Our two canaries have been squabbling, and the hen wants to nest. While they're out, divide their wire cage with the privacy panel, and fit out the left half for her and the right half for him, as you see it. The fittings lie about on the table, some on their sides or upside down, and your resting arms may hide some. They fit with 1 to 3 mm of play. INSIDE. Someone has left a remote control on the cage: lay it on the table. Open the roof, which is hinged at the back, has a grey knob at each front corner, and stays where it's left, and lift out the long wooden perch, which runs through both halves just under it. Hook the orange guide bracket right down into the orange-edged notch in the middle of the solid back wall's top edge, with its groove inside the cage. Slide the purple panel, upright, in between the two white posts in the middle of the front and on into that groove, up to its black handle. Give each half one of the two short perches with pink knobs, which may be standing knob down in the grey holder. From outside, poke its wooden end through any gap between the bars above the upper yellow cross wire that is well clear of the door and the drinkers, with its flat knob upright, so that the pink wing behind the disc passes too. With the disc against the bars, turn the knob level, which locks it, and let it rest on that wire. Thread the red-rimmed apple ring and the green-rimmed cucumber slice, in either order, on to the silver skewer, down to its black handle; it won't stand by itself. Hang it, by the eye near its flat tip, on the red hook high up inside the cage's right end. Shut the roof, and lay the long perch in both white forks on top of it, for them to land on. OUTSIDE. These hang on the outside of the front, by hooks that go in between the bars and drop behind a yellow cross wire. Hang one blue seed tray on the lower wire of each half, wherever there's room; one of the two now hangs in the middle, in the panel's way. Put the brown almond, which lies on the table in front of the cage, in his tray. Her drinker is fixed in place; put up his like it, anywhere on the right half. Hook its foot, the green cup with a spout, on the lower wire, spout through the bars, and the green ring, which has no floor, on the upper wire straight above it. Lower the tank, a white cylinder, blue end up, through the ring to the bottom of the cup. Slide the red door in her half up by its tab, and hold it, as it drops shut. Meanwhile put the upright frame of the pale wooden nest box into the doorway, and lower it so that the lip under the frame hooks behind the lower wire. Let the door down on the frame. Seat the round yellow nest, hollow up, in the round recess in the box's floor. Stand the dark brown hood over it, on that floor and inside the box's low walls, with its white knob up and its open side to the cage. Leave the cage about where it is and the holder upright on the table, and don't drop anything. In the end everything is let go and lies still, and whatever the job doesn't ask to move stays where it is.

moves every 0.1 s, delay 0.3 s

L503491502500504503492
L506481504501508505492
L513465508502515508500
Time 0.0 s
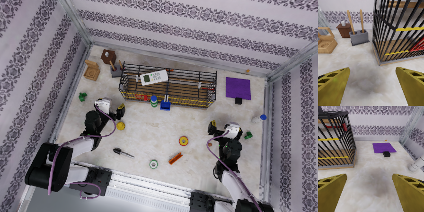C573 R586713290521537591598496479093 L442718322535536586594491466093

L519448512504520510500
L521444511502524512500
L522451504498526513500
L523459499494527514500
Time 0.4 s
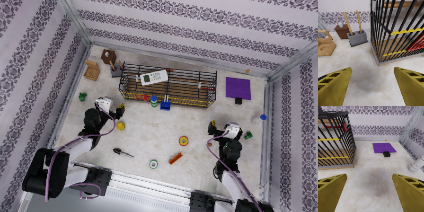C573 R586713290521537591598496479093 L443713323538538584592496460086

L525464494491528515500
L529466494490528514500
L531467495490528513500
L536480499487528512500
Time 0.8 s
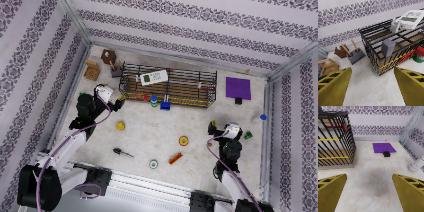C573 R586713290521537591598496479093 L449694329550541576581508442086

L539493500484528511500
L532504493485522507500
L533504491486522506500
L536500494487522505500
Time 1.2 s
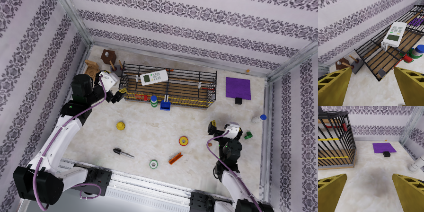C573 R586713290521537591598496479093 L457680335559551563566515426086

L536494499490520504500
L539495498490520503500
L537498494489520503500
L537497496489520502500
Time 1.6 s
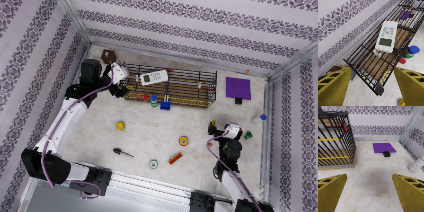C573 R586713290521537591598496479093 L466679339565561546550511414086

L526501491490515501500
L522507485490513500500
L520508483490512499500
L523505488492511498500
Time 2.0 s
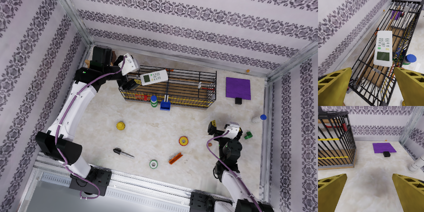C573 R586713290521537591598496479093 L477677344568566533537509407086

L523505490493511498500
L520504489493510498500
L518503489494509497500
L517502489494508497500
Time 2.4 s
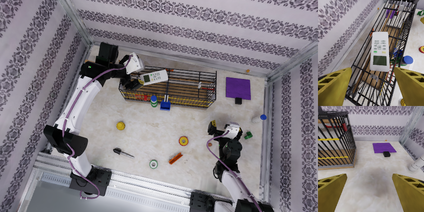C573 R586713290521537591598496479093 L481679343569569524530504405086

L517503489494508497500
L518502491494508497500
L515502490494508497500
L512502489495507497500
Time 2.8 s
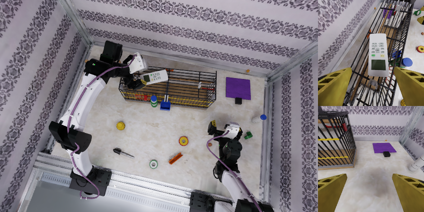C573 R586713290521537591598496479093 L484680344569569520526502403086

L509502488495506498500
L508501488495505497500
L508500488495505497500
L509500489496505497500
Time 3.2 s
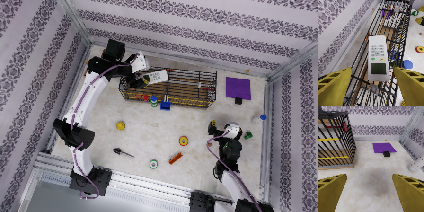C573 R586713290521537591598496479093 L486680344570569518524501403086

L508500491497504498500
L506501494498503498500
L503501497
hold
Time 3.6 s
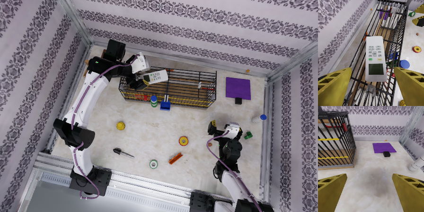C573 R586713290521537591598496479093 L487680342571569514521498402086

hold
L498501501
L498501501
L498501501
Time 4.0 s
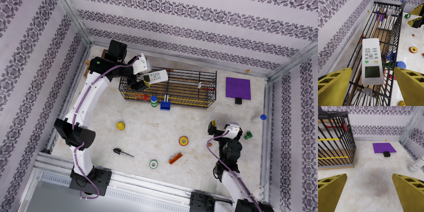C573 R586713290521537591598496479093 L489680341573568512519497402086

L498501501
L499501501
L499501501
L499501501
L499501501
L503506502500498501500
L508510504499496501500
L510513505500496501500
L512512507501496501500
L513511508502497501500
L512510510502497501500
L510511510502496501500
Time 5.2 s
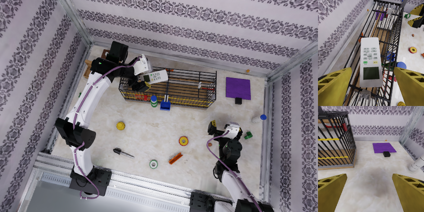C573 R586713290521537591598496479093 L490683340573568510519495402086

L509512510502496501500
L508509509502496501500
L508508509502497501500
L509509509502497501500
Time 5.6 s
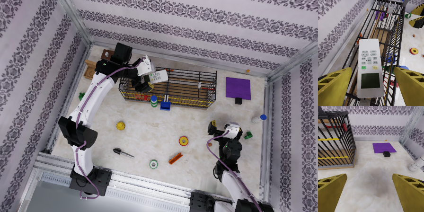C573 R586713290521537591598496479093 L493685341573568510519494402086

L509509509502497501500
L507506508503497501500
L505504508503497501500
L503503507503496501500
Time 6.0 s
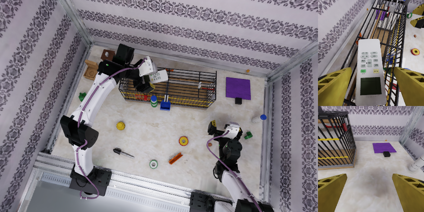C573 R586713290521537591598496479093 L495687341573568510519494402086

L502503507502496502500
L502503506502496502500
L503500506502497501500
L503500505502498501500
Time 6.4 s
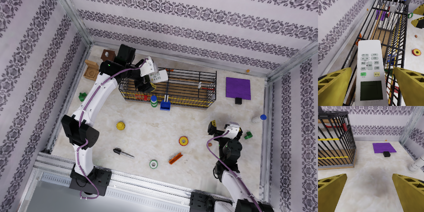C573 R586713290521537591598496479093 L496688342573568510519494402086

L502500504
L501500503
L500500503
L500500502
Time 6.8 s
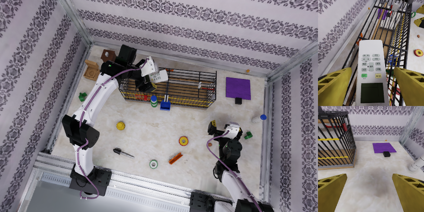C573 R586713290521537591598496479093 L496688342572568512521495402086

hold
L500498501
L500496501
L500496501
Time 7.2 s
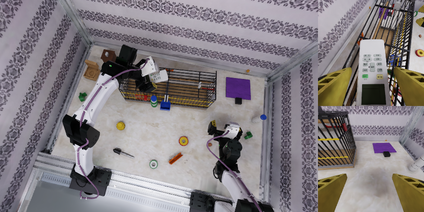C573 R586713290521537591598496479093 L496689343571569513522496403086

L500497500
hold
hold
hold
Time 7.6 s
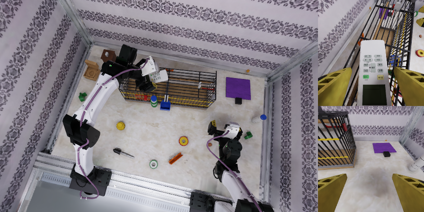C573 R586713290521537591598496479093 L496689343571569513522496403086

L500500499500500500460
L500500499500500500460
L500500499500500500460
L500500499500500500460
L500500499500500500460
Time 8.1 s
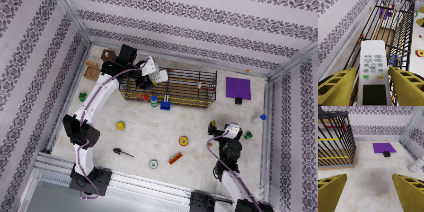C573 R586713290521537591598496479093 L496689343572569514522496403060

L500500499500500500460
L499492499
L499485499
L499477499
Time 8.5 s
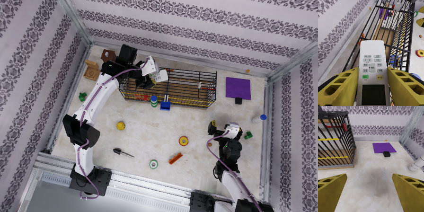C573 R586713290521537591598496479093 L496689343572569514522496403053

L499474498
L498485496
L497499494495500502490
L496508494494500503490
L497509495495500502490
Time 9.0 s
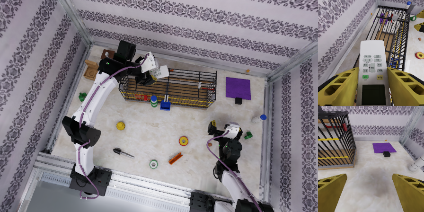C573 R586713290521537591598496479093 L497680345573566517522500402053

L498505496496500501490
L498502497
L498501497
L499501498
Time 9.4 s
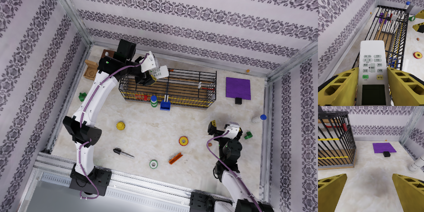C573 R586713290521537591598496479093 L497680344572568515522498402053

hold
hold
hold
L493489497504497502490
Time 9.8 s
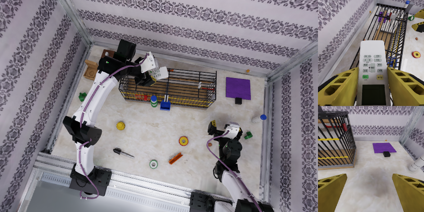C573 R586713290521537591598496479093 L496681343572568514522496403053

L487477493507495504490
L473473489507492503490
L463463486508490500490
L457456485509489497490
L468459496511490496490
L466469499509489494490
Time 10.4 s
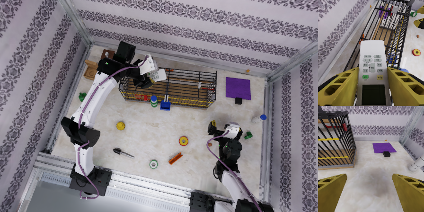C573 R586713290521537591598496479093 L493683340568572513525495403053

L465482496505489493490
L458489491502488493490
L468482495504491492490
L470476494507491490490
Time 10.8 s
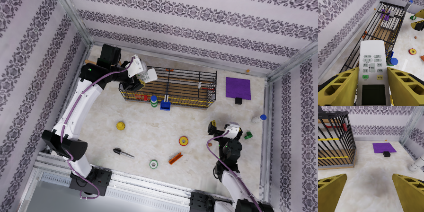C573 R586713290521537591598496479093 L482675335568570521533496406053

L472477490507491488490
L465482485505490487490
L472480491506492489490
L472480494508491488490
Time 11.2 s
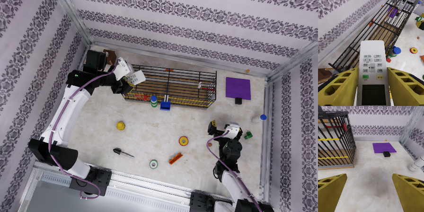C573 R586713290521537591598496479093 L469678333566570527545491411053

L473483492508491488490
L466488487507489487490
L475483492508491489490
L476484493509491490490
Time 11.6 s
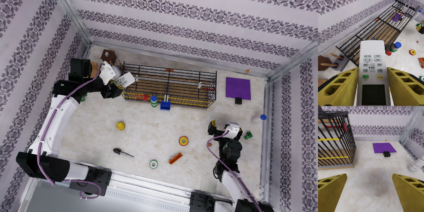C573 R586713290521537591598496479093 L458678329568565534554486417053

L475488491509491491490
L468494487508488491490
L474491491508490493490
L476493492509490495490
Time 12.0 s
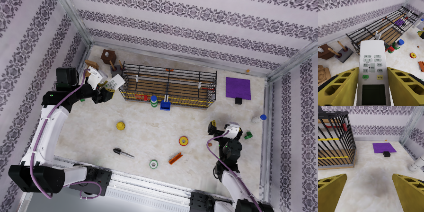C573 R586713290521537591598496479093 L447679326568560542563481425053

L476498491509490497490
L470506487507488498490
L474501491507490498490
L475502493507490501490
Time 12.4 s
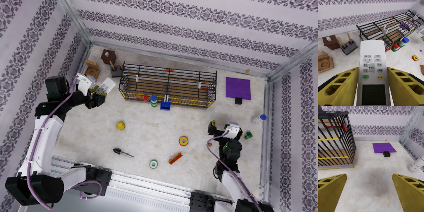C573 R586713290521537591598496479093 L437683322564557551572478434053

L474507492506489503490
L469514488505486504490
L473510491505488505490
L472511492505488506490
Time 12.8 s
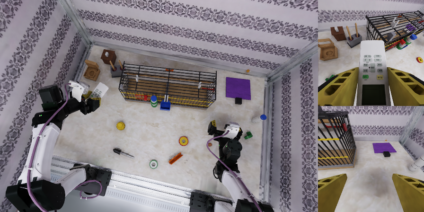C573 R586713290521537591598496479093 L429688318559557557579476443053

L469512493505487507490
L464519489504485508490
L470513492505488508490
L470513493505488508490
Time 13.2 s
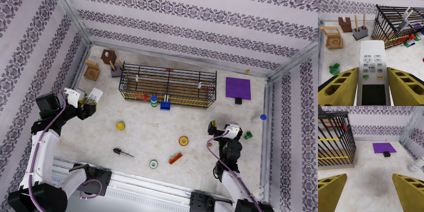C573 R586713290521537591598496479093 L421694313551560561585476453053

L468514492506487508490
L464519489506485509490
L471514491506488508490
L470512493506488510490
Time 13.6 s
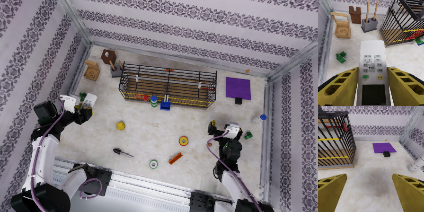C573 R586713290521537590598496479093 L413702309542563565591477465053

L467512493506487511490
L462518489505484512490
L469513492505487511490
L469513492505488511490
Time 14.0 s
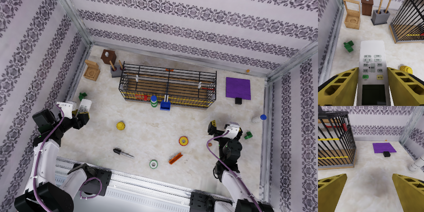C573 R586713290521537590598496479093 L405709304531566568595479477053

L467513493505487512490
L465517491505486513490
L473512494504490512490
L478511497504492511490
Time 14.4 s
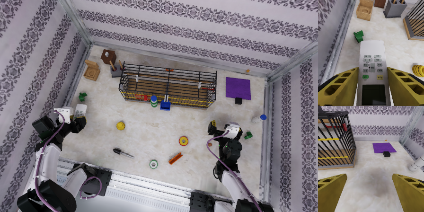C573 R586713290521537590598496479093 L397717299519569570598483489053

L481512500504494510490
L483515498504494509490
L484514497503494508490
L486505500505495508490
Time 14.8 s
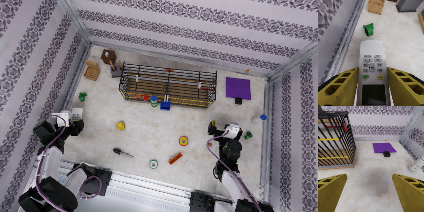C573 R586713290521537590598496479093 L391722296509570571599489498053

L487502503505497508490
L489503503505497507490
L490506501504497506490
L491507500504497506490
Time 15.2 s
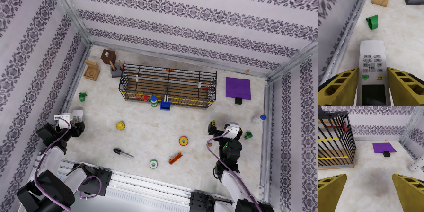C573 R586713290521537590598496479093 L390728295506571571600490501053

L491506501504497506490
L491505501504498506490
L491501501504498506490
L492498501504498506490
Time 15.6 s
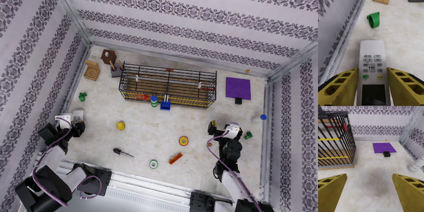C573 R586713290521537590598496479093 L389730295506570571600491501053

L493497501504498506490
L493497500504498506490
L494498499504498505490
L494498499503498505490
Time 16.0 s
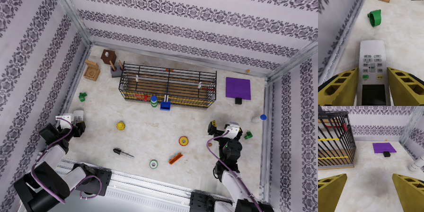C573 R586713290521537590598496479093 L389732296505570571600491502053

L494497500503498505490
L494495502503498504490
L495495502503499503490
L497495502
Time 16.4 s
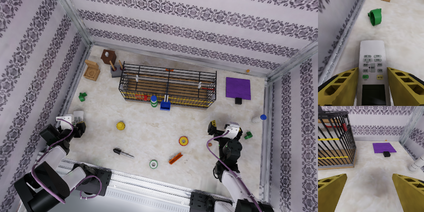C573 R586713290521537590598496479093 L388733295504570572600492502053

L499496501
hold
hold
L501502499
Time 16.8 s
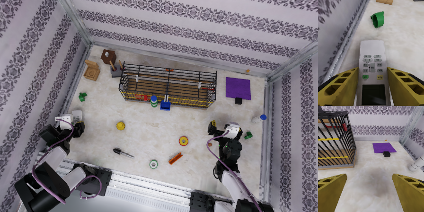C573 R586713290521537590598496479093 L387731296501568573600496503053

L501502499
L501502499
L501502499
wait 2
L501504500
L501506500
L501509500
L501510500
L500508501
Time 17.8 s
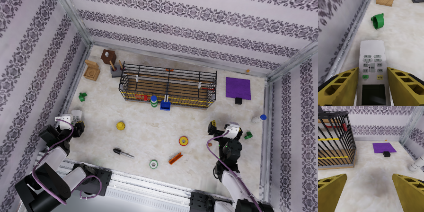C573 R586713290521537590598496479093 L387731296500567574600496503053

L499504502
L499501502
hold
hold
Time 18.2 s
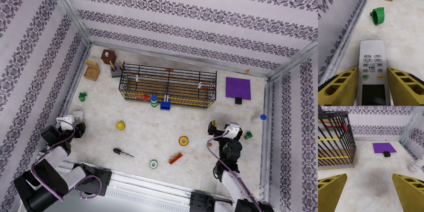C573 R586713290521537590598496479093 L387734295501568573600495503053

hold
hold
L501501500499500500526
L501501500500500500526
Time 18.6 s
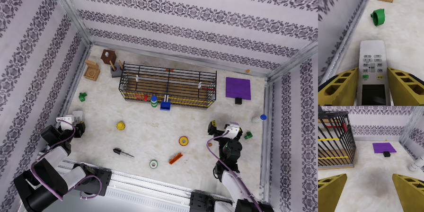C573 R586713290521537590598496479093 L387734295500568574600496503053

L500500500500500500523
hold
hold
hold
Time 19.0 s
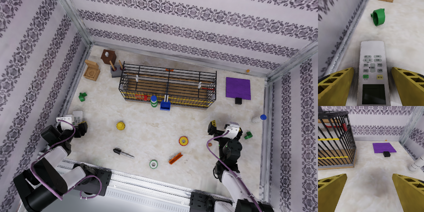C573 R586713290521537590598496479093 L387734296500567574600496503077

hold
L501497495
L502492490
L502488485
L504486482
L508489480497502498500
L511492479496504496500
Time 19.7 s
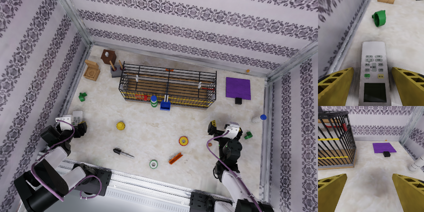C573 R586713290521537590598496479093 L386732295498567575600497505078

L512497484496504496500
L512500489497505496500
L511501495498505496500
L509500497499504497500
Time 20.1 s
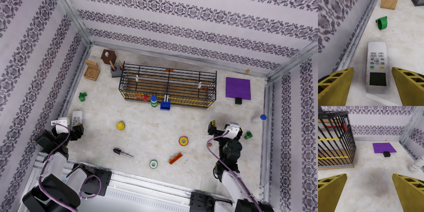C573 R586713290521537590598496479093 L384727290495566575600499508078

L507498499500504498500
L507498499500503498500
L505497500500503498500
L503497500
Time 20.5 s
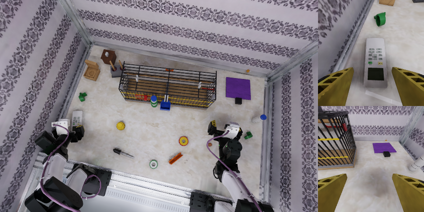C573 R586713290521537590598496479093 L386728289497568573600497506078

L501497501
L499496502
L497496503
L497496503
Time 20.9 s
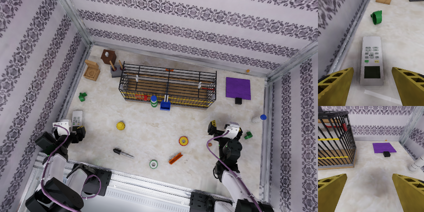C573 R586713290521537590598496479093 L388728288501569573600495504078

L497497502
L498499501
hold
hold
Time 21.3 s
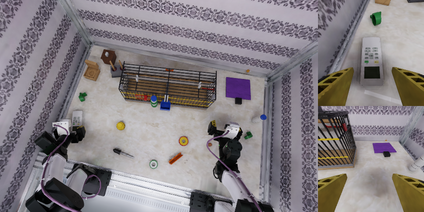C573 R586713290521537590598496479093 L388727288501568573600495503078

hold
R494489504503499499460 L507488497498499501500
R488477509506498499460 L514477493496499501500
R477463516511497498460 L528463494493499501500
R470449523516496498476 L540461494488498499500
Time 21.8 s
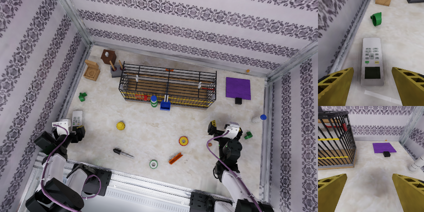C573 R586713290521537590598496479084 L388727288501568573600495503078

R467440528519497498486 L549467489485496496500
R469436529521498499500 L547472483483493496500
R471434532522500500500 L543474479484491496500
R474434535522501501500 L538471480486490498500
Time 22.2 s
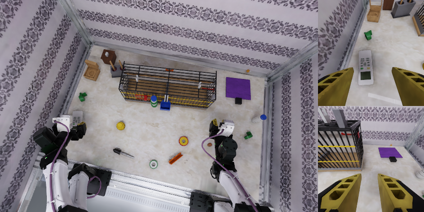C573 R577708294514532594599495487032 L398710292503565576600501495078

R485450527517503501500 L529473481490489499500
R496471516510504502500 L520476484493488500500
R504487506505505502500 L512481486494487501500
R504492504504504502500 L504488490496488502500
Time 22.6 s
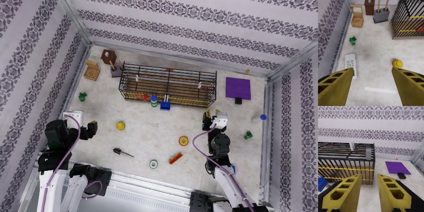C573 R566692304509515599600495492031 L418695290512571570599496487078

R503492504504503502500 L503488493498489503500
R503492504504503502500 L501491495498490503500
R502491503504502502500 L503490497499492503500
R501491503503501501500 L500490500500492503500
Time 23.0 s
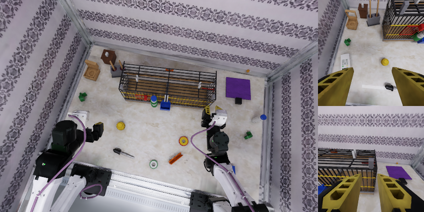C573 R566689306510511599599495490031 L427687287513572568599494488078

R500493502 L499493500500492503500
R499496501 L498494500500492503500
L497495501501493503500
L497495501501493503500
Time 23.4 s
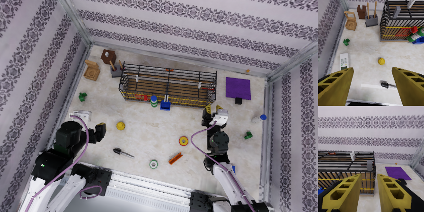C573 R566687307512509599599497488031 L431683285513572568599493488078

L497495501501493503500
L498494502501494503500
L496496502501494503500
L494498502501494504500
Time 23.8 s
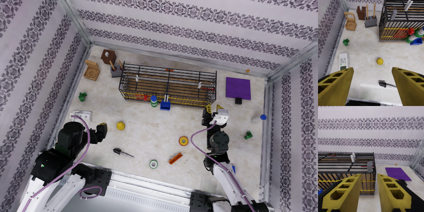C573 R566687307513508599599497488031 L433681285513572568599493489078

L493500502501494504500
L492500503501494504500
L492500503501494503500
L493500503501494503500
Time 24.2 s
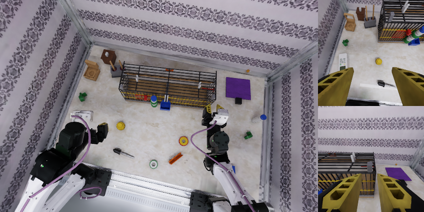C573 R566687307513508599599497488031 L434679285513572568599492489078

L494500503501495503500
L495500502501496503500
L496499501501498502500
L497499500
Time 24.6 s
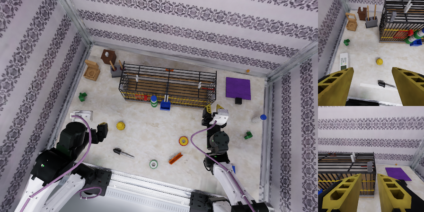C573 R566687307512508599599497488031 L433680285510572568599494492078

hold
hold
hold
R502502510500500500500
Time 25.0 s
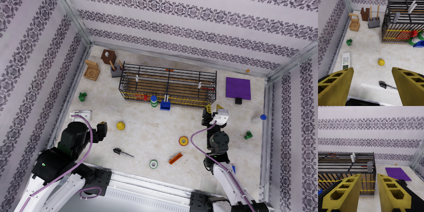C573 R566687307512508599599497488031 L432680285507572569600496494078

R504503520500501500500
R505505526
R505509526
R506509520
R506507516
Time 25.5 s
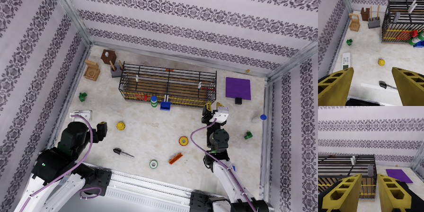C573 R566685310512507599599497488031 L432680285507572569600496494078

R506507510
R505507505
R504507503500500500479
R504507502500500500479
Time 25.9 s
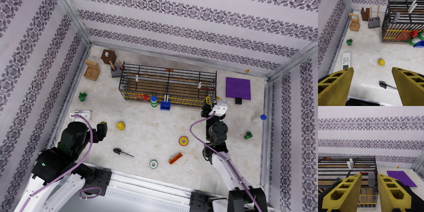C573 R566686317513507599599497487031 L432680285507572569600496494078

R504507502500500500490
R502507502
R502507502
R502507502
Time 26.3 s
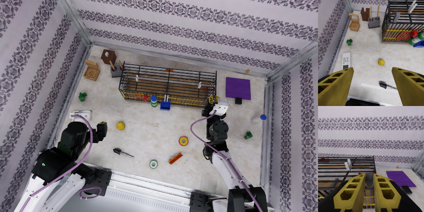C573 R567686317514507599599497486014 L432680285507572569600496494078

R502501503495499501505
R502495504490499501500
R501488507483499502500
R501482509478499503500
R501480510475499504500
R501480510473498504500
R501489506480498504500
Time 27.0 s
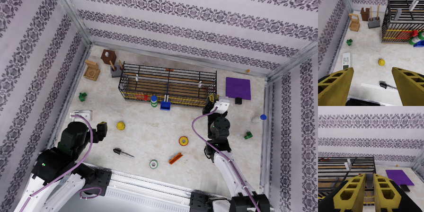C573 R567683318515516598599497486014 L432680285507572569600496494078

R500498501488498503500
R500505498495499503500
R500506497497499502500
R501506498497500502500
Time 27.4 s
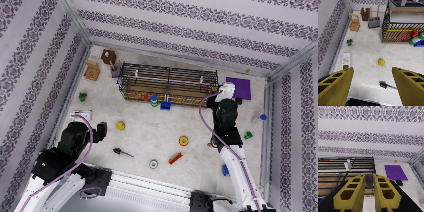C573 R568675321514538592599496487014 L432680285507572569600496494078

R501506497497499502500
R500506498497499502500
R500506498497499501500
R499506498
R500506498
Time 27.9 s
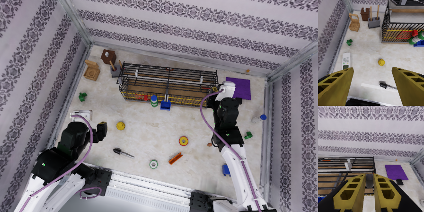C573 R568675321513539591599497487014 L432680285507572569600496494078

R500506498
R500505498
R500505498
R500505498
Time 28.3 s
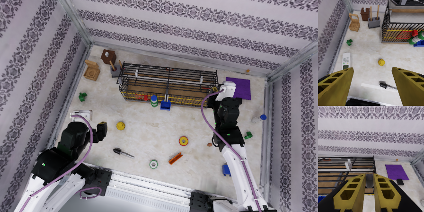C573 R568675321512540591599497488014 L432680285507572569600496494078

R501505498
R500505498
R501505498
R501505498
R501505498
R500504498
R500504498
R500504498
R501503499
R501503499
R501503499
R500502499
R500502499
R500502499
R500502499
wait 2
R500502500
R500502500
R500502499
R500502499500500500514
R500502500500500500513
R500496502502500500508
R500482508507500501500
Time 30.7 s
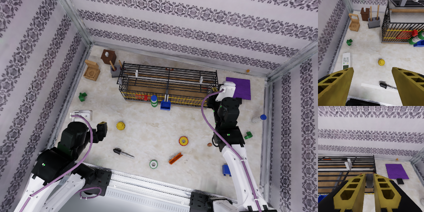C573 R568676321512542590599497488016 L432680285507572569600496494078

R500479509508500501500
R499480509508500501500
R497477500508500500500
R495474491508500500500
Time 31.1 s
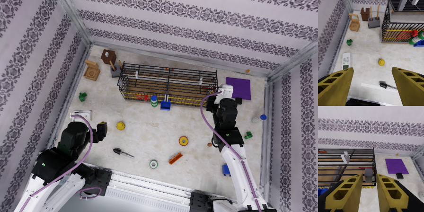C573 R568681318512548587599496488026 L432680285507572569600496494078

R493479485509500500500
R489487481509500500500
R487502485508501500500
R489510492508502499500
R493508497508503499500
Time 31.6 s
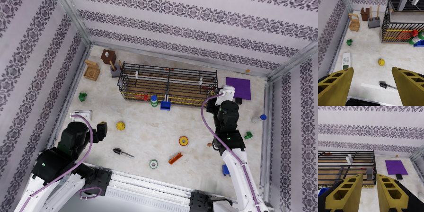C573 R567677316511544589599497489026 L432680285507572569600496494078

R498499499508503499500
R500492501509503499500
R499493501509503499500
R498497499508503499500
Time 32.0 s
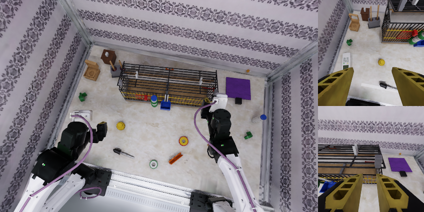C573 R562683312509543590600497491026 L432680285507572569600496494078

R497498498507503499500
R498498498507503499500
R498498499508503499500
R500496499507503499500
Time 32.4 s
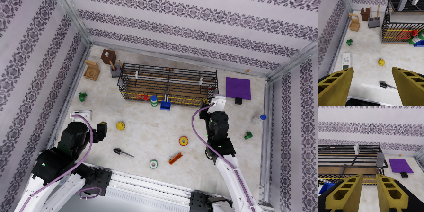C573 R561684312510539591600497491026 L432680285507572569600496494078

R501494500506503500500
R502492501505503500500
R502493500504503500500
R502494500504503499500
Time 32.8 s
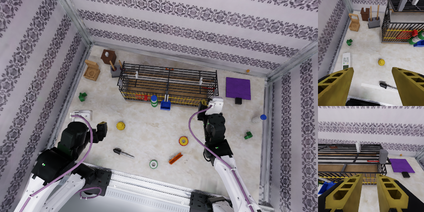C573 R560686311510537592600497490026 L432680285507572569600496494078

R502495500504502499500
R502496500503502499500
R502497499
R501497499
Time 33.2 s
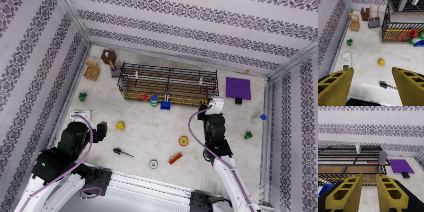C573 R560685311511535593599498489026 L432680285507572569600496494078

hold
hold
hold
hold
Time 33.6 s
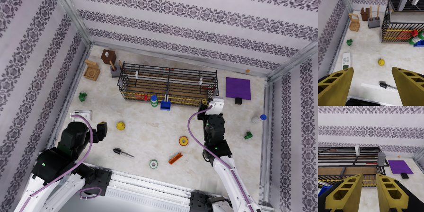C573 R560685312513534593599497488026 L432680285507572569600496494078

hold
hold
hold
R501507504502500500500
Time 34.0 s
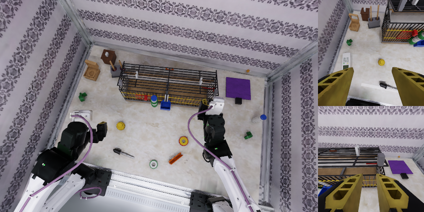C573 R560684311513533594599497487026 L432680285507572569600496494078

R503512508503500500500
R504513515503500500500
R504513521
R503508522500499499500
R504498521501499499500
R503480521505499499500
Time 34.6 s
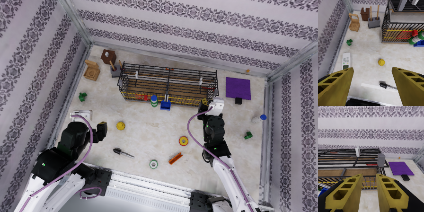C573 R560685312513530595599498487026 L432680285507572569600496494078

R501470520507499499500
R501470521508498498500
R502471521507498497500
R502467524508497492500
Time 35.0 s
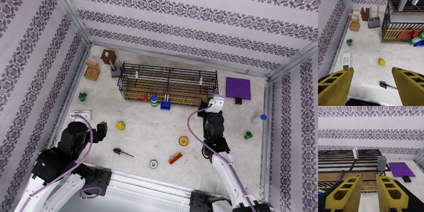C573 R561684316513528595599499486026 L432680285507572569600496494078

R503466526508496486500
R503470527508495480500
R503479525505495476500
R503483527502495475500
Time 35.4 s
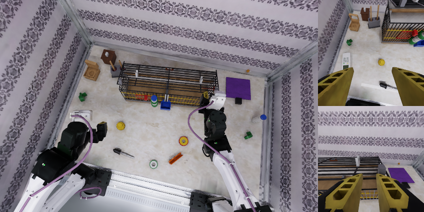C573 R561676319514522597599496487026 L432680285507572569600496494078

R503481529501495475500
R504479531501496480500
R504483531499496483500
R504490533497497489500
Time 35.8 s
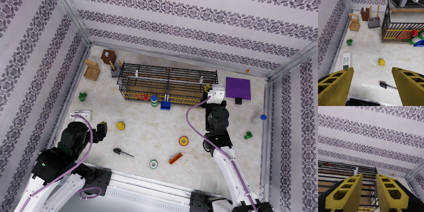C573 R562668324514513598597477489026 L432680285507572569600496494078

R503496534495497492500
R503503536493497495500
R503508537492496497500
R503511538491496497500
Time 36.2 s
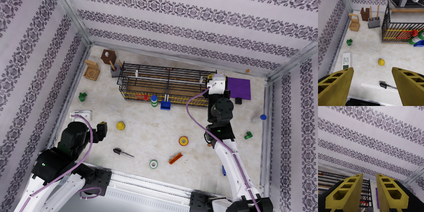C573 R564657332515505599593465488026 L432680285507572569600496494078

R503514538491496498500
R503516539491497498500
R503519539492497498500
R503522539492497498500
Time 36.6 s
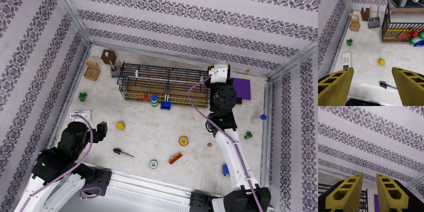C573 R565651341515504599592463487026 L432680285507572569600496494078

R504525536492496498500
R503526530492496498500
R501524515492496498500
R499522504492497498500
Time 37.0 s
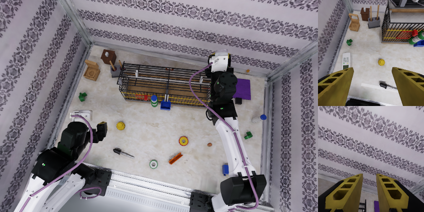C573 R566650351515504599592463487026 L432680285507572569600496494078

R497519499493497498500
R497519496493497498500
R498517493494497499500
R498508491496497499500
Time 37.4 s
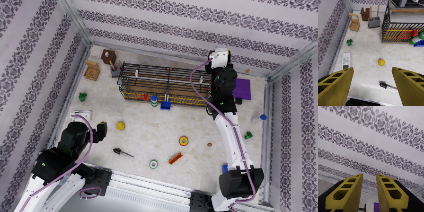C573 R566651354515505599592463488026 L432680285507572569600496494078

R498499489498497499500
R497493489499497499500
R497494492499497499500
R496497496499497499500
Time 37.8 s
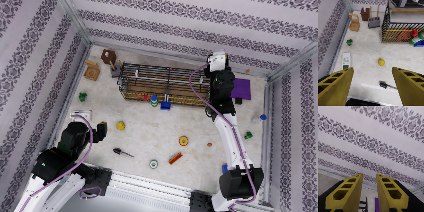C573 R566657352515511598592462490026 L432680285507572569600496494078

R496501499498497499500
R496503499498497499500
R496503499498497499500
R496503500498497499500
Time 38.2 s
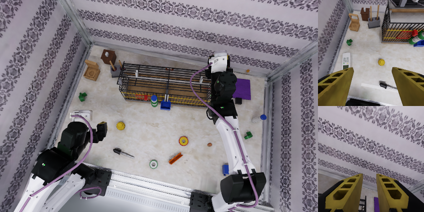C573 R567654350515509598592462490026 L432680285507572569600496494078

R496503500498497499500
R497502500498497499500
R498502499
hold
hold
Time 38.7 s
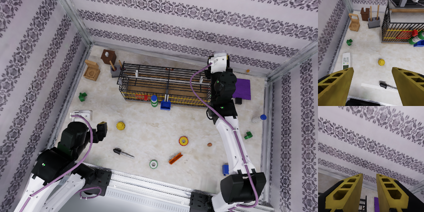C573 R566655350514510599592462491026 L432680285507572569600496494078

hold
R502498500
R502498500
R502499500
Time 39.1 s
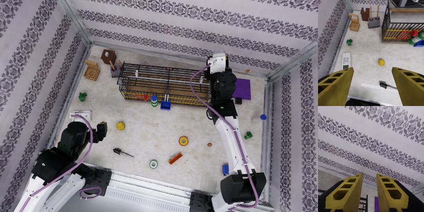C573 R565656350512511599592461494026 L432680285507572569600496494078

R501499500
R501498500
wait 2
R499500485501501502500
R496501471502502505500
R498500473502502504500
R494497472505502507500
R494499471507504509500
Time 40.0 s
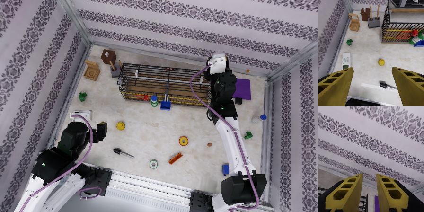C573 R565657348512513598592461494026 L432680285507572569600496494078

R494510463506505511500
R496505474507505509500
R498501474508505509500
R499501472510505510500
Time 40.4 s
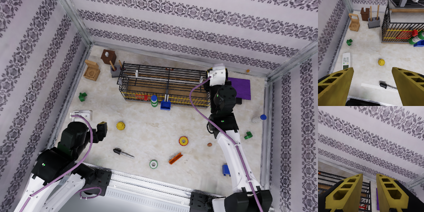C573 R563659336511515598593464495026 L432680285507572569600496494078

R498507464509505511500
R498502473509505510500
R499506477509505511500
R500513478508504513500
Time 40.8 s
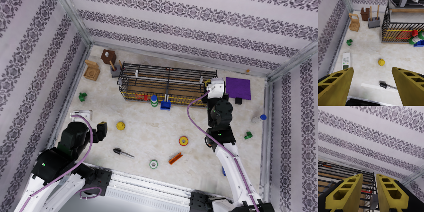C573 R561664325511514598595470494026 L432680285507572569600496494078

R501522475506504514500
R501516480505504512500
R502511490506504512500
R503509498506504511500
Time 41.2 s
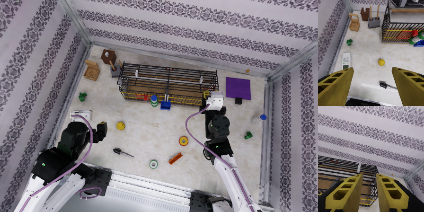C573 R560670316511513599597478492026 L432680285507572569600496494078

R504512501505503510500
R504514503504503509500
R504516504503503508500
R502518505502502507500
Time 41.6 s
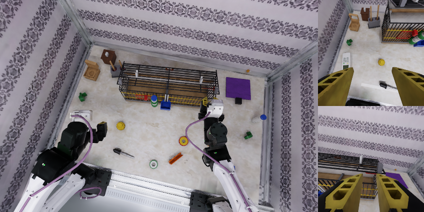C573 R560675311510512599599486491026 L432680285507572569600496494078

R503522505500502506500
R503523505499502506500
R503523505499502506500
R504522505499502506500
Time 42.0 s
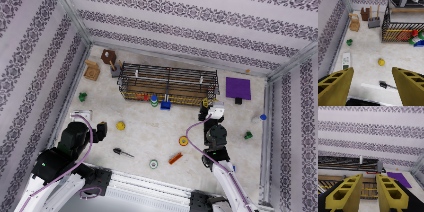C573 R560677311510510599599492490026 L432680285507572569600496494078

R504520505499502505500
R504518505499502504500
R502515504500501503500
R502515504
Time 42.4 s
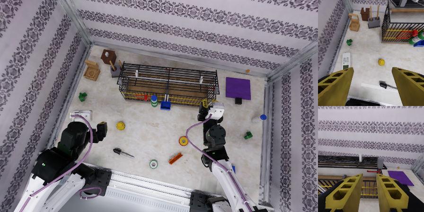C573 R560679311511511599599495490026 L432680285507572569600496494078

R502516504
R502516505
R502514503
R501507502
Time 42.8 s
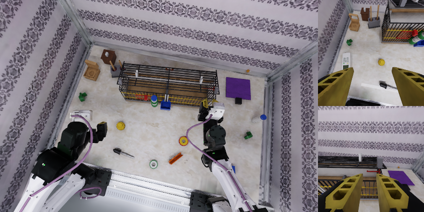C573 R560680311511510599599496489026 L432680285507572569600496494078

hold
R500498501
hold
hold
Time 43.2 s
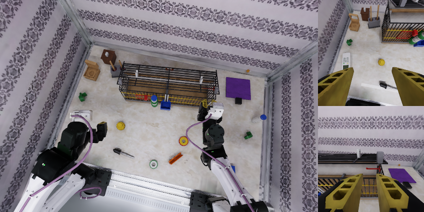C573 R561684312512512599599497489026 L432680285507572569600496494078

hold
hold
hold
hold
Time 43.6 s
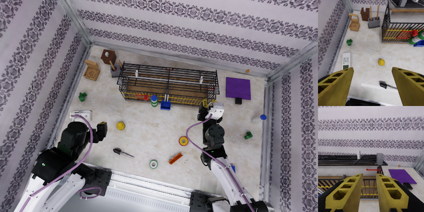C573 R561683312512510599599498489026 L432680285507572569600496494078

R500505502
R500508504
R500509507
R500506508
R500501510
R500495513
R500491514
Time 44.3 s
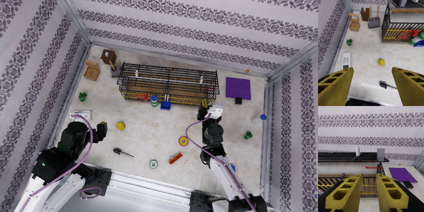C573 R561687313512513598599497488026 L432680285507572569600496494078

R500487516504500500500
R499483515505500500500
R499484514505500500500
R499486514504500500500
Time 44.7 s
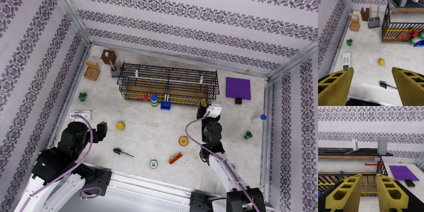C573 R562691315512516598599497488026 L432680285507572569600496494078

R500488514503500500500
R499489511503499500500
R499489508
R499490506
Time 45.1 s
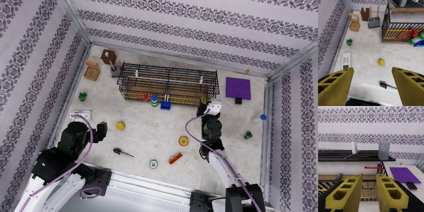C573 R562691318512514598599497488026 L432680285507572569600496494078

R499490506
R499490506
R498490505
R499490505
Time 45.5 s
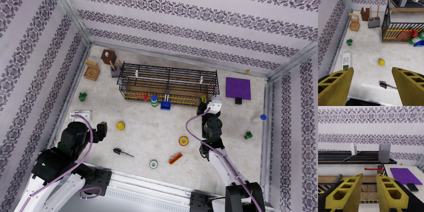C573 R562690319512514598599497488026 L432680285507572569600496494078

R499493503
R499496501
hold
hold
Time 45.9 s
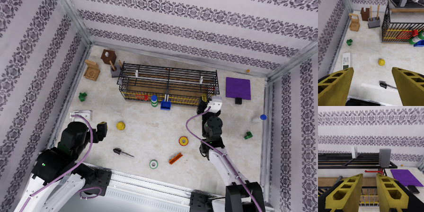C573 R562688320512512599599498489026 L432680285507572569600496494078

hold
R500492502
R500484505
R500477506
R501475506
R502473505498500495500
R503466505500499491500
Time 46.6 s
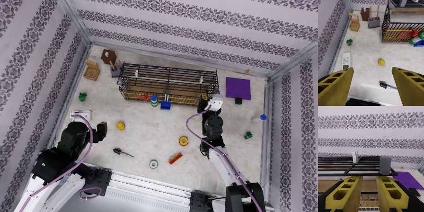C573 R561686322511511599599498489026 L432680285507572569600496494078

R504461506501499487500
R503458506501498483500
R503457508501498482500
R503457509501497481500
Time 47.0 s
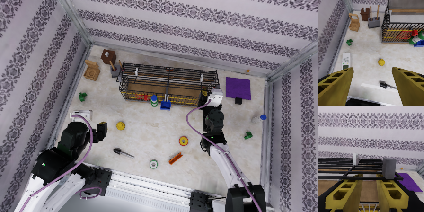C573 R561682325511514598599494489026 L432680285507572569600496494078

R503460510501497481500
R503464511500497480500
R503470513500497484500
R503475515500498487500
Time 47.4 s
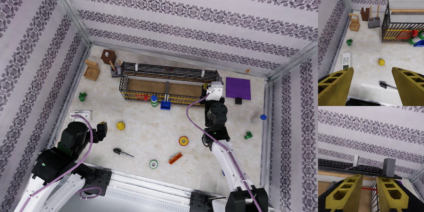C573 R562674329512514598597478492026 L432680285507572569600496494078

R503483518499499491500
R503488520498499494500
R502494513497499497500
R501499506497499498500
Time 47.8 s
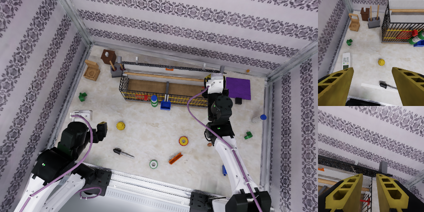C573 R563663334511510599593465493026 L432680285507572569600496494078

R501503501497500499500
R501504500
R501504500
R501504500
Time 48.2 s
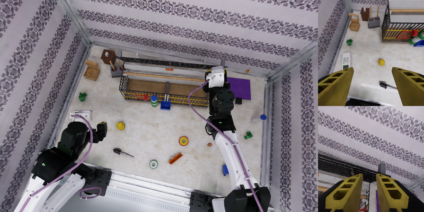C573 R564660338511509599592462493026 L432680285507572569600496494078

R501504500
R501504500
R501504500
R501503500
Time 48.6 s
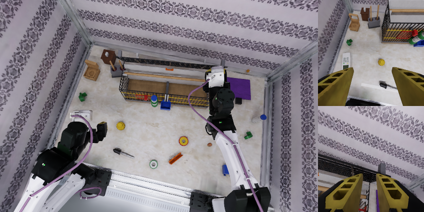C573 R564660338511510599592462494026 L432680285507572569600496494078

R500502500
hold
hold
hold
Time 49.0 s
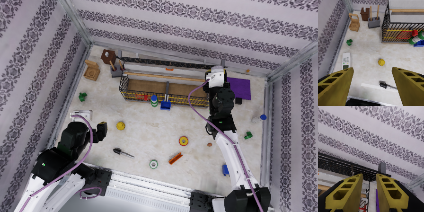C573 R564660338511511599592461494026 L432680285507572569600496494078

R501497508
R501493515
R502491521
R503490522
R503492522
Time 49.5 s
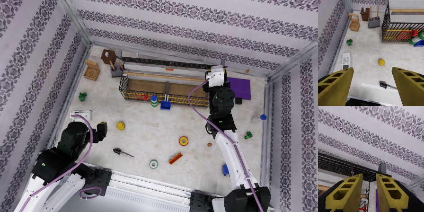C573 R564660339511512599592461494026 L432680285507572569600496494078

R503492522
R503493523
R503494523
R503495524
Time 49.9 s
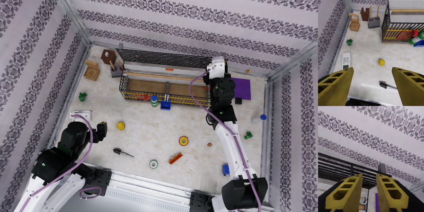C573 R565658347511512599592461494026 L432680285507572569600496494078

R503496523
R502497516
R501497507
R500498501
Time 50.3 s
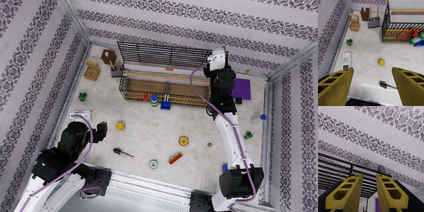C573 R565657355511513599592461494026 L432680285507572569600496494078

R499498495
R498498491
R497498487
R496498485
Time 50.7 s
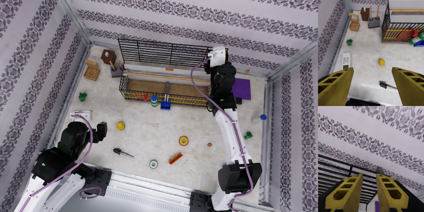C573 R566657358511512599592461494026 L432680285507572569600496494078

R496491482
R497479481505499500500
R497471479506499500500
R497468480507499500500
R497470483507499500500
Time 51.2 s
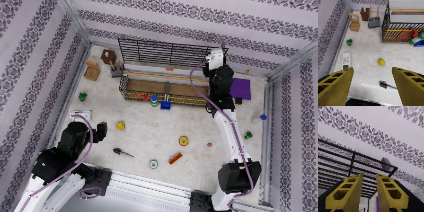C573 R566664356512518598592461496026 L432680285507572569600496494078

R497475487507499500500
R496479489506499500500
R496480490506499500500
R496478490506499500500
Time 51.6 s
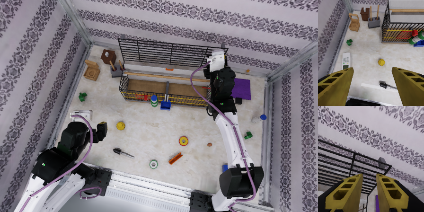C573 R566661353512517598592461496026 L432680285507572569600496494078

R496478490506499500500
R496478492506499501500
R496480494506499501500
R496489497504499501500
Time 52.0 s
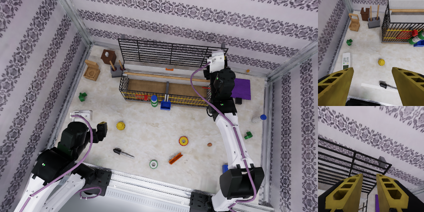C573 R566661353512517598592460496026 L432680285507572569600496494078

R497499500
R498507502
R500508502
R500508502
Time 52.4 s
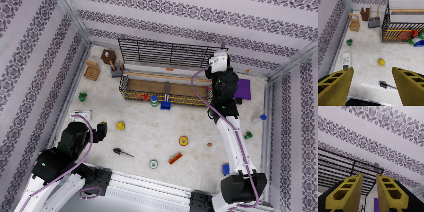C573 R566654351511510599592461494026 L432680285507572569600496494078

R500508502
R501508501
R501508501
R500507501
R501505502
R501504502
R500504502
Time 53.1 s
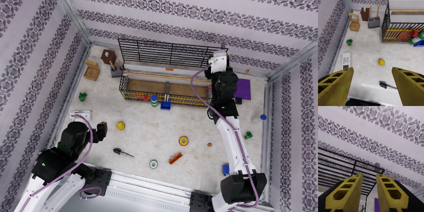C573 R565654351510510599592461494026 L432680285507572569600496494078

R500505487497501501500 L502504498498503502473
R499507472495502501500 L504507495497507505473
R499504471496502501500 L503507495497507505486
R499492463497503503500 L504510493496510507500
R501485459499505504500 L505514490495513509500
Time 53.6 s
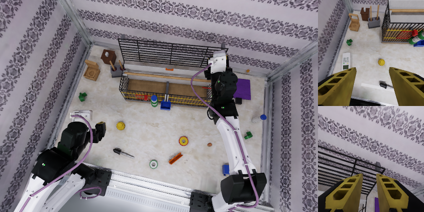C573 R565657350510513599592461496026 L432680285507572569600496494059

R504492451496506504500 L506517488493515510500
R506495460496506503500 L505516489494513509500
R507500461495507503500 L504516489494513509500
R507506459494508504500 L505517488493514509500
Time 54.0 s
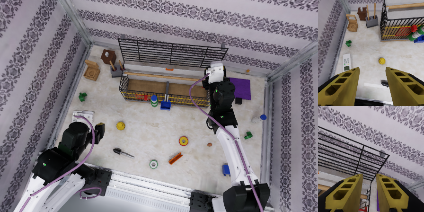C573 R563661340509519598592462499026 L433681284509573567599501486052

R507512452493508504500 L506518487493515510500
R507505460495507503500 L505515489493513509500
R508503460496507503500 L504516489493514509500
R508504459496507503500 L504518488493514510500
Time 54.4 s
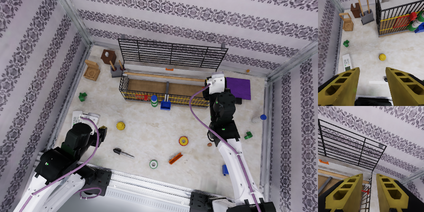C573 R563663328511525596594465499026 L434684282511576564597507475052

R507511452494507503500 L505519487492516511500
R507508460495507502500 L504517488493514509500
R508507460496507502500 L503516488493514509500
R508509459496507502500 L503517487493514509500
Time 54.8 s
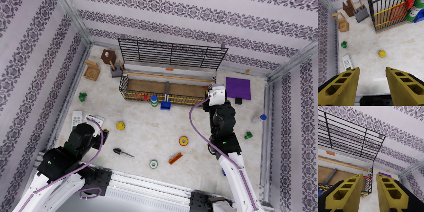C573 R563667316512529595595467498026 L436686281512580559592513464052

R508514452495507502500 L504518485492516510500
R508510461496507501500 L503517487493514509500
R509509461497507501500 L503517487493514509500
R509512459497507502500 L503517486492515509500
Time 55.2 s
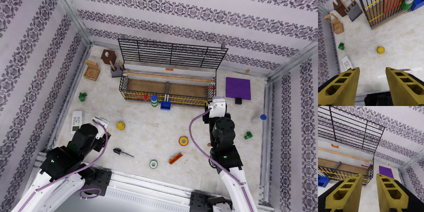C573 R562670304513533593595470498026 L438689279514583554586517452052

R509516452496506502500 L503518485492516510500
R509511460496506501500 L502517487493514509500
R509511462497506501500 L502517486492514509500
R509515460497506501500 L502517486492515509500
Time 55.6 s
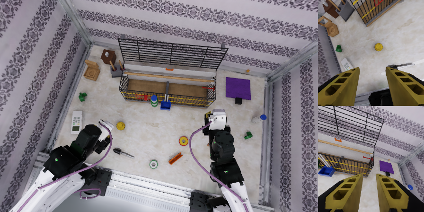C573 R562673293513536592596472497026 L439692277514586549579521442052

R510521453497506501500 L502518484492516509500
R510516461497506501500 L501516485493514508500
R510509476498506500500 L502518483491517510500
R510506488497506499500 L503520482490520511500
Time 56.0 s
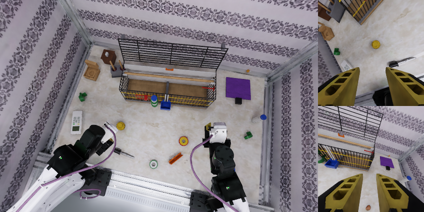C573 R562677281512537592597474497026 L441695275514589544569523432052

R509507493497505498500 L504523479489524513500
R509507493497505498500 L503525477488526513500
R509505494498505499500 L502525476488527514500
R508505494498505499500 L502525476488527513500
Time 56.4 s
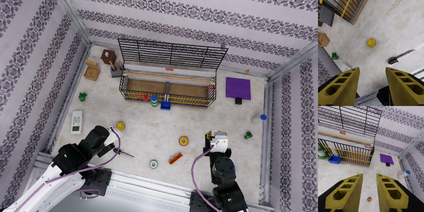C573 R562678275512537592597476497026 L443699273513592538556524421052

R507504495498504499500 L502524476488528513500
R505501496 L501525476487527513500
R503500498 L500524477487528513500
L500524477488528512500
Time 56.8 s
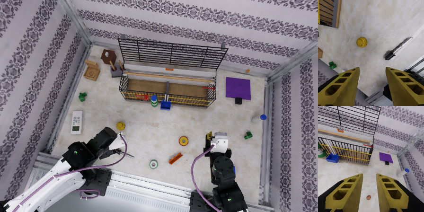C573 R564679274515538591597475495026 L445705269510596526533522408052

L500523477488528512500
L501521478488527511500
L499516483490520508500
L498515486492515506500
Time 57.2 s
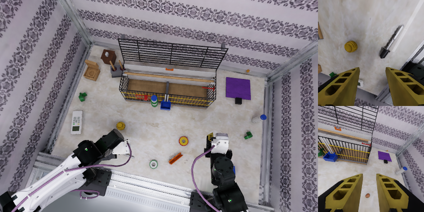C573 R565680273517539590596474493026 L447712264504599515506515401052

L497515488494512505500
L498516489494511505500
L498515490494510504500
L499513491495509503500
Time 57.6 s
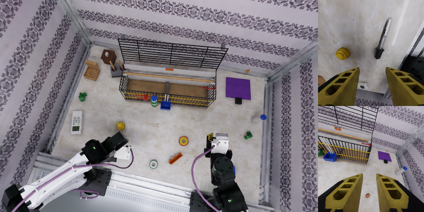C573 R565680273517539590596474493026 L448716261499600508488508401052

L499513491495509503500
L499513490494509503500
L498512491495507503500
L498509492495505503500
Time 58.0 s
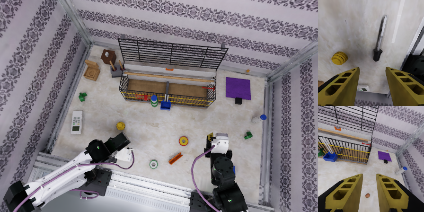C573 R565680273517539590596474493026 L448720260497600506480505402052

L498506492496504502500
L497505492496504502500
L497504492496503502500
L497504492496503502500
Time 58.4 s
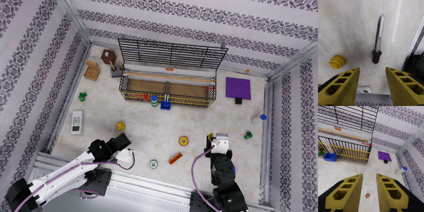C573 R565680273517539590596474493026 L449722260496600505476504403052

L497504493497502502500
L497503494497502502500
L497502496
L497500498
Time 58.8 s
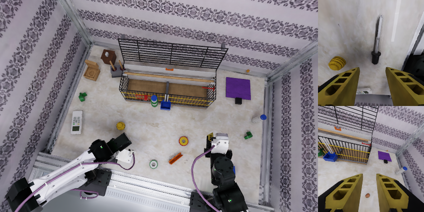C573 R565680273517539590596474493026 L449722259496600503474502403052

L497500498
L497500498
L497500499
L497500499
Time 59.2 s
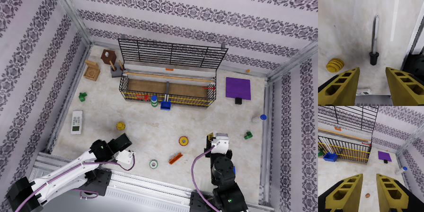C573 R565680273517539590596474493026 L449723258495600502473501404052

L497499499
L497500499
L498500499
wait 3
L499505501498502501500
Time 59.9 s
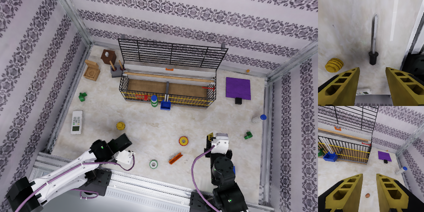C573 R565680273517539590596474493026 L448723258495600501472500404052

L499510501496504501500
L499513501495505501500
L501514502497505500500
L505513505500504498500
L508513507502502496500
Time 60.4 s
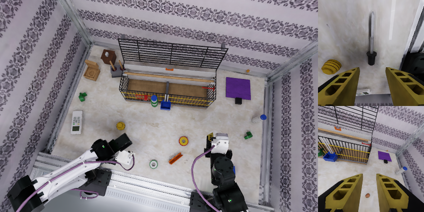C573 R565680273517539590596474493026 L447725257492600498470496405052

L509513508502501495500
L509512508503500495500
L509510508503500495500
L509509508503500495500
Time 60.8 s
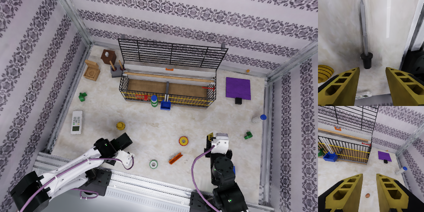C573 R565680273517539590596474493026 L445729256489599494467491406052

L509509508503500496500
L509510508503500496500
L509508508503500496500
L509505508503500496500
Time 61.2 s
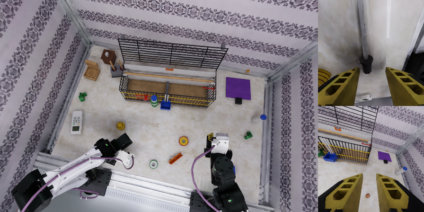C573 R565680273517539590596474493026 L445732256489599494467491406052

L509502509503500496500
L509501508503500496500
L508501507503500496500
L508501507503499496500
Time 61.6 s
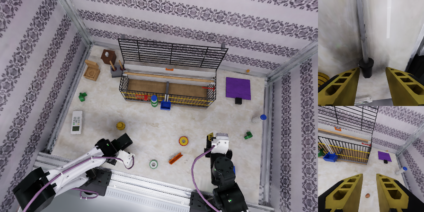C573 R565680273517539590596474493026 L445733256489599494467491406052

L507501506502499497500
L504501504
L503500502
L502500501
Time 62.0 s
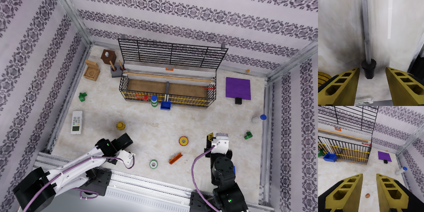C573 R565680273517539590596474493026 L447734257491600496467493406052

hold
hold
hold
L500499500500500500460
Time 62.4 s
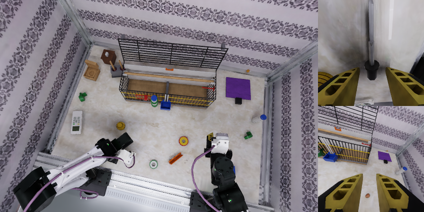C573 R565680273517539590596474493026 L447734258492600497467494406052

L500499500500500500460
L500499500500500500467
L500499501500500500481
L500499500500500500481
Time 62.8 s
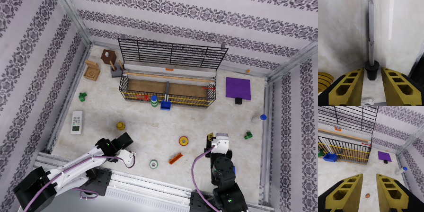C573 R565680273517539590596474493026 L447734258492600496467494406026

L500499500500500500481
L500492500
L500484500
L500477500
L499472500
L497478498
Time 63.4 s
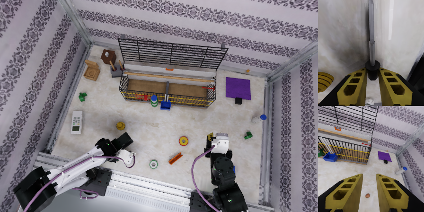C573 R565680273517539590596474493026 L447734258492600496467494406019

L494486496
L493493495
L495494496
L496494497
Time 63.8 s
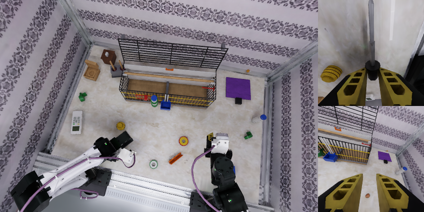C573 R565680273517539590596474493026 L449728259494600498467496406019

L497494497
L498494498
L499496500
L500498500
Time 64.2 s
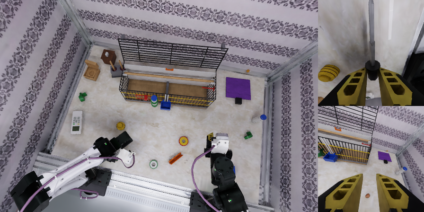C573 R565680273517539591596475493026 L448728258493600496467494406019

hold
hold
hold
hold
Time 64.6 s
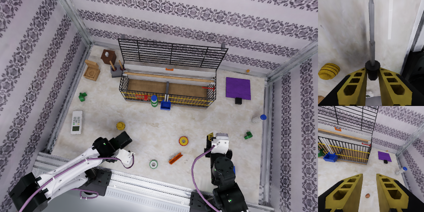C573 R565680273517539591596475493026 L447726258492600496467494406019

L507492502502498495490
L513485504503496491490
L522484507505493484490
L528487509506490480490
L533492510505487477490
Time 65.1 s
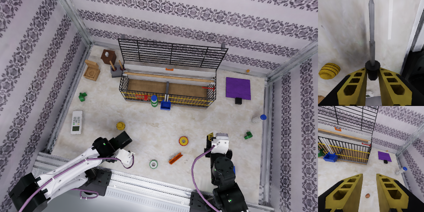C573 R565679273517539591596475493026 L448725258494600497467495406019

L541493514506486474490
L546494516505486472490
L548495516505486471490
L549494516504487470490
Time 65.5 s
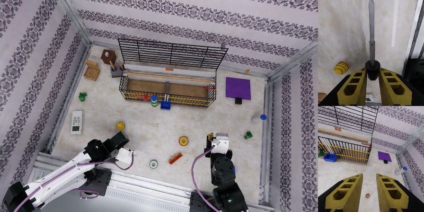C573 R565679273517539591596475493026 L454720259511599502473505404019

L550492517504487468490
L552489518503487467490
L554486518503488466490
L555482519502489465490
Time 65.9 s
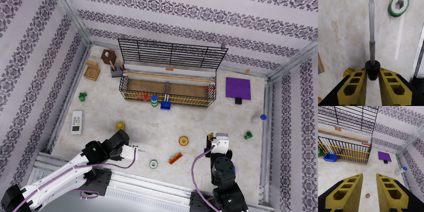C573 R565679273517539591596475493026 L464718263532594508486513402019

L555479519502489464490
L556477519501491463490
L556476518501491463490
L556474517500493463490
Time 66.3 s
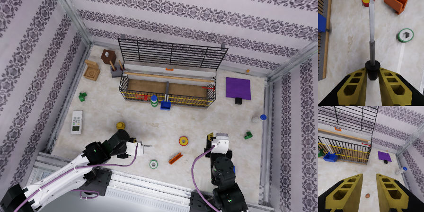C573 R565679273517539591596475493026 L475716266553583514500516401019

L556470517500494462490
L544471513501496469490
L541469511501497470490
L538468509501497471490
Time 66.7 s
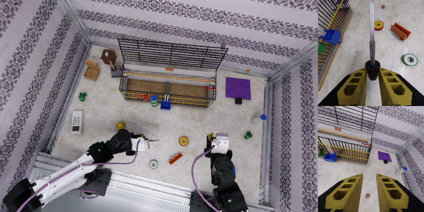C573 R565679273517539591596475493026 L487714271572567518513512402019

L536472507501498472490
L527476504501499477490
L524475503502499479490
L522474503502499480490
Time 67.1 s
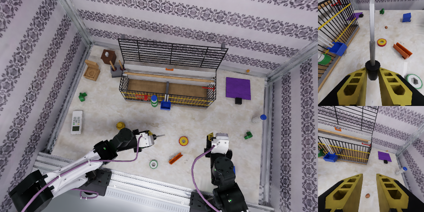C573 R565679273517539591596475493026 L496710274583552521520508402019

L521478502501500481490
L519480501501500482490
L517480501501500483490
L516479500502500483490
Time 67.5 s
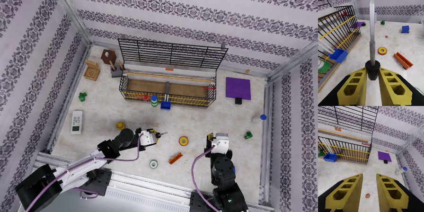C573 R565679273517539591596475493026 L501707276588542522522504403019

L516480500502500484490
L514481498502501485490
L511483498502501487490
L509483497502501488490
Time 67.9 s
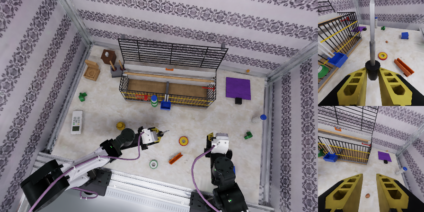C573 R565679273517539591596475493026 L505706277591535523524501403019

L507485497502501490490
L506486497502501491490
L506488496502501491490
L505488497503501492490
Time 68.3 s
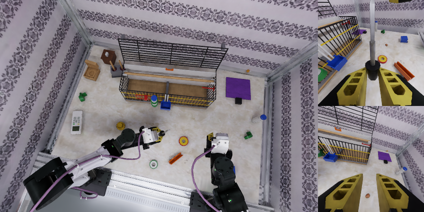C573 R565679273517539591596475493026 L506704278592531523524500403019

L504488498503500493490
L504485501504500493490
L504484503504500493490
L503488503504499495490
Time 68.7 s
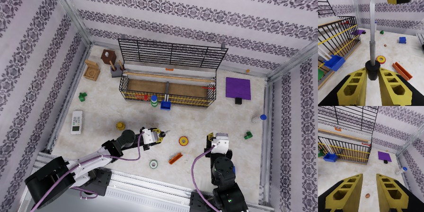C573 R565679273517539591596475493026 L507705276593530521523498403019

L501493502502500497490
L500498501
hold
L499502501
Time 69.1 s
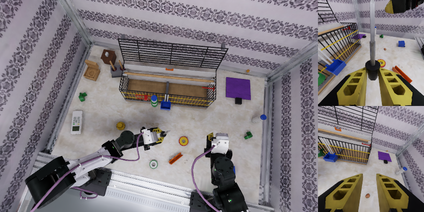C573 R565679273517539591596475493026 L508701277595524522523499403020

L499502501
L499502501
L499502501
L499502500
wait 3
R494508493499499501540
R489515486498498503540
R482528484495497506536
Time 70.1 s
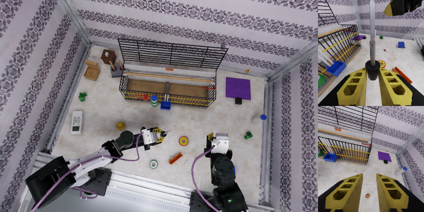C573 R565679273517539591596475493026 L508701277595523522523500403020

R482542483492499507516
R486550485489500506508
R487553486489501506500
R487553487489502506500
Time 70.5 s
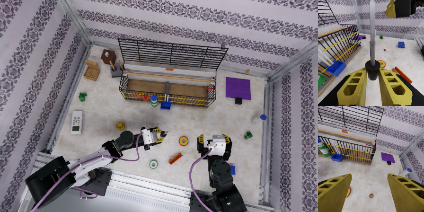C573 R559680271510539592598478498077 L508701277595523522523500403020

R486552488489502507500
R486550488490502507500
R486548489490502507500
R485546488491502507500
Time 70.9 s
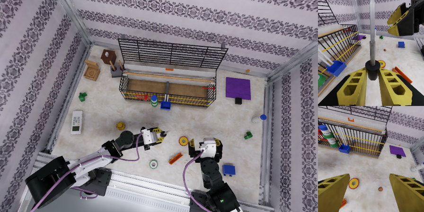C573 R552693268503548588599484505081 L508701277595523522523500403020

R484547487490501507500
R484546487491501507500
R486543487491501507500
R490534489493501506500
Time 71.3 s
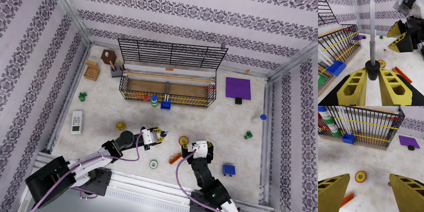C573 R546706265498556582599490509081 L508701277595523522523500403020

R494530491494502504500
R496528492495501502500
R497530491494501500500
R499529490494501500500
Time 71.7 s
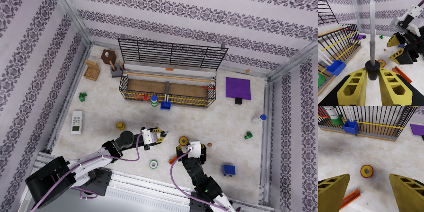C573 R541715264494562578599496510081 L508701277595523522523500403020

R500525491495501500500
R502523491495501500500
R502522491495501499500
R502522490495501499500
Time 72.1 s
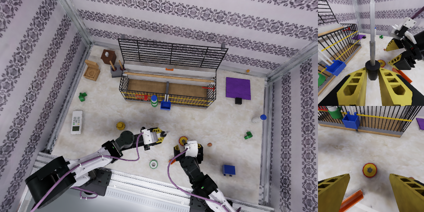C573 R538720264493564576599497511081 L508701277595523522523500403020

R503523489494500499500
R504521489495501499500
R505519489495501499500
R507517489496501498500
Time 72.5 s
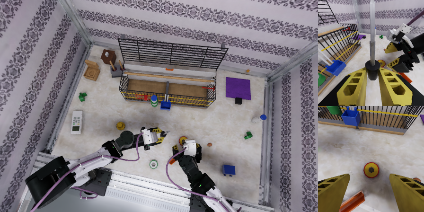C573 R537723264493566575599498512081 L508701277595523522523500403020

R507516489496501498500
R507516488496501498500
R507516488495501498500
R507514489496501498500
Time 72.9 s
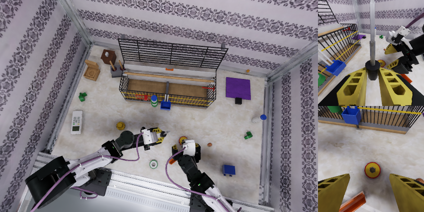C573 R537724264492566575599498512081 L508701277595523522523500403020

R505508494497501499500
R503505496
R501502498
R501502498
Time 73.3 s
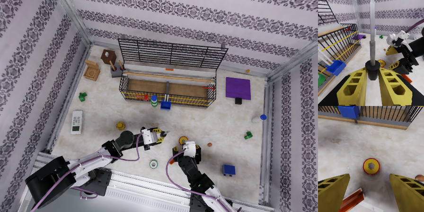C573 R538727262493568573599498512081 L508701277595523522523500403020

R501502498
R502502499
R502502498
R502502498
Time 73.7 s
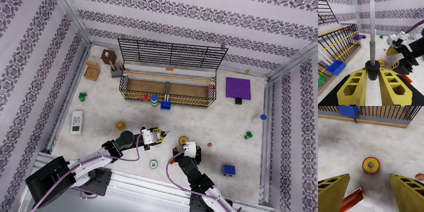C573 R538727261493568573599498511081 L508701277595523522523500403020

R502501499
R501501499
hold
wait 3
R499503505500505500500
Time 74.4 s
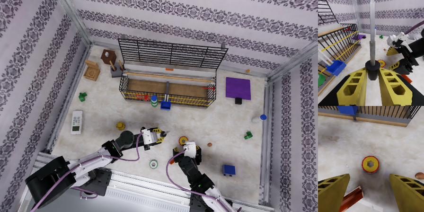C573 R538728261494569572599498511081 L508701277595523522523500403020

R498506509500509500500
R498506512501510500500
R496497519505511502500
R498496520506509502500
R499497521507507502500
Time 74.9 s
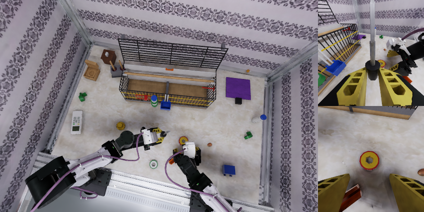C573 R539732260497573569600496509081 L508701277595523522523500403020

R499495518507505501500
R500495517506504501500
R501496517505503500500
R502497517505503500500
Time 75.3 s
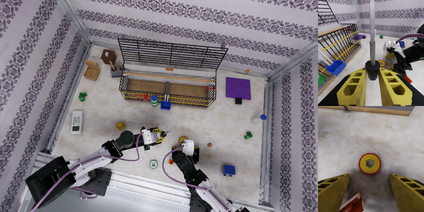C573 R538734262500572569600497503081 L508701277595523522523500403020

R501498517505502500500
R499497517505501500500
R498498517505501500500
R498498514504500500500
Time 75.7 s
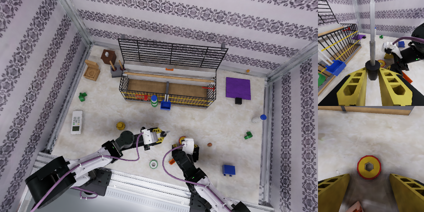C573 R538736264501572570600498501081 L508701277595523522523500403020

R499498510
R499498507
R499498506
R499498506
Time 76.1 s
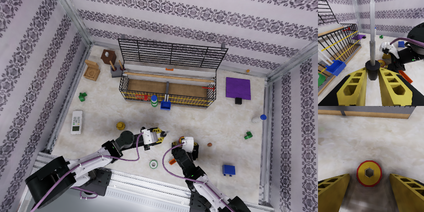C573 R538736267502570572600498500081 L508701277595523522523500403020

R499498506
R499498505
R498498504
R498498503
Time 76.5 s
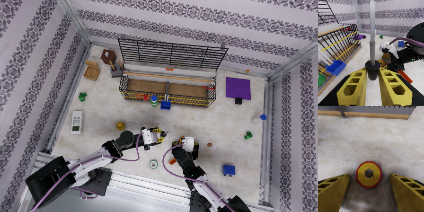C573 R538736268502569572600498500081 L508701277595523522523500403020

R498499502
R499498501
hold
hold
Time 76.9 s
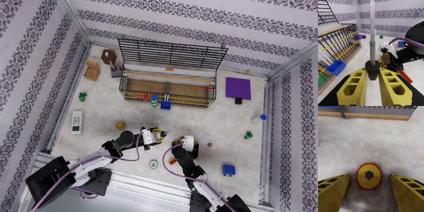C573 R538736269502569572600498500081 L508701277595523522523500403020

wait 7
R499499501500500500460
R500499501500500500460
R500499501500501500460
R500499500500501500460
R500499500500501500460
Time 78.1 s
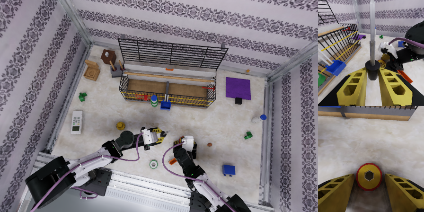C573 R538736269501569572600498500056 L508701277595523522523500403020

R501500500500501500460
R501493499
R501485500
R500477500
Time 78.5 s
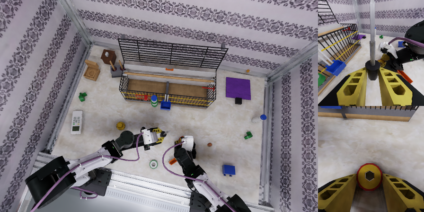C573 R538736269501569573600498500049 L508701277595523522523500403020

R501474501
R502484498
R504495496
R504502495497500498490
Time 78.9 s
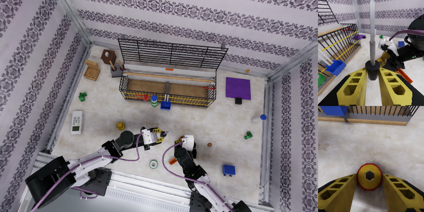C573 R537731270501568573600498500049 L508701277595523522523500403020

R503501497
hold
R500498500
R499497501
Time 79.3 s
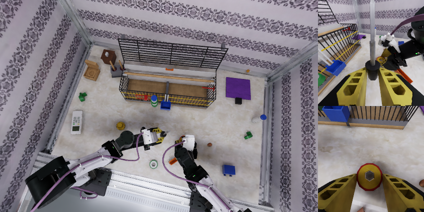C573 R538728269501569572600498500049 L508701277595523522523500403020

R499497501
R499498501
hold
hold
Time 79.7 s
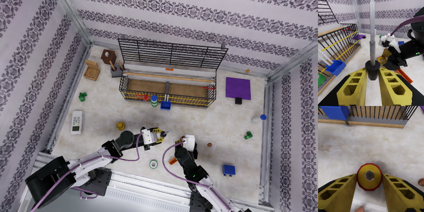C573 R538729269502569572600497500049 L508701277595523522523500403020

hold
R499491502498496499490
R498483503496492499490
R497479504494485499490
R496482502491479498490
R495490498488474496490
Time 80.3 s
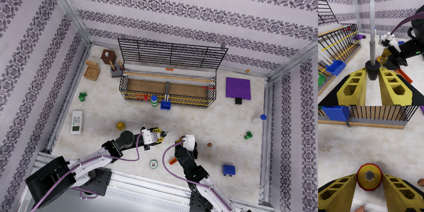C573 R538727269501570572600498501049 L508701277595523522523500403020

R493494495486470495490
R491493493487468496490
R489491493489467497490
R488490492490467499490
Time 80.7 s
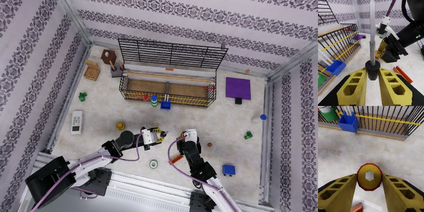C573 R538718273491572568599498516049 L508701277595523522523500403020

R488490492490466500490
R488491491491466501490
R488494490491466502490
R487497488490466503490
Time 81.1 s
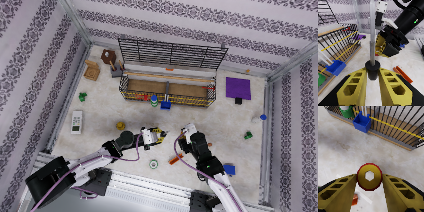C573 R538711276476577559591497541049 L508701277595523522523500403020

R487496488491466504490
R487494488492466506490
R487493487493466508490
R486493486494467510490
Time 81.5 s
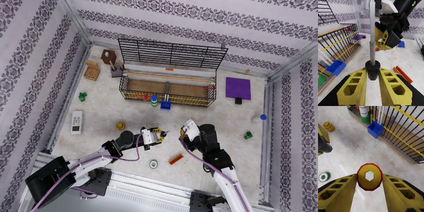C573 R537705278461579547577499564049 L508701277595523522523500403020

R486492485494467511490
R485491485495468512490
R485489486496468514490
R485488485497469516490
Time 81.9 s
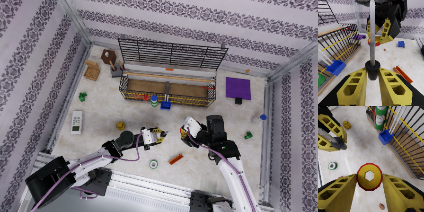C573 R536699280447578534556502583049 L508701277595523522523500403020

R486488484497470517490
R486486484498472519490
R485484484499473520490
R484483484499475522490
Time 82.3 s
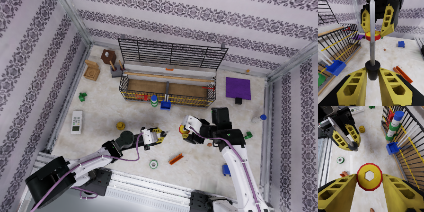C573 R534693281434572520530502595049 L508701277595523522523500403020

R483481485499476523490
R486488485496483519490
R489494485494489515490
R492499485491495511490
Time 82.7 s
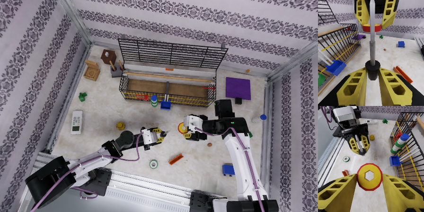C573 R531687282422563506505497600049 L508701277595523522523500403020

R494501489491497509490
R494502491490499508490
R495502493490500507490
R496502494491500506490
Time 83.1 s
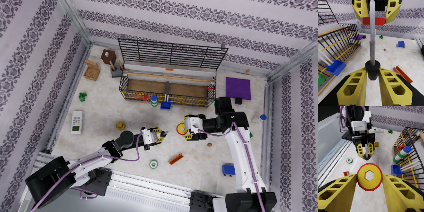C573 R529684281417556499494493600049 L508701277595523522522500403020

R497501495493500505490
R498500496496500503490
R499499498
hold
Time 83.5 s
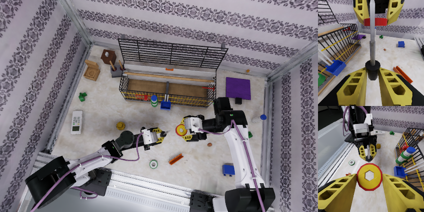C573 R528685279415552495493498600049 L508701277595523522522500403020

hold
hold
hold
R507489500501503499490
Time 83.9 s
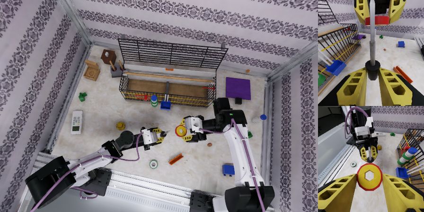C573 R527685279413550494493501600049 L508701277595523522522500403020

R513476500502506499490
R497460500503504501490
R477447497504501503490
R464456493503497502490
R463469490500496501490
R472483491498497500490
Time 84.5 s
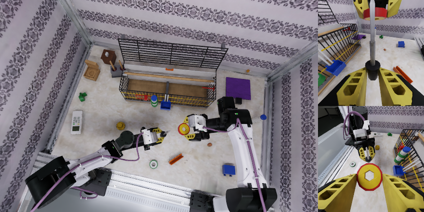C573 R530680281413550497497500600049 L508701277595523522522500403020

R481489496499499499490
R487495498
R490499500
R493503501
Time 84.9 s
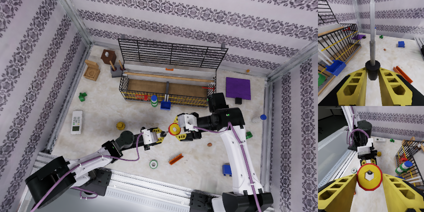C573 R519673278413548492491500600049 L508701277595523522522500403020

R493505502503500499490
R493507501503500499490
R493507501504500499490
R494507501504500499490
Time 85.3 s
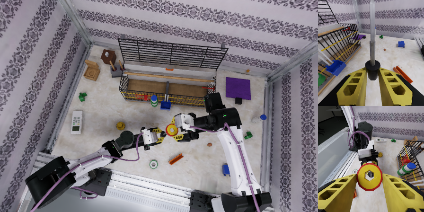C573 R517673278413548491491503600049 L508701277595523522522500403020

R496503502504500499490
R497500502505500499490
R497499502505500499490
R497499502505500499490
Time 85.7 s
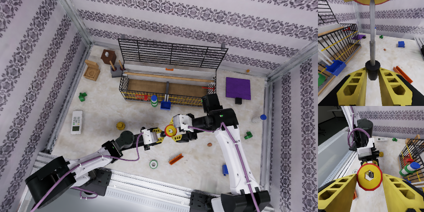C573 R516676278413548490490504599049 L508701277595523522522500403020

R497499502505500499490
R498499501504500499490
R499499500503500499490
R500498499
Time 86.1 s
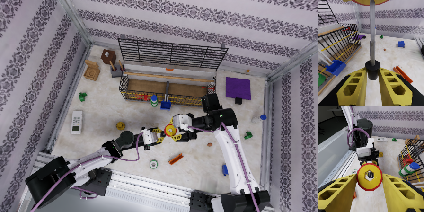C573 R515676278413548490490503599049 L508701277595523522522500403020

R501498499
R501499499
hold
hold
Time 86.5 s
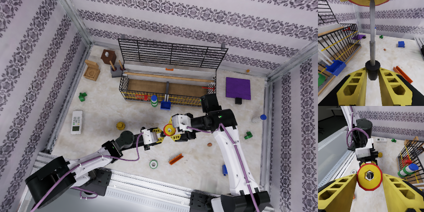C573 R515676278413548491490501600049 L508701277595523522522500403020

hold
hold
hold
R500503500
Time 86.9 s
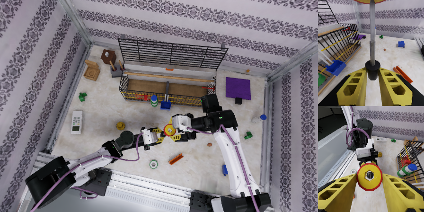C573 R515676278413549492490500600049 L508701277595523522522500403020

R501506499
R500509499
R498509499
R497506500
R497506501
R498506501
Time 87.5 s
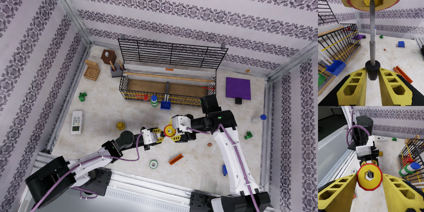C573 R515678278414549491490501600049 L508701277595523522522500403020

R498506502
R499503501
hold
R500498501
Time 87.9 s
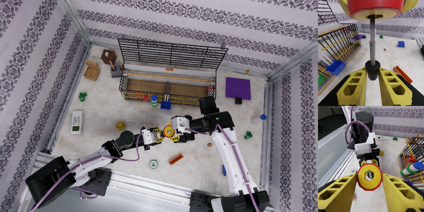C573 R514681277414549491490501599049 L508701277595524522522499403020

R500498501
R500498501
hold
hold
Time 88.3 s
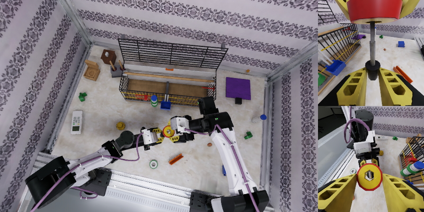C573 R514681277414549491490501600049 L508701277595524522522499403020

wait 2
R499503500
R499505500
R498509500
R497511500
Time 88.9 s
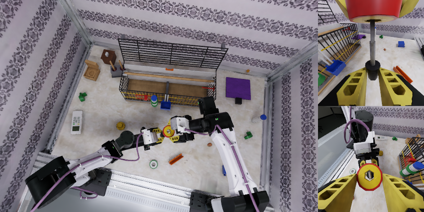C573 R514681278413549491490500600049 L508701277595524522522499403020

R495514500
R495516500
R494518500
R495518501
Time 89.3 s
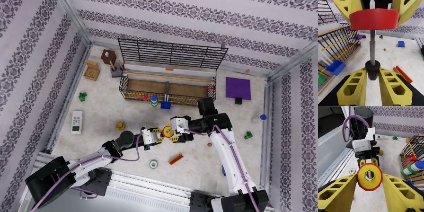C573 R513684277413549491490500600049 L508701277595524522522499403020

R495516501
R496513502
R497511502
R497510503
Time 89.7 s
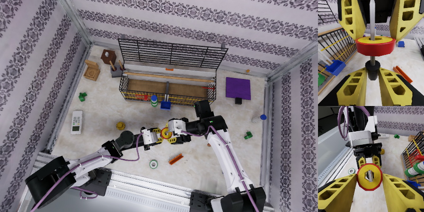C573 R512689276413549491490501599049 L508701276595524522522499403020

R498507502
R497508502
R497509501
R497510501
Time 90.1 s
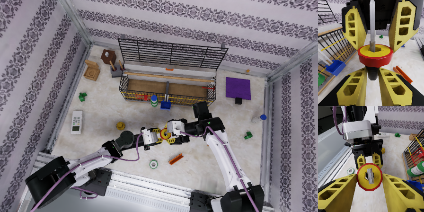C573 R511693276413549491490501600049 L508701276595524522522499403020

R498507501
R499505502
R499504501
R499504501
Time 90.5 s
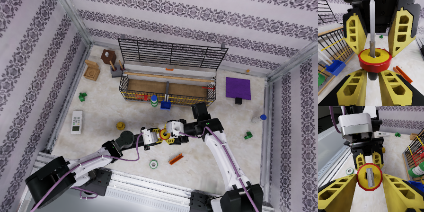C573 R510694276413549491490501600049 L508701276595524522522499403020

R500504500
R500504500
R500504500
R500503500
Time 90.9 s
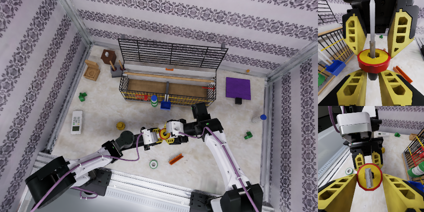C573 R510695277413549492490500600049 L508701276595524522522499403020

R500503500
R500502500
R500502500
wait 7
R500502500499500501526
R500502500499500501526
R500502500499500501523
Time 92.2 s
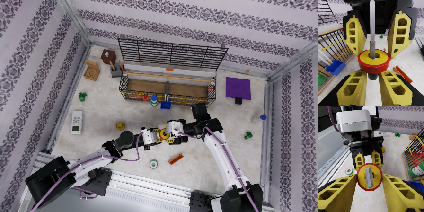C573 R510695276413549492490500600049 L508701276595523522522499403020

R500502500
hold
hold
R506496502
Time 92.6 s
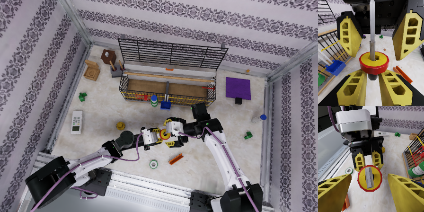C573 R510695276413549492490500600074 L508701276595523522522499403020

R512492503
R511491503
R514486502
R514481501
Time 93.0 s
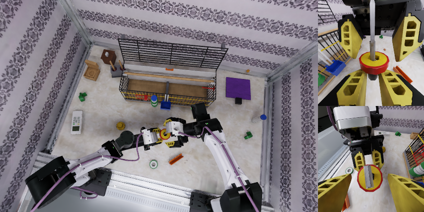C573 R511696276414549491490501600074 L508701276595523522522499403020

R517479501
R519479500
R513483497
R507487495
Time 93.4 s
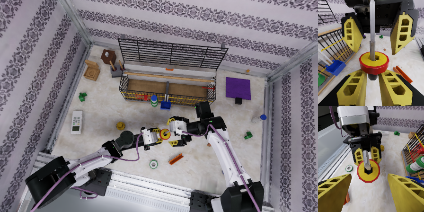C573 R515695278414550492491500600074 L508701276595523522522499403020

R502489494
R500489496
R500489498
R500489498
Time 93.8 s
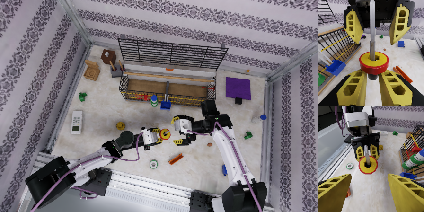C573 R519693278414550492491499600074 L508701276595523522522499403020

R500490498
R500494498
R501497499
R501498500
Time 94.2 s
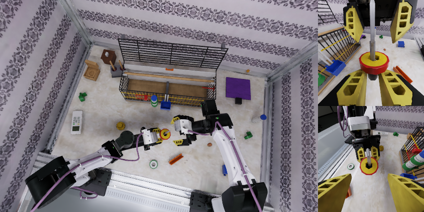C573 R518691278413549491490499599074 L508701276595523522522499403020

hold
hold
hold
hold
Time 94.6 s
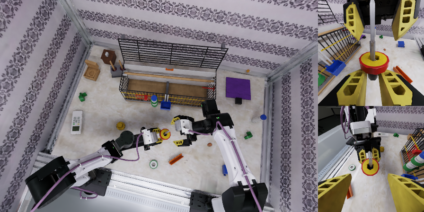C573 R519690277413548491490501599074 L508701276595523522522499403020

R508500498501504496500
R516500494501506493500
R519509485500511489500
R519517475500514484500
R512525469499513482500
R508529473500512482500
R503532477500511483500
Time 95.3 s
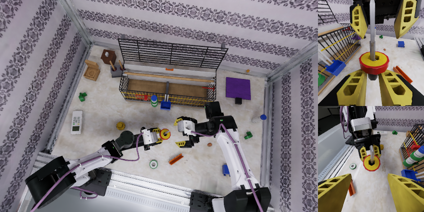C573 R522691274414551494496504600074 L508701276595523522522499403020

R499535476500510484500
R497534478501509484500
R495532480503509485500
R491530482506506486500
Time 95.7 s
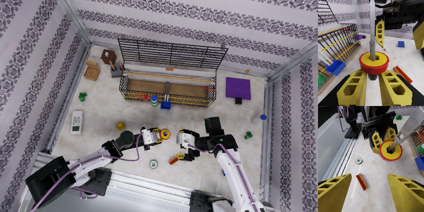C573 R524699262422562498505510599074 L508701276595523522522499403020

R487530483509504486500
R484528486511503486500
R480527490514501488500
R478525495516501489500
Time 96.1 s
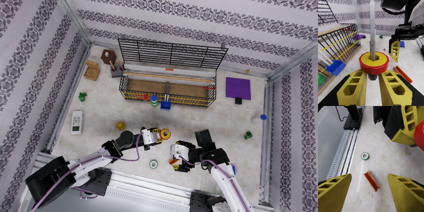C573 R521708250430571496508514599074 L508701276595523522522499403020

R477522500517500491500
R484514507516502494500
R486512513513505495500
R487514514510506496500
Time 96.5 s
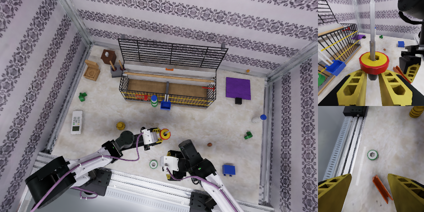C573 R513717240439579494501509600074 L508701276595523522522499403020

R486516511508506495500
R487516510507505495500
R489513512507506496500
R490510513508506497500
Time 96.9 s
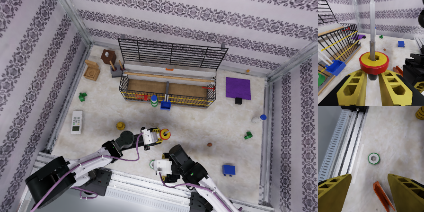C573 R508720239443582497499503600074 L508701276595523522522499403020

R490507514508505498500
R490506514508505499500
R489505514508504499500
R489504514508504499500
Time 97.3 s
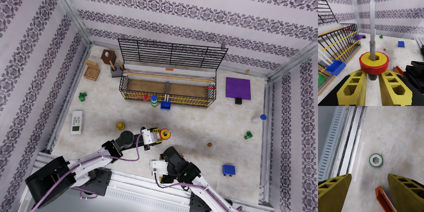C573 R506724238447585496500504600074 L508701276595523522522499403020

R490501515509504500500
R491498516509504501500
R491495518510504502500
R491496517509504502500
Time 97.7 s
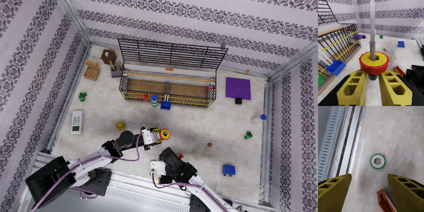C573 R505727237450586495500506600074 L508701276595523522522499403020

R491496517509504502500
R491496517509504502500
R492496515508503502500
R494496512507502502500
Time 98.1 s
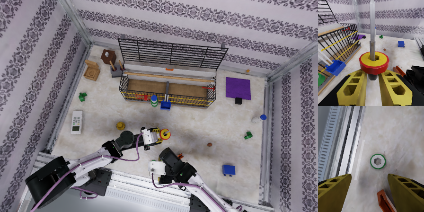C573 R505727237450587496500505600074 L508701276595523522522499403020

R496497508505502502500
R498498504
R499499501
hold
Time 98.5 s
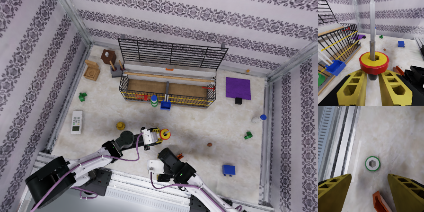C573 R503726240449586502503499600074 L508701276595523522522499403020

R501500498
R502500497
R502500497
R502500497
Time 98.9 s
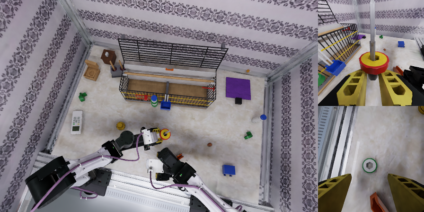C573 R502726242448585505504497600074 L508701276595523522522499403020

R502500497
R502500497
R502500497
R502501497
R502502497
R502502498
R501502498
R501501498
R501501498
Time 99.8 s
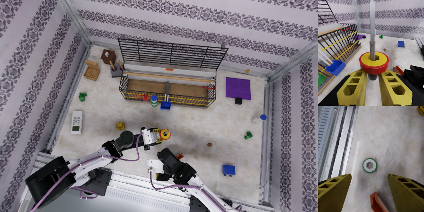C573 R502725242448585505504497600074 L508701276595523522522499403020

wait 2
R498506499499501500500
R495512499499503500500
R493515500
R491515503
R491515507
R491515508
R491515508
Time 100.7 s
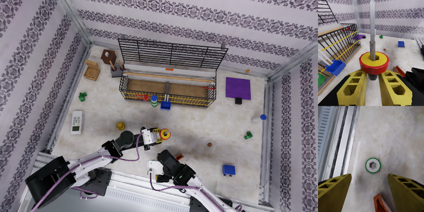C573 R502728239448586504504498600074 L508701276595523522522499403020

R492514507
R494512507502502499500
R494512507502502499500
R494513508502502499500
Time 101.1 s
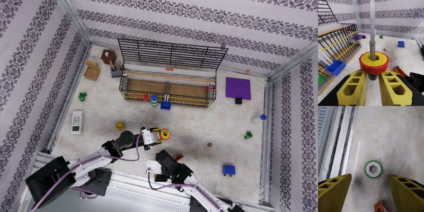C573 R500731239448585503505499600074 L508701276595523522522499403020

R494513507502502499500
R496511507502502499500
R497508507502502500500
R498507507
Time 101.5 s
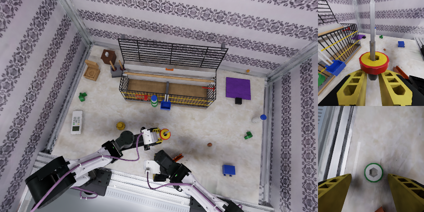C573 R499733240448585503505499600074 L508701276595523522522499403020

R499507506
R499507506
R499507506
R500506505
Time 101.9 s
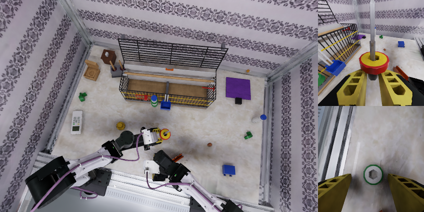C573 R498733240447585504505498600074 L508701276595523522522499403020

R500504504
R500501503
R500501502
hold
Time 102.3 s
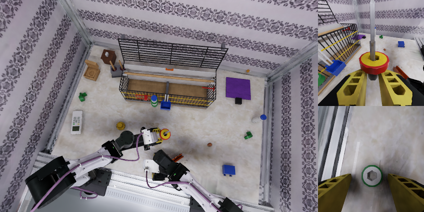C573 R498735241448585505506498600074 L508701276595523522522499403020

hold
hold
hold
hold
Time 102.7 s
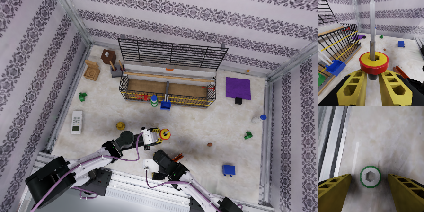C573 R497735241448585506506497600074 L508701276595523522522499403020

R500500500500500500460
R500500499500500500460
R500500499500500500460
R501500500500500500460
R501500500500500500460
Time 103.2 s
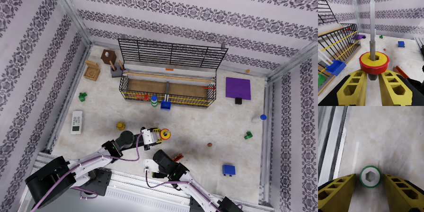C573 R497735241448585506506497600048 L508701277595523522522499403020

R500500500500500500460
R500492499
R500484500
R500477500
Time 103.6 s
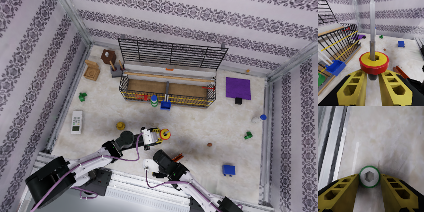C573 R498735241448585506506497600041 L508701277595523522522499403020

R500470500
R498471502
R497476503
R498484502
R498487502
R497486503
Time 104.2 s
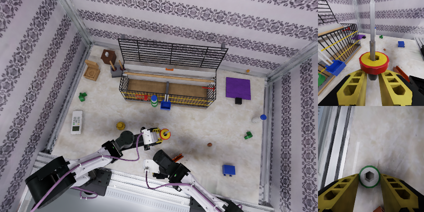C573 R498731241449586505507498600041 L508701277595523522522499403020

R496486503
R497490502
R499495501
hold
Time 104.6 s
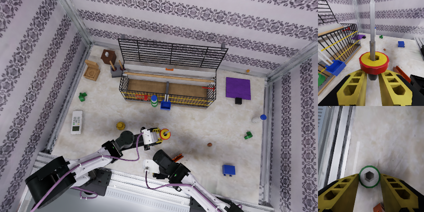C573 R498730241449586505507498600041 L508701277595523522522499403020

hold
hold
hold
hold
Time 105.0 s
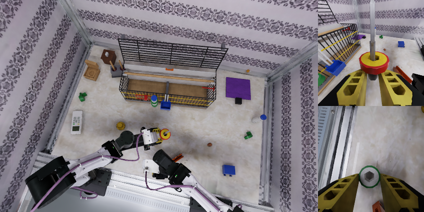C573 R498728241449586505507498600041 L508701277595523522522499403020

R502487501505498500490
R504474501509497501490
R513459505515496502490
R519452508519494502490
R527450514513495500490
R532450520505497499490
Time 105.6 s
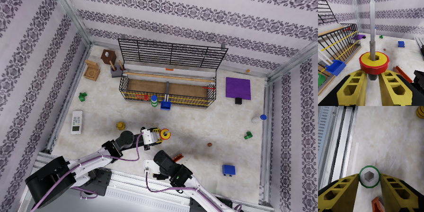C573 R499723241447585509507493600041 L508701277595523522522499403020

R534450524499500499490
R532451517494499501490
R530453511491498503490
R528453510490498505490
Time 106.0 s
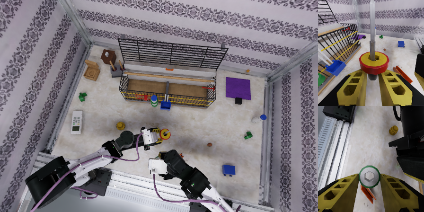C573 R506703249444580523509478597041 L508701277595523522522499403020

R524455512488499507490
R520459515485500509490
R508467522482498511490
R499470527481497513490
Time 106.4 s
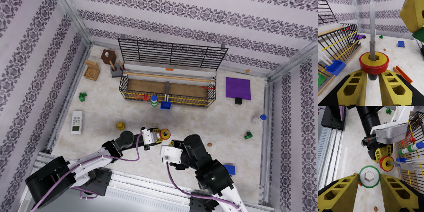C573 R517683260443577528517478596041 L508701277595523522522499403020

R488487523481494512490
R484502514482493511490
R483511505483493509490
R485511504486494508490
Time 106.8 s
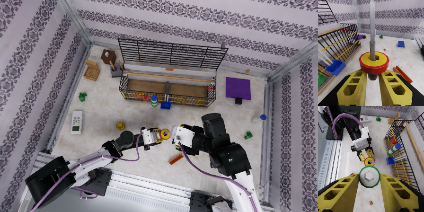C573 R522668273438574525524488596041 L508701277595523522522499403020

R488511502490495507490
R490512499493496506490
R491514497494496505490
R491517497494497504490
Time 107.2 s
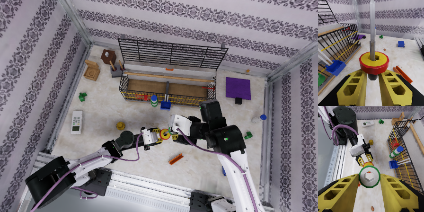C573 R519669277433573514521500598041 L508701277595523522522499403020

R490520497494497504490
R490521498494497504490
R491517500496497505490
R490513501497497505490
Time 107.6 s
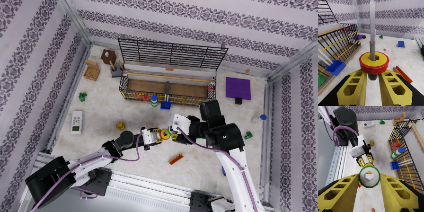C573 R518670277432573512520502598041 L508701277595523522522499403020

R491511500497497505490
R491509500497497505490
R491509499497497505490
R491510499497497505490
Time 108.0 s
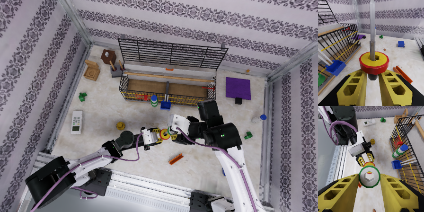C573 R518673277432573511520503598041 L508701277595523522522499403020

R492509499497497504490
R494506501498498502490
R496504501
R498503501
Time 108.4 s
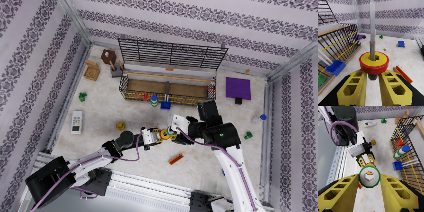C573 R517674277431571510519505598041 L508701277595523522522499403020

hold
hold
hold
hold
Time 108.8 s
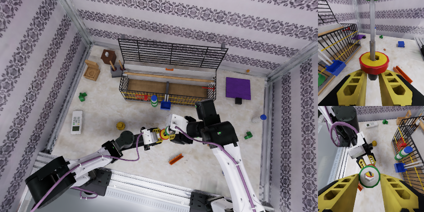C573 R516675277429570508518507598041 L508701277595523522522499403020

R500503500
R499506500
R498509500
R498511500
R499509500
R499508501
R499508501
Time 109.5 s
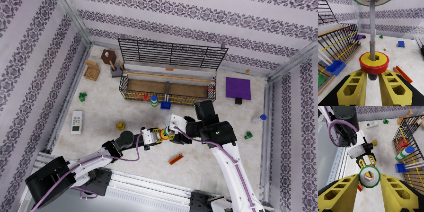C573 R515677277429570507517507598041 L508701277595523522522499403020

R499507500
R500504500
hold
R502499501
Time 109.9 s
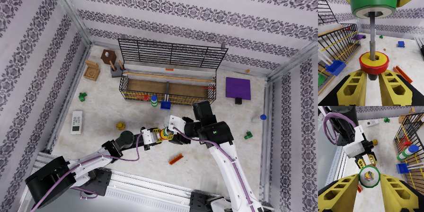C573 R514680277429570506516508598041 L508701277595523522522499403020

R502499500
R502499499
R502498499
R502497499
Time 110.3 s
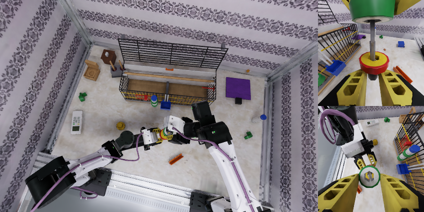C573 R514681277429570506516507598041 L508701277595523522522499403020

R502496500
R502496500
R502497499
R502497500
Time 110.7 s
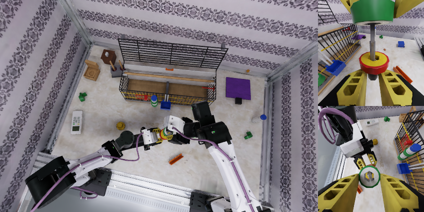C573 R514681277429570506517508598041 L508701277595523522522499403020

R502498500
hold
hold
hold
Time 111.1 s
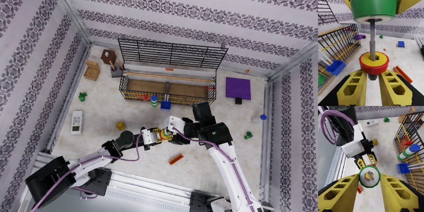C573 R514680277429570507517508598041 L508701277595523522522499403020

R500503500
R499505500
R498508500
R497509500
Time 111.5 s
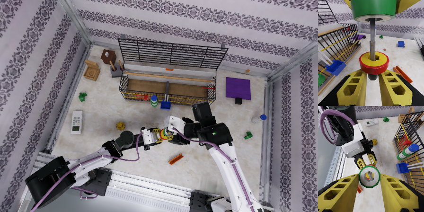C573 R515680277429570508518507598041 L508701277595523522522499403020

R496510500
R495512500
R494513500
R494513500
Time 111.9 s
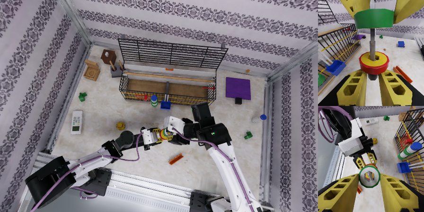C573 R514683277430571507518508598041 L508701277595523522522499403020

R495511500
R496509500
R496507500
R496506500
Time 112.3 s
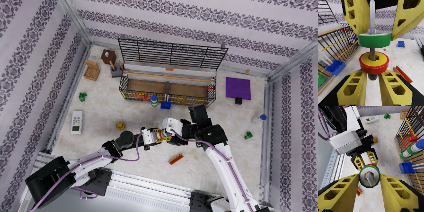C573 R513687276430571507518508598041 L508701277595523522522500403020

R496507500
R496507500
R496505500
R497502501
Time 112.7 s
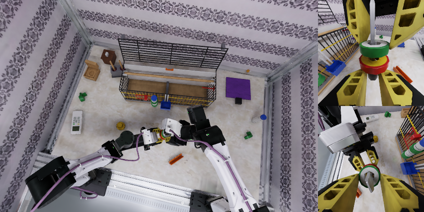C573 R513690276430571507518508598041 L508701277595523522522500403020

R497500501
R498500500
R498500500
R498501500
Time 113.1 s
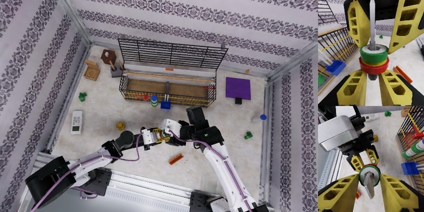C573 R512692276430571508518507598041 L508701277595523522522500403020

hold
hold
hold
hold
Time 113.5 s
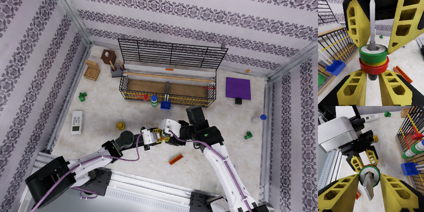C573 R512692276430571508518507598041 L508701277595523522522500403020

hold
R500500499500500501526
R500500499500500501526
R500500499500500501523
R500498500
R499498500
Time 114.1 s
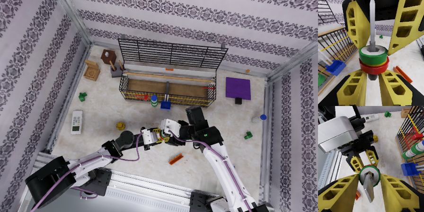C573 R512692276430571508518507598054 L508701277595523522522500403020

R500498500
R505494500
R510489499
R514485498
R517481497
R516477497
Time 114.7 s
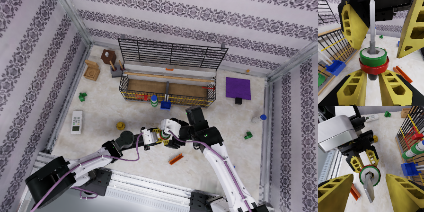C573 R512692276429570508518506598066 L508701277595523522522500403020

R515476495
R510481494499497501500
R506487493499497501500
R502491493499497501500
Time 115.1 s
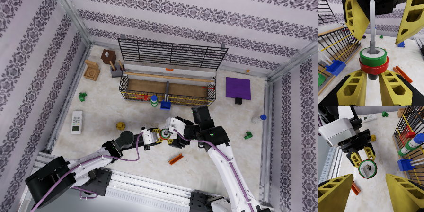C573 R517689277430571510520506598066 L508701277595523522522500403020

R501492494499497501500
R501492495
R501492496
R500493497
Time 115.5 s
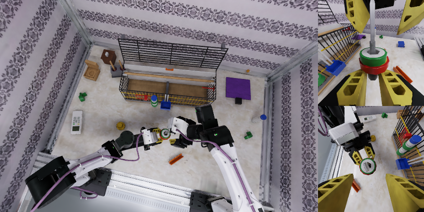C573 R518687277430571510520505598066 L508701277595523522522500403020

R500495498
R500499498
hold
hold
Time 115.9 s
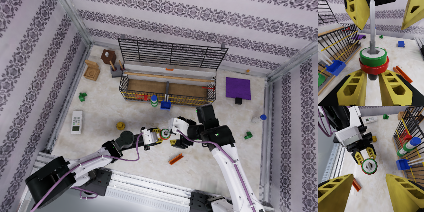C573 R518685276429570509518506598066 L508701277595523522522500403020

hold
hold
R506496496501499502483
R511493491502497505483
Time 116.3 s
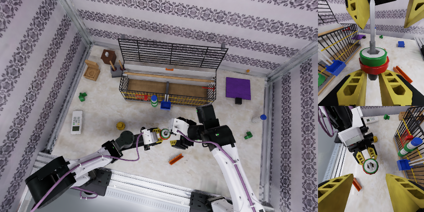C573 R518685276429570508517506598066 L508701277595523522522500403020

R513491488503496505491
R511488489505495510500
R507487492506494515500
R503489495507494519500
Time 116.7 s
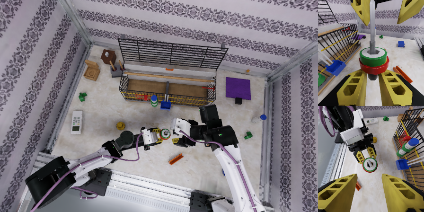C573 R521683276427568509517504598049 L508701277595523522522500403020

R498491496507493520500
R494495496506493515500
R493497499505495510500
R495500500504497506500
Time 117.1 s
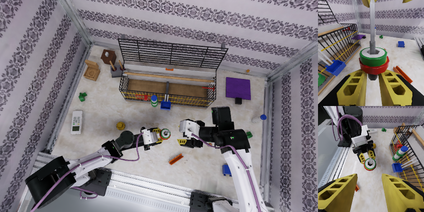C573 R524677275419557511514500599049 L508701277595523522522500403020

R497504500502498503500
R498505500
R498506500
R499505500
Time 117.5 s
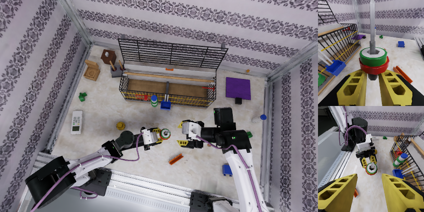C573 R523675274413548510510497600049 L508701277595523522522500403020

R499504500
hold
hold
hold
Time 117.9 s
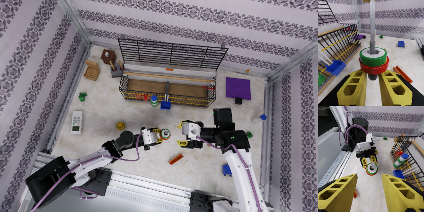C573 R523676274412547509509497600049 L508701277595523522522500403020

hold
hold
R498501501500495500500
R496502503500490500500
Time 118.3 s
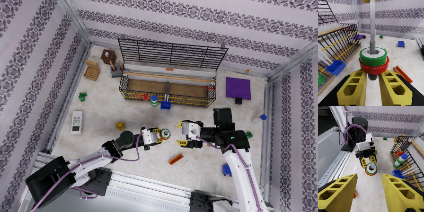C573 R523676274412547510509496600049 L508701277595523522522500403020

R495502506500486500500
R494505508497483499500
R494508503496481499500
R493508499495480498500
R493507495494480499500
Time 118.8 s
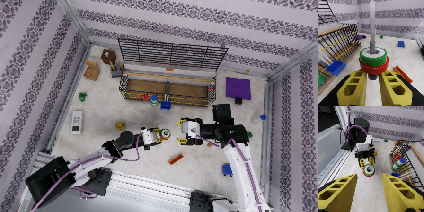C573 R522675277412547505501490600049 L508701277595523522522500403020

R494506493493481498500
R494508490492485498500
R494509488491489498500
R492510487490493497500
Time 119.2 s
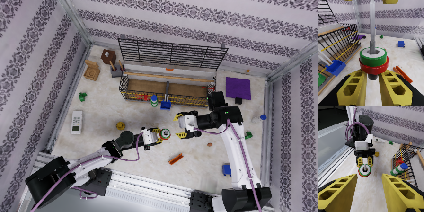C573 R520676282413548491483486598049 L508701277595523522522500403020

R491512490490495497500
R491513491491497497500
R491514492491498497500
R492515494491499497500
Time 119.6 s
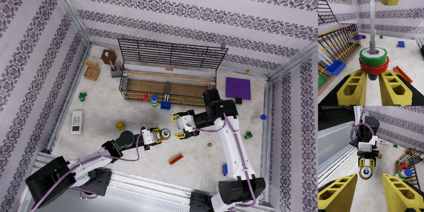C573 R517677281413547484474486595049 L508701277595523522522500403020

R492515495492500497500
R492514496492500497500
R492513496493500497500
R494510497493501497500
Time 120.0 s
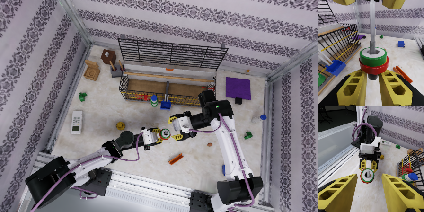C573 R515678279414547480471487595049 L508701277595523522522500403020

R497508497493501497500
R499506497494501497500
R499505497494501498500
R499505497494501498500
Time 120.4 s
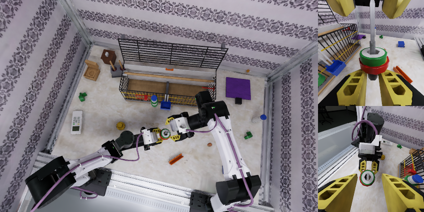C573 R513680279414547479471488595049 L508701277595523522522500403020

R499505496494501498500
R499505496495500498500
R500504497496500498500
R500504498497500498500
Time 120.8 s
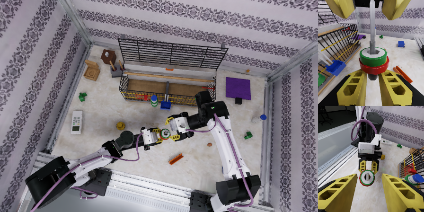C573 R512681279414547480471489595049 L508701277595523522522500403020

R501503498497500498500
R501503498497500498500
R501503498
R501503499
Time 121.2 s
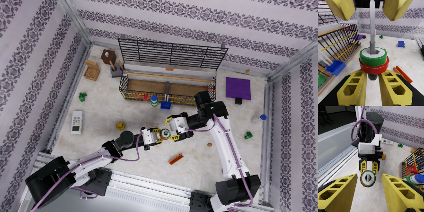C573 R512681278415547479472491596049 L508701277595523522522500403020

R501503499
R501503500
R501503501
R500502501
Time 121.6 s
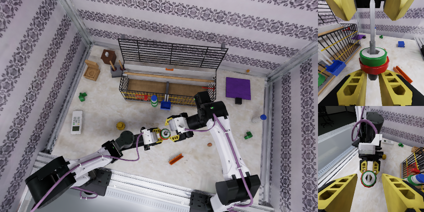C573 R512681278415548478472493596049 L508701277595523522522500403020

hold
hold
hold
hold
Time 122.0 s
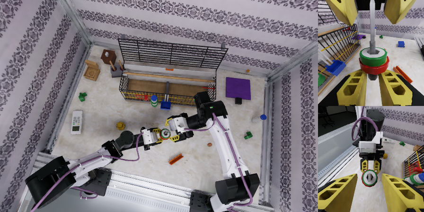C573 R512682278415548477472495596049 L508701277595523522522500403020

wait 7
R500499501501500501460
R500499501501500501460
R500499501501500501471
R500499501501500501491
hold
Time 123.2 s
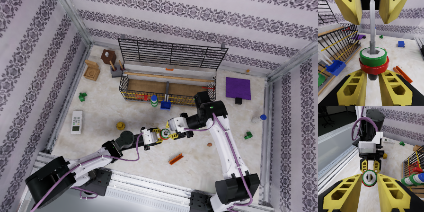C573 R512682278415548478471495596019 L508701277595523522522500403020

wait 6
L500500500500500500524
L500500500500500500524
L500500500500500500520
hold
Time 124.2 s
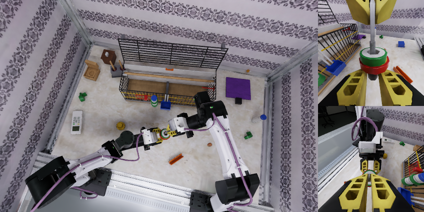C573 R512682278415548478472495596005 L508701277595523522522500403021

hold
hold
L492498499
L485496497
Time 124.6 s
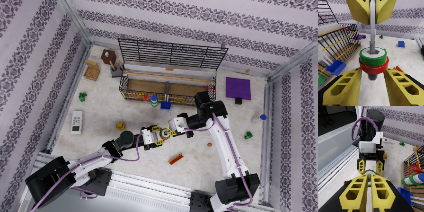C573 R512682278415548478471494596004 L508701277595523522523500403042

L480495494
L483500494
L485508492498501504500
L487513491496502505500
L485514491496502506500
L485512492497502505500
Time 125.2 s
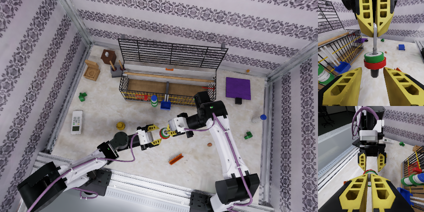C573 R512682278415548478471494596004 L504696277595518525525502403042

L486512491497503505500
L487514490497503505500
L488514490496504506500
L490515491496503506500
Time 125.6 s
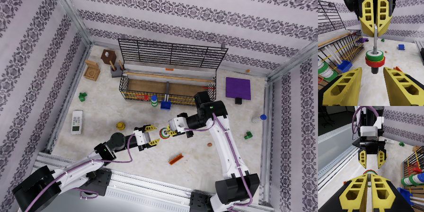C573 R512682278415548478471494596004 L501695276595518526526502403042

L493515492497503505500
L495516492497503505500
L495517492497503505500
L496515493497503505500
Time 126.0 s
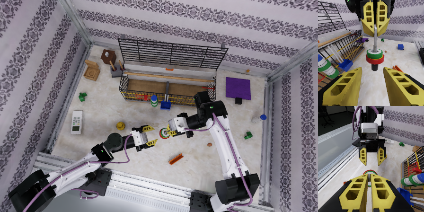C573 R512682278415548478471494596004 L499694276595518526526502403042

L496515493497503505500
L496513494497503504500
L497509496498502503500
L498504498
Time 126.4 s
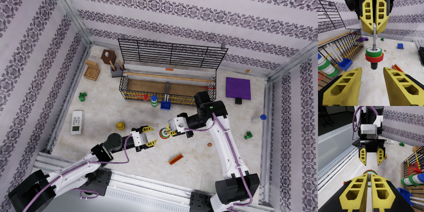C573 R512682278415548478471494596004 L499695275595520525525501403042

hold
hold
L500498501
L501498501
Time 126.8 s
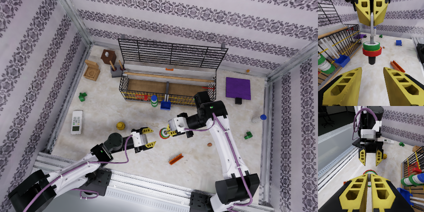C573 R512682278415548478471494596004 L498699274595524522523500403042

L501498501
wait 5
R503491504499504497497 L487494505500499501500
R506482509498507495497 L474489509499498502500
R509479514497511493497 L465485515498495504500
R511480516497514490497 L465487515496495505500
R515488515494516488497 L467493516493496508500
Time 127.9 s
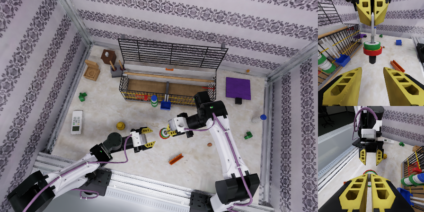C573 R512681278415548478472494596005 L496697275594524524524500403042

R512493511496513489497 L479498510493499507500
R513490513499513489497 L479497509492498506500
R513487516500515489497 L476494509492497506500
R515483519501516488497 L469488515492495506500
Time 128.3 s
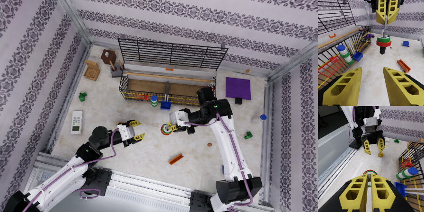C573 R514677282415551485482500598005 L483691283591525533534500406042

R514484516503514490497 L477487511494496504500
R514483516503514490497 L478489508493497504500
R515485516503516489497 L475492507492496505500
R516482519503517488497 L468487513492494505500
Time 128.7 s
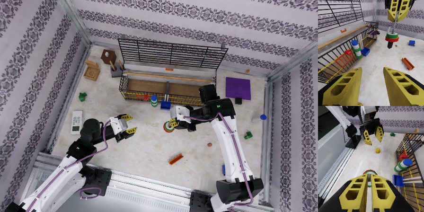C573 R516676286418557491494506600005 L474688289587531539542497409042

R514483516504515490497 L476488509494496504500
R515481518505515491497 L478489506493497503500
R516483519504517491497 L476492506491496504500
R518481522505519490497 L468488512490493504500
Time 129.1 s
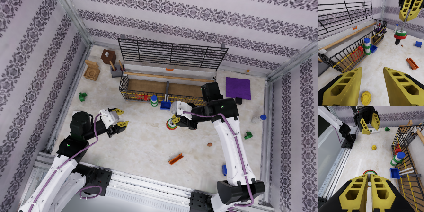C573 R519675289422562498506510599005 L464684295581537545550495414042

R515482519506516491497 L477492509491495503500
R517480522506519491497 L490499500492500501500
R519478526506523490497 L501506493493503500500
R521474531506528490497 L503505493494503500500
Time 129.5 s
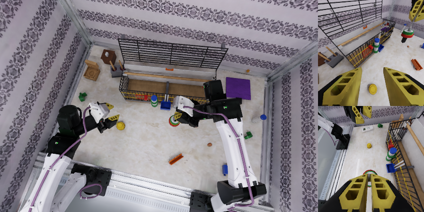C573 R521673293426567506519512597005 L455678300575541552559494419042

R522473533507530490497 L503502496496503500500
R523473534507532491497 L503501497497503499500
R524473535507533491497 L503500498498502499500
R525471535508533491497 L502499499
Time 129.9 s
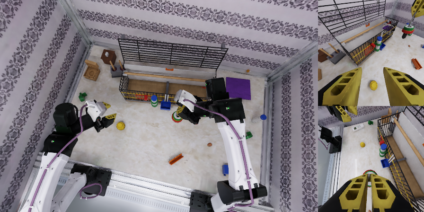C573 R524671297432572517536513592005 L453679299574544551559492420042

R525469536509534492497 L501498499
R525473537509534493497 L501498500
R525477537509535493497
R524479538510535494497
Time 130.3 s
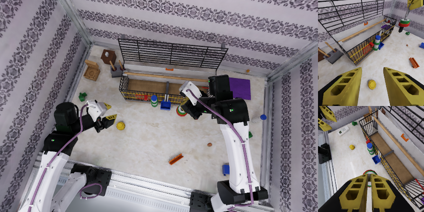C573 R529667304444576532560510579005 L453679299575545548558490419042

R523480539510535494497
R523480541511535495497
R524480542512535496497
R525485542512535496497
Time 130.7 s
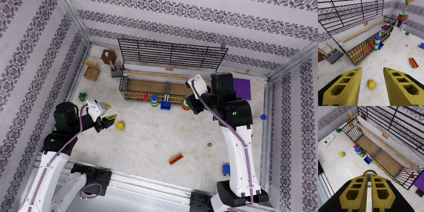C573 R535663309458578546580507560005 L453679299575545548558490419042

R525488542512535496497
R525489543513536496497
R525488542515536496497
R525488539515534496497
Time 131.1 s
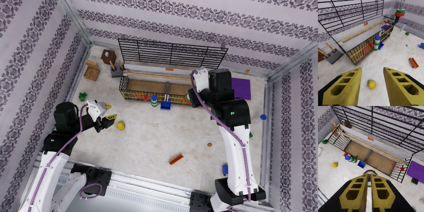C573 R538661314474578557593504537005 L453679299575545548558490419042

R525488537515532496497
R522493533514526496497
R519496529514522497497
R516503524513516497496
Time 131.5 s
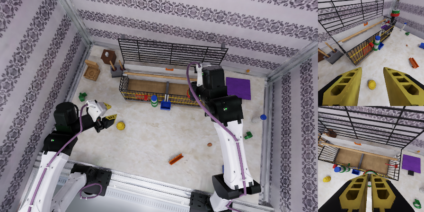C573 R542663320491578563599501512005 L453679299575545548558490419042

R515509519512513496497
R513502516514510496497
R512488516517509497497
R512480514519508498497
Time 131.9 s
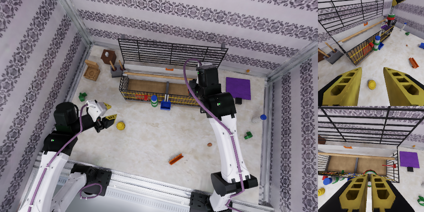C573 R545672325501579562600500499005 L453679299575545548558490419042

R512483514518508498497
R513491513516508497496
R513499513513508497496
R515507512511508496496
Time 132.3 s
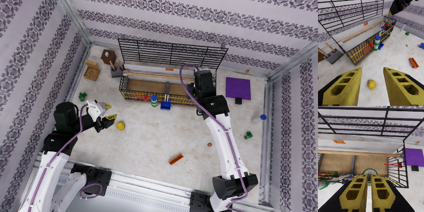C573 R545681325502578563600499497005 L453679299575545548558490419042

R516503515512508497497
R518498518513508497496
R519496519513507497497
R518490518513507497497
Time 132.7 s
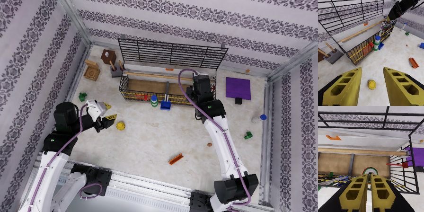C573 R545689325502577564600500497005 L453679299575545548558490419042

R520489520513507497496
R520489520513506497496
R520491519512506497497
R517490517511505497497
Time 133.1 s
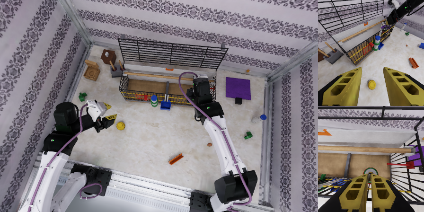C573 R547695326503577564600500496005 L453679299575545548558489419042

R516491515509504496497
R516492514508504496497
R518492514508504496497
R519494515508504496497
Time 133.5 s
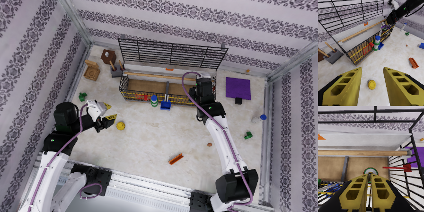C573 R550696328504574567600500493005 L453679299575545548558489419042

R518494515508504496497
R517495515508503496497
R514495514508503496497
R512494514508503496497
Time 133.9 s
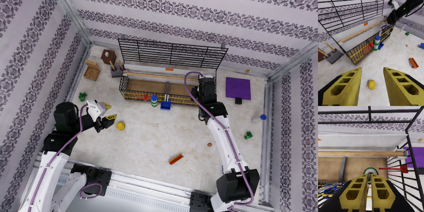C573 R553696329505574567600500493005 L453679299575545548558489419042

R510494513507503496497
R509494512507504496497
R510494512507504496497
R510494512507504496497
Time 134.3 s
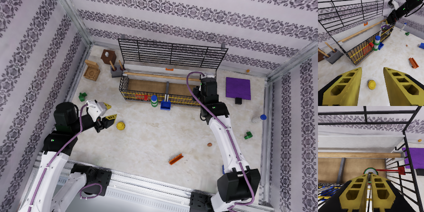C573 R554697329504574568600500493005 L453679299575545548558489419042

R509494512507503497497
R508494510506503497496
R508495508504503497497
R505498505502503497497
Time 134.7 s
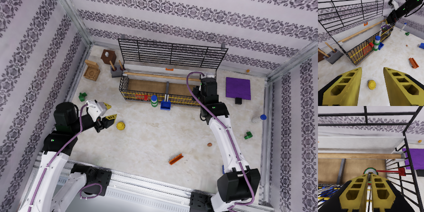C573 R554696330504572569600500493005 L453679299575545548558490419042

R503500502
hold
R499497500
R498496500
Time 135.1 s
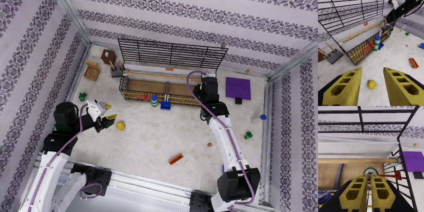C573 R556696332508570571600498491005 L453679299575545548558490419042

R498496500
R498497500
R499497500
R499497500
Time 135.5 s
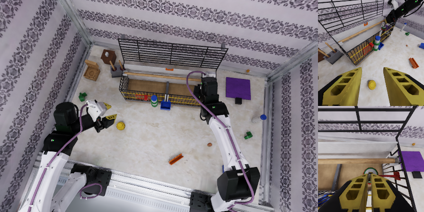C573 R557696332509570571599497490005 L453679299575545548558490419042

R499497500
R499497500
R499497501
R498496501
R498496501
R499497500
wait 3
R502500499
R504500499
R507501498
R507501498
R509501498
R510502497
R510503497
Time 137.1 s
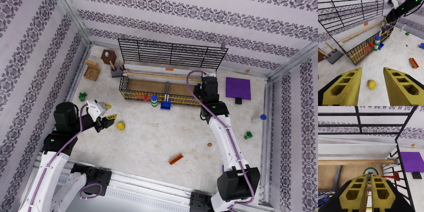C573 R557695333509569572599497490005 L453679299575545548558490419042

R512504497
R514505496
R516507496
R516507496
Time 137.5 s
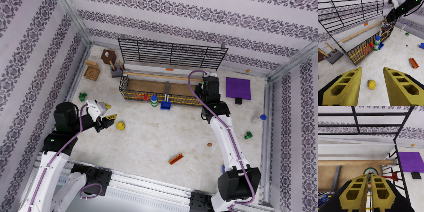C573 R558695333509569572599498490005 L453679299575545548558490419042

R512505496
R504503497
R500502497
R499502497
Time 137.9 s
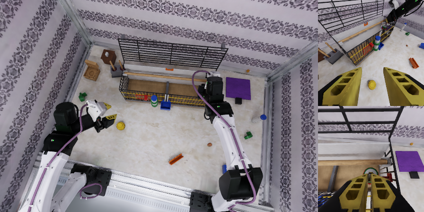C573 R562696333510570571599498489005 L453679299575545548558490419042

R499502497
R499500498
R499500497
R499500497
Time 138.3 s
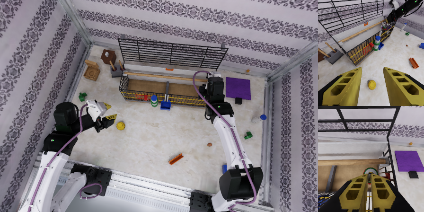C573 R563697333510570571599497489005 L453679299575545548558490419042

R499500497
R499500497
R499500497
R500500497
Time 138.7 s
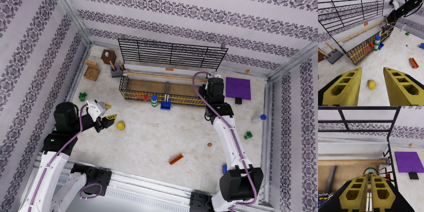C573 R563697333510569572599497489005 L453679299575545548558490419042

R500500497
R500500498
hold
hold
R500500498499500501514
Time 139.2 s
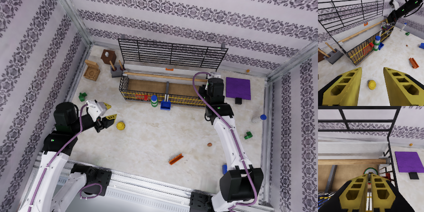C573 R563697333510569572599497490005 L453679299575545548558490419042

R500500498499500501510
R500500499500500500507
hold
hold
hold
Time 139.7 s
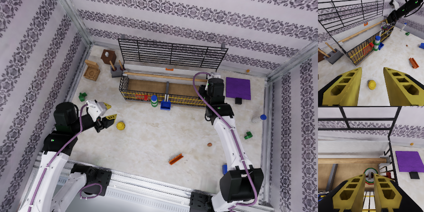C573 R562697332509569571599498490015 L453679299575545548558490419042

hold
R499495496
R498490492
R497486488
R496484486
R497486485
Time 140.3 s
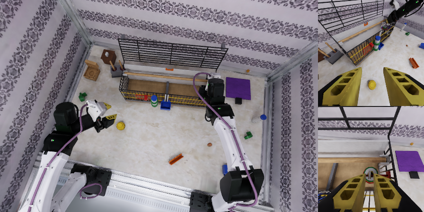C573 R563697331509569571600498490014 L453679299575545548558490419042

R497489484
R497496489
R497501493
R496505497
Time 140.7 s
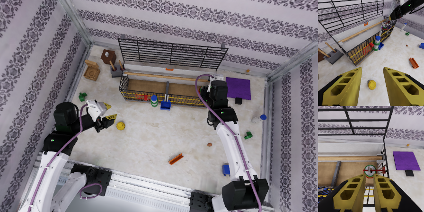C573 R563690327508568573600498490014 L453679299575545548558490419042

R496506498
R496506498
R496505499
R497505499
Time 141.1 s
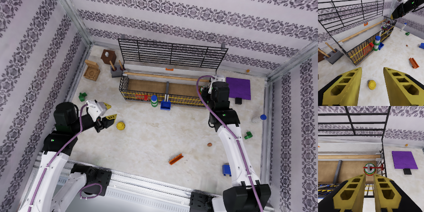C573 R563689326509568573600498490014 L453679299575545548558490419042

R499504500
R501504500
R502503500
R502503500
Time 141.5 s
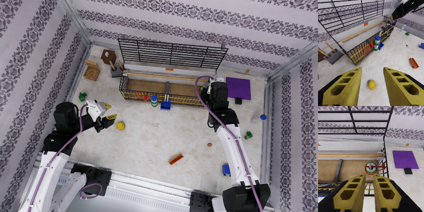C573 R562689325508568572600498491014 L453679299575545548558490419042

R501503501
R501503501
R500503501
R500503501
R500503501
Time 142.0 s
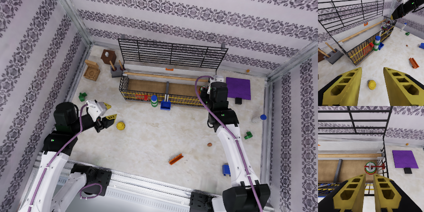C573 R562689325509569572599498490014 L453679299575545548558490419042

R499503501
R500503501
R496496489498497499539 L509500508501504504500
R492489478497494497539 L518499516503508507500
R487487468495489494521 L527498526505512511500
R483481463495485492500 L531495531509514513500
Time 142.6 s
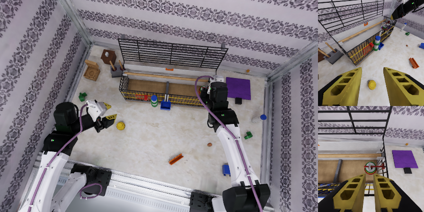C573 R562689325509569572599498490023 L453679299575545548558490419042

R485477467497485492500 L527494528510512512500
R485482470496484491500 L527495528511511513500
R486491470495483490500 L528497529512511513500
R487497471494484490500 L528498529511511513500
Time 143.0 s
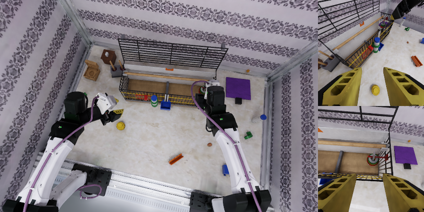C573 R558689317507573568600493498053 L462679306576550541549496413042

R487498470493483490500 L529500530512511513500
R487496472494483490500 L529500531512510514500
R488495473495484490500 L529501530512510513500
R489496472494484489500 L530503530512510514500
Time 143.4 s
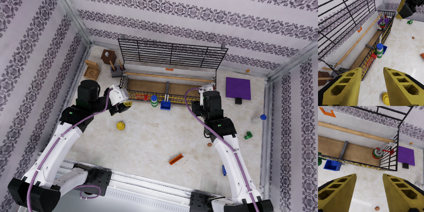C573 R554689310504577564598485512053 L471678315575554538539510409042

R490497472494484489500 L530506529511510515500
R491498473494484489500 L530507527510510515500
R492499472494484489500 L529508527510509515500
R492499472494484489500 L528509528511508515500
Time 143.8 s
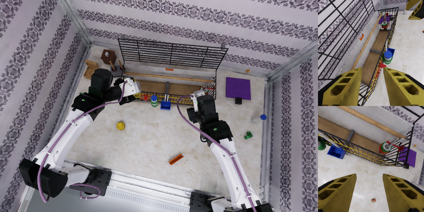C573 R549690304502581558594478527053 L481676326573557538529526408042

R492499473495485489500 L527509528511508514500
R492500472494484489500 L530514526511508516500
R491501470494482488500 L532519524512508517500
R494499473495484489500 L528521518509507516500
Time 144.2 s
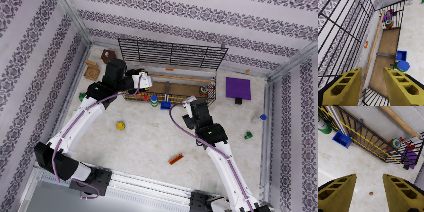C573 R545693297502585552586472542053 L491674336570559540518541410042

R495499474495484490500 L526532509505506517500
R495498475495485491500 L523540503502506517500
R494500474495484490500 L525547500500506518500
R497498479496488493500 L517540498499504515500
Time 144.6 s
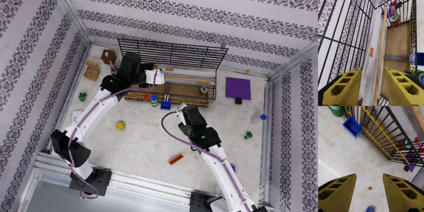C573 R541696291503589546576468557053 L502676344566561544506553416042

R496500475495486491500 L508529498498503511500
R494501471494483490500 L500518498498501508500
R490504465492479488500 L498511501499501505500
R489505463490477487500 L499511500499501504500
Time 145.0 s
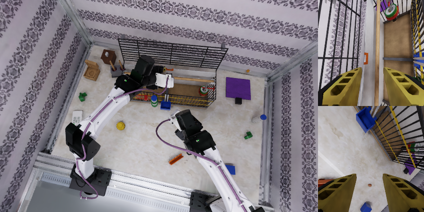C573 R538698286504591542565466568053 L509685344561568542495555417042

R491505463490477486500 L499512500498501504500
R492506463490477486500 L499512500498500504500
R493508462490476486500 L499511499498500503500
R495509462489476485500 L500507499
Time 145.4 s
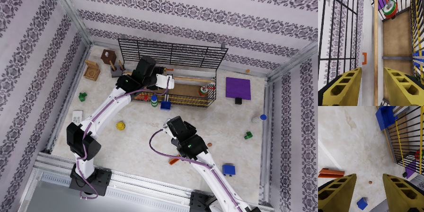C573 R532700278506593536548465581053 L509685344559569542494556417042

R496509463489476485500 L500503498
R496510464490476485500
R497513464489476485500
R498514464489476484500
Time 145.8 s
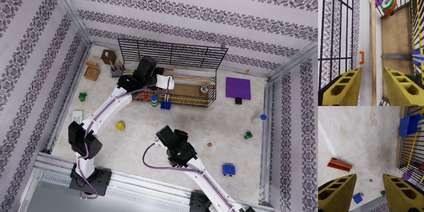C573 R526703269509595531524467592053 L509688344557571541492554416042

R498514465489476484500
R498516466489476483500
R499517466489476482500
R500516467489476482500
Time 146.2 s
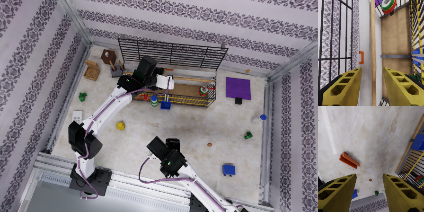C573 R520706260512595528498472596053 L509688344557571541492554416042

R502515468489476482500
R504513471490478482500
R507511476491482484500
R511512482492486486500
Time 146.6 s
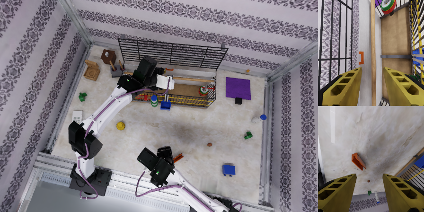C573 R514710251517595526472479594053 L509688344557571541492554416042

R515513487493490487500
R516513489494491488500
R514513490495492489500
R511511491495492491500
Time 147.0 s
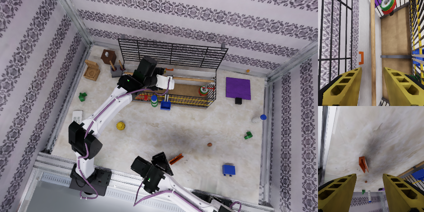C573 R511714246521595525456487589053 L509688344557571541492554416042

R509511493496493492500
R507511494496493493500
R506510494496493493500 L501498501
R506508495496494494500 L501498501
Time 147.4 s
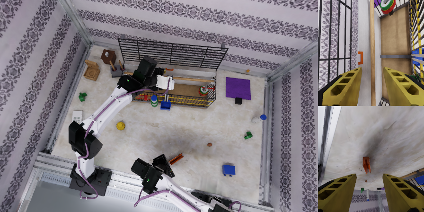C573 R513717244526594523450492586053 L509689344557572540492554416042

R507505496497496495500 L501498501
R507504497497497496500 L501498501
R507503497497497496500 L501498501
R507502497497497496500 L501498501
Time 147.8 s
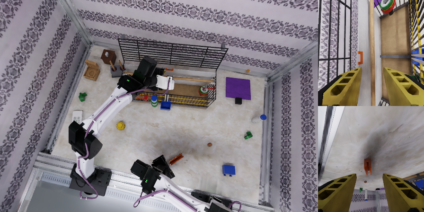C573 R513719243527593523447494585053 L509689344557572540492554416042

R507502497497497496500 L501498501
R507502497498498496500 L501498501
R506502498498499496500 L501498501
R505501498499499497500 L501498501
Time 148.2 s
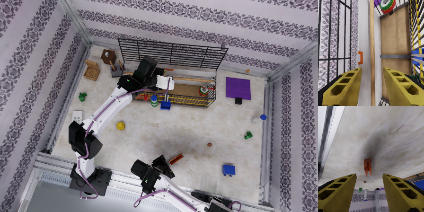C573 R513719243527593523446495584053 L509689344557572540492554416042

R505500498 L501498501
R504498498 L501498501
R503498499 L501498501
R502498499
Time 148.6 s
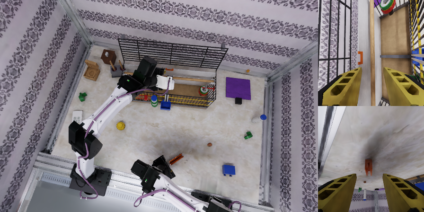C573 R514720242529593522444497583053 L509689344557572540492554416042

R502498499 L501498501
R501498499 L501498501
R501498499
hold
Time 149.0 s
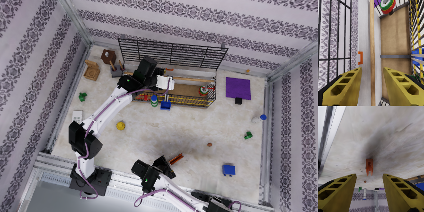C573 R514721242530593522444498583053 L509689344557572540492554416042

hold
hold
hold
hold
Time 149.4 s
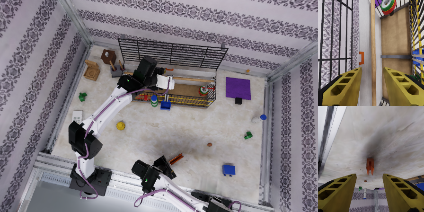C573 R515720242530593522444499583053 L509688344557571541492554416042

hold
R504504503499501501500
R509509506499502501500
R509513507
R505513509500502503500
R497513510501501505500
R494513511502501506500
R494513510502500506500
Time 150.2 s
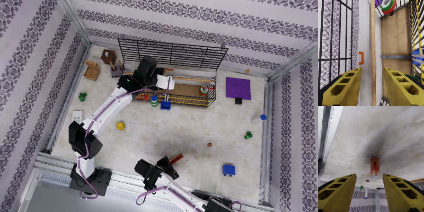C573 R519723241534592519445503583053 L509688344557571541492554416042

R495514510501500505500
R494512510501500505500
R494512510501501505500
R494514509501501504500
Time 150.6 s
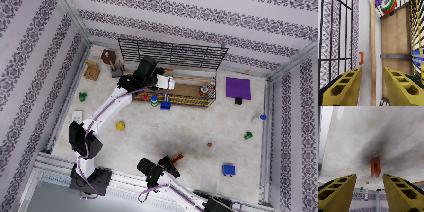C573 R521726242534592519445503584053 L509688344557571541492554416042

R495514508501501504500
R495512507501500503500
R495511507501500503500
R494509507501501503500
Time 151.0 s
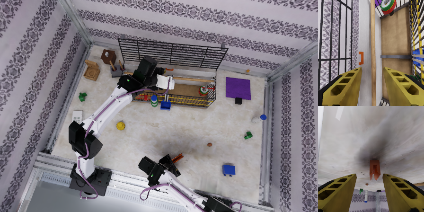C573 R521727243532593519445502584053 L509688344557571541492554416042

R494509507501501503500
R495508506
R495508506
R496507505
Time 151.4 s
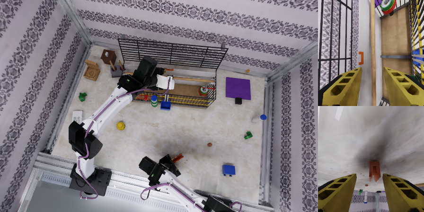C573 R521728243532593520445501583053 L509688344557571541492554416042

R497506503
R498503501
hold
hold
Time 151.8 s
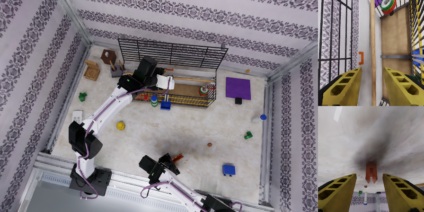C573 R520730245530593520446499584053 L509688344557571541492554416042

hold
hold
R500500499499500500460
R500500499499500500460
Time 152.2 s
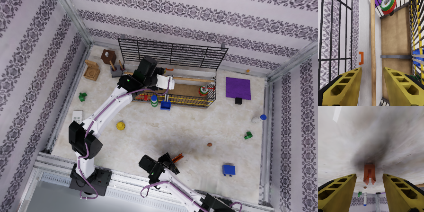C573 R520730245530593521445498584053 L509688344557571541492554416042

R500500499499500500466
R500500499499500500480
R500500499499500500481
R500500499499500500481
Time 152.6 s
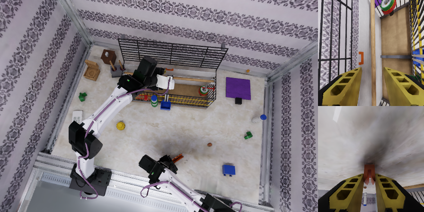C573 R520730245530593521445499584021 L509688344557571541492554416042

R500493499
R500485499
R500478499
R500471499
R498472500
R498476500
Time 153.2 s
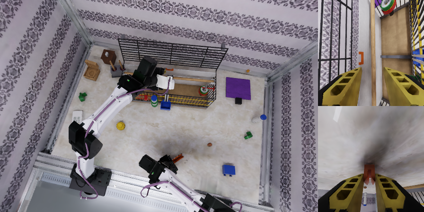C573 R520730245530593520445500584021 L509688344557571541492554416042

R499481500
R499483500
R497484501
R497484501502500502490
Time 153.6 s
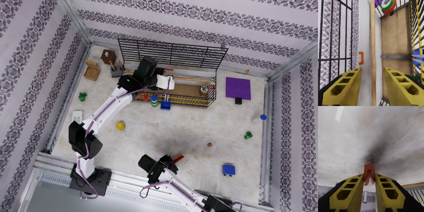C573 R520727245532593519445501584020 L509688344557571541492554416042

R497486501
R498491501
R500497500
hold
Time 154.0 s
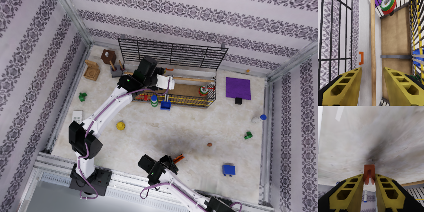C573 R520724245531593520445500584020 L509688344557571541492554416042

hold
hold
hold
L503505501
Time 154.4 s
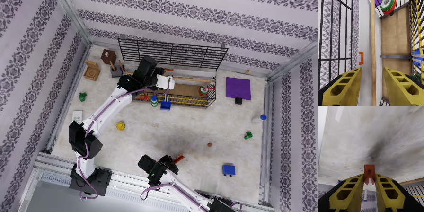C573 R520723245530593520445500584020 L509688344557571541492554416042

L507510503
L509512505
L510513507
L508510508
L507505508
L507503508
L507503508
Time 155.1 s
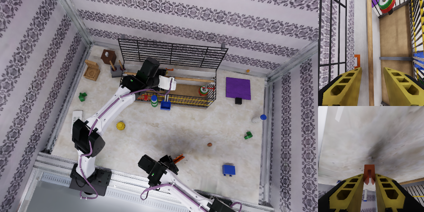C573 R520723245530593520445500584020 L511693345557572539490553416042

L505503507
L505505506
L504506506
L504505506
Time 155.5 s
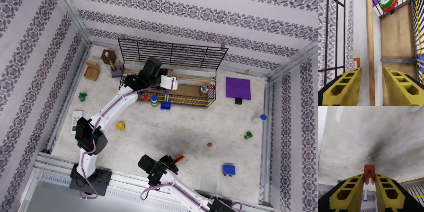C573 R520723245530593520445500584020 L513694346557572539490554416042

L503503505
L502501504
L501499504
L500499504
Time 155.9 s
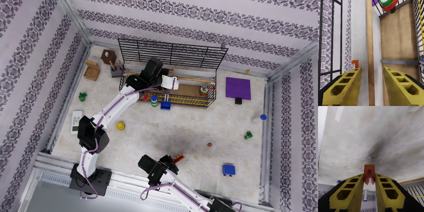C573 R520723245530593520445500584020 L515696347557572539490553416042

L500499504
L500499504
L500500503
L500501502
hold
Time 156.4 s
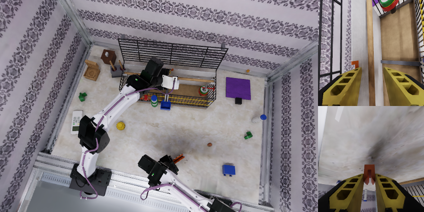C573 R520723245530593520445500584020 L515696348557572539490554416042

hold
hold
L500500500500500501460
L500499500500500501460
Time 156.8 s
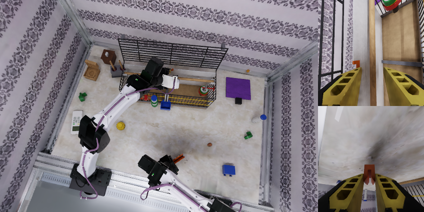C573 R520723245530593520445500584020 L515696348557571541492554416042

L500500499500500501479
L499501498499500501489
L498500499499500501489
L498500499499500500489
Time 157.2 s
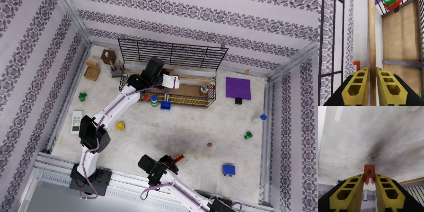C573 R520723245530593520445500584020 L515696349557571541492555417012

L498492498
L498484498
L497478495
L497476493
L495480488
L495478485497500502490
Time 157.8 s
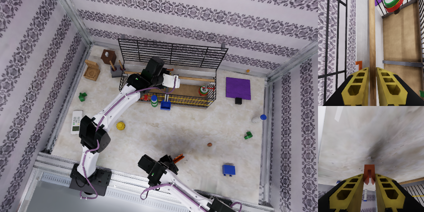C573 R520723245530593520445500584020 L516693349557571542492555417012

L496482487
L496484490
L496489492
L495492493
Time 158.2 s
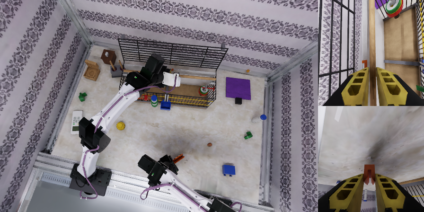C573 R520723245530593520445500584020 L516688348557571541492555417012

L495491495
L496489495
L497489495
L498489496
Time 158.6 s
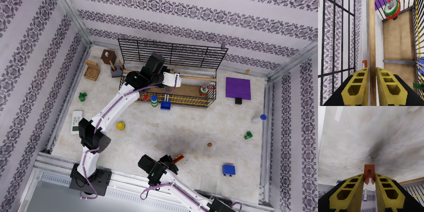C573 R520723245530593520445500584020 L516688347556572540491554416012

L498488497
L499488498
L499490499
L500496499
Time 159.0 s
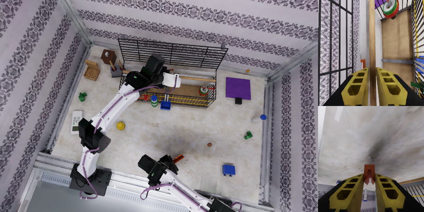C573 R520723245530593520445500584020 L515688346555573539491552415012

hold
L500504500
L500504500
L500504500
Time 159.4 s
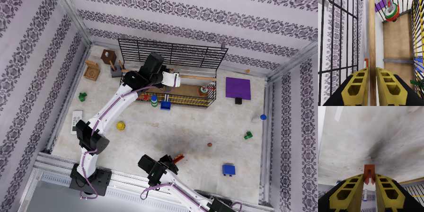C573 R520723245530593520445500584020 L515684345557572541492554416012

L500504500
L500504500
L500504500
L500504500
L500504500
L500503500
L501502501
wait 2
R499487505502503502490 L494488499499499499490
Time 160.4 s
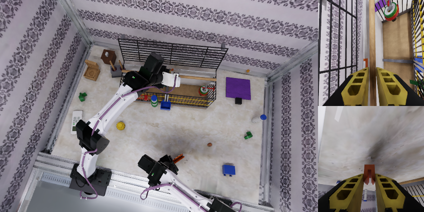C573 R520723245530593520445500584020 L515685345556572540492554416012

R498475510504505504490 L487476496497498499490
R498470515507508507490 L475471489494496499490
R503469516508511507490 L466467484493495497490
R507470515509512507490 L458469479491494497490
R506475510507509505490 L465477484492495497490
R504476511508509506490 L466484483490495497490
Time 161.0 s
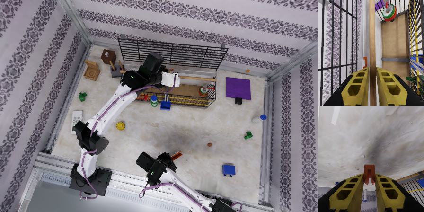C573 R517719249526594523450493586020 L513682343555574539492551414012

R504477513508510506490 L467493479488495498490
R504475517510512508490 L462497473485495499490
R504476514509510507490 L468494479488496498490
R502476514510510508490 L467488479490495497490
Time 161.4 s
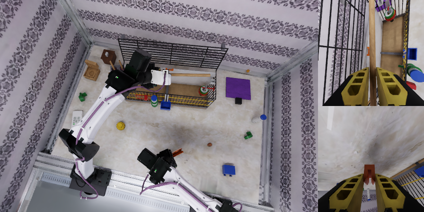C573 R517714253523593527459484590020 L502673339554574540499548412012

R500475517510510510490 L466488476490495496490
R499473521512512511490 L461490472488494497490
R499475518511510510490 L469491478489495497490
R497474519512510511490 L469491478490494496490
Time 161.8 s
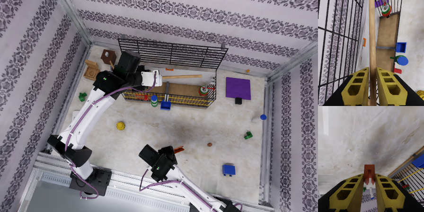C573 R518711257522593531468477592020 L492671334552577537505541409012

R496473521512510512490 L468494476489494496490
R495471525514512513490 L462494471487493496490
R495473522513510512490 L470493477490495496490
R494473522513510512490 L470492476490494495490
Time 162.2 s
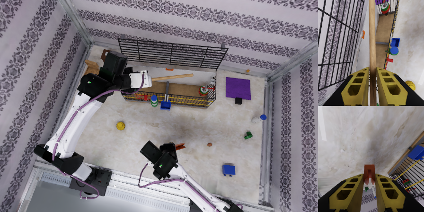C573 R519708261521592534479470593020 L482667329550578536512535407012

R494472523513511513490 L469494473489493495490
R494469527515512514490 L464495471488492495490
R495472523513510512490 L472495476490494495490
R495473523514510512490 L472494474491493495490
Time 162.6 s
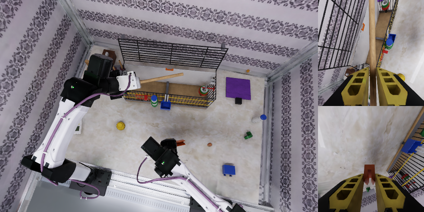C573 R519704266518591538490463592020 L471663323549579536521529407012

R495472525514511513490 L471495473491492494490
R494470528516512514490 L465495470490490494490
R494472525514510513490 L473495476492493495490
R494472525514510513490 L475494475492493494490
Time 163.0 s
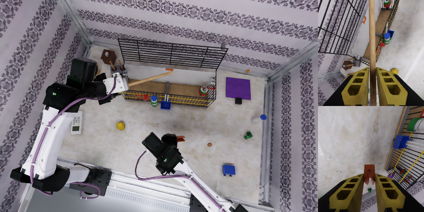C573 R519700271516589543502456590020 L461660317548580537530525408012

R494472526515511513490 L474496474492492494490
R494470530516512514490 L466496471491489494490
R494473525514510512490 L475497475493491494490
R494474526514510512490 L476495474494491494490
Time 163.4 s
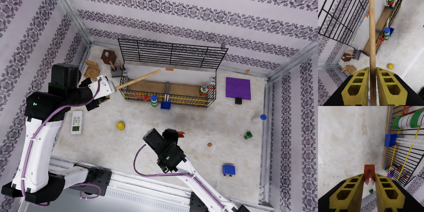C573 R519696276514586549514450585020 L451657312546579540540521411012

R495474528515511512490 L475497473494490493490
R495473531516512513490 L468496472494487493490
R495477527514510511490 L478498477495491494490
R494477528514511512490 L480496476496490493490
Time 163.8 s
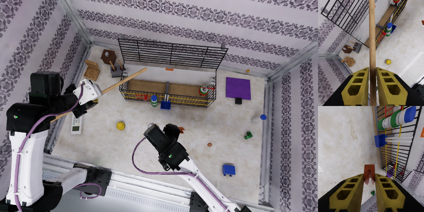C573 R518691281512583555526444579021 L440654306543578545551519416012

R494476531515512513490 L477497476497489493490
R494475532516513513490 L473497476497487493490
R495471536518514514490 L472495474498485494490
R494469537519515516490 L473494473499485494490
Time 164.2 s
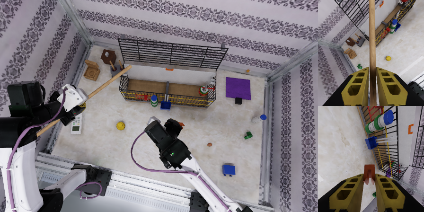C573 R518687286511579561537440571021 L430651299538577551563519425012

R495471534517513515490 L478497477498487494490
R495469537519514516490 L490501485497493494490
R495466540520516517490 L502505492497500494490
R494464544523517519490 L506506497496502494490
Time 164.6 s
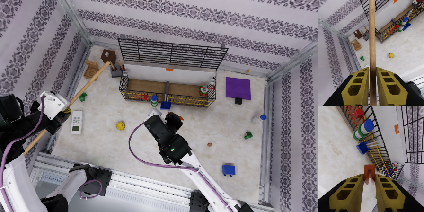C573 R518682293512573567551437559021 L417647292528575560577520440012

R495462547524518521490 L505505498497502494490
R496463547525517522490 L505503498497502495490
R496463548526517523490 L505503498497502495490
R497464547526517524490 L504503499498502496490
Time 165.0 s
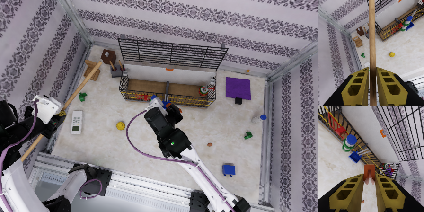C573 R517677302514566574566438543021 L415647290526575562580519443012

R497465547525516525490 L502503500498501497490
R497469545523516527490 L501502501
R497472543521515528490 L501502501
R496480538517514530490
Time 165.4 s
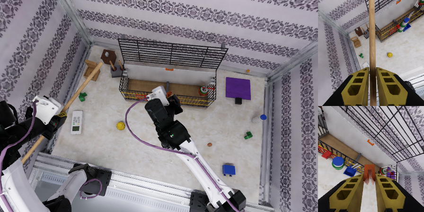C573 R517673313516555582580444522021 L416647289529574560580516443012

R495486534513513531490
R494494531509511532490
R492501528506509532490
R492509528504506528490
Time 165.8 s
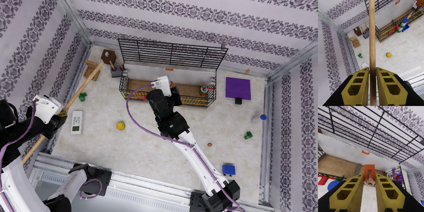C573 R517672323518549585592461503021 L417648289530575559580514442012

R491514528502504524490
R492515529502502518490
R492512529503500513490
R493509528504499509490
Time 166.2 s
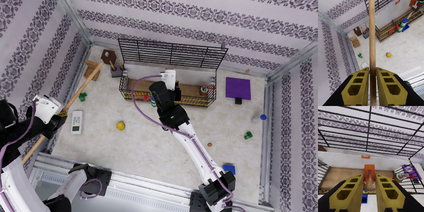C573 R518676330517551584598484490021 L417648289530575559580514442012

R493506528505498508490
R493498523506497507490
R493496523507497507490
R493493523508497507490
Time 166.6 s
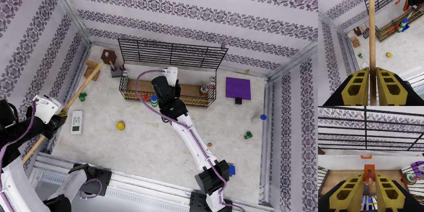C573 R518684337516555582599490487021 L417648289530575559580514442012

R492492525509497506490
R492492521508497506490
R492491520508497505490
R492489520508497505490
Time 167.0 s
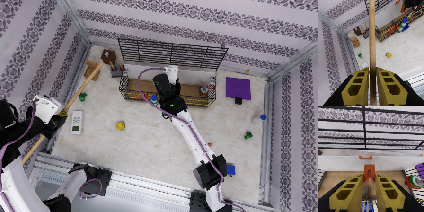C573 R519688341515557581599492487021 L417648289530575559580514442012

R492488521508497505490
R493489521508497505490
R494491520508497504490
R494492519507497504490
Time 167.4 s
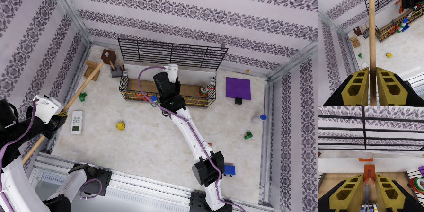C573 R518691343515556581599492487021 L417648289530575559580514442012

R493489517507497504490
R492487515507496504490
R493486512507496504490
R493487511507496504490
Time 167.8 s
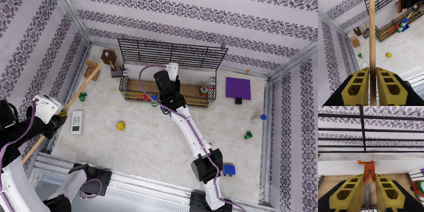C573 R519692346515556581599493486021 L417648289530575559580514442012

R493487511507497503490
R494487511507497503490
R494488510506497503490
R495490508505498503490
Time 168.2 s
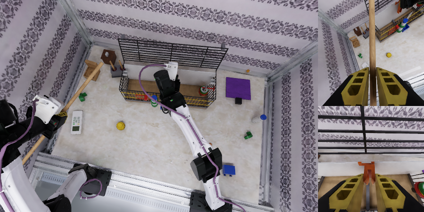C573 R518692347514556582599494487021 L417648289530575559580514442012

R497492506504498502490
R498495504
R498498502
hold
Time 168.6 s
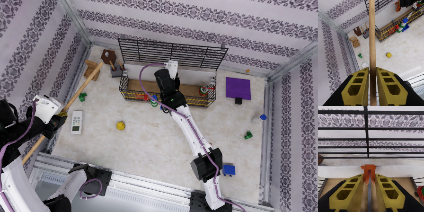C573 R517690349511553584599497489021 L417648289530575559580514442012

hold
hold
R501503502
R501503504
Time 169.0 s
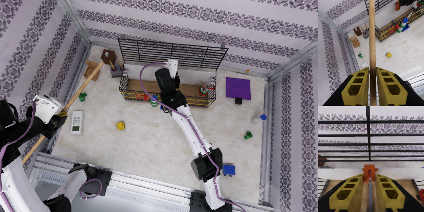C573 R517689350510551586599498490021 L416648289530575559580514442012

R501506504
R502509503
R502509502
R501509501
R501512500
R501512499
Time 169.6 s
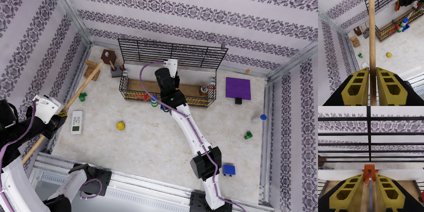C573 R517690351510551586599498490021 L416648289530575559580514442012

R501513498
R502513498
R502512498
R501511498
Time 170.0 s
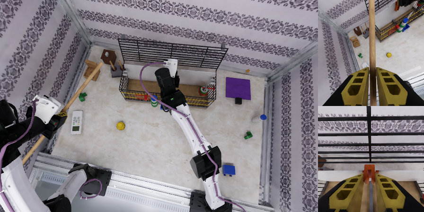C573 R517690351510550586599498490021 L416648289530575559580514442012

R501508498
R501503498
R501502498
R501501498
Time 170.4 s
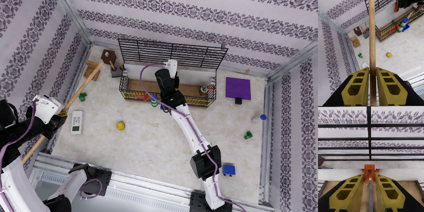C573 R517692351510551586599498490021 L416648289530575559580514442012

hold
hold
hold
R501498499
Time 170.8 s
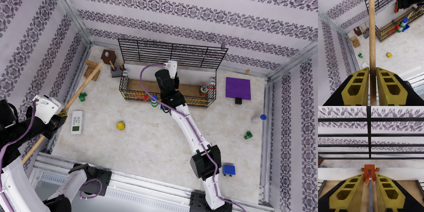C573 R517693351510551585599498490021 L416648289530575559580514442012

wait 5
R501499499
R502499499
R502499499
R502497499
R501496500
R500495500
R500496500
R500495500
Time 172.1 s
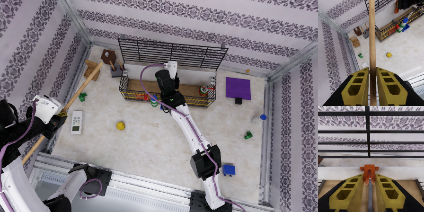C573 R517694351510552585599497490021 L416648289530575559580514442012

R500495500
R500495500
R500496500
R500496500
R500496500
R500496500
R500496500
R499498500
R498501499
R498503499502500500490
R497506499
R497507499
R497507499
R498505500
R498502500
hold
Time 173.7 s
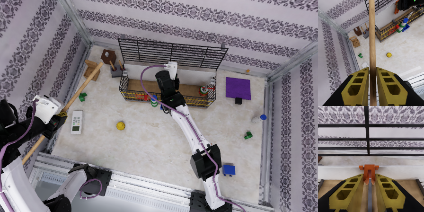C573 R517696351510552585599497490021 L416648289530575559580514442012

hold
hold
hold
hold
hold
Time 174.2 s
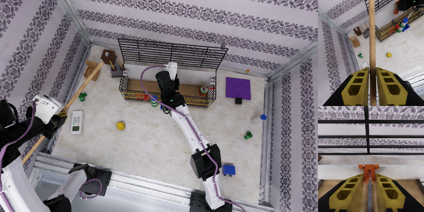C573 R517697351510551585599497490021 L416648289530575559580514442012

hold
hold
hold
hold
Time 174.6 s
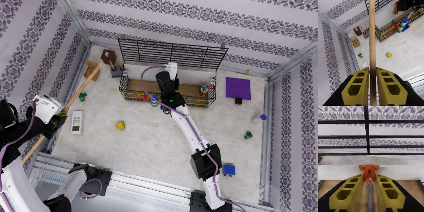C573 R517697351510550586599498490021 L416648289530575559580514442012

R500501499501500499526
R500501499501500500526
R500500499500500500521
R499496501
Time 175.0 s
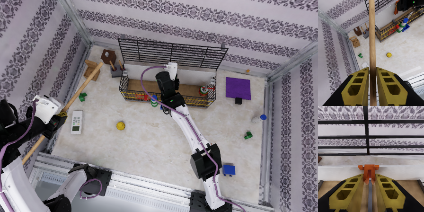C573 R517697351511550586599498489022 L416648289530575559580514442012

R498494501
R498494501
R498490496
R498487490
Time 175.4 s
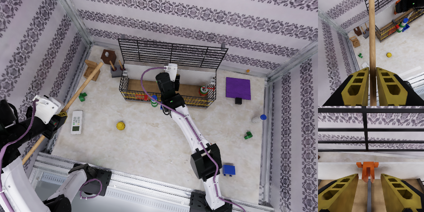C573 R518699351511551585599497489045 L416648289530575559580514442012

R498485485
R498487482
R498492482
R499497482
R501503488
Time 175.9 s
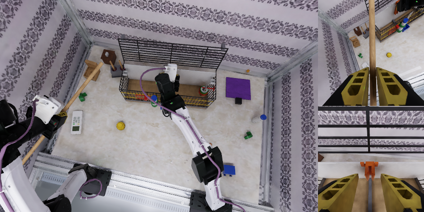C573 R517694348510549586599497490045 L416648289530575559580514442012

R502505493
R503507498
R503509498
R503509499
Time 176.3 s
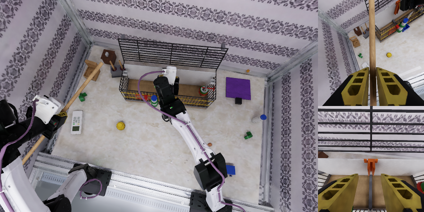C573 R516690343510549587600497491045 L416648289530575559580514442012

R503509499
R502507499
R502504500
R502503500
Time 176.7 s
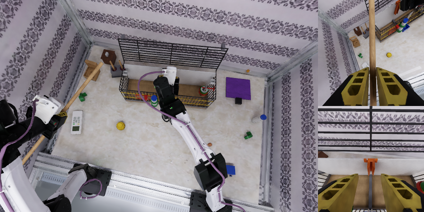C573 R516690343510549587599497490045 L416648289530575559580514442012

R501502500
R501502500
hold
hold
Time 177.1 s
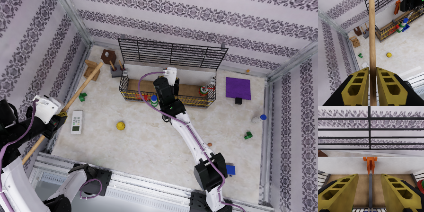C573 R516692342510550586599497490045 L416648289530575559580514442012

R508490496500502503540
R514479492500505506540
R522469492501509512527
R530463495501512516508
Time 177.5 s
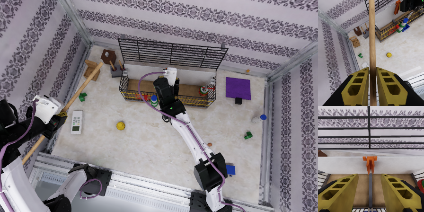C573 R516692342510550586599498489055 L416648289530575559580514442012

R534469498500514519500
R532476499500513521500
R526481499500512523500
R521481498500510525500
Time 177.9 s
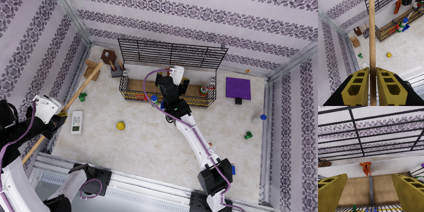C573 R522683341513548587598510480092 L416648289530575559580514442012

R518480499501509526500
R518479500502508526500
R518478500502508526500
R517477500502508526500
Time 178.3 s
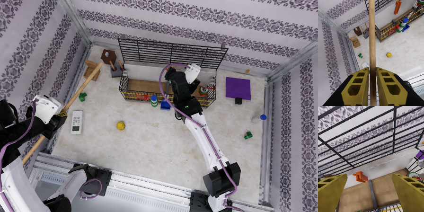C573 R532678342517548586589530466092 L416648289530575559580514442012

R517477500503509527500
R516477500503509527500
R516478499503508527500
R517477500503508526500
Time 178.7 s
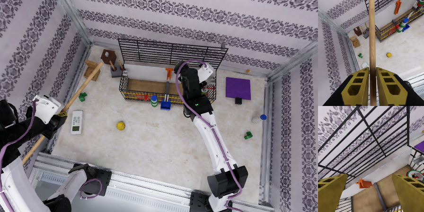C573 R539673343517548586574551457092 L416648289530575559580514442012

R517478499503508526500
R517477500504508526500
R516478499504508526500
R516478500504508526500
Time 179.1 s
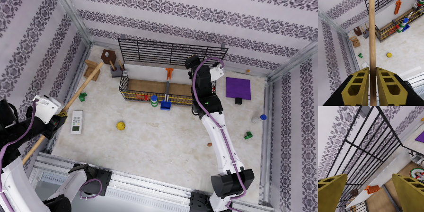C573 R547669344517548586554569451092 L416648289530575559580514442012

R515479500504507526500
R513481500504506524500
R508486500503504520500
R504490502502502516500
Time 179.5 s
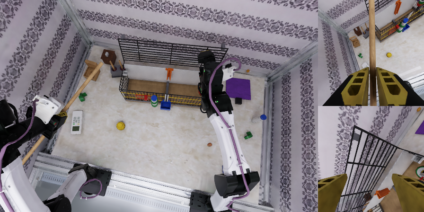C573 R554664346517547587530582450092 L416648289530575559580514442012

R501491503501500513500
R500493505501499511500
R501498506500499510500
R501505507498499509500
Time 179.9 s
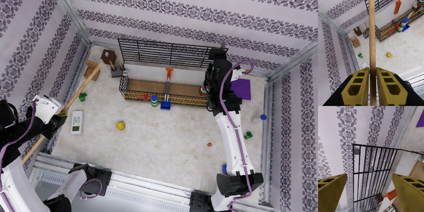C573 R558661347517545587510587453092 L416648289530575559580514442012

R501508509497498509500
R499512510497498507500
R497518509495497505500
R495527509493496503500
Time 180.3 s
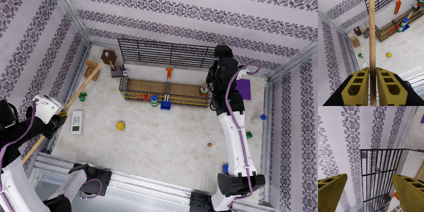C573 R561655348517542589501590457092 L416648289530575559580514442012

R493527509493496502500
R494526509493496502500
R494526508493496501500
R494526508493495501500
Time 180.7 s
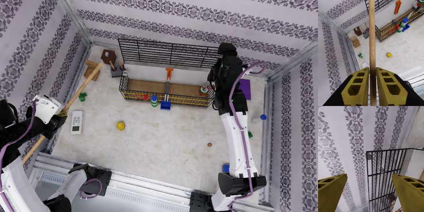C573 R562653348516540590497591460092 L416648289530575559580514442012

R495524506493496501500
R497516503495497501500
R499505501
R500497500
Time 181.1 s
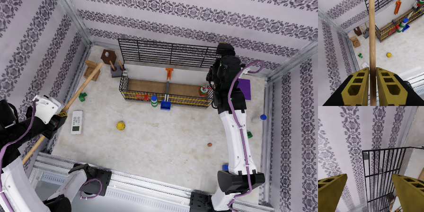C573 R561656349514543589496590457092 L416648289530575559580514442012

R500494500
R500497500
hold
hold
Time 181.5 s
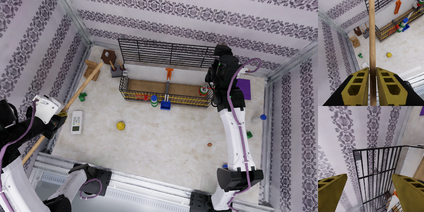C573 R560659350512547588496588453092 L416648289530575559580514442012

R501504506
R501508512
R502511516
R502513516
R502511514
R502505509
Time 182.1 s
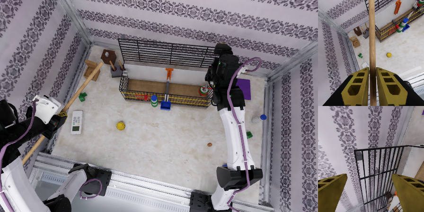C573 R560660352512546588496589454092 L416648289530575559580514442012

R501503507
R501503507
R501505509
R501507510
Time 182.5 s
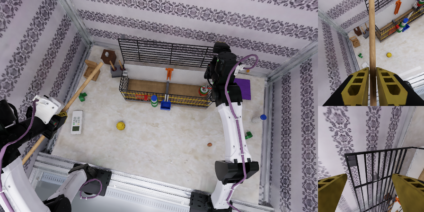C573 R561663355512547587496588453092 L416648289530575559580514442012

R501509509
R501507507
R500505504
R500503502
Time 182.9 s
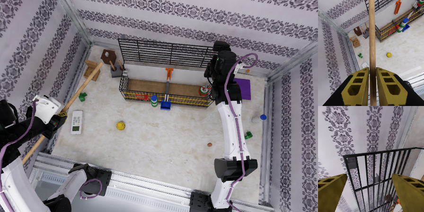C573 R561664358512546588496589454092 L416648289530575559580514442012

R500502501
R500503501
R500504501
R500504501
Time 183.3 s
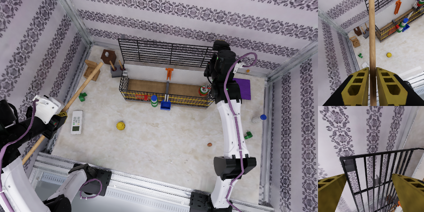C573 R561664359512546588496589454092 L416648289530575559580514442012

R500503501
hold
hold
hold
hold
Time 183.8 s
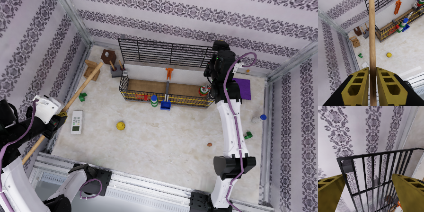C573 R561665359512546588496589454092 L416648289530575559580514442012

R499504497
R498509496500499499500
R498514494
R497511491
R497510488
R497510489497499501500
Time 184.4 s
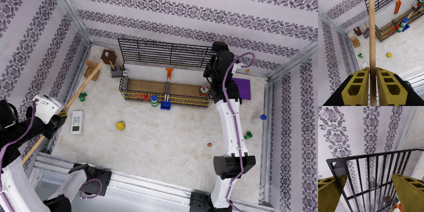C573 R561668360512546588497589454092 L416648289530575559580514442012

R497510485494500501500
R496510481492500501500
R496510476491500501500
R496510472489500501500
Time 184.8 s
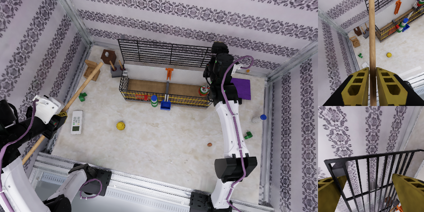C573 R561668360512543590497590457092 L416648289530575559580514442012

R497510467487500501500
R497511465486500502500
R496512462485501502500
R496512460485501502500
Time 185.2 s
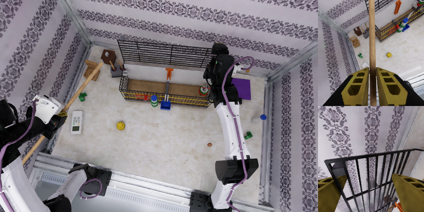C573 R561667357511544589498590456092 L416648289530575559580514442012

R496513458485501502500
R495513459485501502500
R495513462487502502500
R495514465488502502500
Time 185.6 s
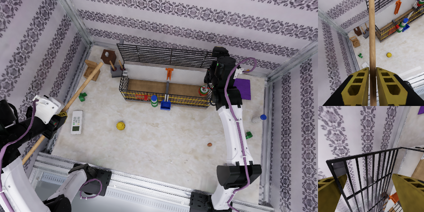C573 R560667351510551586498586449092 L416648289530575559580514442012

R495514468489502502500
R496513470489502502500
R496513471490502502500
R496513471490502502500
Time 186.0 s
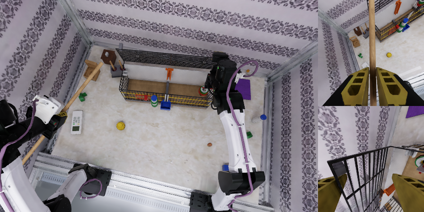C573 R560668345510556582498583444092 L416648289530575559580514442012

R495513471490502502500
R496512473491502502500
R496511476492502502500
R496510478493502502500
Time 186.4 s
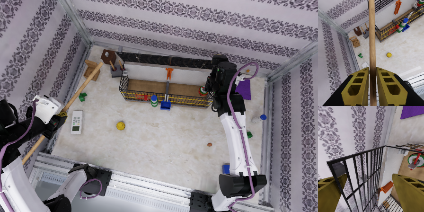C573 R560669342510559580498581441092 L416648289530575559580514442012

R496508481493502502500
R496507481494502502500
R496506482494501501500
R496504483495501501500
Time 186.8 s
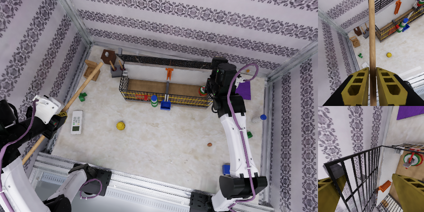C573 R560670340510561579497579439092 L416648289530575559580514442012

R496503485496501501500
R497501490
R498499495
R500497500
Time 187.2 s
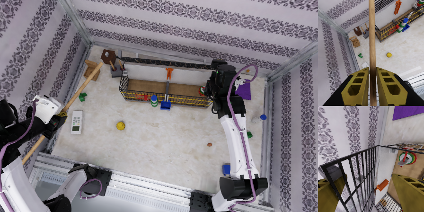C573 R559671337510564576496577436092 L416648289530575559580514442012

R501496501
R501495502
R501495502
R501496502
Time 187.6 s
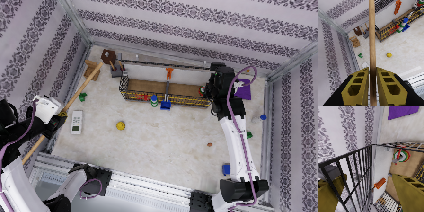C573 R558672335509566574495575434092 L416648289530575559580514442012

R501496502
R501496502
R502496502
R502496502
R501499492499501500500
R500502482495501501500
R498506473493500501500
R497510469492500501500
R497518467491500501500
R497523469491501501500
R497528473492501501500
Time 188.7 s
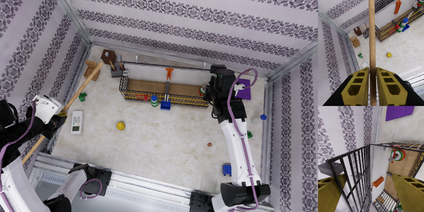C573 R558672330509568573495574432092 L416648289530575559580514442012

R498530476494501501500
R498531481497501501500
R498529486
R499527492503501501500
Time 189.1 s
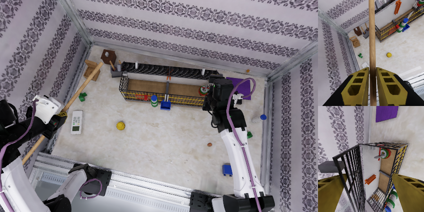C573 R557677320509573568495568427092 L416648289530575559580514442012

R499525496506501500500
R499525499508501500500
R499524501509501500500
R499519506510500500500
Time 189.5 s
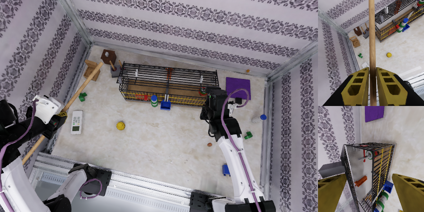C573 R557688313509575565495565425092 L416648289530575559580514442012

R499514510511501501500
R499508511510501501500
R499505510508500501500
R499505509506500501500
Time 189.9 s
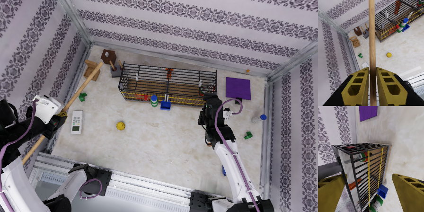C573 R557698310510573568496568427092 L416648289530575559580514442012

R499508507504500501500
R499506507504500500500
R499504507503500500500
R499498500
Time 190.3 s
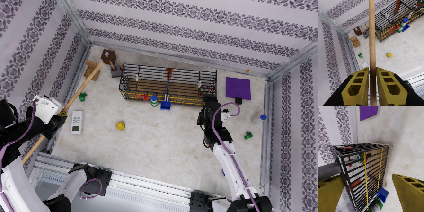C573 R557702311510570571495571430092 L416648289530575559580514442012

R498493493
R497488486
R497484482
R499490487
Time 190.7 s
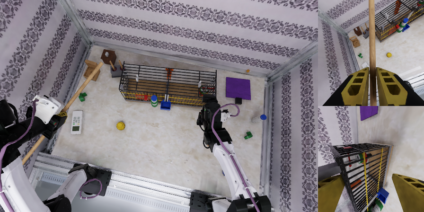C573 R557702311510569572495573431092 L416648289530575559580514442012

R501500492
R502509495496501500500
R501512496496501500500
R501510498497501500500
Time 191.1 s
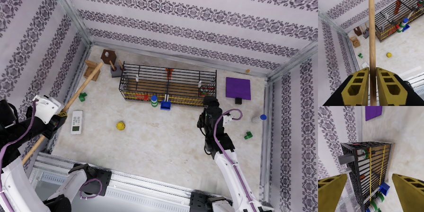C573 R555695307509565575496576435092 L416648289530575559580514442012

R501507499
R500505501
R500505501
R500504501
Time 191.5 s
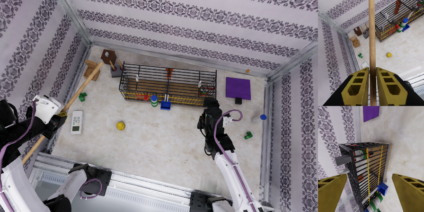C573 R556696306510567574495574433092 L416648289530575559580514442012

R500504501
R500504501
R500503501
hold
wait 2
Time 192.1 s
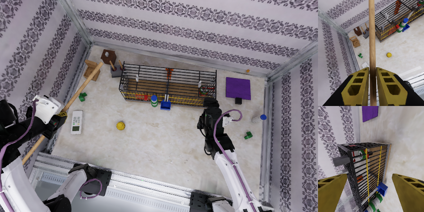C573 R556697306510567573495574433092 L416648289530575559580514442012

hold
R498493489500499499500 L507491504501504500490
R496486478501497498500 L514482507501508500490
R499479465500498498500 L524484512501513501490
R504468458 L533495513499516500490
R508464461 L533506510496515500490
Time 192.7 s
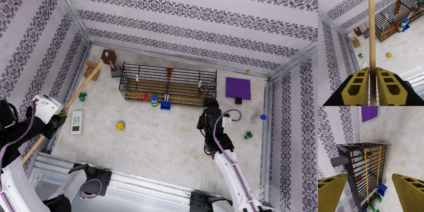C573 R555698305510568572496573432092 L417647290530574560580515441012

R510470459501501500500 L533508514497514501490
R511478457 L533507518498514502490
R512482455 L533506521499513503490
R512481455 L533505525500512504490
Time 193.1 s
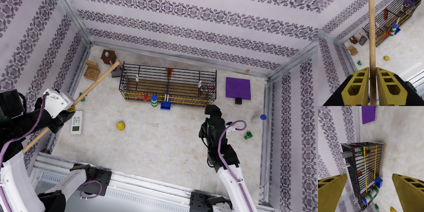C573 R556691294509567574496574433092 L427644294540574554568516428012

R512480455499501501500 L534505527502512504490
R513480455 L536505528502512504490
R510488466 L523502522502507503490
R505495478 L524502522503507503490
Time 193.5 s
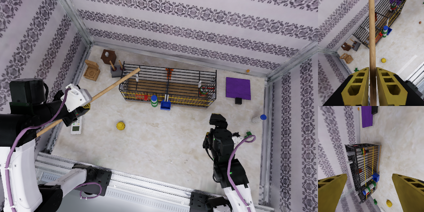C573 R558684282509567574496574433092 L439648299547577543553515417012

R501501489 L527504522504508504490
R501501493 L537506524505511504490
R500499495 L527505521504508503490
R500498495 L526505523505507503490
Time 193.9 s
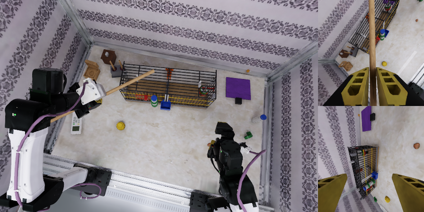C573 R561680274511567573495574433092 L449650305550578538543516411012

R500497496 L529504524507508503490
R499497497 L538505526509511504490
R498496498 L529505522507508503490
R498498499 L528506524508507504490
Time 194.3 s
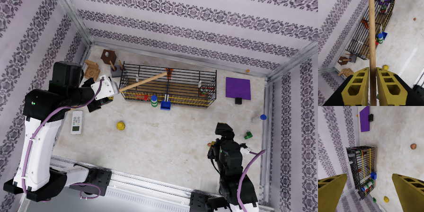C573 R561681273511568572495573432092 L458652309551579534534517408012

L530504525509507504490
L539504527511510504490
L531505523508508503490
L530507523508507503490
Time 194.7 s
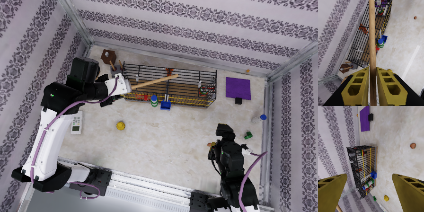C573 R561680272510568573494573432092 L468655314552579532525522406012

L531507525510507503490
L540507527512508503490
L531506522509507503490
L532507523510506502490
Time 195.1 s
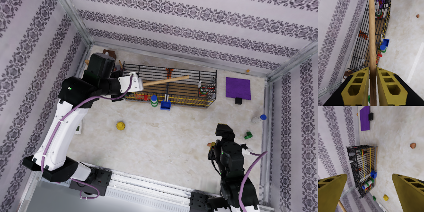C573 R561680272509568573495573432092 L478657319553578532516528405012

L532507525511506502490
L540509527512507502490
L533507522510506501490
L533509523510506501490
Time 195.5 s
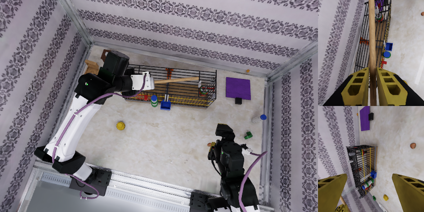C573 R561680272509568573495573432092 L487660324554578533508534406012

L534508524511506502490
L542508528513506502490
L545515527513507502490
L540521524511506503490
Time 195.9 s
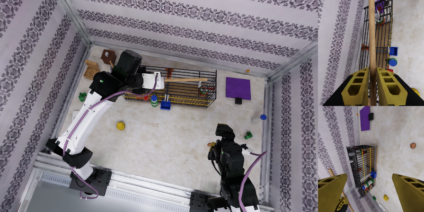C573 R561680272509568573495573432092 L497663329556576534502540408012

L532519522510504503490
L522517519509502502490
L515516514508501501490
L511516510507501500490
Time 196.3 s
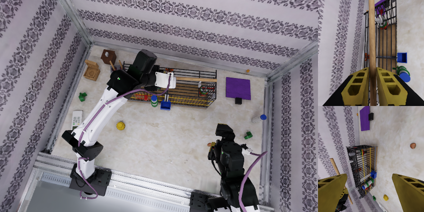C573 R561680272509568573495573432092 L509668334557574536494547412012

L508516508505500501490
L506506506506500499490
L506497505507500498490
L505499503506501498490
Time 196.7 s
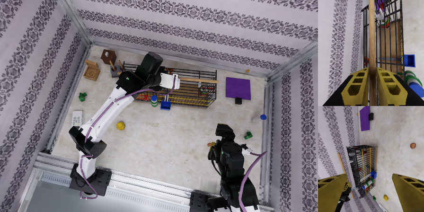C573 R561680272509568573495573432092 L513676337556575537492549413012

L504496502506501498490
L504492501506500498490
L503491501506500498490
L503491501506500498490
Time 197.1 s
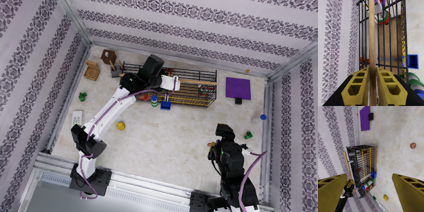C573 R561680272509568573495573432092 L513682339555575537491549413012

L502490501505500499490
L502489501505500499490
L502489500504500499490
L502489501504500499490
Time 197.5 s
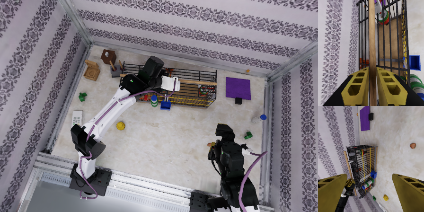C573 R561680272509568573495573432092 L514683339556574538491550414012

L502489501504500499490
L502489500504500499490
L501490500504500499490
L501491500503500499490
L500495500
hold
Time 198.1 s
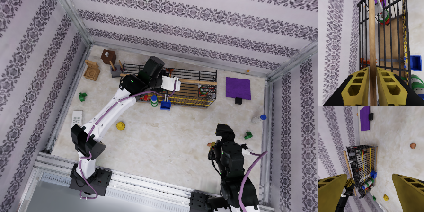C573 R561680272509568573495573432092 L514682339556573539491552415012

L499504500
L499505500
L500504500
L500503500
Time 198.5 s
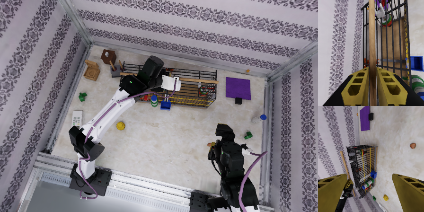C573 R561680272509568573495573432092 L514679339557571541492555417012

hold
L500502500
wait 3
L500504499
L500507498
L500509498
L501506499
L502499500
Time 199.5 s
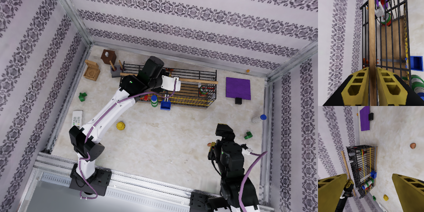C573 R561680272509568573495573432092 L514680339557572540492554416012

L502498500
L501500500
L501501499
hold
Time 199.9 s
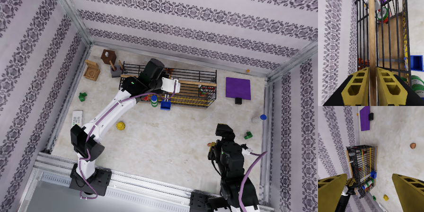C573 R561680272509568573495573432092 L514685339556573540491553416012

hold
hold
hold
hold
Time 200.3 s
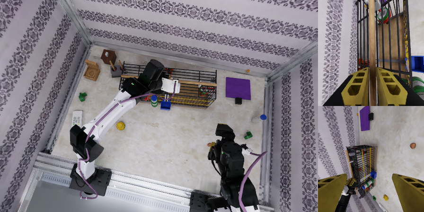C573 R561680272509568573495573432092 L514685339557572540491554416012

L500499499500500500514
L500499499500500500510
L500499499500500501508
hold
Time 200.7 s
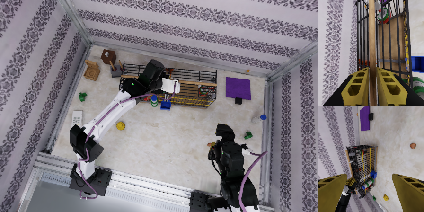C573 R561680272509568573495573432092 L514685339557572541491554416012

hold
hold
L494494498
L490490496
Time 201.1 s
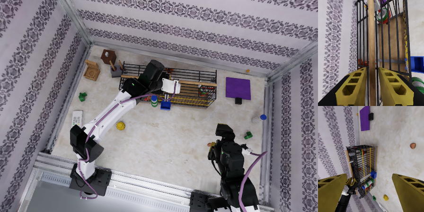C573 R561680272509568573495573432092 L514685338557572541491554416022

L487485492
L483484490
L481489488
L480495488496499503500
L485504491496500503500
L489509494495500503500
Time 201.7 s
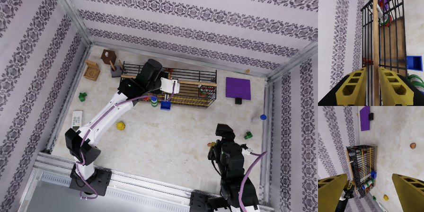C573 R561680272509568573495573432092 L513678337558569543493557418022

L491513496495500504500
L492513498496500503500
L493512498496500503500
L493512499496500503500
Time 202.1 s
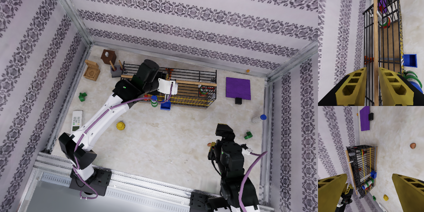C573 R561680272509568573495573432092 L511674334558569543493557418022

L494508499497500502500
L495507500
L497505500
L499503499
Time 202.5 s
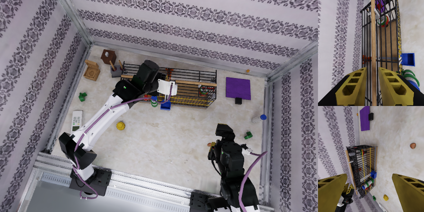C573 R561680272509568573495573432092 L510676334557570542492556417022

hold
L502501499
hold
hold
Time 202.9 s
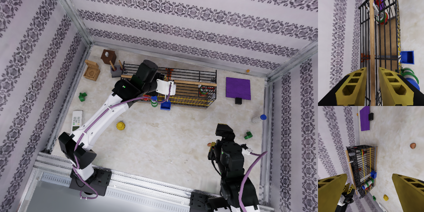C573 R561680272509568573495573432092 L509677334556572541492555417022

hold
R494504504501497496475 L490496492499502500500
R488508507501493492475 L478492484498503500500
R484513510502491488487 L467490477498503501500
R482514512502489486500 L462486475499503500500
R484515514502489484500 L462487474500504500500
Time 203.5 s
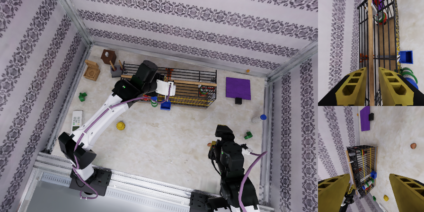C573 R561681273510568573496574432074 L508679333556573540490553416022

R490510512501492488500 L475493481500504500500
R489510512502492487500 L476499481499503500500
R487510512502492486500 L474503480498503500500
R483515513502490484500 L466504476498503500500
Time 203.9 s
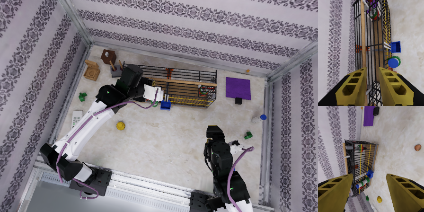C573 R556685274509565575511574434068 L495676325556574538489552415022

R487513511501492487500 L474497483
R488512511502492486500 L475495481501503499500
R487511512503492485500 L474498479501503499500
R483514513502490484500 L467504475
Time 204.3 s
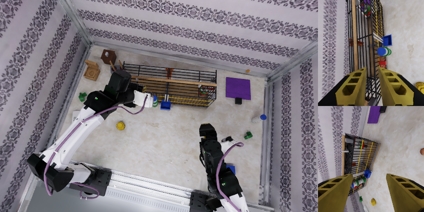C573 R552689277510563577525574437068 L485678319556576535487549414022

R487512510501492487500 L475501482
R487511511502493486500 L476499481
R485511511503492485500 L475501480501501499500
R482516512503491483500 L467505475
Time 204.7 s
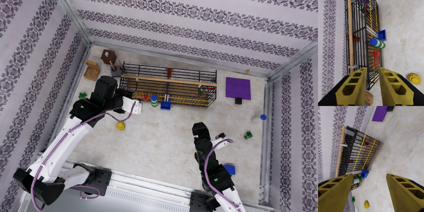C573 R548692280511560579538571441068 L475678313556575535487550414022

R487514509502493486500 L475502480
R487512510503493486500 L476501480501500499500
R485510511504493485500 L474504479501500498500
R481514512504491483500 L466508475501498499500
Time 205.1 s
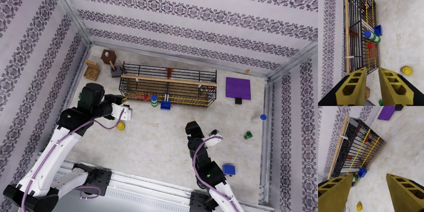C573 R544696282511557581551567446068 L465678307556574537488552415022

R485513509503493486500 L475503481
R483514510504492483500 L490501488
R478516513506491480500 L501502494499503499500
R471522515506489476500 L502505496498502499500
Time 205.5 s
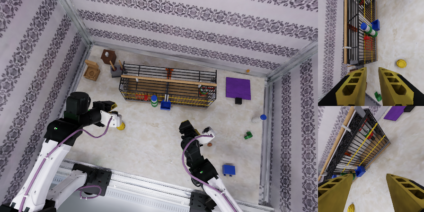C573 R539700285512553584563562452068 L455678301555572542492554416022

R470524515506488474500 L502505497
R471520516508489473500 L502503498
R470517517510489474500 L501501499
R469518517511489473500
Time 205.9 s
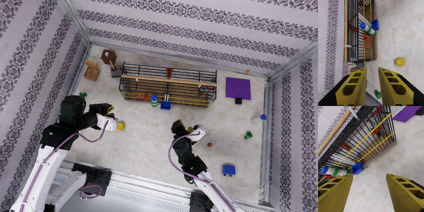C573 R533706288512548587577551461068 L453678299556571542492555417022

R468517517511490474500
R469514517512491475500
R470508517513492478500
R473499517513494483500
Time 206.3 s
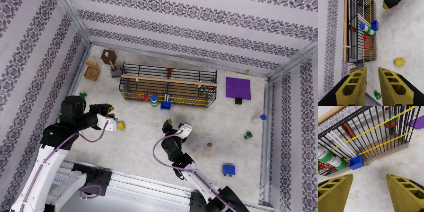C573 R525715292512540591592530474068 L454678299557571541491555417022

R477495518512496487500
R482495518510497490500
R485498517508498492500
R488502514506498493500
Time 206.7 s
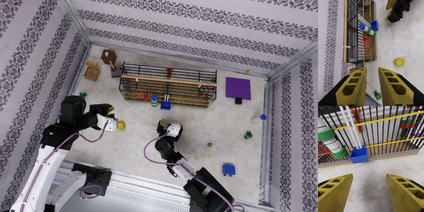C573 R518722295512530595598511484068 L454678299557571541492555417022

R490503512504499494500
R490504511504499494500
R491505511503499494500
R491507511503499494500
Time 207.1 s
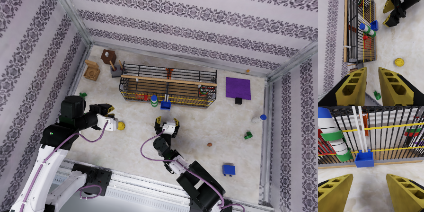C573 R515722299511523597599505487068 L454678299557571541492555417022

R493507509502499495500
R493505507502499497500
R494504505
R495503504
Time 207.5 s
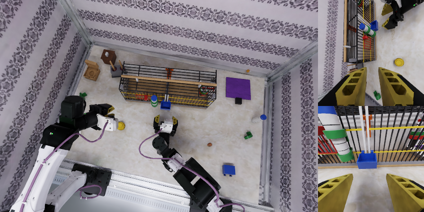C573 R514722301511520597599500489068 L454678299557571541492555417022

R495505504
R495505504
R496505503
R498503501
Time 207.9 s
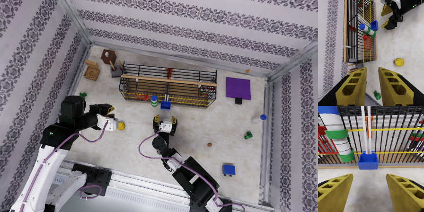C573 R513722302511518598599500489068 L454678298557571541492555417022

hold
hold
hold
R500502507
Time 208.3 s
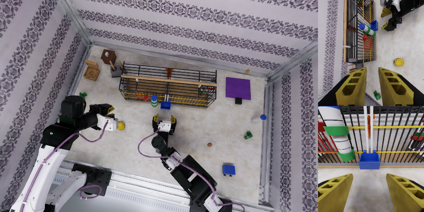C573 R512723303511518598599498489068 L454678299557571541492555417022

R501504513
R501504515
R502504514
R500504512
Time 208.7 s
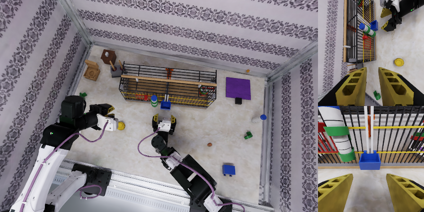C573 R512723304511517598599499489068 L454678299557571541492555417022

R497505511499497500500
R496505511499496500500
R497506510498496500500
R497505509498496500500
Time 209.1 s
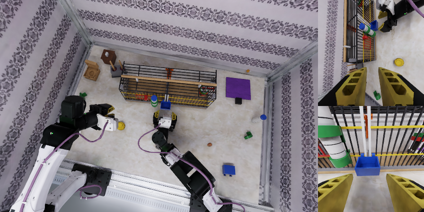C573 R513724308514516598599499486068 L454678299557571541492555417022

R496504509498496500500
R495506509498495500500
R495507507498495499500
R496508504497496499500
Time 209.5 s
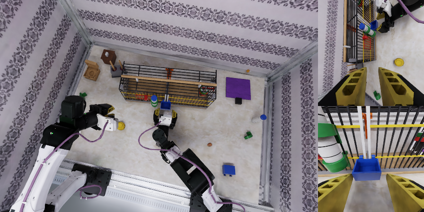C573 R514724311515516598599499485068 L454679299557571541492555417022

R496506502497496499500
R495504502498496500500
R495504501498496500500
R495505501498496500500
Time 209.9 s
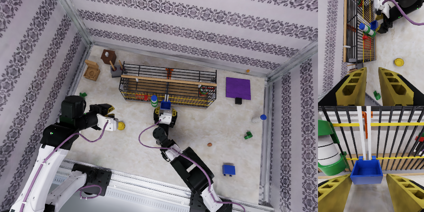C573 R514725313514516598599498486068 L454679299557571541492555417022

R496505501498496500500
R498505500498497499500
R499504500
R500503499
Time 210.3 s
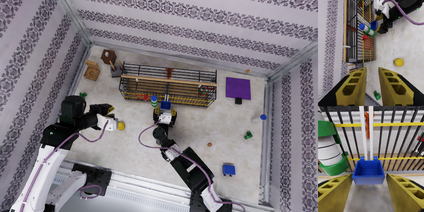C573 R513725313512516598599499488068 L454679299557571541492555417022

R500503499
R501503499
R501503499
R501502499
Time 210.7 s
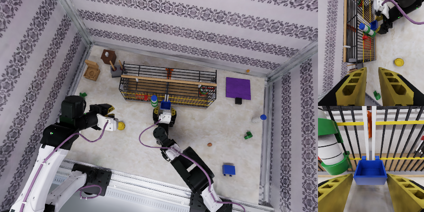C573 R513725314510517598599499490068 L454679299557571541492555417022

hold
hold
hold
hold
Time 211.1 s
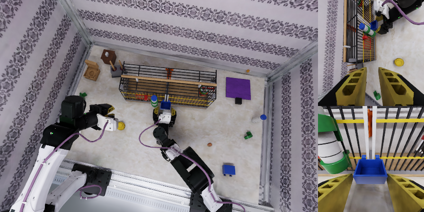C573 R513725314510517598599498490068 L454679299557571541492555417022

R501500500500501500460
R501500500500501500460
R501500500500501500460
R500500500500501500460
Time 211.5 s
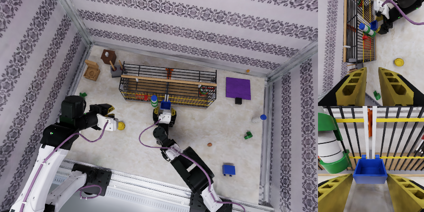C573 R513726314510517598599498490061 L454679299557571541492555417022

R501500500500501500460
R501497499
R501494499
R501491499
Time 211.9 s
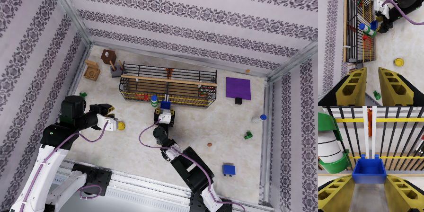C573 R513726314510517598599498490053 L454679299557571541492555417022

R502488499
R502485499
R502483499
R502483499
R502483500
R501483500
R501483500
R501483500
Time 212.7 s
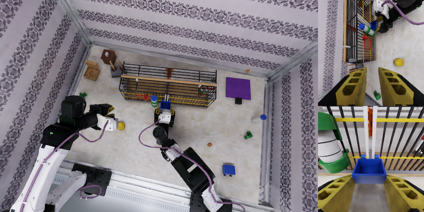C573 R513726313511519598599497490053 L454679299557571541492555417022

R501483500
R501484500502500502490
R500486500503500503490
R501491500502500502490
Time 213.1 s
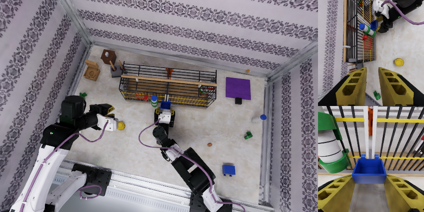C573 R513725313511520597599496490053 L454679299557571541492555417022

R501497499
hold
hold
hold
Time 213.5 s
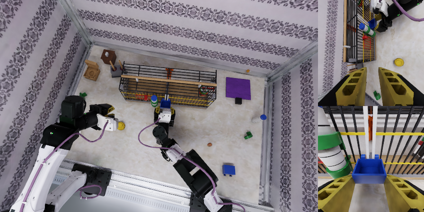C573 R513721314511518598599497490053 L454679299557571541492555417022

R500498500
R500497500
R498496493
R496495486
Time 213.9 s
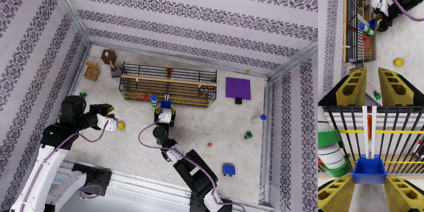C573 R513722313511519598599496490053 L454679299557571541492555417022

R496493481
R497492478
R501490478503502502490
R506489478503504502490
R520493481503504502490
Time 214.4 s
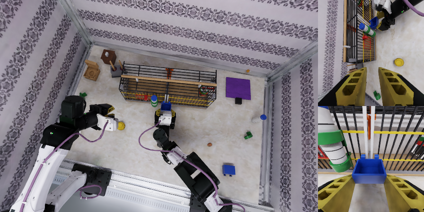C573 R513721309510520598599496491053 L454679299557571541492555417022

R531497484502504503490
R530499489502503503490
R533501496502501503490
R531501501502499503490
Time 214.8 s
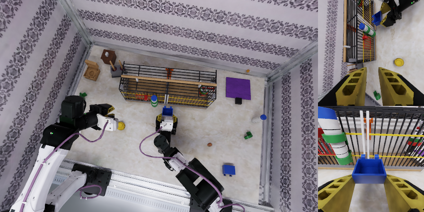C573 R516720302511519597599495490053 L454679299557571541492555417022

R527502502501497502490
R518500508502495502490
R507497513502494501490
R502497515502493501490
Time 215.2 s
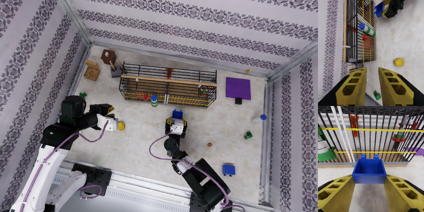C573 R530722299516521596599495484053 L454679299557571541492555417022

R498499513502494500490
R495499513502494500490
R492500514501495500490
R492501516501495500490
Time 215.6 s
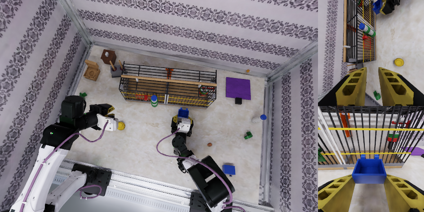C573 R536722301516521597599496485053 L454679299557571541492555417022

R492501517501496500490
R493505516500496499490
R493508514499496499490
R493511511498496498490
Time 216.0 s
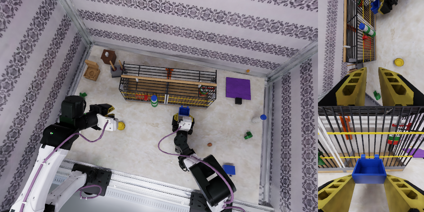C573 R537720304514519597599498486053 L454679299557571541492555417022

R493513508497496498490
R493514506497496497490
R493515505497497497490
R493515505497497497490
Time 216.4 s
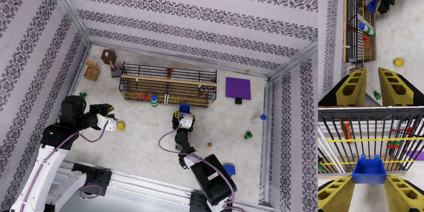C573 R537718306514517598599499486053 L454679299557571541492555417022

R494515505497497497490
R494513504497497498490
R496507503
R498502502
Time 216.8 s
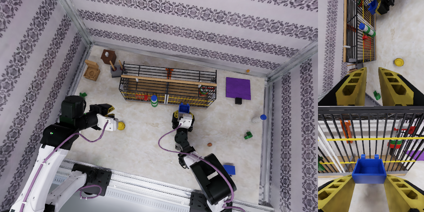C573 R536719307513518598599498487053 L454679299557571541492555417022

hold
R501503500
R501503499
R501502499
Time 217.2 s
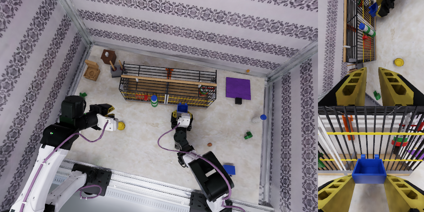C573 R535721308511519598599497489053 L454679299557571541492555417022

hold
hold
R501501501
R501501502
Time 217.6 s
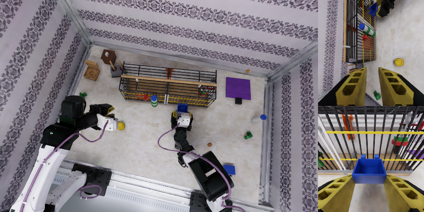C573 R535721308511519598599497490053 L454679299557571541492555417022

R501500502
hold
hold
hold
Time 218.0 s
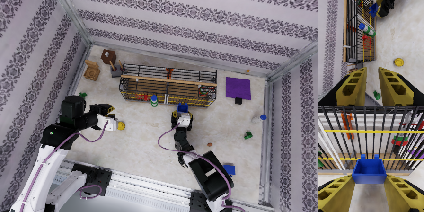C573 R535722308511519597599496489053 L454679299557571541492555417022

R500500503
R500500505
R501500507
R501501508
R500501505
R500502503
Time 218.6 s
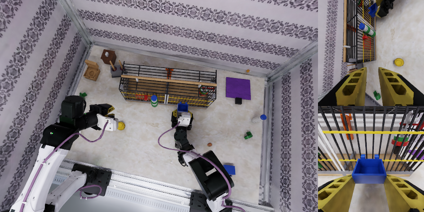C573 R535721309511519597599497489053 L454679299557571541492555417022

hold
hold
hold
hold
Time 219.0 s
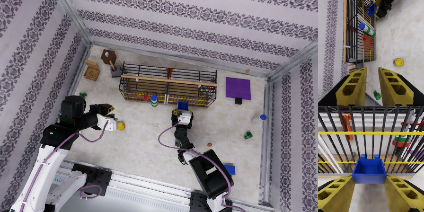C573 R536722311511519597599497489053 L454679299557571541491555417022

hold
R500502500
R499504500
R499507499
R499507499
R499502500
R498501499
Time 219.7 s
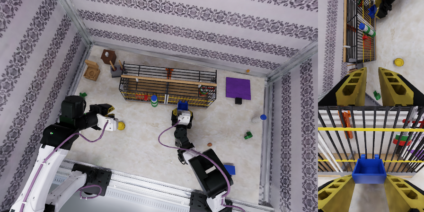C573 R536723311511521597599496489053 L454679299557571541491555417022

R498503499
R498503499
R498502499
R499502498
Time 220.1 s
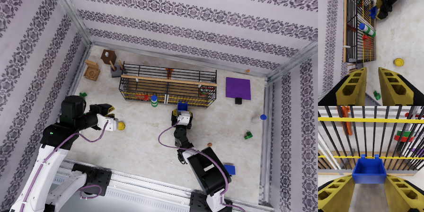C573 R536725311511521597599496489053 L454679299557571541491555417022

R499502498
R499502498
R499502498
R499502498
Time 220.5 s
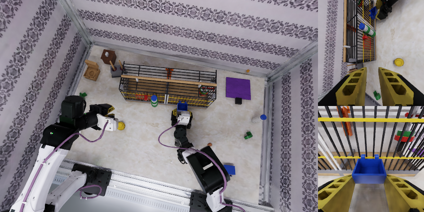C573 R535725311511520597599497489053 L454679299557571541491555417022

R500502498
R500502498
R500502498
R501502498
R501502498
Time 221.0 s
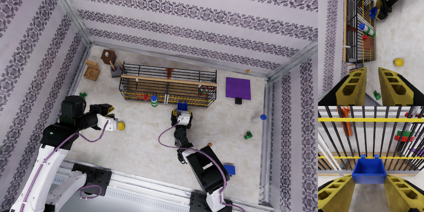C573 R535726311511519598599497489054 L454679299557571541491555417022

R501502498
R501502498
R501501498499500500514
R501502498499500500510
R501502498499500500509
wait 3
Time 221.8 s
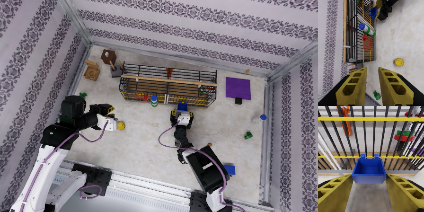C573 R536726311511519597599497489064 L454679299557571541491555417022

R499497494
R498496487
R497495489
R495488489503500501500
R496481492505501502500
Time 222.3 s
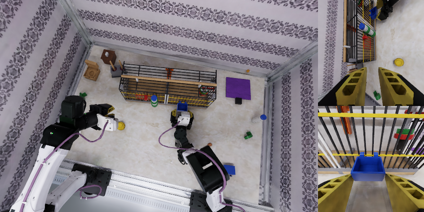C573 R536727310511521597599496490063 L454679299557571541491555417022

R498479491505502503500
R499474496507502504500
R499470499508503504500
R500470498508503504500
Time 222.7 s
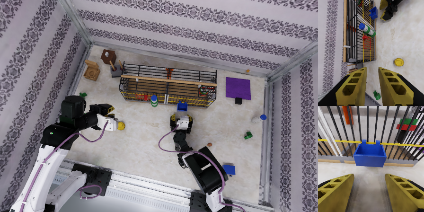C573 R535732304509526596599492493063 L454679299557571541491555417022

R499471496508503504500
R499472495508503504500
R499472497508504505500
R500472500509504505500
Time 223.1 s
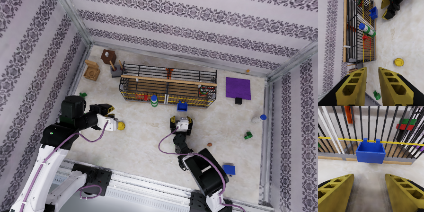C573 R535731302508526596599492494063 L454679299557571541491555417022

R500471503509504506500
R501472504509504505500
R501473505509504505500
R501473504509504505500
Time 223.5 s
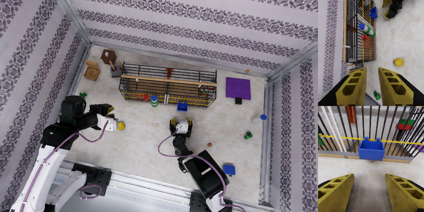C573 R534731300508527596599491494063 L454679299557571541491555417022

R500473504509504505500
R500476504508503505500
R500484503505502504500
R501493501502501502500
hold
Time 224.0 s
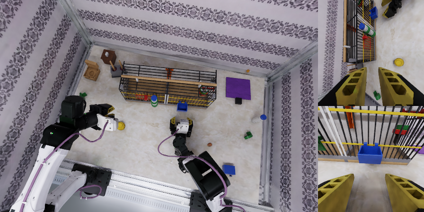C573 R535727301510523597599494491063 L454679299557571541491555417022

hold
hold
hold
hold
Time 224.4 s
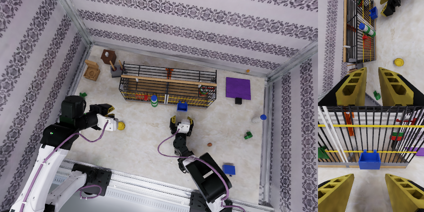C573 R535724301511519598599497490063 L454679299557571541491555417022

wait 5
R503501492496501502488
R506500484492502504488
R513502481487505508493
R518508482482508511500
R523517481477510512500
R527526478473510512500
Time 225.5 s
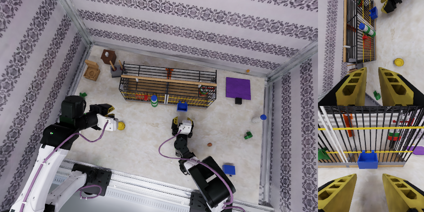C573 R536721299511521597599500489052 L454679299557571541491555417022

R529530476472510512500
R527531475471510513500
R524529475472510513500
R522524476473511514500
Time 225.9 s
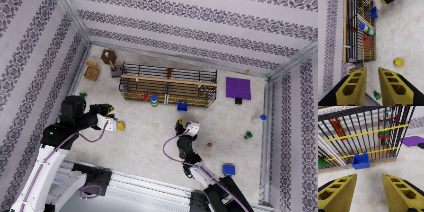C573 R542718294516535592597513478051 L454679299557571541491555417022

R519517478474512515500
R518514478475513515500
R517512476475513514500
R518513474474514514500
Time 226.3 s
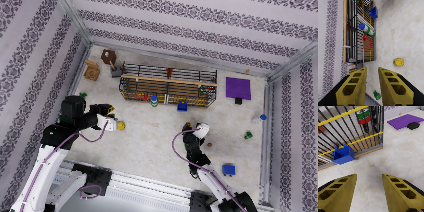C573 R550722288520556580591519463051 L454679299557571541491555417022

R517512472474514514500
R517510472475514514500
R515508471476515514500
R515506470476515514500
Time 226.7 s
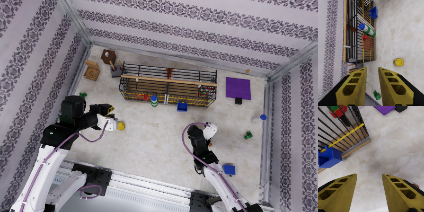C573 R556722283522572565581523447051 L454679299557571541491555417022

R513504470477516515500
R513504469477516515500
R511504469476516515500
R510505469475516515500
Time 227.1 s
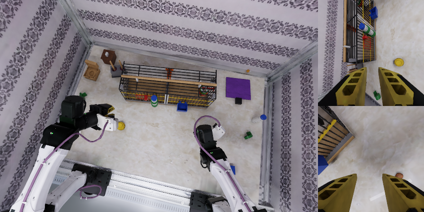C573 R562723278521585548568522430051 L454679299557571541491555417022

R508506469475515514500
R506510469474513513500
R503511470476511512500
R500512473478509510500
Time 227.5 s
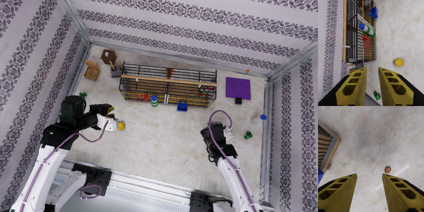C573 R567720273516593533552520417051 L454679299557571541491555417022

R499512476481507509500
R498513478482506508500
R499513480483506508500
R499512481484506508500
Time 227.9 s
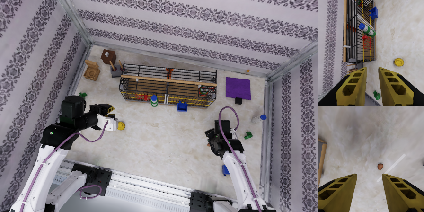C573 R570721269511598519541513410051 L454679299557571541491555417022

R499510483485505507500
R497507485487503506500
R496505487489502505500
R496505487490501504500
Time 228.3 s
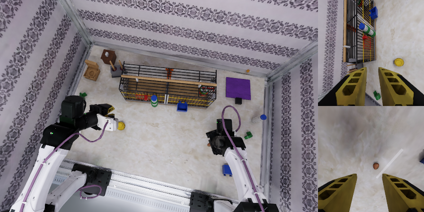C573 R571723267507599511535508407051 L454679299557571541491555417022

R496505487490501504500
R496505487490501504500
R497504488491501503500
R498503489492501502500
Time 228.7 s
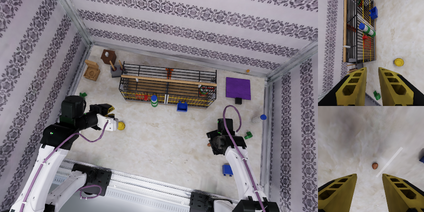C573 R571724266505599509534507406051 L454679299557571541491555417022

R499501491495501501500
R499501494497500501500
R500500496
hold
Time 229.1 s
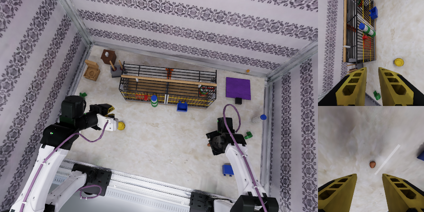C573 R570725265503600503533502406051 L454679299557571541491555417022

hold
hold
hold
R501507500500502499500
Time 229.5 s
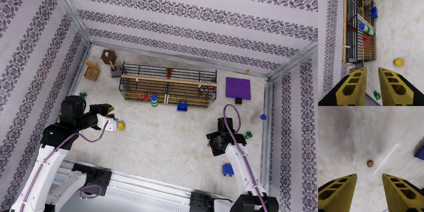C573 R570725263502600500532499405051 L454679299557571541491555417022

R502513500500504499500
R502517500500504500500
R502520500500503500500
R502521501
R501519503
R501518504503502499500
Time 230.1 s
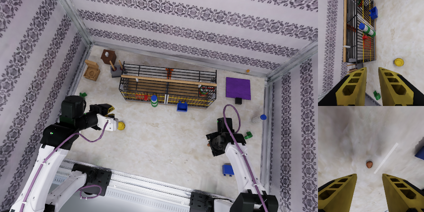C573 R570726263502600499531498405051 L454679299557571541491555417022

R501517504503502499500
R500515503
R500515503
R500515503
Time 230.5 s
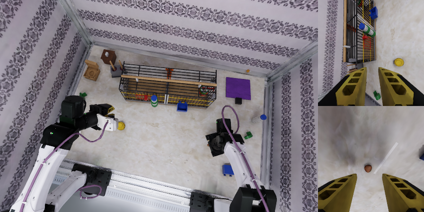C573 R570730263502600498530498405051 L454679299557571541491555417022

R500515502
R500513502
R500510502
R500508502
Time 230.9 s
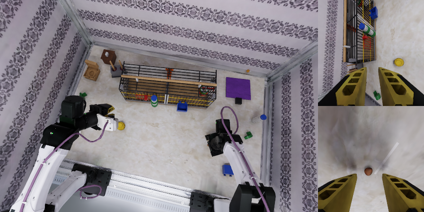C573 R570733263502600499529498404051 L454679299557571541491555417022

R500507501
R500507500
R500506500
R501504501
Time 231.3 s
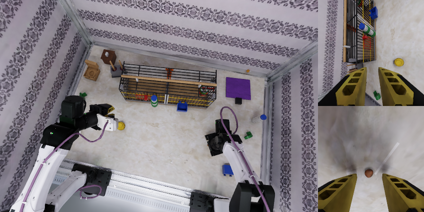C573 R570734263502600499529499404051 L454679299557571541491555417022

R501502502
hold
hold
hold
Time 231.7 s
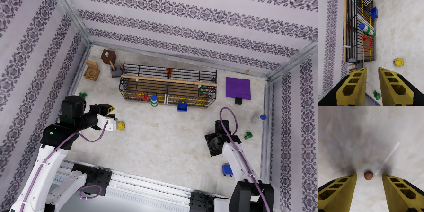C573 R570736263502600500528499404051 L454679299557571541491555417022

R501500500500500500460
R501500499500500500460
R500500500500499500469
R500500499499499500484
R500500499499499500485
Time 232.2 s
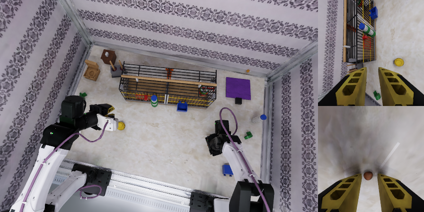C573 R571736263502600500528500404024 L454679299557571541491555417022

R500500499499499500485
R500493499
R500485499
R500478499
R500471499
R500472501
R500475502
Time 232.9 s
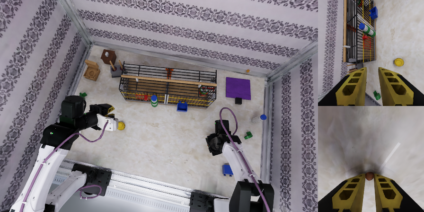C573 R571735263502600500528499404016 L454679299557571541491555417022

R500480501
R501482501
R501482503
R501482503503499500490
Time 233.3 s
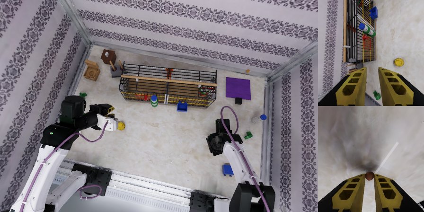C573 R570733263502600498528497404016 L453679299557571541491555417022

R500484504503499500490
R500490502
R500497500
hold
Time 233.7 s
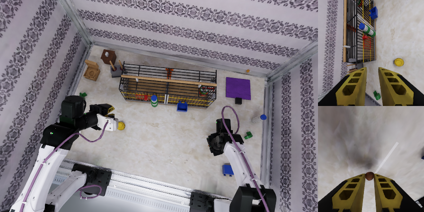C573 R570730263502600499528499404016 L453679299557571541491555417022

hold
hold
hold
R496494505503497498490
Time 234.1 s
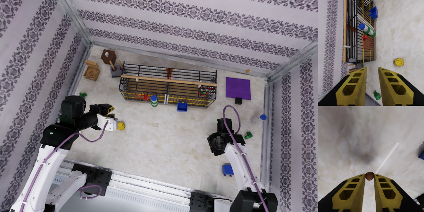C573 R570728263502600500529499404016 L453679299557571541491555417022

R493486509505494495490
R488483517509489492490
R484481523512484488490
R484484526514483486490
R485486530516482485490
R485485537518483484490
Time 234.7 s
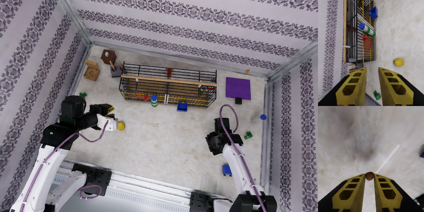C573 R567725265505600504536502407016 L453679299557571541491555417022

R484484541520482484490
R482482544521482484490
R481481545522483485490
R480480547523483485490
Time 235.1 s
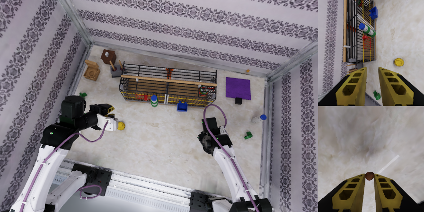C573 R561723269515598514554504416016 L453679299557571541491555417022

R479480547524484485490
R477479548524484484490
R476479548524484484490
R474479550524485483490
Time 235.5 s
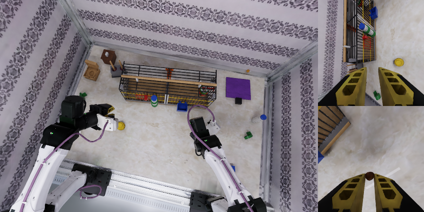C573 R554720277522592531571507430016 L453679299557571541491555417022

R472481550523486483490
R471481550523487483490
R470480549524487483490
R473480547524489484490
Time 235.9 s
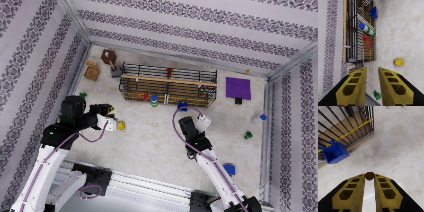C573 R547715286526582551584507446016 L453679299557571541491555417022

R475481545523491485490
R483484536519495490490
R489490534516498493490
R494495532513500496490
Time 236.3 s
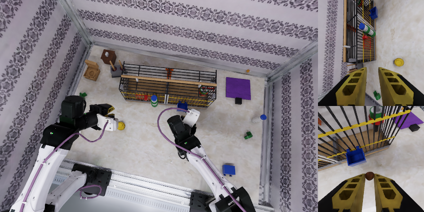C573 R539713296528569566592500460016 L453679299557571541491555417022

R495500531511501497490
R496500525510502499490
R497499523510502500490
R499498522510503501490
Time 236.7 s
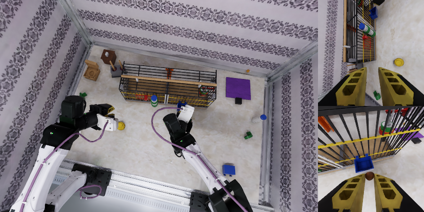C573 R536712302530562573594496466016 L453679299557571541491555417022

R499499522509503501490
R500501522508503501490
R500501521508502501490
R499502521508502501490
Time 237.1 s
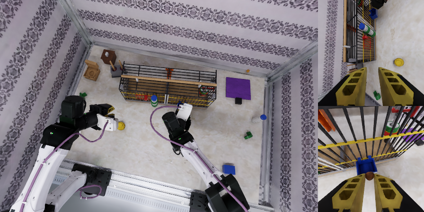C573 R535714305530560574594495466016 L453679299557571541491555417022

R498500518508502501490
R497499516508502502490
R497497514508502502490
R497497514508502502490
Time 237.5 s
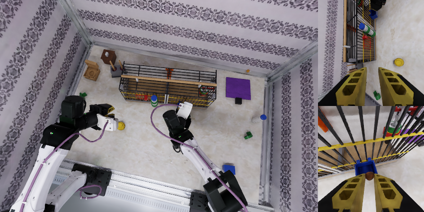C573 R536716307531560574594494466016 L453679299557571541491555417022

R498497514508502502490
R498497513508502502490
R498497512507502501490
R499495510506502501490
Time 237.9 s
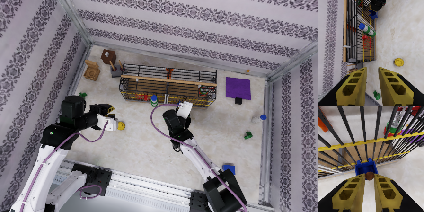C573 R536716308530559574594495466016 L453679299557571541491555417022

R499494508505501501490
R499494505504501501490
R500496503
hold
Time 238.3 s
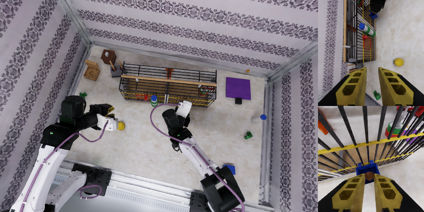C573 R535716310531557576594496465016 L453679299557571541491555417022

hold
hold
hold
hold
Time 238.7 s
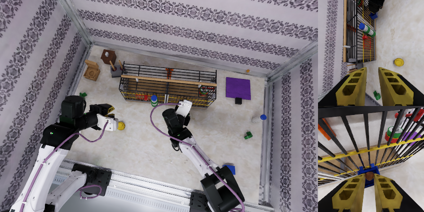C573 R535715312531554578593498464016 L453679299557571541491555417022

R500504500
R501506502
R501506502
R501507503
R499507504
R498506504
R498505503
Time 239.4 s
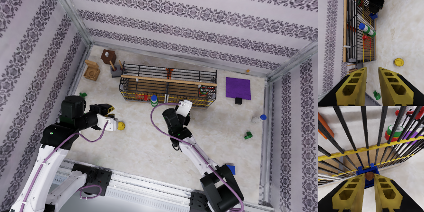C573 R536716312532555577593498463016 L453679299557571541491555417022

R499502502
R499501502
R498501501
R498501501
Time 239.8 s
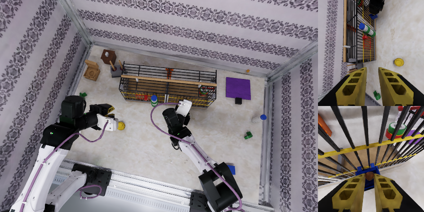C573 R536718313532555577593497463016 L453679299557571541491555417022

R498501501
R498501500
R498501500
R499502500
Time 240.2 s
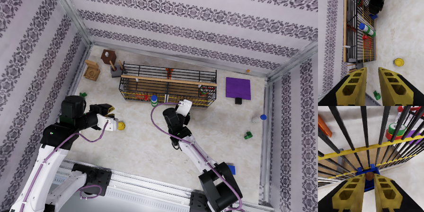C573 R536718313532554578593498463016 L453679299557571541491555417022

R499501500
R499501500
R499501499
hold
R499501499499499500514
R499501499499500500510
R500501499499500500508
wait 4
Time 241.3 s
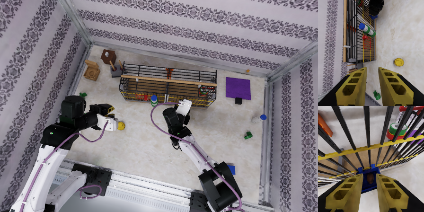C573 R536718313531555578593498464026 L453679299557571541491555417022

R497497494
R494493488
R493490484
R493485480
R494481477
R496478475
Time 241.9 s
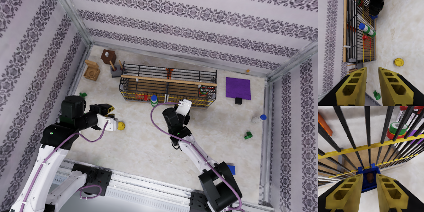C573 R535718313531555577593497464026 L453679299557571541491555417022

R501481480
R506487483501503499500
R509494486501503498500
R510495487500503498500
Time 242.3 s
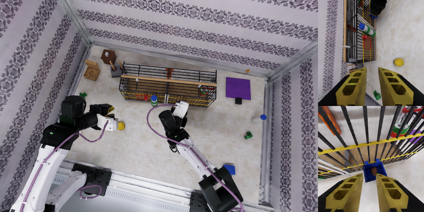C573 R531715309528556578594498467026 L453679299557571541491555417022

R509493488501503498500
R508491489502503498500
R507492491502503499500
R504495495
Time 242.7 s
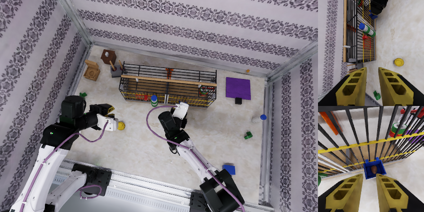C573 R531715308528557577594498467026 L453679299557571541491555417022

R502499497
R501502498
R501502499
hold
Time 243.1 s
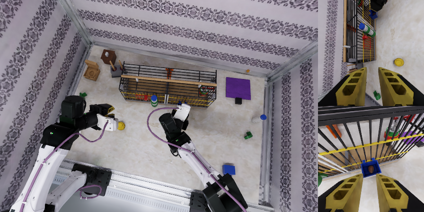C573 R532712306531555578593498464026 L453679299557571541491555417022

hold
hold
R507496494498498501540
R515492487497496503540
R528494488497494504521
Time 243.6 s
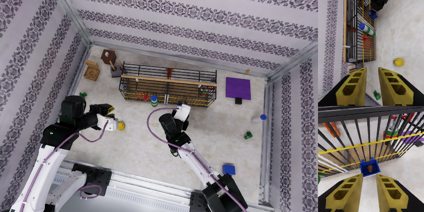C573 R533712305531555578593498464026 L453679299557571541491555417022

R536497495496492504500
R537503502496491504500
R532506507497490504500
R528504508499489503500
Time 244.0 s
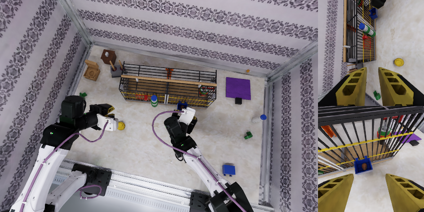C573 R540710301530557577593498464065 L453679299557571541491555417022

R527501510501489503500
R529500511503489503500
R529500512504489503500
R528500513505489502500
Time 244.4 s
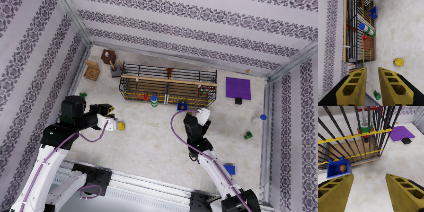C573 R555714299530563572594496465065 L453679299557571541491555417022

R528500515505488502500
R529499517506487501500
R529499518507487501500
R529502520506486500500
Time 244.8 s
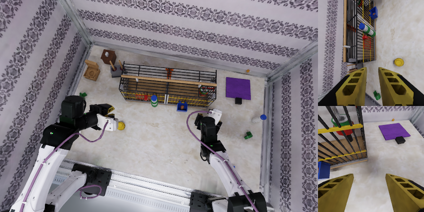C573 R570718298528565571594496466065 L453679299557571541491555417022

R529505521505486499500
R529509522504487498500
R529510526504488497500
R530506531506488496500
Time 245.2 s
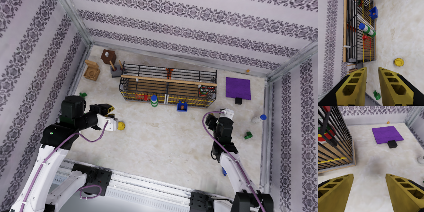C573 R583718299526563573595496469065 L453679299557571541491555417022

R531501537509489495500
R534497538511488497500
R535496537512488498500
R533496535512487499500
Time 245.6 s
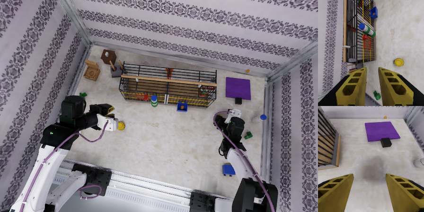C573 R595725300525566571596493472065 L453679299557571541491555417022

R522495531512488499500
R515496530511487500500
R511497530511488500500
R511497530510488500500
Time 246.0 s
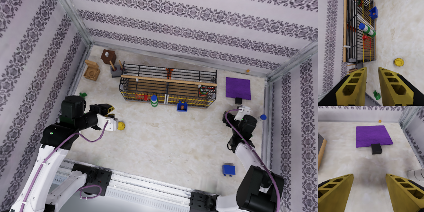C573 R608727305524563574596493474065 L453679299557571541491555417022

R512498527510490500500
R510497524509490500500
R508497523509491499500
R507497522509491499500
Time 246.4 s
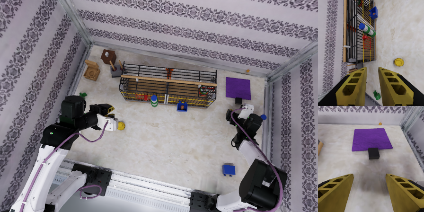C573 R613729309520561577597495478065 L453679299557571541491555417022

R507497521509492499500
R508498521509492499500
R508497520508492499500
R505496519508492499500
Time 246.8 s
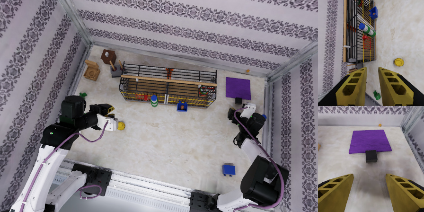C573 R615730311518559578598497480065 L453679299557571541491555417022

R503495517507493499500
R501496515507493499500
R501496515507493499500
R501496515507493499500
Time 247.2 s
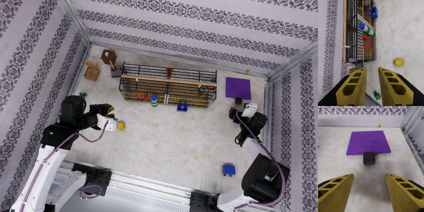C573 R617730313517558579598497481065 L453679299557571541491555417022

R501496515507493499500
R501496513506494499500
R500495509505496499500
R499495506503497499500
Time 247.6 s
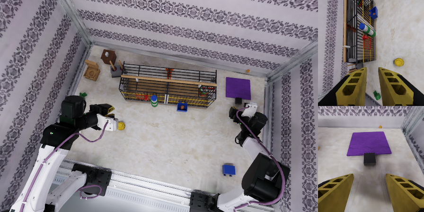C573 R617730314516557580598498483065 L453679299557571541491555417022

R499497503
hold
hold
R500503499
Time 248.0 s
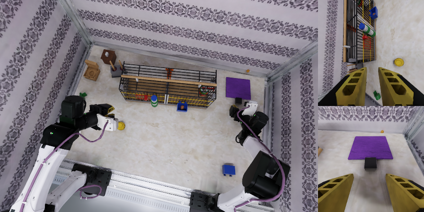C573 R617729317512553584599498487065 L453679299557571541491555417022

R501503499
R501502499
hold
hold
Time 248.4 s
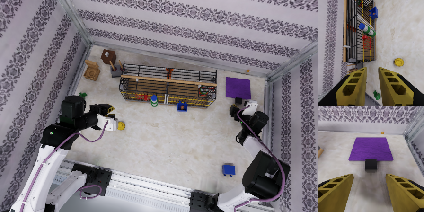C573 R617729317512553584599497488065 L453679299557571541491555417022

hold
R500501498
R500501498
R502505504
R503509509500500501500
R503511512
R501512511
R499509511
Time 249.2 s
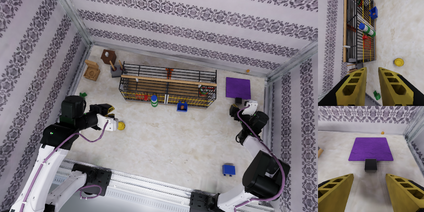C573 R618729318512553584599497488065 L453679299557571541491555417022

R499506512
R500505511
R498505510
R497505508
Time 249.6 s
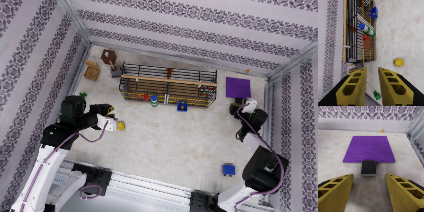C573 R619733321512553584599498488065 L453679299557571541491555417022

R496505509
R496505509
R496505509
R496504506
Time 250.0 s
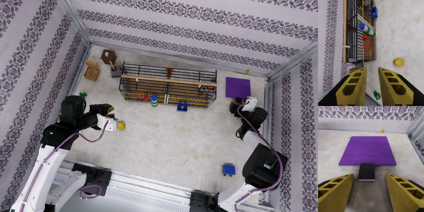C573 R620734323512553584599497488065 L453679299557571541491555417022

R496503504
R496503503
R496502503
R497502502
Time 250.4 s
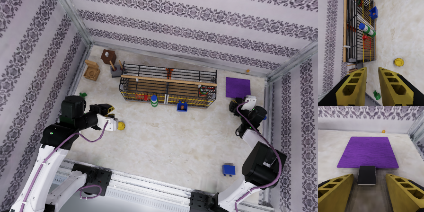C573 R620735325511553584599497488065 L453679299557571541491555417022

hold
hold
hold
hold
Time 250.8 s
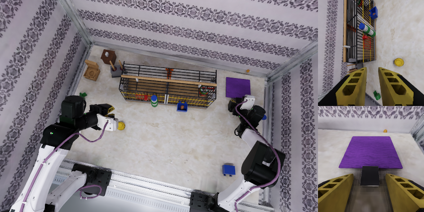C573 R619736326511553584599498489065 L453679299557571541491555417022

hold
R501500500500500500460
R500499500500499500460
R500499500500499500460
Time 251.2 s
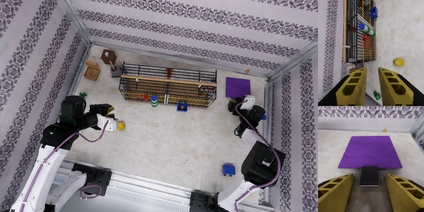C573 R619736326511553584599498488065 L453679299557571541491555417022

R500499500500499500467
R501499500500500499467
R501499500500500499467
R500492500
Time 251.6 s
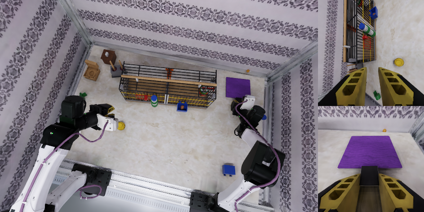C573 R619736326511553584599498487034 L453679299557571541491555417022

R500484500
R500477500
R500470500
R500471499
R500472499
R500474500
R501474501
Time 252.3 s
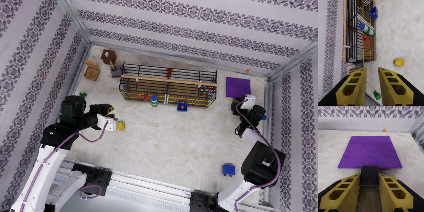C573 R619735326511554583599499487034 L453679299557571541491555417022

R500474501503499498490
R501474501503499498490
R501476502503499498490
R501481502503500498490
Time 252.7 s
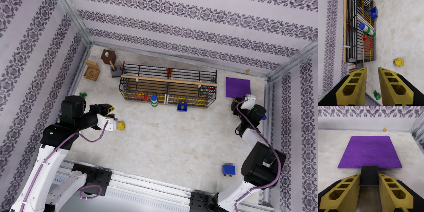C573 R619735326511555583599499487034 L453679299557571541491555417022

R501489502
R501497500
hold
hold
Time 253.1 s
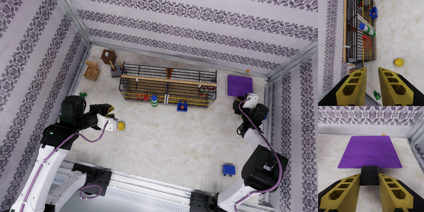C573 R619729326511553584599498487034 L453679299557571541491555417022

R495490497501503502490 L507499497496497500526
R490479494502507503490 L514497494492494499526
R482474487505514507490 L521495492487488497515
R473476480508519510490 L525492491484484496500
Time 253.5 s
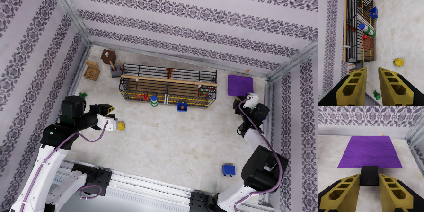C573 R619728326512553584599498487034 L453679299557571541492554417027

R470486476510522514490 L524491491481478496500
R474491475513524515490 L523491491480475496500
R480488475516526515490 L522492490480472497500
R483482474519527514490 L522493490480471497500
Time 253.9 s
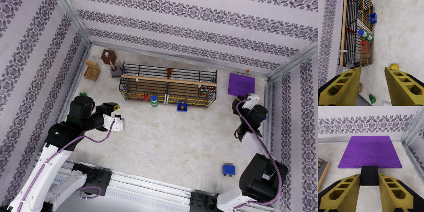C573 R613720322518551584597503478034 L461677296557574537497546411048

R483475475522526514490 L521494490481470497500
R482471475524525514490 L521494491482469497500
R480472474525524515490 L520494491484468497500
R479474472526523516490 L521493491485468497500
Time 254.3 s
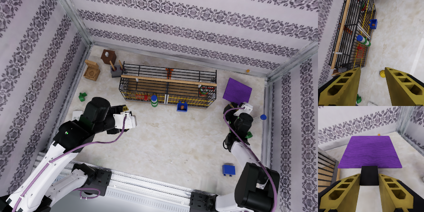C573 R602720312528548583590518459034 L471674292554577533516529406048

R488481480521518513490 L511495496490474498500
R487482480520516513490 L510495497491475498500
R484481478521516514490 L511494496492474498500
R483485477519513512490 L513493496493478498500
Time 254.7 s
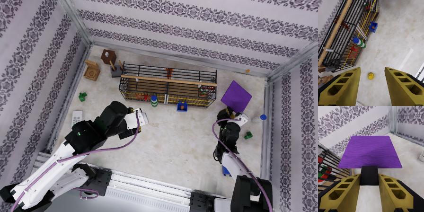C573 R592714304538538585578536449034 L481673288550581532537513408048

R478484477519511513490 L514493496494478498500
R479484477520512513490 L512495497494477498500
R478485476519511513490 L513494496495478498500
R474485476519509513490 L513495496496478497500
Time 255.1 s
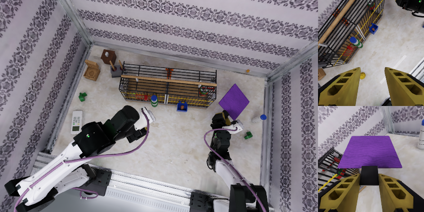C573 R584710299542530586569551449034 L486671285546582533553504416048

R474485476519509513490 L512495497496478497500
R472486475519509513490 L512494498496478497500
R481489480515508510490 L509495500498481498500
R482490479514507510490 L508496500499481498500
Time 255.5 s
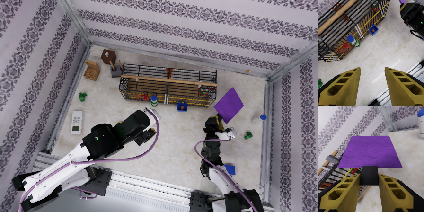C573 R573706294543521588561565455034 L492670282544583535566497425048

R480491479513506511490 L507496499499481499500
R472491476513504512490 L510495498499480499500
R478494480511503510490 L508495500500483499500
R480496481510502511490 L507500502501482499500
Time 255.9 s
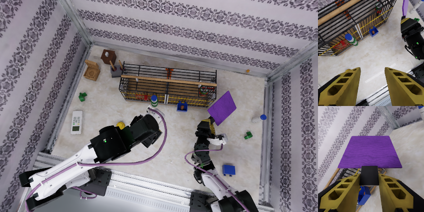C573 R562702290542513590554576463034 L496669280541583538576491436048

R478498481509501511490 L507503503501481500500
R470500480508498512490 L511504504502480499500
R477503484506498510490 L509503504502483500500
R478505486505497510490 L502501505503487501500
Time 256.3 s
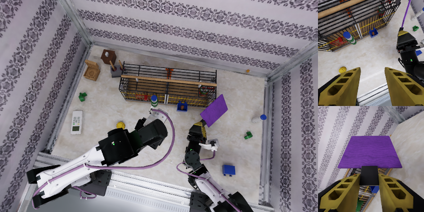C573 R550698287539507592547584474034 L500669279538583541584487447048

R474507488504496511490 L497497506503491501500
R465508488504492512490 L495496505504493501500
R460509490503490512490 L496496504504495501500
R459508493503489513490 L496497504504496502500
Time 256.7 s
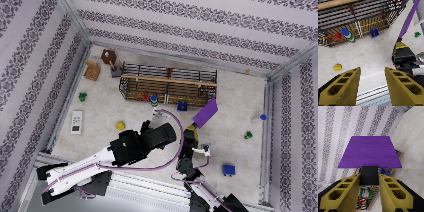C573 R540695283532503595539591484034 L504671279534583544589485457048

R462506495503489512490 L497497503503497502500
R462508496502488512490 L498498502502498501500
R463509498501487511490
R463509498500486510490 L500502500
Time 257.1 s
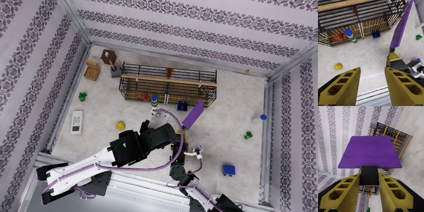C573 R527694279519502598530595492034 L503670279533582546591486460048

R469510499500488508490 L500503500
R472511500499488506490 L501503499
R474512501499488505490 L500502499
R475511501499488504490
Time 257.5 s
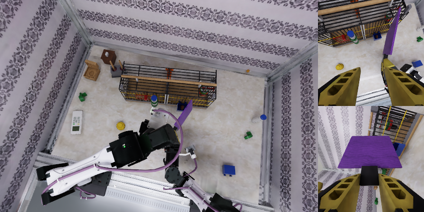C573 R517693278509501600520598498034 L503669280532582548592487462048

R477511500499489504490
R478511500499490504490
R479511499499491503490
R480511500499491503490
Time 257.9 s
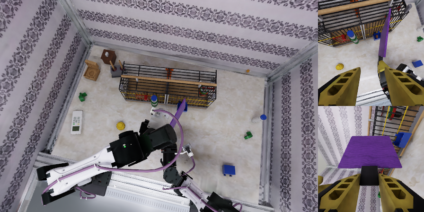C573 R512693278501500600515599500034 L503670280531582548592487462048

R480511499499491503490
R483511500499492503490
R486511499499494502490
R489511499499495501490
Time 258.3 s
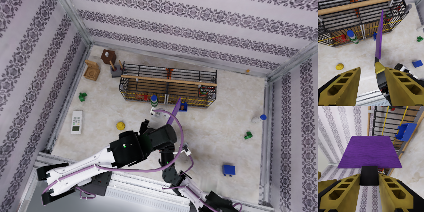C573 R508693279496500600513599501034 L503670280531582548592487462048

R490511499499496501490
R491511499498496501490
R491511499498496501490
R493510499499496500490
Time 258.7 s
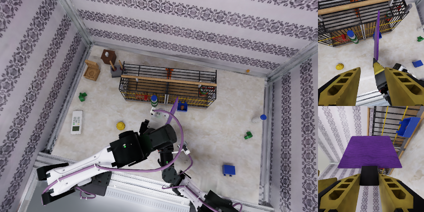C573 R507693279493500600511599501034 L503670280531582548592488462048

R495506499
R498502499
hold
hold
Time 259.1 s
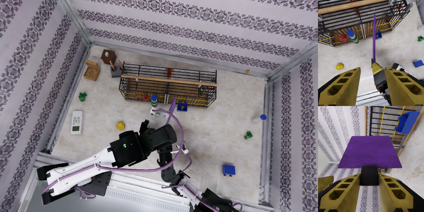C573 R505696278490501600511599500034 L503670280531582548592488462048

hold
hold
hold
hold
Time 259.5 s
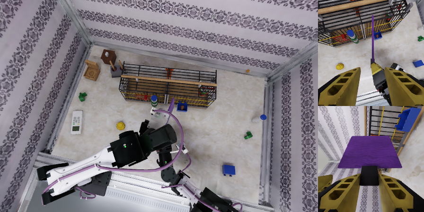C573 R504696278489501599510599501034 L503670280531582548592488462048

L503505503
L504511505501500500500
L506512507
L508509509
L509505511502501497500
L509506512502501497500
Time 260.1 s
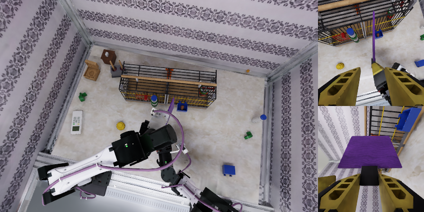C573 R504696278489500599510599501034 L502673280529583547592489462048

L509507511
L509506511
L508505512
L508506512
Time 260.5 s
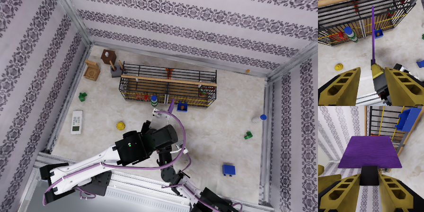C573 R504696278489500599510599501034 L503676280530583547592490461048

L508507512
L507507511
L506505510
L505503509
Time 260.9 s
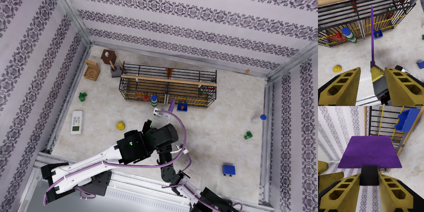C573 R504696278489501599511599500034 L504677281531582548591489461048

L505501509
L504501508
L504501508
L503501506
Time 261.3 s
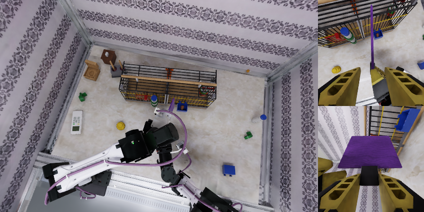C573 R504696278489501599511599500034 L505679282531582548591489461048

L503500504
L502499501
hold
hold
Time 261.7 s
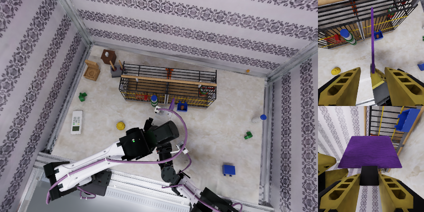C573 R504696278489501599511599500034 L506679284531582548591488461048

hold
L500499500500499500460
L500500500500499500460
L500499500500499500471
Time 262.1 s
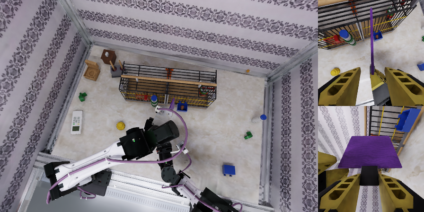C573 R504696278489501599511599501034 L506679284532582548591488460048

L500499500500499500492
hold
hold
hold
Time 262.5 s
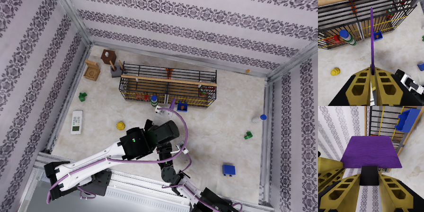C573 R505696278489501599511599501034 L506679284532582548591488460005

hold
hold
hold
hold
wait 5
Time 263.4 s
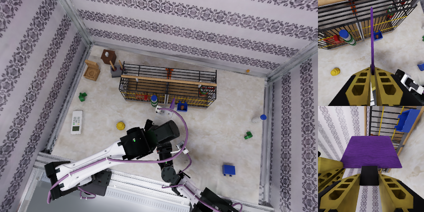C573 R505696278489501599511599501034 L506679284531582548591488460005

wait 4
R499501500500500500524
R499500500500500500524
R499500500500500500521
R500500501
R500500501
hold
R501501492
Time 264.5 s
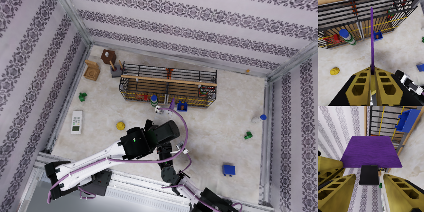C573 R505696278489501599511599501056 L506679284531582548592487462005

R502501485
R503501480
R506500486
R509500489500504501500
R509501490499504501500
R509502489499504501500
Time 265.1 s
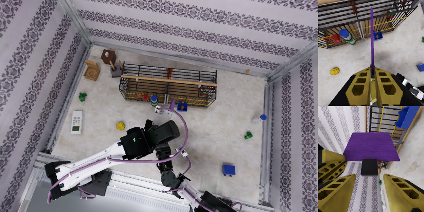C573 R503696274485501599511599501056 L506679284531582548592487462005

R509502490499504501500
R509505491499504500500
R510506491499504500500
R509505492499504500500
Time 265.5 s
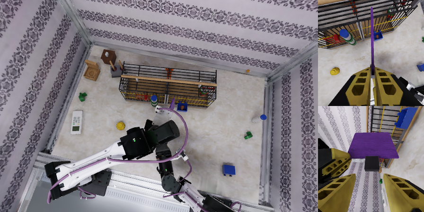C573 R503695270486500599510599502056 L506679284531582548591488461005

R509503495499503501500
R508501497500503501500
R508502499499503501500
R507504499499503500500
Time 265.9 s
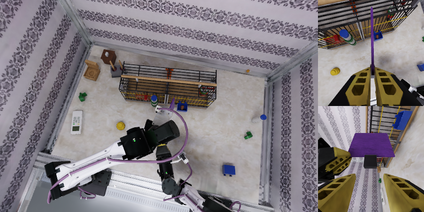C573 R504695268486501599511599501056 L506679284531582548591488461005

R506504499499503500500
R506505499499503500500
R505504499
R503503500
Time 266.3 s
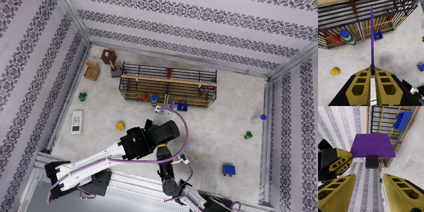C573 R504695267487500599510599501056 L506679284531582548591488461005

R501502500
R500502500
hold
hold
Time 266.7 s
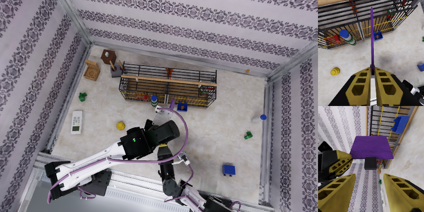C573 R506695267489500599511599501056 L506679284531582548591488461005

hold
hold
hold
hold
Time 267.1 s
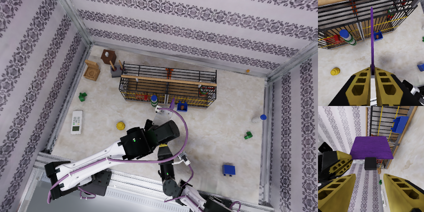C573 R506695267489501599510599501056 L506679284531582548591488461005

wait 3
R510499497499497499500
R521496494499494499500
R533489498499493500500 L500503497498499501496
R536483505500493501500 L500506493496497501496
R531487508499492500500 L500507492494496502496
R528494507498492497500 L501517493494491503496
R527498507498491496500 L503528493494488504496
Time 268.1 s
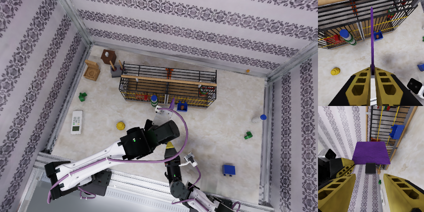C573 R515693266488500599509600501056 L506679284531582548591488461005

R527498507498492496500 L503536492495486505496
R527498506498492496500 L502537494496485506496
R526496505498492496500 L500536496497484506496
R526497504498493496500 L498535498497484506496
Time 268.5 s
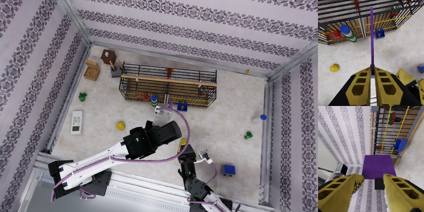C573 R529688269489497599506600504056 L506682283526584547594489468005

R526498503497493496500 L498529504500486505496
R525500502496493495500 L498522508502489504496
R523499501496493496500 L498516511503491503496
R511500500497492497500 L498512510503493502496
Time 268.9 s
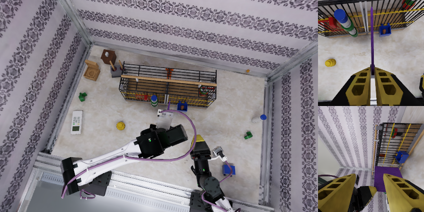C573 R543683272491495599506600506056 L507690283517586548598492480005

R506498500497492497500 L499510511502495501496
R505493500498493498500 L501509511501496501496
R508488500499495498500 L502509511501497501496
R508482501501496499500 L503508512501497501496
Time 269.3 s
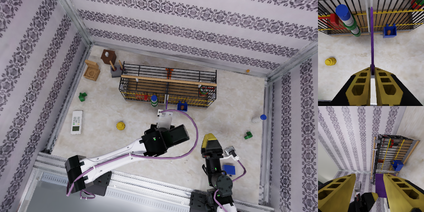C573 R554684273493498600509600503056 L507693284512586550599495486005

R505480501502495499500 L503507511
R503480501503495499500 L503505510
R503480501503496499500 L502506509
R502478501503496499500 L502506509
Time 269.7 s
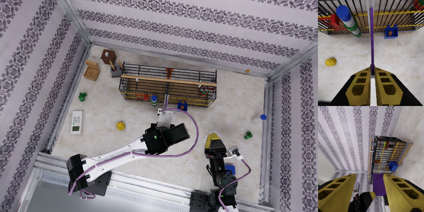C573 R558685273493503600509600498056 L507694286510586551599496487005

R503476501504497499500 L502507510
R503476500505497499500 L503507510
R501478500505497499500 L503507508
R499479500505496499500 L503507507
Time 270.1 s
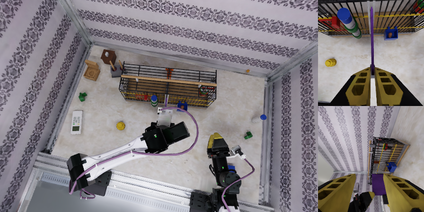C573 R560685274492505600509599496056 L507694287510585551599495488005

R497479500505496499500 L503506506
R497479500505497499500 L503506506
R497479500505497499500 L504506505
R497479500505497498500 L503506505
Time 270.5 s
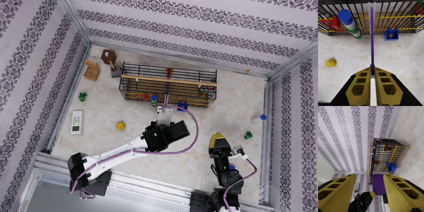C573 R562685274492505600509600496056 L507694288510585551599495489005

R498481500505498499500 L502503503
R499488500503499499500 L501500502
R499497500
hold
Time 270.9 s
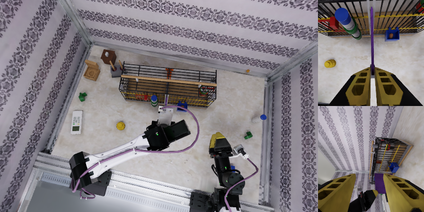C573 R561681274490502600509600499056 L507695289509586551599496489005

hold
hold
hold
hold
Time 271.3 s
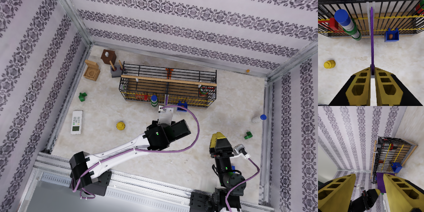C573 R561680274489501599509600500056 L508695289509585552599496489005

L500501503
L500501505500499500496
L500501505
L501501503
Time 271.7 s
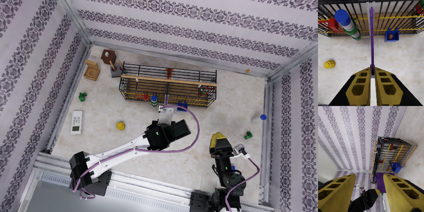C573 R561680274489501599510600500056 L507695289509585552599496489005

L501502501
L502501500
L502501500
hold
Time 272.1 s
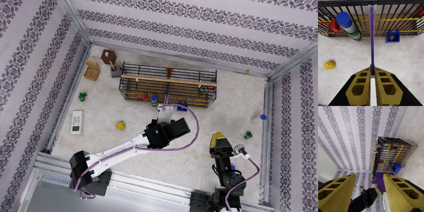C573 R561680274489501599510599500056 L507695291509585552599496490005

hold
hold
hold
hold
hold
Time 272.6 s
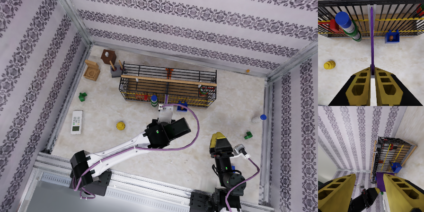C573 R561680274489501599510599500056 L508696291509585552599496490005

L500501502
L500501504
L501501507
L501500509
L501500507
L500500504
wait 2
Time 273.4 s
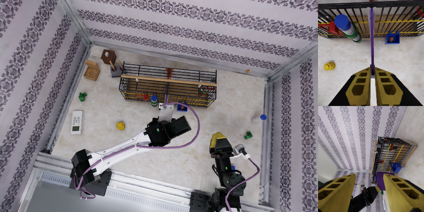C573 R561680274489501599510599500056 L508696293508585552599496490005

hold
L501500504
L501500506
L502500509
L502500510
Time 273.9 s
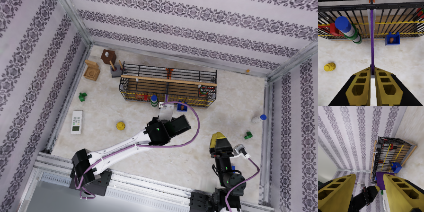C573 R561680274489501599510599500056 L508696293508585552599496490005

L502500513
L502500515
L502500520
L502500524
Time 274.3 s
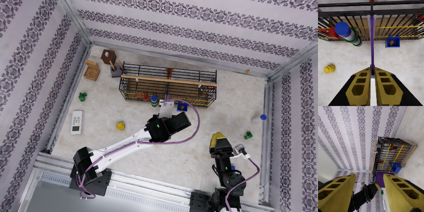C573 R561680274489501599510599500056 L508696296508585553599496490005

L503500528
L503500527
L502500518
L501500512
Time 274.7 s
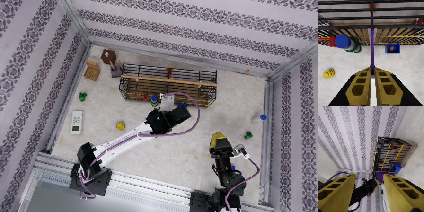C573 R561680274489501599510599500056 L509696304508584553600496491005

L501500509
L502501510
L500501506
L500501503
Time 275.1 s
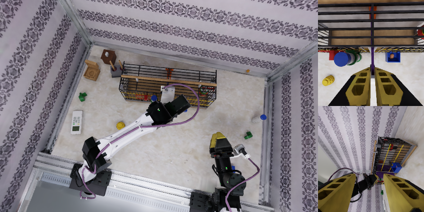C573 R561680274489501599510599500056 L510696312508584554600496491005

L500501501497502500496
L501502503497501500496
L500502504497501500496
L500502505497501500496
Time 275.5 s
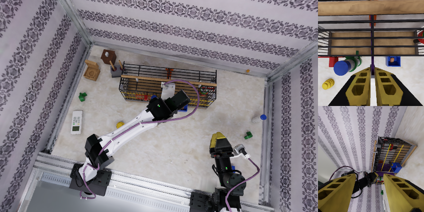C573 R561680274489501599510599500056 L510696315508584554600496491005

L500502502497501500496
L500502499497502500496
L500503496497502500496
L500503495497501500496
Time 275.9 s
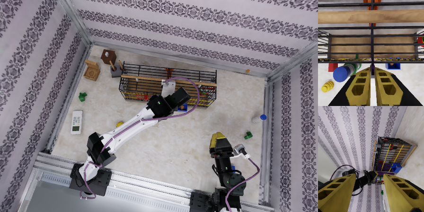C573 R561680274489501599510599500056 L510696318508583555600496491005

L500503495496501500496
L500503495496501500496
L500502495497501500496
L500503495
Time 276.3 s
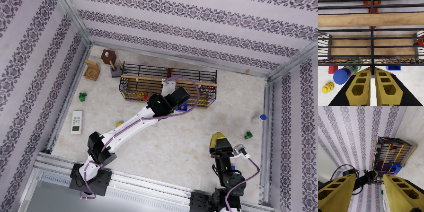C573 R561680274489501599510599500056 L510696319508583555599496491005

L500502496
L499502496
L500502497
L500501498
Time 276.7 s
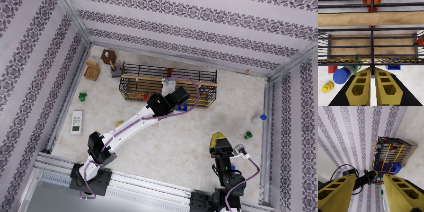C573 R561680274489501599510599500056 L510696319509584554599496490005

hold
hold
hold
L500500499500500500526
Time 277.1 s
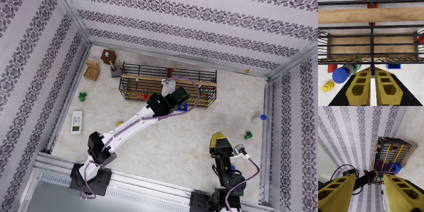C573 R561680274489501599510599500056 L510696318509585552599496490005

L500500499500500500526
L499500499500500500519
L499500500
L499500500
hold
L500495495
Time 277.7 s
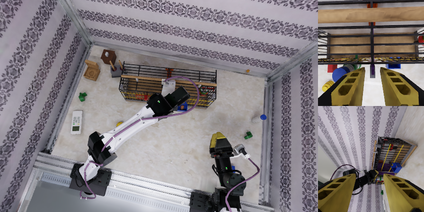C573 R561680274489501599510599500056 L510696318509585552599496490029

L501489490
L499484488
L498478487
L500471486
L500467485
L499473488
L497481491
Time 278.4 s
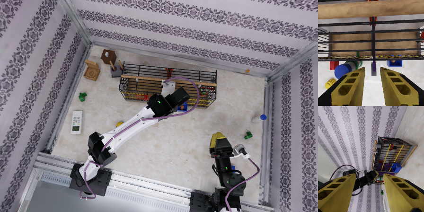C573 R561680274489501599510599500056 L510695316507586551599498489029

L496484495
L497484497502498498500
L498483497502498498500
L498483497502498498500
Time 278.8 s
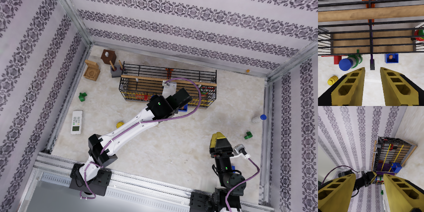C573 R561680274489501599510599500056 L510692314508586550599498489029

L499484498502499498500
L499489498
L499493499
L499495500
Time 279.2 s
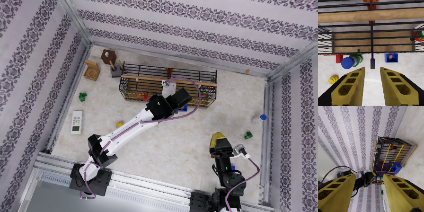C573 R561680274489501599510599500056 L510690314508586551599497489029

L500497501
L500498502
L500499502
L499499501
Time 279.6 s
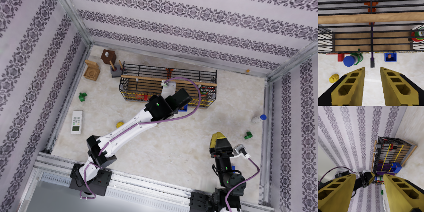C573 R561680274489501599510599500056 L510688313509586551599496490029

L499500501
hold
L500501495505500501470
L500502490510501502470
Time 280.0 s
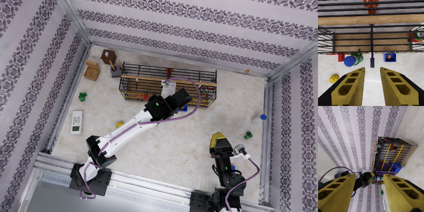C573 R561680274489501599510599500056 L510688313509585551599496490029

L501511486518502502489
L506517488524503500500
L509522494529502497500
L512522500531501495500
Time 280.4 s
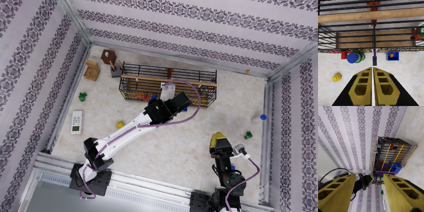C573 R561680274489501599510599500056 L508688310506584555599501488000

L513521502533501492500
L512519501534501491500
L511517499534501488500
L511514498533500486500
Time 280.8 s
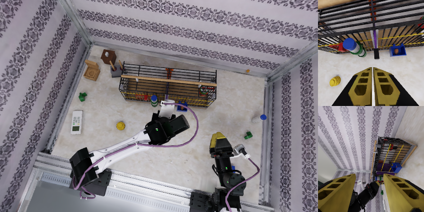C573 R561680274489501599510599500056 L506698302505570571599508485000

L511511505530499484500
L510508513528497483500
L509507524522496485500
L506513528517496490500
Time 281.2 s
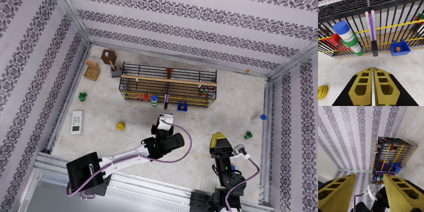C573 R561680274489501599510599500056 L506708298511548587598509483000

L502514523511497494500
L498511521507498497500
L496511520504498499500
L496514519
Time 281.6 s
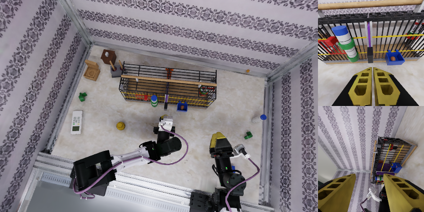C573 R561680274489501599510599500056 L510709302515527595599498485000

L497518519501500503500
L499518514500501504500
L502517513500501503500
L504515513
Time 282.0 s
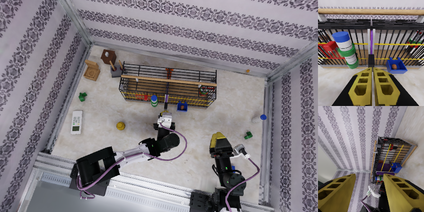C573 R561680274489501599510599500056 L510707307513522597599494488000

L505515513
L503516515
L504516515499503501500
L505517515499503501500
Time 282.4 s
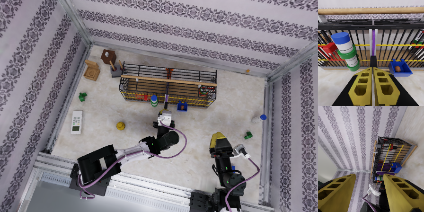C573 R561680274489501599510599500056 L509708309512521597599496489000

L506517512498503501500
L506517509498504501500
L506518507498504502500
L505518507498504502500
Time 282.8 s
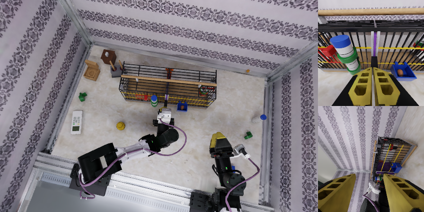C573 R561680274489501599510599500056 L508707312510521597599496490000

L505518507498503502500
L505518507498503502500
L504516505499503501500
L503509503
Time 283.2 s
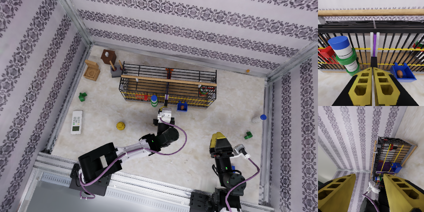C573 R561680274489501599510599500056 L509707312511521597599496490000

L501503502
L500502503
L499501503
L499501503
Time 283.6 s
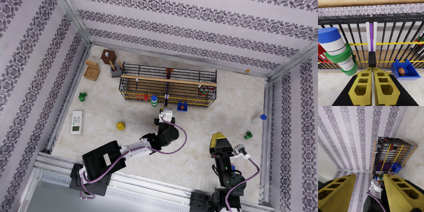C573 R561680274489501599510599500056 L510711313512522597599498488000

L499501503
L499501503
L499501503
L499501503
L499501503
L499501503
L499500496500500498520
L499499491500500498520
L499498488500500499514
L498498487
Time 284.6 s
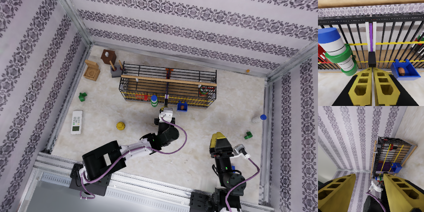C573 R561680274489501599510599500056 L510711313513522597599499487002

L495498487
L495497484
L494496482
L493494481
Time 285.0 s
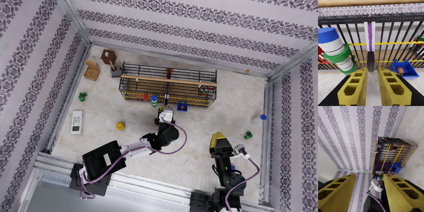C573 R561680274489501599510599500056 L511711313514523596599498486019

L492492482
L490491485501497499500
L489489488501497499500
L488489491501496499500
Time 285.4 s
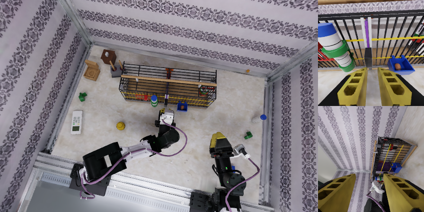C573 R561680274489501599510599500056 L512712310516523596599499484019

L489489492501496499500
L490489492501496499500
L490490492501496499500
L492491493501497499500
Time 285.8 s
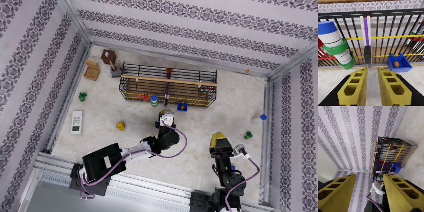C573 R561680274489501599510599500056 L512713309516524596599498484019

L494496495
L495501498
L497503499
L499502500
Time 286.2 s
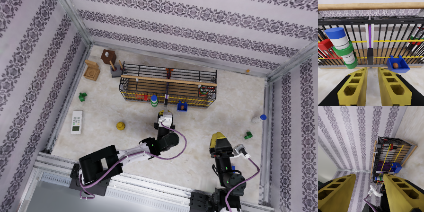C573 R561680274489501599510599500056 L510709307515522596599496486019

hold
hold
hold
R505506498495501500506 L491493493498502501500
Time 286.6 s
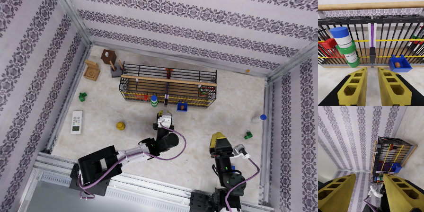C573 R561680274489501599510599500056 L509710307513522597599497487019

R509512495490503500506 L481487485496503502500
R511518493485504500500 L471480486494503503500
R511525493481504500500 L468477491493504502500
R511533493478504499500 L466483496491504503500
R509534494479503499500 L474496499491504505500
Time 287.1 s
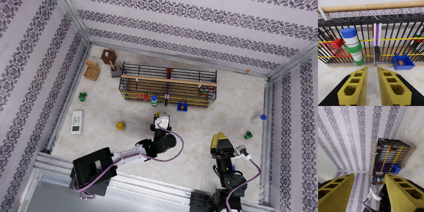C573 R563679273492502600510600499062 L504707304513524596599499487019

R509534492479503499500 L472499501490504505500
R510531490479504499500 L470499500490504505500
R511529488478504499500 L463495498489505505500
R508526489481503499500 L473494499491504503500
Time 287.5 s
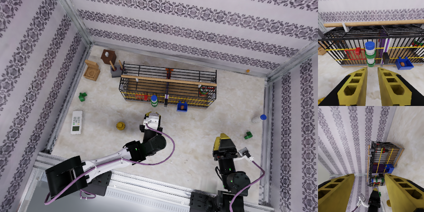C573 R566683271496515599509599486062 L494697302514528595599498486019

R508528488480503499500 L474495498492504503500
R508530486479503499500 L472498497491505504500
R511530485478504499500 L464497497490505505500
R509527486481503499500 L472496498492504504500
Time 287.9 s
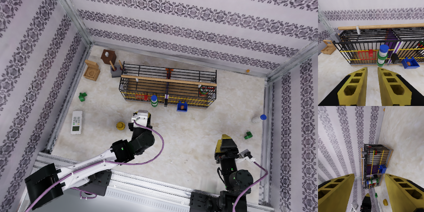C573 R569687270500528596508596472062 L483692302514533593599498486019

R508528485480503500500 L474495497493505504500
R508530484478502500500 L474499496492506505500
R509530482476503500500 L466496496492505505500
R507528484479502500500 L474496496493505504500
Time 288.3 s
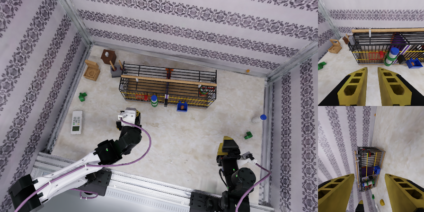C573 R571690267504539592507592461062 L472686301514537592599496487019

R506529482479502501500 L476495495494505504500
R507530480478502501500 L475497495493505504500
R508529479476503501500 L468493495493504503500
R505525481479502501500 L477493496495505502500
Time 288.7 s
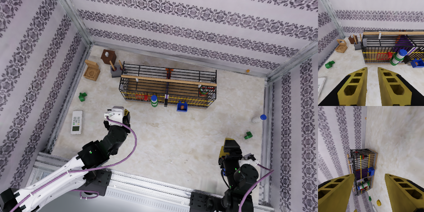C573 R574693265507551586506585448062 L461682300513539591599495488019

R506528477476502501500 L492497496496506503500
R509532472472503502500 L505502498496508503500
R512534468467504503500 L508503501497507502500
R511535465465503503500 L508500502498506501500
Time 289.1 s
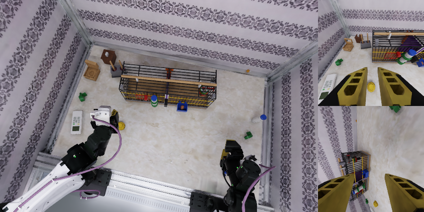C573 R577697262509563577503577436062 L449678299511542590599496490019

R509536461464503504500 L507499503499505501500
R508536457463502505500 L507499503499504501500
R507533455463502506500 L506498503499503500500
R506532455463502507500 L505497503
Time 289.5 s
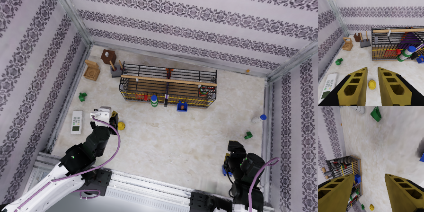C573 R582703258512579560498560420062 L450679298513544589599497487019

R504531453463501508500 L503495503
R503529452463501508500 L502493502
R502525452462501509500 L501495501
R500521453464500510500 L501497501
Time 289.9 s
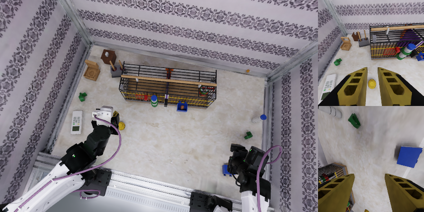C573 R587709252511593536492537407062 L451680298515546587599498484019

R496516458470500509500
R492514459474499508500
R490513462477499508500
R490513464478499508500
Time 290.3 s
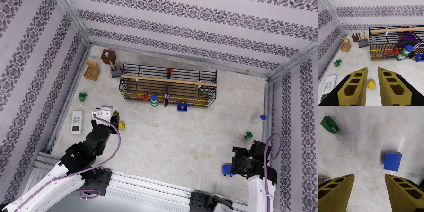C573 R591715246508599512488512401062 L451679299516546588599497484019

R491512466479499508500
R490510467480499508500
R490509467481499508500
R490509467481500508500
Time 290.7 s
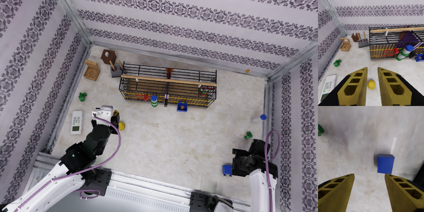C573 R592719243506600501488502401062 L451679299516546588599498484019

R489507467482500508500
R488505469483499508500
R487503470484499508500
R487502471485499508500
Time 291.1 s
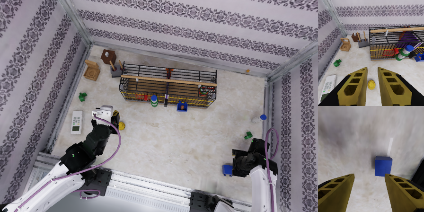C573 R593721242505600495487496401062 L451679299516546588599498484019

R487502471485499507500
R487501471485499507500
R486501473486499507500
R488499477489500506500
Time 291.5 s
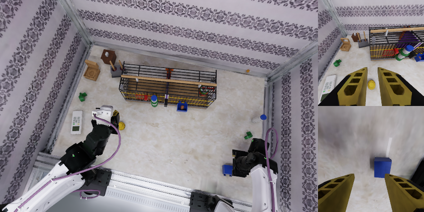C573 R593722241504600493488494401062 L451679299516546588599498484019

R490498481491500505500
R492498485493500504500
R493498490495500503500
R495499494497500502500
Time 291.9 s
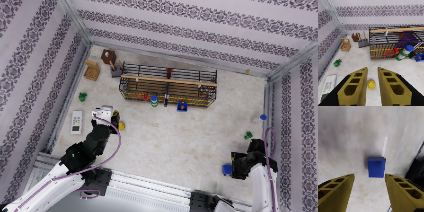C573 R592722237501599486489487402062 L451679299516546588599498484019

R497500497
hold
hold
hold
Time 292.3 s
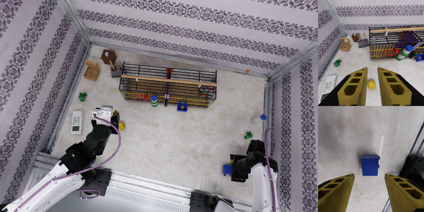C573 R590722234498598481489481402062 L451679299516546588599498484019

R501507499500500500512
R501513497500499499512
R501516497500499499507
R501519497
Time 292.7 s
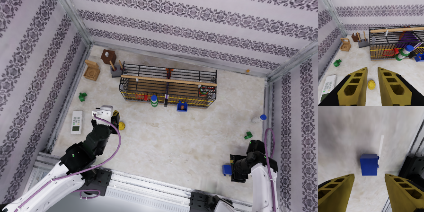C573 R590722234498598481489481402064 L451679299516546588599498484019

R502519499
R503519500503499499500
R503518501503499498500
R503518501503499498500
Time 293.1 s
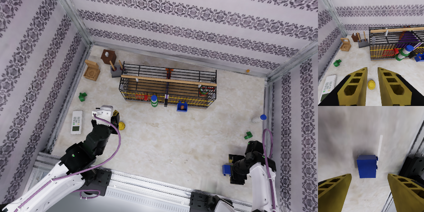C573 R590724232498598479490479403074 L451679299516546588599498484019

R502516501503499498500
R502516501
R502515501
R503515501
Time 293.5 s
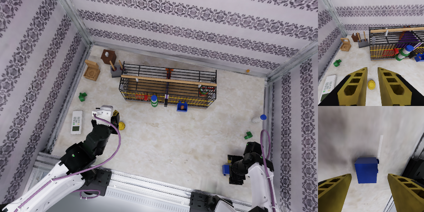C573 R590728232498598479490479403074 L451679299516546588599498484019

R503512501
R503509501
R502508501
R502507500
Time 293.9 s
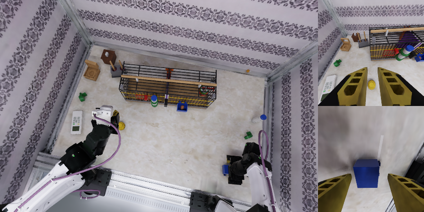C573 R590730232498598480491480403074 L451679299515546588599498484019

R502507500
R501507500
R501506500
R502504501
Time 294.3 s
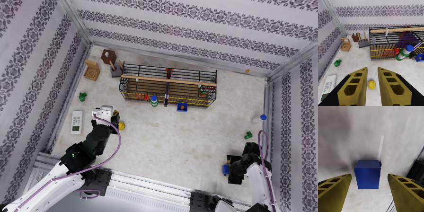C573 R590731232498598480491480402074 L451679299515546588599498484019

R502502501
hold
hold
hold
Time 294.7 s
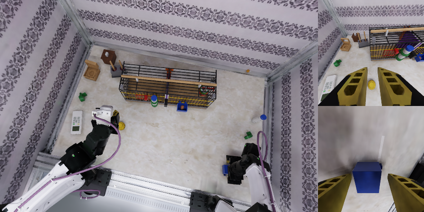C573 R590732232499598481491481402074 L451679299515546588599498484019

hold
R499500499499501501460
R499500499499500501460
R499499500499500501460
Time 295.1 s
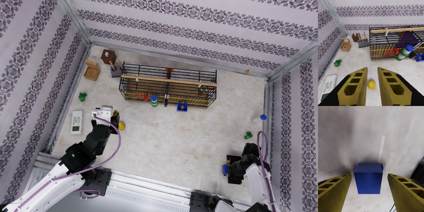C573 R591733232500598482491482402074 L451679299515546588599498484019

R499499500500500500460
R499499500500500500460
R499499500500500501460
R499492500
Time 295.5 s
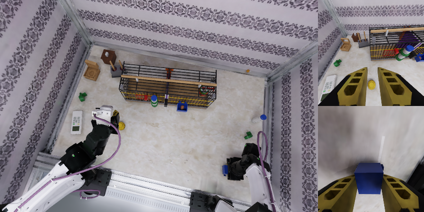C573 R590733232500598482491482402041 L451679299515546588599498484019

R499484500
R499477500
R500470501
R500473502
R499480501
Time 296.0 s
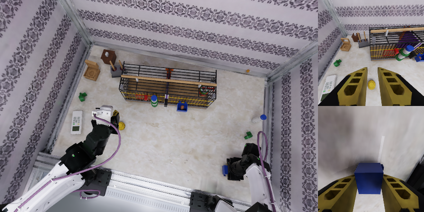C573 R590732232499598481491481402041 L451679299515546588599498484019

R498486498
R499488499
R500489501
R500489502
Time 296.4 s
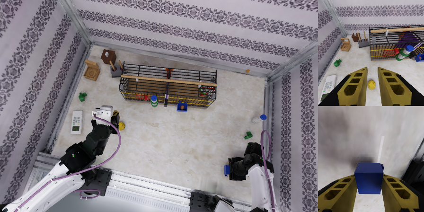C573 R591728232499598481491481402041 L451679299515546588599498484019

R500490502
R500493502
R499497501
hold
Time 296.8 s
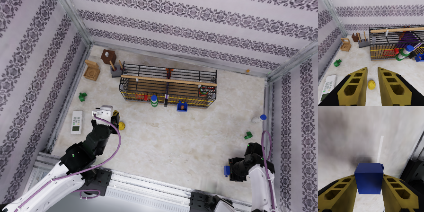C573 R590726232499598481491481402041 L451679299515546588599498484019

hold
hold
hold
R496490504502498498490 L505499492496502499540
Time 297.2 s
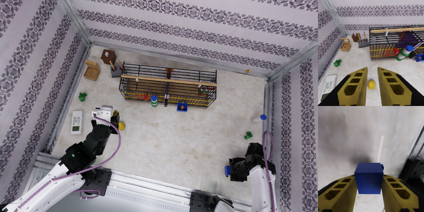C573 R590725232499598481491481402041 L451679299515546588599498484019

R492480508505496495490 L510498484492505498540
R484477512509492491490 L514499480484507496540
R479479515512489489490 L517508478477509496535
R476487513514489488490 L520517476471510497525
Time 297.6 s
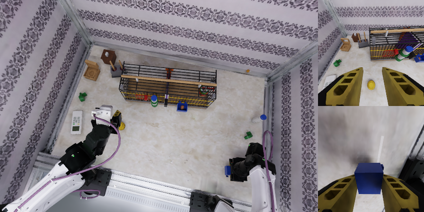C573 R590724232500598482492482402041 L452678299516545588599496484047

R476494511514490488490 L523524473467511497509
R476499511515491489490 L524525469466512497500
R478499517518492489490 L525523467465511496500
R479497522520492490490 L524522465465510496500
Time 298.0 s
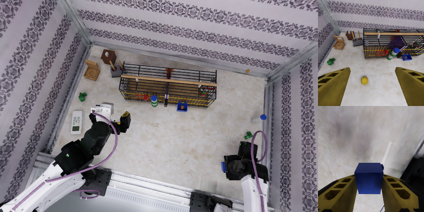C573 R582716237510599499507498400041 L458672296524553581597486480092

R479495526523492491490 L524521465464510496500
R478494528524492493490 L522520464463509496500
R477493529525492494490 L522519462463508496500
R476492530526492495490 L520517462462507497500
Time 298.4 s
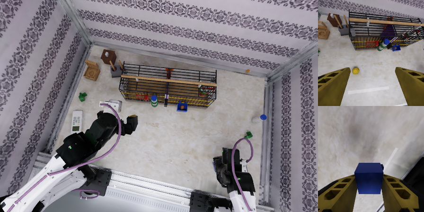C573 R572714239517598515524511404041 L467673292534569563594474477092

R475491532528492496490 L518516461462506497500
R474489532529493498490 L517514461462506497500
R472487533530494499490 L516513460461505498500
R469484533531494500490 L517510460461505498500
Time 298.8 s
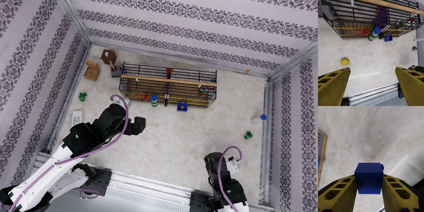C573 R563712243516592536540527412041 L476674288543581541590463479092

R467482533532494502490 L517509459461504498500
R466479532532495503490 L516508458460504498500
R464476532533496505490 L515506457460504499500
R461473531534496506490 L514505457459504500500
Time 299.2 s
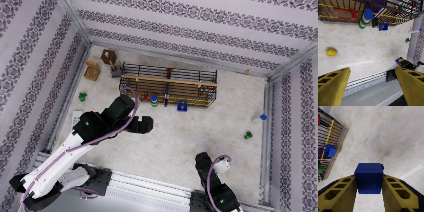C573 R554711247511582556553543427041 L484674283548586517588454487092

R459471530535496508490 L513504456459505501500
R458468527535498509490 L513507454459504502500
R456466525534499510490 L514509453460504503500
R467470521528500509490 L508508458466503503500
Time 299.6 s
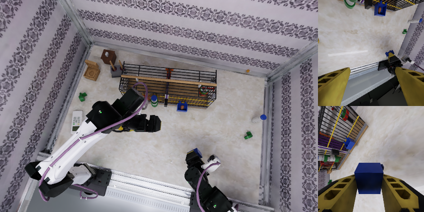C573 R543708252502567574562558447041 L492675278551586493586448497092

R468469518527501510490 L503504464474503503500
R466466515527501511490 L498499469480502502500
R465467512525501511490 L495497473484502502500
R464466510525502512490 L495498475485502503500
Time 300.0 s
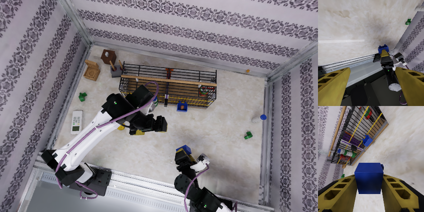C573 R530704256494549587563570466041 L497678273551581473586449508092

R466464508525503514490 L494499475485502503500
R466464506524503514490 L494499476485502503500
R478468505519503514490 L495500478487501503500
R483467505517504515490 L495501483489501503500
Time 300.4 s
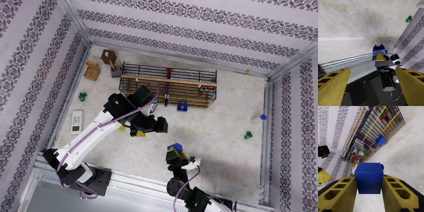C573 R519699259489532594562576481041 L498677272552580470585449509092

R484468504516504515490 L495502487492501503500
R481472502514504513490 L495503492495500503500
R482472501513503513490 L497503496497500502500
R485470502512503514490 L498503498
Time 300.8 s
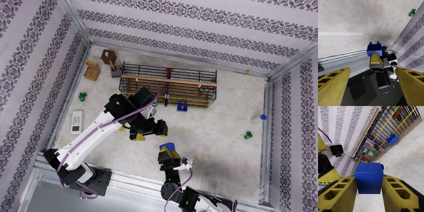C573 R511695260487519597559581492041 L497676267551577462586450513092

R488472501511503514490 L498503499
R490476501510503512490 L499503500
R490478500509502512490 L499502501
R490479500508502511490
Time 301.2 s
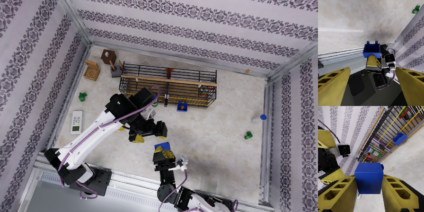C573 R506693261487511599556583498041 L497676266550577459586451514092

R490479499508502511490
R492481499507502510490
R496484499506502510490
R498486499505501509490
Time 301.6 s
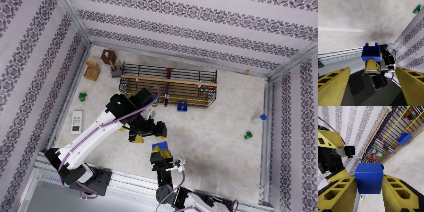C573 R503690261488506599554584501041 L496677266550577459586452515092

R499488499504501509490
R498489499504501508490
R498490499504501508490
R498490499503501507490
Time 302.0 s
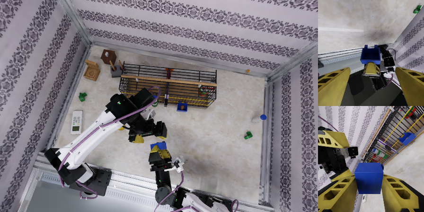C573 R502689261488504599553585503041 L496677266550577459586452515092

R499490499503500507490
R500490500503500506490
R500492500502500505490
R500496500501500503490
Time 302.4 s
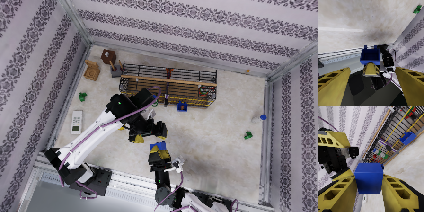C573 R501688261489502599551586504041 L496677266549577459586452515092

hold
hold
hold
hold
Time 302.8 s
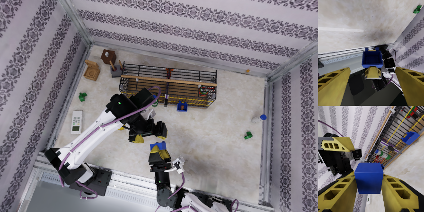C573 R501686261489500599547588505041 L496677266549577459586452515092

L503505496501500501500
L506509492
L508511492
L511508494
L512504498505499497500
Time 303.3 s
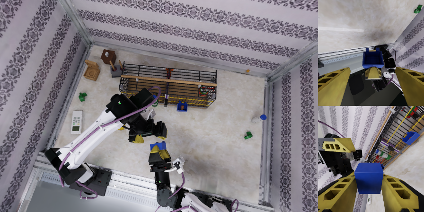C573 R501686261490499599546588505041 L496678265548577458587453515092

L511503499505499497500
L510502499505499497500
L510501500505499496500
L509500500506499496500
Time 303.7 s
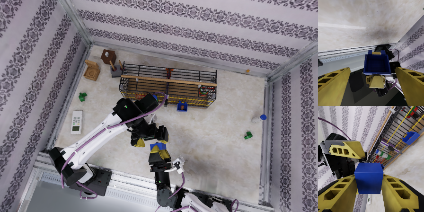C573 R501686261490499599546588505041 L498683262546577455589457516092

L509499500506499496500
L509498499506499496500
L508497500506500495500
L507494501506500495500
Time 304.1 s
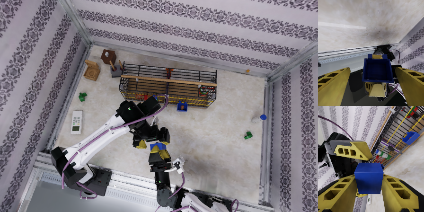C573 R501686261490499599546588505041 L499686261545577455589458516092

L506492502506499495500
L505491502506499495500
L504491502506499496500
L504490502506500496500
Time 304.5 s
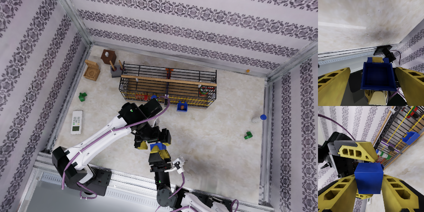C573 R501686261490499599546588505041 L500688260545577455589458516092

L504489501506500495500
L503490501505500495500
L502491502504500496500
L501496501
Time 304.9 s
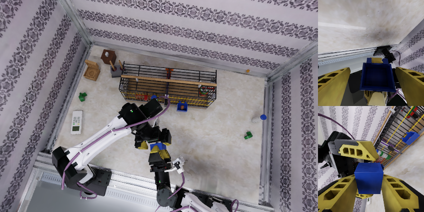C573 R501686261490500599547588505041 L501688260545577456589457516092

hold
L501503501
L500502500
L500502500
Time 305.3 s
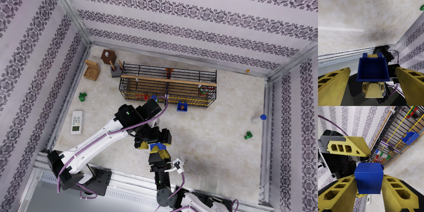C573 R501686261490500599547588505041 L501685260548577459587453515092

L500502500
L500502500
L500502500
hold
L500502500
hold
L500502500500500501460
L500502500500500501460
L500502500500500501460
L501502500500500501460
L501502500500500500460
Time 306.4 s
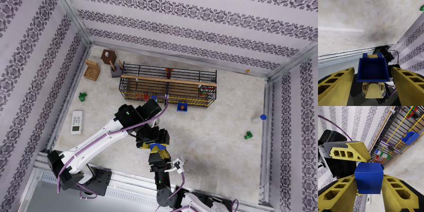C573 R501686261490500599547588505041 L501685260548577459587453515064

L501501500500500500460
L500501500500500501460
L500502500
hold
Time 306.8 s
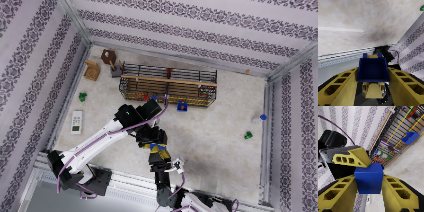C573 R501686261490500599547588505041 L501685260548577459587453515054

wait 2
R500500500500500500524
R500500500500500500524
R500500500500500500522
L500498501
L500496501
L500496501
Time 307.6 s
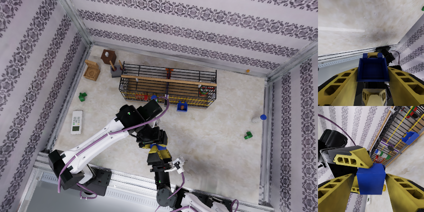C573 R501686261490500599547588505064 L501686260547578459588455514054

R501500491 L500496501
R502500484 L500496501
R504500479 L500496501
R509500486 L500496501
R514500489500504500500 L501496500
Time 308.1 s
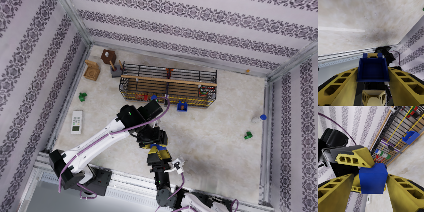C573 R500686260488500599547588506064 L501686260547578459588455514054

R515500489500504500500 L501496500
R514501488500503500500 L501497500
R514501489500503500500 L501497500
R514502490500504499500 L501497500
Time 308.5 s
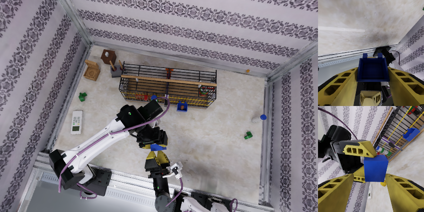C573 R499686255486500599546588507064 L501686260547578459588455514054

R514502490500504499500 L501497500
R514501491500504500500 L501497500
R515501494500504500500 L501497500
R514501497500504500500 L501497500
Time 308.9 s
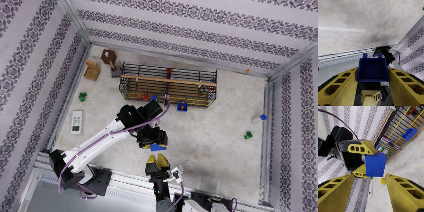C573 R499686252486500599546588507064 L501686260547578459588455514054

R513502499500503499500 L501497500
R512502499 L500498499
R512502499
R512502499
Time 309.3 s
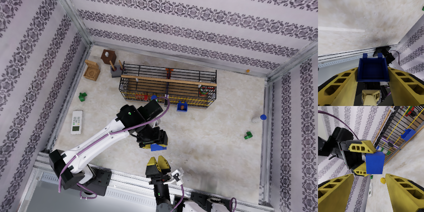C573 R500686250487499599546589507064 L501686260547578459588454514054

R509501499
R505501500
R502501500
hold
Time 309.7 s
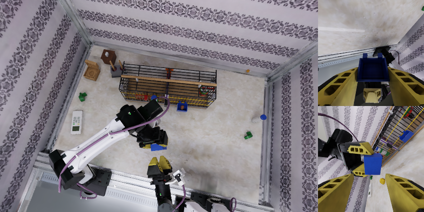C573 R502686250488499599546589506064 L502686260547578459588454514054

hold
hold
hold
L496496508504499498490
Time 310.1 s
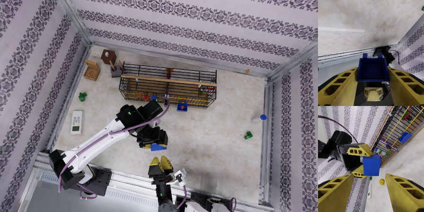C573 R503686250489499599546588506064 L502686260547578459588454514054

L493492516508498498490
L487498527515496497490
L483507536522495497490
L479518540527496500490
L478526541530497502490
L479530542531497505490
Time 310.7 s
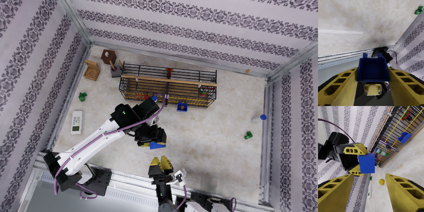C573 R503686250489499599547588506064 L500683263552578465585450514054

L479532542532498506490
L479530542533498507490
L479528543534498508490
L478527545535497508490
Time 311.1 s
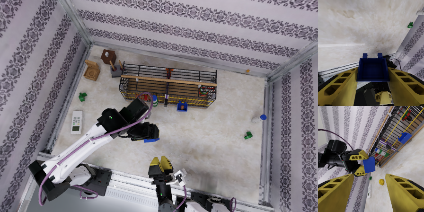C573 R503686250489499599547588506064 L493688271553583485585447506054

L477526547535496507490
L476525548536495508490
L475523550536495508490
L475520551536495508490
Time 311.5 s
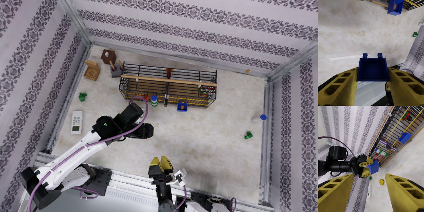C573 R503686250489499599547588506064 L486696277549587507587451494054

L475518551536494509490
L474516550536493509490
L474514549536492510490
L472511549537491510490
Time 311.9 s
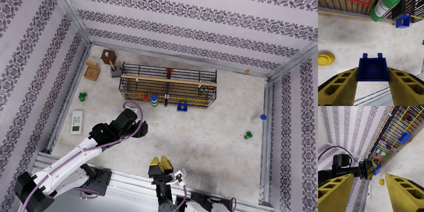C573 R503686250489499599547588506064 L479705285544585530590459485054

L471508550537490510490
L470505549537489511490
L470502549537488511490
L471500547535487511490
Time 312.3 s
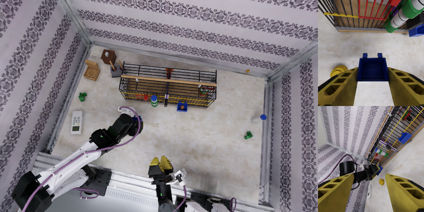C573 R503686250489499599547588506064 L471713293536578552593471479054

L471501543532487511490
L477496534525488508490
L482492533521490506490
L485489533518491505490
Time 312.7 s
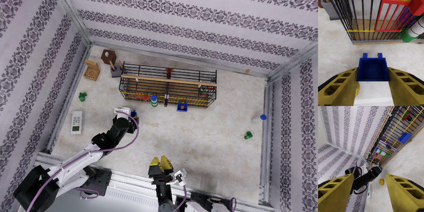C573 R503686250489499599547588506064 L464719303526564572597484479054

L484494531515491505490
L485496524512492505490
L488494521510493504490
L490493519509494504490
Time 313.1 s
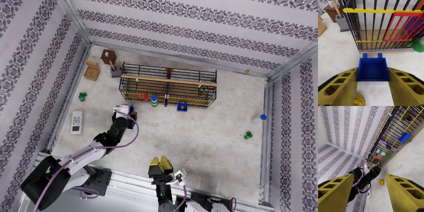C573 R503686250489499599547588506064 L461719310520554582598490482054

L491495519507494504490
L492495520507494504490
L494493521507494503490
L495492521507494502490
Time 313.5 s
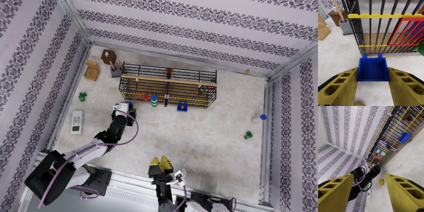C573 R503686250489499599547588506064 L459719313519551584598492483054

L494492518507495502490
L494493515506495502490
L494494512506495503490
L495495511505496503490
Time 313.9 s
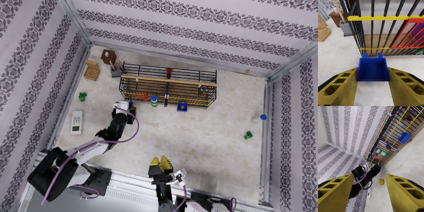C573 R503686250489499599547588506064 L459719316517550585598493484054

L495495511505496503490
L495495511505496502490
L494495510505495502490
L494495508505496501490
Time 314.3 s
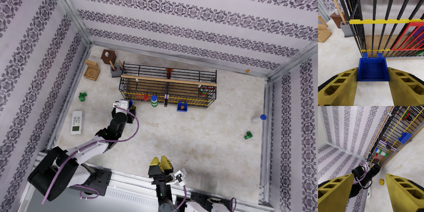C573 R503686250489499599547588506064 L459719317517550585599494484054

L496496505503497501490
L498497503
hold
hold
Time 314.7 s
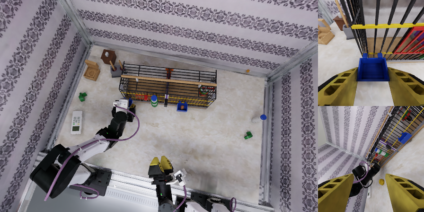C573 R503686250489499599547588506064 L458718319514547587599496486054

L500502499
L500502498
L500502499
L500502499
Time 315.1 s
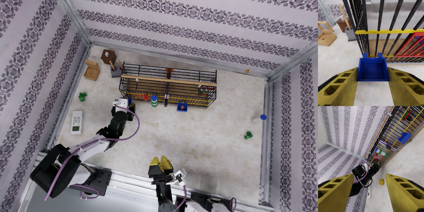C573 R503686250489499599547588506064 L458717320512546588599496488054

L500502499
L500502499
L500502499
L500502499
L500502501
L501501504
L501501506
L503500508
L503500507
L503499507
L503496507
L502498503
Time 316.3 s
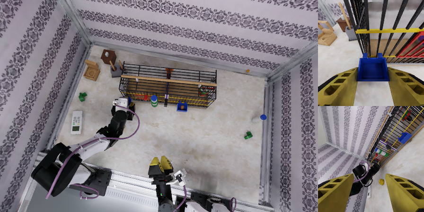C573 R503686250489499599547588506064 L457718321512547588599497488054

hold
hold
L502503500
L502505500
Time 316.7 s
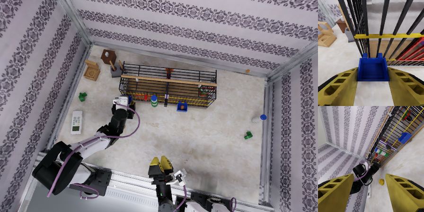C573 R503686250489499599547588506064 L458718322512546588599497489054

L502507500
L503508500
L503504500
L503504500
L503504499
L503504499
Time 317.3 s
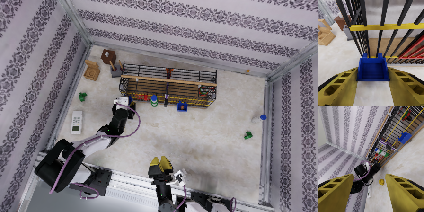C573 R503686250489499599547588506064 L458720322511548587599498488054

L503503499
L503502499
L502502499
L502502499
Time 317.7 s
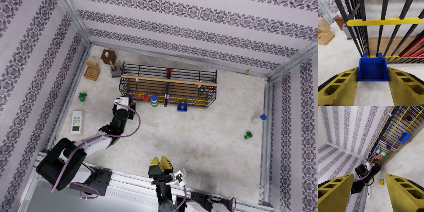C573 R503686250489499599547588506064 L458721322512548587599497488054

L503502499
L503502499
L503502499
L502502499
L503502499
L503502499
L503502499
L503502499
L502502499
L502502499501501499526
L503502499501501499526
L503502499501501499523
L502502498
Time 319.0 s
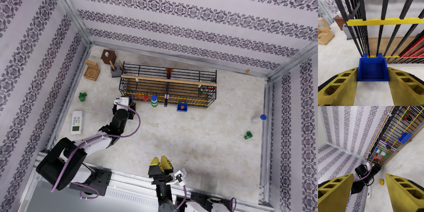C573 R503686250489499599547588506064 L458721322512548587599497488054

L502501498
L501502497
L500504496
L500501490
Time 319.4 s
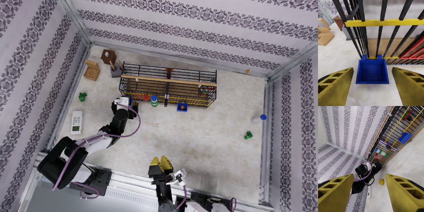C573 R503686250489499599547588506064 L458721323512546588599497488078

L499498484
L499497486
L500490486
L499488487
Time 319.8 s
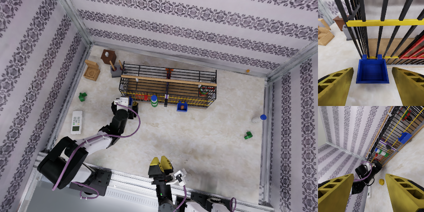C573 R503686250489499599547588506064 L458722322512547588599497488078

L496490486
L494494488
L493496489498497501500
L492497488498497501500
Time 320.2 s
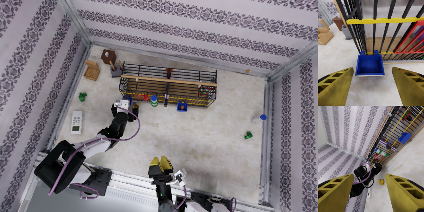C573 R503686250489499599547588506064 L459720319515546588599496485078

L492495487498497501500
L493494486498496501500
L493495488498496501500
L493498490498496501500
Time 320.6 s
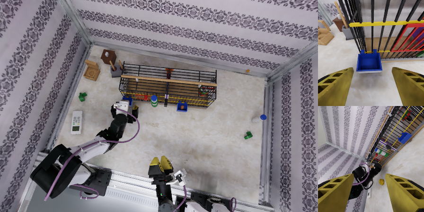C573 R503686250489499599547588506064 L459719317516546588599496484078

L491501492498496501500
L492501494498496501500
L493500495498496501500
L493499495499496501500
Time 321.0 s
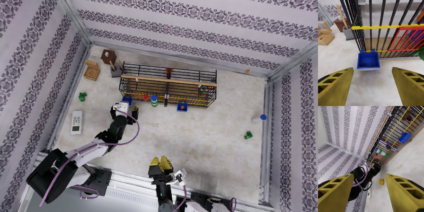C573 R503686250489499599547588506064 L459717315516545588599496484078

L493498495499496501500
L494498496499497501500
L496500497
L497502498
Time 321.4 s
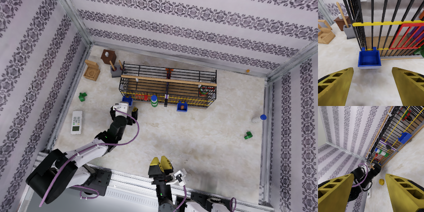C573 R503686250489499599547588506064 L458717315515546587599496485078

L499503499
hold
hold
hold
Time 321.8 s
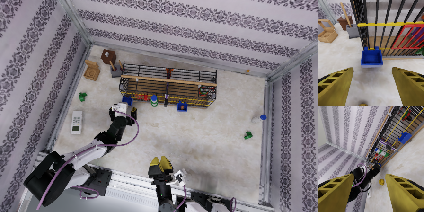C573 R503686250489499599547588506064 L457717314513547587599497487078

L492492498500503498462
L484485496499506496462
L474482504499509496480
L470484514498512498500
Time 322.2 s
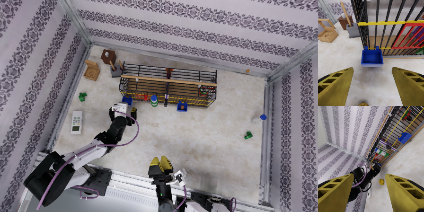C573 R503686250489499599547588506064 L457717313513547587599497487070

L474493517496515500500
L479500518494517502500
L484496522496518502500
L485490529499518501500
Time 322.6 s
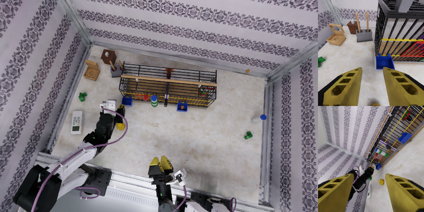C573 R503686250489499599547588506064 L445711316514545588599492489041

L488489535500518501500
L490493538500518502500
L492493538501518501500
L498492542502516501500
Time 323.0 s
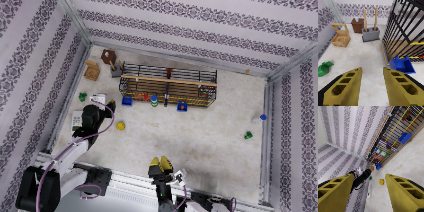C573 R503686250489499599547588506064 L434711323518550584598493483041

L503492544502515500500
L507493547502514500500
L507494547503513500500
L506495547504512500500
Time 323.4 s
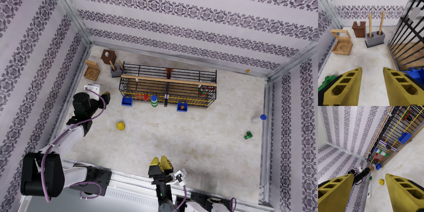C573 R503686250489499599547588506064 L428710335524552582597494476041

L506497543504511500500
L505497532503510500500
L506499527502509500500
L506500524502508500500
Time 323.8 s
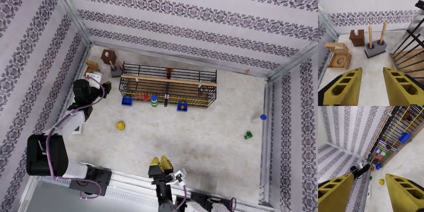C573 R503686250489499599547588506064 L429709349529551581595495469041

L507502525502508499500
L507504521502508499500
L507503518502508499500
L507502516502508500500
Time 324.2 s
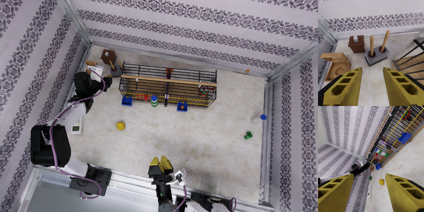C573 R503686250489499599547588506064 L430708357532549581594496466041

L507500516502508500500
L506500515502507500500
L507502514502507499500
L506503513501507499500
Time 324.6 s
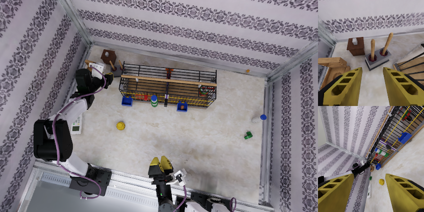C573 R503686250489499599547588506064 L431709362533549581593496464041

L506503511501507499500
L505502509501507499500
L505502506502507499500
L505502506502507499500
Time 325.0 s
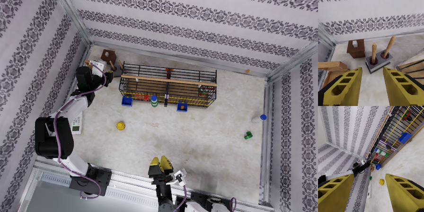C573 R503686250489499599547588506064 L431709364533549581593497464041

L505502506501507500500
L505502506501506500500
L504501505501505500500
L502500502501503499500
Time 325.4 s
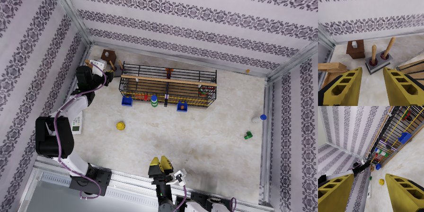C573 R503686250489499599547588506064 L432709365534549580593497462041

hold
L499498502
L498498502
L498499502
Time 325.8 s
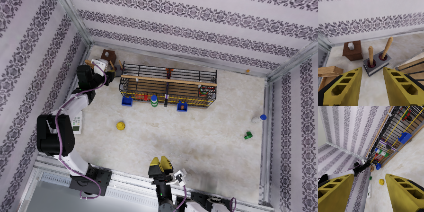C573 R503686250489499599547588506064 L433710366538548579591496458041

hold
hold
hold
hold
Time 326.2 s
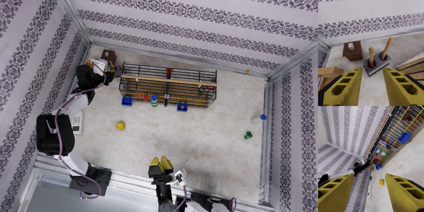C573 R503686250489499599547588506064 L433710366539548579591496458041

hold
L501502506
L502506511
L504507514
L505506513
L506503511
L506500511
L505500511503499500500
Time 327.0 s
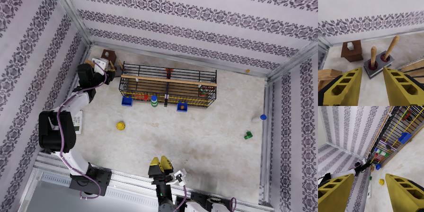C573 R503686250489499599547588506064 L433713369539549578591496458041

L505500511
L506501509
L506501509
L507500509
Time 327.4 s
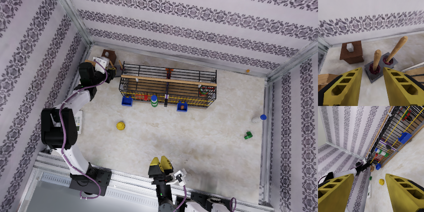C573 R503686250489499599547588506064 L433715372539548578590496458041

L508500508
L508500505
L507499503
L506498502
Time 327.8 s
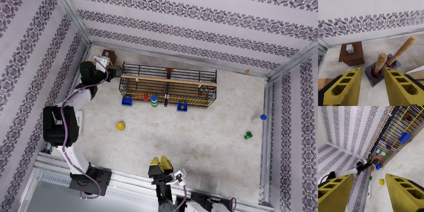C573 R503686250489499599547588506064 L433716374539548579590496458041

L506498502
L506498502
L504498502
L502499502
L499500502
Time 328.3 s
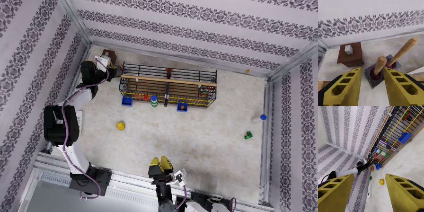C573 R503686250489499599547588506064 L434716375539548579590497457041

L498500501
hold
hold
hold
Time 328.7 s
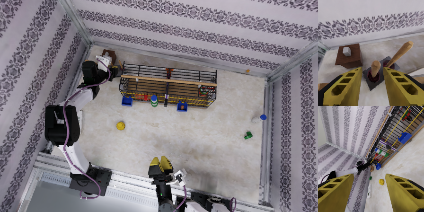C573 R503686250489499599547588506064 L436716375539547579591497458041

L500500500500500500460
L500500500500500500460
L500500500500500500481
L500500500500500500492
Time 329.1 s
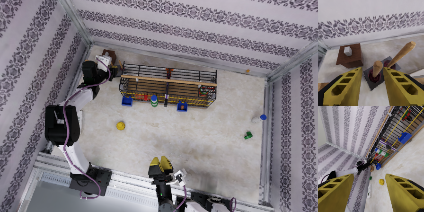C573 R503686250489499599547588506064 L435716375538547580591497459030

L500500500500500500492
L499500500500500500492
L499492500
L499484500
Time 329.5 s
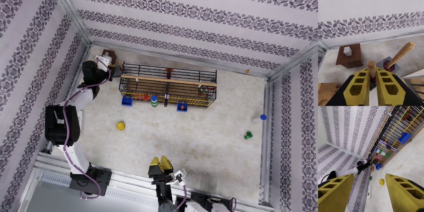C573 R503686250489499599547588506064 L435716375538547580591497459009

L500476499
L500470498
L500464497
L499457496
L499451495
L500448494
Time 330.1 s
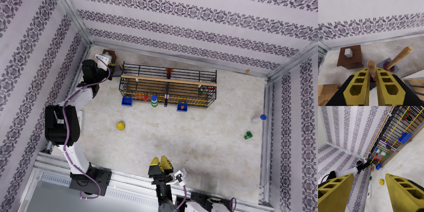C573 R503686250489499599547588506064 L435714376538548579591496459009

L500457494
L500468493
L499479492
L499482492
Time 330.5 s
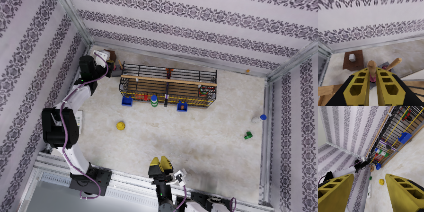C573 R503686250489499599547588506064 L435706377538547580591497459009

L500482493
L499481493
L500481495
L500485497
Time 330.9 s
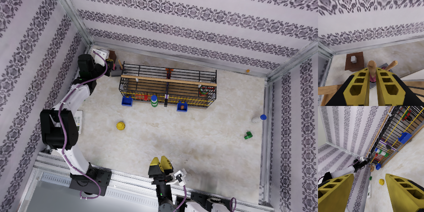C573 R503686250489499599547588506064 L435704377538548579591496459009

L500493499
hold
L500505499
L500504500
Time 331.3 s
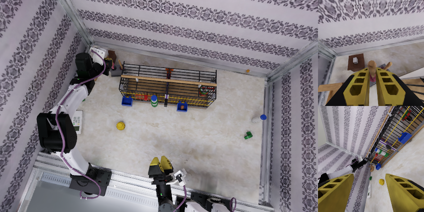C573 R503686250489499599547588506064 L435699375538546580591497459009

L500504500
L500503500
L500503500
L500503500
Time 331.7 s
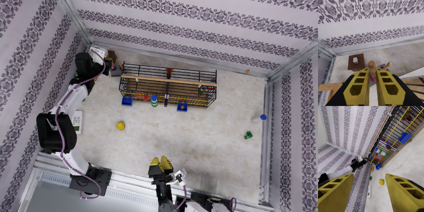C573 R503686250489499599547588506064 L435699375538547580591497459009

L501503500
L501503500
L500503500
R499500501500500495489 L500492492497501500492
R498501502500500490489 L501480485494500500492
R497502502500500485493 L502478470489500500492
R496502502500500482500 L503472460487500499492
R494501503500499480500 L503474453486499499492
R493499503501499480500 L505484449483499499492
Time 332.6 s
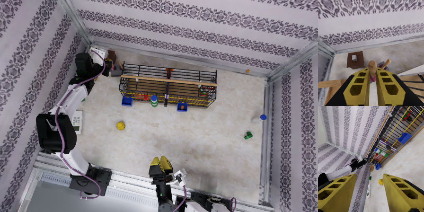C573 R503687250489500599549587506054 L435700373538551577591495459009

R492499503501498480500 L508496445480498498492
R491499502501498480500 L510505442477498498492
R492499502500498484500 L508510454480498499492
R492499503500498483500 L506512452480497499492
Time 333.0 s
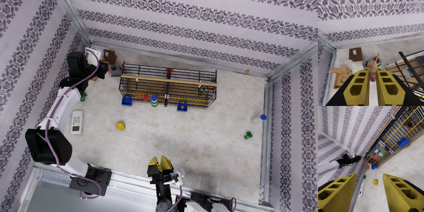C573 R502688250489501599563578506053 L435689362537557573591491460009

R492500503500498482500 L506512450479497499492
R491499503500498481500 L507509443478497499492
R493498503501498485500 L506507453482497499492
R493499503501498484500 L508508452481497499492
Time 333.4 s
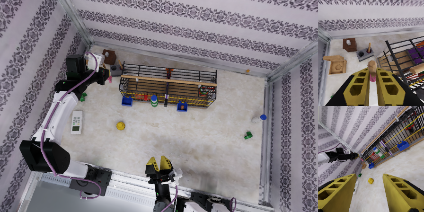C573 R501689250488503599573568507053 L438687350539567564591483462009

R493500503501498482500 L510511449479497498492
R492500504500498480500 L513512443476498498492
R492500504500498479500 L518510442476499497492
R492501505500498478500 L521509442476499496492
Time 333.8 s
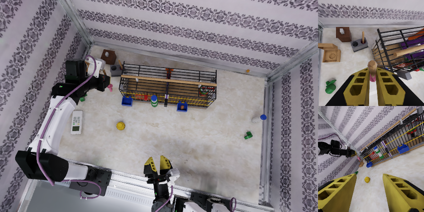C573 R500689250486504599581557509053 L441686339540574555591477465009

R493502504500498478500 L524509445476499495492
R493502505500498478500 L528508446476499494492
R492502505501497478500 L531508447476500493492
R493502505501497478500 L532506449476500493492
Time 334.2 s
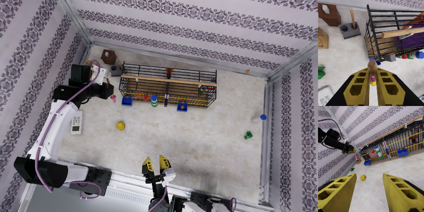C573 R499689251485506599590543511053 L447687326541581541590469470009

R493503505500497478500 L532505450476500493492
R491503505500497477500 L532504451475500494492
R492503505500498478500 L530504454476500495492
R492504509500498477500 L531505455474500495492
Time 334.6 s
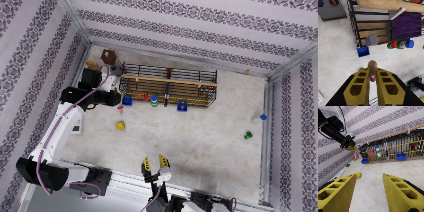C573 R498690251483508598596526514053 L456689314546585525588460475009

R491506513500498475500 L532508455472500496492
R492506513500498479500 L526510461474499497492
R493505509499498485500 L526512461471499497492
R495503505499498490500 L526512460468498497492
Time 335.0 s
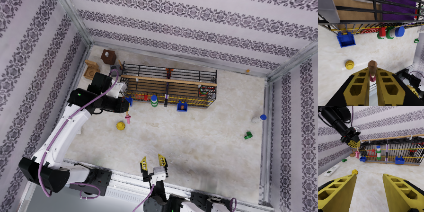C573 R496690252483510598598508517053 L466689303551585511585451481009

R496501504500499494500 L528512459465499497492
R496500504500500496500 L528512459464499497492
R497500504500501497500 L519508466471498499492
R497500504 L516506469472498499492
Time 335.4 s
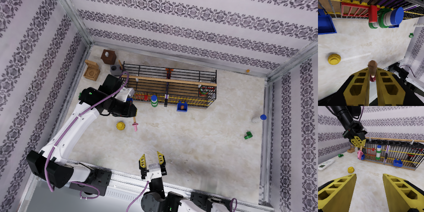C573 R496691254482513598598496519053 L475691296555583494583445490009

R498500503 L514504471473498499492
R499500502 L515505472473498499492
L510505474477498500492
L508503475478499501492
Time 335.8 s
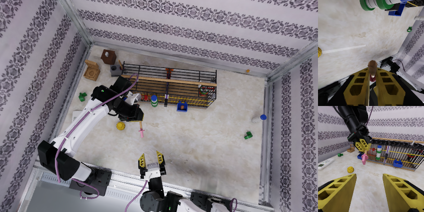C573 R495691255483513598598494518053 L482694290558578477581441502009

L507502477479499501492
L507503477479499501492
L507504477479499502492
L507503477479499502492
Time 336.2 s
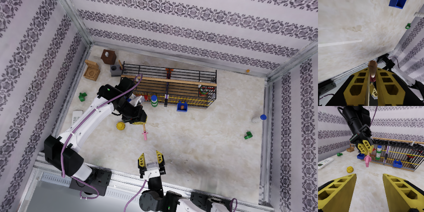C573 R495691255483513598598493518053 L486695286560574469579439509009

L507503477479499502492
L505503479481499502492
L502501481483499502492
L500500483485499503492
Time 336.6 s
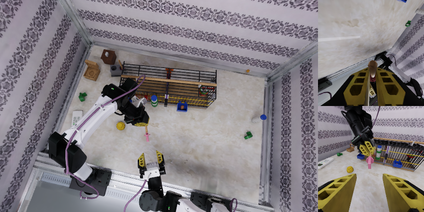C573 R495691255483513598598493518053 L488696284561570463578439515009

L499501484486499503492
L499501485487499504492
L499502485487499504492
L499501486489499503492
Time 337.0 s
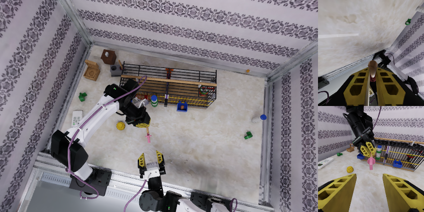C573 R495691255483513598598493518053 L489696283562567460577439517009

L498500489492500503492
L498499492494500502492
L498500495496500501492
L499500498
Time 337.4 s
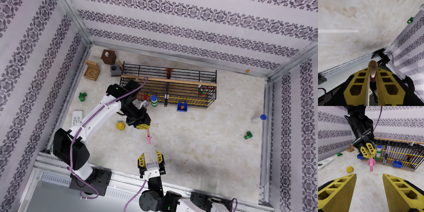C573 R495691255483513598598493518053 L490696281561565455578442522009

hold
hold
hold
hold
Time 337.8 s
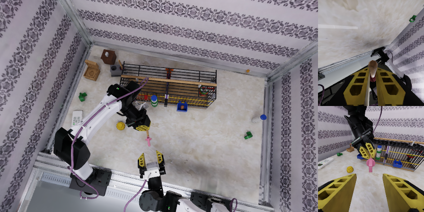C573 R495691255483513598598493518053 L489696279560564452579444525009

R499501507
R499502513
R497502516
R494499513
R491496511501498503500
R490495510501497504500
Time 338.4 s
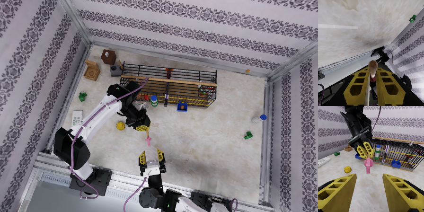C573 R496692258486514598598490516053 L489696279560564452579444525009

R491495510501497504500
R492496509501497504500
R492496507501497504500
R491495507502497504500
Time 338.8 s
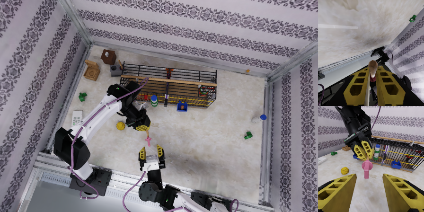C573 R496693262487515598598489515053 L489696279560564452579444525009

R491495507502497504500
R492494507502497505500
R493494504501497505500
R493493502501497505500
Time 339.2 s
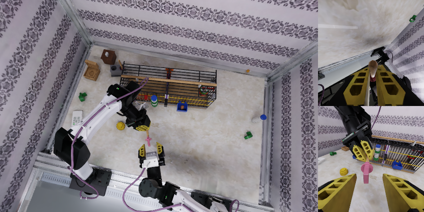C573 R495694265487515598598489515053 L489696279560564452579444525009

R493493500501497504500
R494494500501497504500
R495495500501498504500
R495495500501498504500
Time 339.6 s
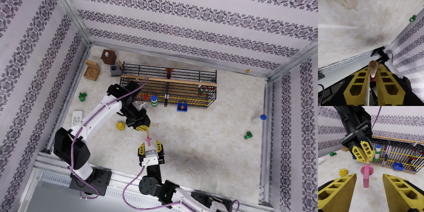C573 R495694266486515598598489515053 L489696279560564452579444525009

R496495500501498503500
R497496500501499503500
R498497500
R499498500
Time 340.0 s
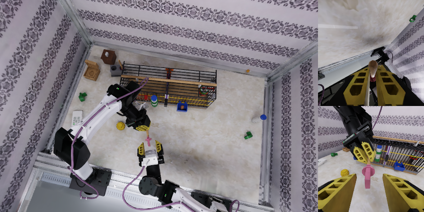C573 R494694266485515598598491516053 L489696279560564452579444525009

hold
hold
hold
hold
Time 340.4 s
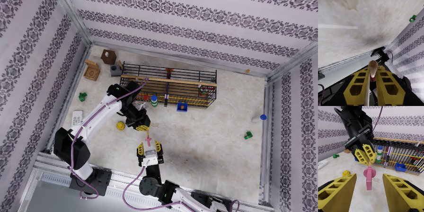C573 R493693266484514598598493517053 L489696279560564452579444525009

R500500500500500499460
R500500499500500499460
R500501499500500499467
R500501499500500499486
R501501500500500499493
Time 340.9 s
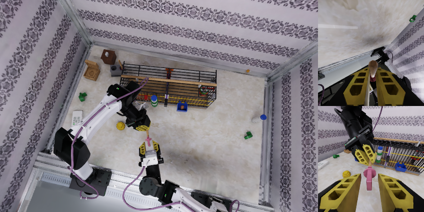C573 R493693266484513598598493517024 L489696279560564452579444525009

R501501500500500499493
R501501500500500499493
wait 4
L500500500501500500524
L500500500501500500524
L500500500501500500518
hold
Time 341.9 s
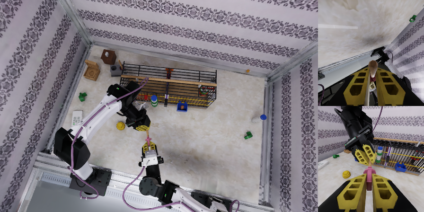C573 R493693266484513598598493517008 L489696279560564452579444525011

hold
hold
L492493506
L485486512
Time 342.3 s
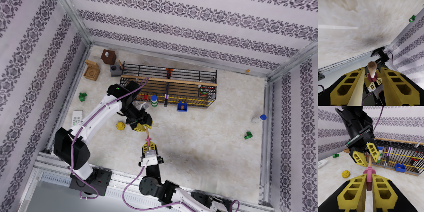C573 R493693266484513598598491517008 L490696279561564453579443525031

L480478515
L475476517498499503500
L479487507495500505500
L485497498494501506500
L490503492493502506500
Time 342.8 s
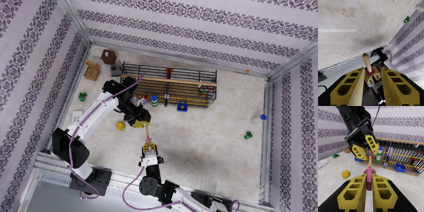C573 R493693266484513598598491517008 L487691284563564456576439522031

L492503492493502505500
L494503494494502505500
L494503494494501505500
L494501493494501505500
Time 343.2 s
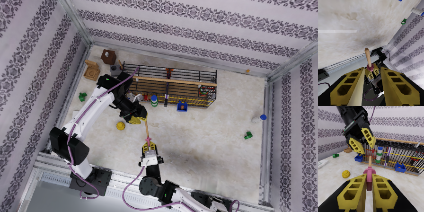C573 R493693266484513598598491517008 L484688286564564457576439523031

L494498491494500504500
L494497491494500504500
L494497490494500504500
L494496490494500503500
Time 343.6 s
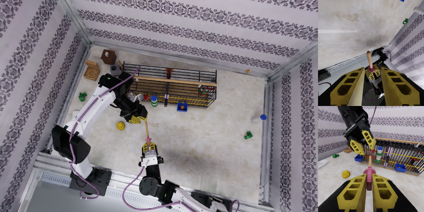C573 R493693266484513598598492517008 L484690287562565456577440522031

L494497489493500503500
L494497489493499503500
L495494494497500502510
L495491499501501501510
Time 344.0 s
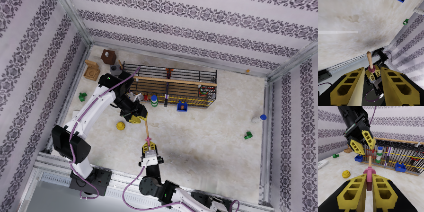C573 R493693266484513598598492517008 L484690288562565456578440521031

L494486508508502500505
L492482514514502499500
R490497507502503500493 L486482520518502498500
R480494514503505500493 L481482524521503498500
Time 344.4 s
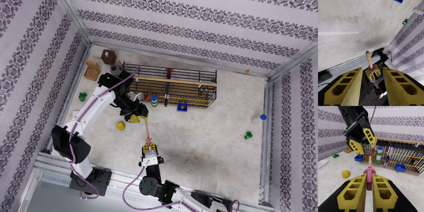C573 R493693266484514598598492517008 L484689289562566458577439518040

R469495522505508501493 L477482526522503498500
R465490527507511502493 L475481527523503497500
R467490528508513503493 L475483524522503498500
R470492529508514503493 L471483524523503498500
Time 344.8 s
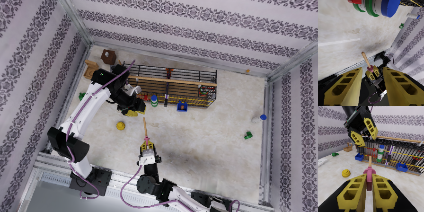C573 R490695268485514598598490517008 L481686296563571467577436508040

R472493530509515503493 L469482526525503498500
R472495530509515503493 L467480528526503498500
R474495528508514503493 L467480532528503498500
R477495526507513503493 L467481535529503497500
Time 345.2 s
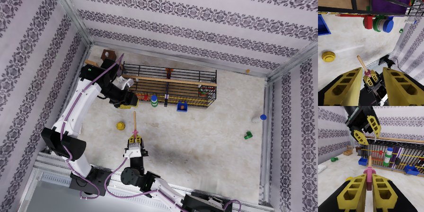C573 R476697275492509599599492509008 L472685304562575477577436498040

R479495524507512503493 L468482537530503497500
R486495524506511502493 L470483542532504497500
R492497524504510500493 L473484548535505497500
R498497522503508499493 L478484549536506497500
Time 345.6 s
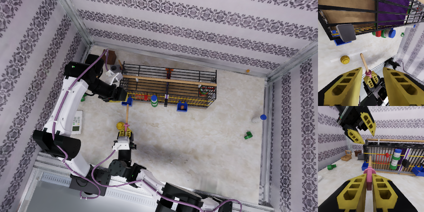C573 R465698284501502600600496499008 L460684311562577487576436489040

R501495523502507499493 L481489557538507498500
R503496523501505499493 L483493565541508498500
R503497520501504499493 L487494566540508498500
R501499514500503498493 L489502571539509500500
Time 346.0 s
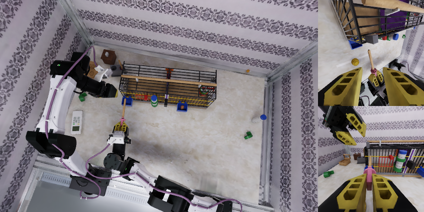C573 R461699290507498600600499493008 L450683316563577495575437480040

R498501508500501497493 L491508576539510501500
R496501504500500497493 L493508572537509501500
R496501503499500497493 L493509574538509502500
R496501503500501497493 L493509576540509503500
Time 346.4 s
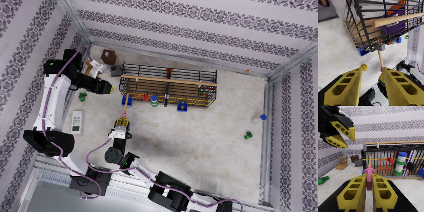C573 R463698295511497599599501489008 L445684325564577504573441465040

R496501503500501497493 L494507573539508503500
R497502502499501497493 L494510575540509504500
R499501501 L493511577540509505500
L494510572537508505500
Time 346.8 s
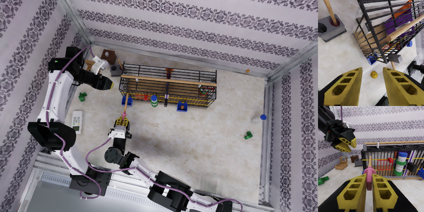C573 R463698295511497599599501489008 L443691335564576510570448450040

L494512573538509506500
L494508573539509506500
L494502570538508505500
L498500566536507504500
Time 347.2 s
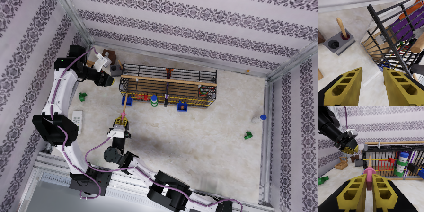C573 R462698296511497599599500489008 L442699345563576517566459437040

L501497562533506504500
L503493559532505503500
L504491555530504502500
L505490552528503502500
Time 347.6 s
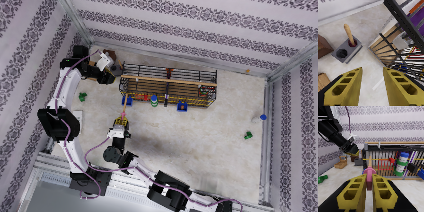C573 R462698296511498599599498489008 L441707353561576521562470428040

L505489549527503501500
L505489548526502501500
L506488547526502501500
L507488547526502501500
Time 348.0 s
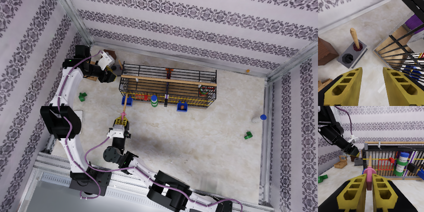C573 R462698296511498599599498489008 L441710358561576525561476424040

L508487545525503501500
L508486543524502500500
L508484541523502500500
L508481539523502500500
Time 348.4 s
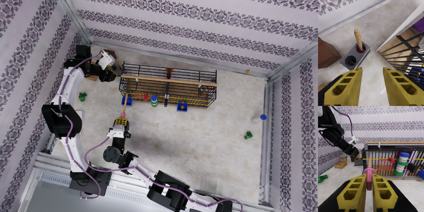C573 R462698296511498599599498489008 L441712361560575527560480423040

L508481539523502500500
L508481539523502500500
L508481538523502500500
L507482537522502500500
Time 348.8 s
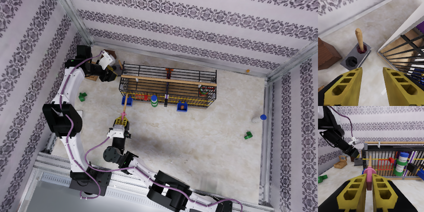C573 R462698296512498599599498488008 L441713361560575527560480422040

L505483535520501500500
L502484531518500500500
L500486528516500500500
L499487524514500500500
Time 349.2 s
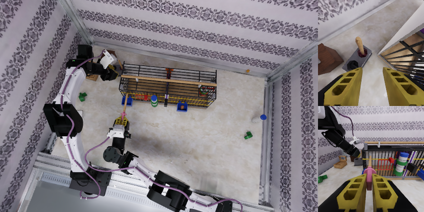C573 R462698296512498599599498488008 L442712364560574530559484420040

L499489520512500500500
L499491516510500500500
L499492513508500500500
L499495509505500500500
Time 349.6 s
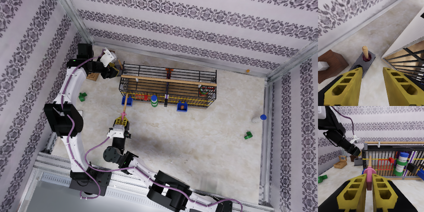C573 R462698296512498599599498488008 L443710368560572535558490419040

L499497505
L499498503
hold
hold
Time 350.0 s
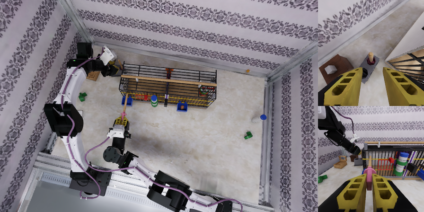C573 R462698296512498599599498488008 L443708371560569540558496419040

hold
hold
L499501499
hold
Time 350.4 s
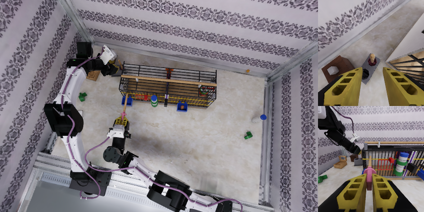C573 R462698296512498599599498488008 L443708372560569540558497419040

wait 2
L500501498
R500500502 L500501498
R500500504 L500501498
R501500507 L500501498
R501501509 L500501498
R501503510 L500501498
R499505510 L500501498
R499507507 L500501498
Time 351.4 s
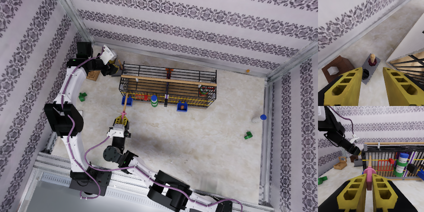C573 R462697297512497599599499488008 L443708372560569540558497419040

R499509506499499497493 L500501498
R499512504499499497493 L500501498
R499512504499499497493 L500501498
R499512504499499497493 L500501498
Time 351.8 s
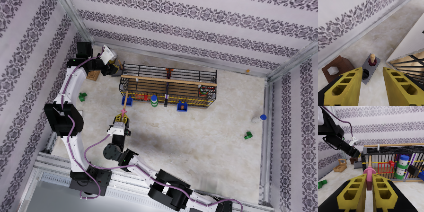C573 R463695299513497599599501487008 L443708372560569540558497419040

R499512504499499497493 L500501498
R499512504499499497493 L500501498
R500511503
R500508501
R499504499
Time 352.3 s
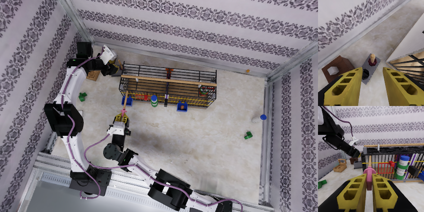C573 R463696299513497599599500487008 L443708372560569540558497419040

R499502498
R499501498
R499501498
R499501498
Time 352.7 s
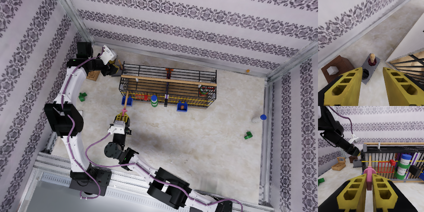C573 R463698300512497599599498487008 L443708371560569540558496419040

R499501498
R499501498
R500502499
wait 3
R501502502
R501502505
R501502509
R501501512
R502498517
R502495521
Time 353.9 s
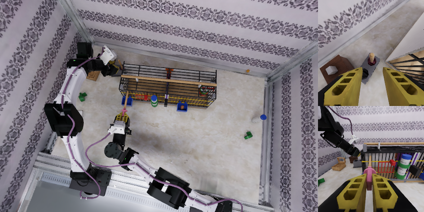C573 R463698300512497599599498487008 L443709371560569540558496419040

R503493527
R503494531
R503496534
R503498534
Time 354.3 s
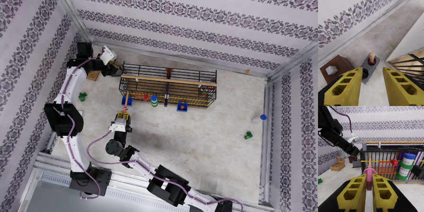C573 R463699304512497599599499488008 L443709371560569540558496419040

R502499526
R502500522498500498493
R501499520
R501499519
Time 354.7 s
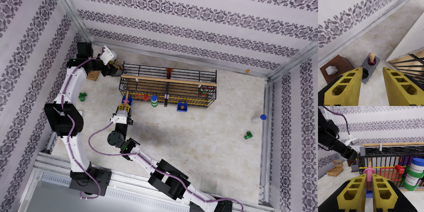C573 R464698313513496599599501487008 L443709371560569540558496419040

R502499518
R501499515
R501498514
R501498514
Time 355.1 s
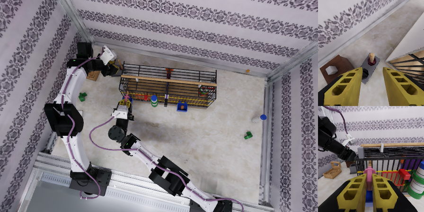C573 R465698318513496599599500487008 L443709371560569540558496419040

R501498514
R501498514
R501498512
R500498509
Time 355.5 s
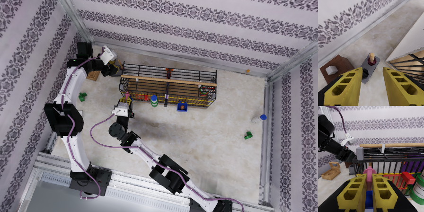C573 R465698321513496599599500487008 L443709371560569540558496419040

R500498507
R500498506
R500498505
R500498505
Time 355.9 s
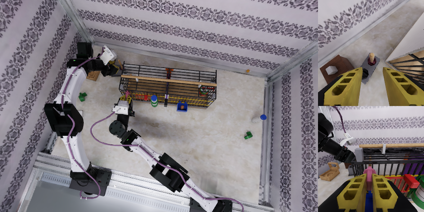C573 R465698323513496599599499487008 L443709371560569540558496419040

R500498504
R500499503
hold
hold
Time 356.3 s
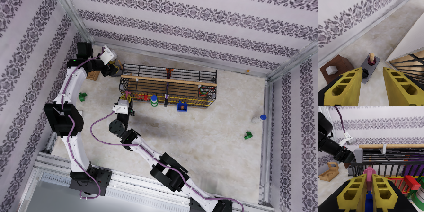C573 R465698323513497599599498487008 L443709371560569540558496419040

hold
hold
hold
hold
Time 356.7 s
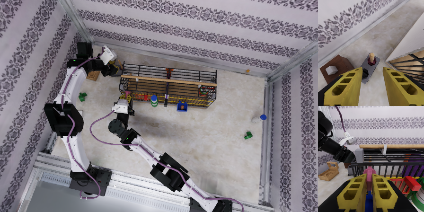C573 R465698323513497599599498487008 L443709371560569540558496419040

hold
hold
hold
hold
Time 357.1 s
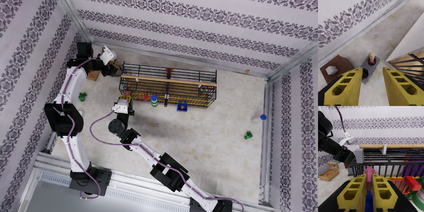C573 R465698324513497599599498487008 L443709371560569540558496419040

R501499502
R500500503501499499493
R500501503
R500501504
R501501504
R501501504
R501500503501499501493
R501501503501499504493
R501501503502499506493
R501501503502499509493
R501501503502499511493
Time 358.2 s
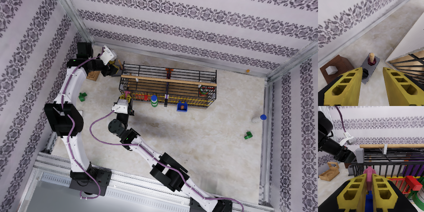C573 R465698324513497599599499487008 L443709371560569540558496419040

R501500503502499512493
R501501503503499513493
R501500503503499514493
R500500503503499515493
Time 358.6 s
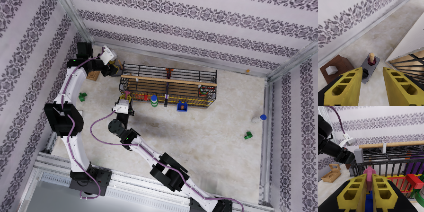C573 R465699324513498599599505487008 L443709371560569540558496419040

R500500503503499517493
R500500502503499519493
R500500502503499520493
R500500502504499521493
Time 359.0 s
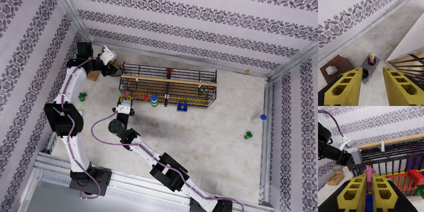C573 R465699324514498599598517487008 L443709371560569540558496419040

R499499502504498522493
R499499502504498524493
R499499502504498526493
R499499502504498529493
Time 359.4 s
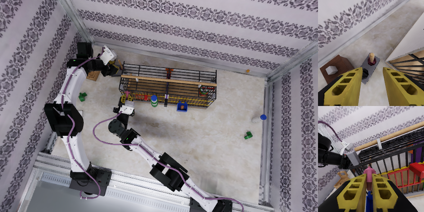C573 R464700324514498599593534487008 L443709371560569540558496419040

R499499501504498530493
R499498501505498530493
R499499501505498530493
R499498501505498530493
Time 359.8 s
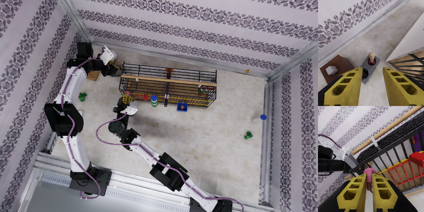C573 R464700324515499599582555488008 L443709371560569540558496419040

R499498501505498530493
R499498501504498529493
R499497501504498528493
R498497501504498526493
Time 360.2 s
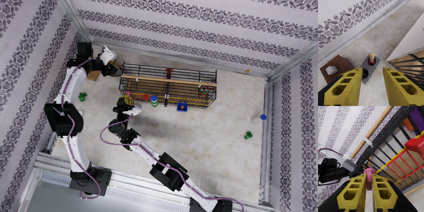C573 R463701324515500599565576490008 L443709371560569540558496419040

R498497501504498524493
R498497501504498522493
R498496501503498520493
R498496501503498519493
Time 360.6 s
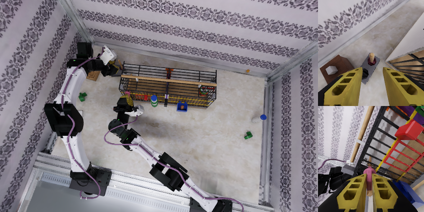C573 R463701324516501599543590492008 L443709371560569540558496419040

R498496501503498517493
R498496501503498516493
R498496501503498515493
R498495501503498514493
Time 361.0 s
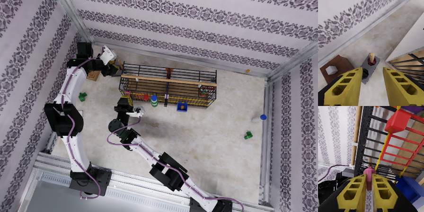C573 R463701324516501599526596494008 L443709371560569540558496419040

R498495501503498513493
R498495501502498512493
R498495501502498511493
R498495500502498508493
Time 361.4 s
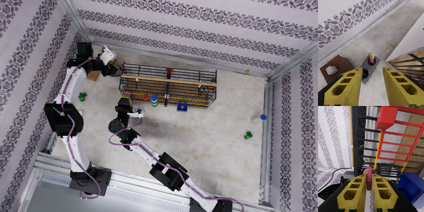C573 R462701324516502599513599496008 L443709371560569540558496419040

R498495501502498505493
R498495501501498503493
R498495501501498502493
R498495501
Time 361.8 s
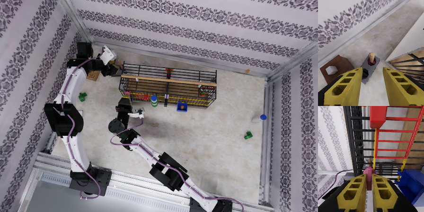C573 R462701324516502599504600497008 L443709371560569540558496419040

R498495501
R498494501
R498494500
R498495501
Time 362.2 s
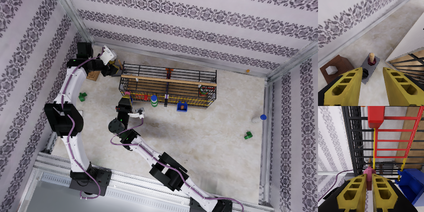C573 R462701324516502599503600497008 L443709371560569540558496419040

R499495501
R499494501
R498495501
R498494501
R498495500501498500514
R498495500501498500509
R499495500501498501506
R498495496
R498495495
R499495495
R499495495
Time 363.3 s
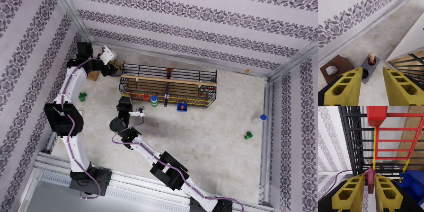C573 R462701325513502599502600497017 L443709371560569540558496419040

R499498495
R500500496
R501503497
R501506497
R501509498
R501513498
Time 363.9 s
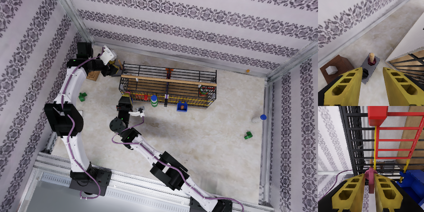C573 R462701325513502599502600498017 L443708371560569540558496419040

R501514498
R501514497
R501515498499501498500
R501516498499501497500
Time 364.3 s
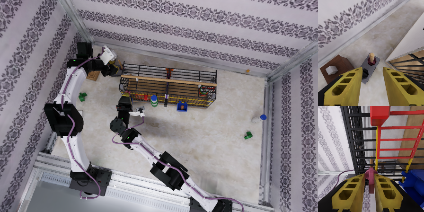C573 R462700325513501599500600499017 L443708371560569540558496419040

R501516497498501497517
R501517497498501497517
R501517498498501496509
R501516498498501496500
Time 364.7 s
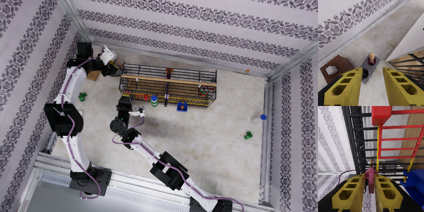C573 R462699325513500599499600500020 L443708371560569540558496419040

R500513498498501497500
R500506498
R500496498
R500490498
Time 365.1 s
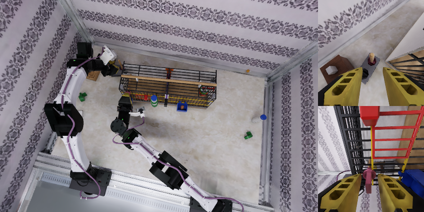C573 R462703325513501599500600499033 L443708371560569540558496419040

R499491492
R498490486
R499490487
R499486485
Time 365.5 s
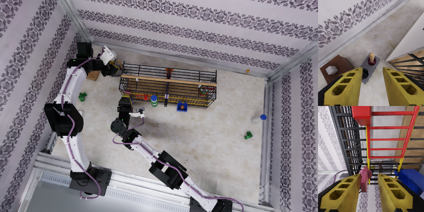C573 R462704325513501599501600499033 L443708371560569540558496419040

R499486484
R499486482
R499486486
R499485487
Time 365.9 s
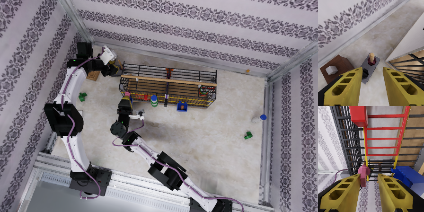C573 R461705322513501599501600499033 L443708371560569540558496419040

R499485488
R499485487
R499485486
R499481488
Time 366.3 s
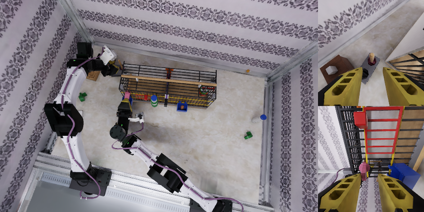C573 R461705319513501599501600499033 L443708371560569540558496419040

R501475494
R503471498502501503500
R504470500502502503500
R504469500502502503500
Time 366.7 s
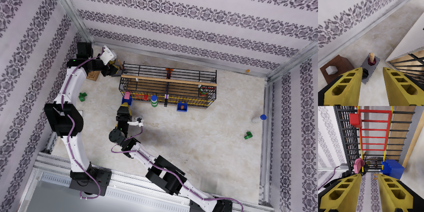C573 R460709315512503599504600497033 L443708371560569540558496419040

R503467501503501504500
R503467501503501504500
R503469501502501503500
R503476501502501502500
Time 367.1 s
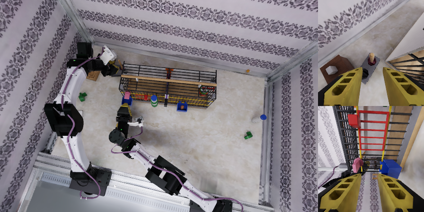C573 R460710314512503599505600496033 L443708371560569540558496419040

R502488501
R502502501
R501508501
R500508501
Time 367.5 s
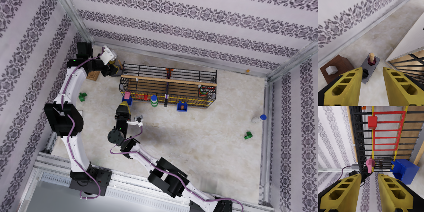C573 R460700314513500599501600499033 L443708371560569540558496419040

R500508500
R500507500
R500507500
R500506500
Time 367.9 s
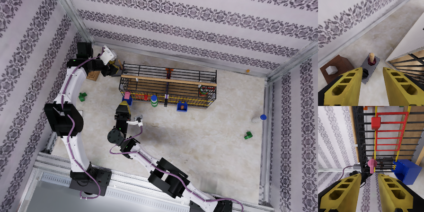C573 R460700314513500599501600499033 L443708371560569540558496419040

R500506500
R500506500
R500506500
R499505500
R499504500
R499504500
R500504501 L503505504501503500500
R499504500 L507509507501506500500
R500504500 L508511509501506500500
R499504500 L510516510500505500500
R500504501 L512530505496504499500
R500504500 L514538503494504499500
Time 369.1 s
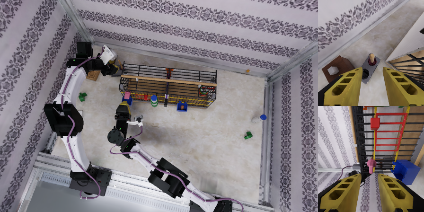C573 R460700314513501599502600499033 L443706372560568541557498418040

R499502500 L515537503494504499500
L515532505496503499500
L513527505497503499500
L512526506497502499500
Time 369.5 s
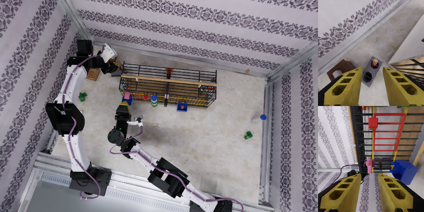C573 R460701314513501599502600499033 L444707374561568541556500417040

L511527508498502499500
L511528508497501499500
L510527507
L508524507
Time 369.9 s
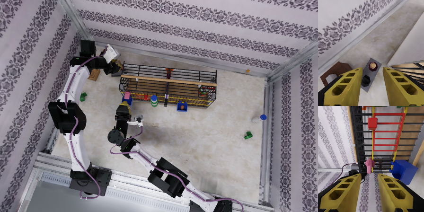C573 R460702314513501599502600499033 L446709374561568539555499416040

L507521506
L506521507
L506521507
L506521507
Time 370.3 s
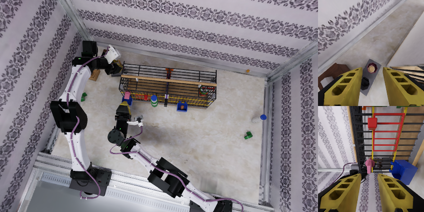C573 R460702314513501599502600499033 L447711375562569538554498416040

L505520505
L504514503
L502505502
L501497503
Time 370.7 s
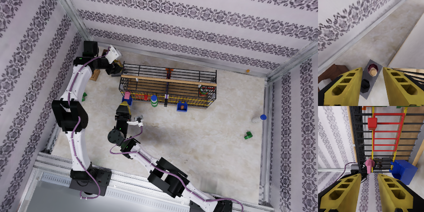C573 R460702314513501599502600499033 L448714376562569538554498416040

L500495502
L500496501
hold
hold
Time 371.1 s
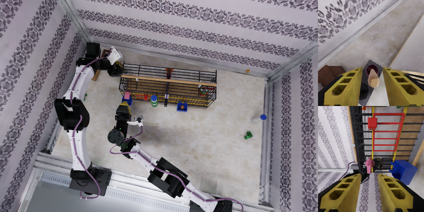C573 R460702314513501599502600499033 L449717376562569537554496416040

hold
L500500499500501500460
L500500499500501500460
L500500499500501500482
L500500499500501500492
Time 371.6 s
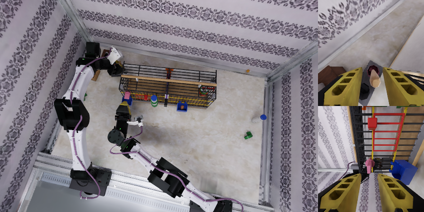C573 R460702314513501599502600499033 L449716376562569537554497416029

L500500499500501500492
L500500499500501500492
L500491499
L500483499
L500477498
L500477496
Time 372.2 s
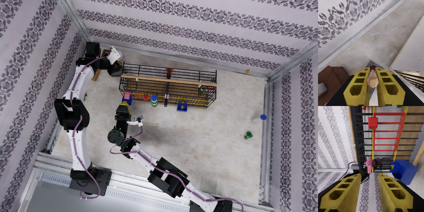C573 R460701314513501599502600499033 L449716376562569538554497416009

L500479494
L499481492496500500492
L499483491495500500492
L499487491494500500492
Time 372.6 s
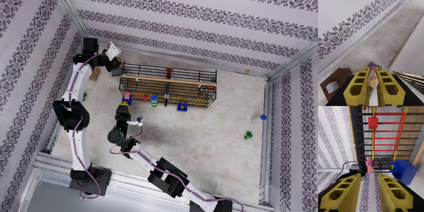C573 R460701314513501599502600499033 L449707378562567540554500416009

L499497491493500500492
L499507490493500500492
L498515489492500501492
L498516490492500501492
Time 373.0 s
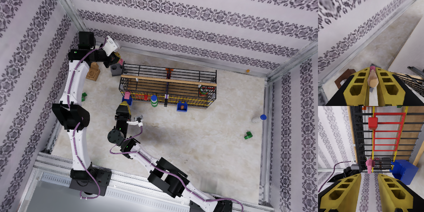C573 R460701314513501599502600499033 L449697379562566542554503416009

L498516491493500500492
L498515492494500500492
L499513494495500500492
L499509496497500500492
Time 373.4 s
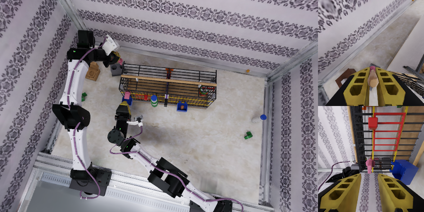C573 R460701314513501599502600499033 L449696378562567541554501416009

L499502499
hold
hold
hold
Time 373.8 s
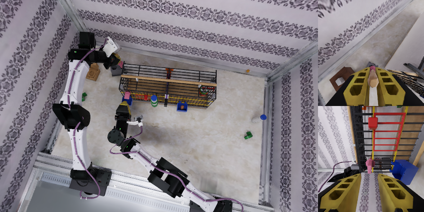C573 R460701314513501599502600499033 L449699376562568538554497416009

R491503489501499497520 L493495487495499501492
R483506478503498494519 L486491474491498502492
R484506479503498495510 L488491475492498502492
R480506471506498494500 L488480468491497503492
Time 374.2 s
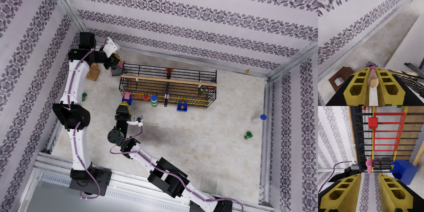C573 R460701314513501599503600499038 L449700376562569537554497416009

R481503468507499493500 L487469462491496505492
R481503465509500491500 L486465455490495506492
R487500473507500494500 L487466465494495506492
R496494469504502494500 L488467464494494507492
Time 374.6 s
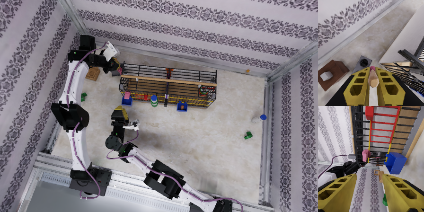C573 R454706308509499600512599500052 L448703368562573528554486417009

R505488465502503495500 L489471462492494507492
R510489458500504493500 L489474453488493508492
R510486464500503495500 L491476462490494507492
R512471465500504497500 L492475459490493507492
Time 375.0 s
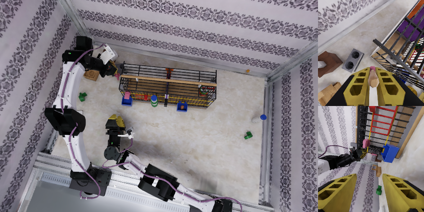C573 R449710299506494600523597505052 L447698358560577522556480419009

R518461467499505498500 L493476456490493507492
R524459465497506497500 L494476448487493507492
R519465472497505498500 L496476459491494507492
R517474474496503495500 L501477458491495506492
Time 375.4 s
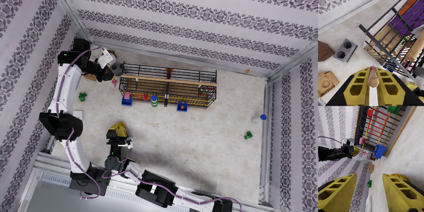C573 R451716287506497600537593501052 L445695348557581515559473424009

R519484475495502491500 L505482454489495506492
R523489473494502487500 L508484447487495505492
R518486478496502492500 L506483458490495505492
R517483479497500492500 L510484460491495505492
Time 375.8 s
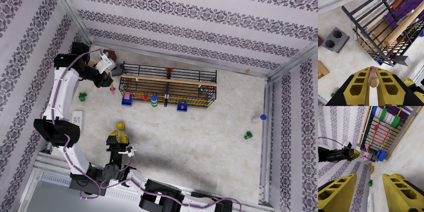C573 R455709279509499600542591497052 L445691337554584508563466430009

R519483479497499491500 L515486460490495505492
R523485476496498488500 L520490454487495505492
R518483480497499492500 L515489463491495505492
R518483480497497493500 L515490465491495504492
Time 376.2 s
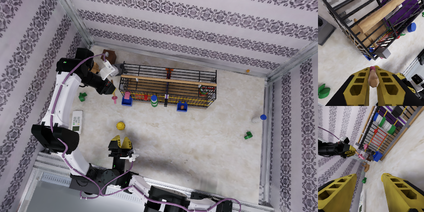C573 R459709273508503600554584493052 L450690325554584500564459436009

R520485480497495492500 L517491465490494504492
R524487478496493490500 L523493461488494503492
R517486482497494494500 L519491467491495503492
R515486483496492494500 L520491467490494501492
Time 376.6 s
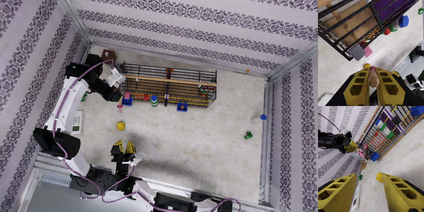C573 R463708267505506600564577492052 L457691316553584491566452442009

R517489482496491492500 L522490466489493500492
R522491479495489489500 L527491461487493499492
R516490482496491492500 L523489469490494498492
R516488482496491491500 L523489471490494497492
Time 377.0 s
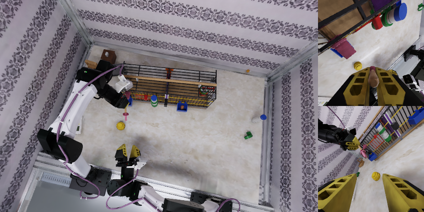C573 R468706263500510600571570493052 L464693307551584482568448449009

R519489482496490489500 L525491471489492497492
R525491480496490486500 L528493468487493497492
R528489481497490484500 L533493466485493496492
R529488483497490482500 L533493468484492496492
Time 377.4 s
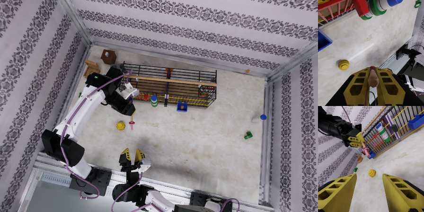C573 R473705258493514599577563496052 L472695297552581472570441460009

R526490486498491483500 L527493474486492496492
R526490491498492482500 L525494478485493496492
R525492493499492482500 L523495482485494496492
R526493495499493483500 L521496484485494497492
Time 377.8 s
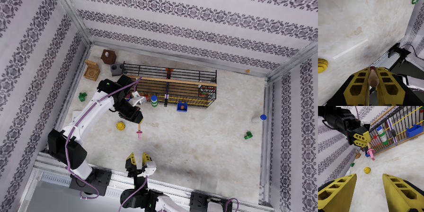C573 R481702253487518597586551501052 L481697287554574460570434473009

R522494497499494487500 L516500487487495498492
R518495501500495489500 L510501491491496499492
R517497505500496490500 L506499495495498500492
R517497507500497491500 L504498497497498500492
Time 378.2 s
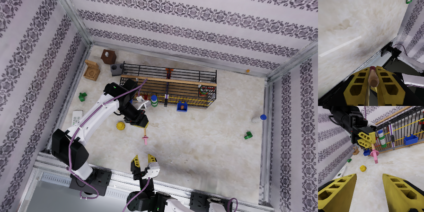C573 R486699252483522596592538508052 L487696281559566454569429485009

R515495506500497493500 L504498497
R514493505500496494500 L503498497
R514494504500496494500 L503499497
R514495505500496495500 L502499497
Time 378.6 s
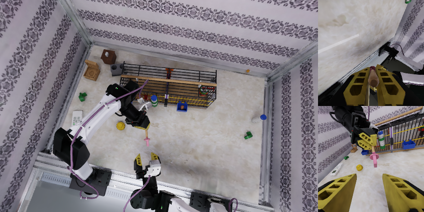C573 R489699254483524596596528510052 L488697280561564452568428490009

R512496502501497497500 L501499498
R510496500
R508495498
R507492499501499503500
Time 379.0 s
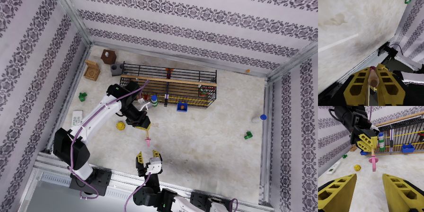C573 R491698256482525595597521513052 L489697280561563452569428492009

R507492499501500504500
R507492499501500504500
R505492499501500504500
R503495500501500503500
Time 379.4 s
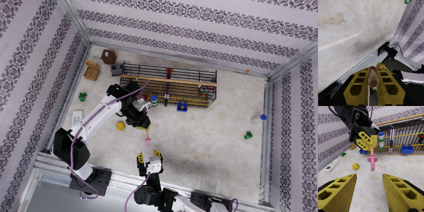C573 R492699256481526595597517515052 L489697280561563452569428492009

R501497500
hold
hold
hold
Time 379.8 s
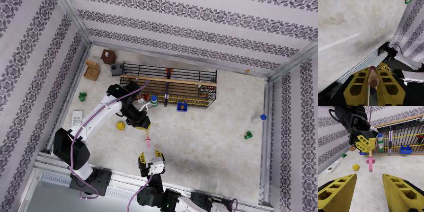C573 R493697256481525595597520515052 L489697280561563452569428492009

hold
hold
hold
hold
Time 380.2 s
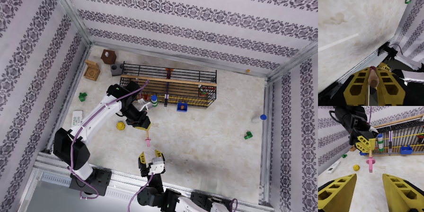C573 R493697256480524595597520515052 L489697280561563452569428492009

R499503506500500498500
R499505512501500497500
R498506515501500497500
R495509514500499497500
R493512511499498496500
R492512511499498497500
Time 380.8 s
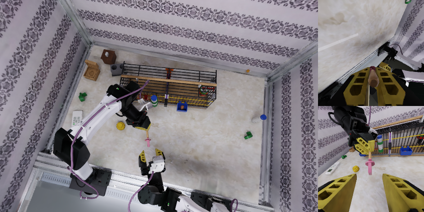C573 R494696258481524595597521514052 L489697280561563452569428492009

R492510510
R491509510
R491508509
R491507509
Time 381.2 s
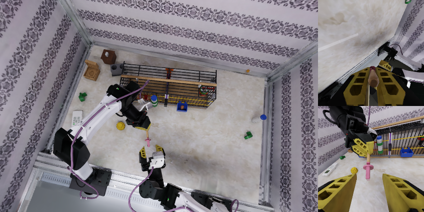C573 R494698262481524595597519514052 L489697280561563452569428492009

R491506510
R490505509
R490504507
R490502505
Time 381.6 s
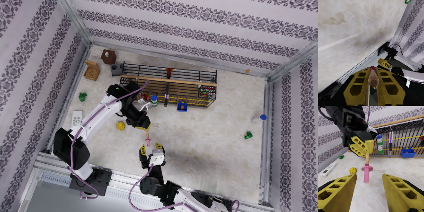C573 R494699264481524595597518515052 L489697280561563452569428492009

R490500504
R491500504
R491501504
R491500504
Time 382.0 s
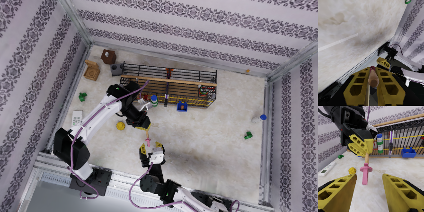C573 R494700265481524595597518515052 L489697280561563452569428492009

R492500503
R495499502
R498500501
hold
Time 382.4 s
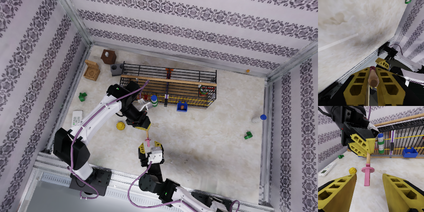C573 R492700266481525595597518515052 L489697280561563452569428492009

hold
hold
R500500500500500499460
R500500500500500499460
R500500500500500500467
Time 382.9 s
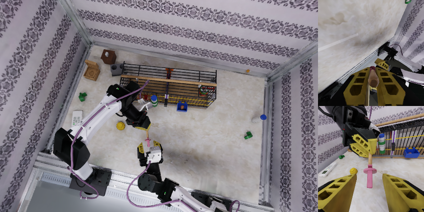C573 R491700266480524595597518516052 L489697280561563452569428492009

R501501499500500500487
R500500499500500500493
R500500499500500500493
R500500499500500500493
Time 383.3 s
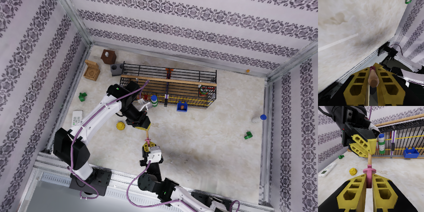C573 R492700266481524595597517515008 L489697280561563452569428492009

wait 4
L501500500500501500524
L501500500500501500524
L501500500500501500518
hold
hold
hold
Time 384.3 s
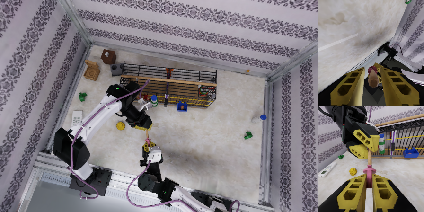C573 R492700266481524595597517515008 L489697280561563452569428492030

L493492507
L486485513500500500500
L480480518
L475482520
L480492513497499503500
L485499503496500504500
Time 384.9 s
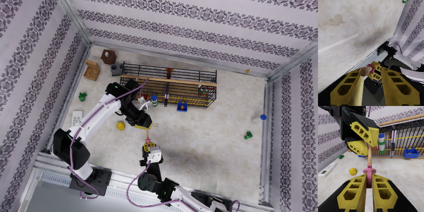C573 R492700266481524595597518515008 L489692281561563452567427490031

L488504493493501506500
L489505493493501506500
L490505494494500506500
L490505495494500506500
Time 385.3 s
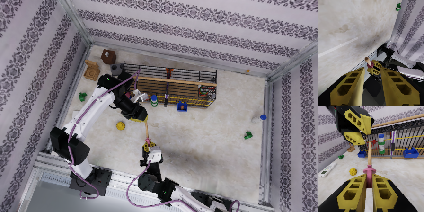C573 R492700266481524595597518515008 L485688287564563456565425488031

L491504494494500506500
L492503493494500505500
L492501493494500505500
L493498492495500504500
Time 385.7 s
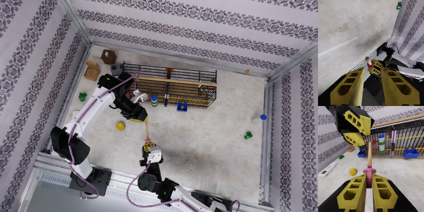C573 R492700266481524595597518515008 L485689287564563455565425488031

L493497492495500504500
L494497491494500503500
L495496490494500503500
L495496490493500503500
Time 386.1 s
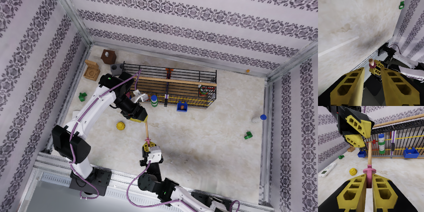C573 R492700266481524595597518515008 L484690288562564455567426488031

L495496489493500503500
L495497489493500503500
L495497488493499503500
L495497488493499503500
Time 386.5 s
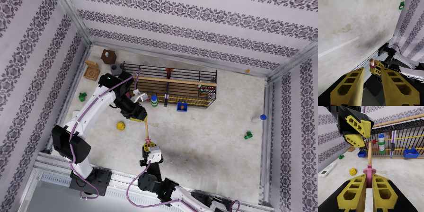C573 R492700266481524595597518515008 L484690288562564455567427487031

R512496505498502498493 L487497491498498503521
R524491510497504496493 L479496493502496503521
R536491514495506494493 L472498496507494504511
R542492515494506494493 L471495500514494504500
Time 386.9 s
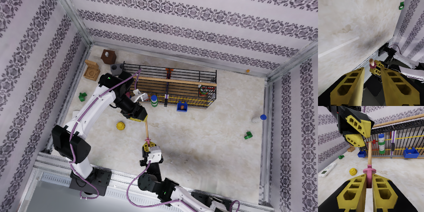C573 R492700266481524595597517515008 L484690288562564455567426487036

R543499513493505492493 L475495506520494503500
R530505507493502493493 L486498510519496501500
R531510505492502492493 L488504519521495501500
R534511505491502491493 L489509528524494501500
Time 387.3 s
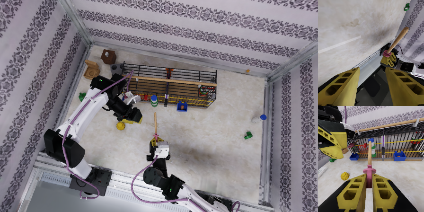C573 R502697272490527596599514506008 L476691285561568458571430491051

R542510508490504491493 L486512533528492501500
R533507506492503493493 L492508535528493499500
R532508505491502493493 L491508539530493500500
R533508505490502493493 L489510543532492501500
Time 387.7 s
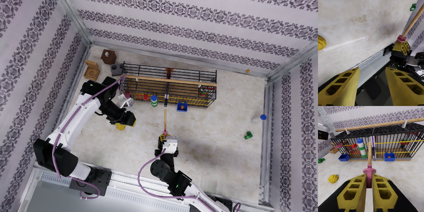C573 R513697275498534594600509499008 L468691283557573463576436490051

R534505506490503494493 L487511544532491502500
R530502512491502495493 L482512548535488504500
R522500516492501497493 L478513553539487505500
R511496523495499499493 L474515556541485507500
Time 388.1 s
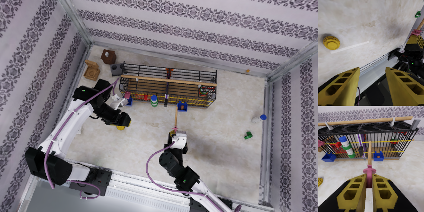C573 R525699279508541591600502491008 L462695284555579474580441488051

R502494527498497500493 L471513561542484507500
R495498519498495500493 L471510565543483508500
R492499511499495500493 L470508567544482508500
R491495507501496501493 L469504568544482509500
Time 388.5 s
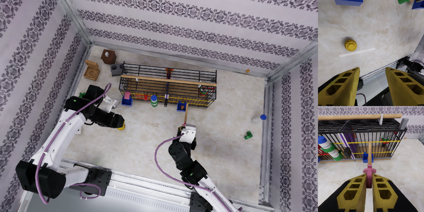C573 R534699284514546588599498485008 L453701287548587492586451487051

R492493507502497502493 L468500569545482509500
R492493507502497502493 L467496570545481509500
R492493507502498502493 L465494570546481510500
R494493506502498502493 L464490570546481510500
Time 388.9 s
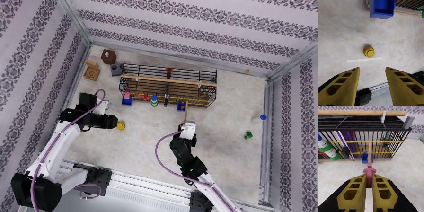C573 R535701286514549586599496487008 L441710291537592514593464491051

R496494504 L462486570547480511500
R498497502 L474477565542485507500
R499497502 L472473564543484507500
R500498501 L469471565544483508500
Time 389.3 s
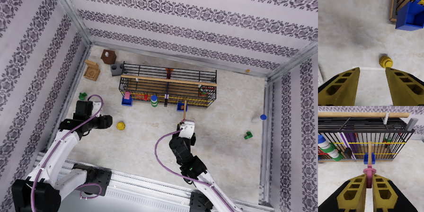C573 R533700287511548587599497489008 L431719296522591534597477499051

L461474562546480510500
L457473561546479512500
L469465558542483509500
L468463558542483509500
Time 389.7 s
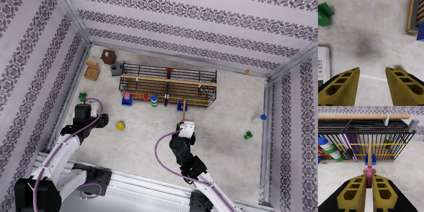C573 R533699287510548587599498489008 L422724300508587549599487507051

L465463557544481509500
L458468553545478511500
L457466549544478511500
L465456549544481509500
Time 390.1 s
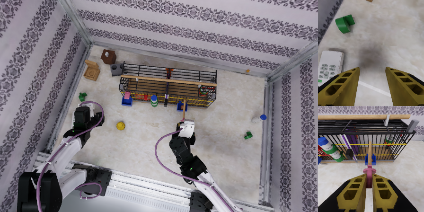C573 R533699288510547587599498489008 L413728305492579561598496517051

L473449546542485506500
L476449545540487505500
L478452541537489504500
L478456539534489504500
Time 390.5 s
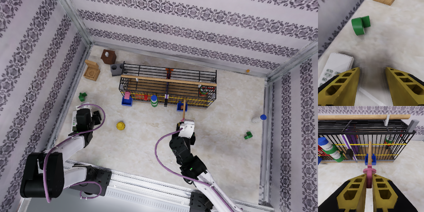C573 R533699288510547587599498489008 L404734309476571567595504530051

L480457536533490503500
L483456533531491503500
L484458531529492503500
L485459529528492503500
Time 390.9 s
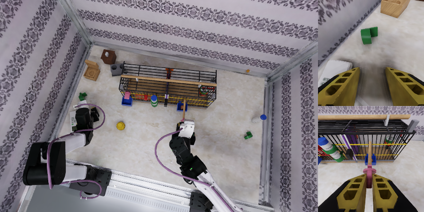C573 R533699288510547587599498489008 L399734314470563572593504536051

L484460529527492504500
L484461528526492504500
L486462525525493503500
L488462522523494503500
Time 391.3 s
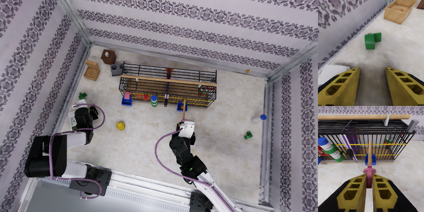C573 R533699288510547587599498489008 L397734316466558574592503539051

L490462520522495502500
L491462519521495502500
L491462519521495502500
L492462519521495502500
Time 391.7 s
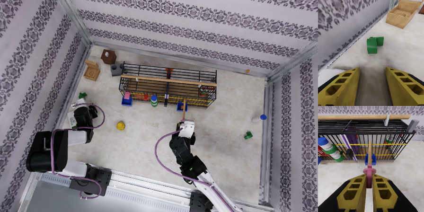C573 R533699288510547587599498489008 L395734318464555576591502541051

L493462519521496502500
L495463520521497502500
L497463520521498501500
L498465520520499501500
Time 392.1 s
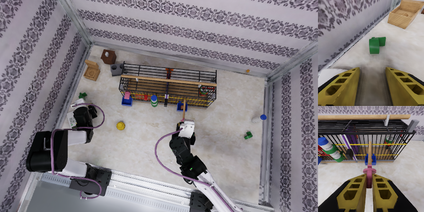C573 R533699288510547587599498489008 L394734318462554575590503543051

L500468518518500500500
L501472516516500500500
L501476513514501500500
L501479511511501501500
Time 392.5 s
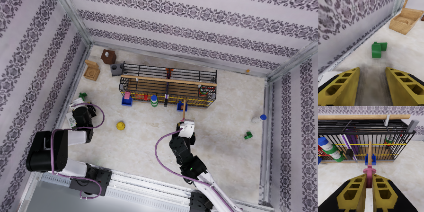C573 R533699288510547587599498489008 L393731319460550577589502546051

L501484508509501501500
L501489506506501501500
L501492504504501500500
L501497502
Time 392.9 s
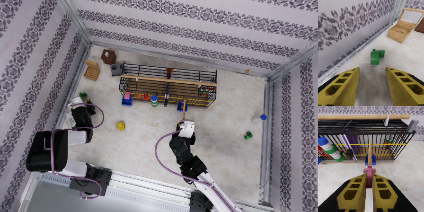C573 R533699288510547587599498489008 L393727322459543580589498546051

L501499500
hold
hold
hold
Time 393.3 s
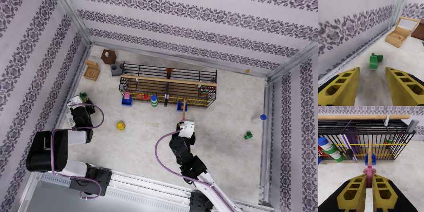C573 R533699288510547587599498489008 L393725323459539583589496546051

hold
R501500502
R501500504
R501500507
R500499509
R498499511
R496500512
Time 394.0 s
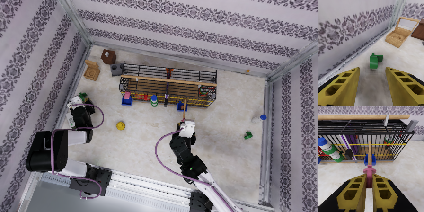C573 R533699288511547587599498489008 L393725323459539582589496546051

R495501510
R494501507500497501493
R494501507500497501493
R494501507500497501493
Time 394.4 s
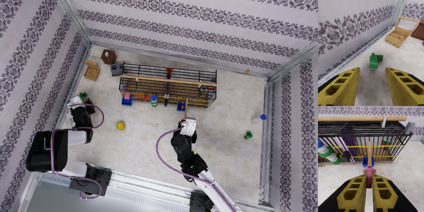C573 R535699290513547587599497487008 L393725323459539582589496546051

R493501507500497501493
R494501507500497501493
R494501507500497501493
R494501507500497501493
R494501507500497501493
R494501507500497501493
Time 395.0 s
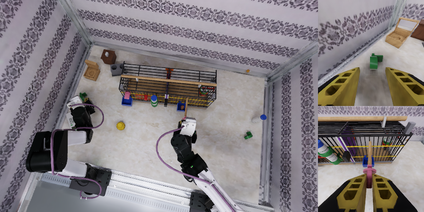C573 R535699290513547587599497487008 L393725323459539583589496546051

R494501507500497501493
R494501507500497501493
R494501507500497501493
R493501504500497501493
R492501501500497501493
R492501501500497501493
R491502499500496502493
R491502496500496502493
R491502496500496502493
R492502496500497502493
R493502497500497502493
R493502497500497502493
R493502497500497502493
R493502496500497502493
R493502497500497501493
R495502497
R499503497
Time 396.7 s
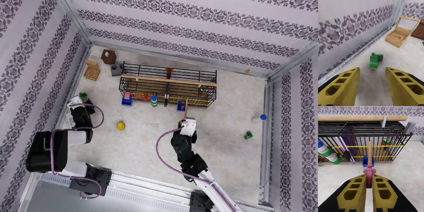C573 R535699290512547587599497487008 L393725323459539582589497546051

R502504497
R502503497
R502502498
hold
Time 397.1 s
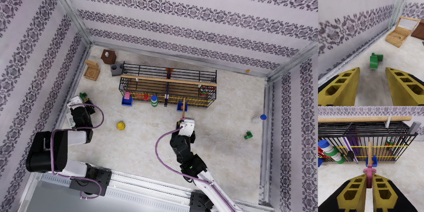C573 R532699289509547588599499490008 L393725323459539582589497546051

R502499499
R502499499
R502499499
hold
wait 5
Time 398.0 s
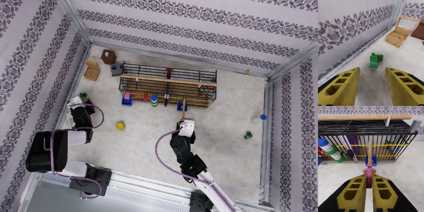C573 R533699289509547588600499490008 L393725323459539582589497546051

R501501500
R502501502
R503501505
R503500508
R503500510
R502500510
R501500509
R498500509
R498500508
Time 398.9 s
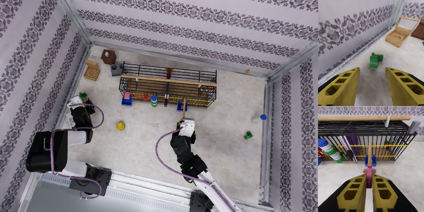C573 R533699289510547588599498490008 L393725323459539582589497546051

R498500508
R498500508
R497500508
R496499506
R495499506
R496499506
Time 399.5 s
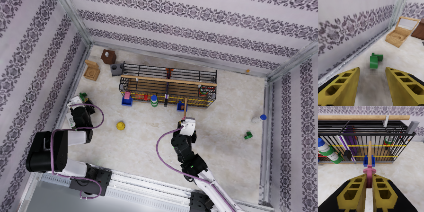C573 R534699290511547587599497489008 L393725323459539582589497546051

R496499506
R496499506
R496499506
R496499506
R494499506
R492499505
R491499505
R490499504501498502493
R490499504501497502493
R489498504501497502493
R489498504501497503493
R490498504501497503493
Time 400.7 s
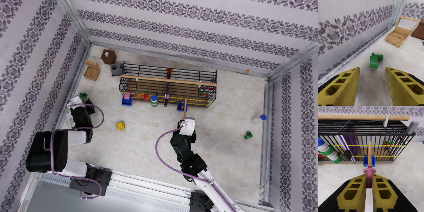C573 R534699290512547587599496489008 L393725323459539582589497546051

R490498504501497502493
R490498504501497502493
R490498504501497502493
R490498504501497503493
R490498504501497502493
R490498504501497502493
R490498504501497503493
R490498504501497503493
R490498504501497502493
R490498504501497503493
R490498504501497503493
R491498504501498502493
R492497504501498502493
R496496502
R496496501
R496495501
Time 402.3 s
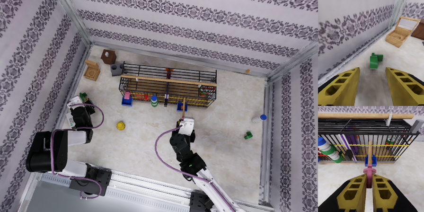C573 R533700290510548587599497490008 L393725323459539582589497546051

R496495501
R497495501
R497496501
R497496501
R497496501
R497496501
R497496501
R498496501
R500496503
R503496505501500502493
R503496508
R504496510
R504497513
R504500514
R504505516
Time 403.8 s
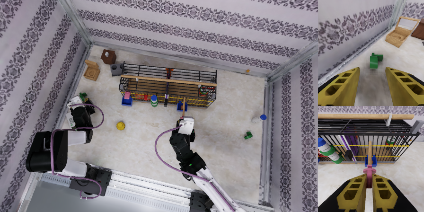C573 R533699291510548587599497490008 L393725323459539582589497546051

R505508517
R506509522497499499493
R506510525497499499493
R506511528496499498493
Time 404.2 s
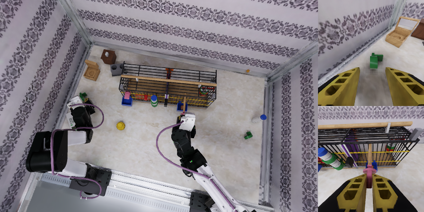C573 R533696296510545589599500489008 L393725323459539582589497546051

R507511527496498498493
R506511519496498498493
R505512515496498498493
R505512513496498498493
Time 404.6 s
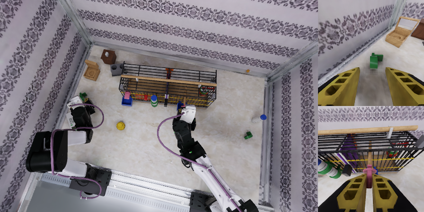C573 R534696305511545589599501488008 L393725323459539582589497546051

R505512513496498498493
R504513511496498499493
R504513509496498499493
R504513508496498499493
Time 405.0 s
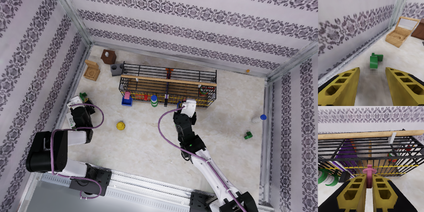C573 R535696310511544589599500488008 L393725323459539582589497546051

R504513508496498499493
R504513508496498499493
R504513510496498499493
R504513510496498499493
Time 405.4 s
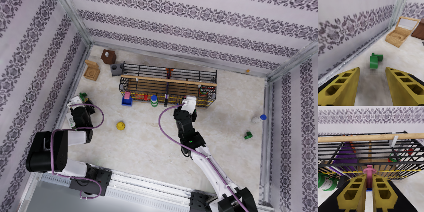C573 R535696313511544589599500488008 L393725323459539582589497546051

R502513510496498500493
R502513510497498500493
R502513509497498501493
R502513510498498501493
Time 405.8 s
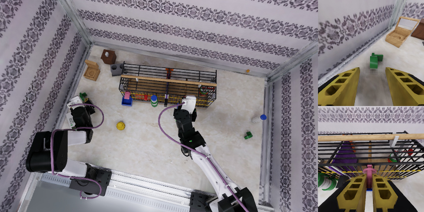C573 R535696313511545588599499488008 L393725323459539582589497546051

R502512510498498501493
R502512510498498501493
R502513509498498501493
R502512509498498501493
R501512510498498501493
R502512510498498501493
R502512510498498501493
R502512510498498501493
R501513507
R501514504
R501514502
R502515500499499500493
R503515500
R503515500
R503515500
R503515500
R503515500
R503515500
R503515500
R503515500
R503515500
R503515500
R503515500
R503515500
R503515500
R503515500
R503515500
R503515498
R502515496
R501515494
R501515492
R501515492
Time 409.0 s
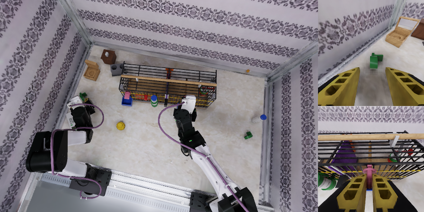C573 R535696313511546588599498488008 L393725323459539582589497546051

R501515492
R501515492498498499493
R501515492497498499493
R501514492497498499493
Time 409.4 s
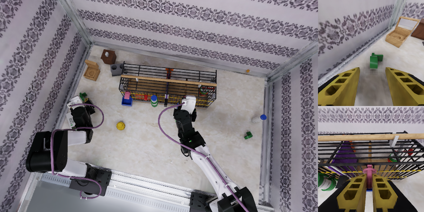C573 R535696314511545589599499488008 L393725323459539582589497546051

R501513492495498498493
R501513492495498498493
R501509494495499498493
R501507495496499499493
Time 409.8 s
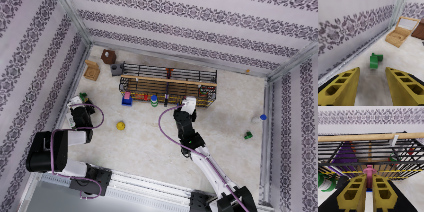C573 R535697313511543590599500488008 L393725323459539582589497546051

R501505496496499499493
R501505496497499499493
R501504497
R501502498
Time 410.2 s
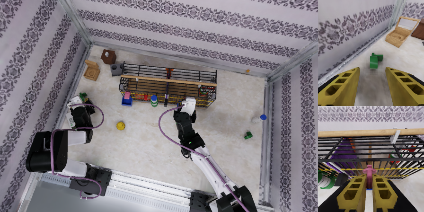C573 R535698313510544589599499489008 L393725323459539582589497546051

hold
hold
hold
hold
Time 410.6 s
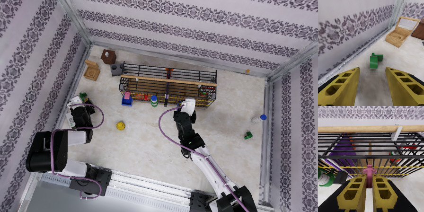C573 R535700312510546588599498490008 L393725323459539582589497546051

R501498501
R501498501
R501498501
hold
R501498501
R502499502
R504499504500501500493
R504500506
R504500508499501500493
R504500507
R503499507
R503497508
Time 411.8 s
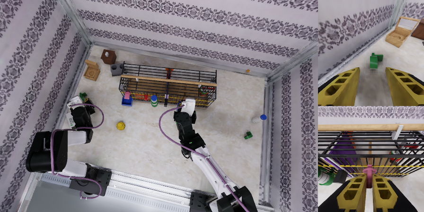C573 R535700311509547588600498491008 L393725323459539582589497546051

R504497508
R504496510
R504496512501503500493
R503497513502503500493
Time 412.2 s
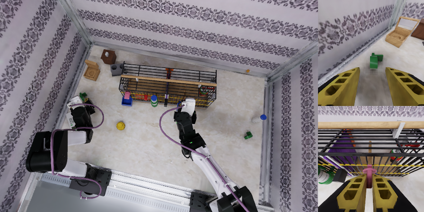C573 R535701311508548587600498492008 L393725323459539582589497546051

R504500513502503499493
R504501512501503499493
R504501513501503499493
R504500511502503499493
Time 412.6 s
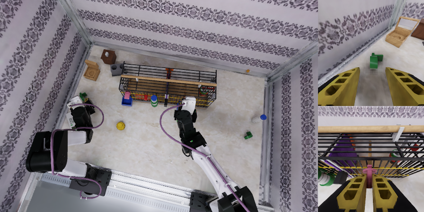C573 R535699313508548587600499492008 L393725323459539582589497546051

R503501509502502499493
R503501508
R503501507502503500493
R503501508502503500493
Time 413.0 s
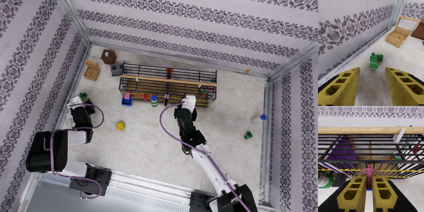C573 R535699314508549587600498491008 L393725323459539582589496546051

R503501508502503500493
R503501507502503500493
R502499506502502500493
R502498503
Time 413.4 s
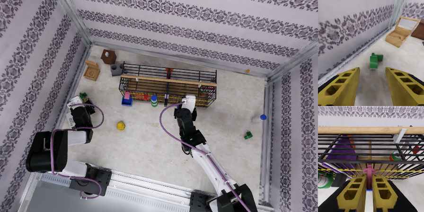C573 R535700314509549587600498491008 L393725323459539582589496546051

R502495502
R502495502
R502495502
R502495502
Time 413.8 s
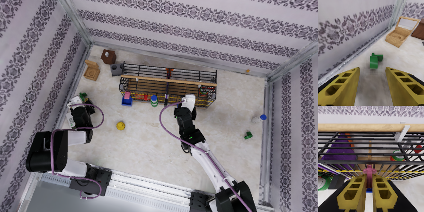C573 R536701315509549587600497491008 L393725323459539582589496546051

R501496501
R501496501
R501496501
R501496501
R501496501
R502496501502501502493
R503496502502501505493
R502496502502501508493
R500496501503501510493
R500496501503500513493
R499496501503500514493
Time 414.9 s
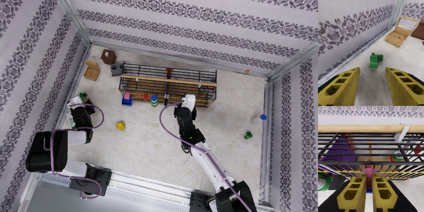C573 R536701316509549587600498491008 L393725323459539582589496546051

R499496501504499517493
R500495501504499519493
R499494501505498521493
R499494501505498521493
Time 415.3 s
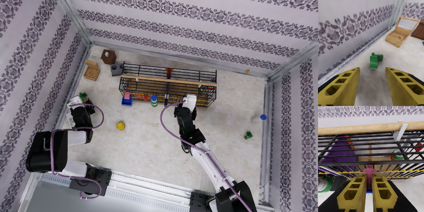C573 R536701316509549587599503488008 L393725323459539582589496546051

R499493501506499523493
R498493501506499524493
R498492501506499526493
R498492501506498527493
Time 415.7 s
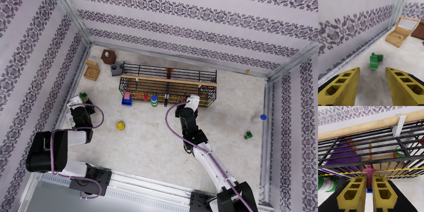C573 R535702316502549587598517488008 L393725323459539582589496546051

R498491501507498529493
R498491501507498530493
R497491500507498532493
R497490500507498533493
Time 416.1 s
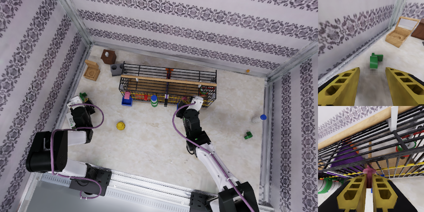C573 R535702316493547588593535488008 L393725323459539582589496546051

R497490500507498534493
R497491500507499534493
R497493500507498533493
R497494500506498532493
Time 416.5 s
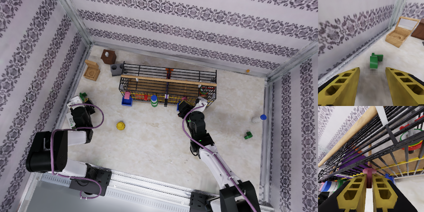C573 R534702316482540590580559490008 L393725323459539582589496546051

R498494500506498531493
R498493500506498530493
R498493500506498528493
R498492500506498526493
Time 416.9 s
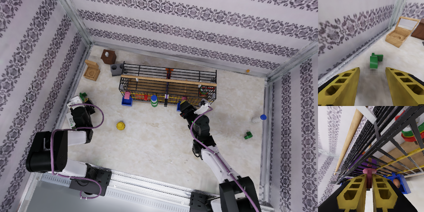C573 R533702316473531591561579491008 L393725323459539582589496546051

R498492500505498524493
R498492500505498523493
R498492500505498521493
R498491500505498520493
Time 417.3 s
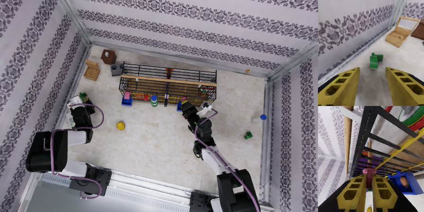C573 R533702316467521592541591494008 L393725323459539582589496546051

R498491500504499519493
R498491500504499517493
R498491500504499516493
R499491500504498515493
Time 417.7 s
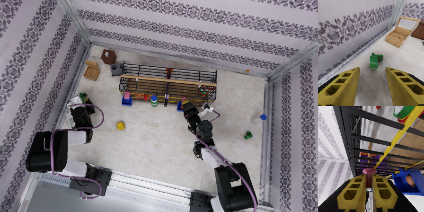C573 R533702316465513593525597496008 L393725323459539582589496546051

R499491500504498514493
R498491499504498514493
R498491499503498511493
R499491499503498508493
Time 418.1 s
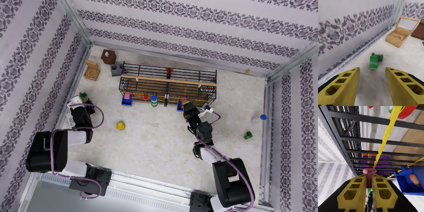C573 R532702316464508593513599497008 L393725323459539582589496546051

R499491499503498506493
R499491499503498504493
R499491499503499504493
R499492499503499503493
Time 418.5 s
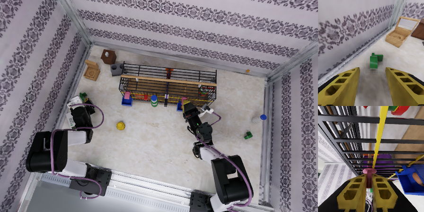C573 R532702316463505593506600497008 L393725323459539582589496546051

R499491499503499503493
R499492499503499503493
R499491499503499503493
R499491499503499503493
R499492499503499503493
R499491499503499503493
R499491499503499503493
R499493499503499503493
R499495499503499503493
R499497499503499503493
R499499499503499503493
R499499499502499503526
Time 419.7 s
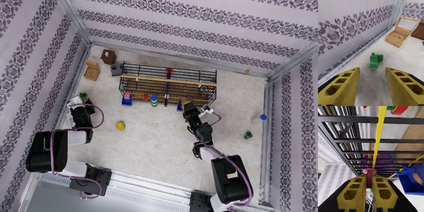C573 R532702316463505593505600497008 L393725323459539582589496546051

R499499499502499503526
R499500499501499502519
R499509498497498501500
R499512497496498500500
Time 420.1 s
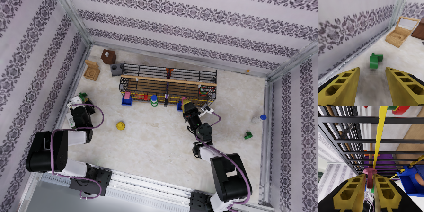C573 R532700316463500593504600501023 L393725323459539582589496546051

R499512497496498500500
R501512491496498500500
R504512485496498500500
R506512480496499500500
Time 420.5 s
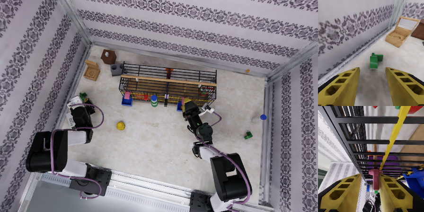C573 R532698317463497593503600504033 L393725323459539582589496546051

R507510478496499500500
R504504480498498500500
R502498485
R502493486
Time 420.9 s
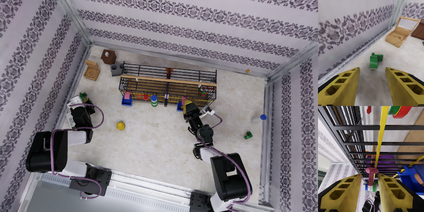C573 R534701314464500593502600501033 L393725323459539582589496546051

R501492485501497500500
R501493482500497500500
R501492482501497500500
R500490483501497500500
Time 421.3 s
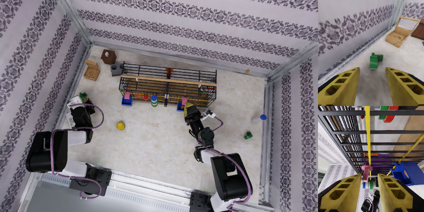C573 R535704312465501594502600499033 L393725323459539582589496546051

R499490487501496500500
R498491489501496500500
R497491490501496500500
R497493490501497500500
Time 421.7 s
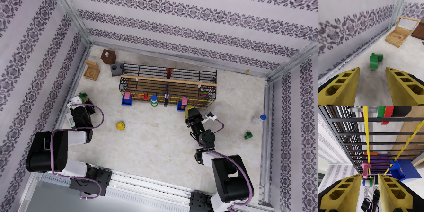C573 R536704309466502594502600499033 L393725323459539582589496546051

R497493490501497500500
R497494492
R498496495
R499499498
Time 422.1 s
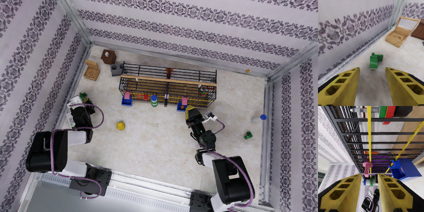C573 R536703308465501594502600499033 L393725323459539582589496546051

hold
hold
hold
hold
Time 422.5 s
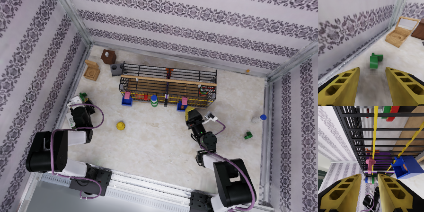C573 R536701307463500593502600501033 L393725323459539582589496546051

L499503505503501503500
L498506510507502505500
L496508513508502506500
L495506514507502506500
L494495517508501504500
L495491520508501503500
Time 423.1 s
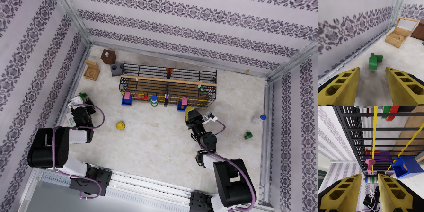C573 R536701307463500593502600500033 L392727324459537583589497545051

L495494519506502502500
L496500515503502502500
L497504512
L498504512
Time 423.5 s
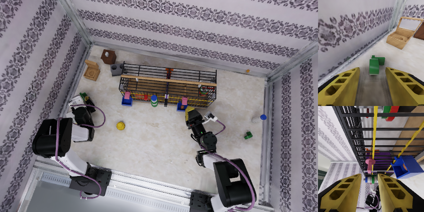C573 R536701307463500593502600500033 L391728327458532585589498545051

L498504512
L497505511
L498505508
L499505506
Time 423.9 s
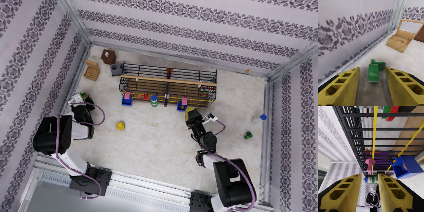C573 R536701307463500593502600500033 L389728330458531585589498545051

L500504505
L500503505
L500503504
L501504504
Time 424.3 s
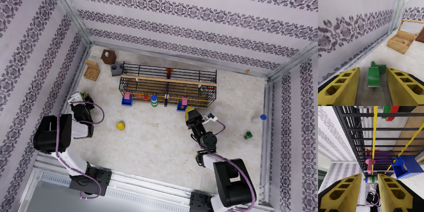C573 R536701307463500593502600500033 L388729332458530586589498545051

L501503503
L501501502
L500498502
L500498501
hold
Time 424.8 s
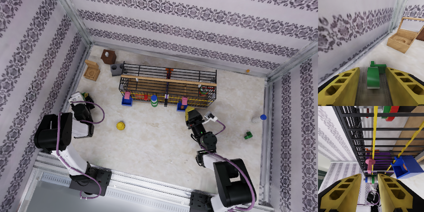C573 R536701307463500593502600500033 L388730332459531586590498544051

hold
hold
hold
L500501499500500500460
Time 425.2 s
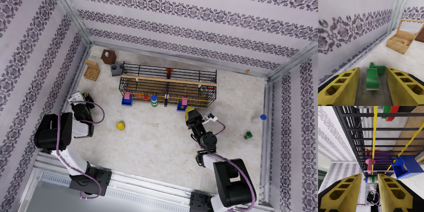C573 R536701307463500593502600500033 L389729333459530586590498543051

L500501499500500500460
L500501499500500500467
L500501499500500500481
L500501499499500500481
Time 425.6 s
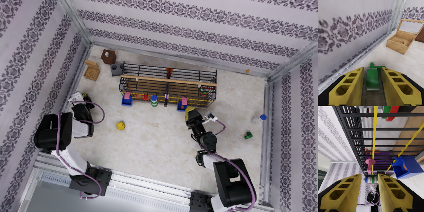C573 R536701307463500593502600500033 L389729333459530586590498543026

L500501499499500500481
L500494499
L500486499
L500479499
L500473499
L500480498
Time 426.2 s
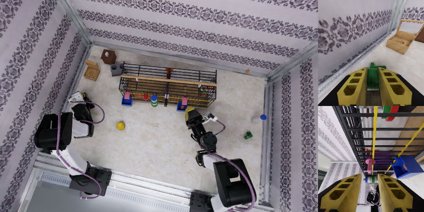C573 R536701307463500593502600500033 L389729333459529586590498543019

L500492497
L501502496496500499490
L501502496496500499490
L501500497
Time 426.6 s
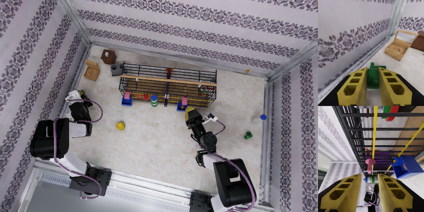C573 R536701307463500593502600500033 L388721334459527587590497543019

L501499497
L501497498
L501496499
hold
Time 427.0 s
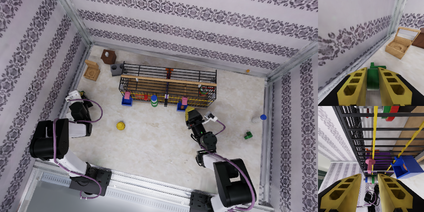C573 R536701307463500593502600500033 L388723333459530586590498543019

hold
hold
hold
hold
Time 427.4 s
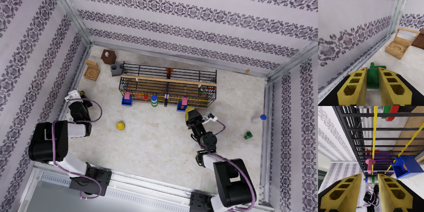C573 R536701307463500593502600500033 L388722333459530586590498544019

hold
R509500492498502497512 L507487498502502501490
R518500483496504495512 L513473496503503503490
R517500483496504495506 L512473496503503503490
R518499488496506492500 L519471494504505504490
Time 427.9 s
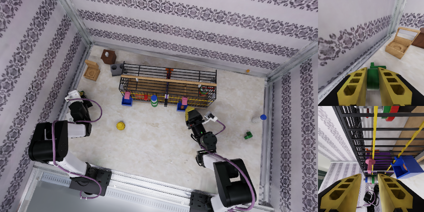C573 R536701307463501593502600500036 L388722333459530586590499544019

R518503493494507489500 L524477490503506506490
R524508492491509486500 L528478484503507507490
R522509494492508488500 L521481489503505507490
R523512494491509487500 L520478489505505507490
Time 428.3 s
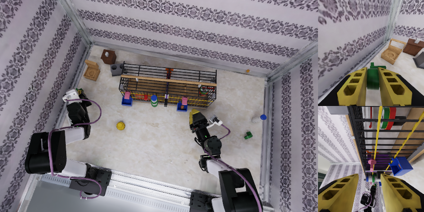C573 R541700302467504594505600498044 L392711332462523589592497540019

R524517493490510486500 L521476488507505508490
R529515491489512485500 L527471484509506509490
R525512492491510487500 L520470489510504508490
R526511492491510486500 L519465490512504507490
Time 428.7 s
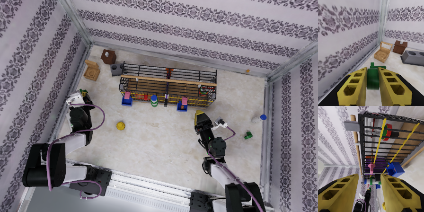C573 R547699301474510596513599493044 L401705328469519593595500531019

R527514491490511486500 L520463489514504507490
R531514490489512485500 L525461486515506507490
R526512491491510487500 L519466489513504506490
R527512490490510486500 L519464489514503505490
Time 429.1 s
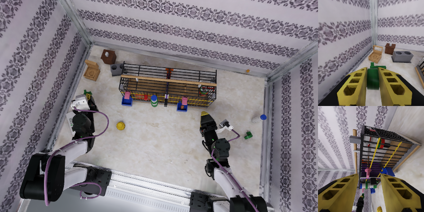C573 R554699299484517597522597487045 L409698324477511597597504522019

R528512490489510486500 L521464487514504505490
R531510489488511485500 L527462485515506506490
R525508491490509487500 L518467488513504504490
R525506492490509487500 L519468488513504505490
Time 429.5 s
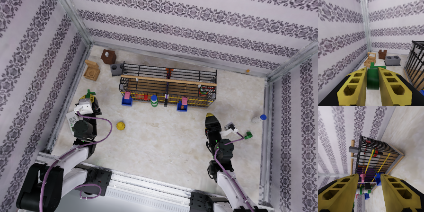C573 R562700297495524597530593478045 L418690320486500599599506514019

R527504492490509486500 L522470486513505505490
R531500492489511485500 L530469483514507506490
R525496495492509487500 L522473486512505504490
R525494495491508486500 L522474486511505505490
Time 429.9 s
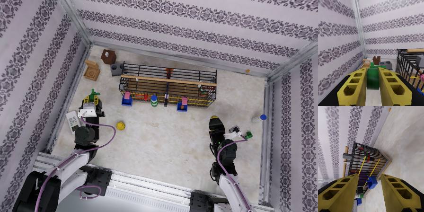C573 R569702293505533594537587468045 L426682317496489599599509505019

R527496493490509486500 L525477484511506507490
R532495491488510485500 L533478481511508508490
R525494494491508488500 L523483486508505506490
R525494492490507487500 L523486486508505508490
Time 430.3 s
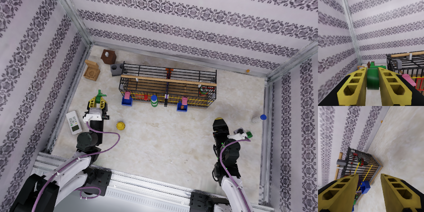C573 R576703291516539591542580458045 L436675313508480598599515495019

R527495490488508486500 L526488485507505509490
R530494489487509485500 L534491482507508511490
R532492488486509484500 L537495482506508512490
R533492487485509484500 L536498483506507513490
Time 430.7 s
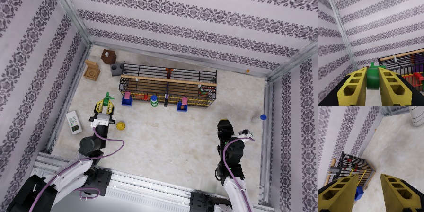C573 R583703289526545585546572448045 L447672308520476595596523486019

R532493485484509485500 L535500484506506514490
R532493484484509485500 L536504486505505515490
R531494483483509485500 L536504487505505515490
R531494483482509486500 L537502487505505514490
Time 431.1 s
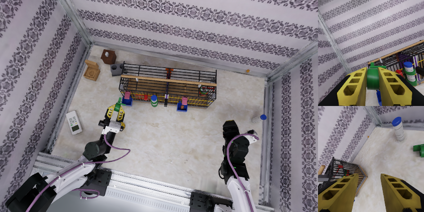C573 R591702286538550578548561437045 L460671302536475590590536474019

R531494483482508486500 L539500489506504513490
R530495483481508487500 L541500490506503513490
R530499482480508487500 L542503491505502514490
R523502485482506490500 L529499495505499510490
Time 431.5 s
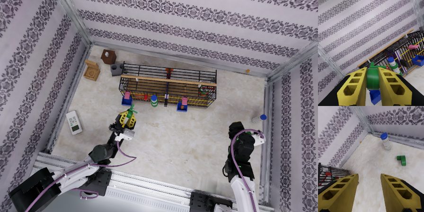C573 R599700282550554568549547427045 L473676296550481585579551465019

R523503485482506490500 L529501496505498510490
R524501484481506490500 L532507496504498512490
R527499483480507489500 L540511494503499514490
R522498485483506491500 L532507496503498511490
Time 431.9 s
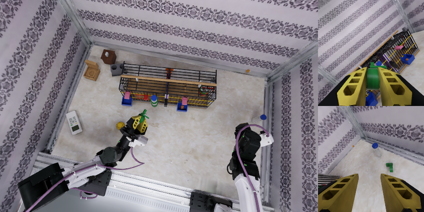C573 R607698279559557558548534419045 L485677292558485580569562462019

R522499484482506491500 L532510497503496511490
R523499483481506491500 L534514497503495513490
R526498482479507490500 L541518495503496514490
R522498485482506492500 L532515497502496512490
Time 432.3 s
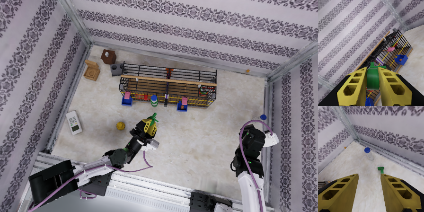C573 R613698275565558548545521413045 L496679289562489578560570462019

R514499488486504494500 L531516499502494512490
R508500491489503496500 L533518499502493512490
R505500493491502496500 L541522497503493513490
R504500494492502497500 L532521498502493512490
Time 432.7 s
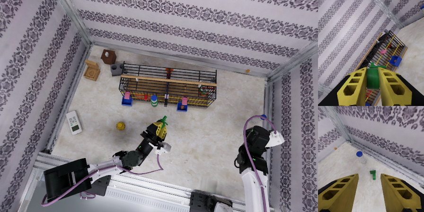C573 R619697272571559538542509409045 L508683286563494577552577463019

R504500495492502497500 L530522501503491512490
R504500495493502497500 L532522503503490512490
R503500496494501498500 L539525503504489512490
R502500497496501499500 L530525501503491511490
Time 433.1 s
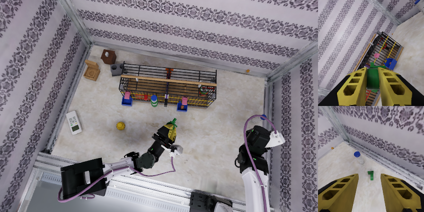C573 R620697271572559536541505409045 L519687284562498579545582466019

L528527504503489512490
L530527507503487513490
L537528509504485514490
L527528505503488513490
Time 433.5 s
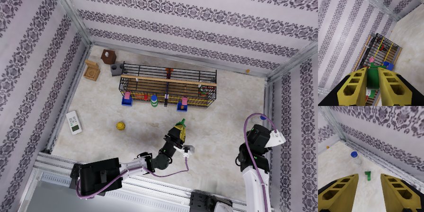C573 R621697270574559532539500408045 L530692285557500582541587472019

L525531507503487516490
L526533510504484518490
L528531511504484517490
L526535515505482520490
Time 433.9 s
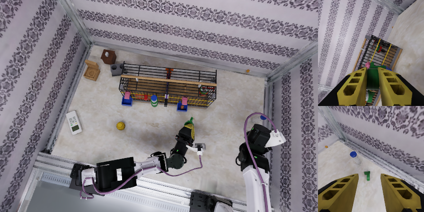C573 R621697270574560531539499408045 L541696287549501587536591479019

L523538518505480524490
L515533514503484520490
L509534517502483522490
L506533520502482523490
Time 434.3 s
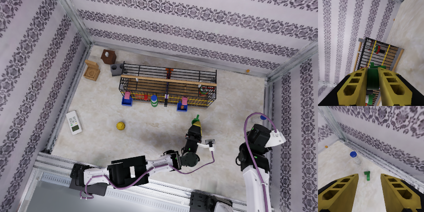C573 R621697270574560531539499408045 L551700292537501593529595487019

L507528517502485519490
L501531520501487518490
L494531523500488517490
L496527525500489514490
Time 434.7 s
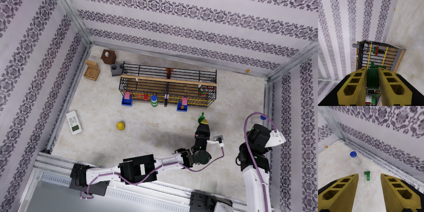C573 R621697270574560531539499408045 L559703295525501597518598494019

L495526521499491513490
L496525517499493511490
L496525513499495509490
L497525511499496508490
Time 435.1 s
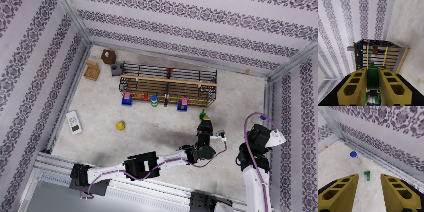C573 R621697270574560531539499408045 L560705301517502598509600496019

L497525512499496507490
L498524513499497507490
L498524514499497506490
L498524511499497506490
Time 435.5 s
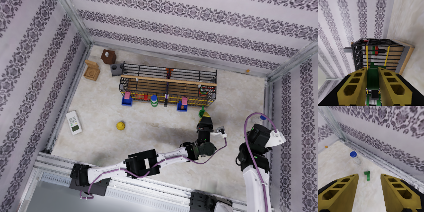C573 R621697270574560531539499408045 L560705304515502599506600497019

L499524507499497506490
L499525504499498506490
L499524502499498506490
L499525502499498506490
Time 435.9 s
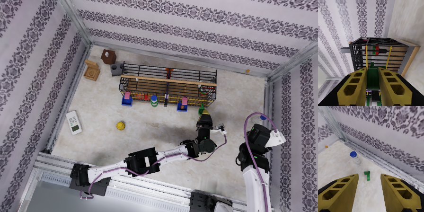C573 R621697270574560531539499408045 L559705307513502599506600497019

L499525503499498506490
L499522502499498505490
L498515502499499504490
L498504502
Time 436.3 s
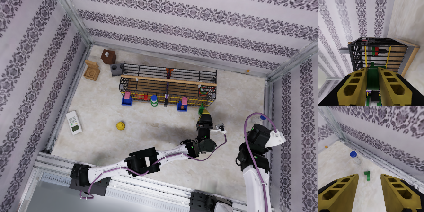C573 R621697270574560531539499408045 L559706307513502599505600497019

L499496502
L499495502
L499495501
L500495500
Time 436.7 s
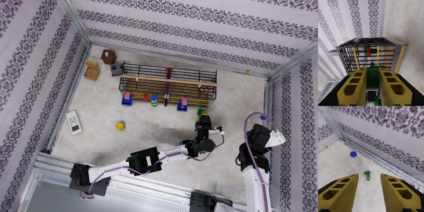C573 R621697270574560531539499408045 L559712308513504599499600496019

L500495499
L500495499
L500495499
L500495499
L500495499
L499495501
L499495502
L498495503
L498494504
L498494504
L498494503
L499495502
L500495501
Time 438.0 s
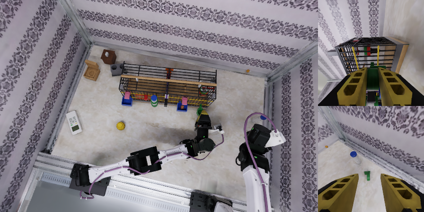C573 R621697270574560531539499408045 L559712308512504599499600496019

L500495501
L500495501
L500495501
L500495501
L500494500
L500495500
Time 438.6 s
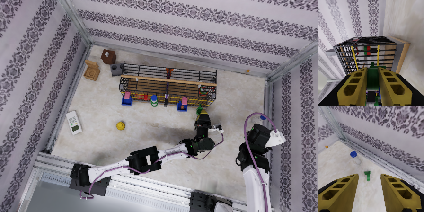C573 R621697270574560531539499408045 L559712309511504599499600496019

L500497499
hold
hold
L501502500
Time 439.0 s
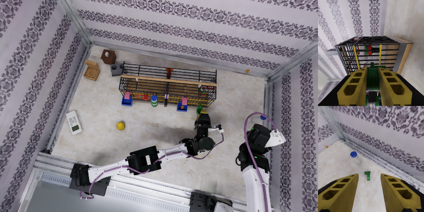C573 R621697270574560531539499408045 L558711309511504599500600496019

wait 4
L502501500
L503501500
L503501500
L503501500
L503502500
L502503500
L502504502
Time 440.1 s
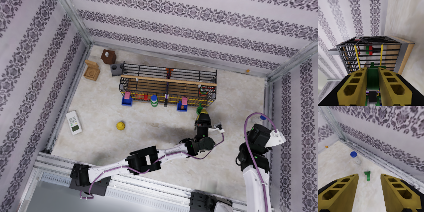C573 R621697270574560531539499408045 L558710309511504599500600496019

L501507504
L501508505
L501510507
L500513506499500503490
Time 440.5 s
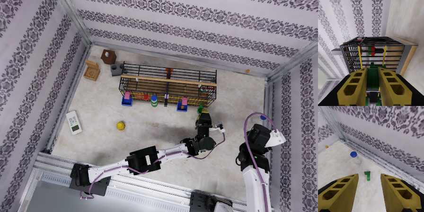C573 R621697270574560531539499408045 L559708309511503599502600497019

L500515505499500504490
L501518502499501505490
L501519501499501505490
L501519501498501505490
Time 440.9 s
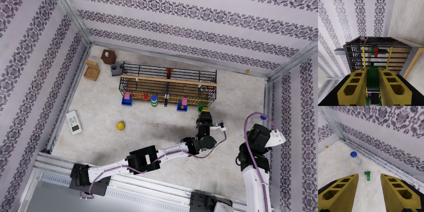C573 R621697270574560531539499408045 L559706311511502599505600497019

L501519501498501505490
L501518501499501505490
L501516501499501504490
L501511501
L500503501
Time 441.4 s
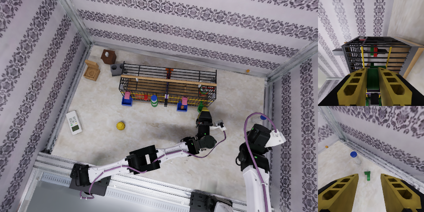C573 R621697270574560531539499408045 L559707311511503599504600497019

L500497500
L500495500
L500495500
L500495500
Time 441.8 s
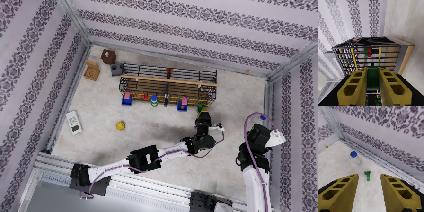C573 R621697270574560531539499408045 L559712311511505599500600495019

L500495500
L500496500
L500496500
L500496500
L500496500
L500497501
L499497503500499499490
L500497506
L500499508
L500502509
L500508509
L500513506499500503490
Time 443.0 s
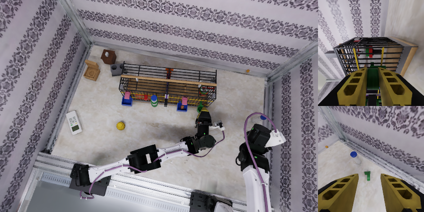C573 R621697270574560531539499408045 L559710312511504599502600496019

L501515502499501503490
L501518500499501504490
L501518500499501504490
L501518500499501504490
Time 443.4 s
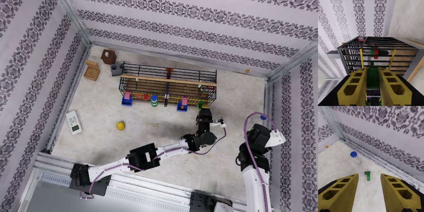C573 R621697270574560531539499408045 L559706315510503599504600497019

L501519500499501504490
L501517500499501504490
L500512500
L499503500
L499497500
L499497500
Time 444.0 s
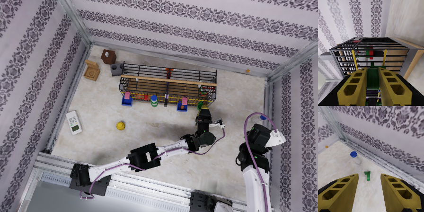C573 R621697270574560531539499408045 L559711315511504599502600496019

L499497500
L499497500
L499497500
L499497500
L499498500
L499498500
L499498500
L500500500
L500503499
L500505498
L500508498
L500508498
L501511497
L501514497
L501514497
L501514497
L501513497
L501512497
L501509497
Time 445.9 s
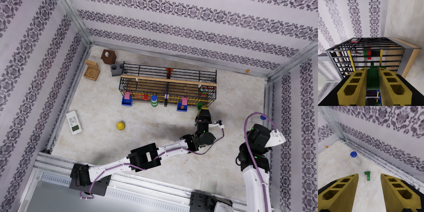C573 R621697270574560531539499408045 L559712315511504599500600496019

L501501498
hold
hold
hold
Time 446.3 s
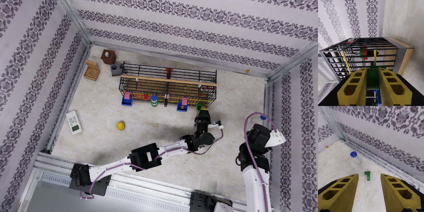C573 R621697270574560531539499408045 L559715315511504599500600496019

hold
L499501500500500500526
L499501500500500500526
L499501500500500500521
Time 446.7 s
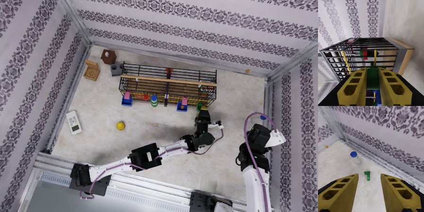C573 R621697270574560531539499408045 L560715315511504599501600496019

hold
hold
hold
L499501493
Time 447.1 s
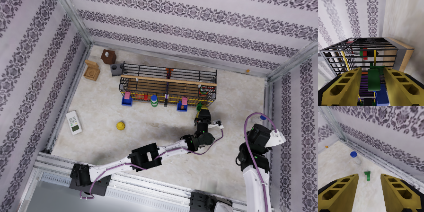C573 R621697270574560531539499408045 L560715315511504599501600496043

L499501486
L499501487
L500496483
L501490481
L500489481
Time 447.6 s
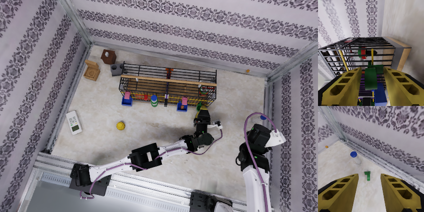C573 R621697270574560531539499408045 L559717314511504599500600496043

L499489484
L500488484
L500488482
L500489481
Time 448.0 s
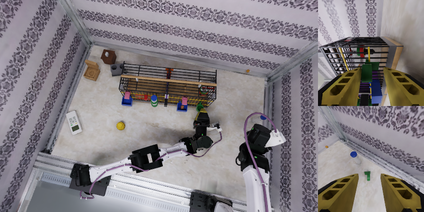C573 R621697270574560531539499408045 L559718312512503599502600496044

L500489479
L501488481
L501488483
L502488486
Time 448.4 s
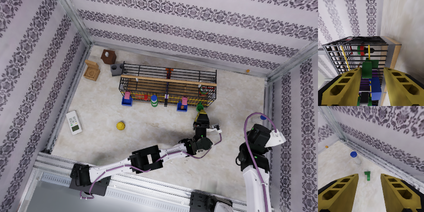C573 R621697270574560531539499408045 L558718310511503599502600496044

L502488488
L502488488
L502488489
L502488491
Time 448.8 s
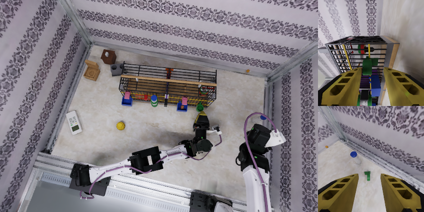C573 R621697270574560531539499408045 L558718308511503599502600497044

L502485496
L500482503
L498484507500499497500
L498491507
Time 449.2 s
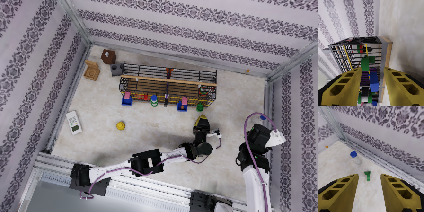C573 R621697270574560531539499408045 L559720304512505599498600496044

L498500505
L499507503
L499508503
L499507503
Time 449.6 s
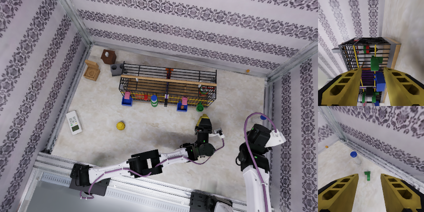C573 R621697270574560531539499408045 L560714303512504599501600496044

L499507502
L499506502
L500506501
L501506499
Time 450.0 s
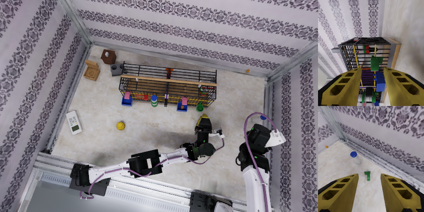C573 R621697270574560531539499408045 L559714304512504599501600496044

L501505499
L501505499
L493499488499501498516
L486493477498501495516
L476480478497501491509
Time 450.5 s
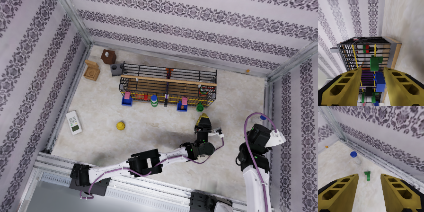C573 R621697270574560531539499408045 L559714304512504599501600496044

L473455484498501483500
L470446487497501480500
L480454492498501482500
L479460493498501482500
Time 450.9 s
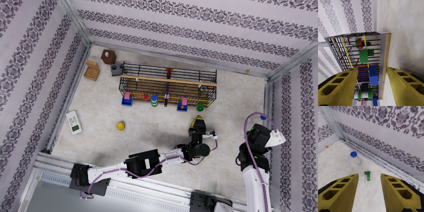C573 R621697270574560531539499408045 L552719302512508599498600492059

L475469494497502484500
L466473494496503486500
L477473495497503487500
L479468495497504484500
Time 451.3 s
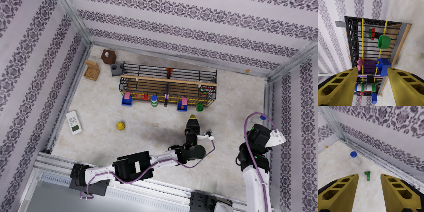C573 R621697270574560531539499408045 L542708299512509599512599490059

L475469497496505484500
L466471497495505484500
L476473499496504486500
L477473500496504484500
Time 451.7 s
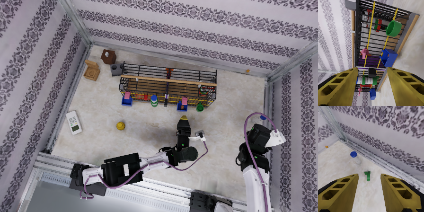C573 R621697270574560531539499408045 L532703297515511598521597486059

L474476500495505484500
L465478500493506484500
L476478501495505486500
L477476502495505484500
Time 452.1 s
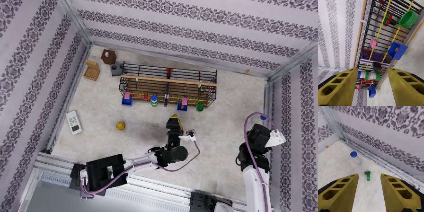C573 R621697270574560531539499408045 L521697297519514597532593481059

L476479503494507483500
L469482503492507484500
L467477506492507481500
L468475506492507479500
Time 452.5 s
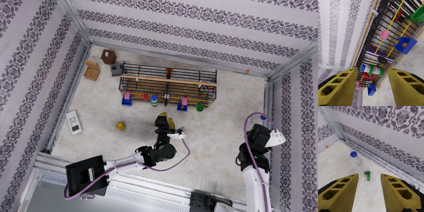C573 R621697270574560531539499408045 L511692298523516596543587475059

L473480505493508481500
R497507500 L472483505493508481500
R495515501500499499500 L472484505492508481500
R495519500 L475485504493508482500
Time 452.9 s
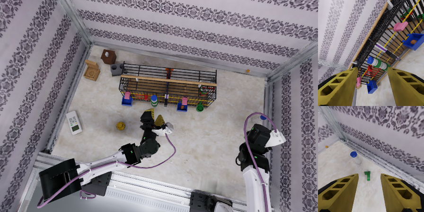C573 R621697270574560531539499408045 L497686301528519594556576468059

R493525499 L475483504493508481500
R493526499 L474485505493508480500
R494522500 L478488504494507482500
R495523499 L477488504494507481500
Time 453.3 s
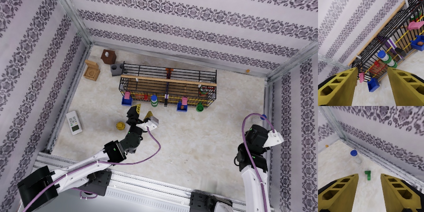C573 R620700270574560532540499408045 L485682304533520592568563462059

R496523499 L477487505493507480500
R496521498 L478488505494506482500
R496521497 L478486505494505481500
R496521497502502498500 L478488506494505481500
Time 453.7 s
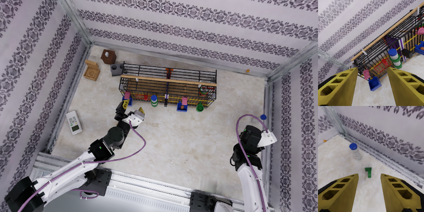C573 R618707271573560533542498409045 L473679308537519591577548458059

R497520496501502498500 L479491506494504483500
R497521496501503498500 L477490507494503483500
R498520497502503498500 L477490508494503482500
R498520497502503498500 L476489508495502483500
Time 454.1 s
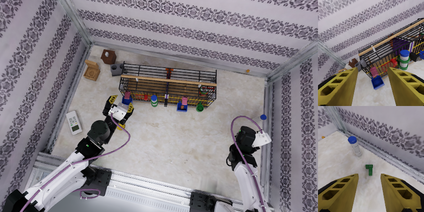C573 R616713271572561533543498410045 L461677312538518591586530458059

R502520497501504498500 L475488510496502483500
R506518498501504498500 L477488511497502484500
R508518498501504498500 L474486514498502484500
R507513496501504498500 L486485510500503488500
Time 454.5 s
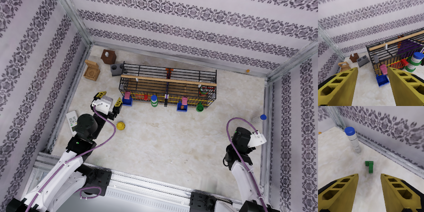C573 R615719271572561533543498410045 L449678317535520591591513462059

R505509495501504499500 L488489513501504490500
R505504493501504499500 L486490516503504492500
R504504492500504499500 L478492522503502492500
R503504492499503499500 L484484519507502494500
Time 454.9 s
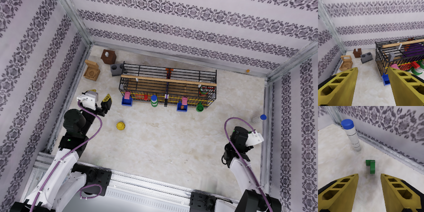C573 R616724273572561533543499410045 L437680320532522592594498467059

R503505492499503499500 L489482520510504496500
R503505492499503499500 L488482523512505498500
R502504493 L480488527511503500500
R501502496 L486484523511503501500
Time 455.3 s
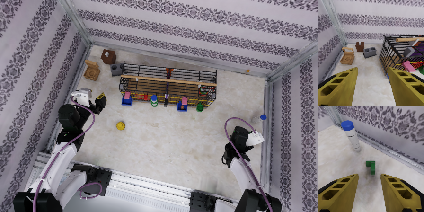C573 R616723273573560534542500409045 L429688324530529591595489471059

L489483524513505503500
L488484526515506505500
L481492530514505506500
L487489524513505506500
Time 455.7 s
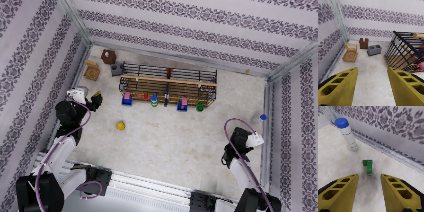C573 R617725271574560531540499408045 L421695329529531591596485474059

L488487525514506507500
L487487528516507508500
L481495532515507509500
L486492526513507508500
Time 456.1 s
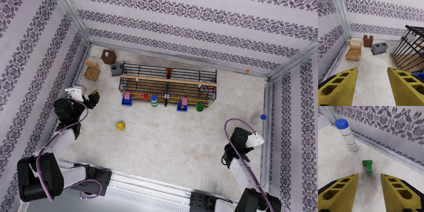C573 R617724271574559531540499408045 L415702333528532590596484476059

L487492525514507508500
L487492527515508508500
L483500530514507508500
L487499524512507507500
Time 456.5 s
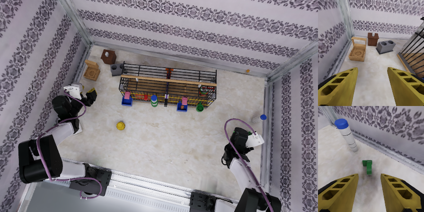C573 R617725271574559531540499408045 L408709339528532590596486475059

L492495522512507507500
L497490522513507507500
L497492523513506507500
L498494520511506507500
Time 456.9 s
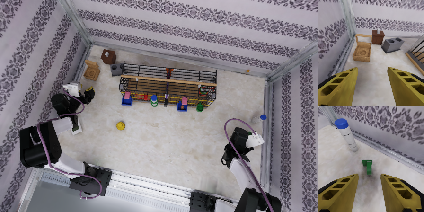C573 R617725271574559531540499408045 L402716344529531590596487474059

L498493518511505506500
L498489516511505506500
L498489516511505506500
L498489515510505506500
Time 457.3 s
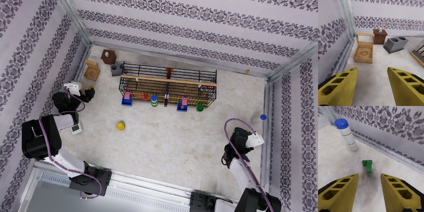C573 R617725271574559531540499408045 L401720348530530591595489472059

L498490515510505506500
L498491514509505506500
L500490512509505506500
L500488510509505506500
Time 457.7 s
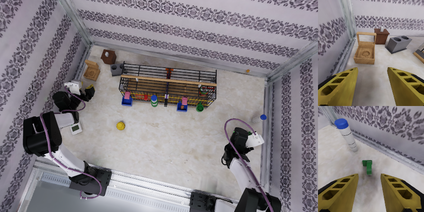C573 R617725271574559531540499408045 L400722350530529591595490471059

L501486509509505506500
L501486509509505505500
L501486509509505505500
L501486509509505505500
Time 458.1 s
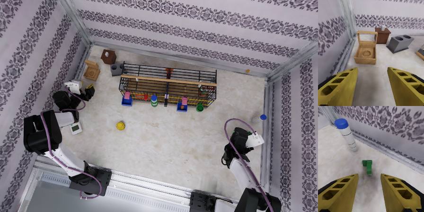C573 R617725271574559531540499408045 L399723351530529591595490471059

L501488508508504505500
L502491505506502503500
L501496502503501502500
hold
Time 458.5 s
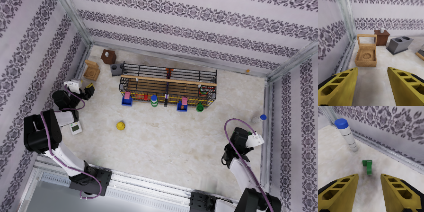C573 R617725271574559531540499408045 L399721352532526591595494468059

hold
hold
hold
hold
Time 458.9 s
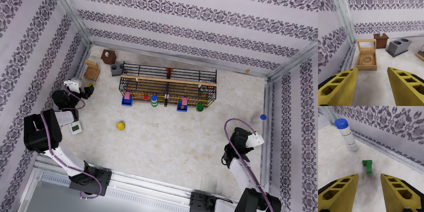C573 R617725271574559531540499408045 L399719353533522592594498467059

R506503503
R511506505
R513507507
R513504511
R511499516504497499500
R511497518505497499500
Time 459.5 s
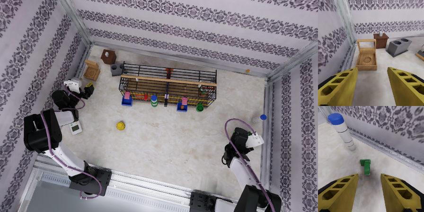C573 R618727270574561528538496408045 L399719353533522592594498467059

R511496518505497499500
R511495519506497499500
R510493519506497499500
R510492520506497499500
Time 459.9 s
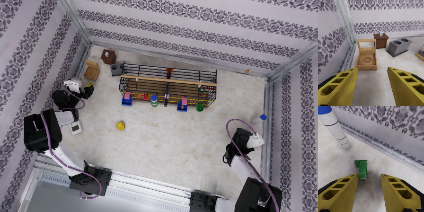C573 R621731269574561527538494408045 L399719353533522592594498467059

R510492520506497499500
R510493520506498499500
R508492518505498499500
R506490517505498499500
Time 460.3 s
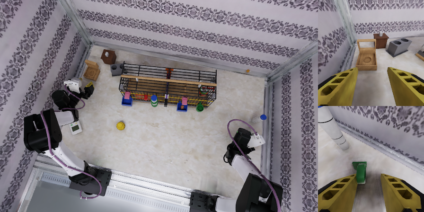C573 R623733270574561527538495408045 L399719353533522592594498467059

R505489516505497499500
R505489516505497499500
R505489516505498499500
R504489515505498499500
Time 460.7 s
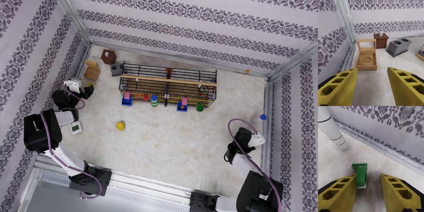C573 R624734271574561527538495408045 L399719353533522592594498467059

R504491513505498499500
R502495508503499500500
R501498503
R500499502
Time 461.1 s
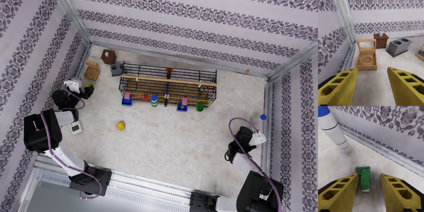C573 R625732273574560530539497408045 L399719353533522592594498467059

hold
hold
hold
R500501499499500500460
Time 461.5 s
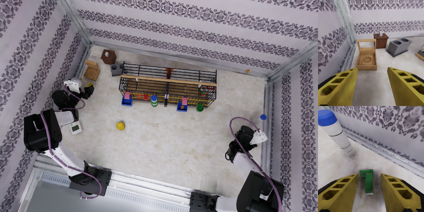C573 R625731275574559532540499408045 L399719353533522592594498467059

R500501499499500500460
R500501499499500500477
R499501499499500500489
R499501499499500500489
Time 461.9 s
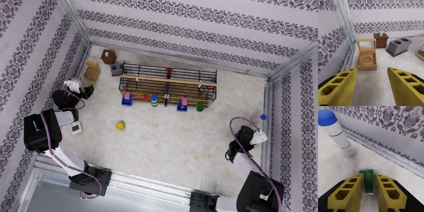C573 R625731275574559532540499408018 L399719353533523592594497467059

R500501499499500500489
R499494499
R499486499
R499479498
R499472498
R499473499
R500480499
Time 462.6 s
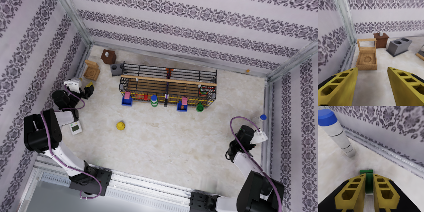C573 R625731275574560531540498408012 L399719353533523592594498467059

R499489497
R498493496
R499491497
R499491498
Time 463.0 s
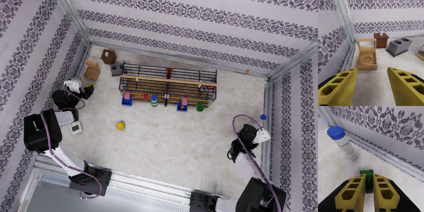C573 R625726275574560531540499408012 L399719353533523592594498467059

R499491499
R500493499
R500497499
hold
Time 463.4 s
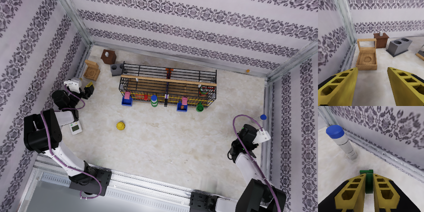C573 R625725275574560531540498408012 L399719353533523592594497467059

hold
hold
hold
R495492502499497497490
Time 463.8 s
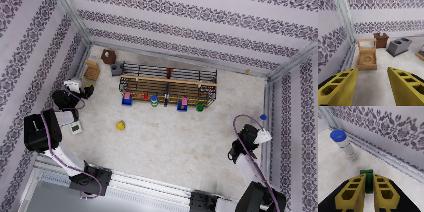C573 R625723275574560531540498408012 L399719353533523592594497467059

R491483505498494494490
R485480507496490489490
R479483508494487485490
R476490505491485482490
R477493504491485480490
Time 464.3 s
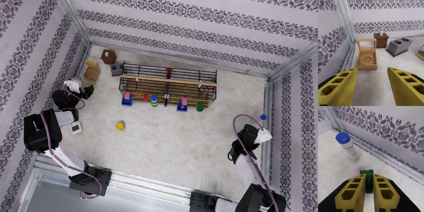C573 R624720276574558534543497410012 L399719353533523592594497467059

R478488507492485478490
R478483511494485478490
R477480513495485478490
R476480512495486478490
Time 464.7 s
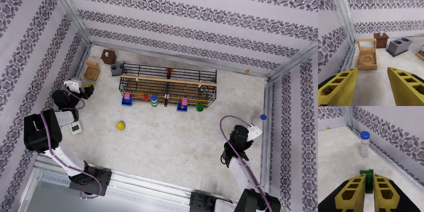C573 R616719278575552542558481420012 L399719353533523592594497467059

R475481511495486478490
R474482511495486479490
R474483510495486479490
R474484509494486479490
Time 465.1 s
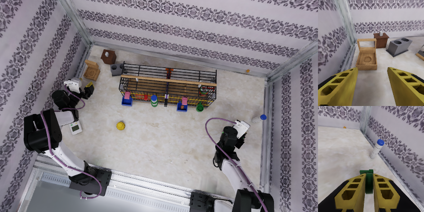C573 R607715282574542552567463435012 L399719353533523592594497467059

R473486508494486479490
R473487508494486479490
R472488508495486479490
R471490508495486479490
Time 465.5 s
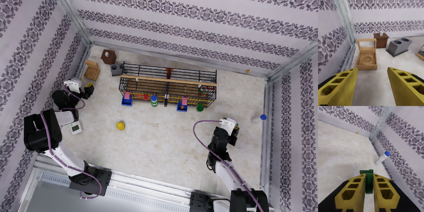C573 R598711286571533563568445452012 L399719353533523592594497467059

R470492508494486478490
R470495508493487478490
R470496508493487478490
R470495507494487478490
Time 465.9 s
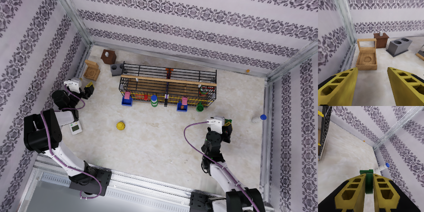C573 R588706290564524573563429468012 L399719353533523592594497467059

R469495507495488477490
R469495507495488477490
R468495507495488477490
R469493508496488477490
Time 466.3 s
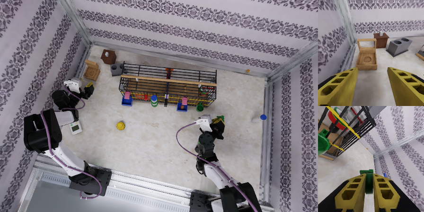C573 R577703294556517581550415483012 L399719353533523592594497467059

R469492509498488477490
R468492510499488477490
R468491512501487478490
R468488515502487479490
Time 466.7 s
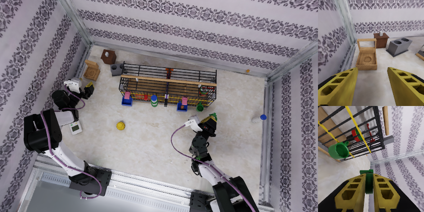C573 R567701296547511588530405496012 L399719353533523592594497467059

R476488513504490486490
R481489517505492490490
R485491519505493493490
R486494520504493495490
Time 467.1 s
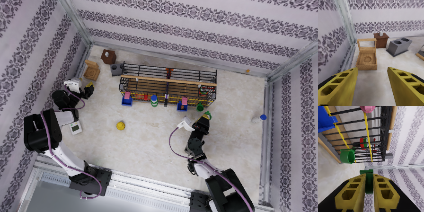C573 R560700299540506592507400503012 L399719353533523592594497467059

R489496515503494497490
R492498513503495499490
R495501513503496500490
R496503514503496501490
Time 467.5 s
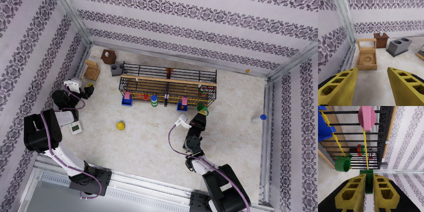C573 R556697303536502593498400502012 L399719353533523592594497467059

R497504514502496501490
R496503514503496501490
R496503514502497501490
R495505511502497501490
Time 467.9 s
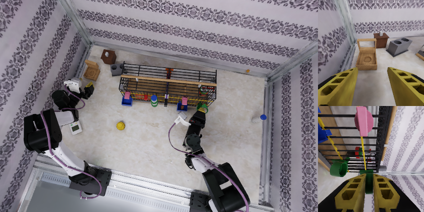C573 R556696306535500594497400502012 L399719353533523592594497467059

R496506507501497501490
R496507505501497501490
R496508505501497501490
R496508505501497501490
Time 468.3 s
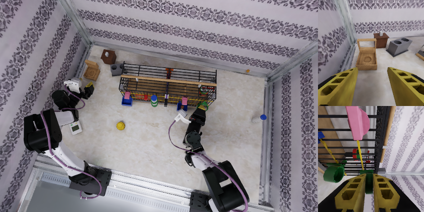C573 R556695308535499594497400500012 L399719353533523592594497467059

R496508505501497501490
R497504504501497501490
R498497503503498502490
R499494502504499502490
R499495501503499502490
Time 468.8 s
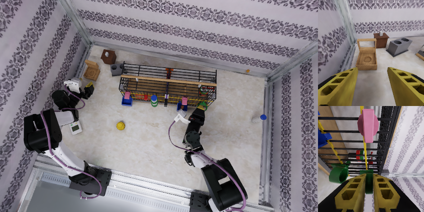C573 R555698309533501594496400502012 L399719353533523592594497467059

hold
hold
hold
hold
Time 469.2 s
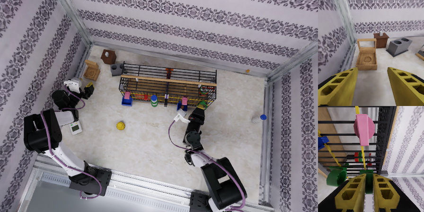C573 R555697310532498595497400499012 L399719353533523592594497467059

hold
hold
hold
hold
hold
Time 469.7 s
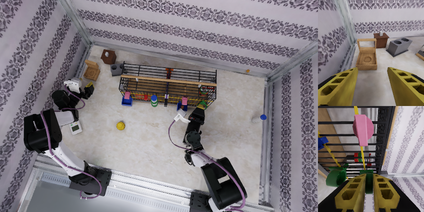C573 R555697310532498595498400499012 L399719353533523592594497467059

hold
R501501501
R502501504
R501501504
R500501504
R497502505
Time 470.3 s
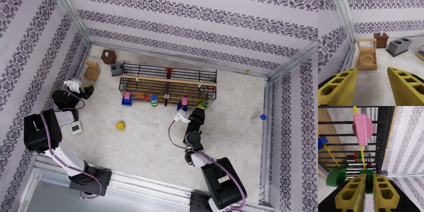C573 R555697310532498595498400499012 L399719353533523592594497467059

R496502508
R496502507
R497503505
R499504505
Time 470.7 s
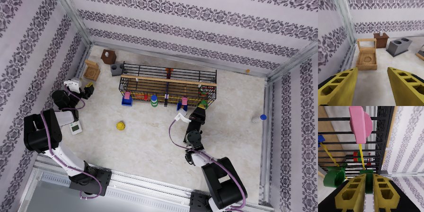C573 R556696310532498595498400498012 L399719353533523592594497467059

R500504506498500499490
R499504506
R499505505
R498505503497500499490
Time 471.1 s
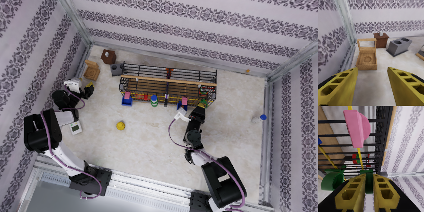C573 R555696311532497595499400497012 L399719353533523592594497467059

R498506503497500499490
R498505503497500499490
R498505503497500499490
R498505502497500499490
R499505501
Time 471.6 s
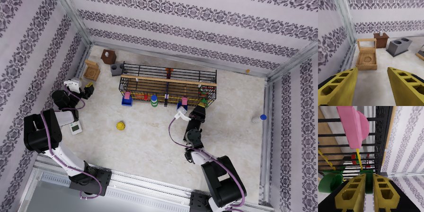C573 R556696312533497594499400497012 L399719353533523592594497467059

R499504500
R499502500
hold
hold
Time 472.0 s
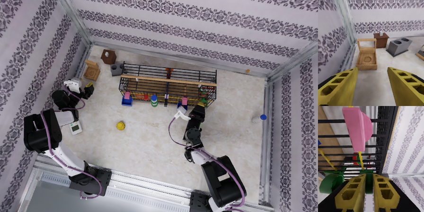C573 R555697313533499595498400499012 L399719353533523592594497467059

hold
R500502499
R499504499
R499506499
R499506499
hold
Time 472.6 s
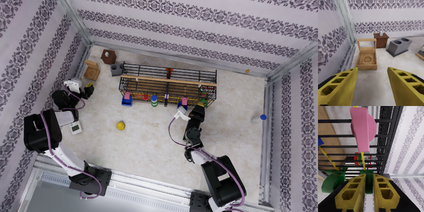C573 R555698313533500595498400501012 L399719353533523592594497467059

R499499499504500501490
R499501499503500501490
R499502499503500501490
R499501498
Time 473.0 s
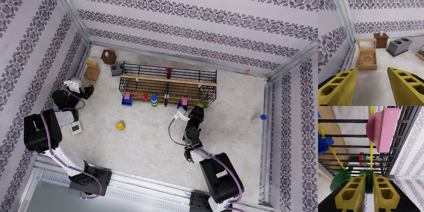C573 R555701313533501595497400503012 L399719353533523592594497467059

R499501498
R499501498
R499501498
R499501498
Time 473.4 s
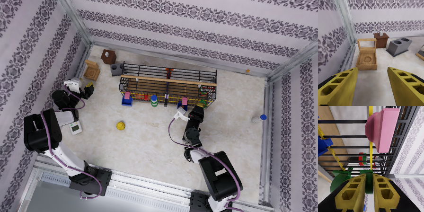C573 R555701313533500595498400500012 L399719353533523592594497467059

R499501498
R499501498
R500501498
R500501498
R500501498
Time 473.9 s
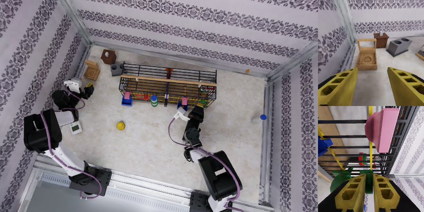C573 R555701313533499595498400500012 L399719353533523592594497467059

R500501498
R500501499
R500501499
hold
R501501499500500500517
R500501499500500500517
R500501499500500500514
hold
R502497500
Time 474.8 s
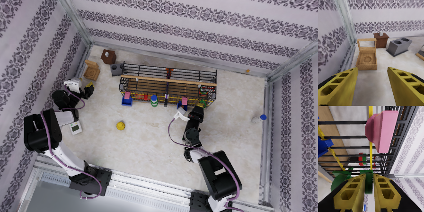C573 R555701313532499595498400500020 L399719353533523592594497467059

R502498500
R499497494
R497496488
R495496484
R495491484
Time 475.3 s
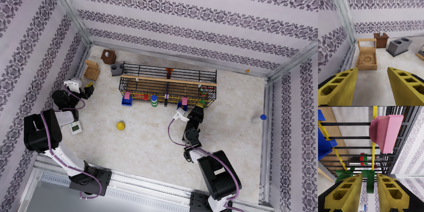C573 R555702313532500595498400500028 L399719353533523592594497467059

R497489486
R500488490
R502487492502502501500
R502483493503502501500
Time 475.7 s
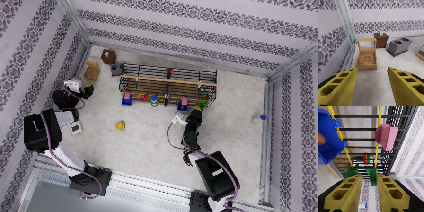C573 R552704308530500595497400501028 L399719353533523592594497467059

R500482491504502502500
R498481491504502502500
R499482492504502502500
R502481495504502502500
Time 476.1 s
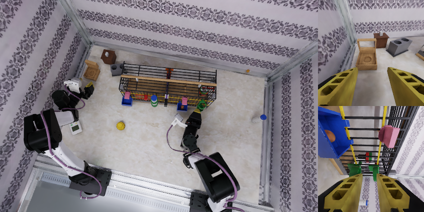C573 R552705306531502595496400503028 L399719353533523592594497467059

R503482497505502502500
R503482498505502502500
R503483499504502502500
R503484499504502502500
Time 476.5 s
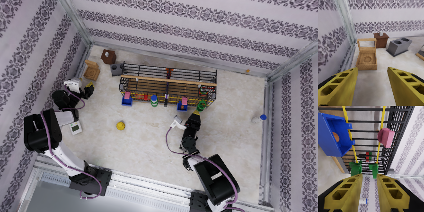C573 R551705304530502595496400504028 L399719353533523592594497467059

R503484499504502502500
R502486499503502502500
R501491500
R501497500
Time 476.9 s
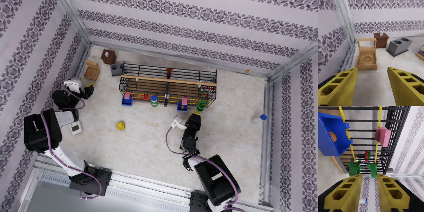C573 R551703304531501595497400502028 L399719353533523592594497467059

R500502500
R499503501
R499503501
R499503501
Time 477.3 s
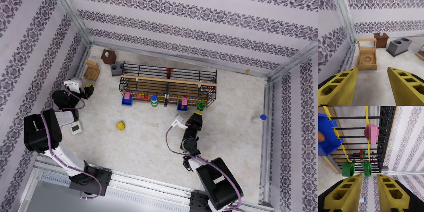C573 R552700303532498595499400499028 L399719353533523592594497467059

R499503501
R499502501
hold
hold
hold
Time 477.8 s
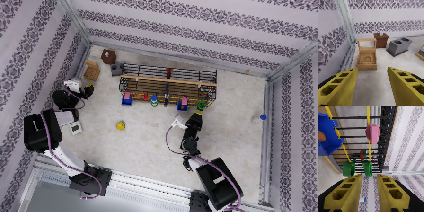C573 R552700303533499595499400500028 L399719353533523592594497467059

hold
hold
R505500501501500500514
R510500501501500500514
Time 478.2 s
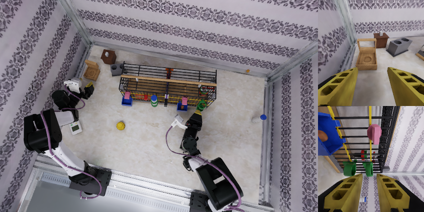C573 R552701303533500595498400500028 L399719353533523592594497467059

R515501502501500500508
R517501502
R513501504
R507501505
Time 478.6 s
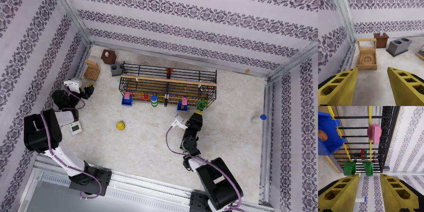C573 R552701303533500594498400500041 L399719353533523592594497467059

R503501507501497500500
R503500509501497500500
R502500509
R502500511
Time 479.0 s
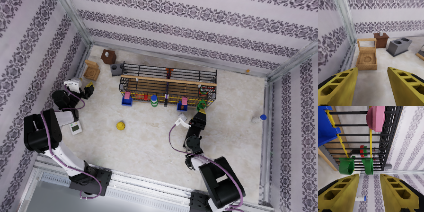C573 R557701304535500594498400501042 L399719353533523592594497467059

R501501512501497500500
R501503511
R500505509
R499507507498497499500
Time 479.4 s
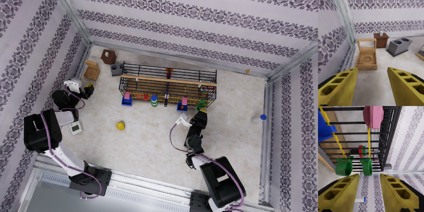C573 R558700306535499594499400499042 L399719353533523592594497467059

R499508506498497499500
R500509506498498499500
R500508505
R500508504
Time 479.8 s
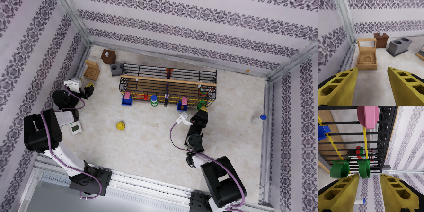C573 R558699307534498594499400498042 L399719353533523592594497467059

R499507502
R499503502
R500501501
hold
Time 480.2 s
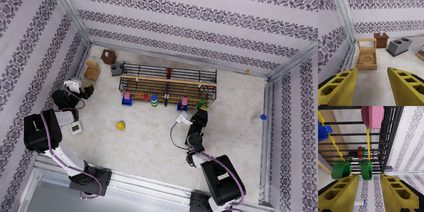C573 R558700308533499594499400499042 L399719353533523592594497467059

hold
hold
hold
hold
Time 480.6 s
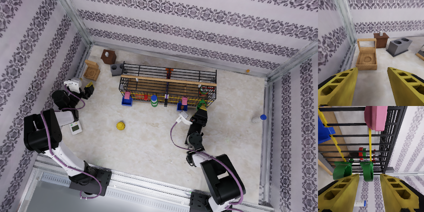C573 R558701308533499595499400500042 L399719353533523592594497467059

R500500499500500499467
R500500499500500499467
R500500499500500499484
hold
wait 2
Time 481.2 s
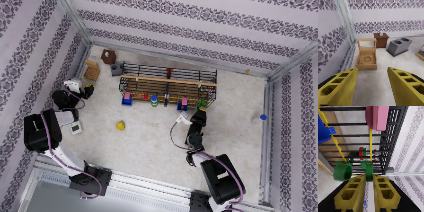C573 R558701308533499595499400500013 L399719353533523592594497467059

hold
hold
hold
hold
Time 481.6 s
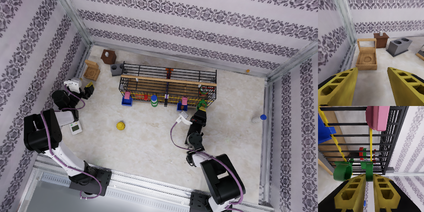C573 R558701308533499595498400500013 L399719353533523592594497467059

R500500500500500501530
R500499500500500501530
R500500500500500501517
R500499500
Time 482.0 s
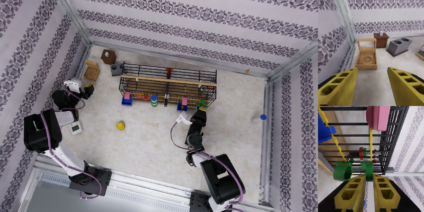C573 R558701308533499595498400500019 L399719353533523592594497467059

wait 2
R498498494
R497497490
R497497487
R497494489
R496489490503500501500
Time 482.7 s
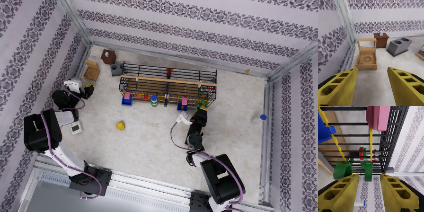C573 R558701308533500595497400501042 L399719353533523592594497467059

R498485490504501502500
R498484488504501502500
R499482487505502502500
R500482488505502502500
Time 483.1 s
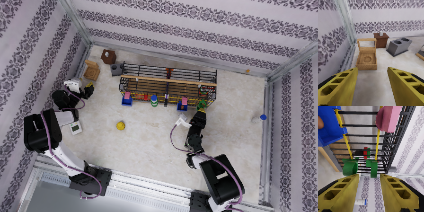C573 R557704306531502595496400504042 L399719353533523592594497467059

R501484491505503502500
R502484493505503502500
R502484494505503502500
R502484495505502502500
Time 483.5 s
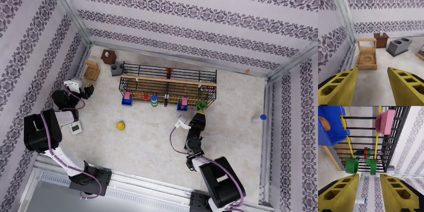C573 R556703304530503595496400504042 L399719353533523592594497467059

R502484495505502502500
R502484495505502502500
R502486496505502502500
R501491497503502502500
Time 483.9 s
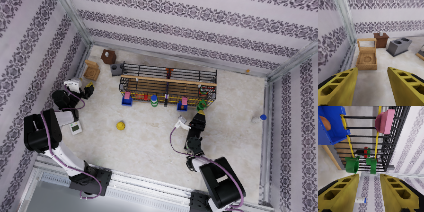C573 R556703303530503595496400504042 L399719353533523592594497467059

R501497498
hold
R500502500
R500503500
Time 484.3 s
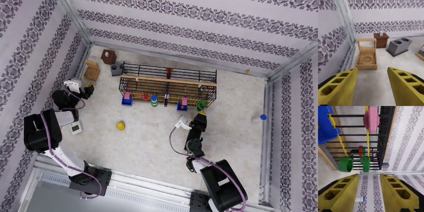C573 R556699302532499595498400499042 L399719353533523592594497467059

R500503500
R500503500
R500503501
R500502501
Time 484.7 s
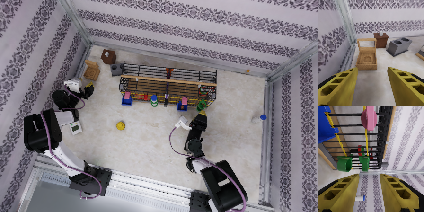C573 R556699302533498594498400499042 L399719353533523592594497467059

R499502501
R499502501
R505500491498500503506
R510498481498502507506
R524499478497505513500
R535500482497508519500
R543507488495510522500
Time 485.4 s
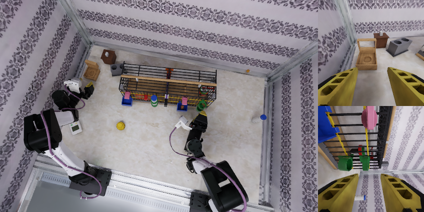C573 R557699300533500594500400500046 L399719353533523592594497467059

R548514490493510523500
R544519493491509524500
R540522495491507524500
R537522498491506525500
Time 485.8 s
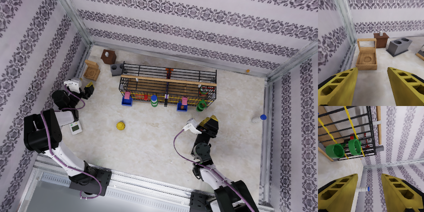C573 R568694294541504591519402496047 L399719353533523592594497467059

R535518501492506526500
R532512504494507526500
R530507505496507526500
R529507505496508526500
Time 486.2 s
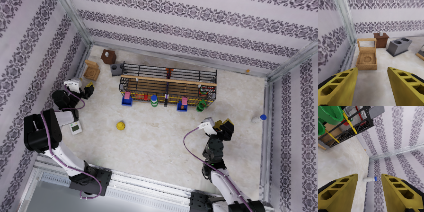C573 R584698291550519584540408497047 L399719353533523592594497467059

R529508504495508527500
R529507504495509527500
R528505504495509526500
R527506503495509526500
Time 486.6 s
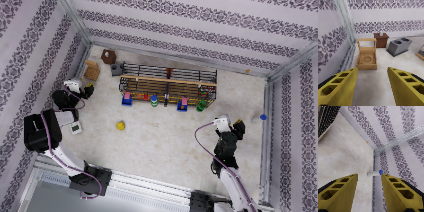C573 R597700291554534577560420493047 L399719353533523592594497467059

R526510503494510526500
R525515502493510527500
R524520501492511527500
R524521499492511527500
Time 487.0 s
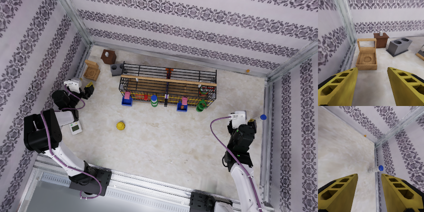C573 R608698291555547570575436484047 L399719353533523592594497467059

R524519499493512527500
R523517499493511528500
R522516499494511528500
R520517498495510529500
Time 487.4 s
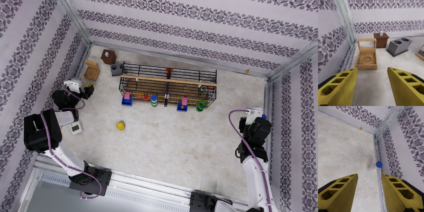C573 R618699291552561560584453474047 L399719353533523592594497467059

R517518498495508528500
R510518498495505524500
R505520500496503520500
R501520501497501517500
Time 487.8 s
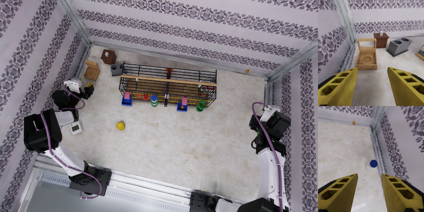C573 R628699291545572552588472462047 L399719353533523592594497467059

R502520503497501514500
R504518503498501512500
R505515504498501511500
R505514504499500511500
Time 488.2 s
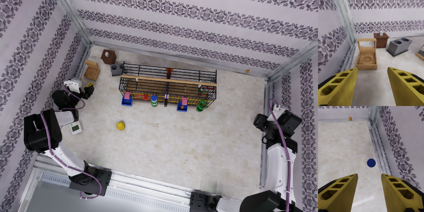C573 R632702291536579549589485457047 L399719353533523592594497467059

R506513505499500510500
R504513503498500509500
R501512503498499508500
R499511503498499507500
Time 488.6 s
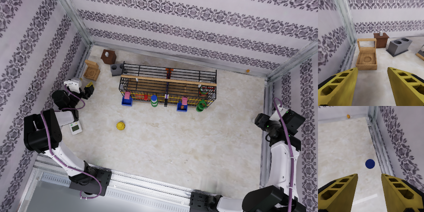C573 R634704291532582548589491455047 L399719353533523592594497467059

R499510502498498506500
R500510502498498505500
R500510502498498505500
R500509501499499504500
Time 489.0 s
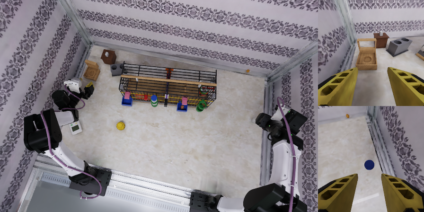C573 R634705292530583547588494454047 L399719353533523592594497467059

R499506500499499503500
R498502500
hold
hold
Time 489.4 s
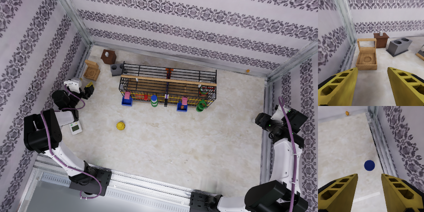C573 R635708292527584546589497454047 L399719353533523592594497467059

hold
hold
R503504505
R504509509
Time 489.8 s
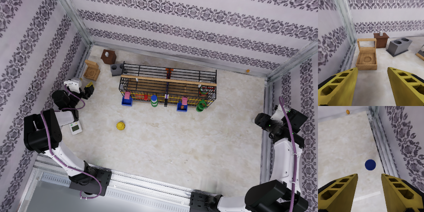C573 R634708292526585546589498455047 L399719353533523592594497467059

R505512510
R504513509
R505509510
R506505512503499497500
R507504513504499496500
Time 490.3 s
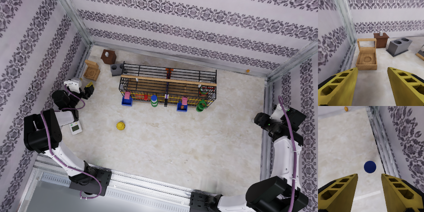C573 R635711293524586545589498455047 L399719353533523592594497467059

R507503514504499496500
R507502513504500496500
R507502512503500497500
R507502513503500497500
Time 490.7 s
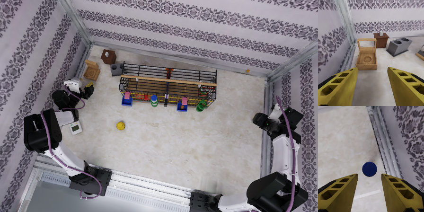C573 R635715293523587544589499455047 L399719353533523592594497467059

R507501513504500496500
R505500510504500496500
R504499509503500497500
R503499507503500497500
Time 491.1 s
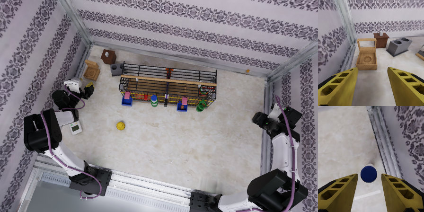C573 R636717295523587544589499455047 L399719353533523592594497467059

R502499507503500497500
R502499507503500497500
R502499506502500497500
R501500505
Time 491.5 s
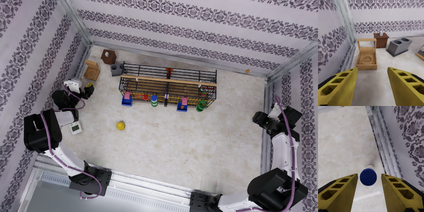C573 R637717296524586544589499455047 L399719353533523592594497467059

R500501503
R500502501
R500503499
R500503498
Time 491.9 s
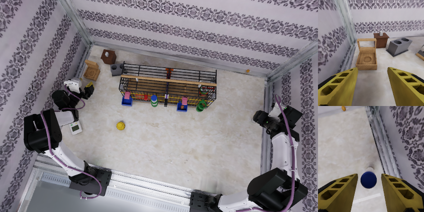C573 R638716297525585547589498455047 L399719353533523592594497467059

R500503497
R500503497
R500503497
R500503497
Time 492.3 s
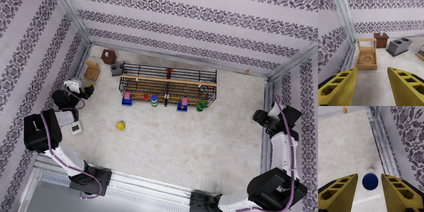C573 R638716298526584547589498455047 L399719353533523592594497467059

R500503497
R499503498
R499502498
R499501499
R499501499500500501460
R499501499500500501460
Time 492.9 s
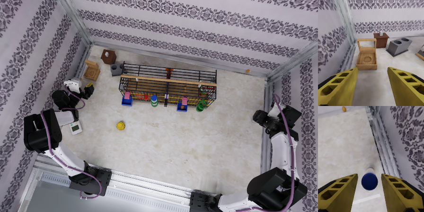C573 R638716298526584547589497455047 L399719353533523592594497467059

R499500499500500501473
R499501499500500501474
R500500499500500501474
hold
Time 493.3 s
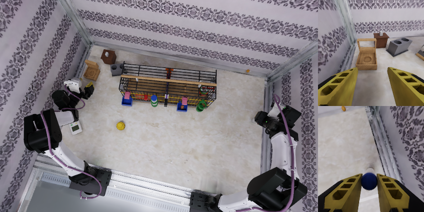C573 R638717298526585546589497455028 L399719353533523592594497467059

R499493499
R499485499
R500478499
R500471499
R501471501
R502473502
R502477502503500498490
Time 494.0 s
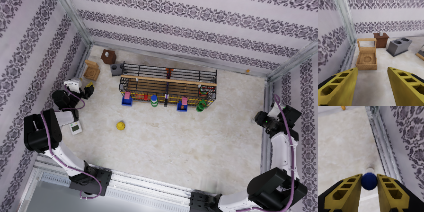C573 R637716297525586545589498455028 L399719353533523592594497467059

R503478503503500498490
R503477503503500498490
R503477504504500498490
R503478504504500498490
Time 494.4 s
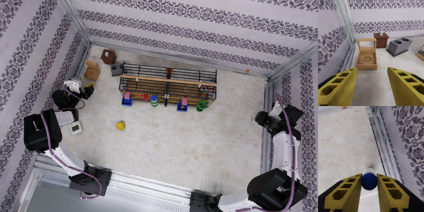C573 R637715296524587544589498455028 L399719353533523592594497467059

R503481503504500498490
R501484502503499498490
R501487502503499498490
R500491502
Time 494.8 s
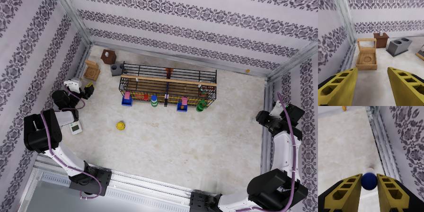C573 R637713297524586544589498455028 L399719353533523592594497467059

R500496501
hold
hold
hold
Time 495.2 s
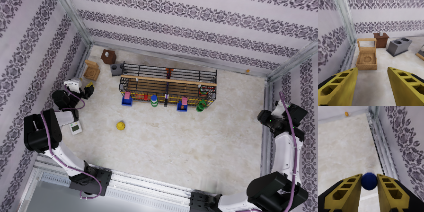C573 R637710297526585546589497455028 L399719353533523592594497467059

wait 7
R490489501498500498490
R479478502496500497490
R468471501495499497490
R461469499494499497490
R461471495493500497490
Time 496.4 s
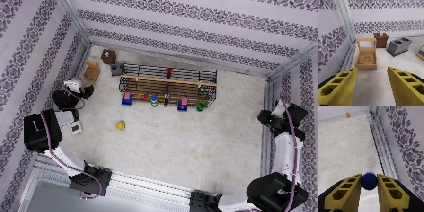C573 R636709298525585547590498456028 L399719353533523592594497467059

R474482490492503498490
R475485489492503500490
R473484488492502501490
R467480488492500502490
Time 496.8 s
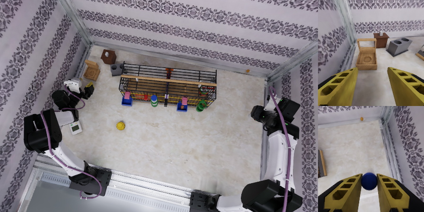C573 R623699301524584548593495463028 L399719353533523592594497467059

R472480490494500501490
R471479489494500501490
R470481488494500501490
R464480488493499501490
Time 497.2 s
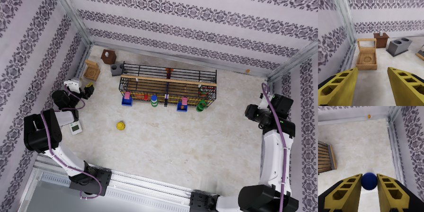C573 R614694301521586546594495467028 L399719353533523592594497467059

R470484489494500500490
R471482488495500500490
R471482487495500500490
R467479487495499500490
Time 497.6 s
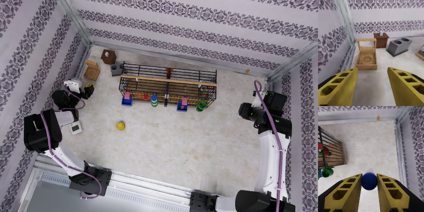C573 R603688301516587546596496474028 L399719353533523592594497467059

R473482489495500499490
R473482489496500499490
R473483489496500499490
R468481489496499499490
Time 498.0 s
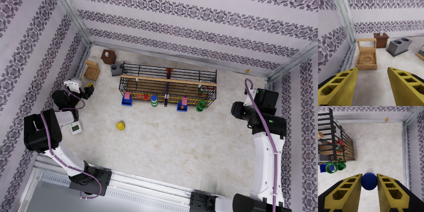C573 R592682301512588547598497480028 L399719353533523592594497467059

R474484490497500499490
R475483494499500499490
R475485498500500499490
R469483503502499499490
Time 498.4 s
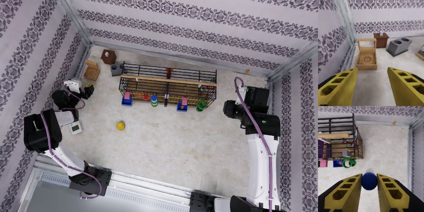C573 R581676301508587548599498487028 L399719353533523592594497467059

R476487503
R477497509499502499490
R479504515498505498490
R481511517496505498490
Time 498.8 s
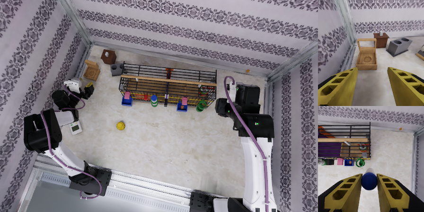C573 R570670303503585553600500494028 L399719353533523592594497467059

R481521519494505498490
R487525517492506497490
R495522512493507497490
R500524507493507497490
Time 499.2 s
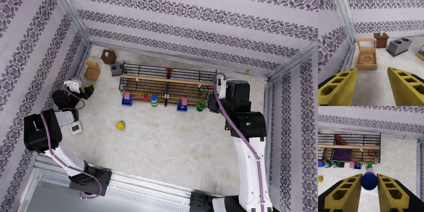C573 R561665307501582558600502497028 L399719353533523592594497467059

R505527502494506497490
R506531502494506496490
R506533502494506496490
R505526503496505496490
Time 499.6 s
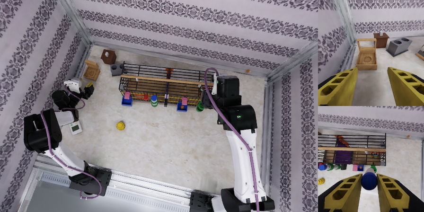C573 R557667310500582557600502496028 L399719353533523592594497467059

R505516505499505497490
R504515505499505497490
R504515504499505497490
R504517503499505497490
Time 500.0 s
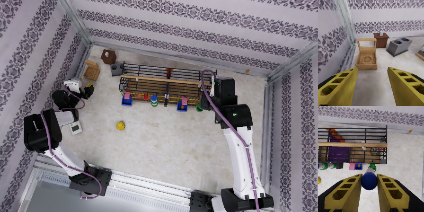C573 R557674310502585553600501495028 L399719353533523592594497467059

R505517502499504497490
R504512501500504497490
R504506502501504497490
R504501502501504497490
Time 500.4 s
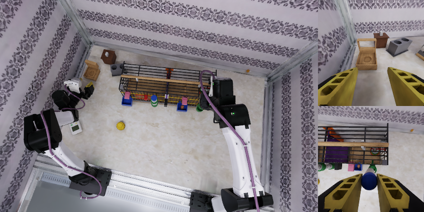C573 R557677310502585552600501495028 L399719353533523592594497467059

R505500501501504497490
R505500500501504497490
R505500500501504497490
R504501500500504498490
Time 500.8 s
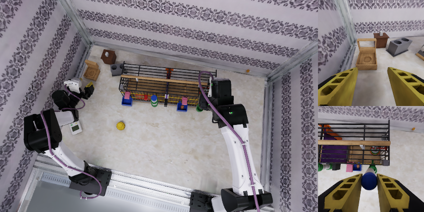C573 R557679311502586552600501495028 L399719353533523592594497467059

R503502499500503498490
R502502499
R501502499
hold
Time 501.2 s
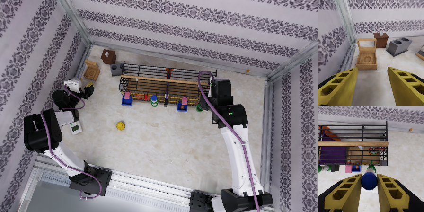C573 R558679311505585552600499492028 L399719353533523592594497467059

hold
hold
R499502500501500500490
R499503499502500499490
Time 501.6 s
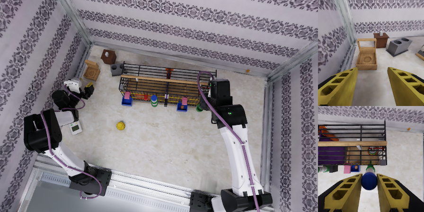C573 R558679311507585552600498491028 L399719353533523592594497467059

R500505499
R500505501
R500505503
R500506504
R500506503
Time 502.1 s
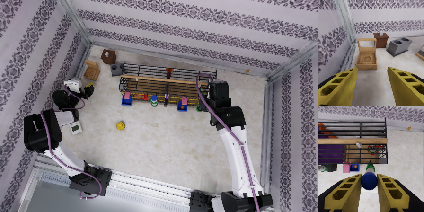C573 R558681310507585552600497491028 L399719353533523592594497467059

R500507502
R500504501
hold
hold
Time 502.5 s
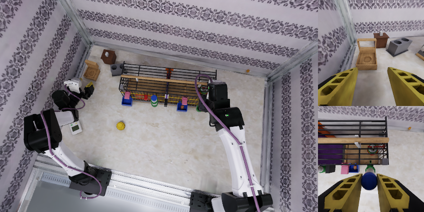C573 R558683310507584553600497490028 L399719353533523592594497467059

hold
hold
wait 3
R501503500
R502506500
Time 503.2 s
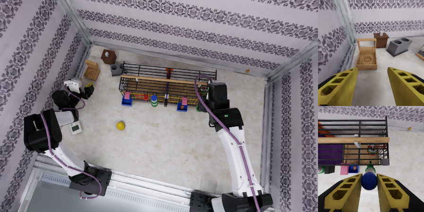C573 R558684310507584554600497490028 L399719353533523592594497467059

R502510500
R502511501
R502513501
R502515501
R502515500
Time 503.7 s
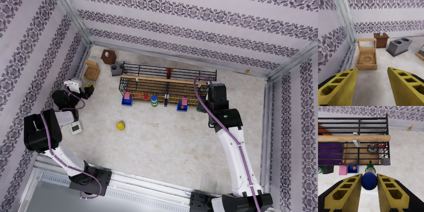C573 R558686310507584554600497490028 L399719353533523592594497467059

R502514500
R502511500
R502509500
R502508500
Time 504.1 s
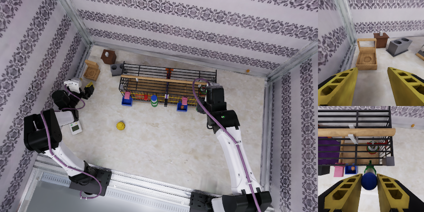C573 R558691310507584554600497490028 L399719353533523592594497467059

R502508500
R502509500
R502509500
R502507500
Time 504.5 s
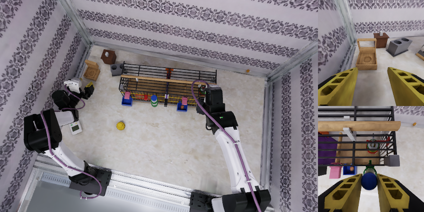C573 R558694310507584554600497490028 L399719353533523592594497467059

R502507500
R502508500
R502508500
R502505500
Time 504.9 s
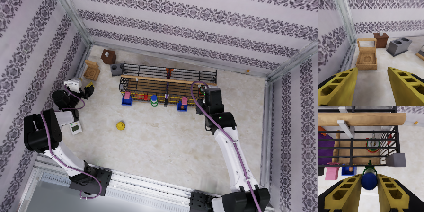C573 R558696310507584554600497490028 L399719353533523592594497467059

R502503500
R502502500
R502502500
R502502500
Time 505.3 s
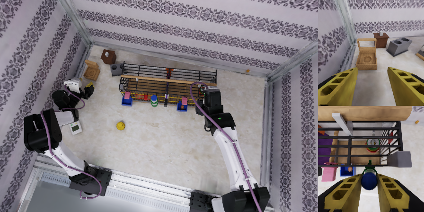C573 R558698310507584554600497490028 L399719353533523592594497467059

R501502500
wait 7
R500502500499500501526
R500502500499500501526
R500502500499500501522
hold
hold
hold
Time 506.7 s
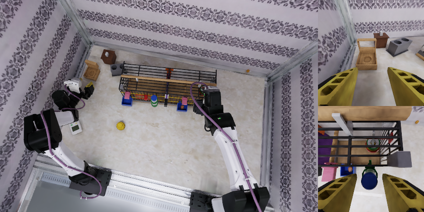C573 R558698310507584554600497490052 L399719353533523592594497467059

R499496496
R497490493
R496484490
R496479486
R497473485
R497467485
R496471488
R496478491
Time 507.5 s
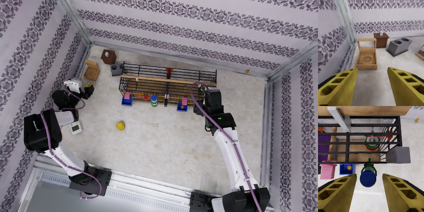C573 R559698309508585552599497490052 L399719353533523592594497467059

R496486492
R495489493
R495489494
R495488495
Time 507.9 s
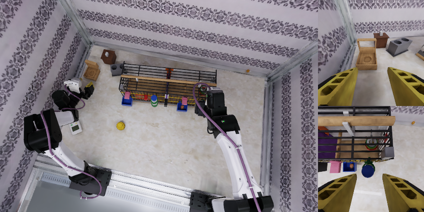C573 R559693307508584554599497490052 L399719353533523592594497467059

R496489496
R498490498
R500495499
hold
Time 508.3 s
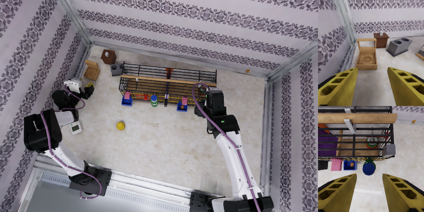C573 R558692306507585553600497491052 L399719353533523592594497467059

R500502500
R500502500
hold
hold
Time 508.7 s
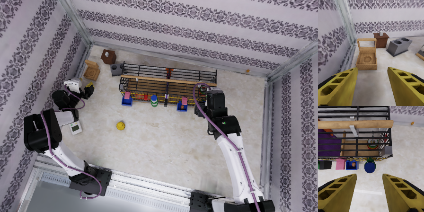C573 R558689305507584554600498490052 L399719353533523592594497467059

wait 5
L498505503500500500533
L496510505500500500533
L494514507500500500518
L493513509
L492507509
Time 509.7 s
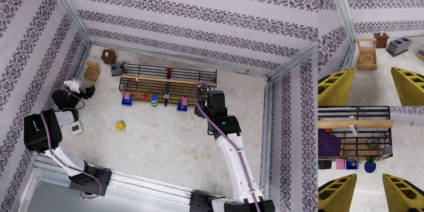C573 R558689305507584554599498490052 L399720353533523592594497467083

L492499508504501502500
L492498508504501502500
L493498508504501502500
L494501508504501502500
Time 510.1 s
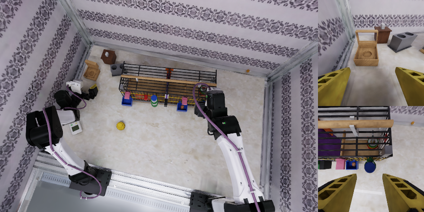C573 R558689305507584554599498490052 L399726354533526591594495467092

L494504507504501501500
L495502506504501501500
L495498506504502502500
L496494505504502502500
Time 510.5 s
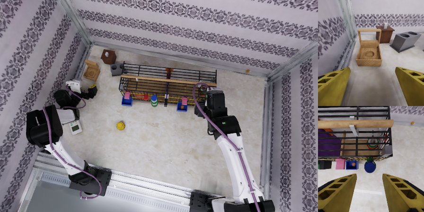C573 R558689305507584554599498490052 L397727355532526591595495468092

L497492505505502502500
L498494504504502502500
L498494504504502502500
L498495503503502501500
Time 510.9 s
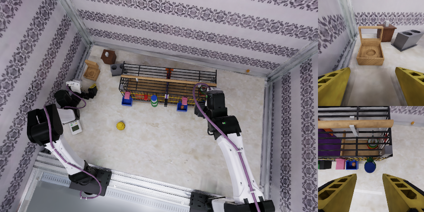C573 R558689305507584554599498490052 L396729356532526591595495468092

L499497502
hold
hold
hold
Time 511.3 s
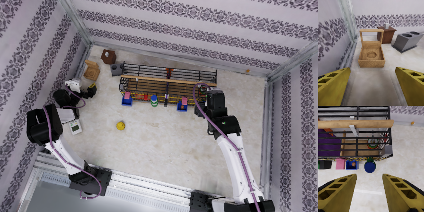C573 R558689305507584554599498490052 L396727357533524591594497467092

hold
hold
L503503507
L506506513501500500500
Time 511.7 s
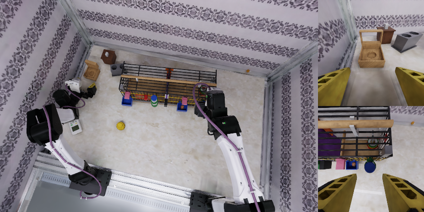C573 R558689305507584554599498490052 L396727357534523591594497466092

L506507515
L506506514
L508504513
L507502514
L506504512
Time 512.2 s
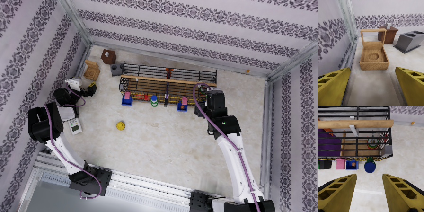C573 R558689305507584554599498490052 L395729360534522591594498466092

L504507510498497499500
L503507508497496499500
L503507509497496499500
L503507510497496499500
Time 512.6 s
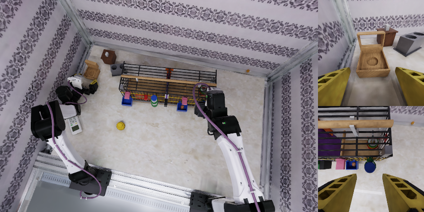C573 R558689305507584554599498490052 L398728363536520591593499463092

L503508509497496499500
L502509506496496498500
L501509503495496498500
L500508502495496498500
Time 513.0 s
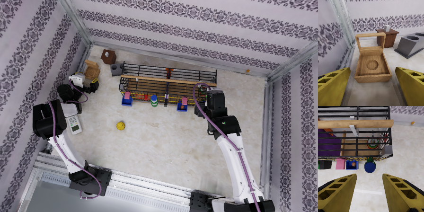C573 R558689305507584554599498490052 L398728366536519591593501463092

L500508501495496498500
L501509501495496498500
L501509501495496498500
L501508500495497498500
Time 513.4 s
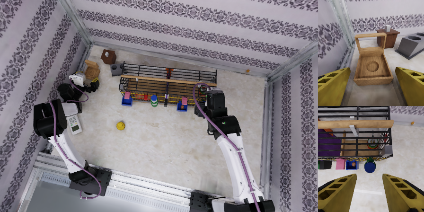C573 R558689305507584554599498490052 L399729367536519591593501463092

L500507500496498498500
L499505499497499498500
hold
hold
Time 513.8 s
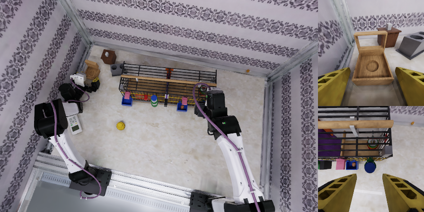C573 R558689305507584554599498490052 L399730367534521592594500465092

hold
hold
hold
L499498501
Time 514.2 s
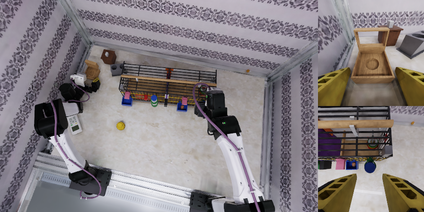C573 R558689305507584554599498490052 L399731367534523591594497466092

hold
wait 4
L500500500501500500460
L500500500501500500460
L500500500501500500460
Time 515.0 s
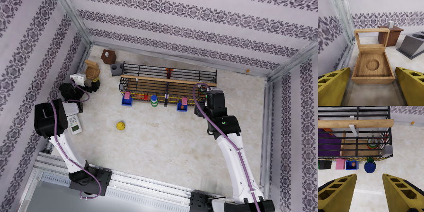C573 R558690305507584554599498490052 L399731367534523591594498466092

L500500500501500500460
L500500500501500500460
L500500500501500500460
L500492500
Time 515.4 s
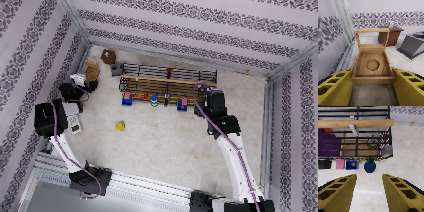C573 R558690305507584554599498490052 L399731367533523591594498466069

L501485499
L501477499
L500471499
L500471499
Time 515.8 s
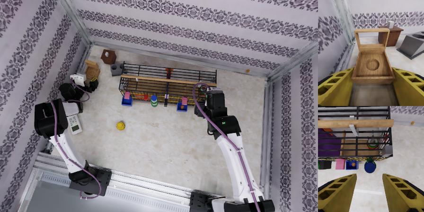C573 R558690305507584554599498490052 L399731367533523592594498466069

L500472499
L501476499
L501480499
L501480499
L500481499
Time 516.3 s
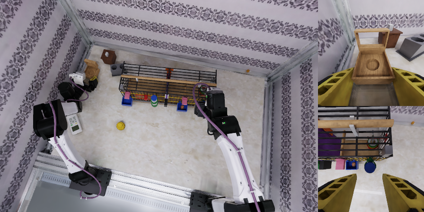C573 R558690305507584554599498490052 L399729367533523591594497466069

L500485499
L501494498
L501502498
L501505498
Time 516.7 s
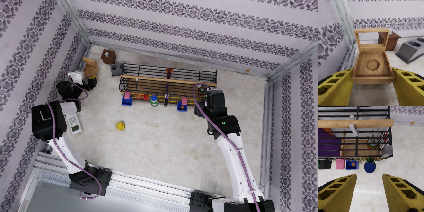C573 R558690305507584554599498490052 L399724368533522592594498466069

L500503500
hold
hold
R499490496501497496532 L509495492499498500490
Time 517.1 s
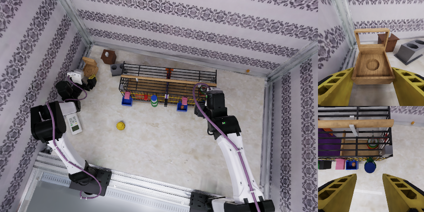C573 R558690305507584554599498490052 L399723367533522592594498466069

R498481491502495492532 L517489484499497501490
R496474489502492487516 L523486473498495501490
R495468487503489484500 L526481470499495502490
R498467487503491486500 L518483478501495502490
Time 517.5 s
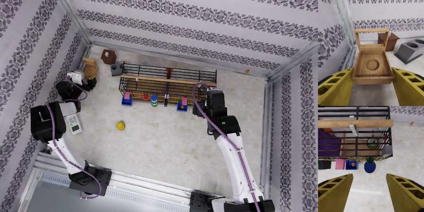C573 R557690305508584554600497491075 L399724365532524592594497467069

R496462488505489485500 L513487477501495502490
R493458488506488484500 L512490475500494501490
R493460490506489487500 L511490478501495501490
R483464490505487488500 L515485478503495502490
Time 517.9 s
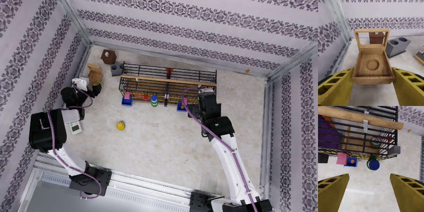C573 R554689304513583554599483501083 L408721355530528591595495470069

R476468490503485488500 L516484476504495502490
R478471490503487490500 L512486478504496502490
R473476492502486490500 L512484479505496502490
R473484494502486489500 L512482479506496502490
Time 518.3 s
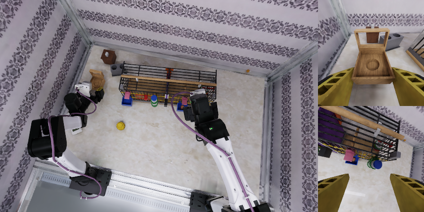C573 R549685303517580558595471513083 L413722345526533591596494474069

R476486496501488490500 L512483480506496501490
R472491499501487488500 L514482477507497501490
R471494503502487485500 L514482476507496501490
R478495503502490487500 L511483480507497501490
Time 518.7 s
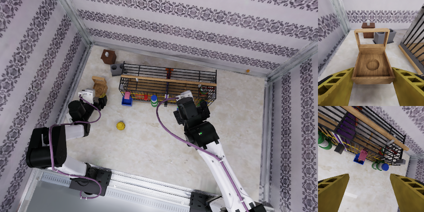C573 R539682301514578561588462527083 L418721335524536590597495477069

R475494504504489486500 L513482479508497501490
R474491508506489485500 L513482477508497501490
R477487509507491488500 L511484479508497501490
R470488511507489488500 L505484492508498500490
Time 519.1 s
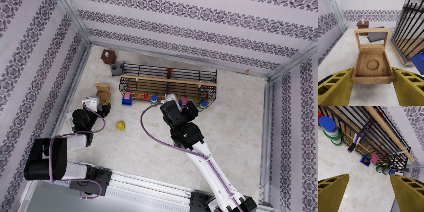C573 R529684301515576563578452540083 L423720325523536590597495477069

R468489511508488486500 L498485503507497500490
R473488511507491489500 L498487506506497500490
R469490510507490488500 L498488506506498500490
R467491511508489487500 L499488506506498500490
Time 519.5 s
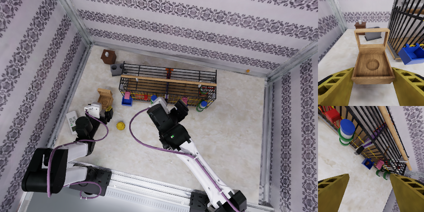C573 R520685302518573566565441548084 L427719318522535591597496478069

R472489511508491489500 L500488505506499500490
R467491511509489488500 L500489505505499500490
R465491514510489487500 L501492504504500500490
R471488514509491490500 L501495502
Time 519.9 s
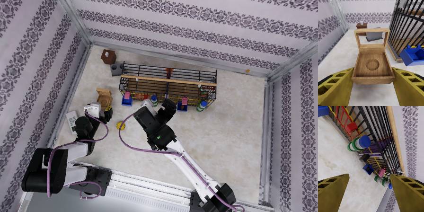C573 R509687303518568571550431553084 L426718318521534592598496479069

R470490515510492488500 L501497502
R474489516511494488500
R474489517511495488500
R479492517510496490500 L500502500
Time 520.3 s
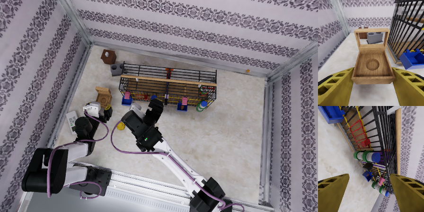C573 R498690305518562576533423555084 L426716319520530593598497480069

R485492517509498492500 L500502500
R491490517509499494500
R492488516508500495500 L500502500
R492488514507500497500 L500502500
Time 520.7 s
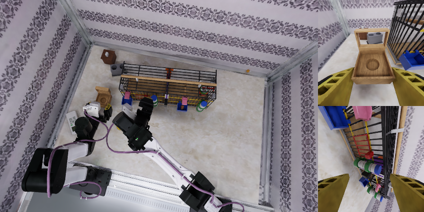C573 R491692308519555581520417552084 L426715319520529593598497480069

R492488513507500498500 L500502500
R493490512506500498500 L500502500
R492491511506500498500
R493490511505500498500
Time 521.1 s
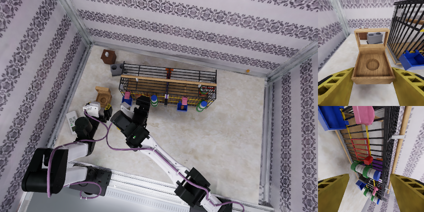C573 R489693312521550584513414548084 L426715319520529593598497480069

R494489508505500499500
R496487506504500500500
R497487505504500501500
R497488504504501501500
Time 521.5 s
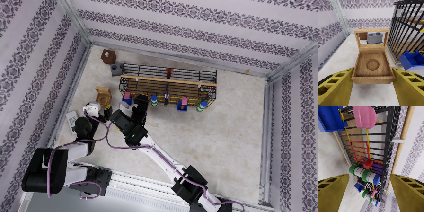C573 R487694314522548585510412547084 L426715319520529593598497480069

R497488504503501501500
R497489503503501501500
R498493502
hold
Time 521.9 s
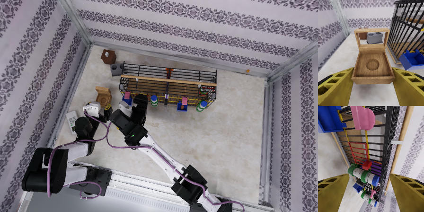C573 R487693314522546586509411545084 L426715319520529593598497480069

R501502500
R501502500
R500502500
R500502500
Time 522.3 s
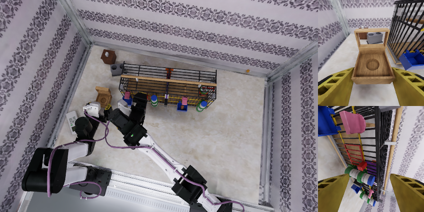C573 R486691315522544587511410543084 L426715319520529593598497480069

hold
hold
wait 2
R503502506
R506506512
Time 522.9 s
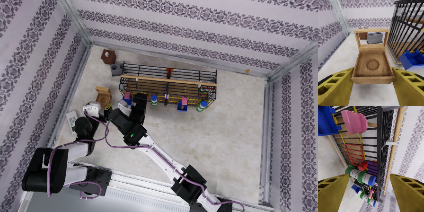C573 R486691315523544587510410543084 L426715319520529593598497480069

R507508516
R506508517
R506506518
R503504517501500503500
R501503515501499504500
R500504514500499504500
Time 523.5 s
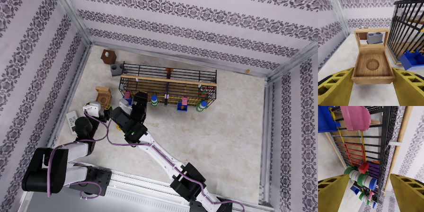C573 R488694318524544586508410544084 L426715319520529593598497480069

R500504512500499504500
R500505513500498504500
R500506512499498504500
R500506512499498504500
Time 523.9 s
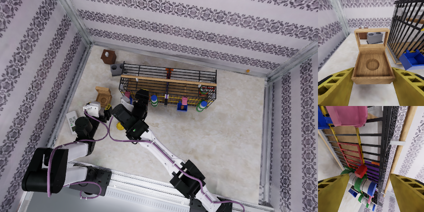C573 R489694321525543586508410543084 L426715319520530593598497480069

R499506510499498503500
R498504508499498503500
R498502506500498504500
R498501506500498504500
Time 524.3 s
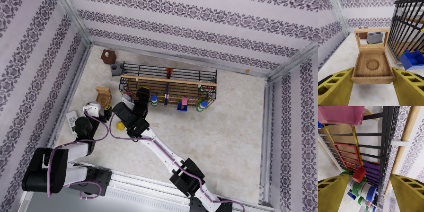C573 R489695323526543586509410543084 L426715319520530593598497480069

R498501505500498504500
R498502505499498504500
R499502504499498503500
R500501503
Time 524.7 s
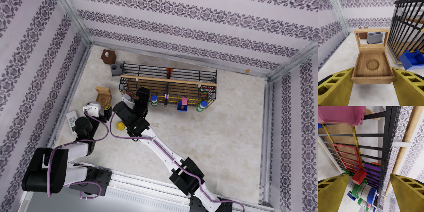C573 R489696324525543586509410543084 L426715319520530593598497480069

hold
hold
hold
hold
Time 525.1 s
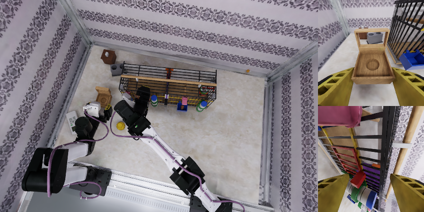C573 R489696325523545587510411543084 L426715319520530593598497480069

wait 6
R501495501
R502490503
R502485503
R502480503
R503478503497501501500
R504479502494501501500
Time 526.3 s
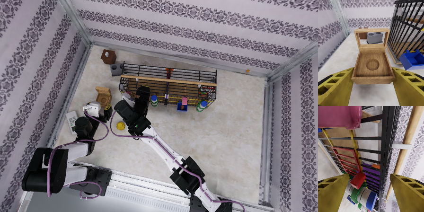C573 R489696325522545587510411544084 L426715319520530593598497480069

R503483502493498501500
R504493501492496500500
R504502500491492499500
R503499500492490499500
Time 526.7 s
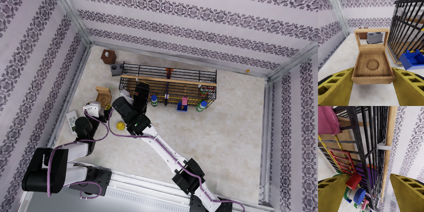C573 R488687326520545587512411543084 L426715319520530593598497480069

R501493500493488499500
R501487499494487500500
R499478499496486501500
R499471498498486502500
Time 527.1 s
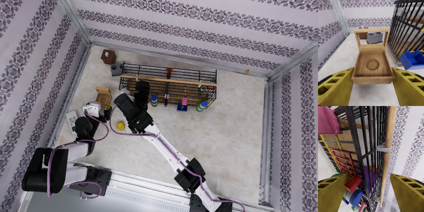C573 R488689328515551585508414551084 L426715319520530593598497480069

R499466498500489503500
R499465499501492504500
R500467499502495504500
R500467499502497504500
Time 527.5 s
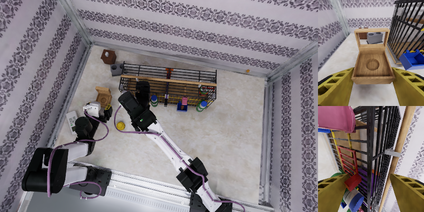C573 R488691328506558581500418558084 L426715319520530593598497480069

R501465499503498504500
R501463499503498504500
R502465499503499504500
R503465499503499504500
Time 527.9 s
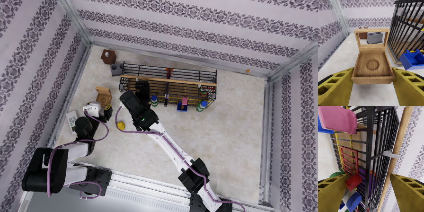C573 R487690328502559581497419559084 L426715319520530593598497480069

R503467499503499504500
R503469499503500504500
R503470498503500504500
R503470498503500504500
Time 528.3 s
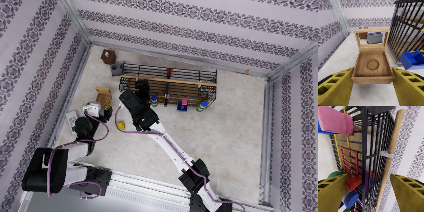C573 R487688328501559581497419559084 L426715319520530593598497480069

R503470498503500504500
R503471498503500504500
R503472499503500503500
R503476499503500503500
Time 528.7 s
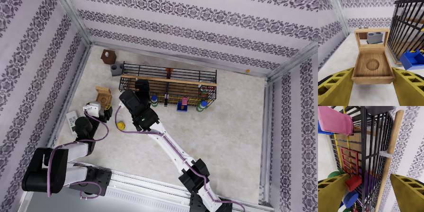C573 R487688328501559581497419559084 L426715319520530593598497480069

R502484499
R502496500
R501504501
R500508501
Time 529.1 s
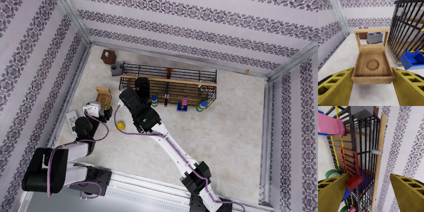C573 R487681328499557582499418557084 L426715319520530593598497480069

R500508501
R500507501
R500507501
R500507501
R500507501
R501507501
R500507501
R500507501 L504493490502495501490
R500507501 L509487481504491503490
R500507501 L513480470506487503490
R500506501 L510478463507483502490
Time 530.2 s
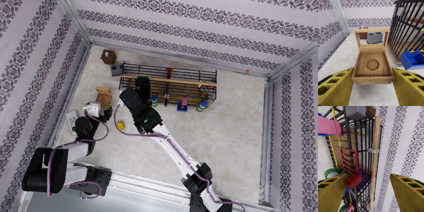C573 R487679328498556583500417556084 L426715319520530593598497480069

R500506501 L499488470505482501490
R500506501 L498496470502482501490
R500506501 L500501469500484502490
R500506501 L501501472500487501490
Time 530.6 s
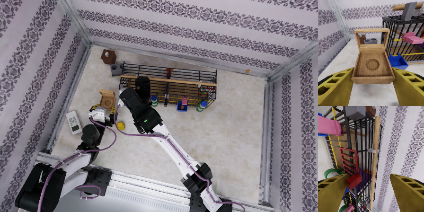C573 R487679328498556583500417556084 L436706312516521596599502483069

R500505501 L504502473500490501490
R500504500 L506509472499492502490
L506511475498495503490
L510513477498498503490
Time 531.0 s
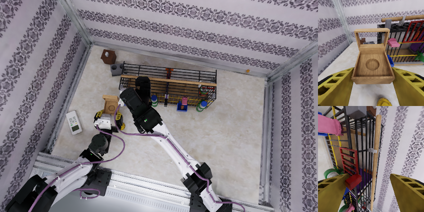C573 R488679328499556583500417556084 L442703304510517598599502490069

L512516479497500503490
L510516482497501503490
L515520485495503503490
L519522488494504502490
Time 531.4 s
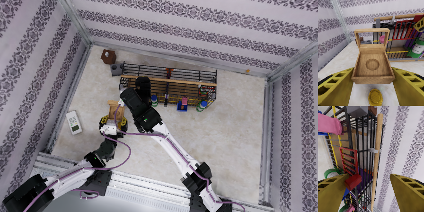C573 R488680328499557582499418557084 L450704297511517598599504488069

R499498500 L518519490494504501490
R499497500 L526512492495504499490
R499497500 L532507493497505497490
R499497500 L528507493497505498490
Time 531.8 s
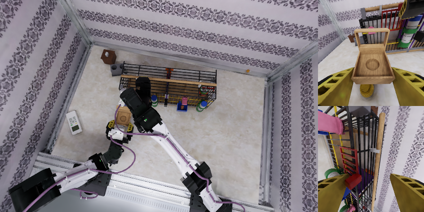C573 R488681328499557582499418557084 L457710293518523596598507480069

R499497500 L528507497498502497490
R499497500 L532503501499500494490
R499497500 L529501502499499494490
R499497500 L521502514500492493490
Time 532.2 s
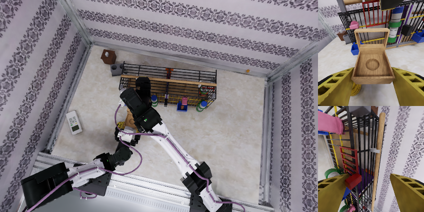C573 R488681328499557582499418557084 L467714290525528593596507472069

R499497500 L511504524500486492490
R499497500 L506507525499486494490
R500497500 L498506525500487495490
R500497500 L492504523500488497490
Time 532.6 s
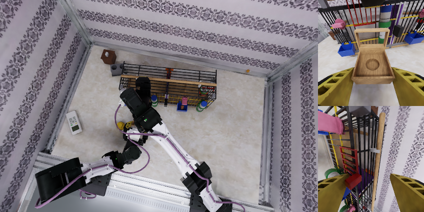C573 R488681328499557582499418557084 L478716292527529592596503471069

R500497500 L491506521500490498490
R500497500 L493503518500493499490
R500497500 L493502515500495500490
R500497500 L496501513500496499490
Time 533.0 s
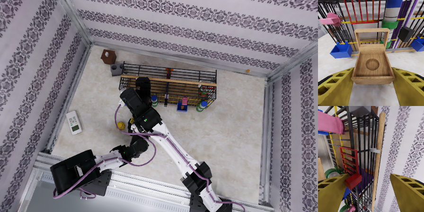C573 R488681328499557582499418557084 L481718300519529594598498480069

R500498500 L498501509
R500498500 L499502508
R500498500 L499503508
R500498500 L499503510
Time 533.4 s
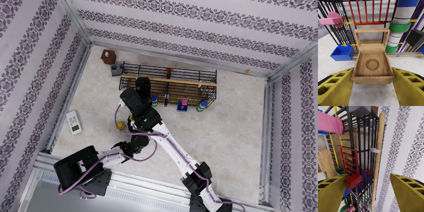C573 R488681328499557582499418557084 L479718304515529595599497485069

R500498501 L500503510
R500498501 L501501507
R500498500 L501500504
R500498500 L501500502
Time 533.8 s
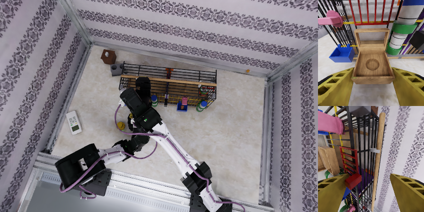C573 R488681328499557582499418557084 L479718307513529595599497487069

R500498500 L501500502
R500498500
R500498500
R500498501
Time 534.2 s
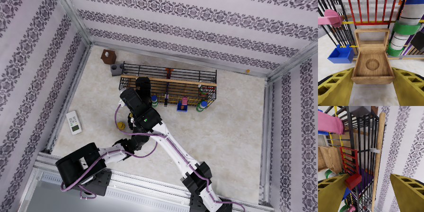C573 R488681328499557582499418557084 L479719307513530595599497487069

R500498501
R500498500
hold
hold
R500498500
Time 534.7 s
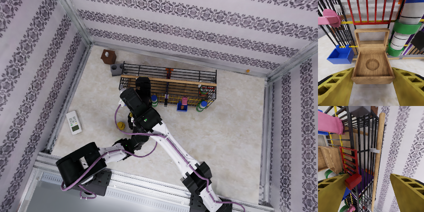C573 R488681328499557582499418557084 L479719308514530595599497486069

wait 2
L499501500500501500490
hold
L499501500500502500490
L499502499
L498502498500502501490
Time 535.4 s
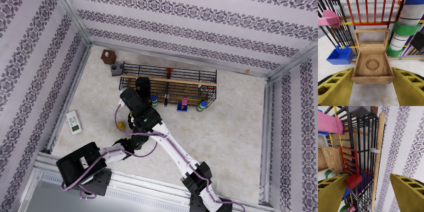C573 R488681328499557582499418557084 L479718308514529595599497486069

L497503498499502501490
L496504498499502502490
L496504498499502501490
L498501499500503501490
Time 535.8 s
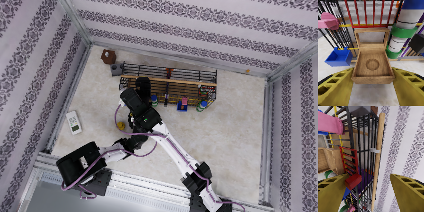C573 R488681328499557582499418557084 L480718309516528595599496484069

hold
L501498500
L501498500
hold
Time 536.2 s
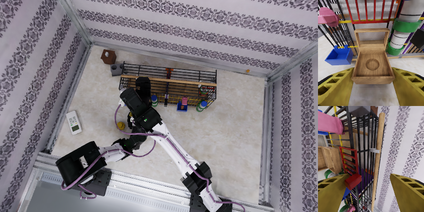C573 R488681328499557582499418557084 L479719308518530594598498482069

hold
hold
hold
L499499502
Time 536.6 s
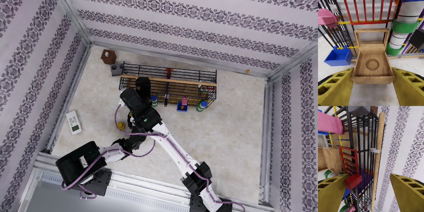C573 R488681328499557582499418557084 L479719308519529594598497481069

L498498503
L497498504
L497498504
L498497503
L499497502
L501497502
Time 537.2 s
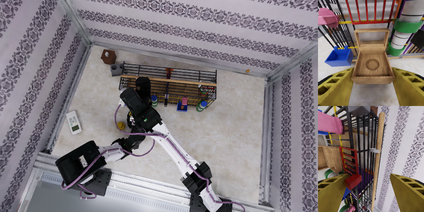C573 R488681328499557582499418557084 L478719309518530594598498481069

L502497503500499499490
L502497504
L502496505
L503497505
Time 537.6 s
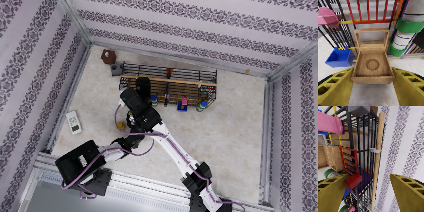C573 R488681328499557582499418557084 L478719309519530594598498481069

L503496504
L502496504
L502496504
L503496504
L502496504
L502496504
L502496504
L502496504
L502496504
L502496504
L502496504
L502496504
L504496503
L505495503
L506495503
L506494503500498498490
L506494503501498497490
L506494503501499497490
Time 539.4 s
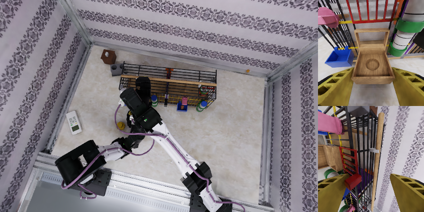C573 R488680328499557582499418557084 L478719310518530594598499482069

L506494504501499497490
L507495505501498497490
L507495507501497497490
L508495508501497497490
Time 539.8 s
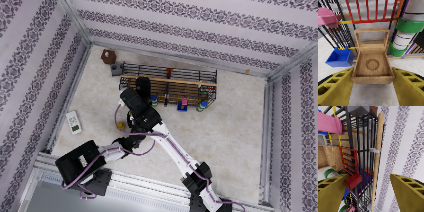C573 R488680328499557582499418557084 L478719310517531594598499483069

L507495507501498497490
L507495507501498497490
L507495507502499497490
L507495507502499496490
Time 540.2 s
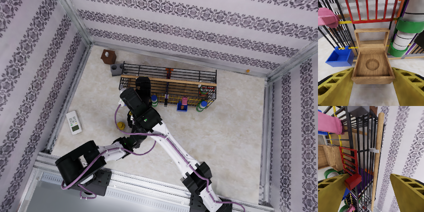C573 R488680328499557582499418557084 L478719310515531594599500484069

L507495507502499496490
L507495507502499496490
L507495507502499496490
L507495507502499496490
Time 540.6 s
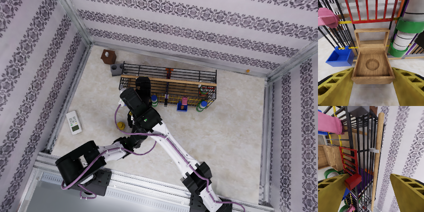C573 R488680328499557582499418557084 L478719310514531594599500485069

L507495507502499496490
L507495507502499496490
L507495507502499496490
L507495507502499496490
L507495507502499496490
L507495505501500496490
L508495503501500495490
L507495502501500495490
L506496500500500495490
L506496499500500495490
L505496498500500495490
L505496498500500496490
L505496498500500496490
L505496498500500496490
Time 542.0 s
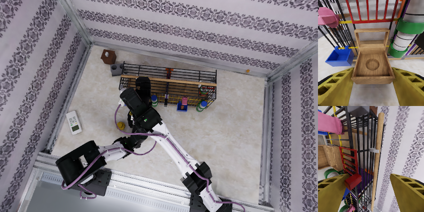C573 R488680328499557582499418557084 L478719310514531594599498485069

L504496498500500496490
L504497498500500496490
L503497499
L501498499
L501498499
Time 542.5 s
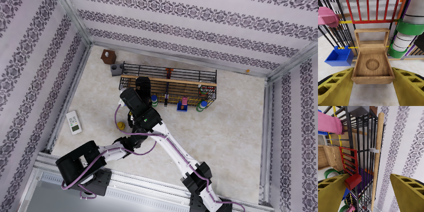C573 R488680328499557582499418557084 L479719310515531594599497486069

L500498499
hold
hold
hold
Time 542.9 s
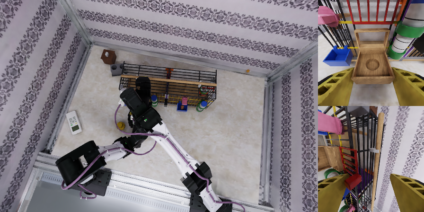C573 R488680328499557582499418557084 L479719310515531594599494486069

L499502499
L499502499
L499501501
L498501504
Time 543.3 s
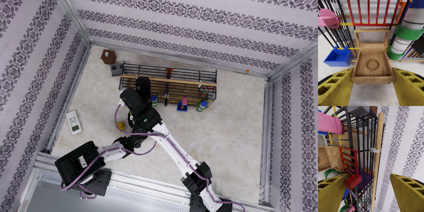C573 R488680328499557582499418557084 L479718310515530594599493486069

L499500505501499502490
L499500507
L500500508
L499501508501499503490
L500502507
L500502506
L500503505
L500503505
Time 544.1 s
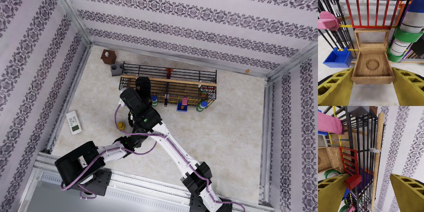C573 R488680328499557582499418557084 L480717310515530594599493486069

L500503505
L500503505
L500503503
L500503501
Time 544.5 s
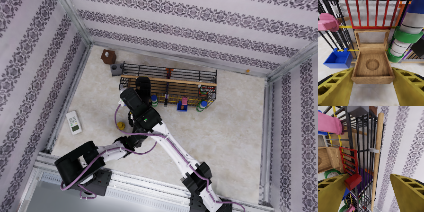C573 R488680328499557582499418557084 L480717311515529594599494486069

L500502500
hold
hold
hold
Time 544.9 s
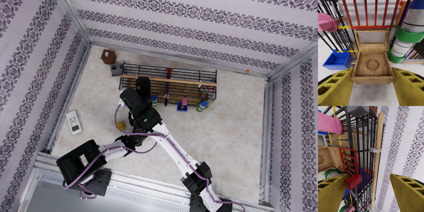C573 R488680328499557582499418557084 L480718312514530594599496487069

hold
hold
hold
hold
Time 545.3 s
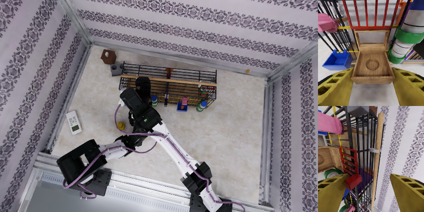C573 R488680328499557582499418557084 L480717312514529595599496487069

L499504499
L499506500500500501490
L499508500
L498510500501500502490
L499511500501501502490
L500512499501501502490
L500513499501501503490
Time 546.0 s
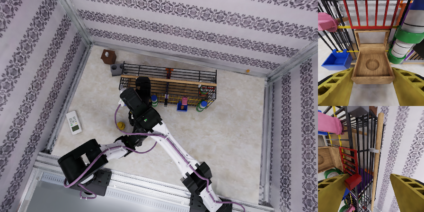C573 R488680328499557582499418557084 L480718312514528595599495487069

L499514499501501504490
L499512500500501504490
L498511500499501505490
L498510500498501505490
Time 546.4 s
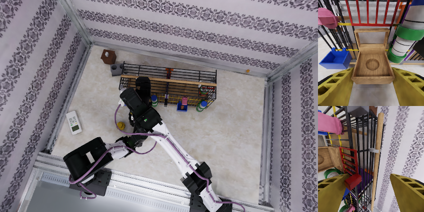C573 R488680328499557582499418557084 L480719312514524596599493487069

L498510500498501505490
L498510500498501506490
L498510500497501506490
L499510500497501505490
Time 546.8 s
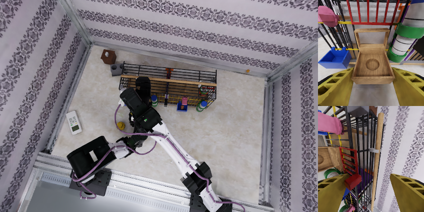C573 R488680328499557582499418557084 L480720312514522596599493487069

L499510500497501505490
L498510500497501506490
L498510500497501506490
L499510500497501506490
L498510500497501506490
L498510500497501506490
L499510500497501505490
L498510500497501505490
L498509500497501506490
L497509500496501506490
L497509500495501506490
L497509500495501507490
L497509500494501507490
L497508500493501507490
L496508500493501507490
L498501500494500505490
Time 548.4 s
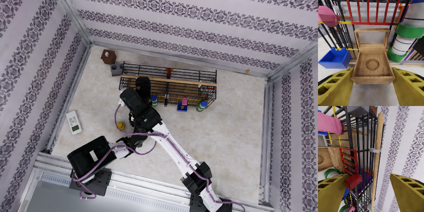C573 R488680328499557582499418557084 L480720312514522596599493487069

L498500499495500504490
L498501499496500503490
L499503498497500501490
L500505497
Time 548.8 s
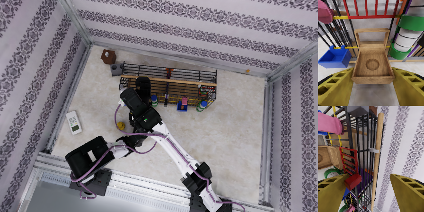C573 R488680328499557582499418557084 L480721312514528595599497486069

L500506498499500500490
L500507498
L500507498
L500507498
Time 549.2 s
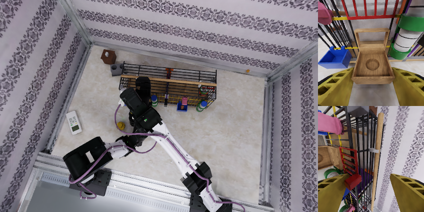C573 R488680328499557582499418557084 L480721312514529595599498486069

L500507498
L500507498
L500507498
L500506498
L500506498
L499506498
L499506498
L499506498
L499506498
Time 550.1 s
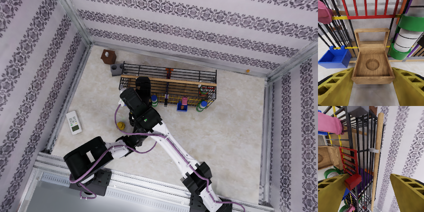C573 R488680328499557582499418557084 L480721312514529595599497486069

L499505498
L499505498
L499505498
L498505498
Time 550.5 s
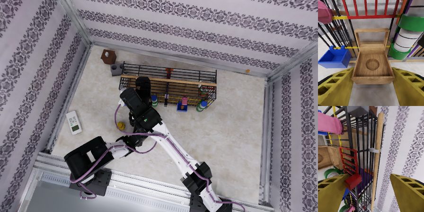C573 R488680328499557582499418557084 L480721312514528595599497486069

L498505498
L498505498499500501524
L498505499499500501524
L498505499499500501521
L498499499
L499495500
L499495500
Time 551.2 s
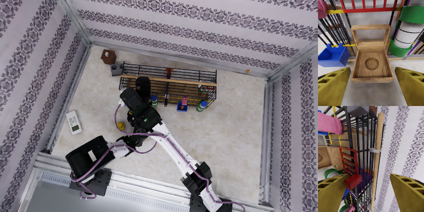C573 R488680328499557582499418557084 L480724312515530594599498485091

L498494495
L498492489
L497491486
L499486485
L498485488503498498500
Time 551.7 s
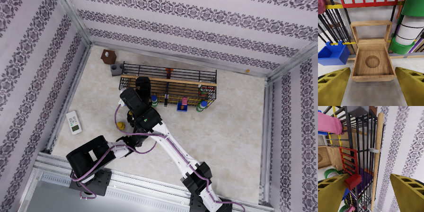C573 R488680328499557582499418557084 L479725311515531594599499485091

L496487493503497499500
L495488494503496500500
L496488494503496500500
L496487492503497500500
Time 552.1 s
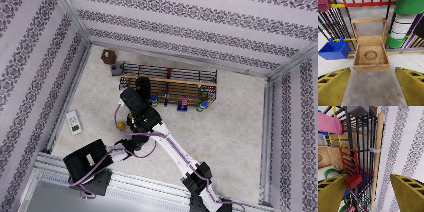C573 R488680328499557582499418557084 L480724306517532593598498483091

L496487492503497499500
L495489494503497499500
L496490497503496500500
L496490499503496500500
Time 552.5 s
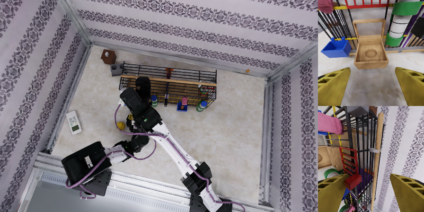C573 R488680328499557582499418557084 L479724304517532593599498483091

L497490500503497500500
L498489500503497499500
L498489500503497499500
L498490500502497499500
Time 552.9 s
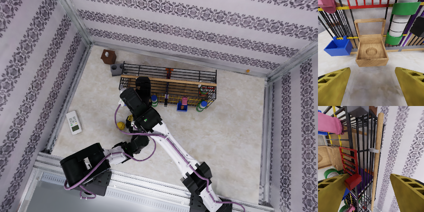C573 R488680328499557582499418557084 L479724303516532593599498483091

L499494500
L499497501
hold
hold
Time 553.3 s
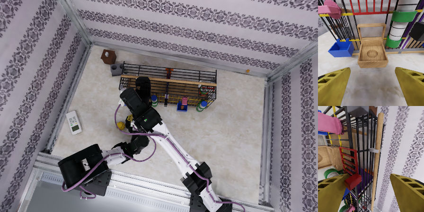C573 R488680328499557582499418557084 L478721303515530594599498485091

L502499501
L502498501
L502498501
L502498501
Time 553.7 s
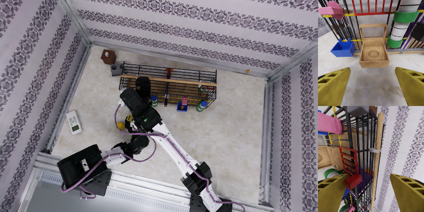C573 R488680328499557582499418557084 L478721303513530594599499487091

L503498501
L502498501
L502499501
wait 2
R500504500500501500500
R499507499501503500500
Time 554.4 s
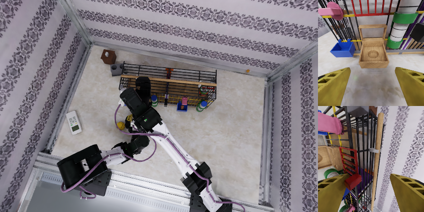C573 R488680328499557582499418557084 L478721303513530594599498487091

R500510499501504500500
R500511499502506500500
R500510499503506500500
R499510499504506500500
R498508496504505500500
R497502492504504500500
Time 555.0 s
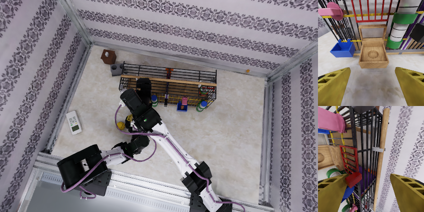C573 R489683327501558582501418558084 L478721303513530594599498487091

R497493489505503501500
R497484488505502502500
R498477488506502502500
R498476488506503502500
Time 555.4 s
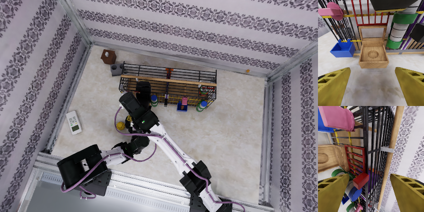C573 R488688325505559581501419559084 L478721303513530594599498487091

R499480487505503501500
R499485486503503500500
R501492490
R503496493
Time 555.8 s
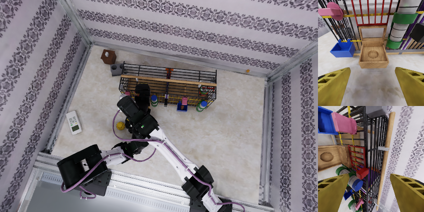C573 R487684321504557582502418557084 L478721303513530594599498487091

R505499495500502498500
R505500496500502498500
R505500496500502498500
R504499496
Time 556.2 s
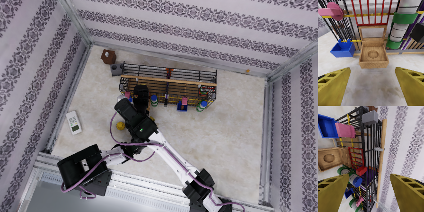C573 R486681319503555584504416555084 L478721303513530594599498487091

R503499497
R501500498
hold
hold
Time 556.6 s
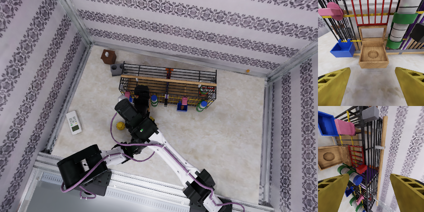C573 R487681319505555583504416555084 L478721303513530594599498487091

hold
R501492497499501504496
R503483495498502508500
R502476495496504515500
R498470496496505522500
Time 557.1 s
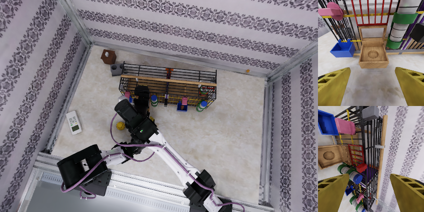C573 R488681318506555583504416555083 L478721303513530594599498487091

R494470498495506527500
R494478498492506528500
R496486497490506528500
R498494498488507528500
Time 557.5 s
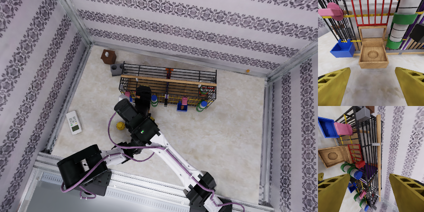C573 R488676316504557582515419556080 L478721303513530594599498487091

R499504495485507526500
R499505493484506526500
R500508491483507526500
R501511489482507525500
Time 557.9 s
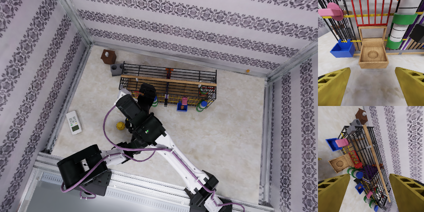C573 R489669315495562578540429558080 L478721303513530594599498487091

R504509487482508525500 L500493492499503505487
R505506485482508525500 L500486485498505509487
R506505483482509524500 L491481481494507514493
R505507484481509524500 L482481479490509519500
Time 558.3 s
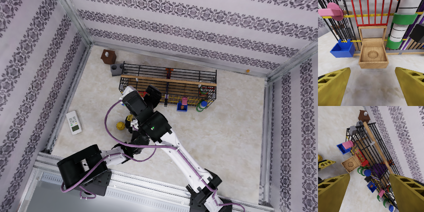C573 R491672312489571570559448562080 L478721303513530594599498487088

R503509484480510523500 L466496481482507518500
R501510485480510522500 L455514481474507517500
R501510484479511521500 L448526479469505516500
R501508484479511521500 L445529476466504515500
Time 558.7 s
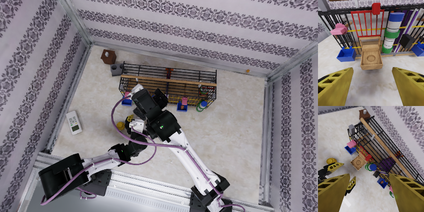C573 R494673308481577561574471560080 L478711299519532593598499481079

R502507483479511521500 L448529471465504512500
R503505483478511521500 L450525469464502509500
R503505483478511520500 L455520469466501506500
R502505483478510520500 L459516468468500504500
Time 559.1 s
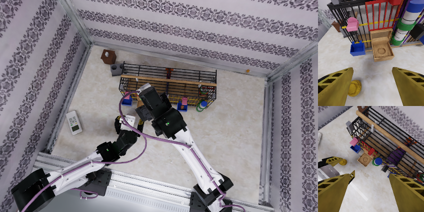C573 R496676304475583550585494552080 L466711297518553583597503477079

R501505482477510520500 L466516468472501503500
R501505481477510520500 L471514469476501503500
R501504482476510520500 L481516474482503503500
R501503482476510519500 L488518480487503503500
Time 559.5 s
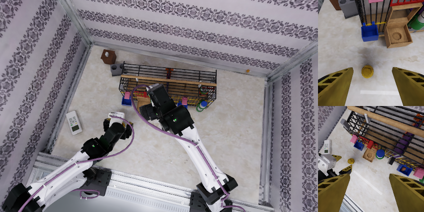C573 R499678301468586539591516539080 L453713293515573566598498480079

R500502483476510519500 L493520485492504502500
R500503482475510518500 L493524487494503503500
R500504481475510518500 L492529488494502504500
R500503481475511518500 L493530491495502503500
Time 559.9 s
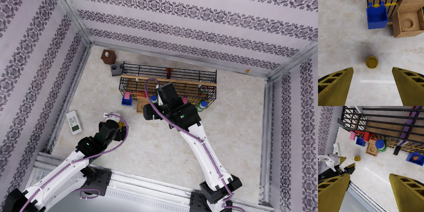C573 R501679297459587527591535522080 L448716289515581556598495482079

R500502481474511518500 L495522494497502502500
R500499483474511518500 L496514495
R499497484475510518500 L496508496
R500498483474510518500 L495508495
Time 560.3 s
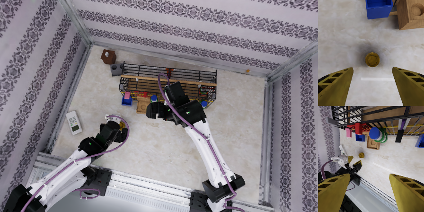C573 R503682293452586516587549501080 L447723287514584553598496481079

R500500482473510517500 L494509493498502502500
R500498482473510517500 L494509493497502502500
R498495486479507514500 L495508493497501502500
R497495487480506514500 L497503496
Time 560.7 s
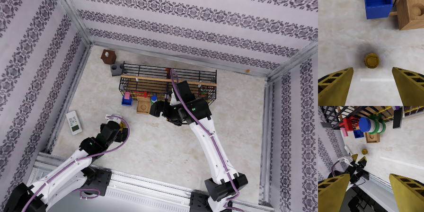C573 R504682290443582505580556479080 L448723287515583553598495481079

R498495486478507515500 L498502497
R498497487480505514500 L498502497
R500498487478507514500 L498502497
R500496488477508515500 L498501498
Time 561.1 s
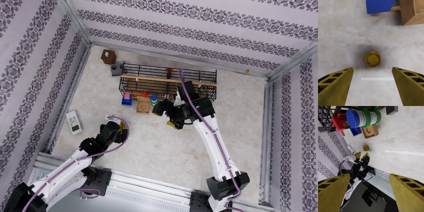C573 R505682288437577498572558462080 L447725286514584552598496480079

R499496489480506513500 L498501498
R498494491485503511500 L499500498
R496493493490501510500 L499500499
R495495494492500509500
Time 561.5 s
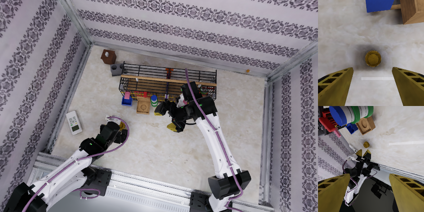C573 R506683286431572492564556447080 L447725286514584552598496480079

R496496495493500508500
R497496495493500507500
R498497496494500506500
R498499497495500505500
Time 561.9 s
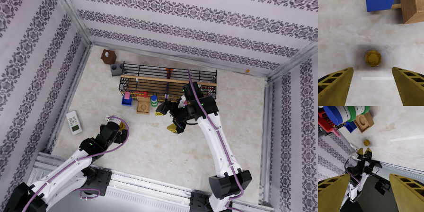C573 R506682285428569490561555443080 L446725286514585551598496480079

R498500498496500504500
R498502499498499502500
R499504500
R499505501
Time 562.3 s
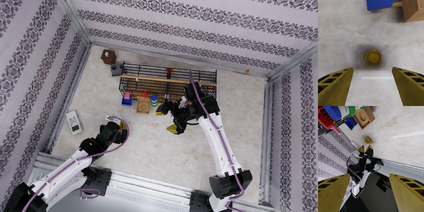C573 R506680284425565488558556441080 L446726285514585551598496480079

R499506502
R500506502
R500505502
R500503501
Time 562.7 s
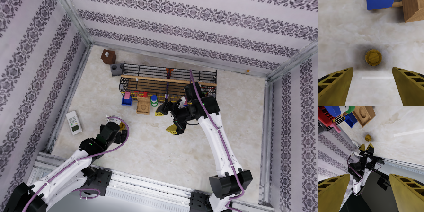C573 R506680283424564486557556440080 L446726285514585551598496480079

hold
hold
hold
L501501503496500501500
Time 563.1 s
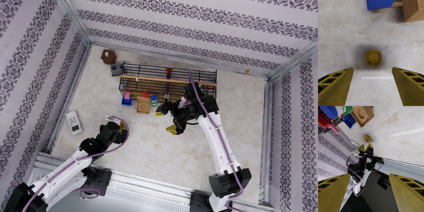C573 R506681284424564486558555439080 L446726285514585551598496480079

L502502505492500502500
L504504507487501503500
L505506507484502503500
L504508503483502504500
L503509500483503504500
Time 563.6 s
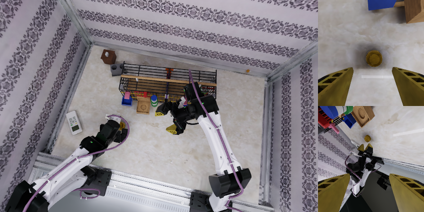C573 R506681284424564486558555440080 L446725287512587548598496481079

L502511497487503503500
L500513496490503502500
L499515495493502502500
L500515498495502502500
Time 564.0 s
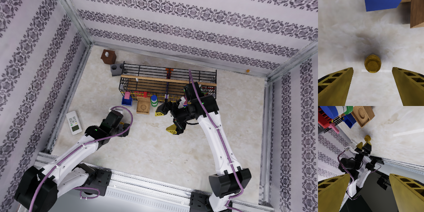C573 R506681284424564486558555440080 L448726291510593536598496482079

L501515500496502501500
L502514502498502501500
L503512503
L503512505
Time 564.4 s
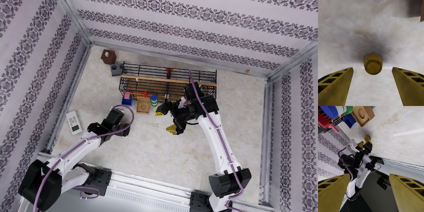C573 R506681284424564486558555440080 L448729290509595530598497482079

L503513505
L502515504
L501513502
L500511500
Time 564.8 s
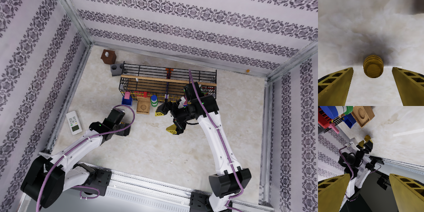C573 R506681284424564486558555440080 L448731290508595529598497482079

L500510499
L499510498
L499510497
L499510497
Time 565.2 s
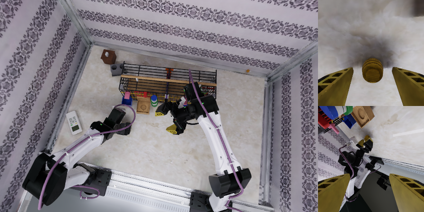C573 R506681284424564486558555440080 L448732292509595530598497482079

L499509497
L500505498
hold
hold
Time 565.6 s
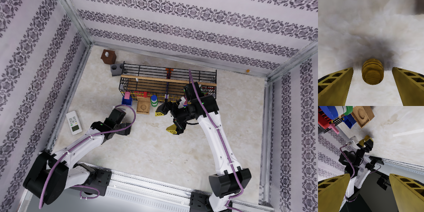C573 R506681284425564486558555440080 L448734291508595529598497481079

hold
hold
hold
L499501499499500500460
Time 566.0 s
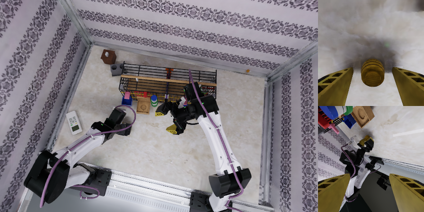C573 R506681284425564486558555440080 L448735291509595529598497481079

L499501499499500500460
L499500499499500500460
L499500499500500500460
L499500499500500500460
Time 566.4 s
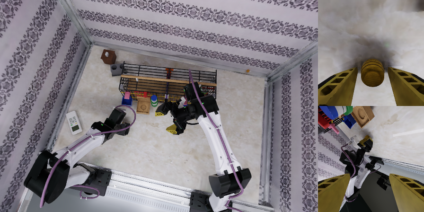C573 R506681284425564486558555440080 L448735291509595529598497480053

L499500499500500500460
L499493499
L499485499
L499478499
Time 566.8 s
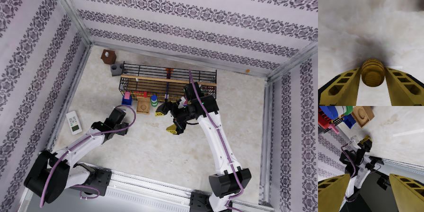C573 R506681284425564486558555440080 L448735291509595529598497480046

L500470500
L502472503
L503478504
L501485502
L501488501
L502487502
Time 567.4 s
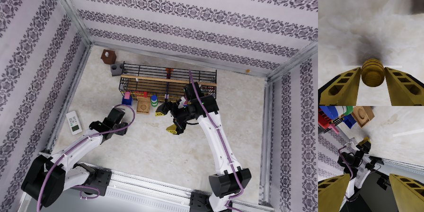C573 R506681284425564486558555440080 L448731291509595528598497480046

L502487503
L503488504
L502492503
L501497501
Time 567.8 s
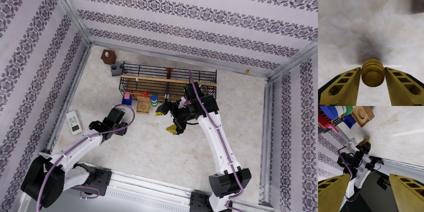C573 R506681284425564486558555440080 L448730290508596528598497481046

hold
hold
hold
hold
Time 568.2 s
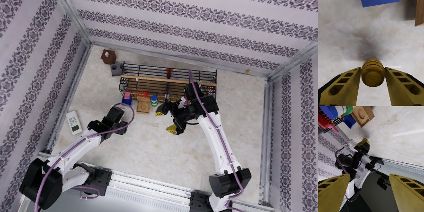C573 R506681284425564486558555440080 L448727291509595529598496480046

R508497511499504503511 L506488501503500498490
R515495523499508507511 L512477502507500496490
R525485525501510508506 L518472503511500493490
R529476524502510509500 L523474503514499491490
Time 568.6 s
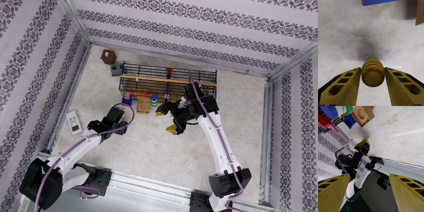C573 R506681284425564486558555440082 L448727291509595529598496480046

R524471518504508509500 L522482502513497491490
R515463502507501508500 L523485504514496490490
R508459485508496507500 L524486506516495488490
R504457477508493505500 L521487507516494489490
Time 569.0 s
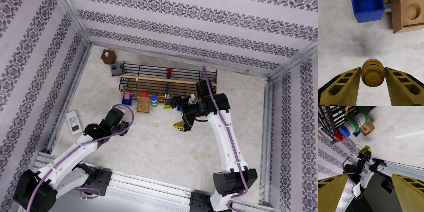C573 R515679290422562495550558435090 L453719291517591537597491477046

R501462479507494505500 L526481510518493487490
R499467483505496505500 L531475512520493484490
R498475487503498505500 L524481512517493487490
R498479491502498505500 L525478512518493484490
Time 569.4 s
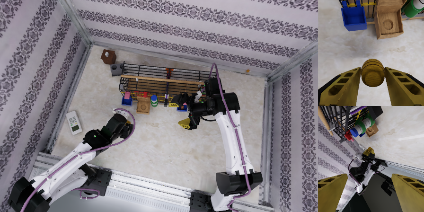C573 R519674290420560498549563439090 L461714290526585546596484475046

R498480492502499504500 L527475512519492482490
R498480492502499504500 L534470510520493478490
R498483494502499504500 L537464510521492475490
R499486496502500503500 L537460511521491473490
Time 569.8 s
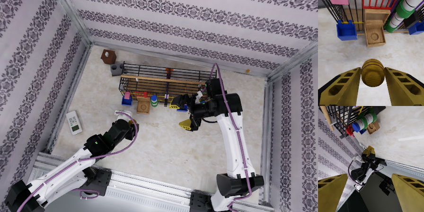C573 R519671288420560497550564442090 L469709290535574557593476474046

R500493498 L537458510520491472490
L526466511516491477490
R501502501 L525466510515491477490
R500503501 L526467508514491476490
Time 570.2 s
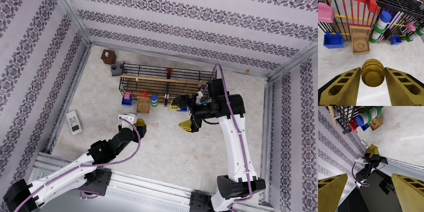C573 R518667287418557498548567443090 L480701290547557567588464469046

R500503501 L522476506511492480490
R500503501 L524473505511492478490
R500503501 L525469504511492475490
R500503501 L520474503510493479490
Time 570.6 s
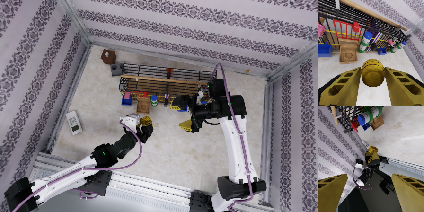C573 R519666286418557498547568444090 L489692290554539574581452466046

R500503501 L521471503509493477490
R500503501 L519468503509492477490
R500503501 L520469502509493477490
R500503501 L514472502507494480490
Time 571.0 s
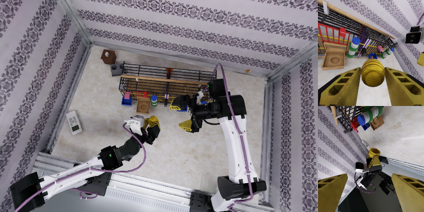C573 R519666286418556498547568444090 L497686290557526578574444464046

R500503501 L512469504506494480490
R500503501 L511469504506494480490
R500502501 L513471502506494482490
R500502501 L512475501505495483490
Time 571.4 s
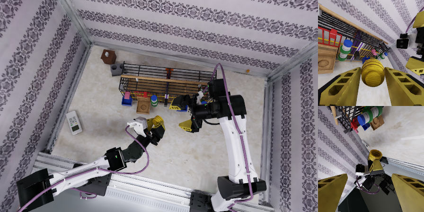C573 R519666286418557498547568444090 L502683289558515580569438462046

L510477501504495484490
L508478502504495485490
L508479501503496485490
L508480501503496486490
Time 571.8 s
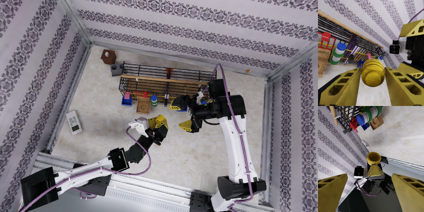C573 R519666286418557498547567443090 L505679289557507582564433461046

L507482500503496487490
L505485501502496488490
L503488501502497490490
L502490501502497491490
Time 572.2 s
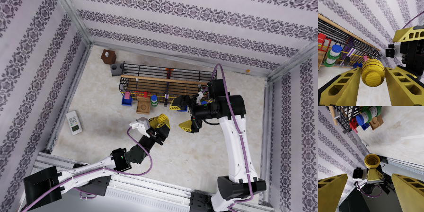C573 R519666286418557498547567443090 L507676290556502583560431461046

L502490501501497491490
L502491501501497491490
L502492500501498492490
L501491500501499493490
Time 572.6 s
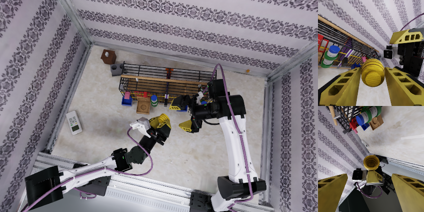C573 R519666286418557498547567443090 L508674290556500583559429461046

L500492500501499495490
L500494500501500497490
L500497500
hold
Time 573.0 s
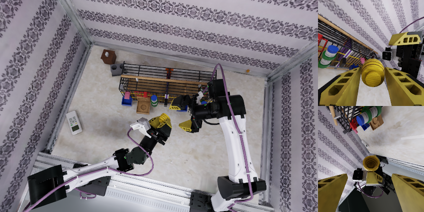C573 R519666286418557498547567443091 L509673290554497584556427461046

hold
L501502499
L501502499
L501502499
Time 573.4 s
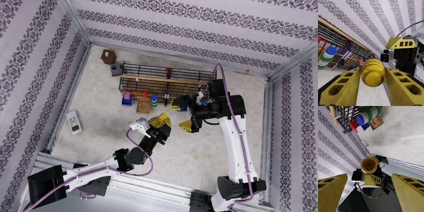C573 R519666286418557498547567443091 L508672290553495584554425461046

L501502500
L501502499
L500502500
hold
R494503501499500500500
R487505501
R485507502
R484506500
R486502500
R488500501
R489498500
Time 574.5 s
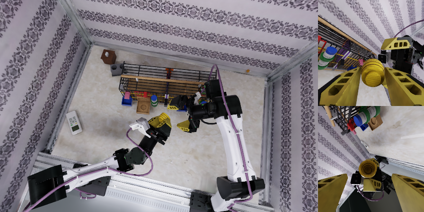C573 R516669287418557497547565441091 L508672290553495584554425461046

R489496499
R491494499503500501500
R491494499503500501500
R491495499
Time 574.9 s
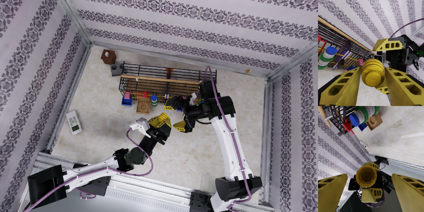C573 R513672287418557496548564440091 L508672290553495584554425461046

R491496498
R493494498503500501500
R495492498503500501500
R497491498503500501500
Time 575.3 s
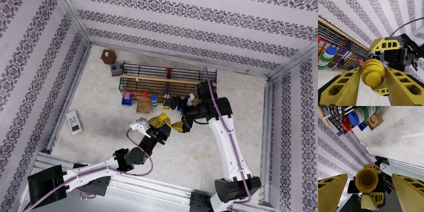C573 R511674287418557496547564440091 L508672290553495584554425461046

R497490498504499501500
R497491497503499501500
R497491497503499500500
R498492497503499500500
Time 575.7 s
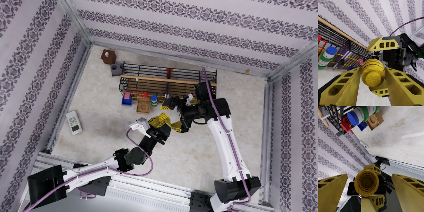C573 R510674288418557497547564439091 L508672290553495584554425461046

R499494498
R500496500
hold
hold
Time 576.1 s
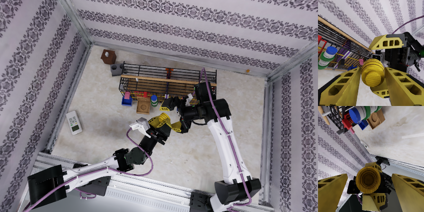C573 R509673287418557497547565441091 L508672290553495584554426461046

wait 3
R500499501500500500460
R500500501500500500460
R500501500499500500460
R500502500499500500460
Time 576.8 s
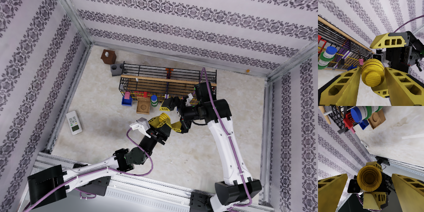C573 R509672287418557498547566441081 L509672290554495584554426461046

R499501500500500501460
R499501500499500501460
R499501500499500501460
hold
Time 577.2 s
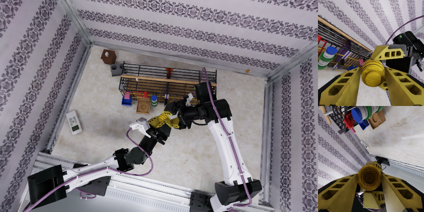C573 R509672287418557498548566442046 L508672290553495584554425461046

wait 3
L500501500500499500524
L500501499500499500524
L500501500500499500521
hold
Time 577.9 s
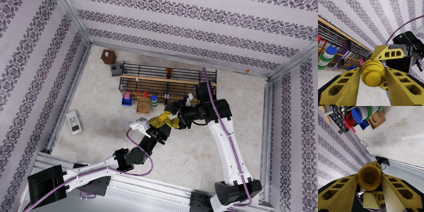C573 R509672287418557498548566442046 L508672290553495584554425461047

hold
hold
L495501492
L492501486
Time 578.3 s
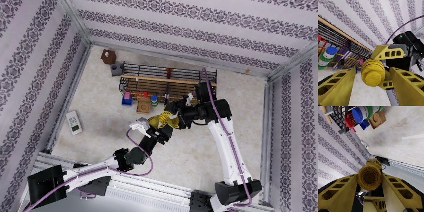C573 R509672287418557498547566442046 L508672290553495584554425461068

R501502500 L488500483
R501502500 L488493489
R501502500 L487489493501498498500
R501502500 L488492494500497498500
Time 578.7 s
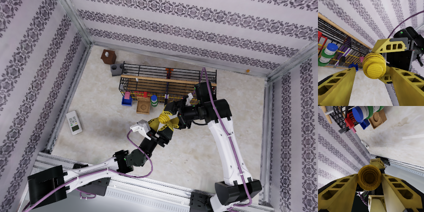C573 R509671287417556498547566442046 L509675287555497583555426461068

R501502500 L488496492
L489496492
L489497493
L489496494
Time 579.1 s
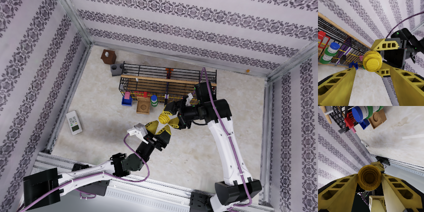C573 R509672287417556498547566442046 L506673284555496583554426460068

L489496494
L491496497
L492496499
L494497501
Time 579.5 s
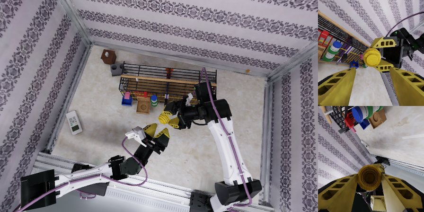C573 R509672287417556498547566442046 L505673281555496583554426460068

L494497501
L495497500
L495497500
L495497500
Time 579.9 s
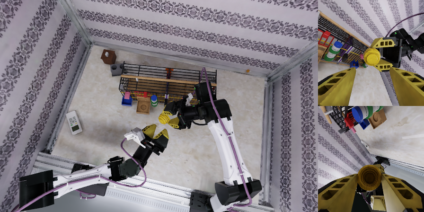C573 R509672287417556498547566442046 L504673280555496584554426461068

L497498500
hold
hold
hold
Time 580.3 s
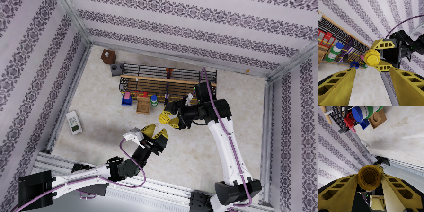C573 R509672287417556498547566442046 L503672280553495584554426461068

hold
R497498501503500496490 L488500501500499502477
R495496502507500493490 L475499501500498504477
R493499505511500489490 L465499511499497506487
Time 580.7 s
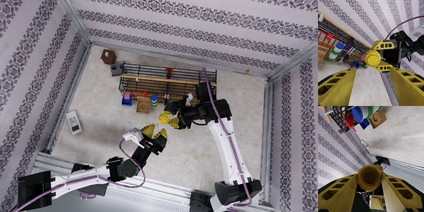C573 R509672287417556498547566442046 L503672280553495585555426462068

R492501507515500487490 L463498522498495507500
R492501510518500486490 L466504530497494510500
R494500514521501485490 L470511531495496513500
R495500515522502485490 L474513529494498514500
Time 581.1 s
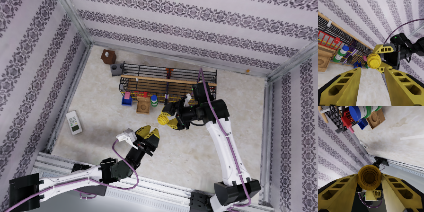C573 R508673286420560497551565443046 L495670281551496586556426463046

R495500515522502485490 L474511528493498513500
R498494513519502489490 L486506518495501509500
R498490514521502489490 L487500519495500507500
R497490515522502489490 L485494523495499506500
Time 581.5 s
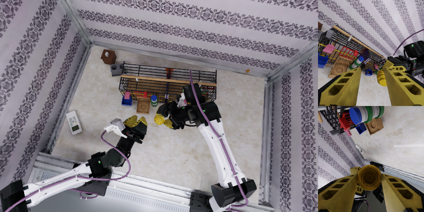C573 R504678287428570501560563451046 L481672292540504591567430474046

R495492515523501487490 L477489530495496505500
R496488513521501490490 L485488521497498503500
R497487515522501490490 L486490520496499504500
R498489517523501489490 L483491523495499505500
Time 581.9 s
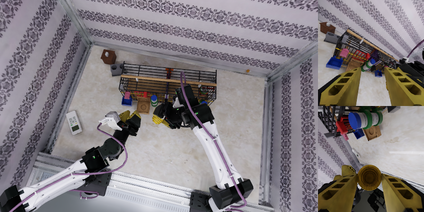C573 R502683288436577507567560457046 L473675299533514593575436483046

R496490517525501488490 L476489531494497505500
R496485516523500491490 L484490524496498504500
R496484517524500490490 L488495523494501505500
R497483521525501490490 L486499526493501506500
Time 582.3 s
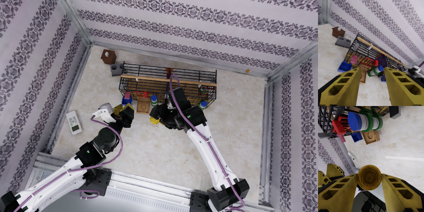C573 R499687289444582513574556463046 L464675306525521595578438493046

R495486521527501488490 L478497533492500506500
R497483518523501491490 L485495525495501504500
R497482520524501491490 L488495524494503503500
R497480523526501491490 L487496527494504503500
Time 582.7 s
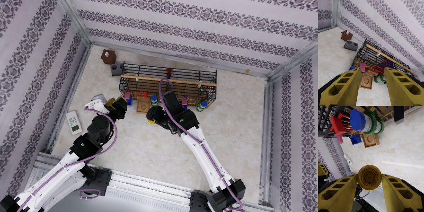C573 R497691290452585520580552470046 L456674313518528594581442502046

R495483523527501489490 L481495535493503503500
R496480520524501492490 L487495527495503502500
R496479522525502492490 L490496527495506502500
R497480525526502491490 L489497531494507502500
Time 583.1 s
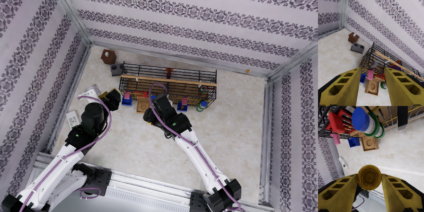C573 R495694291460587527585547477046 L448675321513536592583445510046

R495482525527502489490 L484497539494507502500
R495478523524502492490 L488496531496506502500
R495480524524502492490 L493500529496508502500
R496485525525503491490 L492501533496509503500
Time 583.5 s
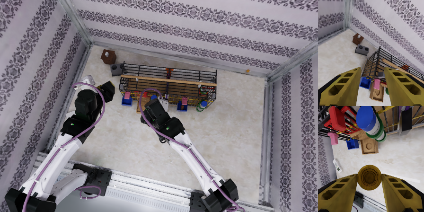C573 R492697293467587536590541483046 L441676329511543590584448515046

R494489525526503489490 L487502542495509503500
R494486522523503491490 L489501533497507503500
R493486524523504491490 L492505531497509504500
R494489525524505490490 L494508533497511506500
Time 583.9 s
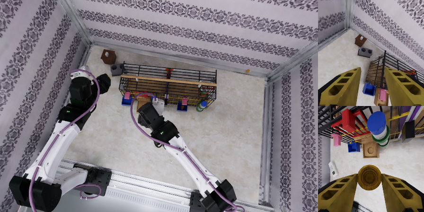C573 R490699294473584546593535489046 L435678338511549586586452517046

R493496525524505488490 L490511542496511507500
R495496521520505490490 L490509533497509505500
R495494522521505491490 L493513531497510507500
R496491524523506491490 L495515532497512509500
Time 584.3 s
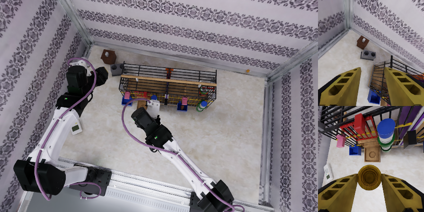C573 R487699296480580557596529494046 L431681348512555583589457515046

R494492524526506489490 L494518541498513511500
R492494524527507488490 L491525543497513513500
R494494524527507487490 L491528541497514514500
R496490525526508489490 L492524537498514513500
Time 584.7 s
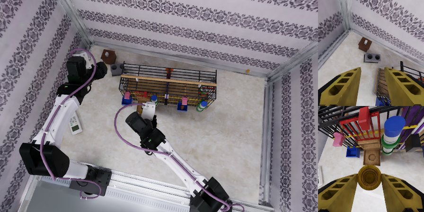C573 R485703298487575565598520496046 L428686357513560579593465512046

R500487526526509490490 L492523537499515513500
R502486526526509490490 L491524538499516514500
R502487524525509491490 L492524538500515513500
R504490524522509493490 L493530537499514511500
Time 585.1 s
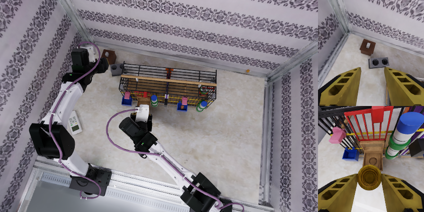C573 R482708301495566575600509498046 L426695368512565575598479503046

R505490523519508495490 L495531533499512509500
R506489522517508496490 L495529532500511507500
R506488520515508497490 L495526527500509505500
R506486517514507498490 L495518520500507503500
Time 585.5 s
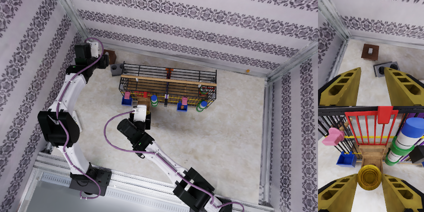C573 R482712305502555583600501496046 L424701378511568573599492492046

R506488518512507499490 L495511514501505501500
R506489519512507500490 L496507509501504499500
R507491520511507500490 L496505509501504499500
R508490519510507500490 L496505508501503498500
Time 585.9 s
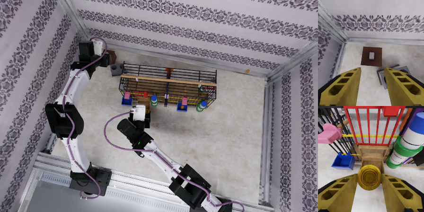C573 R481714307504551586600498496046 L424708384511569571599498486046

R508492517509506499490 L497505509501503498500
R507493515509506500490 L497506507
R505491513509506500490 L499506504
R506494513508506500490 L501503502
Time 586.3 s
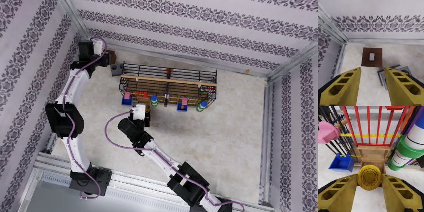C573 R481716309505549587600498495046 L423708385512569572599499485046

R506497512508506499490 L502499502
R507498511507506499490 L502498502
R506495510507505499490 L501497502
R506492509507505499490 L501498502
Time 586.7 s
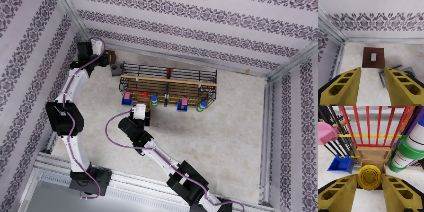C573 R481717311505548588600499495046 L422710386514569571599497483046

R506492509507505499490 L501498502
R506492508507505499490 L500498502
R506492508507505499490 L501498502
R506492508506505499490 L500498502
R506492506505505499490 L500499501
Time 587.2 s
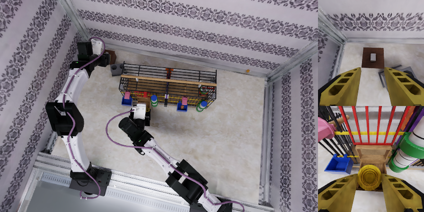C573 R481718311505548588600499495046 L423710386515569571598497483046

R505492505504504500490
R503492503503502500490
R501493502
R499494501
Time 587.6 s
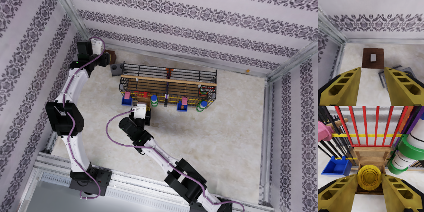C573 R482718312508544589600498492046 L423710386515569571598497483046

R498496500
R498496500
R498497499
R498497499
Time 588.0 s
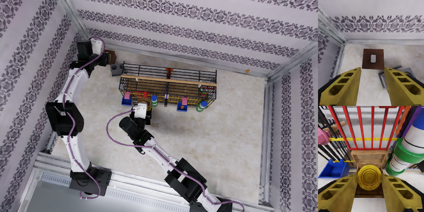C573 R483717313510543590599498490046 L423709387515568572598497483046

R498497500
R498497500
R498497500
R498497500
R498497500
R498497500
R499497500
R499497500
R498499499
R496500498501500500490
R496501498
R498503499
R498504499
R498505499
R498507499
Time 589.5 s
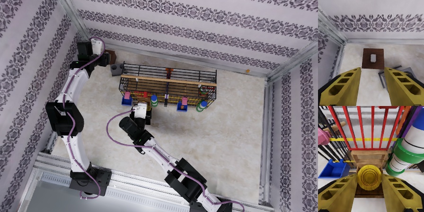C573 R483717313510542590599498490046 L423710387515568571598497483046

R499509498
R499509498
R499509498
R500510498
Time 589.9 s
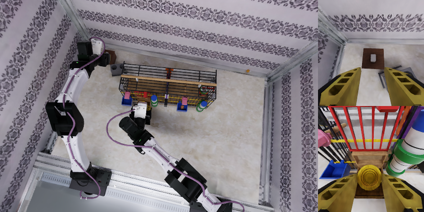C573 R483716314510542590599499490046 L423710387515569571598497483046

R500510498
R500510497
R500510497
R500511497
R501510498
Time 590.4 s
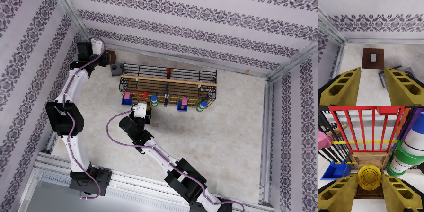C573 R483716314509541591599500490046 L423710387515569571598497483046

R502507498
R502503499
R502501500
hold
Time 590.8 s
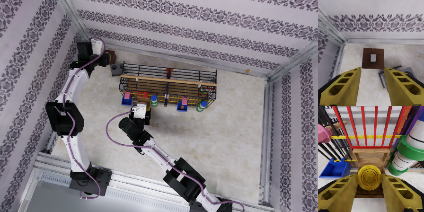C573 R482718313510541590599498490046 L423710387515569571598497483046

hold
hold
hold
hold
hold
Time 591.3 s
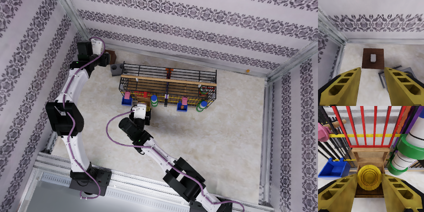C573 R483718313510542590599498490046 L423710387515569571598497483046

R502501501
R504503502
R504502502
R503501502
R501502501
R501502501
R501502501
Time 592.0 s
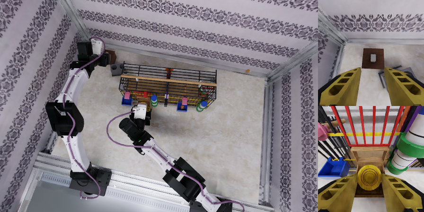C573 R483719313510541591599498490046 L423710387515569571598497483046

R501502501
R501502501
hold
hold
R501502500
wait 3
R500501500499500500526
R500500500499500500526
R500500500499500500523
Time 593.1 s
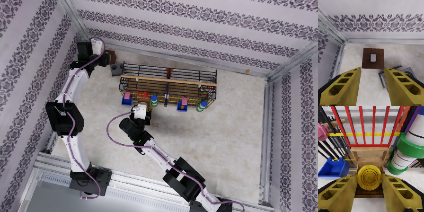C573 R483719313510541591599498490046 L423710387515569571598497483046

hold
R496496491
R494491484
R494487479
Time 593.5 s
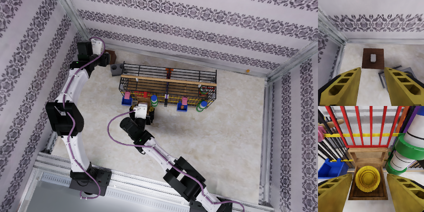C573 R484719314511541591599498489070 L423710387515569571598497483046

R495481475
R494476471
R496472471
R498471479
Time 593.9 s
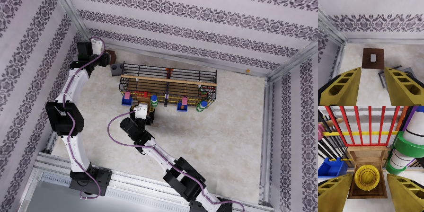C573 R484719313511541590599498489070 L423710387515569571598497483046

R500469488503502502500
R501469494504503503500
R502471496504503503500
R502471496504503504500
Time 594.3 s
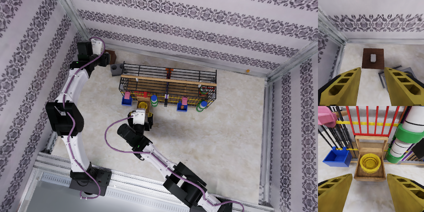C573 R482720306509545589600494492070 L423710387515569571598497483046

R501471496504503504500
R500472497505503504500
R499480498504502503500
R499492499
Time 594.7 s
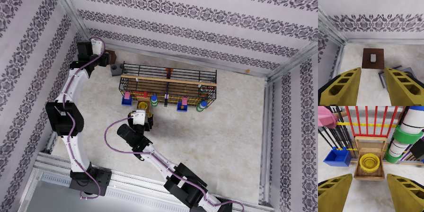C573 R483718305510545589600494492070 L423710387515569571598497483046

hold
R500503500
R500503500
R500503500
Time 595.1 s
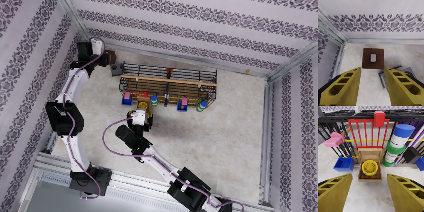C573 R482711304510542590599498490070 L423710387515569571598497483046

R500503500
R500503500
R500503500
R500503500
R500503500
R500503500
R500503500 L502504505500503500500
R500503500 L503509509500505500500
R500503500 L505511512500506500500
R500502501 L506513514500506499500
L508515512499505499500
L508514511499505499500
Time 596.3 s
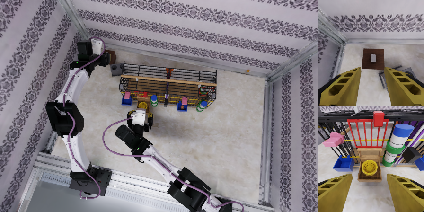C573 R482712304510542590599498489070 L423710387515568572598498482046

L508510508499504499500
L507510507499504499500
L507510506498504499500
L506510507498504499500
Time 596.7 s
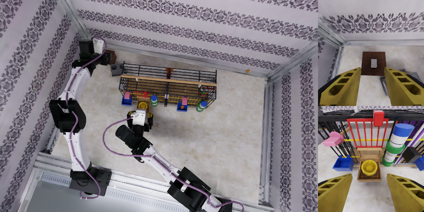C573 R482712304511542590599498489070 L423713391515568572598498481046

L506513506498504499500
L507516505497504499500
L507516504497503498500
L506514503497503498500
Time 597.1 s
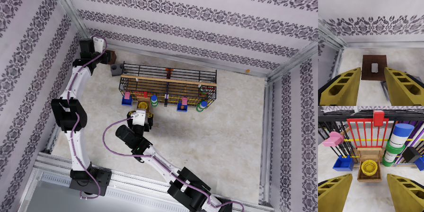C573 R482712304511542590599498489070 L423713393515567573598499480046

L505511500497503498500
L505508500497503498500
L506507500497503498500
L506507500497503498500
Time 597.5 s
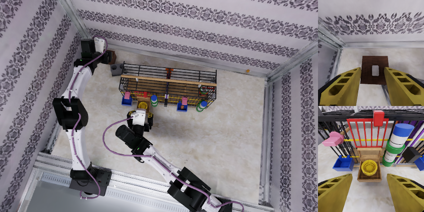C573 R482712304511542590599498489070 L423715394515567573598499480046

L505509498497503499500
L504509497497502499500
L502506498
L501503499
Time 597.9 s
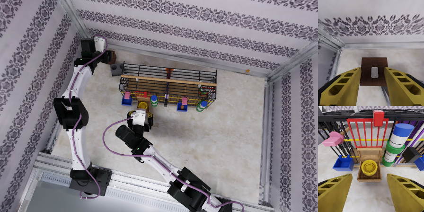C573 R482712304511542590599498489070 L424715395517567572598498479046

hold
L500497501
L500497501
L499497501
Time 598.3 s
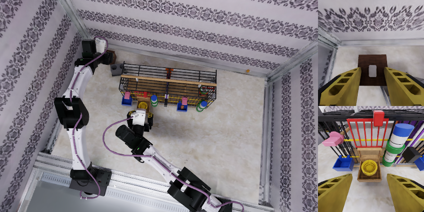C573 R482712304511542590599498489070 L425718394519569570597496478046

L499497501
L499497501
L500497501
L500497501
L500498501
L499498501501500500460
L499498501501500500460
L500498501501500500475
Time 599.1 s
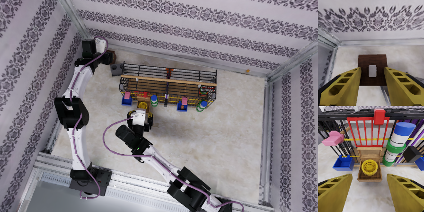C573 R482712304510542590599498490070 L425718394519569570597496478046

L501498501501500500487
L500498501501500500487
L499498501501500500487
L500490501
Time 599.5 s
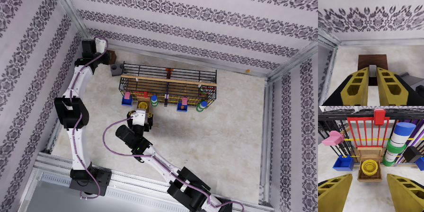C573 R482712304510542590599498490070 L425718394519569570597496478014

L500483501
L501476501
L500471500
L500479497
L500490495
L500497493496500500490
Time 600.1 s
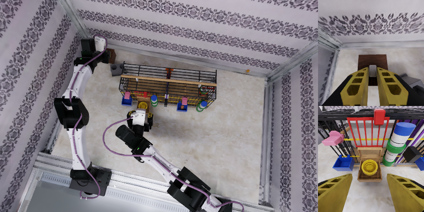C573 R482712304510542590599498490070 L425714395519567572597497478014

L500497494497500500490
L500495496
L500495497
L500495497
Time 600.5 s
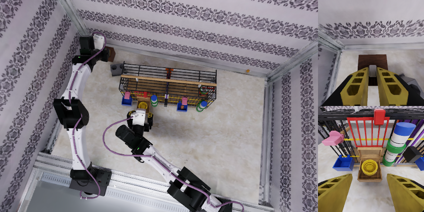C573 R482712304510542590599498490070 L425711395519568571597497478014

L500495499
L500496499
L500495499
L500495500
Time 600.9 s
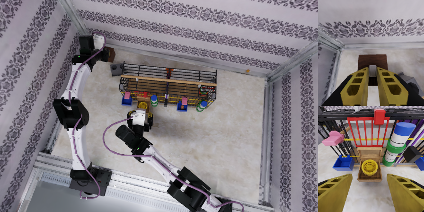C573 R482712304510542590599498490070 L425711395519569570597496478014

L501496500
L500496500
L500496500
L500496500
L500496500
L500496500
L500496500
R505494490499499499500 L498482499
R510487480497498499500 L495467497501499500490
R511488480497499499500 L495468498
R523482478496498499500 L496465489
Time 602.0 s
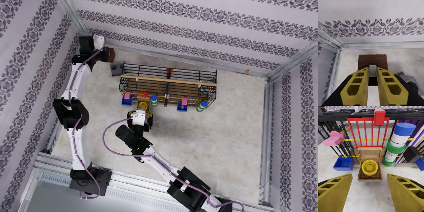C573 R482712304510542590599498490070 L425711394519569570597496478014

R532476478495497500500 L494470478
R543476477494497499500 L492472470
R545475479494497499500 L491482463498498500490
R548478481494498499500 L489494459
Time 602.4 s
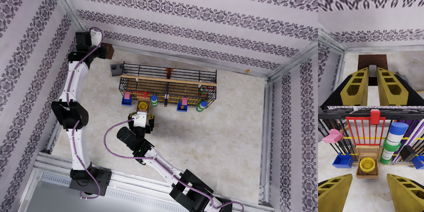C573 R485711301509544589600497491070 L425701393519567572597497477014

R548483479493498497500 L489504457
R536490482493498497500 L491503477
R535491481494497497500 L491499480504498500490
R538492480494497497500 L491496477505498500490
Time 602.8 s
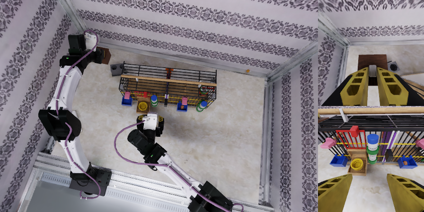C573 R497703296507547588600499493070 L423694379518570569597496478014

R547492477493497497500 L490498466504498500490
R537490482495498498500 L491494478505498500490
R536489481496498499500 L491492479506498500490
R537493479495497498500 L491496476505499500490
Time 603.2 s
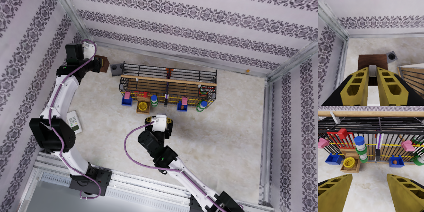C573 R506700293506550586600498495070 L422695367518572568598496479014

R545494476495497498500 L491503465
R537494481496498498500 L492501476
R535493480497498499500 L494498477504499500490
R535496478497497498500 L496500473504498500490
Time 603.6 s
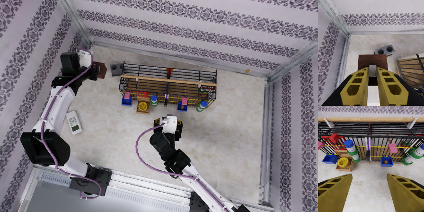C573 R516695290504551586600499496070 L420693357517570569598496480014

R542497475496497498500 L496504463
R535497479497498498500 L496502474
R533495480498498499500 L500500477503498500490
R533498478498498498500 L503504474
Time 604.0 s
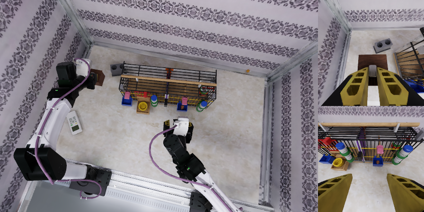C573 R527691287504551586600499496070 L419692345517569570598496480014

R539499475498499498500 L507509464
R532499479 L504506474500497499490
R530498479499499498500 L509505474500496499490
R532500478500498498500 L512509471499495499490
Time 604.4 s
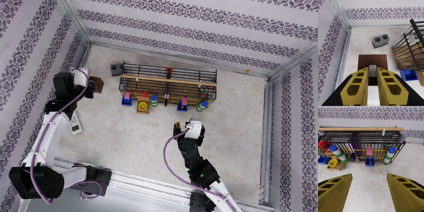C573 R538687284505550587600500495071 L420690334517568572598497480014

R540500475500500498500 L515515462497494500490
R529501479 L508513473497494500490
R525499480501499498500 L507512474497492500490
R527502479501499498500 L509516472496491500490
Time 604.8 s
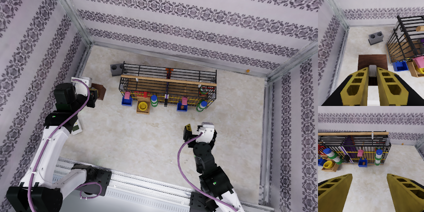C573 R549683281507547588600500492071 L425688324519565574597496478014

R536501476502501498500 L516520463494492501490
R527500480 L509517472495492501490
R510505485499497499500 L509516476495490501490
R498512490497495499500 L512519477495489502490
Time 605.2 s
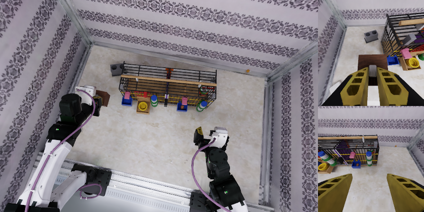C573 R559679277511542590599499488071 L431687315520563575597496478014

R496515491496496499500 L521521472494490502490
R497513491496497500500 L511519479495490502490
R497513491497498500500 L510517485496488502490
R499510492497498500500 L514518488496487503490
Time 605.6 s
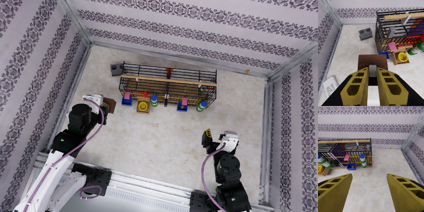C573 R565677275513539591599498487071 L440687306521563575597495477014

R499505495 L524518486496488503490
R499500498 L515518491496489503490
L513514496498487504490
L518509497500487503490
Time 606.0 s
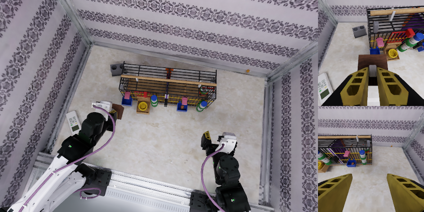C573 R564680273511542590599498488071 L450688300522563574597493477014

L529507495500488503490
L520504499501489503490
L517504502502488503490
L519506503502488503490
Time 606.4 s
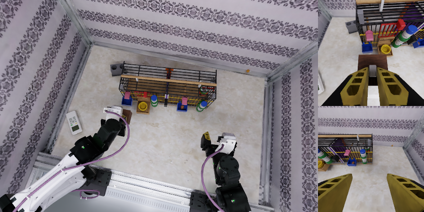C573 R564680273511542590599498489071 L460692295521566572597493478014

L522508502502490504490
L522510504502491504490
L515509507502490504490
L510507508503490504490
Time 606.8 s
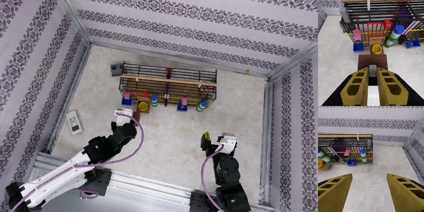C573 R564680273511542590599498489071 L470693293520566572598492480014

L504509512503491504490
L499511514503492504490
L497512517503492504490
L497509516504493503490
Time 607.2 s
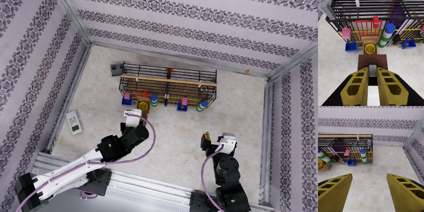C573 R564680273511542590599498489071 L478694293519567572598492483014

L498508517504493503490
L498508517504494502490
L499510518504494503490
L499511518503494503490
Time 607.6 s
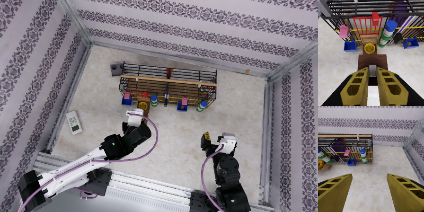C573 R564680273511542590599498489071 L478696294517568572598493483014

L499512516503495504490
L498510513503496504490
L498507511503496504490
L498507510503496504490
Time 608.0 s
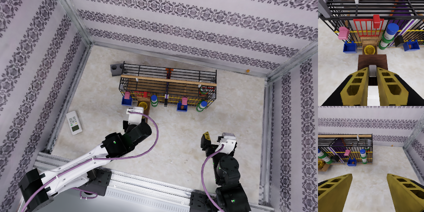C573 R564680273511542590599498489071 L479697296516567572599492485014

L497508510503496504490
L497508510503496504490
L496506509502496504490
L495503506502497503490
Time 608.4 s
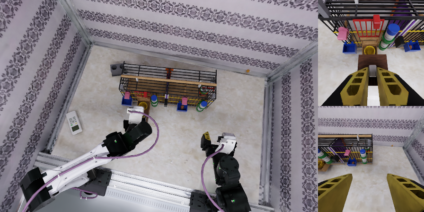C573 R564680273511542590599498489071 L479698297516567573599492485014

L497499504502498502490
L499498502
hold
hold
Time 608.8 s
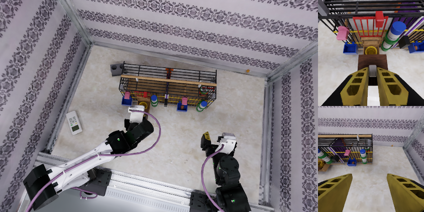C573 R564680273511542590599498489071 L479700299512566574599495488014

hold
hold
L502500506
L502500513
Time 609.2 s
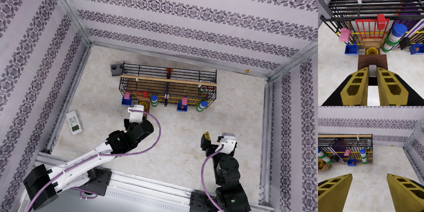C573 R564680273511542590599498489071 L478700299511565575599496489014

L503500519
L505500520
L507500518499502498490
L508501514498503498490
L507502512498503498490
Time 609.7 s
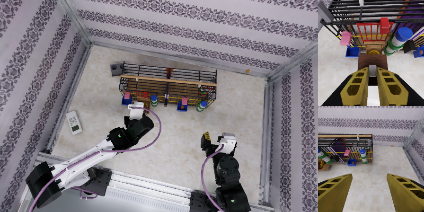C573 R564680273511542590599498489071 L477700304508565575600498491014

L507502506498503498490
L507502505498503497490
L507502505497503497490
L507502507497503497490
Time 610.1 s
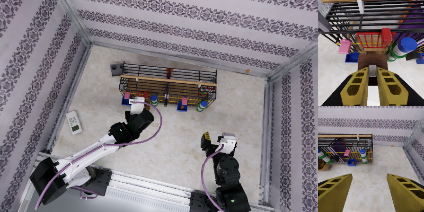C573 R564680273511542590599498489071 L478700309508564576600498491014

L507502508498503497490
L507502506498503498490
L506502503498503498490
L506501501498503498490
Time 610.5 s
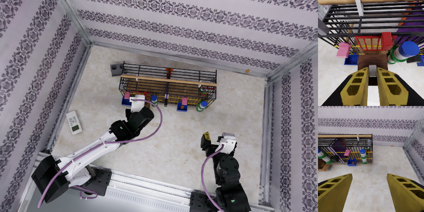C573 R564680273511542590599498489071 L478700311508564576600498491014

L505501499498503497490
L505501499498503497490
L505501499497503497490
L505502499497503497490
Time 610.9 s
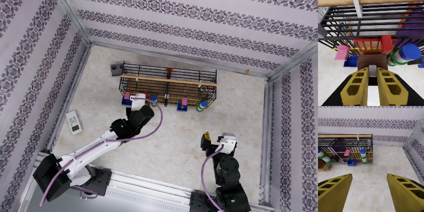C573 R564680273511542590599498489071 L479700313508564576600499491014

L505501499498502497490
L504500498
L503500499
L502499499
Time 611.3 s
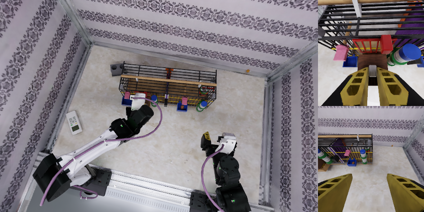C573 R564680273511542590599498489071 L479701313510565575599497490014

L502499500
hold
hold
L500500502
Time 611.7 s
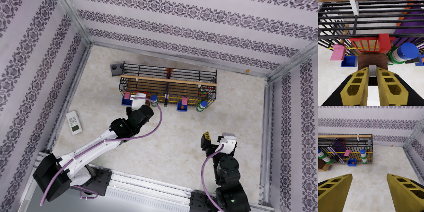C573 R564680273511542590599498489071 L480701313511566574599496488014

L500501504500500498490
L499502504500500497490
L498503503499500496490
L497505502499500496490
L496506501499500495490
L495506500500500494490
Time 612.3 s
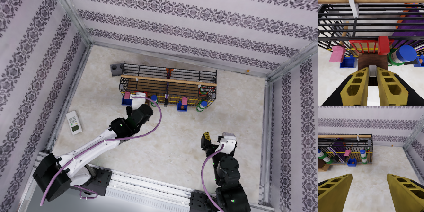C573 R564680273511542590599498489071 L480701313513565574599494488014

L494506500500500494490
L493504500500499493490
L493504500500499493490
L493504500501499495490
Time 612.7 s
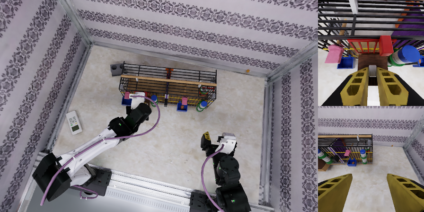C573 R564680273511542590599498489071 L480702314516566573599490488014

L493504500501499497490
L495504499501499499490
L497505499501499501490
L498505499501499503490
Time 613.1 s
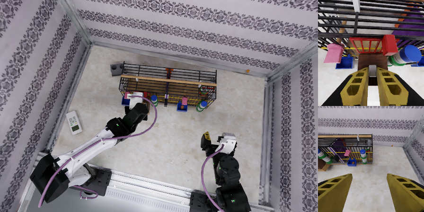C573 R564680273511542590599498489071 L479702314519566573598486487014

L499505499501499504490
L499505499501498505490
L498506500501498507490
L499506500502498508490
L500506500502498509490
L500509500501498508490
L500511501501498507490
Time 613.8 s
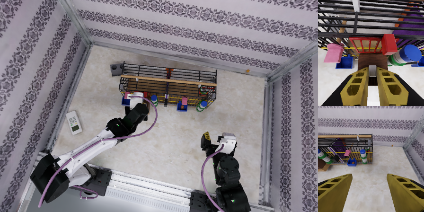C573 R564680273511542590599498489071 L480702314518565573598487487014

L499511501501498506490
L499511501501498505490
L498511501501498505490
L498511501500499505490
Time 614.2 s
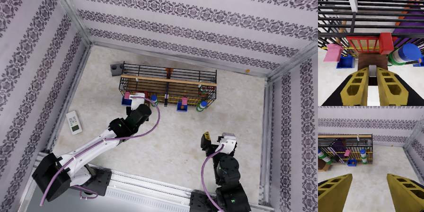C573 R564680273511542590599498489071 L480702313516566574599491487014

L498511501500499504490
L498511502500499504490
L498511501500499504490
L498511501500499504490
L498511501500499504490
L498511501500499504490
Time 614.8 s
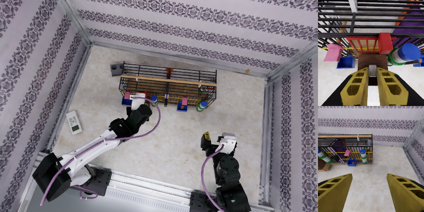C573 R564680273511542590599498489071 L480702313515565574599491488014

L498511501500499504490
L498511501500499504490
L498511501500499504490
L498511501500499504490
L496509502500499503490
L495506502500498502490
L495503502500499501490
L496501501500499500490
L496500500
L495499500500499499490
L494499500
L493500500
L493500500
L493500500
L494502499
L495503499500500500490
L496505499
L496507499
L497509499500500501490
L498510499500500502490
L499512499501500503490
L500513499501500504490
L499513500501500504490
L498513501501499504490
L497513501501499504490
L498513501501499504490
L497513501501499504490
L497513501501499504490
L497513501501499504490
L497513501501499504490
L497513501501499504490
L497513501501499504490
L497513501501499504490
L497513501501499504490
L497513501501499504490
L495509502500499501490
L494505502500499499490
L494502501500499496490
L495498500500500494490
L493498500500500493490
L493497500500500493490
L492497500500500495490
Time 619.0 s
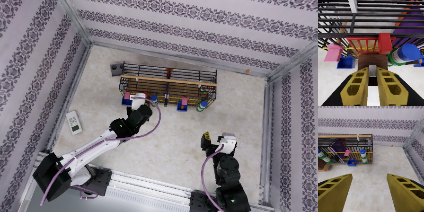C573 R564680273511542590599498489071 L480702314515565575599491488014

L491497500500499496490
L492496500501499497490
L492496499
L493496499
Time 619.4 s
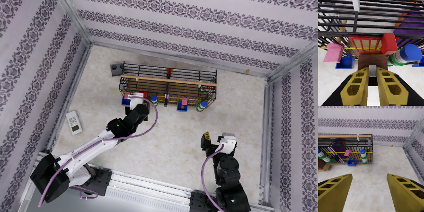C573 R564680273511542590599498489071 L479703314519565574598487487014

L493496499
L493496499
L493496499
L494496499
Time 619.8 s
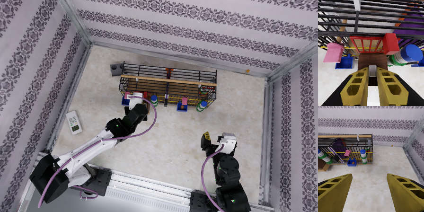C573 R564680273511542590599498489071 L479703314519565574598485487014

L498496499
L499498499
hold
hold
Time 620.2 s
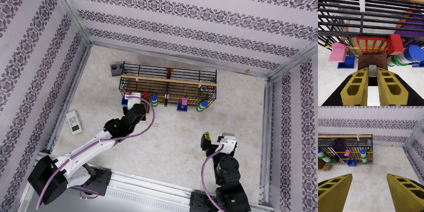C573 R564680273511542590599498489071 L477702314519564574598485488014

hold
L501502499
L502504499
L502506499
L502507499
L502508499
L502509499
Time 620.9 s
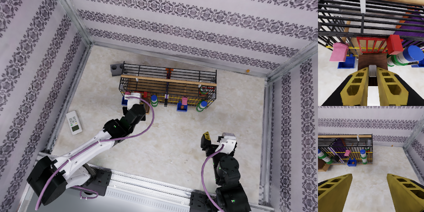C573 R564680273511542590599498489071 L477702314520564575598484488014

L502508500
L502508500
L503508500500500503490
L505509500500500505490
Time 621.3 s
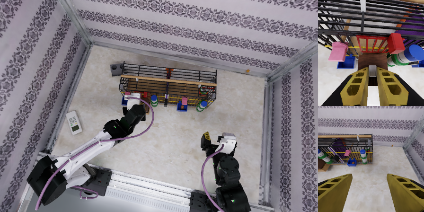C573 R564680273511542590599498489071 L477703314520563575598484488014

L505509500500499507490
L506509501500499509490
L507509501500499511490
L507507502500499511490
L505505501500499509490
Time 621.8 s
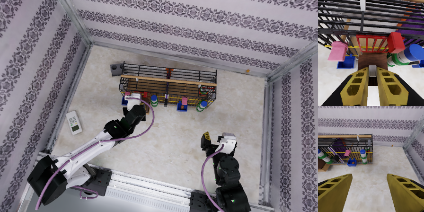C573 R564680273511542590599498489071 L478703314519563575598485488014

L504504501500500508490
L503504501499500506490
L503504502499500506490
L503504502499500506490
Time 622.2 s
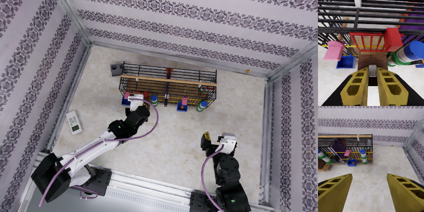C573 R564680273511542590599498489071 L479704313515563576599490488014

L502504501499500505490
L500504501500500503490
L500503501
L499503501
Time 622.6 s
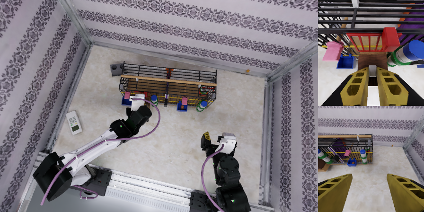C573 R564680273511542590599498489071 L479704314513564576599493488014

L499503501
L499502501
L500502500
hold
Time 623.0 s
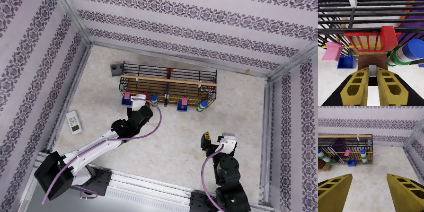C573 R564680273511542590599498489071 L480705314512564576599495488014

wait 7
L500502500499500500526
L500501500499500500526
L500501500499500500521
L499499498
L499499498
L499499498
L499499498
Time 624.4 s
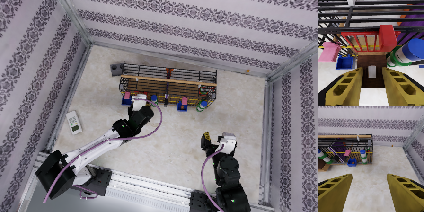C573 R564680273511542590599498489071 L480705314512564576599495488038

L499494491
L499488485
L497483479
L495477475
L495473472503499498521
L493473471507498497521
L491476464511498497511
L487484461511497499500
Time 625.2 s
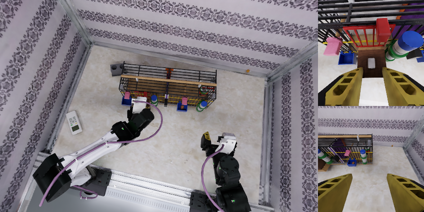C573 R564680273511542590599498489071 L480703309512566574599497486043

L485488463511496499500
L487490479509495499500
L485492483508494499500
L486493485508495499500
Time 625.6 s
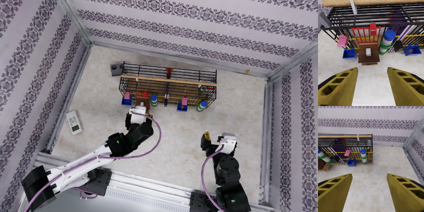C573 R564680273511542590599498489071 L481697298516558580598496483059

L487493482507496499500
L488492483507496498500
L488492487506496498500
L487495488505496499500
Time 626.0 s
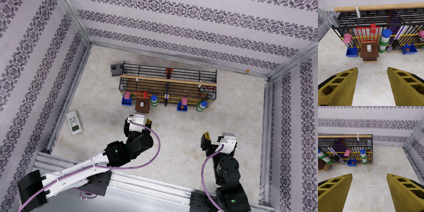C573 R564680273511542590599498489071 L480695293515553584599497484059

L487497489505496500500
L488497488505497500500
L488497488505497500500
L488497491504497500500
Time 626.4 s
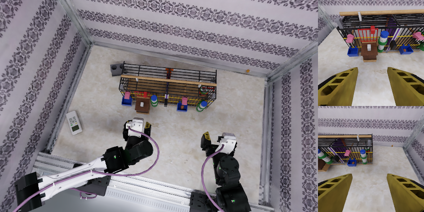C573 R564680273511542590599498489071 L479693289516548586599496484059

L488497495503497499500
L488499497502497500500
L489500497
L489499497
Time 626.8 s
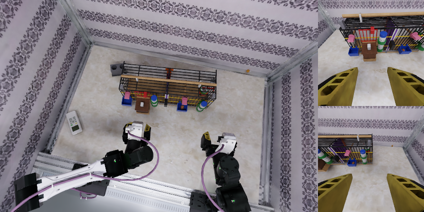C573 R564680273511542590599498489071 L479692286516545588599496485059

L490500497
L491500497
L495500498
L498501499
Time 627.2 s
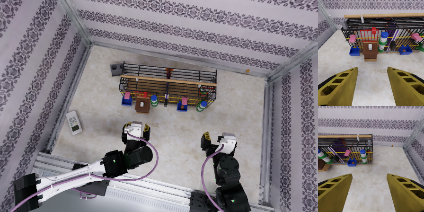C573 R564680273511542590599498489071 L478692286515544588599496486059

hold
hold
hold
hold
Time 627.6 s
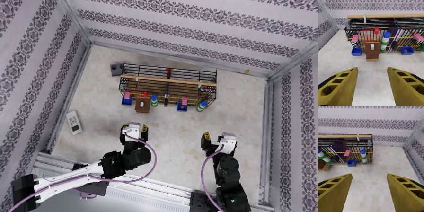C573 R564680273511542590599498489071 L476691286513544589599496487059

hold
hold
hold
hold
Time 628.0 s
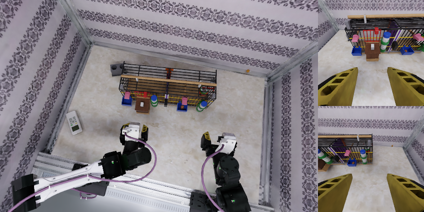C573 R564680273511542590599498489071 L476691286513544589599496487059

hold
hold
hold
hold
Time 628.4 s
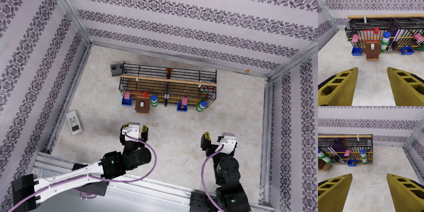C573 R564680273511542590599498489071 L476691286513544589599496487059

hold
hold
hold
hold
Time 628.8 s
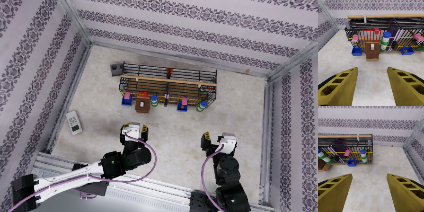C573 R564680273511542590599498489071 L476691286513544589599496487059

done
